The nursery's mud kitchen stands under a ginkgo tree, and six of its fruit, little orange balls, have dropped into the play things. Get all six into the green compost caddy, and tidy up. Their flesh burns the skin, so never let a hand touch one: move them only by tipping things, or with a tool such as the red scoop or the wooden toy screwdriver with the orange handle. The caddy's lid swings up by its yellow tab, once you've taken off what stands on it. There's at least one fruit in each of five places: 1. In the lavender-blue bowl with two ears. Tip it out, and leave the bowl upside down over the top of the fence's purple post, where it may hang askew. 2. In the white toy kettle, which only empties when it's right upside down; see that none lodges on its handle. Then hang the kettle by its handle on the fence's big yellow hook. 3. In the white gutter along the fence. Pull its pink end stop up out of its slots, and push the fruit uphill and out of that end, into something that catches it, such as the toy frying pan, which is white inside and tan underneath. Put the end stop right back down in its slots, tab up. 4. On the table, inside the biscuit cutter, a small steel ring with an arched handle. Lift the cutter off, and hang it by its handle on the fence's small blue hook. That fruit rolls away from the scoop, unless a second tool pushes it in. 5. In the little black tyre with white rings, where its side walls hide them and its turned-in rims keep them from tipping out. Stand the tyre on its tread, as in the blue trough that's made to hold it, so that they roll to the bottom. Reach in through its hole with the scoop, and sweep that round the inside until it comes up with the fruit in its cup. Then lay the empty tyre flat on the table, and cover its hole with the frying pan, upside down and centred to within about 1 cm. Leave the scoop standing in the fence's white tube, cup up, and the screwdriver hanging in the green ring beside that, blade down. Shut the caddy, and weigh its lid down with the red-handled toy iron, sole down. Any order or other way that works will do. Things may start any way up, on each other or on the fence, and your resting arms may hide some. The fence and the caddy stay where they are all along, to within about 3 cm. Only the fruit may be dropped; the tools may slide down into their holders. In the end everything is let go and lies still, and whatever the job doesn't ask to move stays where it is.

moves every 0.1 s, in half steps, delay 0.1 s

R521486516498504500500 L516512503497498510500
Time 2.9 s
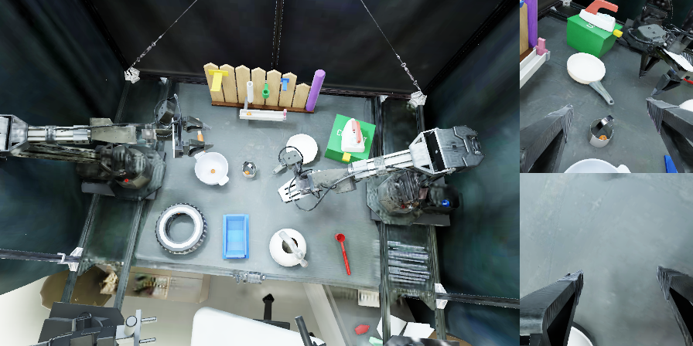C570 R527742318485597518590506543063 L462699350597523511518469407063

R544472530496510498500 L534522507494496522500
R555458543494514500500 L548524508494496526500
R539468535496512500500 L536510503497498516500
R539466535496512500492 L540508501497498516495
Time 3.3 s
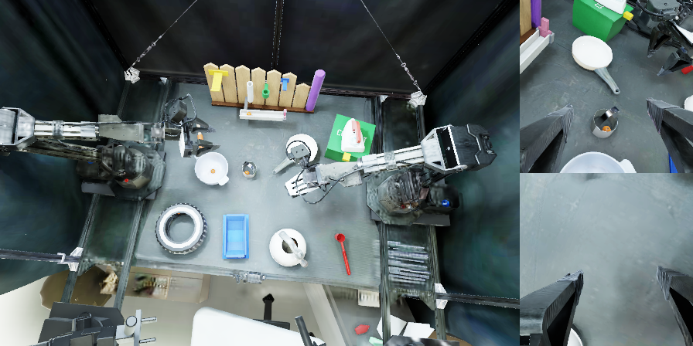C570 R534738322487598517592505539063 L467705351593536513525468409063

R545458538496512500492 L550510500496496520495
R552450546494516500495 L562516499496496526500
R535466535496512500500 L544506498499498516500
R537466533496512498495 L548506496501498516495
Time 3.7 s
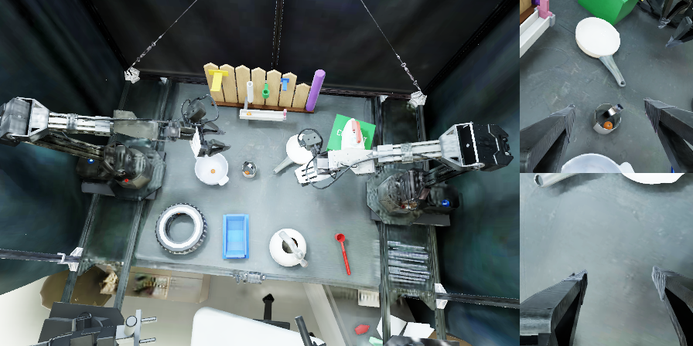C570 R541732328489598515594506533056 L474709352586549513532468411058

R543458538494512498495 L561508493499496518495
R547452544494516500500 L569512490498496522500
R533464535496512500500 L553502492499498514500
R524472524498508500495 L541498493499498510495
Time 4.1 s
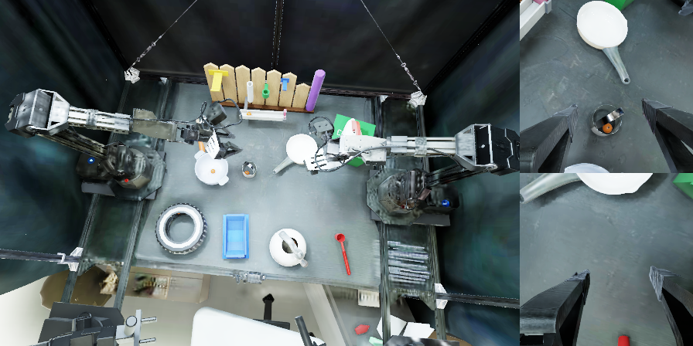C570 R548725334491599513596505527052 L483714351578560514538471412054

R520476520498506500495 L537496493499498508495
R518476522498508500500 L537496491500498506500
R516476523498508500500 L537496491502498506500
R512476521498508502500 L533494491502498506500
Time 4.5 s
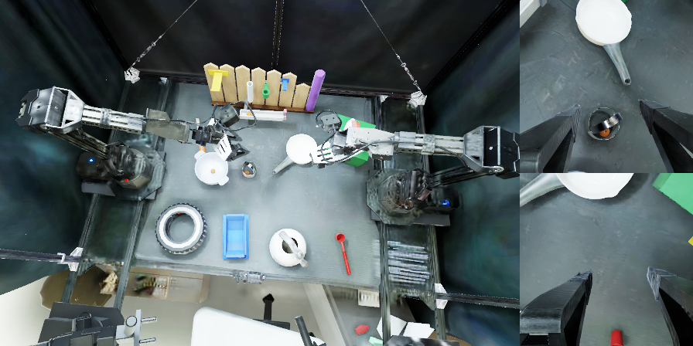C570 R552722337493599511597504524048 L488716350573566515542474413050

R508476521498506502500 L531490492502498504500
R503480514 L523488494
R501482514 L520486496500500500500
R499482514500504504500 L520486496
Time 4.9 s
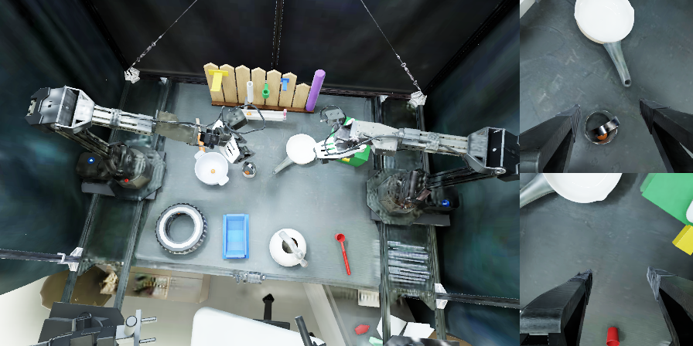C570 R555720339494599510597504522048 L491718349570570516545476414050

R501482514500506504500 L520486496500500500500
R501482514500506502500 L520486496
R503482514 L521486494500500500500
R499484514 L518484495
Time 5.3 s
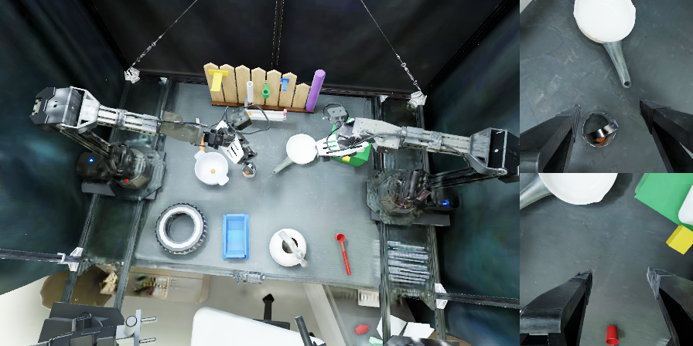C570 R556719340494599510598504521048 L493719349568572517546476415050

R499486512 L516484495
R495488510 L514482497
R495488508 L512482497
R493488509 L510478497
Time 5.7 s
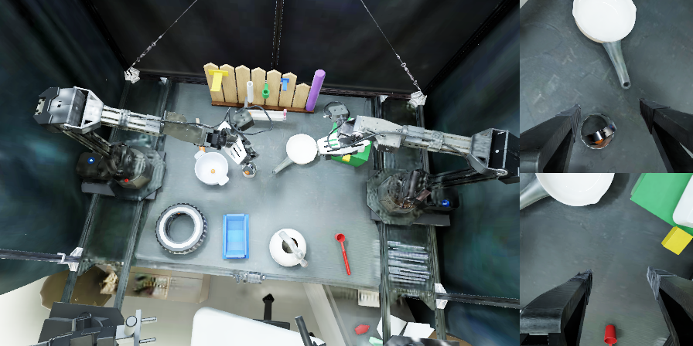C570 R557718341494599510598504520048 L494720348567573517547476415050

R493490507 L510478497
R493490507 L510478497
R495490508 L510478497
R495490508 L508480497
R493490507 L508480497
R493492507 L506482496
R493492507 L506482496
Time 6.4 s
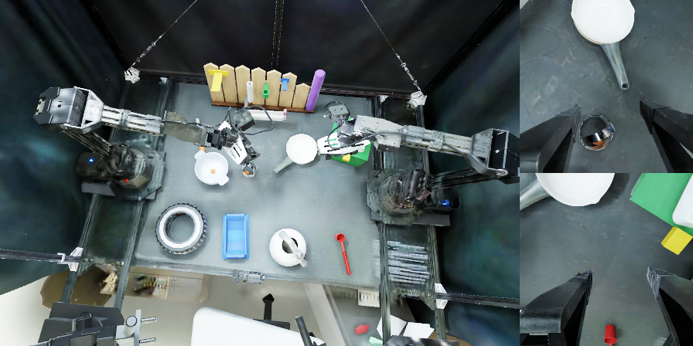C570 R557718341494599510598504520048 L495719348567572516547476415050

R493492507 L506484498
R493492507 L506484500
R493492507 L506484500
R496494506 L506484500
R498496504 L506484500
L506484500
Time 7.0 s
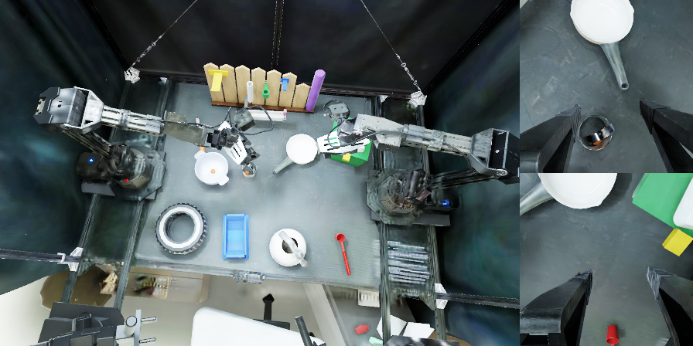C570 R556717342493599510598505520048 L495719348567572516546476415050

L506486500
L504488500
L502492500
L500492500
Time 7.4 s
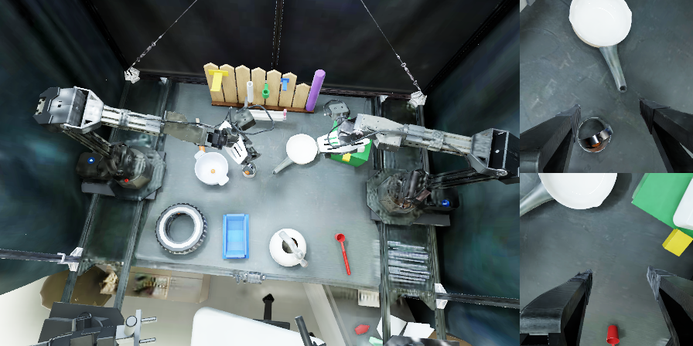C570 R556717342493599510598505520048 L495718348568572516546476414050

L500492500
L500492500
L500494500
L500494500
L500494500
L500494500
L500494500
L500494500
L500494500
L500496500
L500496500
L500496500
R517484517498506500494 L523512492501496510500
R535468533496512500494 L547530486500492520500
R546456546494516500500 L562546479498488526500
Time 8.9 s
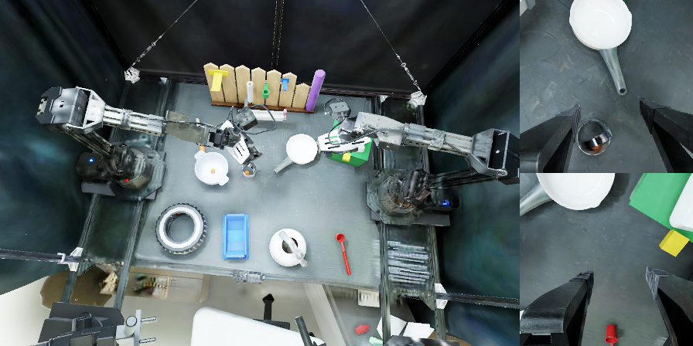C570 R558715343494599510598504518044 L498718348566573518547478415050

R534468531496512500500 L543536483499490518495
R535472533494512498500 L537544487498488520495
R543470538494512498500 L539554487500488524500
R550468548494516498500 L541560487500486524500
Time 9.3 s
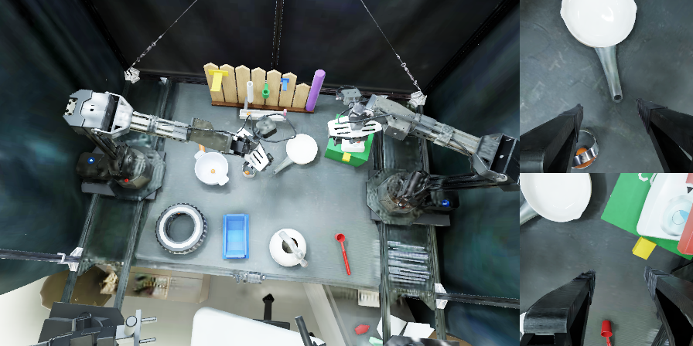C570 R565710350496600507599503511042 L507726345555581521555485418045

R535476535496514500500 L529544488499490516500
R524488522496510500500 L517534493499490512500
R519494518496506500500 L512530497499492510500
R520498522496506500500 L510530497499492510500
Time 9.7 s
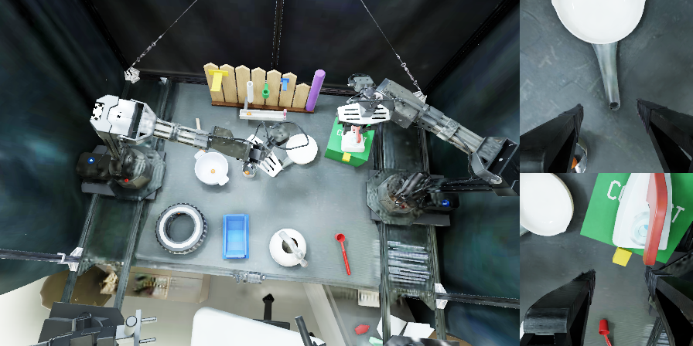C570 R571706357497600505600503504042 L512734344545586524560491421045

R522500522496508500500 L510528497499492510500
R520500520496508500500 L508526497499492510500
R517502515496506500500 L506522495499494508500
R509500511 L502516496500496506500
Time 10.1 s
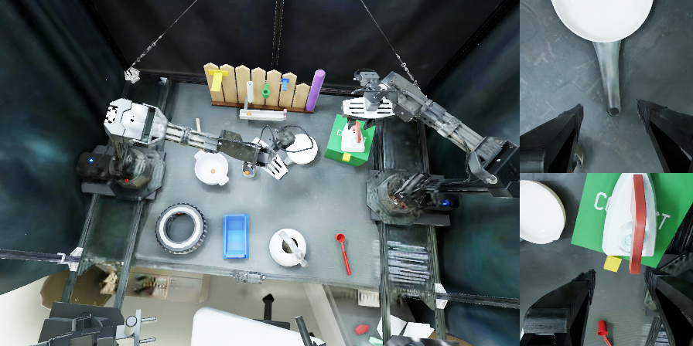C570 R575706360498600503600502500042 L514738344539589526563495423045

R507500509 L502512496500496504500
R507502509498504500500 L504512498500494504500
R507502507 L502510496500494504500
R507502507 L502510498500496504500
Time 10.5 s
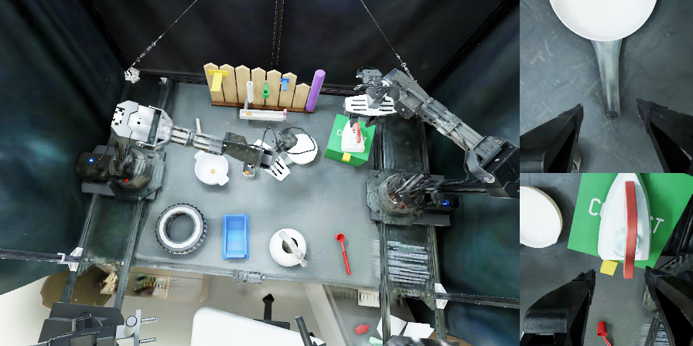C570 R577706362498600503600502498042 L515741343536590527565497424045

R507500509498502498500 L502510496500496504500
R507500507 L502510498
R505500506498502500500 L500508498
R504502502 L500504498
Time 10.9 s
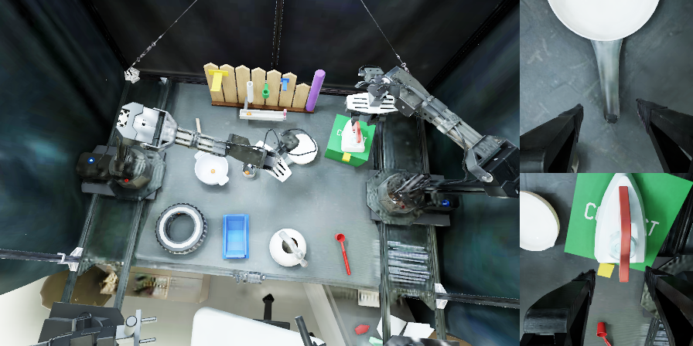C570 R578706363499600502600501497042 L515743343533590527566499425045

L500500496
hold
hold
hold
hold
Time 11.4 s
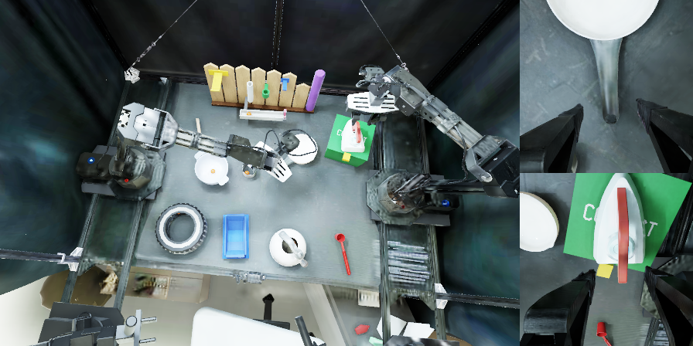C570 R578706364498600502600502496042 L515743343533590527566499425045

hold
hold
hold
hold
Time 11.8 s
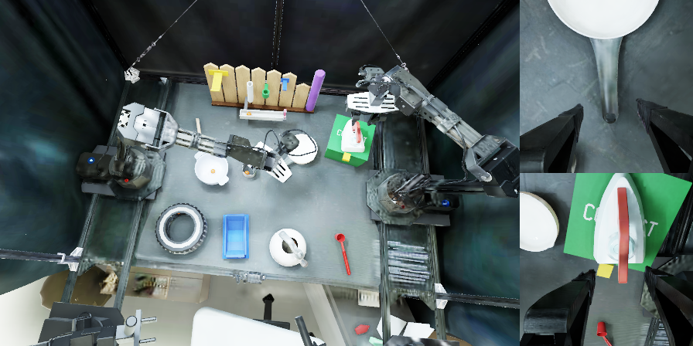C570 R578706364498600501600502496042 L515743343533590527566498425045

R508514501498502498500 L507520509
R516528501496502494500 L517540515
R516528501498502494500 L515536515
R512532499 L514534519500502500500
R508536497 L514532521
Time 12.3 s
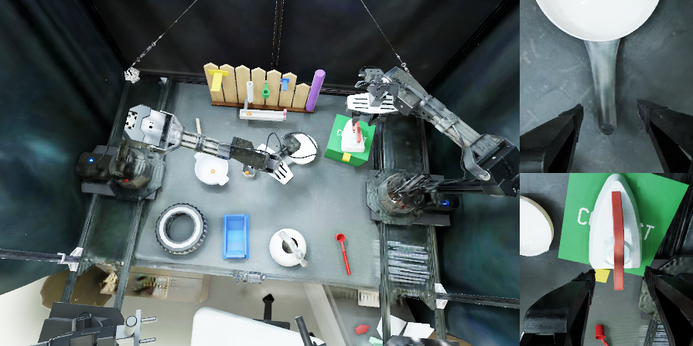C570 R580709364500600501600500495042 L517748343533590527566498425045

R506538496 L514534523
R506530496 L510526521
R506528496 L507514515
R506526496 L503504510
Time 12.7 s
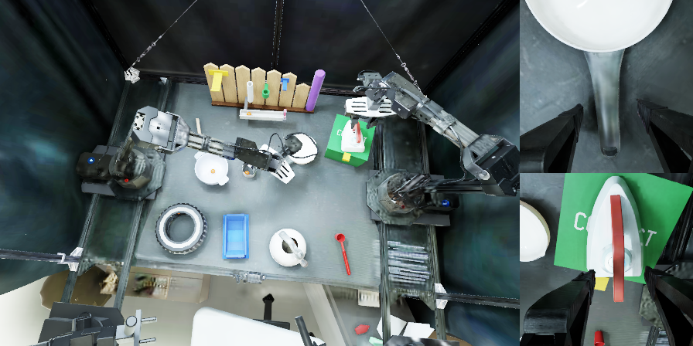C570 R580713364500600501600500495042 L519754345533590527566498425045

R506526495 L501500510
R504524496 L501500510
R504522496 L501500510
R504522496 L499502510
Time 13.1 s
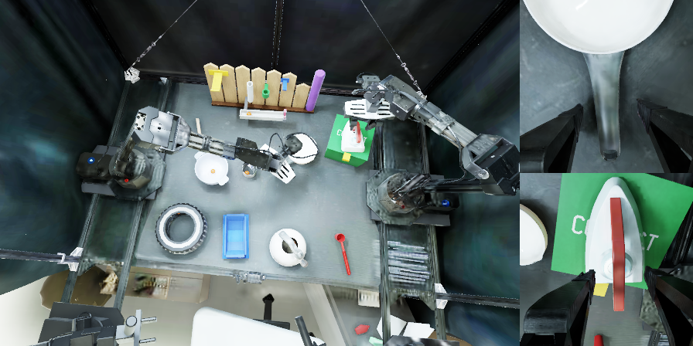C570 R580716364500600501600500495042 L519754345533590527566498425045

R506522495 L499502510
R504518496 L499500510
R504514496 L499500510
R504510496 L499500510
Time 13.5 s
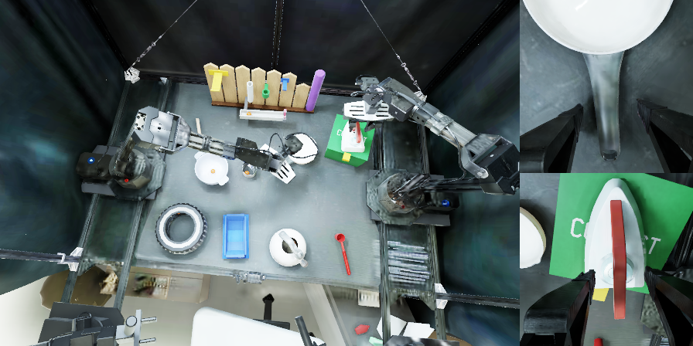C570 R580718365500600501600500495042 L519754345534590527566498425045

R504508494 L499500510
R506508495 L499500510
R504508496 L499500508
R504508496 L500500504
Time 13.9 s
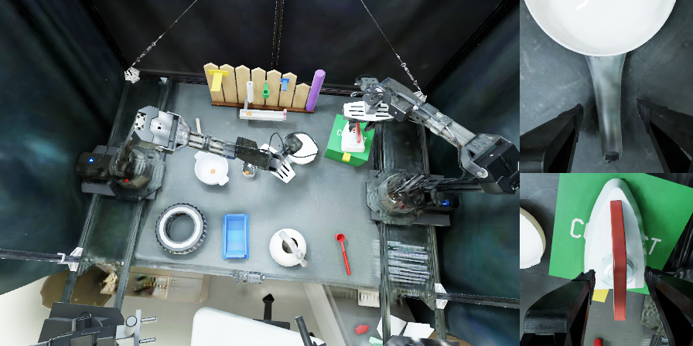C570 R580719364500600501600500495042 L519754346534590527566498424045

R504506496
R506506495
R504506496
R504506496
R506506495
R506506495
R504506496
R504506496
R504506496498500498460 L500500500500502500460
R504506496498500498460 L500500500500502500460
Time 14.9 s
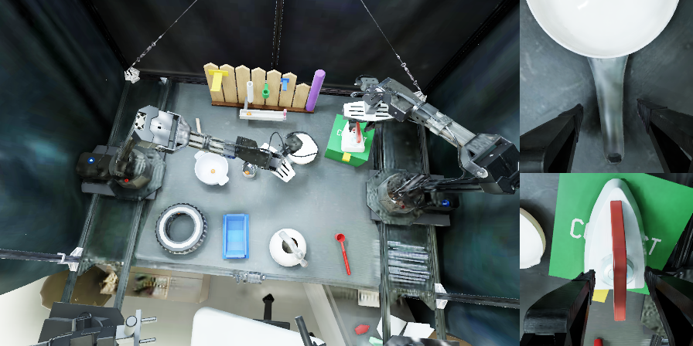C570 R580719365500600501600500495035 L519754346534590527565498424039

R504506496498500498472 L500500500500500500468
R504506496498500498491 L498500500500500500479
R504506496498500498491 L498500500500500500479
R504506496498500498491 L498500500500500500479
R504476496 L501488512500490500490
R504446496 L502476524500482500490
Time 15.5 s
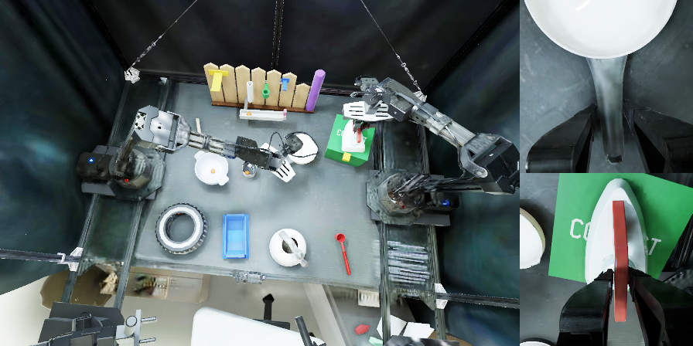C570 R580719364501600500600499495010 L520754346534590527565498424021

R500448500 L502478522498482500490
R516472525504512502491 L505486537498474498490
R532494551504520502491 L508492547498462498490
R529500544502518502491 L507498539500470498490
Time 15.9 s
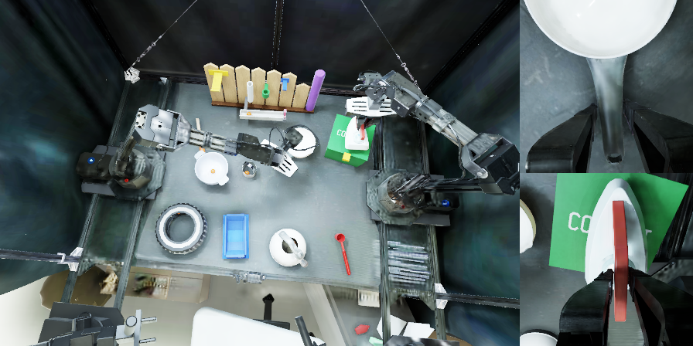C570 R582713366502600499600498492010 L520751351530591530574498433021

R522494546502512502491 L507500543502470500490
R516488551504508502491 L508500549500462500490
R523486560502508502491 L507500559500456500490
R527486564502510502491 L509498565500452500490
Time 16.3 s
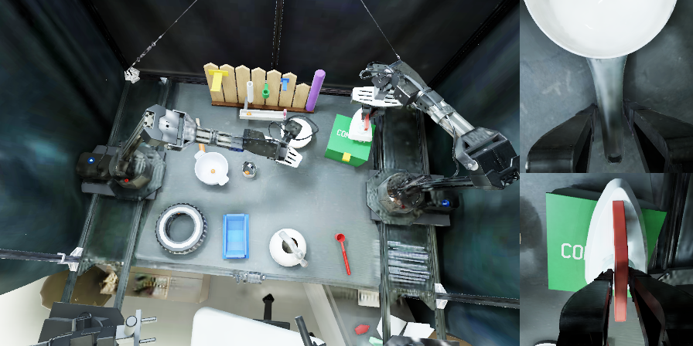C570 R587713374502600499599498484010 L521751359523591536587498450021

R528492571502510500491 L506498545502468500490
R526496576502512500491 L502498520502486500490
R528498580504512500491 L502496504
R519498560504508500491 L504496500
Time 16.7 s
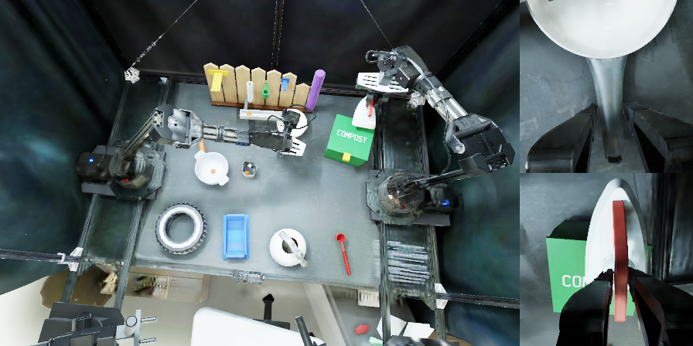C570 R592713386502600498598498478010 L521751366516591539594498465021

R512516551504508502491 L504496498
R506536553504510502491
R505546557504510500491
R505530543504508500491
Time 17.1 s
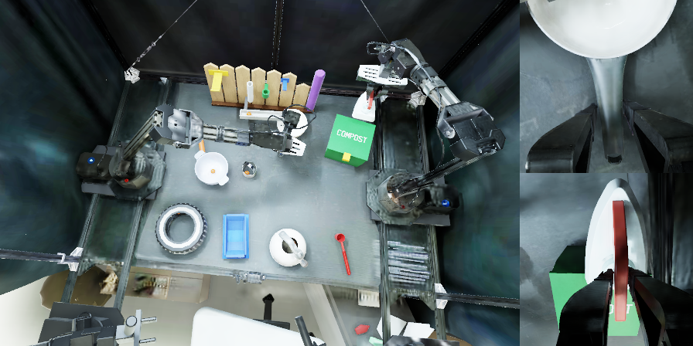C570 R594718396501600498596498473010 L521751366516591539594498465021

R498528524504508500491
R493528513506506500491
R491532507504506502491
R492522499
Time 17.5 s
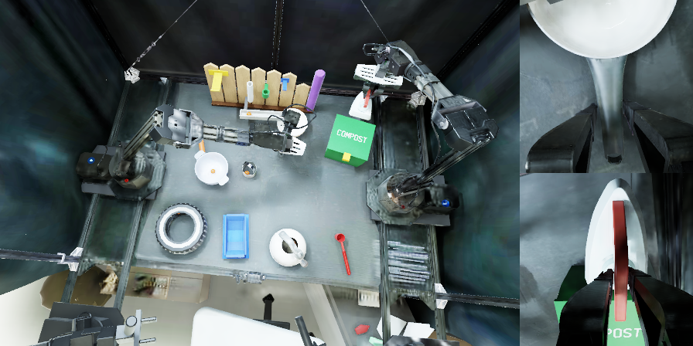C570 R594724401501600499595499469010 L522751366516590540594498466021

R494516498
R492514495
R492514497
R492512495502502500491
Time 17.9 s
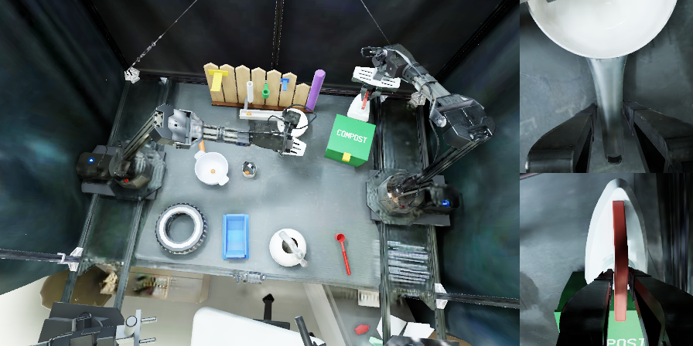C570 R594728401501600499595499468010 L522751366516590540594498466021

R490512495
R490512495
R490512495
R490508495502502500491
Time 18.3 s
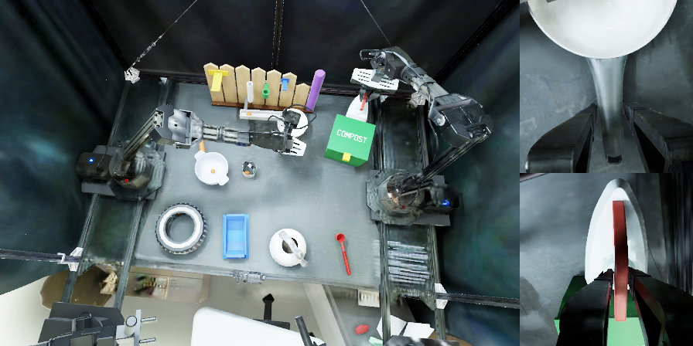C570 R594730401501600499594499467010 L522751366516590540594498466021

R490506495
R492506495
R493504493
R492502495
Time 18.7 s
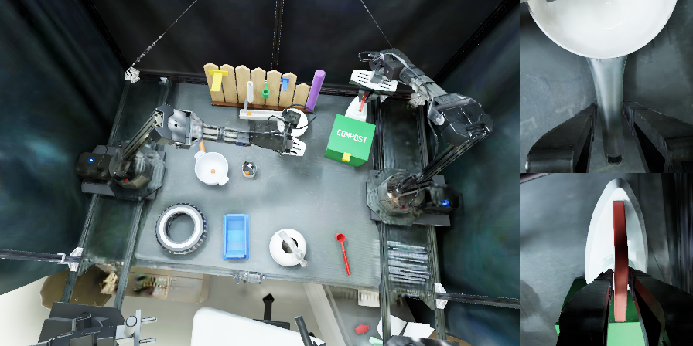C570 R593732401501600500594499466010 L522751366516590540594498466021

R492500495
R493500493
R493498493
R494498496
R494498496
R494498496
R494496496
R494496496
R494498496
R494498496
R496496498
R496496496
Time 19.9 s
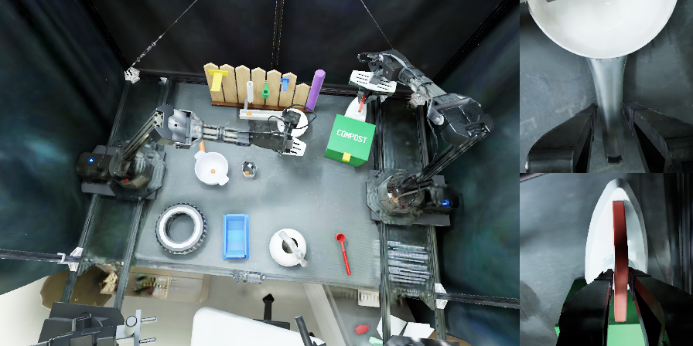C570 R593733401501600499594499466010 L522751366516590540594498466021

R496496496
R496496496
R496496498
R496496498
R496496498
R496494498
R496494498
R496494500
R496494500
R492512501 L502508500496502494490
R490526501504500502491 L502514502493502487490
R490526499 L498512502495502490490
R492524499 L498500506497500492490
R496524498 L495498508
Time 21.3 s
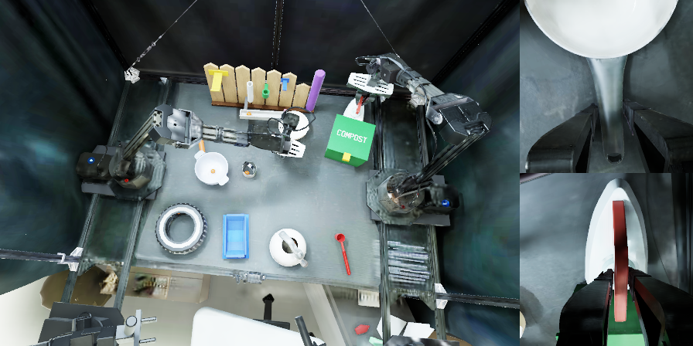C570 R592736401500600501594500466010 L523754365522590537593492464021

R496526498 L493498507
R496522498 L491500507
R496518498 L491500507
R496512496 L491500507
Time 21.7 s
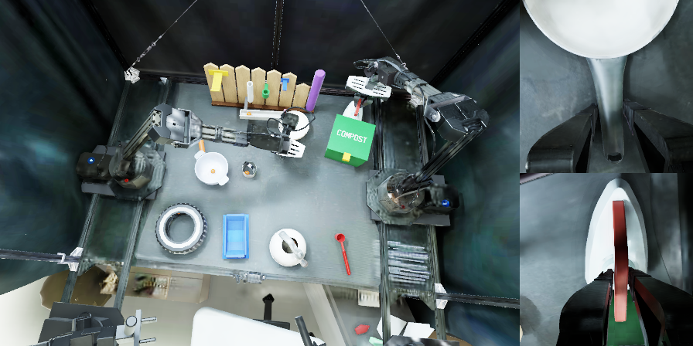C570 R592740401500600501594500466010 L523754365523590537593491464021

R496510496 L491498507
R496512498 L491498507
R496514498 L491498507
R496510498 L491498507
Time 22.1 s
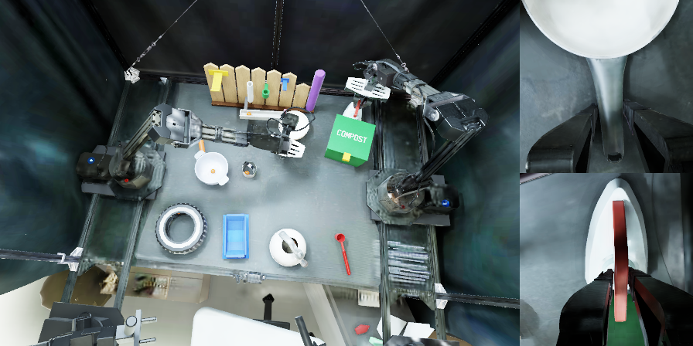C570 R592742401500600501594500466010 L523754365523590537593491464021

R496506498 L491498507
R496502498 L493498507
R496502496 L496498506
R496502496 L498496506
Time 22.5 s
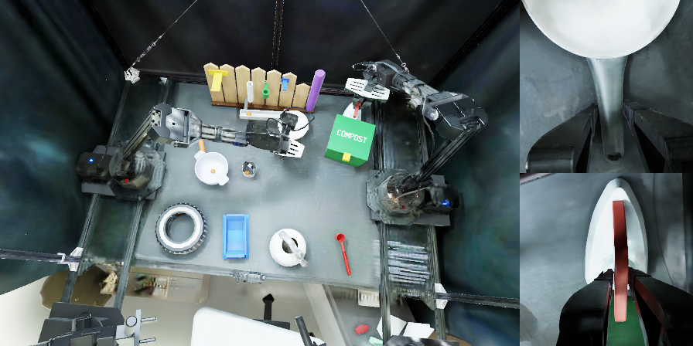C570 R592743401500600501594500466010 L522754365523590536593491464021

R496502498 L498496506
R496502498 L498496506
R496502498 L498496504
R496502496 L498498504
R496502496 L498496504
R496502498 L498496504
R498502496 L500496502
R498502496 L502496500
R498502496 L502496498
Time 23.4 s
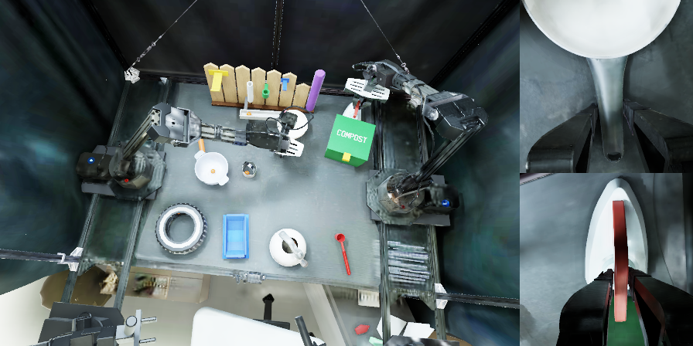C570 R592743401500600501594500466010 L522755366523590537593491465021

R496502496 L502496498
R496502496 L502496498
L502496498
R498502496500500500533 L502496498500500500525
R498502496500500500533 L502496498500500500525
R498500500500498500525 L502496498500500498521
R500496502500500500506 L504496496500502498505
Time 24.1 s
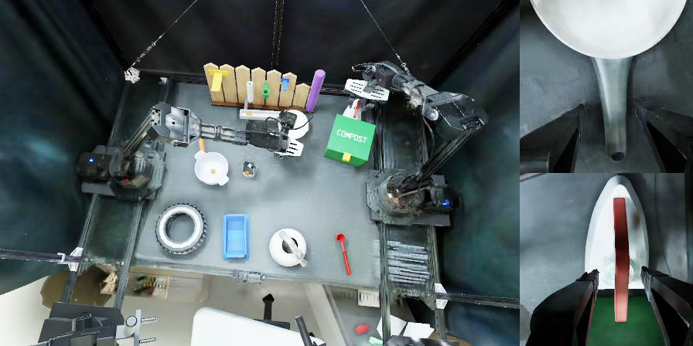C570 R591744401500600501594500466039 L521755366522591537593492465043

L506494495
L506494496
R500496502 L506494496
R500462502 L495466484
R500430502 L488436471
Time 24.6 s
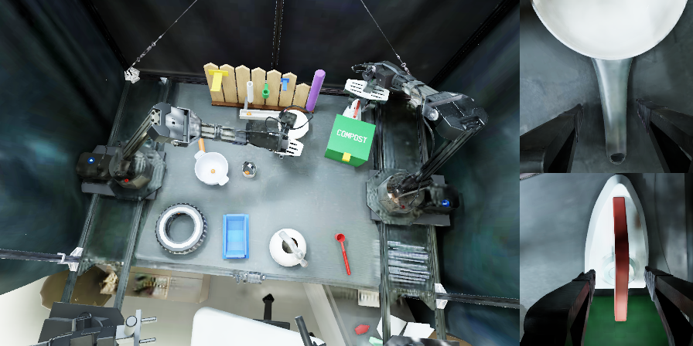C570 R591744400500600500594500466042 L521754366522591537593492465045

R493420483512500499500 L466428473504510498500
R487428461520500496500 L448440474508522501500
R489456465516498495500 L461466481508518501500
R488470455519496493500 L456478492510522501500
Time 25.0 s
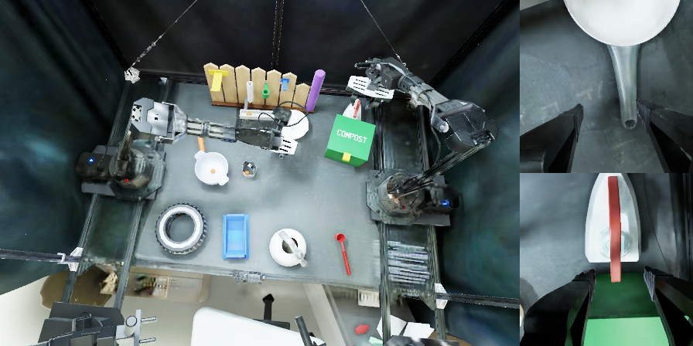C570 R590733396502600505594500466042 L515744364523590538592492462045

R488474445527500490500 L442486499512528503500
R487474441527498490500 L442486499512530501500
R483474440531496488500 L438486503512532499500
R489472443533498487500 L431488506514534499500
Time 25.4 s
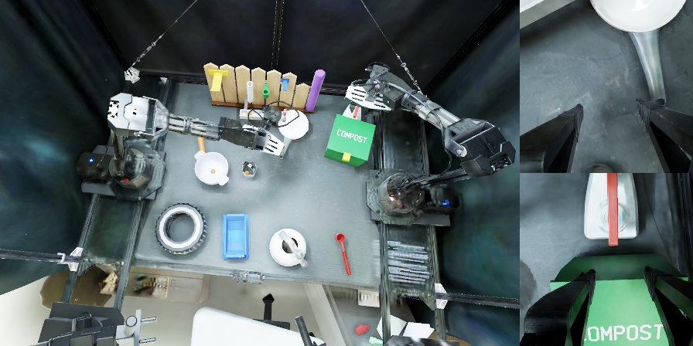C570 R587728386507598519594500465042 L504741365528587539586496449045

R490476453527496488500 L443492507512528499500
R489476457529494488500 L441492509512530499500
R492474455533496485500 L433492511514536499500
R491478465527496488500 L449494510510528499500
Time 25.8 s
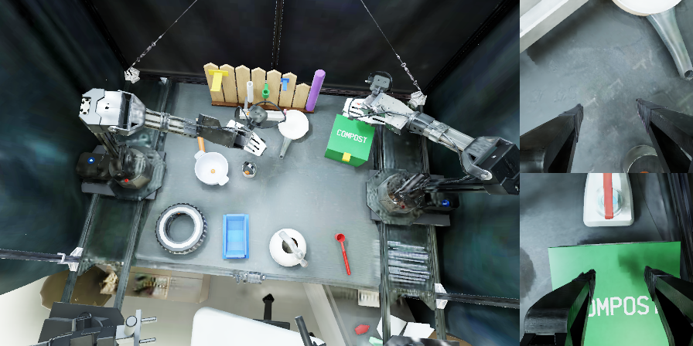C570 R585724377512592537594502465042 L493738367537584540575499434045

R489480463527494486505 L447494512510530497505
R493480461533500485505 L437496513514534495505
R491486467527496486500 L451496508510528495500
R487490465529494484500 L449498510512530495500
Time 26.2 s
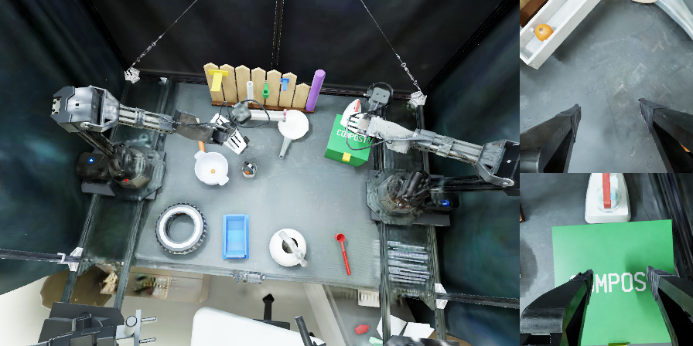C570 R582721369517584552594502466046 L483736370547580539563501422050

R487490459536500483500 L439498509514536495500
R477498440542496479500 L431496514517538491500
R473506434542496477500 L430498516517538489500
R483504459530496482500 L455504508512526495500
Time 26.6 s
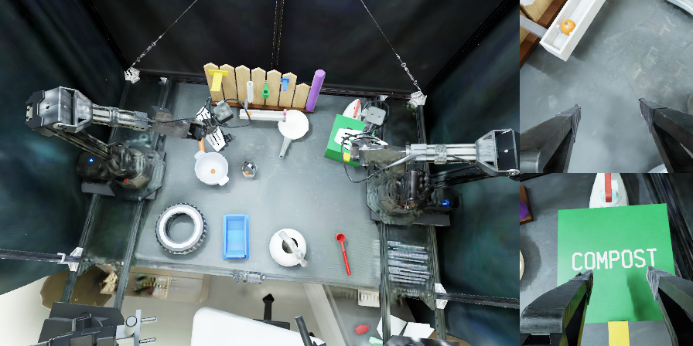C570 R578720359523570567594503465046 L472733373559572536546506412050

R485510461525496484500 L463506505512522497505
R486520455529500486500 L464508501512526497505
R478522444529498486500 L461506507512526495500
R477526440527498486500 L461506509512524497500
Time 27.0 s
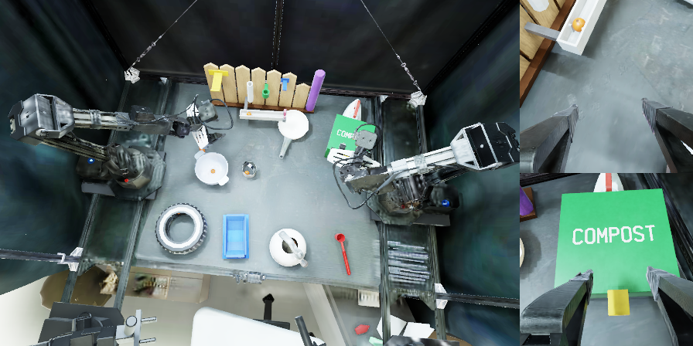C570 R575724350527557578594502466046 L464731375568566533534512407054

R477530438525500488500 L463508507514524497500
R473532436525500488500 L463510505514524497500
R481520458517498491500 L478512500506514498500
R491506481508500495500 L476512500508520499500
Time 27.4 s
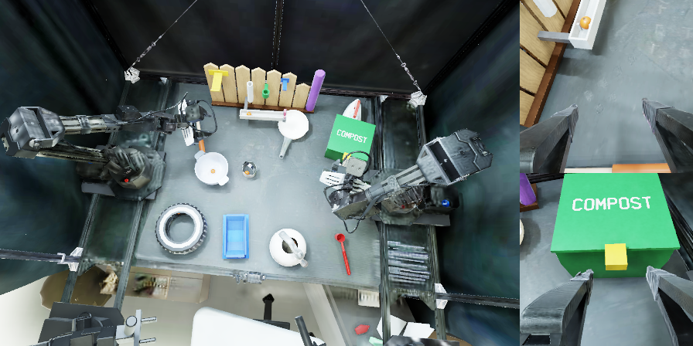C570 R571730339529544585594500467046 L457729378574560531522522405054

R498498498 L468512499514530499500
R498496502 L459514505516536499506
R500496502 L460516499514538501506
R500496502 L467522487506542502505
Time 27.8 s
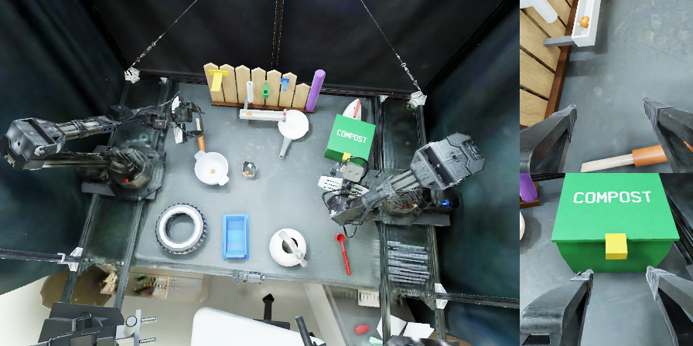C570 R571730338530543585595499468046 L451729379580555524506533406058

R498496502 L473526482498544502500
R498494502 L478528476490546501500
R500494502 L482524478486544499500
R498496502 L486522479480542494500
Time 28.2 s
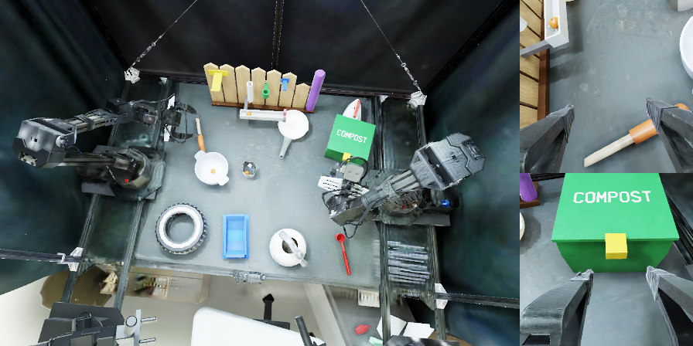C570 R571730338530543585595499467046 L445732376583555504481535408061

R498496502 L488520479476540494500
R498496502 L490520475473538492500
R500496504 L492520475471538490500
R500496504 L490520475469536487500
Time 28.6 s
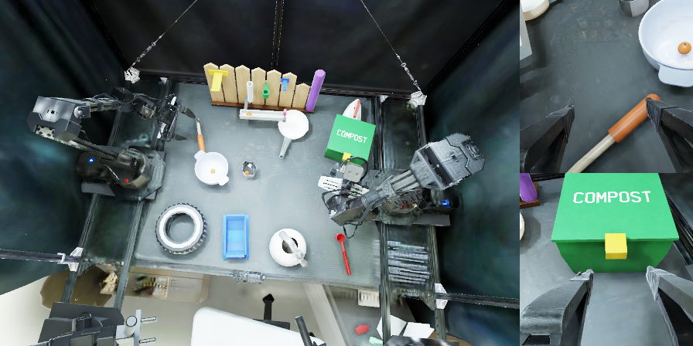C570 R571730338530542585594499467046 L442735372582552478460526412061

R498496502 L490518477467534487500
R498496502 L490518473465532487500
R500496502 L490518473465530485500
R500496502 L492516475467528485500
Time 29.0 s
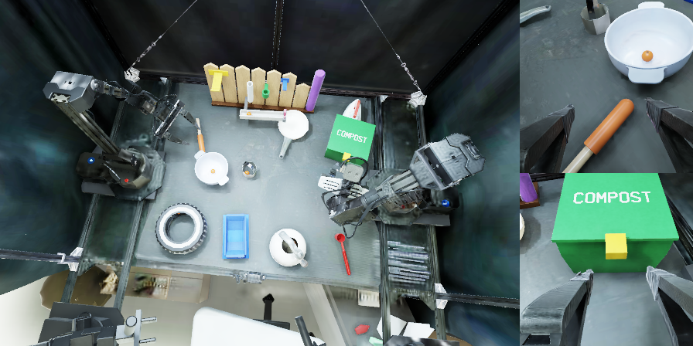C570 R570730338530542585594499467046 L439738367578541453444514418061

R500496502 L492516479469524487500
R500496502 L493512481473520490500
R500496502 L499508488483512493500
R498496502 L499508488485510493500
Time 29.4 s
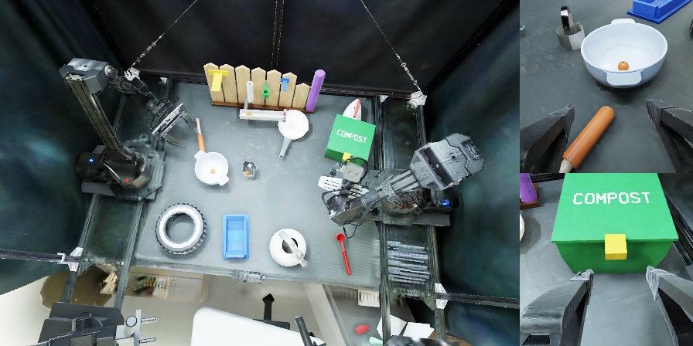C570 R571730338530542586594499467046 L437740364573528438434506425061

L499508488485510493500
L499508486483512493500
L499508486481514492500
L499508486483512493500
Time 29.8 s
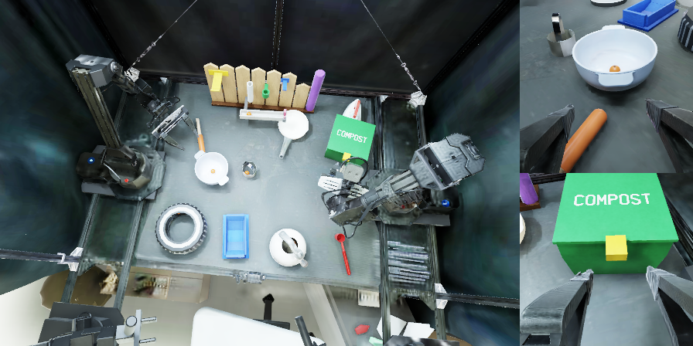C570 R570730338530542586594499467046 L436741363571522432430503428061

L501506488486508495500
L503504490492506495500
L503504492494504498500
L504502494494502498500
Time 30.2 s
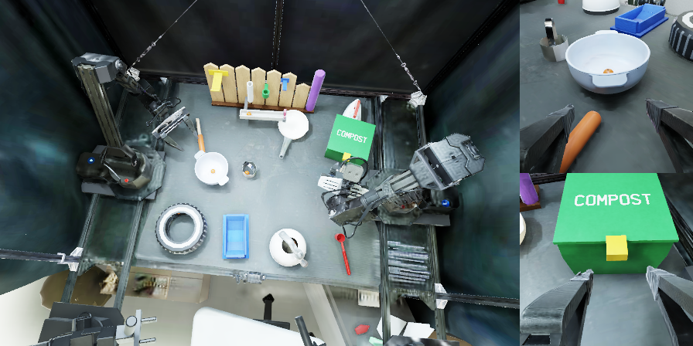C570 R570730338530541586594499467046 L436742362569517429428501431061

L504502494494502498500
L504502494494502498500
L504502494
L504502494
L504502494
L504502494
L504502494
L504502496
L502502496
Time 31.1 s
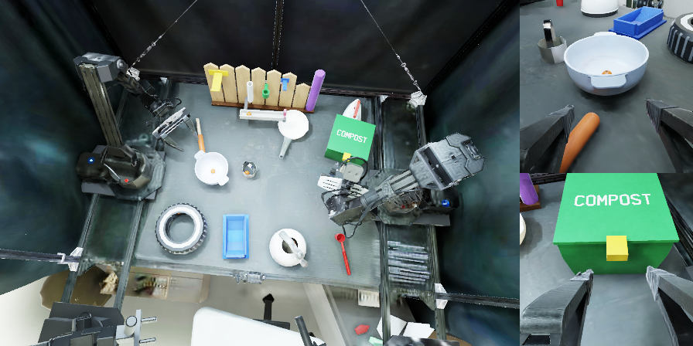C570 R570730338530541586594499467046 L436742361568515428427500431061

hold
hold
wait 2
R507510515 L513502485
R512516527 L524506474
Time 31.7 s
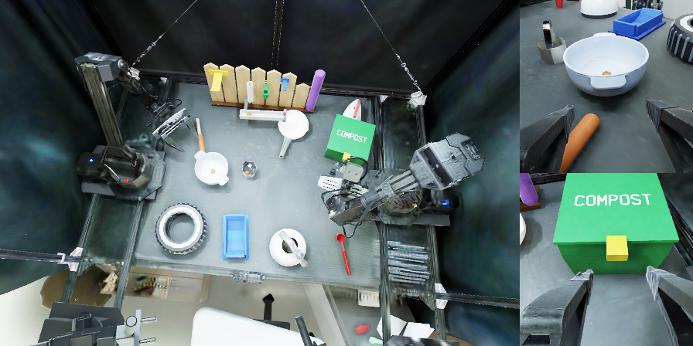C570 R570730338530542586594499467046 L436742361568515428427500431061

R517520534498502502500 L527508464
R514514523 L516504471
R514512519 L512502475
R513510517 L512504479
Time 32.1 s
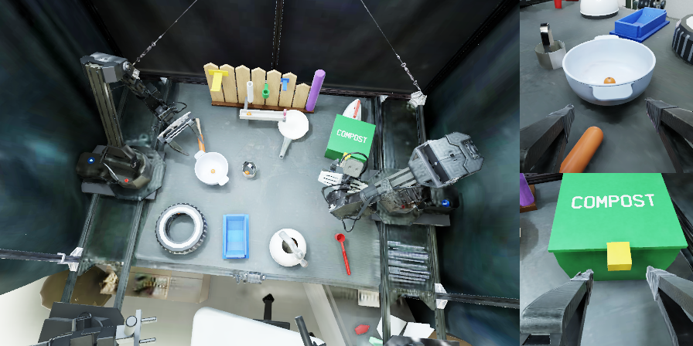C570 R572732342531542585594500466046 L440743358568515428427501432061

R513510517 L512504477
R511508515 L510504479
R511508513 L508504479
R511508513 L508502481
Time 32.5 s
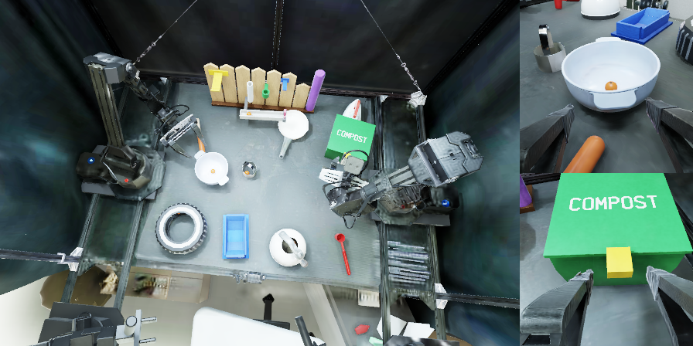C570 R573734345531543585594500466046 L443743355568515428427502431061

R511508515 L506502480
R511508513 L506502480
R509506509 L503502484
R508504505 L499502488
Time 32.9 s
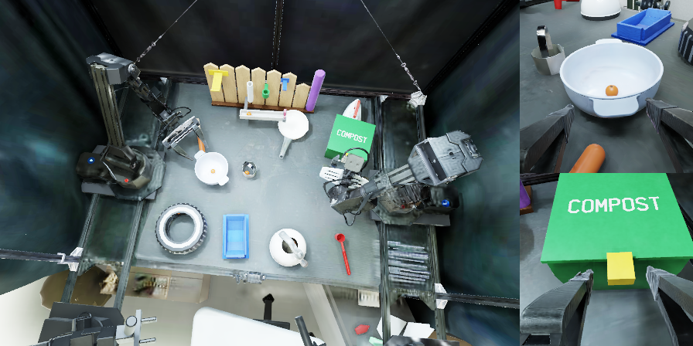C570 R573735347530543585594500466046 L445744353568515428427502431061

R508502503 L497500490
R508502503 L497500492
R508502501 L497500492
R508502501 L497500492
R508502501 L497500492
R506502500 L497500492
R506502500 L496500494
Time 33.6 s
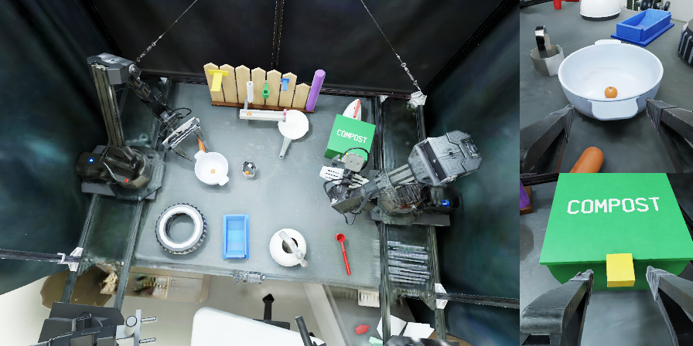C570 R574735347531543585594500466046 L445744353568515428427501431061

R504502500 L498500496
R504502500
R504502500
hold
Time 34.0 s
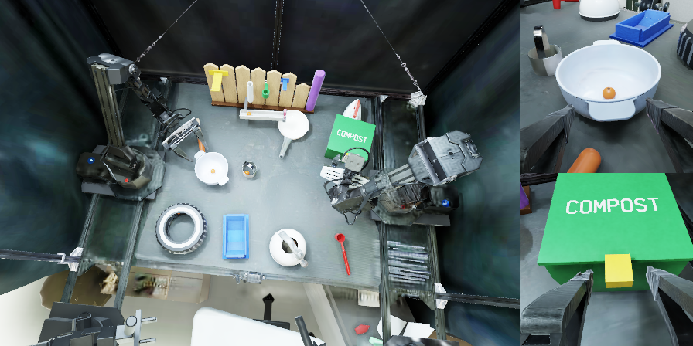C570 R574735347531543585594500466046 L444744352568515428427500431061

hold
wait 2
R500500500500502500495
R500500500500502500495
R500500500500500500495
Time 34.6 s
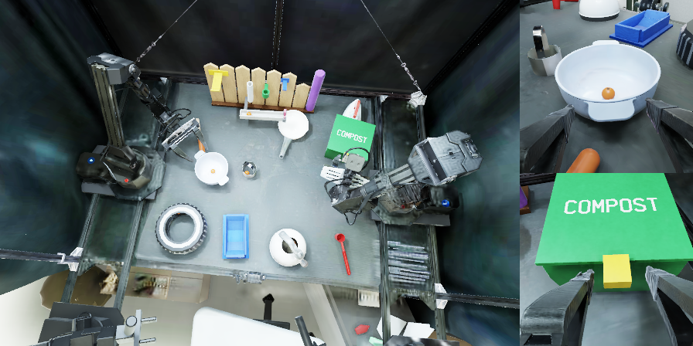C570 R574735347531543585594500466043 L444744352568515428427500431061

R500500500500500500495
R498498500500500500495
R498498500500500500495
R498498500500500500495
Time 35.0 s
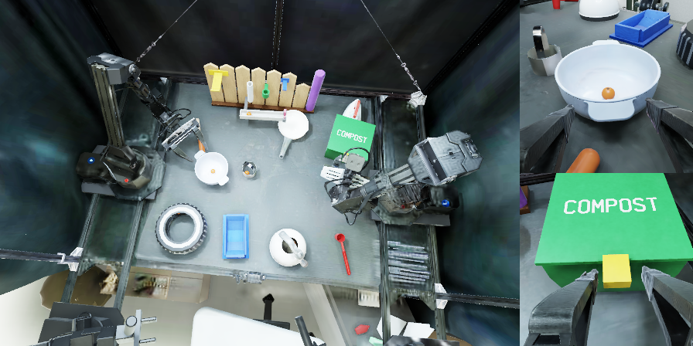C570 R574735347531543585594500466037 L444744352568515428427500431061

R498498500500500500495
R498498500500500500495
R500500500500500500495
R500500500500500500495
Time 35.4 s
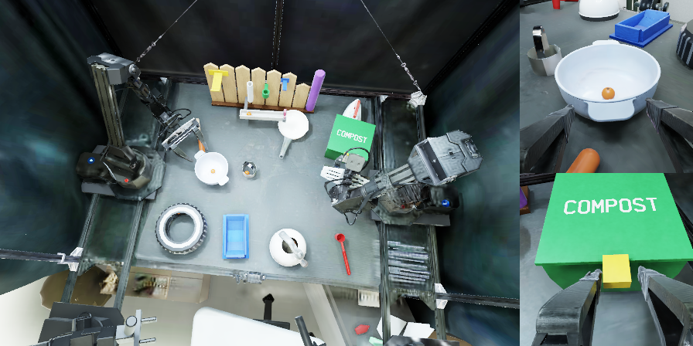C570 R574735347531543585594500466030 L444744352568515428427500431061

R500500500500500500495
R500500500498500500495
R502500500498502500495
R502502500500502500495
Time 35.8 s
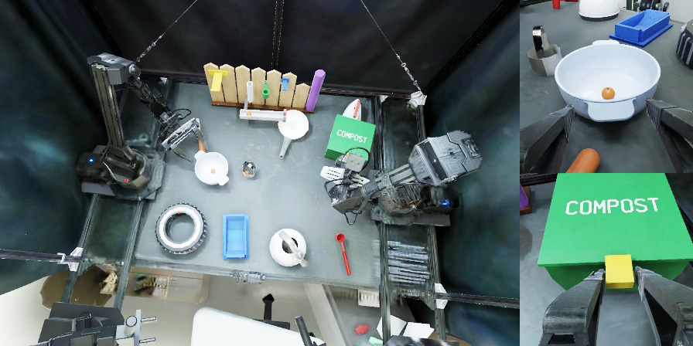C570 R574735347530543585594500466024 L444744352568515428427500431061

R502502500500502500495
R502502500500502500495
R502502500500502500495
R502502500500502500495
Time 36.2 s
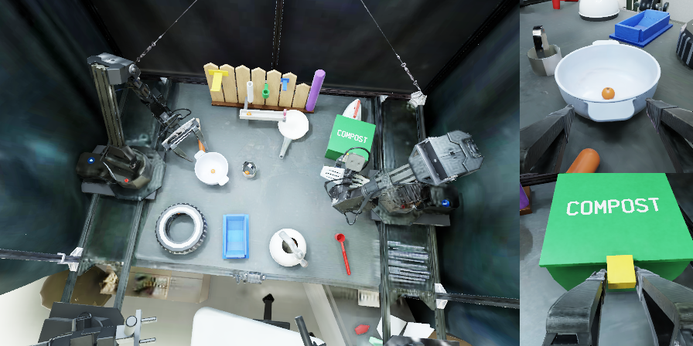C570 R574735347530543585594500466022 L444744352568515428427500431061

R502488500494502502508
R502476502488502503500
R502460504481502507500
R502452506477502508500
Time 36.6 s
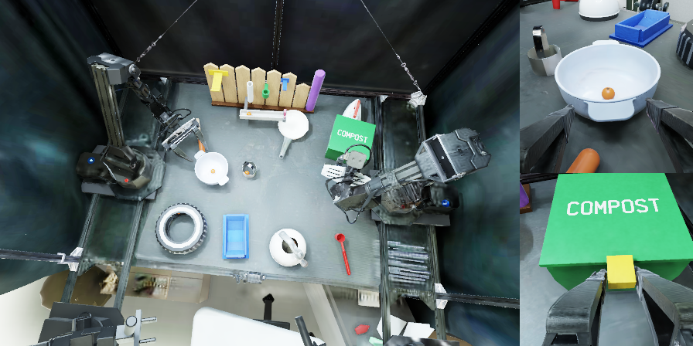C570 R574733347529547583594500467022 L444744352568515428427500431061

R507436515471502512500
R508424521467502513500
R509418533463504515500
R511420539463506517500
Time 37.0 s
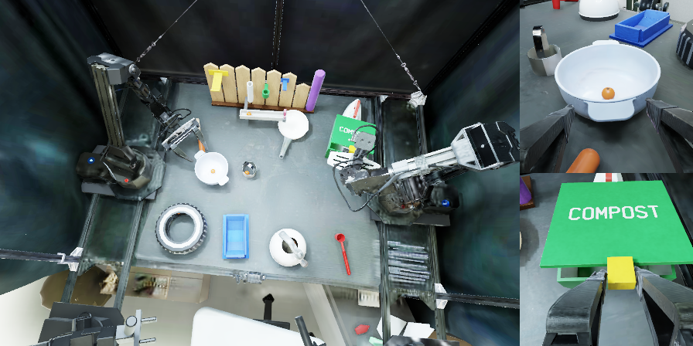C570 R575721350525564573595499468022 L444744352568515428427500431061

R514422551463506517500
R513426557463504517500
R517434568462504519500
R518440574462504519500
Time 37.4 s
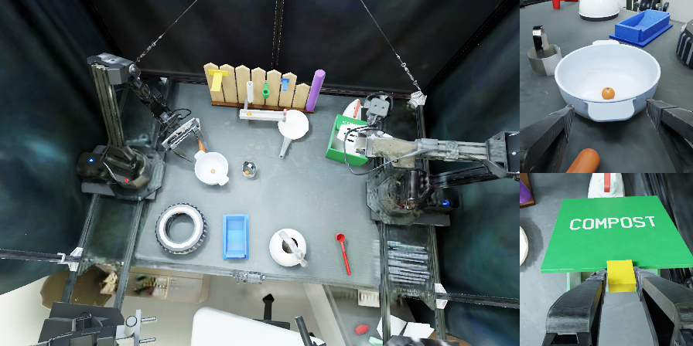C570 R578708358520582554595498468022 L444744352568515428427500431061

R518450578464504519500
R520458580466506517500
R513472561477506514500
R513478565477506514500
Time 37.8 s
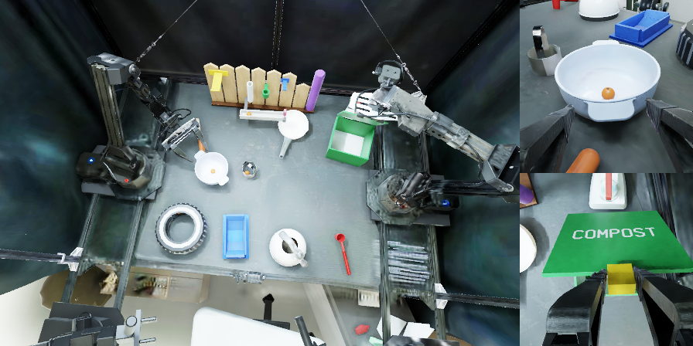C570 R582700369512593535595500468022 L444744352568515428427500431061

R514482571471502514500
R513484565477502512500
R514490569477502512500
R516496576473500512500
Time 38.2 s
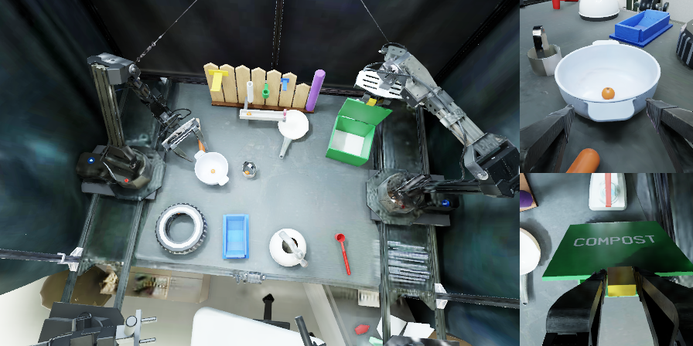C570 R585698379506598519594500467022 L444744352568515428427500431061

R515496563479502510500
R511498557483504511500
R510504553481500511500
R510504553483500511500
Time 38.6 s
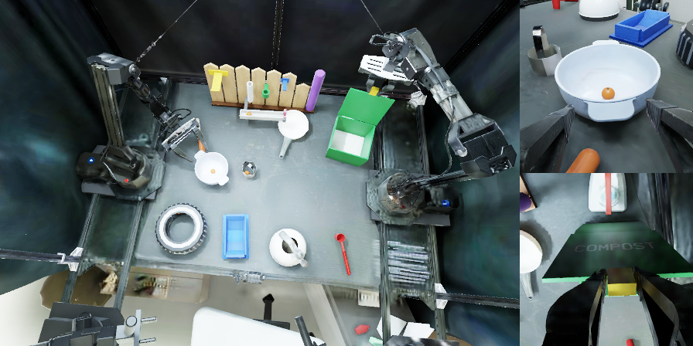C570 R589698388502600504594500467022 L444744352568515428427500431061

R508506549485500509500
R503502534492500505522
R498498522498500504522
R493496511504498502514
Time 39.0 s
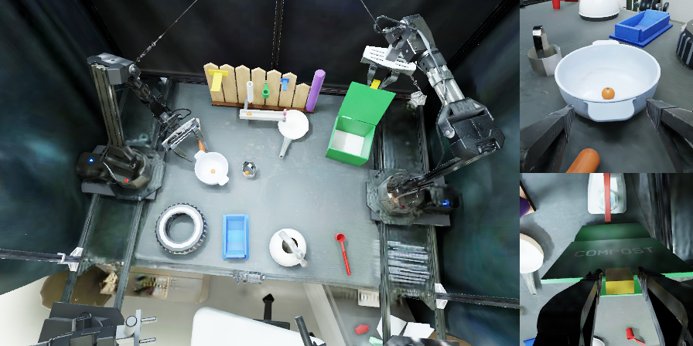C570 R591699395498600494594499465036 L444744352568515428427500431061

R493494509
R493494509
R493496509
R493494509
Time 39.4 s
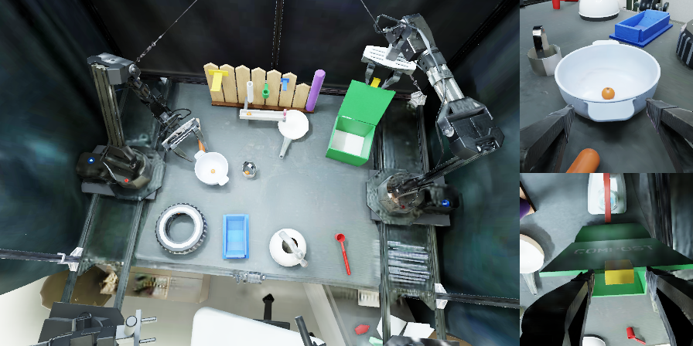C570 R591699395498600494594500465044 L444744352568515428427500431061

R493474509
R493452511
R493438511
R495434514
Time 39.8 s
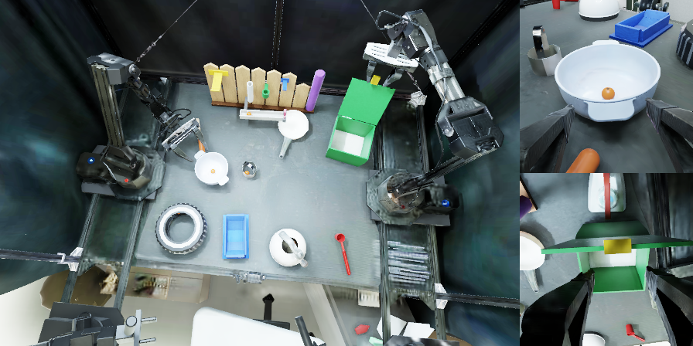C570 R591695395498600494594499465044 L444744352568515428427500431061

R495456512
R495476510
R493488509
R493490509
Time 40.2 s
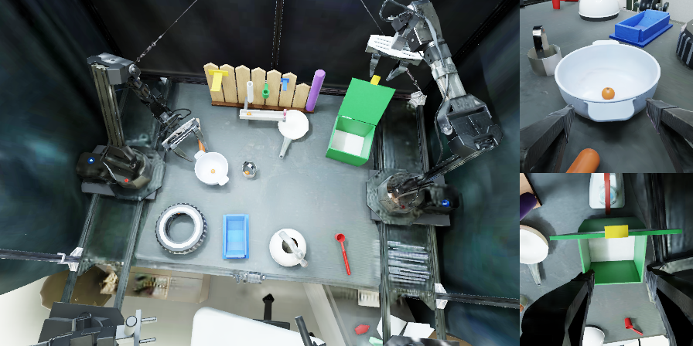C570 R591689395498600494594499466044 L444744352568515428427500431061

R493492509
R493492509
R493492509
R495494508
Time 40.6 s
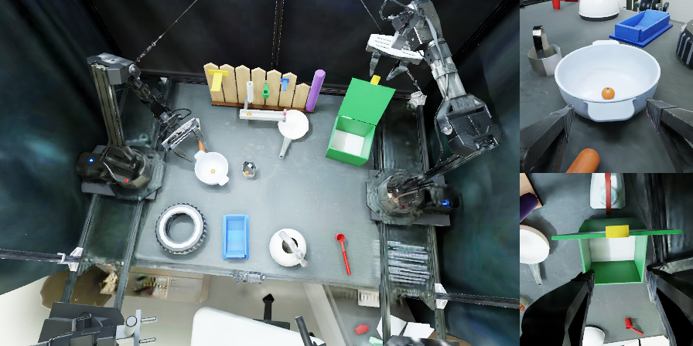C570 R591688396498600494594500466044 L444744352568515428427500431061

R496496504
hold
hold
hold
R492512475502496496500 L500500500502500500460
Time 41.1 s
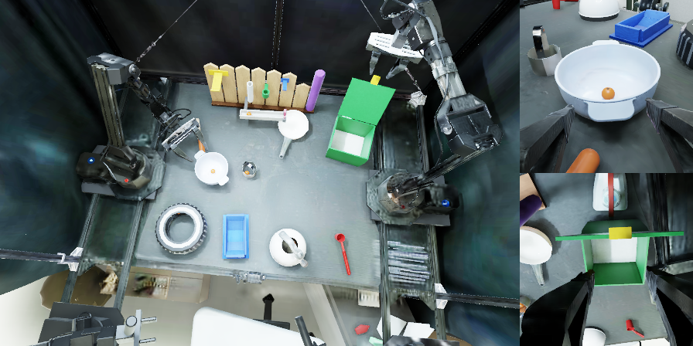C570 R591688396497600496594501466044 L444744352568515428427500431061

R486526449503494492500 L500500502502500500460
R478534428505490490500 L500500500500500500460
R484526447502494494500 L500500498500500500460
R488526447503494492495 L500500498500500500460
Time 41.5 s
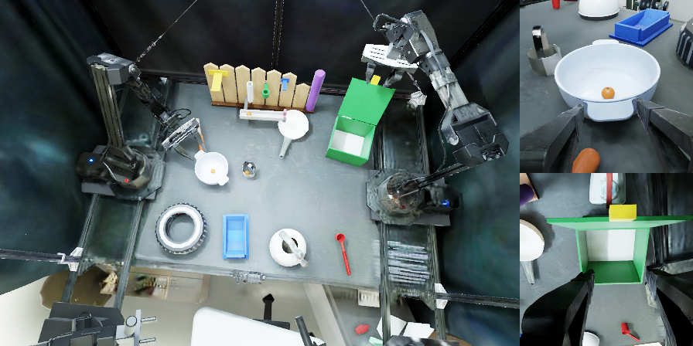C570 R588692389501600498595499470044 L444744352568515428427501431044

R491534437503494490495 L500500500500498500460
R486538423505492490500
R488528445503494492500
R492530447503494492500
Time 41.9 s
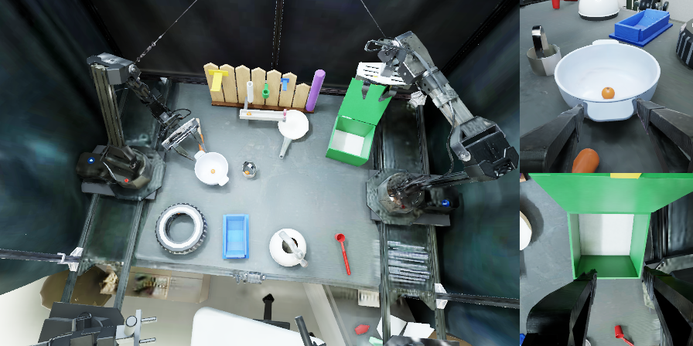C570 R585696379505600501596495474040 L444744352568515428427500431044

R495536437503494490500
R488542425503492490500
R492530447501494492500
R494532447501494492495
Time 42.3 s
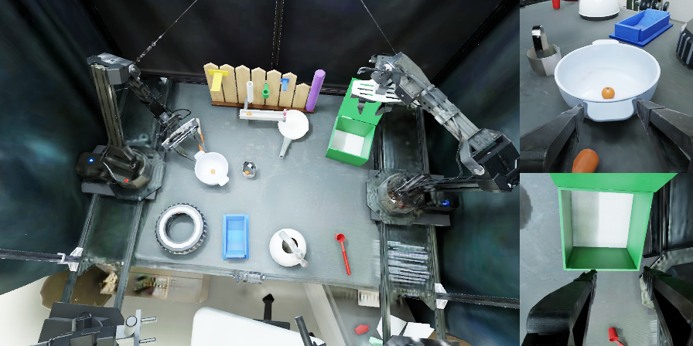C570 R583701369509600503597492478040 L444744352568515428427500431044

R497538440503496490495
R490544425503492488500
R494532447501492490500
R498532448501494490500
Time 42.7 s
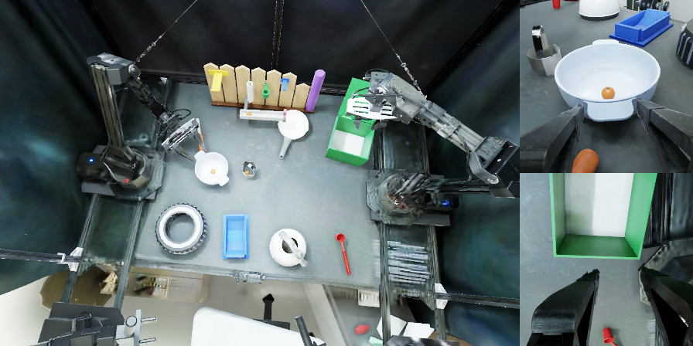C570 R581706359512599505598489481035 L444744352568515428428501431044

R499536440503496488500
R492542425505492488500
R492544421503490488500 L500480500
R496544423503490488500 L502458500
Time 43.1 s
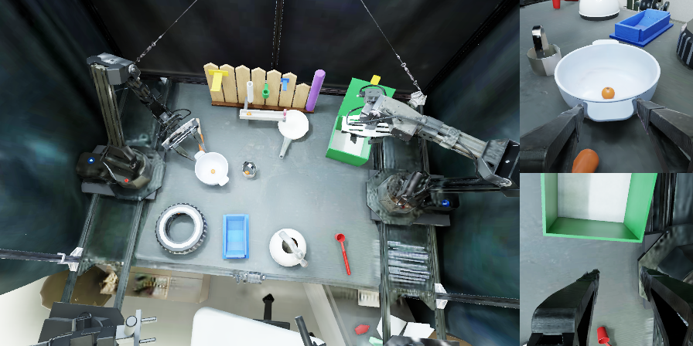C570 R579711348516598508598486484035 L444744352568515429428501431044

R496544425505492486500 L502444500
R496544425505492486494 L521444492498498500490
R496544423505490486494 L541448483498494500490
R498542426505490486500 L554450478498492500490
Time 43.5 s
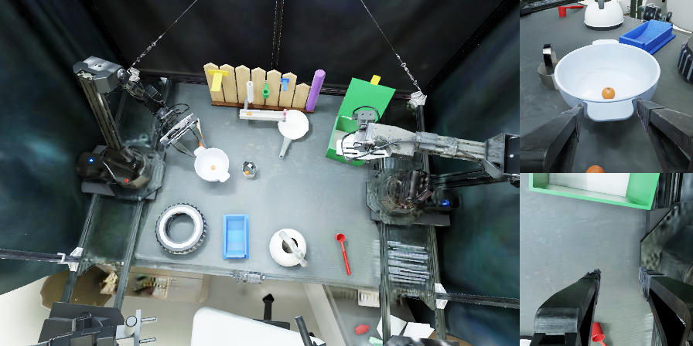C570 R576717334519597511598482488031 L447735352570516430429501429044

R498544428505492486500 L564454479498490500490
R498542428505492486500 L570458484498488500490
R500542428505492486500 L576460484498488500490
R504532450503494488500 L553472490500492500490
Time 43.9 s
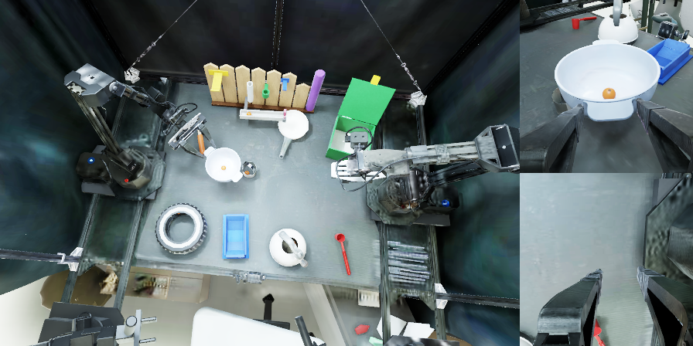C570 R574723321523596515597478492030 L457727348574515434433501425044

R506532452503494488495 L557474493500492500490
R502534446505496488495 L568472500500488500490
R500538432507492487500 L585466497500488498490
R502528450505494488500 L564472501500492496490
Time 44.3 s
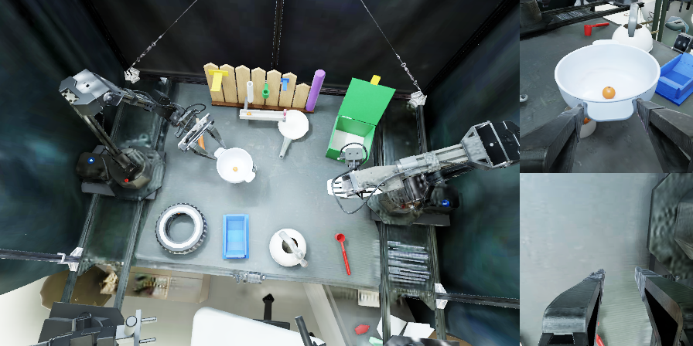C570 R573728311527595517596473495026 L467723345577516439438499422044

R498524450505494490500 L566474503500490496490
R493526443507496493500 L577472510500486496490
R492530431507492491500 L590470505500488498490
R496524450505494492500 L568474503500492498490
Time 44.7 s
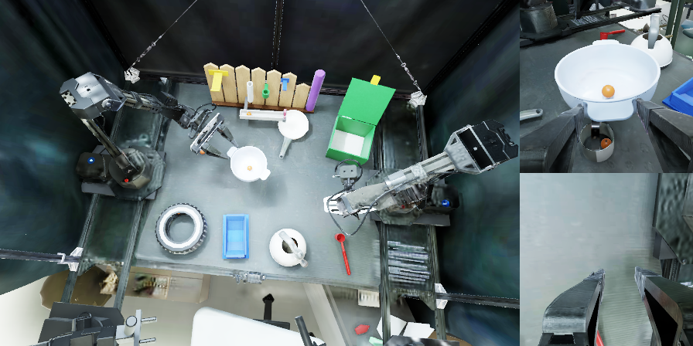C570 R572732300531593520595469498026 L478720345581515444443499418044

R496522452505496492500 L570478508500490496490
R495524443507496493500 L581476513500488496490
R494528429507492491500 L593476512500486498490
R498522448505494492500 L570480506500492498490
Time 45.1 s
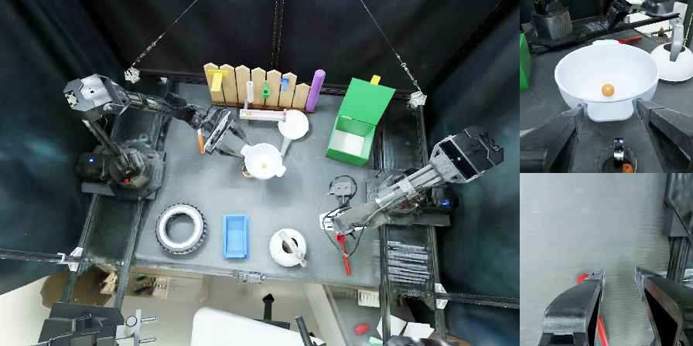C570 R570736290534591523594465501026 L489717346585515449448500414044

R496520450505494492500 L571482510498490498490
R495522441507496491500 L581480515498488496490
R496524429509492491500 L593480514498486496490
R500518450507494493500 L572482508498492496490
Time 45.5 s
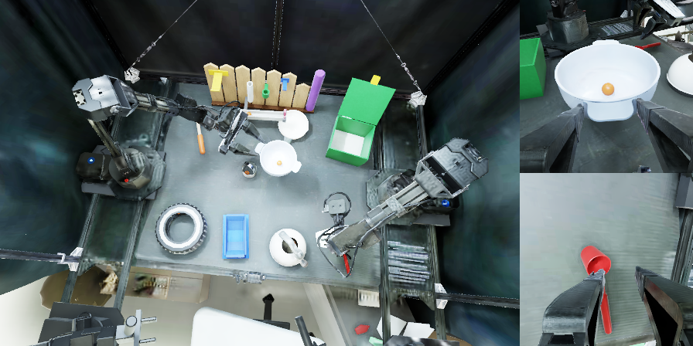C570 R568740279536590526592461504026 L501716347588515454454500411044

R498516452507494493500 L571482510498492498490
R495518443507496491500 L583482517500488498490
R493518433507494491500 L589480513500488496490
R498514450507494493500 L572482508498492496490
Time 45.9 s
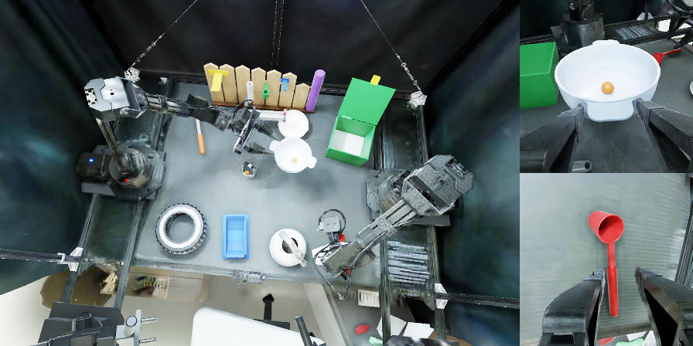C570 R566743269539587529590457507026 L513715349590516460459500409044

R502506476504498494500 L558480507498494496490
R506500495 L549482510498492496490
R506498500 L548482508498494496490
R506498504 L546482506498496496490
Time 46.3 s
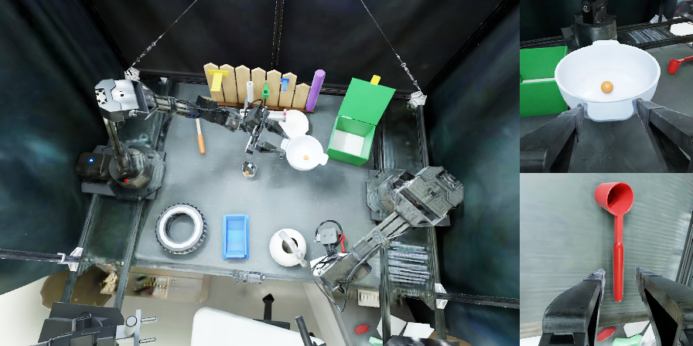C570 R565745264541586531589455508026 L521715350592516464463500407044

R506498504 L544480508500496494490
R506500504 L540480505500496494490
R506500504 L530480502498496496490
R506498504 L528480500
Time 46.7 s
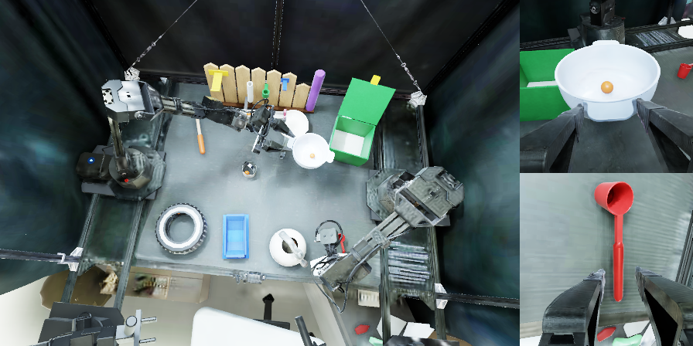C570 R565745264541586531589455508026 L525715351593516466466499406044

R506498504 L528480502
R506498504 L528480502500498494490
R506498504 L526480502500498494490
R506498504 L526478500
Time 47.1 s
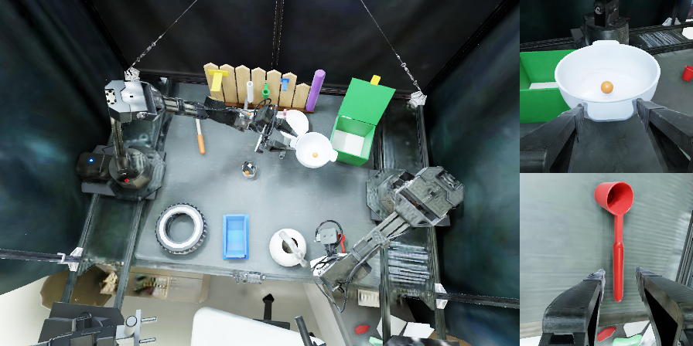C570 R565745264541586531589455508026 L528715352593516468467499405044

R506498504 L524478500
R506498504 L522478502
R504500502 L520480500
R504500502 L516480497
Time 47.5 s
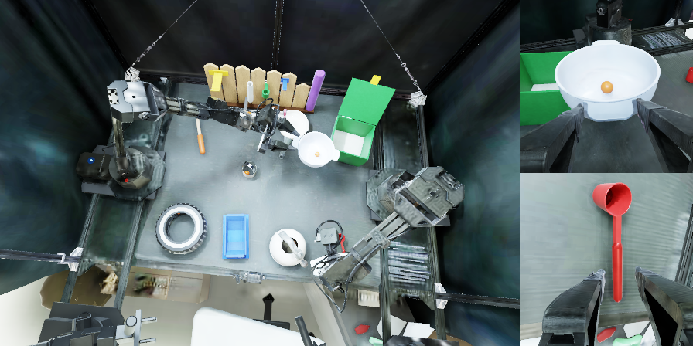C570 R565745264541586531589455507026 L529715352593516468468499405044

L514480497
L514478497
L514478499
L514478499
L514478499
L512480497
L510486497
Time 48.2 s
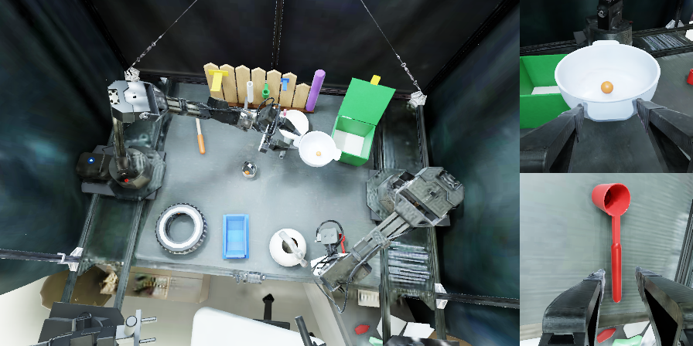C570 R565745264541586531589455507026 L530714352594515468468500405044

L506490496
L506492498
L504492500
L504492500
L504492500
L504492500
L504492500
L504494500
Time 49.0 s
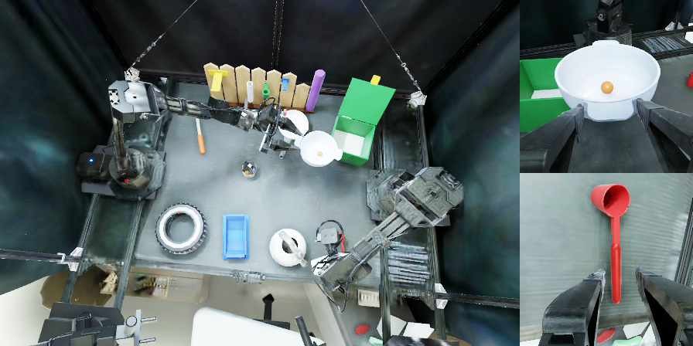C570 R566745264541585532589454507026 L531713352594514468468500405044

L502496500
hold
L530498506500494500490
L559498513500488500490
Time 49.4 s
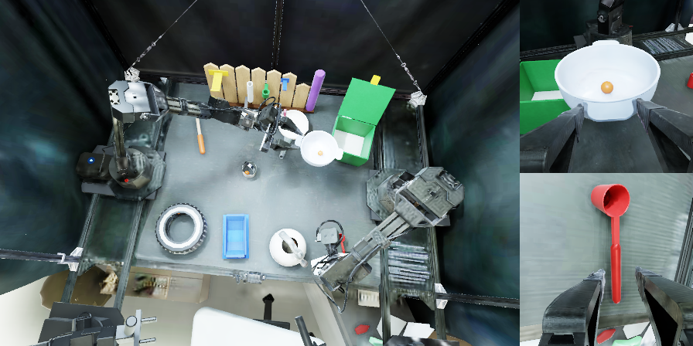C570 R566745264541585532589454507026 L532713352594514468468500405044

L579500514500486500490
L557500511498490500490
L557498513498488500490
L567496519500486500490
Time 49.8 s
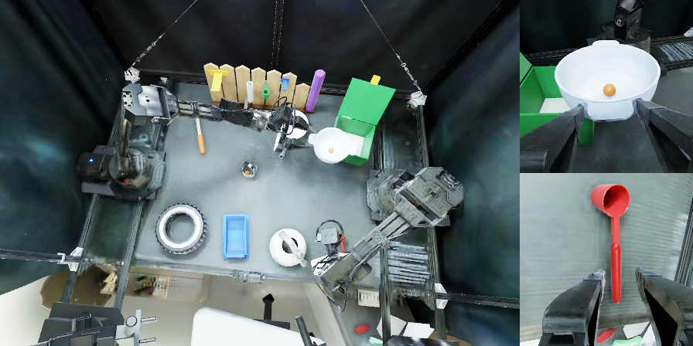C570 R566745264541585532589454507026 L543713354596514475475500403044

L575496520500486498490
L555496512500490498490
L541494511500492498490
L535492511500492498490
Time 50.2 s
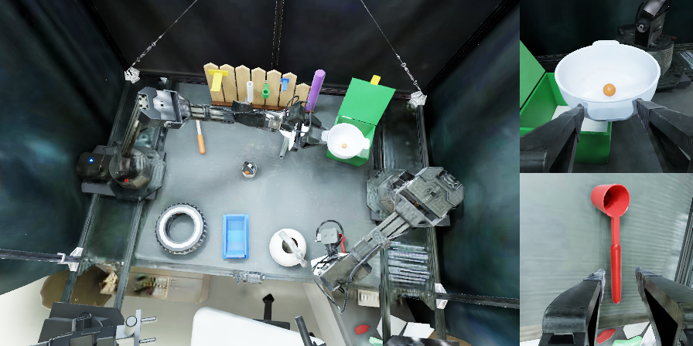C570 R566745264541585532589454507026 L554713357597514482482499402044

L533492511500492500490
L531492509502492500490
L530490506502494498490
L526490506500494498490
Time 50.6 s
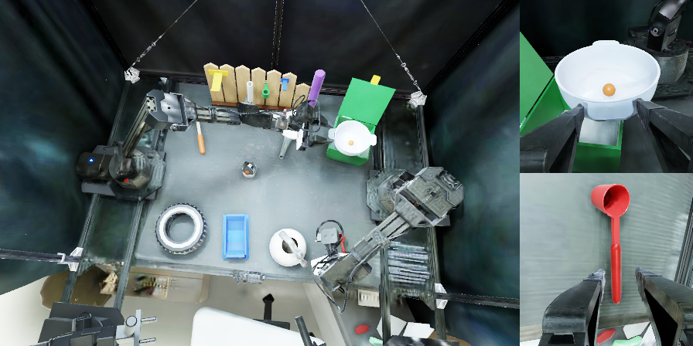C570 R566745264541585532589454507026 L559713359598514487487499401044

L516490503
L514488503
L514490503502498498490
L514492503
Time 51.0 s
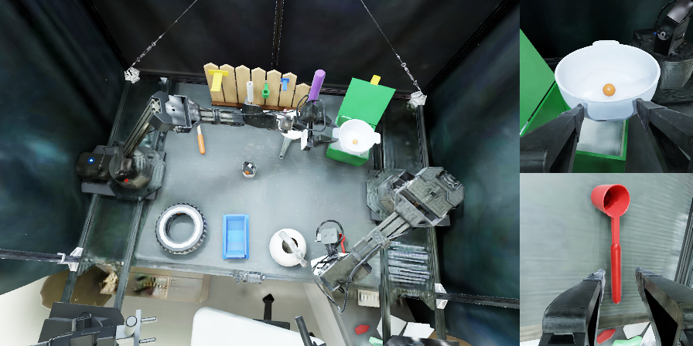C570 R566745264541585532589454507026 L562714360598514489489498401044

L514490501502496498490
L514490503
L512488501
L510490501
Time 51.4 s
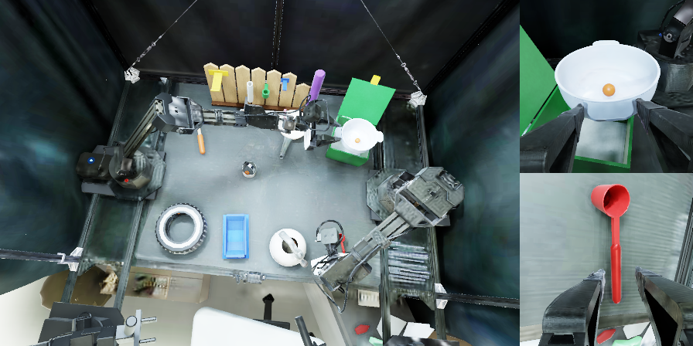C570 R566745264541585532589454507026 L565714361599514491491498400044

L506488500
L502490500
L500488498
L500490498
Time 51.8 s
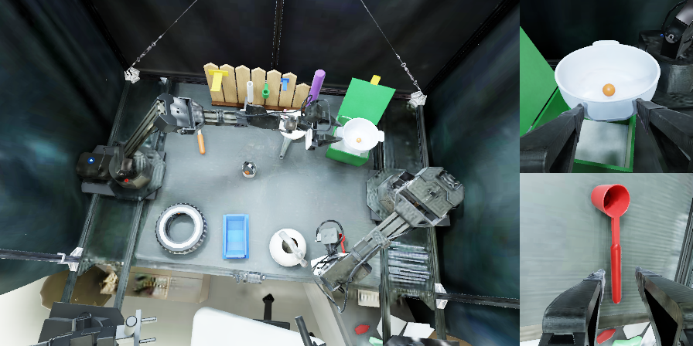C570 R566745264541585532589454507025 L566714361599514491491499400044

L500490498
L500490498
L500490498
L500490498
L500490498
L500490500
L500490500
L500490500
L500492500
R506512500 L500492500
R514524501498500502500 L500492500
R512520501 L500492500
R512520503 L500492500
R512520503 L500492500
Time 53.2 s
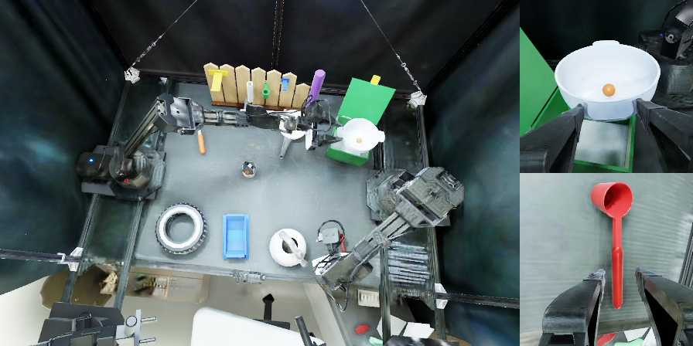C570 R567748264540586531589455508026 L566714361599514491491499400044

R512520505 L500492500
R510514503 L500494500
R508512505 L500494500
R508512505 L500494500
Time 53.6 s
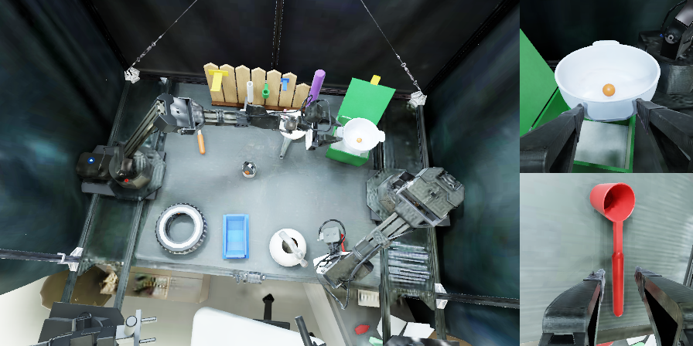C570 R568750265540586531589456508026 L566713361599513491491499400044

R508514505 L500494500
R508514505 L500494500
R510516505 L500496500
R508512503
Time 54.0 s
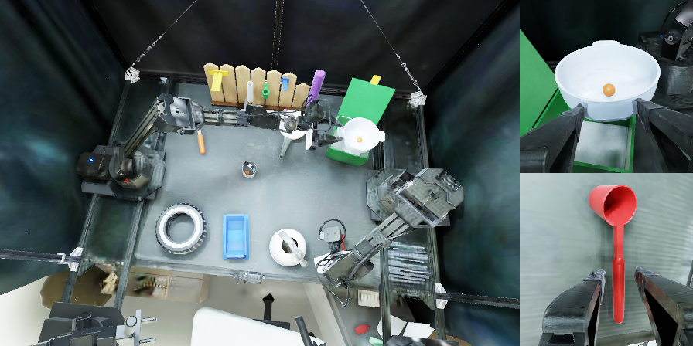C570 R569752266540586531589456508026 L566713361599513491491499400044

R504506500
R504504500
hold
hold
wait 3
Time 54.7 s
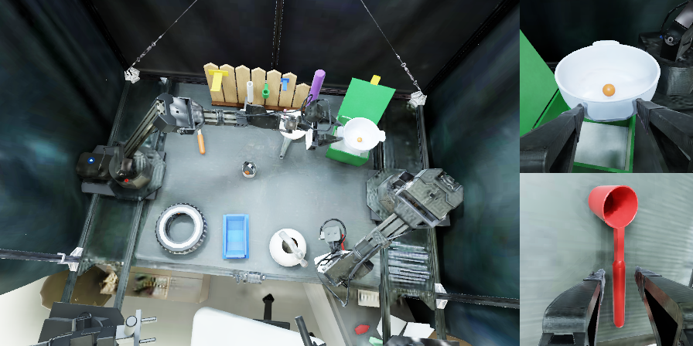C570 R570753266540586531589456508025 L566713361599513491491499400044

hold
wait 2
R500500500500500500475 L500502500468494503490
R500500500500500500475 L500500500433490507490
R500500500500500500487 L500500502413488509490
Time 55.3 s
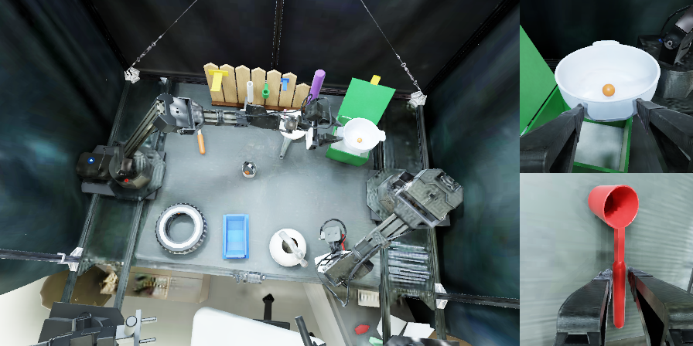C570 R570754266541586531589455507012 L566713361599513491493487401044

R498500500500500500490 L500500502409490509490
R500500500500500500490 L500500506411490509490
R500500500500500500490 L499502508413488509490
L499504510423488508490
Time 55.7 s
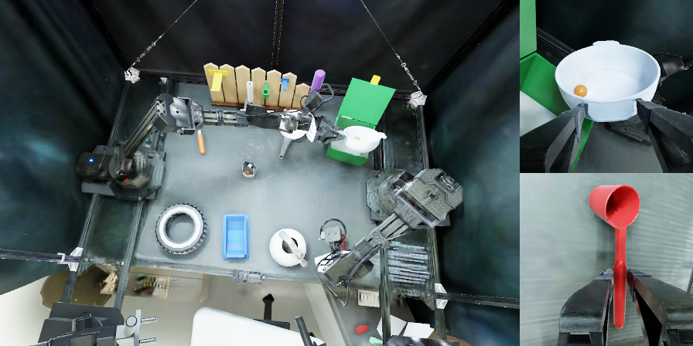C570 R570754266541586531589455507011 L566712359599513490501434425044

L499506512433490507490
L499508516443492505490
L499510516447492506490
R498476506496500498490 L499512516449492506490
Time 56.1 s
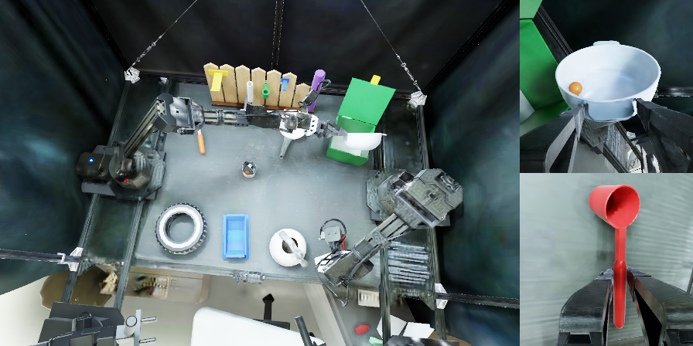C570 R570754266541586531589455507011 L566711359599512490507409459044

R497452512494500498490 L499514516451492508490
R489444535483502491490 L499516514449492508490
R481448559473506486490 L499516512451492506490
R482468549479508490490 L499518514469494506490
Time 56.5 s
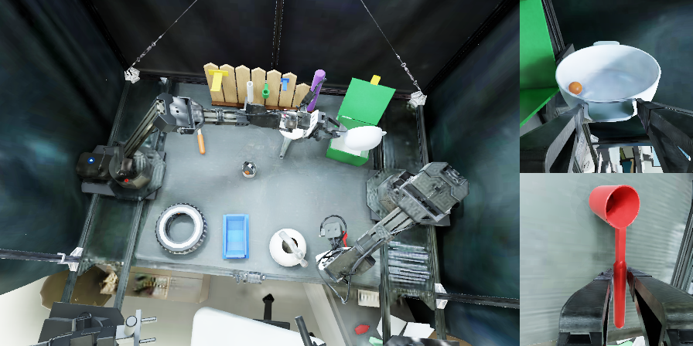C570 R570748269544586527587452511011 L566710359599512490511401490044

R484470553479510488490 L499520512467494505490
R487468557473506484490 L499522512459494507490
R486472549479506488490 L499522512469496506490
R484470553479508488490 L497526512457494509490
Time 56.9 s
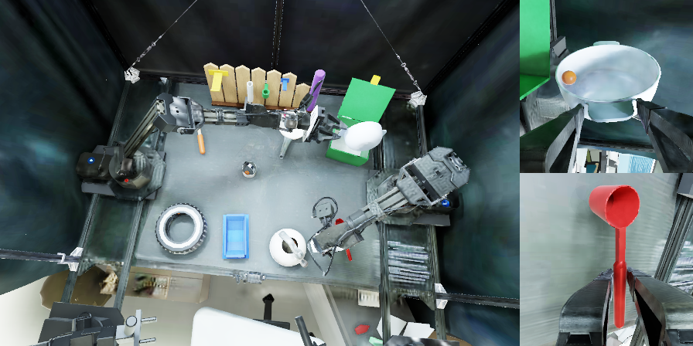C570 R568743278553584513583446516011 L566709359599511490512402513044

R485466557473506486490 L497526514439492511490
R486474549479506490490 L499528514453492508490
R484470555477508488490 L497530514451492510490
R483466559473506486490 L497532514435492511490
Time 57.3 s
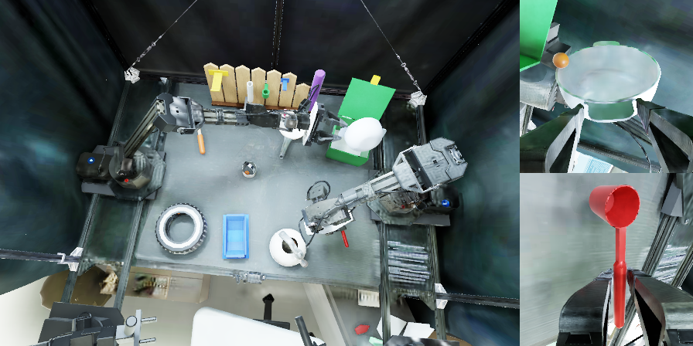C570 R566739287560580501578441521011 L566709360599511490514410542044

R484470549479508490490 L497532512449494510490
R478472552479508490490 L497536512479496508490
R477468558473506486490 L497538514493496507490
R480474549479506488490 L497538512498498506490
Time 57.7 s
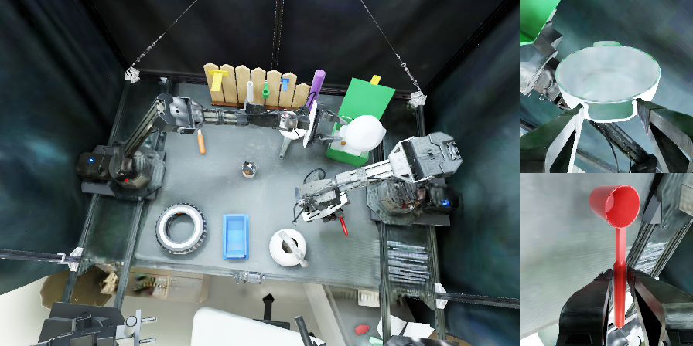C570 R564734296566574489573438528011 L566708360599510490514423562044

R485486531490506495490 L497538512498498506490
R491494509 L497538512498498506490
R490496501465468511490 L497540512498498506490
R490496501434436519490 L497540512499498508490
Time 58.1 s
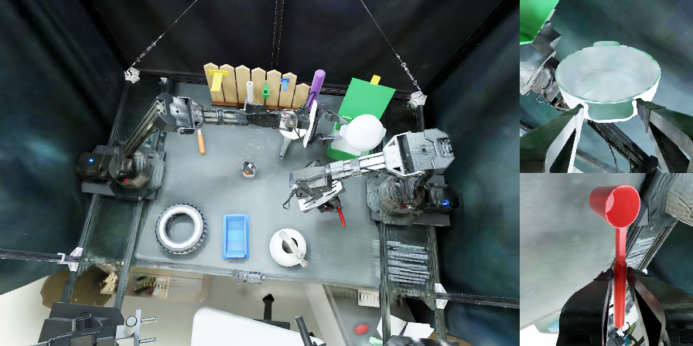C570 R563732301569570483571438534011 L566708360599509490513424563044

R492498501418420523490 L497540510499498508490
R492498501414418523490 L497540512499498508490
R490498501414418525490 L497538510498500506490
R490498499414416523490 L497538510498500506490
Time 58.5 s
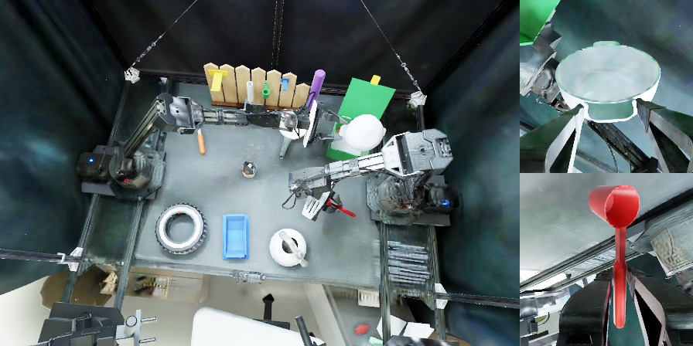C570 R563732302569570482545478587011 L566708360599510490514423563044

R490498499414416525490 L497536512498498506490
R492498497414416525490 L497538514498498506490
R490498499412416525490 L497540512497498508490
R490498497412416525490 L497538512497498508490
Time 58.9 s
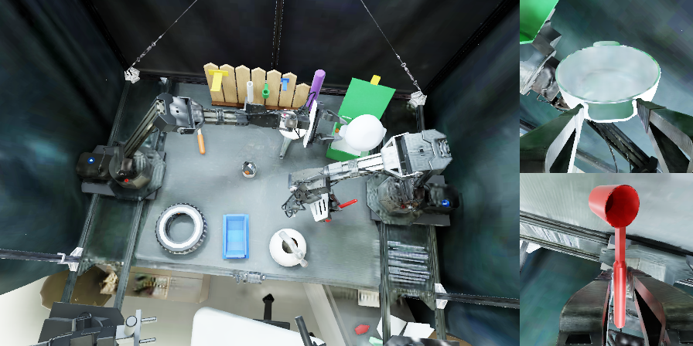C570 R563732302569570482491533594011 L566708360599509490514423563044

R490496497412416525490 L497540512497498508490
R490496495412416525490 L497540512498498506490
R492496495412416525490 L497538512498498506490
R492494497412416525490 L497538512498498506490
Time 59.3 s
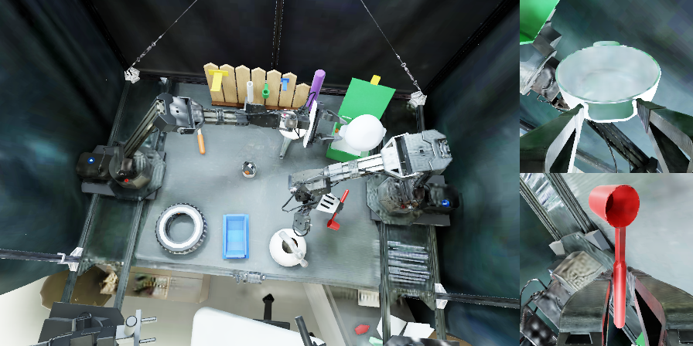C570 R563733302569570482443569545011 L566708360599509490514424563044

R492494497444446518490 L497540512499498508490
R494492498475478510490 L497538512499498508490
R494522498492494505490 L497540512499498508490
R494550498496498506490 L497538512498498506490
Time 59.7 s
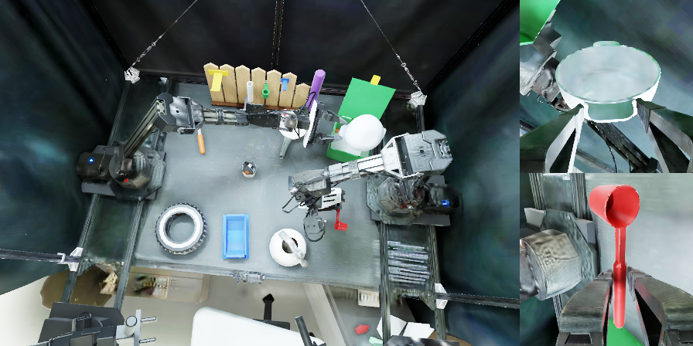C570 R562733302569570482430571505011 L566708360599510490514423563044

R498544498 L497538512498498506490
R498544500 L497538510498498506490
R500544498 L497540510500500506490
R500546500 L497540510499500508490
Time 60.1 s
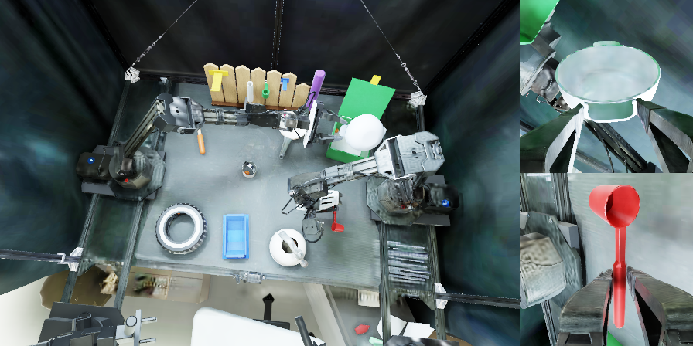C570 R561741302568571482429570506011 L566708360599509490513424563044

R500534498 L497538512499498508490
R500528500 L497540512497498508490
R500524500 L497538512498498506490
R500522500 L497536512498498506490
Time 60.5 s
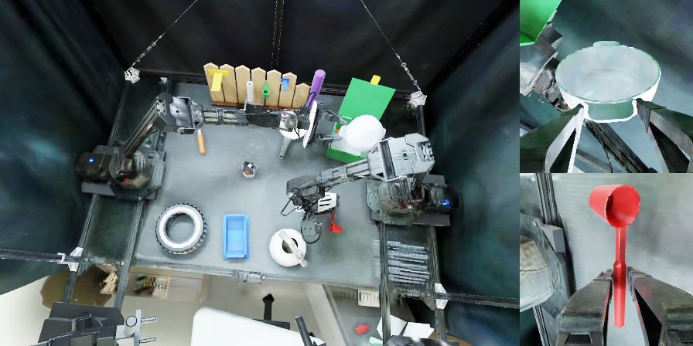C570 R561747302568571482429570506011 L566708360599510490514423563044

R500520498 L497538512498498506490
R500516498 L497538512498498506490
R500510498 L497538512500498506490
R500510498 L497540512500498506490
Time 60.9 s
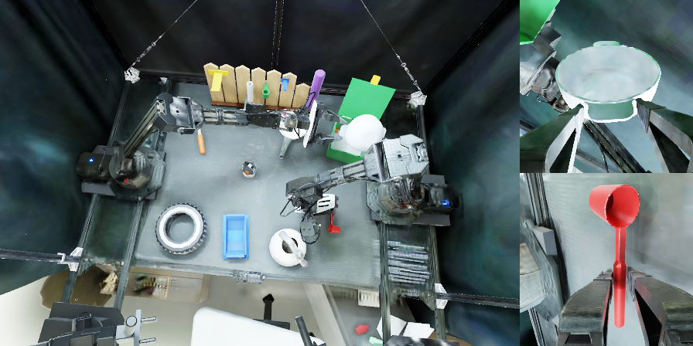C570 R561751302568571482429570506011 L566708360599509490514424563044

R500512498 L497540510499498508490
R502514498 L497538510497500508490
R500508498 L497540510497500508490
L497538512498498506490
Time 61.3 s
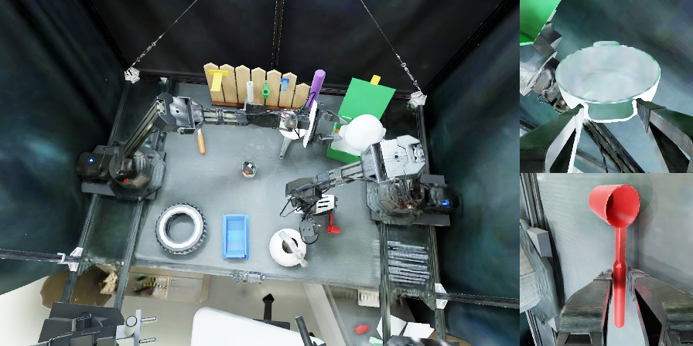C570 R561753302568571482429570506011 L566708360599510490514424563044

L497534512
L497538512500498506490
L497538510500500506490
L497540510500500506490
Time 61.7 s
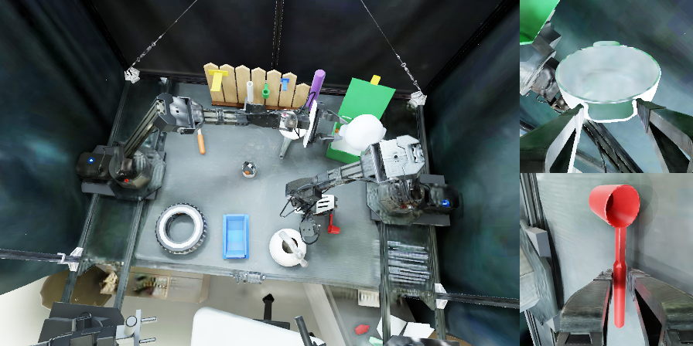C570 R561753302568571482429570505011 L566708360599510490514424563044

L497536512498498506490
L497538512497498508490
L497540512497498508490
L497540512499498508490
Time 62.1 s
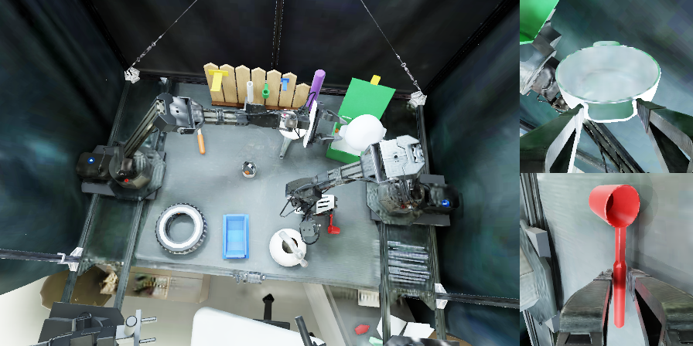C570 R561753302568571481428570504011 L566708360599509490514423563044

L497538512498498506490
L497538512498498506490
L497538512498498506490
L497540512500498506490
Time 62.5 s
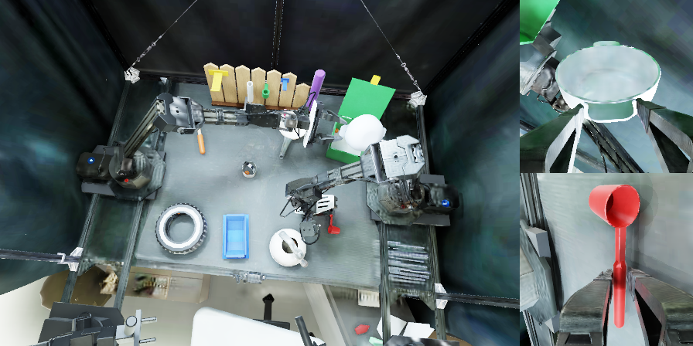C570 R561753302568571481428570504011 L566708360599509490514424563044

L500500500500500500490
L500500500
L500506502
L500506502
L500506504
R500500500 L500506502
L500504502
L500504502
L500504502
L500504502
L500504502
L500504502
L500504500
L500504500
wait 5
R502500500500500500514 L498494520491494491490
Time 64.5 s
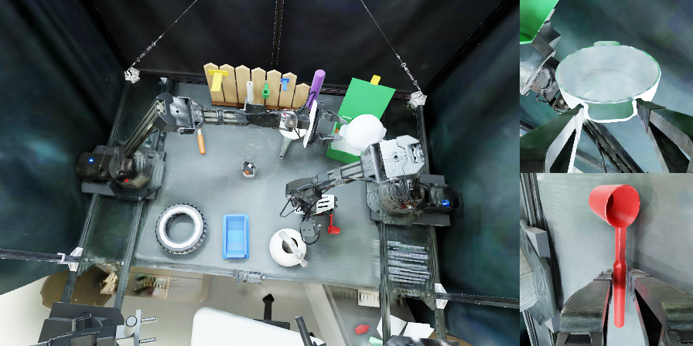C570 R561753302568571481428570504011 L566708360599509490513424563044

R502500500500500498512 L497484540479488482490
R500500500500500500509 L492482552474482478490
L487492561470478477490
L483498557472474480490
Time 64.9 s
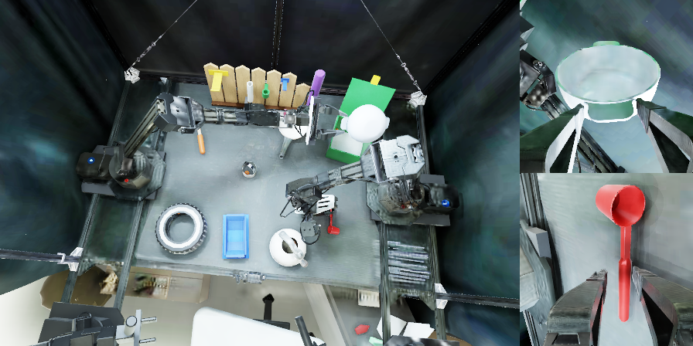C570 R562753302568571481429570504021 L566702365600497496500430572044

L480500551472474480490
L474502544474472480490
L473504538475470482490
L472504528477468484490
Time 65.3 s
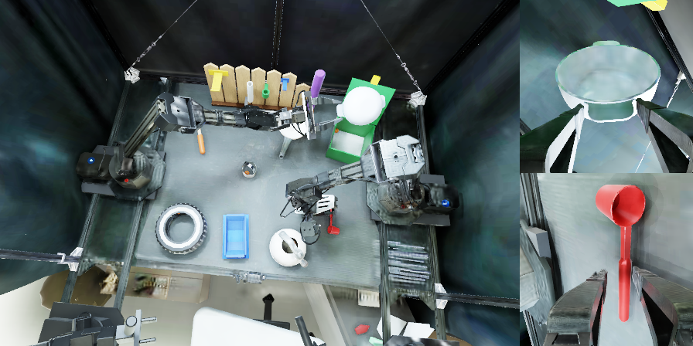C570 R562753302568571481429570504021 L562699375598483515478444580044

L470502522477468484490
R486482505 L466498523479466484490
R471464508 L464496525481464484490
R471464510499502508500 L464498525483464487490
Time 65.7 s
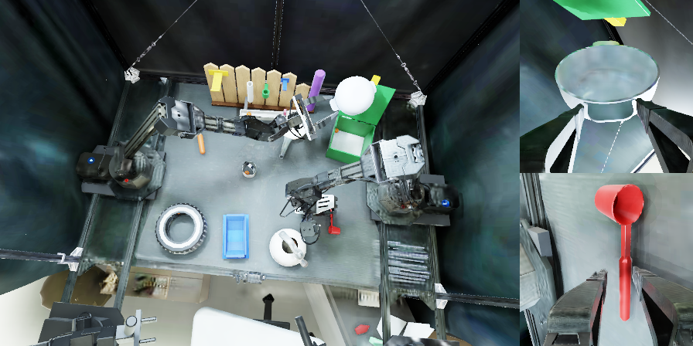C570 R561752302569570481429570503021 L557699380590477537457458580044

R477470510499504516500 L464498523483462489490
R485480511496506528500 L466498521483462489490
R493486511493508536500 L468496523483462489490
R501490510493508536505 L474496522483464489490
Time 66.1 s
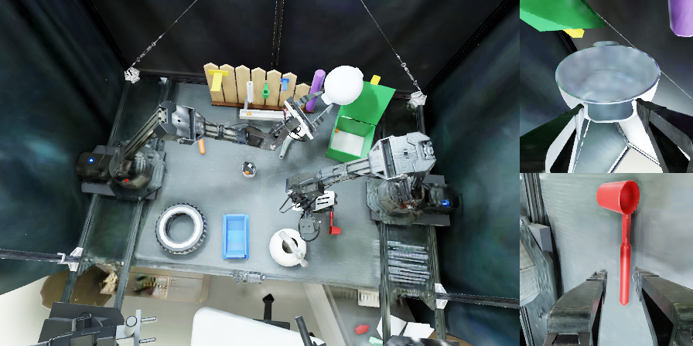C570 R558748303561577479422563503021 L551698385577475559436470571044

R503494510493508534505 L476500524483464489490
R505498508495508532500 L478504526483464489490
R505500508496508530500 L480504526481464490490
R505500508493508534500 L484502525479466488490
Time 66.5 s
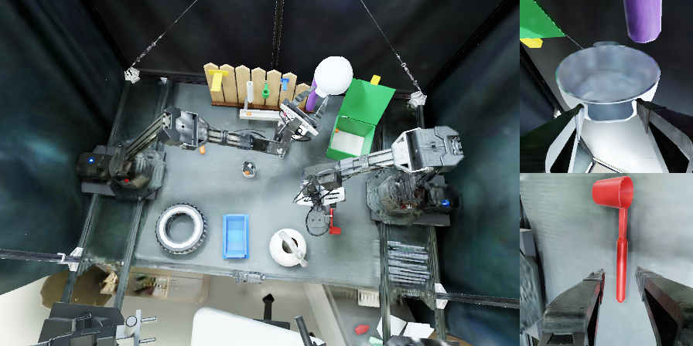C570 R558747304543586474411546504026 L546696390559477577420483557044

R507500509493510538500 L484502525479468488490
R504500506496508526500 L491502513487480491490
R504500506496508524500 L495502514487484491490
R506502504496506524500 L497504514487484493490
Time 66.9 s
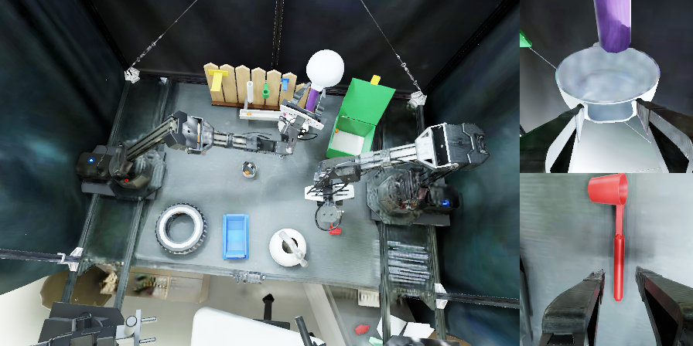C570 R560746306525592470404528506026 L543696394543483589410495543043

R504500506496508524500 L497500512489484491490
R504502506497506516500 L499502508493488493490
R505502506496508522505 L502500500496496498490
R507502507493510532505 L502502496
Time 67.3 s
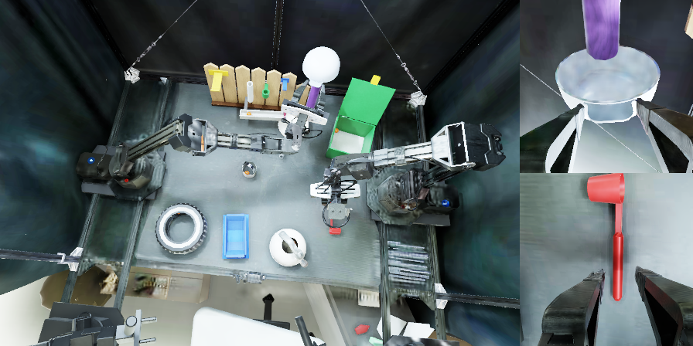C570 R560746306512594467401515507027 L542696397534488593406502534043

R505502506496508524500 L504500494
R503502508494510526500 L506498495
R505504506493510532500 L504498494
R503504508494510522500 L504498494
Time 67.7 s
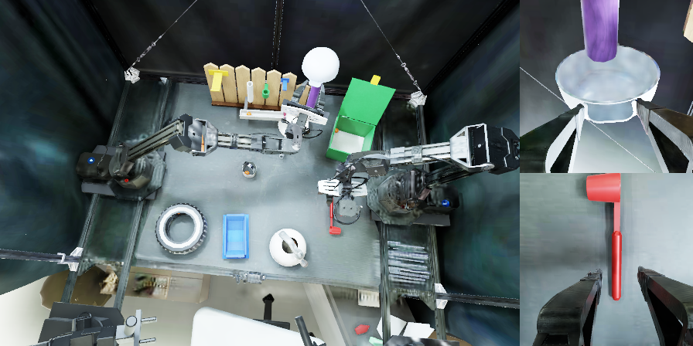C570 R562746307494593464400497509030 L542696397534489594406503534043

R504504504497508508500 L504498494
R502504500 L504498494
R502504500 L504498494
R502506500 L504498494
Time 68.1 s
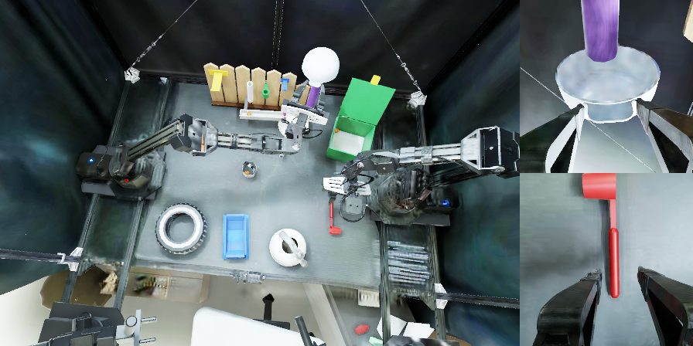C570 R562745308486592463401490512030 L542696397534489593406502534043

R502506500 L504498494
R500506500 L504498496
R500504500 L502500496
R500504500
R500504500 L502498496
R502506500 L502498496
R502506500 L502498496
R502504500
R502504500 L502498496
R500504500
R500504500
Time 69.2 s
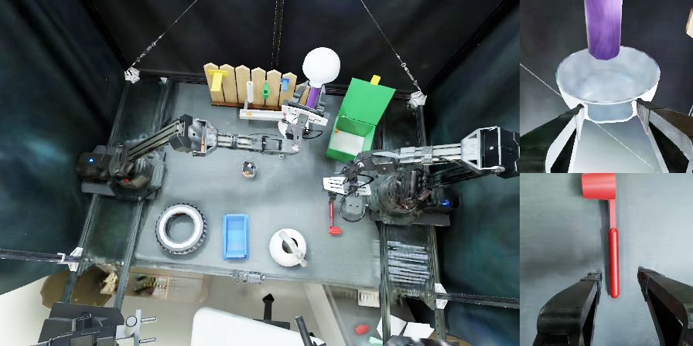C570 R562745308486592463401489512030 L542696396534488593406502535043

R500504500
hold
hold
hold
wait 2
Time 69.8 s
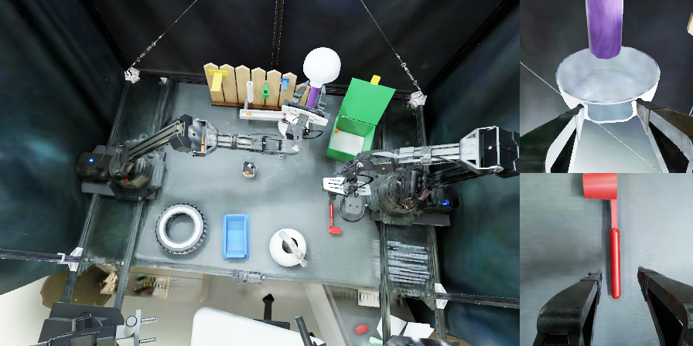C570 R562746308487592463401491512030 L543696396535488593406502535043

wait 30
R500514494 L502518498506500502490
R495526490 L502536498512500503490
R499536482 L502554500508500503490
R504536478500496500500 L500558500
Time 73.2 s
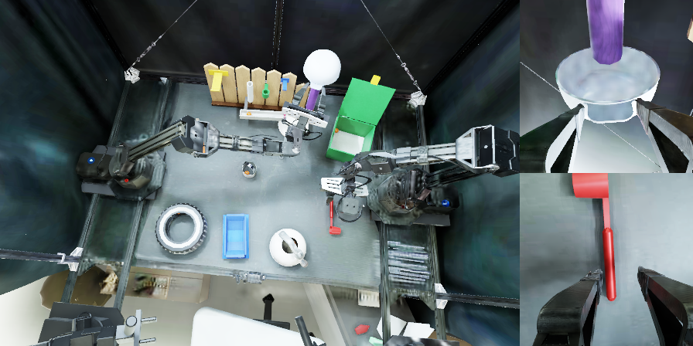C570 R560748308485592463402490515030 L543699396535485593406500535043

R508530481 L498548502
R507526483 L498542502
R509524485 L498534502
R509522485 L498534504
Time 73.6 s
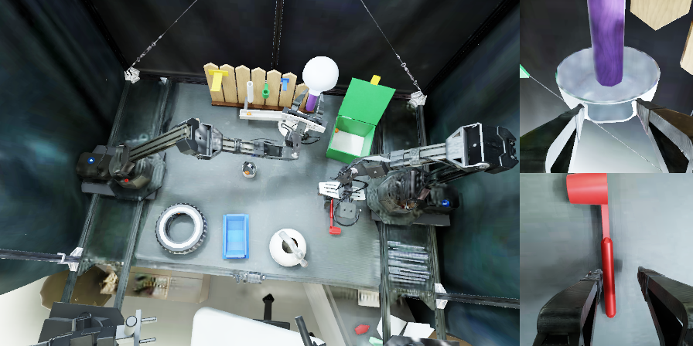C570 R559753306484592463402489514030 L543707396535484592406499535043

R511520485 L496528504
R511518487 L496522504
R511512489 L496518504
R513508491 L498516504
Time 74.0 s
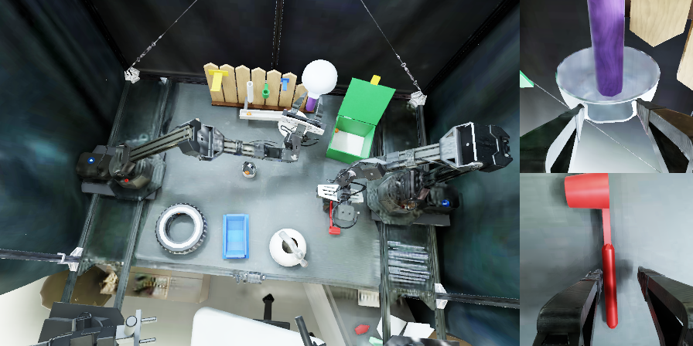C570 R559755305484592463402489514030 L543710396535484592407499536043

R513506491 L498518504
R515506491 L498520504
R515504493 L496514504
R515504493 L496508504
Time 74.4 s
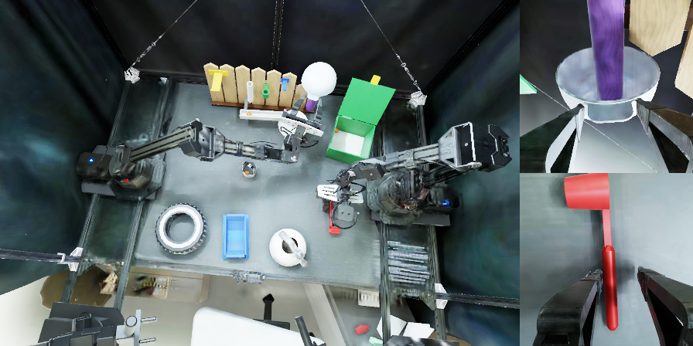C570 R559755304484592463402489515030 L543713396535485592407498536043

R513504493 L496506504
R513504493 L498506504
R513504493 L498506504
R513504493 L498506504
R513504493 L496502504
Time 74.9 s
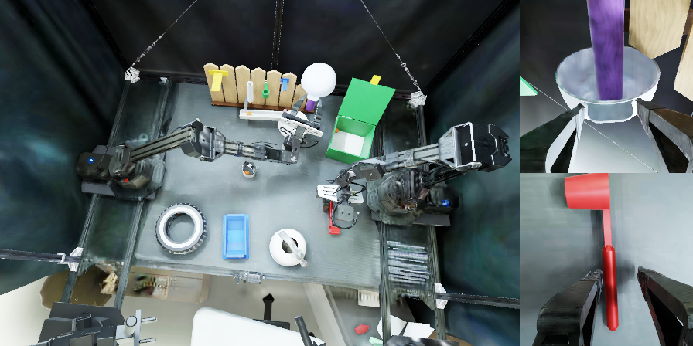C570 R559756304484592463402489515030 L543714396535485592407498536043

R510502495 L496502504
R508502497 L498502504
L498502504
hold
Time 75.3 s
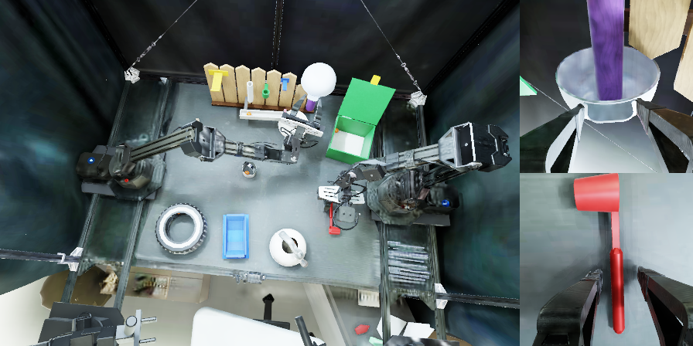C570 R560756304486592463401490513030 L543714396535484592407499535043

hold
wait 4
R500500500500500502470 L498502502502500500517
R500500500500500500470 L500500502500500500517
R498500502500500500483 L498500502500500500515
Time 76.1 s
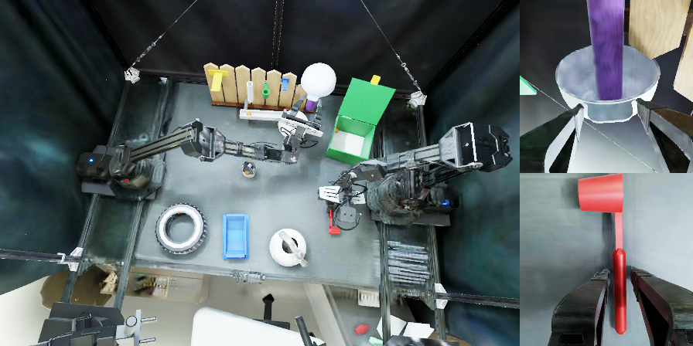C570 R561756303486592463401490513014 L543714396535484592407499536051

R498500500500500500490
R496500502500500500490
R498500502500500500490
hold
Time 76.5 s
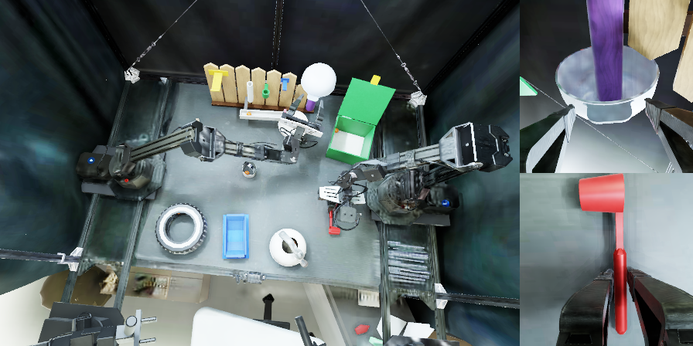C570 R561756303486592463401490513011 L543714396536484592407499536059

R498484502 L490502475
R498470502 L478506448
R496468502 L481500440
R492462501 L485486437501502508500
R488454503 L485484443503502518500
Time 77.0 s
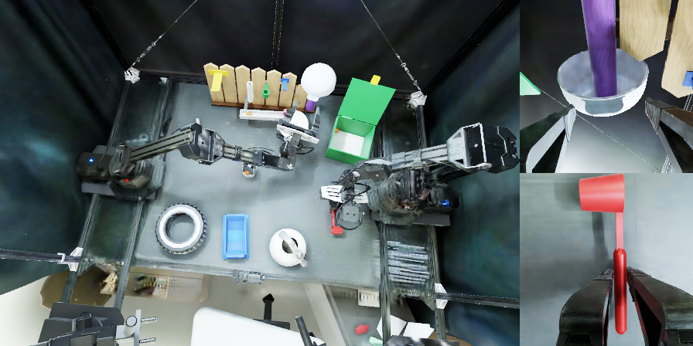C570 R562752303487592463401490512011 L540718390535485592406496535059

R490466503 L482482452506500531500
R490480503 L481482456507500539500
R490492503 L479482460509500541500
R488492503 L479480460509502541500
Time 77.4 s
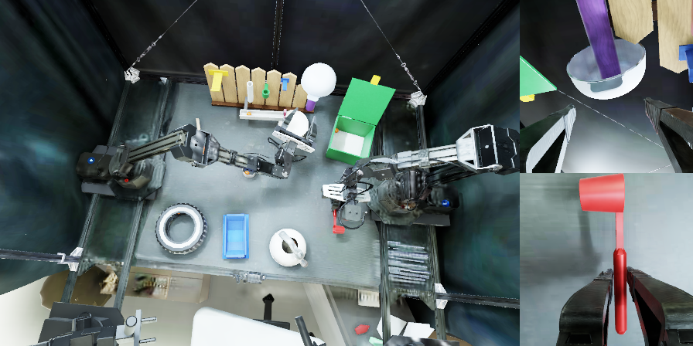C570 R562748303487592463401490511011 L537717382538488592409476535059

R488494503 L477482460509504541500
R488494503 L477482460509504543500
R488494503 L475486462509504543500
R488494503 L473488462509504543500
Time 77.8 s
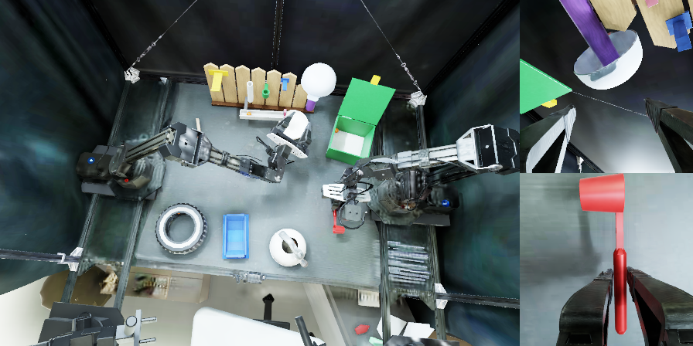C570 R562748303487592463401490511011 L532715376542494591419451534059

R488494503 L471488460511506543500
R490496503 L471490462511506543500
R494496502 L469492461513506543500
L469494463513508543500
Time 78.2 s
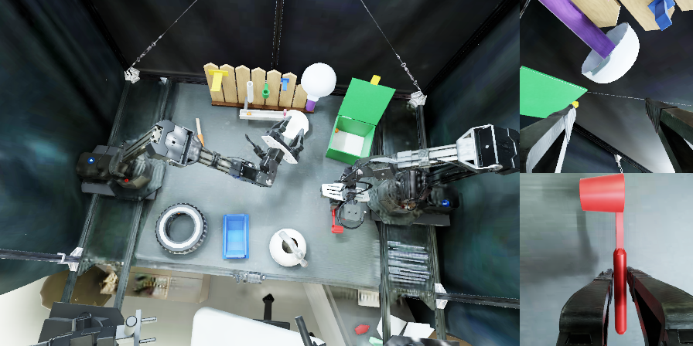C570 R561747303486592463401489512011 L527714371545499589436430531059

L467496463513508543500
L465498465513508543500
L465498467513508543500
L465502467514510545500
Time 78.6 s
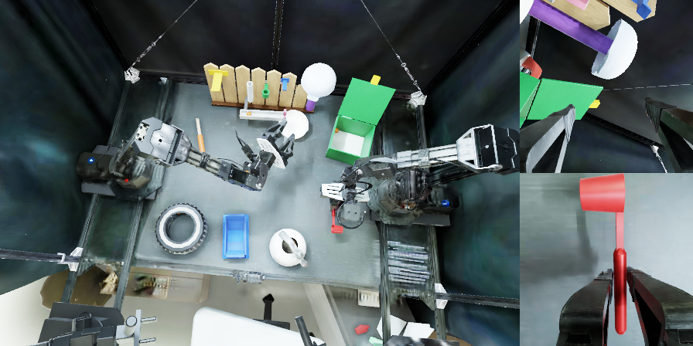C570 R561747303486592463401489512011 L521714366548504588458413527059

L466504469513510541500
L470506472511508535500
L474506476510506529500
L483504483506504521500
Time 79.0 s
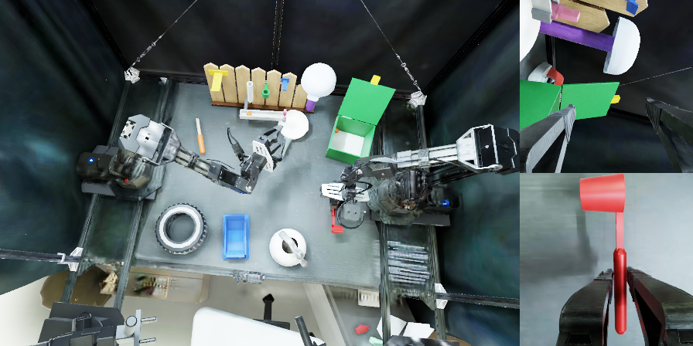C570 R561747303486592463401489512011 L516714361551509586480405522059

L487506487507504517500
L487506487507504517500
L487506485507506519500
L487504483505506518500
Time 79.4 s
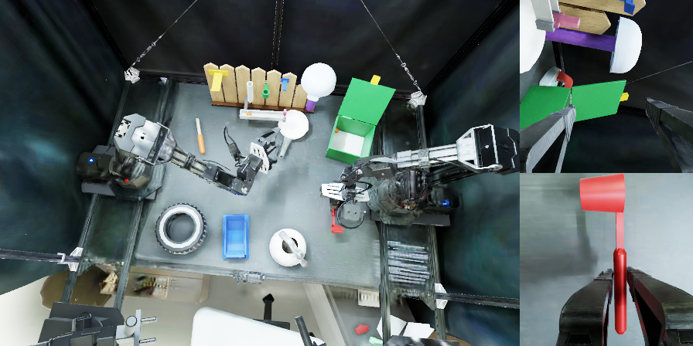C570 R561747303486592463401489512011 L514714360552510585489402519059

L487504485505504516500
L487506485507504517500
L491508489505504512500
L495506492503502508500
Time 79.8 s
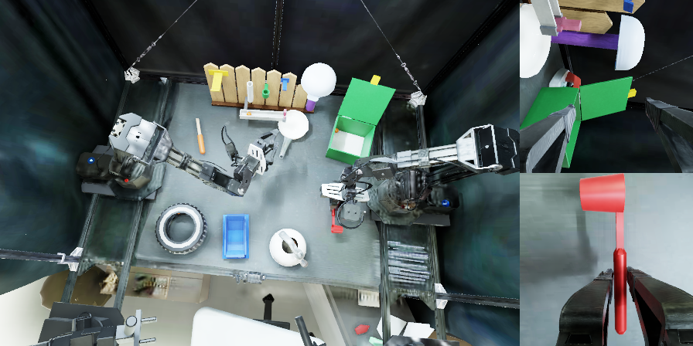C570 R561747303486592463401489512011 L512714358553512584497401516059

L496504494502502506500
L496502494
L498502494
L498504494
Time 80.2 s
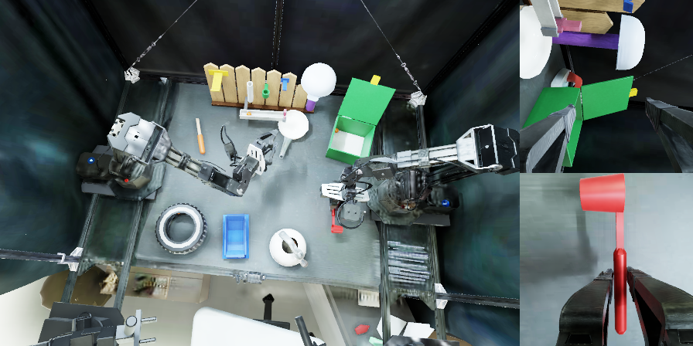C570 R561747303486592463401489512011 L511714358553512584497401516059

L498506494
L498506494
L498506494
L498506494
L498506494
L498504496
L500504496
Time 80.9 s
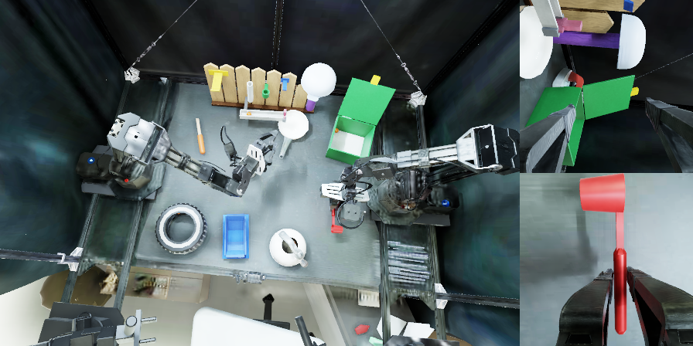C570 R561747303486592463401489512011 L511714358553513584499401516059

hold
hold
L487506491507504515500
L473510482514508529500
L466510475515512537500
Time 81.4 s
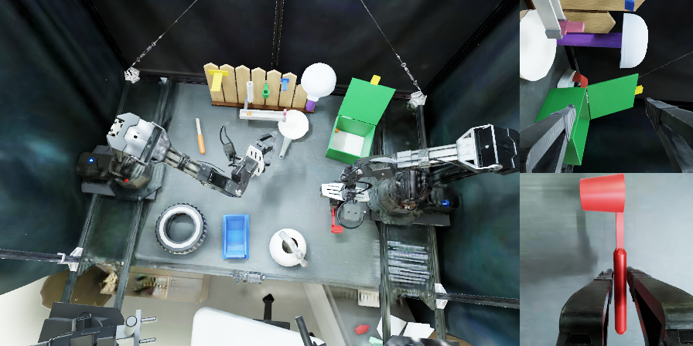C570 R561747303486592463401489512011 L510715357553514583505401513059

L464510473515512539500
L464516475515512539500
L464518477517512537500
L464520477517512537500
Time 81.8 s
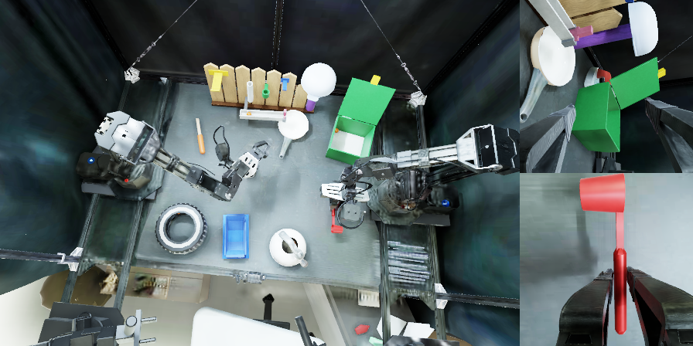C570 R561747303486592463401489512011 L504717352556519581530405501059

L464522477517514537500
L466526477517514537500
L468528479519514538500
L467530481519514538500
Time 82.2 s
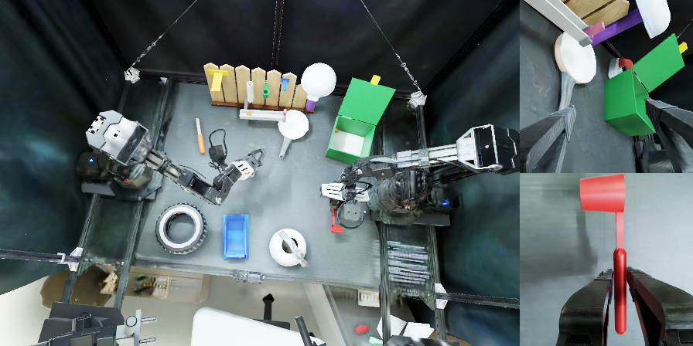C570 R561747303486592463401489512011 L498721348558523578551415487059

L468530479519514538500
L468532479519514538500
L470534477519514538500
L472536480519516538500
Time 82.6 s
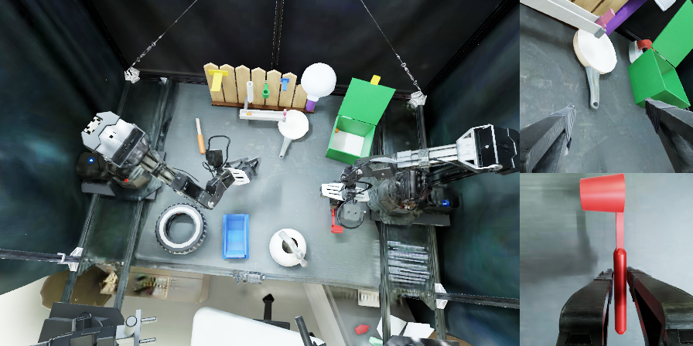C570 R561747303486592463401489512011 L493726344559528576568432472059

L472538480519514538500
L473540482519514538500
L473546482521514538500
L473550482523516538500
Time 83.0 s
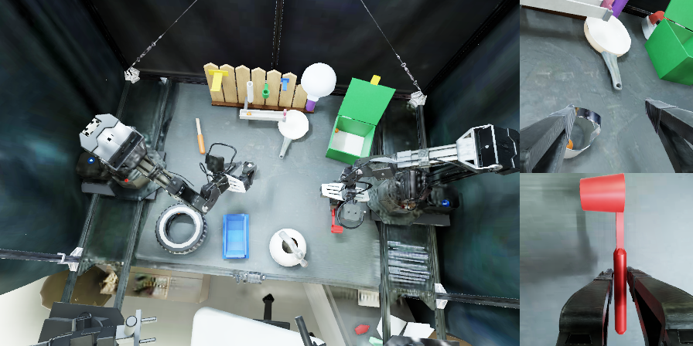C570 R561747303486592463401489512011 L488731340560532574577453458059

L475552482523516538500
L477552482521514536500
L479550488520510532500
L483544491516508527500
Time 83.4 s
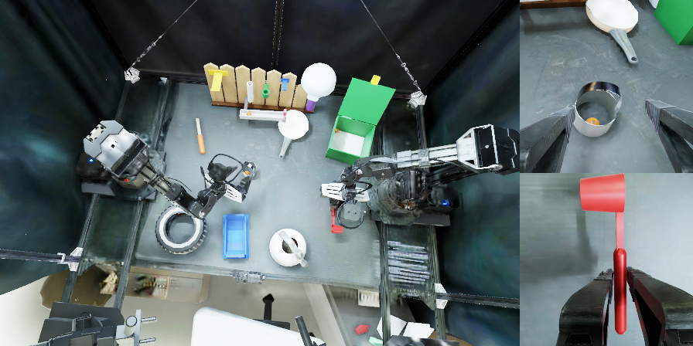C570 R561747303486592463401489512011 L485738337560536572580476445059

L488530495509504517500
L490526497507504513500
L490526497509504513500
L490526497509504513500
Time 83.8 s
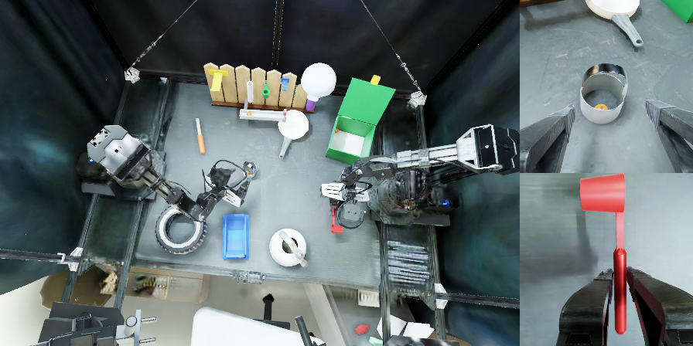C570 R561747303486592463401489512011 L483742335559537572580487441059

L490524497509504513500
L490524497507504513500
L490524497507504513500
L490524497507502513500
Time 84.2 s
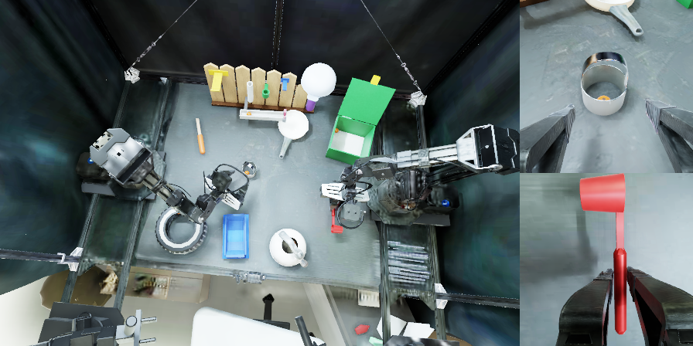C570 R561747303486592463401489512011 L483744334559538571578494438059

L492520499505500508500
L494516502
L498510502
L498508502
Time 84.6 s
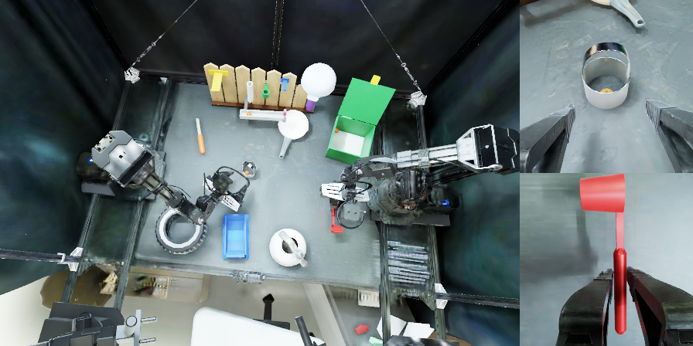C570 R561747303486592463401489512011 L482746334558539571578499437059

L498510502
L498508502
L498510502
L498508502
L498508502
L500508502
L498508502
L498508502
L498508502
L511516517
L521524532502496500500
L520518530
L521516532
L524514528
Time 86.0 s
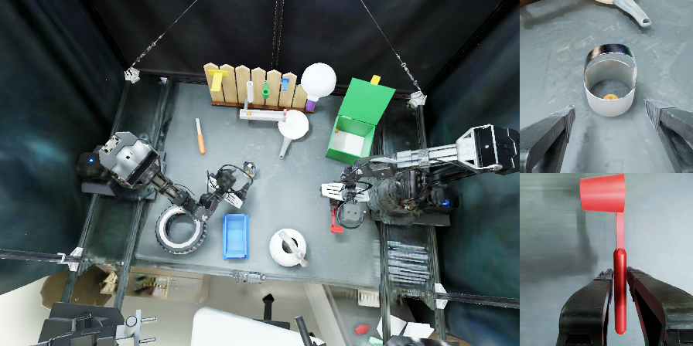C570 R561747303486592463401489512011 L484749337557538572578501438059

L526516528498496498500
L518510522498494498500
L517510517
L515510515
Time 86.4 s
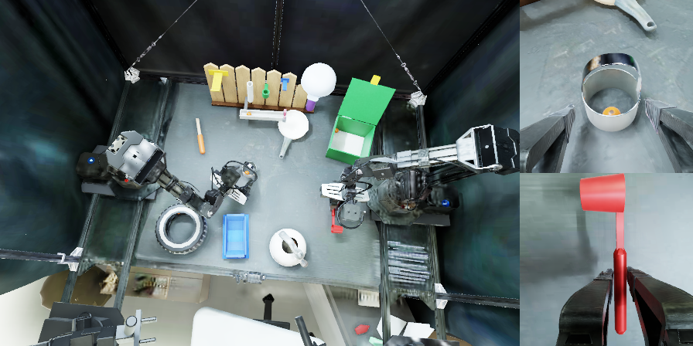C570 R561747303486592463401489512011 L487751341557539573579501438059

L515510517
L514510519
L517508517
L515508517
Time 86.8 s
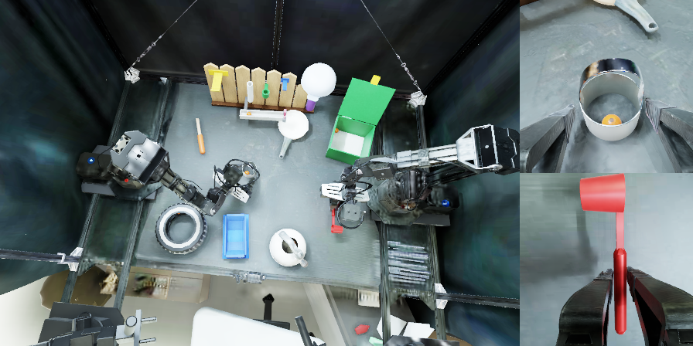C570 R561747303486592463401489512011 L489752343556539573579501438059

L513508513498496498500
L509506511
L505504506
L506502504
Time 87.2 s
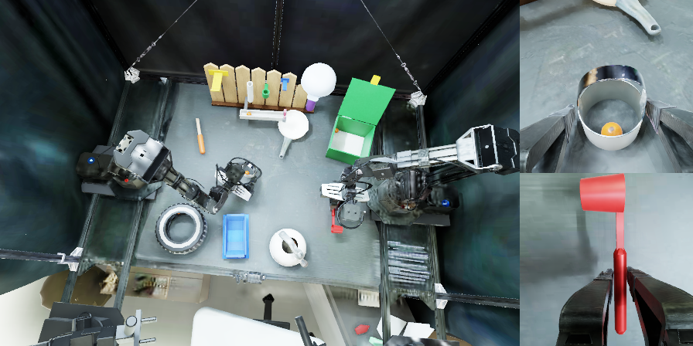C570 R561747303486592463401489512011 L490752345556539573579501439059

L506502504
L504502504
L504502504
L504502504
L504502504
L504502504
L502502506
L502502504
hold
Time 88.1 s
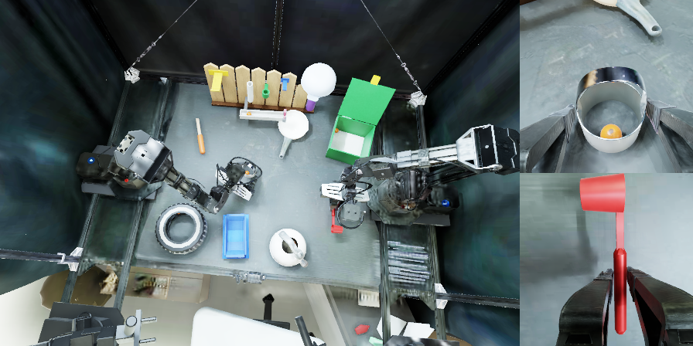C570 R561747303486592463401489512011 L490753345556539574580500440059

hold
hold
L502500500500498498460
L500500500500498498460
L500500500500500500460
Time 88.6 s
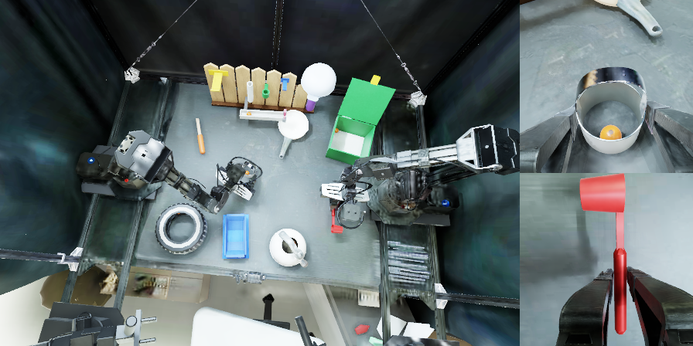C570 R561747303486592463401489512011 L490753345555539574580500440051

L500500500500500500460
L500500500500500500460
L500472500
L500444500
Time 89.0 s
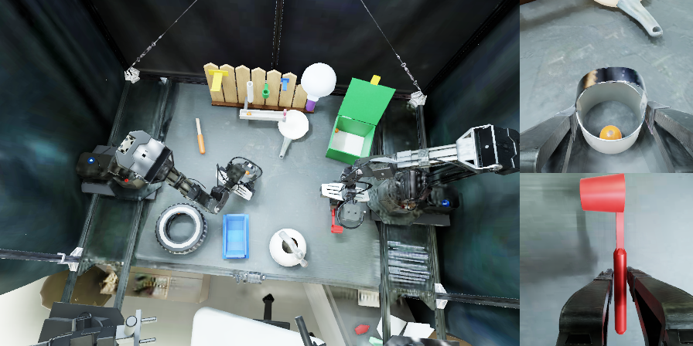C570 R561747303486592463401489512011 L490753345555538574580500440051

L513426507500494500490
L527424516498490498490
L541434533498482498490
L551442544498478498490
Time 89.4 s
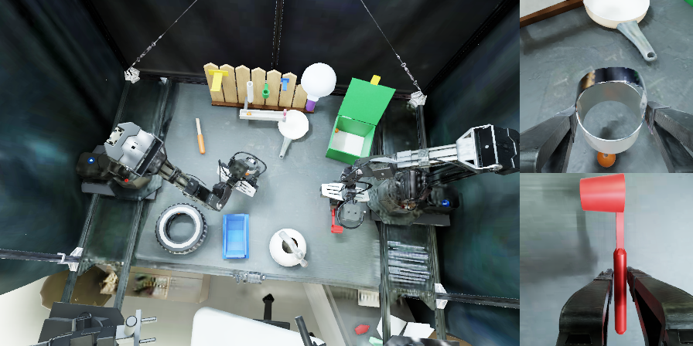C570 R561747303486592463401489512011 L493743347552539576582501443051

L554448551498476496490
L557444563498474498490
L560440575500472500490
L552444576500474498490
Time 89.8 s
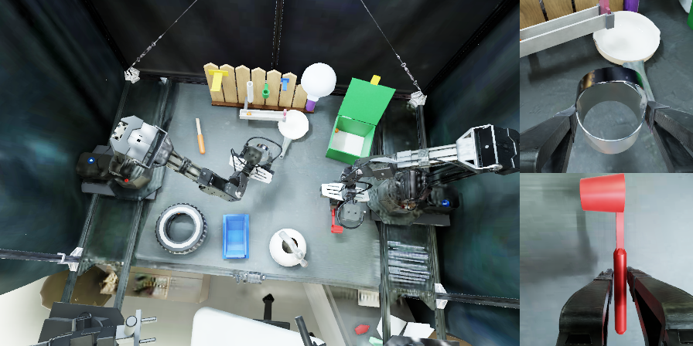C570 R561747303486592463401489512011 L503734356541539583590500456051

L542448574500476498490
L537454563498480498490
L535456565500480498490
L535458569500480498490
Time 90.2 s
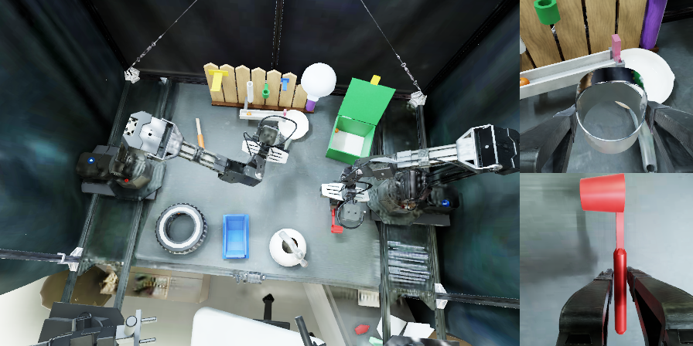C570 R561747303486592463401489512011 L510726370528539588595500470051

L531464565500482498490
L523472544500488498490
L516480531500490498490
L514484525500492498490
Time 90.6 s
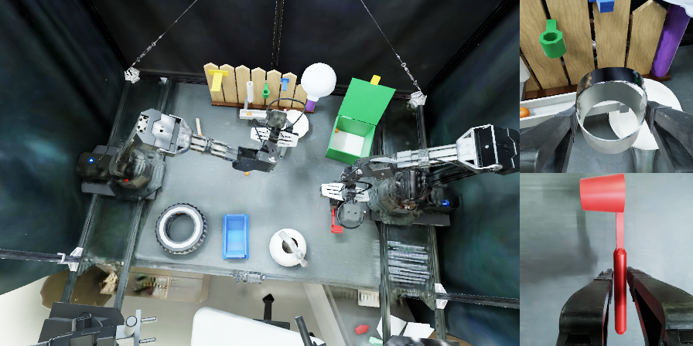C570 R561747303486592463401489512011 L514722380518539590598500480051

L514486525500494498490
L510488531500492500490
L510486527500494500490
L510486525500494498490
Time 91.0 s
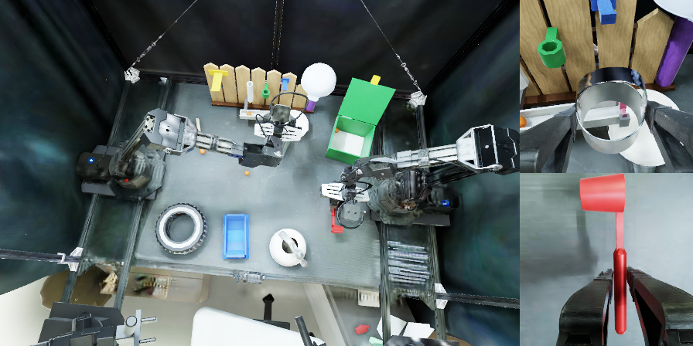C570 R561747303486592463401489512011 L516721385514539591599500485051

L509486515
L509486513500498498490
L509486513500498500490
L507486511
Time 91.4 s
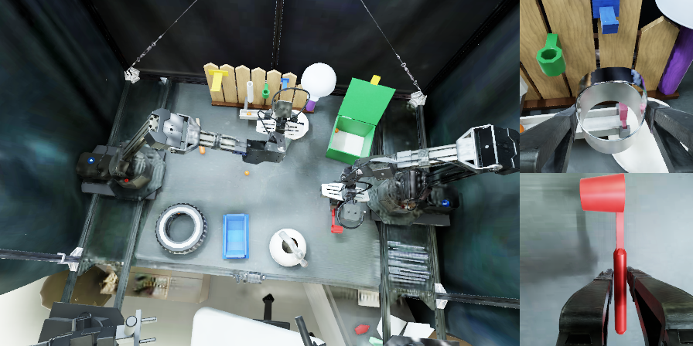C570 R561747303486592463401489512011 L517721388511540591599500488051

L507486511502498498490
L507486511
L507486509502498498490
L507484509
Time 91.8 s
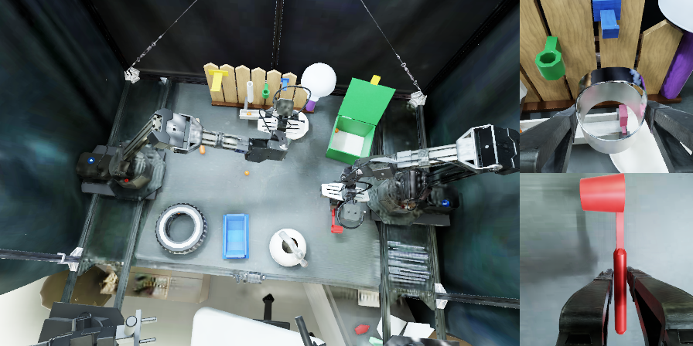C570 R561747303486592463401489512011 L517721389509540591600500490051

L505484506
L506484502
L506484500
L506486500
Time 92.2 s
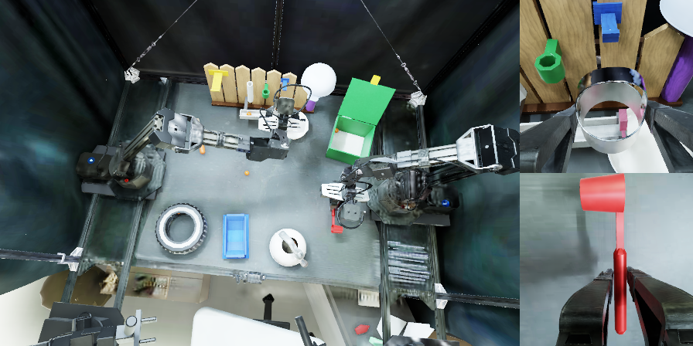C570 R561747303486592463401489512011 L517721390508539592600500491051

L504486500
L504486500
L504486500
L504486500
L504486500
L504486500
L504486500
L504488500
L502490500
L502492500
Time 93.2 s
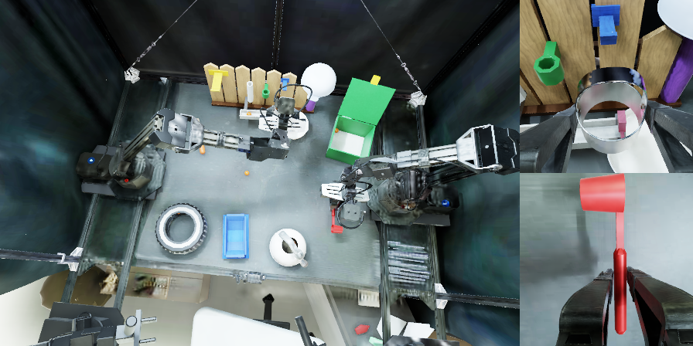C570 R561747303486592463401489512011 L518721390508539592600500491051

L502492500
L502492500
L502492500
L502492500
L500492500
L500492500
L500492500
L500492500
L500492500
L500494500
L500496500
hold
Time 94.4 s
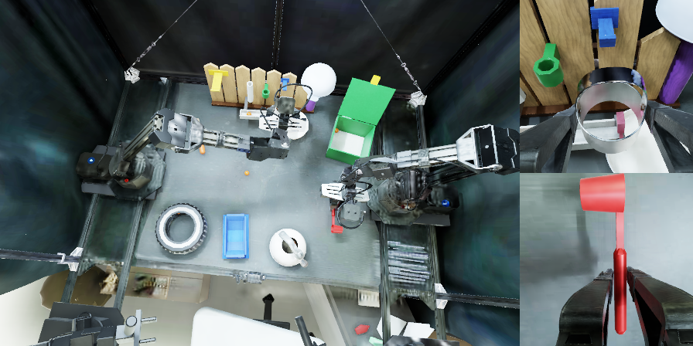C570 R561747303486592463401489512011 L518720390509539592600500491051

hold
L502500522
L504500546
L503502560
L503506560500500502490
L504510545
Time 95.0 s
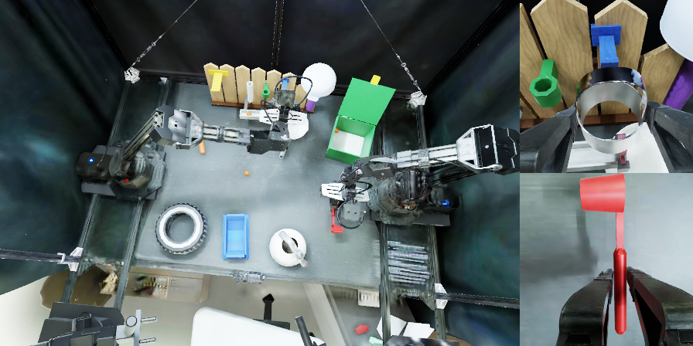C570 R561747303486592463401489512011 L518719398509539592600499490051

L505518533
L506526521
L505530516
L503530516
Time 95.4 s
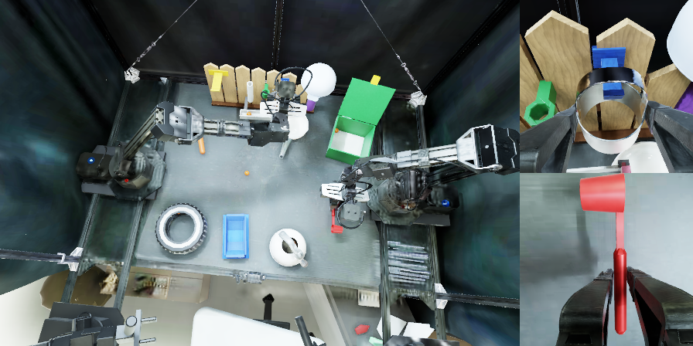C570 R561747303486592463401489512011 L519719404510539592599499490051

L501526514
L501530508
L502532506
L502536504
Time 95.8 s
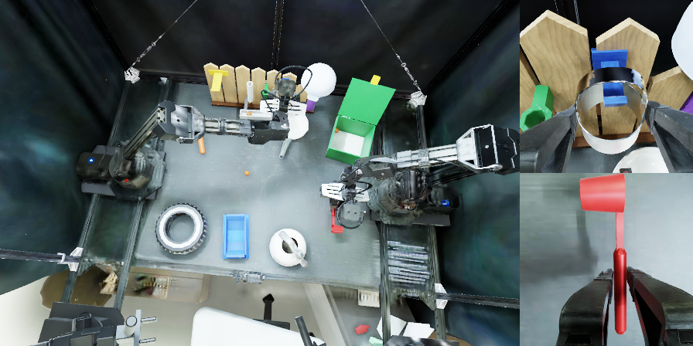C570 R561747303486592463401489512011 L519720406510538592599499490051

L502532502
L500526502
L500522502
L500522502
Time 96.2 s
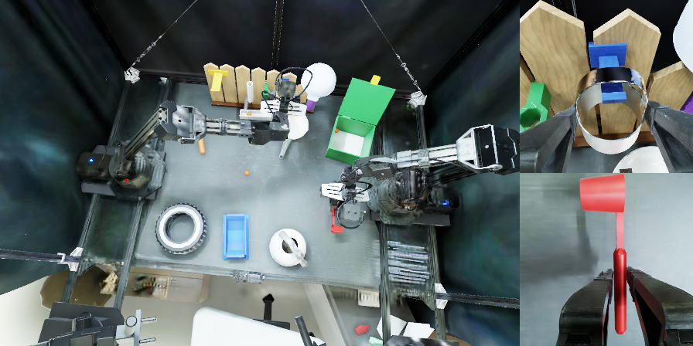C570 R561747303486592463401489512011 L519722406510538592599500489051

L500522502
L500520500
L500520500
L500514500
L500508500
L500504500
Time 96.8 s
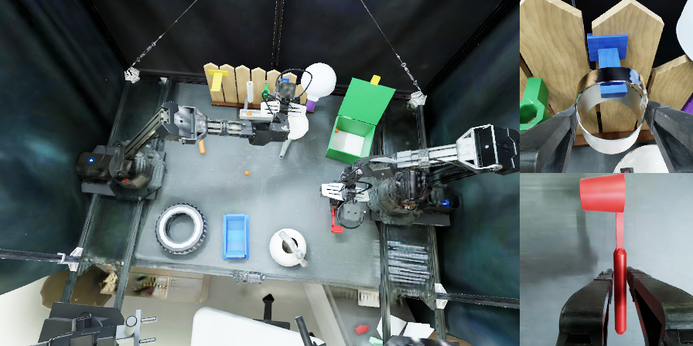C570 R561747303486592463401489512011 L519724406509539592599500490051

hold
hold
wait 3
L500502498500502500514
L500502498500502500513
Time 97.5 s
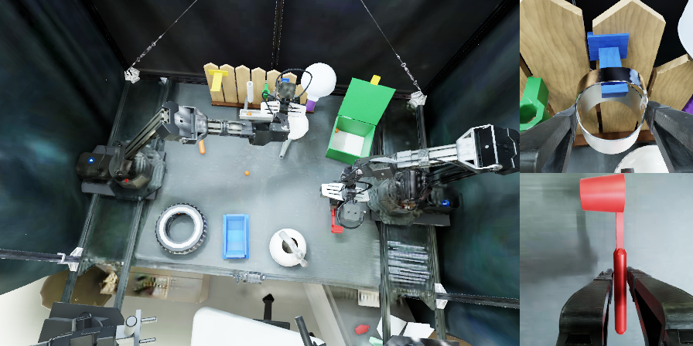C570 R561747303486592463401489512011 L519724407509539592599500490051

L498502498500502500511
hold
hold
L496500498
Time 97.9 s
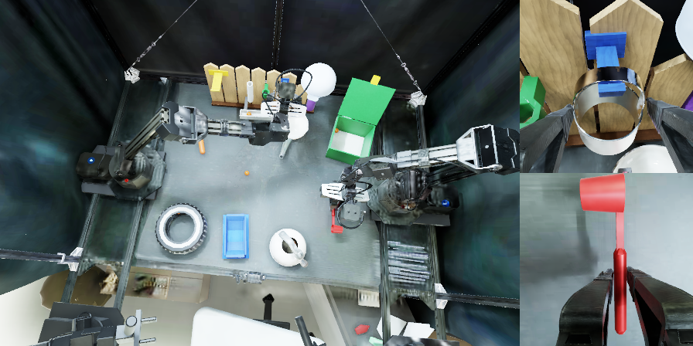C570 R561747303486592463401489512011 L520724406510539592599499489062

L496498498
L494486471
L493476443
L495472441
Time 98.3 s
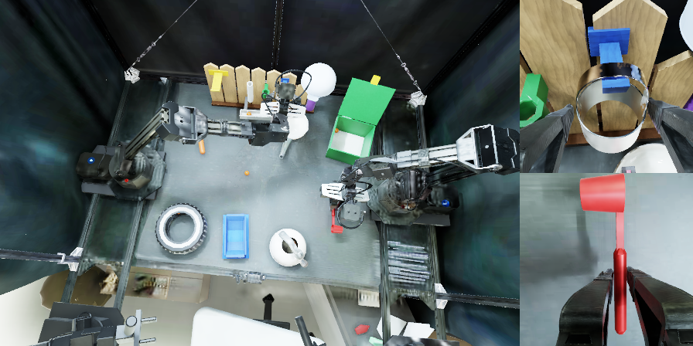C570 R561747303486592463401489512011 L519725405509539592599500490062

L496472429500506498500
L492478425500508498500
L490500425500522494500
L492524423503536492500
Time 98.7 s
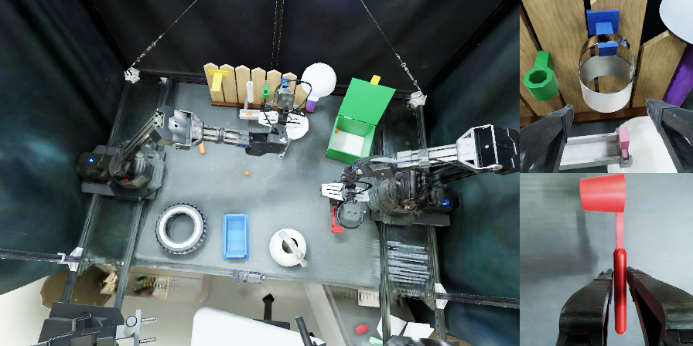C570 R561747303486592463401489512011 L518722394513538591599500486062

L490536429499544490500
L486538431495544490500
L479534432489542489500
L475534432485542491500
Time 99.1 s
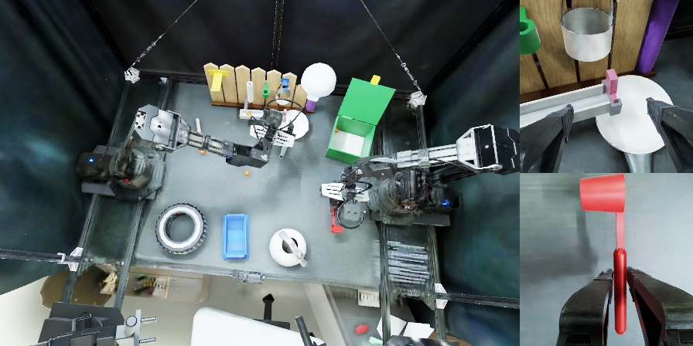C570 R561747303486592463401489512011 L517729382537538585593492463062

L472528429479540490500
L468526429477538490500
L461524431473534492500
L457524430470532494500
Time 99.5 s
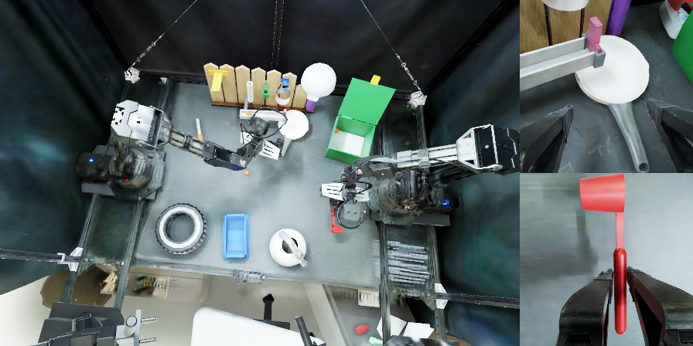C570 R561747303486592463401489512011 L512734370558545568581478446062

L453522432466530495500
L452520430466528495500
L447520432464526499500
L443518433464524501500
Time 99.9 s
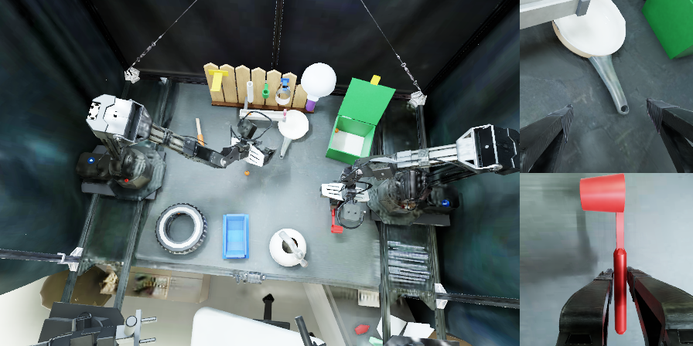C570 R561747303486592463401489512011 L506737358571554546569460440062

L439516433462522503500
L437514435461520505500
L455514460477512506500
L455512462477512508500
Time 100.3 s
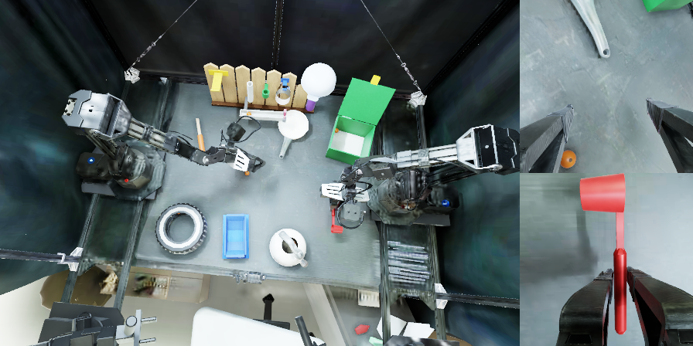C570 R561747303486592463401489512011 L497738346576561523561446443062

L446512453471512510500
L453512464477510508500
L451512460479510512500
L444512451475510514500
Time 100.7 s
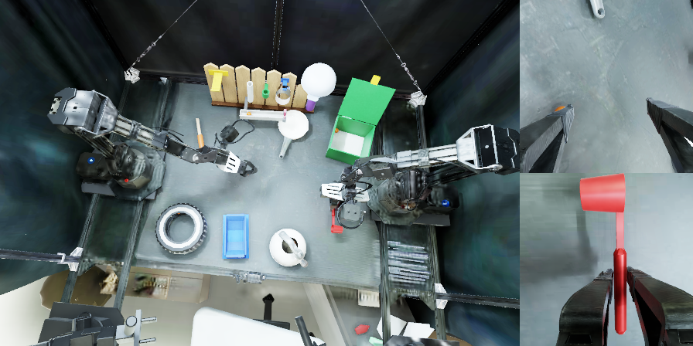C570 R561747303486592463401489512011 L490738338575566508560439448062

L449512456477508512500
L448510452477510516500
L442510445474512518500
L446510449478510518500
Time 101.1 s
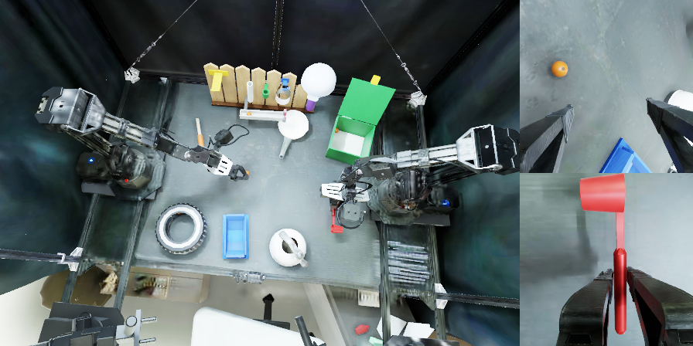C570 R561747303486592463401489512011 L483738330571571493561435454062

L444508447482512523496
L439510441486516525500
L440510443490518523500
L441508441490518525500
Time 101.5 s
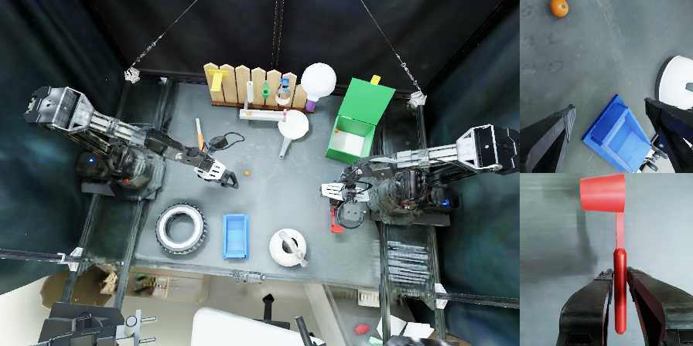C570 R561747303486592463401489512011 L474737321562576480565436460059

L437508439490518529500
L445506441492516527500
L451502440496518528500
L451498436500520528500
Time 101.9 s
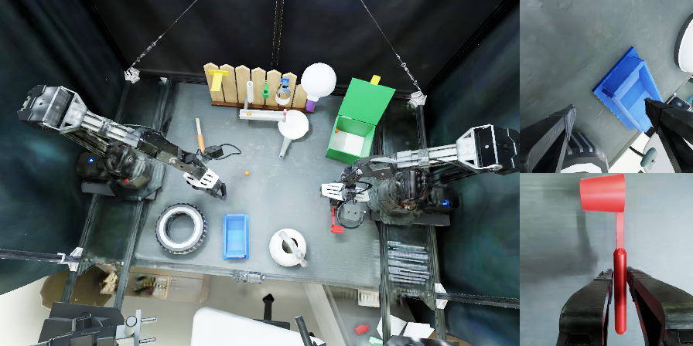C570 R561747303486592463401489512011 L464737311547583470571445457059

L461498443500518524500
L461500441506518527500
L459500434510518529500
L464504445510518525500
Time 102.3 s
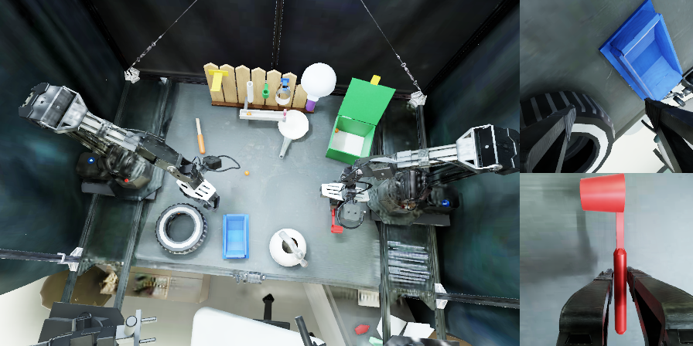C570 R561747303486592463401489512011 L456736301530590467574456449059

L464504443514518523500
L463506439520516526500
L470508447516516519500
L474508450519514518500
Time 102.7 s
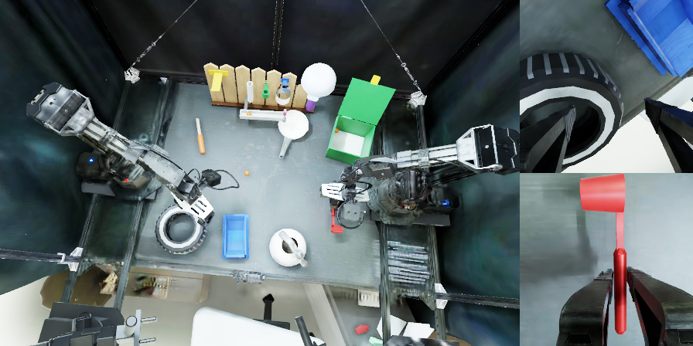C570 R561747303486592463401489512011 L450735292514595473574472439059

L480508454521510516500
L478508452523512516500
L483508464515510511500
L488508471513506507500
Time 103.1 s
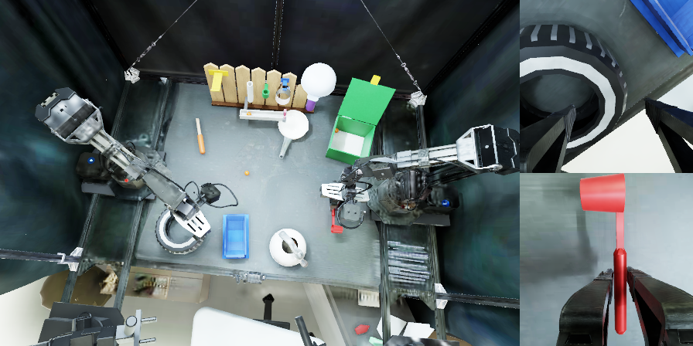C570 R561747303486592463401489512011 L446736284505599484571485432059

L492508475514504505500
L490510473514504505500
L490510473512504505500
L492508477510504505500
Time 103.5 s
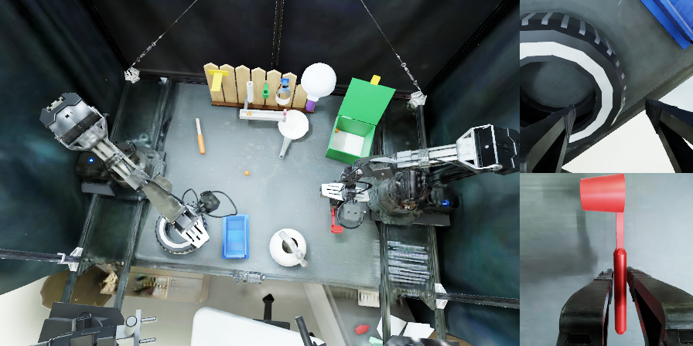C570 R561747303486592463401489512011 L445736281503600492570492429059

L492508479510504505500
L491508481510504505500
L489508481510502505500
L491508485508502505500
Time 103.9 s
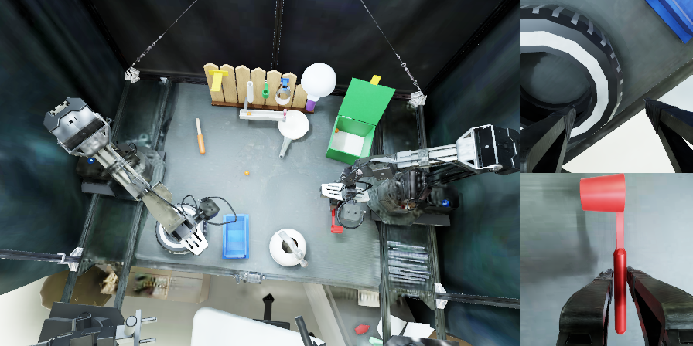C570 R561747303486592463401489512011 L444736278502600497569496428059

L495508490
L496506494
L496508496
L496506496
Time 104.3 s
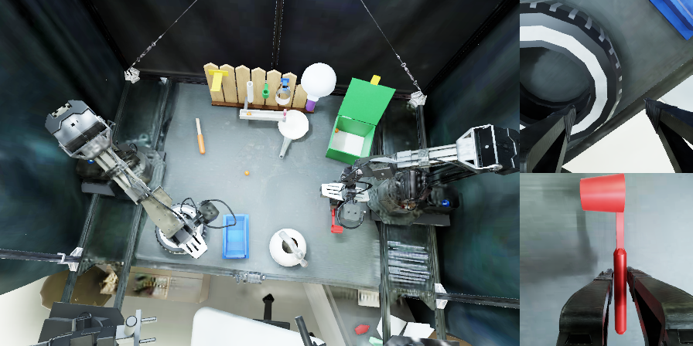C570 R561747303486592463401489512011 L444736277501600499569499427059

L496506496
L496506496
L496506496
L496506496
L496506496
L496506496
L496504496
L496504496
L496504496
L496526496
L494544496
L494552498
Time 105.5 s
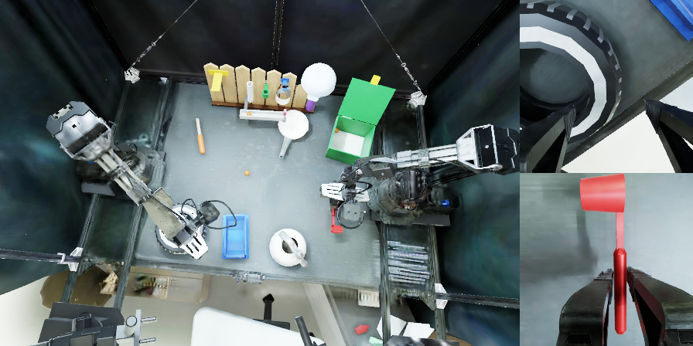C570 R561747303486592463401489512011 L444738276501600499569499427059

L490540503
L490536505
L490534505
L490534505
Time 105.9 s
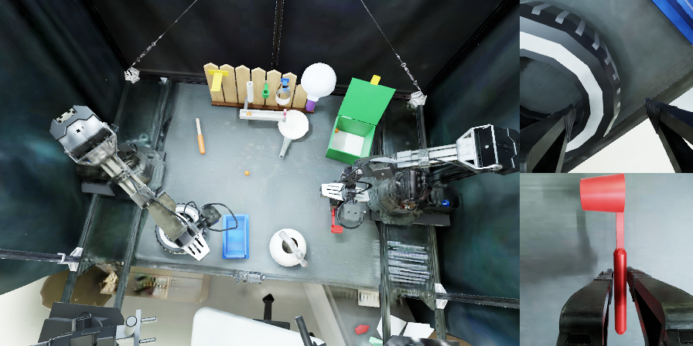C570 R561747303486592463401489512011 L444744276501600499569498427059

L488532505
L487530507
L487528507
L490528505
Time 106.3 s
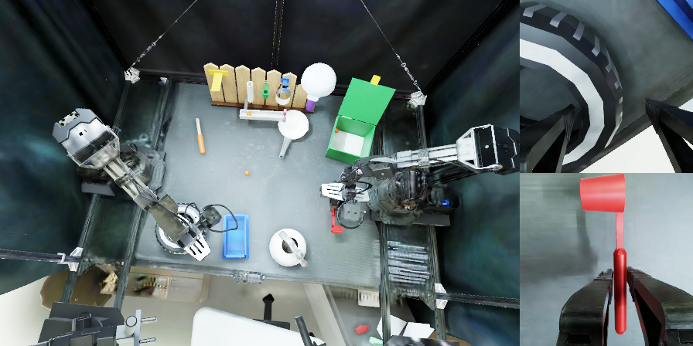C570 R561747303486592463401489512011 L444747275501600498569498427059

L489526507
L490518505
L487514507
L489512507
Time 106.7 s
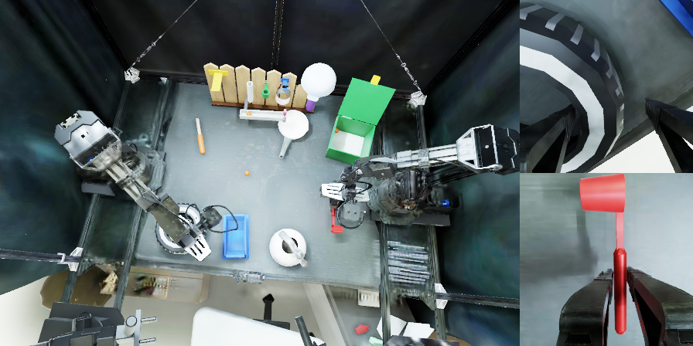C570 R561747303486592463401489512011 L444750275501600498569498427059

L489512507
L489510507
L489510507
L489510507
L489510507
L489510507
L492508505
L494506504
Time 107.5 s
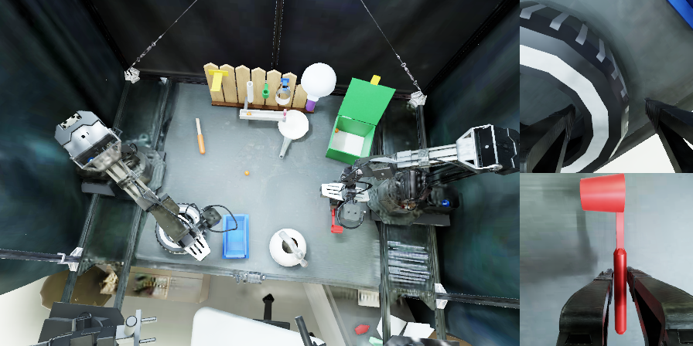C570 R561747303486592463401489512011 L443751276501600499569499427059

L498502502
hold
hold
L500500500500500502460
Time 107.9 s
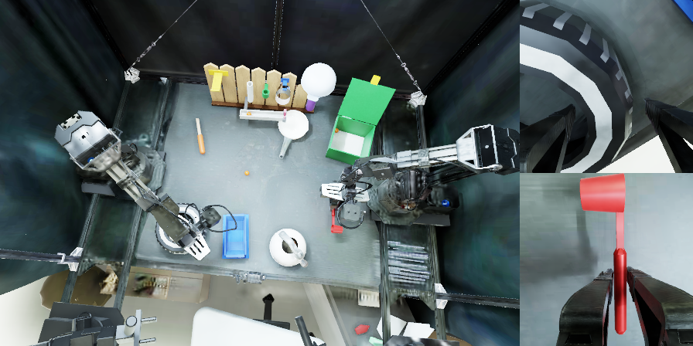C570 R561747303486592463401489512011 L443751276500600500569500427059

L500500500500500502460
L502500500500500500460
L502498498498500500467
L502498500498500500467
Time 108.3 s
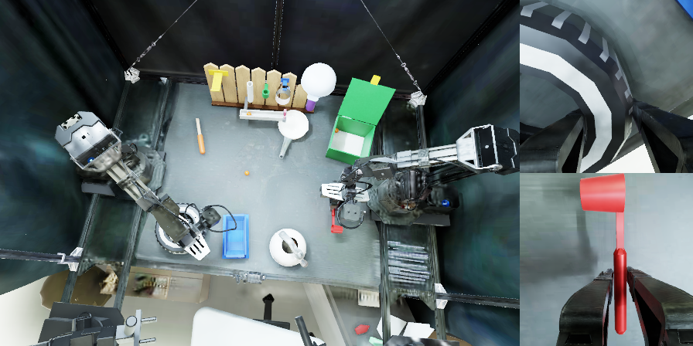C570 R561747303486592463401489512011 L443751276500600500569500427033

L502498502500500500467
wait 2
R496492502516494501490
R494482504530488502490
R486472501540478505490
R482468503542476505490
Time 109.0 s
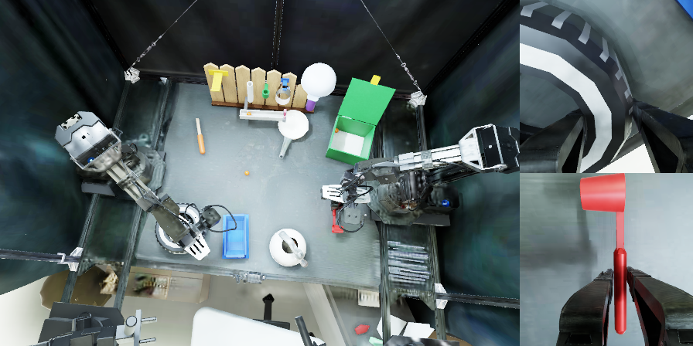C570 R561746304488595472401490509011 L443751276500600499569500427033

R480466502542476505490
R480466502542476505490
R480466502544476508490 L500468498
R480464502544478508490 L500438498
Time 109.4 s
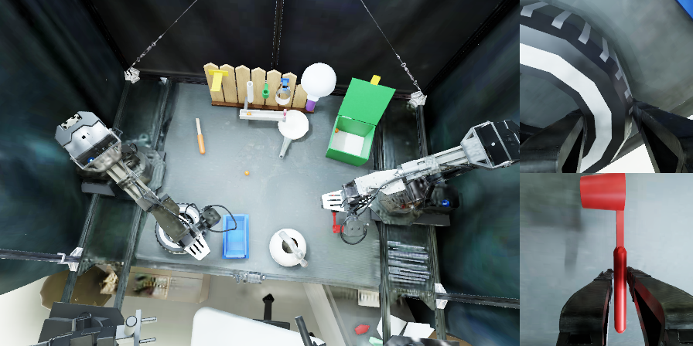C570 R560742304490599495401489493011 L442751276499600500569501427033

R482474501528484506490 L504442496
R482474501526484504490 L518436495493500493490
R482472505532486505490 L530426498489502489490
R486476499526486504490 L530434500489500491490
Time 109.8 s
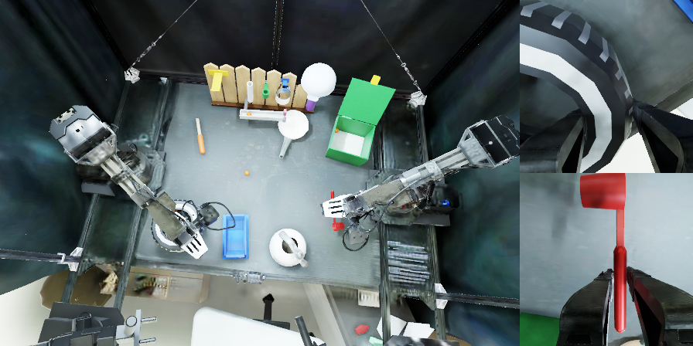C570 R558738305488598514402490482011 L442743277499600500568500427033

R486478497522486504490 L544438508485500487490
R484478499524488506490 L559440511481502482490
R482476499526486506490 L571434516478502478490
R486480495518488503490 L557448511482500480490
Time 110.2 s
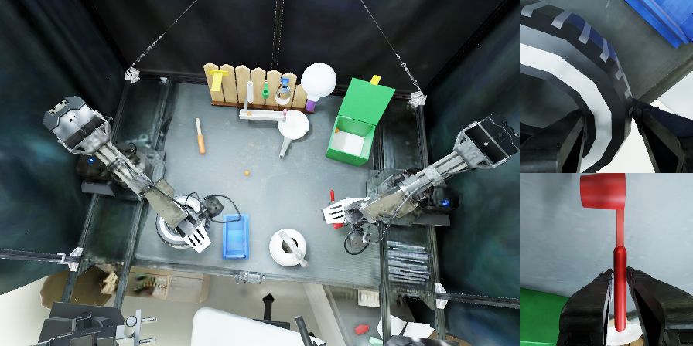C570 R558735305486595528404493474011 L449734280505600492566491425033

R486478497518490503490 L557446511482500480490
R484476499522490504490 L563442511480502480490
R484476497526486504490 L575434516476502476490
R486478495518488505490 L561446513482498480490
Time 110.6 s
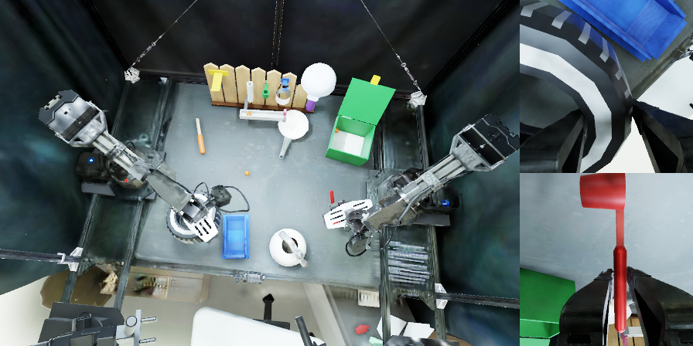C570 R557733305484591539405497468011 L457727283514597482563477426033

R486478495518490505490 L561446511482500480490
R486476499522490506490 L565442511480502478490
R484474497526486504490 L577434518476502474490
R486478495518488503490 L565444515480500478490
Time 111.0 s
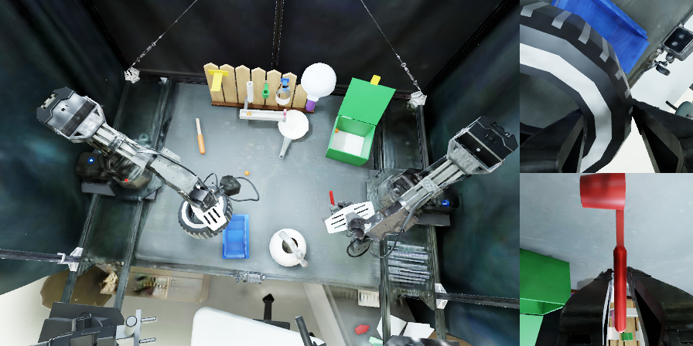C570 R556730305480585549407501462011 L467721286522593472559464427033

R486478495520490504490 L565444515480500478490
R484476497522488506490 L569440514478502478490
R484474495526486506490 L581434521476500474490
R488478495518490505490 L563448517482498480490
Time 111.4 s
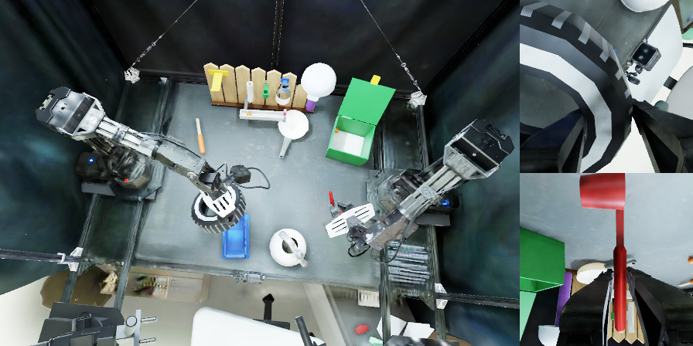C570 R555728305477578558410506457011 L476714290531587461553451431033

R488478495518490505490 L563452517482498480490
R484476497522488506490 L569452518480502478490
R484472495526486504490 L582446525476502476490
R484470495528484504490 L588446533474500474490
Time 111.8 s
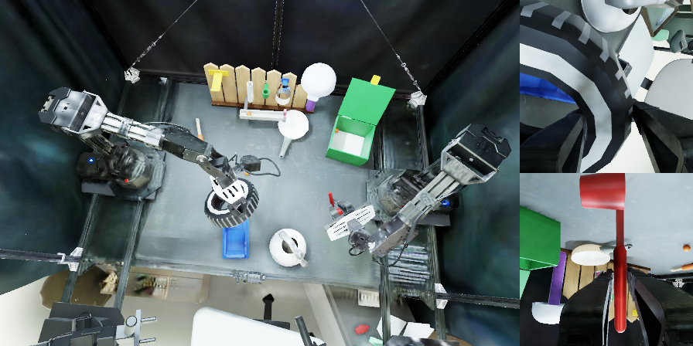C570 R554725306473570566413511453011 L486708293538579452545439435033

R484470495530484504490 L588446531472500474490
R484472495528484504490 L584446529474500474490
R484470495530484504490 L582448531472500474490
R486470495530484504490 L582448533472500474490
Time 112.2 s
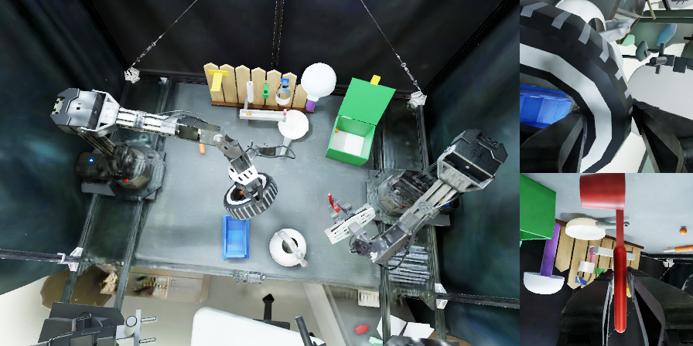C570 R552722306467557575416518449011 L498702299546566440535425444033

R486470495528484504490 L575452534474500476490
R488470497530484502490 L577454536472500474490
R488470499534482503490 L579454539470502472490
R490474499530484502490 L569458536474502474490
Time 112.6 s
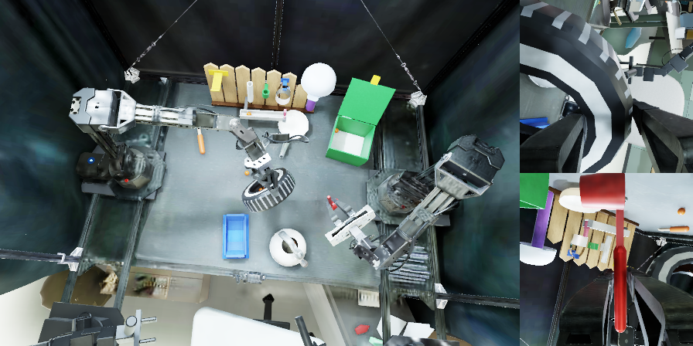C570 R550718305460544581420526446011 L510698305552550431523414455033

R490474499530484502490 L569460542474502474490
R490472499534484501490 L573460544472502472490
R492474497530484500490 L561462539474502474490
R492472497532484503490 L561466545472502472490
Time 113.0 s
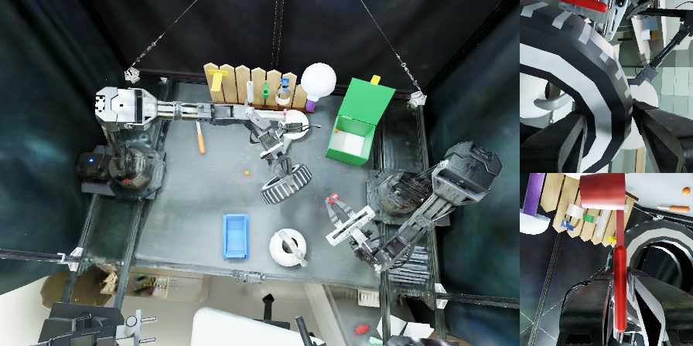C570 R549714305453529583424535445011 L521696311556533424511406468033

R490470497536482503490 L562468547470502470490
R492474497530484502490 L553470542476502474490
R492476497528486502490 L547470544478500474490
R492476497526486502490 L539472539478502474490
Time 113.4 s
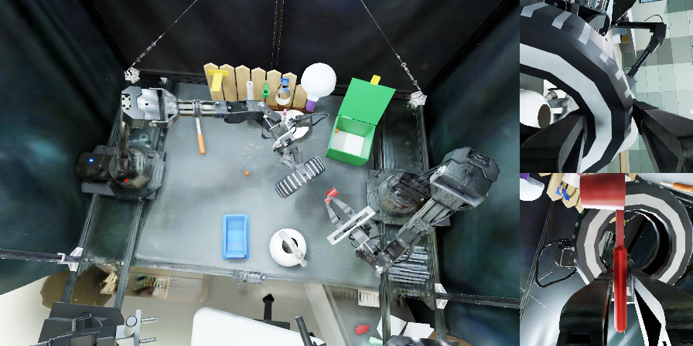C570 R548711305446514583428543446011 L530696319557515419499402481033

R494478498524488500490 L535474537480502476490
R494480498520490500490 L531472535484500479490
R496484498516492501490 L524470526487500481490
R496480496522488502490 L513466513491500485490
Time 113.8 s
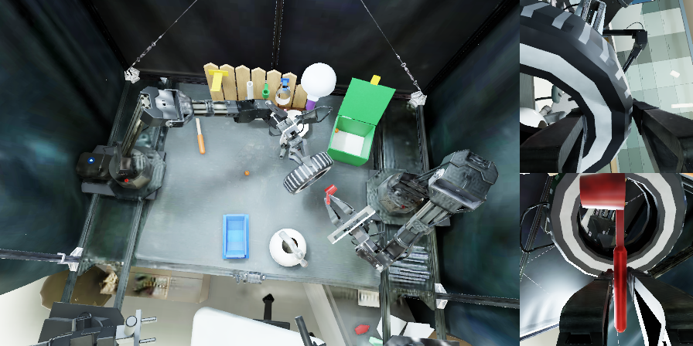C570 R547709305442505582430549448011 L535698324557502418490401491033

R494476496528486502490 L507464507495500490490
R494476496530486500490 L506464504497498490490
R496482496520490500490 L506464504497498490490
R496484496516492501490 L504464504499498490490
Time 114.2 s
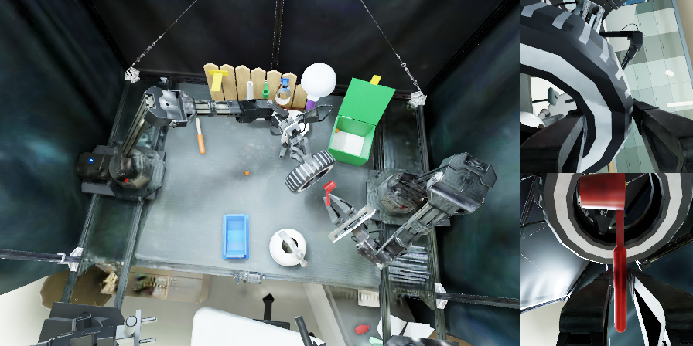C570 R546706305438494578433555451011 L536698325556500417489401493033

R496484496516492501490 L504466502499498492490
R496486498516492499490 L504468504499498492490
R498486500516492499490 L504466504497498492490
R498486500514492501490 L504466504497498492490
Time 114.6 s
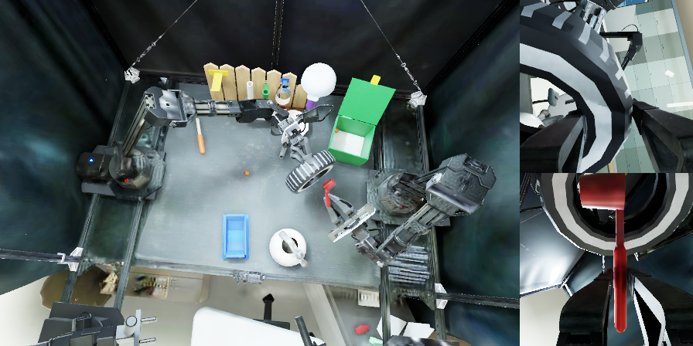C570 R545705305435488575434558452011 L536698325556500417489401493033

R498486500514494501490 L504468504499500492490
R498488500512496501490 L504466504499500490490
R498488500512496501490 L504466504497498492490
R500490500510496501490 L504466502497498492490
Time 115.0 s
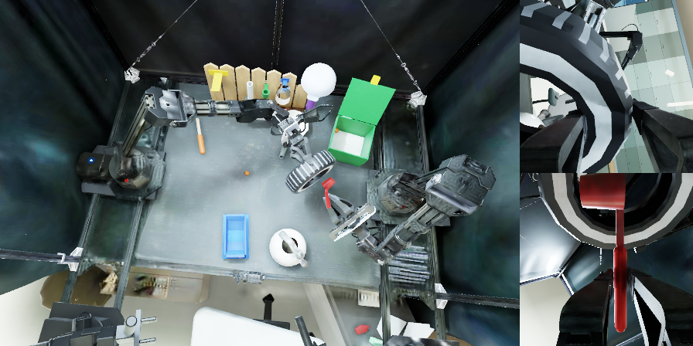C570 R545703304433484572436560453011 L536698325556500417489401492033

R500492502508498499490 L504466504499498492490
R500492502506498500490 L504466504499498492490
R500494502 L504468504497498492490
R500494502 L504466504497498492490
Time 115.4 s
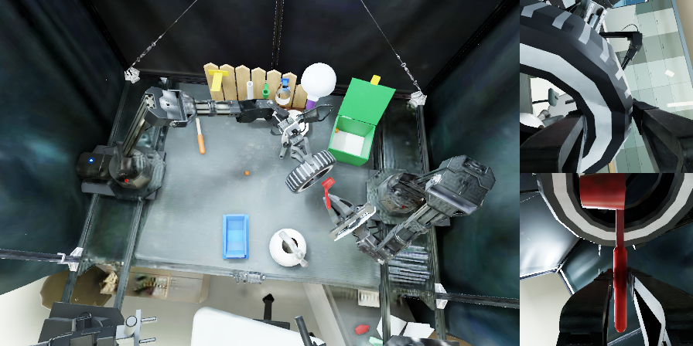C570 R545703304432482571436561454011 L536698325556500417489401492033

R500494502 L504466504497498492490
R500494502 L502466504499498492490
R502494502 L502466504499498492490
R502494502 L504468504497498492490
R502494502 L502466504497500492490
R500494502 L502466504499500492490
R500494502 L504466502499498492490
R500494502 L504466504499498492490
R500496504 L504466504497498492490
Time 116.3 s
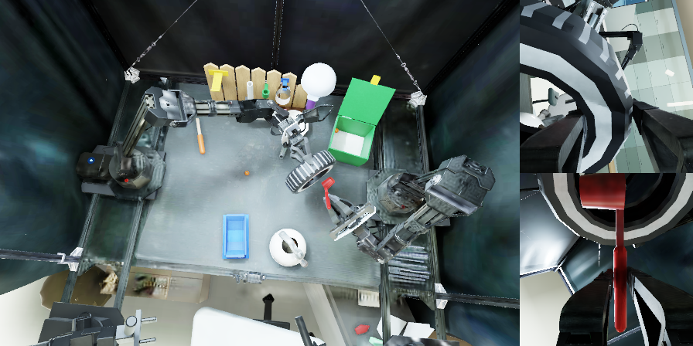C570 R545703304431482570436562454011 L536698325556500417489401492033

R500496504 L504464504497498492490
R502496504 L504450506497498488490
R500496502 L505438508495498484490
R500496502 L505440506495498486490
R500496502 L505446506497498486490
R502496504 L502458504499498490490
R502496504 L502466504499498492490
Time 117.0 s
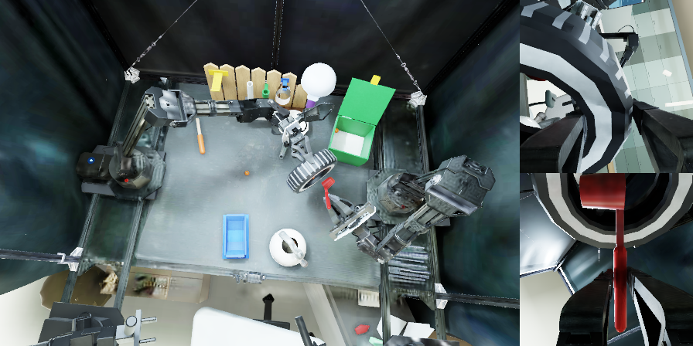C570 R545703304431481570436562454011 L536696325556498417487401493033

R500496502 L502468504499498492490
R500496502 L500474502498500494490
R500496502 L500480502
R500496502 L500478504
R500496502 L500478504
R500496502 L500478502
R500496502 L502478502
R500496502 L502478504
L500476504
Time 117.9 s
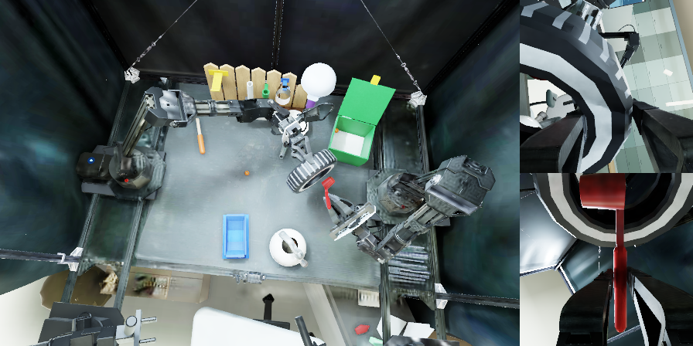C570 R545702304431481570436562454011 L536696325556498417487401493033

L500476504
L502476502
L502476504
L500476504
L500476502
L502476504
L502476504
L500476504
L500476504
L500476502
L502476502
L500476502
L500476504
L502462504499498492490
L502448506499496490490
L502448506499496490490
L502450504499498490490
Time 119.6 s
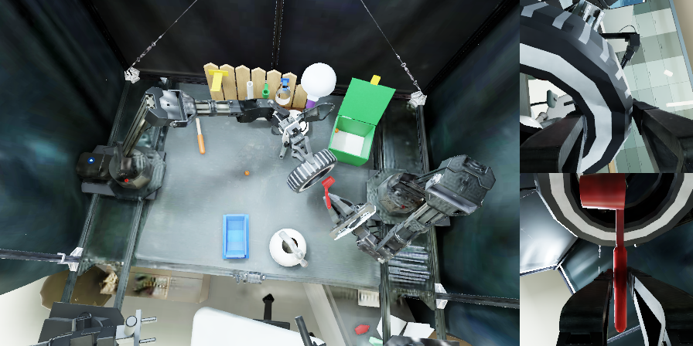C570 R545702304431481570436562455011 L536696325557499418487401493033

L498454502499498490490
L498460502499500492490
L498462504499500492490
L498468502499500492490
L498472502496500494490
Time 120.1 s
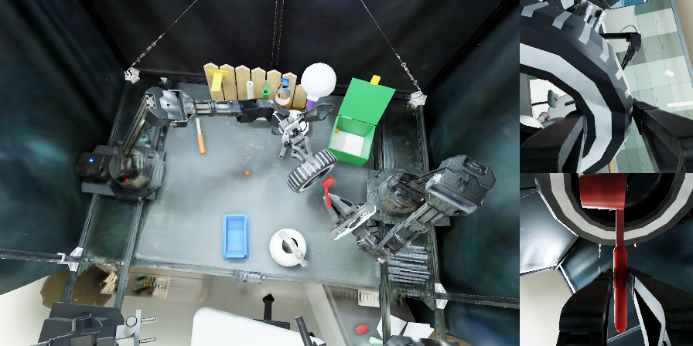C570 R545702304431481570436562455011 L536697325557499418487401492033

L498474500496500494490
L500472502498500494490
L500472504498498494490
L500474502496498494490
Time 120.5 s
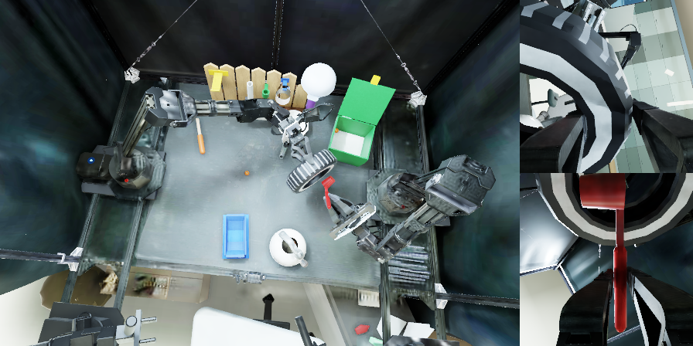C570 R545702304431481570436562455011 L536697325556499417487401492033

L500472502496498494490
L502470504496498494490
L502468504499498492490
L500470502498498494490
L502470504496498494490
L502468504497498492490
L500468504497498492490
L500468504497498492490
L500470504498500494490
L500468504498500494490
L500468502496500494490
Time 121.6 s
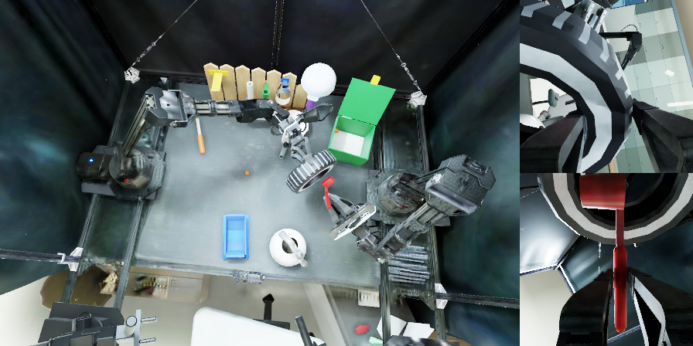C570 R545702304431481570436562455011 L536697325556500417488401492033

L502466502497498492490
L502466502497498492490
L502466504497498492490
L483454507497498492490
L463442507497498492490
L443432509499498490490
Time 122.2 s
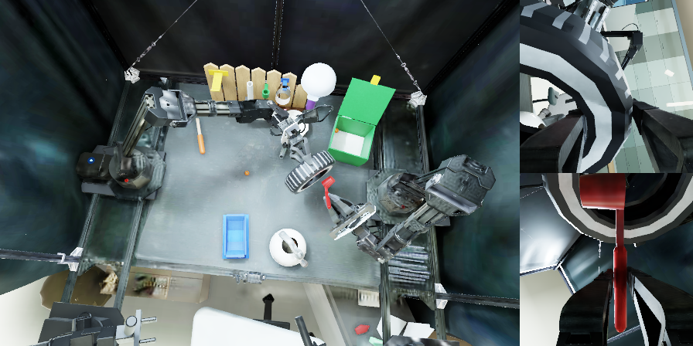C570 R545702304431481570436562455011 L535698325556500417489401493033

L431426510499498488490
L431434512499498490490
L437446509499498490490
L447452506499498490490
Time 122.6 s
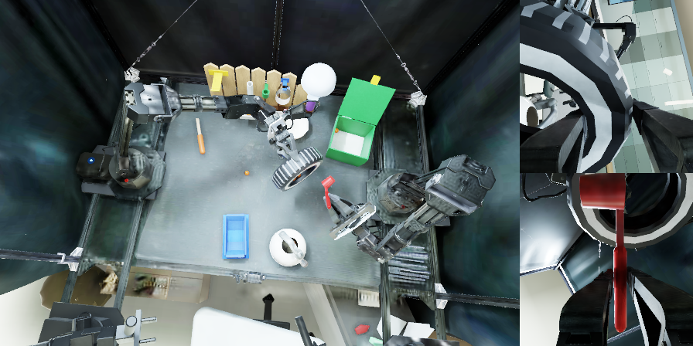C570 R545702304431481570436562455011 L524693326556500417489401493033

L466458503499498490490
L472460504499500492490
L474462504499500492490
L473464506499498490490
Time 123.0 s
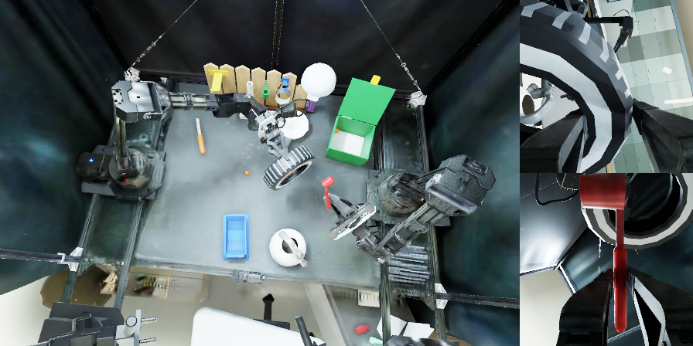C570 R545702304431481570436562455011 L518692326556500417489401493033

L475466506499498490490
L480466504499498492490
L486466505499498492490
L496470504499498490490
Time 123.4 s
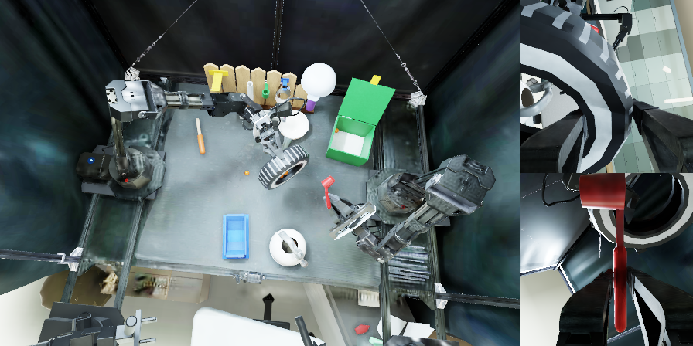C570 R545702304431481570436562455011 L514692327556500417489401493033

L502476502499498490490
L504478502499498492490
L504478502497498492490
L502478502496498494490
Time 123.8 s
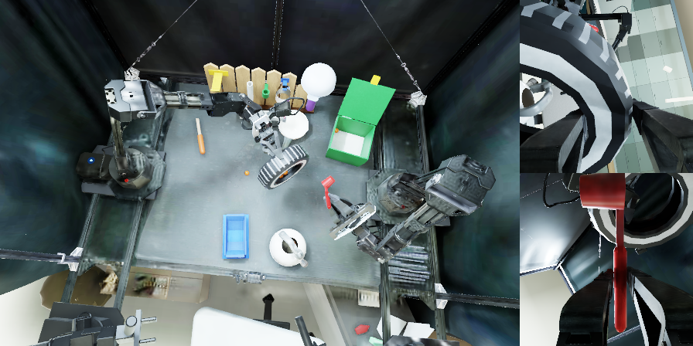C570 R545702304431481570436562455011 L514692327556499417488401492033

L502478502496498494490
L502478502496498494490
L502478502496498494490
L502480502498500494490
L502480502498500494490
L502480502496498494490
L502480502496498494490
L504478502496498494490
L502480502498498494490
L502480502498498494490
L504480502496498494490
L502478502496498494490
L502480502498500494490
L502480502498500494490
L502480502498498494490
L502480502496498494490
L506466504497498492490
L507454507495496488490
L507456507495496488490
L505458506497498490490
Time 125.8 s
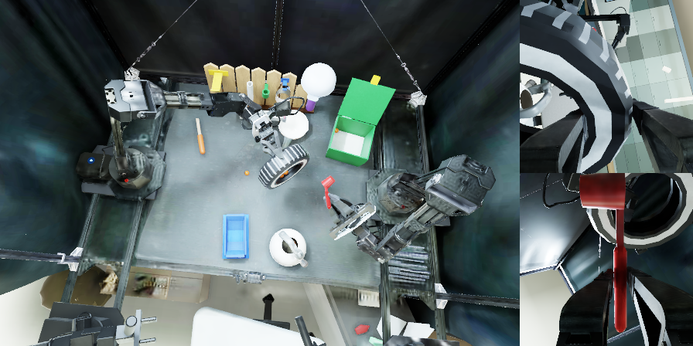C570 R545702304431481570436562455011 L514691327557498418487401493033

L504468504499498492490
L502474502499500492490
L502474502499500492490
L500480502500500494490
L500486502
L502486502
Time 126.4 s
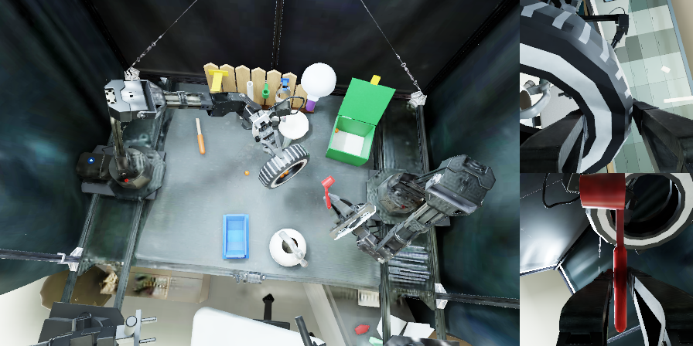C570 R545702304431481570436562455011 L514691327556498417487401493033

L502484502
L502484502
L502484502
L502484502
L502484502
L502484502
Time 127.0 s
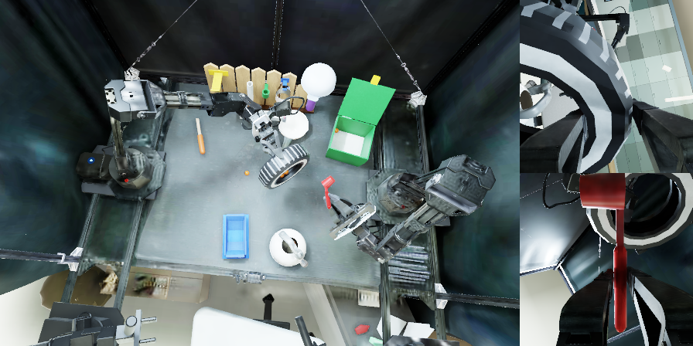C570 R545702304431481570436562455011 L514691327557498418486401493033

L500486502
L500488502
L500490502
L500490502
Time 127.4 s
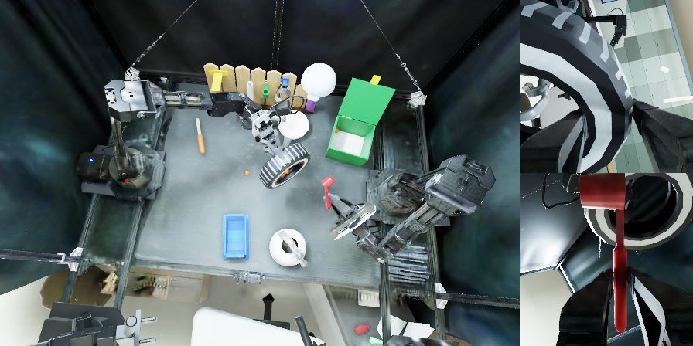C570 R545702304431481570436562455011 L514690327557497418485401493033

L500490502
L500492500
L500492502
L500492502
L500492500
L500494500
L500494500
L500494500
L500494500
L500494500
L500496500
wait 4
L526496498
L552496496
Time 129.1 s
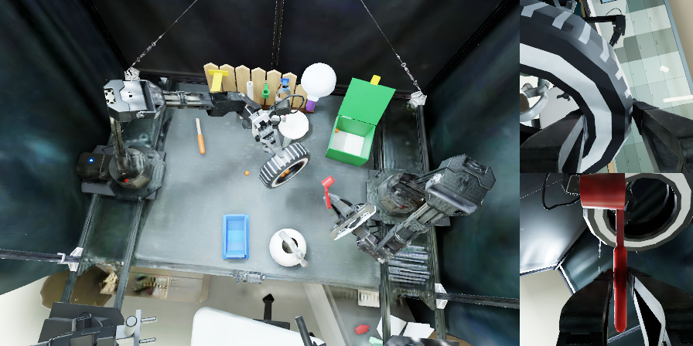C570 R545702304431481570436562455011 L515689327557496418484402493033

L571506492
L571520488497502508490
L549522486497502508490
L541524489498502506490
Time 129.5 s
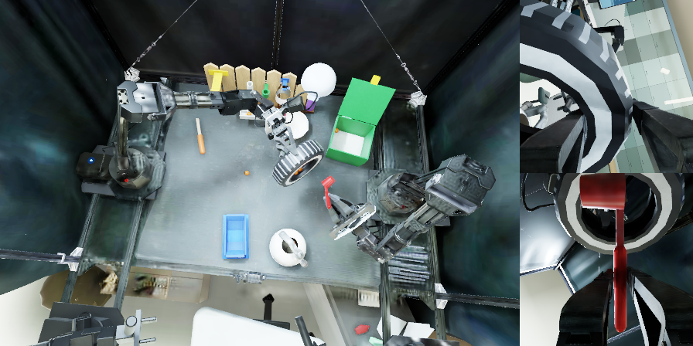C570 R545702304431481570436562455011 L525687327557496418483402493033

L539526491
L539528491
L533526491
L527526490
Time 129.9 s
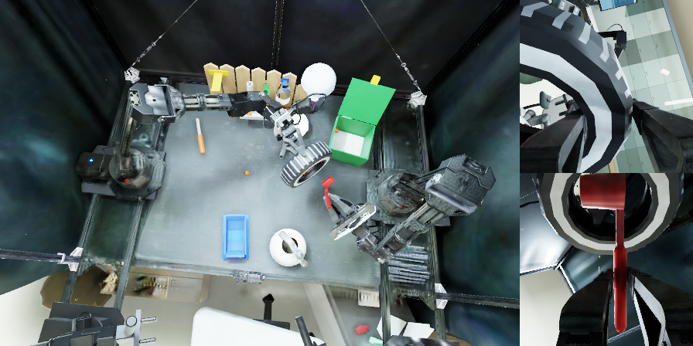C570 R545702304431481570436562455011 L531688327557496418483402493033

L521528490
L519526491
L519528489
L519528489
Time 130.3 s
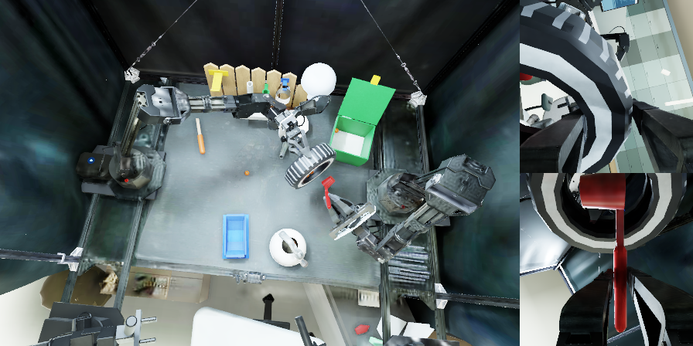C570 R545702304431481570436562455011 L534690327557496418483402493033

L515524491
L511522491
L507516491
L507516493
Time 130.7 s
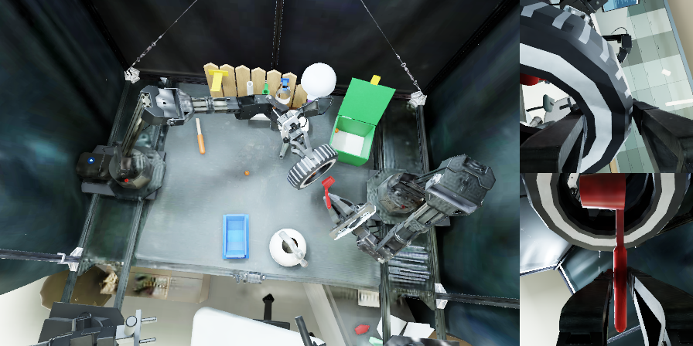C570 R545702304431481570436562455011 L535691327557496418483402493033

L505514492
L505516492
L505516492
L505516492
L505516492
L505516492
L505516492
L503512492
L502506494
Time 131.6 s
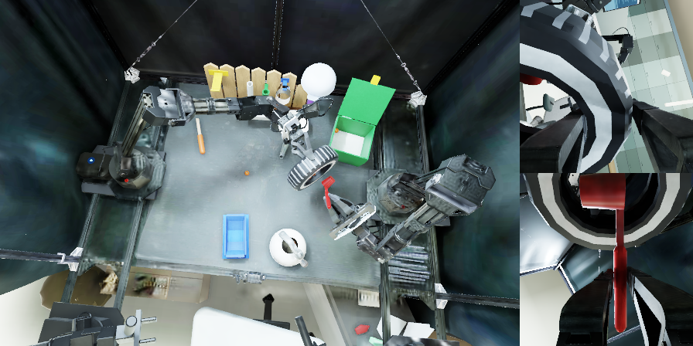C570 R545702304431481570436562455011 L536693326557496418484401493033

L500504498
hold
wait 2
R494498504500502502490
R490496505500502504490
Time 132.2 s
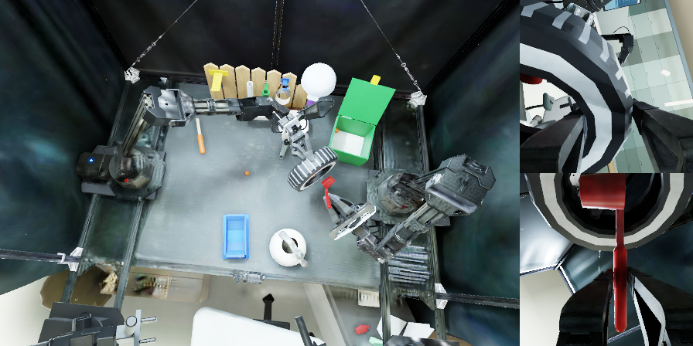C570 R545702304431481570436562455011 L536693326557496418484401494033

R480500522
R475504532
R475508536
R482508529
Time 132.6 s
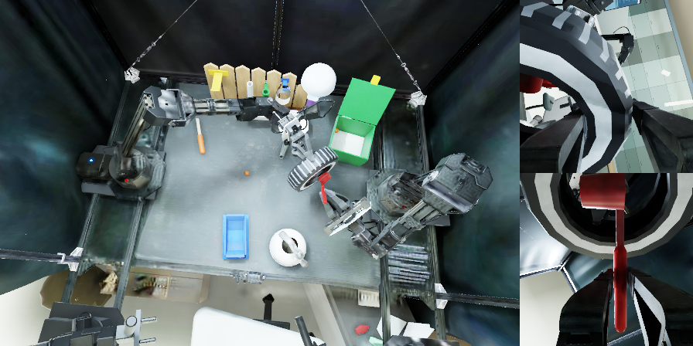C570 R542702309433479571434561455011 L536693326557496418485401494033

R486506521
R488506519
R489506517
R491506515
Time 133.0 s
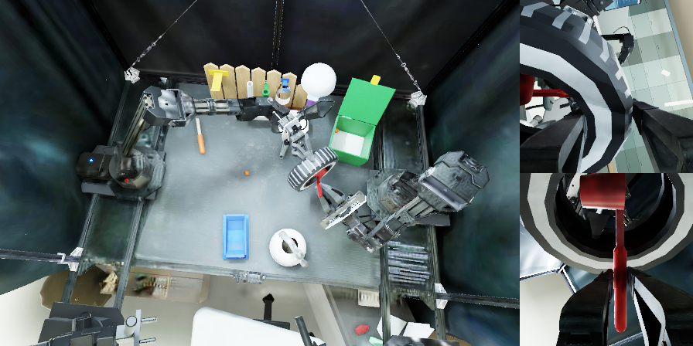C570 R539703313433479571434561455011 L536693326557496418485401494033

R491506511
R491506511
R491506511
R493506511
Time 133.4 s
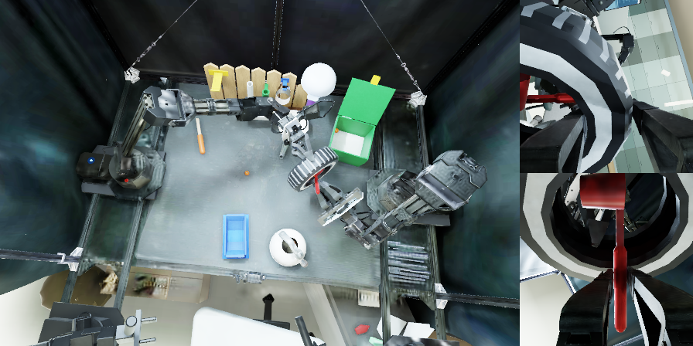C570 R538703315433479571434561455011 L536693326557496418485401494033

R496504506
R498504502
hold
hold
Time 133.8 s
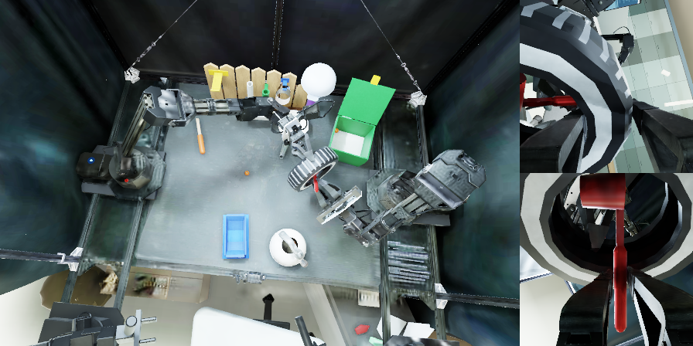C570 R537703316433479571434561455011 L536693326557496418485401494033

hold
R498502498
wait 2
R507516507
R517532515
R523538518498500504490
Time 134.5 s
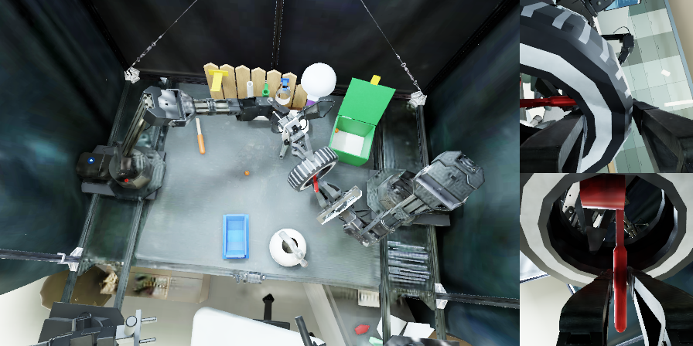C570 R538705317432479571434560455011 L536693326557496418485401494033

R523536518493502509490
R517524513488502519490
R511514509484502527490
R506506504484502525490
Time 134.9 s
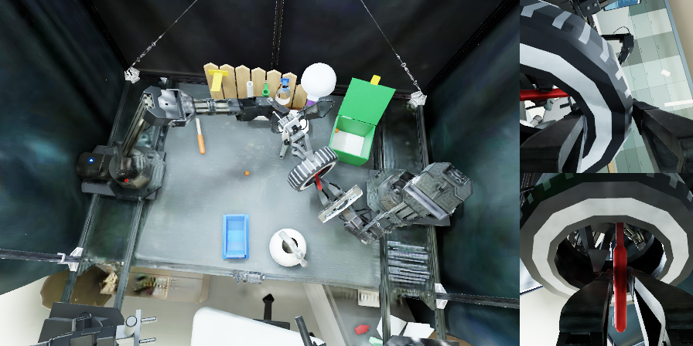C570 R541711320434478572430551451011 L536693326557496418485401494033

R502502502484504523490
R500498500484504523490
R500498500484504523490
R498498502482502527490
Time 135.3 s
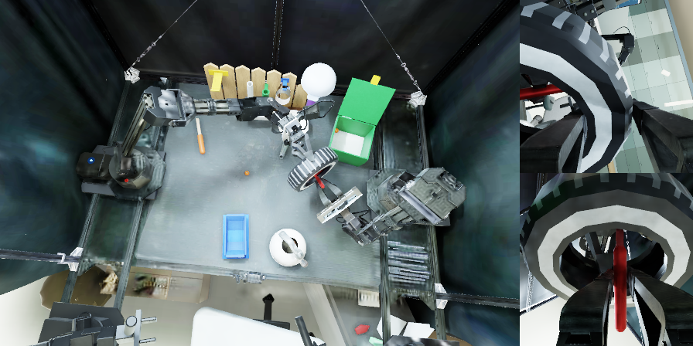C570 R542711320438476575423536448011 L536693326557497418485401494033

R496498500477502534490
R496498500475504538490
R496498500473504538490
R498496500473504538490
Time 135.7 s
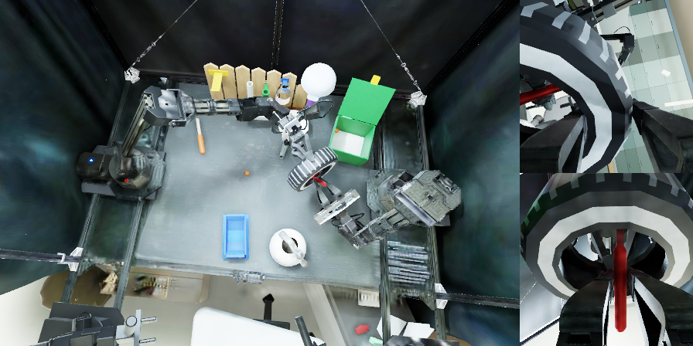C570 R541711320443475579418513445011 L536693326557497418485401494033

R498496500473504538490
R498496498473502538490
R498498498473502538490
R496498498473502540490
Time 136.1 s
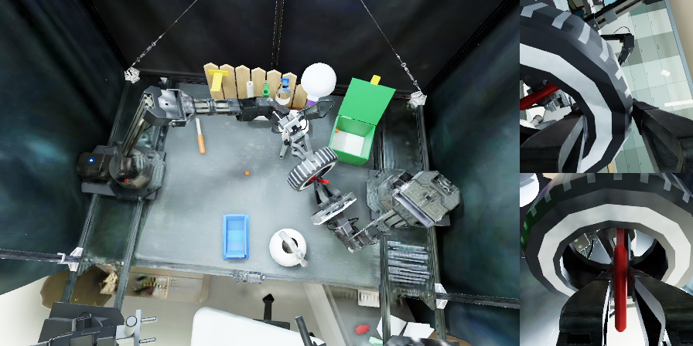C570 R541711320450476583417485446011 L536694326557497418485401494033

R496496498473504540490
R498496498473504540490
R498496500473504540490
R496494498471502540490
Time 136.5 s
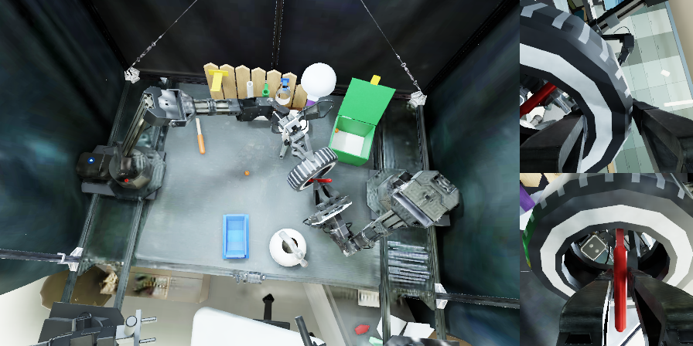C570 R541711320457479587423459452011 L536693325557496418485401494033

R494494496471500540490
R496492496469500542490 L502500506
R496492496468500544490 L502500506
R496492498468500544490
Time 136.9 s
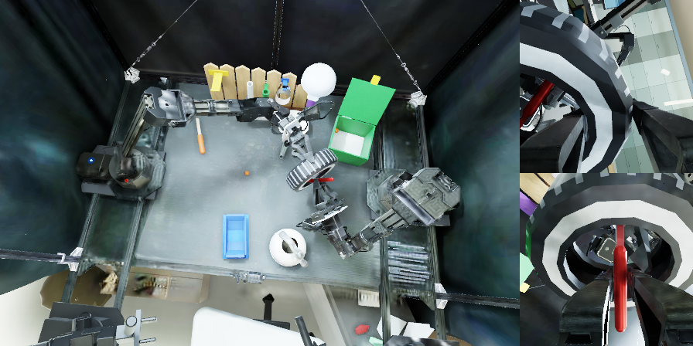C570 R541710320462483591434436460011 L536694325556497417485401494033

R496492498471502542490
R496490498471502542490
R496490498468500544490
R496490496468500546490
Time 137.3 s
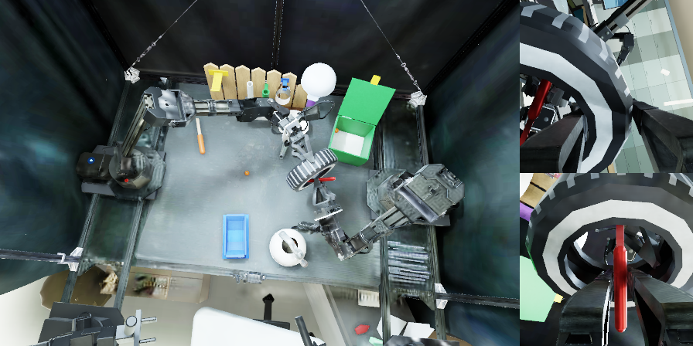C570 R541710320466490593451417473011 L536693325556496417485401494033

R496488498468500544490
R496488498468502544490
R496488496468502544490
R500490498470502544490
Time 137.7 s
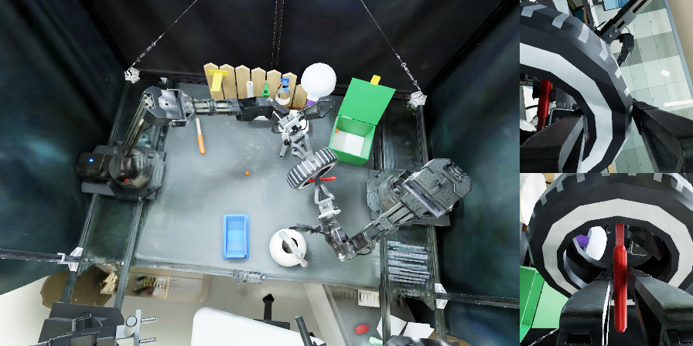C570 R542710321468498595471405488011 L536693326557496418485401494033

R500490500470500544490
R513490507477500532490
R527490514486500519490 L500498496
R540492521493500509490 L500498496
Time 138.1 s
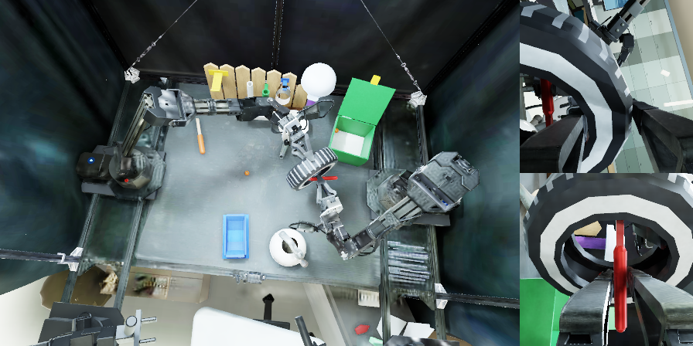C570 R543709322469504595491400501011 L536693326557496418485401494033

R544492524495500508490
R529494512496498506490
R514494501496498506490
R502496494496496506490
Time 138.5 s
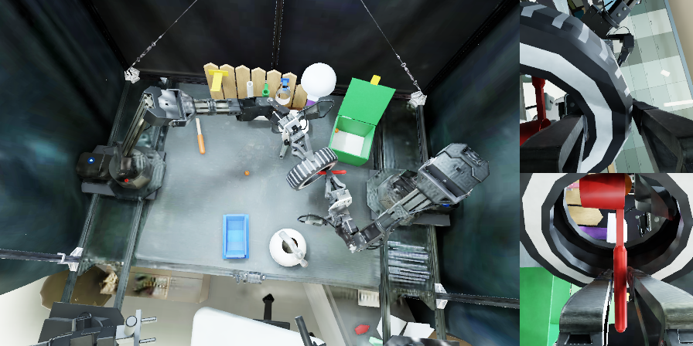C570 R550709326470505595492400503011 L536693326557496418485401494033

R498496494498496506490
R516496475498498506490
R529494462498498506490
R534494455498496506490
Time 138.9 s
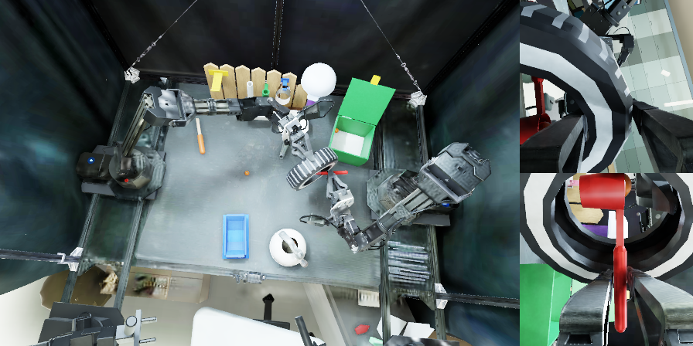C570 R552709325470505595492400503011 L536693326557496418485401494033

R523494470498498506490
R520494476498500506490
R518494477498500506490
R518494473498498506490
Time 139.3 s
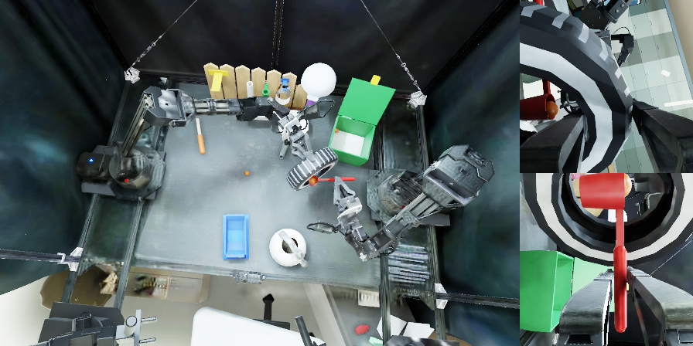C570 R556708320469505595492400503011 L536693326557496418485401494033

R514496475496498506490
R512496479496498506490
R508496479496498506490
R508496479495498508490
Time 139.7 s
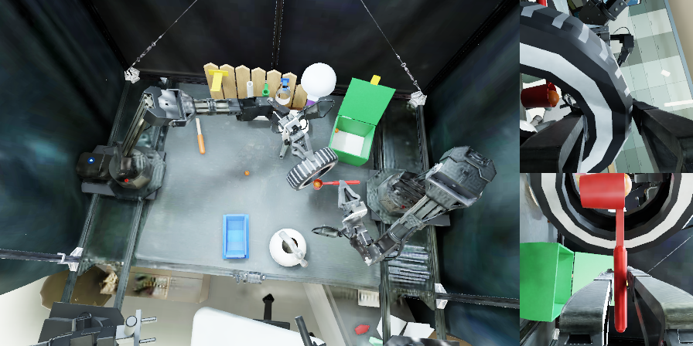C570 R559708317469505595491400502011 L536693326557496418485401494033

R508496481495498508490
R506496480495498508490
R503494484498498506490
R501496486498500506490
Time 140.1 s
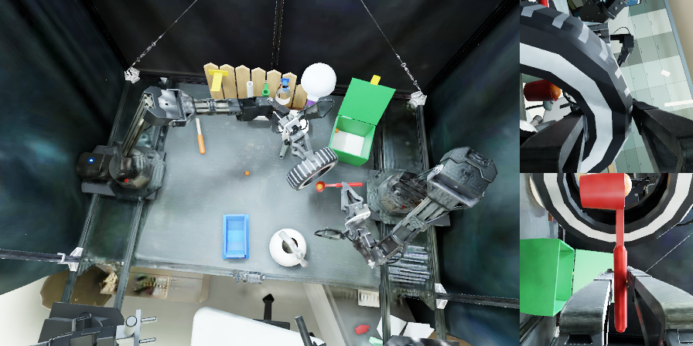C570 R561708316469505595492400503011 L536693326557496418485401494033

R499496488496500506490
R497496490496498506490
R497496490496498506490
R497496490496498506490
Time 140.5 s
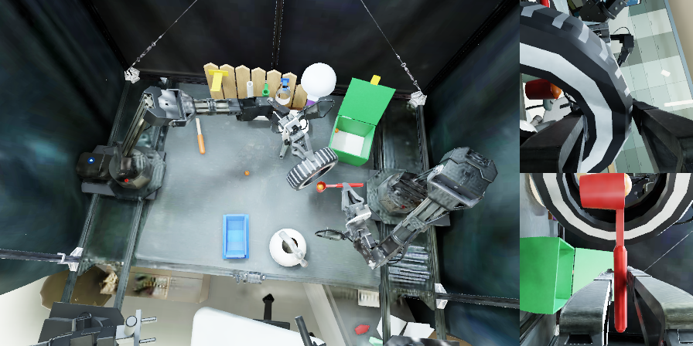C570 R561708315470505595492400503011 L536693326557496418485401494033

R497496490496498506490
R497498490498498506490
R497496490496498506490
R497498492
R496498494
R498498494
R498498494
R498498494
R498498494
R498498494
R498498496
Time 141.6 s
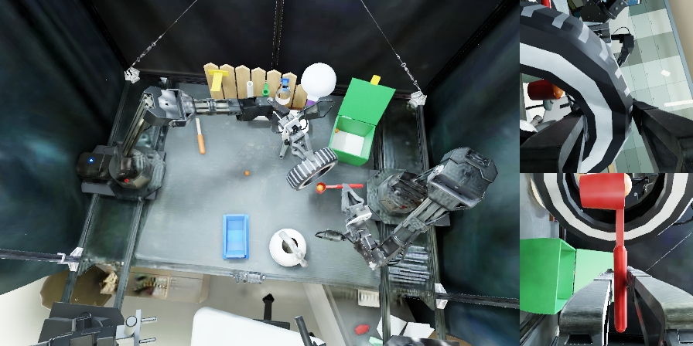C570 R561708315469506595493400503011 L536693326557496418485401494033

hold
hold
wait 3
L475502486509498509490
L448506470519496516490
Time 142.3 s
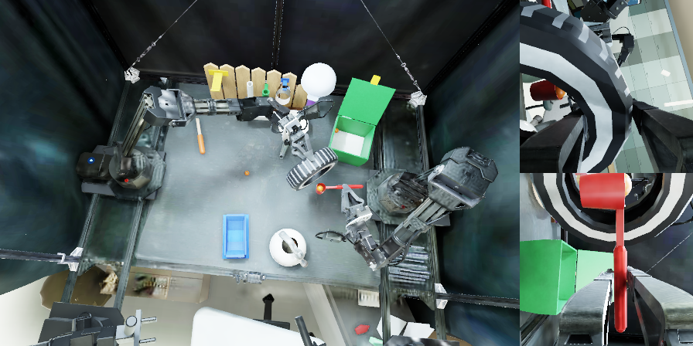C570 R561708314469506595494400504011 L536694326557497418486401493033

L439498459521498516490
L431496454523498518490
L427506454524496522490
L439506465521496518490
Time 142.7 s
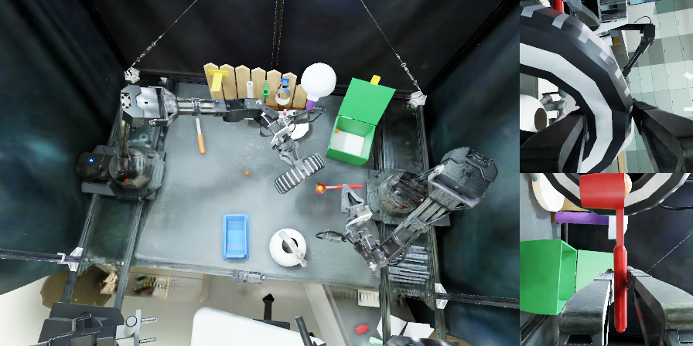C570 R561708314469506595494400504011 L526695319558513420497402481033

L437512465523498518490
L433520464526496522490
L442520471523498518490
L442524469522498520490
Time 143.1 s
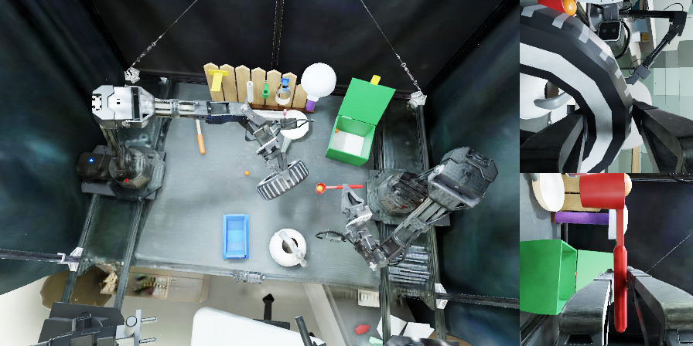C570 R561708314469506595494400504011 L516696313557531424509405469033

L434532469526496524490
L448526476523496518490
R512502527502514500490 L446530474525498518490
R524502552502530502490 L440540475528496522490
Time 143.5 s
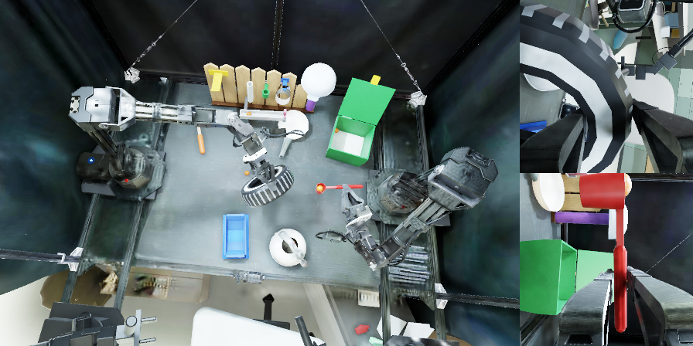C570 R561708314469506595494400504011 L507699307554546429520412458033

R524502552502530500490 L451534482523498516490
R529504563504534498490 L448540478525498518490
R533504567504536498490 L441548481528496522490
R528504556504530498490 L453542486525496518490
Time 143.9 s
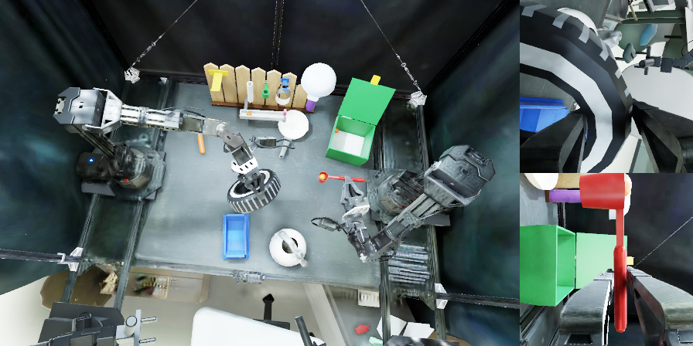C570 R564708322485506599497400505011 L497704303548561437532421448033

R531504559504532498490 L451542482525498518490
R535504565504536498490 L445550484528496520490
R531504559502532498490 L455546488525498518490
R533504559502534498490 L451550484525500518490
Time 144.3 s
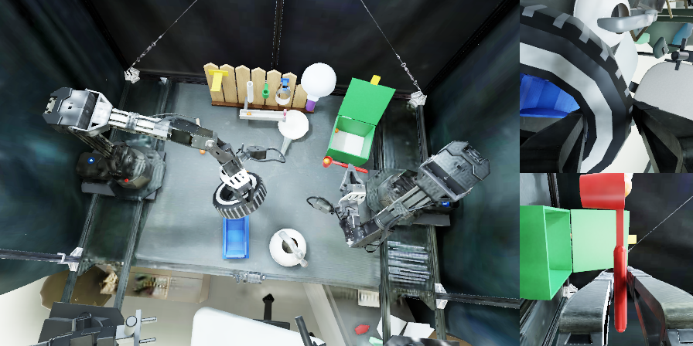C570 R568709332504505600498400505011 L489709298541574447542433439033

R535506561502536498490 L445554486528498520490
R532506555502532498490 L451550490525498516490
R532506557504532498490 L447552484527500518490
R533506559504534496490 L443558485528498520490
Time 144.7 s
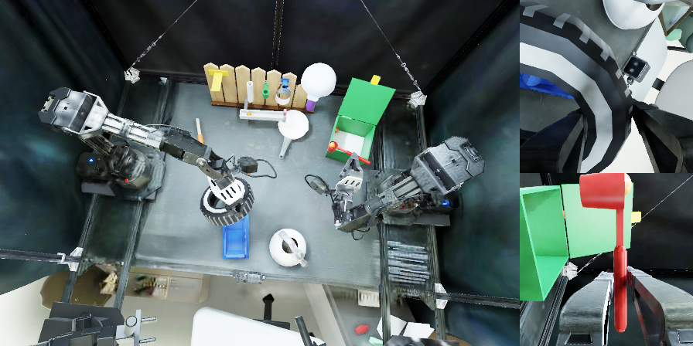C570 R572709341523505597501400505011 L480716294533584457550446432033

R530506555502530496490 L451554490527498518490
R530506555502532496490 L447556486527500518490
R530508557502532496490 L443562487528500520490
R528508554502532498490 L447564490526500520490
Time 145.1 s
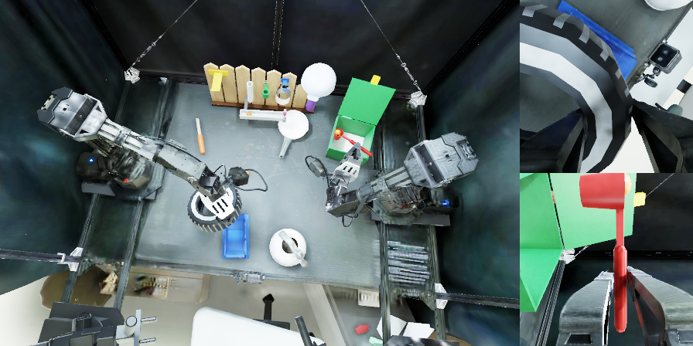C570 R577709350540503592501400503011 L471722290525592469557461428033

R528506552502532500490 L443568487526500522490
R526506552500532500490 L443570487528498522490
R526506550500530498490 L443568487528500520490
R517506534500520498490 L460552495521502514490
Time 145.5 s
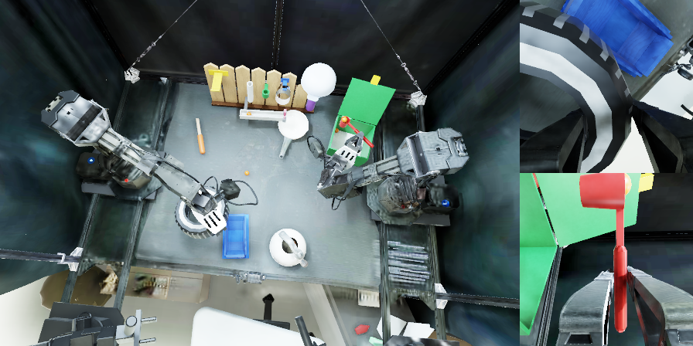C570 R581710359556503583503400502011 L461729285514597481562476425033

R509504517500510496490 L468546501519500512490
R504504506 L471546506517498511490
R502504502 L470546504517500511490
R504502502 L470542502515500511490
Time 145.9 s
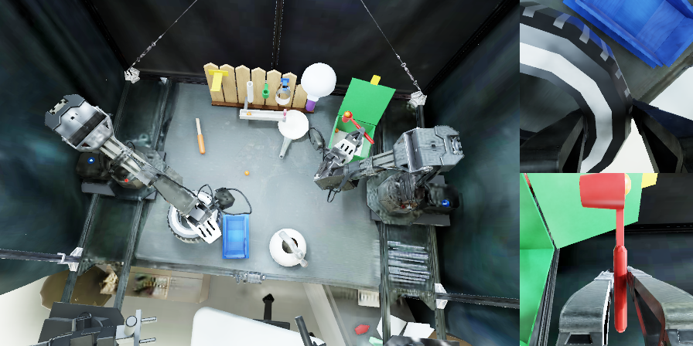C570 R582710362561503579503400501011 L456734283508599487564485424033

R504502502 L476538504515500509490
R504502502 L481536509513500507490
R504502502 L485532509514502505490
R504502502 L487530511512500505490
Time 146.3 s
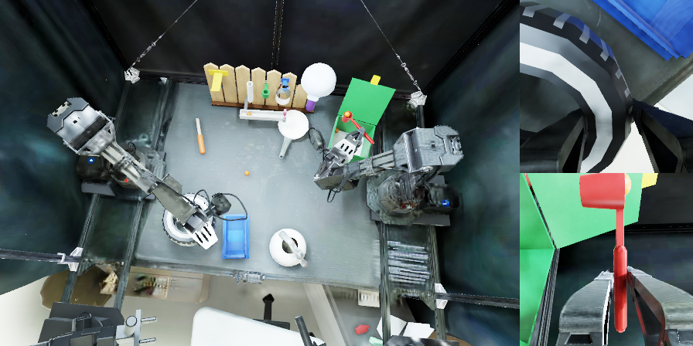C570 R582710362561503579503400501011 L452737281504600491564491424033

R504502502 L485530509512500505490
R504502502 L487530509512500505490
R504502502 L487530511512500505490
R504502502 L491526511510502505490
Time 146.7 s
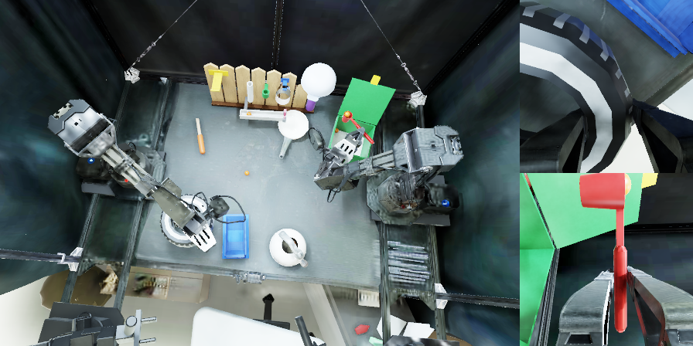C570 R582710362561503579503400501011 L450738280502600494565494424033

R504502502 L495524514510502503490
R504502502 L499520514508500503490
L499520514508500503490
L497520514508500503490
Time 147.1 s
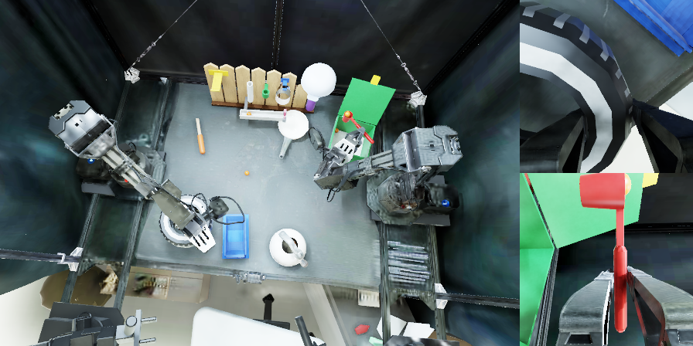C570 R582711362562502579502400501011 L449739280501600494565495424033

L499520514508500503490
L499520512508500503490
L499518512508500501490
L499520512508500501490
L501518512506502500490
L501518512506502500490
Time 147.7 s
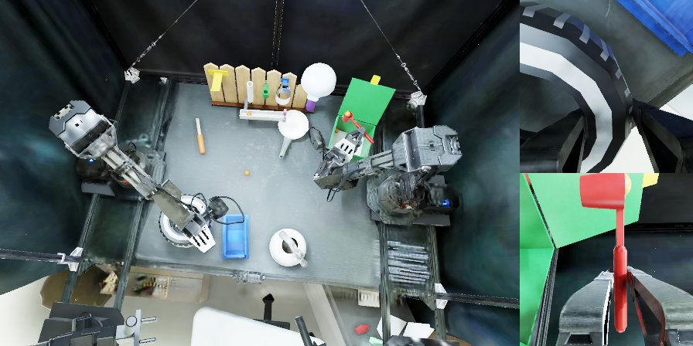C570 R582711362562502579502400501011 L449739280501600495565496424033

L501518514506500502490
L499518514508500503490
L501518514508502501490
L501518514508502501490
L503518512506502500490
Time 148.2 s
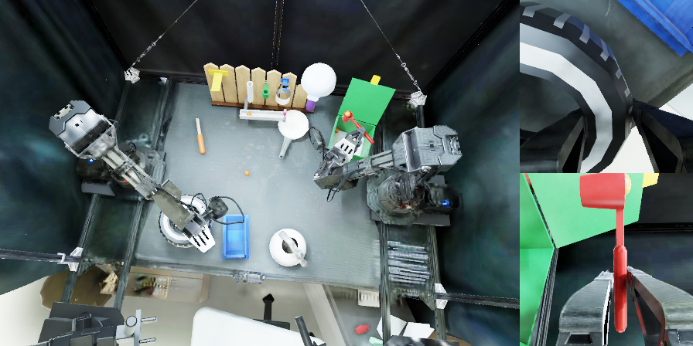C570 R582711362562502579502400501011 L449739280501600495565496424033

L501518512506502500490
L501518514506502500490
L501524518510502503490
L502532524514502503490
L502534526514502503490
L502528522512502503490
L500524520510502503490
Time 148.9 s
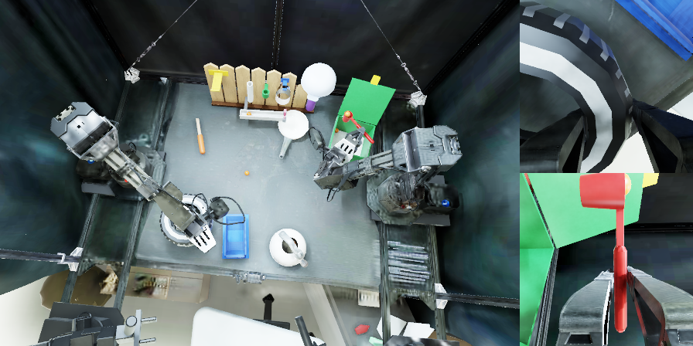C570 R582711362562502579502400501011 L449740281500600497564498423033

L501520518508500501490
L501514514
L499510510504500500490
L500506506502500500490
L500502504500500500490
L500504506
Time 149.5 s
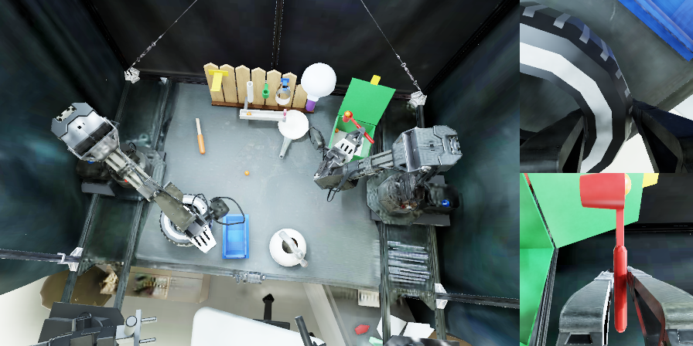C570 R582711362562502579501400501011 L449741281500600497565498424033

L501506510
L503506510
L503508512
L501508510
L503508510
L503510512
L503510512
L501508510
L501508510
L503510512
L503510512
L503508512
L501508510
L501510510
L501510510
L503508512
L503508512
L505514516508502499490
L504516520510504497490
L506518523510502497490
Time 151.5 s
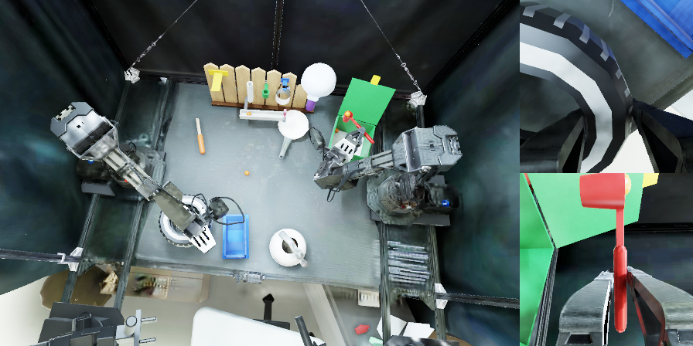C570 R582711362562502579501400501011 L449740280500600497565497424033

L504516520508502499490
L503516518508500501490
L499514514506500500490
L499512510
L498510506502500500490
L498508504
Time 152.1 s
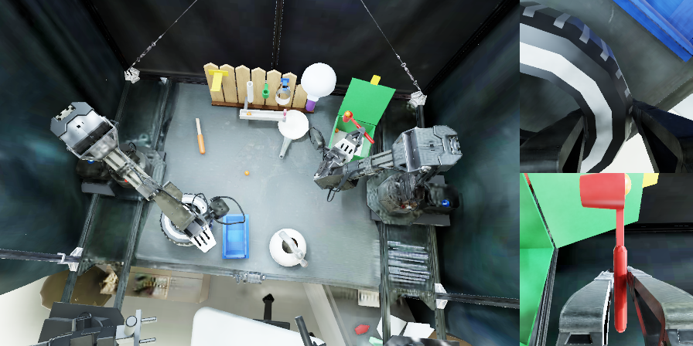C570 R582711362562502579501400501011 L449740281501600497564498423033

L498508506
L499508508
L501510510
L501508510
L501510510
L501508510
L501510510
L501508510
L501510510
L501508510
L501510510
L501508510
L501510510
L501508510
L501510510
L501508510
L501510510
L501508510
L503514514
L505516518508500501490
L504518522508500501490
L500518520508500501490
L503518518508500501490
L501516516506500500490
L501514512
L499512510504500500490
L499508508
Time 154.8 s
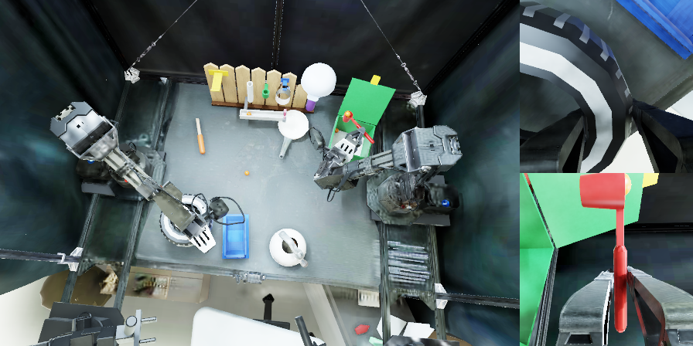C570 R582711362562502579501400501011 L449740280501600497564497424033

L499508510
L499510510
L501510510
L501510510
L501510510
L501510510
L501510510
L501508510
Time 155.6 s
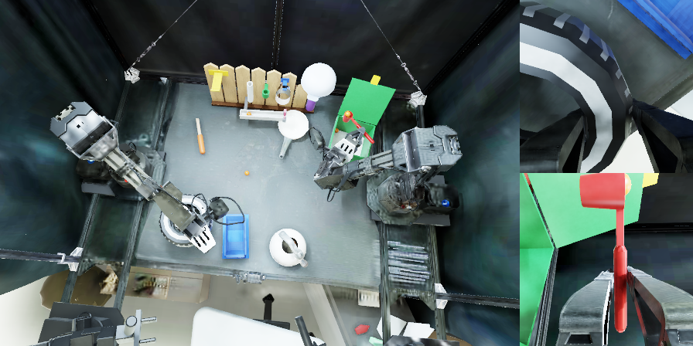C570 R582711362562502579501400501011 L449740280501600497565497424033

L499508508
L498508506
L498508506
L498508506
L498508506
L498508506
L498506504
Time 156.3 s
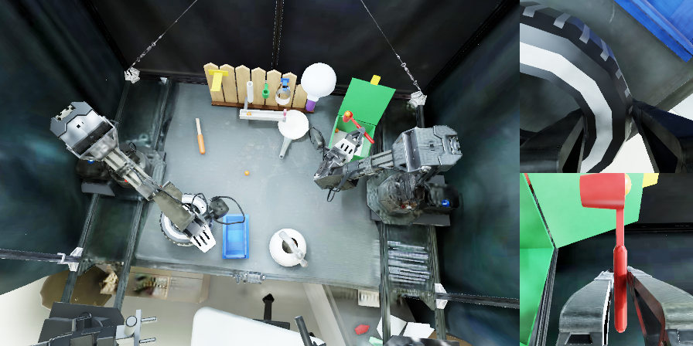C570 R582711362562502579501400501011 L449740281501600498564498424033

L500506502
hold
hold
hold
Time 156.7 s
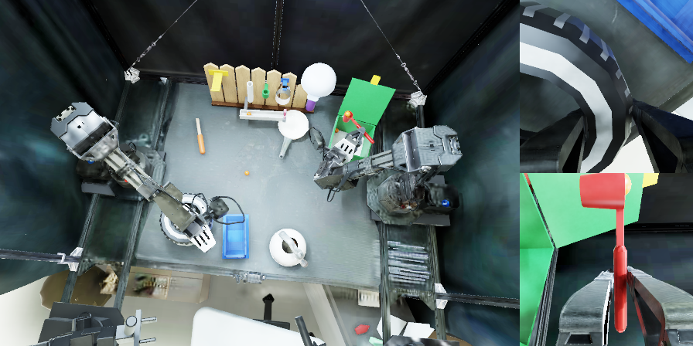C570 R582711362562502579501400501011 L449741282500600499564499424033

hold
L500516500498500498490
L502528500498500494490
L500532500
L500528500498500496490
L498524500500502496490
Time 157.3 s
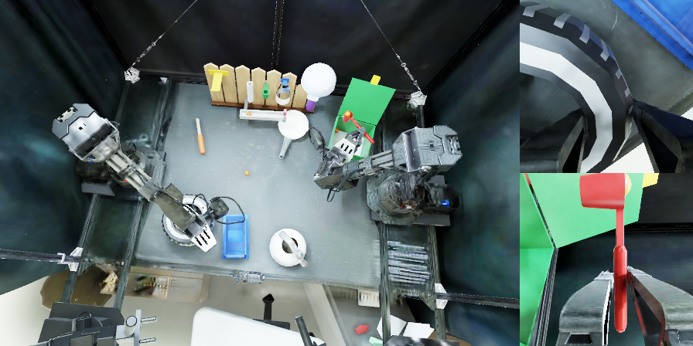C570 R582711362562502579501400501011 L450745282503600498565496424033

L498520498
L498518498500502496490
L498514500
L498514500
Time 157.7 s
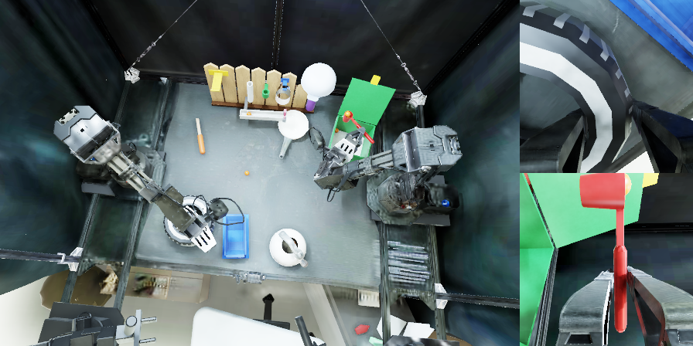C570 R582711362562502579501400501011 L450749282505600498565495424033

L498514500
L498512500
L498508500
hold
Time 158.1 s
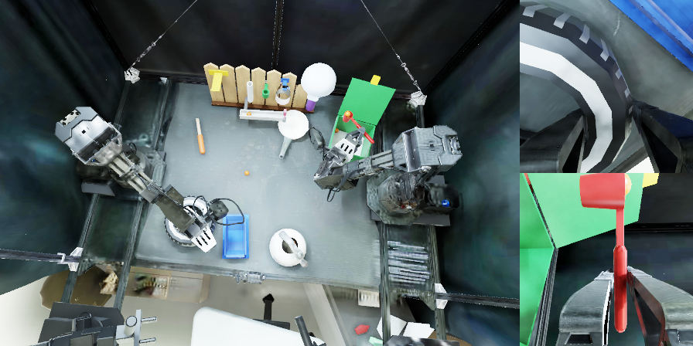C570 R582711362562502579501400501011 L450751282506600498564494424033

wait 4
R498500500476500474490 L498502500500500500526
R500500500454500446490 L498502500500500500526
R500500500445500433490 L500500500500500500522
R500502500444500429490 L500498500500500500505
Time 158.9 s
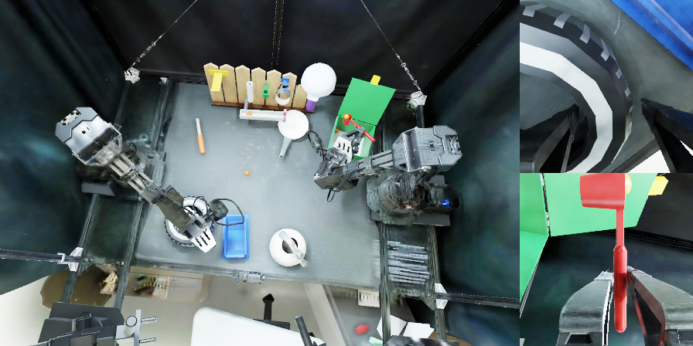C570 R582710362562502579479404520011 L450751282506600498564494424055

R500502500442500429490
R500502498440500427490
R500502498442500429490
R502502498442498429490
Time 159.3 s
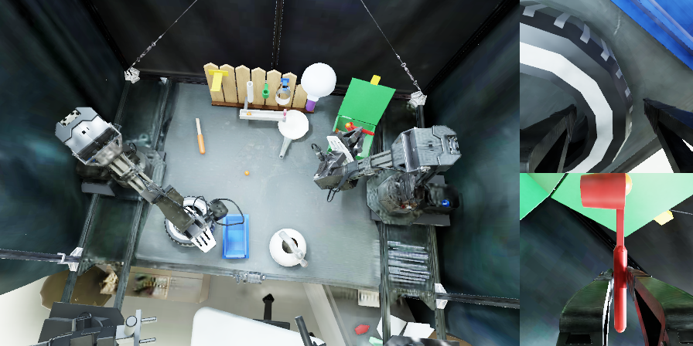C570 R582710362562503578440438550011 L450751282506600498564494424057

R500502498451498438490
R500502498458498448491
R500502498463500457490 L502468498
R498502496465500459490 L502438498
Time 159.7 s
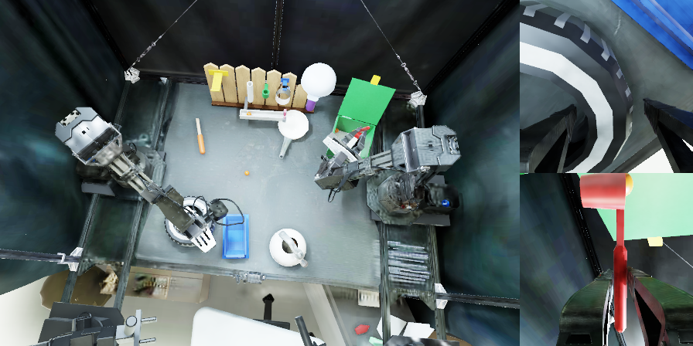C570 R582710363563503578424482562011 L449751282505600498564495424057

R498500496476498470490 L504436494
R498502496475498468490 L506436498496506498500
R500502496469498461491 L506436504498512500500
R498500496464498455490 L505450518498526502500
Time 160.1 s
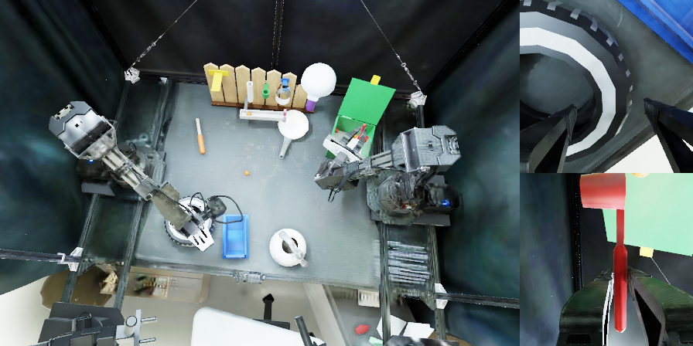C570 R582710363563503578423510563011 L448742283504600499563497422057

R498500496464498455490 L506468531500536502500
R498500496464498455490 L507482543500540504500
R498500496462498455490 L502488548502542504500
R500500496462498455490 L496492554502542506496
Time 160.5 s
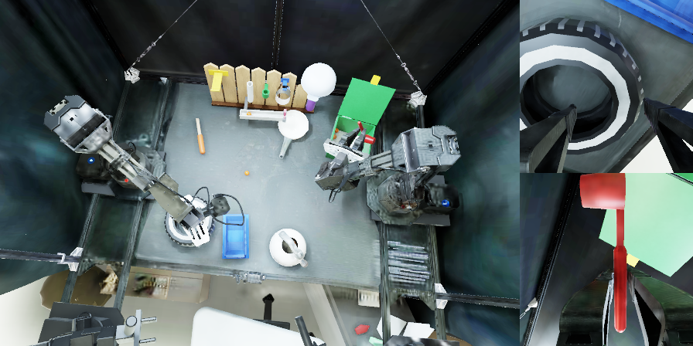C570 R582711363563503578430546555011 L448737288501600499542499409057

R500500496462498455490 L493494556502542506500
R500498494476498472490 L493494558502540506500
R498500494489500489490 L495494558504540506500
R498500494 L495496560504542506500
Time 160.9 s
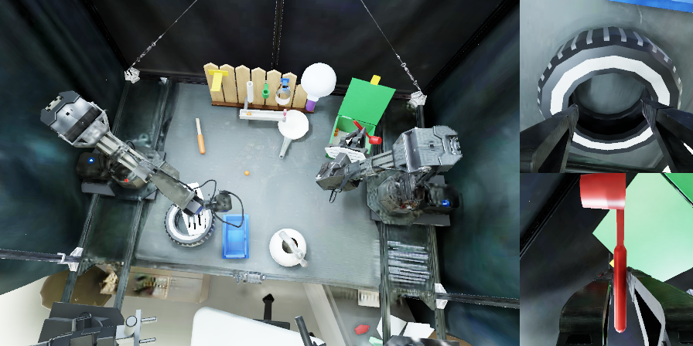C570 R582711363563503577443569544011 L447737298497600501515502401054

R498498496 L495496562504542506500
R498498496 L495496566504542506495
R498498496 L495498568504542506495
R498498496 L494500570504542504500
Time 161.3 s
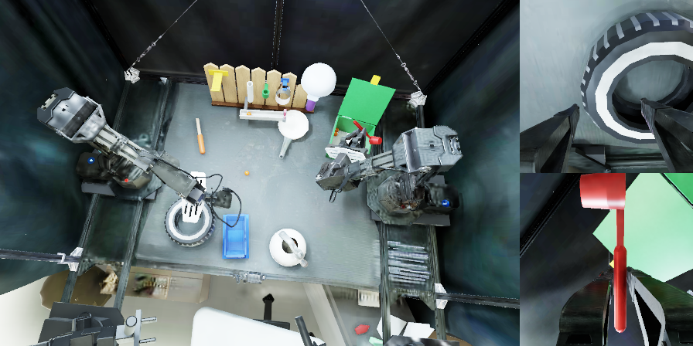C570 R582711363563503577443569544011 L446736308494600505486504401051

R498498496 L494500570504542506500
R498498496 L494500570504542506500
R498500496 L494502572504540506500
L494504574504540506500
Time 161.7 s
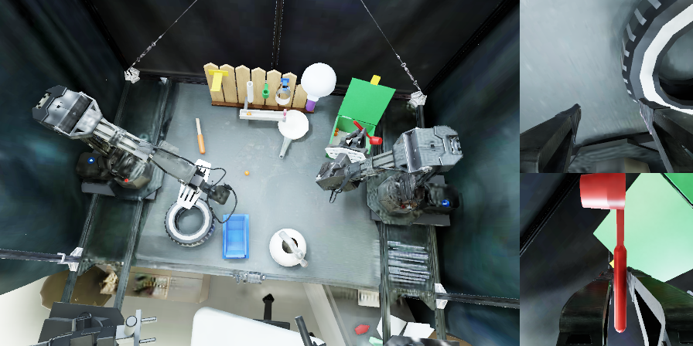C570 R582711363563503577443570544011 L444737320492599509459505409050

L494504574504542506500
L494506574504542506494
L494508576504542506494
L496510576504542504500
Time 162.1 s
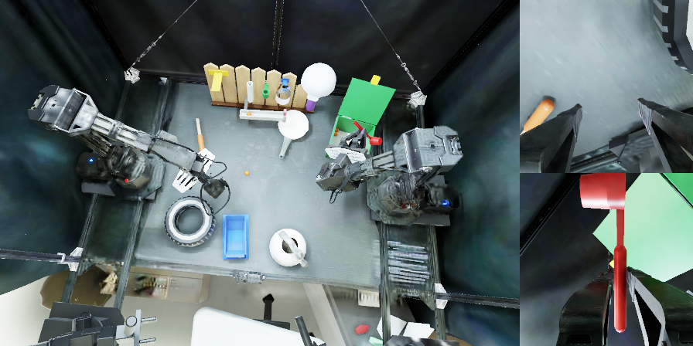C570 R582711363563503577443570543011 L443737333491599514435505424046

L496512576504542504500
L498516576504542506500
L498516578504542506500
L500516574504538504500
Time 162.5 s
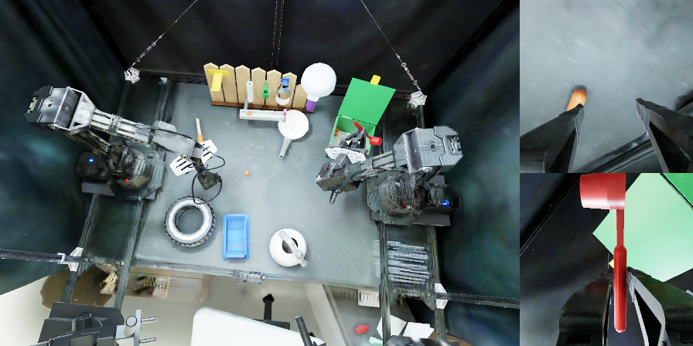C570 R582711363563503577443570543011 L443739346492598519416503446044

L499516564504532504500
L498516550502526504500
L498512530500516504500
L498512526500512504500
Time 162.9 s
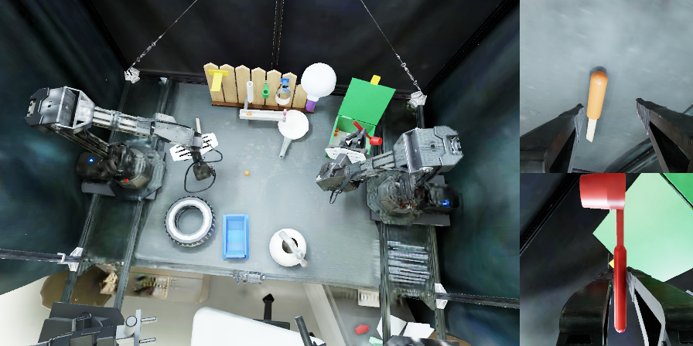C570 R582711363563503577443570543011 L443741356494597522407502464044

L498512524502512504500
L498514526502512504500
L496512522500510504500
L497512518500508502500
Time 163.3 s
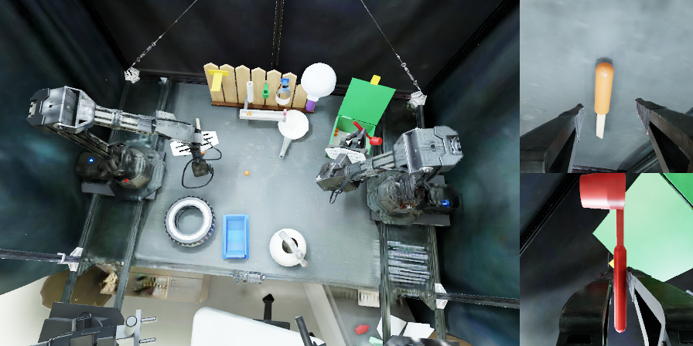C570 R582711363563503577443570543011 L443742360495597524404502471044

L497510516500508502500
L497510516500508504500
L497510516500508504500
L497510514500506504500
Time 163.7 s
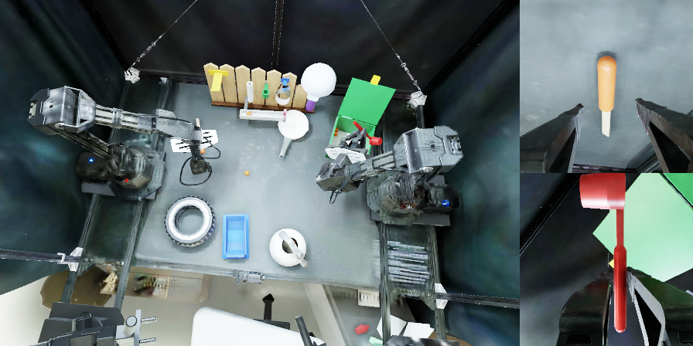C570 R582711363563503577443570543011 L443743363496597524403501477044

L497508508
L498508504
L498506502
L498506502
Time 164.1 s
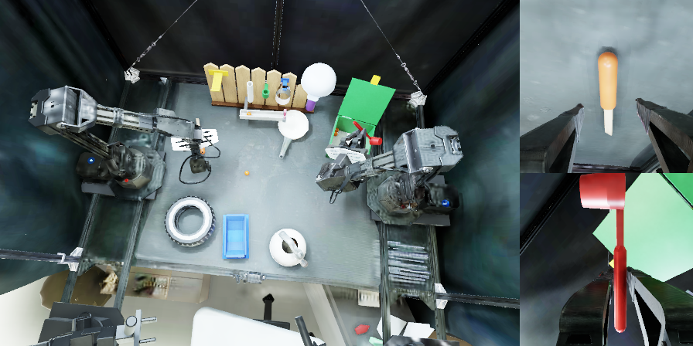C570 R582711363563503577443570543011 L443744364495597525402501479044

L498506502
L498506502
L498506502
L498506502
L498504502
L498504502
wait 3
L498520504
L497536508
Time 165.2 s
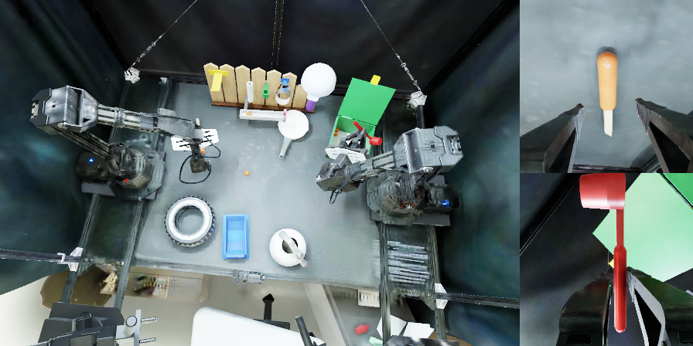C570 R582711363563503577443570543011 L443745364495597524402500479044

L495542510
L495528508
L496524506
L498522506
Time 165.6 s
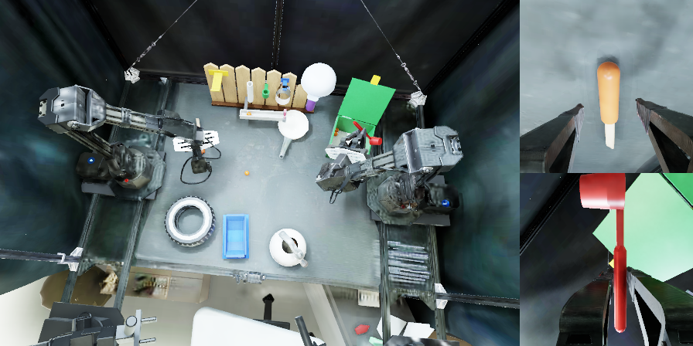C570 R582711363563503577443570543011 L442750366495597524402500480044

L498522506
L498518506
L496518504500500500500
L496518504
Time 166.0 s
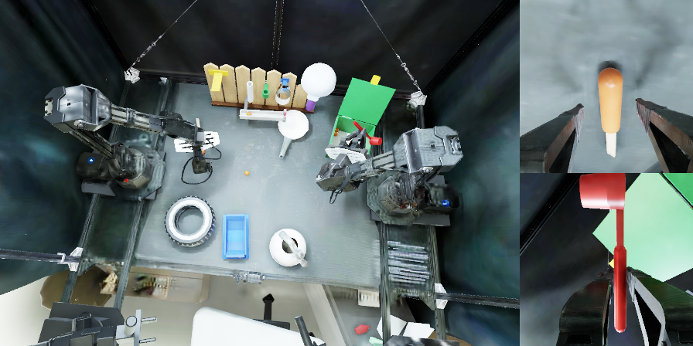C570 R582711363563503577443570543011 L442754367495597524402500480044

L498516504
L498512504
L498506502
L498504500
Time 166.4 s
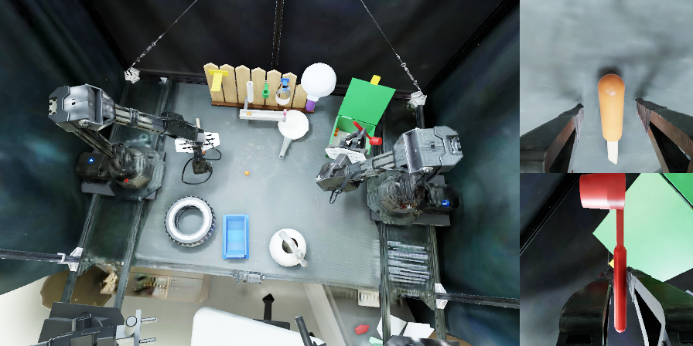C570 R582711363563503577443570543011 L442756367495597524402500481044

L496502500
L496502500
hold
hold
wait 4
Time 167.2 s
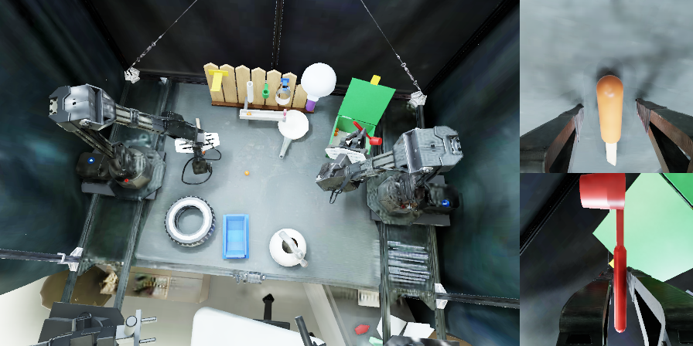C570 R582711363563503577443570543011 L442757367495597524402500480044

hold
R470498504496490506490 L500500500500500500460
R439494507491480513490 L500500500500500500460
R431494508491478517490 L500500500500500500469
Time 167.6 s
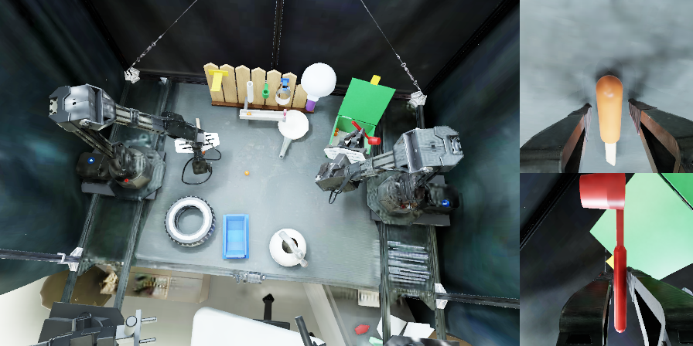C570 R579711363561506579441570540011 L442757367495597524402500480025

R427496506490478519490 L500500500500500500481
R421500506488476521490 L500500500500500500481
R428500502490478519490 L500500500500500500481
R426502498488478519490
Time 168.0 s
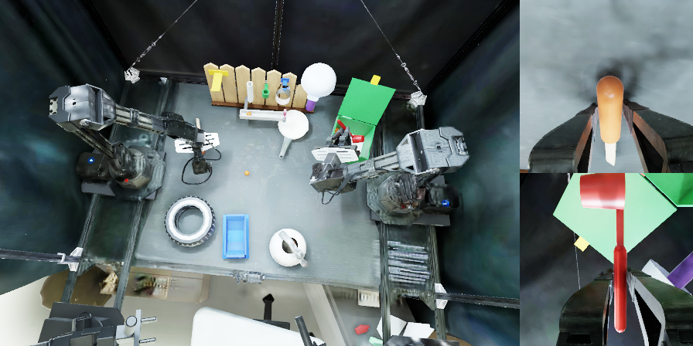C570 R566711364548518586429565526011 L442757367495597524402500480020

R420506496488476521490
R428506496490478519490
R424508492490478519490
R419512489488476519490
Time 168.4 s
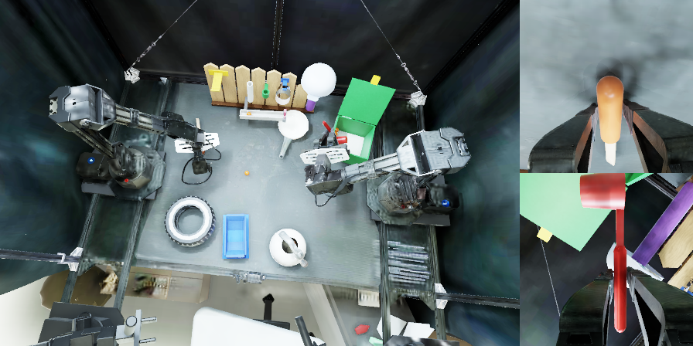C570 R554712363534528590419558512011 L442757367495597524402500480020

R427514490489478517490
R425518488489478517490
R421520488488476519490
R425518486491478517490
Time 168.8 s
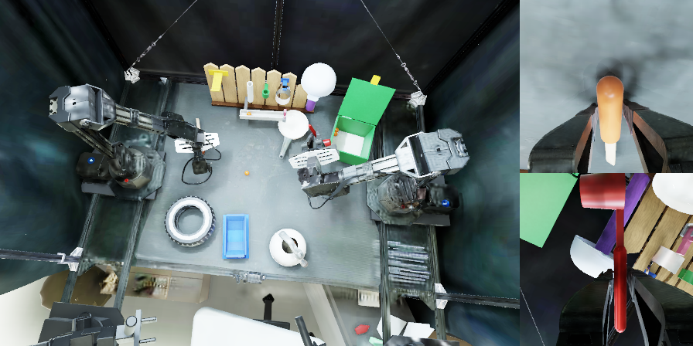C570 R541714361518538591413549497011 L442757367495597524402500480020

R425520486490478519490 L500478500
R421524484488476521490 L500456500
R427522484488478519490 L504446500
R425524482488478521490 L517452489493506493490
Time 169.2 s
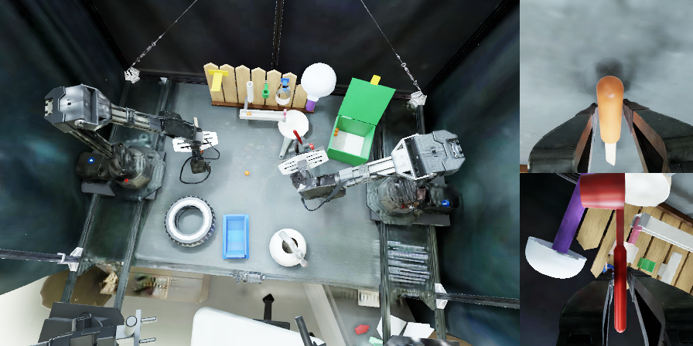C570 R529718358501545589410539481011 L440753367493597524402498479020

R419526479488476521490 L526460480487510491490
R425522482490478521490 L526466478485510489490
R423524482488476521490 L530470472481512488490
R419526481488476521490 L533470467477516486490
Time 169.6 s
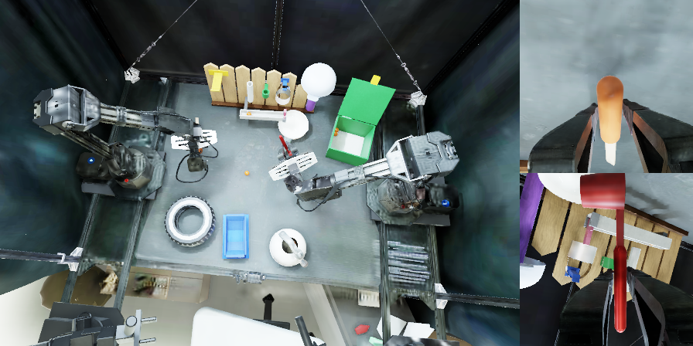C570 R517723355484551585410527467011 L442748364497599517401499485020

R427524484488478519490 L533474469479514486490
R427522486488478521490 L533474467477514488490
R423524488488478523490 L535472463475516488490
R430520492488480519490 L533474467477514488490
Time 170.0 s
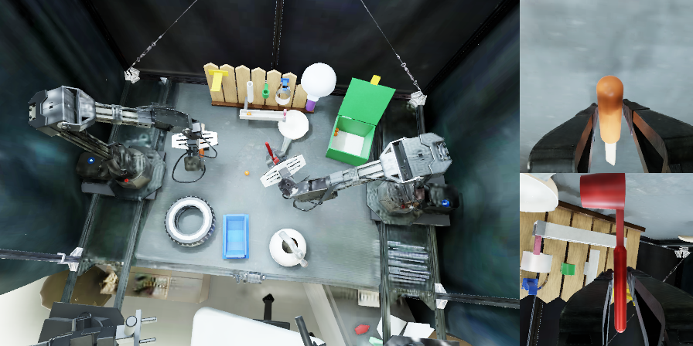C570 R504727350466554577413514452011 L445745358502600503400502495020

R430520496488480519490 L535474467477514486490
R426522500486478523490 L537472463475516486490
R434518501488482521490 L533472469477514486490
R459508505493490511490 L535470463475516486490
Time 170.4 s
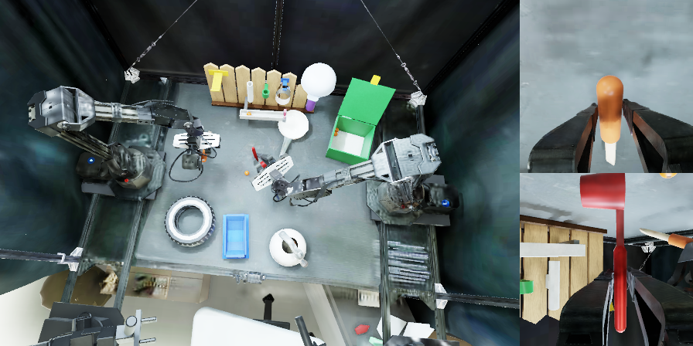C570 R492732347450554567420501440011 L449743352507599488400507504020

R481498509498498506490 L538470455469518485490
R491496509 L540468449465522485490
R495494510 L540468449465522485490
R495494512 L540466447463520485490
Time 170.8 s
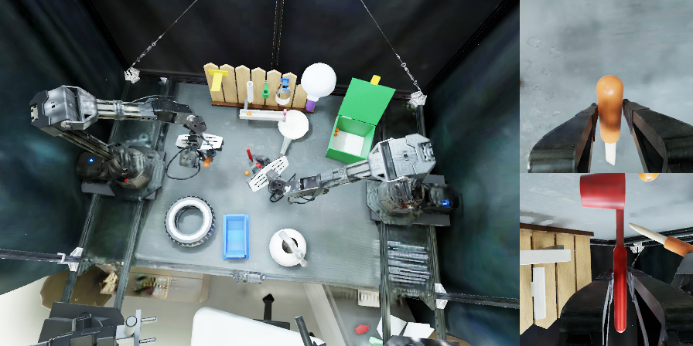C570 R489733347446554565422498437011 L453739344511595469402516514020

R495494512 L540466447463520485490
R497494510 L540466447463522485490
R497494510 L540466447463522485490
R497494510 L531474466477514488490
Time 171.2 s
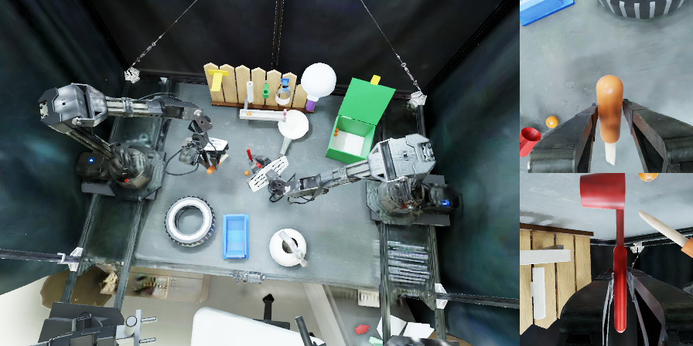C570 R489733347446554565422498437011 L458735335511585448406526523020

R497494512 L528474470479512488490
R497494510 L529474468479514488490
R497494510 L529474466477514488490
R498496506 L522478478485510491490
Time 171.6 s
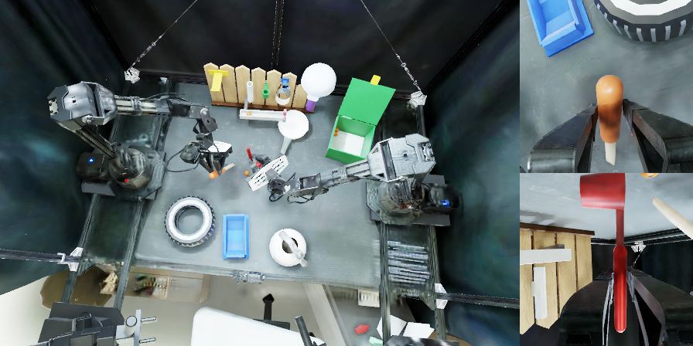C570 R489733348446554565422498438011 L461732329510577437410534526020

L518482481489508493490
L517482483489506493490
L517482483489506493490
L517482483491508493490
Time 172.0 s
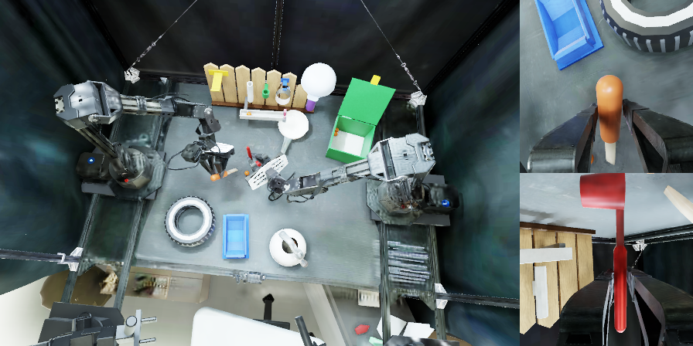C570 R489732348447554565422497438011 L463731327509572431411537527020

L517482485491508493490
L515482483491508493490
L515482483493506491490
L515484485493506493490
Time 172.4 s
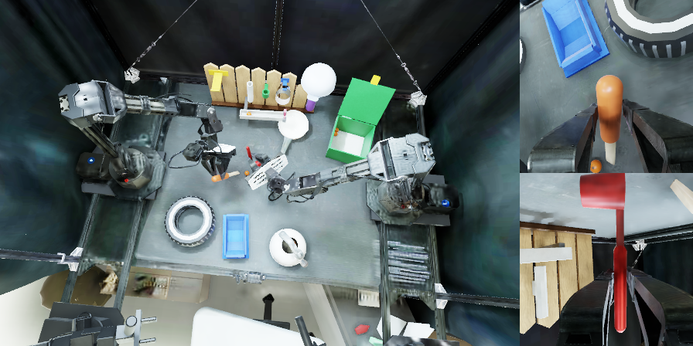C570 R488732348446554565422497438011 L464730325508568427413540528020

L515484485493506493490
L513486485493506493490
L511486489495504494490
L511486489496504494490
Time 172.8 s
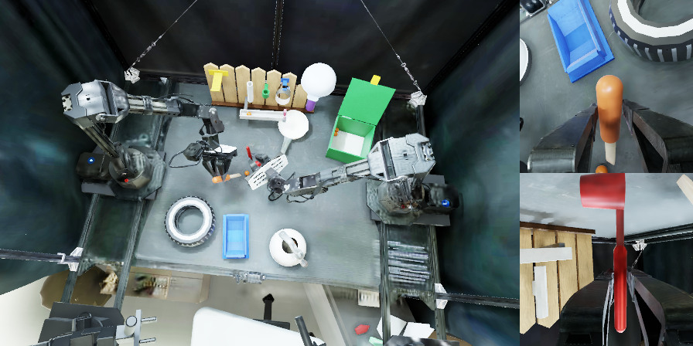C570 R488732348446554565422497438011 L464730324507566425414542528020

L511486491496504494490
L511486491498504494490
L509486493498504496490
L511488493498504496490
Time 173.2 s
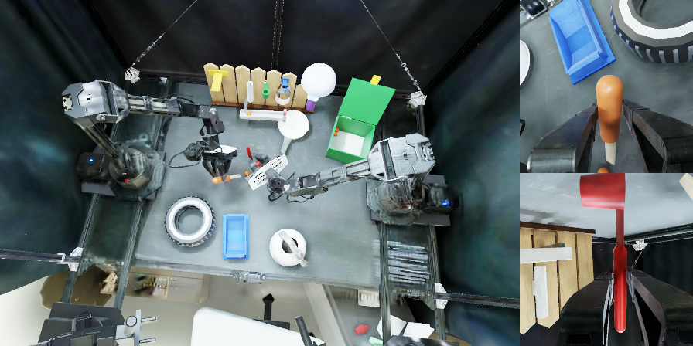C570 R488732348446554565422497438011 L465729323507565425414542528020

L510488495498502496490
L508488495
L508488495498502494490
L508488495498502494490
L508488495
L508488495
L509488493
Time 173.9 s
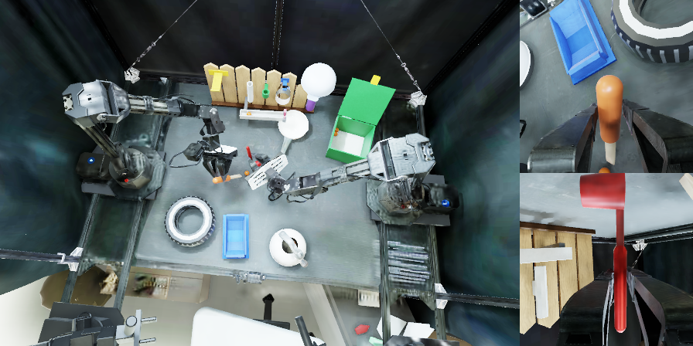C570 R488732348446554565421497438011 L465729323507565425414543529020

L506488495
L504490496
L504492498
L504492498
L504492498
L504492498
L504492498
L504492498
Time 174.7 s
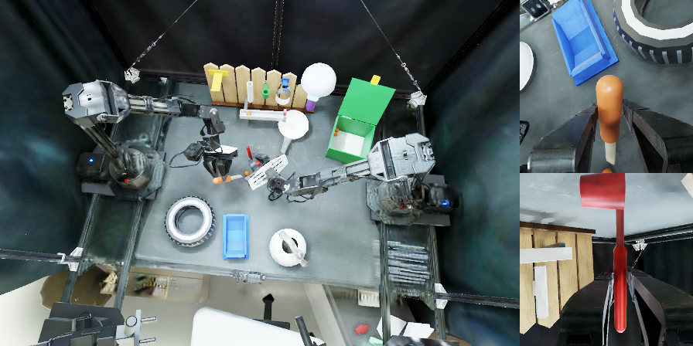C570 R488732348446554565421497438011 L465729323508565424415544529020

L502494498
L502496498
hold
hold
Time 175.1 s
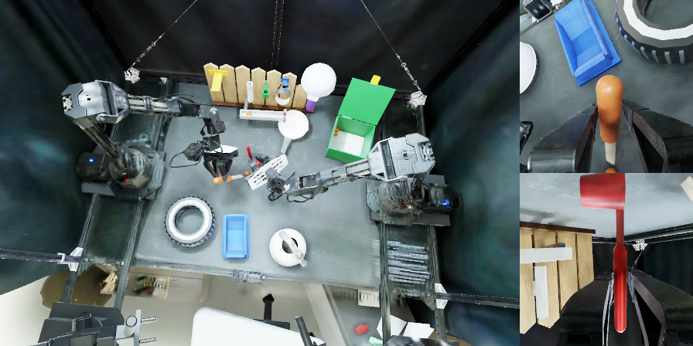C570 R488732348446554565421497438011 L466728323508565424415544529020

hold
R498508498 L502508502
R494514496 L504514504
R492518495 L505518506498500502490
R491512493 L502518504
R491508493500498502490 L502516504
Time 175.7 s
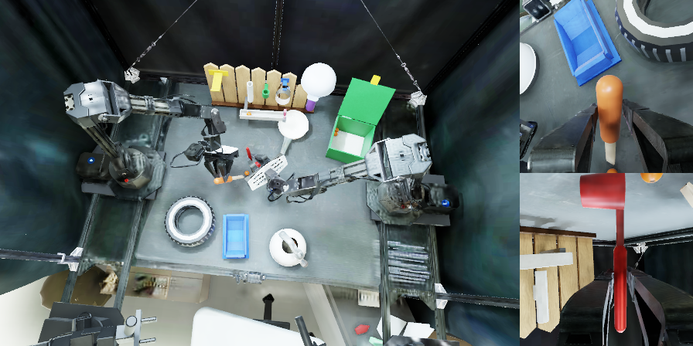C570 R488735348447554565421497439011 L466729323508564424416545530020

R489508491 L504516506
R489512491 L503520508
R489512489502498502490 L503520508
R491510489 L503518510
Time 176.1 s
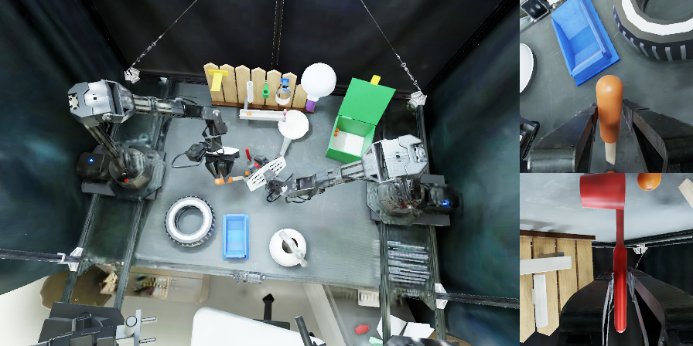C570 R487737348447554566421496439011 L466731323507564423416545530020

R493504491 L501512508
R495504490 L502510506
R497504490 L500510506
R497504490 L500508506
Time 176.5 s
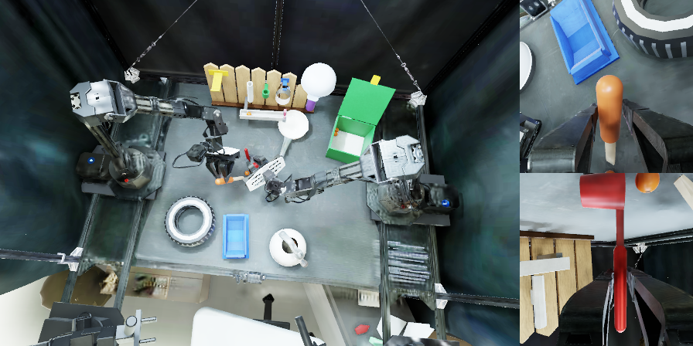C570 R487737349446553566421496439011 L467732323507564424416545530020

R497504490 L500508506
R497504490 L500508506
R497504490 L500508506
R497504490 L500508506
R499504490 L500506504
R499502492 L500504504
R499502492
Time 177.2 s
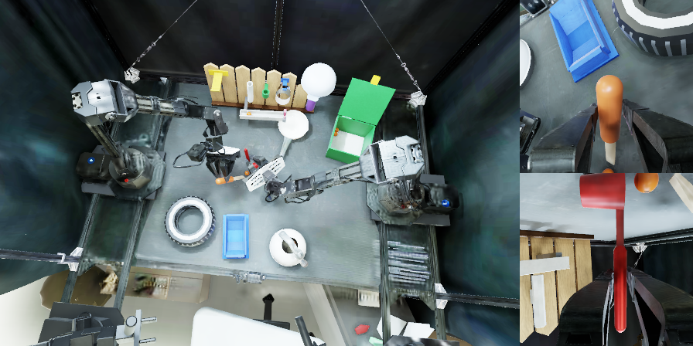C570 R486737348446552566421496439011 L467733324507564424415544529020

R499502492
R499502492
R499502492
R498502494
R500502498
R500502498
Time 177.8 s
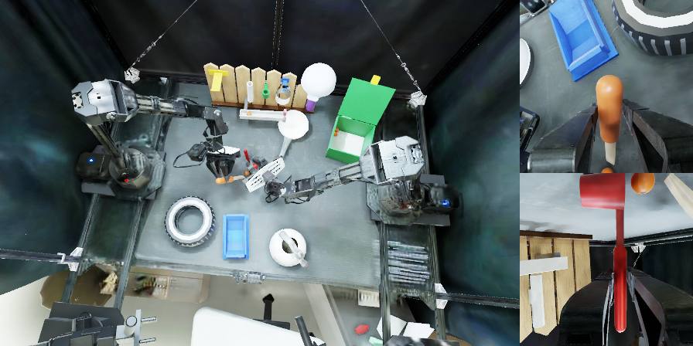C570 R486737348446552566421496438011 L467733324507564423415544529020

L506500504
L511500509
L517498513
L517496515
L517496513
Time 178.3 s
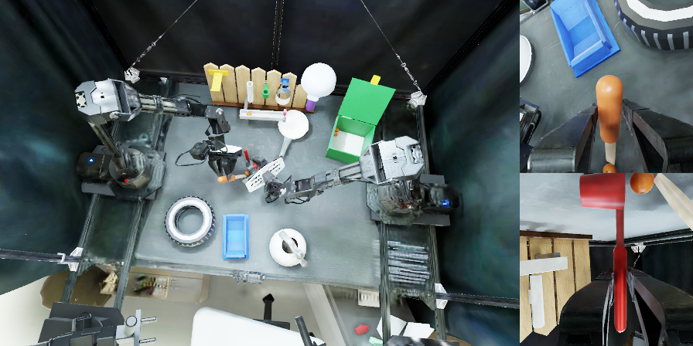C570 R486737348446552566421496438011 L469733325507564423415544529020

L515498513
L513498511
L513498511
L513496511
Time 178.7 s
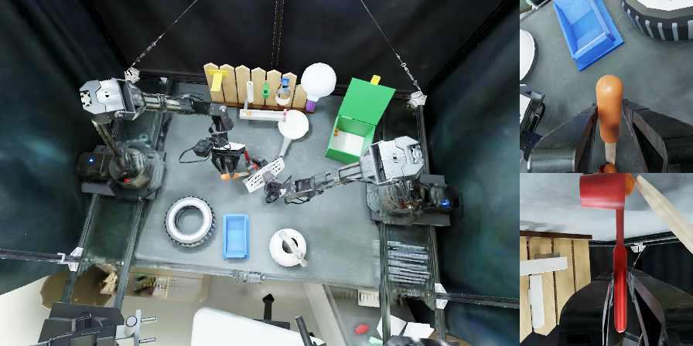C570 R486737348446552566421496438011 L471733327507564423416545530020

L511496509
L507498507
L506498502
hold
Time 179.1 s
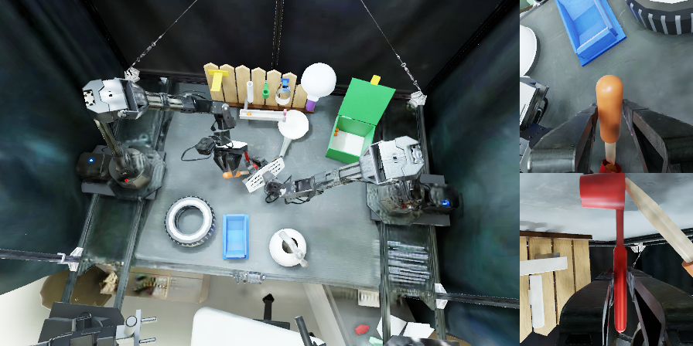C570 R486737348446552566421496438011 L473733329507564423416545530020

hold
hold
R506502504493498507490 L507490507493500507490
R509498507489498513490 L513484511489502513490
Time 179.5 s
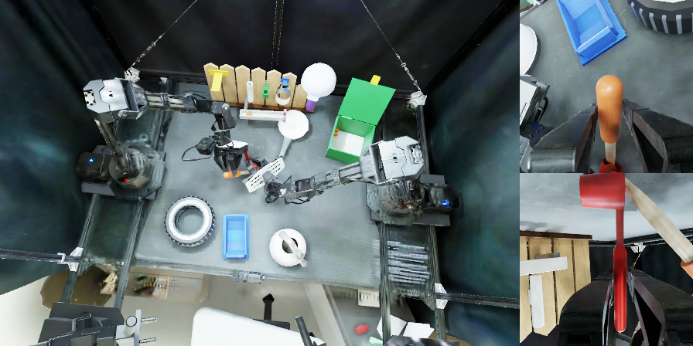C570 R486737347445552565422495438011 L473732329507564423415544529020

R517500513485500517490 L517482515485500517490
R520498522485502517490 L519480518484500519490
R522498524485502517490 L519478518484500519490
R522500522485500517490 L519478516485500517490
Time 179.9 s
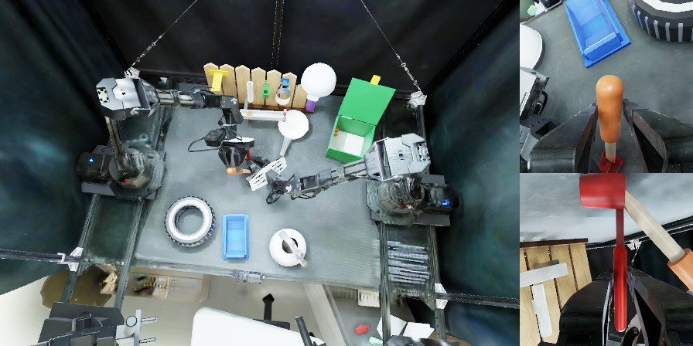C570 R487737348439552560424481438011 L476730332500557418411537526020

R520498522485500517490 L519478516485500517490
R520498524485502517490 L521478516483500517490
R522500524485502517490 L519476516483500517490
R522498524485502517490 L519476516483500517490
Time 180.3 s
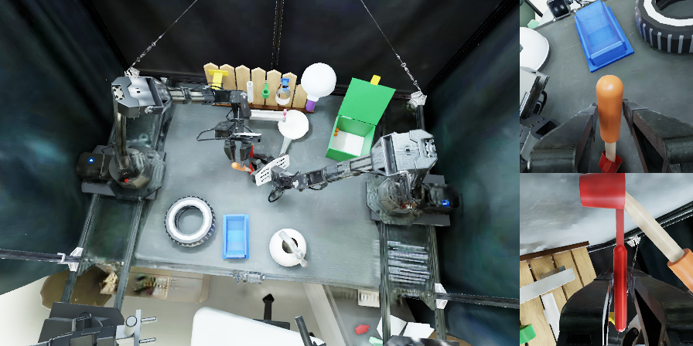C570 R489736350433550555427466441011 L479727334494549413407529523020

R518500520491500509490 L513482511489500509490
R513498515 L508488505496500504490
R511498515 L496484494
R511498515 L487476487
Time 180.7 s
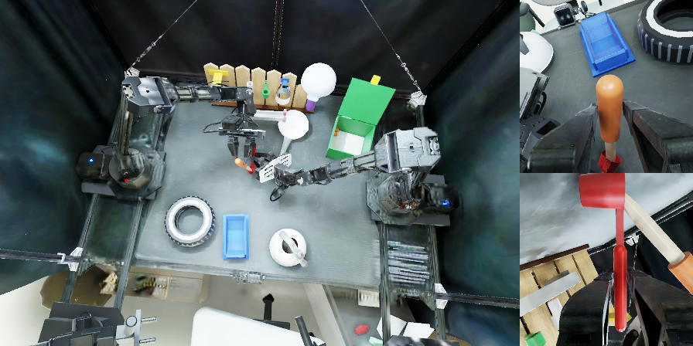C570 R491736350430549551429459442011 L481725336491543410405524521020

R516492521493504511490 L480468480
R524486526484504519490 L476462476
R526480530482504523490 L476466476
R523476532486504521490 L478470476
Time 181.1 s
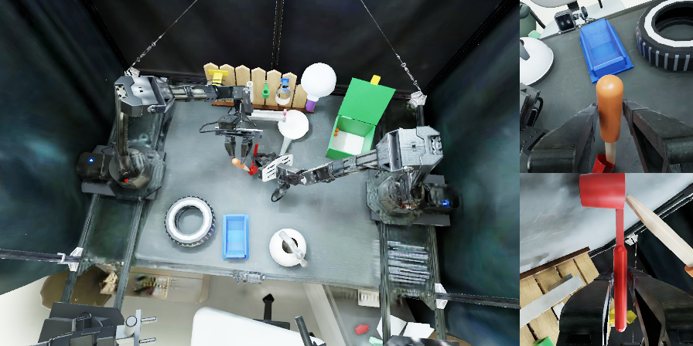C570 R492737350427548548432450446011 L479721335491543410405523520020

R520474532491502517490 L480474478
R514476527497502512490 L485482483
R512478527497504512490 L487484485
R512478525495504512490 L487484485
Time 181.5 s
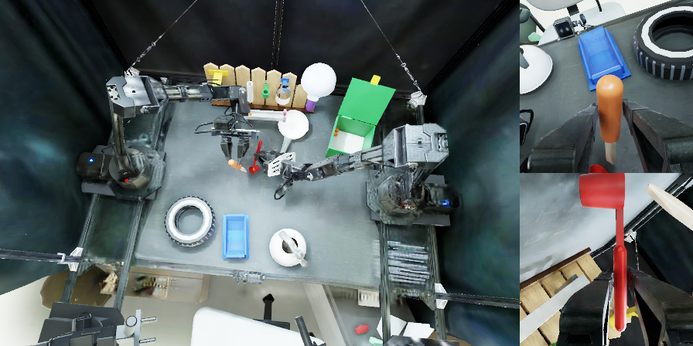C570 R494735352423546544436442449011 L476718333491543410405524520020

R514476527495504514490 L487482483
R514474531495504514490 L487482483
R514476531495506514490 L485482483
R512478527497506512490 L489484485
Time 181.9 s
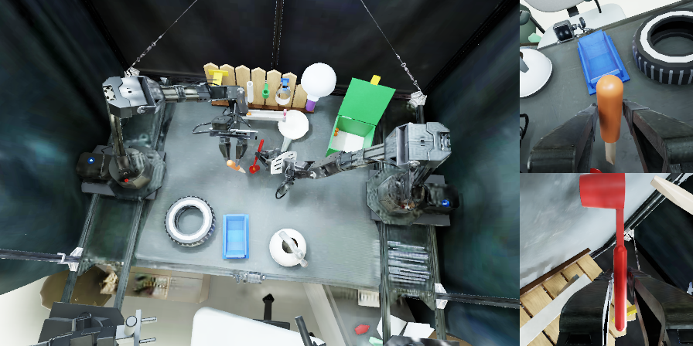C570 R495734353420544541440436453011 L475717332491543410405524520020

R510482523499504508490 L491488489
R508482523502504506490 L493490489
R508482525502506504490 L493492489
R508484525502506504490 L495492490
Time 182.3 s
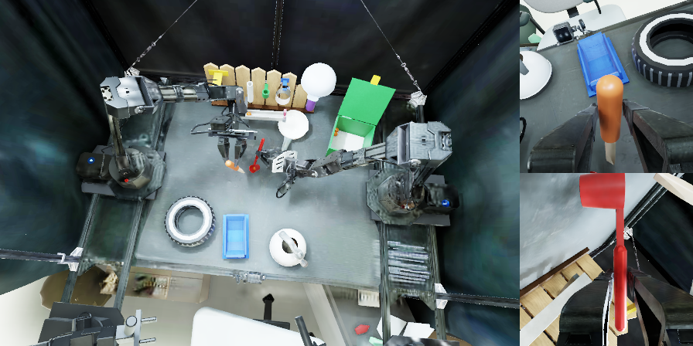C570 R496734353419543541441434453011 L474716331492543410405524520020

R508484523502506504490 L495492490
R508484523502506504490 L495492490
R508484523502504504490 L495492492
R508484523504504504490 L495492492
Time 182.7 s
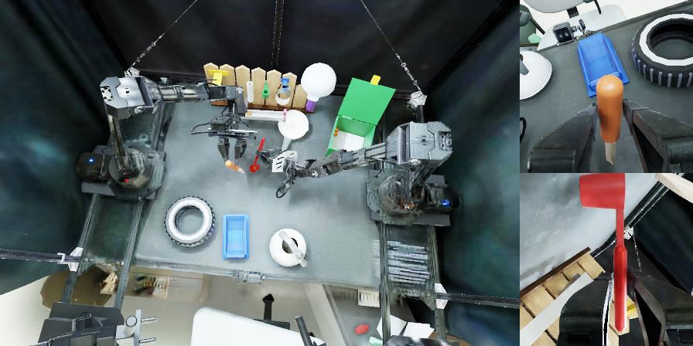C570 R496734353420543541441434454011 L474716331492543410405524520020

R506484523502506504490 L495494494
R508484523502506504490 L496496496
R506484523502504504490
R506484521504504504490
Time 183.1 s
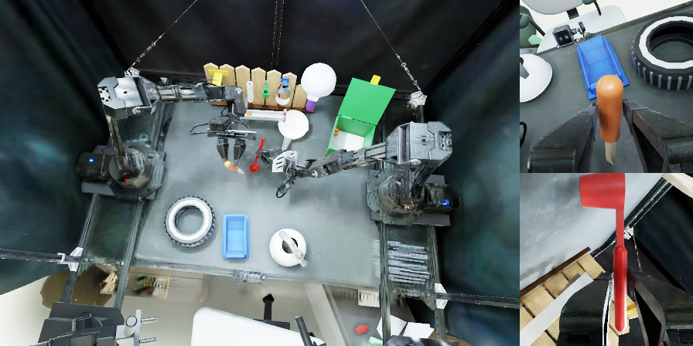C570 R496734353420543541441434454011 L474715330491543410405524521020

R508484523502506504490
R508484523502506504490
R506484523502504504490
R506484521502504504490
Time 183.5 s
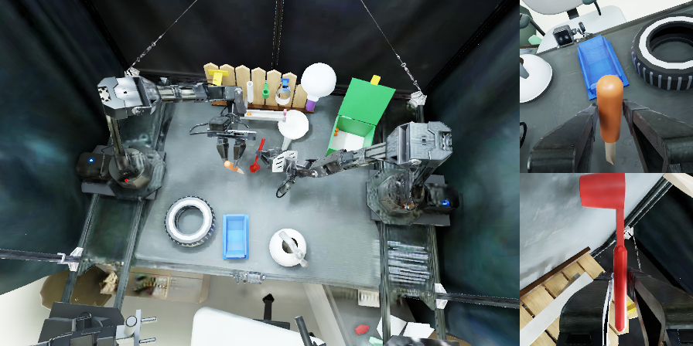C570 R496734353420543541441434454011 L474715330491543410405524521020

R508484523502506504490
R508482525502506506490
R506482523502506506490
R528478526505520512490
R550472530507534519490
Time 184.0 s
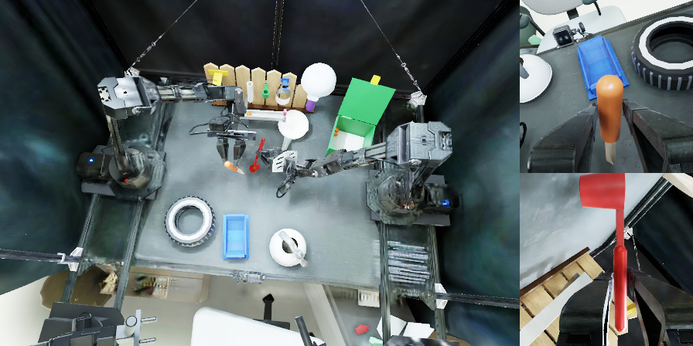C570 R497734354420542542441433454011 L474715330491543410405524521020

R562466523508540523490
R565466517508540525490
R568466522508542525490
R568468522508542525490
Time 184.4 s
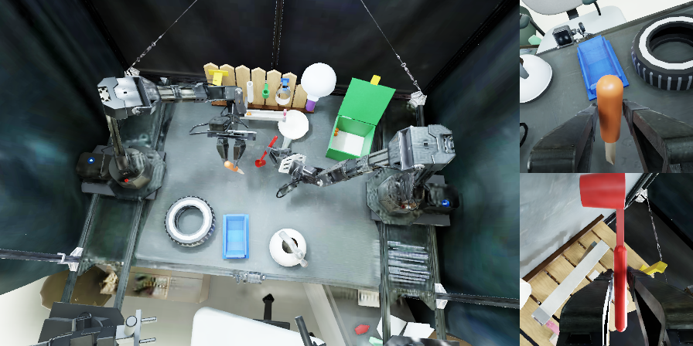C570 R506731356427532560440428465011 L474715330491543410405524521020

R568470522506542525490
R571474520506542523490
R571478520508542521490
R573478520508542521490
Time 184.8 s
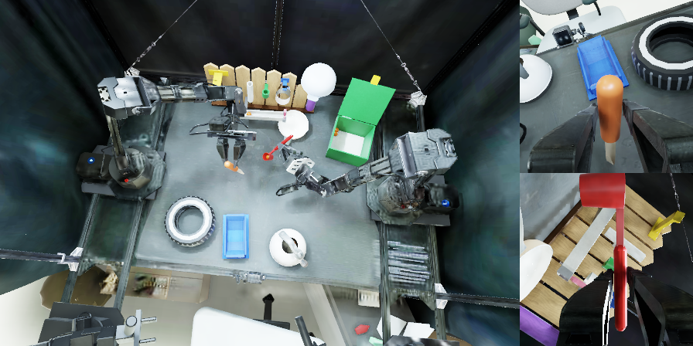C570 R517726358440521577443421477011 L474715330491543410405524521020

R573480520508542521490
R573480518508542521490
R571480518508542521490
R569478516508542523490
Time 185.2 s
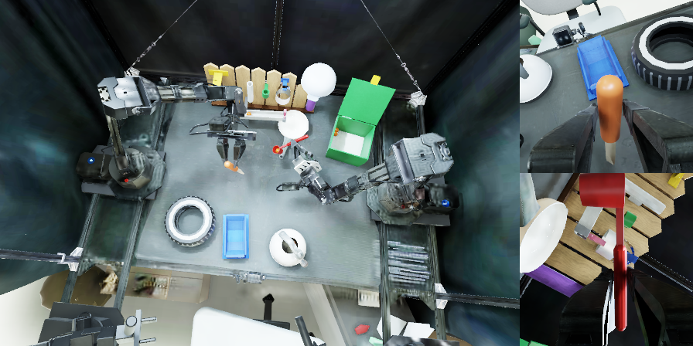C570 R528724359458513590448415488011 L474715330491543410405524521020

R567476515508542523490
R565474515508542523490
R565476513508542523490
R567476513510542523490
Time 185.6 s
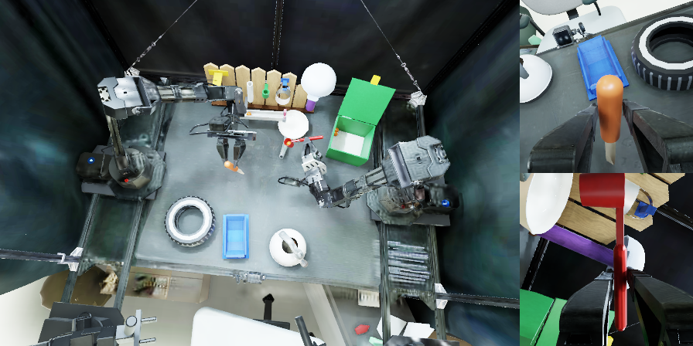C570 R540722361480507598457410497011 L474715330491543410405524521020

R565476513510542523490
R565476513510542523490
R567476513508542523490
R569476516508542521490
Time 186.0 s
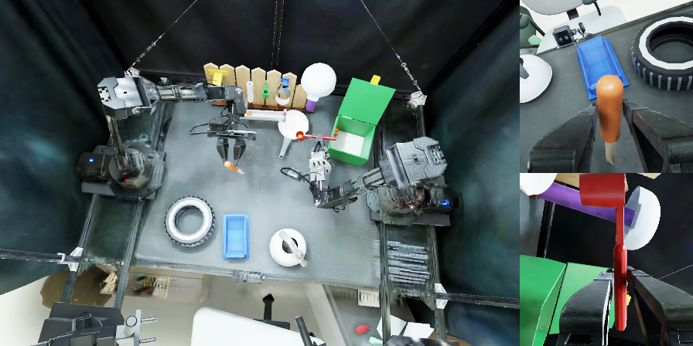C570 R550719361503502600468405503011 L474715330491543410405524521020

R569476518510544521490
R571472518510544523490
R571472516510544523490
R571472514510544525490
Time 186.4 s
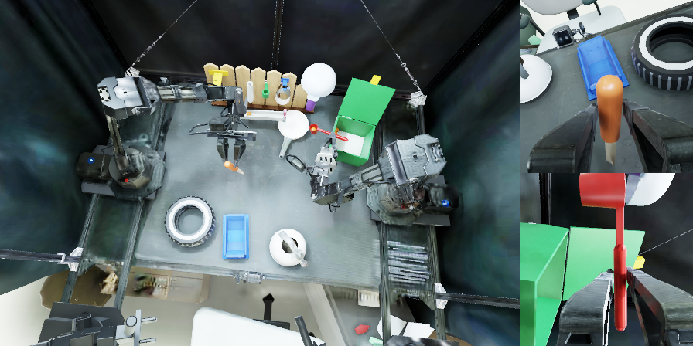C570 R561717362526501597480402506011 L474715330491543410405524521020

R565474513508542523490
R557476513509536519490
R547478512509530517490
R531482511507520511490
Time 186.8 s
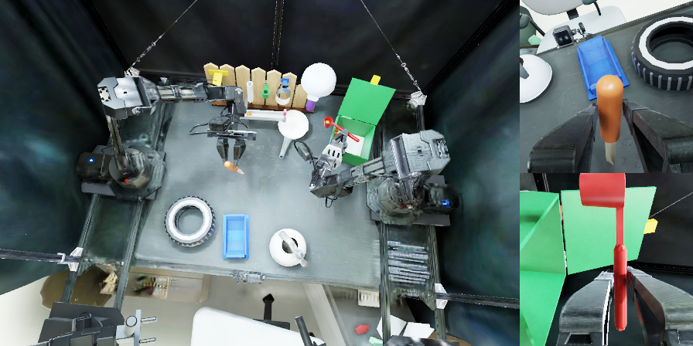C570 R571715363546502589492401507011 L474715330491543410405524521020

R527484510507518511490
R527484508507516511490
R527482508507516511490
R525484508507516509490
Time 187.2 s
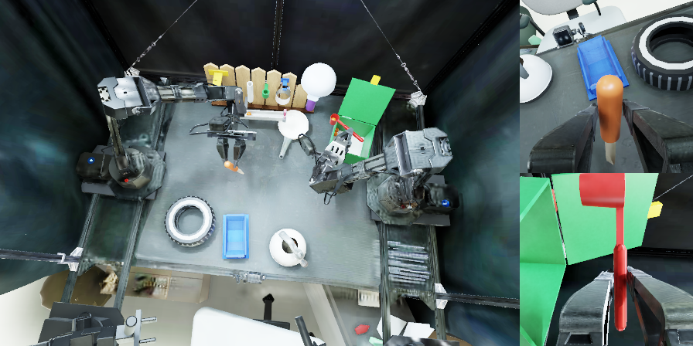C570 R574714363553504585497400506011 L474715330491543410405524521020

R525484510507516507490
R523484510507514509490
R521484510507514509490
R519486508505512506490
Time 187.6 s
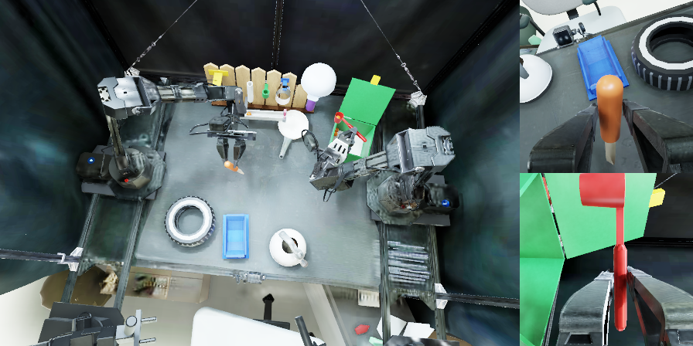C570 R577713364558504581500400505011 L474715330491543410405524521020

R515486507506510504490
R511488507506506504490
R509488509506506504490
R507488509506504504490
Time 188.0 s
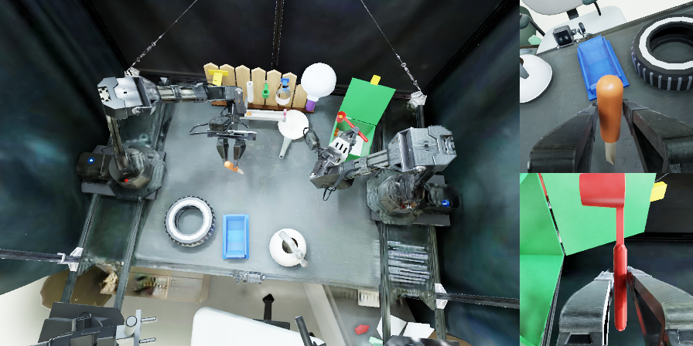C570 R578713364560505580501400505011 L474715330491543410405524521020

R507488509506504502490
R507490509506504502490
R507490509506504502490
R507490509506504502490
R507490509506504502490
R507490509506504502490
R507490507504504502490
R504494502
R502496500
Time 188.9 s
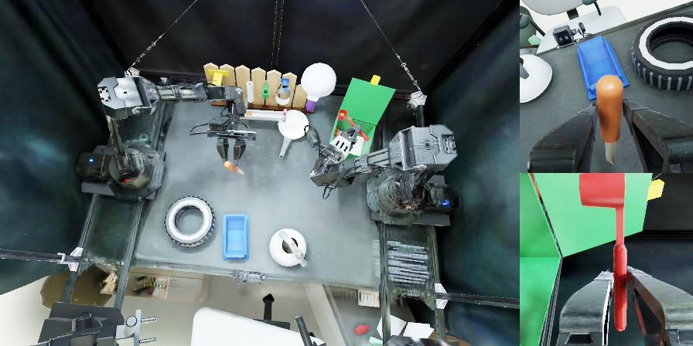C570 R579712365561504579502400504011 L474715330491543410405524521020

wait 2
R500498500480500472490
R500498500458500446490
R500498500446498429490
R500500500442498427490
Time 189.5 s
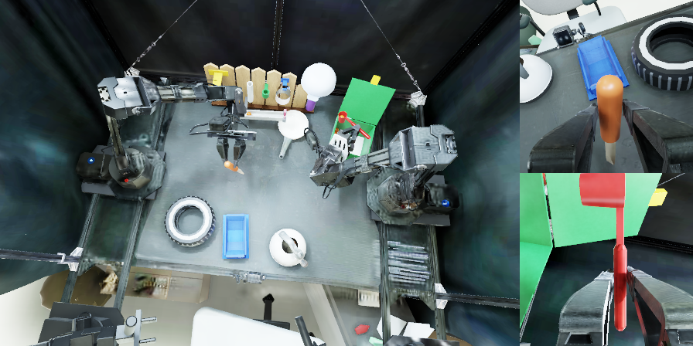C570 R579711365561504579481404520011 L474715330491543410405524521020

R500502500440498425490
R500502500440498425490
R500504500440498425490
R502504500440498425490
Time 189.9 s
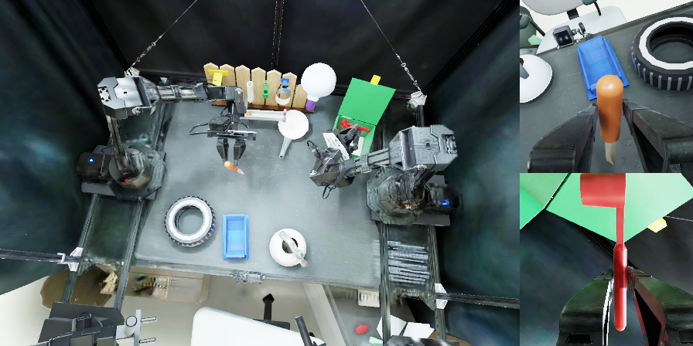C570 R579710365562505578442436550011 L474715330491543410405524521020

R502506500449498434490
R502504498456498444490
R502506498460498449490
R504506498462498449490
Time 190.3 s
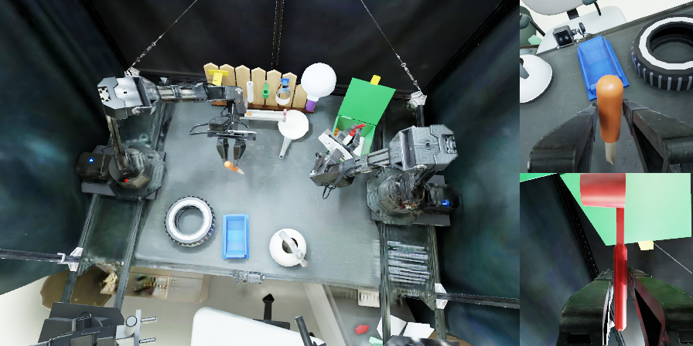C570 R578710365562506578424479562011 L474715330491543410405524521020

R504506498462498449490
R504506498460498449490
R504506498460498449490
R504504498462496449490
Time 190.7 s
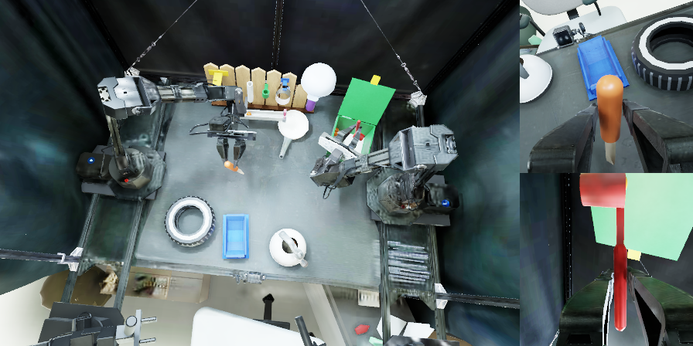C570 R578711366563506578423516561011 L474715330491543410405524521020

R504504496460496449490
R502504496460496449490
R500504496462496451490
R502504496462498451490
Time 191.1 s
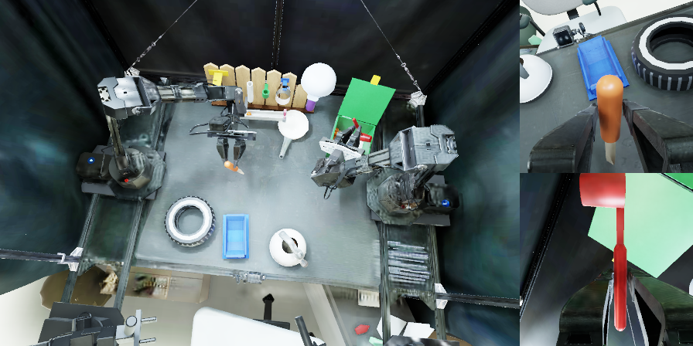C570 R578711366563505578432552552011 L474715330491543410405524521020

R502502496475498466490
R502502496487498483490
R502502496495498492490
R502502496495498492490
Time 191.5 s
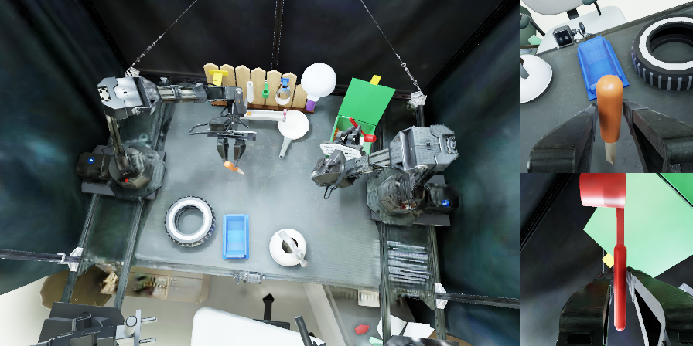C570 R578711366563505577440567544011 L474715330491543410405524521020

R502502496495498492490
R502502496497498492490
R502502496496498494490
R502502496496498494490
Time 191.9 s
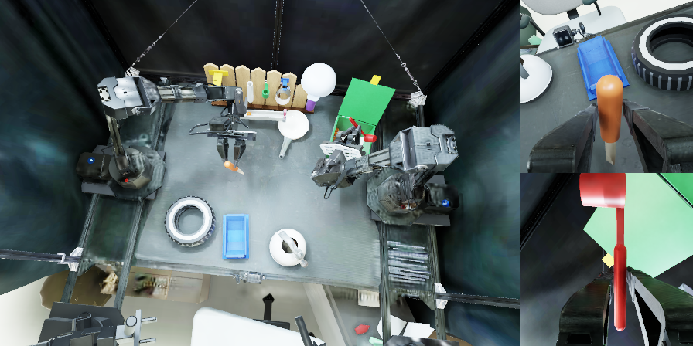C570 R578711366563505577441567544011 L474715330491543410405524521020

R502502496496498494490
R502502496496498494490
R502502496496498494490
R502502496496498494490
R502502496496498494490
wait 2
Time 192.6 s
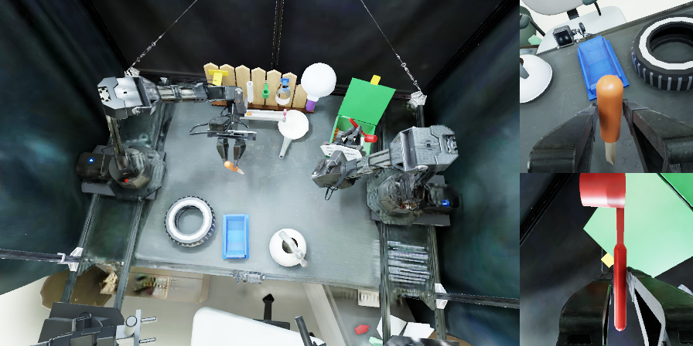C570 R579711365563505578442569543011 L474715330491543410405524521020

hold
hold
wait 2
R486496505505500514490 L490494527514498497490
R471490510512498527490 L480484555529498494490
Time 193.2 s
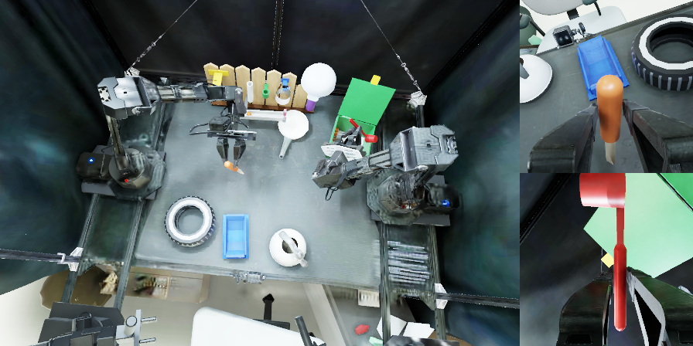C570 R579711365562505578442570542011 L474715330491544411405524521020

R469490510512498527490 L480486555527496494490
R465488513516498531490 L483482561533494493490
R459486517519498540490 L483480567539494491490
R452484518521496544490 L482474571545494490490
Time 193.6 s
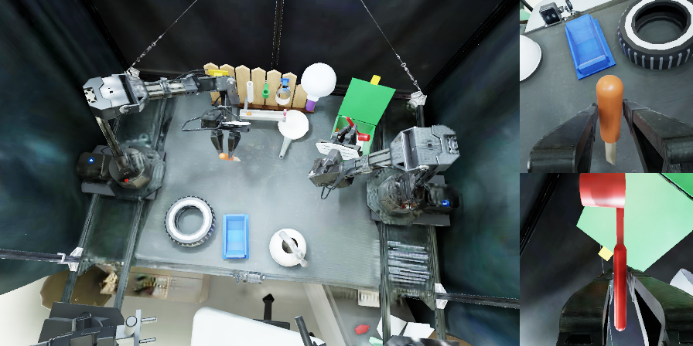C570 R574710366560508580431556546011 L470713338494559419406523524020

R452484520520496546490 L482472569547492490490
R452482522522496546490 L487474565549492488490
R452482522522498546490 L489474559547494488490
R454482524523498544490 L493474558547494490490
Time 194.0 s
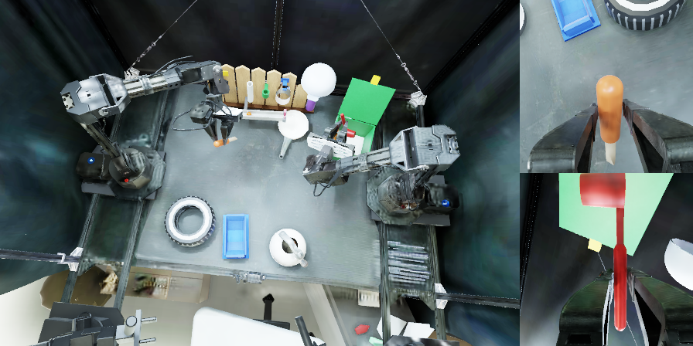C570 R566707369554513583418531548011 L466708348500578438406522527020

R454484524523498544490 L496472554547494490490
R454486524523498544490 L498472550549494490490
R454486524525498544490 L500470548549494490490
R454486524525498542490 L502470548549494490490
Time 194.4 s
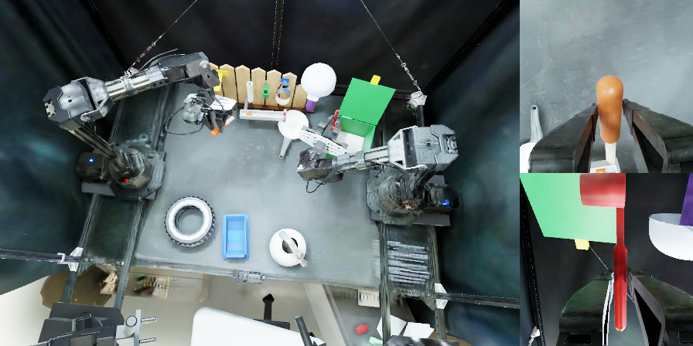C570 R558705371549516586413503549011 L464704357507592462406519529020

R456486525525498542490 L502470548547496490490
R456486525525496544490 L506468551547496490490
R458488525525496544490 L506468553549496490490
R460488525525496544490 L507466559549494490490
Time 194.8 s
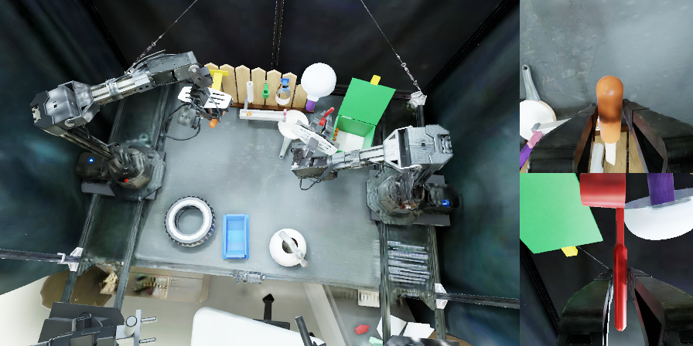C570 R551703374543515589414475545011 L463699364513599489406515531020

R460488525525496544490 L507464561549494488490
R462488525525496544490 L504466569547494490490
R462488525522496546490 L504468573549496490490
R464488525523496544490 L502470580547494492490
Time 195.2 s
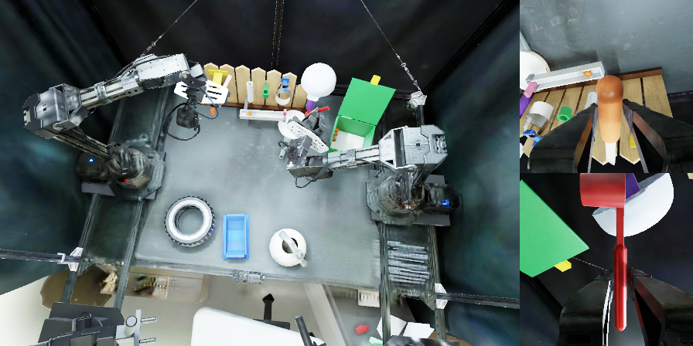C570 R545702376537513592423449538011 L464693374520597517406513532020

R466486525523496544490 L501470584547494494490
R476490520516496531490 L501480560532496497490
R480490518514498527490 L501486556526496498490
R481492516512498527490 L499486558524498496490
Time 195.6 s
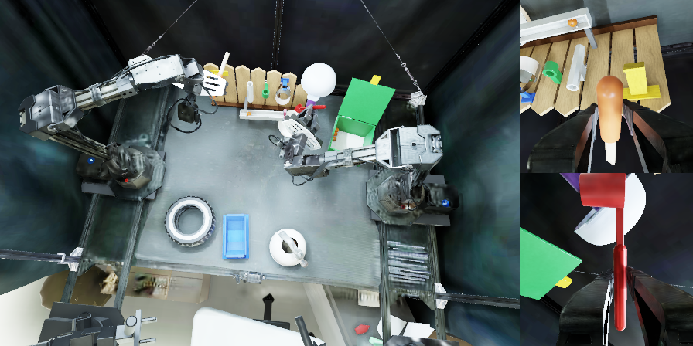C570 R541701378532510594434431530011 L464688385523589539406510532020

R483492517512498525490 L499484558524496496490
R485492517512498523490 L498486554522496498490
R489490515511500519490 L499492542518498499490
R485490517512498525490 L500498528510498501490
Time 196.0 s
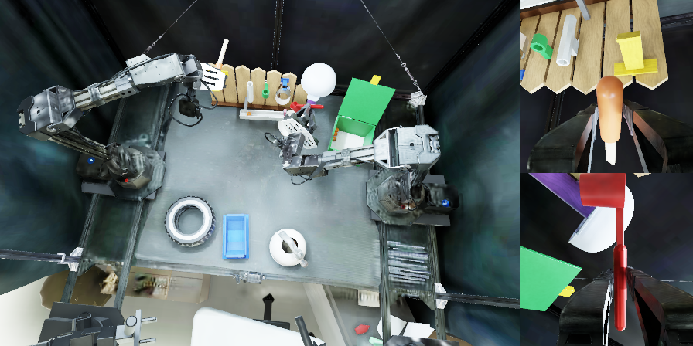C570 R538701379529508595441423525011 L464685393525583549406509532020

R480490518514496531490 L501500518506498500490
R480492520514496531490 L501502514
R485492517510498523490 L501502514
R485492517510498523490 L499504514
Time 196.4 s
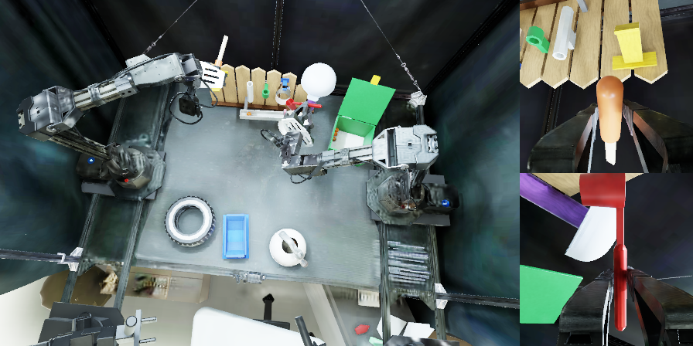C570 R536700380526506596450415519011 L464685394525582551406509533020

R485490517510498525490 L499504514
R484490519512496529490 L501502512
R484490519512496529490 L501502512
R489492517508498521490 L501502512
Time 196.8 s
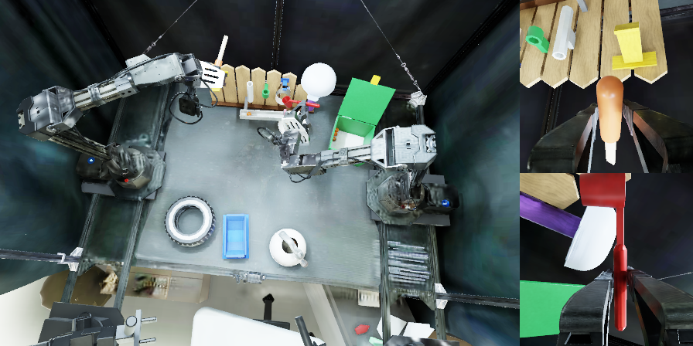C570 R534700382523505597460409514011 L464685394525582551406509532020

R493492513505500512490 L501502512
R497492512503502508490 L501502512
R497490512503502508490 L501504510
R497490512503502508490 L501506508
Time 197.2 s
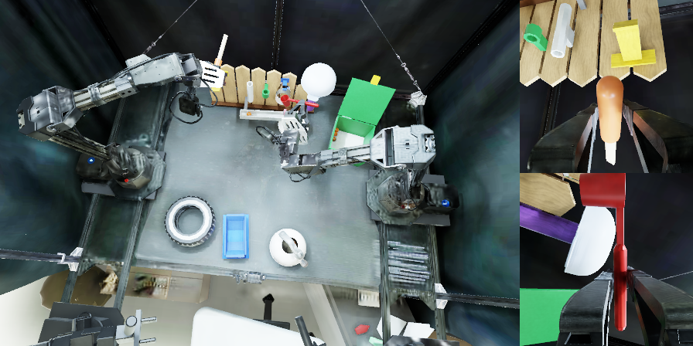C570 R533700382522504598463408512011 L464685395525582552406508532020

R497490512503502508490 L502504504
R497492510503502508490 L500504502
R495492510503502508490
R497494508501502508490
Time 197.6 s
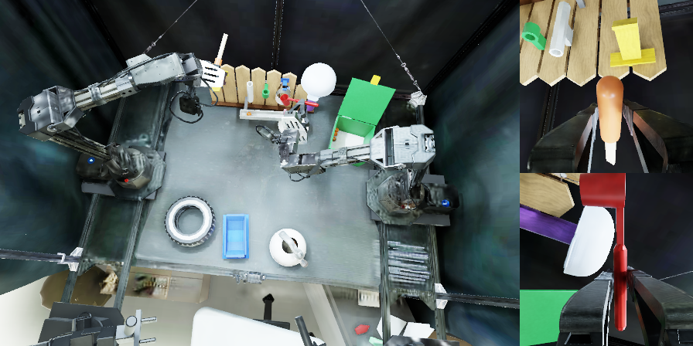C570 R533700382522504598464407512011 L464685395525581552406508532020

R500494506502502506490
R499494508502502506490
R499494508502502506490
R500494506502502506490
R500494506502500506490
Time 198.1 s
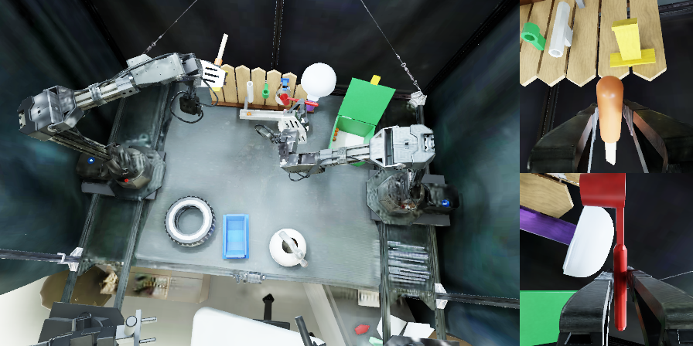C570 R533700383522504597464407512011 L464685396525581553406508532020

R500496506
R500494506502500506490
R500494506
R500494506
R500494506
R491494511508498521490
R483492517513494535490
R478494520517492541490
R474494520517490543490
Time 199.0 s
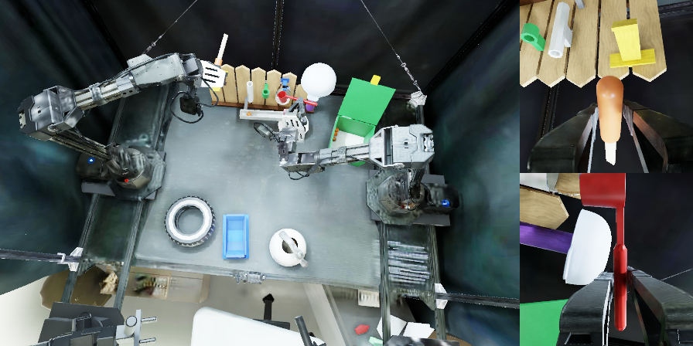C570 R531699384519502598477403506011 L464685396524581553406508532020

R474494518515488543490
R472496520515488543490
R472494520515488543490
R472494520513488543490
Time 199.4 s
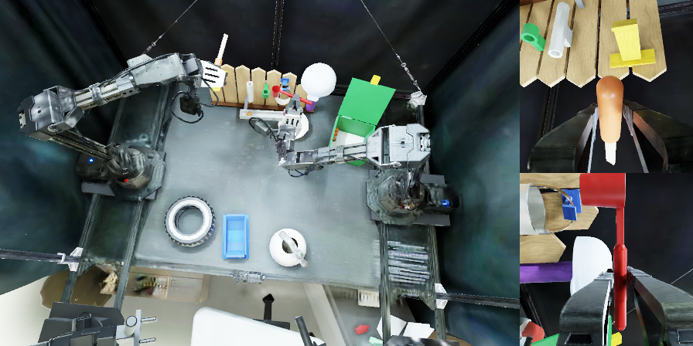C570 R527699387513497599503400497011 L464685396524581553406508532020

R472494520513488543490
R472494522512486545490
R472494524510486545490
R470492524508488545490
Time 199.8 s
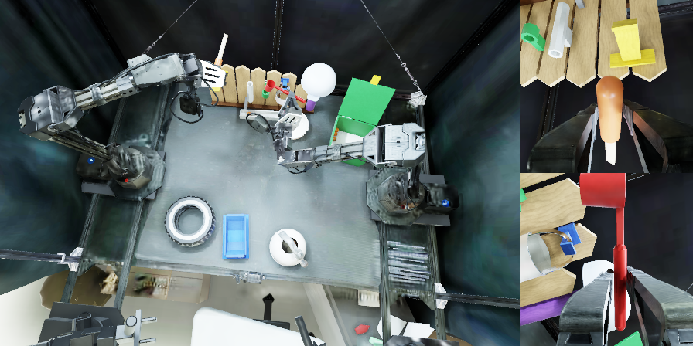C570 R523699390506493600530405492011 L464685396524581553406508532020

R468492523508488545490
R468492521508486545490
R466490523508486545490
R466490523509486543490
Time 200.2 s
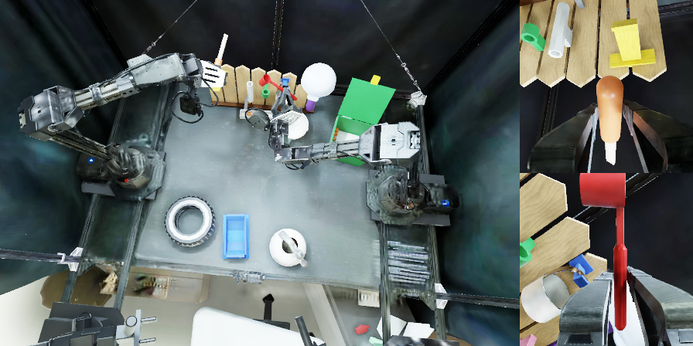C570 R517699393501489599555417491011 L464685396524581553406508532020

R464490525508486545490
R462488525506486545490
R460486525506486545490
R460486525506486545490
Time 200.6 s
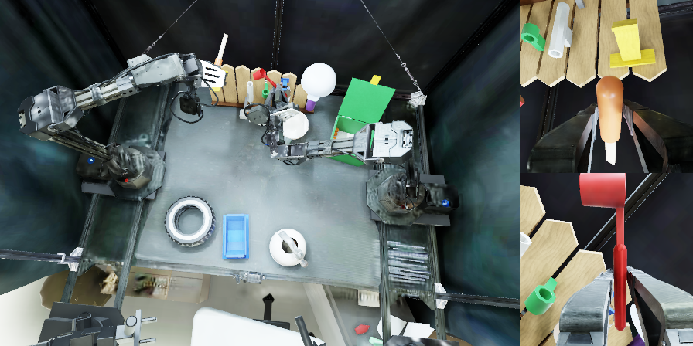C570 R511698396495485599575435493011 L464685396524581553406508532020

R458484527506486545490
R456484527506486545490
R454482528506486545490
R454480528506486547490
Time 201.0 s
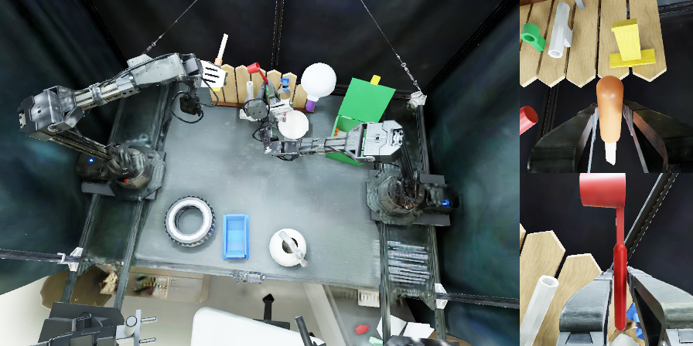C570 R503697400491480598590457499011 L464685396524581553406508532020

R456480527505486543490
R462480523505488537490
R468482520506490531490
R481486514503494518490
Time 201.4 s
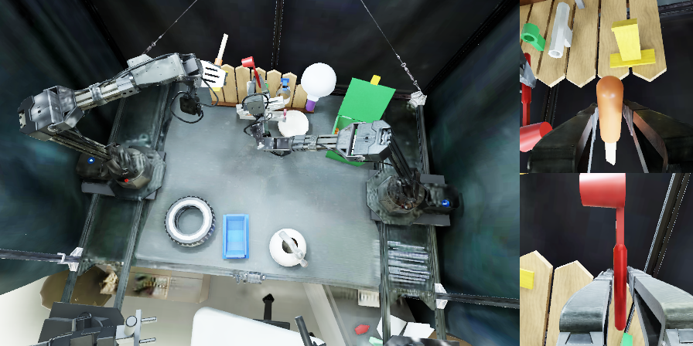C570 R495696404489475596598480506011 L464685396524581553406508532020

R489484513503496514490
R489484511503496514490
R489484511503496514490
R489486511503498514490
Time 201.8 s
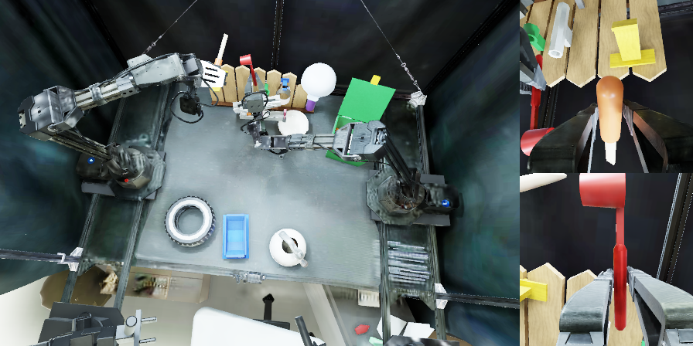C570 R493695405488473596599487509011 L464685396524581553406508532020

R491486511503498512490
R491486509503498512490
R493484509501498512490
R493484509501498510490
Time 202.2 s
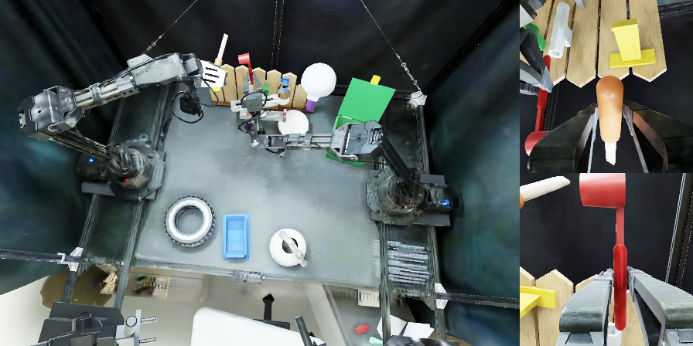C570 R491695406488472595599493511011 L464685396524581553406508532020

R495486510501498510490
R495486510501498510490
R497484508501498508490
R499486508502500506490
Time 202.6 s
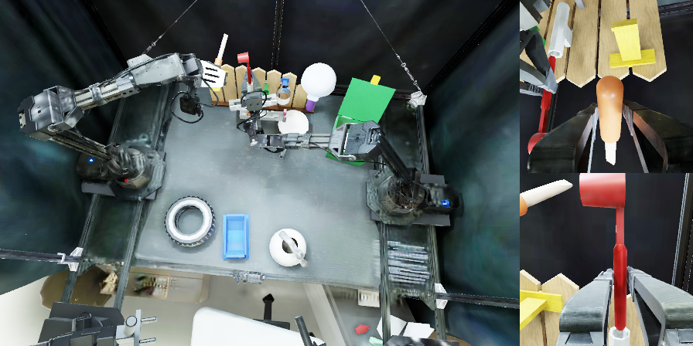C570 R489694406487471595599497512011 L464685396524581553406508532020

R499486508
R502486506
R504486506
R504488506
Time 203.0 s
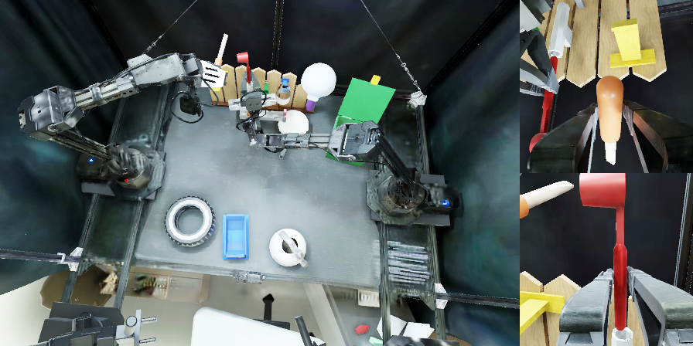C570 R489694406487471595599497512011 L464685396524581553406508532020

R504488506
R504488506
R504486506
R502488504
R502490504
R500492502
R500494500
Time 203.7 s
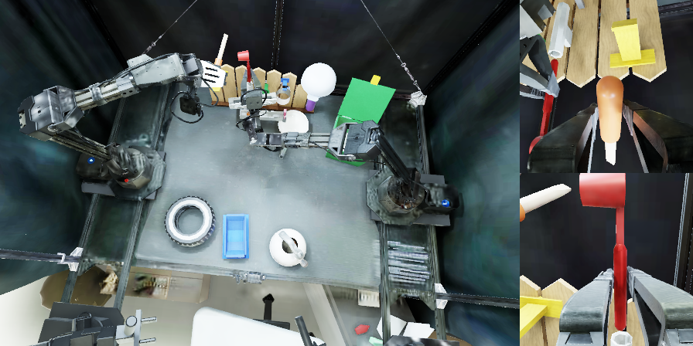C570 R489693407488471595599498512011 L464685396524581553406508532020

R500494500
R500494500
R500494500
R500494500
R500494500
R500496500
R500494500
R502496500
R502496500
R502496500
R502496500
R502496500
R504502502502502502490
R504508504504502504490
R504520504
R500532502
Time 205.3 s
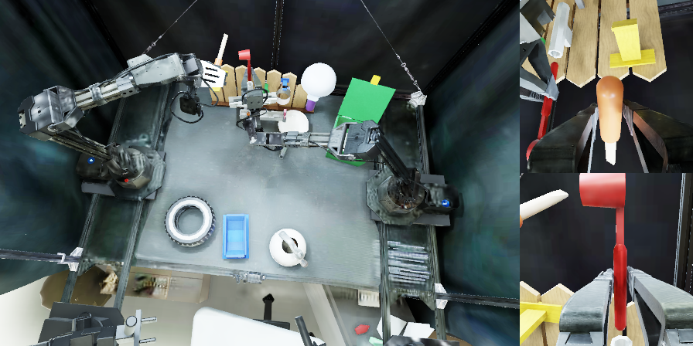C570 R490693408489469595599501512011 L464685396524581553406508532020

R498542502
R498544500
R498538500
R500536500
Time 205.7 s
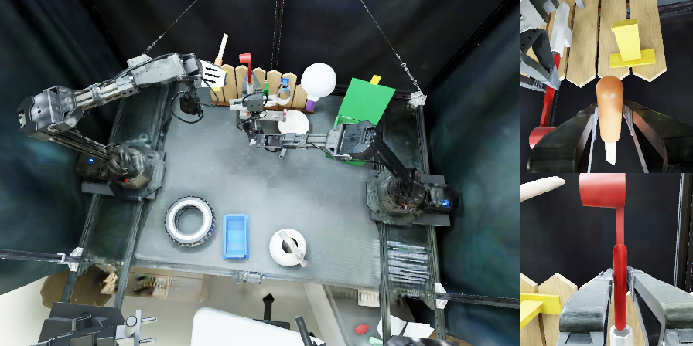C570 R490697408490468594599502511011 L464685396524581553406508532020

R498542502
R500546502496500496490
R498550502494500496490
R498554502493500493490
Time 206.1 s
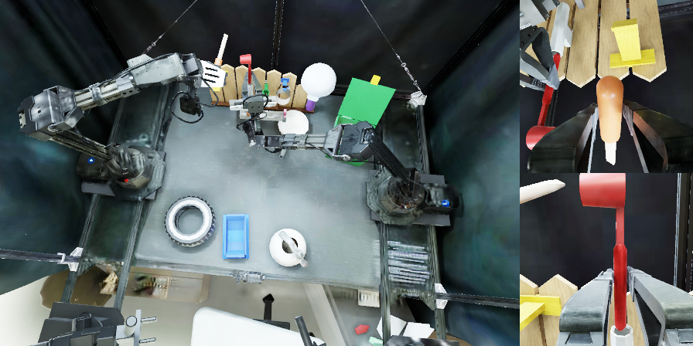C570 R490697407490466593599503511011 L464685396524581553406508532020

R498560502493500493490
R498564502493500493490
R498562504493500491490
R498558504491500491490
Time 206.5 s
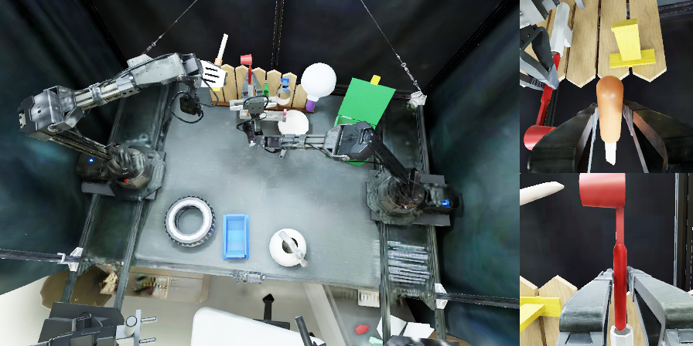C570 R490697407491464593599504511011 L464685396524581553406508532020

R498560504491500491490
R498560504491500491490
R498560504491500491490
R498560504491500491490
R498560504491500491490
R498560504491500491490
R498560504489500491490
R498560504489500491490
R498560504489500491490
R498560504489500491490
R498562504489500491490
R500500500500500500490
hold
R500506500
R500506500
R500500500
R498496500496500498490
R498490500491496493490
R496486498487494491490
R500490496491496493490
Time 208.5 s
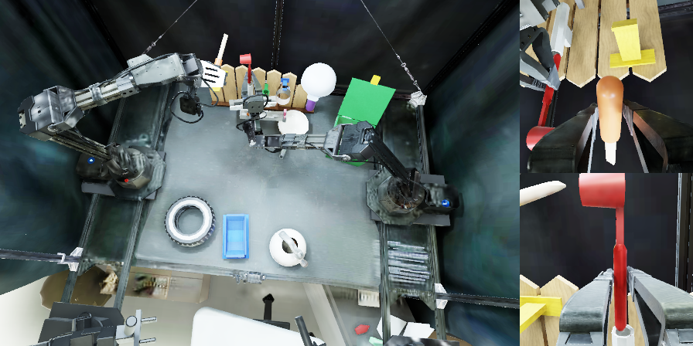C570 R489696407489467594599503512011 L464685396524581553406508532020

R502496496494498496490
R500500494
R502500496
R500498494
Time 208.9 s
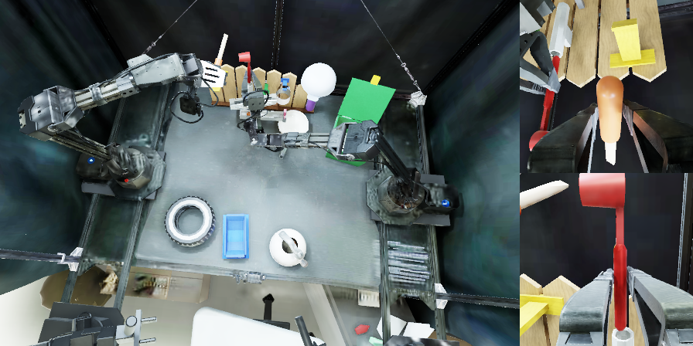C570 R489695408487470595599502514011 L464685396524581553406508532020

R500498494
R500500494
R500498494
R500498494
R500498494
R500498494
R500498494
R500500494
hold
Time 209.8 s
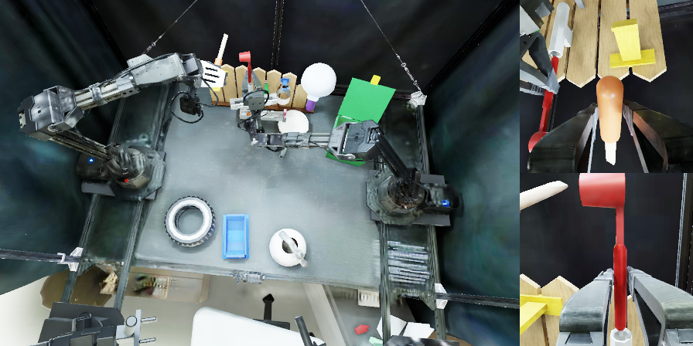C570 R490695407487470595599501514011 L464685396524581553406508532020

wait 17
R500504502
R500510502502500500490
R498516500
R498522500
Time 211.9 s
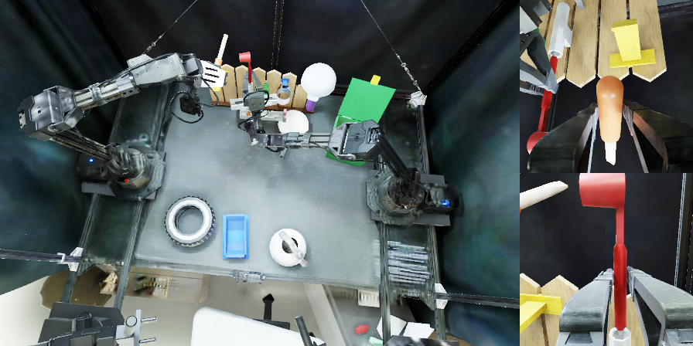C570 R490695407487470594599501514011 L464685396524581553406508532020

R498536500
R498546502
R498550502
R498540502
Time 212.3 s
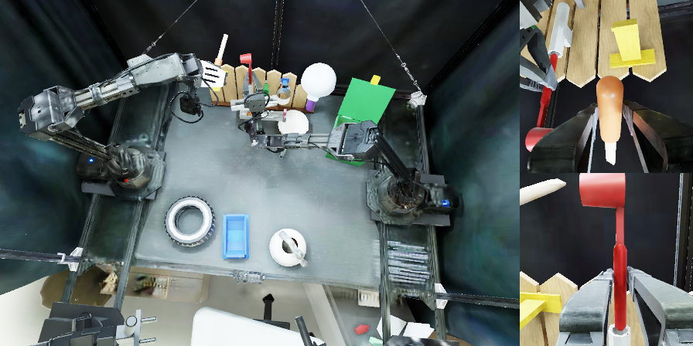C570 R490697407488469594599502513011 L464685396524581553406508532020

R498536502
R498536502
R498538502
R496540502
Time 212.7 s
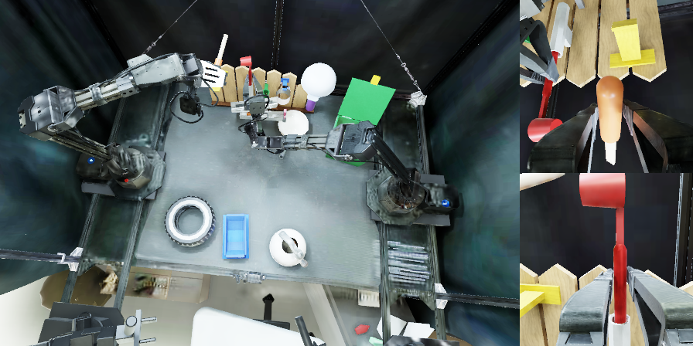C570 R490699407488469594599502513011 L464685396524581553406508532020

R498540502
R498536502
R498530502
R498526502
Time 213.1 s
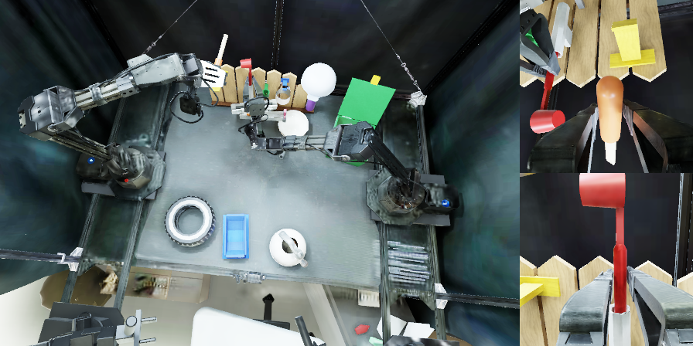C570 R490702407488469594599502513011 L464685396524581553406508532020

R498524502
R498522502
R498522502
R498522502
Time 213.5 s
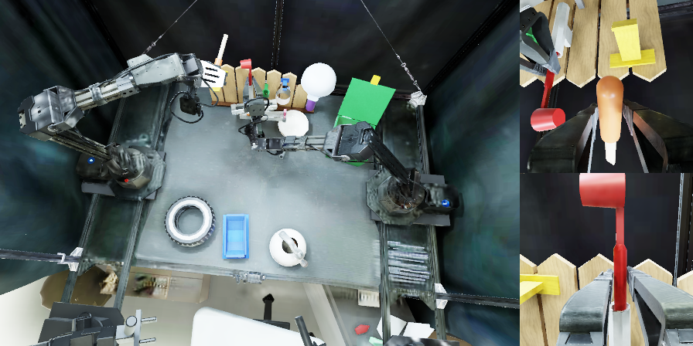C570 R490703407488469594599501513011 L464685396524581553406508532020

R498516502
R498510502
hold
hold
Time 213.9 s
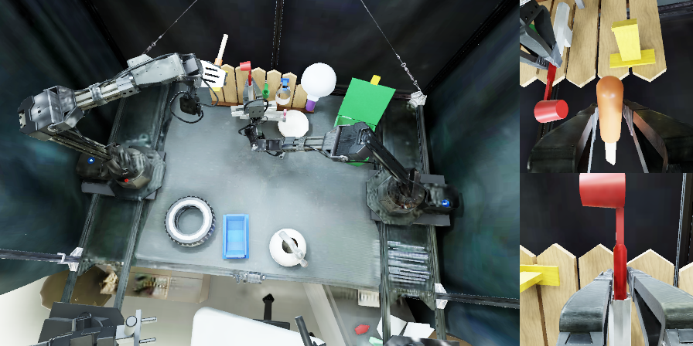C570 R490705407487470594599500513011 L464685396524581553406508532020

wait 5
R500498500502500500516
R500498500502500500516
R500500500500500500513
hold
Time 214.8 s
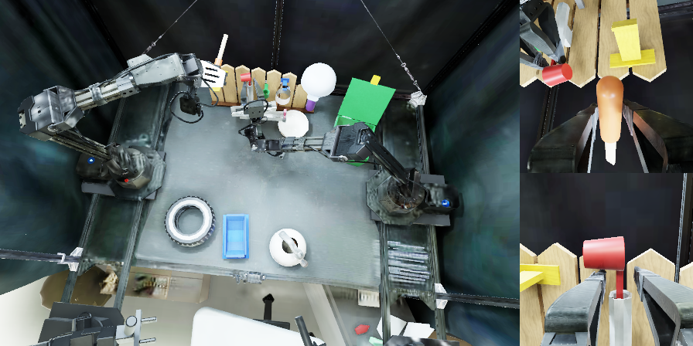C570 R490705407487469594599500514024 L464685396524581553406508532020

hold
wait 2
R506498472
R509498441
R507498434
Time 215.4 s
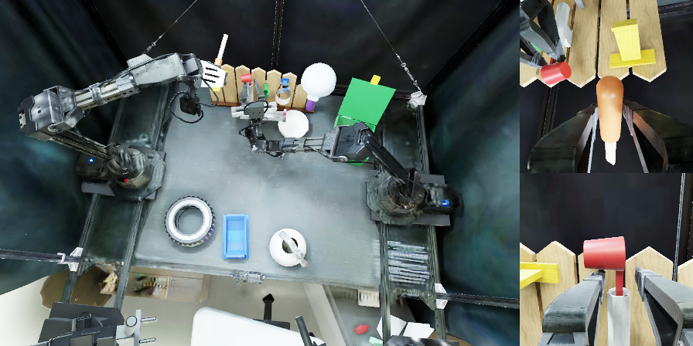C570 R490706406488469594599500513026 L464685396524581553406508532020

R517496435494502502500
R531502444486506503500
R550518458472510500500
R559528467462512499500
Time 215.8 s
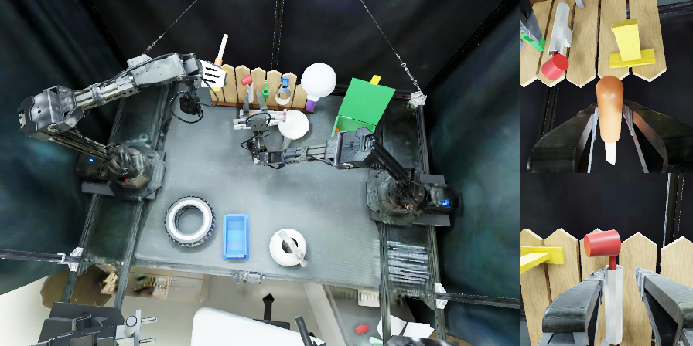C570 R493708395489475596599500511026 L464685396524581553406508532020

R563534471456514498506
R564538473456514498506
R565540471456514496505
R567542471456512496500
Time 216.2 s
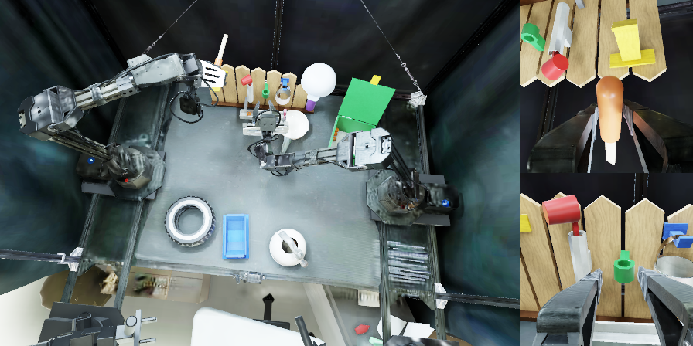C570 R503715390497500600600502503031 L464685396524581553406508532020

R560540473458512497500
R552536476464510497500
R542528477470508498500
R529518484480504496500
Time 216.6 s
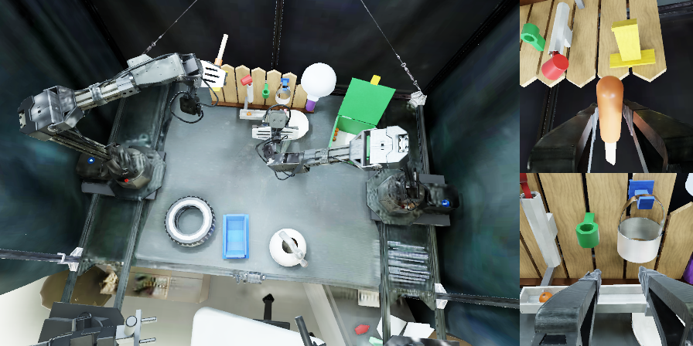C570 R512721386505524597600501495032 L464685396524582553406508532020

R525514486484502497500
R525514488486502497500
R525514490486504497500
R521512492488504497500
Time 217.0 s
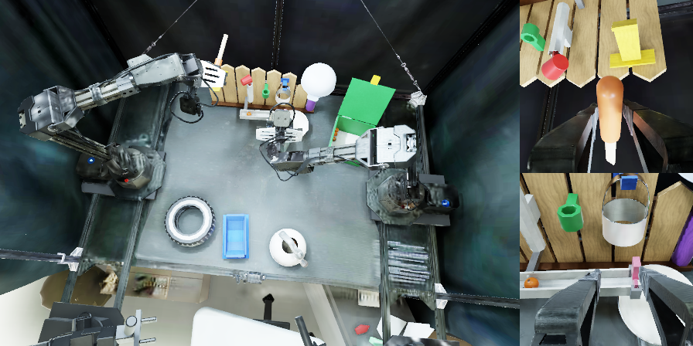C570 R516724384507533594600500493032 L464685396524582553406508532020

R521510494490502497500
R519510493490502497500
R520510496490502497500
R520510496490502497500
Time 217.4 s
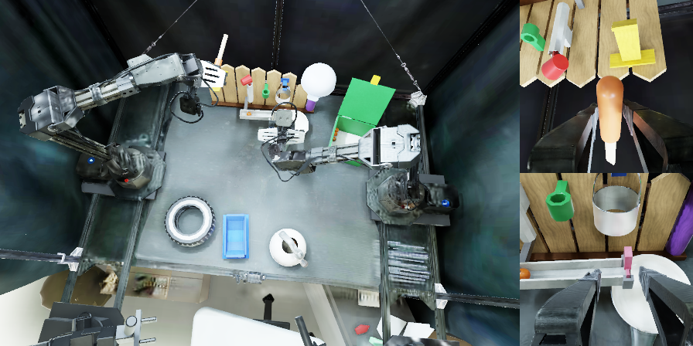C570 R518726382508539592600500491032 L464685396524582553406508532020

R518506497492502497500
R514504501
R512502503
R512502505
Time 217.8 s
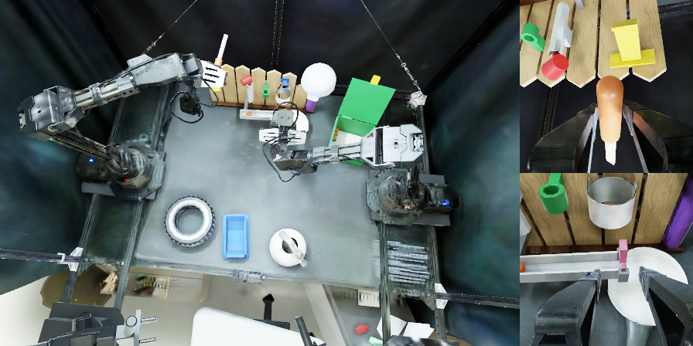C570 R519727381509542590600499491032 L464685396524582553406508532020

R512502505
R510500505
R512500505
R512500505
R512500505
R512500505
R512500505
R510500505
R506500502
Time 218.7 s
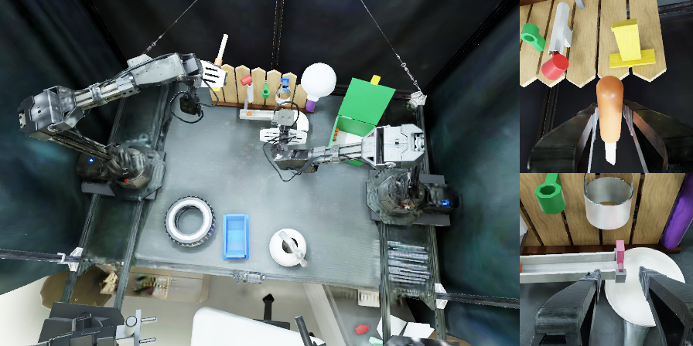C570 R520727381509542590600499491032 L464685396524582553406508532020

hold
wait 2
R503508514
R506514529
R504512524
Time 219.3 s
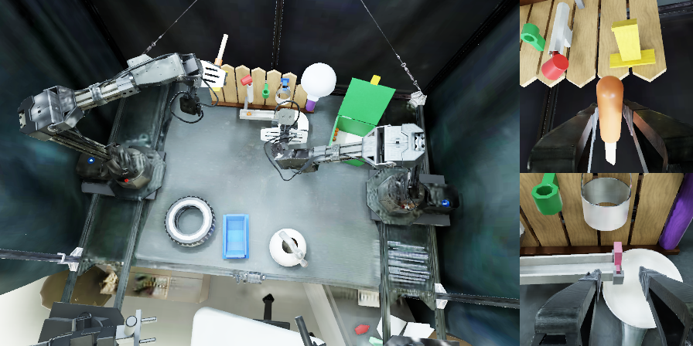C570 R520727383509543590600498491032 L464685396524582553406508532020

R504516524
R502520522
R502522522
R503518516
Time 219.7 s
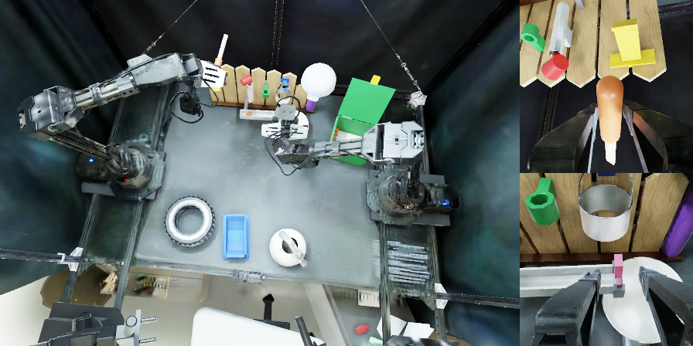C570 R521728387509543590600499491032 L464685396524582553406508532020

R503518514
R501518512
R501518514
R503518514
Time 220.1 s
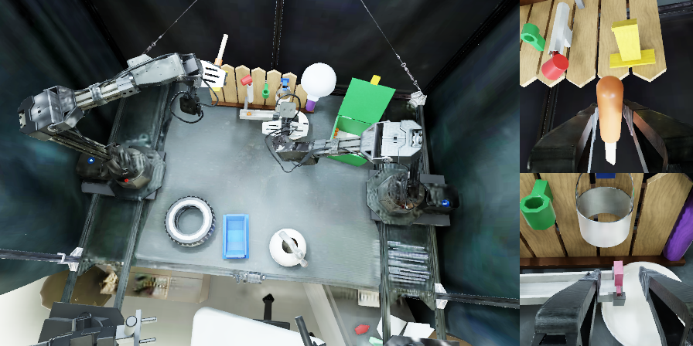C570 R521729389509542590600499491032 L464685396524582553406508532020

R503518514
R501518512
R501516508
R500514504
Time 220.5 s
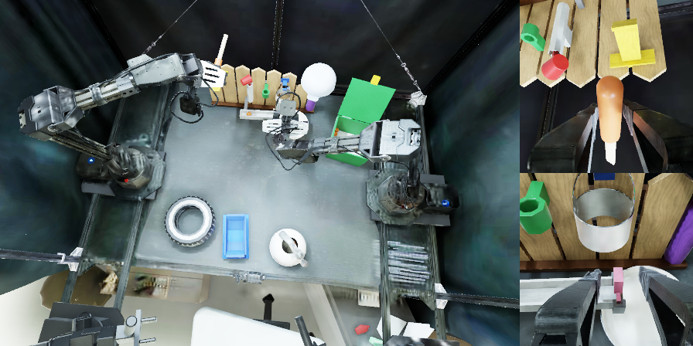C570 R522730392509542590600499491032 L464685396524582553406508532020

R500512502
R500512502
R500510502
R500512502
R500512502
R500512502
R500510502
R500510502
R500508500
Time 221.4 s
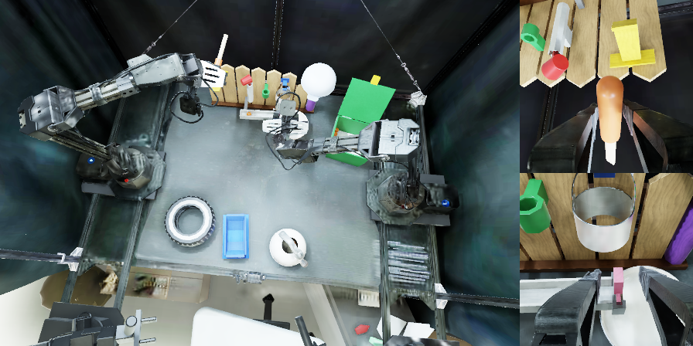C570 R522731392509542590600498491032 L464685396524582553406508532020

hold
hold
hold
hold
R500502500500500498468 L509500493493498485490
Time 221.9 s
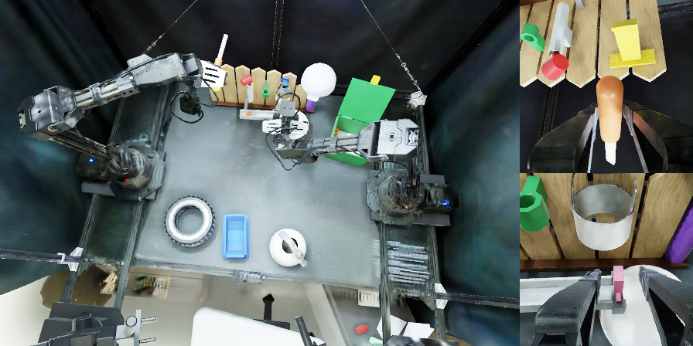C570 R522731392509542590600498490032 L464685396524582553406508532020

R500500500502500498468 L515502487486494473490
R500498500502500498481 L515504485481490462490
R500500500500502500493 L515504485479488460490
R500498500500502500493 L517502483479488460490
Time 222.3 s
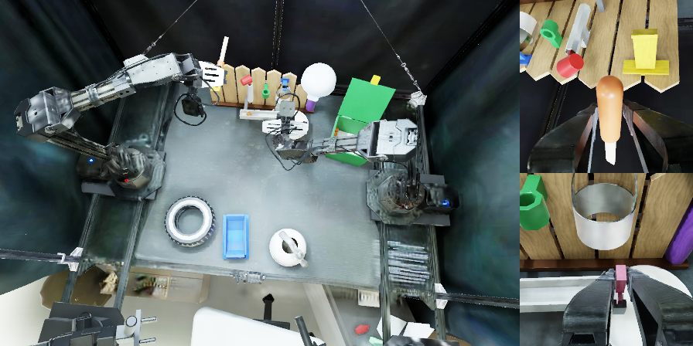C570 R522732392509542590600498491008 L466686394535581547407525527020

R500498500500502500494 L517502483479488460490
L517504485477488460490
L515504487477486462490
L515502489475484462490
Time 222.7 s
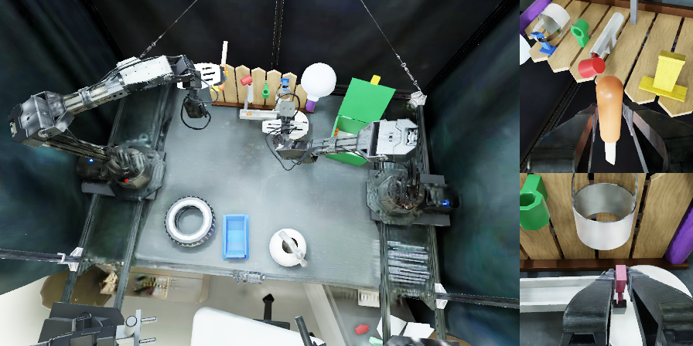C570 R522732392510542590600498491008 L470687391551576540414548516020

L517502487475484462490
R498472500 L517502489475482462490
R498446500 L515502491475482462490
R498450500 L515500491475482464490
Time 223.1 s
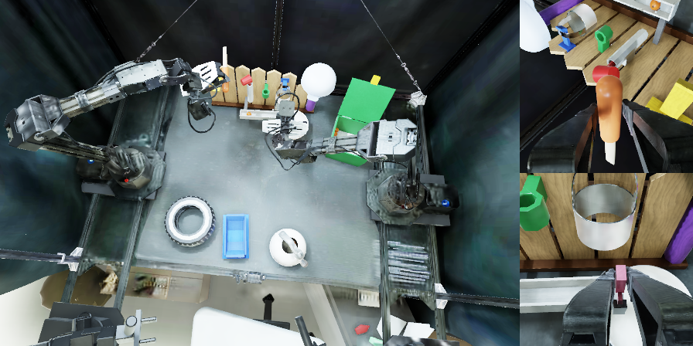C570 R522731392510542590599497490007 L473687389563569535426567500020

R500462500 L512500495475480464490
R504470474 L512500495473480464490
R510470449 L512500497473480464490
R513458439493494511494 L512500497473480464490
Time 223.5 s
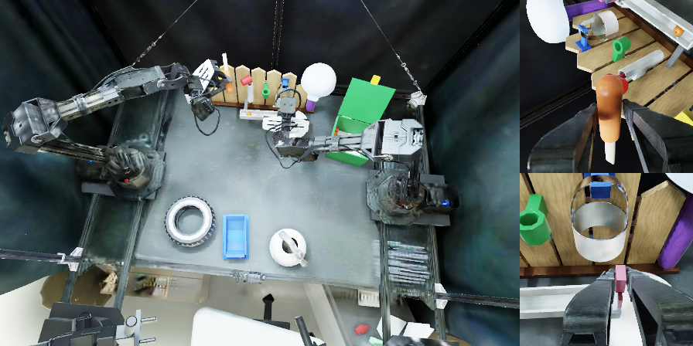C570 R523726391512542590599496488007 L475687388573560533442580482020

R513452441486490519494 L510500499473478466490
R518442453480488526494 L510500499471478466490
R519440459478488528494 L510500501471478466490
R521440462475488530494 L510500501473478466490
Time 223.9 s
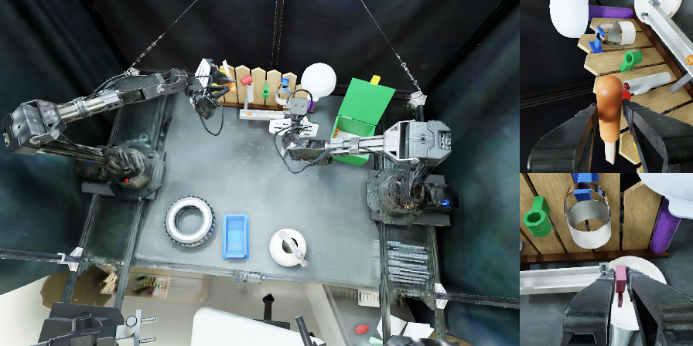C570 R526718382504551586599507492007 L477688388580550534462585463020

R521440464473488530494 L510500501473478466490
R523442466473488530494 L510500499473478468490
R523444468473488532494 L510500499471480468490
R521446470475490530494 L510502499474482470490
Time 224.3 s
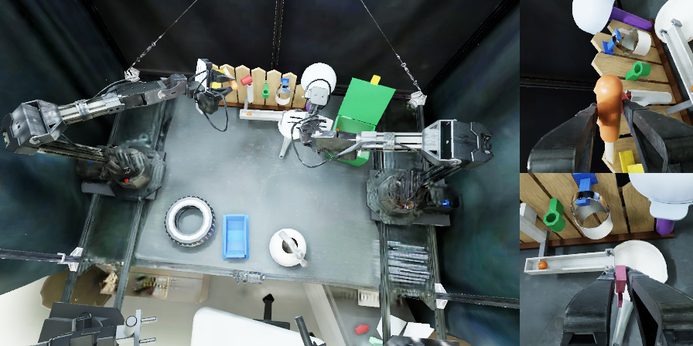C570 R530707375488563577597524495007 L479687389584540538485583446020

R518454473480490526494 L508504501476482474490
R514466477482492521494 L508506499480486480490
R510474481487492515494 L506508496483488485490
R507480485489494513494 L504508498485490487490
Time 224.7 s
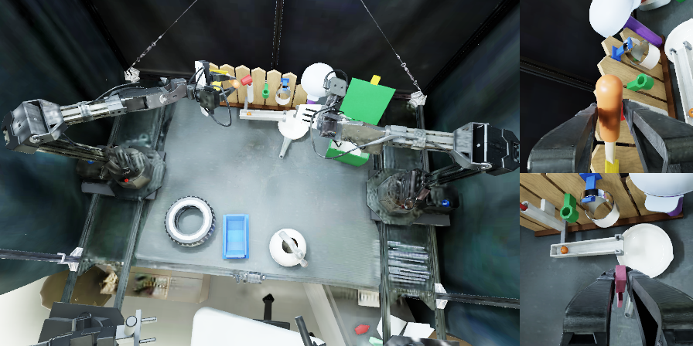C570 R533698371475569568592538495007 L480687389585532541503576435020

R505482486491494511494 L504506498487490489490
R505486490493494509494 L504504498489492491490
R503490492494494505494 L504508496491494493490
R503494492494496505494 L504506498493494493490
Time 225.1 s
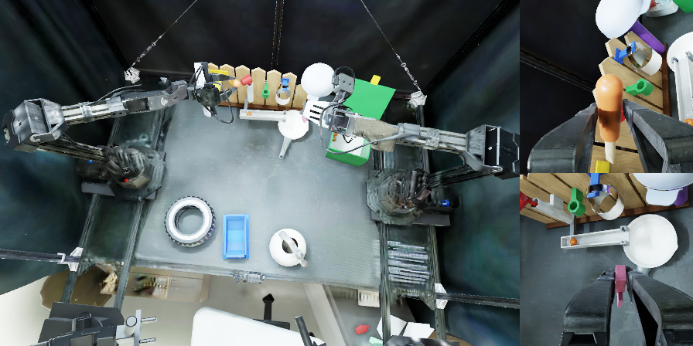C570 R535694369469571563590544495007 L480687389585529544511571431020

R501494492496496506494 L504506498493494493490
R498492496498496506494 L502506498494496496490
R498498498 L504508498487490489490
L506510500480482480490
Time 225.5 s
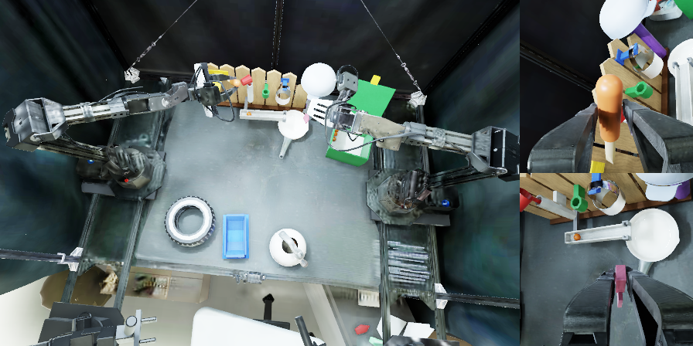C570 R536692368466572561588547494007 L481687390585528545516568428020

R496504500 L504508498485486485490
R496506500 L502506498491494493490
R496504500 L500506500
R496504500 L500506500
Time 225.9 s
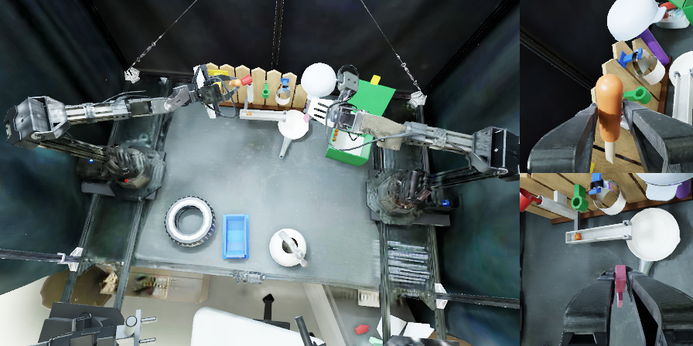C570 R536692368466572561588547494007 L481688390584525549526561425020

R496504500 L500506500
R496504500 L500506500
R496504500 L500504500
R496506500 L500506500
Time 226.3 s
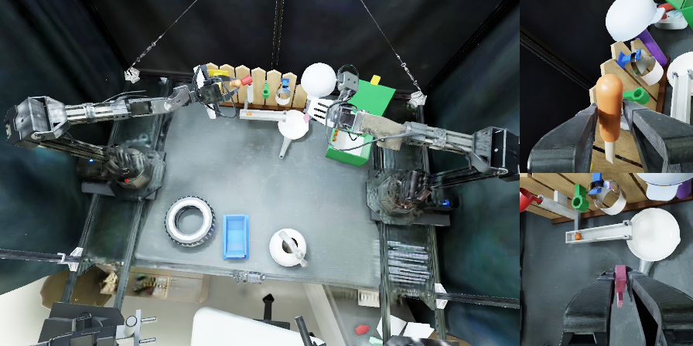C570 R535692368465571561588547494007 L481688390584525548526560425020

R498504500 L500506500
L500506500
L500506500
L500506500
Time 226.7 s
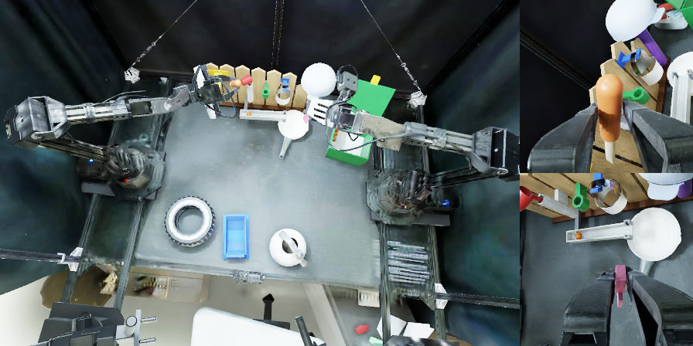C570 R535692368465571561588547495007 L481688390584525548526560425020

L500506500
L502508502491490489490
L502510506482480480490
L504510504476476476490
L504512502474474476490
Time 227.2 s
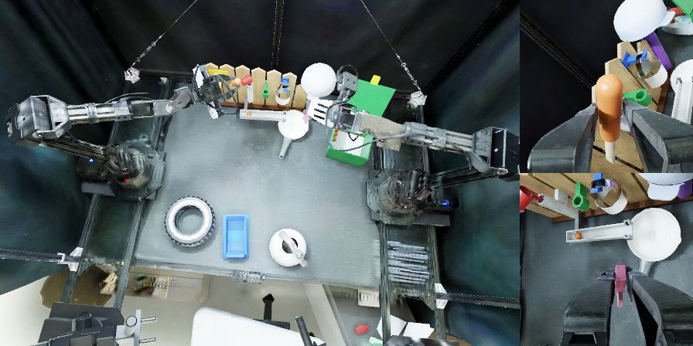C570 R535692368465571561588547495007 L481688391582522553536553423020

L502512504472474474490
L500514506474472474490
L498514506476470476490
L498514504476470478490
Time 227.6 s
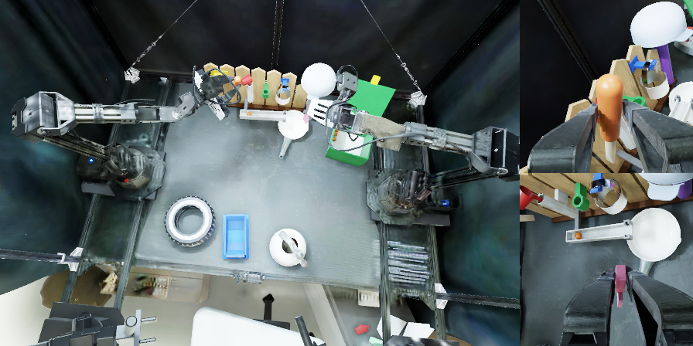C570 R535693368465571561588547496007 L481689392575519563556533424020

L498512506476470476490
L500506506478470474490
L500504506482468476490
L500504506482466476490
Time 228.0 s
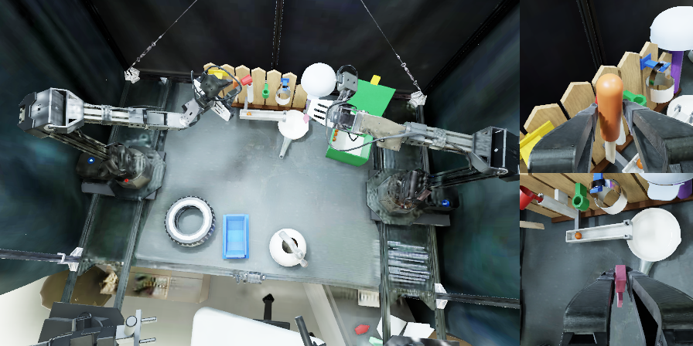C570 R535693368465571561588547496007 L480693394565520574573514433020

L500504504482466476490
L498506504482466478490
L496506504484464479490
L496506502486464479490
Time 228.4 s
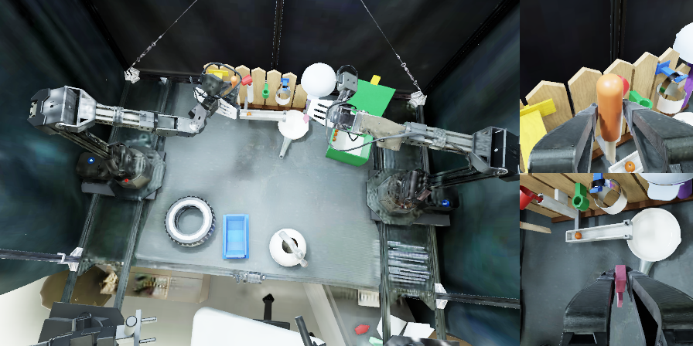C570 R535693368465571561588547496007 L479695395550522584586496450020

L494508502487462481490
L494508500487462481490
L492510499487460483490
L492510499489460483490
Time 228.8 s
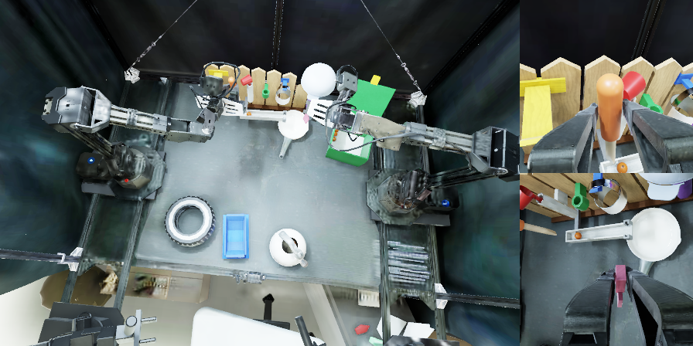C570 R535693368465571561588547495007 L477698396531525592595482473020

L490510497489460483490
L490510497491460485490
L490512495491460485490
L488512495493460485490
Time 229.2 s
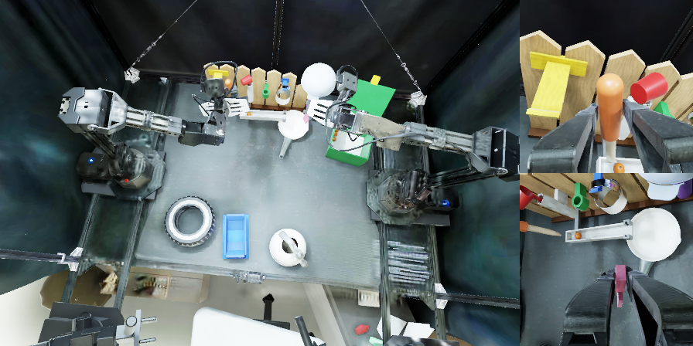C570 R535693368465571561588547495007 L474701397509530595596472499020

L489512493493462487490
L491508493495466492490
L494506496497472492490
L496502498498480494490
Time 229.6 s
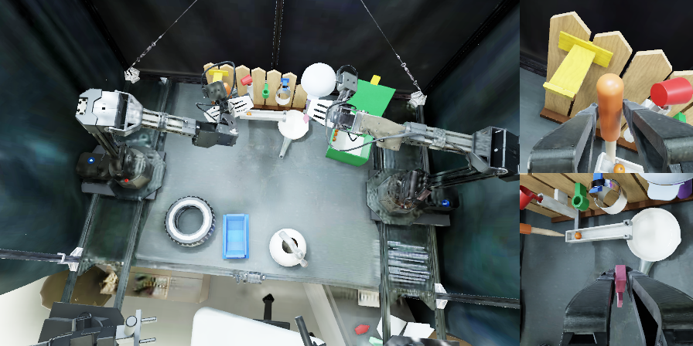C570 R535693368465571561588547495007 L472705396490535593592467522020

L496498498498486494490
L496496500498488496490
L498498500500488496490
L498496502500490496490
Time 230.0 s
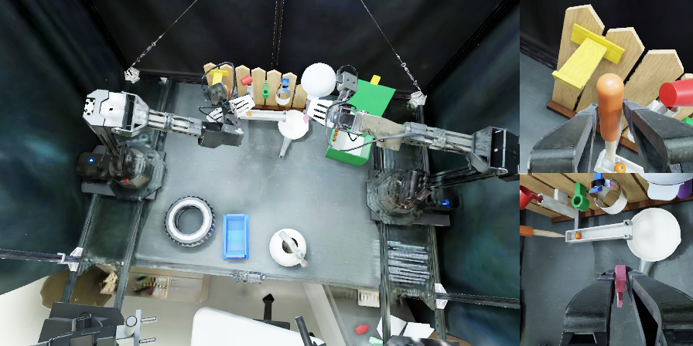C570 R535693368465571561588547496007 L471706395482537591589466531020

L498494502500490496490
L496496502500490496490
L496496502500492498490
L498494502500494498490
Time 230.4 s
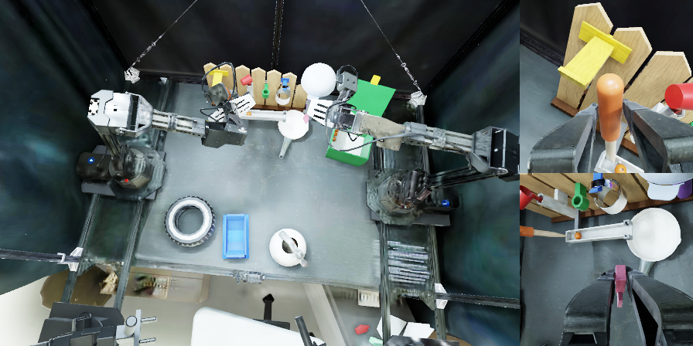C570 R535693368465571561588547496007 L470707395478538590586465536020

L498494502500494498490
L500494504500494496490
L500494504
L500492504
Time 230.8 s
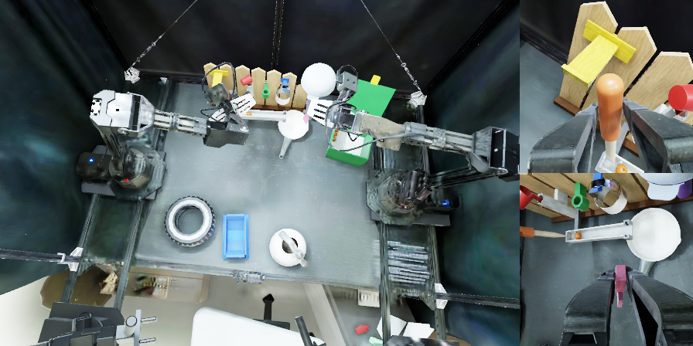C570 R535693368465571561588547496007 L470707395475538589585465539020

L500492502
L500492504
L500492504
L500492504
L502492502
L502492502
L502492502
L500492502
L500492502
L500492502
L502494502
L502494502
L502494502
L500494502
L500494502
L500494502
L500494502
L500494502
L500496502
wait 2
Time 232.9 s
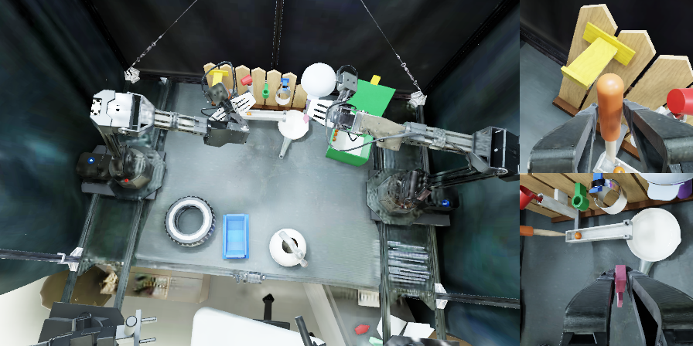C570 R535693368465571561588547496007 L470707395475538589584464539020

hold
L502508498
L506516500
L508522501
L506520498
L506520500500502504490
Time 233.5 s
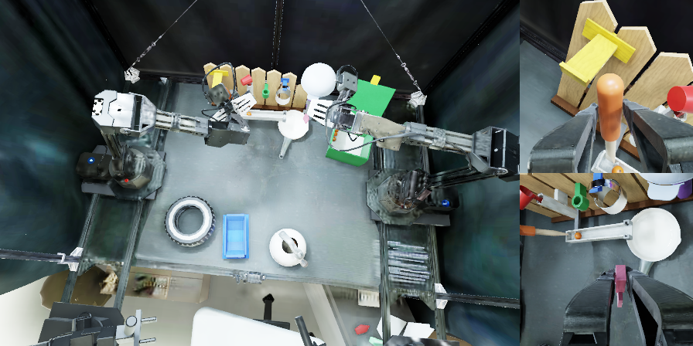C570 R535693368465571561588547496007 L470708395475538589584463539020

L506522500
L506524500
L506526500
L504524500
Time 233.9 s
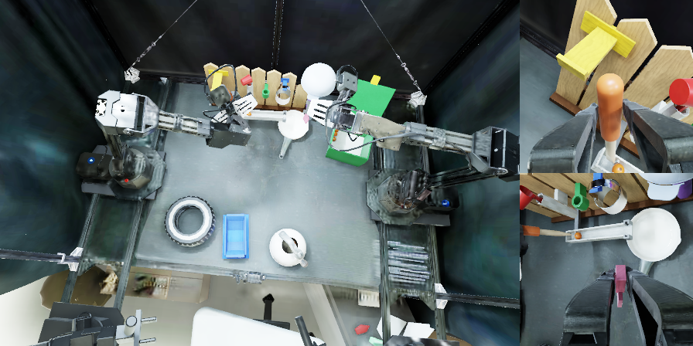C570 R535693368465571561588547496007 L471710395475538589584463539020

L502518500
L500512500
L500510498
L500510500
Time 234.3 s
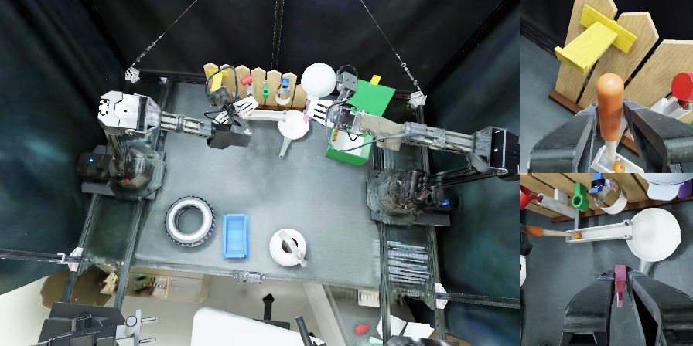C570 R535693368465571561588547496007 L472712395475538589584463539020

L500508500
L500504498
L500504500
L500504500
L498506500
L500504498
hold
L498504500
L498504500
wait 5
L500506498499502490490
L502510498499502482490
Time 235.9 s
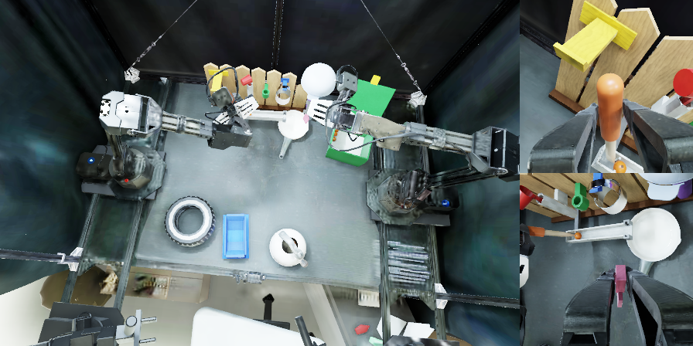C570 R535693368465571561588547496007 L472713395476538589584463539020

L502510498498502476490
L502510498498502472490
L502512496498502472490
L504512496498502472490
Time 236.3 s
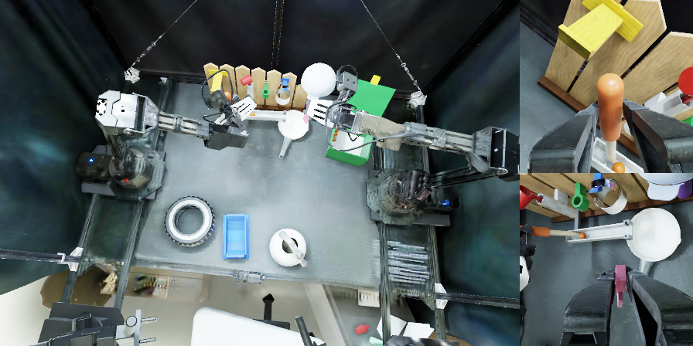C570 R535693368465571561588547496007 L473715395482541589578451538020

L516508497498502478490
L524506496497502484490
L535500495497502492490
L546496496494502496490
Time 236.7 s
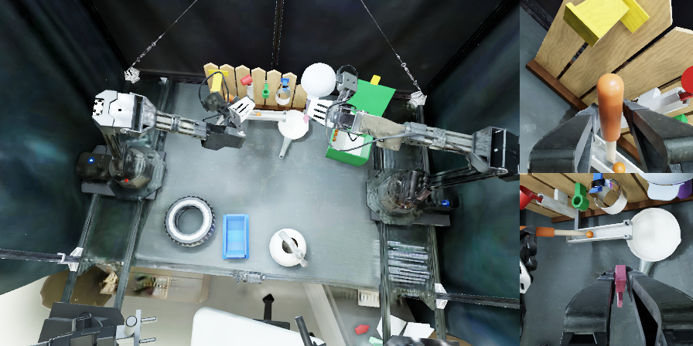C570 R535693368465571561588547496007 L475717395488544589572442538020

L553494494
L555494494496500500490
L552492496496500500490
L555492494494500500490
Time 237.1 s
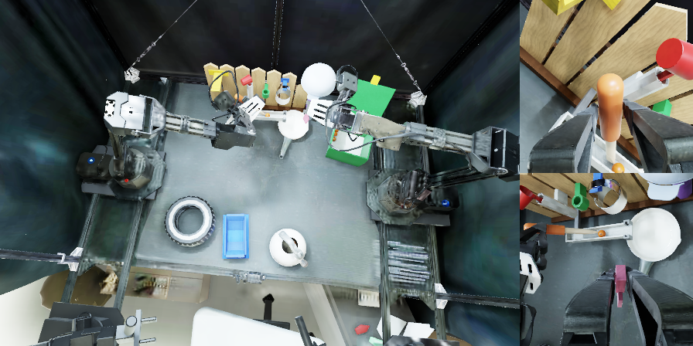C570 R535693368465571561588547496007 L484717395489546588571442539020

L553490494
L552490496
L534490497496500500490
L530490496
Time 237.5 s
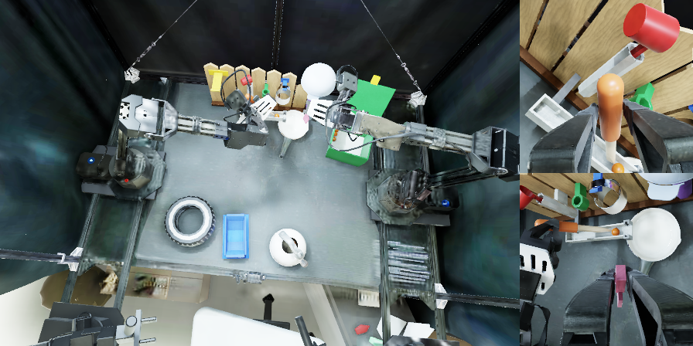C570 R535693368465571561588547496007 L492716395488548587571443541020

L530490496
L524492496
L522490496
L522488496496502500490
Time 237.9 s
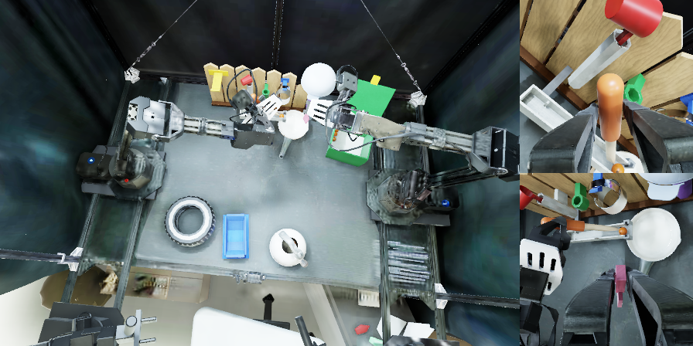C570 R535693368465571561588547496007 L496716395488548587571444541020

L524490496
L516490497
L514490497
L516490497
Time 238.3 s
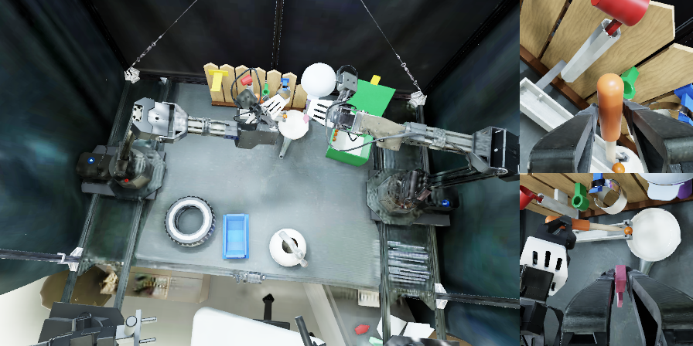C570 R535693368465571561588547496007 L499716394488549586572444542020

L520490498
L518490497
L512488497
L506490496
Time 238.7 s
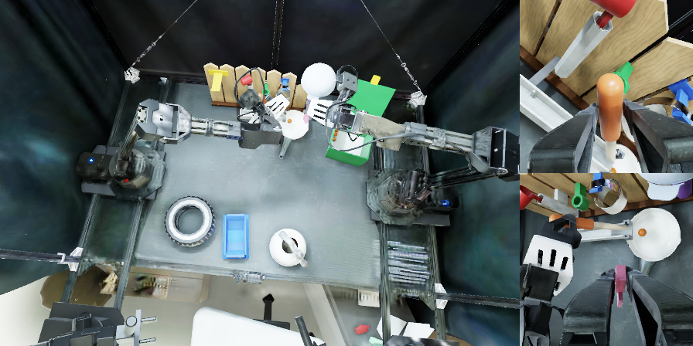C570 R535693368465571561588547496007 L501716394488549586572444542020

L504490496
L504490496
L504490496
L504492496
L504492496
L504492496
L504490496
L504490496
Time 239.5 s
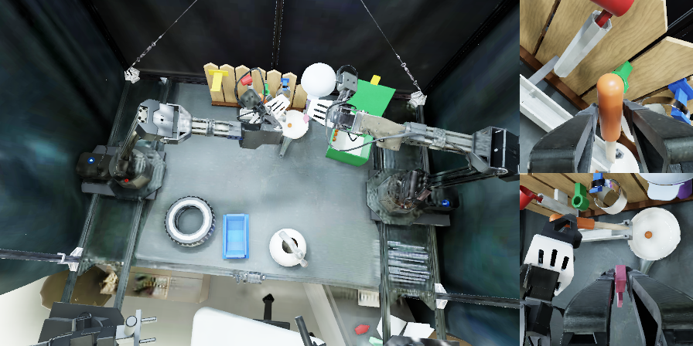C570 R535693368465571561588547496007 L502716394488549586572445542020

L502490496
L502492498
L502494498
L502494498
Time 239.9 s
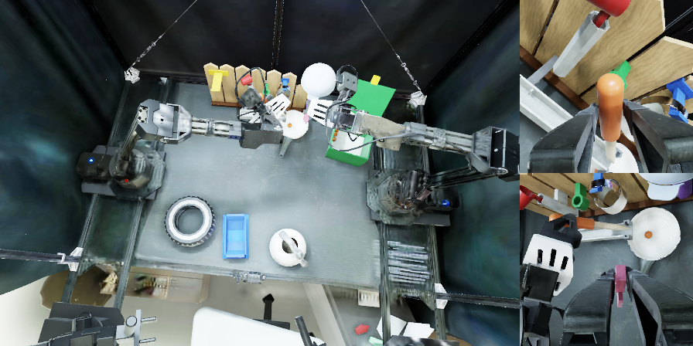C570 R535693368465571561588547496007 L502715394488550586572445542020

L502494498
L502494498
L502494498
L500494498
L500494498
L502496498
L502496498
L500496498
L500494498
hold
hold
hold
hold
hold
L500496500
L500496500
L500496500
L500496500
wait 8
L490472501500500504490
L480444500499500510490
L480430500503504514490
L482434501503506516490
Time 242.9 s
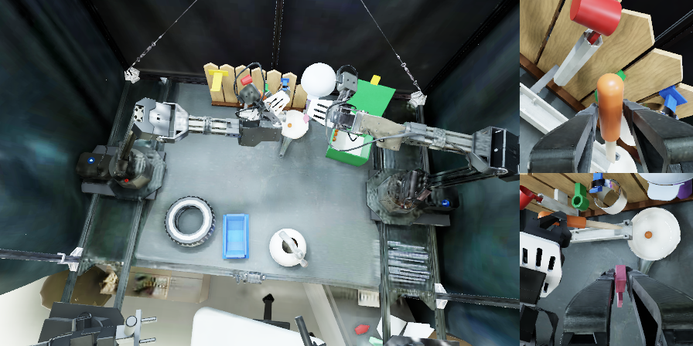C570 R535693368465571561588547496007 L500709394487549586575448541020

L492438501506514523490
L500436502510522527490
L507432509512524529490
L509426513514524529490
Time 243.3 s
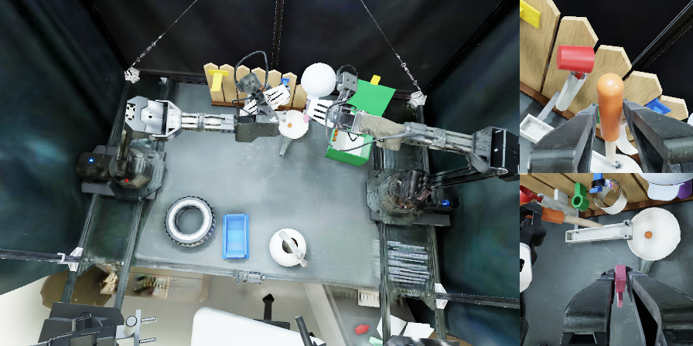C570 R535693368465571561588547496007 L498698395488544589585459532020

L512430523514520529490
L514436529514518531490
L515458533514512531490
L511480535512508529490
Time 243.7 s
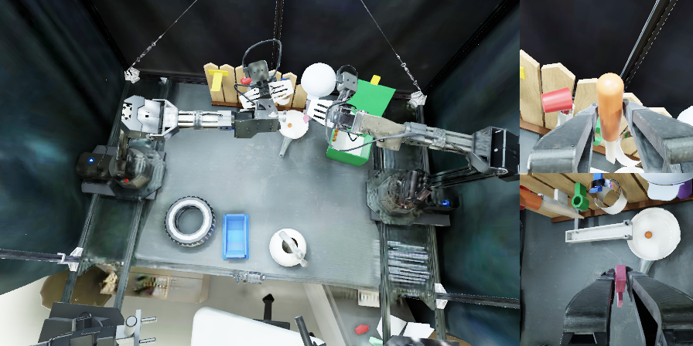C570 R535693368465571561588547496007 L500686398492535593595475517020

L512500531508504527490
L512510525506502523490
L510518521505502518490
L511520519505502516490
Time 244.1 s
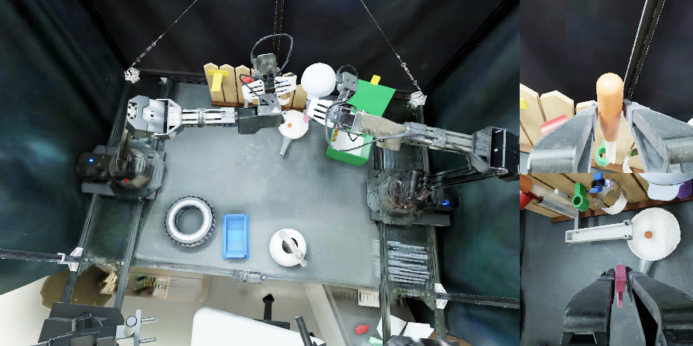C570 R535693368465571561588547496007 L501683402491530595598488513020

L511522519505502518490
L510524521505500518490
L509520517503500514490
L505516512501500508490
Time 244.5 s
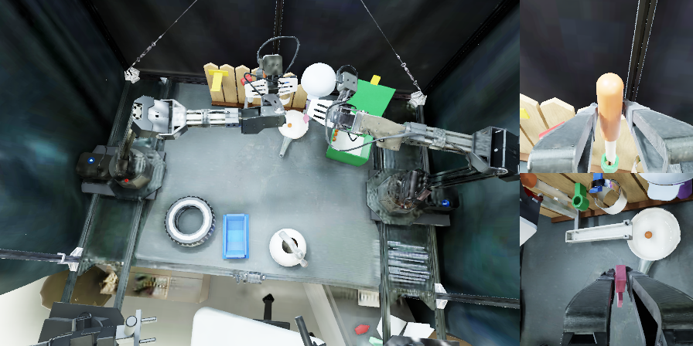C570 R535693368465571561588547496007 L502685404489527596599497512020

L503512508
L503514508
L503514508
L504514506
L504514506
L504514506
L504514506
L504514506
L504512506
L504510506
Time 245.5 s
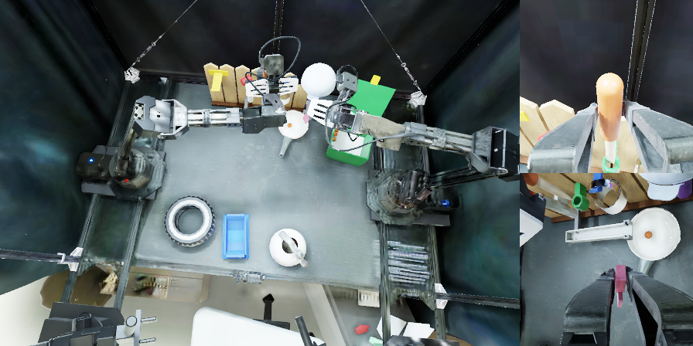C570 R535693368465571561588547496007 L503685405489526596599499512020

L504508502
L502506500
L502504500
L502504500
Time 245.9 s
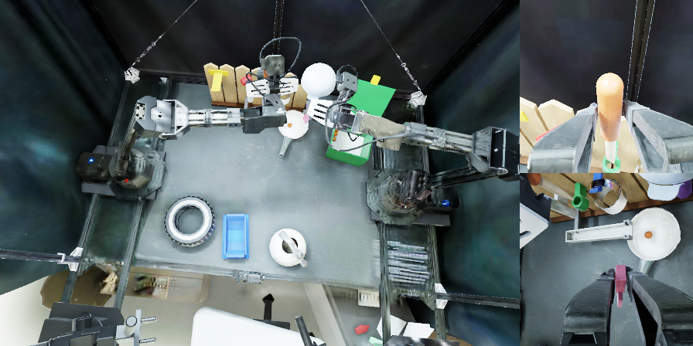C570 R535693368465571561588547496007 L503686405489526596599500512020

L502504500
L502504500
L502504500
L502504500
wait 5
L500516502502500500490
L500534504504500500490
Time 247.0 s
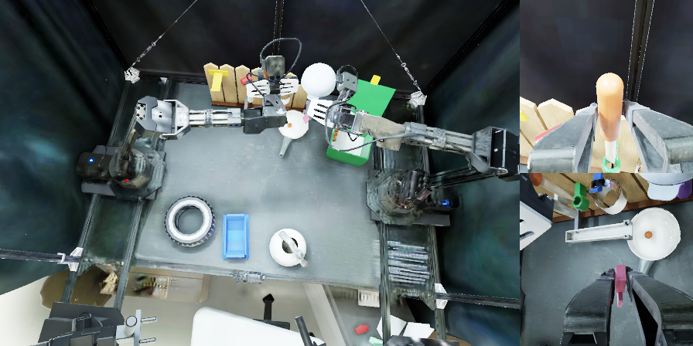C570 R535693368465571561588547496007 L503687405489526596599500512020

L500554502
L498562502
L498566500
L496562500
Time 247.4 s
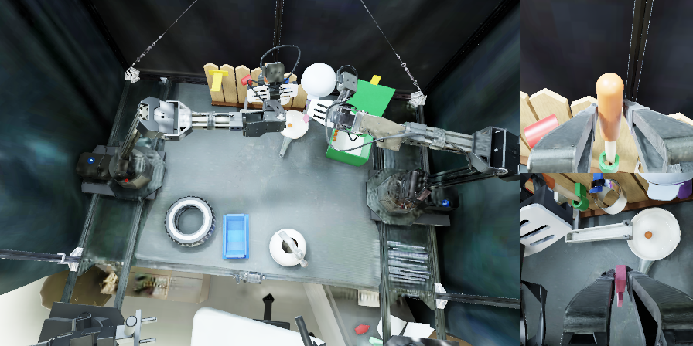C570 R535693368465571561588547496007 L503694406489524596599499512020

L496548500
L496540500
L496536500
L496534500
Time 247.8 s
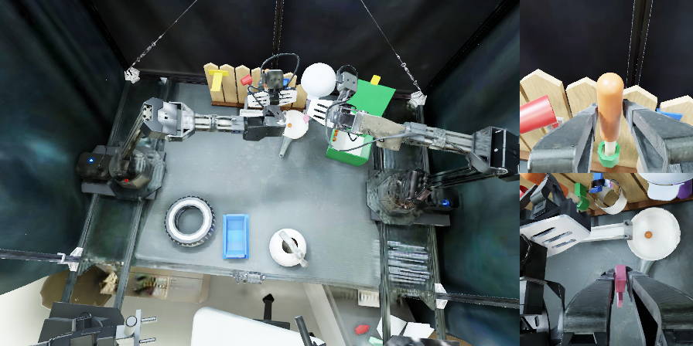C570 R535693368465571561588547496007 L503700406489524596599499512020

L496530502
L496526500
L496528500
L496528500
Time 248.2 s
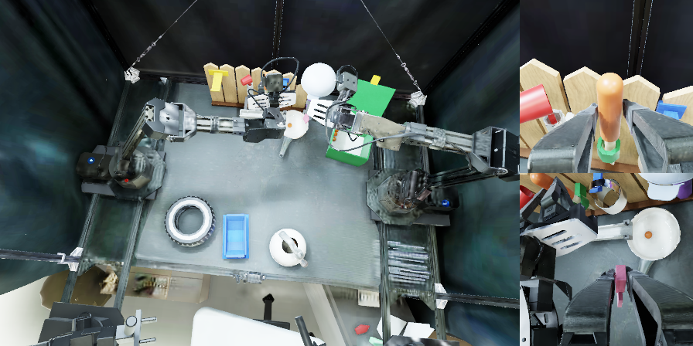C570 R535693368465571561588547496007 L503704406489524596599499512020

L496528500
L496522500
L494516500
L494512500
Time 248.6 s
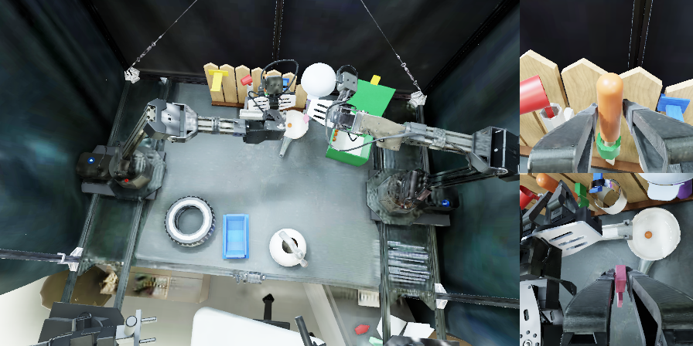C570 R535693368465571561588547496007 L504706406489524596599499512020

L496510500
L496510500
L496510500
L496510500
L496510500
L496508500
L496506500
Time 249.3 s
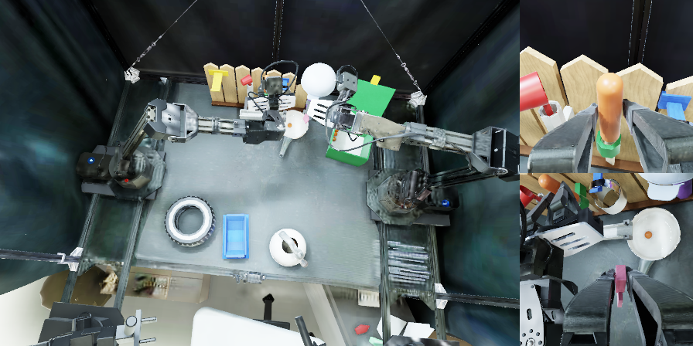C570 R535693368465571561588547496007 L503707406489524596599500512020

hold
hold
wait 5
L500498500500500500514
L500500500500500500514
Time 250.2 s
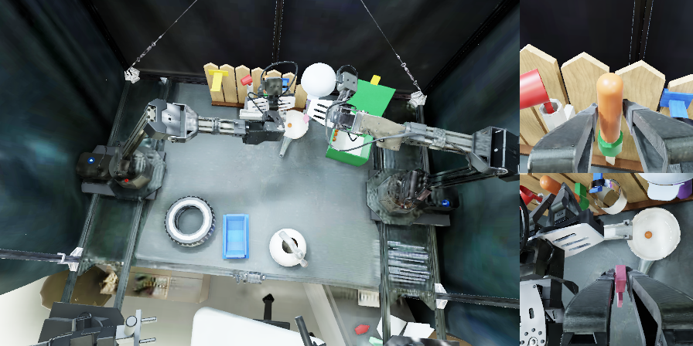C570 R535693368465571561588547496007 L503708406489524596599500512020

L500498500500500500511
hold
hold
hold
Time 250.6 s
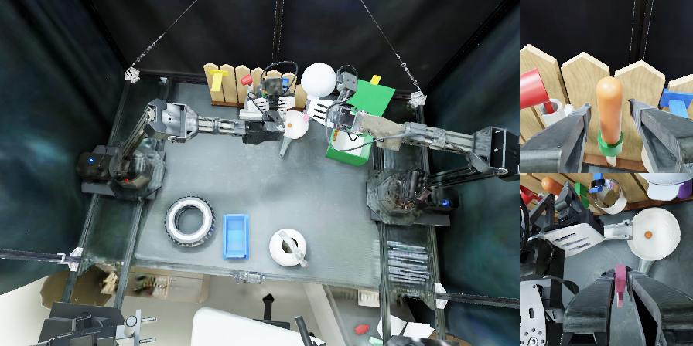C570 R535693368465571561588547496007 L503708406489524596599500512032

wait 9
L502492470
L507486442
L509484439
L516490431500514498500
L514496431500524496500
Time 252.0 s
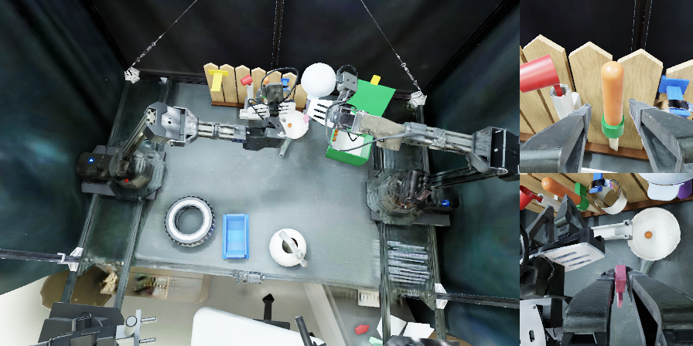C570 R535693368465571561588547496007 L503707399488524596599501512032

L510506431500534498500
L510514429500542498500
L510520431500548500500
L508520430500548500500
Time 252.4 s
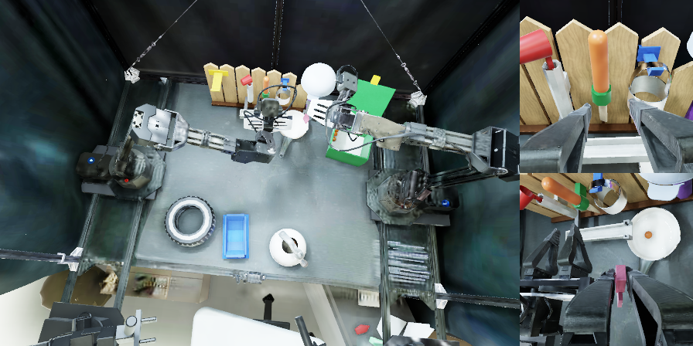C570 R535693368465571561588547496007 L505710388507524597600500492032

R492522519502504494494 L507518438500544500505
R481546537505508488494 L507518442500538500505
R480554547507510487494 L504514450500534500500
R478554552507512487494 L504516452502532500500
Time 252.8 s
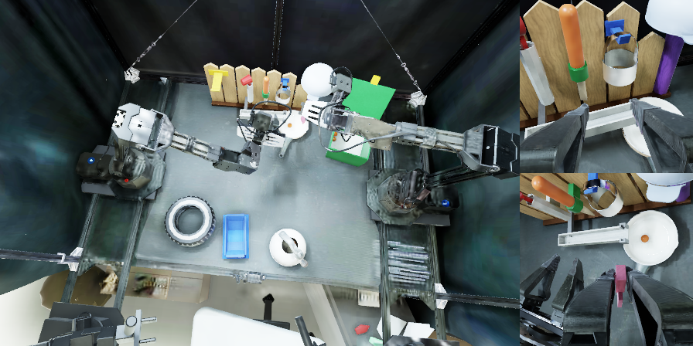C570 R533698371470572562590542494007 L506713378531525592595499469036

R476552554509512489494 L504514450502534500500
R478548552507512489494 L504516452500532502500
R478548552509510489494 L504514450500534502500
R478548552509512489494 L504514450500532500500
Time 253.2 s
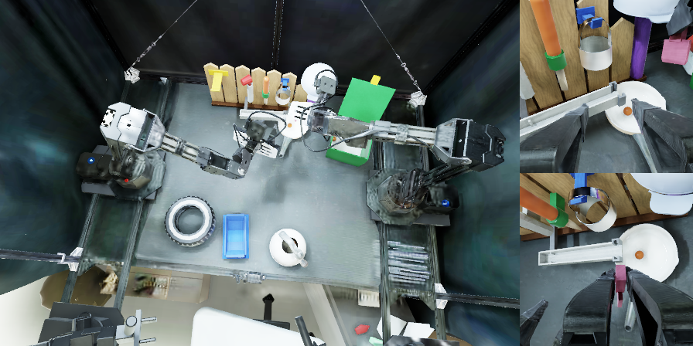C570 R529709379481572567593534490007 L507716371547524585587499452036

R478544550507512489494 L504514454500530500500
R487524537505508492494 L503512466502522502500
R492514529504506496494 L500510474502516502500
R494510526504508498494 L500510476500514502500
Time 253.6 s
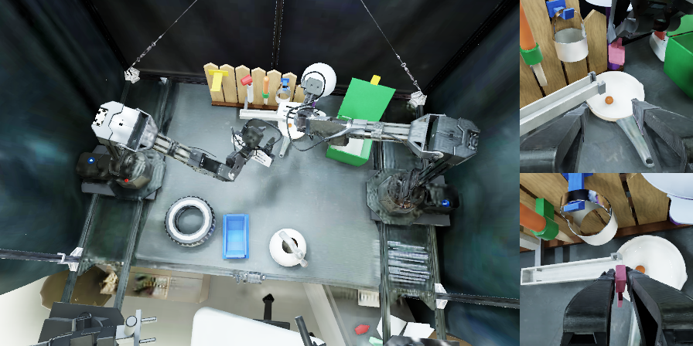C570 R526718385489571570595527487007 L507718365559524577579499439036

R494510526504508498494 L500508476500514500500
R494510524504506498494 L500508476500514500500
R494508524504506498494 L500508478500512502500
R496506522504506498494 L500508480502510502500
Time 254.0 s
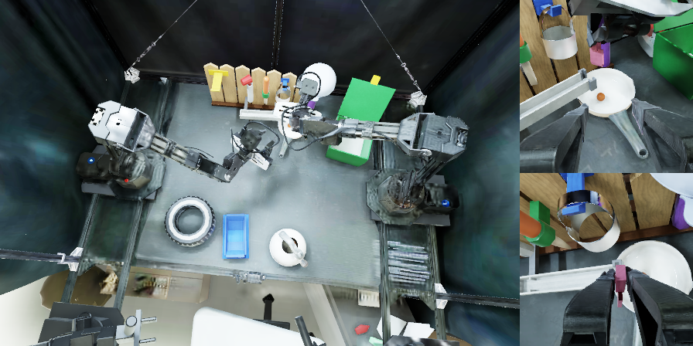C570 R524721388492570571596525486007 L507718362564524573575499434036

R499500516504506500494 L499506484502508500500
R499498514504506500494 L499508486500508502500
R499498516 L499508486500508502500
R497496514 L499506486500506502500
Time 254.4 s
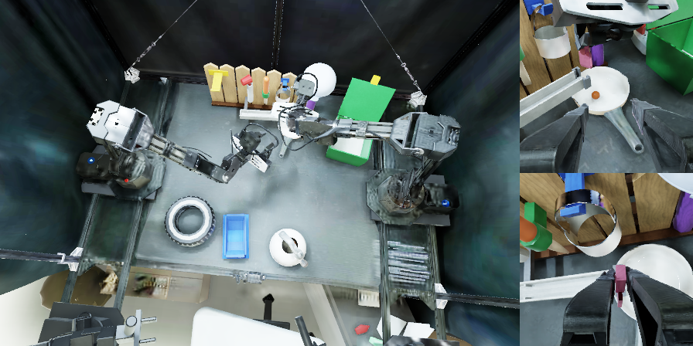C570 R524724390495569572596523485007 L508719360567524570572499431036

R499496514 L497506488500506502500
R499496514502506500494 L499506486500506500500
R497494514 L499506486500506500500
R499492514 L499506488
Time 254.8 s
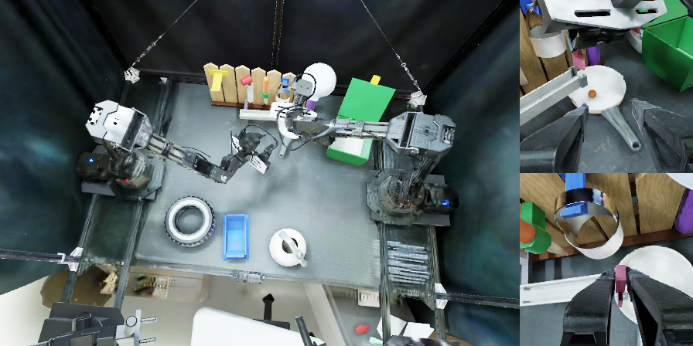C570 R523725391496569572596522484007 L508719359569524568571499429036

R501490512 L499508490
R503490510 L497506492
R501488508 L496506494
R501488508 L498506494
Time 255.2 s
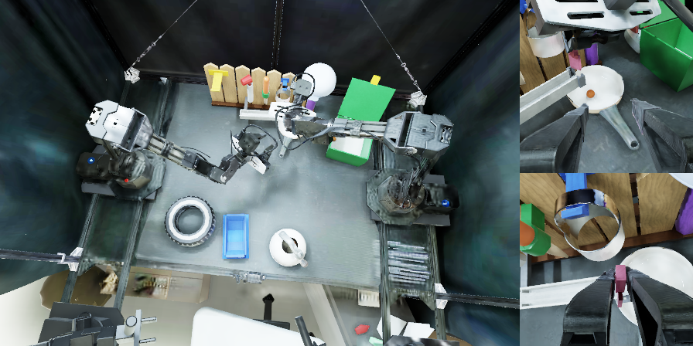C570 R523726392497569573596522483007 L508719359569524568570499429036

R501488508 L499506492
R502488506 L498506494
R502488506 L498504494
R502488506 L498506494
R502488506 L498506494
R502488506 L498506494
R502488506 L498504494
R502490506 L498502494
R502490506
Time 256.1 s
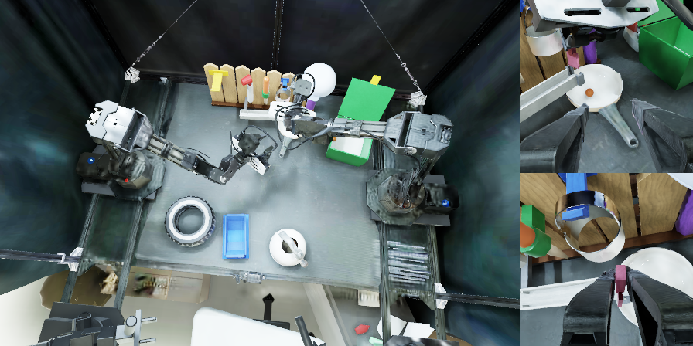C570 R523725392497569573596522483007 L508720358570524567570499428036

R502492502
R500492502
R498492500
R500494500
R500496500
R500494500
R500494500
R500494500
R500494500
R500494500
R500494500 L502508478500518500505
R500496500 L504514456500534500505
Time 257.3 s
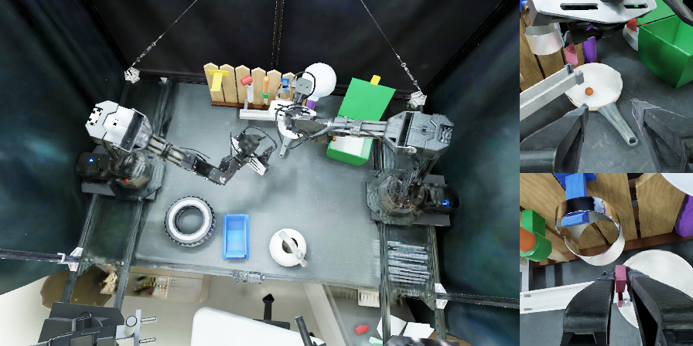C570 R523725393498568573596522482007 L507720357571524566569499427037

R500500500504500498494 L505516440500544500500
R500502500508498497494 L503516436502546500500
R498506498510498495494 L503516434502546500500
R500514494509498493494 L503518434502546502500
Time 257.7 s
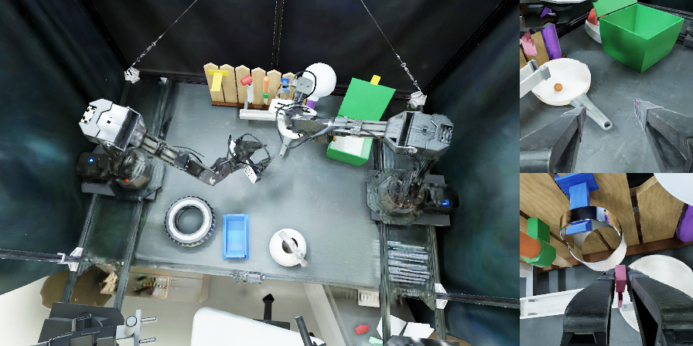C570 R523723394498566575595524482007 L508723348585524547549498413040

R499522488509496491494 L501518436502546502500
R499524488509494489494 L501518438504546500500
R499524488505496490494 L501516440504546500505
R501522488501496492494 L501518444502544500505
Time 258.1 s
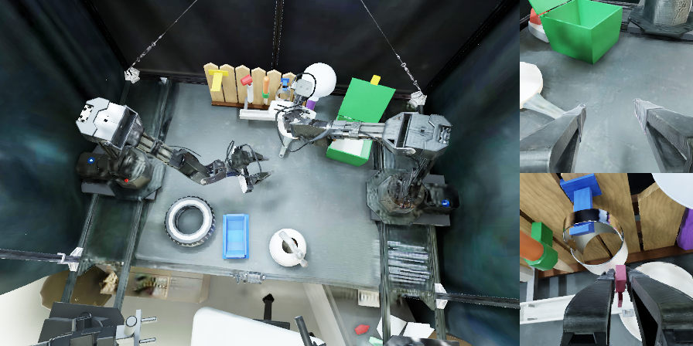C570 R523723394498561579596524484007 L508726335595524521522499402041

R501520488498498494494 L501518442502544502505
R501522488498498494494 L501520444502544502500
R499518488498498494494 L501522444504544502500
R499520488498496494494 L501526444504544502500
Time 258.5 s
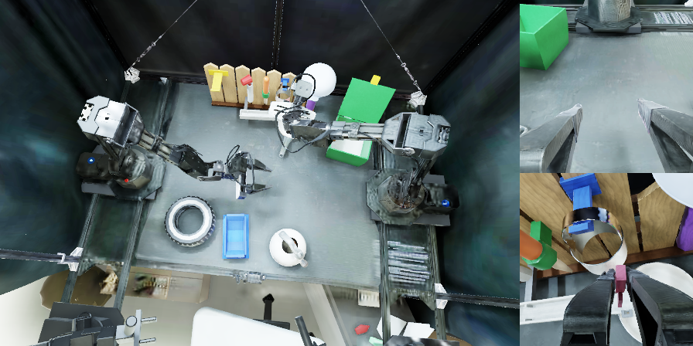C570 R523723394499560580596523484007 L509727324597523494494498400047

R499520488498496494494 L501526442504544502500
R499520488498496494494 L503524442502544502500
R499520488498498494494 L507516442502544500500
R499520488498498494494 L509512441502544498500
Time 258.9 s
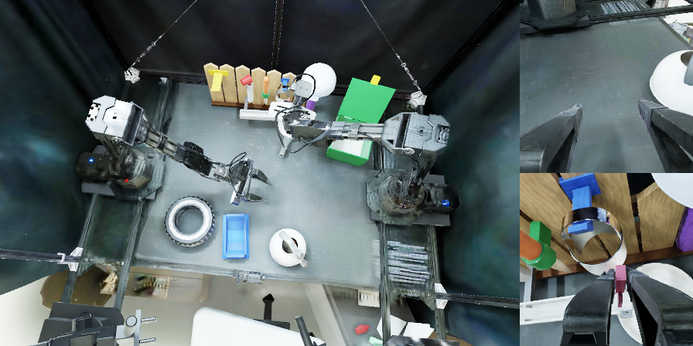C570 R523724394499560580596523484007 L507731312591525468467499405047

R499518488496498496494 L509512441502544498500
R499518490 L509512443500544498500
R499516490498496496494 L510510447500542498500
R501516490 L510508455500536498500
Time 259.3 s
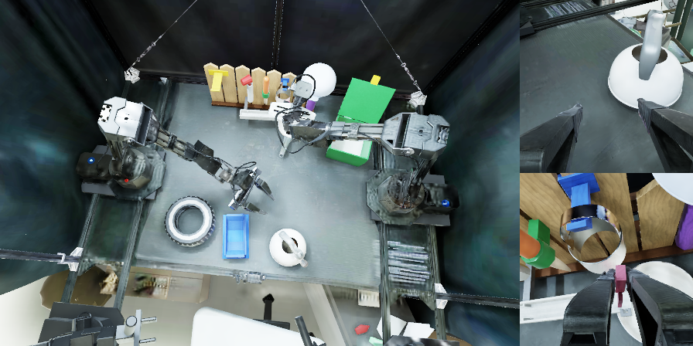C570 R523724394499561580596523484007 L507733301579525444442499418047

R501516490498498494494 L511506465500528498500
R501516490 L510504481500516498500
R499514490 L511502487498512500500
R499514490 L513502487498510500500
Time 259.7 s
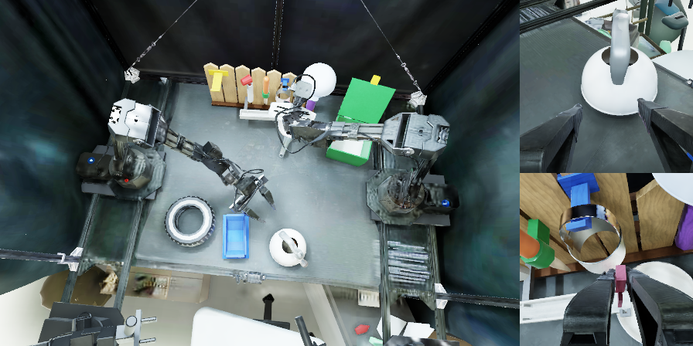C570 R523724394499560580596522484007 L507734294568526432429500429047

R497514490 L513502489498510500500
R497514490 L513500491498510498500
R497514490 L513500491498508498500
R497514490 L513500493498508500500
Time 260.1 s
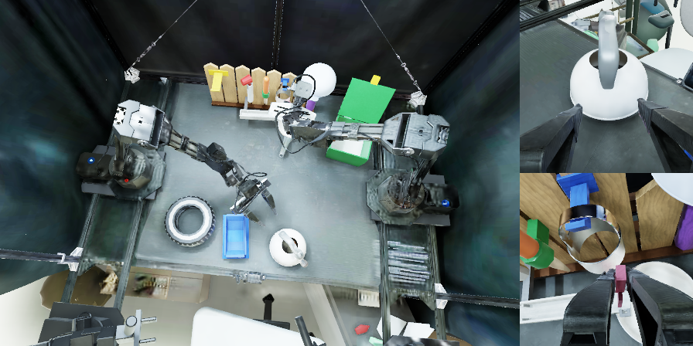C570 R523724394499560580596522484007 L507734291563526427424500435047

R497514490 L513502493498508500500
R497514492 L512500495
R498508494 L512498499
R500506498 L512498503
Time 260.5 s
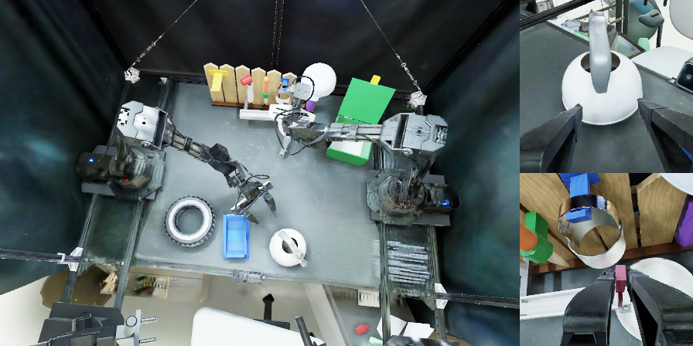C570 R523725393499561579596521484007 L507735289559526423421500439047

R502504498 L512498503
R502504498 L512498503
R502504498 L510500503
R502504498 L510500503
R502504498 L510500503
R502504498 L510498503
R502504500 L510498503
L510498503
L510496503
L510498503
L510498503
L508498505
L508498505
R500506500 L508498505
R498510500 L508498505
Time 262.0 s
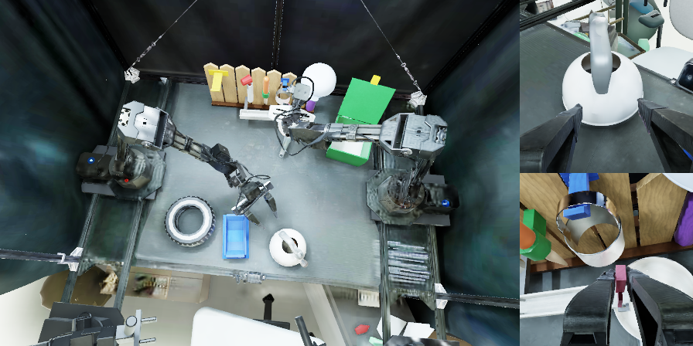C570 R523726393500561579597520485007 L507735289559526423421500439047

R498512500 L508498505
R498510500 L508498505
R498506500 L508500505
L506498502
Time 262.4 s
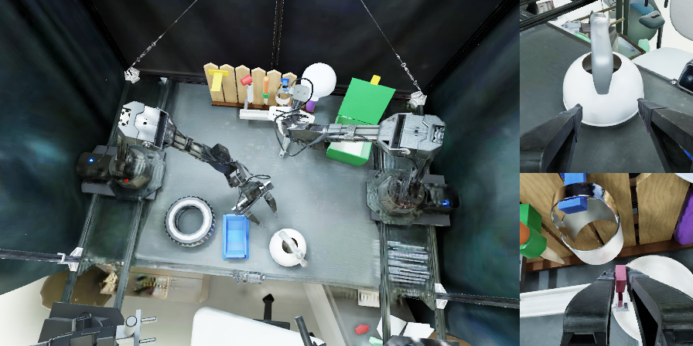C570 R523728393500561579597519485007 L508735289559525423421500439047

R500502500 L504498502
R502500500
R504500498
R504498500
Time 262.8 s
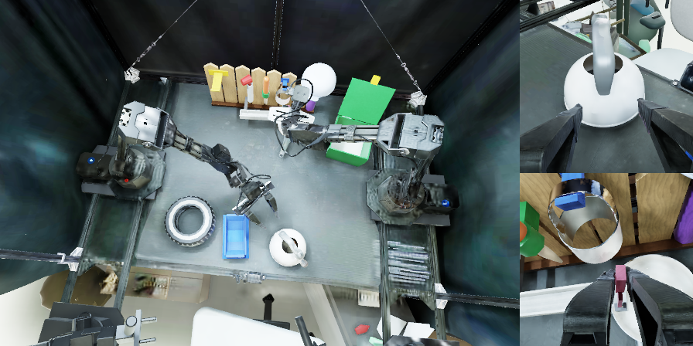C570 R523729393500561579597519485007 L508734289559525423421500439047

R506496500
R508496501
R506496502
R506498502500500498494
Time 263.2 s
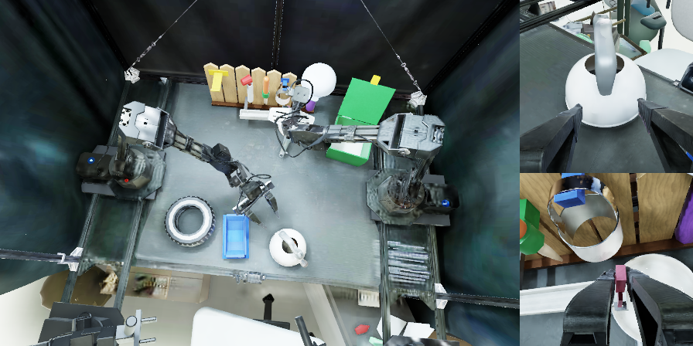C570 R523729393499561579597519486007 L508734289560525424421500438047

R504498504500500496494
R502500504500500494494
R502498506501500492494
R500500506501500492494
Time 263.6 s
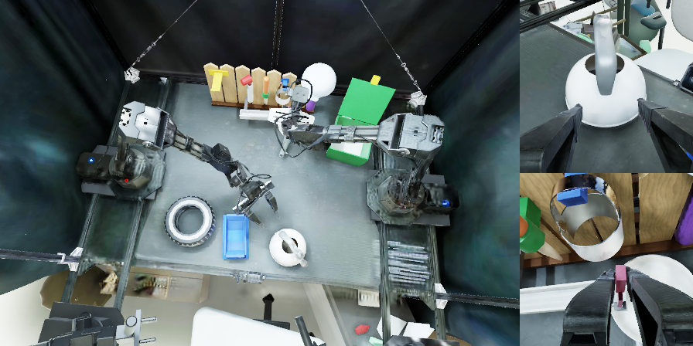C570 R523729393499561579598517488007 L508734289560525424421500438047

R500500506501502490494
R498502506501502490494
R500500504500502494494
hold
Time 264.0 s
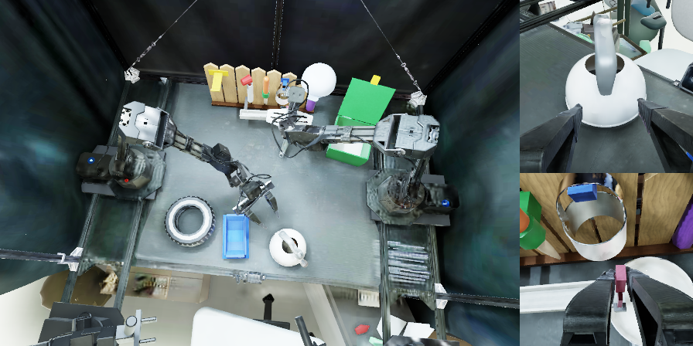C570 R523729393502560580599511489007 L508734289560525424421500438047

R500498502
R502498504
R502498504
R502498504
R502496504
R502496504
R500496504
R500498502
R500496502
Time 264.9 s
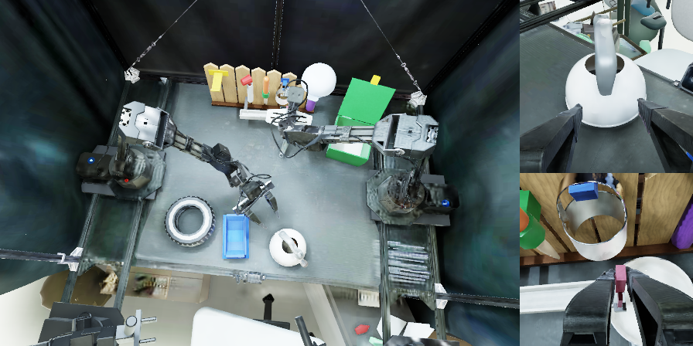C570 R523729393503560580599510488007 L508734289560525424421500438047

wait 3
R498498502502500496494
R498498502505498492494
R496500500507498491494
R494500500507498489494
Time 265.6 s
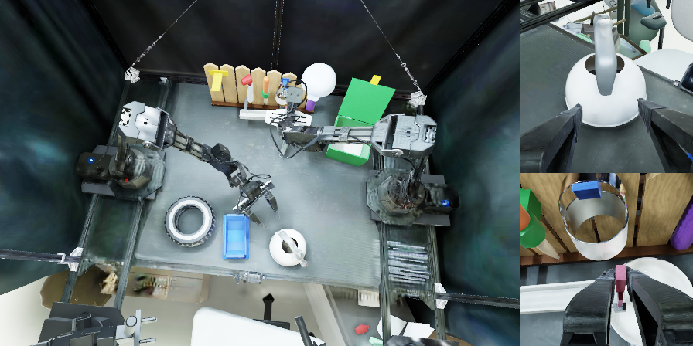C570 R522729393505559581599508489007 L508734289560525424421500438047

R496502498507498489494
R496502500509498491494
R496500500509498491494
R496502498509500493494
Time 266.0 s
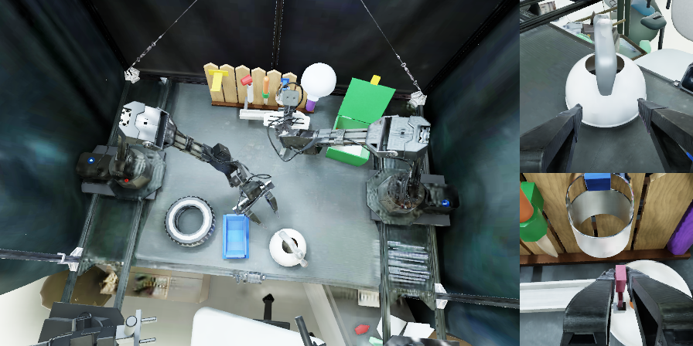C570 R522730393508555583599501490007 L508734289560525424421500438047

R496502498510500495494
R496502498510500497494
R496504498510500499494
R498504498510500501494
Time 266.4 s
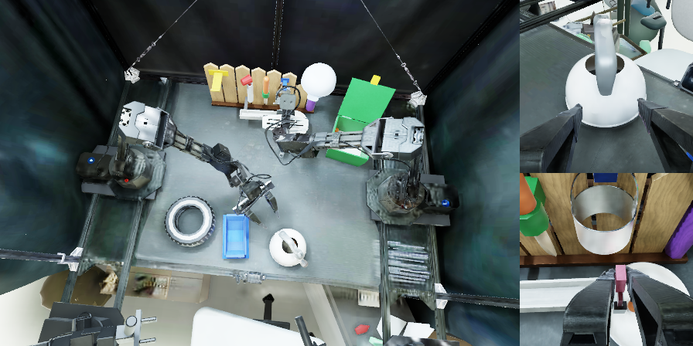C570 R522731392510550586599498490007 L508734289560525424421500438047

R498504496508498501494
R498506496508498501494
R498508496508498501494
R498512496506498498494
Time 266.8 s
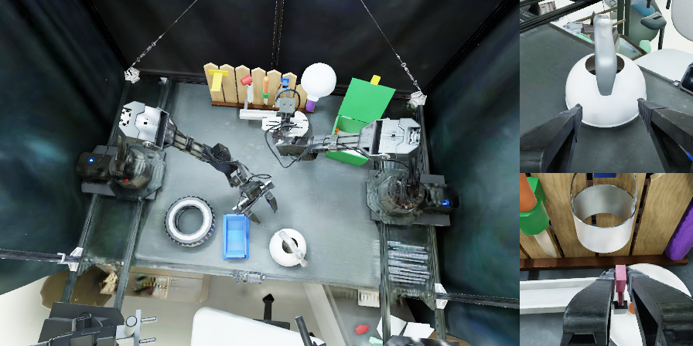C570 R522731392510546588599499489007 L508734289560525424421500438047

R498508496
R498506496
R500506496
R498506496
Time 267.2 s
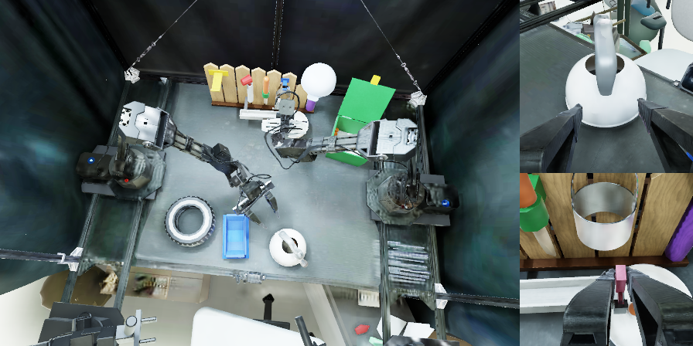C570 R522732392511544589599498489007 L508734289560525424421500438047

R498506496
R500506498
R500506498
R498506496
R498506496
R500506498
R500506498
R498506496
R498506496
R500506498
R500506498 L513504485
R500508498 L522508472
R500508498 L523514466
R500510498 L512512471
R500510498 L510510477
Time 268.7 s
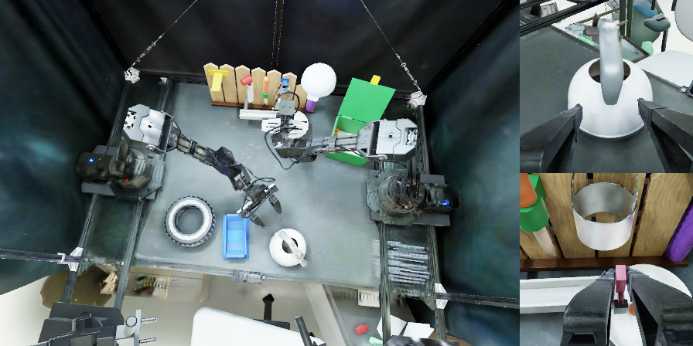C570 R522732392511544589599498489007 L512735286560524424422500438047

R500508498 L512510481
R500508498 L510510479
R500508498 L508508481
R500508498 L508508481
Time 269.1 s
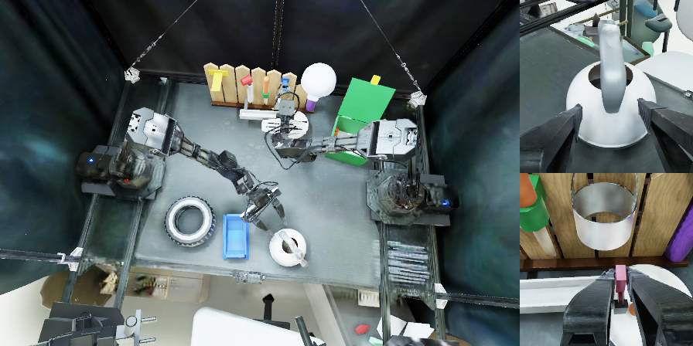C570 R522732392511544589599498489007 L514736284560525424422500438047

R500508498 L507506483
R500508498 L507508483
R500508498 L505508482
R500508498 L503506488
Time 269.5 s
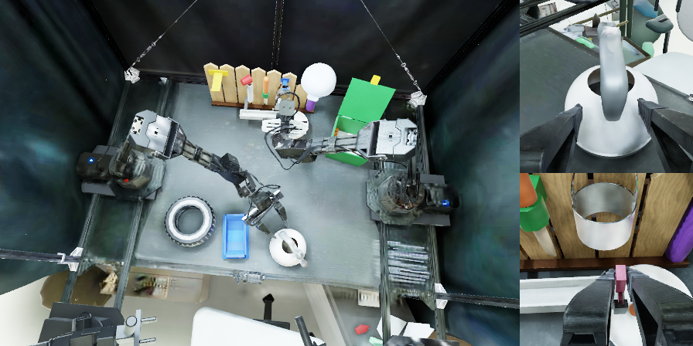C570 R522732392510543590599498489007 L516737281560525424422500438047

R500508498 L501502492
R500508498 L498502494
R500508498 L498504494
R500508498 L498504494
R500508498 L498504494
R500508498 L496502494
R500508498 L496502494
R500508498 L498502496
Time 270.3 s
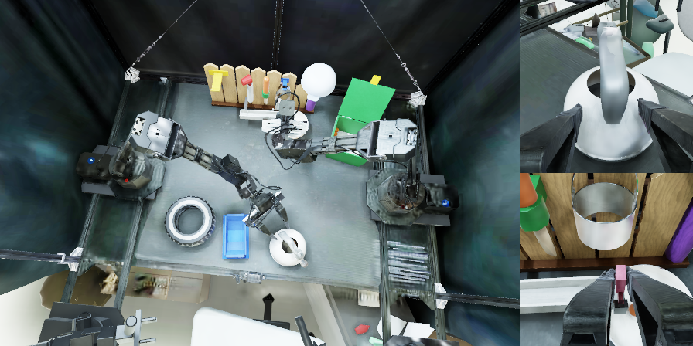C570 R522732392510543590599498490007 L516737281560525424422500438047

R500508498 L498502496
R500508498
R500508498 L498502496
R500508498 L498502496
R500508498 L498502496
R500508498 L498502496
R500508498
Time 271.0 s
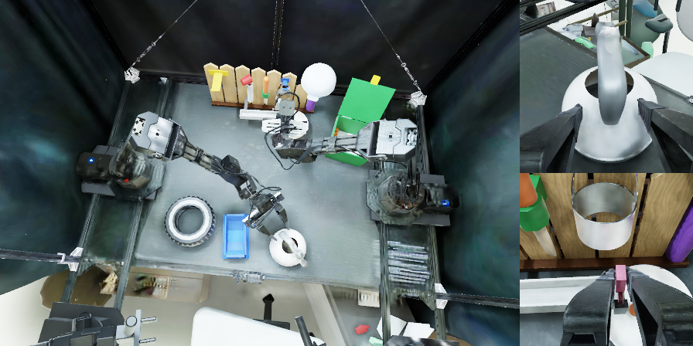C570 R522732392510543590599498490007 L516737280560525424421500438047

R500508498
R500508498
R500508498498500502526 L498500502500500500460
R500508498498500502526 L498500502500500500460
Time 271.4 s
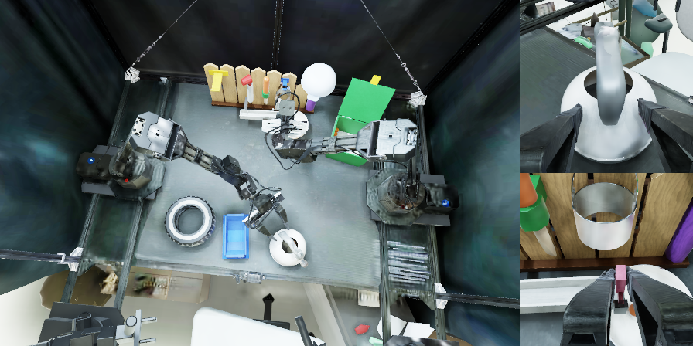C570 R521732392510543589599498490010 L516737280560525424421500438040

R502504498498500500519 L500500502500500500466
L500500502500500500480
R502496500 L498500502500500500480
R502494500 L500500502500500500480
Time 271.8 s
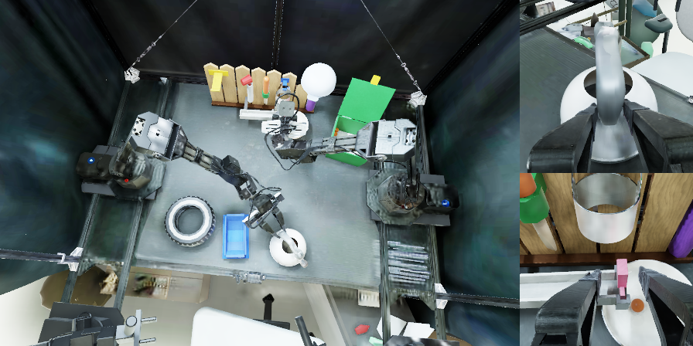C570 R521734392509545589600499490032 L516737280560525424421500438020

R502494500
R500480474
R496466448
R494464445
R504440456 L500470502
R522420472502500498500 L500438502
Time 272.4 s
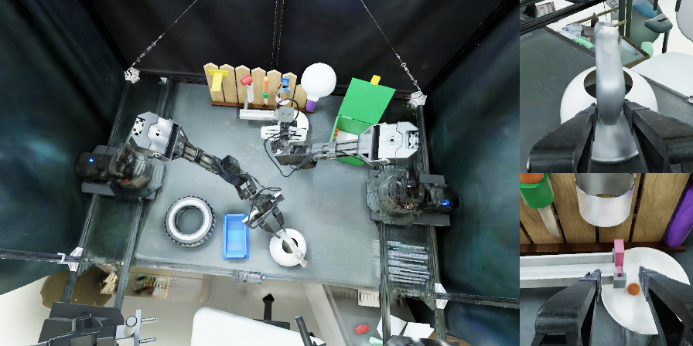C570 R521731385510545589599497490032 L516737280560525424421499438020

R533406485 L511436517498490494490
R539406493502500498500 L523442532499482488490
R534416497 L527458538499480488490
R526438498 L519470534499484492490
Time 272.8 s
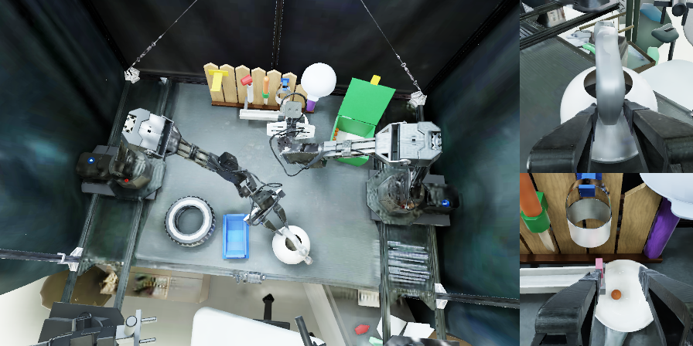C570 R526718382510544589599496491032 L518730282564523427425500434020

R524448500500500500500 L517476536499484492490
R524450502 L517478534501484492490
R524452504 L517478534501484492490
R522458504 L514478529500486494490
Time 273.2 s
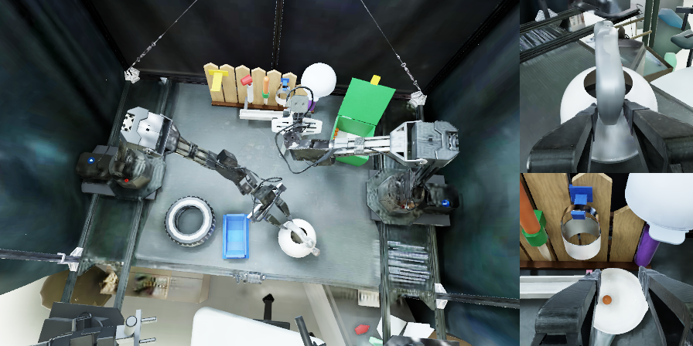C570 R529711382509545589600495492032 L522728286571521433431502428020

R520464506 L510480527500488494490
R518468505 L508480525500490494490
R516472505 L506482521500492494490
R516476505 L507482519500494496490
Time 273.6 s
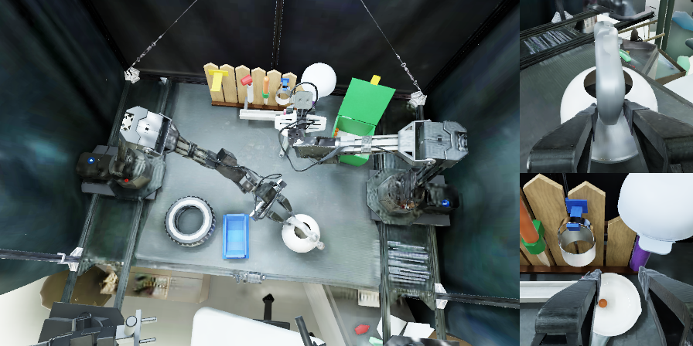C570 R531706382509545589600495492032 L524727289575519437435504424020

R516476505 L504484520500494496490
R516476505 L506482521500492494490
R516478505 L505482516500494494490
R512482505 L501484514
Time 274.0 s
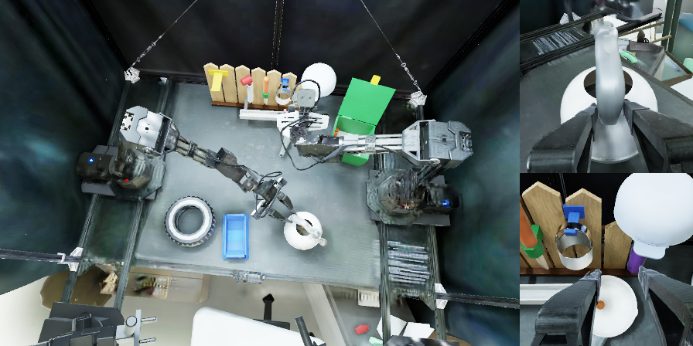C570 R532704382509545589600495492032 L525727291577518439438504422020

R510486505 L499486512
R508488505 L499486510
R508488505 L499486510
R508488505 L497486508
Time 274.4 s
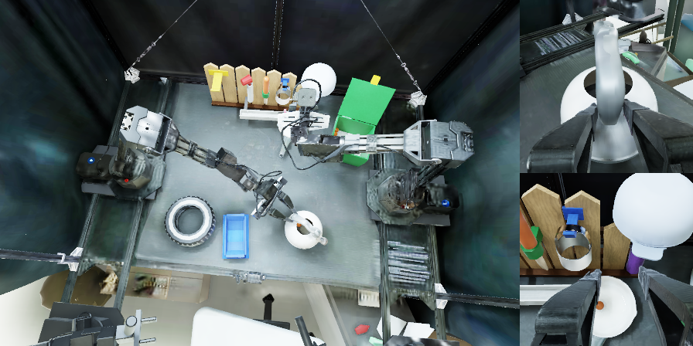C570 R532704382509545589600495492032 L525726292578518440438504422020

R508488505 L497486508
R508488505 L497486508
R506490502 L497486508
R504494502 L499486508
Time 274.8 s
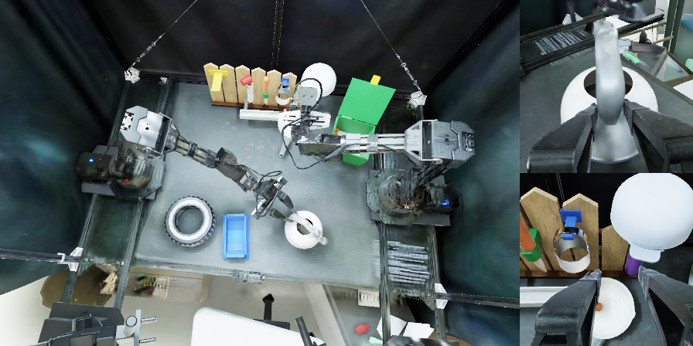C570 R533703382510544589600495492032 L525726292578518440438504421020

L499490508
L500494504
L498494502
L498496502
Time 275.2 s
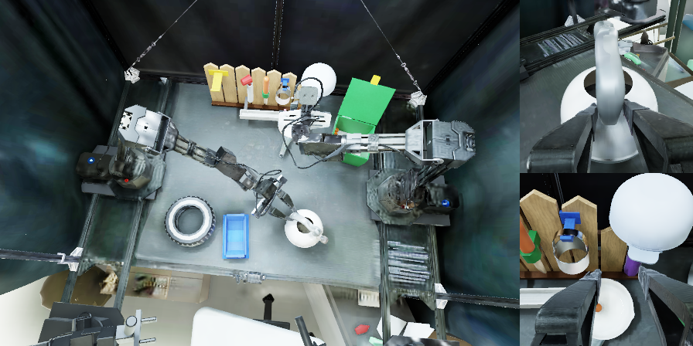C570 R533702382510544589600495491032 L525725293578518440439505421020

L500494502
L498494502
L498494502
L498494502
L500494502
L500494502
L500496502
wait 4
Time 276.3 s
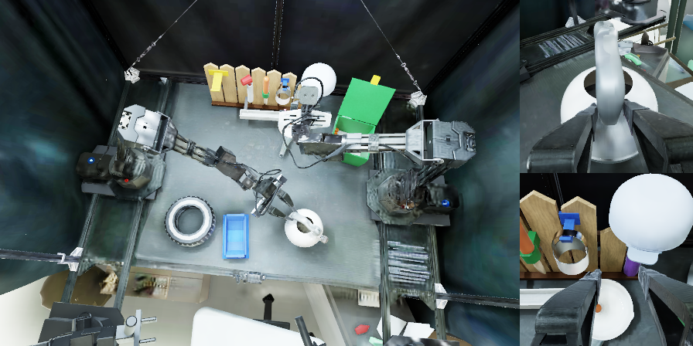C570 R533702382510544589600495491032 L525725293578517440439505421020

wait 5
R514474501 L513494517500490496490
R526448502 L527490538500478494490
R536428503 L536486553501472492490
R538426503 L539484559501470492490
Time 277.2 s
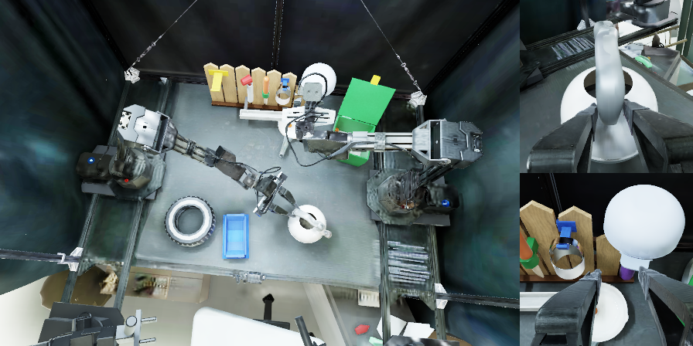C570 R536697383510544589600495492032 L528723296583515446445508417020

R536424503502502504500 L543482562501468492490
R536424503 L543482562501468492490
R534424503500502506500 L547478560499470492490
R534424503500502506500 L549480562499470492490
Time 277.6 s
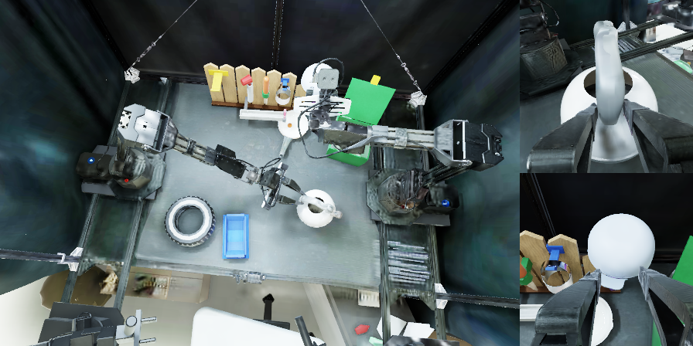C570 R543683383510544589600496491032 L534721307592512462461512409020

R534426503500502506500 L549484562500468494490
R520452502 L551490566500466496490
R506480500 L553490566498466496490
R496496502 L549490562498470496490
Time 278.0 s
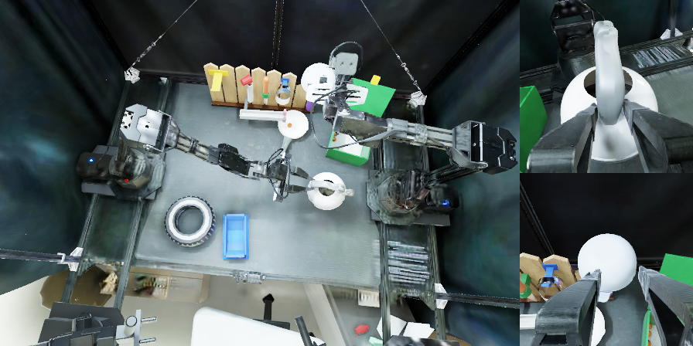C570 R549672383510544589599499490032 L542716318598507481480515403020

R496500502 L549492564498470496490
R496502502 L551492566496470496490
R494502502 L551488566496470496490
R494502502 L551490566494470498490
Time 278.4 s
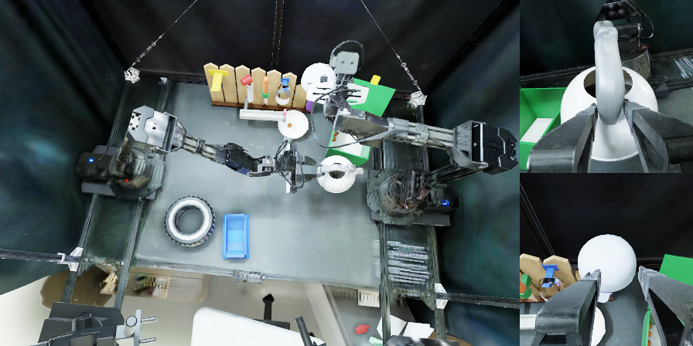C570 R549672383510544589599499490032 L549713329600504499499515401020

R494502502 L551488566494470498490
R496502500 L553488566492470497490
R496502500 L536492545494482498490
R496502500 L536492545492482497490
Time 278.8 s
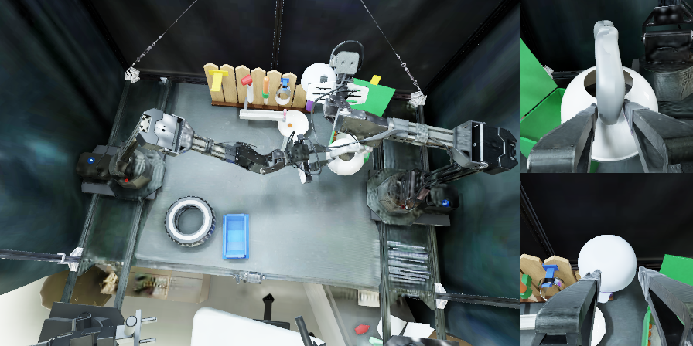C570 R549672383510544589599499490032 L557710341599502517517512402020

R496502500 L544488554492480497490
R496502500 L547486560492478495490
R496502500 L538488549492482495490
R496502500 L529492534492488497490
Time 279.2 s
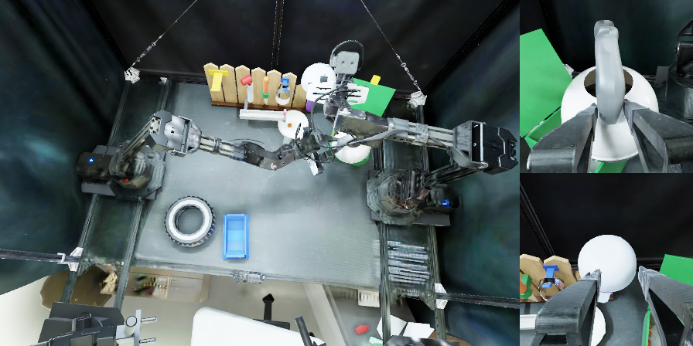C570 R549672383509544589599499490032 L563708350596501529529508405020

R496504500 L528492526494492498490
R496502500 L526492522494492498490
L524494524494492496490
L524494522494494496490
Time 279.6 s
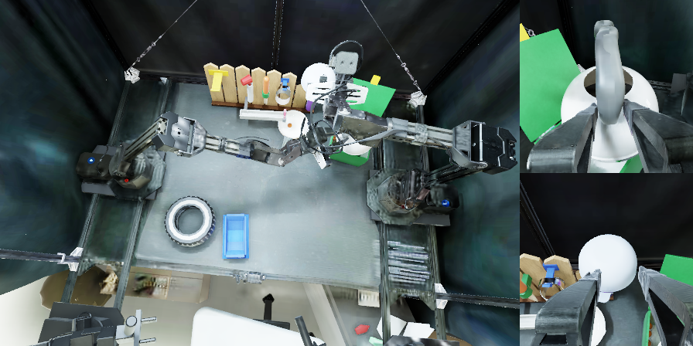C570 R549672384510544589599499490032 L567706356593502535535504407020

L522492520496494498490
L517494511
L515494509
L513496509498498498490
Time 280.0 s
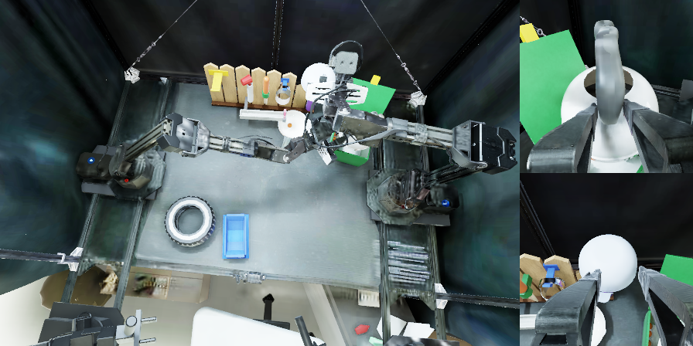C570 R549672384510544589599499490032 L569706359592502539539502408020

L513494507
L513496507498498496490
L513492509
L513494507
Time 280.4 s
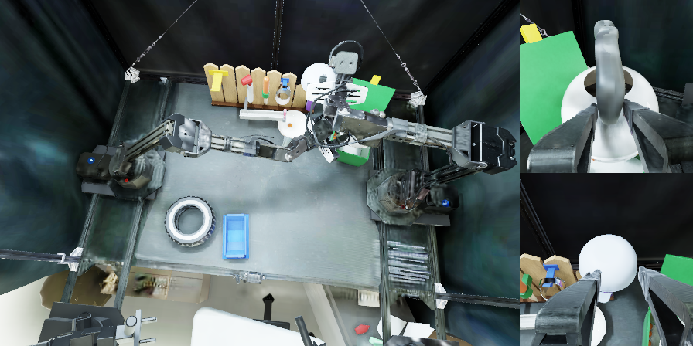C570 R549672384510544589599499490032 L570705361591502541541500409020

L512494505500498498490
L510498501
L508496497
L506496495
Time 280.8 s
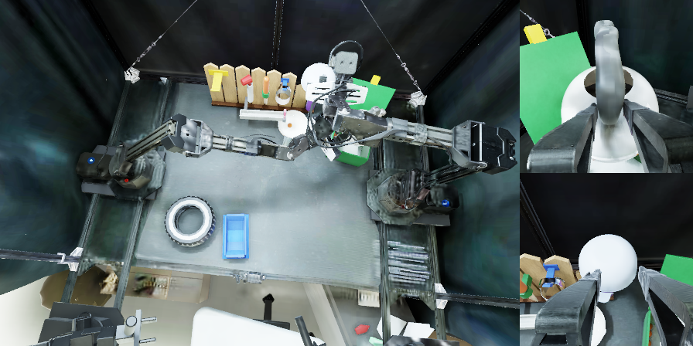C570 R549672384510544589599499490032 L571705363591502542542499409020

L506496495
L506496495
L506496495
L506496495
L506496495
L506498495
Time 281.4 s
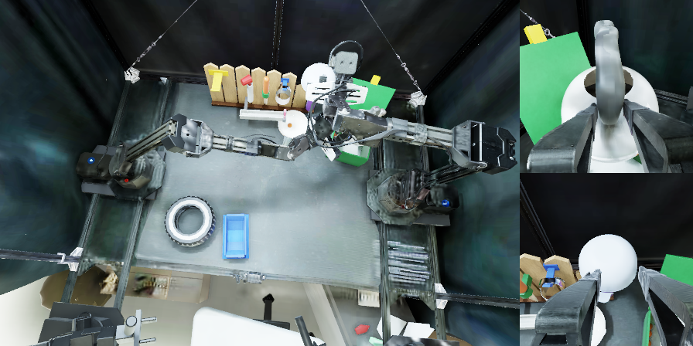C570 R549672384510544589599499490032 L571705363591501542542499409020

L504498494
L502498494
L502498496
L502498496
L502500496
L502500496
L500500496
L500498496
L500498496
L500498496
L500498496
L500498496
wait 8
L500502498457500480490
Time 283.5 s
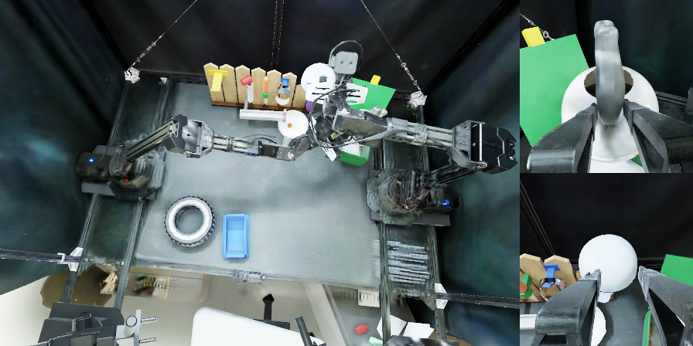C570 R549672384510544589599499490032 L572705362591501542542499409020

L500502502417500461490
L500500500394502451490
L498502502392502451490
L497500508392500451490
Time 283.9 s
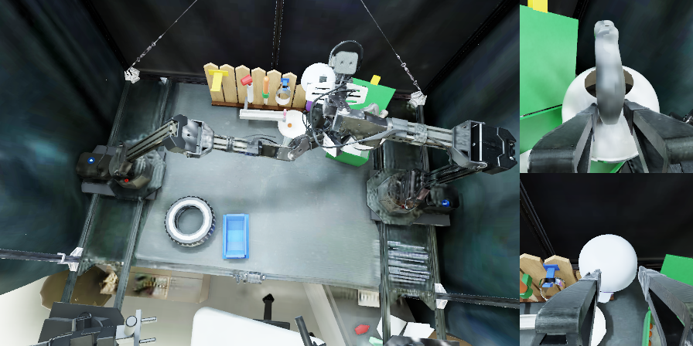C570 R549672384510544589599499490032 L572705361591500541534445424020

L497496510392500449490
L495496510390500449490
L495498508392500451490
L495498510421498463490
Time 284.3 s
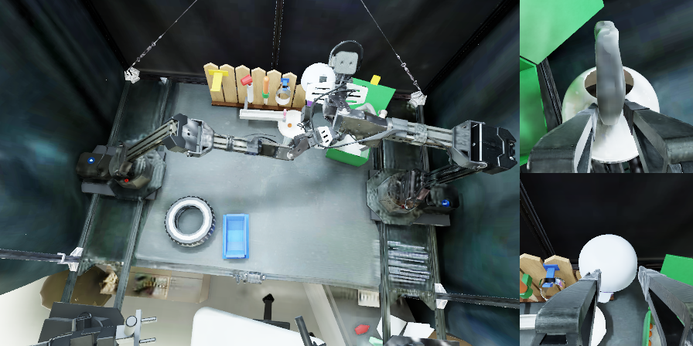C570 R549672384510544589599499490032 L572705361592500540507401484020

L495498510448498476490
L497500508461498483490
L497502508463498483490
L497502508463498483490
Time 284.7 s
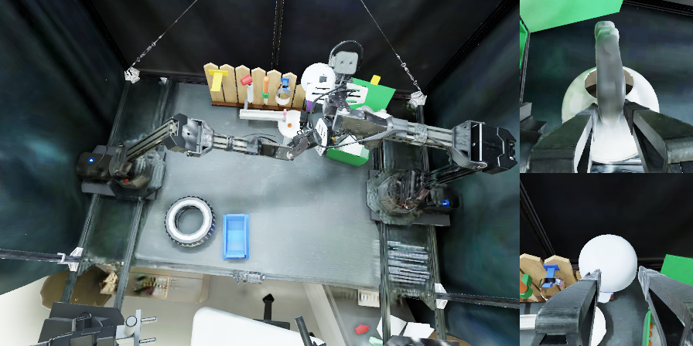C570 R549672384510544589599499490032 L572705362591499541490403521020

L498502506463500483490
L498518506463502481490
L498530504464502479490
L497542508466500479490
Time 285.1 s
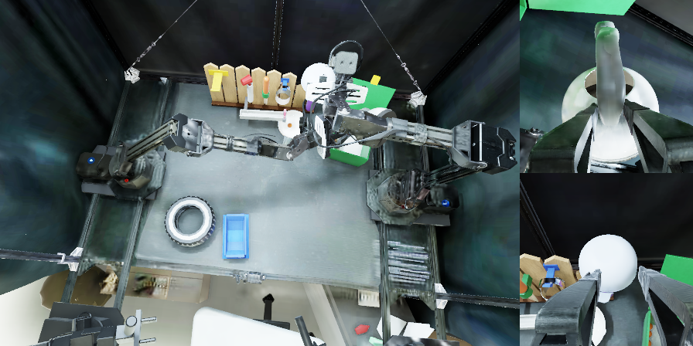C570 R549672384510544589599499490032 L572704362592497540478413545020

L497548508465500481490
L497548508466502479490
L497546508466502479490
L497542508468502479490
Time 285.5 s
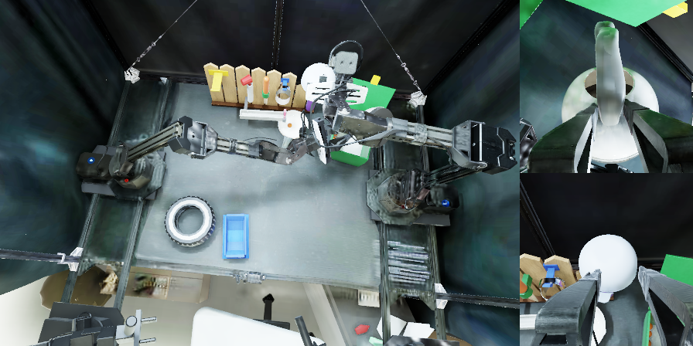C570 R549672384510544589599499490032 L572710362591493540467430564020

L497540510469500481490
L497534510469500481490
L497528508468502479490
L500520506469502481490
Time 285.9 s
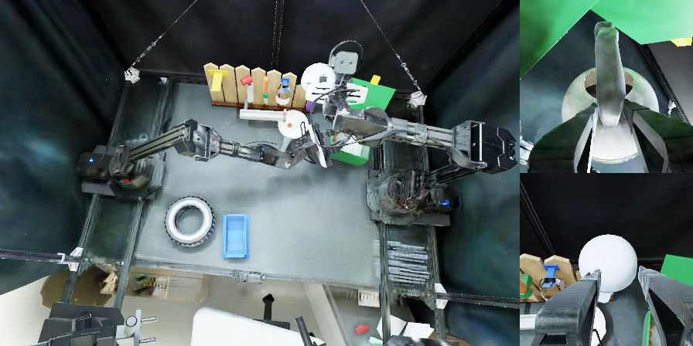C570 R549672384510544589599499490032 L572716362591491540461450577020

L500510506475502484490
L500506504477502484490
L500508504477502484490
L502506504477502486490
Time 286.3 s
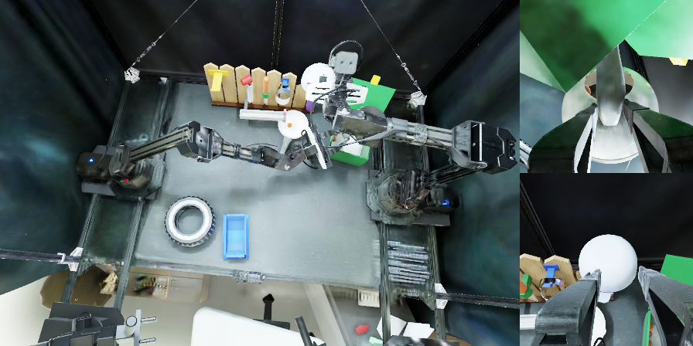C570 R549672384510544589599499490032 L572719362591489540458467585020

L502506504479502486490
L500504502479502486490
L500504502479502486490
L502504502471502484490
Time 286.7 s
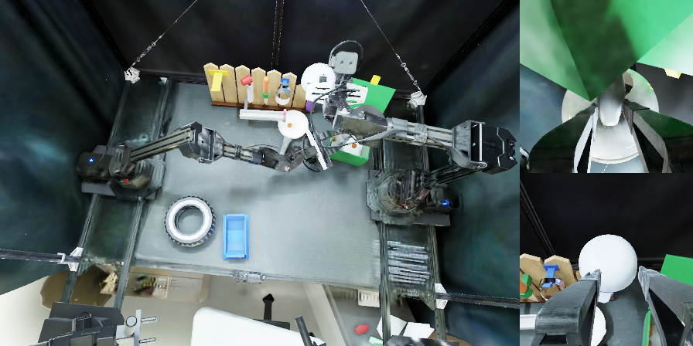C570 R549672384510544589599499490032 L572720362590487541458482589020

L502504502466504479490
L500500502460504479490
L500496502460506479490
L500486500458506479490
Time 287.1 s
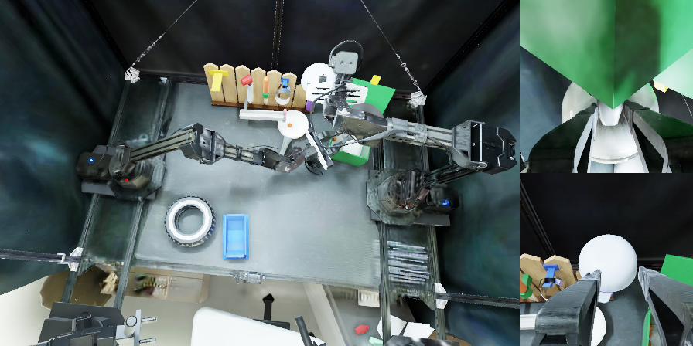C570 R549672384510544589599499490032 L572721363590486541459506591020

L500484498458506479490
L502486498473504486490
L502484496487502493490
L502486496494500496490
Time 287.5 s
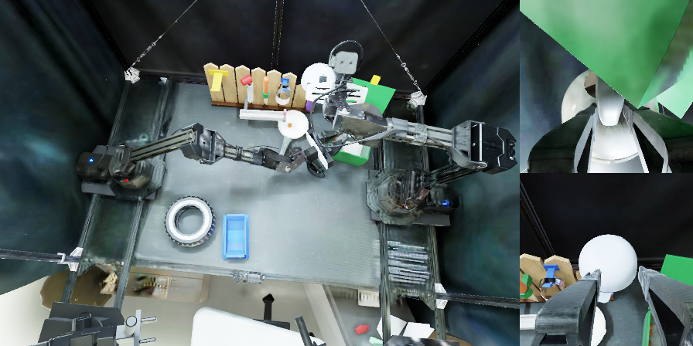C570 R549672384510544589599499490032 L572721363590487542463527589020

L500484498496500496490
L500486496
L500486496
L500486496
L500486496
L500486496
L500486496
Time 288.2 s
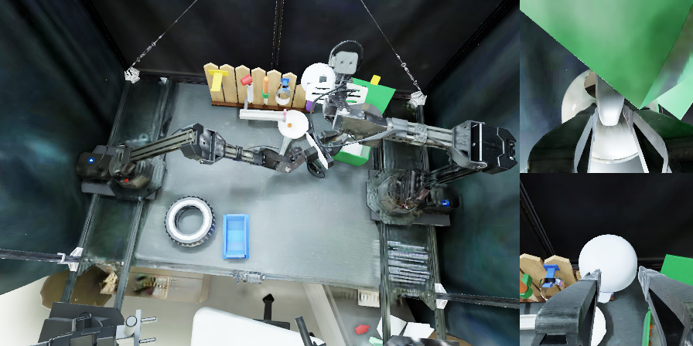C570 R549672384510544589599499490032 L572721363590487542463527589020

L500486498
L500488500
L500488500
L500488502
L500490502
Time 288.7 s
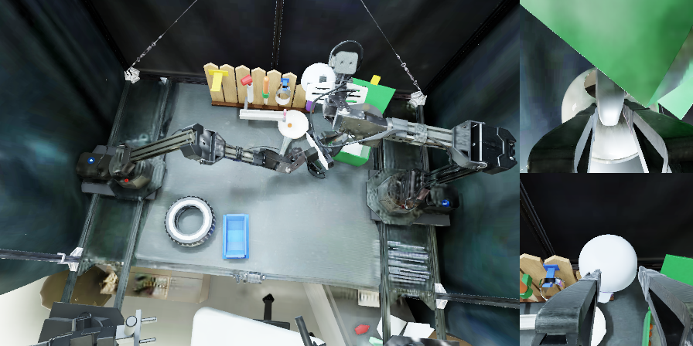C570 R549672384510544589599499490032 L572721363590487542463528589020

L500492502
L500494502
hold
hold
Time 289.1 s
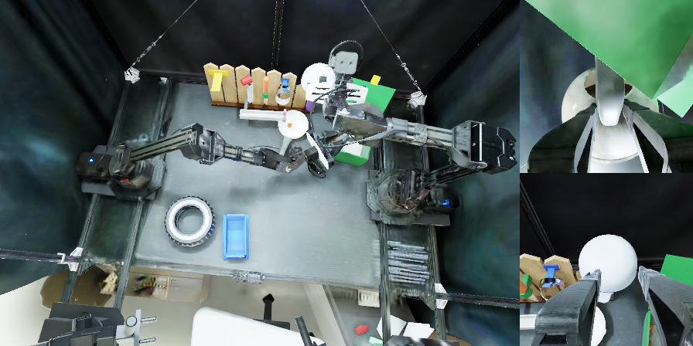C570 R549672384510544589599499490032 L572719363590486542464529589020

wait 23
L500500498513498507490
L500496500529496514490
L500494500537494519490
L500492502539494519490
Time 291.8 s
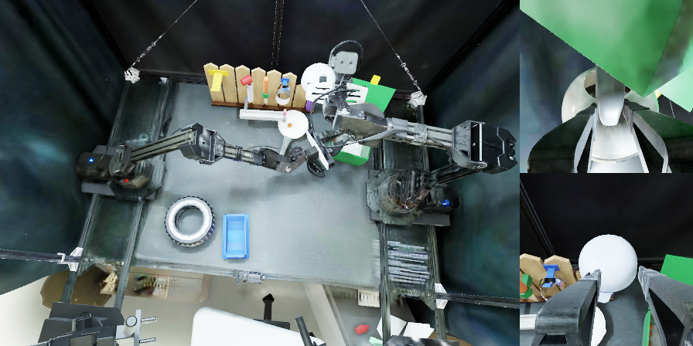C570 R549672384510544589599499490032 L572719362590486541461517591020

L498494502531496517490
L498498502523496514490
L496498504521496512490
L496502506521496514490
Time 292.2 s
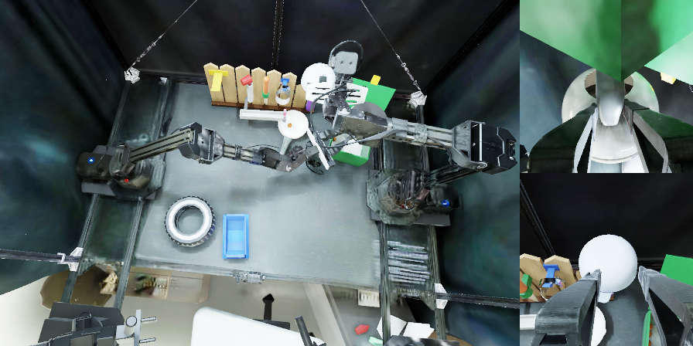C570 R549672384510544589599499490032 L572717362590486541458496591020

L496502506523496514490
L496502506525496516490
L495502508527496516490
L495502510527496516490
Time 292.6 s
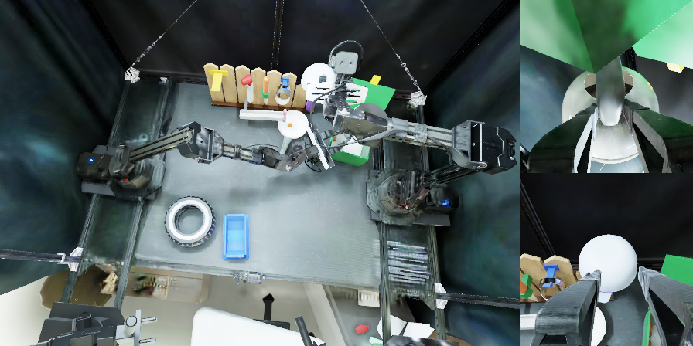C570 R549672384510544589599499490032 L572717361591487540458479588020

L495502512525494516490
L495502510523494516490
L495502508521496514490
L496502506521496514490
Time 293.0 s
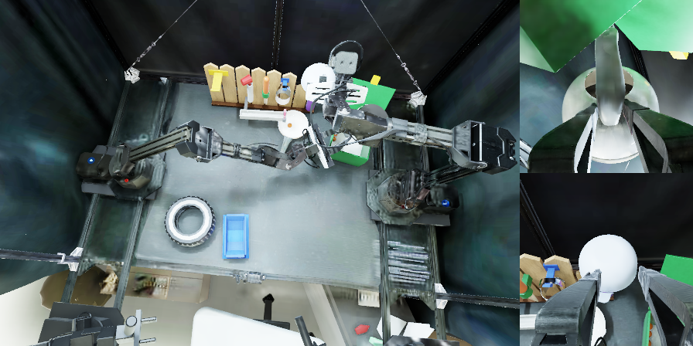C570 R549672384510544589599499490032 L572716362591488541458463583020

L495500508527496516490
L495498508530496521490
L495496508530496521490
L495490510527496518490
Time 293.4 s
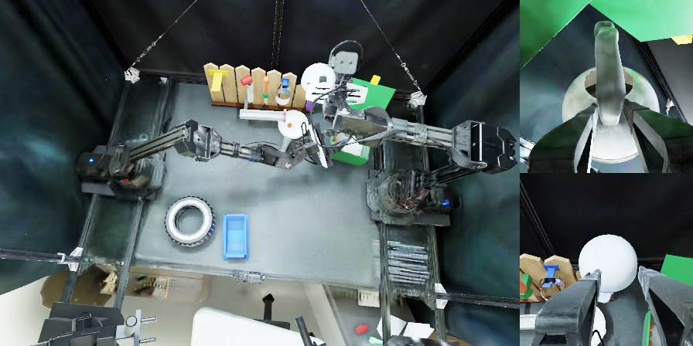C570 R549672384510544589599499490032 L572714362591490540461446575020

L495488508530496523490
L495484508534496525490
L495482508536496527490
L495482510536496527490
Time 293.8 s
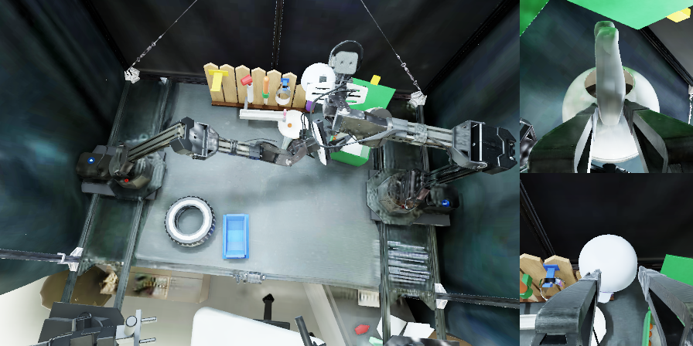C570 R549672384510544589599499490032 L572710362591493540468428561020

L497482510536496527490
L495482510536496527490
L497490508534498523490
L497490508535498519490
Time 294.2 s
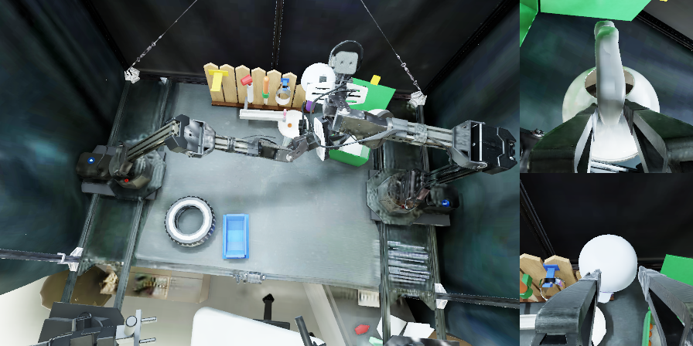C570 R549672384510544589599499490032 L572707362591499541480412542020

L499496508535498517490
L499496508535498517490
L500496506535500517490
L500494506535500517490
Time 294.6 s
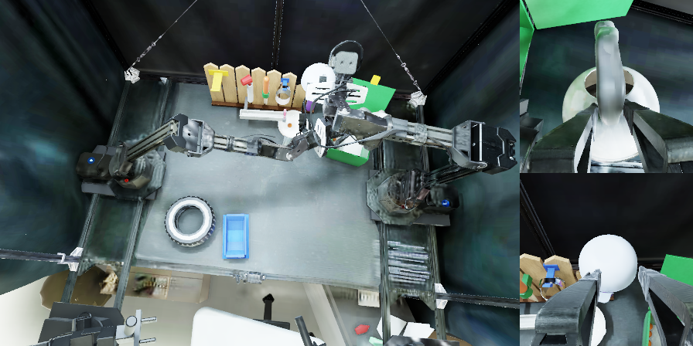C570 R549672384509544589599499490032 L572707362591500541490403522020

L500492504523500510490
L499494508510498503490
L499496508
L499496508
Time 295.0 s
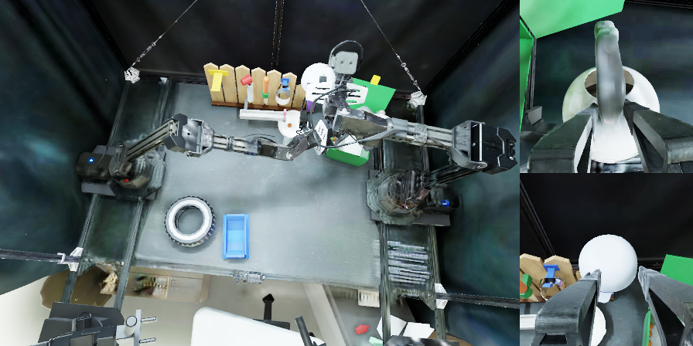C570 R549672384509544589599499490032 L572706362591500541495401512020

L500494506
L500494506
L500498506
L500498506
L500496506
L500496506
L500498504
hold
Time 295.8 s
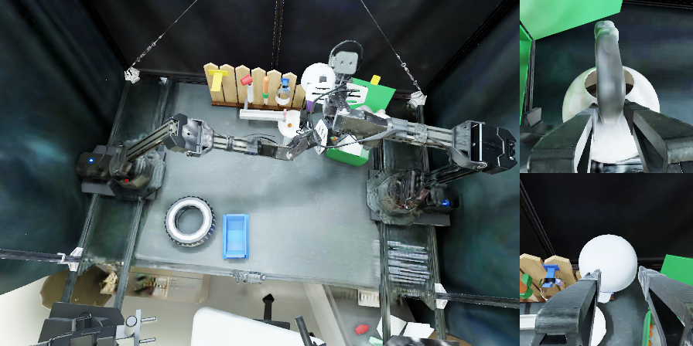C570 R549672384509544589599499490032 L572706362591500541495401511020

hold
hold
hold
L500500500543500520490
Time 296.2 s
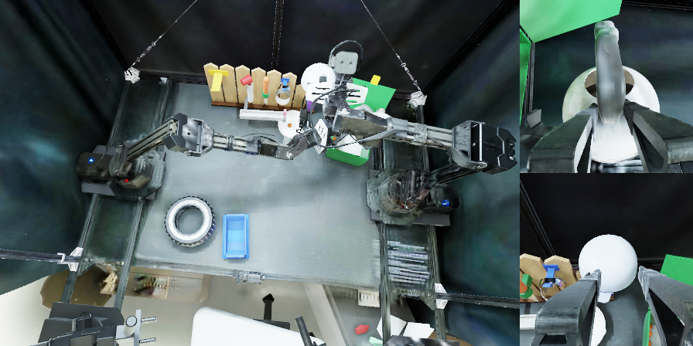C570 R549672384509544589599499490032 L572705363591500541495401511020

L500500498583500539490
L500500500604500549490
L500498498606500551490
L500498498606500551490
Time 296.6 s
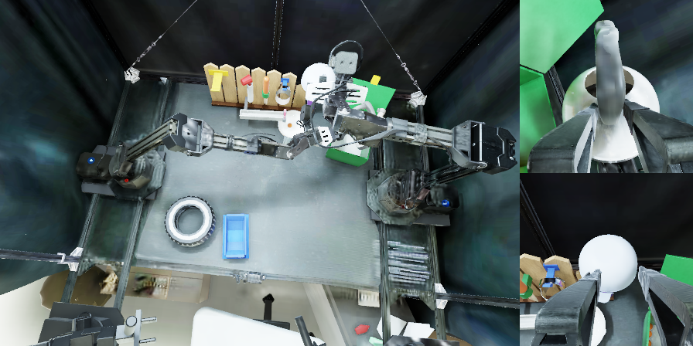C570 R549672384509544589599499490032 L572706363591500541519411459020

L500498494606500549490
L501498492604502549490
L501498490606500549490
L472494494571508536490
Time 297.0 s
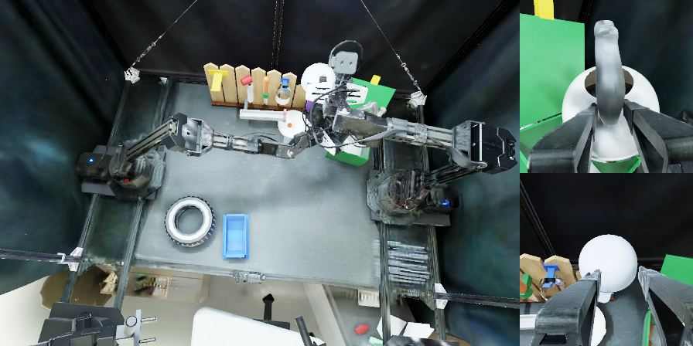C570 R549672384509544589599499490032 L572705364591501542540470413020

L446490498536514523490
L442490499517514515490
L433506509507512513490
L423520508501512512490
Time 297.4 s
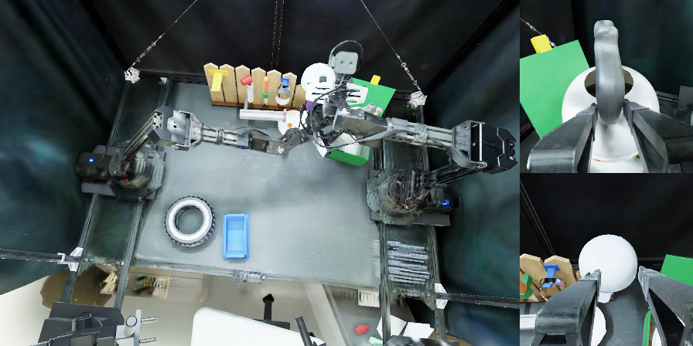C570 R549672384509544589599499490032 L564700363593502536536499407020

L415524503499512512490
L438522499497510510490
L438528497497510510490
L428534494497510510490
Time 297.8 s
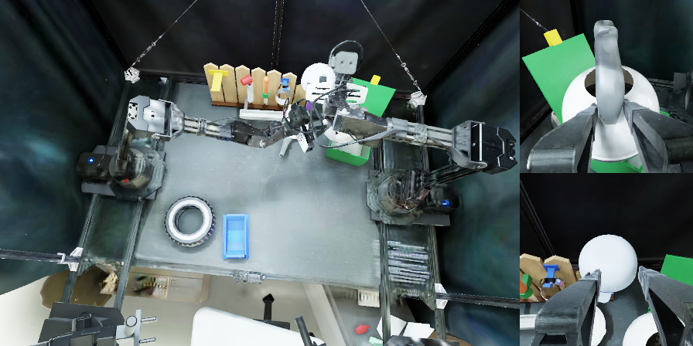C570 R549672384509544589599499490032 L552700364595505529529501404020

L416536497497510512490
L438532499497508508490
L438536501497508508490
L428542498495508510490
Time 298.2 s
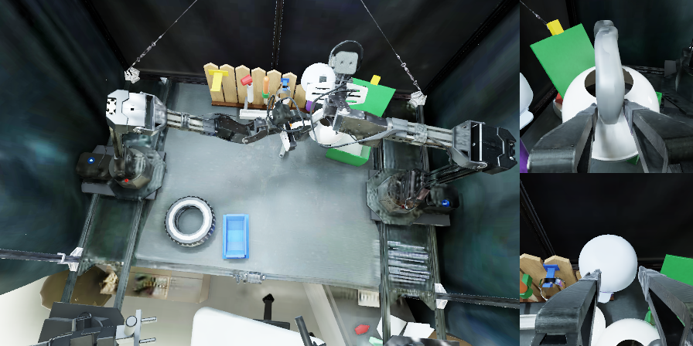C570 R549672384509544589599499490032 L541700364597507524524502403020

L422544498495508512490
L440538499495506510490
L446540500495506508490
L452540500495504508490
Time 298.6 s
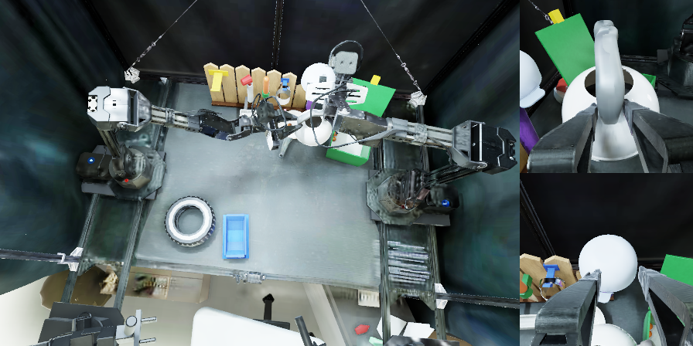C570 R549672384509544589599499490032 L530702364598510519519503402020

L454540500495504508490
L462540501495504508490
L468540501495502508490
L472540502493502509490
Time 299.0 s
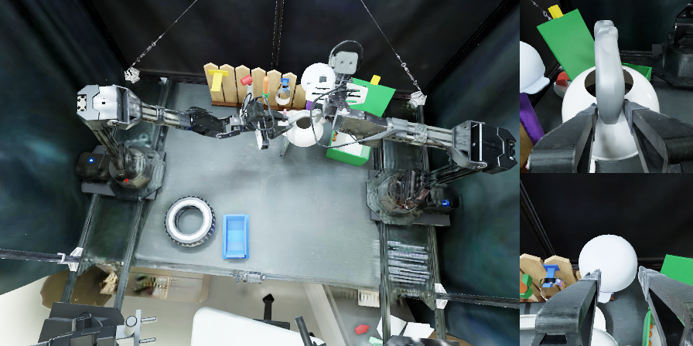C570 R549672384509544589599499490032 L523703364598511516516503401020

L474538500493500507490
L476538500493500507490
L478540500493500507490
L478540502493500507490
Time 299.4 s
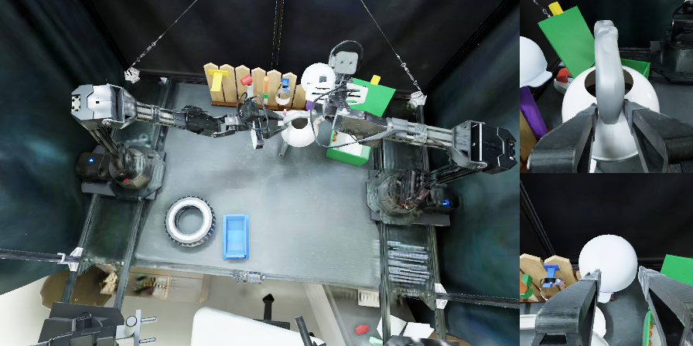C570 R549672384509544589599499490032 L519703364598511514514504401020

L484538503493500507490
L490536501493500507490
L492536499493498507490
L494538500493498507490
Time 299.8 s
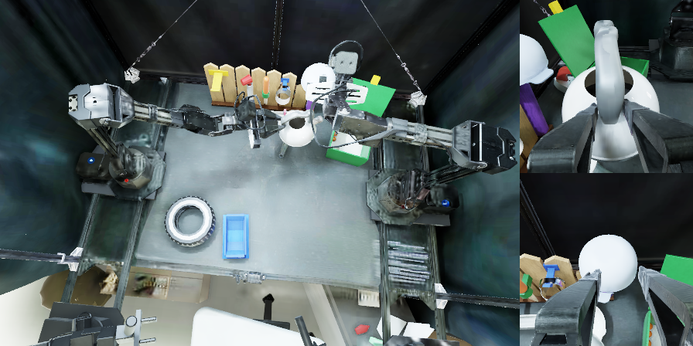C570 R549672384509544589600499490032 L518703364598511514513504401020

L494538500491498507490
L494538498493498507490
L494538500493498507490
L494538498493498507490
L494538498493500507490
L494538498493500507490
L494538500493498507490
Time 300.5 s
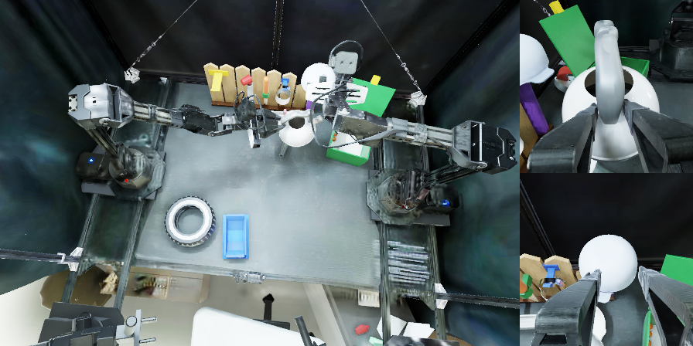C570 R549672384509544589600499490032 L518703364598511514513504401020

L494538502493498507490
L494538500493498507490
L494538500493498507490
L492548499491498509490
L490558499489496511490
L490562499489496511490
L492558497489496511490
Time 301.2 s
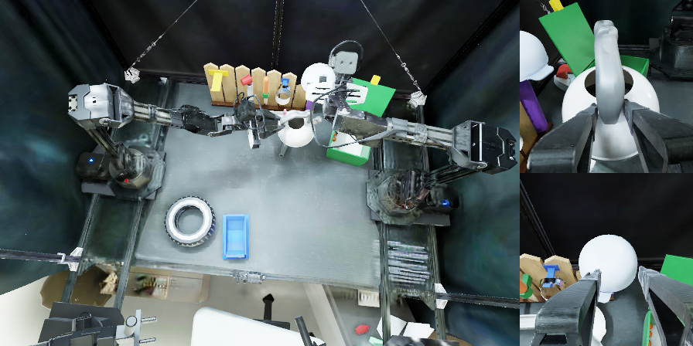C570 R549672384509544589600499490032 L517704365598512514514503401020

L494554496491498511490
L496554496493498511490
L496546496495500510490
L498538496495500508490
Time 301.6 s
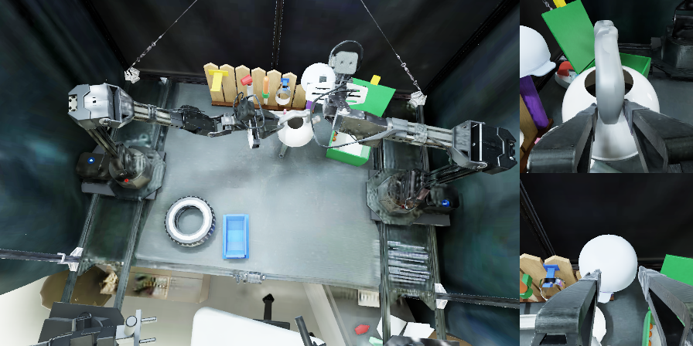C570 R549672384509544589600499490032 L517705365598513515515502401020

L500534496495502508490
L500526496498502506490
L500526498496500506490
L500524500496498504490
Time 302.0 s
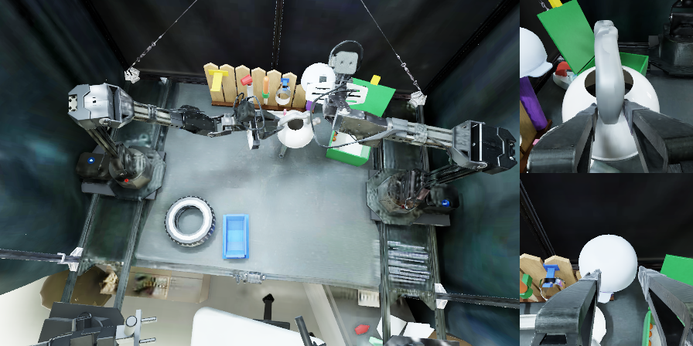C570 R549672384509544589600499490032 L517705364598513514513503401020

L500526502494498504490
L500526500494498504490
L500526500494498505490
L500528500496498506490
L500526500496498506490
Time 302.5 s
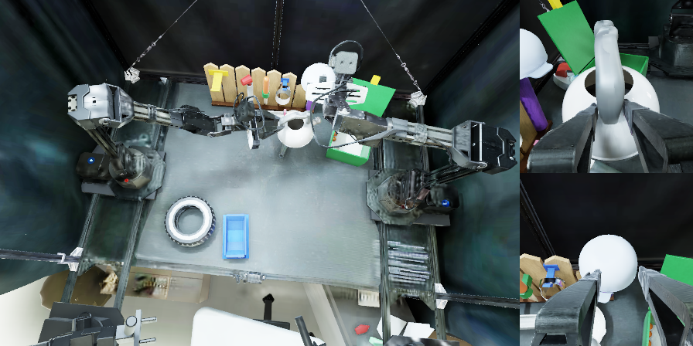C570 R549672384509544589600499490032 L517705364598513514513503401020

L500528500494498505490
L500528498494500504490
L500526498494500504490
L500528500494498505490
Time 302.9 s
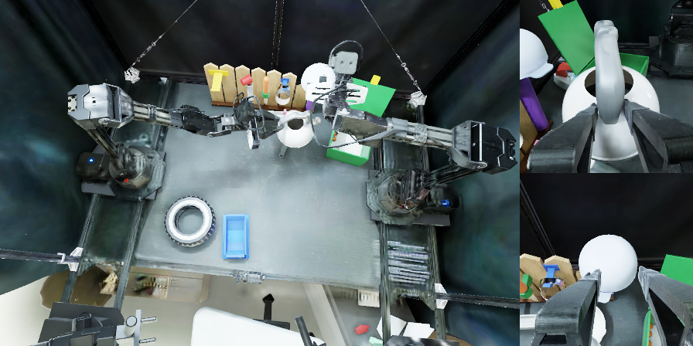C570 R549672384509544589600499490032 L517705364598513514513504401020

L500530500494498505490
L500528502494498505490
L500528500494498505490
L500540502491496507490
L500548502489496509490
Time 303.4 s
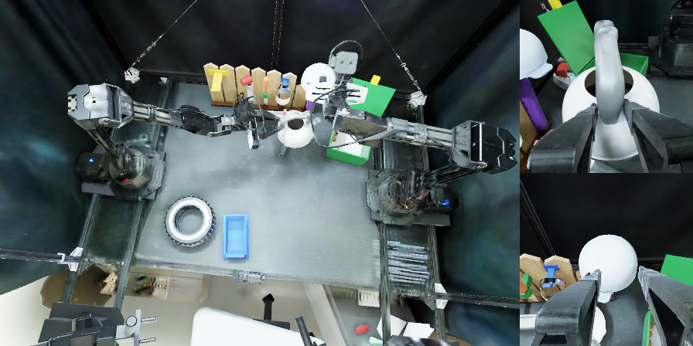C570 R549672384509544589600499490032 L517705364598513514513503401020

L500554500489496509490
L502554498491498509490
L500552496491498509490
L500546498493498509490
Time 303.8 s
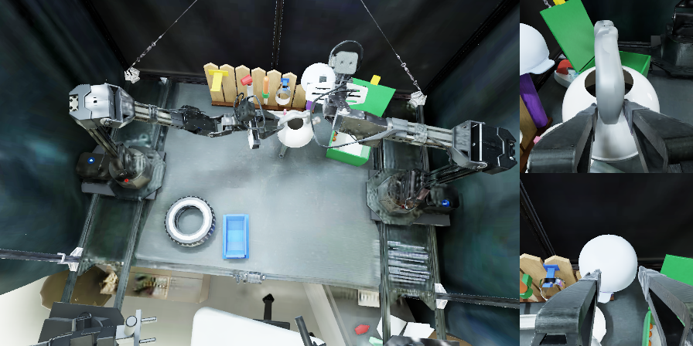C570 R549672384509544589600499490032 L517706365598513515515502401020

L500538496495500508490
L500530496496500506490
L500522496498502504490
L500518494
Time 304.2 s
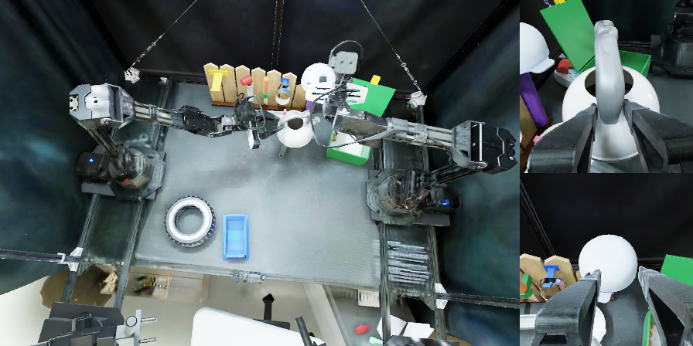C570 R549672384509544589600499490032 L517706365598514515515502401020

L500516498
L500520500
L500524500496498504490
L500524502494498504490
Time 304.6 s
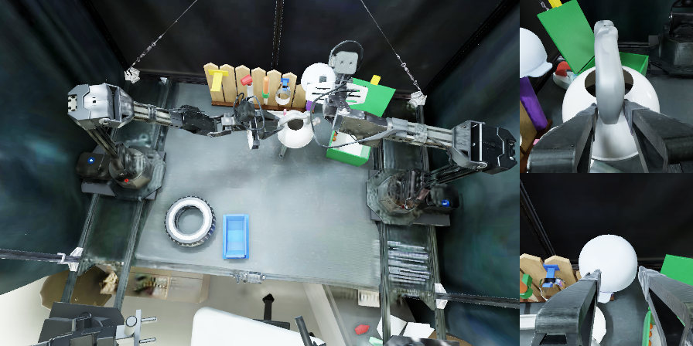C570 R549672384509544589600499490032 L517705364598513514513503401020

L500524500494498504490
L500526500494498504490
L500526500494498504490
L500526500496498504490
L500528500496498506490
L500528500494500505490
L500528498494500505490
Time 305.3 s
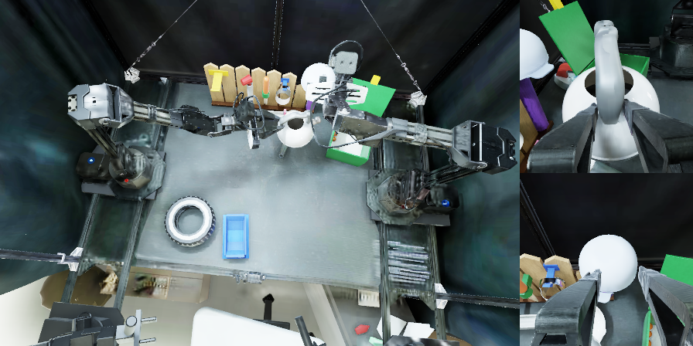C570 R549672384509544589600499490032 L517705364598512514514503401020

L500528498494498505490
L500528500494498505490
L500526498494498505490
L500526498496498506490
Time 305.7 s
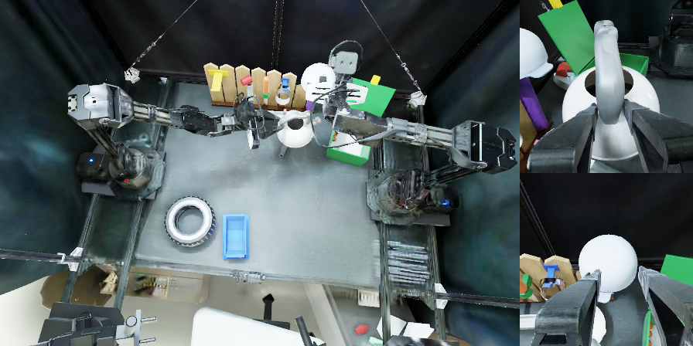C570 R549672384509544589600499490032 L517705364598513514514503401020

L500526498496500504490
L500526498496500504490
L520514502494500504490
L540502507494498505490
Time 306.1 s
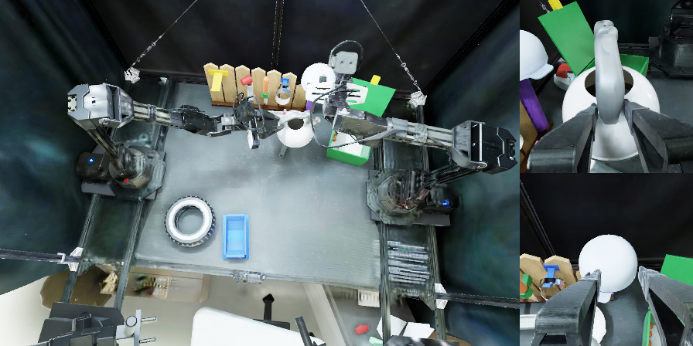C570 R549672384509544589600499490032 L517704364598512514513504401020

L557506511494498505490
L567518511493498507490
L569526510493500507490
L563530509491500507490
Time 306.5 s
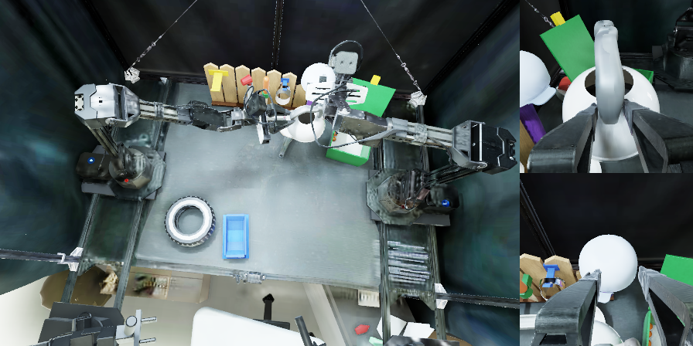C570 R549672384509544589600499490032 L526699367598511514514504401020

L554532506491498507490
L536536503493498507490
L530534500494500505490
L528534500494500505490
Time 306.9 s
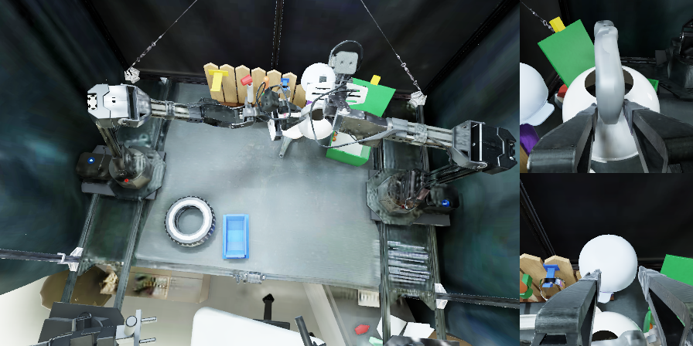C570 R549672384509544589600499490032 L534698368598512515514503401020

L528534500493500507490
L526534498493500507490
L524534498494500505490
L518536499494500505490
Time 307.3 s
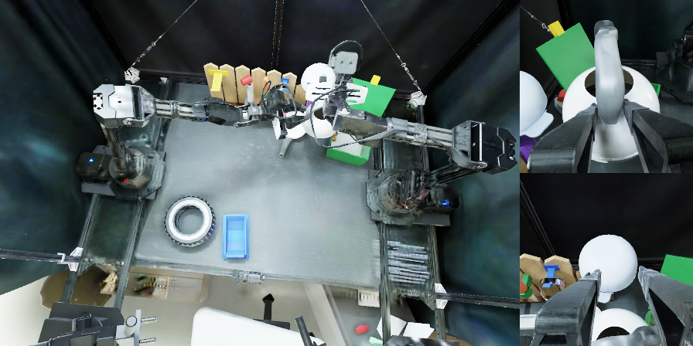C570 R549672384509544589600499490032 L537697369598512514514504401020

L508530497494500505490
L500526494492500505490
L500526494492498505490
L500524496494498505490
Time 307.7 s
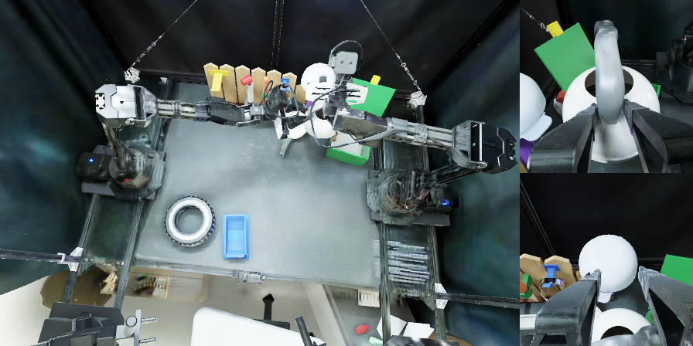C570 R549672384509544589600499490032 L538697369598513514514504401020

L500524494494500504490
L500522494494500504490
L500520494494500504490
L501520492494500504490
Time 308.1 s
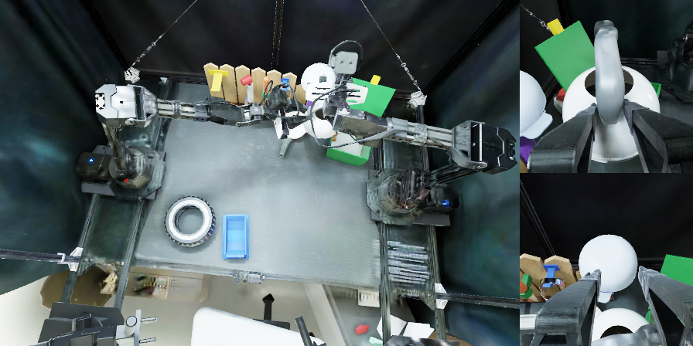C570 R549672384509544589600499490032 L538697369598513514514504401020

L502522496494500504490
L502522494494500504490
L502522494494500504490
L502522494494500504490
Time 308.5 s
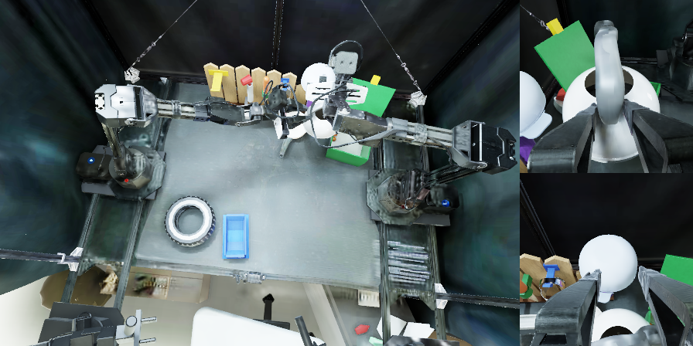C570 R549672384509544589600499490032 L538697369598514514514504401020

L502520494494500502490
L502520494494498502490
L502522494494498502490
L502522494494500504490
L501524492494500504490
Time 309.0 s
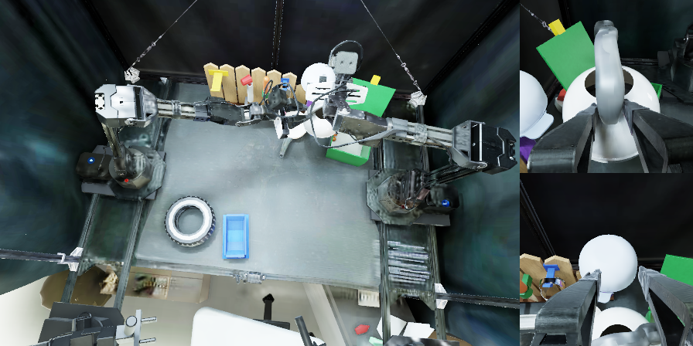C570 R549672384509544589600499490032 L538697370598513515514504401020

L502522494494500504490
L500522494494500504490
L500522494494500504490
L502522494494500504490
L502522494494500504490
L502522494494500504490
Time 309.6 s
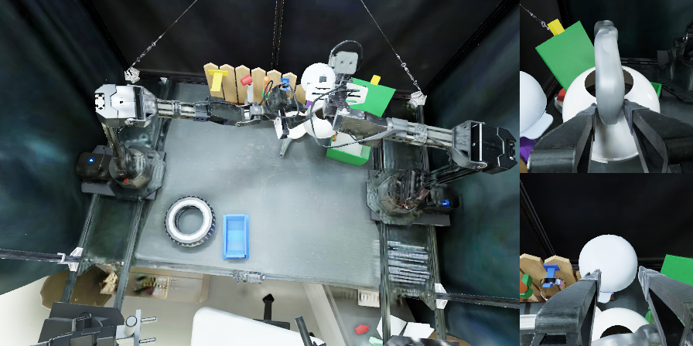C570 R549672384509544589600499490032 L538697369598513515514504401020

L503530492490498503490
L503538490488498505490
L503544488486498505490
L503544488490500505490
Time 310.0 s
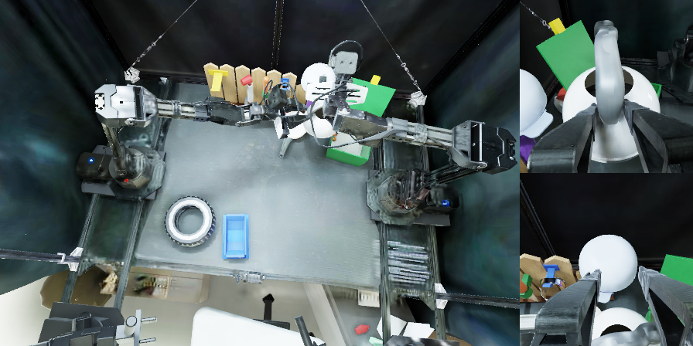C570 R549672384509544589600499490032 L538697370598513515515502401020

L503546488491500507490
L501546488491500507490
L501542492493500507490
L503534492496502506490
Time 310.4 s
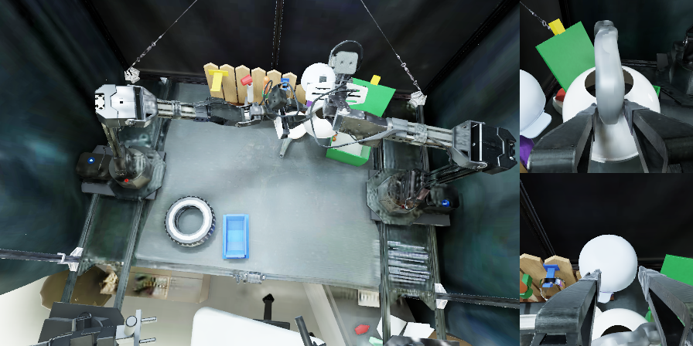C570 R549672384509544589600499490032 L538697369598513515515501401020

L500530494498502506490
L500524496500502506490
L500524496
L500522496496500504490
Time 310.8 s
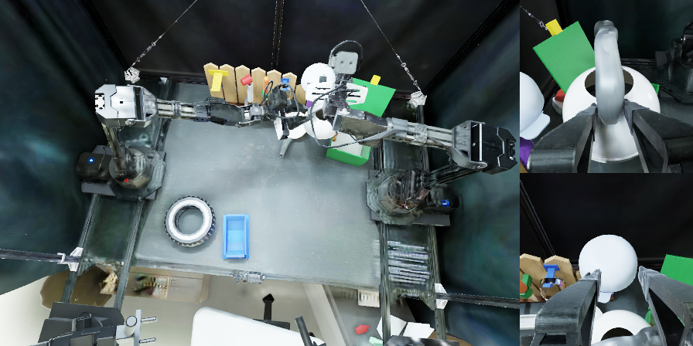C570 R549672384509544589600499490032 L538697369598513514514503401020

L502522498494498504490
L502522498494498504490
L502520496494500502490
L502520496
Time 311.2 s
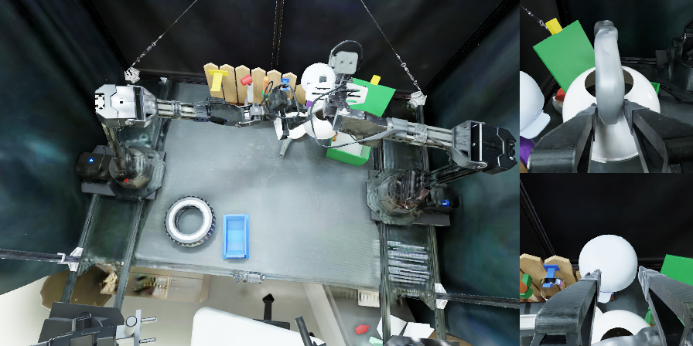C570 R549672384509544589600499490032 L538697369598514514514503401020

L502520496494500502490
L500522498494498504490
L500524498494498504490
L500522498494498504490
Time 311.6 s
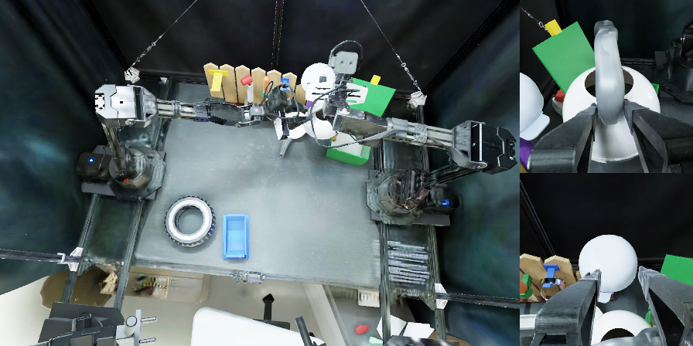C570 R549672384509544589600499490032 L538697369598513514514503401020

L500522496494500504490
L500522496494500504490
L500522496494500504490
L500522498494498504490
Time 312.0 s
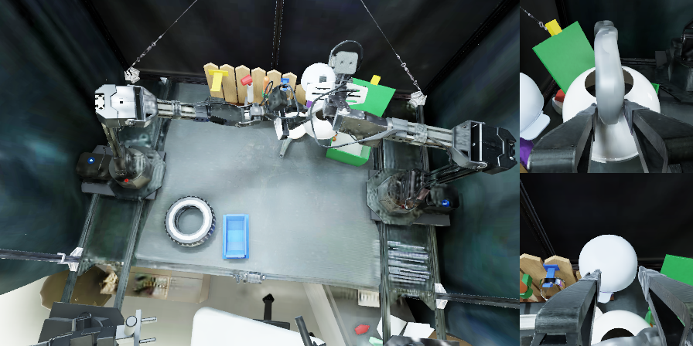C570 R549672384509544589600499490032 L538697369598513514513504401020

L500522498494498504490
L500522496494500504490
L502522496
L500522496
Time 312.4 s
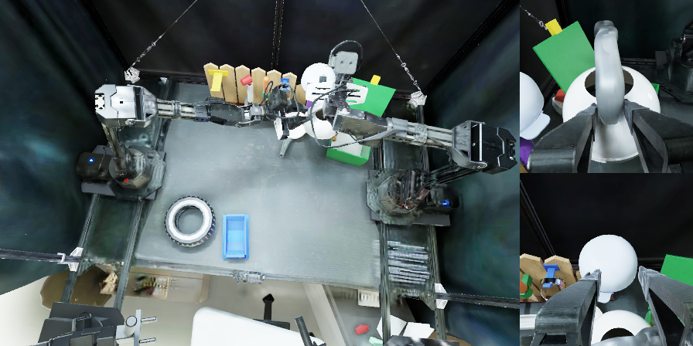C570 R549672384509544589600499490032 L538697369598513514513503401020

L500522498494498504490
L500532498492496503490
L502540498490496505490
L500546496489498507490
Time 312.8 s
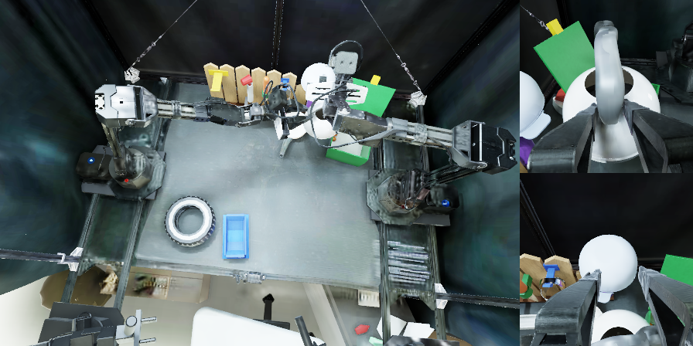C570 R549672384509544589600499490032 L538697369598513515514502401020

L500548494491498507490
L500548494491498507490
L502546494491500507490
L503540492496502506490
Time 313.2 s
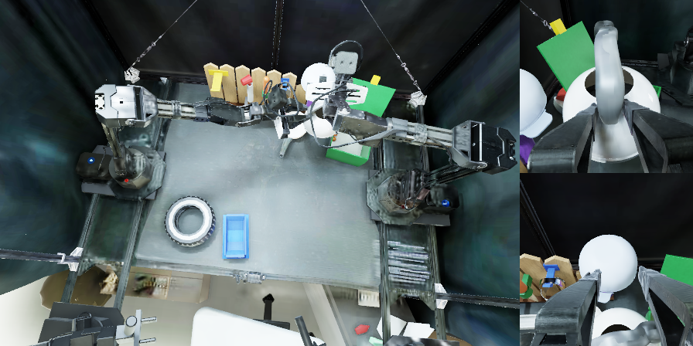C570 R549672384509544589600499490032 L538697370598513516516501401020

L501534492498502506490
L500530494498502506490
L500526494498502506490
L500526494496500506490
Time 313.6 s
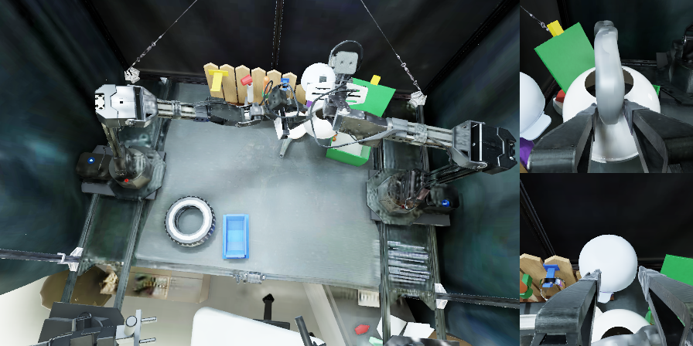C570 R549672384509544589600499490032 L538697369598513514514503401020

L500524496494500504490
L502522496494500504490
L500522496494500504490
L500522498494498504490
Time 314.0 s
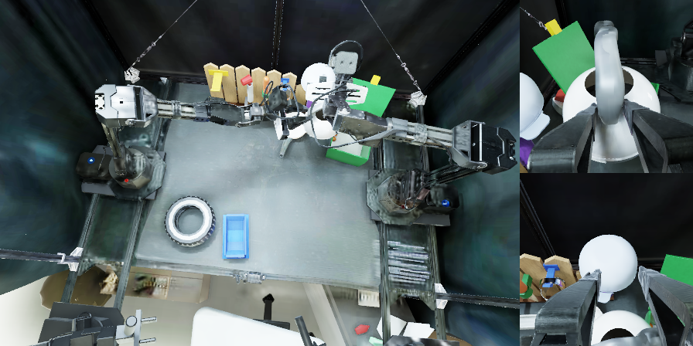C570 R549672384509544589600499490032 L538697369598514514513504401020

L500522498494498504490
L502522496494498504490
L502522496494500504490
L502520496
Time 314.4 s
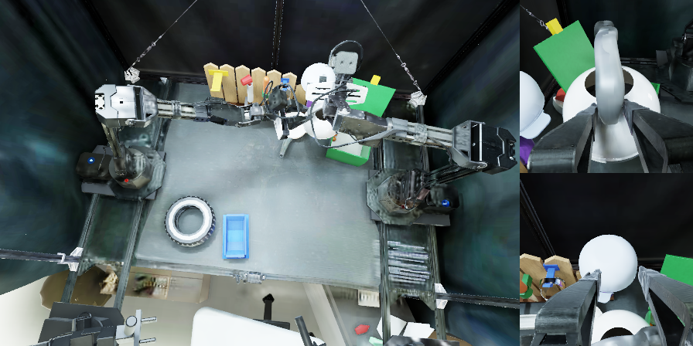C570 R549672384509544589600499490032 L538697369598514514514503401020

L502520496
L502520498
L502520498494498502490
L502520498494498502490
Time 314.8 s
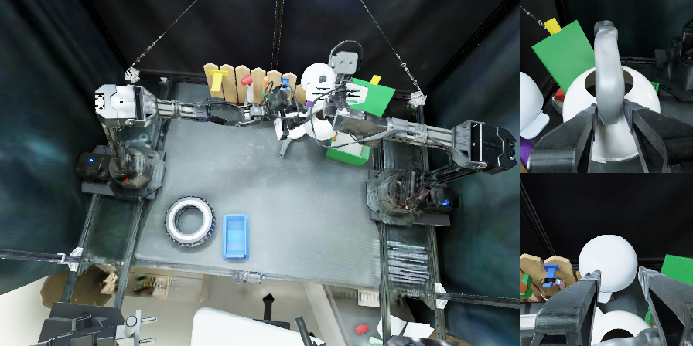C570 R549672384509544589600499490032 L538697369598514514513503401020

L502520496494500502490
L502522496
L500522496494500504490
L500524498494498504490
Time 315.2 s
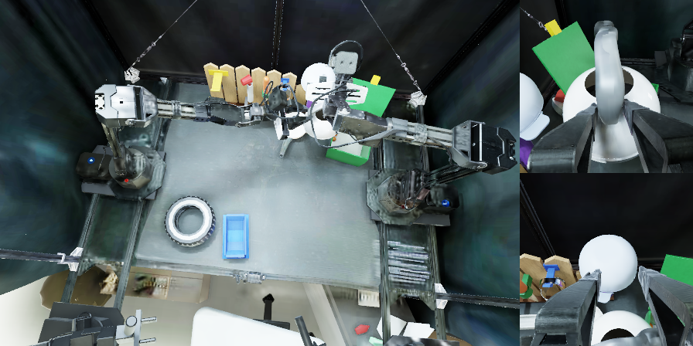C570 R549672384509544589600499490032 L538697368598513514513504401020

L500524498494498504490
L500522498494498504490
L500532494492498505490
L502540494492498505490
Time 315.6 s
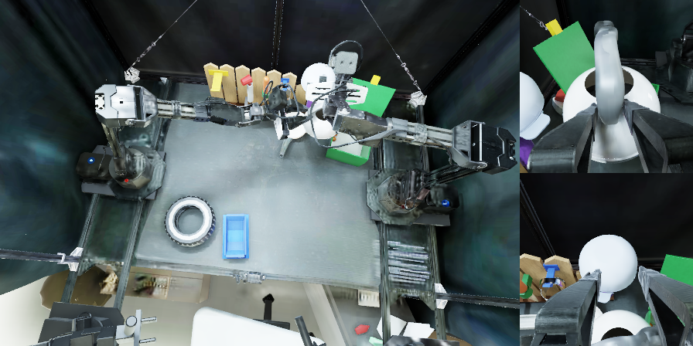C570 R549672384509544589600499490032 L538697369598513514514503401020

L503546492491498507490
L500548494491500507490
L501548492491500507490
L501548492493500507490
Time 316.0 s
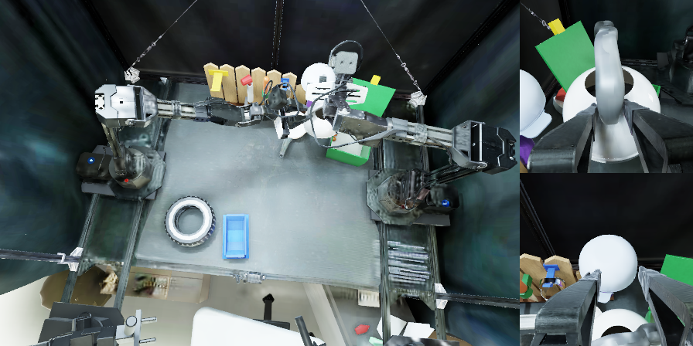C570 R549672384509544589600499490032 L538697369598513515515502401020

L500542494493500507490
L502534494496500506490
L500530496498500506490
L500524496
L500524496
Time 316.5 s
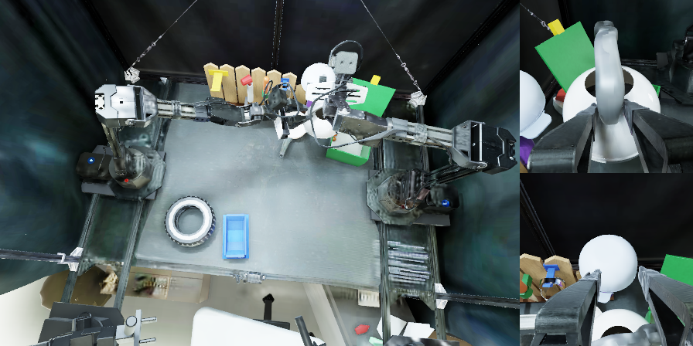C570 R549672384509544589600499490032 L538697369598513515515502401020

L502524494
L502522494
L502520494
L502520494
L502520494
L502520496
L502520496
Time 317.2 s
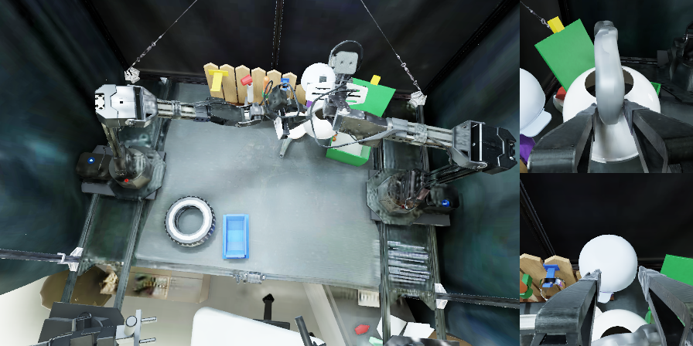C570 R549672384509544589600499490032 L538697369598514515515502401020

L502518494
L500516494
L500510498
L500510500
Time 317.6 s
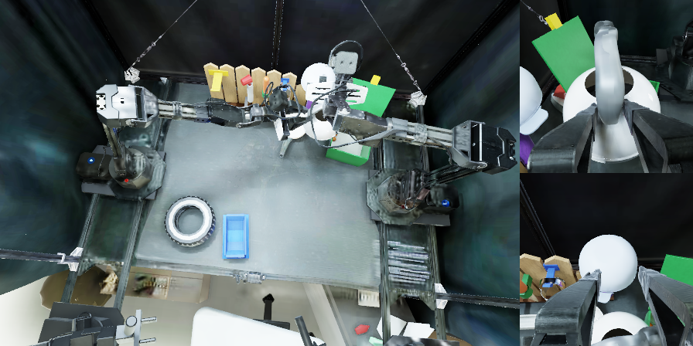C570 R549672384509544589600499490032 L538699369598515515515501401020

L500510500
L500510500
L500510500
L500510500
L498506500
L498504500
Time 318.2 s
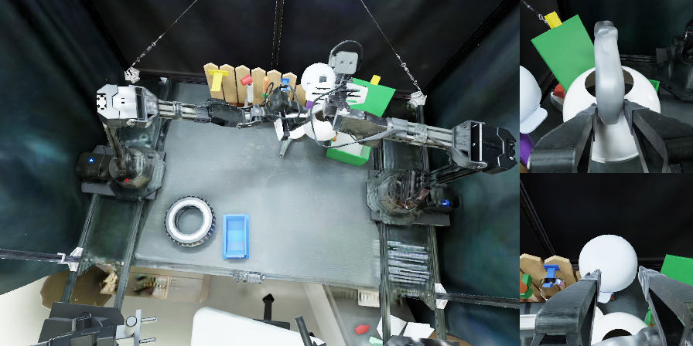C570 R549672384509544589600499490032 L538699369598515515515501401020

L498504500
L498504500
L498504500
hold
L474510496
L451520490
L435512489
L433498489502502494490
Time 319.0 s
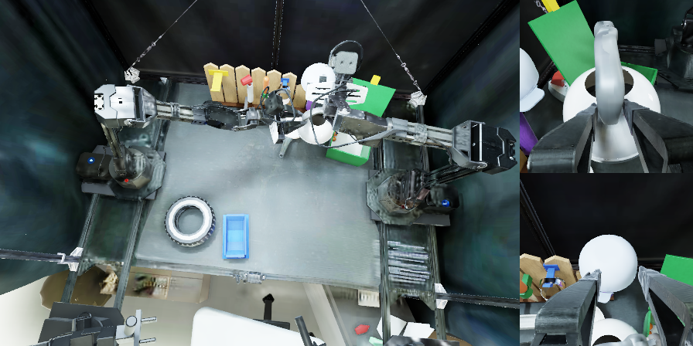C570 R549672384509544589600499490032 L533704367597518514515500401020

L452492492504502494490
L460494495
L462496499
L464498499
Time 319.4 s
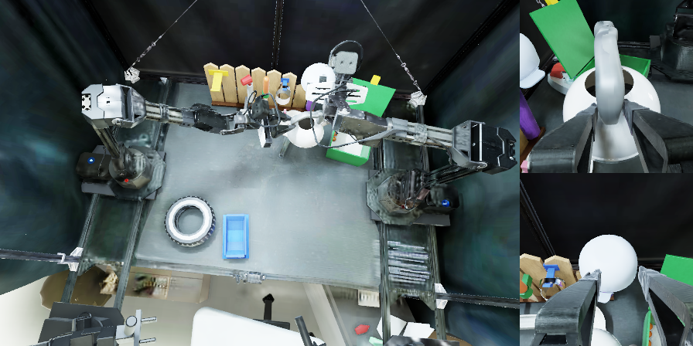C570 R549672384509544589600499490032 L525706365598516513513500401020

L470496500
L476496504
L480498502
L482500505
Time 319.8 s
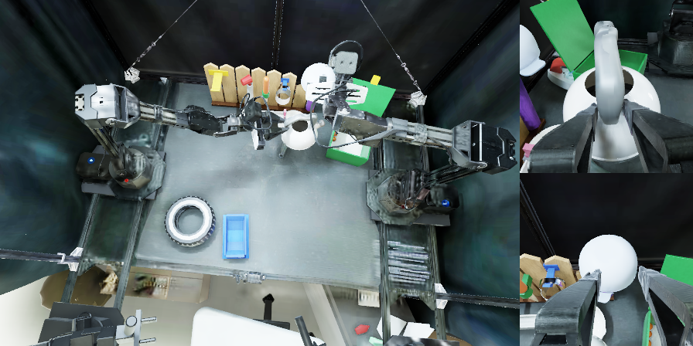C570 R549672384509544589600499490032 L520707364598516513513501401020

L484500505
L484502505
L486498505
L489496507
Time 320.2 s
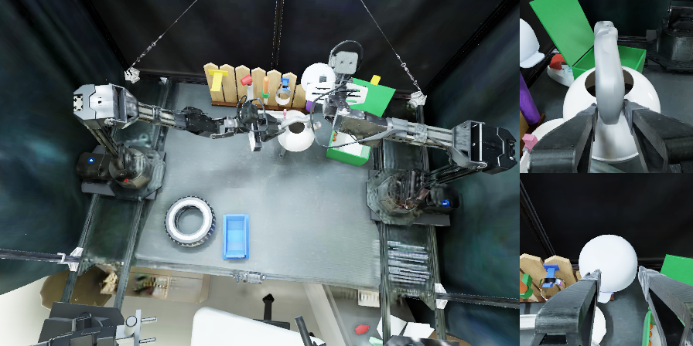C570 R549672384509544589600499490032 L518709363598516513513501401020

L493492507
L495492508
L497492508
L497492508
L497492508
L497492508
L497492508
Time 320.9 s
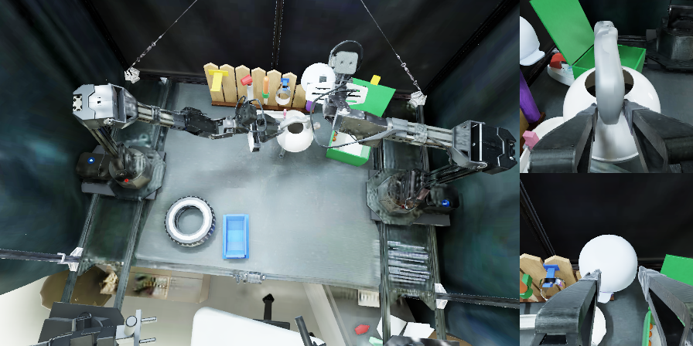C570 R549672384509544589600499490032 L517709363598516513513501401020

L497494508
L498496504
L498498502
hold
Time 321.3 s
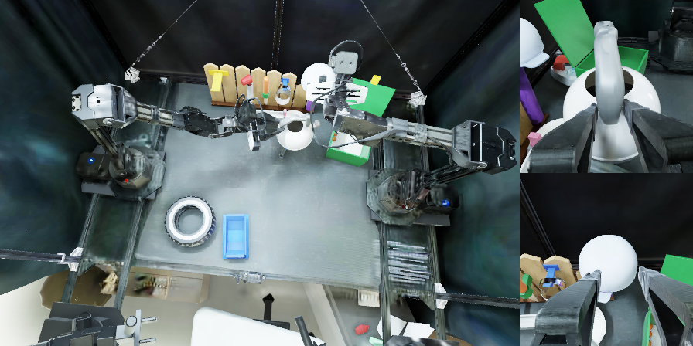C570 R549672384509544589600499490032 L517708364598515514514501401020

hold
L470504504498502502490
L441508507498506504490
L423512512500508504490
L443510509500506504490
L443510507500508504490
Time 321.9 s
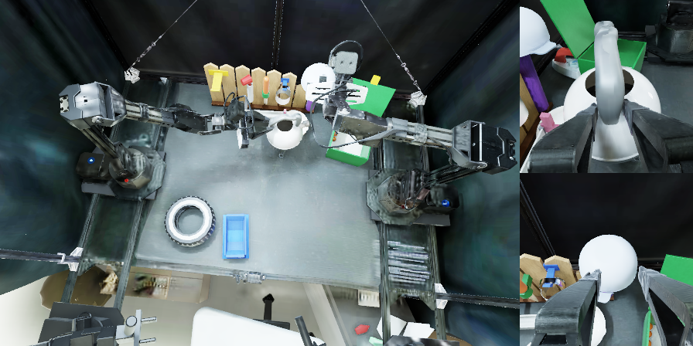C570 R549672384509544589600499490032 L507709366598516511511501401020

L435512507500508504490
L423514514500508506490
L445512512498506504490
L445512514498506504490
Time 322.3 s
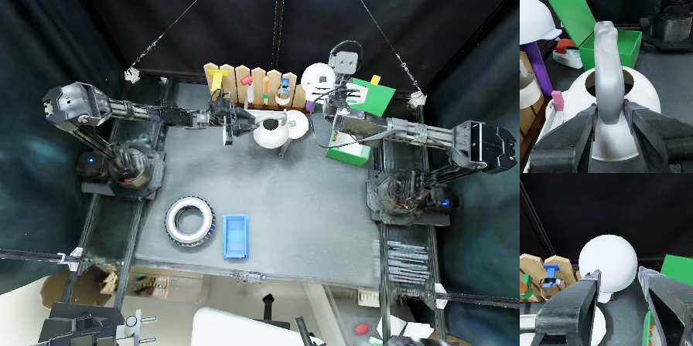C570 R549672384509544589600499490032 L496710368598518507507502400020

L437514513498508506490
L424514520500508506490
L444512518500506506490
L444514518498506506490
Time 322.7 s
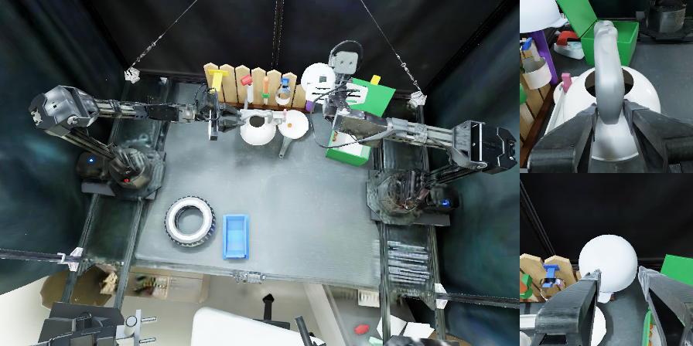C570 R549672384509544589600499490032 L485710371598519503503502400020

L436512519498508506490
L425512528498508506490
L446512524498504506490
L446512522496506506490
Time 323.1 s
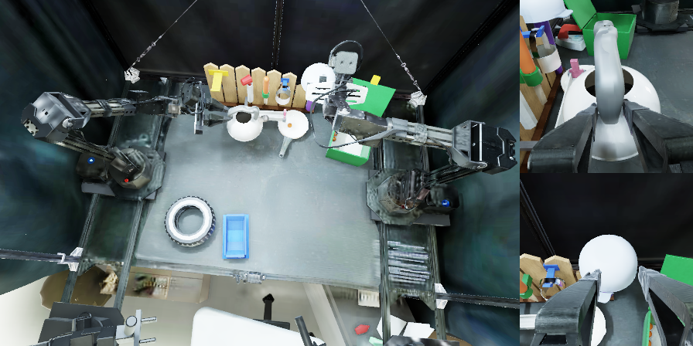C570 R549672384509544589600499490032 L474710376598521500499503400020

L440508523496508506490
L431508533496506506490
L450508528496502506490
L460504523496504504490
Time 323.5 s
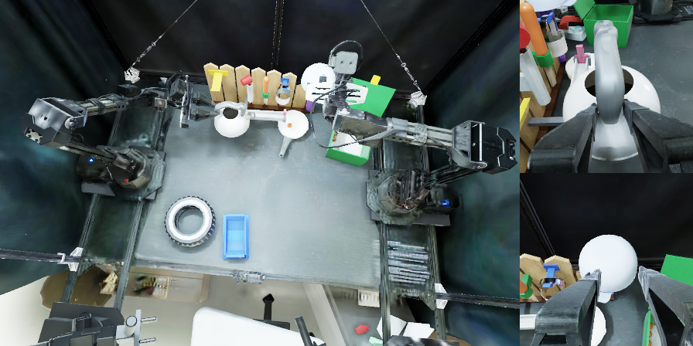C570 R549672384509544589600499490032 L463711380597524496496502400020

L466500521496504502490
L468498529496502502490
L474500528
L480502522
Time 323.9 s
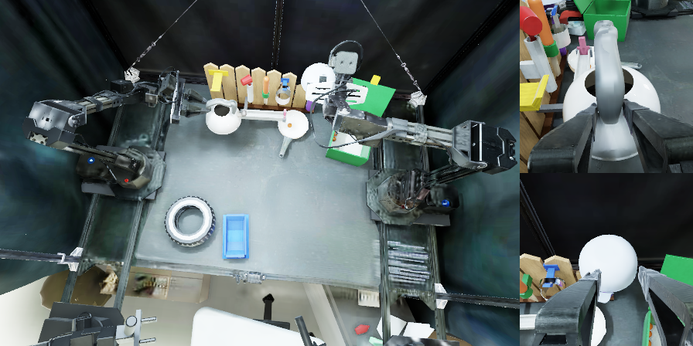C570 R549672384509544589600499490032 L456710382597525494493502400020

L484504519496500502490
L488504519
L488502519
L488502519496500502490
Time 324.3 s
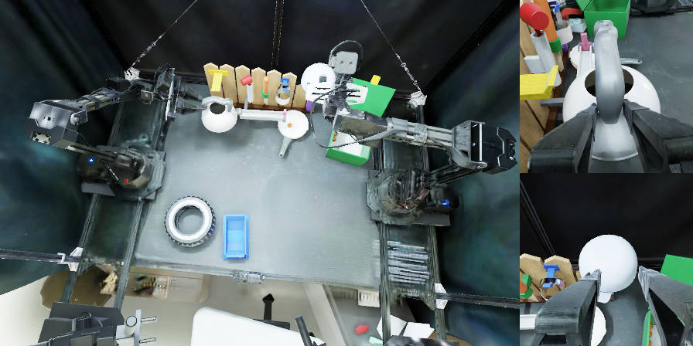C570 R549672384509544589600499490032 L453710384596525493492502400020

L488502519
L493504517
L499504514
L501504512
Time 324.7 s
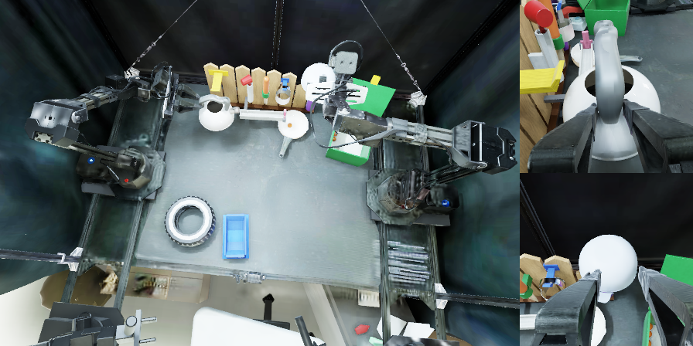C570 R549672384509544589600499490032 L451710385596526492491502400020

L503504512
L503504510
L503504512
L503504512
L503504512
L503504510
L503504510
L503504510
L503504510
L503504510
L503504510
L501504508
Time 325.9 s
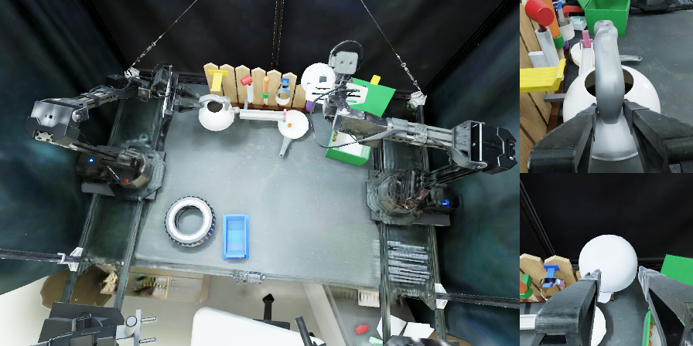C570 R549672384509544589600499490032 L451710386596526492491501400020

L501502508
L501502508
L501502508
L501502508
L501502508
L501502508
L501500508
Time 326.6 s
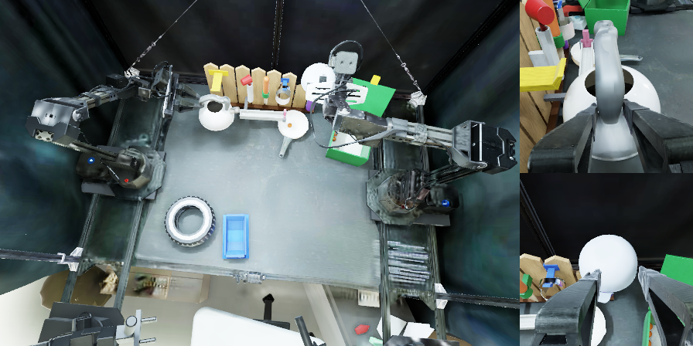C570 R549672384509544589600499490032 L451710386596526492491501400020

L502500506
L502500504
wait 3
R492528495492502503500 L501500516
R483558491481506507500 L502500530502500500490
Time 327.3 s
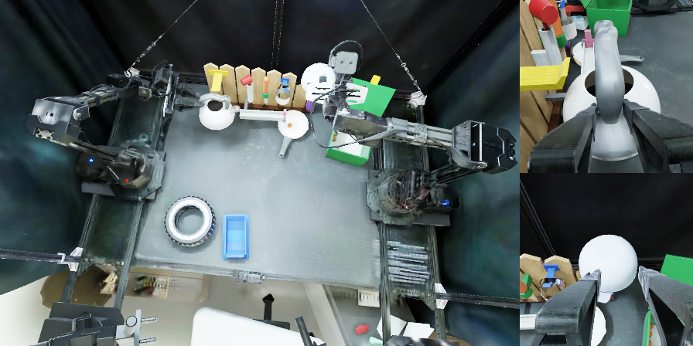C570 R549672383509545589600499490032 L451710387596526492492500400020

R477580486475508506500 L501502536504500498490
R477584484473510508508 L501502540
R477582486473510508508 L503500540506498498490
R477580488475510508500 L501498540506498498490
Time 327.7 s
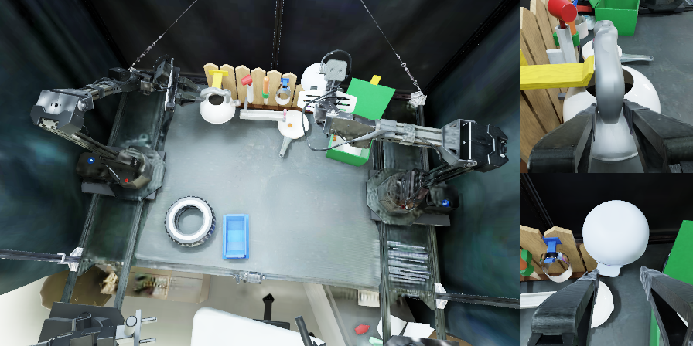C570 R544685380511557581599501487037 L451711394596526493493501400020

R477578488475510508505 L501504532506498498490
R477578486475510510500 L502510526
R477576486475510510500 L500514522
R477578486473510510500 L501514514
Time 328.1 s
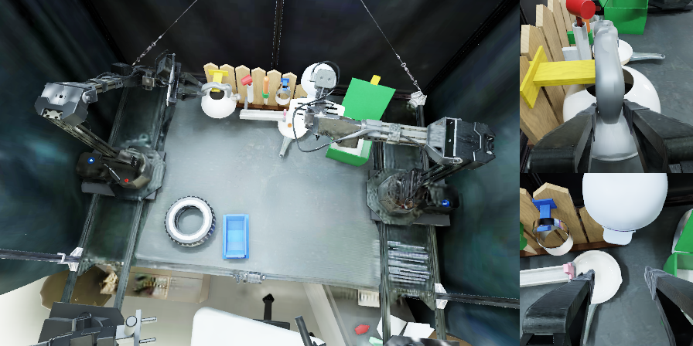C570 R540699378512569571598502482043 L452712399597525494494503400020

R477578486473512510500 L499514508
R475576488475512510500 L500512506
R475574488475512512508 L500508504
R473574488473512512508
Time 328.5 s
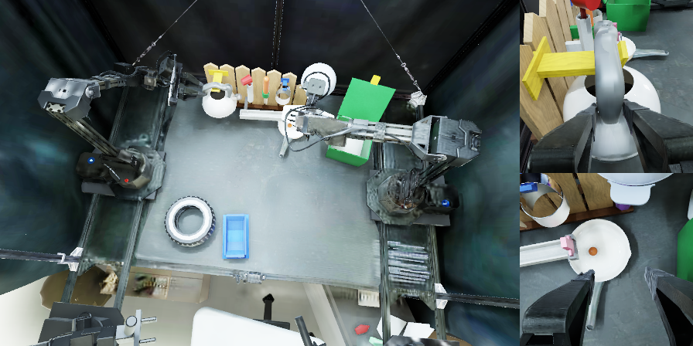C570 R535713375512580559597503476045 L452714401597525495494503400020

R473572488473510512500
R473572486475510510500
R473570486475510512500
R475566488477512510500
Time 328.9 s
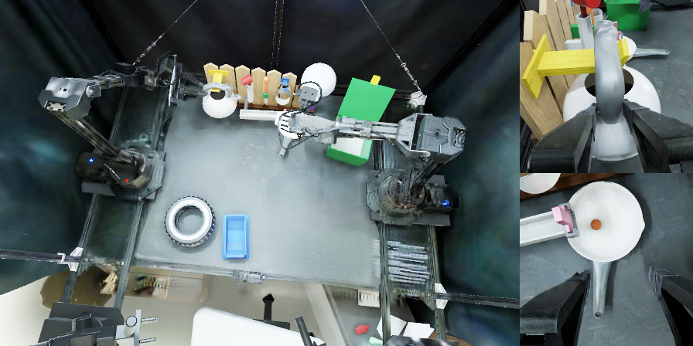C570 R530727372510589545596504471051 L452715401597525495494503400020

R482544495483510509500
R486530497487508507500
R488522497489506507500
R488522497490506505500
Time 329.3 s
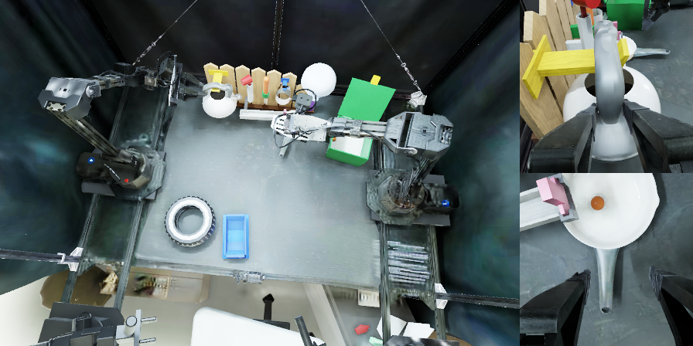C570 R527736370509593536594504467051 L452715401597525495494504400020

R488522497490506505500
R490518499492504505500
R490516499494504505500
R492508501496504506500
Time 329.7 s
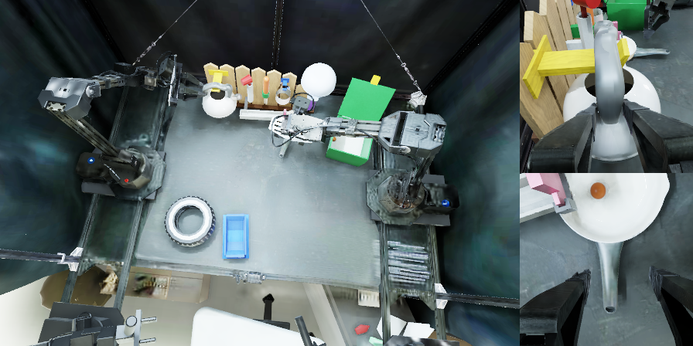C570 R526740369508595530594503465051 L452715401597525495494504400020

R494506502496504504500
R494506502496504504500
R494504502496504504500
R494504502496502504500
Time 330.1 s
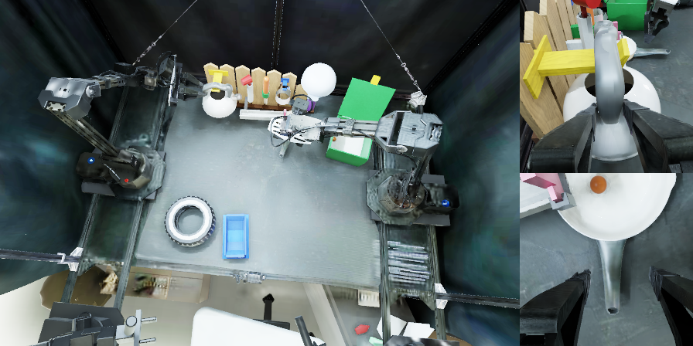C570 R525743368508596528593503464051 L452715401597525495494504400020

R494504502496502504500
R496502504496504504500
R496500504496504504500
R496498504
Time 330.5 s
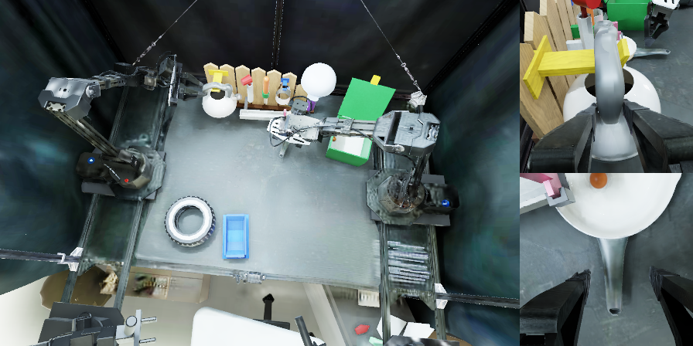C570 R524745368507596526593503463051 L452715401597525495494504400020

R496494504
R498494504
R498492504
R500492504
R498492504
R500492504
R498492504
R500492504
R498492504
R500492504
R498492504
R500492504
R499516512 L500500498502500500531
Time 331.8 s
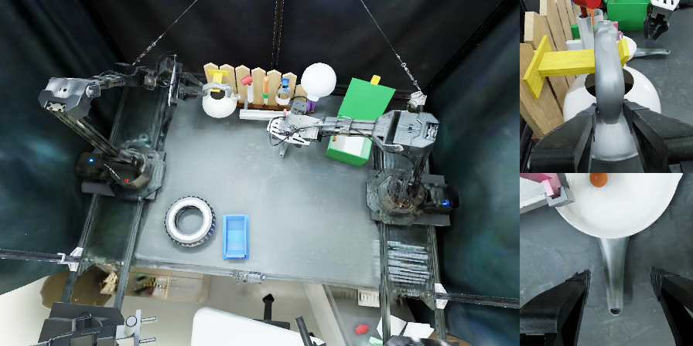C570 R524745368507597525593503463051 L452715401597525495494504400020

R501540518500500504500 L498500498502500500531
R504558522 L498500500502500500525
R510562521 L500504498500500502507
R509540513
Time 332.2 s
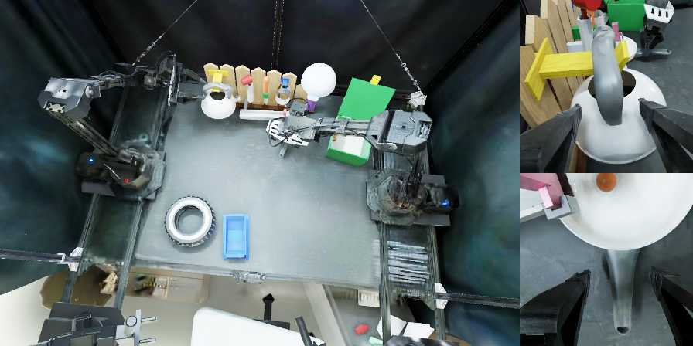C570 R523752370505597525593504464051 L452714401597525495494505400049

R509518507 L500504498
R508506501
R508502501
R508500501
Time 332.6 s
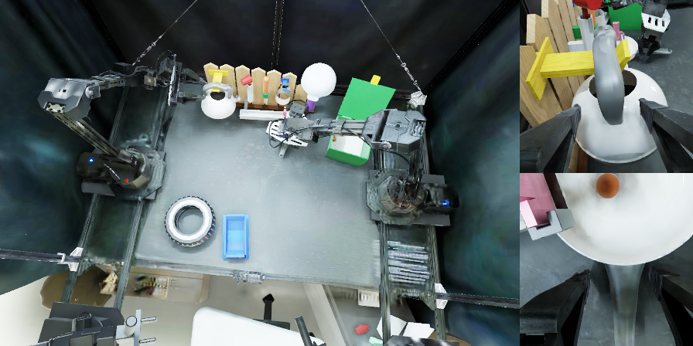C570 R523756372505597526593504464051 L452714401597525496494505400049

R508500501
R508500501
R508500501 L482498499
R506498502 L468492499
R502496500 L462490503
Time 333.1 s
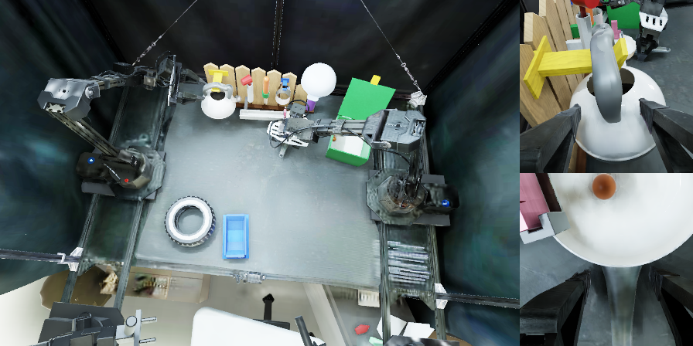C570 R524756372506597525593504464051 L451714401596526495493506400049

R500494502 L474494500
R498494500 L478496500
R498494500 L480494498
R500494500 L478496500
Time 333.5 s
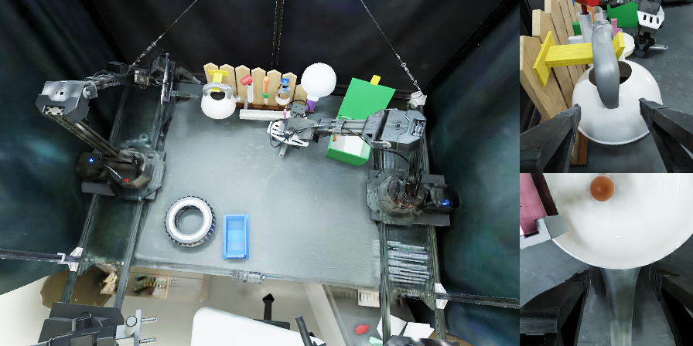C570 R524756372506597525593504463051 L446713401596526495493506400049

R500496500 L482496501
R500494500 L484496501
R500494500 L484494501
R500494500 L484494503
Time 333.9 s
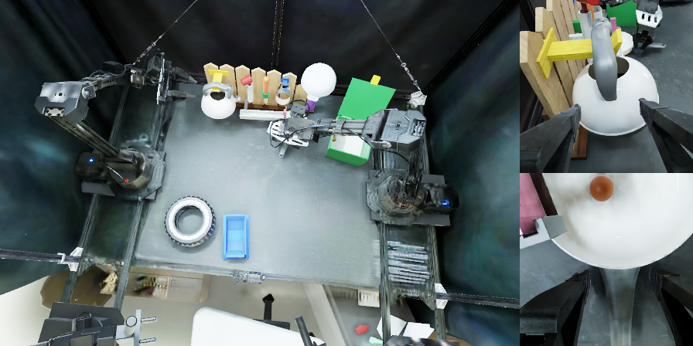C570 R525756372506597525593504463051 L443712401596526495493505400049

R498494502 L488494503
R498494502 L492496503
R498496502 L496496504
R498496502 L498496504
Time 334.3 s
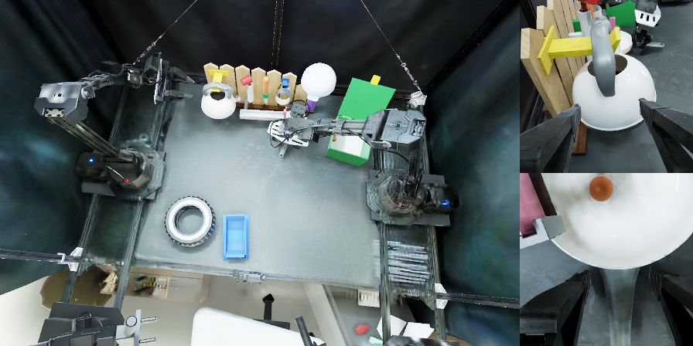C570 R525757372506597525593504463051 L441712401596526495493505400049

R500494500 L498496504
R500494500 L498498502
R498496502 L498498502
R498496502 L498496504
R498494502 L498496504
R498494502 L498498504
R498494502 L498498504
R498494502 L498496504
R498494502 L498496504
R498496500 L498496504
R498496500502500500460 L498498504
R498496500502500500460 L498498504
R498496500500498500463
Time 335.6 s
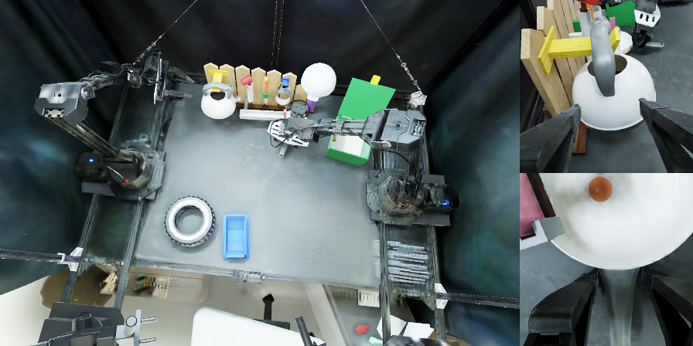C570 R525757372506597525593504463034 L441712401596526495494505400049

R496496500500498500471 L500498504
R496496500500498500472
R498496500500498500472
R509484487
R520472474
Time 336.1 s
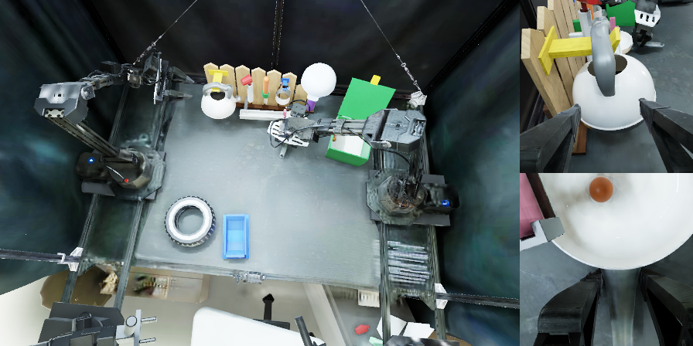C570 R525756372506597525593504463029 L441712401596526495494505400049

R536472457
R545482443
R543468443500500502490
R538450451500502502490
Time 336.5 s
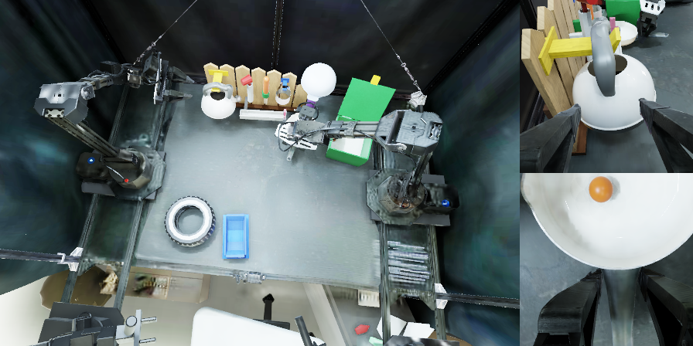C570 R532752366507597525592504461029 L441712401596526495494505400049

R535416467500510502490
R534396473498514500490
R542390475494522500490
R548394480494528502490
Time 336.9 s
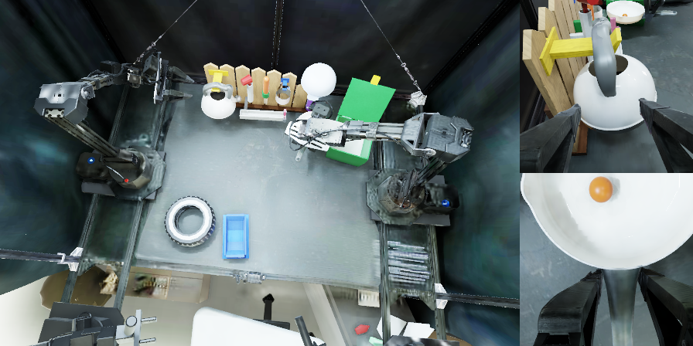C570 R539738360507597523589504455029 L441712401596526495494505400049

R558424483494534502490
R561454489494536502490
R549482490494526502490
R543506489494522500490
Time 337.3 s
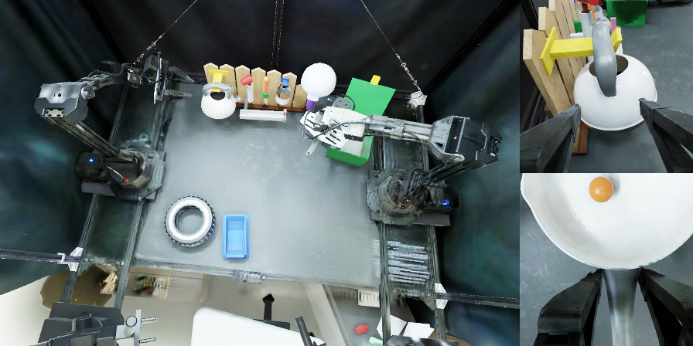C570 R549725358509598518578504438029 L441712401597526495494505400049

R539516491494522500490
R537520493494520498490
R531516494496516498490
R520514496496512498490
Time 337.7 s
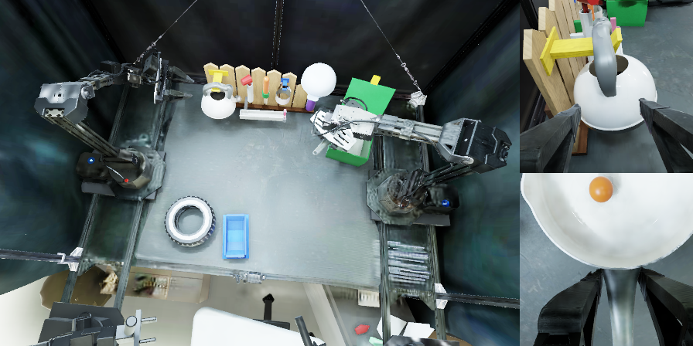C570 R555726356511598514570502428029 L441712401597526495494505400049

R514508495496512500490
R514504495496512498490
R516502495496514498490
R516502495496514498490
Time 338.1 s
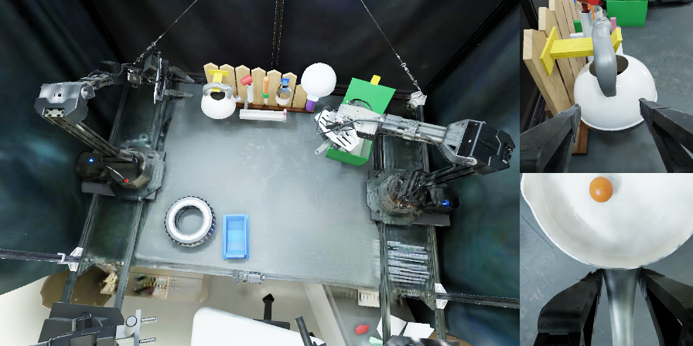C570 R558726356511599512564502423029 L441712401597526495494505400049

R516502497496514498490
R516504495496514498490
R512506497496508498490
R506508496
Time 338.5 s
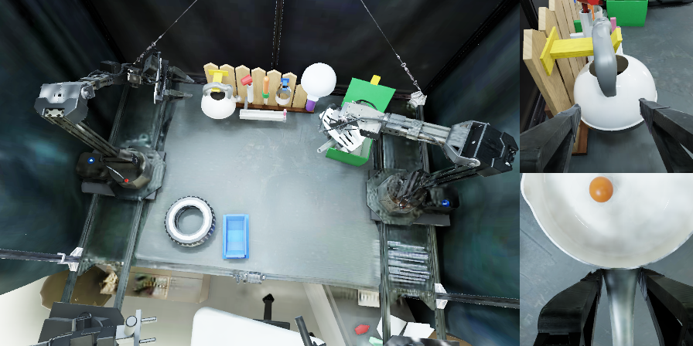C570 R560725356511599509557501418029 L441712401597526495494505400049

R504508498
R502508498
R502508498
R502508498
R502508498
R502506498
R502506498
R502504498
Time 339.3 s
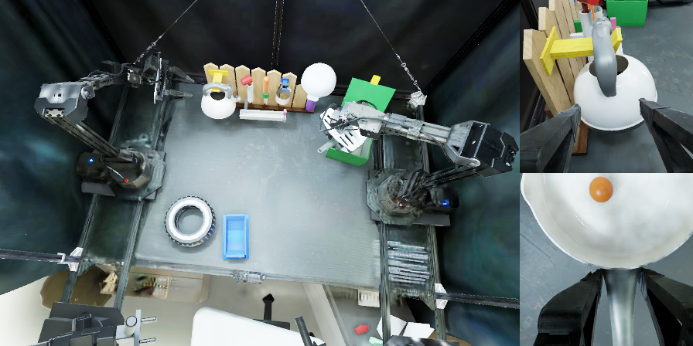C570 R560725356512599509557500418029 L441712401597526495494505400049

R502504498
R498492500501500514490
R496480498500500530490
R492468499501502542490
R492466499502502546490
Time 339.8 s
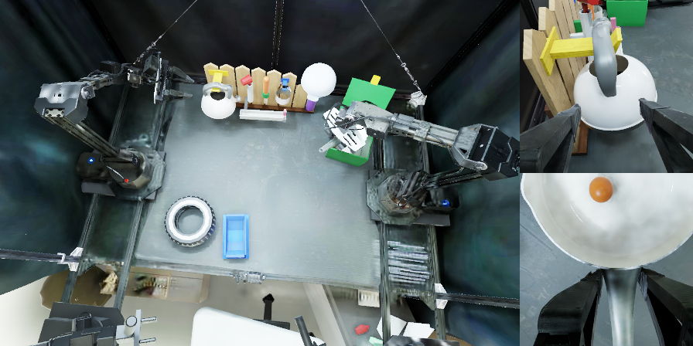C570 R561723355501600508556506418029 L441712401597526495494505400049

R492468499502502546490
R492468499500502544490
R492468499498502544490
R494470500498502546490
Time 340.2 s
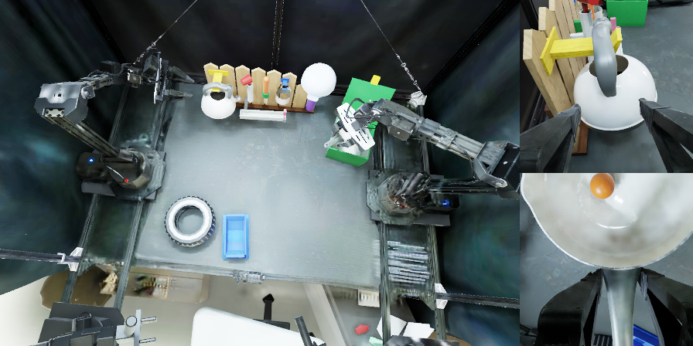C570 R560717355474596509552521417029 L441712401597526495494505400049

R496470500498500548490
R498470500496502546490
R498470502494502546490
R496470502494502548490
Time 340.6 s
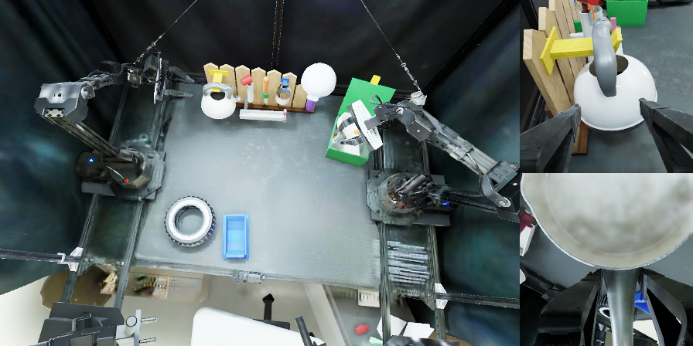C570 R561711355449586508545534418029 L441712401597526495494505400049

R498470502492502548490
R500468500492502548490
R506472500492502548490
R510474503494502548490
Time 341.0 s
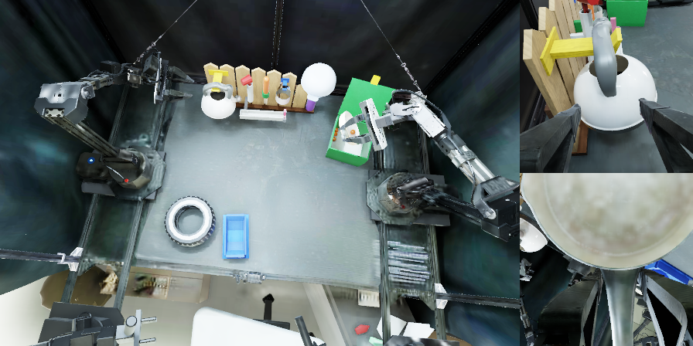C570 R562706355428569506535543417029 L441712401597526495494505400049

R514476505494504548490
R516476503494502550490
R520478506492502550490
R522478506492502550490
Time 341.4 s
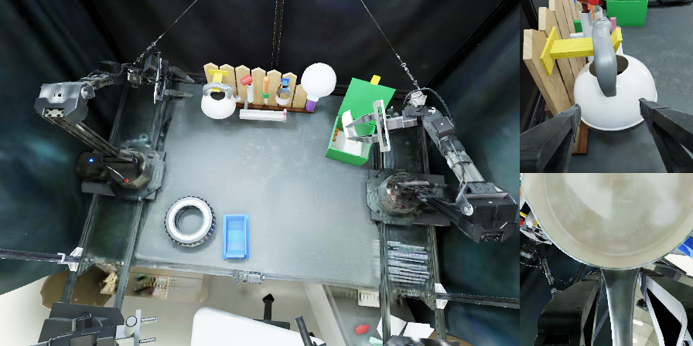C570 R566703355412548505522550416029 L441712401597526495494505400049

R524480506492502546490
R526482506495502542490
R528486506495500540490
R530488506495500540490
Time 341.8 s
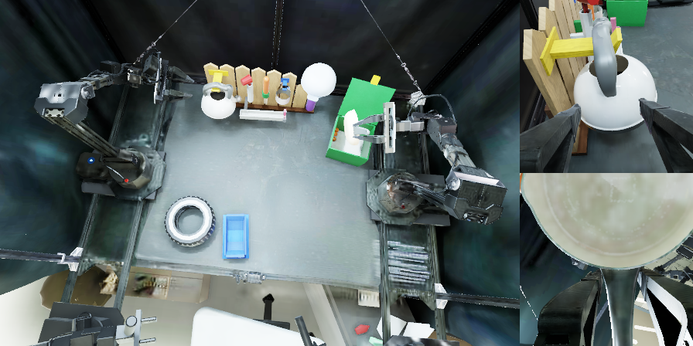C570 R570701355403525504510552415029 L441712401597526495494505400049

R530490506495500536490
R526490506495502532490
R522492504496502526490
R512494503497502518490
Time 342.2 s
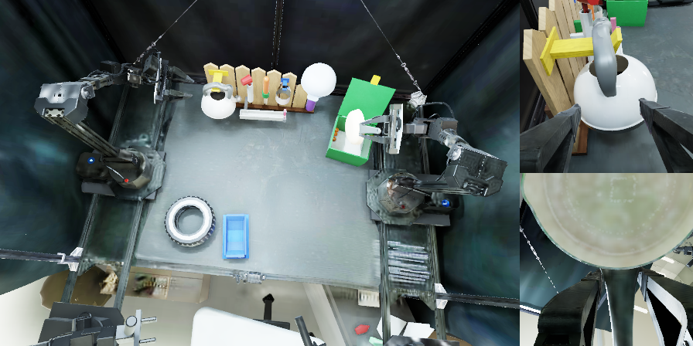C570 R575700356400508504501551414029 L441712401597526495494505400049

R510494503499500514490
R510494503499500516490
R514494505499502518490
R516494503499502518490
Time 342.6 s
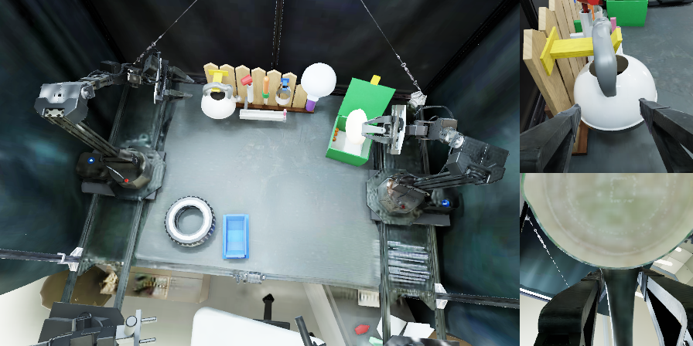C570 R578700356400500503497550413029 L441712401597526495494505400049

R514494503499502516490
R508496503499500512490
R504498502499500508490
hold
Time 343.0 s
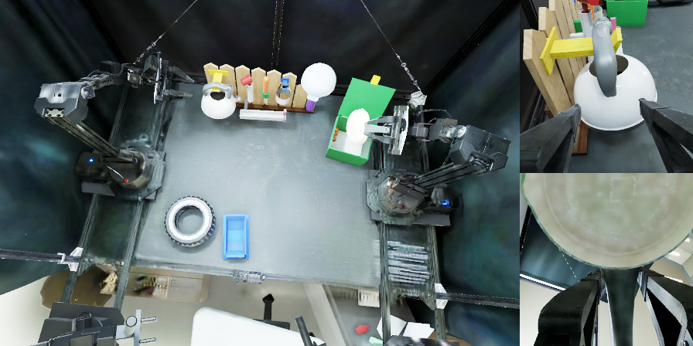C570 R580699357400493504494549413029 L441712401597526495494505400049

hold
hold
R500496500
R500496500
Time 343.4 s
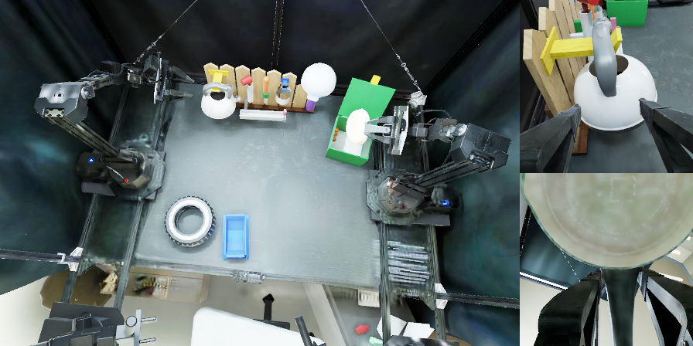C570 R580699357400492503493549413029 L441712401597526495494505400049

hold
hold
hold
hold
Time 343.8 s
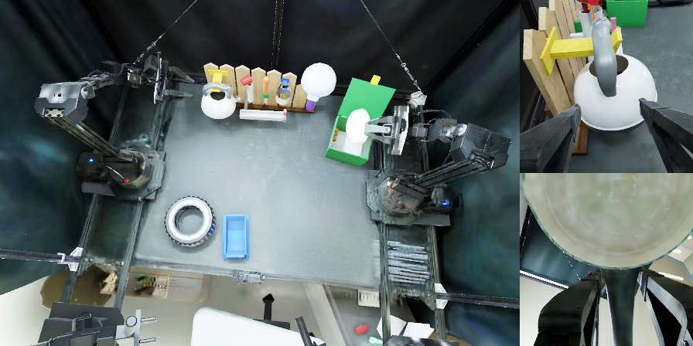C570 R580699357400492503493549413029 L441712401597526495494505400049

hold
hold
hold
hold
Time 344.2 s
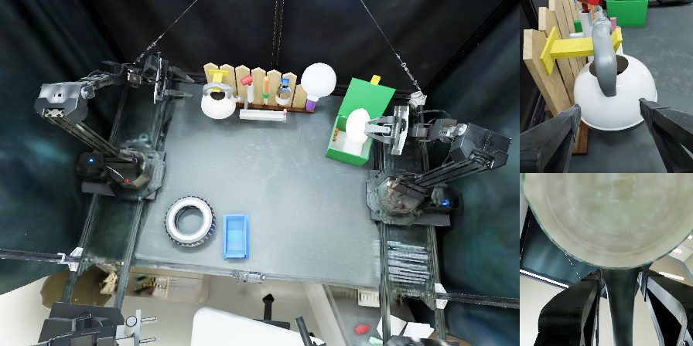C570 R580699357400491504492549413029 L441712401597526495494505400049

hold
hold
hold
hold
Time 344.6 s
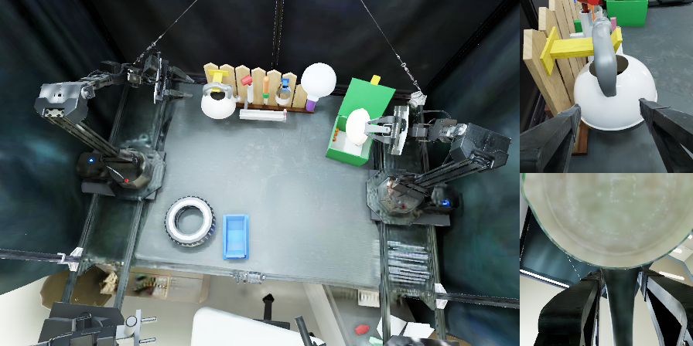C570 R580699357400491504492549413029 L441712401597526495494505400049

hold
hold
hold
hold
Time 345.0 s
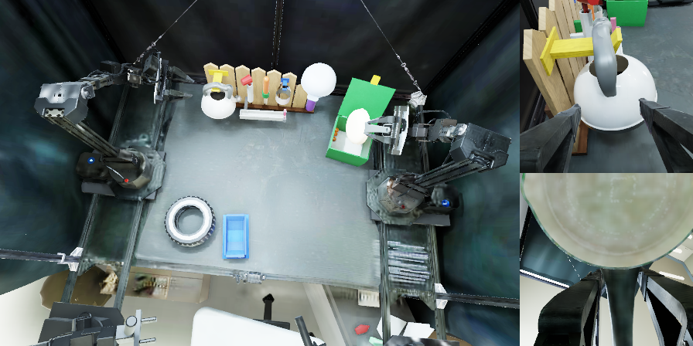C570 R580699357400491504492549413029 L441712401597526495494505400049

hold
hold
hold
hold
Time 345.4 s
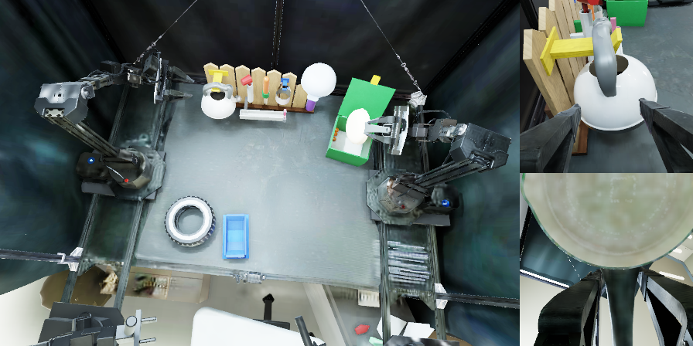C570 R580699357400491504492549413029 L441712401597526495494505400049

hold
hold
hold
hold
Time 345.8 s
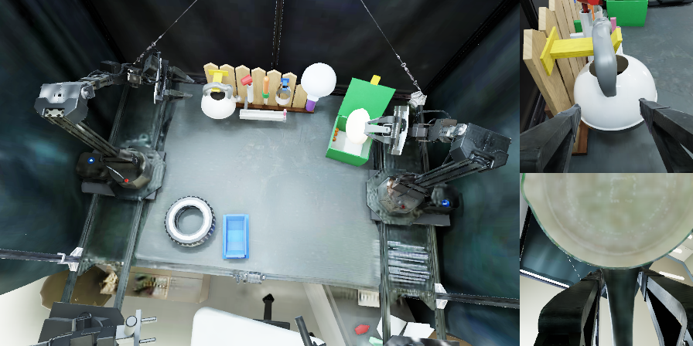C570 R580699357400491504492549413029 L441712401597526495494505400049

hold
R472488500498498500490 L504490498508494503500
R444476499496496500490 L510478497518488505500
R428472496494492502490 L513474491522484506500
R422474494494492502490 L521470484524484506500
R420478496494492502490 L526468482524484506500
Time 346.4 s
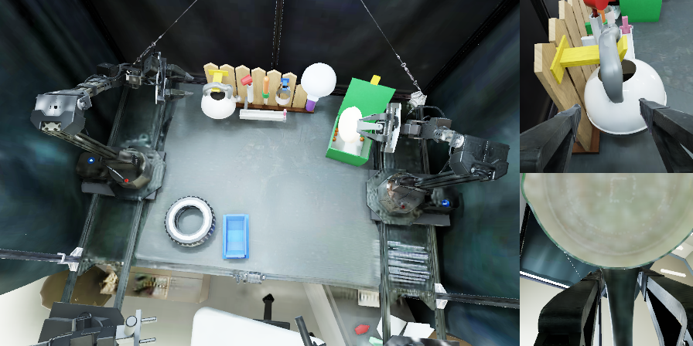C570 R571695357400491502494546412029 L442708402596529506501515401049

R422482496494494502490 L526470482524484504500
R420486494494492502490 L532468475524484502500
R418488495496494502490 L541464469524486502500
R420488498496494502490 L545462466522488500500
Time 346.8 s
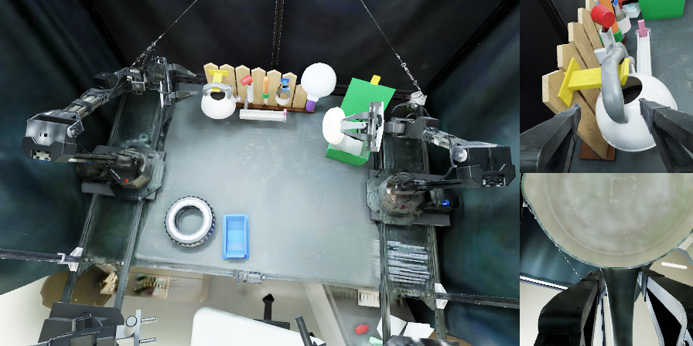C570 R557693355401489498497543410029 L447702399594529520510531405049

R422492498496494502490 L551466460516490497500
R422494500494494504490 L554468454510492497500
R420496498494494504490 L558470451508496497500
R444494499 L541484465
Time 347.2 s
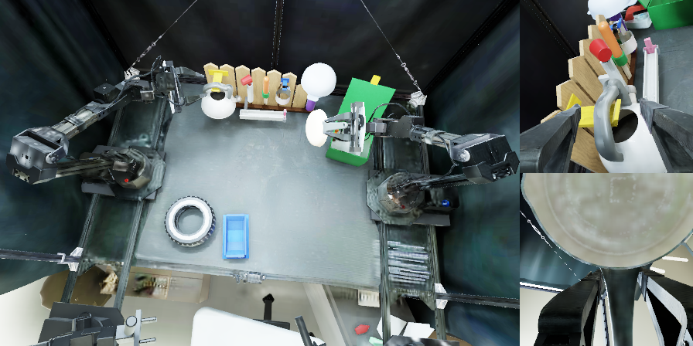C570 R544692354401488495500538408029 L456694392593525528516542410049

R444498497500496502490 L541488465498498498496
R436500499500496502490 L545488460
R422504492498492502490 L559484445496502500500
R442500493498494502490 L545486460
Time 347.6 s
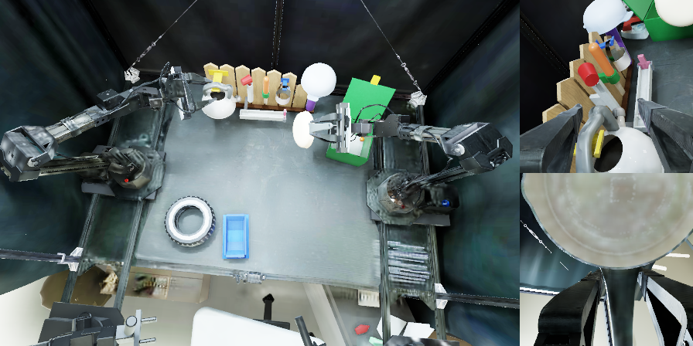C570 R534693354401487493502536407029 L464692384593524529517542411046

R442502495498494504490 L543482461496502500500
R434506495498494504490 L549484460494500502500
R423508490498492504490 L561484443492502503500
R443502489500494504490 L545488460494502502500
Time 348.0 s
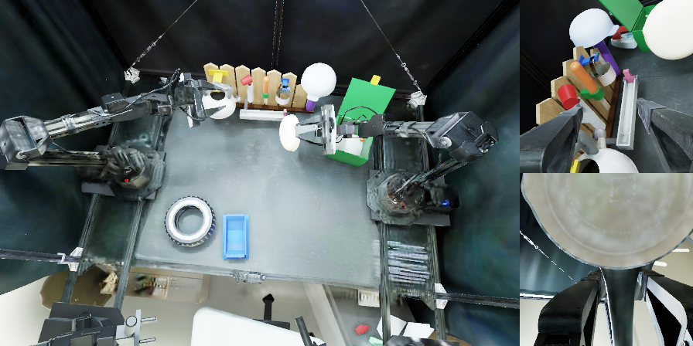C570 R523696353402486490505533406029 L472690377593526527515540409046

R445502491500494504490 L545492460494500505500
R436506493498494504490 L550492458491496507500
R425512488498492506490 L559494439491500509500
R443504487500494506490 L544494453494500505500
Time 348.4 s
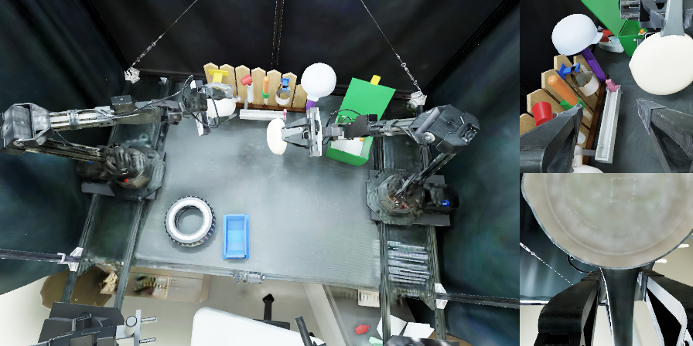C570 R513699352402485487508530405029 L480689368592530526514535408046

R445504489500494506490 L542494455493498507500
R439506491498492506490 L546496452493494511500
R431510488498492506490 L551500438493496513500
R447502486498492506490 L540498449495498510500
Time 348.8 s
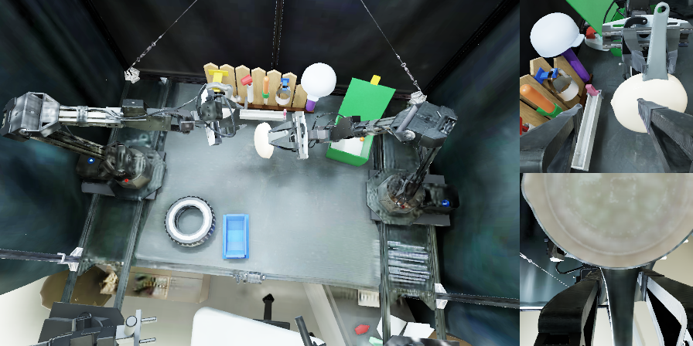C570 R503703351403483485510528404029 L488690360589538526514531406046

R471492490500494506490 L529496466499498508500
R486484495 L524496476500496506500
R492480495 L524496474500496506500
R494480496 L523496470500498506500
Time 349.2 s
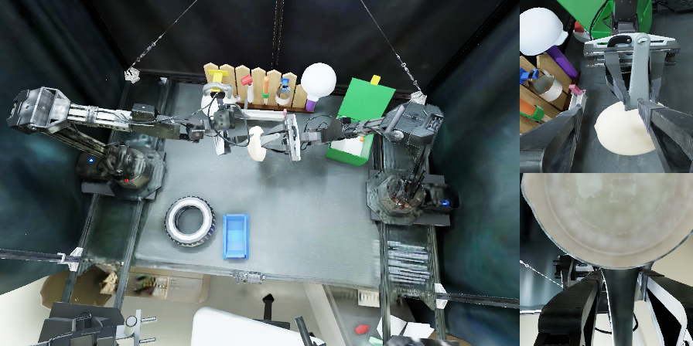C570 R499705350403483483512527404029 L492691354586544527514530406046

R494482496 L520494474498498506500
R494482496 L520494478500498504500
R494480496 L515492485
R494482496 L513492485502500500500
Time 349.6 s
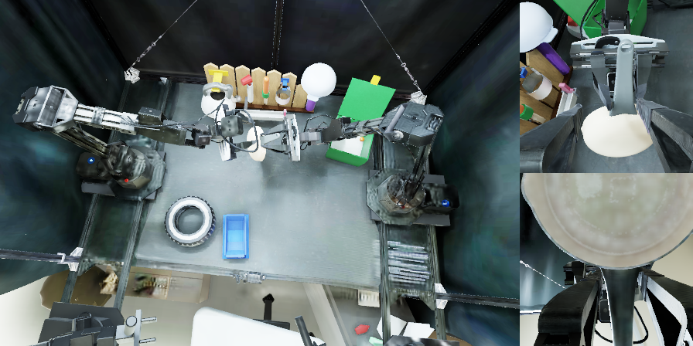C570 R499705350403483483512527404029 L495692350583548528515528405046

R494482496 L513492487500500502500
R496484494 L511492487
R498488494 L511490487502500500500
R498490496 L511492485502500500500
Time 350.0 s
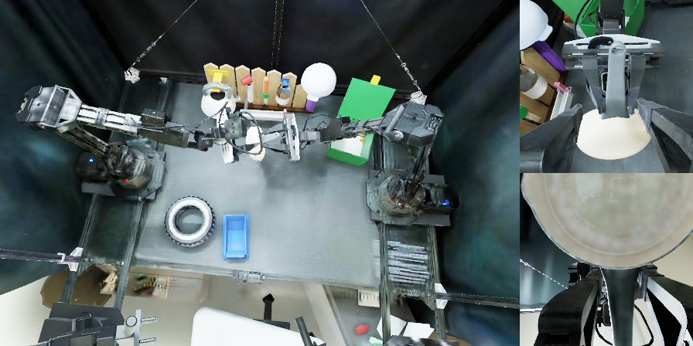C570 R498704350403482483512527404029 L496693348582550528515528405046

R498490496 L513490485
R498490498 L511488489502500500500
R500490498 L508488495
R500490496 L506488496
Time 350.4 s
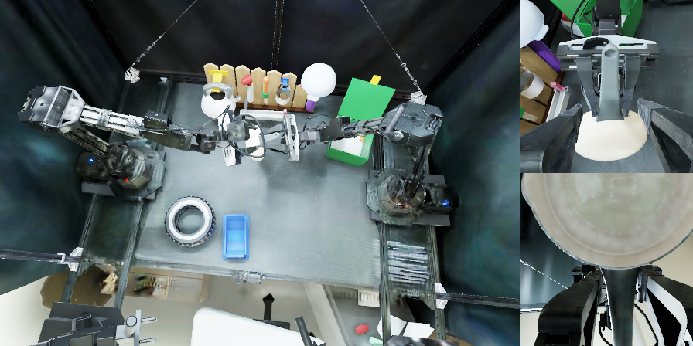C570 R498704350403482482512527405029 L497693346581551528516527405046

R500490498 L504488496
R500490498 L504488496
R500490498 L504488496
R500490498 L504488496
R500490498 L504488496
R500490498 L504488496
R500494498 L504490496
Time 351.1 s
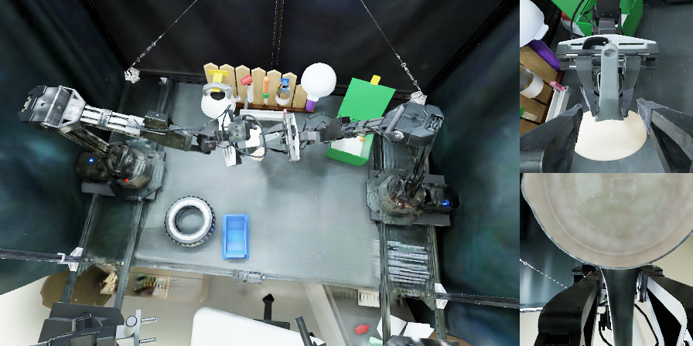C570 R498704349403481482512527405029 L498693346581552529516528405046

R498496498 L504492498
L502496500
hold
hold
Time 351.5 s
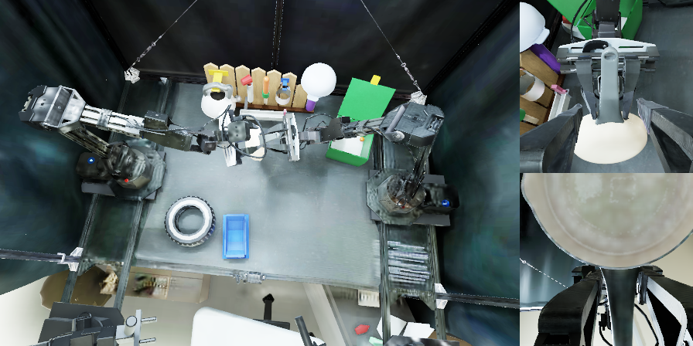C570 R498703349404481482512528405029 L498692346581551529516528405046

hold
L518510505
L529516508502500498500
L535518511502498496500
L523512512
L519510512502498498500
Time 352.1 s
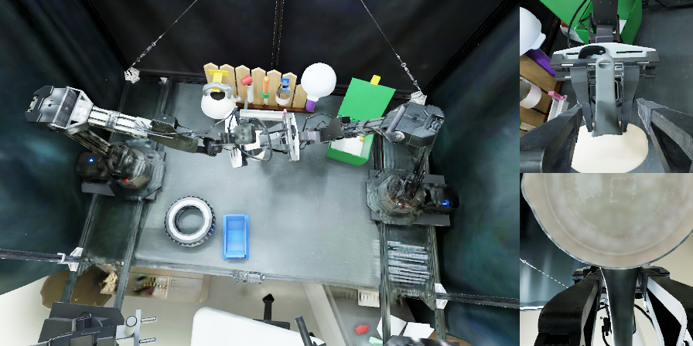C570 R498703349404481482512528405029 L502694346582550529515530406046

L517508511
L517510511
L515508511500498498500
L515508509
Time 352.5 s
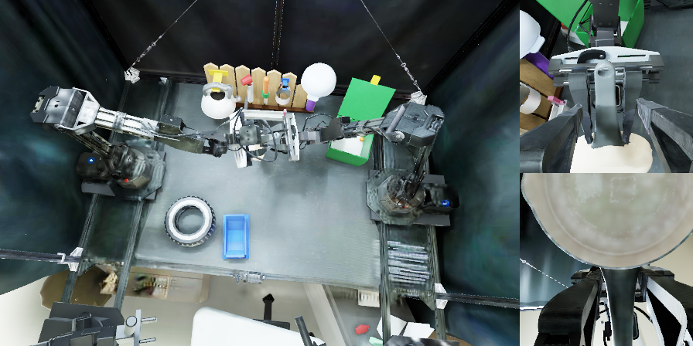C570 R498703349404481482512528405029 L505696347582549529515531406046

L515506509
L515508511500498498500
L509504511
L505502508
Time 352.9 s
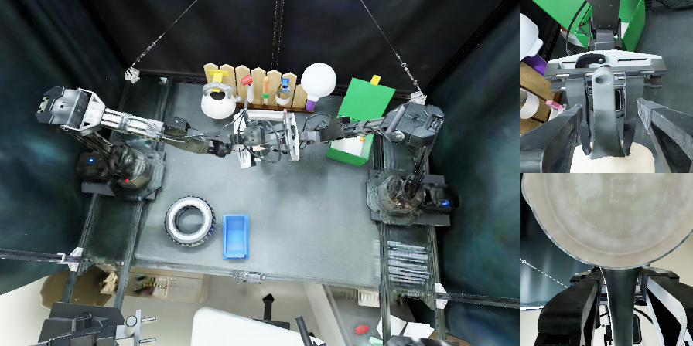C570 R498703349404481482512528405029 L508698347582548530515532406046

L502498506
L499498508
L499498508
L499498508
L499498508
L500498506
L500498506
L500498506
L500498506
L500498506
L500498506
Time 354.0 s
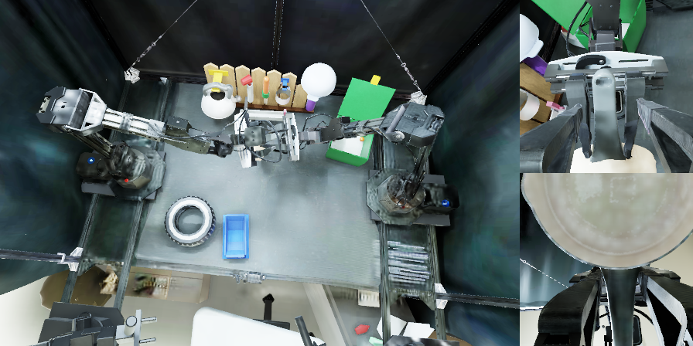C570 R498703349404481482512528405029 L508698348582548530515532406046

L500498504
hold
L500498502500500500460
L500498502500500500460
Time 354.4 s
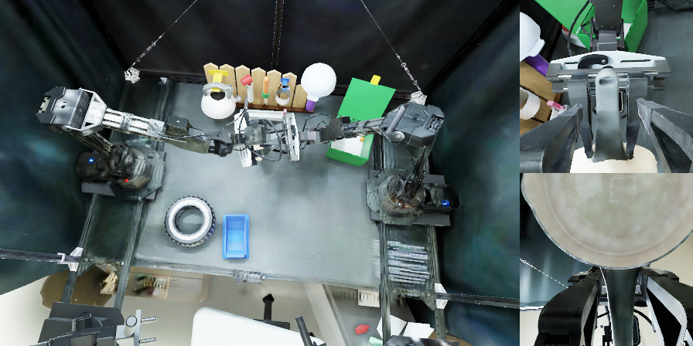C570 R498703349404481482512528405029 L508698348582548530516531406040

L500498500500500500467
L500500498500500500481
L500500498500500500481
L500500498502500500481
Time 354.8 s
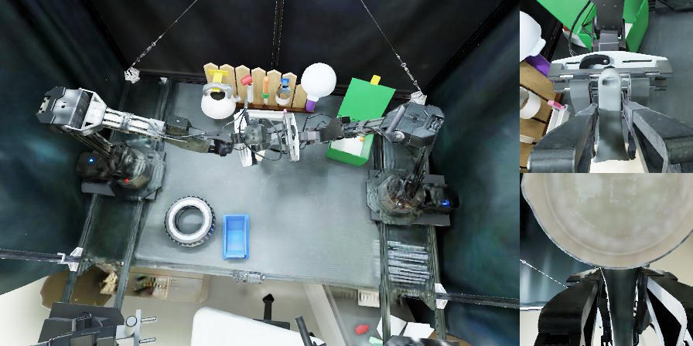C570 R498703349404481482513528405029 L508698349582548530516531406020

hold
hold
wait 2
R502502502500502498524
R502502502500502498524
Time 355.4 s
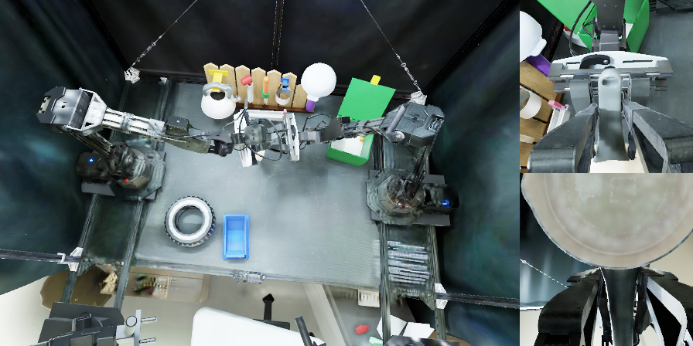C570 R498703349404481482512528405031 L508698349582548531517532407020

R502500500500500500520
hold
hold
hold
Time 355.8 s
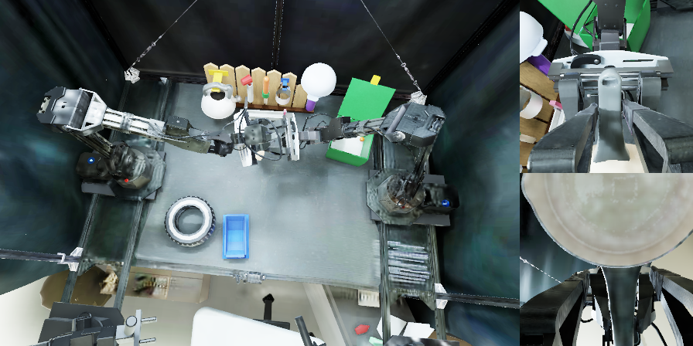C570 R498702349404481482512528405052 L508698349582548531517532407020

hold
R520506502
R536510505
R543512510
R531506513
R525506508
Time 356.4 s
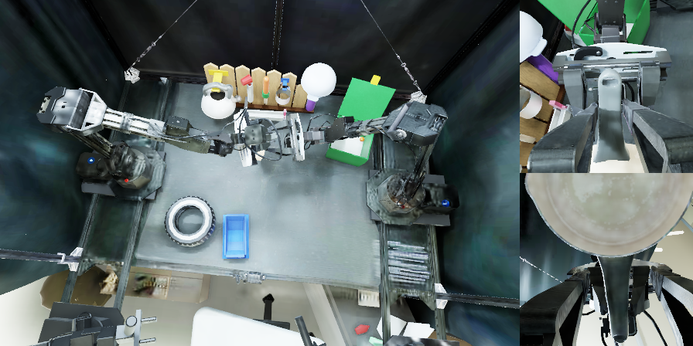C570 R502704349404481481513527405052 L508698349582548531517532407020

R524506504
R526506506
R523504508
R521506508
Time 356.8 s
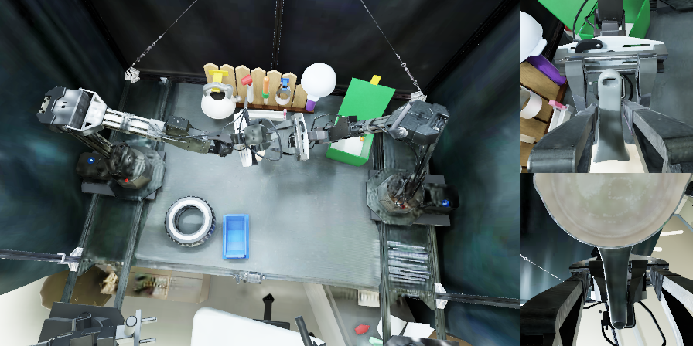C570 R506704350404481481513527405052 L508698349582548531517532407020

R520504506
R518506503
R518508505
R514504505
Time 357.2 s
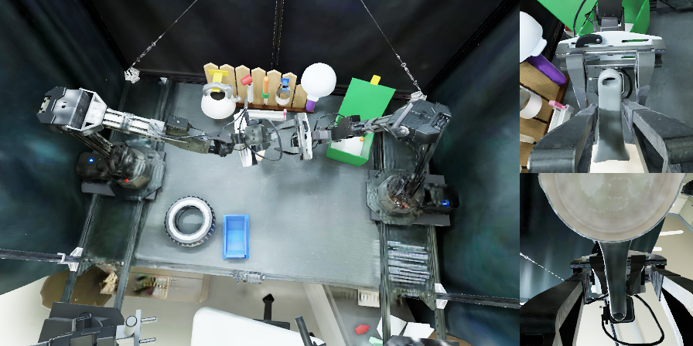C570 R508705350404481481513527405052 L508698349582548531517532407020

R510504505
R506504502
R506504502
R506504502
R506502504
R506504504
R506502504
R504502502
R504504504
R504504504
R504504504
R504504504
R523498510509498487500
R543490516516492473500
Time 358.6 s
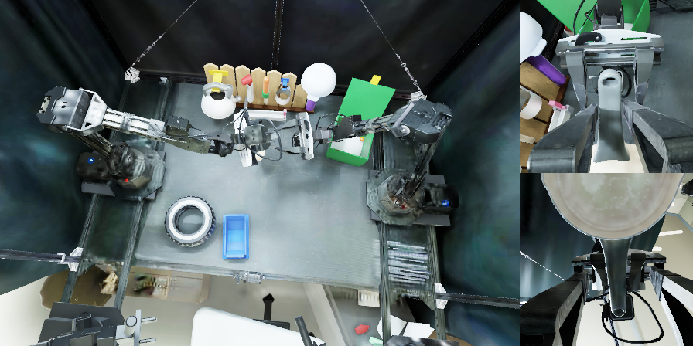C570 R510705351404482480514528405052 L508698349582548531517532407020

R554486522521488466500
R556488525523488462500
R550490522523488466500 L506518476491496507490
R544490522523488470500 L510536453485490517490
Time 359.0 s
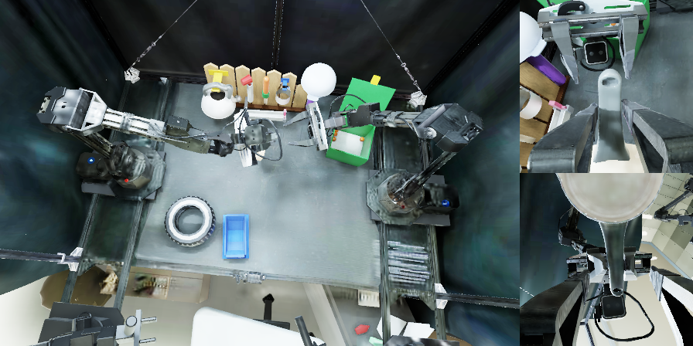C570 R519702354404503473527534410052 L509698348582548531517531407020

R537492519518488475500 L511544441482490521490
R536494521518490475500 L493540437482490523490
R538492525520490474500 L475536438480490524490
R534492525518492477500 L470530445482492523490
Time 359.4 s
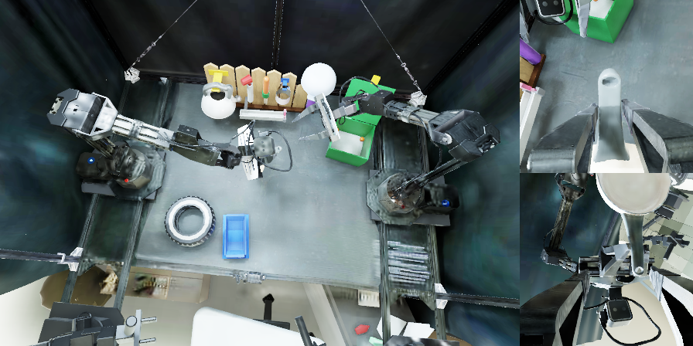C570 R526701356408522467539538416052 L509705338573561530519524405020

R534492527516492477500 L460526449482494523490
R538494527516490475500 L448524450482494525490
R538492527518490477500 L446520449482494525490
R540492531518492477500 L442516449484496525490
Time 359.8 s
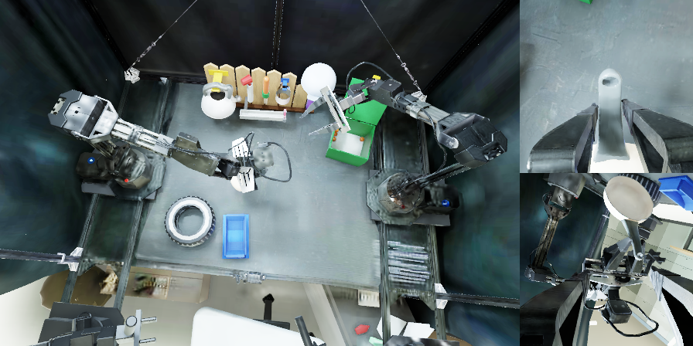C570 R533700359415539464550540423052 L501711329561575525520517403020

R542492531518492475500 L438512451484498525490
R540492531516492475500 L437510455484500523490
R541490535518490475500 L437516455484500525490
R545490538518490473500 L433522454484500529490
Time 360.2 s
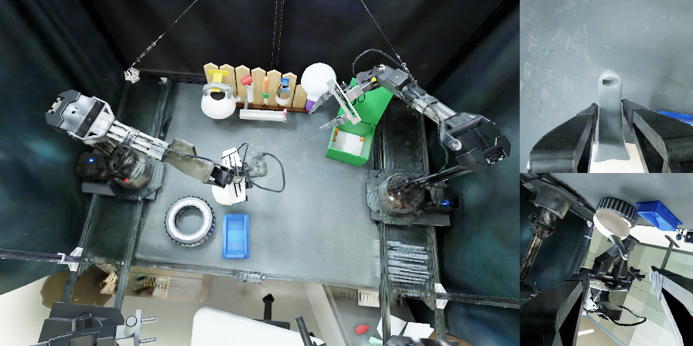C570 R541699363424554464561538430052 L491715320548586519519511402020

R541490535516492477500 L441522461486500527490
R547490538516492477500 L441524461488500529490
R553490542518490473500 L439530461487502533490
R543492540516494477500 L452526468490502527490
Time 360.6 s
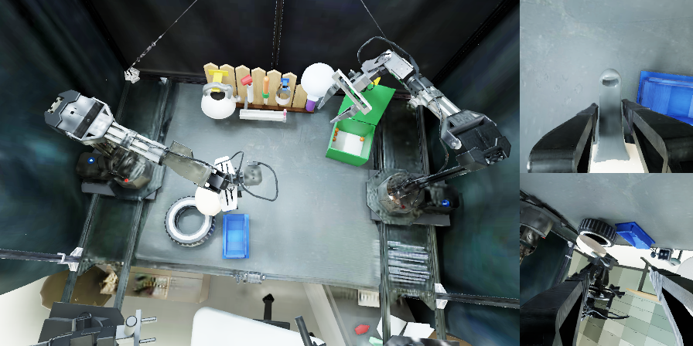C570 R549697368436568465571535439052 L481720313532594511517505402020

R549492544516492475500 L457536466490500529490
R556492549518490471500 L453544464489500535490
R545494542514494477500 L462534471492500527490
R547492544514494477496 L468536473492500527490
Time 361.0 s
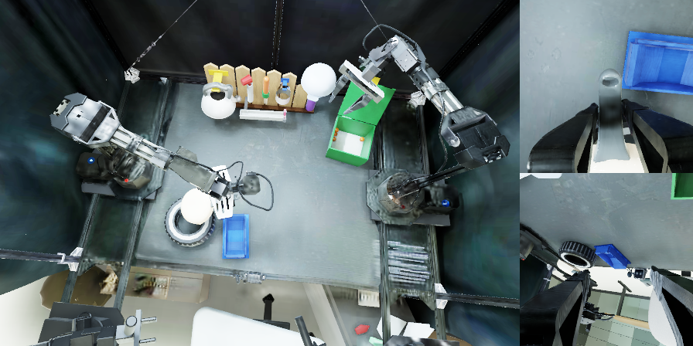C570 R559696373450581469580529447052 L473726307514599505516502401020

R554490551516492475500 L468542471491500531490
R548492546516492479500 L472538476492500529490
R550490548516492477500 L474540478492498529490
R556488553518490475500 L476546476491496531490
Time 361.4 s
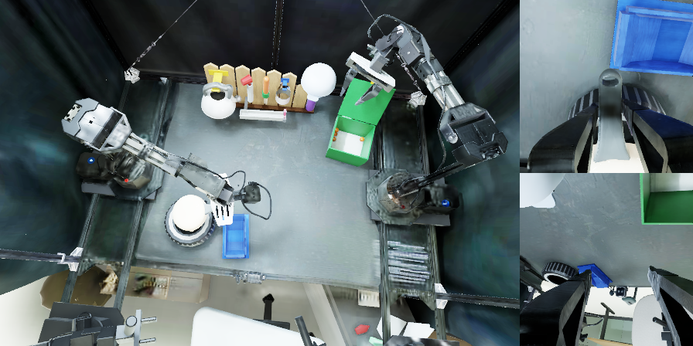C570 R567694379463589474586522453049 L467733302497600500515501401020

R552490550516492477500 L480542480494496530490
R556488553516492477500 L489522491497498518490
R560488557516492477500 L496506500497498508490
R558486557516492477500
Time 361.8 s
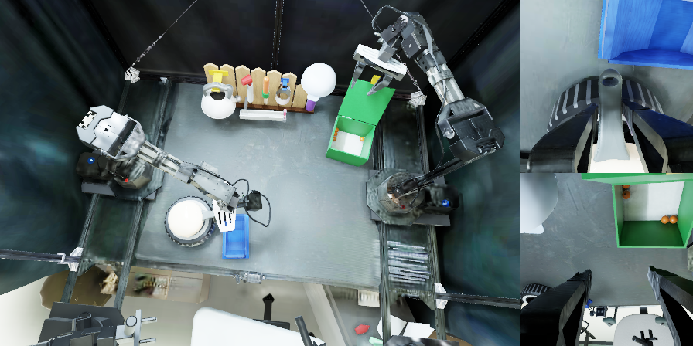C570 R577692386478595480591513461049 L464739298483599497516500401020

R537492541511496485500 L500500504
R531492535509498487500 L500500506
R529492534509496489500 L500500506
R529492536509496489500 L500500506
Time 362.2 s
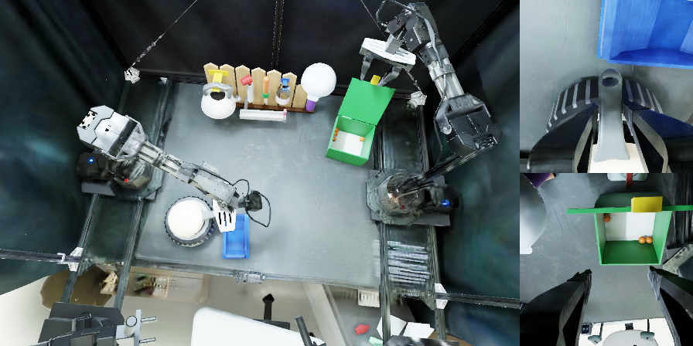C570 R584690391488598486594506465049 L464739298483598497516500401020

R525494532509498491500 L500500506
R522494528507500493500 L500500506
R518496526506498495500 L500500506
R514496523506498495500 L500500506
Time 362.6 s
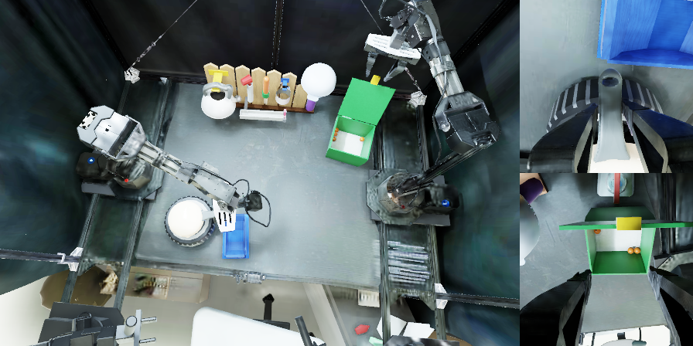C570 R589689395493599489594503467049 L464739298483598497516500401020

R512498523506500495500 L500500504
R512498521504500494500
R512498521504500494500
R510498521
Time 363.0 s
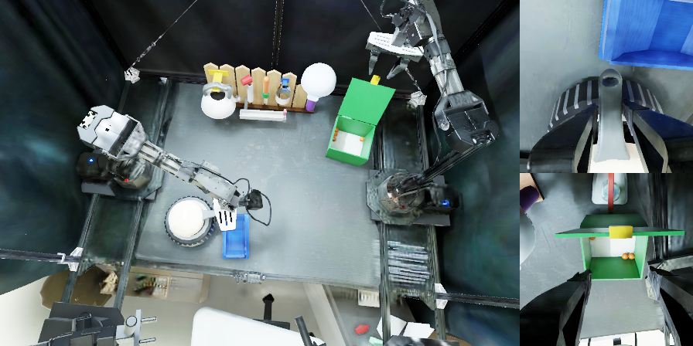C570 R591688397497599490595500468049 L465739298483598497517499401020

R507498517
R503500514
R501502512
R501502512
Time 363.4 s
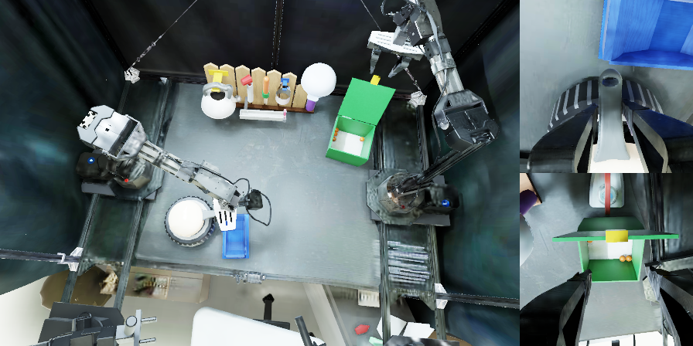C570 R592688397498600491595499469049 L465739298483598497517499401020

R501502512
R501502512
R501502512
R501500510
R499500508
R500500504
R500500504
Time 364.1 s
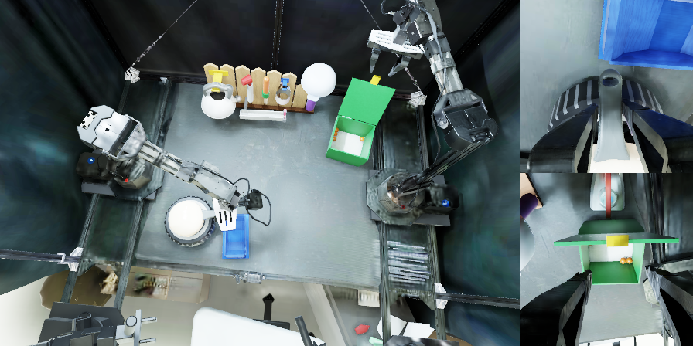C570 R592688399498600492595500468049 L465739298483598497517499401020

R500500504
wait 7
R502520502 L500514502498500498490
R502536504498500502500 L500524502496502496490
R504544502 L500530504
R502532496 L500522502
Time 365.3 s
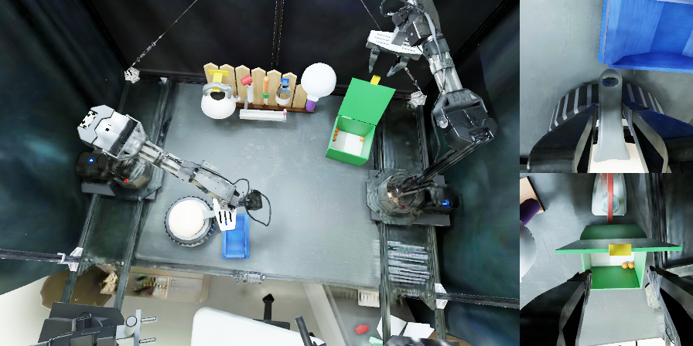C570 R592691400497600493595500468049 L465741298484599495516498401020

R502528496494498500500 L498516502
R502528496 L498514502
R502530496 L498512502
R502526494 L498510502
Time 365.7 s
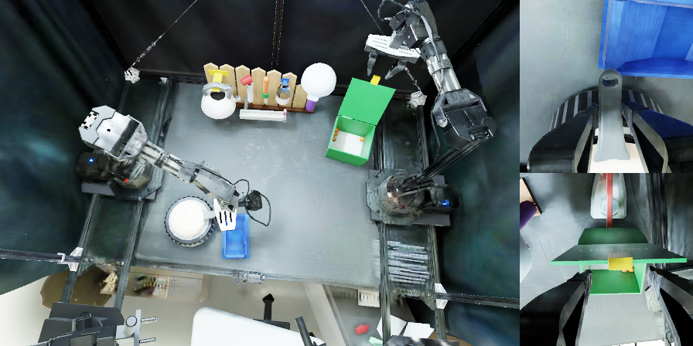C570 R592695401497600492595500468049 L465743299484599495516497401020

R500522494 L498508500
R502522494496500502500 L498510502
R502520496 L498510502
R502522496 L498510502
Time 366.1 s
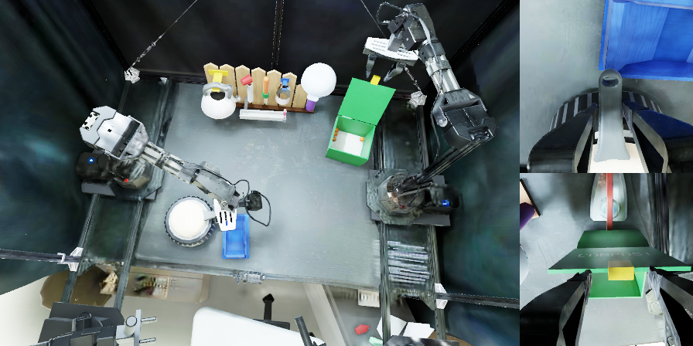C570 R593698401497600491595500468049 L465744299484599495516497401020

R500518494 L498508502
R501512492 L498506502
R500508494 L498504502
R500508494 L498504502
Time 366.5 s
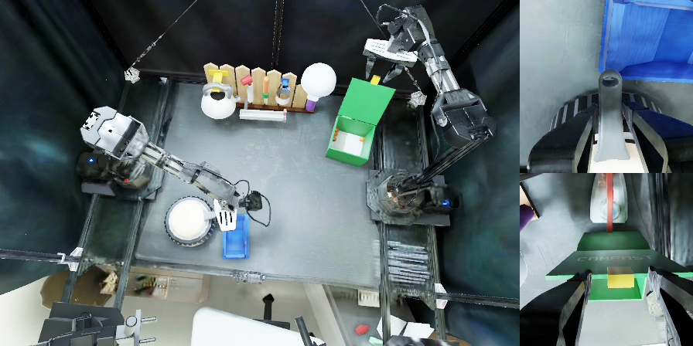C570 R593699401497600491595500468049 L465745299484599495516498401020

R500508494
R501506492
R500506494
R500506494
R500506494
R501506492
R501506492
R501506492
R500506494
R500506494496500500495
R500504494496500500495
R500504494496500500495
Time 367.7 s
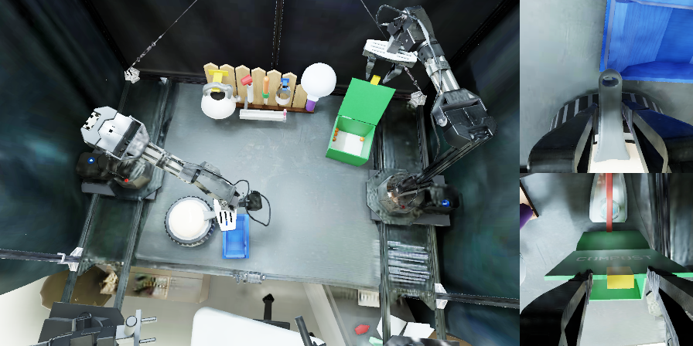C570 R593700401497599490595500468046 L465745299484599495516498401020

R498502496498500500495
R498502496498500500495
R498502496498500500495
R498502496498500500495
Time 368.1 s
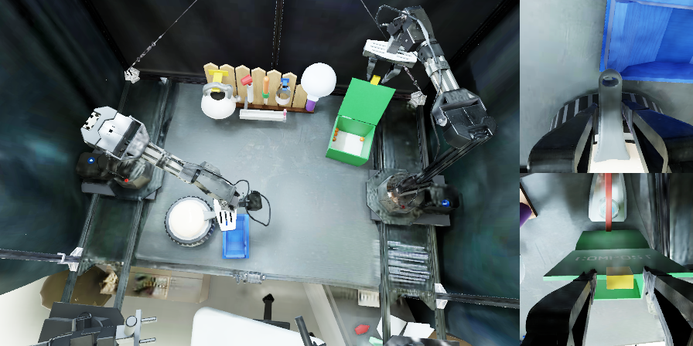C570 R593700401497599490595500468039 L465745299484599495516498401020

R498502496498500500495
R498502496498500500495
R498502498498500500495
R500502498500500500495
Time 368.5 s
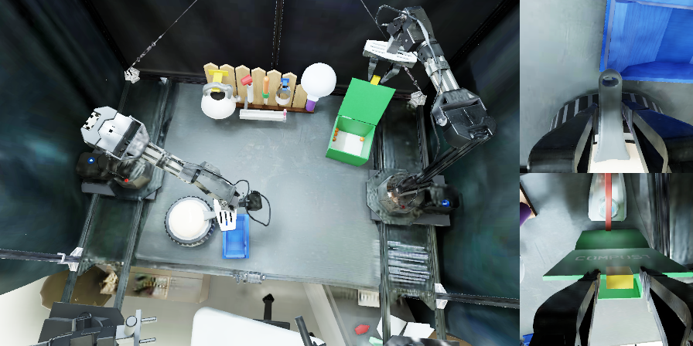C570 R593700400497599489595500468033 L465745299484599495516498401020

R500502498500500500495
R500500500500500500495
R500500500500500500495
R500500498500500500495
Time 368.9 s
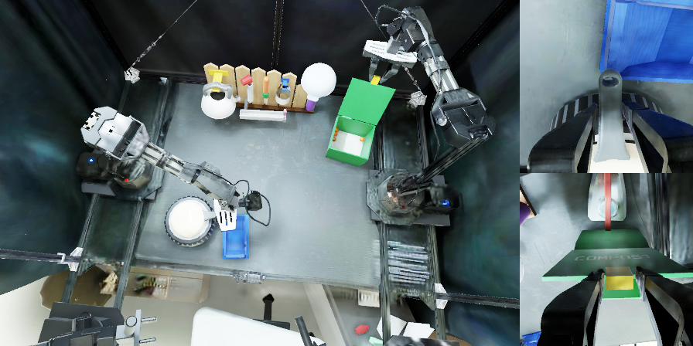C570 R593700400497599489595499468026 L465745299484599495516498401020

R500500498500500500495
R500500498500500500495
R500500498500500500495
R500500498500500500495
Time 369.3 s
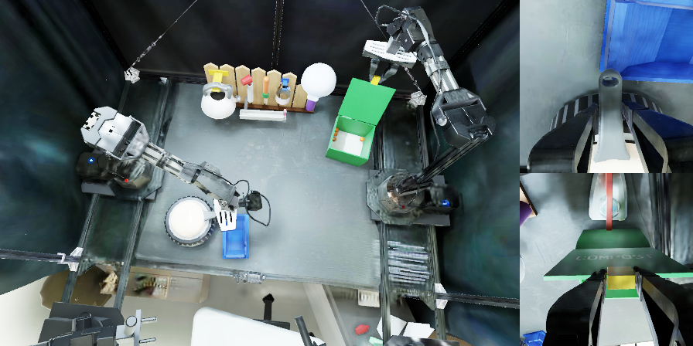C570 R593700400496599489595500468022 L465745299484599495516498401020

R500500498500500500495
R497494488506500496508
R492490475512500495500
R489486461519500493500
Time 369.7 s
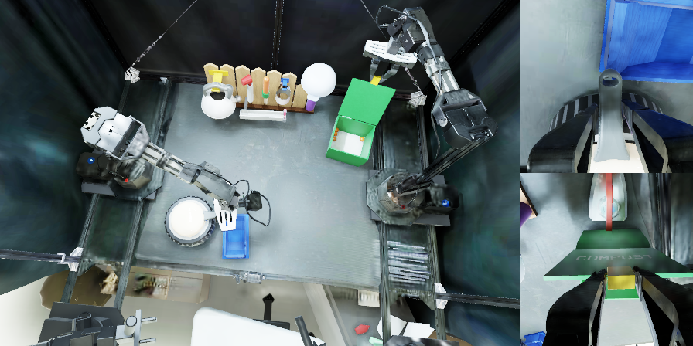C570 R593700400497600491595500468022 L465745299484599495516498401020

R484482453521498492500
R479484440527498490500
R476488430531498488500
R472494423535496487500
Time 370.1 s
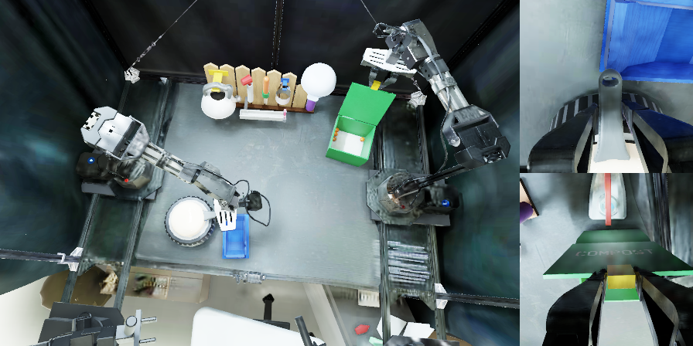C570 R590697391502600505594500467022 L465745299484599495516498401020

R472500422535496487500
R480504444525496490500
R480512446527496490500
R479518438531498488500
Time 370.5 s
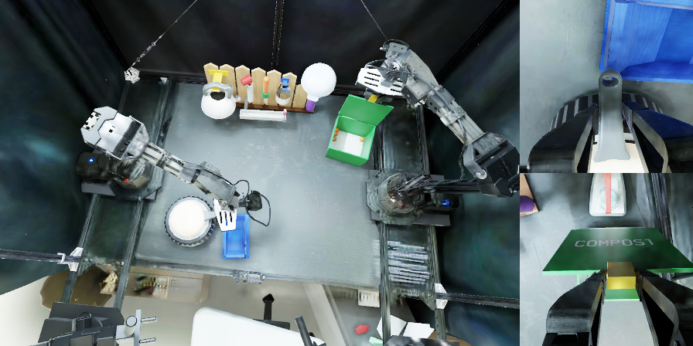C570 R586697379508597524594501467022 L465745299484599495516498401020

R482516448523496490500
R482522450525496488500
R480528446531498486500
R484526455525496488500
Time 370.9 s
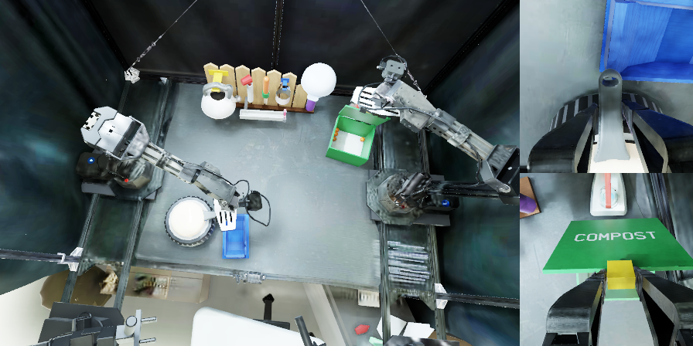C570 R583700369513591539594502466022 L465745299484599495516498401020

R483532457525494488500
R486538455531498486500
R485534461525494486500
R485540461527494486500
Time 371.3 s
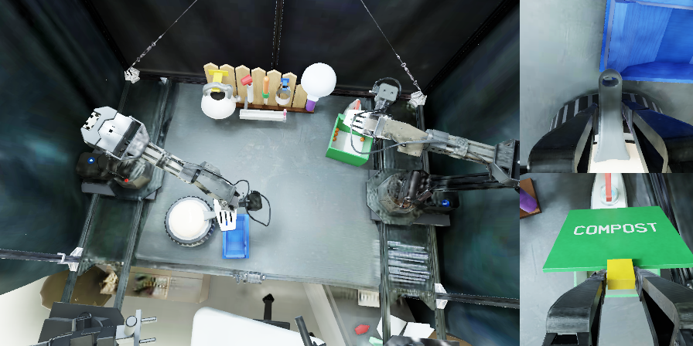C570 R579705360517583553594502467022 L465745299484599495516498401020

R487550461531498486500
R490544469525496486500
R490548473527496484500
R490556473533498485500
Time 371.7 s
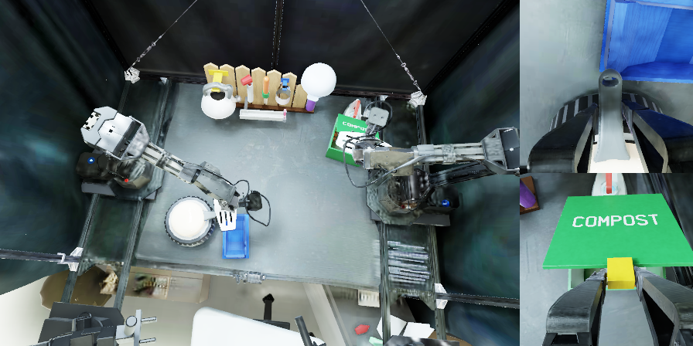C570 R577713354521574564594502467022 L465745299484599495516498401020

R492548477527496486500
R493552481527494484500
R493560481531496486500
R495562486531496484500
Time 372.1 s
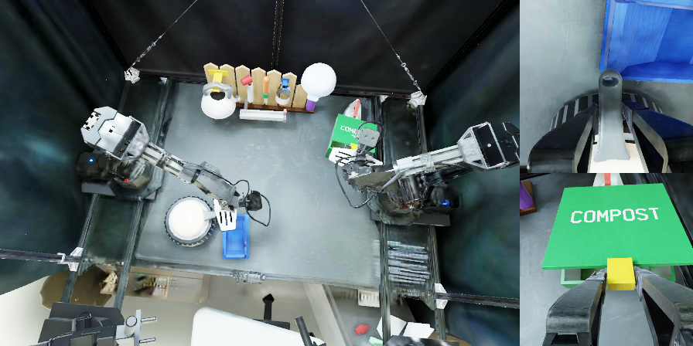C570 R575722350526561575594502466022 L465745299484599495516498401020

R497554490527496486500
R498546494523496490500
R500540496521496490500
R502524498513496493522
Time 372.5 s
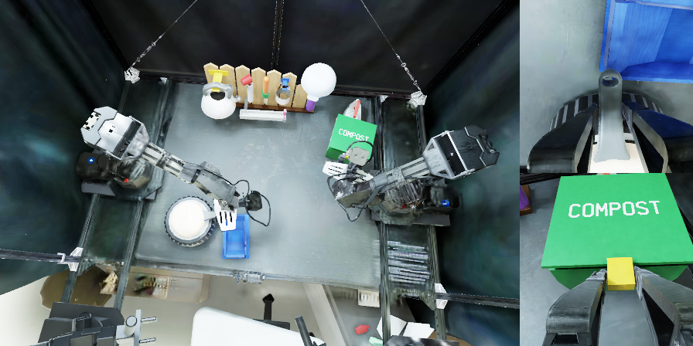C570 R575732348530548583594501466022 L465745299484599495516498401020

R502510498506496495522
R504502500504496496513
R504500502504496498500
hold
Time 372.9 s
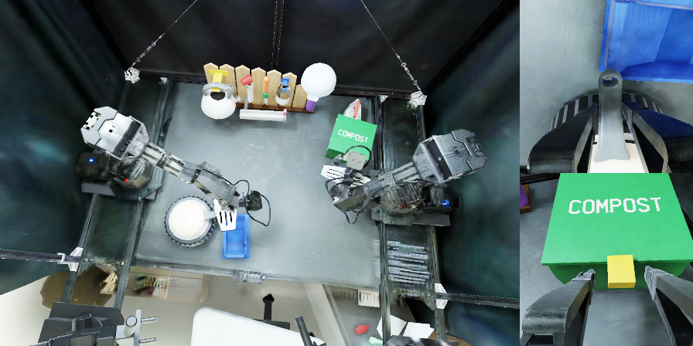C570 R574734347530545584594501466043 L465745299484599495516498401020

hold
R504498500
R499492486
R494486475
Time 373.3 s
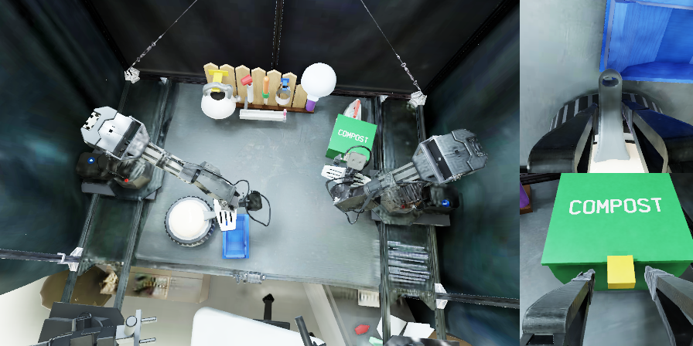C570 R575734347529544585594501467043 L465745299484599495516498401020

R490482469
R492486479
R491488481
R491488483
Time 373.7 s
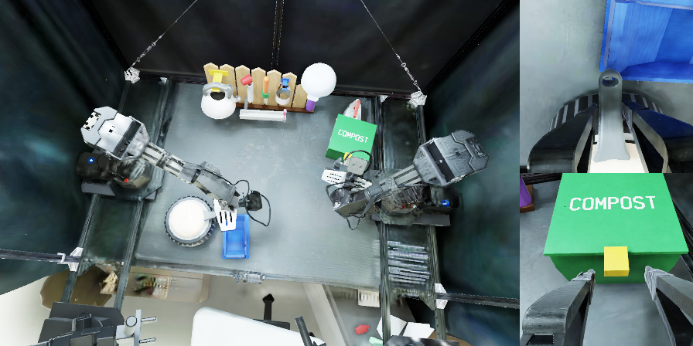C570 R574733343529543585595500467043 L465745299484599495516498401020

R491488481
R491488483
R491490485
R491490485
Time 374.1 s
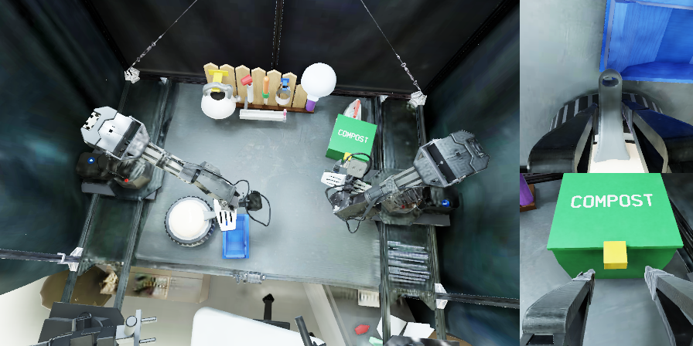C570 R573731341529543585595500467043 L465745299484599495516498401020

R493490485
R495492488
R495494492
R496494496
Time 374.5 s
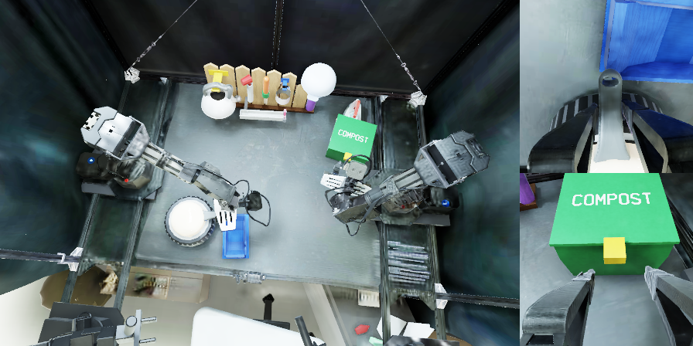C570 R572730339529543585595500467043 L465745299484599495516498401020

R496496498
R496496498
R496496498
R496496498
R496496498
R496496498
R496496498
R498498498
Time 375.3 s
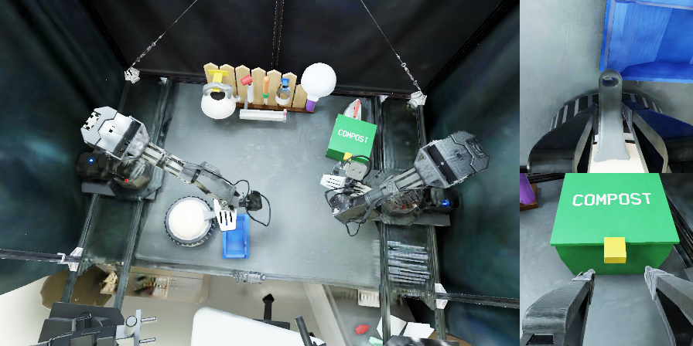C570 R572730339529543585595500467043 L465745299484599495516498401020

R498498500
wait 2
R508484525492500501500 L500500500498500500533
R516468547484500505500 L500500500500500500533
R525460566479504508500 L498500500500500500526
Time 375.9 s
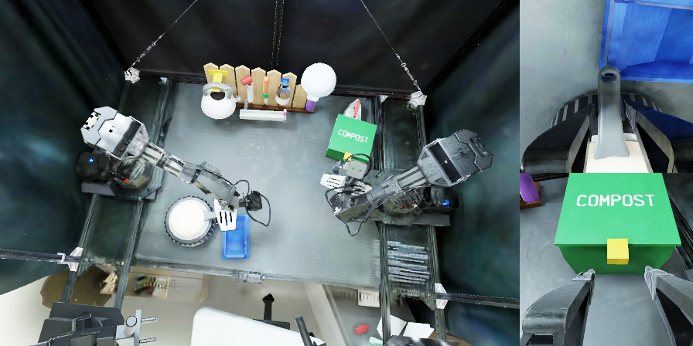C570 R572728340527546584595500469043 L465745299484599495516497401035

R522472552488504505500 L500500502500500500508
R524478554486504505500
R525480562479502506500
R530476577477504508500
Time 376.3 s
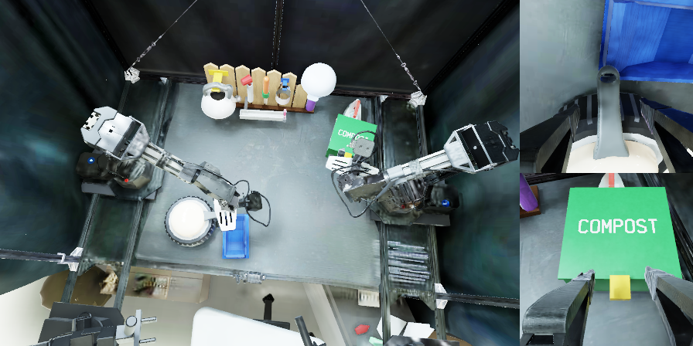C570 R574722349525557578595500469043 L465745299484599495516497401051

R524486554485504507500
R522494554483504507500
R521498564477500506500
R530498579473504508500
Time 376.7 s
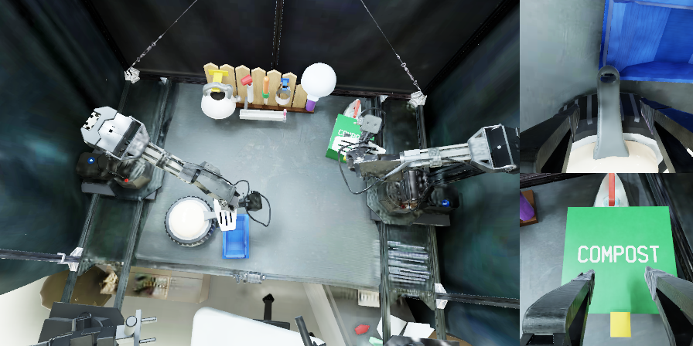C570 R578719360523567571595500469043 L465745299484599495516497401051

R520496556483506509500
R514502555483504511500
R511510563479500510500
R522514580475504514500
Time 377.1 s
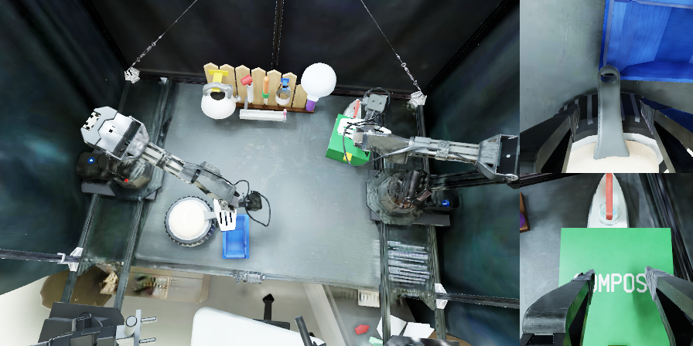C570 R582719370521576561595498469043 L465745299484599495516497401051

R515510559483506511500
R511518557483506511500
R509528561479502510500
R518534576477504512500
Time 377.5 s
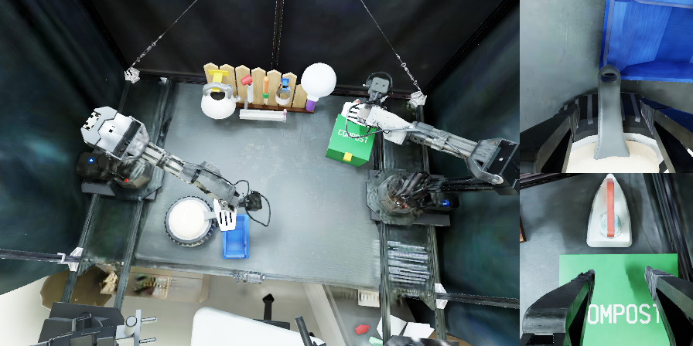C570 R585721381518584551595499468043 L465745299484599495516497401051

R516524555485506511500
R512528553487504511500 L500476500
R509538559483502511500 L500456500
R516544572481504511500 L504434498
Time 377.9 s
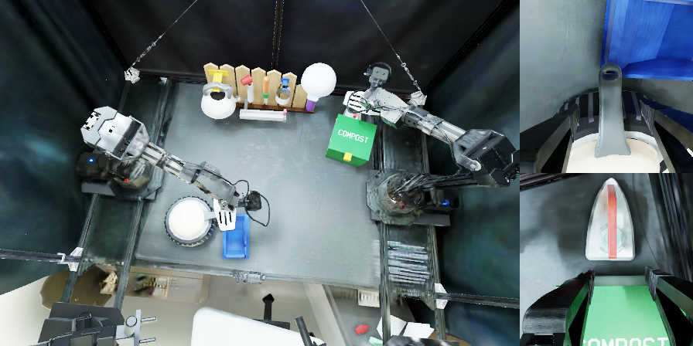C570 R588727390515590540595499468043 L464745299482598495515498401051

R514530555487506509500 L510444497
R506514531496504506500 L512436497498498494500
R499502514 L514422497498498494500
R497498512 L514416499
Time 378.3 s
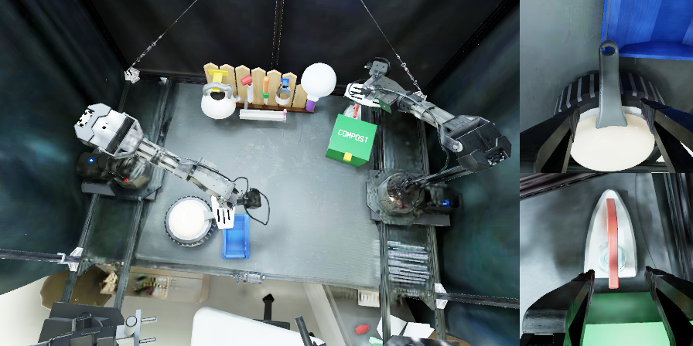C570 R591732397513594532594498467043 L463736299482598495515498401051

R495498512 L514422499
R497498510 L514432499
R497496510 L514442499
R497496510 L512450499
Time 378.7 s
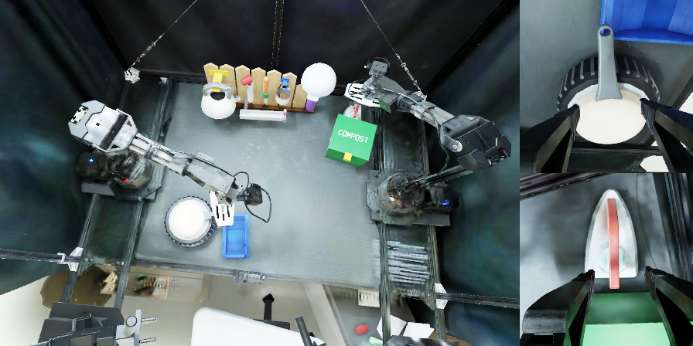C570 R591732397513594532594498467043 L464725299482598495515498401051

R497496510 L512456499
R497496510 L512462499
R497496510 L512466499
R497498508 L510470501
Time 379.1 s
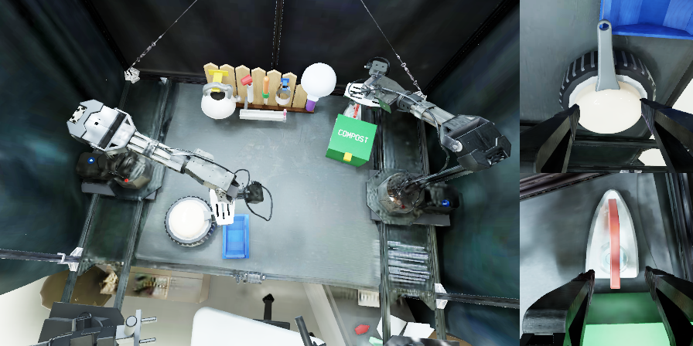C570 R590732397513594533594499467043 L465720299482598495514498401051

R500500506 L510470499
R502502504 L510468499
L510470499
L510476499
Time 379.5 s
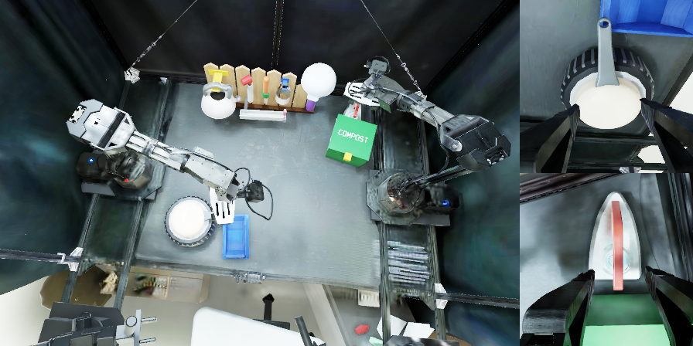C570 R590732398512593533594500467043 L465718299482598495514498401051

L508482499
L508484499
L508484499
L508484499
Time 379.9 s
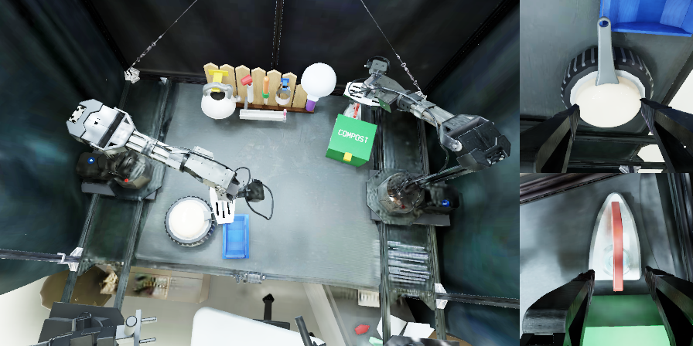C570 R590732398512593533594500467043 L465717299482598495514498401051

L508484499
L508484499
L506488498
L506490498
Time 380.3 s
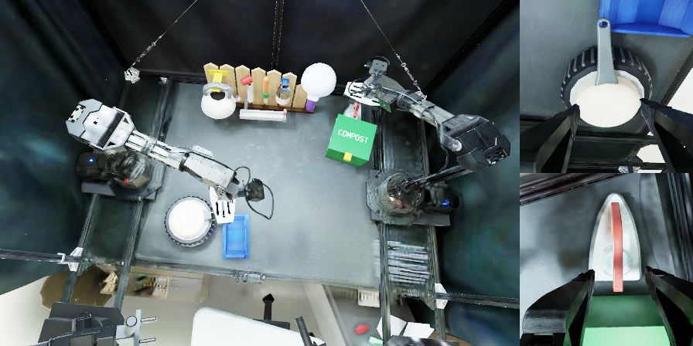C570 R590732398512593533594500466043 L465716299483598495515498401051

L506490498
L504492498
L504492498
L504492498
L504492498
L504492498
L504492500
L504494500
hold
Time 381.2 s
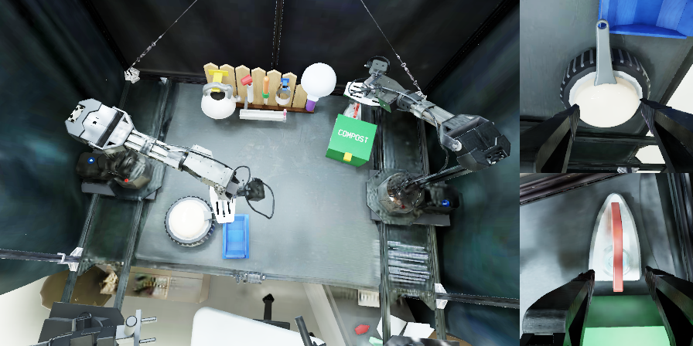C570 R590732398512593533594500466043 L466715299484599495515497401051

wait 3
R504518506
R505532512
R509538513
R510528505
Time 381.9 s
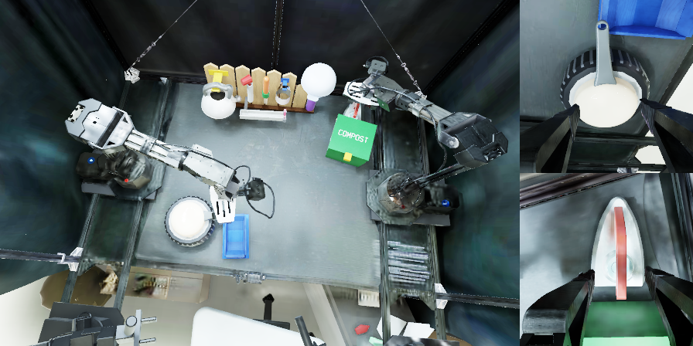C570 R590734400511593534594501467043 L466715299484599495515497401051

R510526501
R510528501
R510528499
R508524499
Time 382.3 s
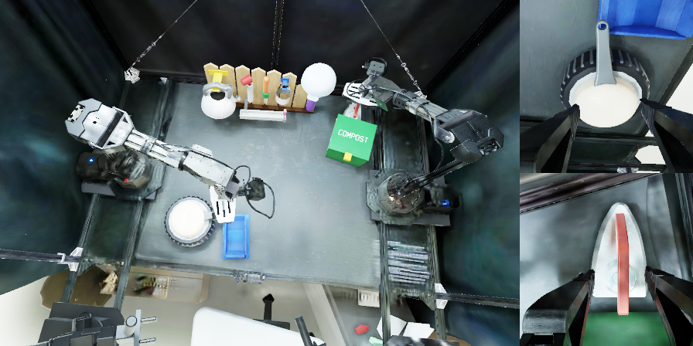C570 R591738402511593535594501467043 L466715299484599495516497401052

R508522499
R508522497
R508520497
R508520497500500498500
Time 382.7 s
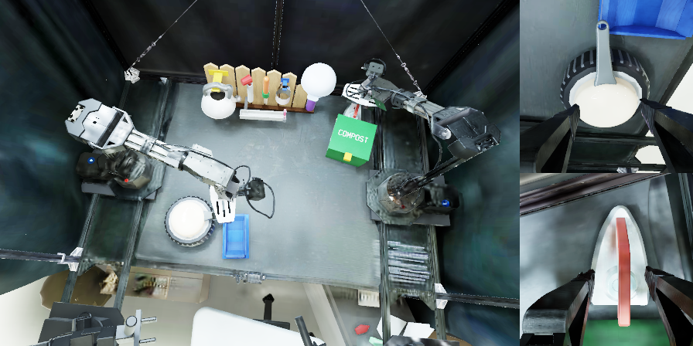C570 R591740403511593535594501467043 L466715299484599495516497401052

R508516495
R507512493
R507508491
R507508491
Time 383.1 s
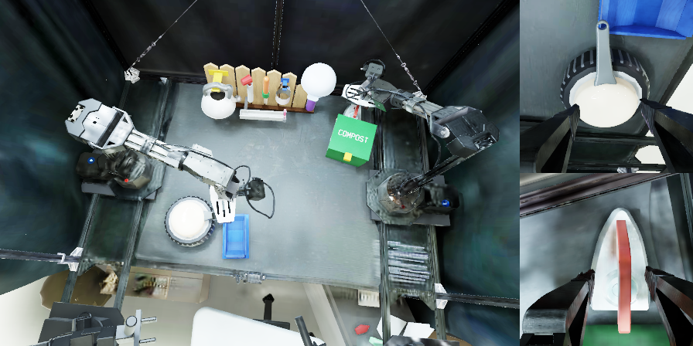C570 R591742404512593536595501468043 L466715299484599495516497401052

R507508491
R505508490
R507508491
R505506492
R505506492
R505506492
R507508491
R507508491
R505506492
R504504494
R504504494
R504504494
R504504494
R504504494
R504504494
R502502496
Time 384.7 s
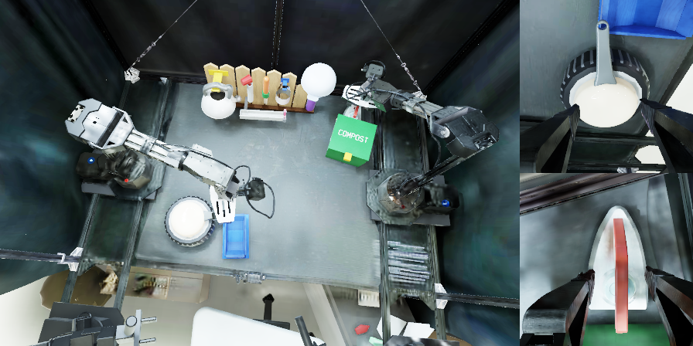C570 R592742403512593535594500467043 L466715299484599495516497401052

hold
hold
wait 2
R500500500500502500460
R500500500500502500460
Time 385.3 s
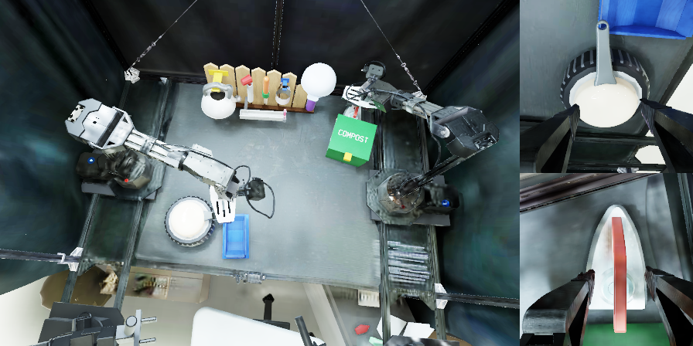C570 R592743403512593534594500467036 L466715299484599495516497401052

R500500500500500500471
R500500500500498500490
R500500500500498500491
R500500500500500500491
R500470500
R500440500
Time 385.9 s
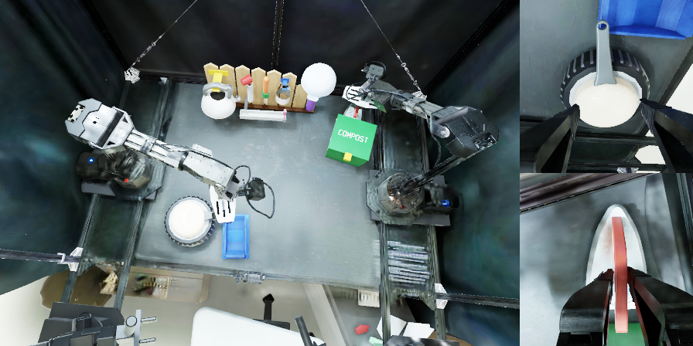C570 R592743402513593534594499466010 L466715299484599495516497401052

R511416519506512502491
R519404538513524507491
R525398534517536509491
R520392526519540510491
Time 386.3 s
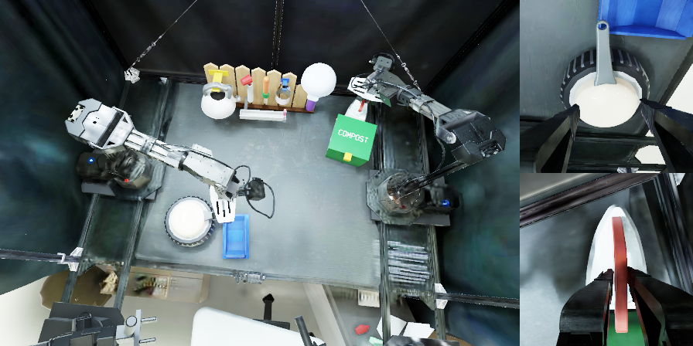C570 R596731404515593533590501457010 L466715299484599495516497401052

R493392485515534509491
R470394453513528509491
R453420434507512507491
R445444431504500504491
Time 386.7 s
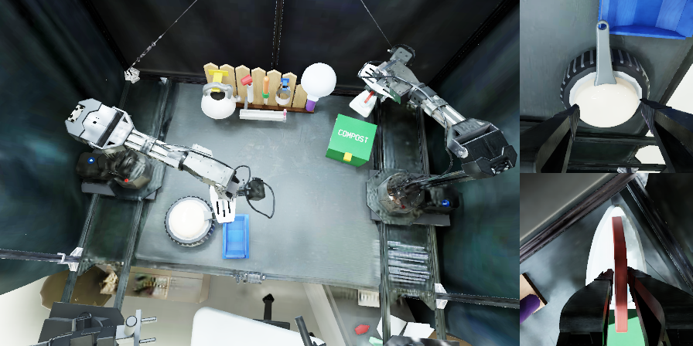C570 R596716399518592535578508438010 L466715299484599495516497401052

R451462432
R468476451
R472488448498494500491
R471492437496494498491
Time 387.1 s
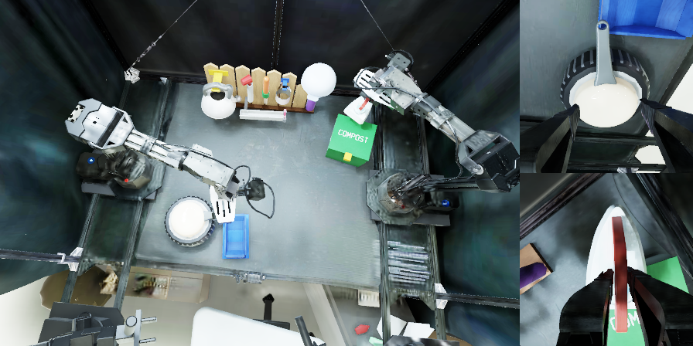C570 R589710389516592536578510438010 L466715299484599495516497401052

R466494429496492496491
R468494445498492496491
R480500454496492496491
R485504459496494494491
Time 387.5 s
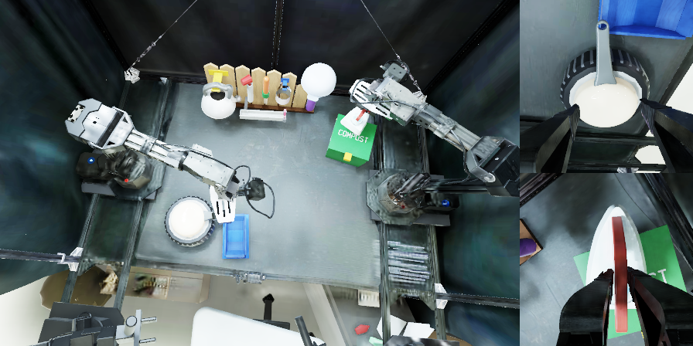C570 R584709378517593533579508439010 L466715299484599495516497401052

R487504461496494494491
R487504465496492494491
R490504471498494496491
R492504477498496496491
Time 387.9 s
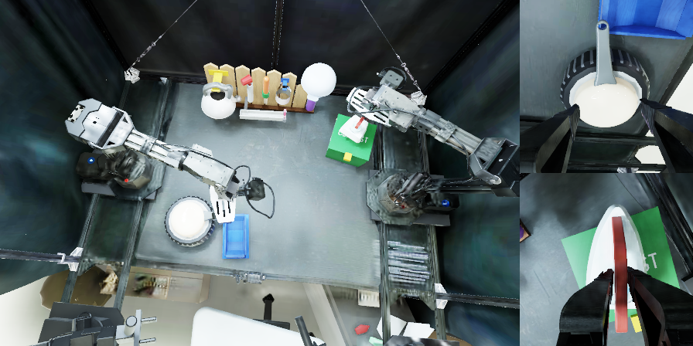C570 R583710372518593531580504441010 L466715299484599495516497401052

R491502481
R493502483
R493502483498496496491
R493500485498494496491
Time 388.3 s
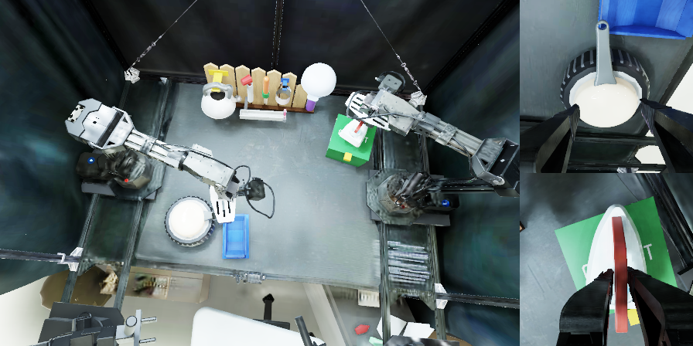C570 R582711369519593530581502441010 L466715299484599495516497401052

R493502485498494496491
R495502492
R496502496
R496500498
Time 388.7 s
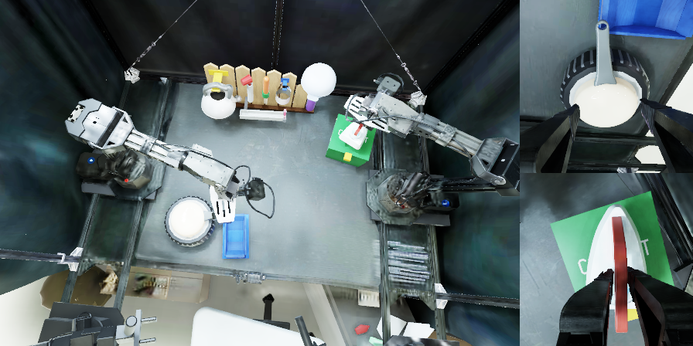C570 R582711367520593530581501442010 L466715299484599495516497401052

R496500498
R496500498
R496500498
R496500498
R496500498
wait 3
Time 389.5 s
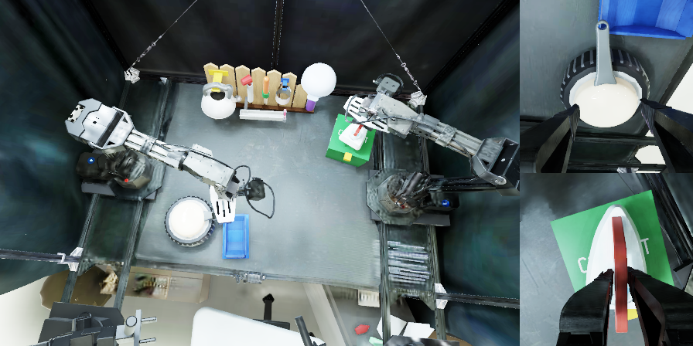C570 R581711366520593530582501443010 L466715299484599495516497401052

hold
R500512500
R498522500502498498491
R498526502
R496524500502496498491
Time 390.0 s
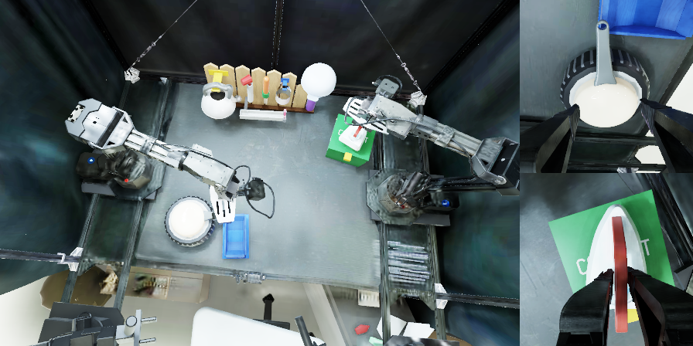C570 R582713366521593531582501443010 L466715299484599495516497401052

R498520500
R498514502
R500514502
R500514502
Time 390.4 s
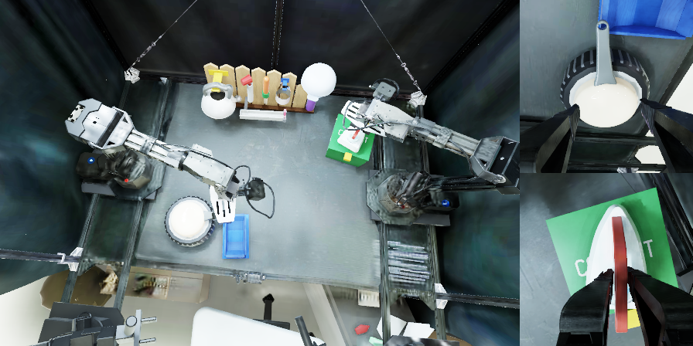C570 R581716366521593532583500444010 L466715299484599495516497401052

R500516500
R500514502500498498491
R500508502
R498504502
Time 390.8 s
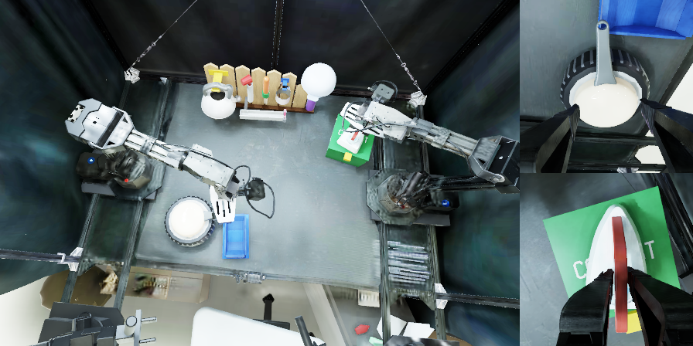C570 R581718366521592532583500444010 L466715299484599495516497401052

hold
hold
R500502500500500500533
R498502500500500500533
R498502500500500500524
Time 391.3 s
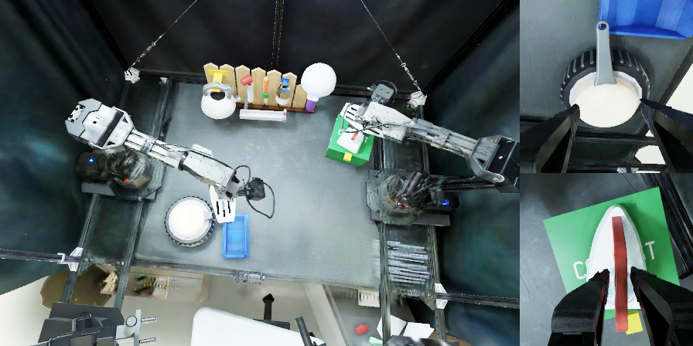C570 R581718366521592532583500445027 L466715299484599495516497401052

R500502500500500500506
hold
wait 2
R493470489
R486438481
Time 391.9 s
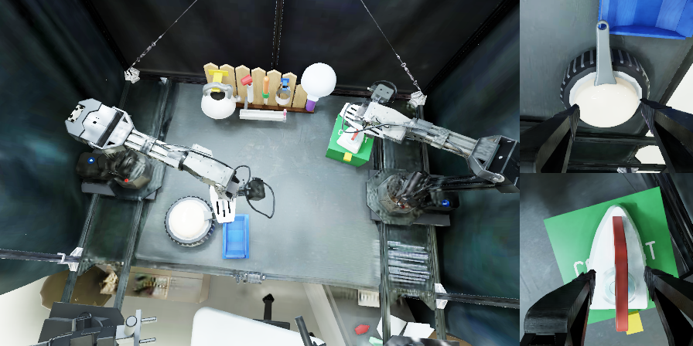C570 R581718366522592532583500445042 L466715299484599495516497401052

R478412476
R478404476
R478392478
R478382476
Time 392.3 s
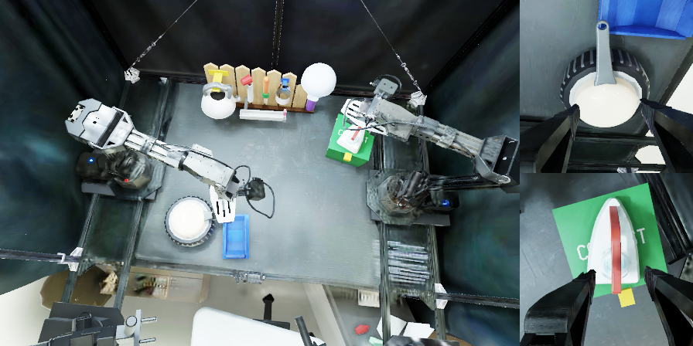C570 R579705362522592532584499445042 L466715299484599495516497401052

R483418485
R491458491
R496484500
R496492500
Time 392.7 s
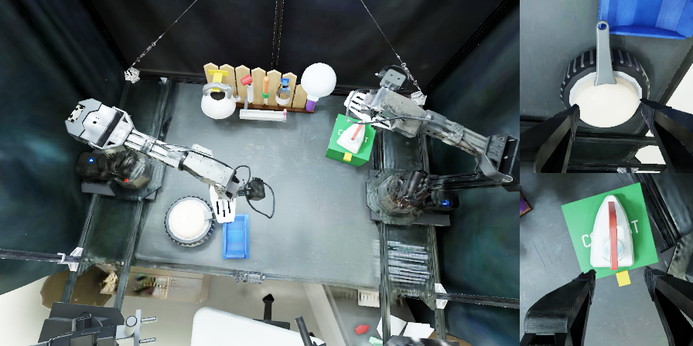C570 R577693359522592532583499444042 L466715299484599495516497401052

R496492502
R496492502
R496494500
R496494500
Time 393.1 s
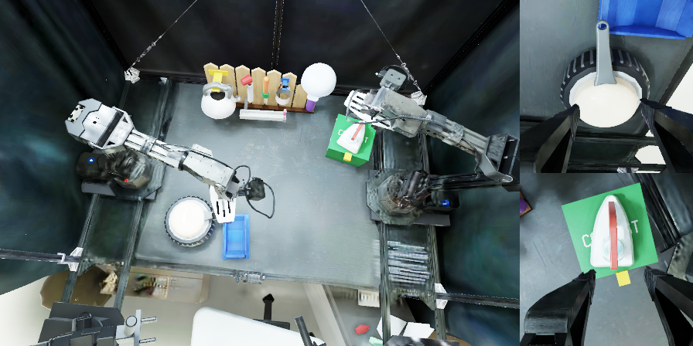C570 R577693359522592532583499444042 L466715299484599495516497401052

R496492502
R496492502
R496494500
R496494502
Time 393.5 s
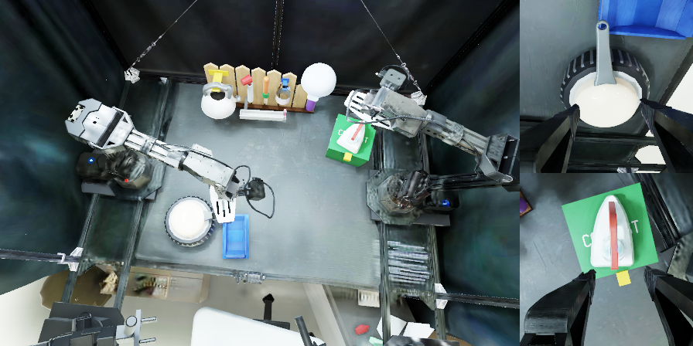C570 R577693359522592532583499444042 L466715299484599495516497401052

R498494500
R498494500
R496492502
R496492502
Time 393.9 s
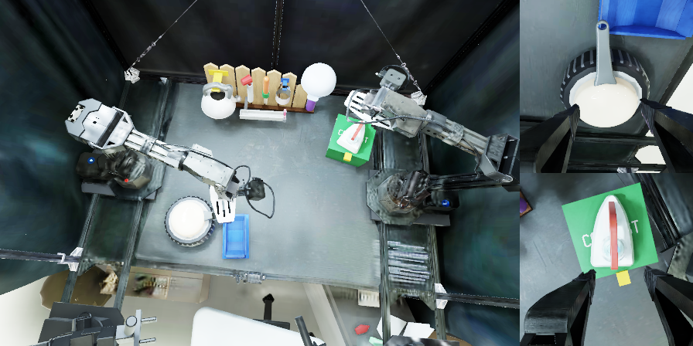C570 R577693359522592532583499444042 L466715299484599495516497401052

R498494500
R496494500
R498494500
R498494500
R496492502
R498494500
R498494500
R498494500
done
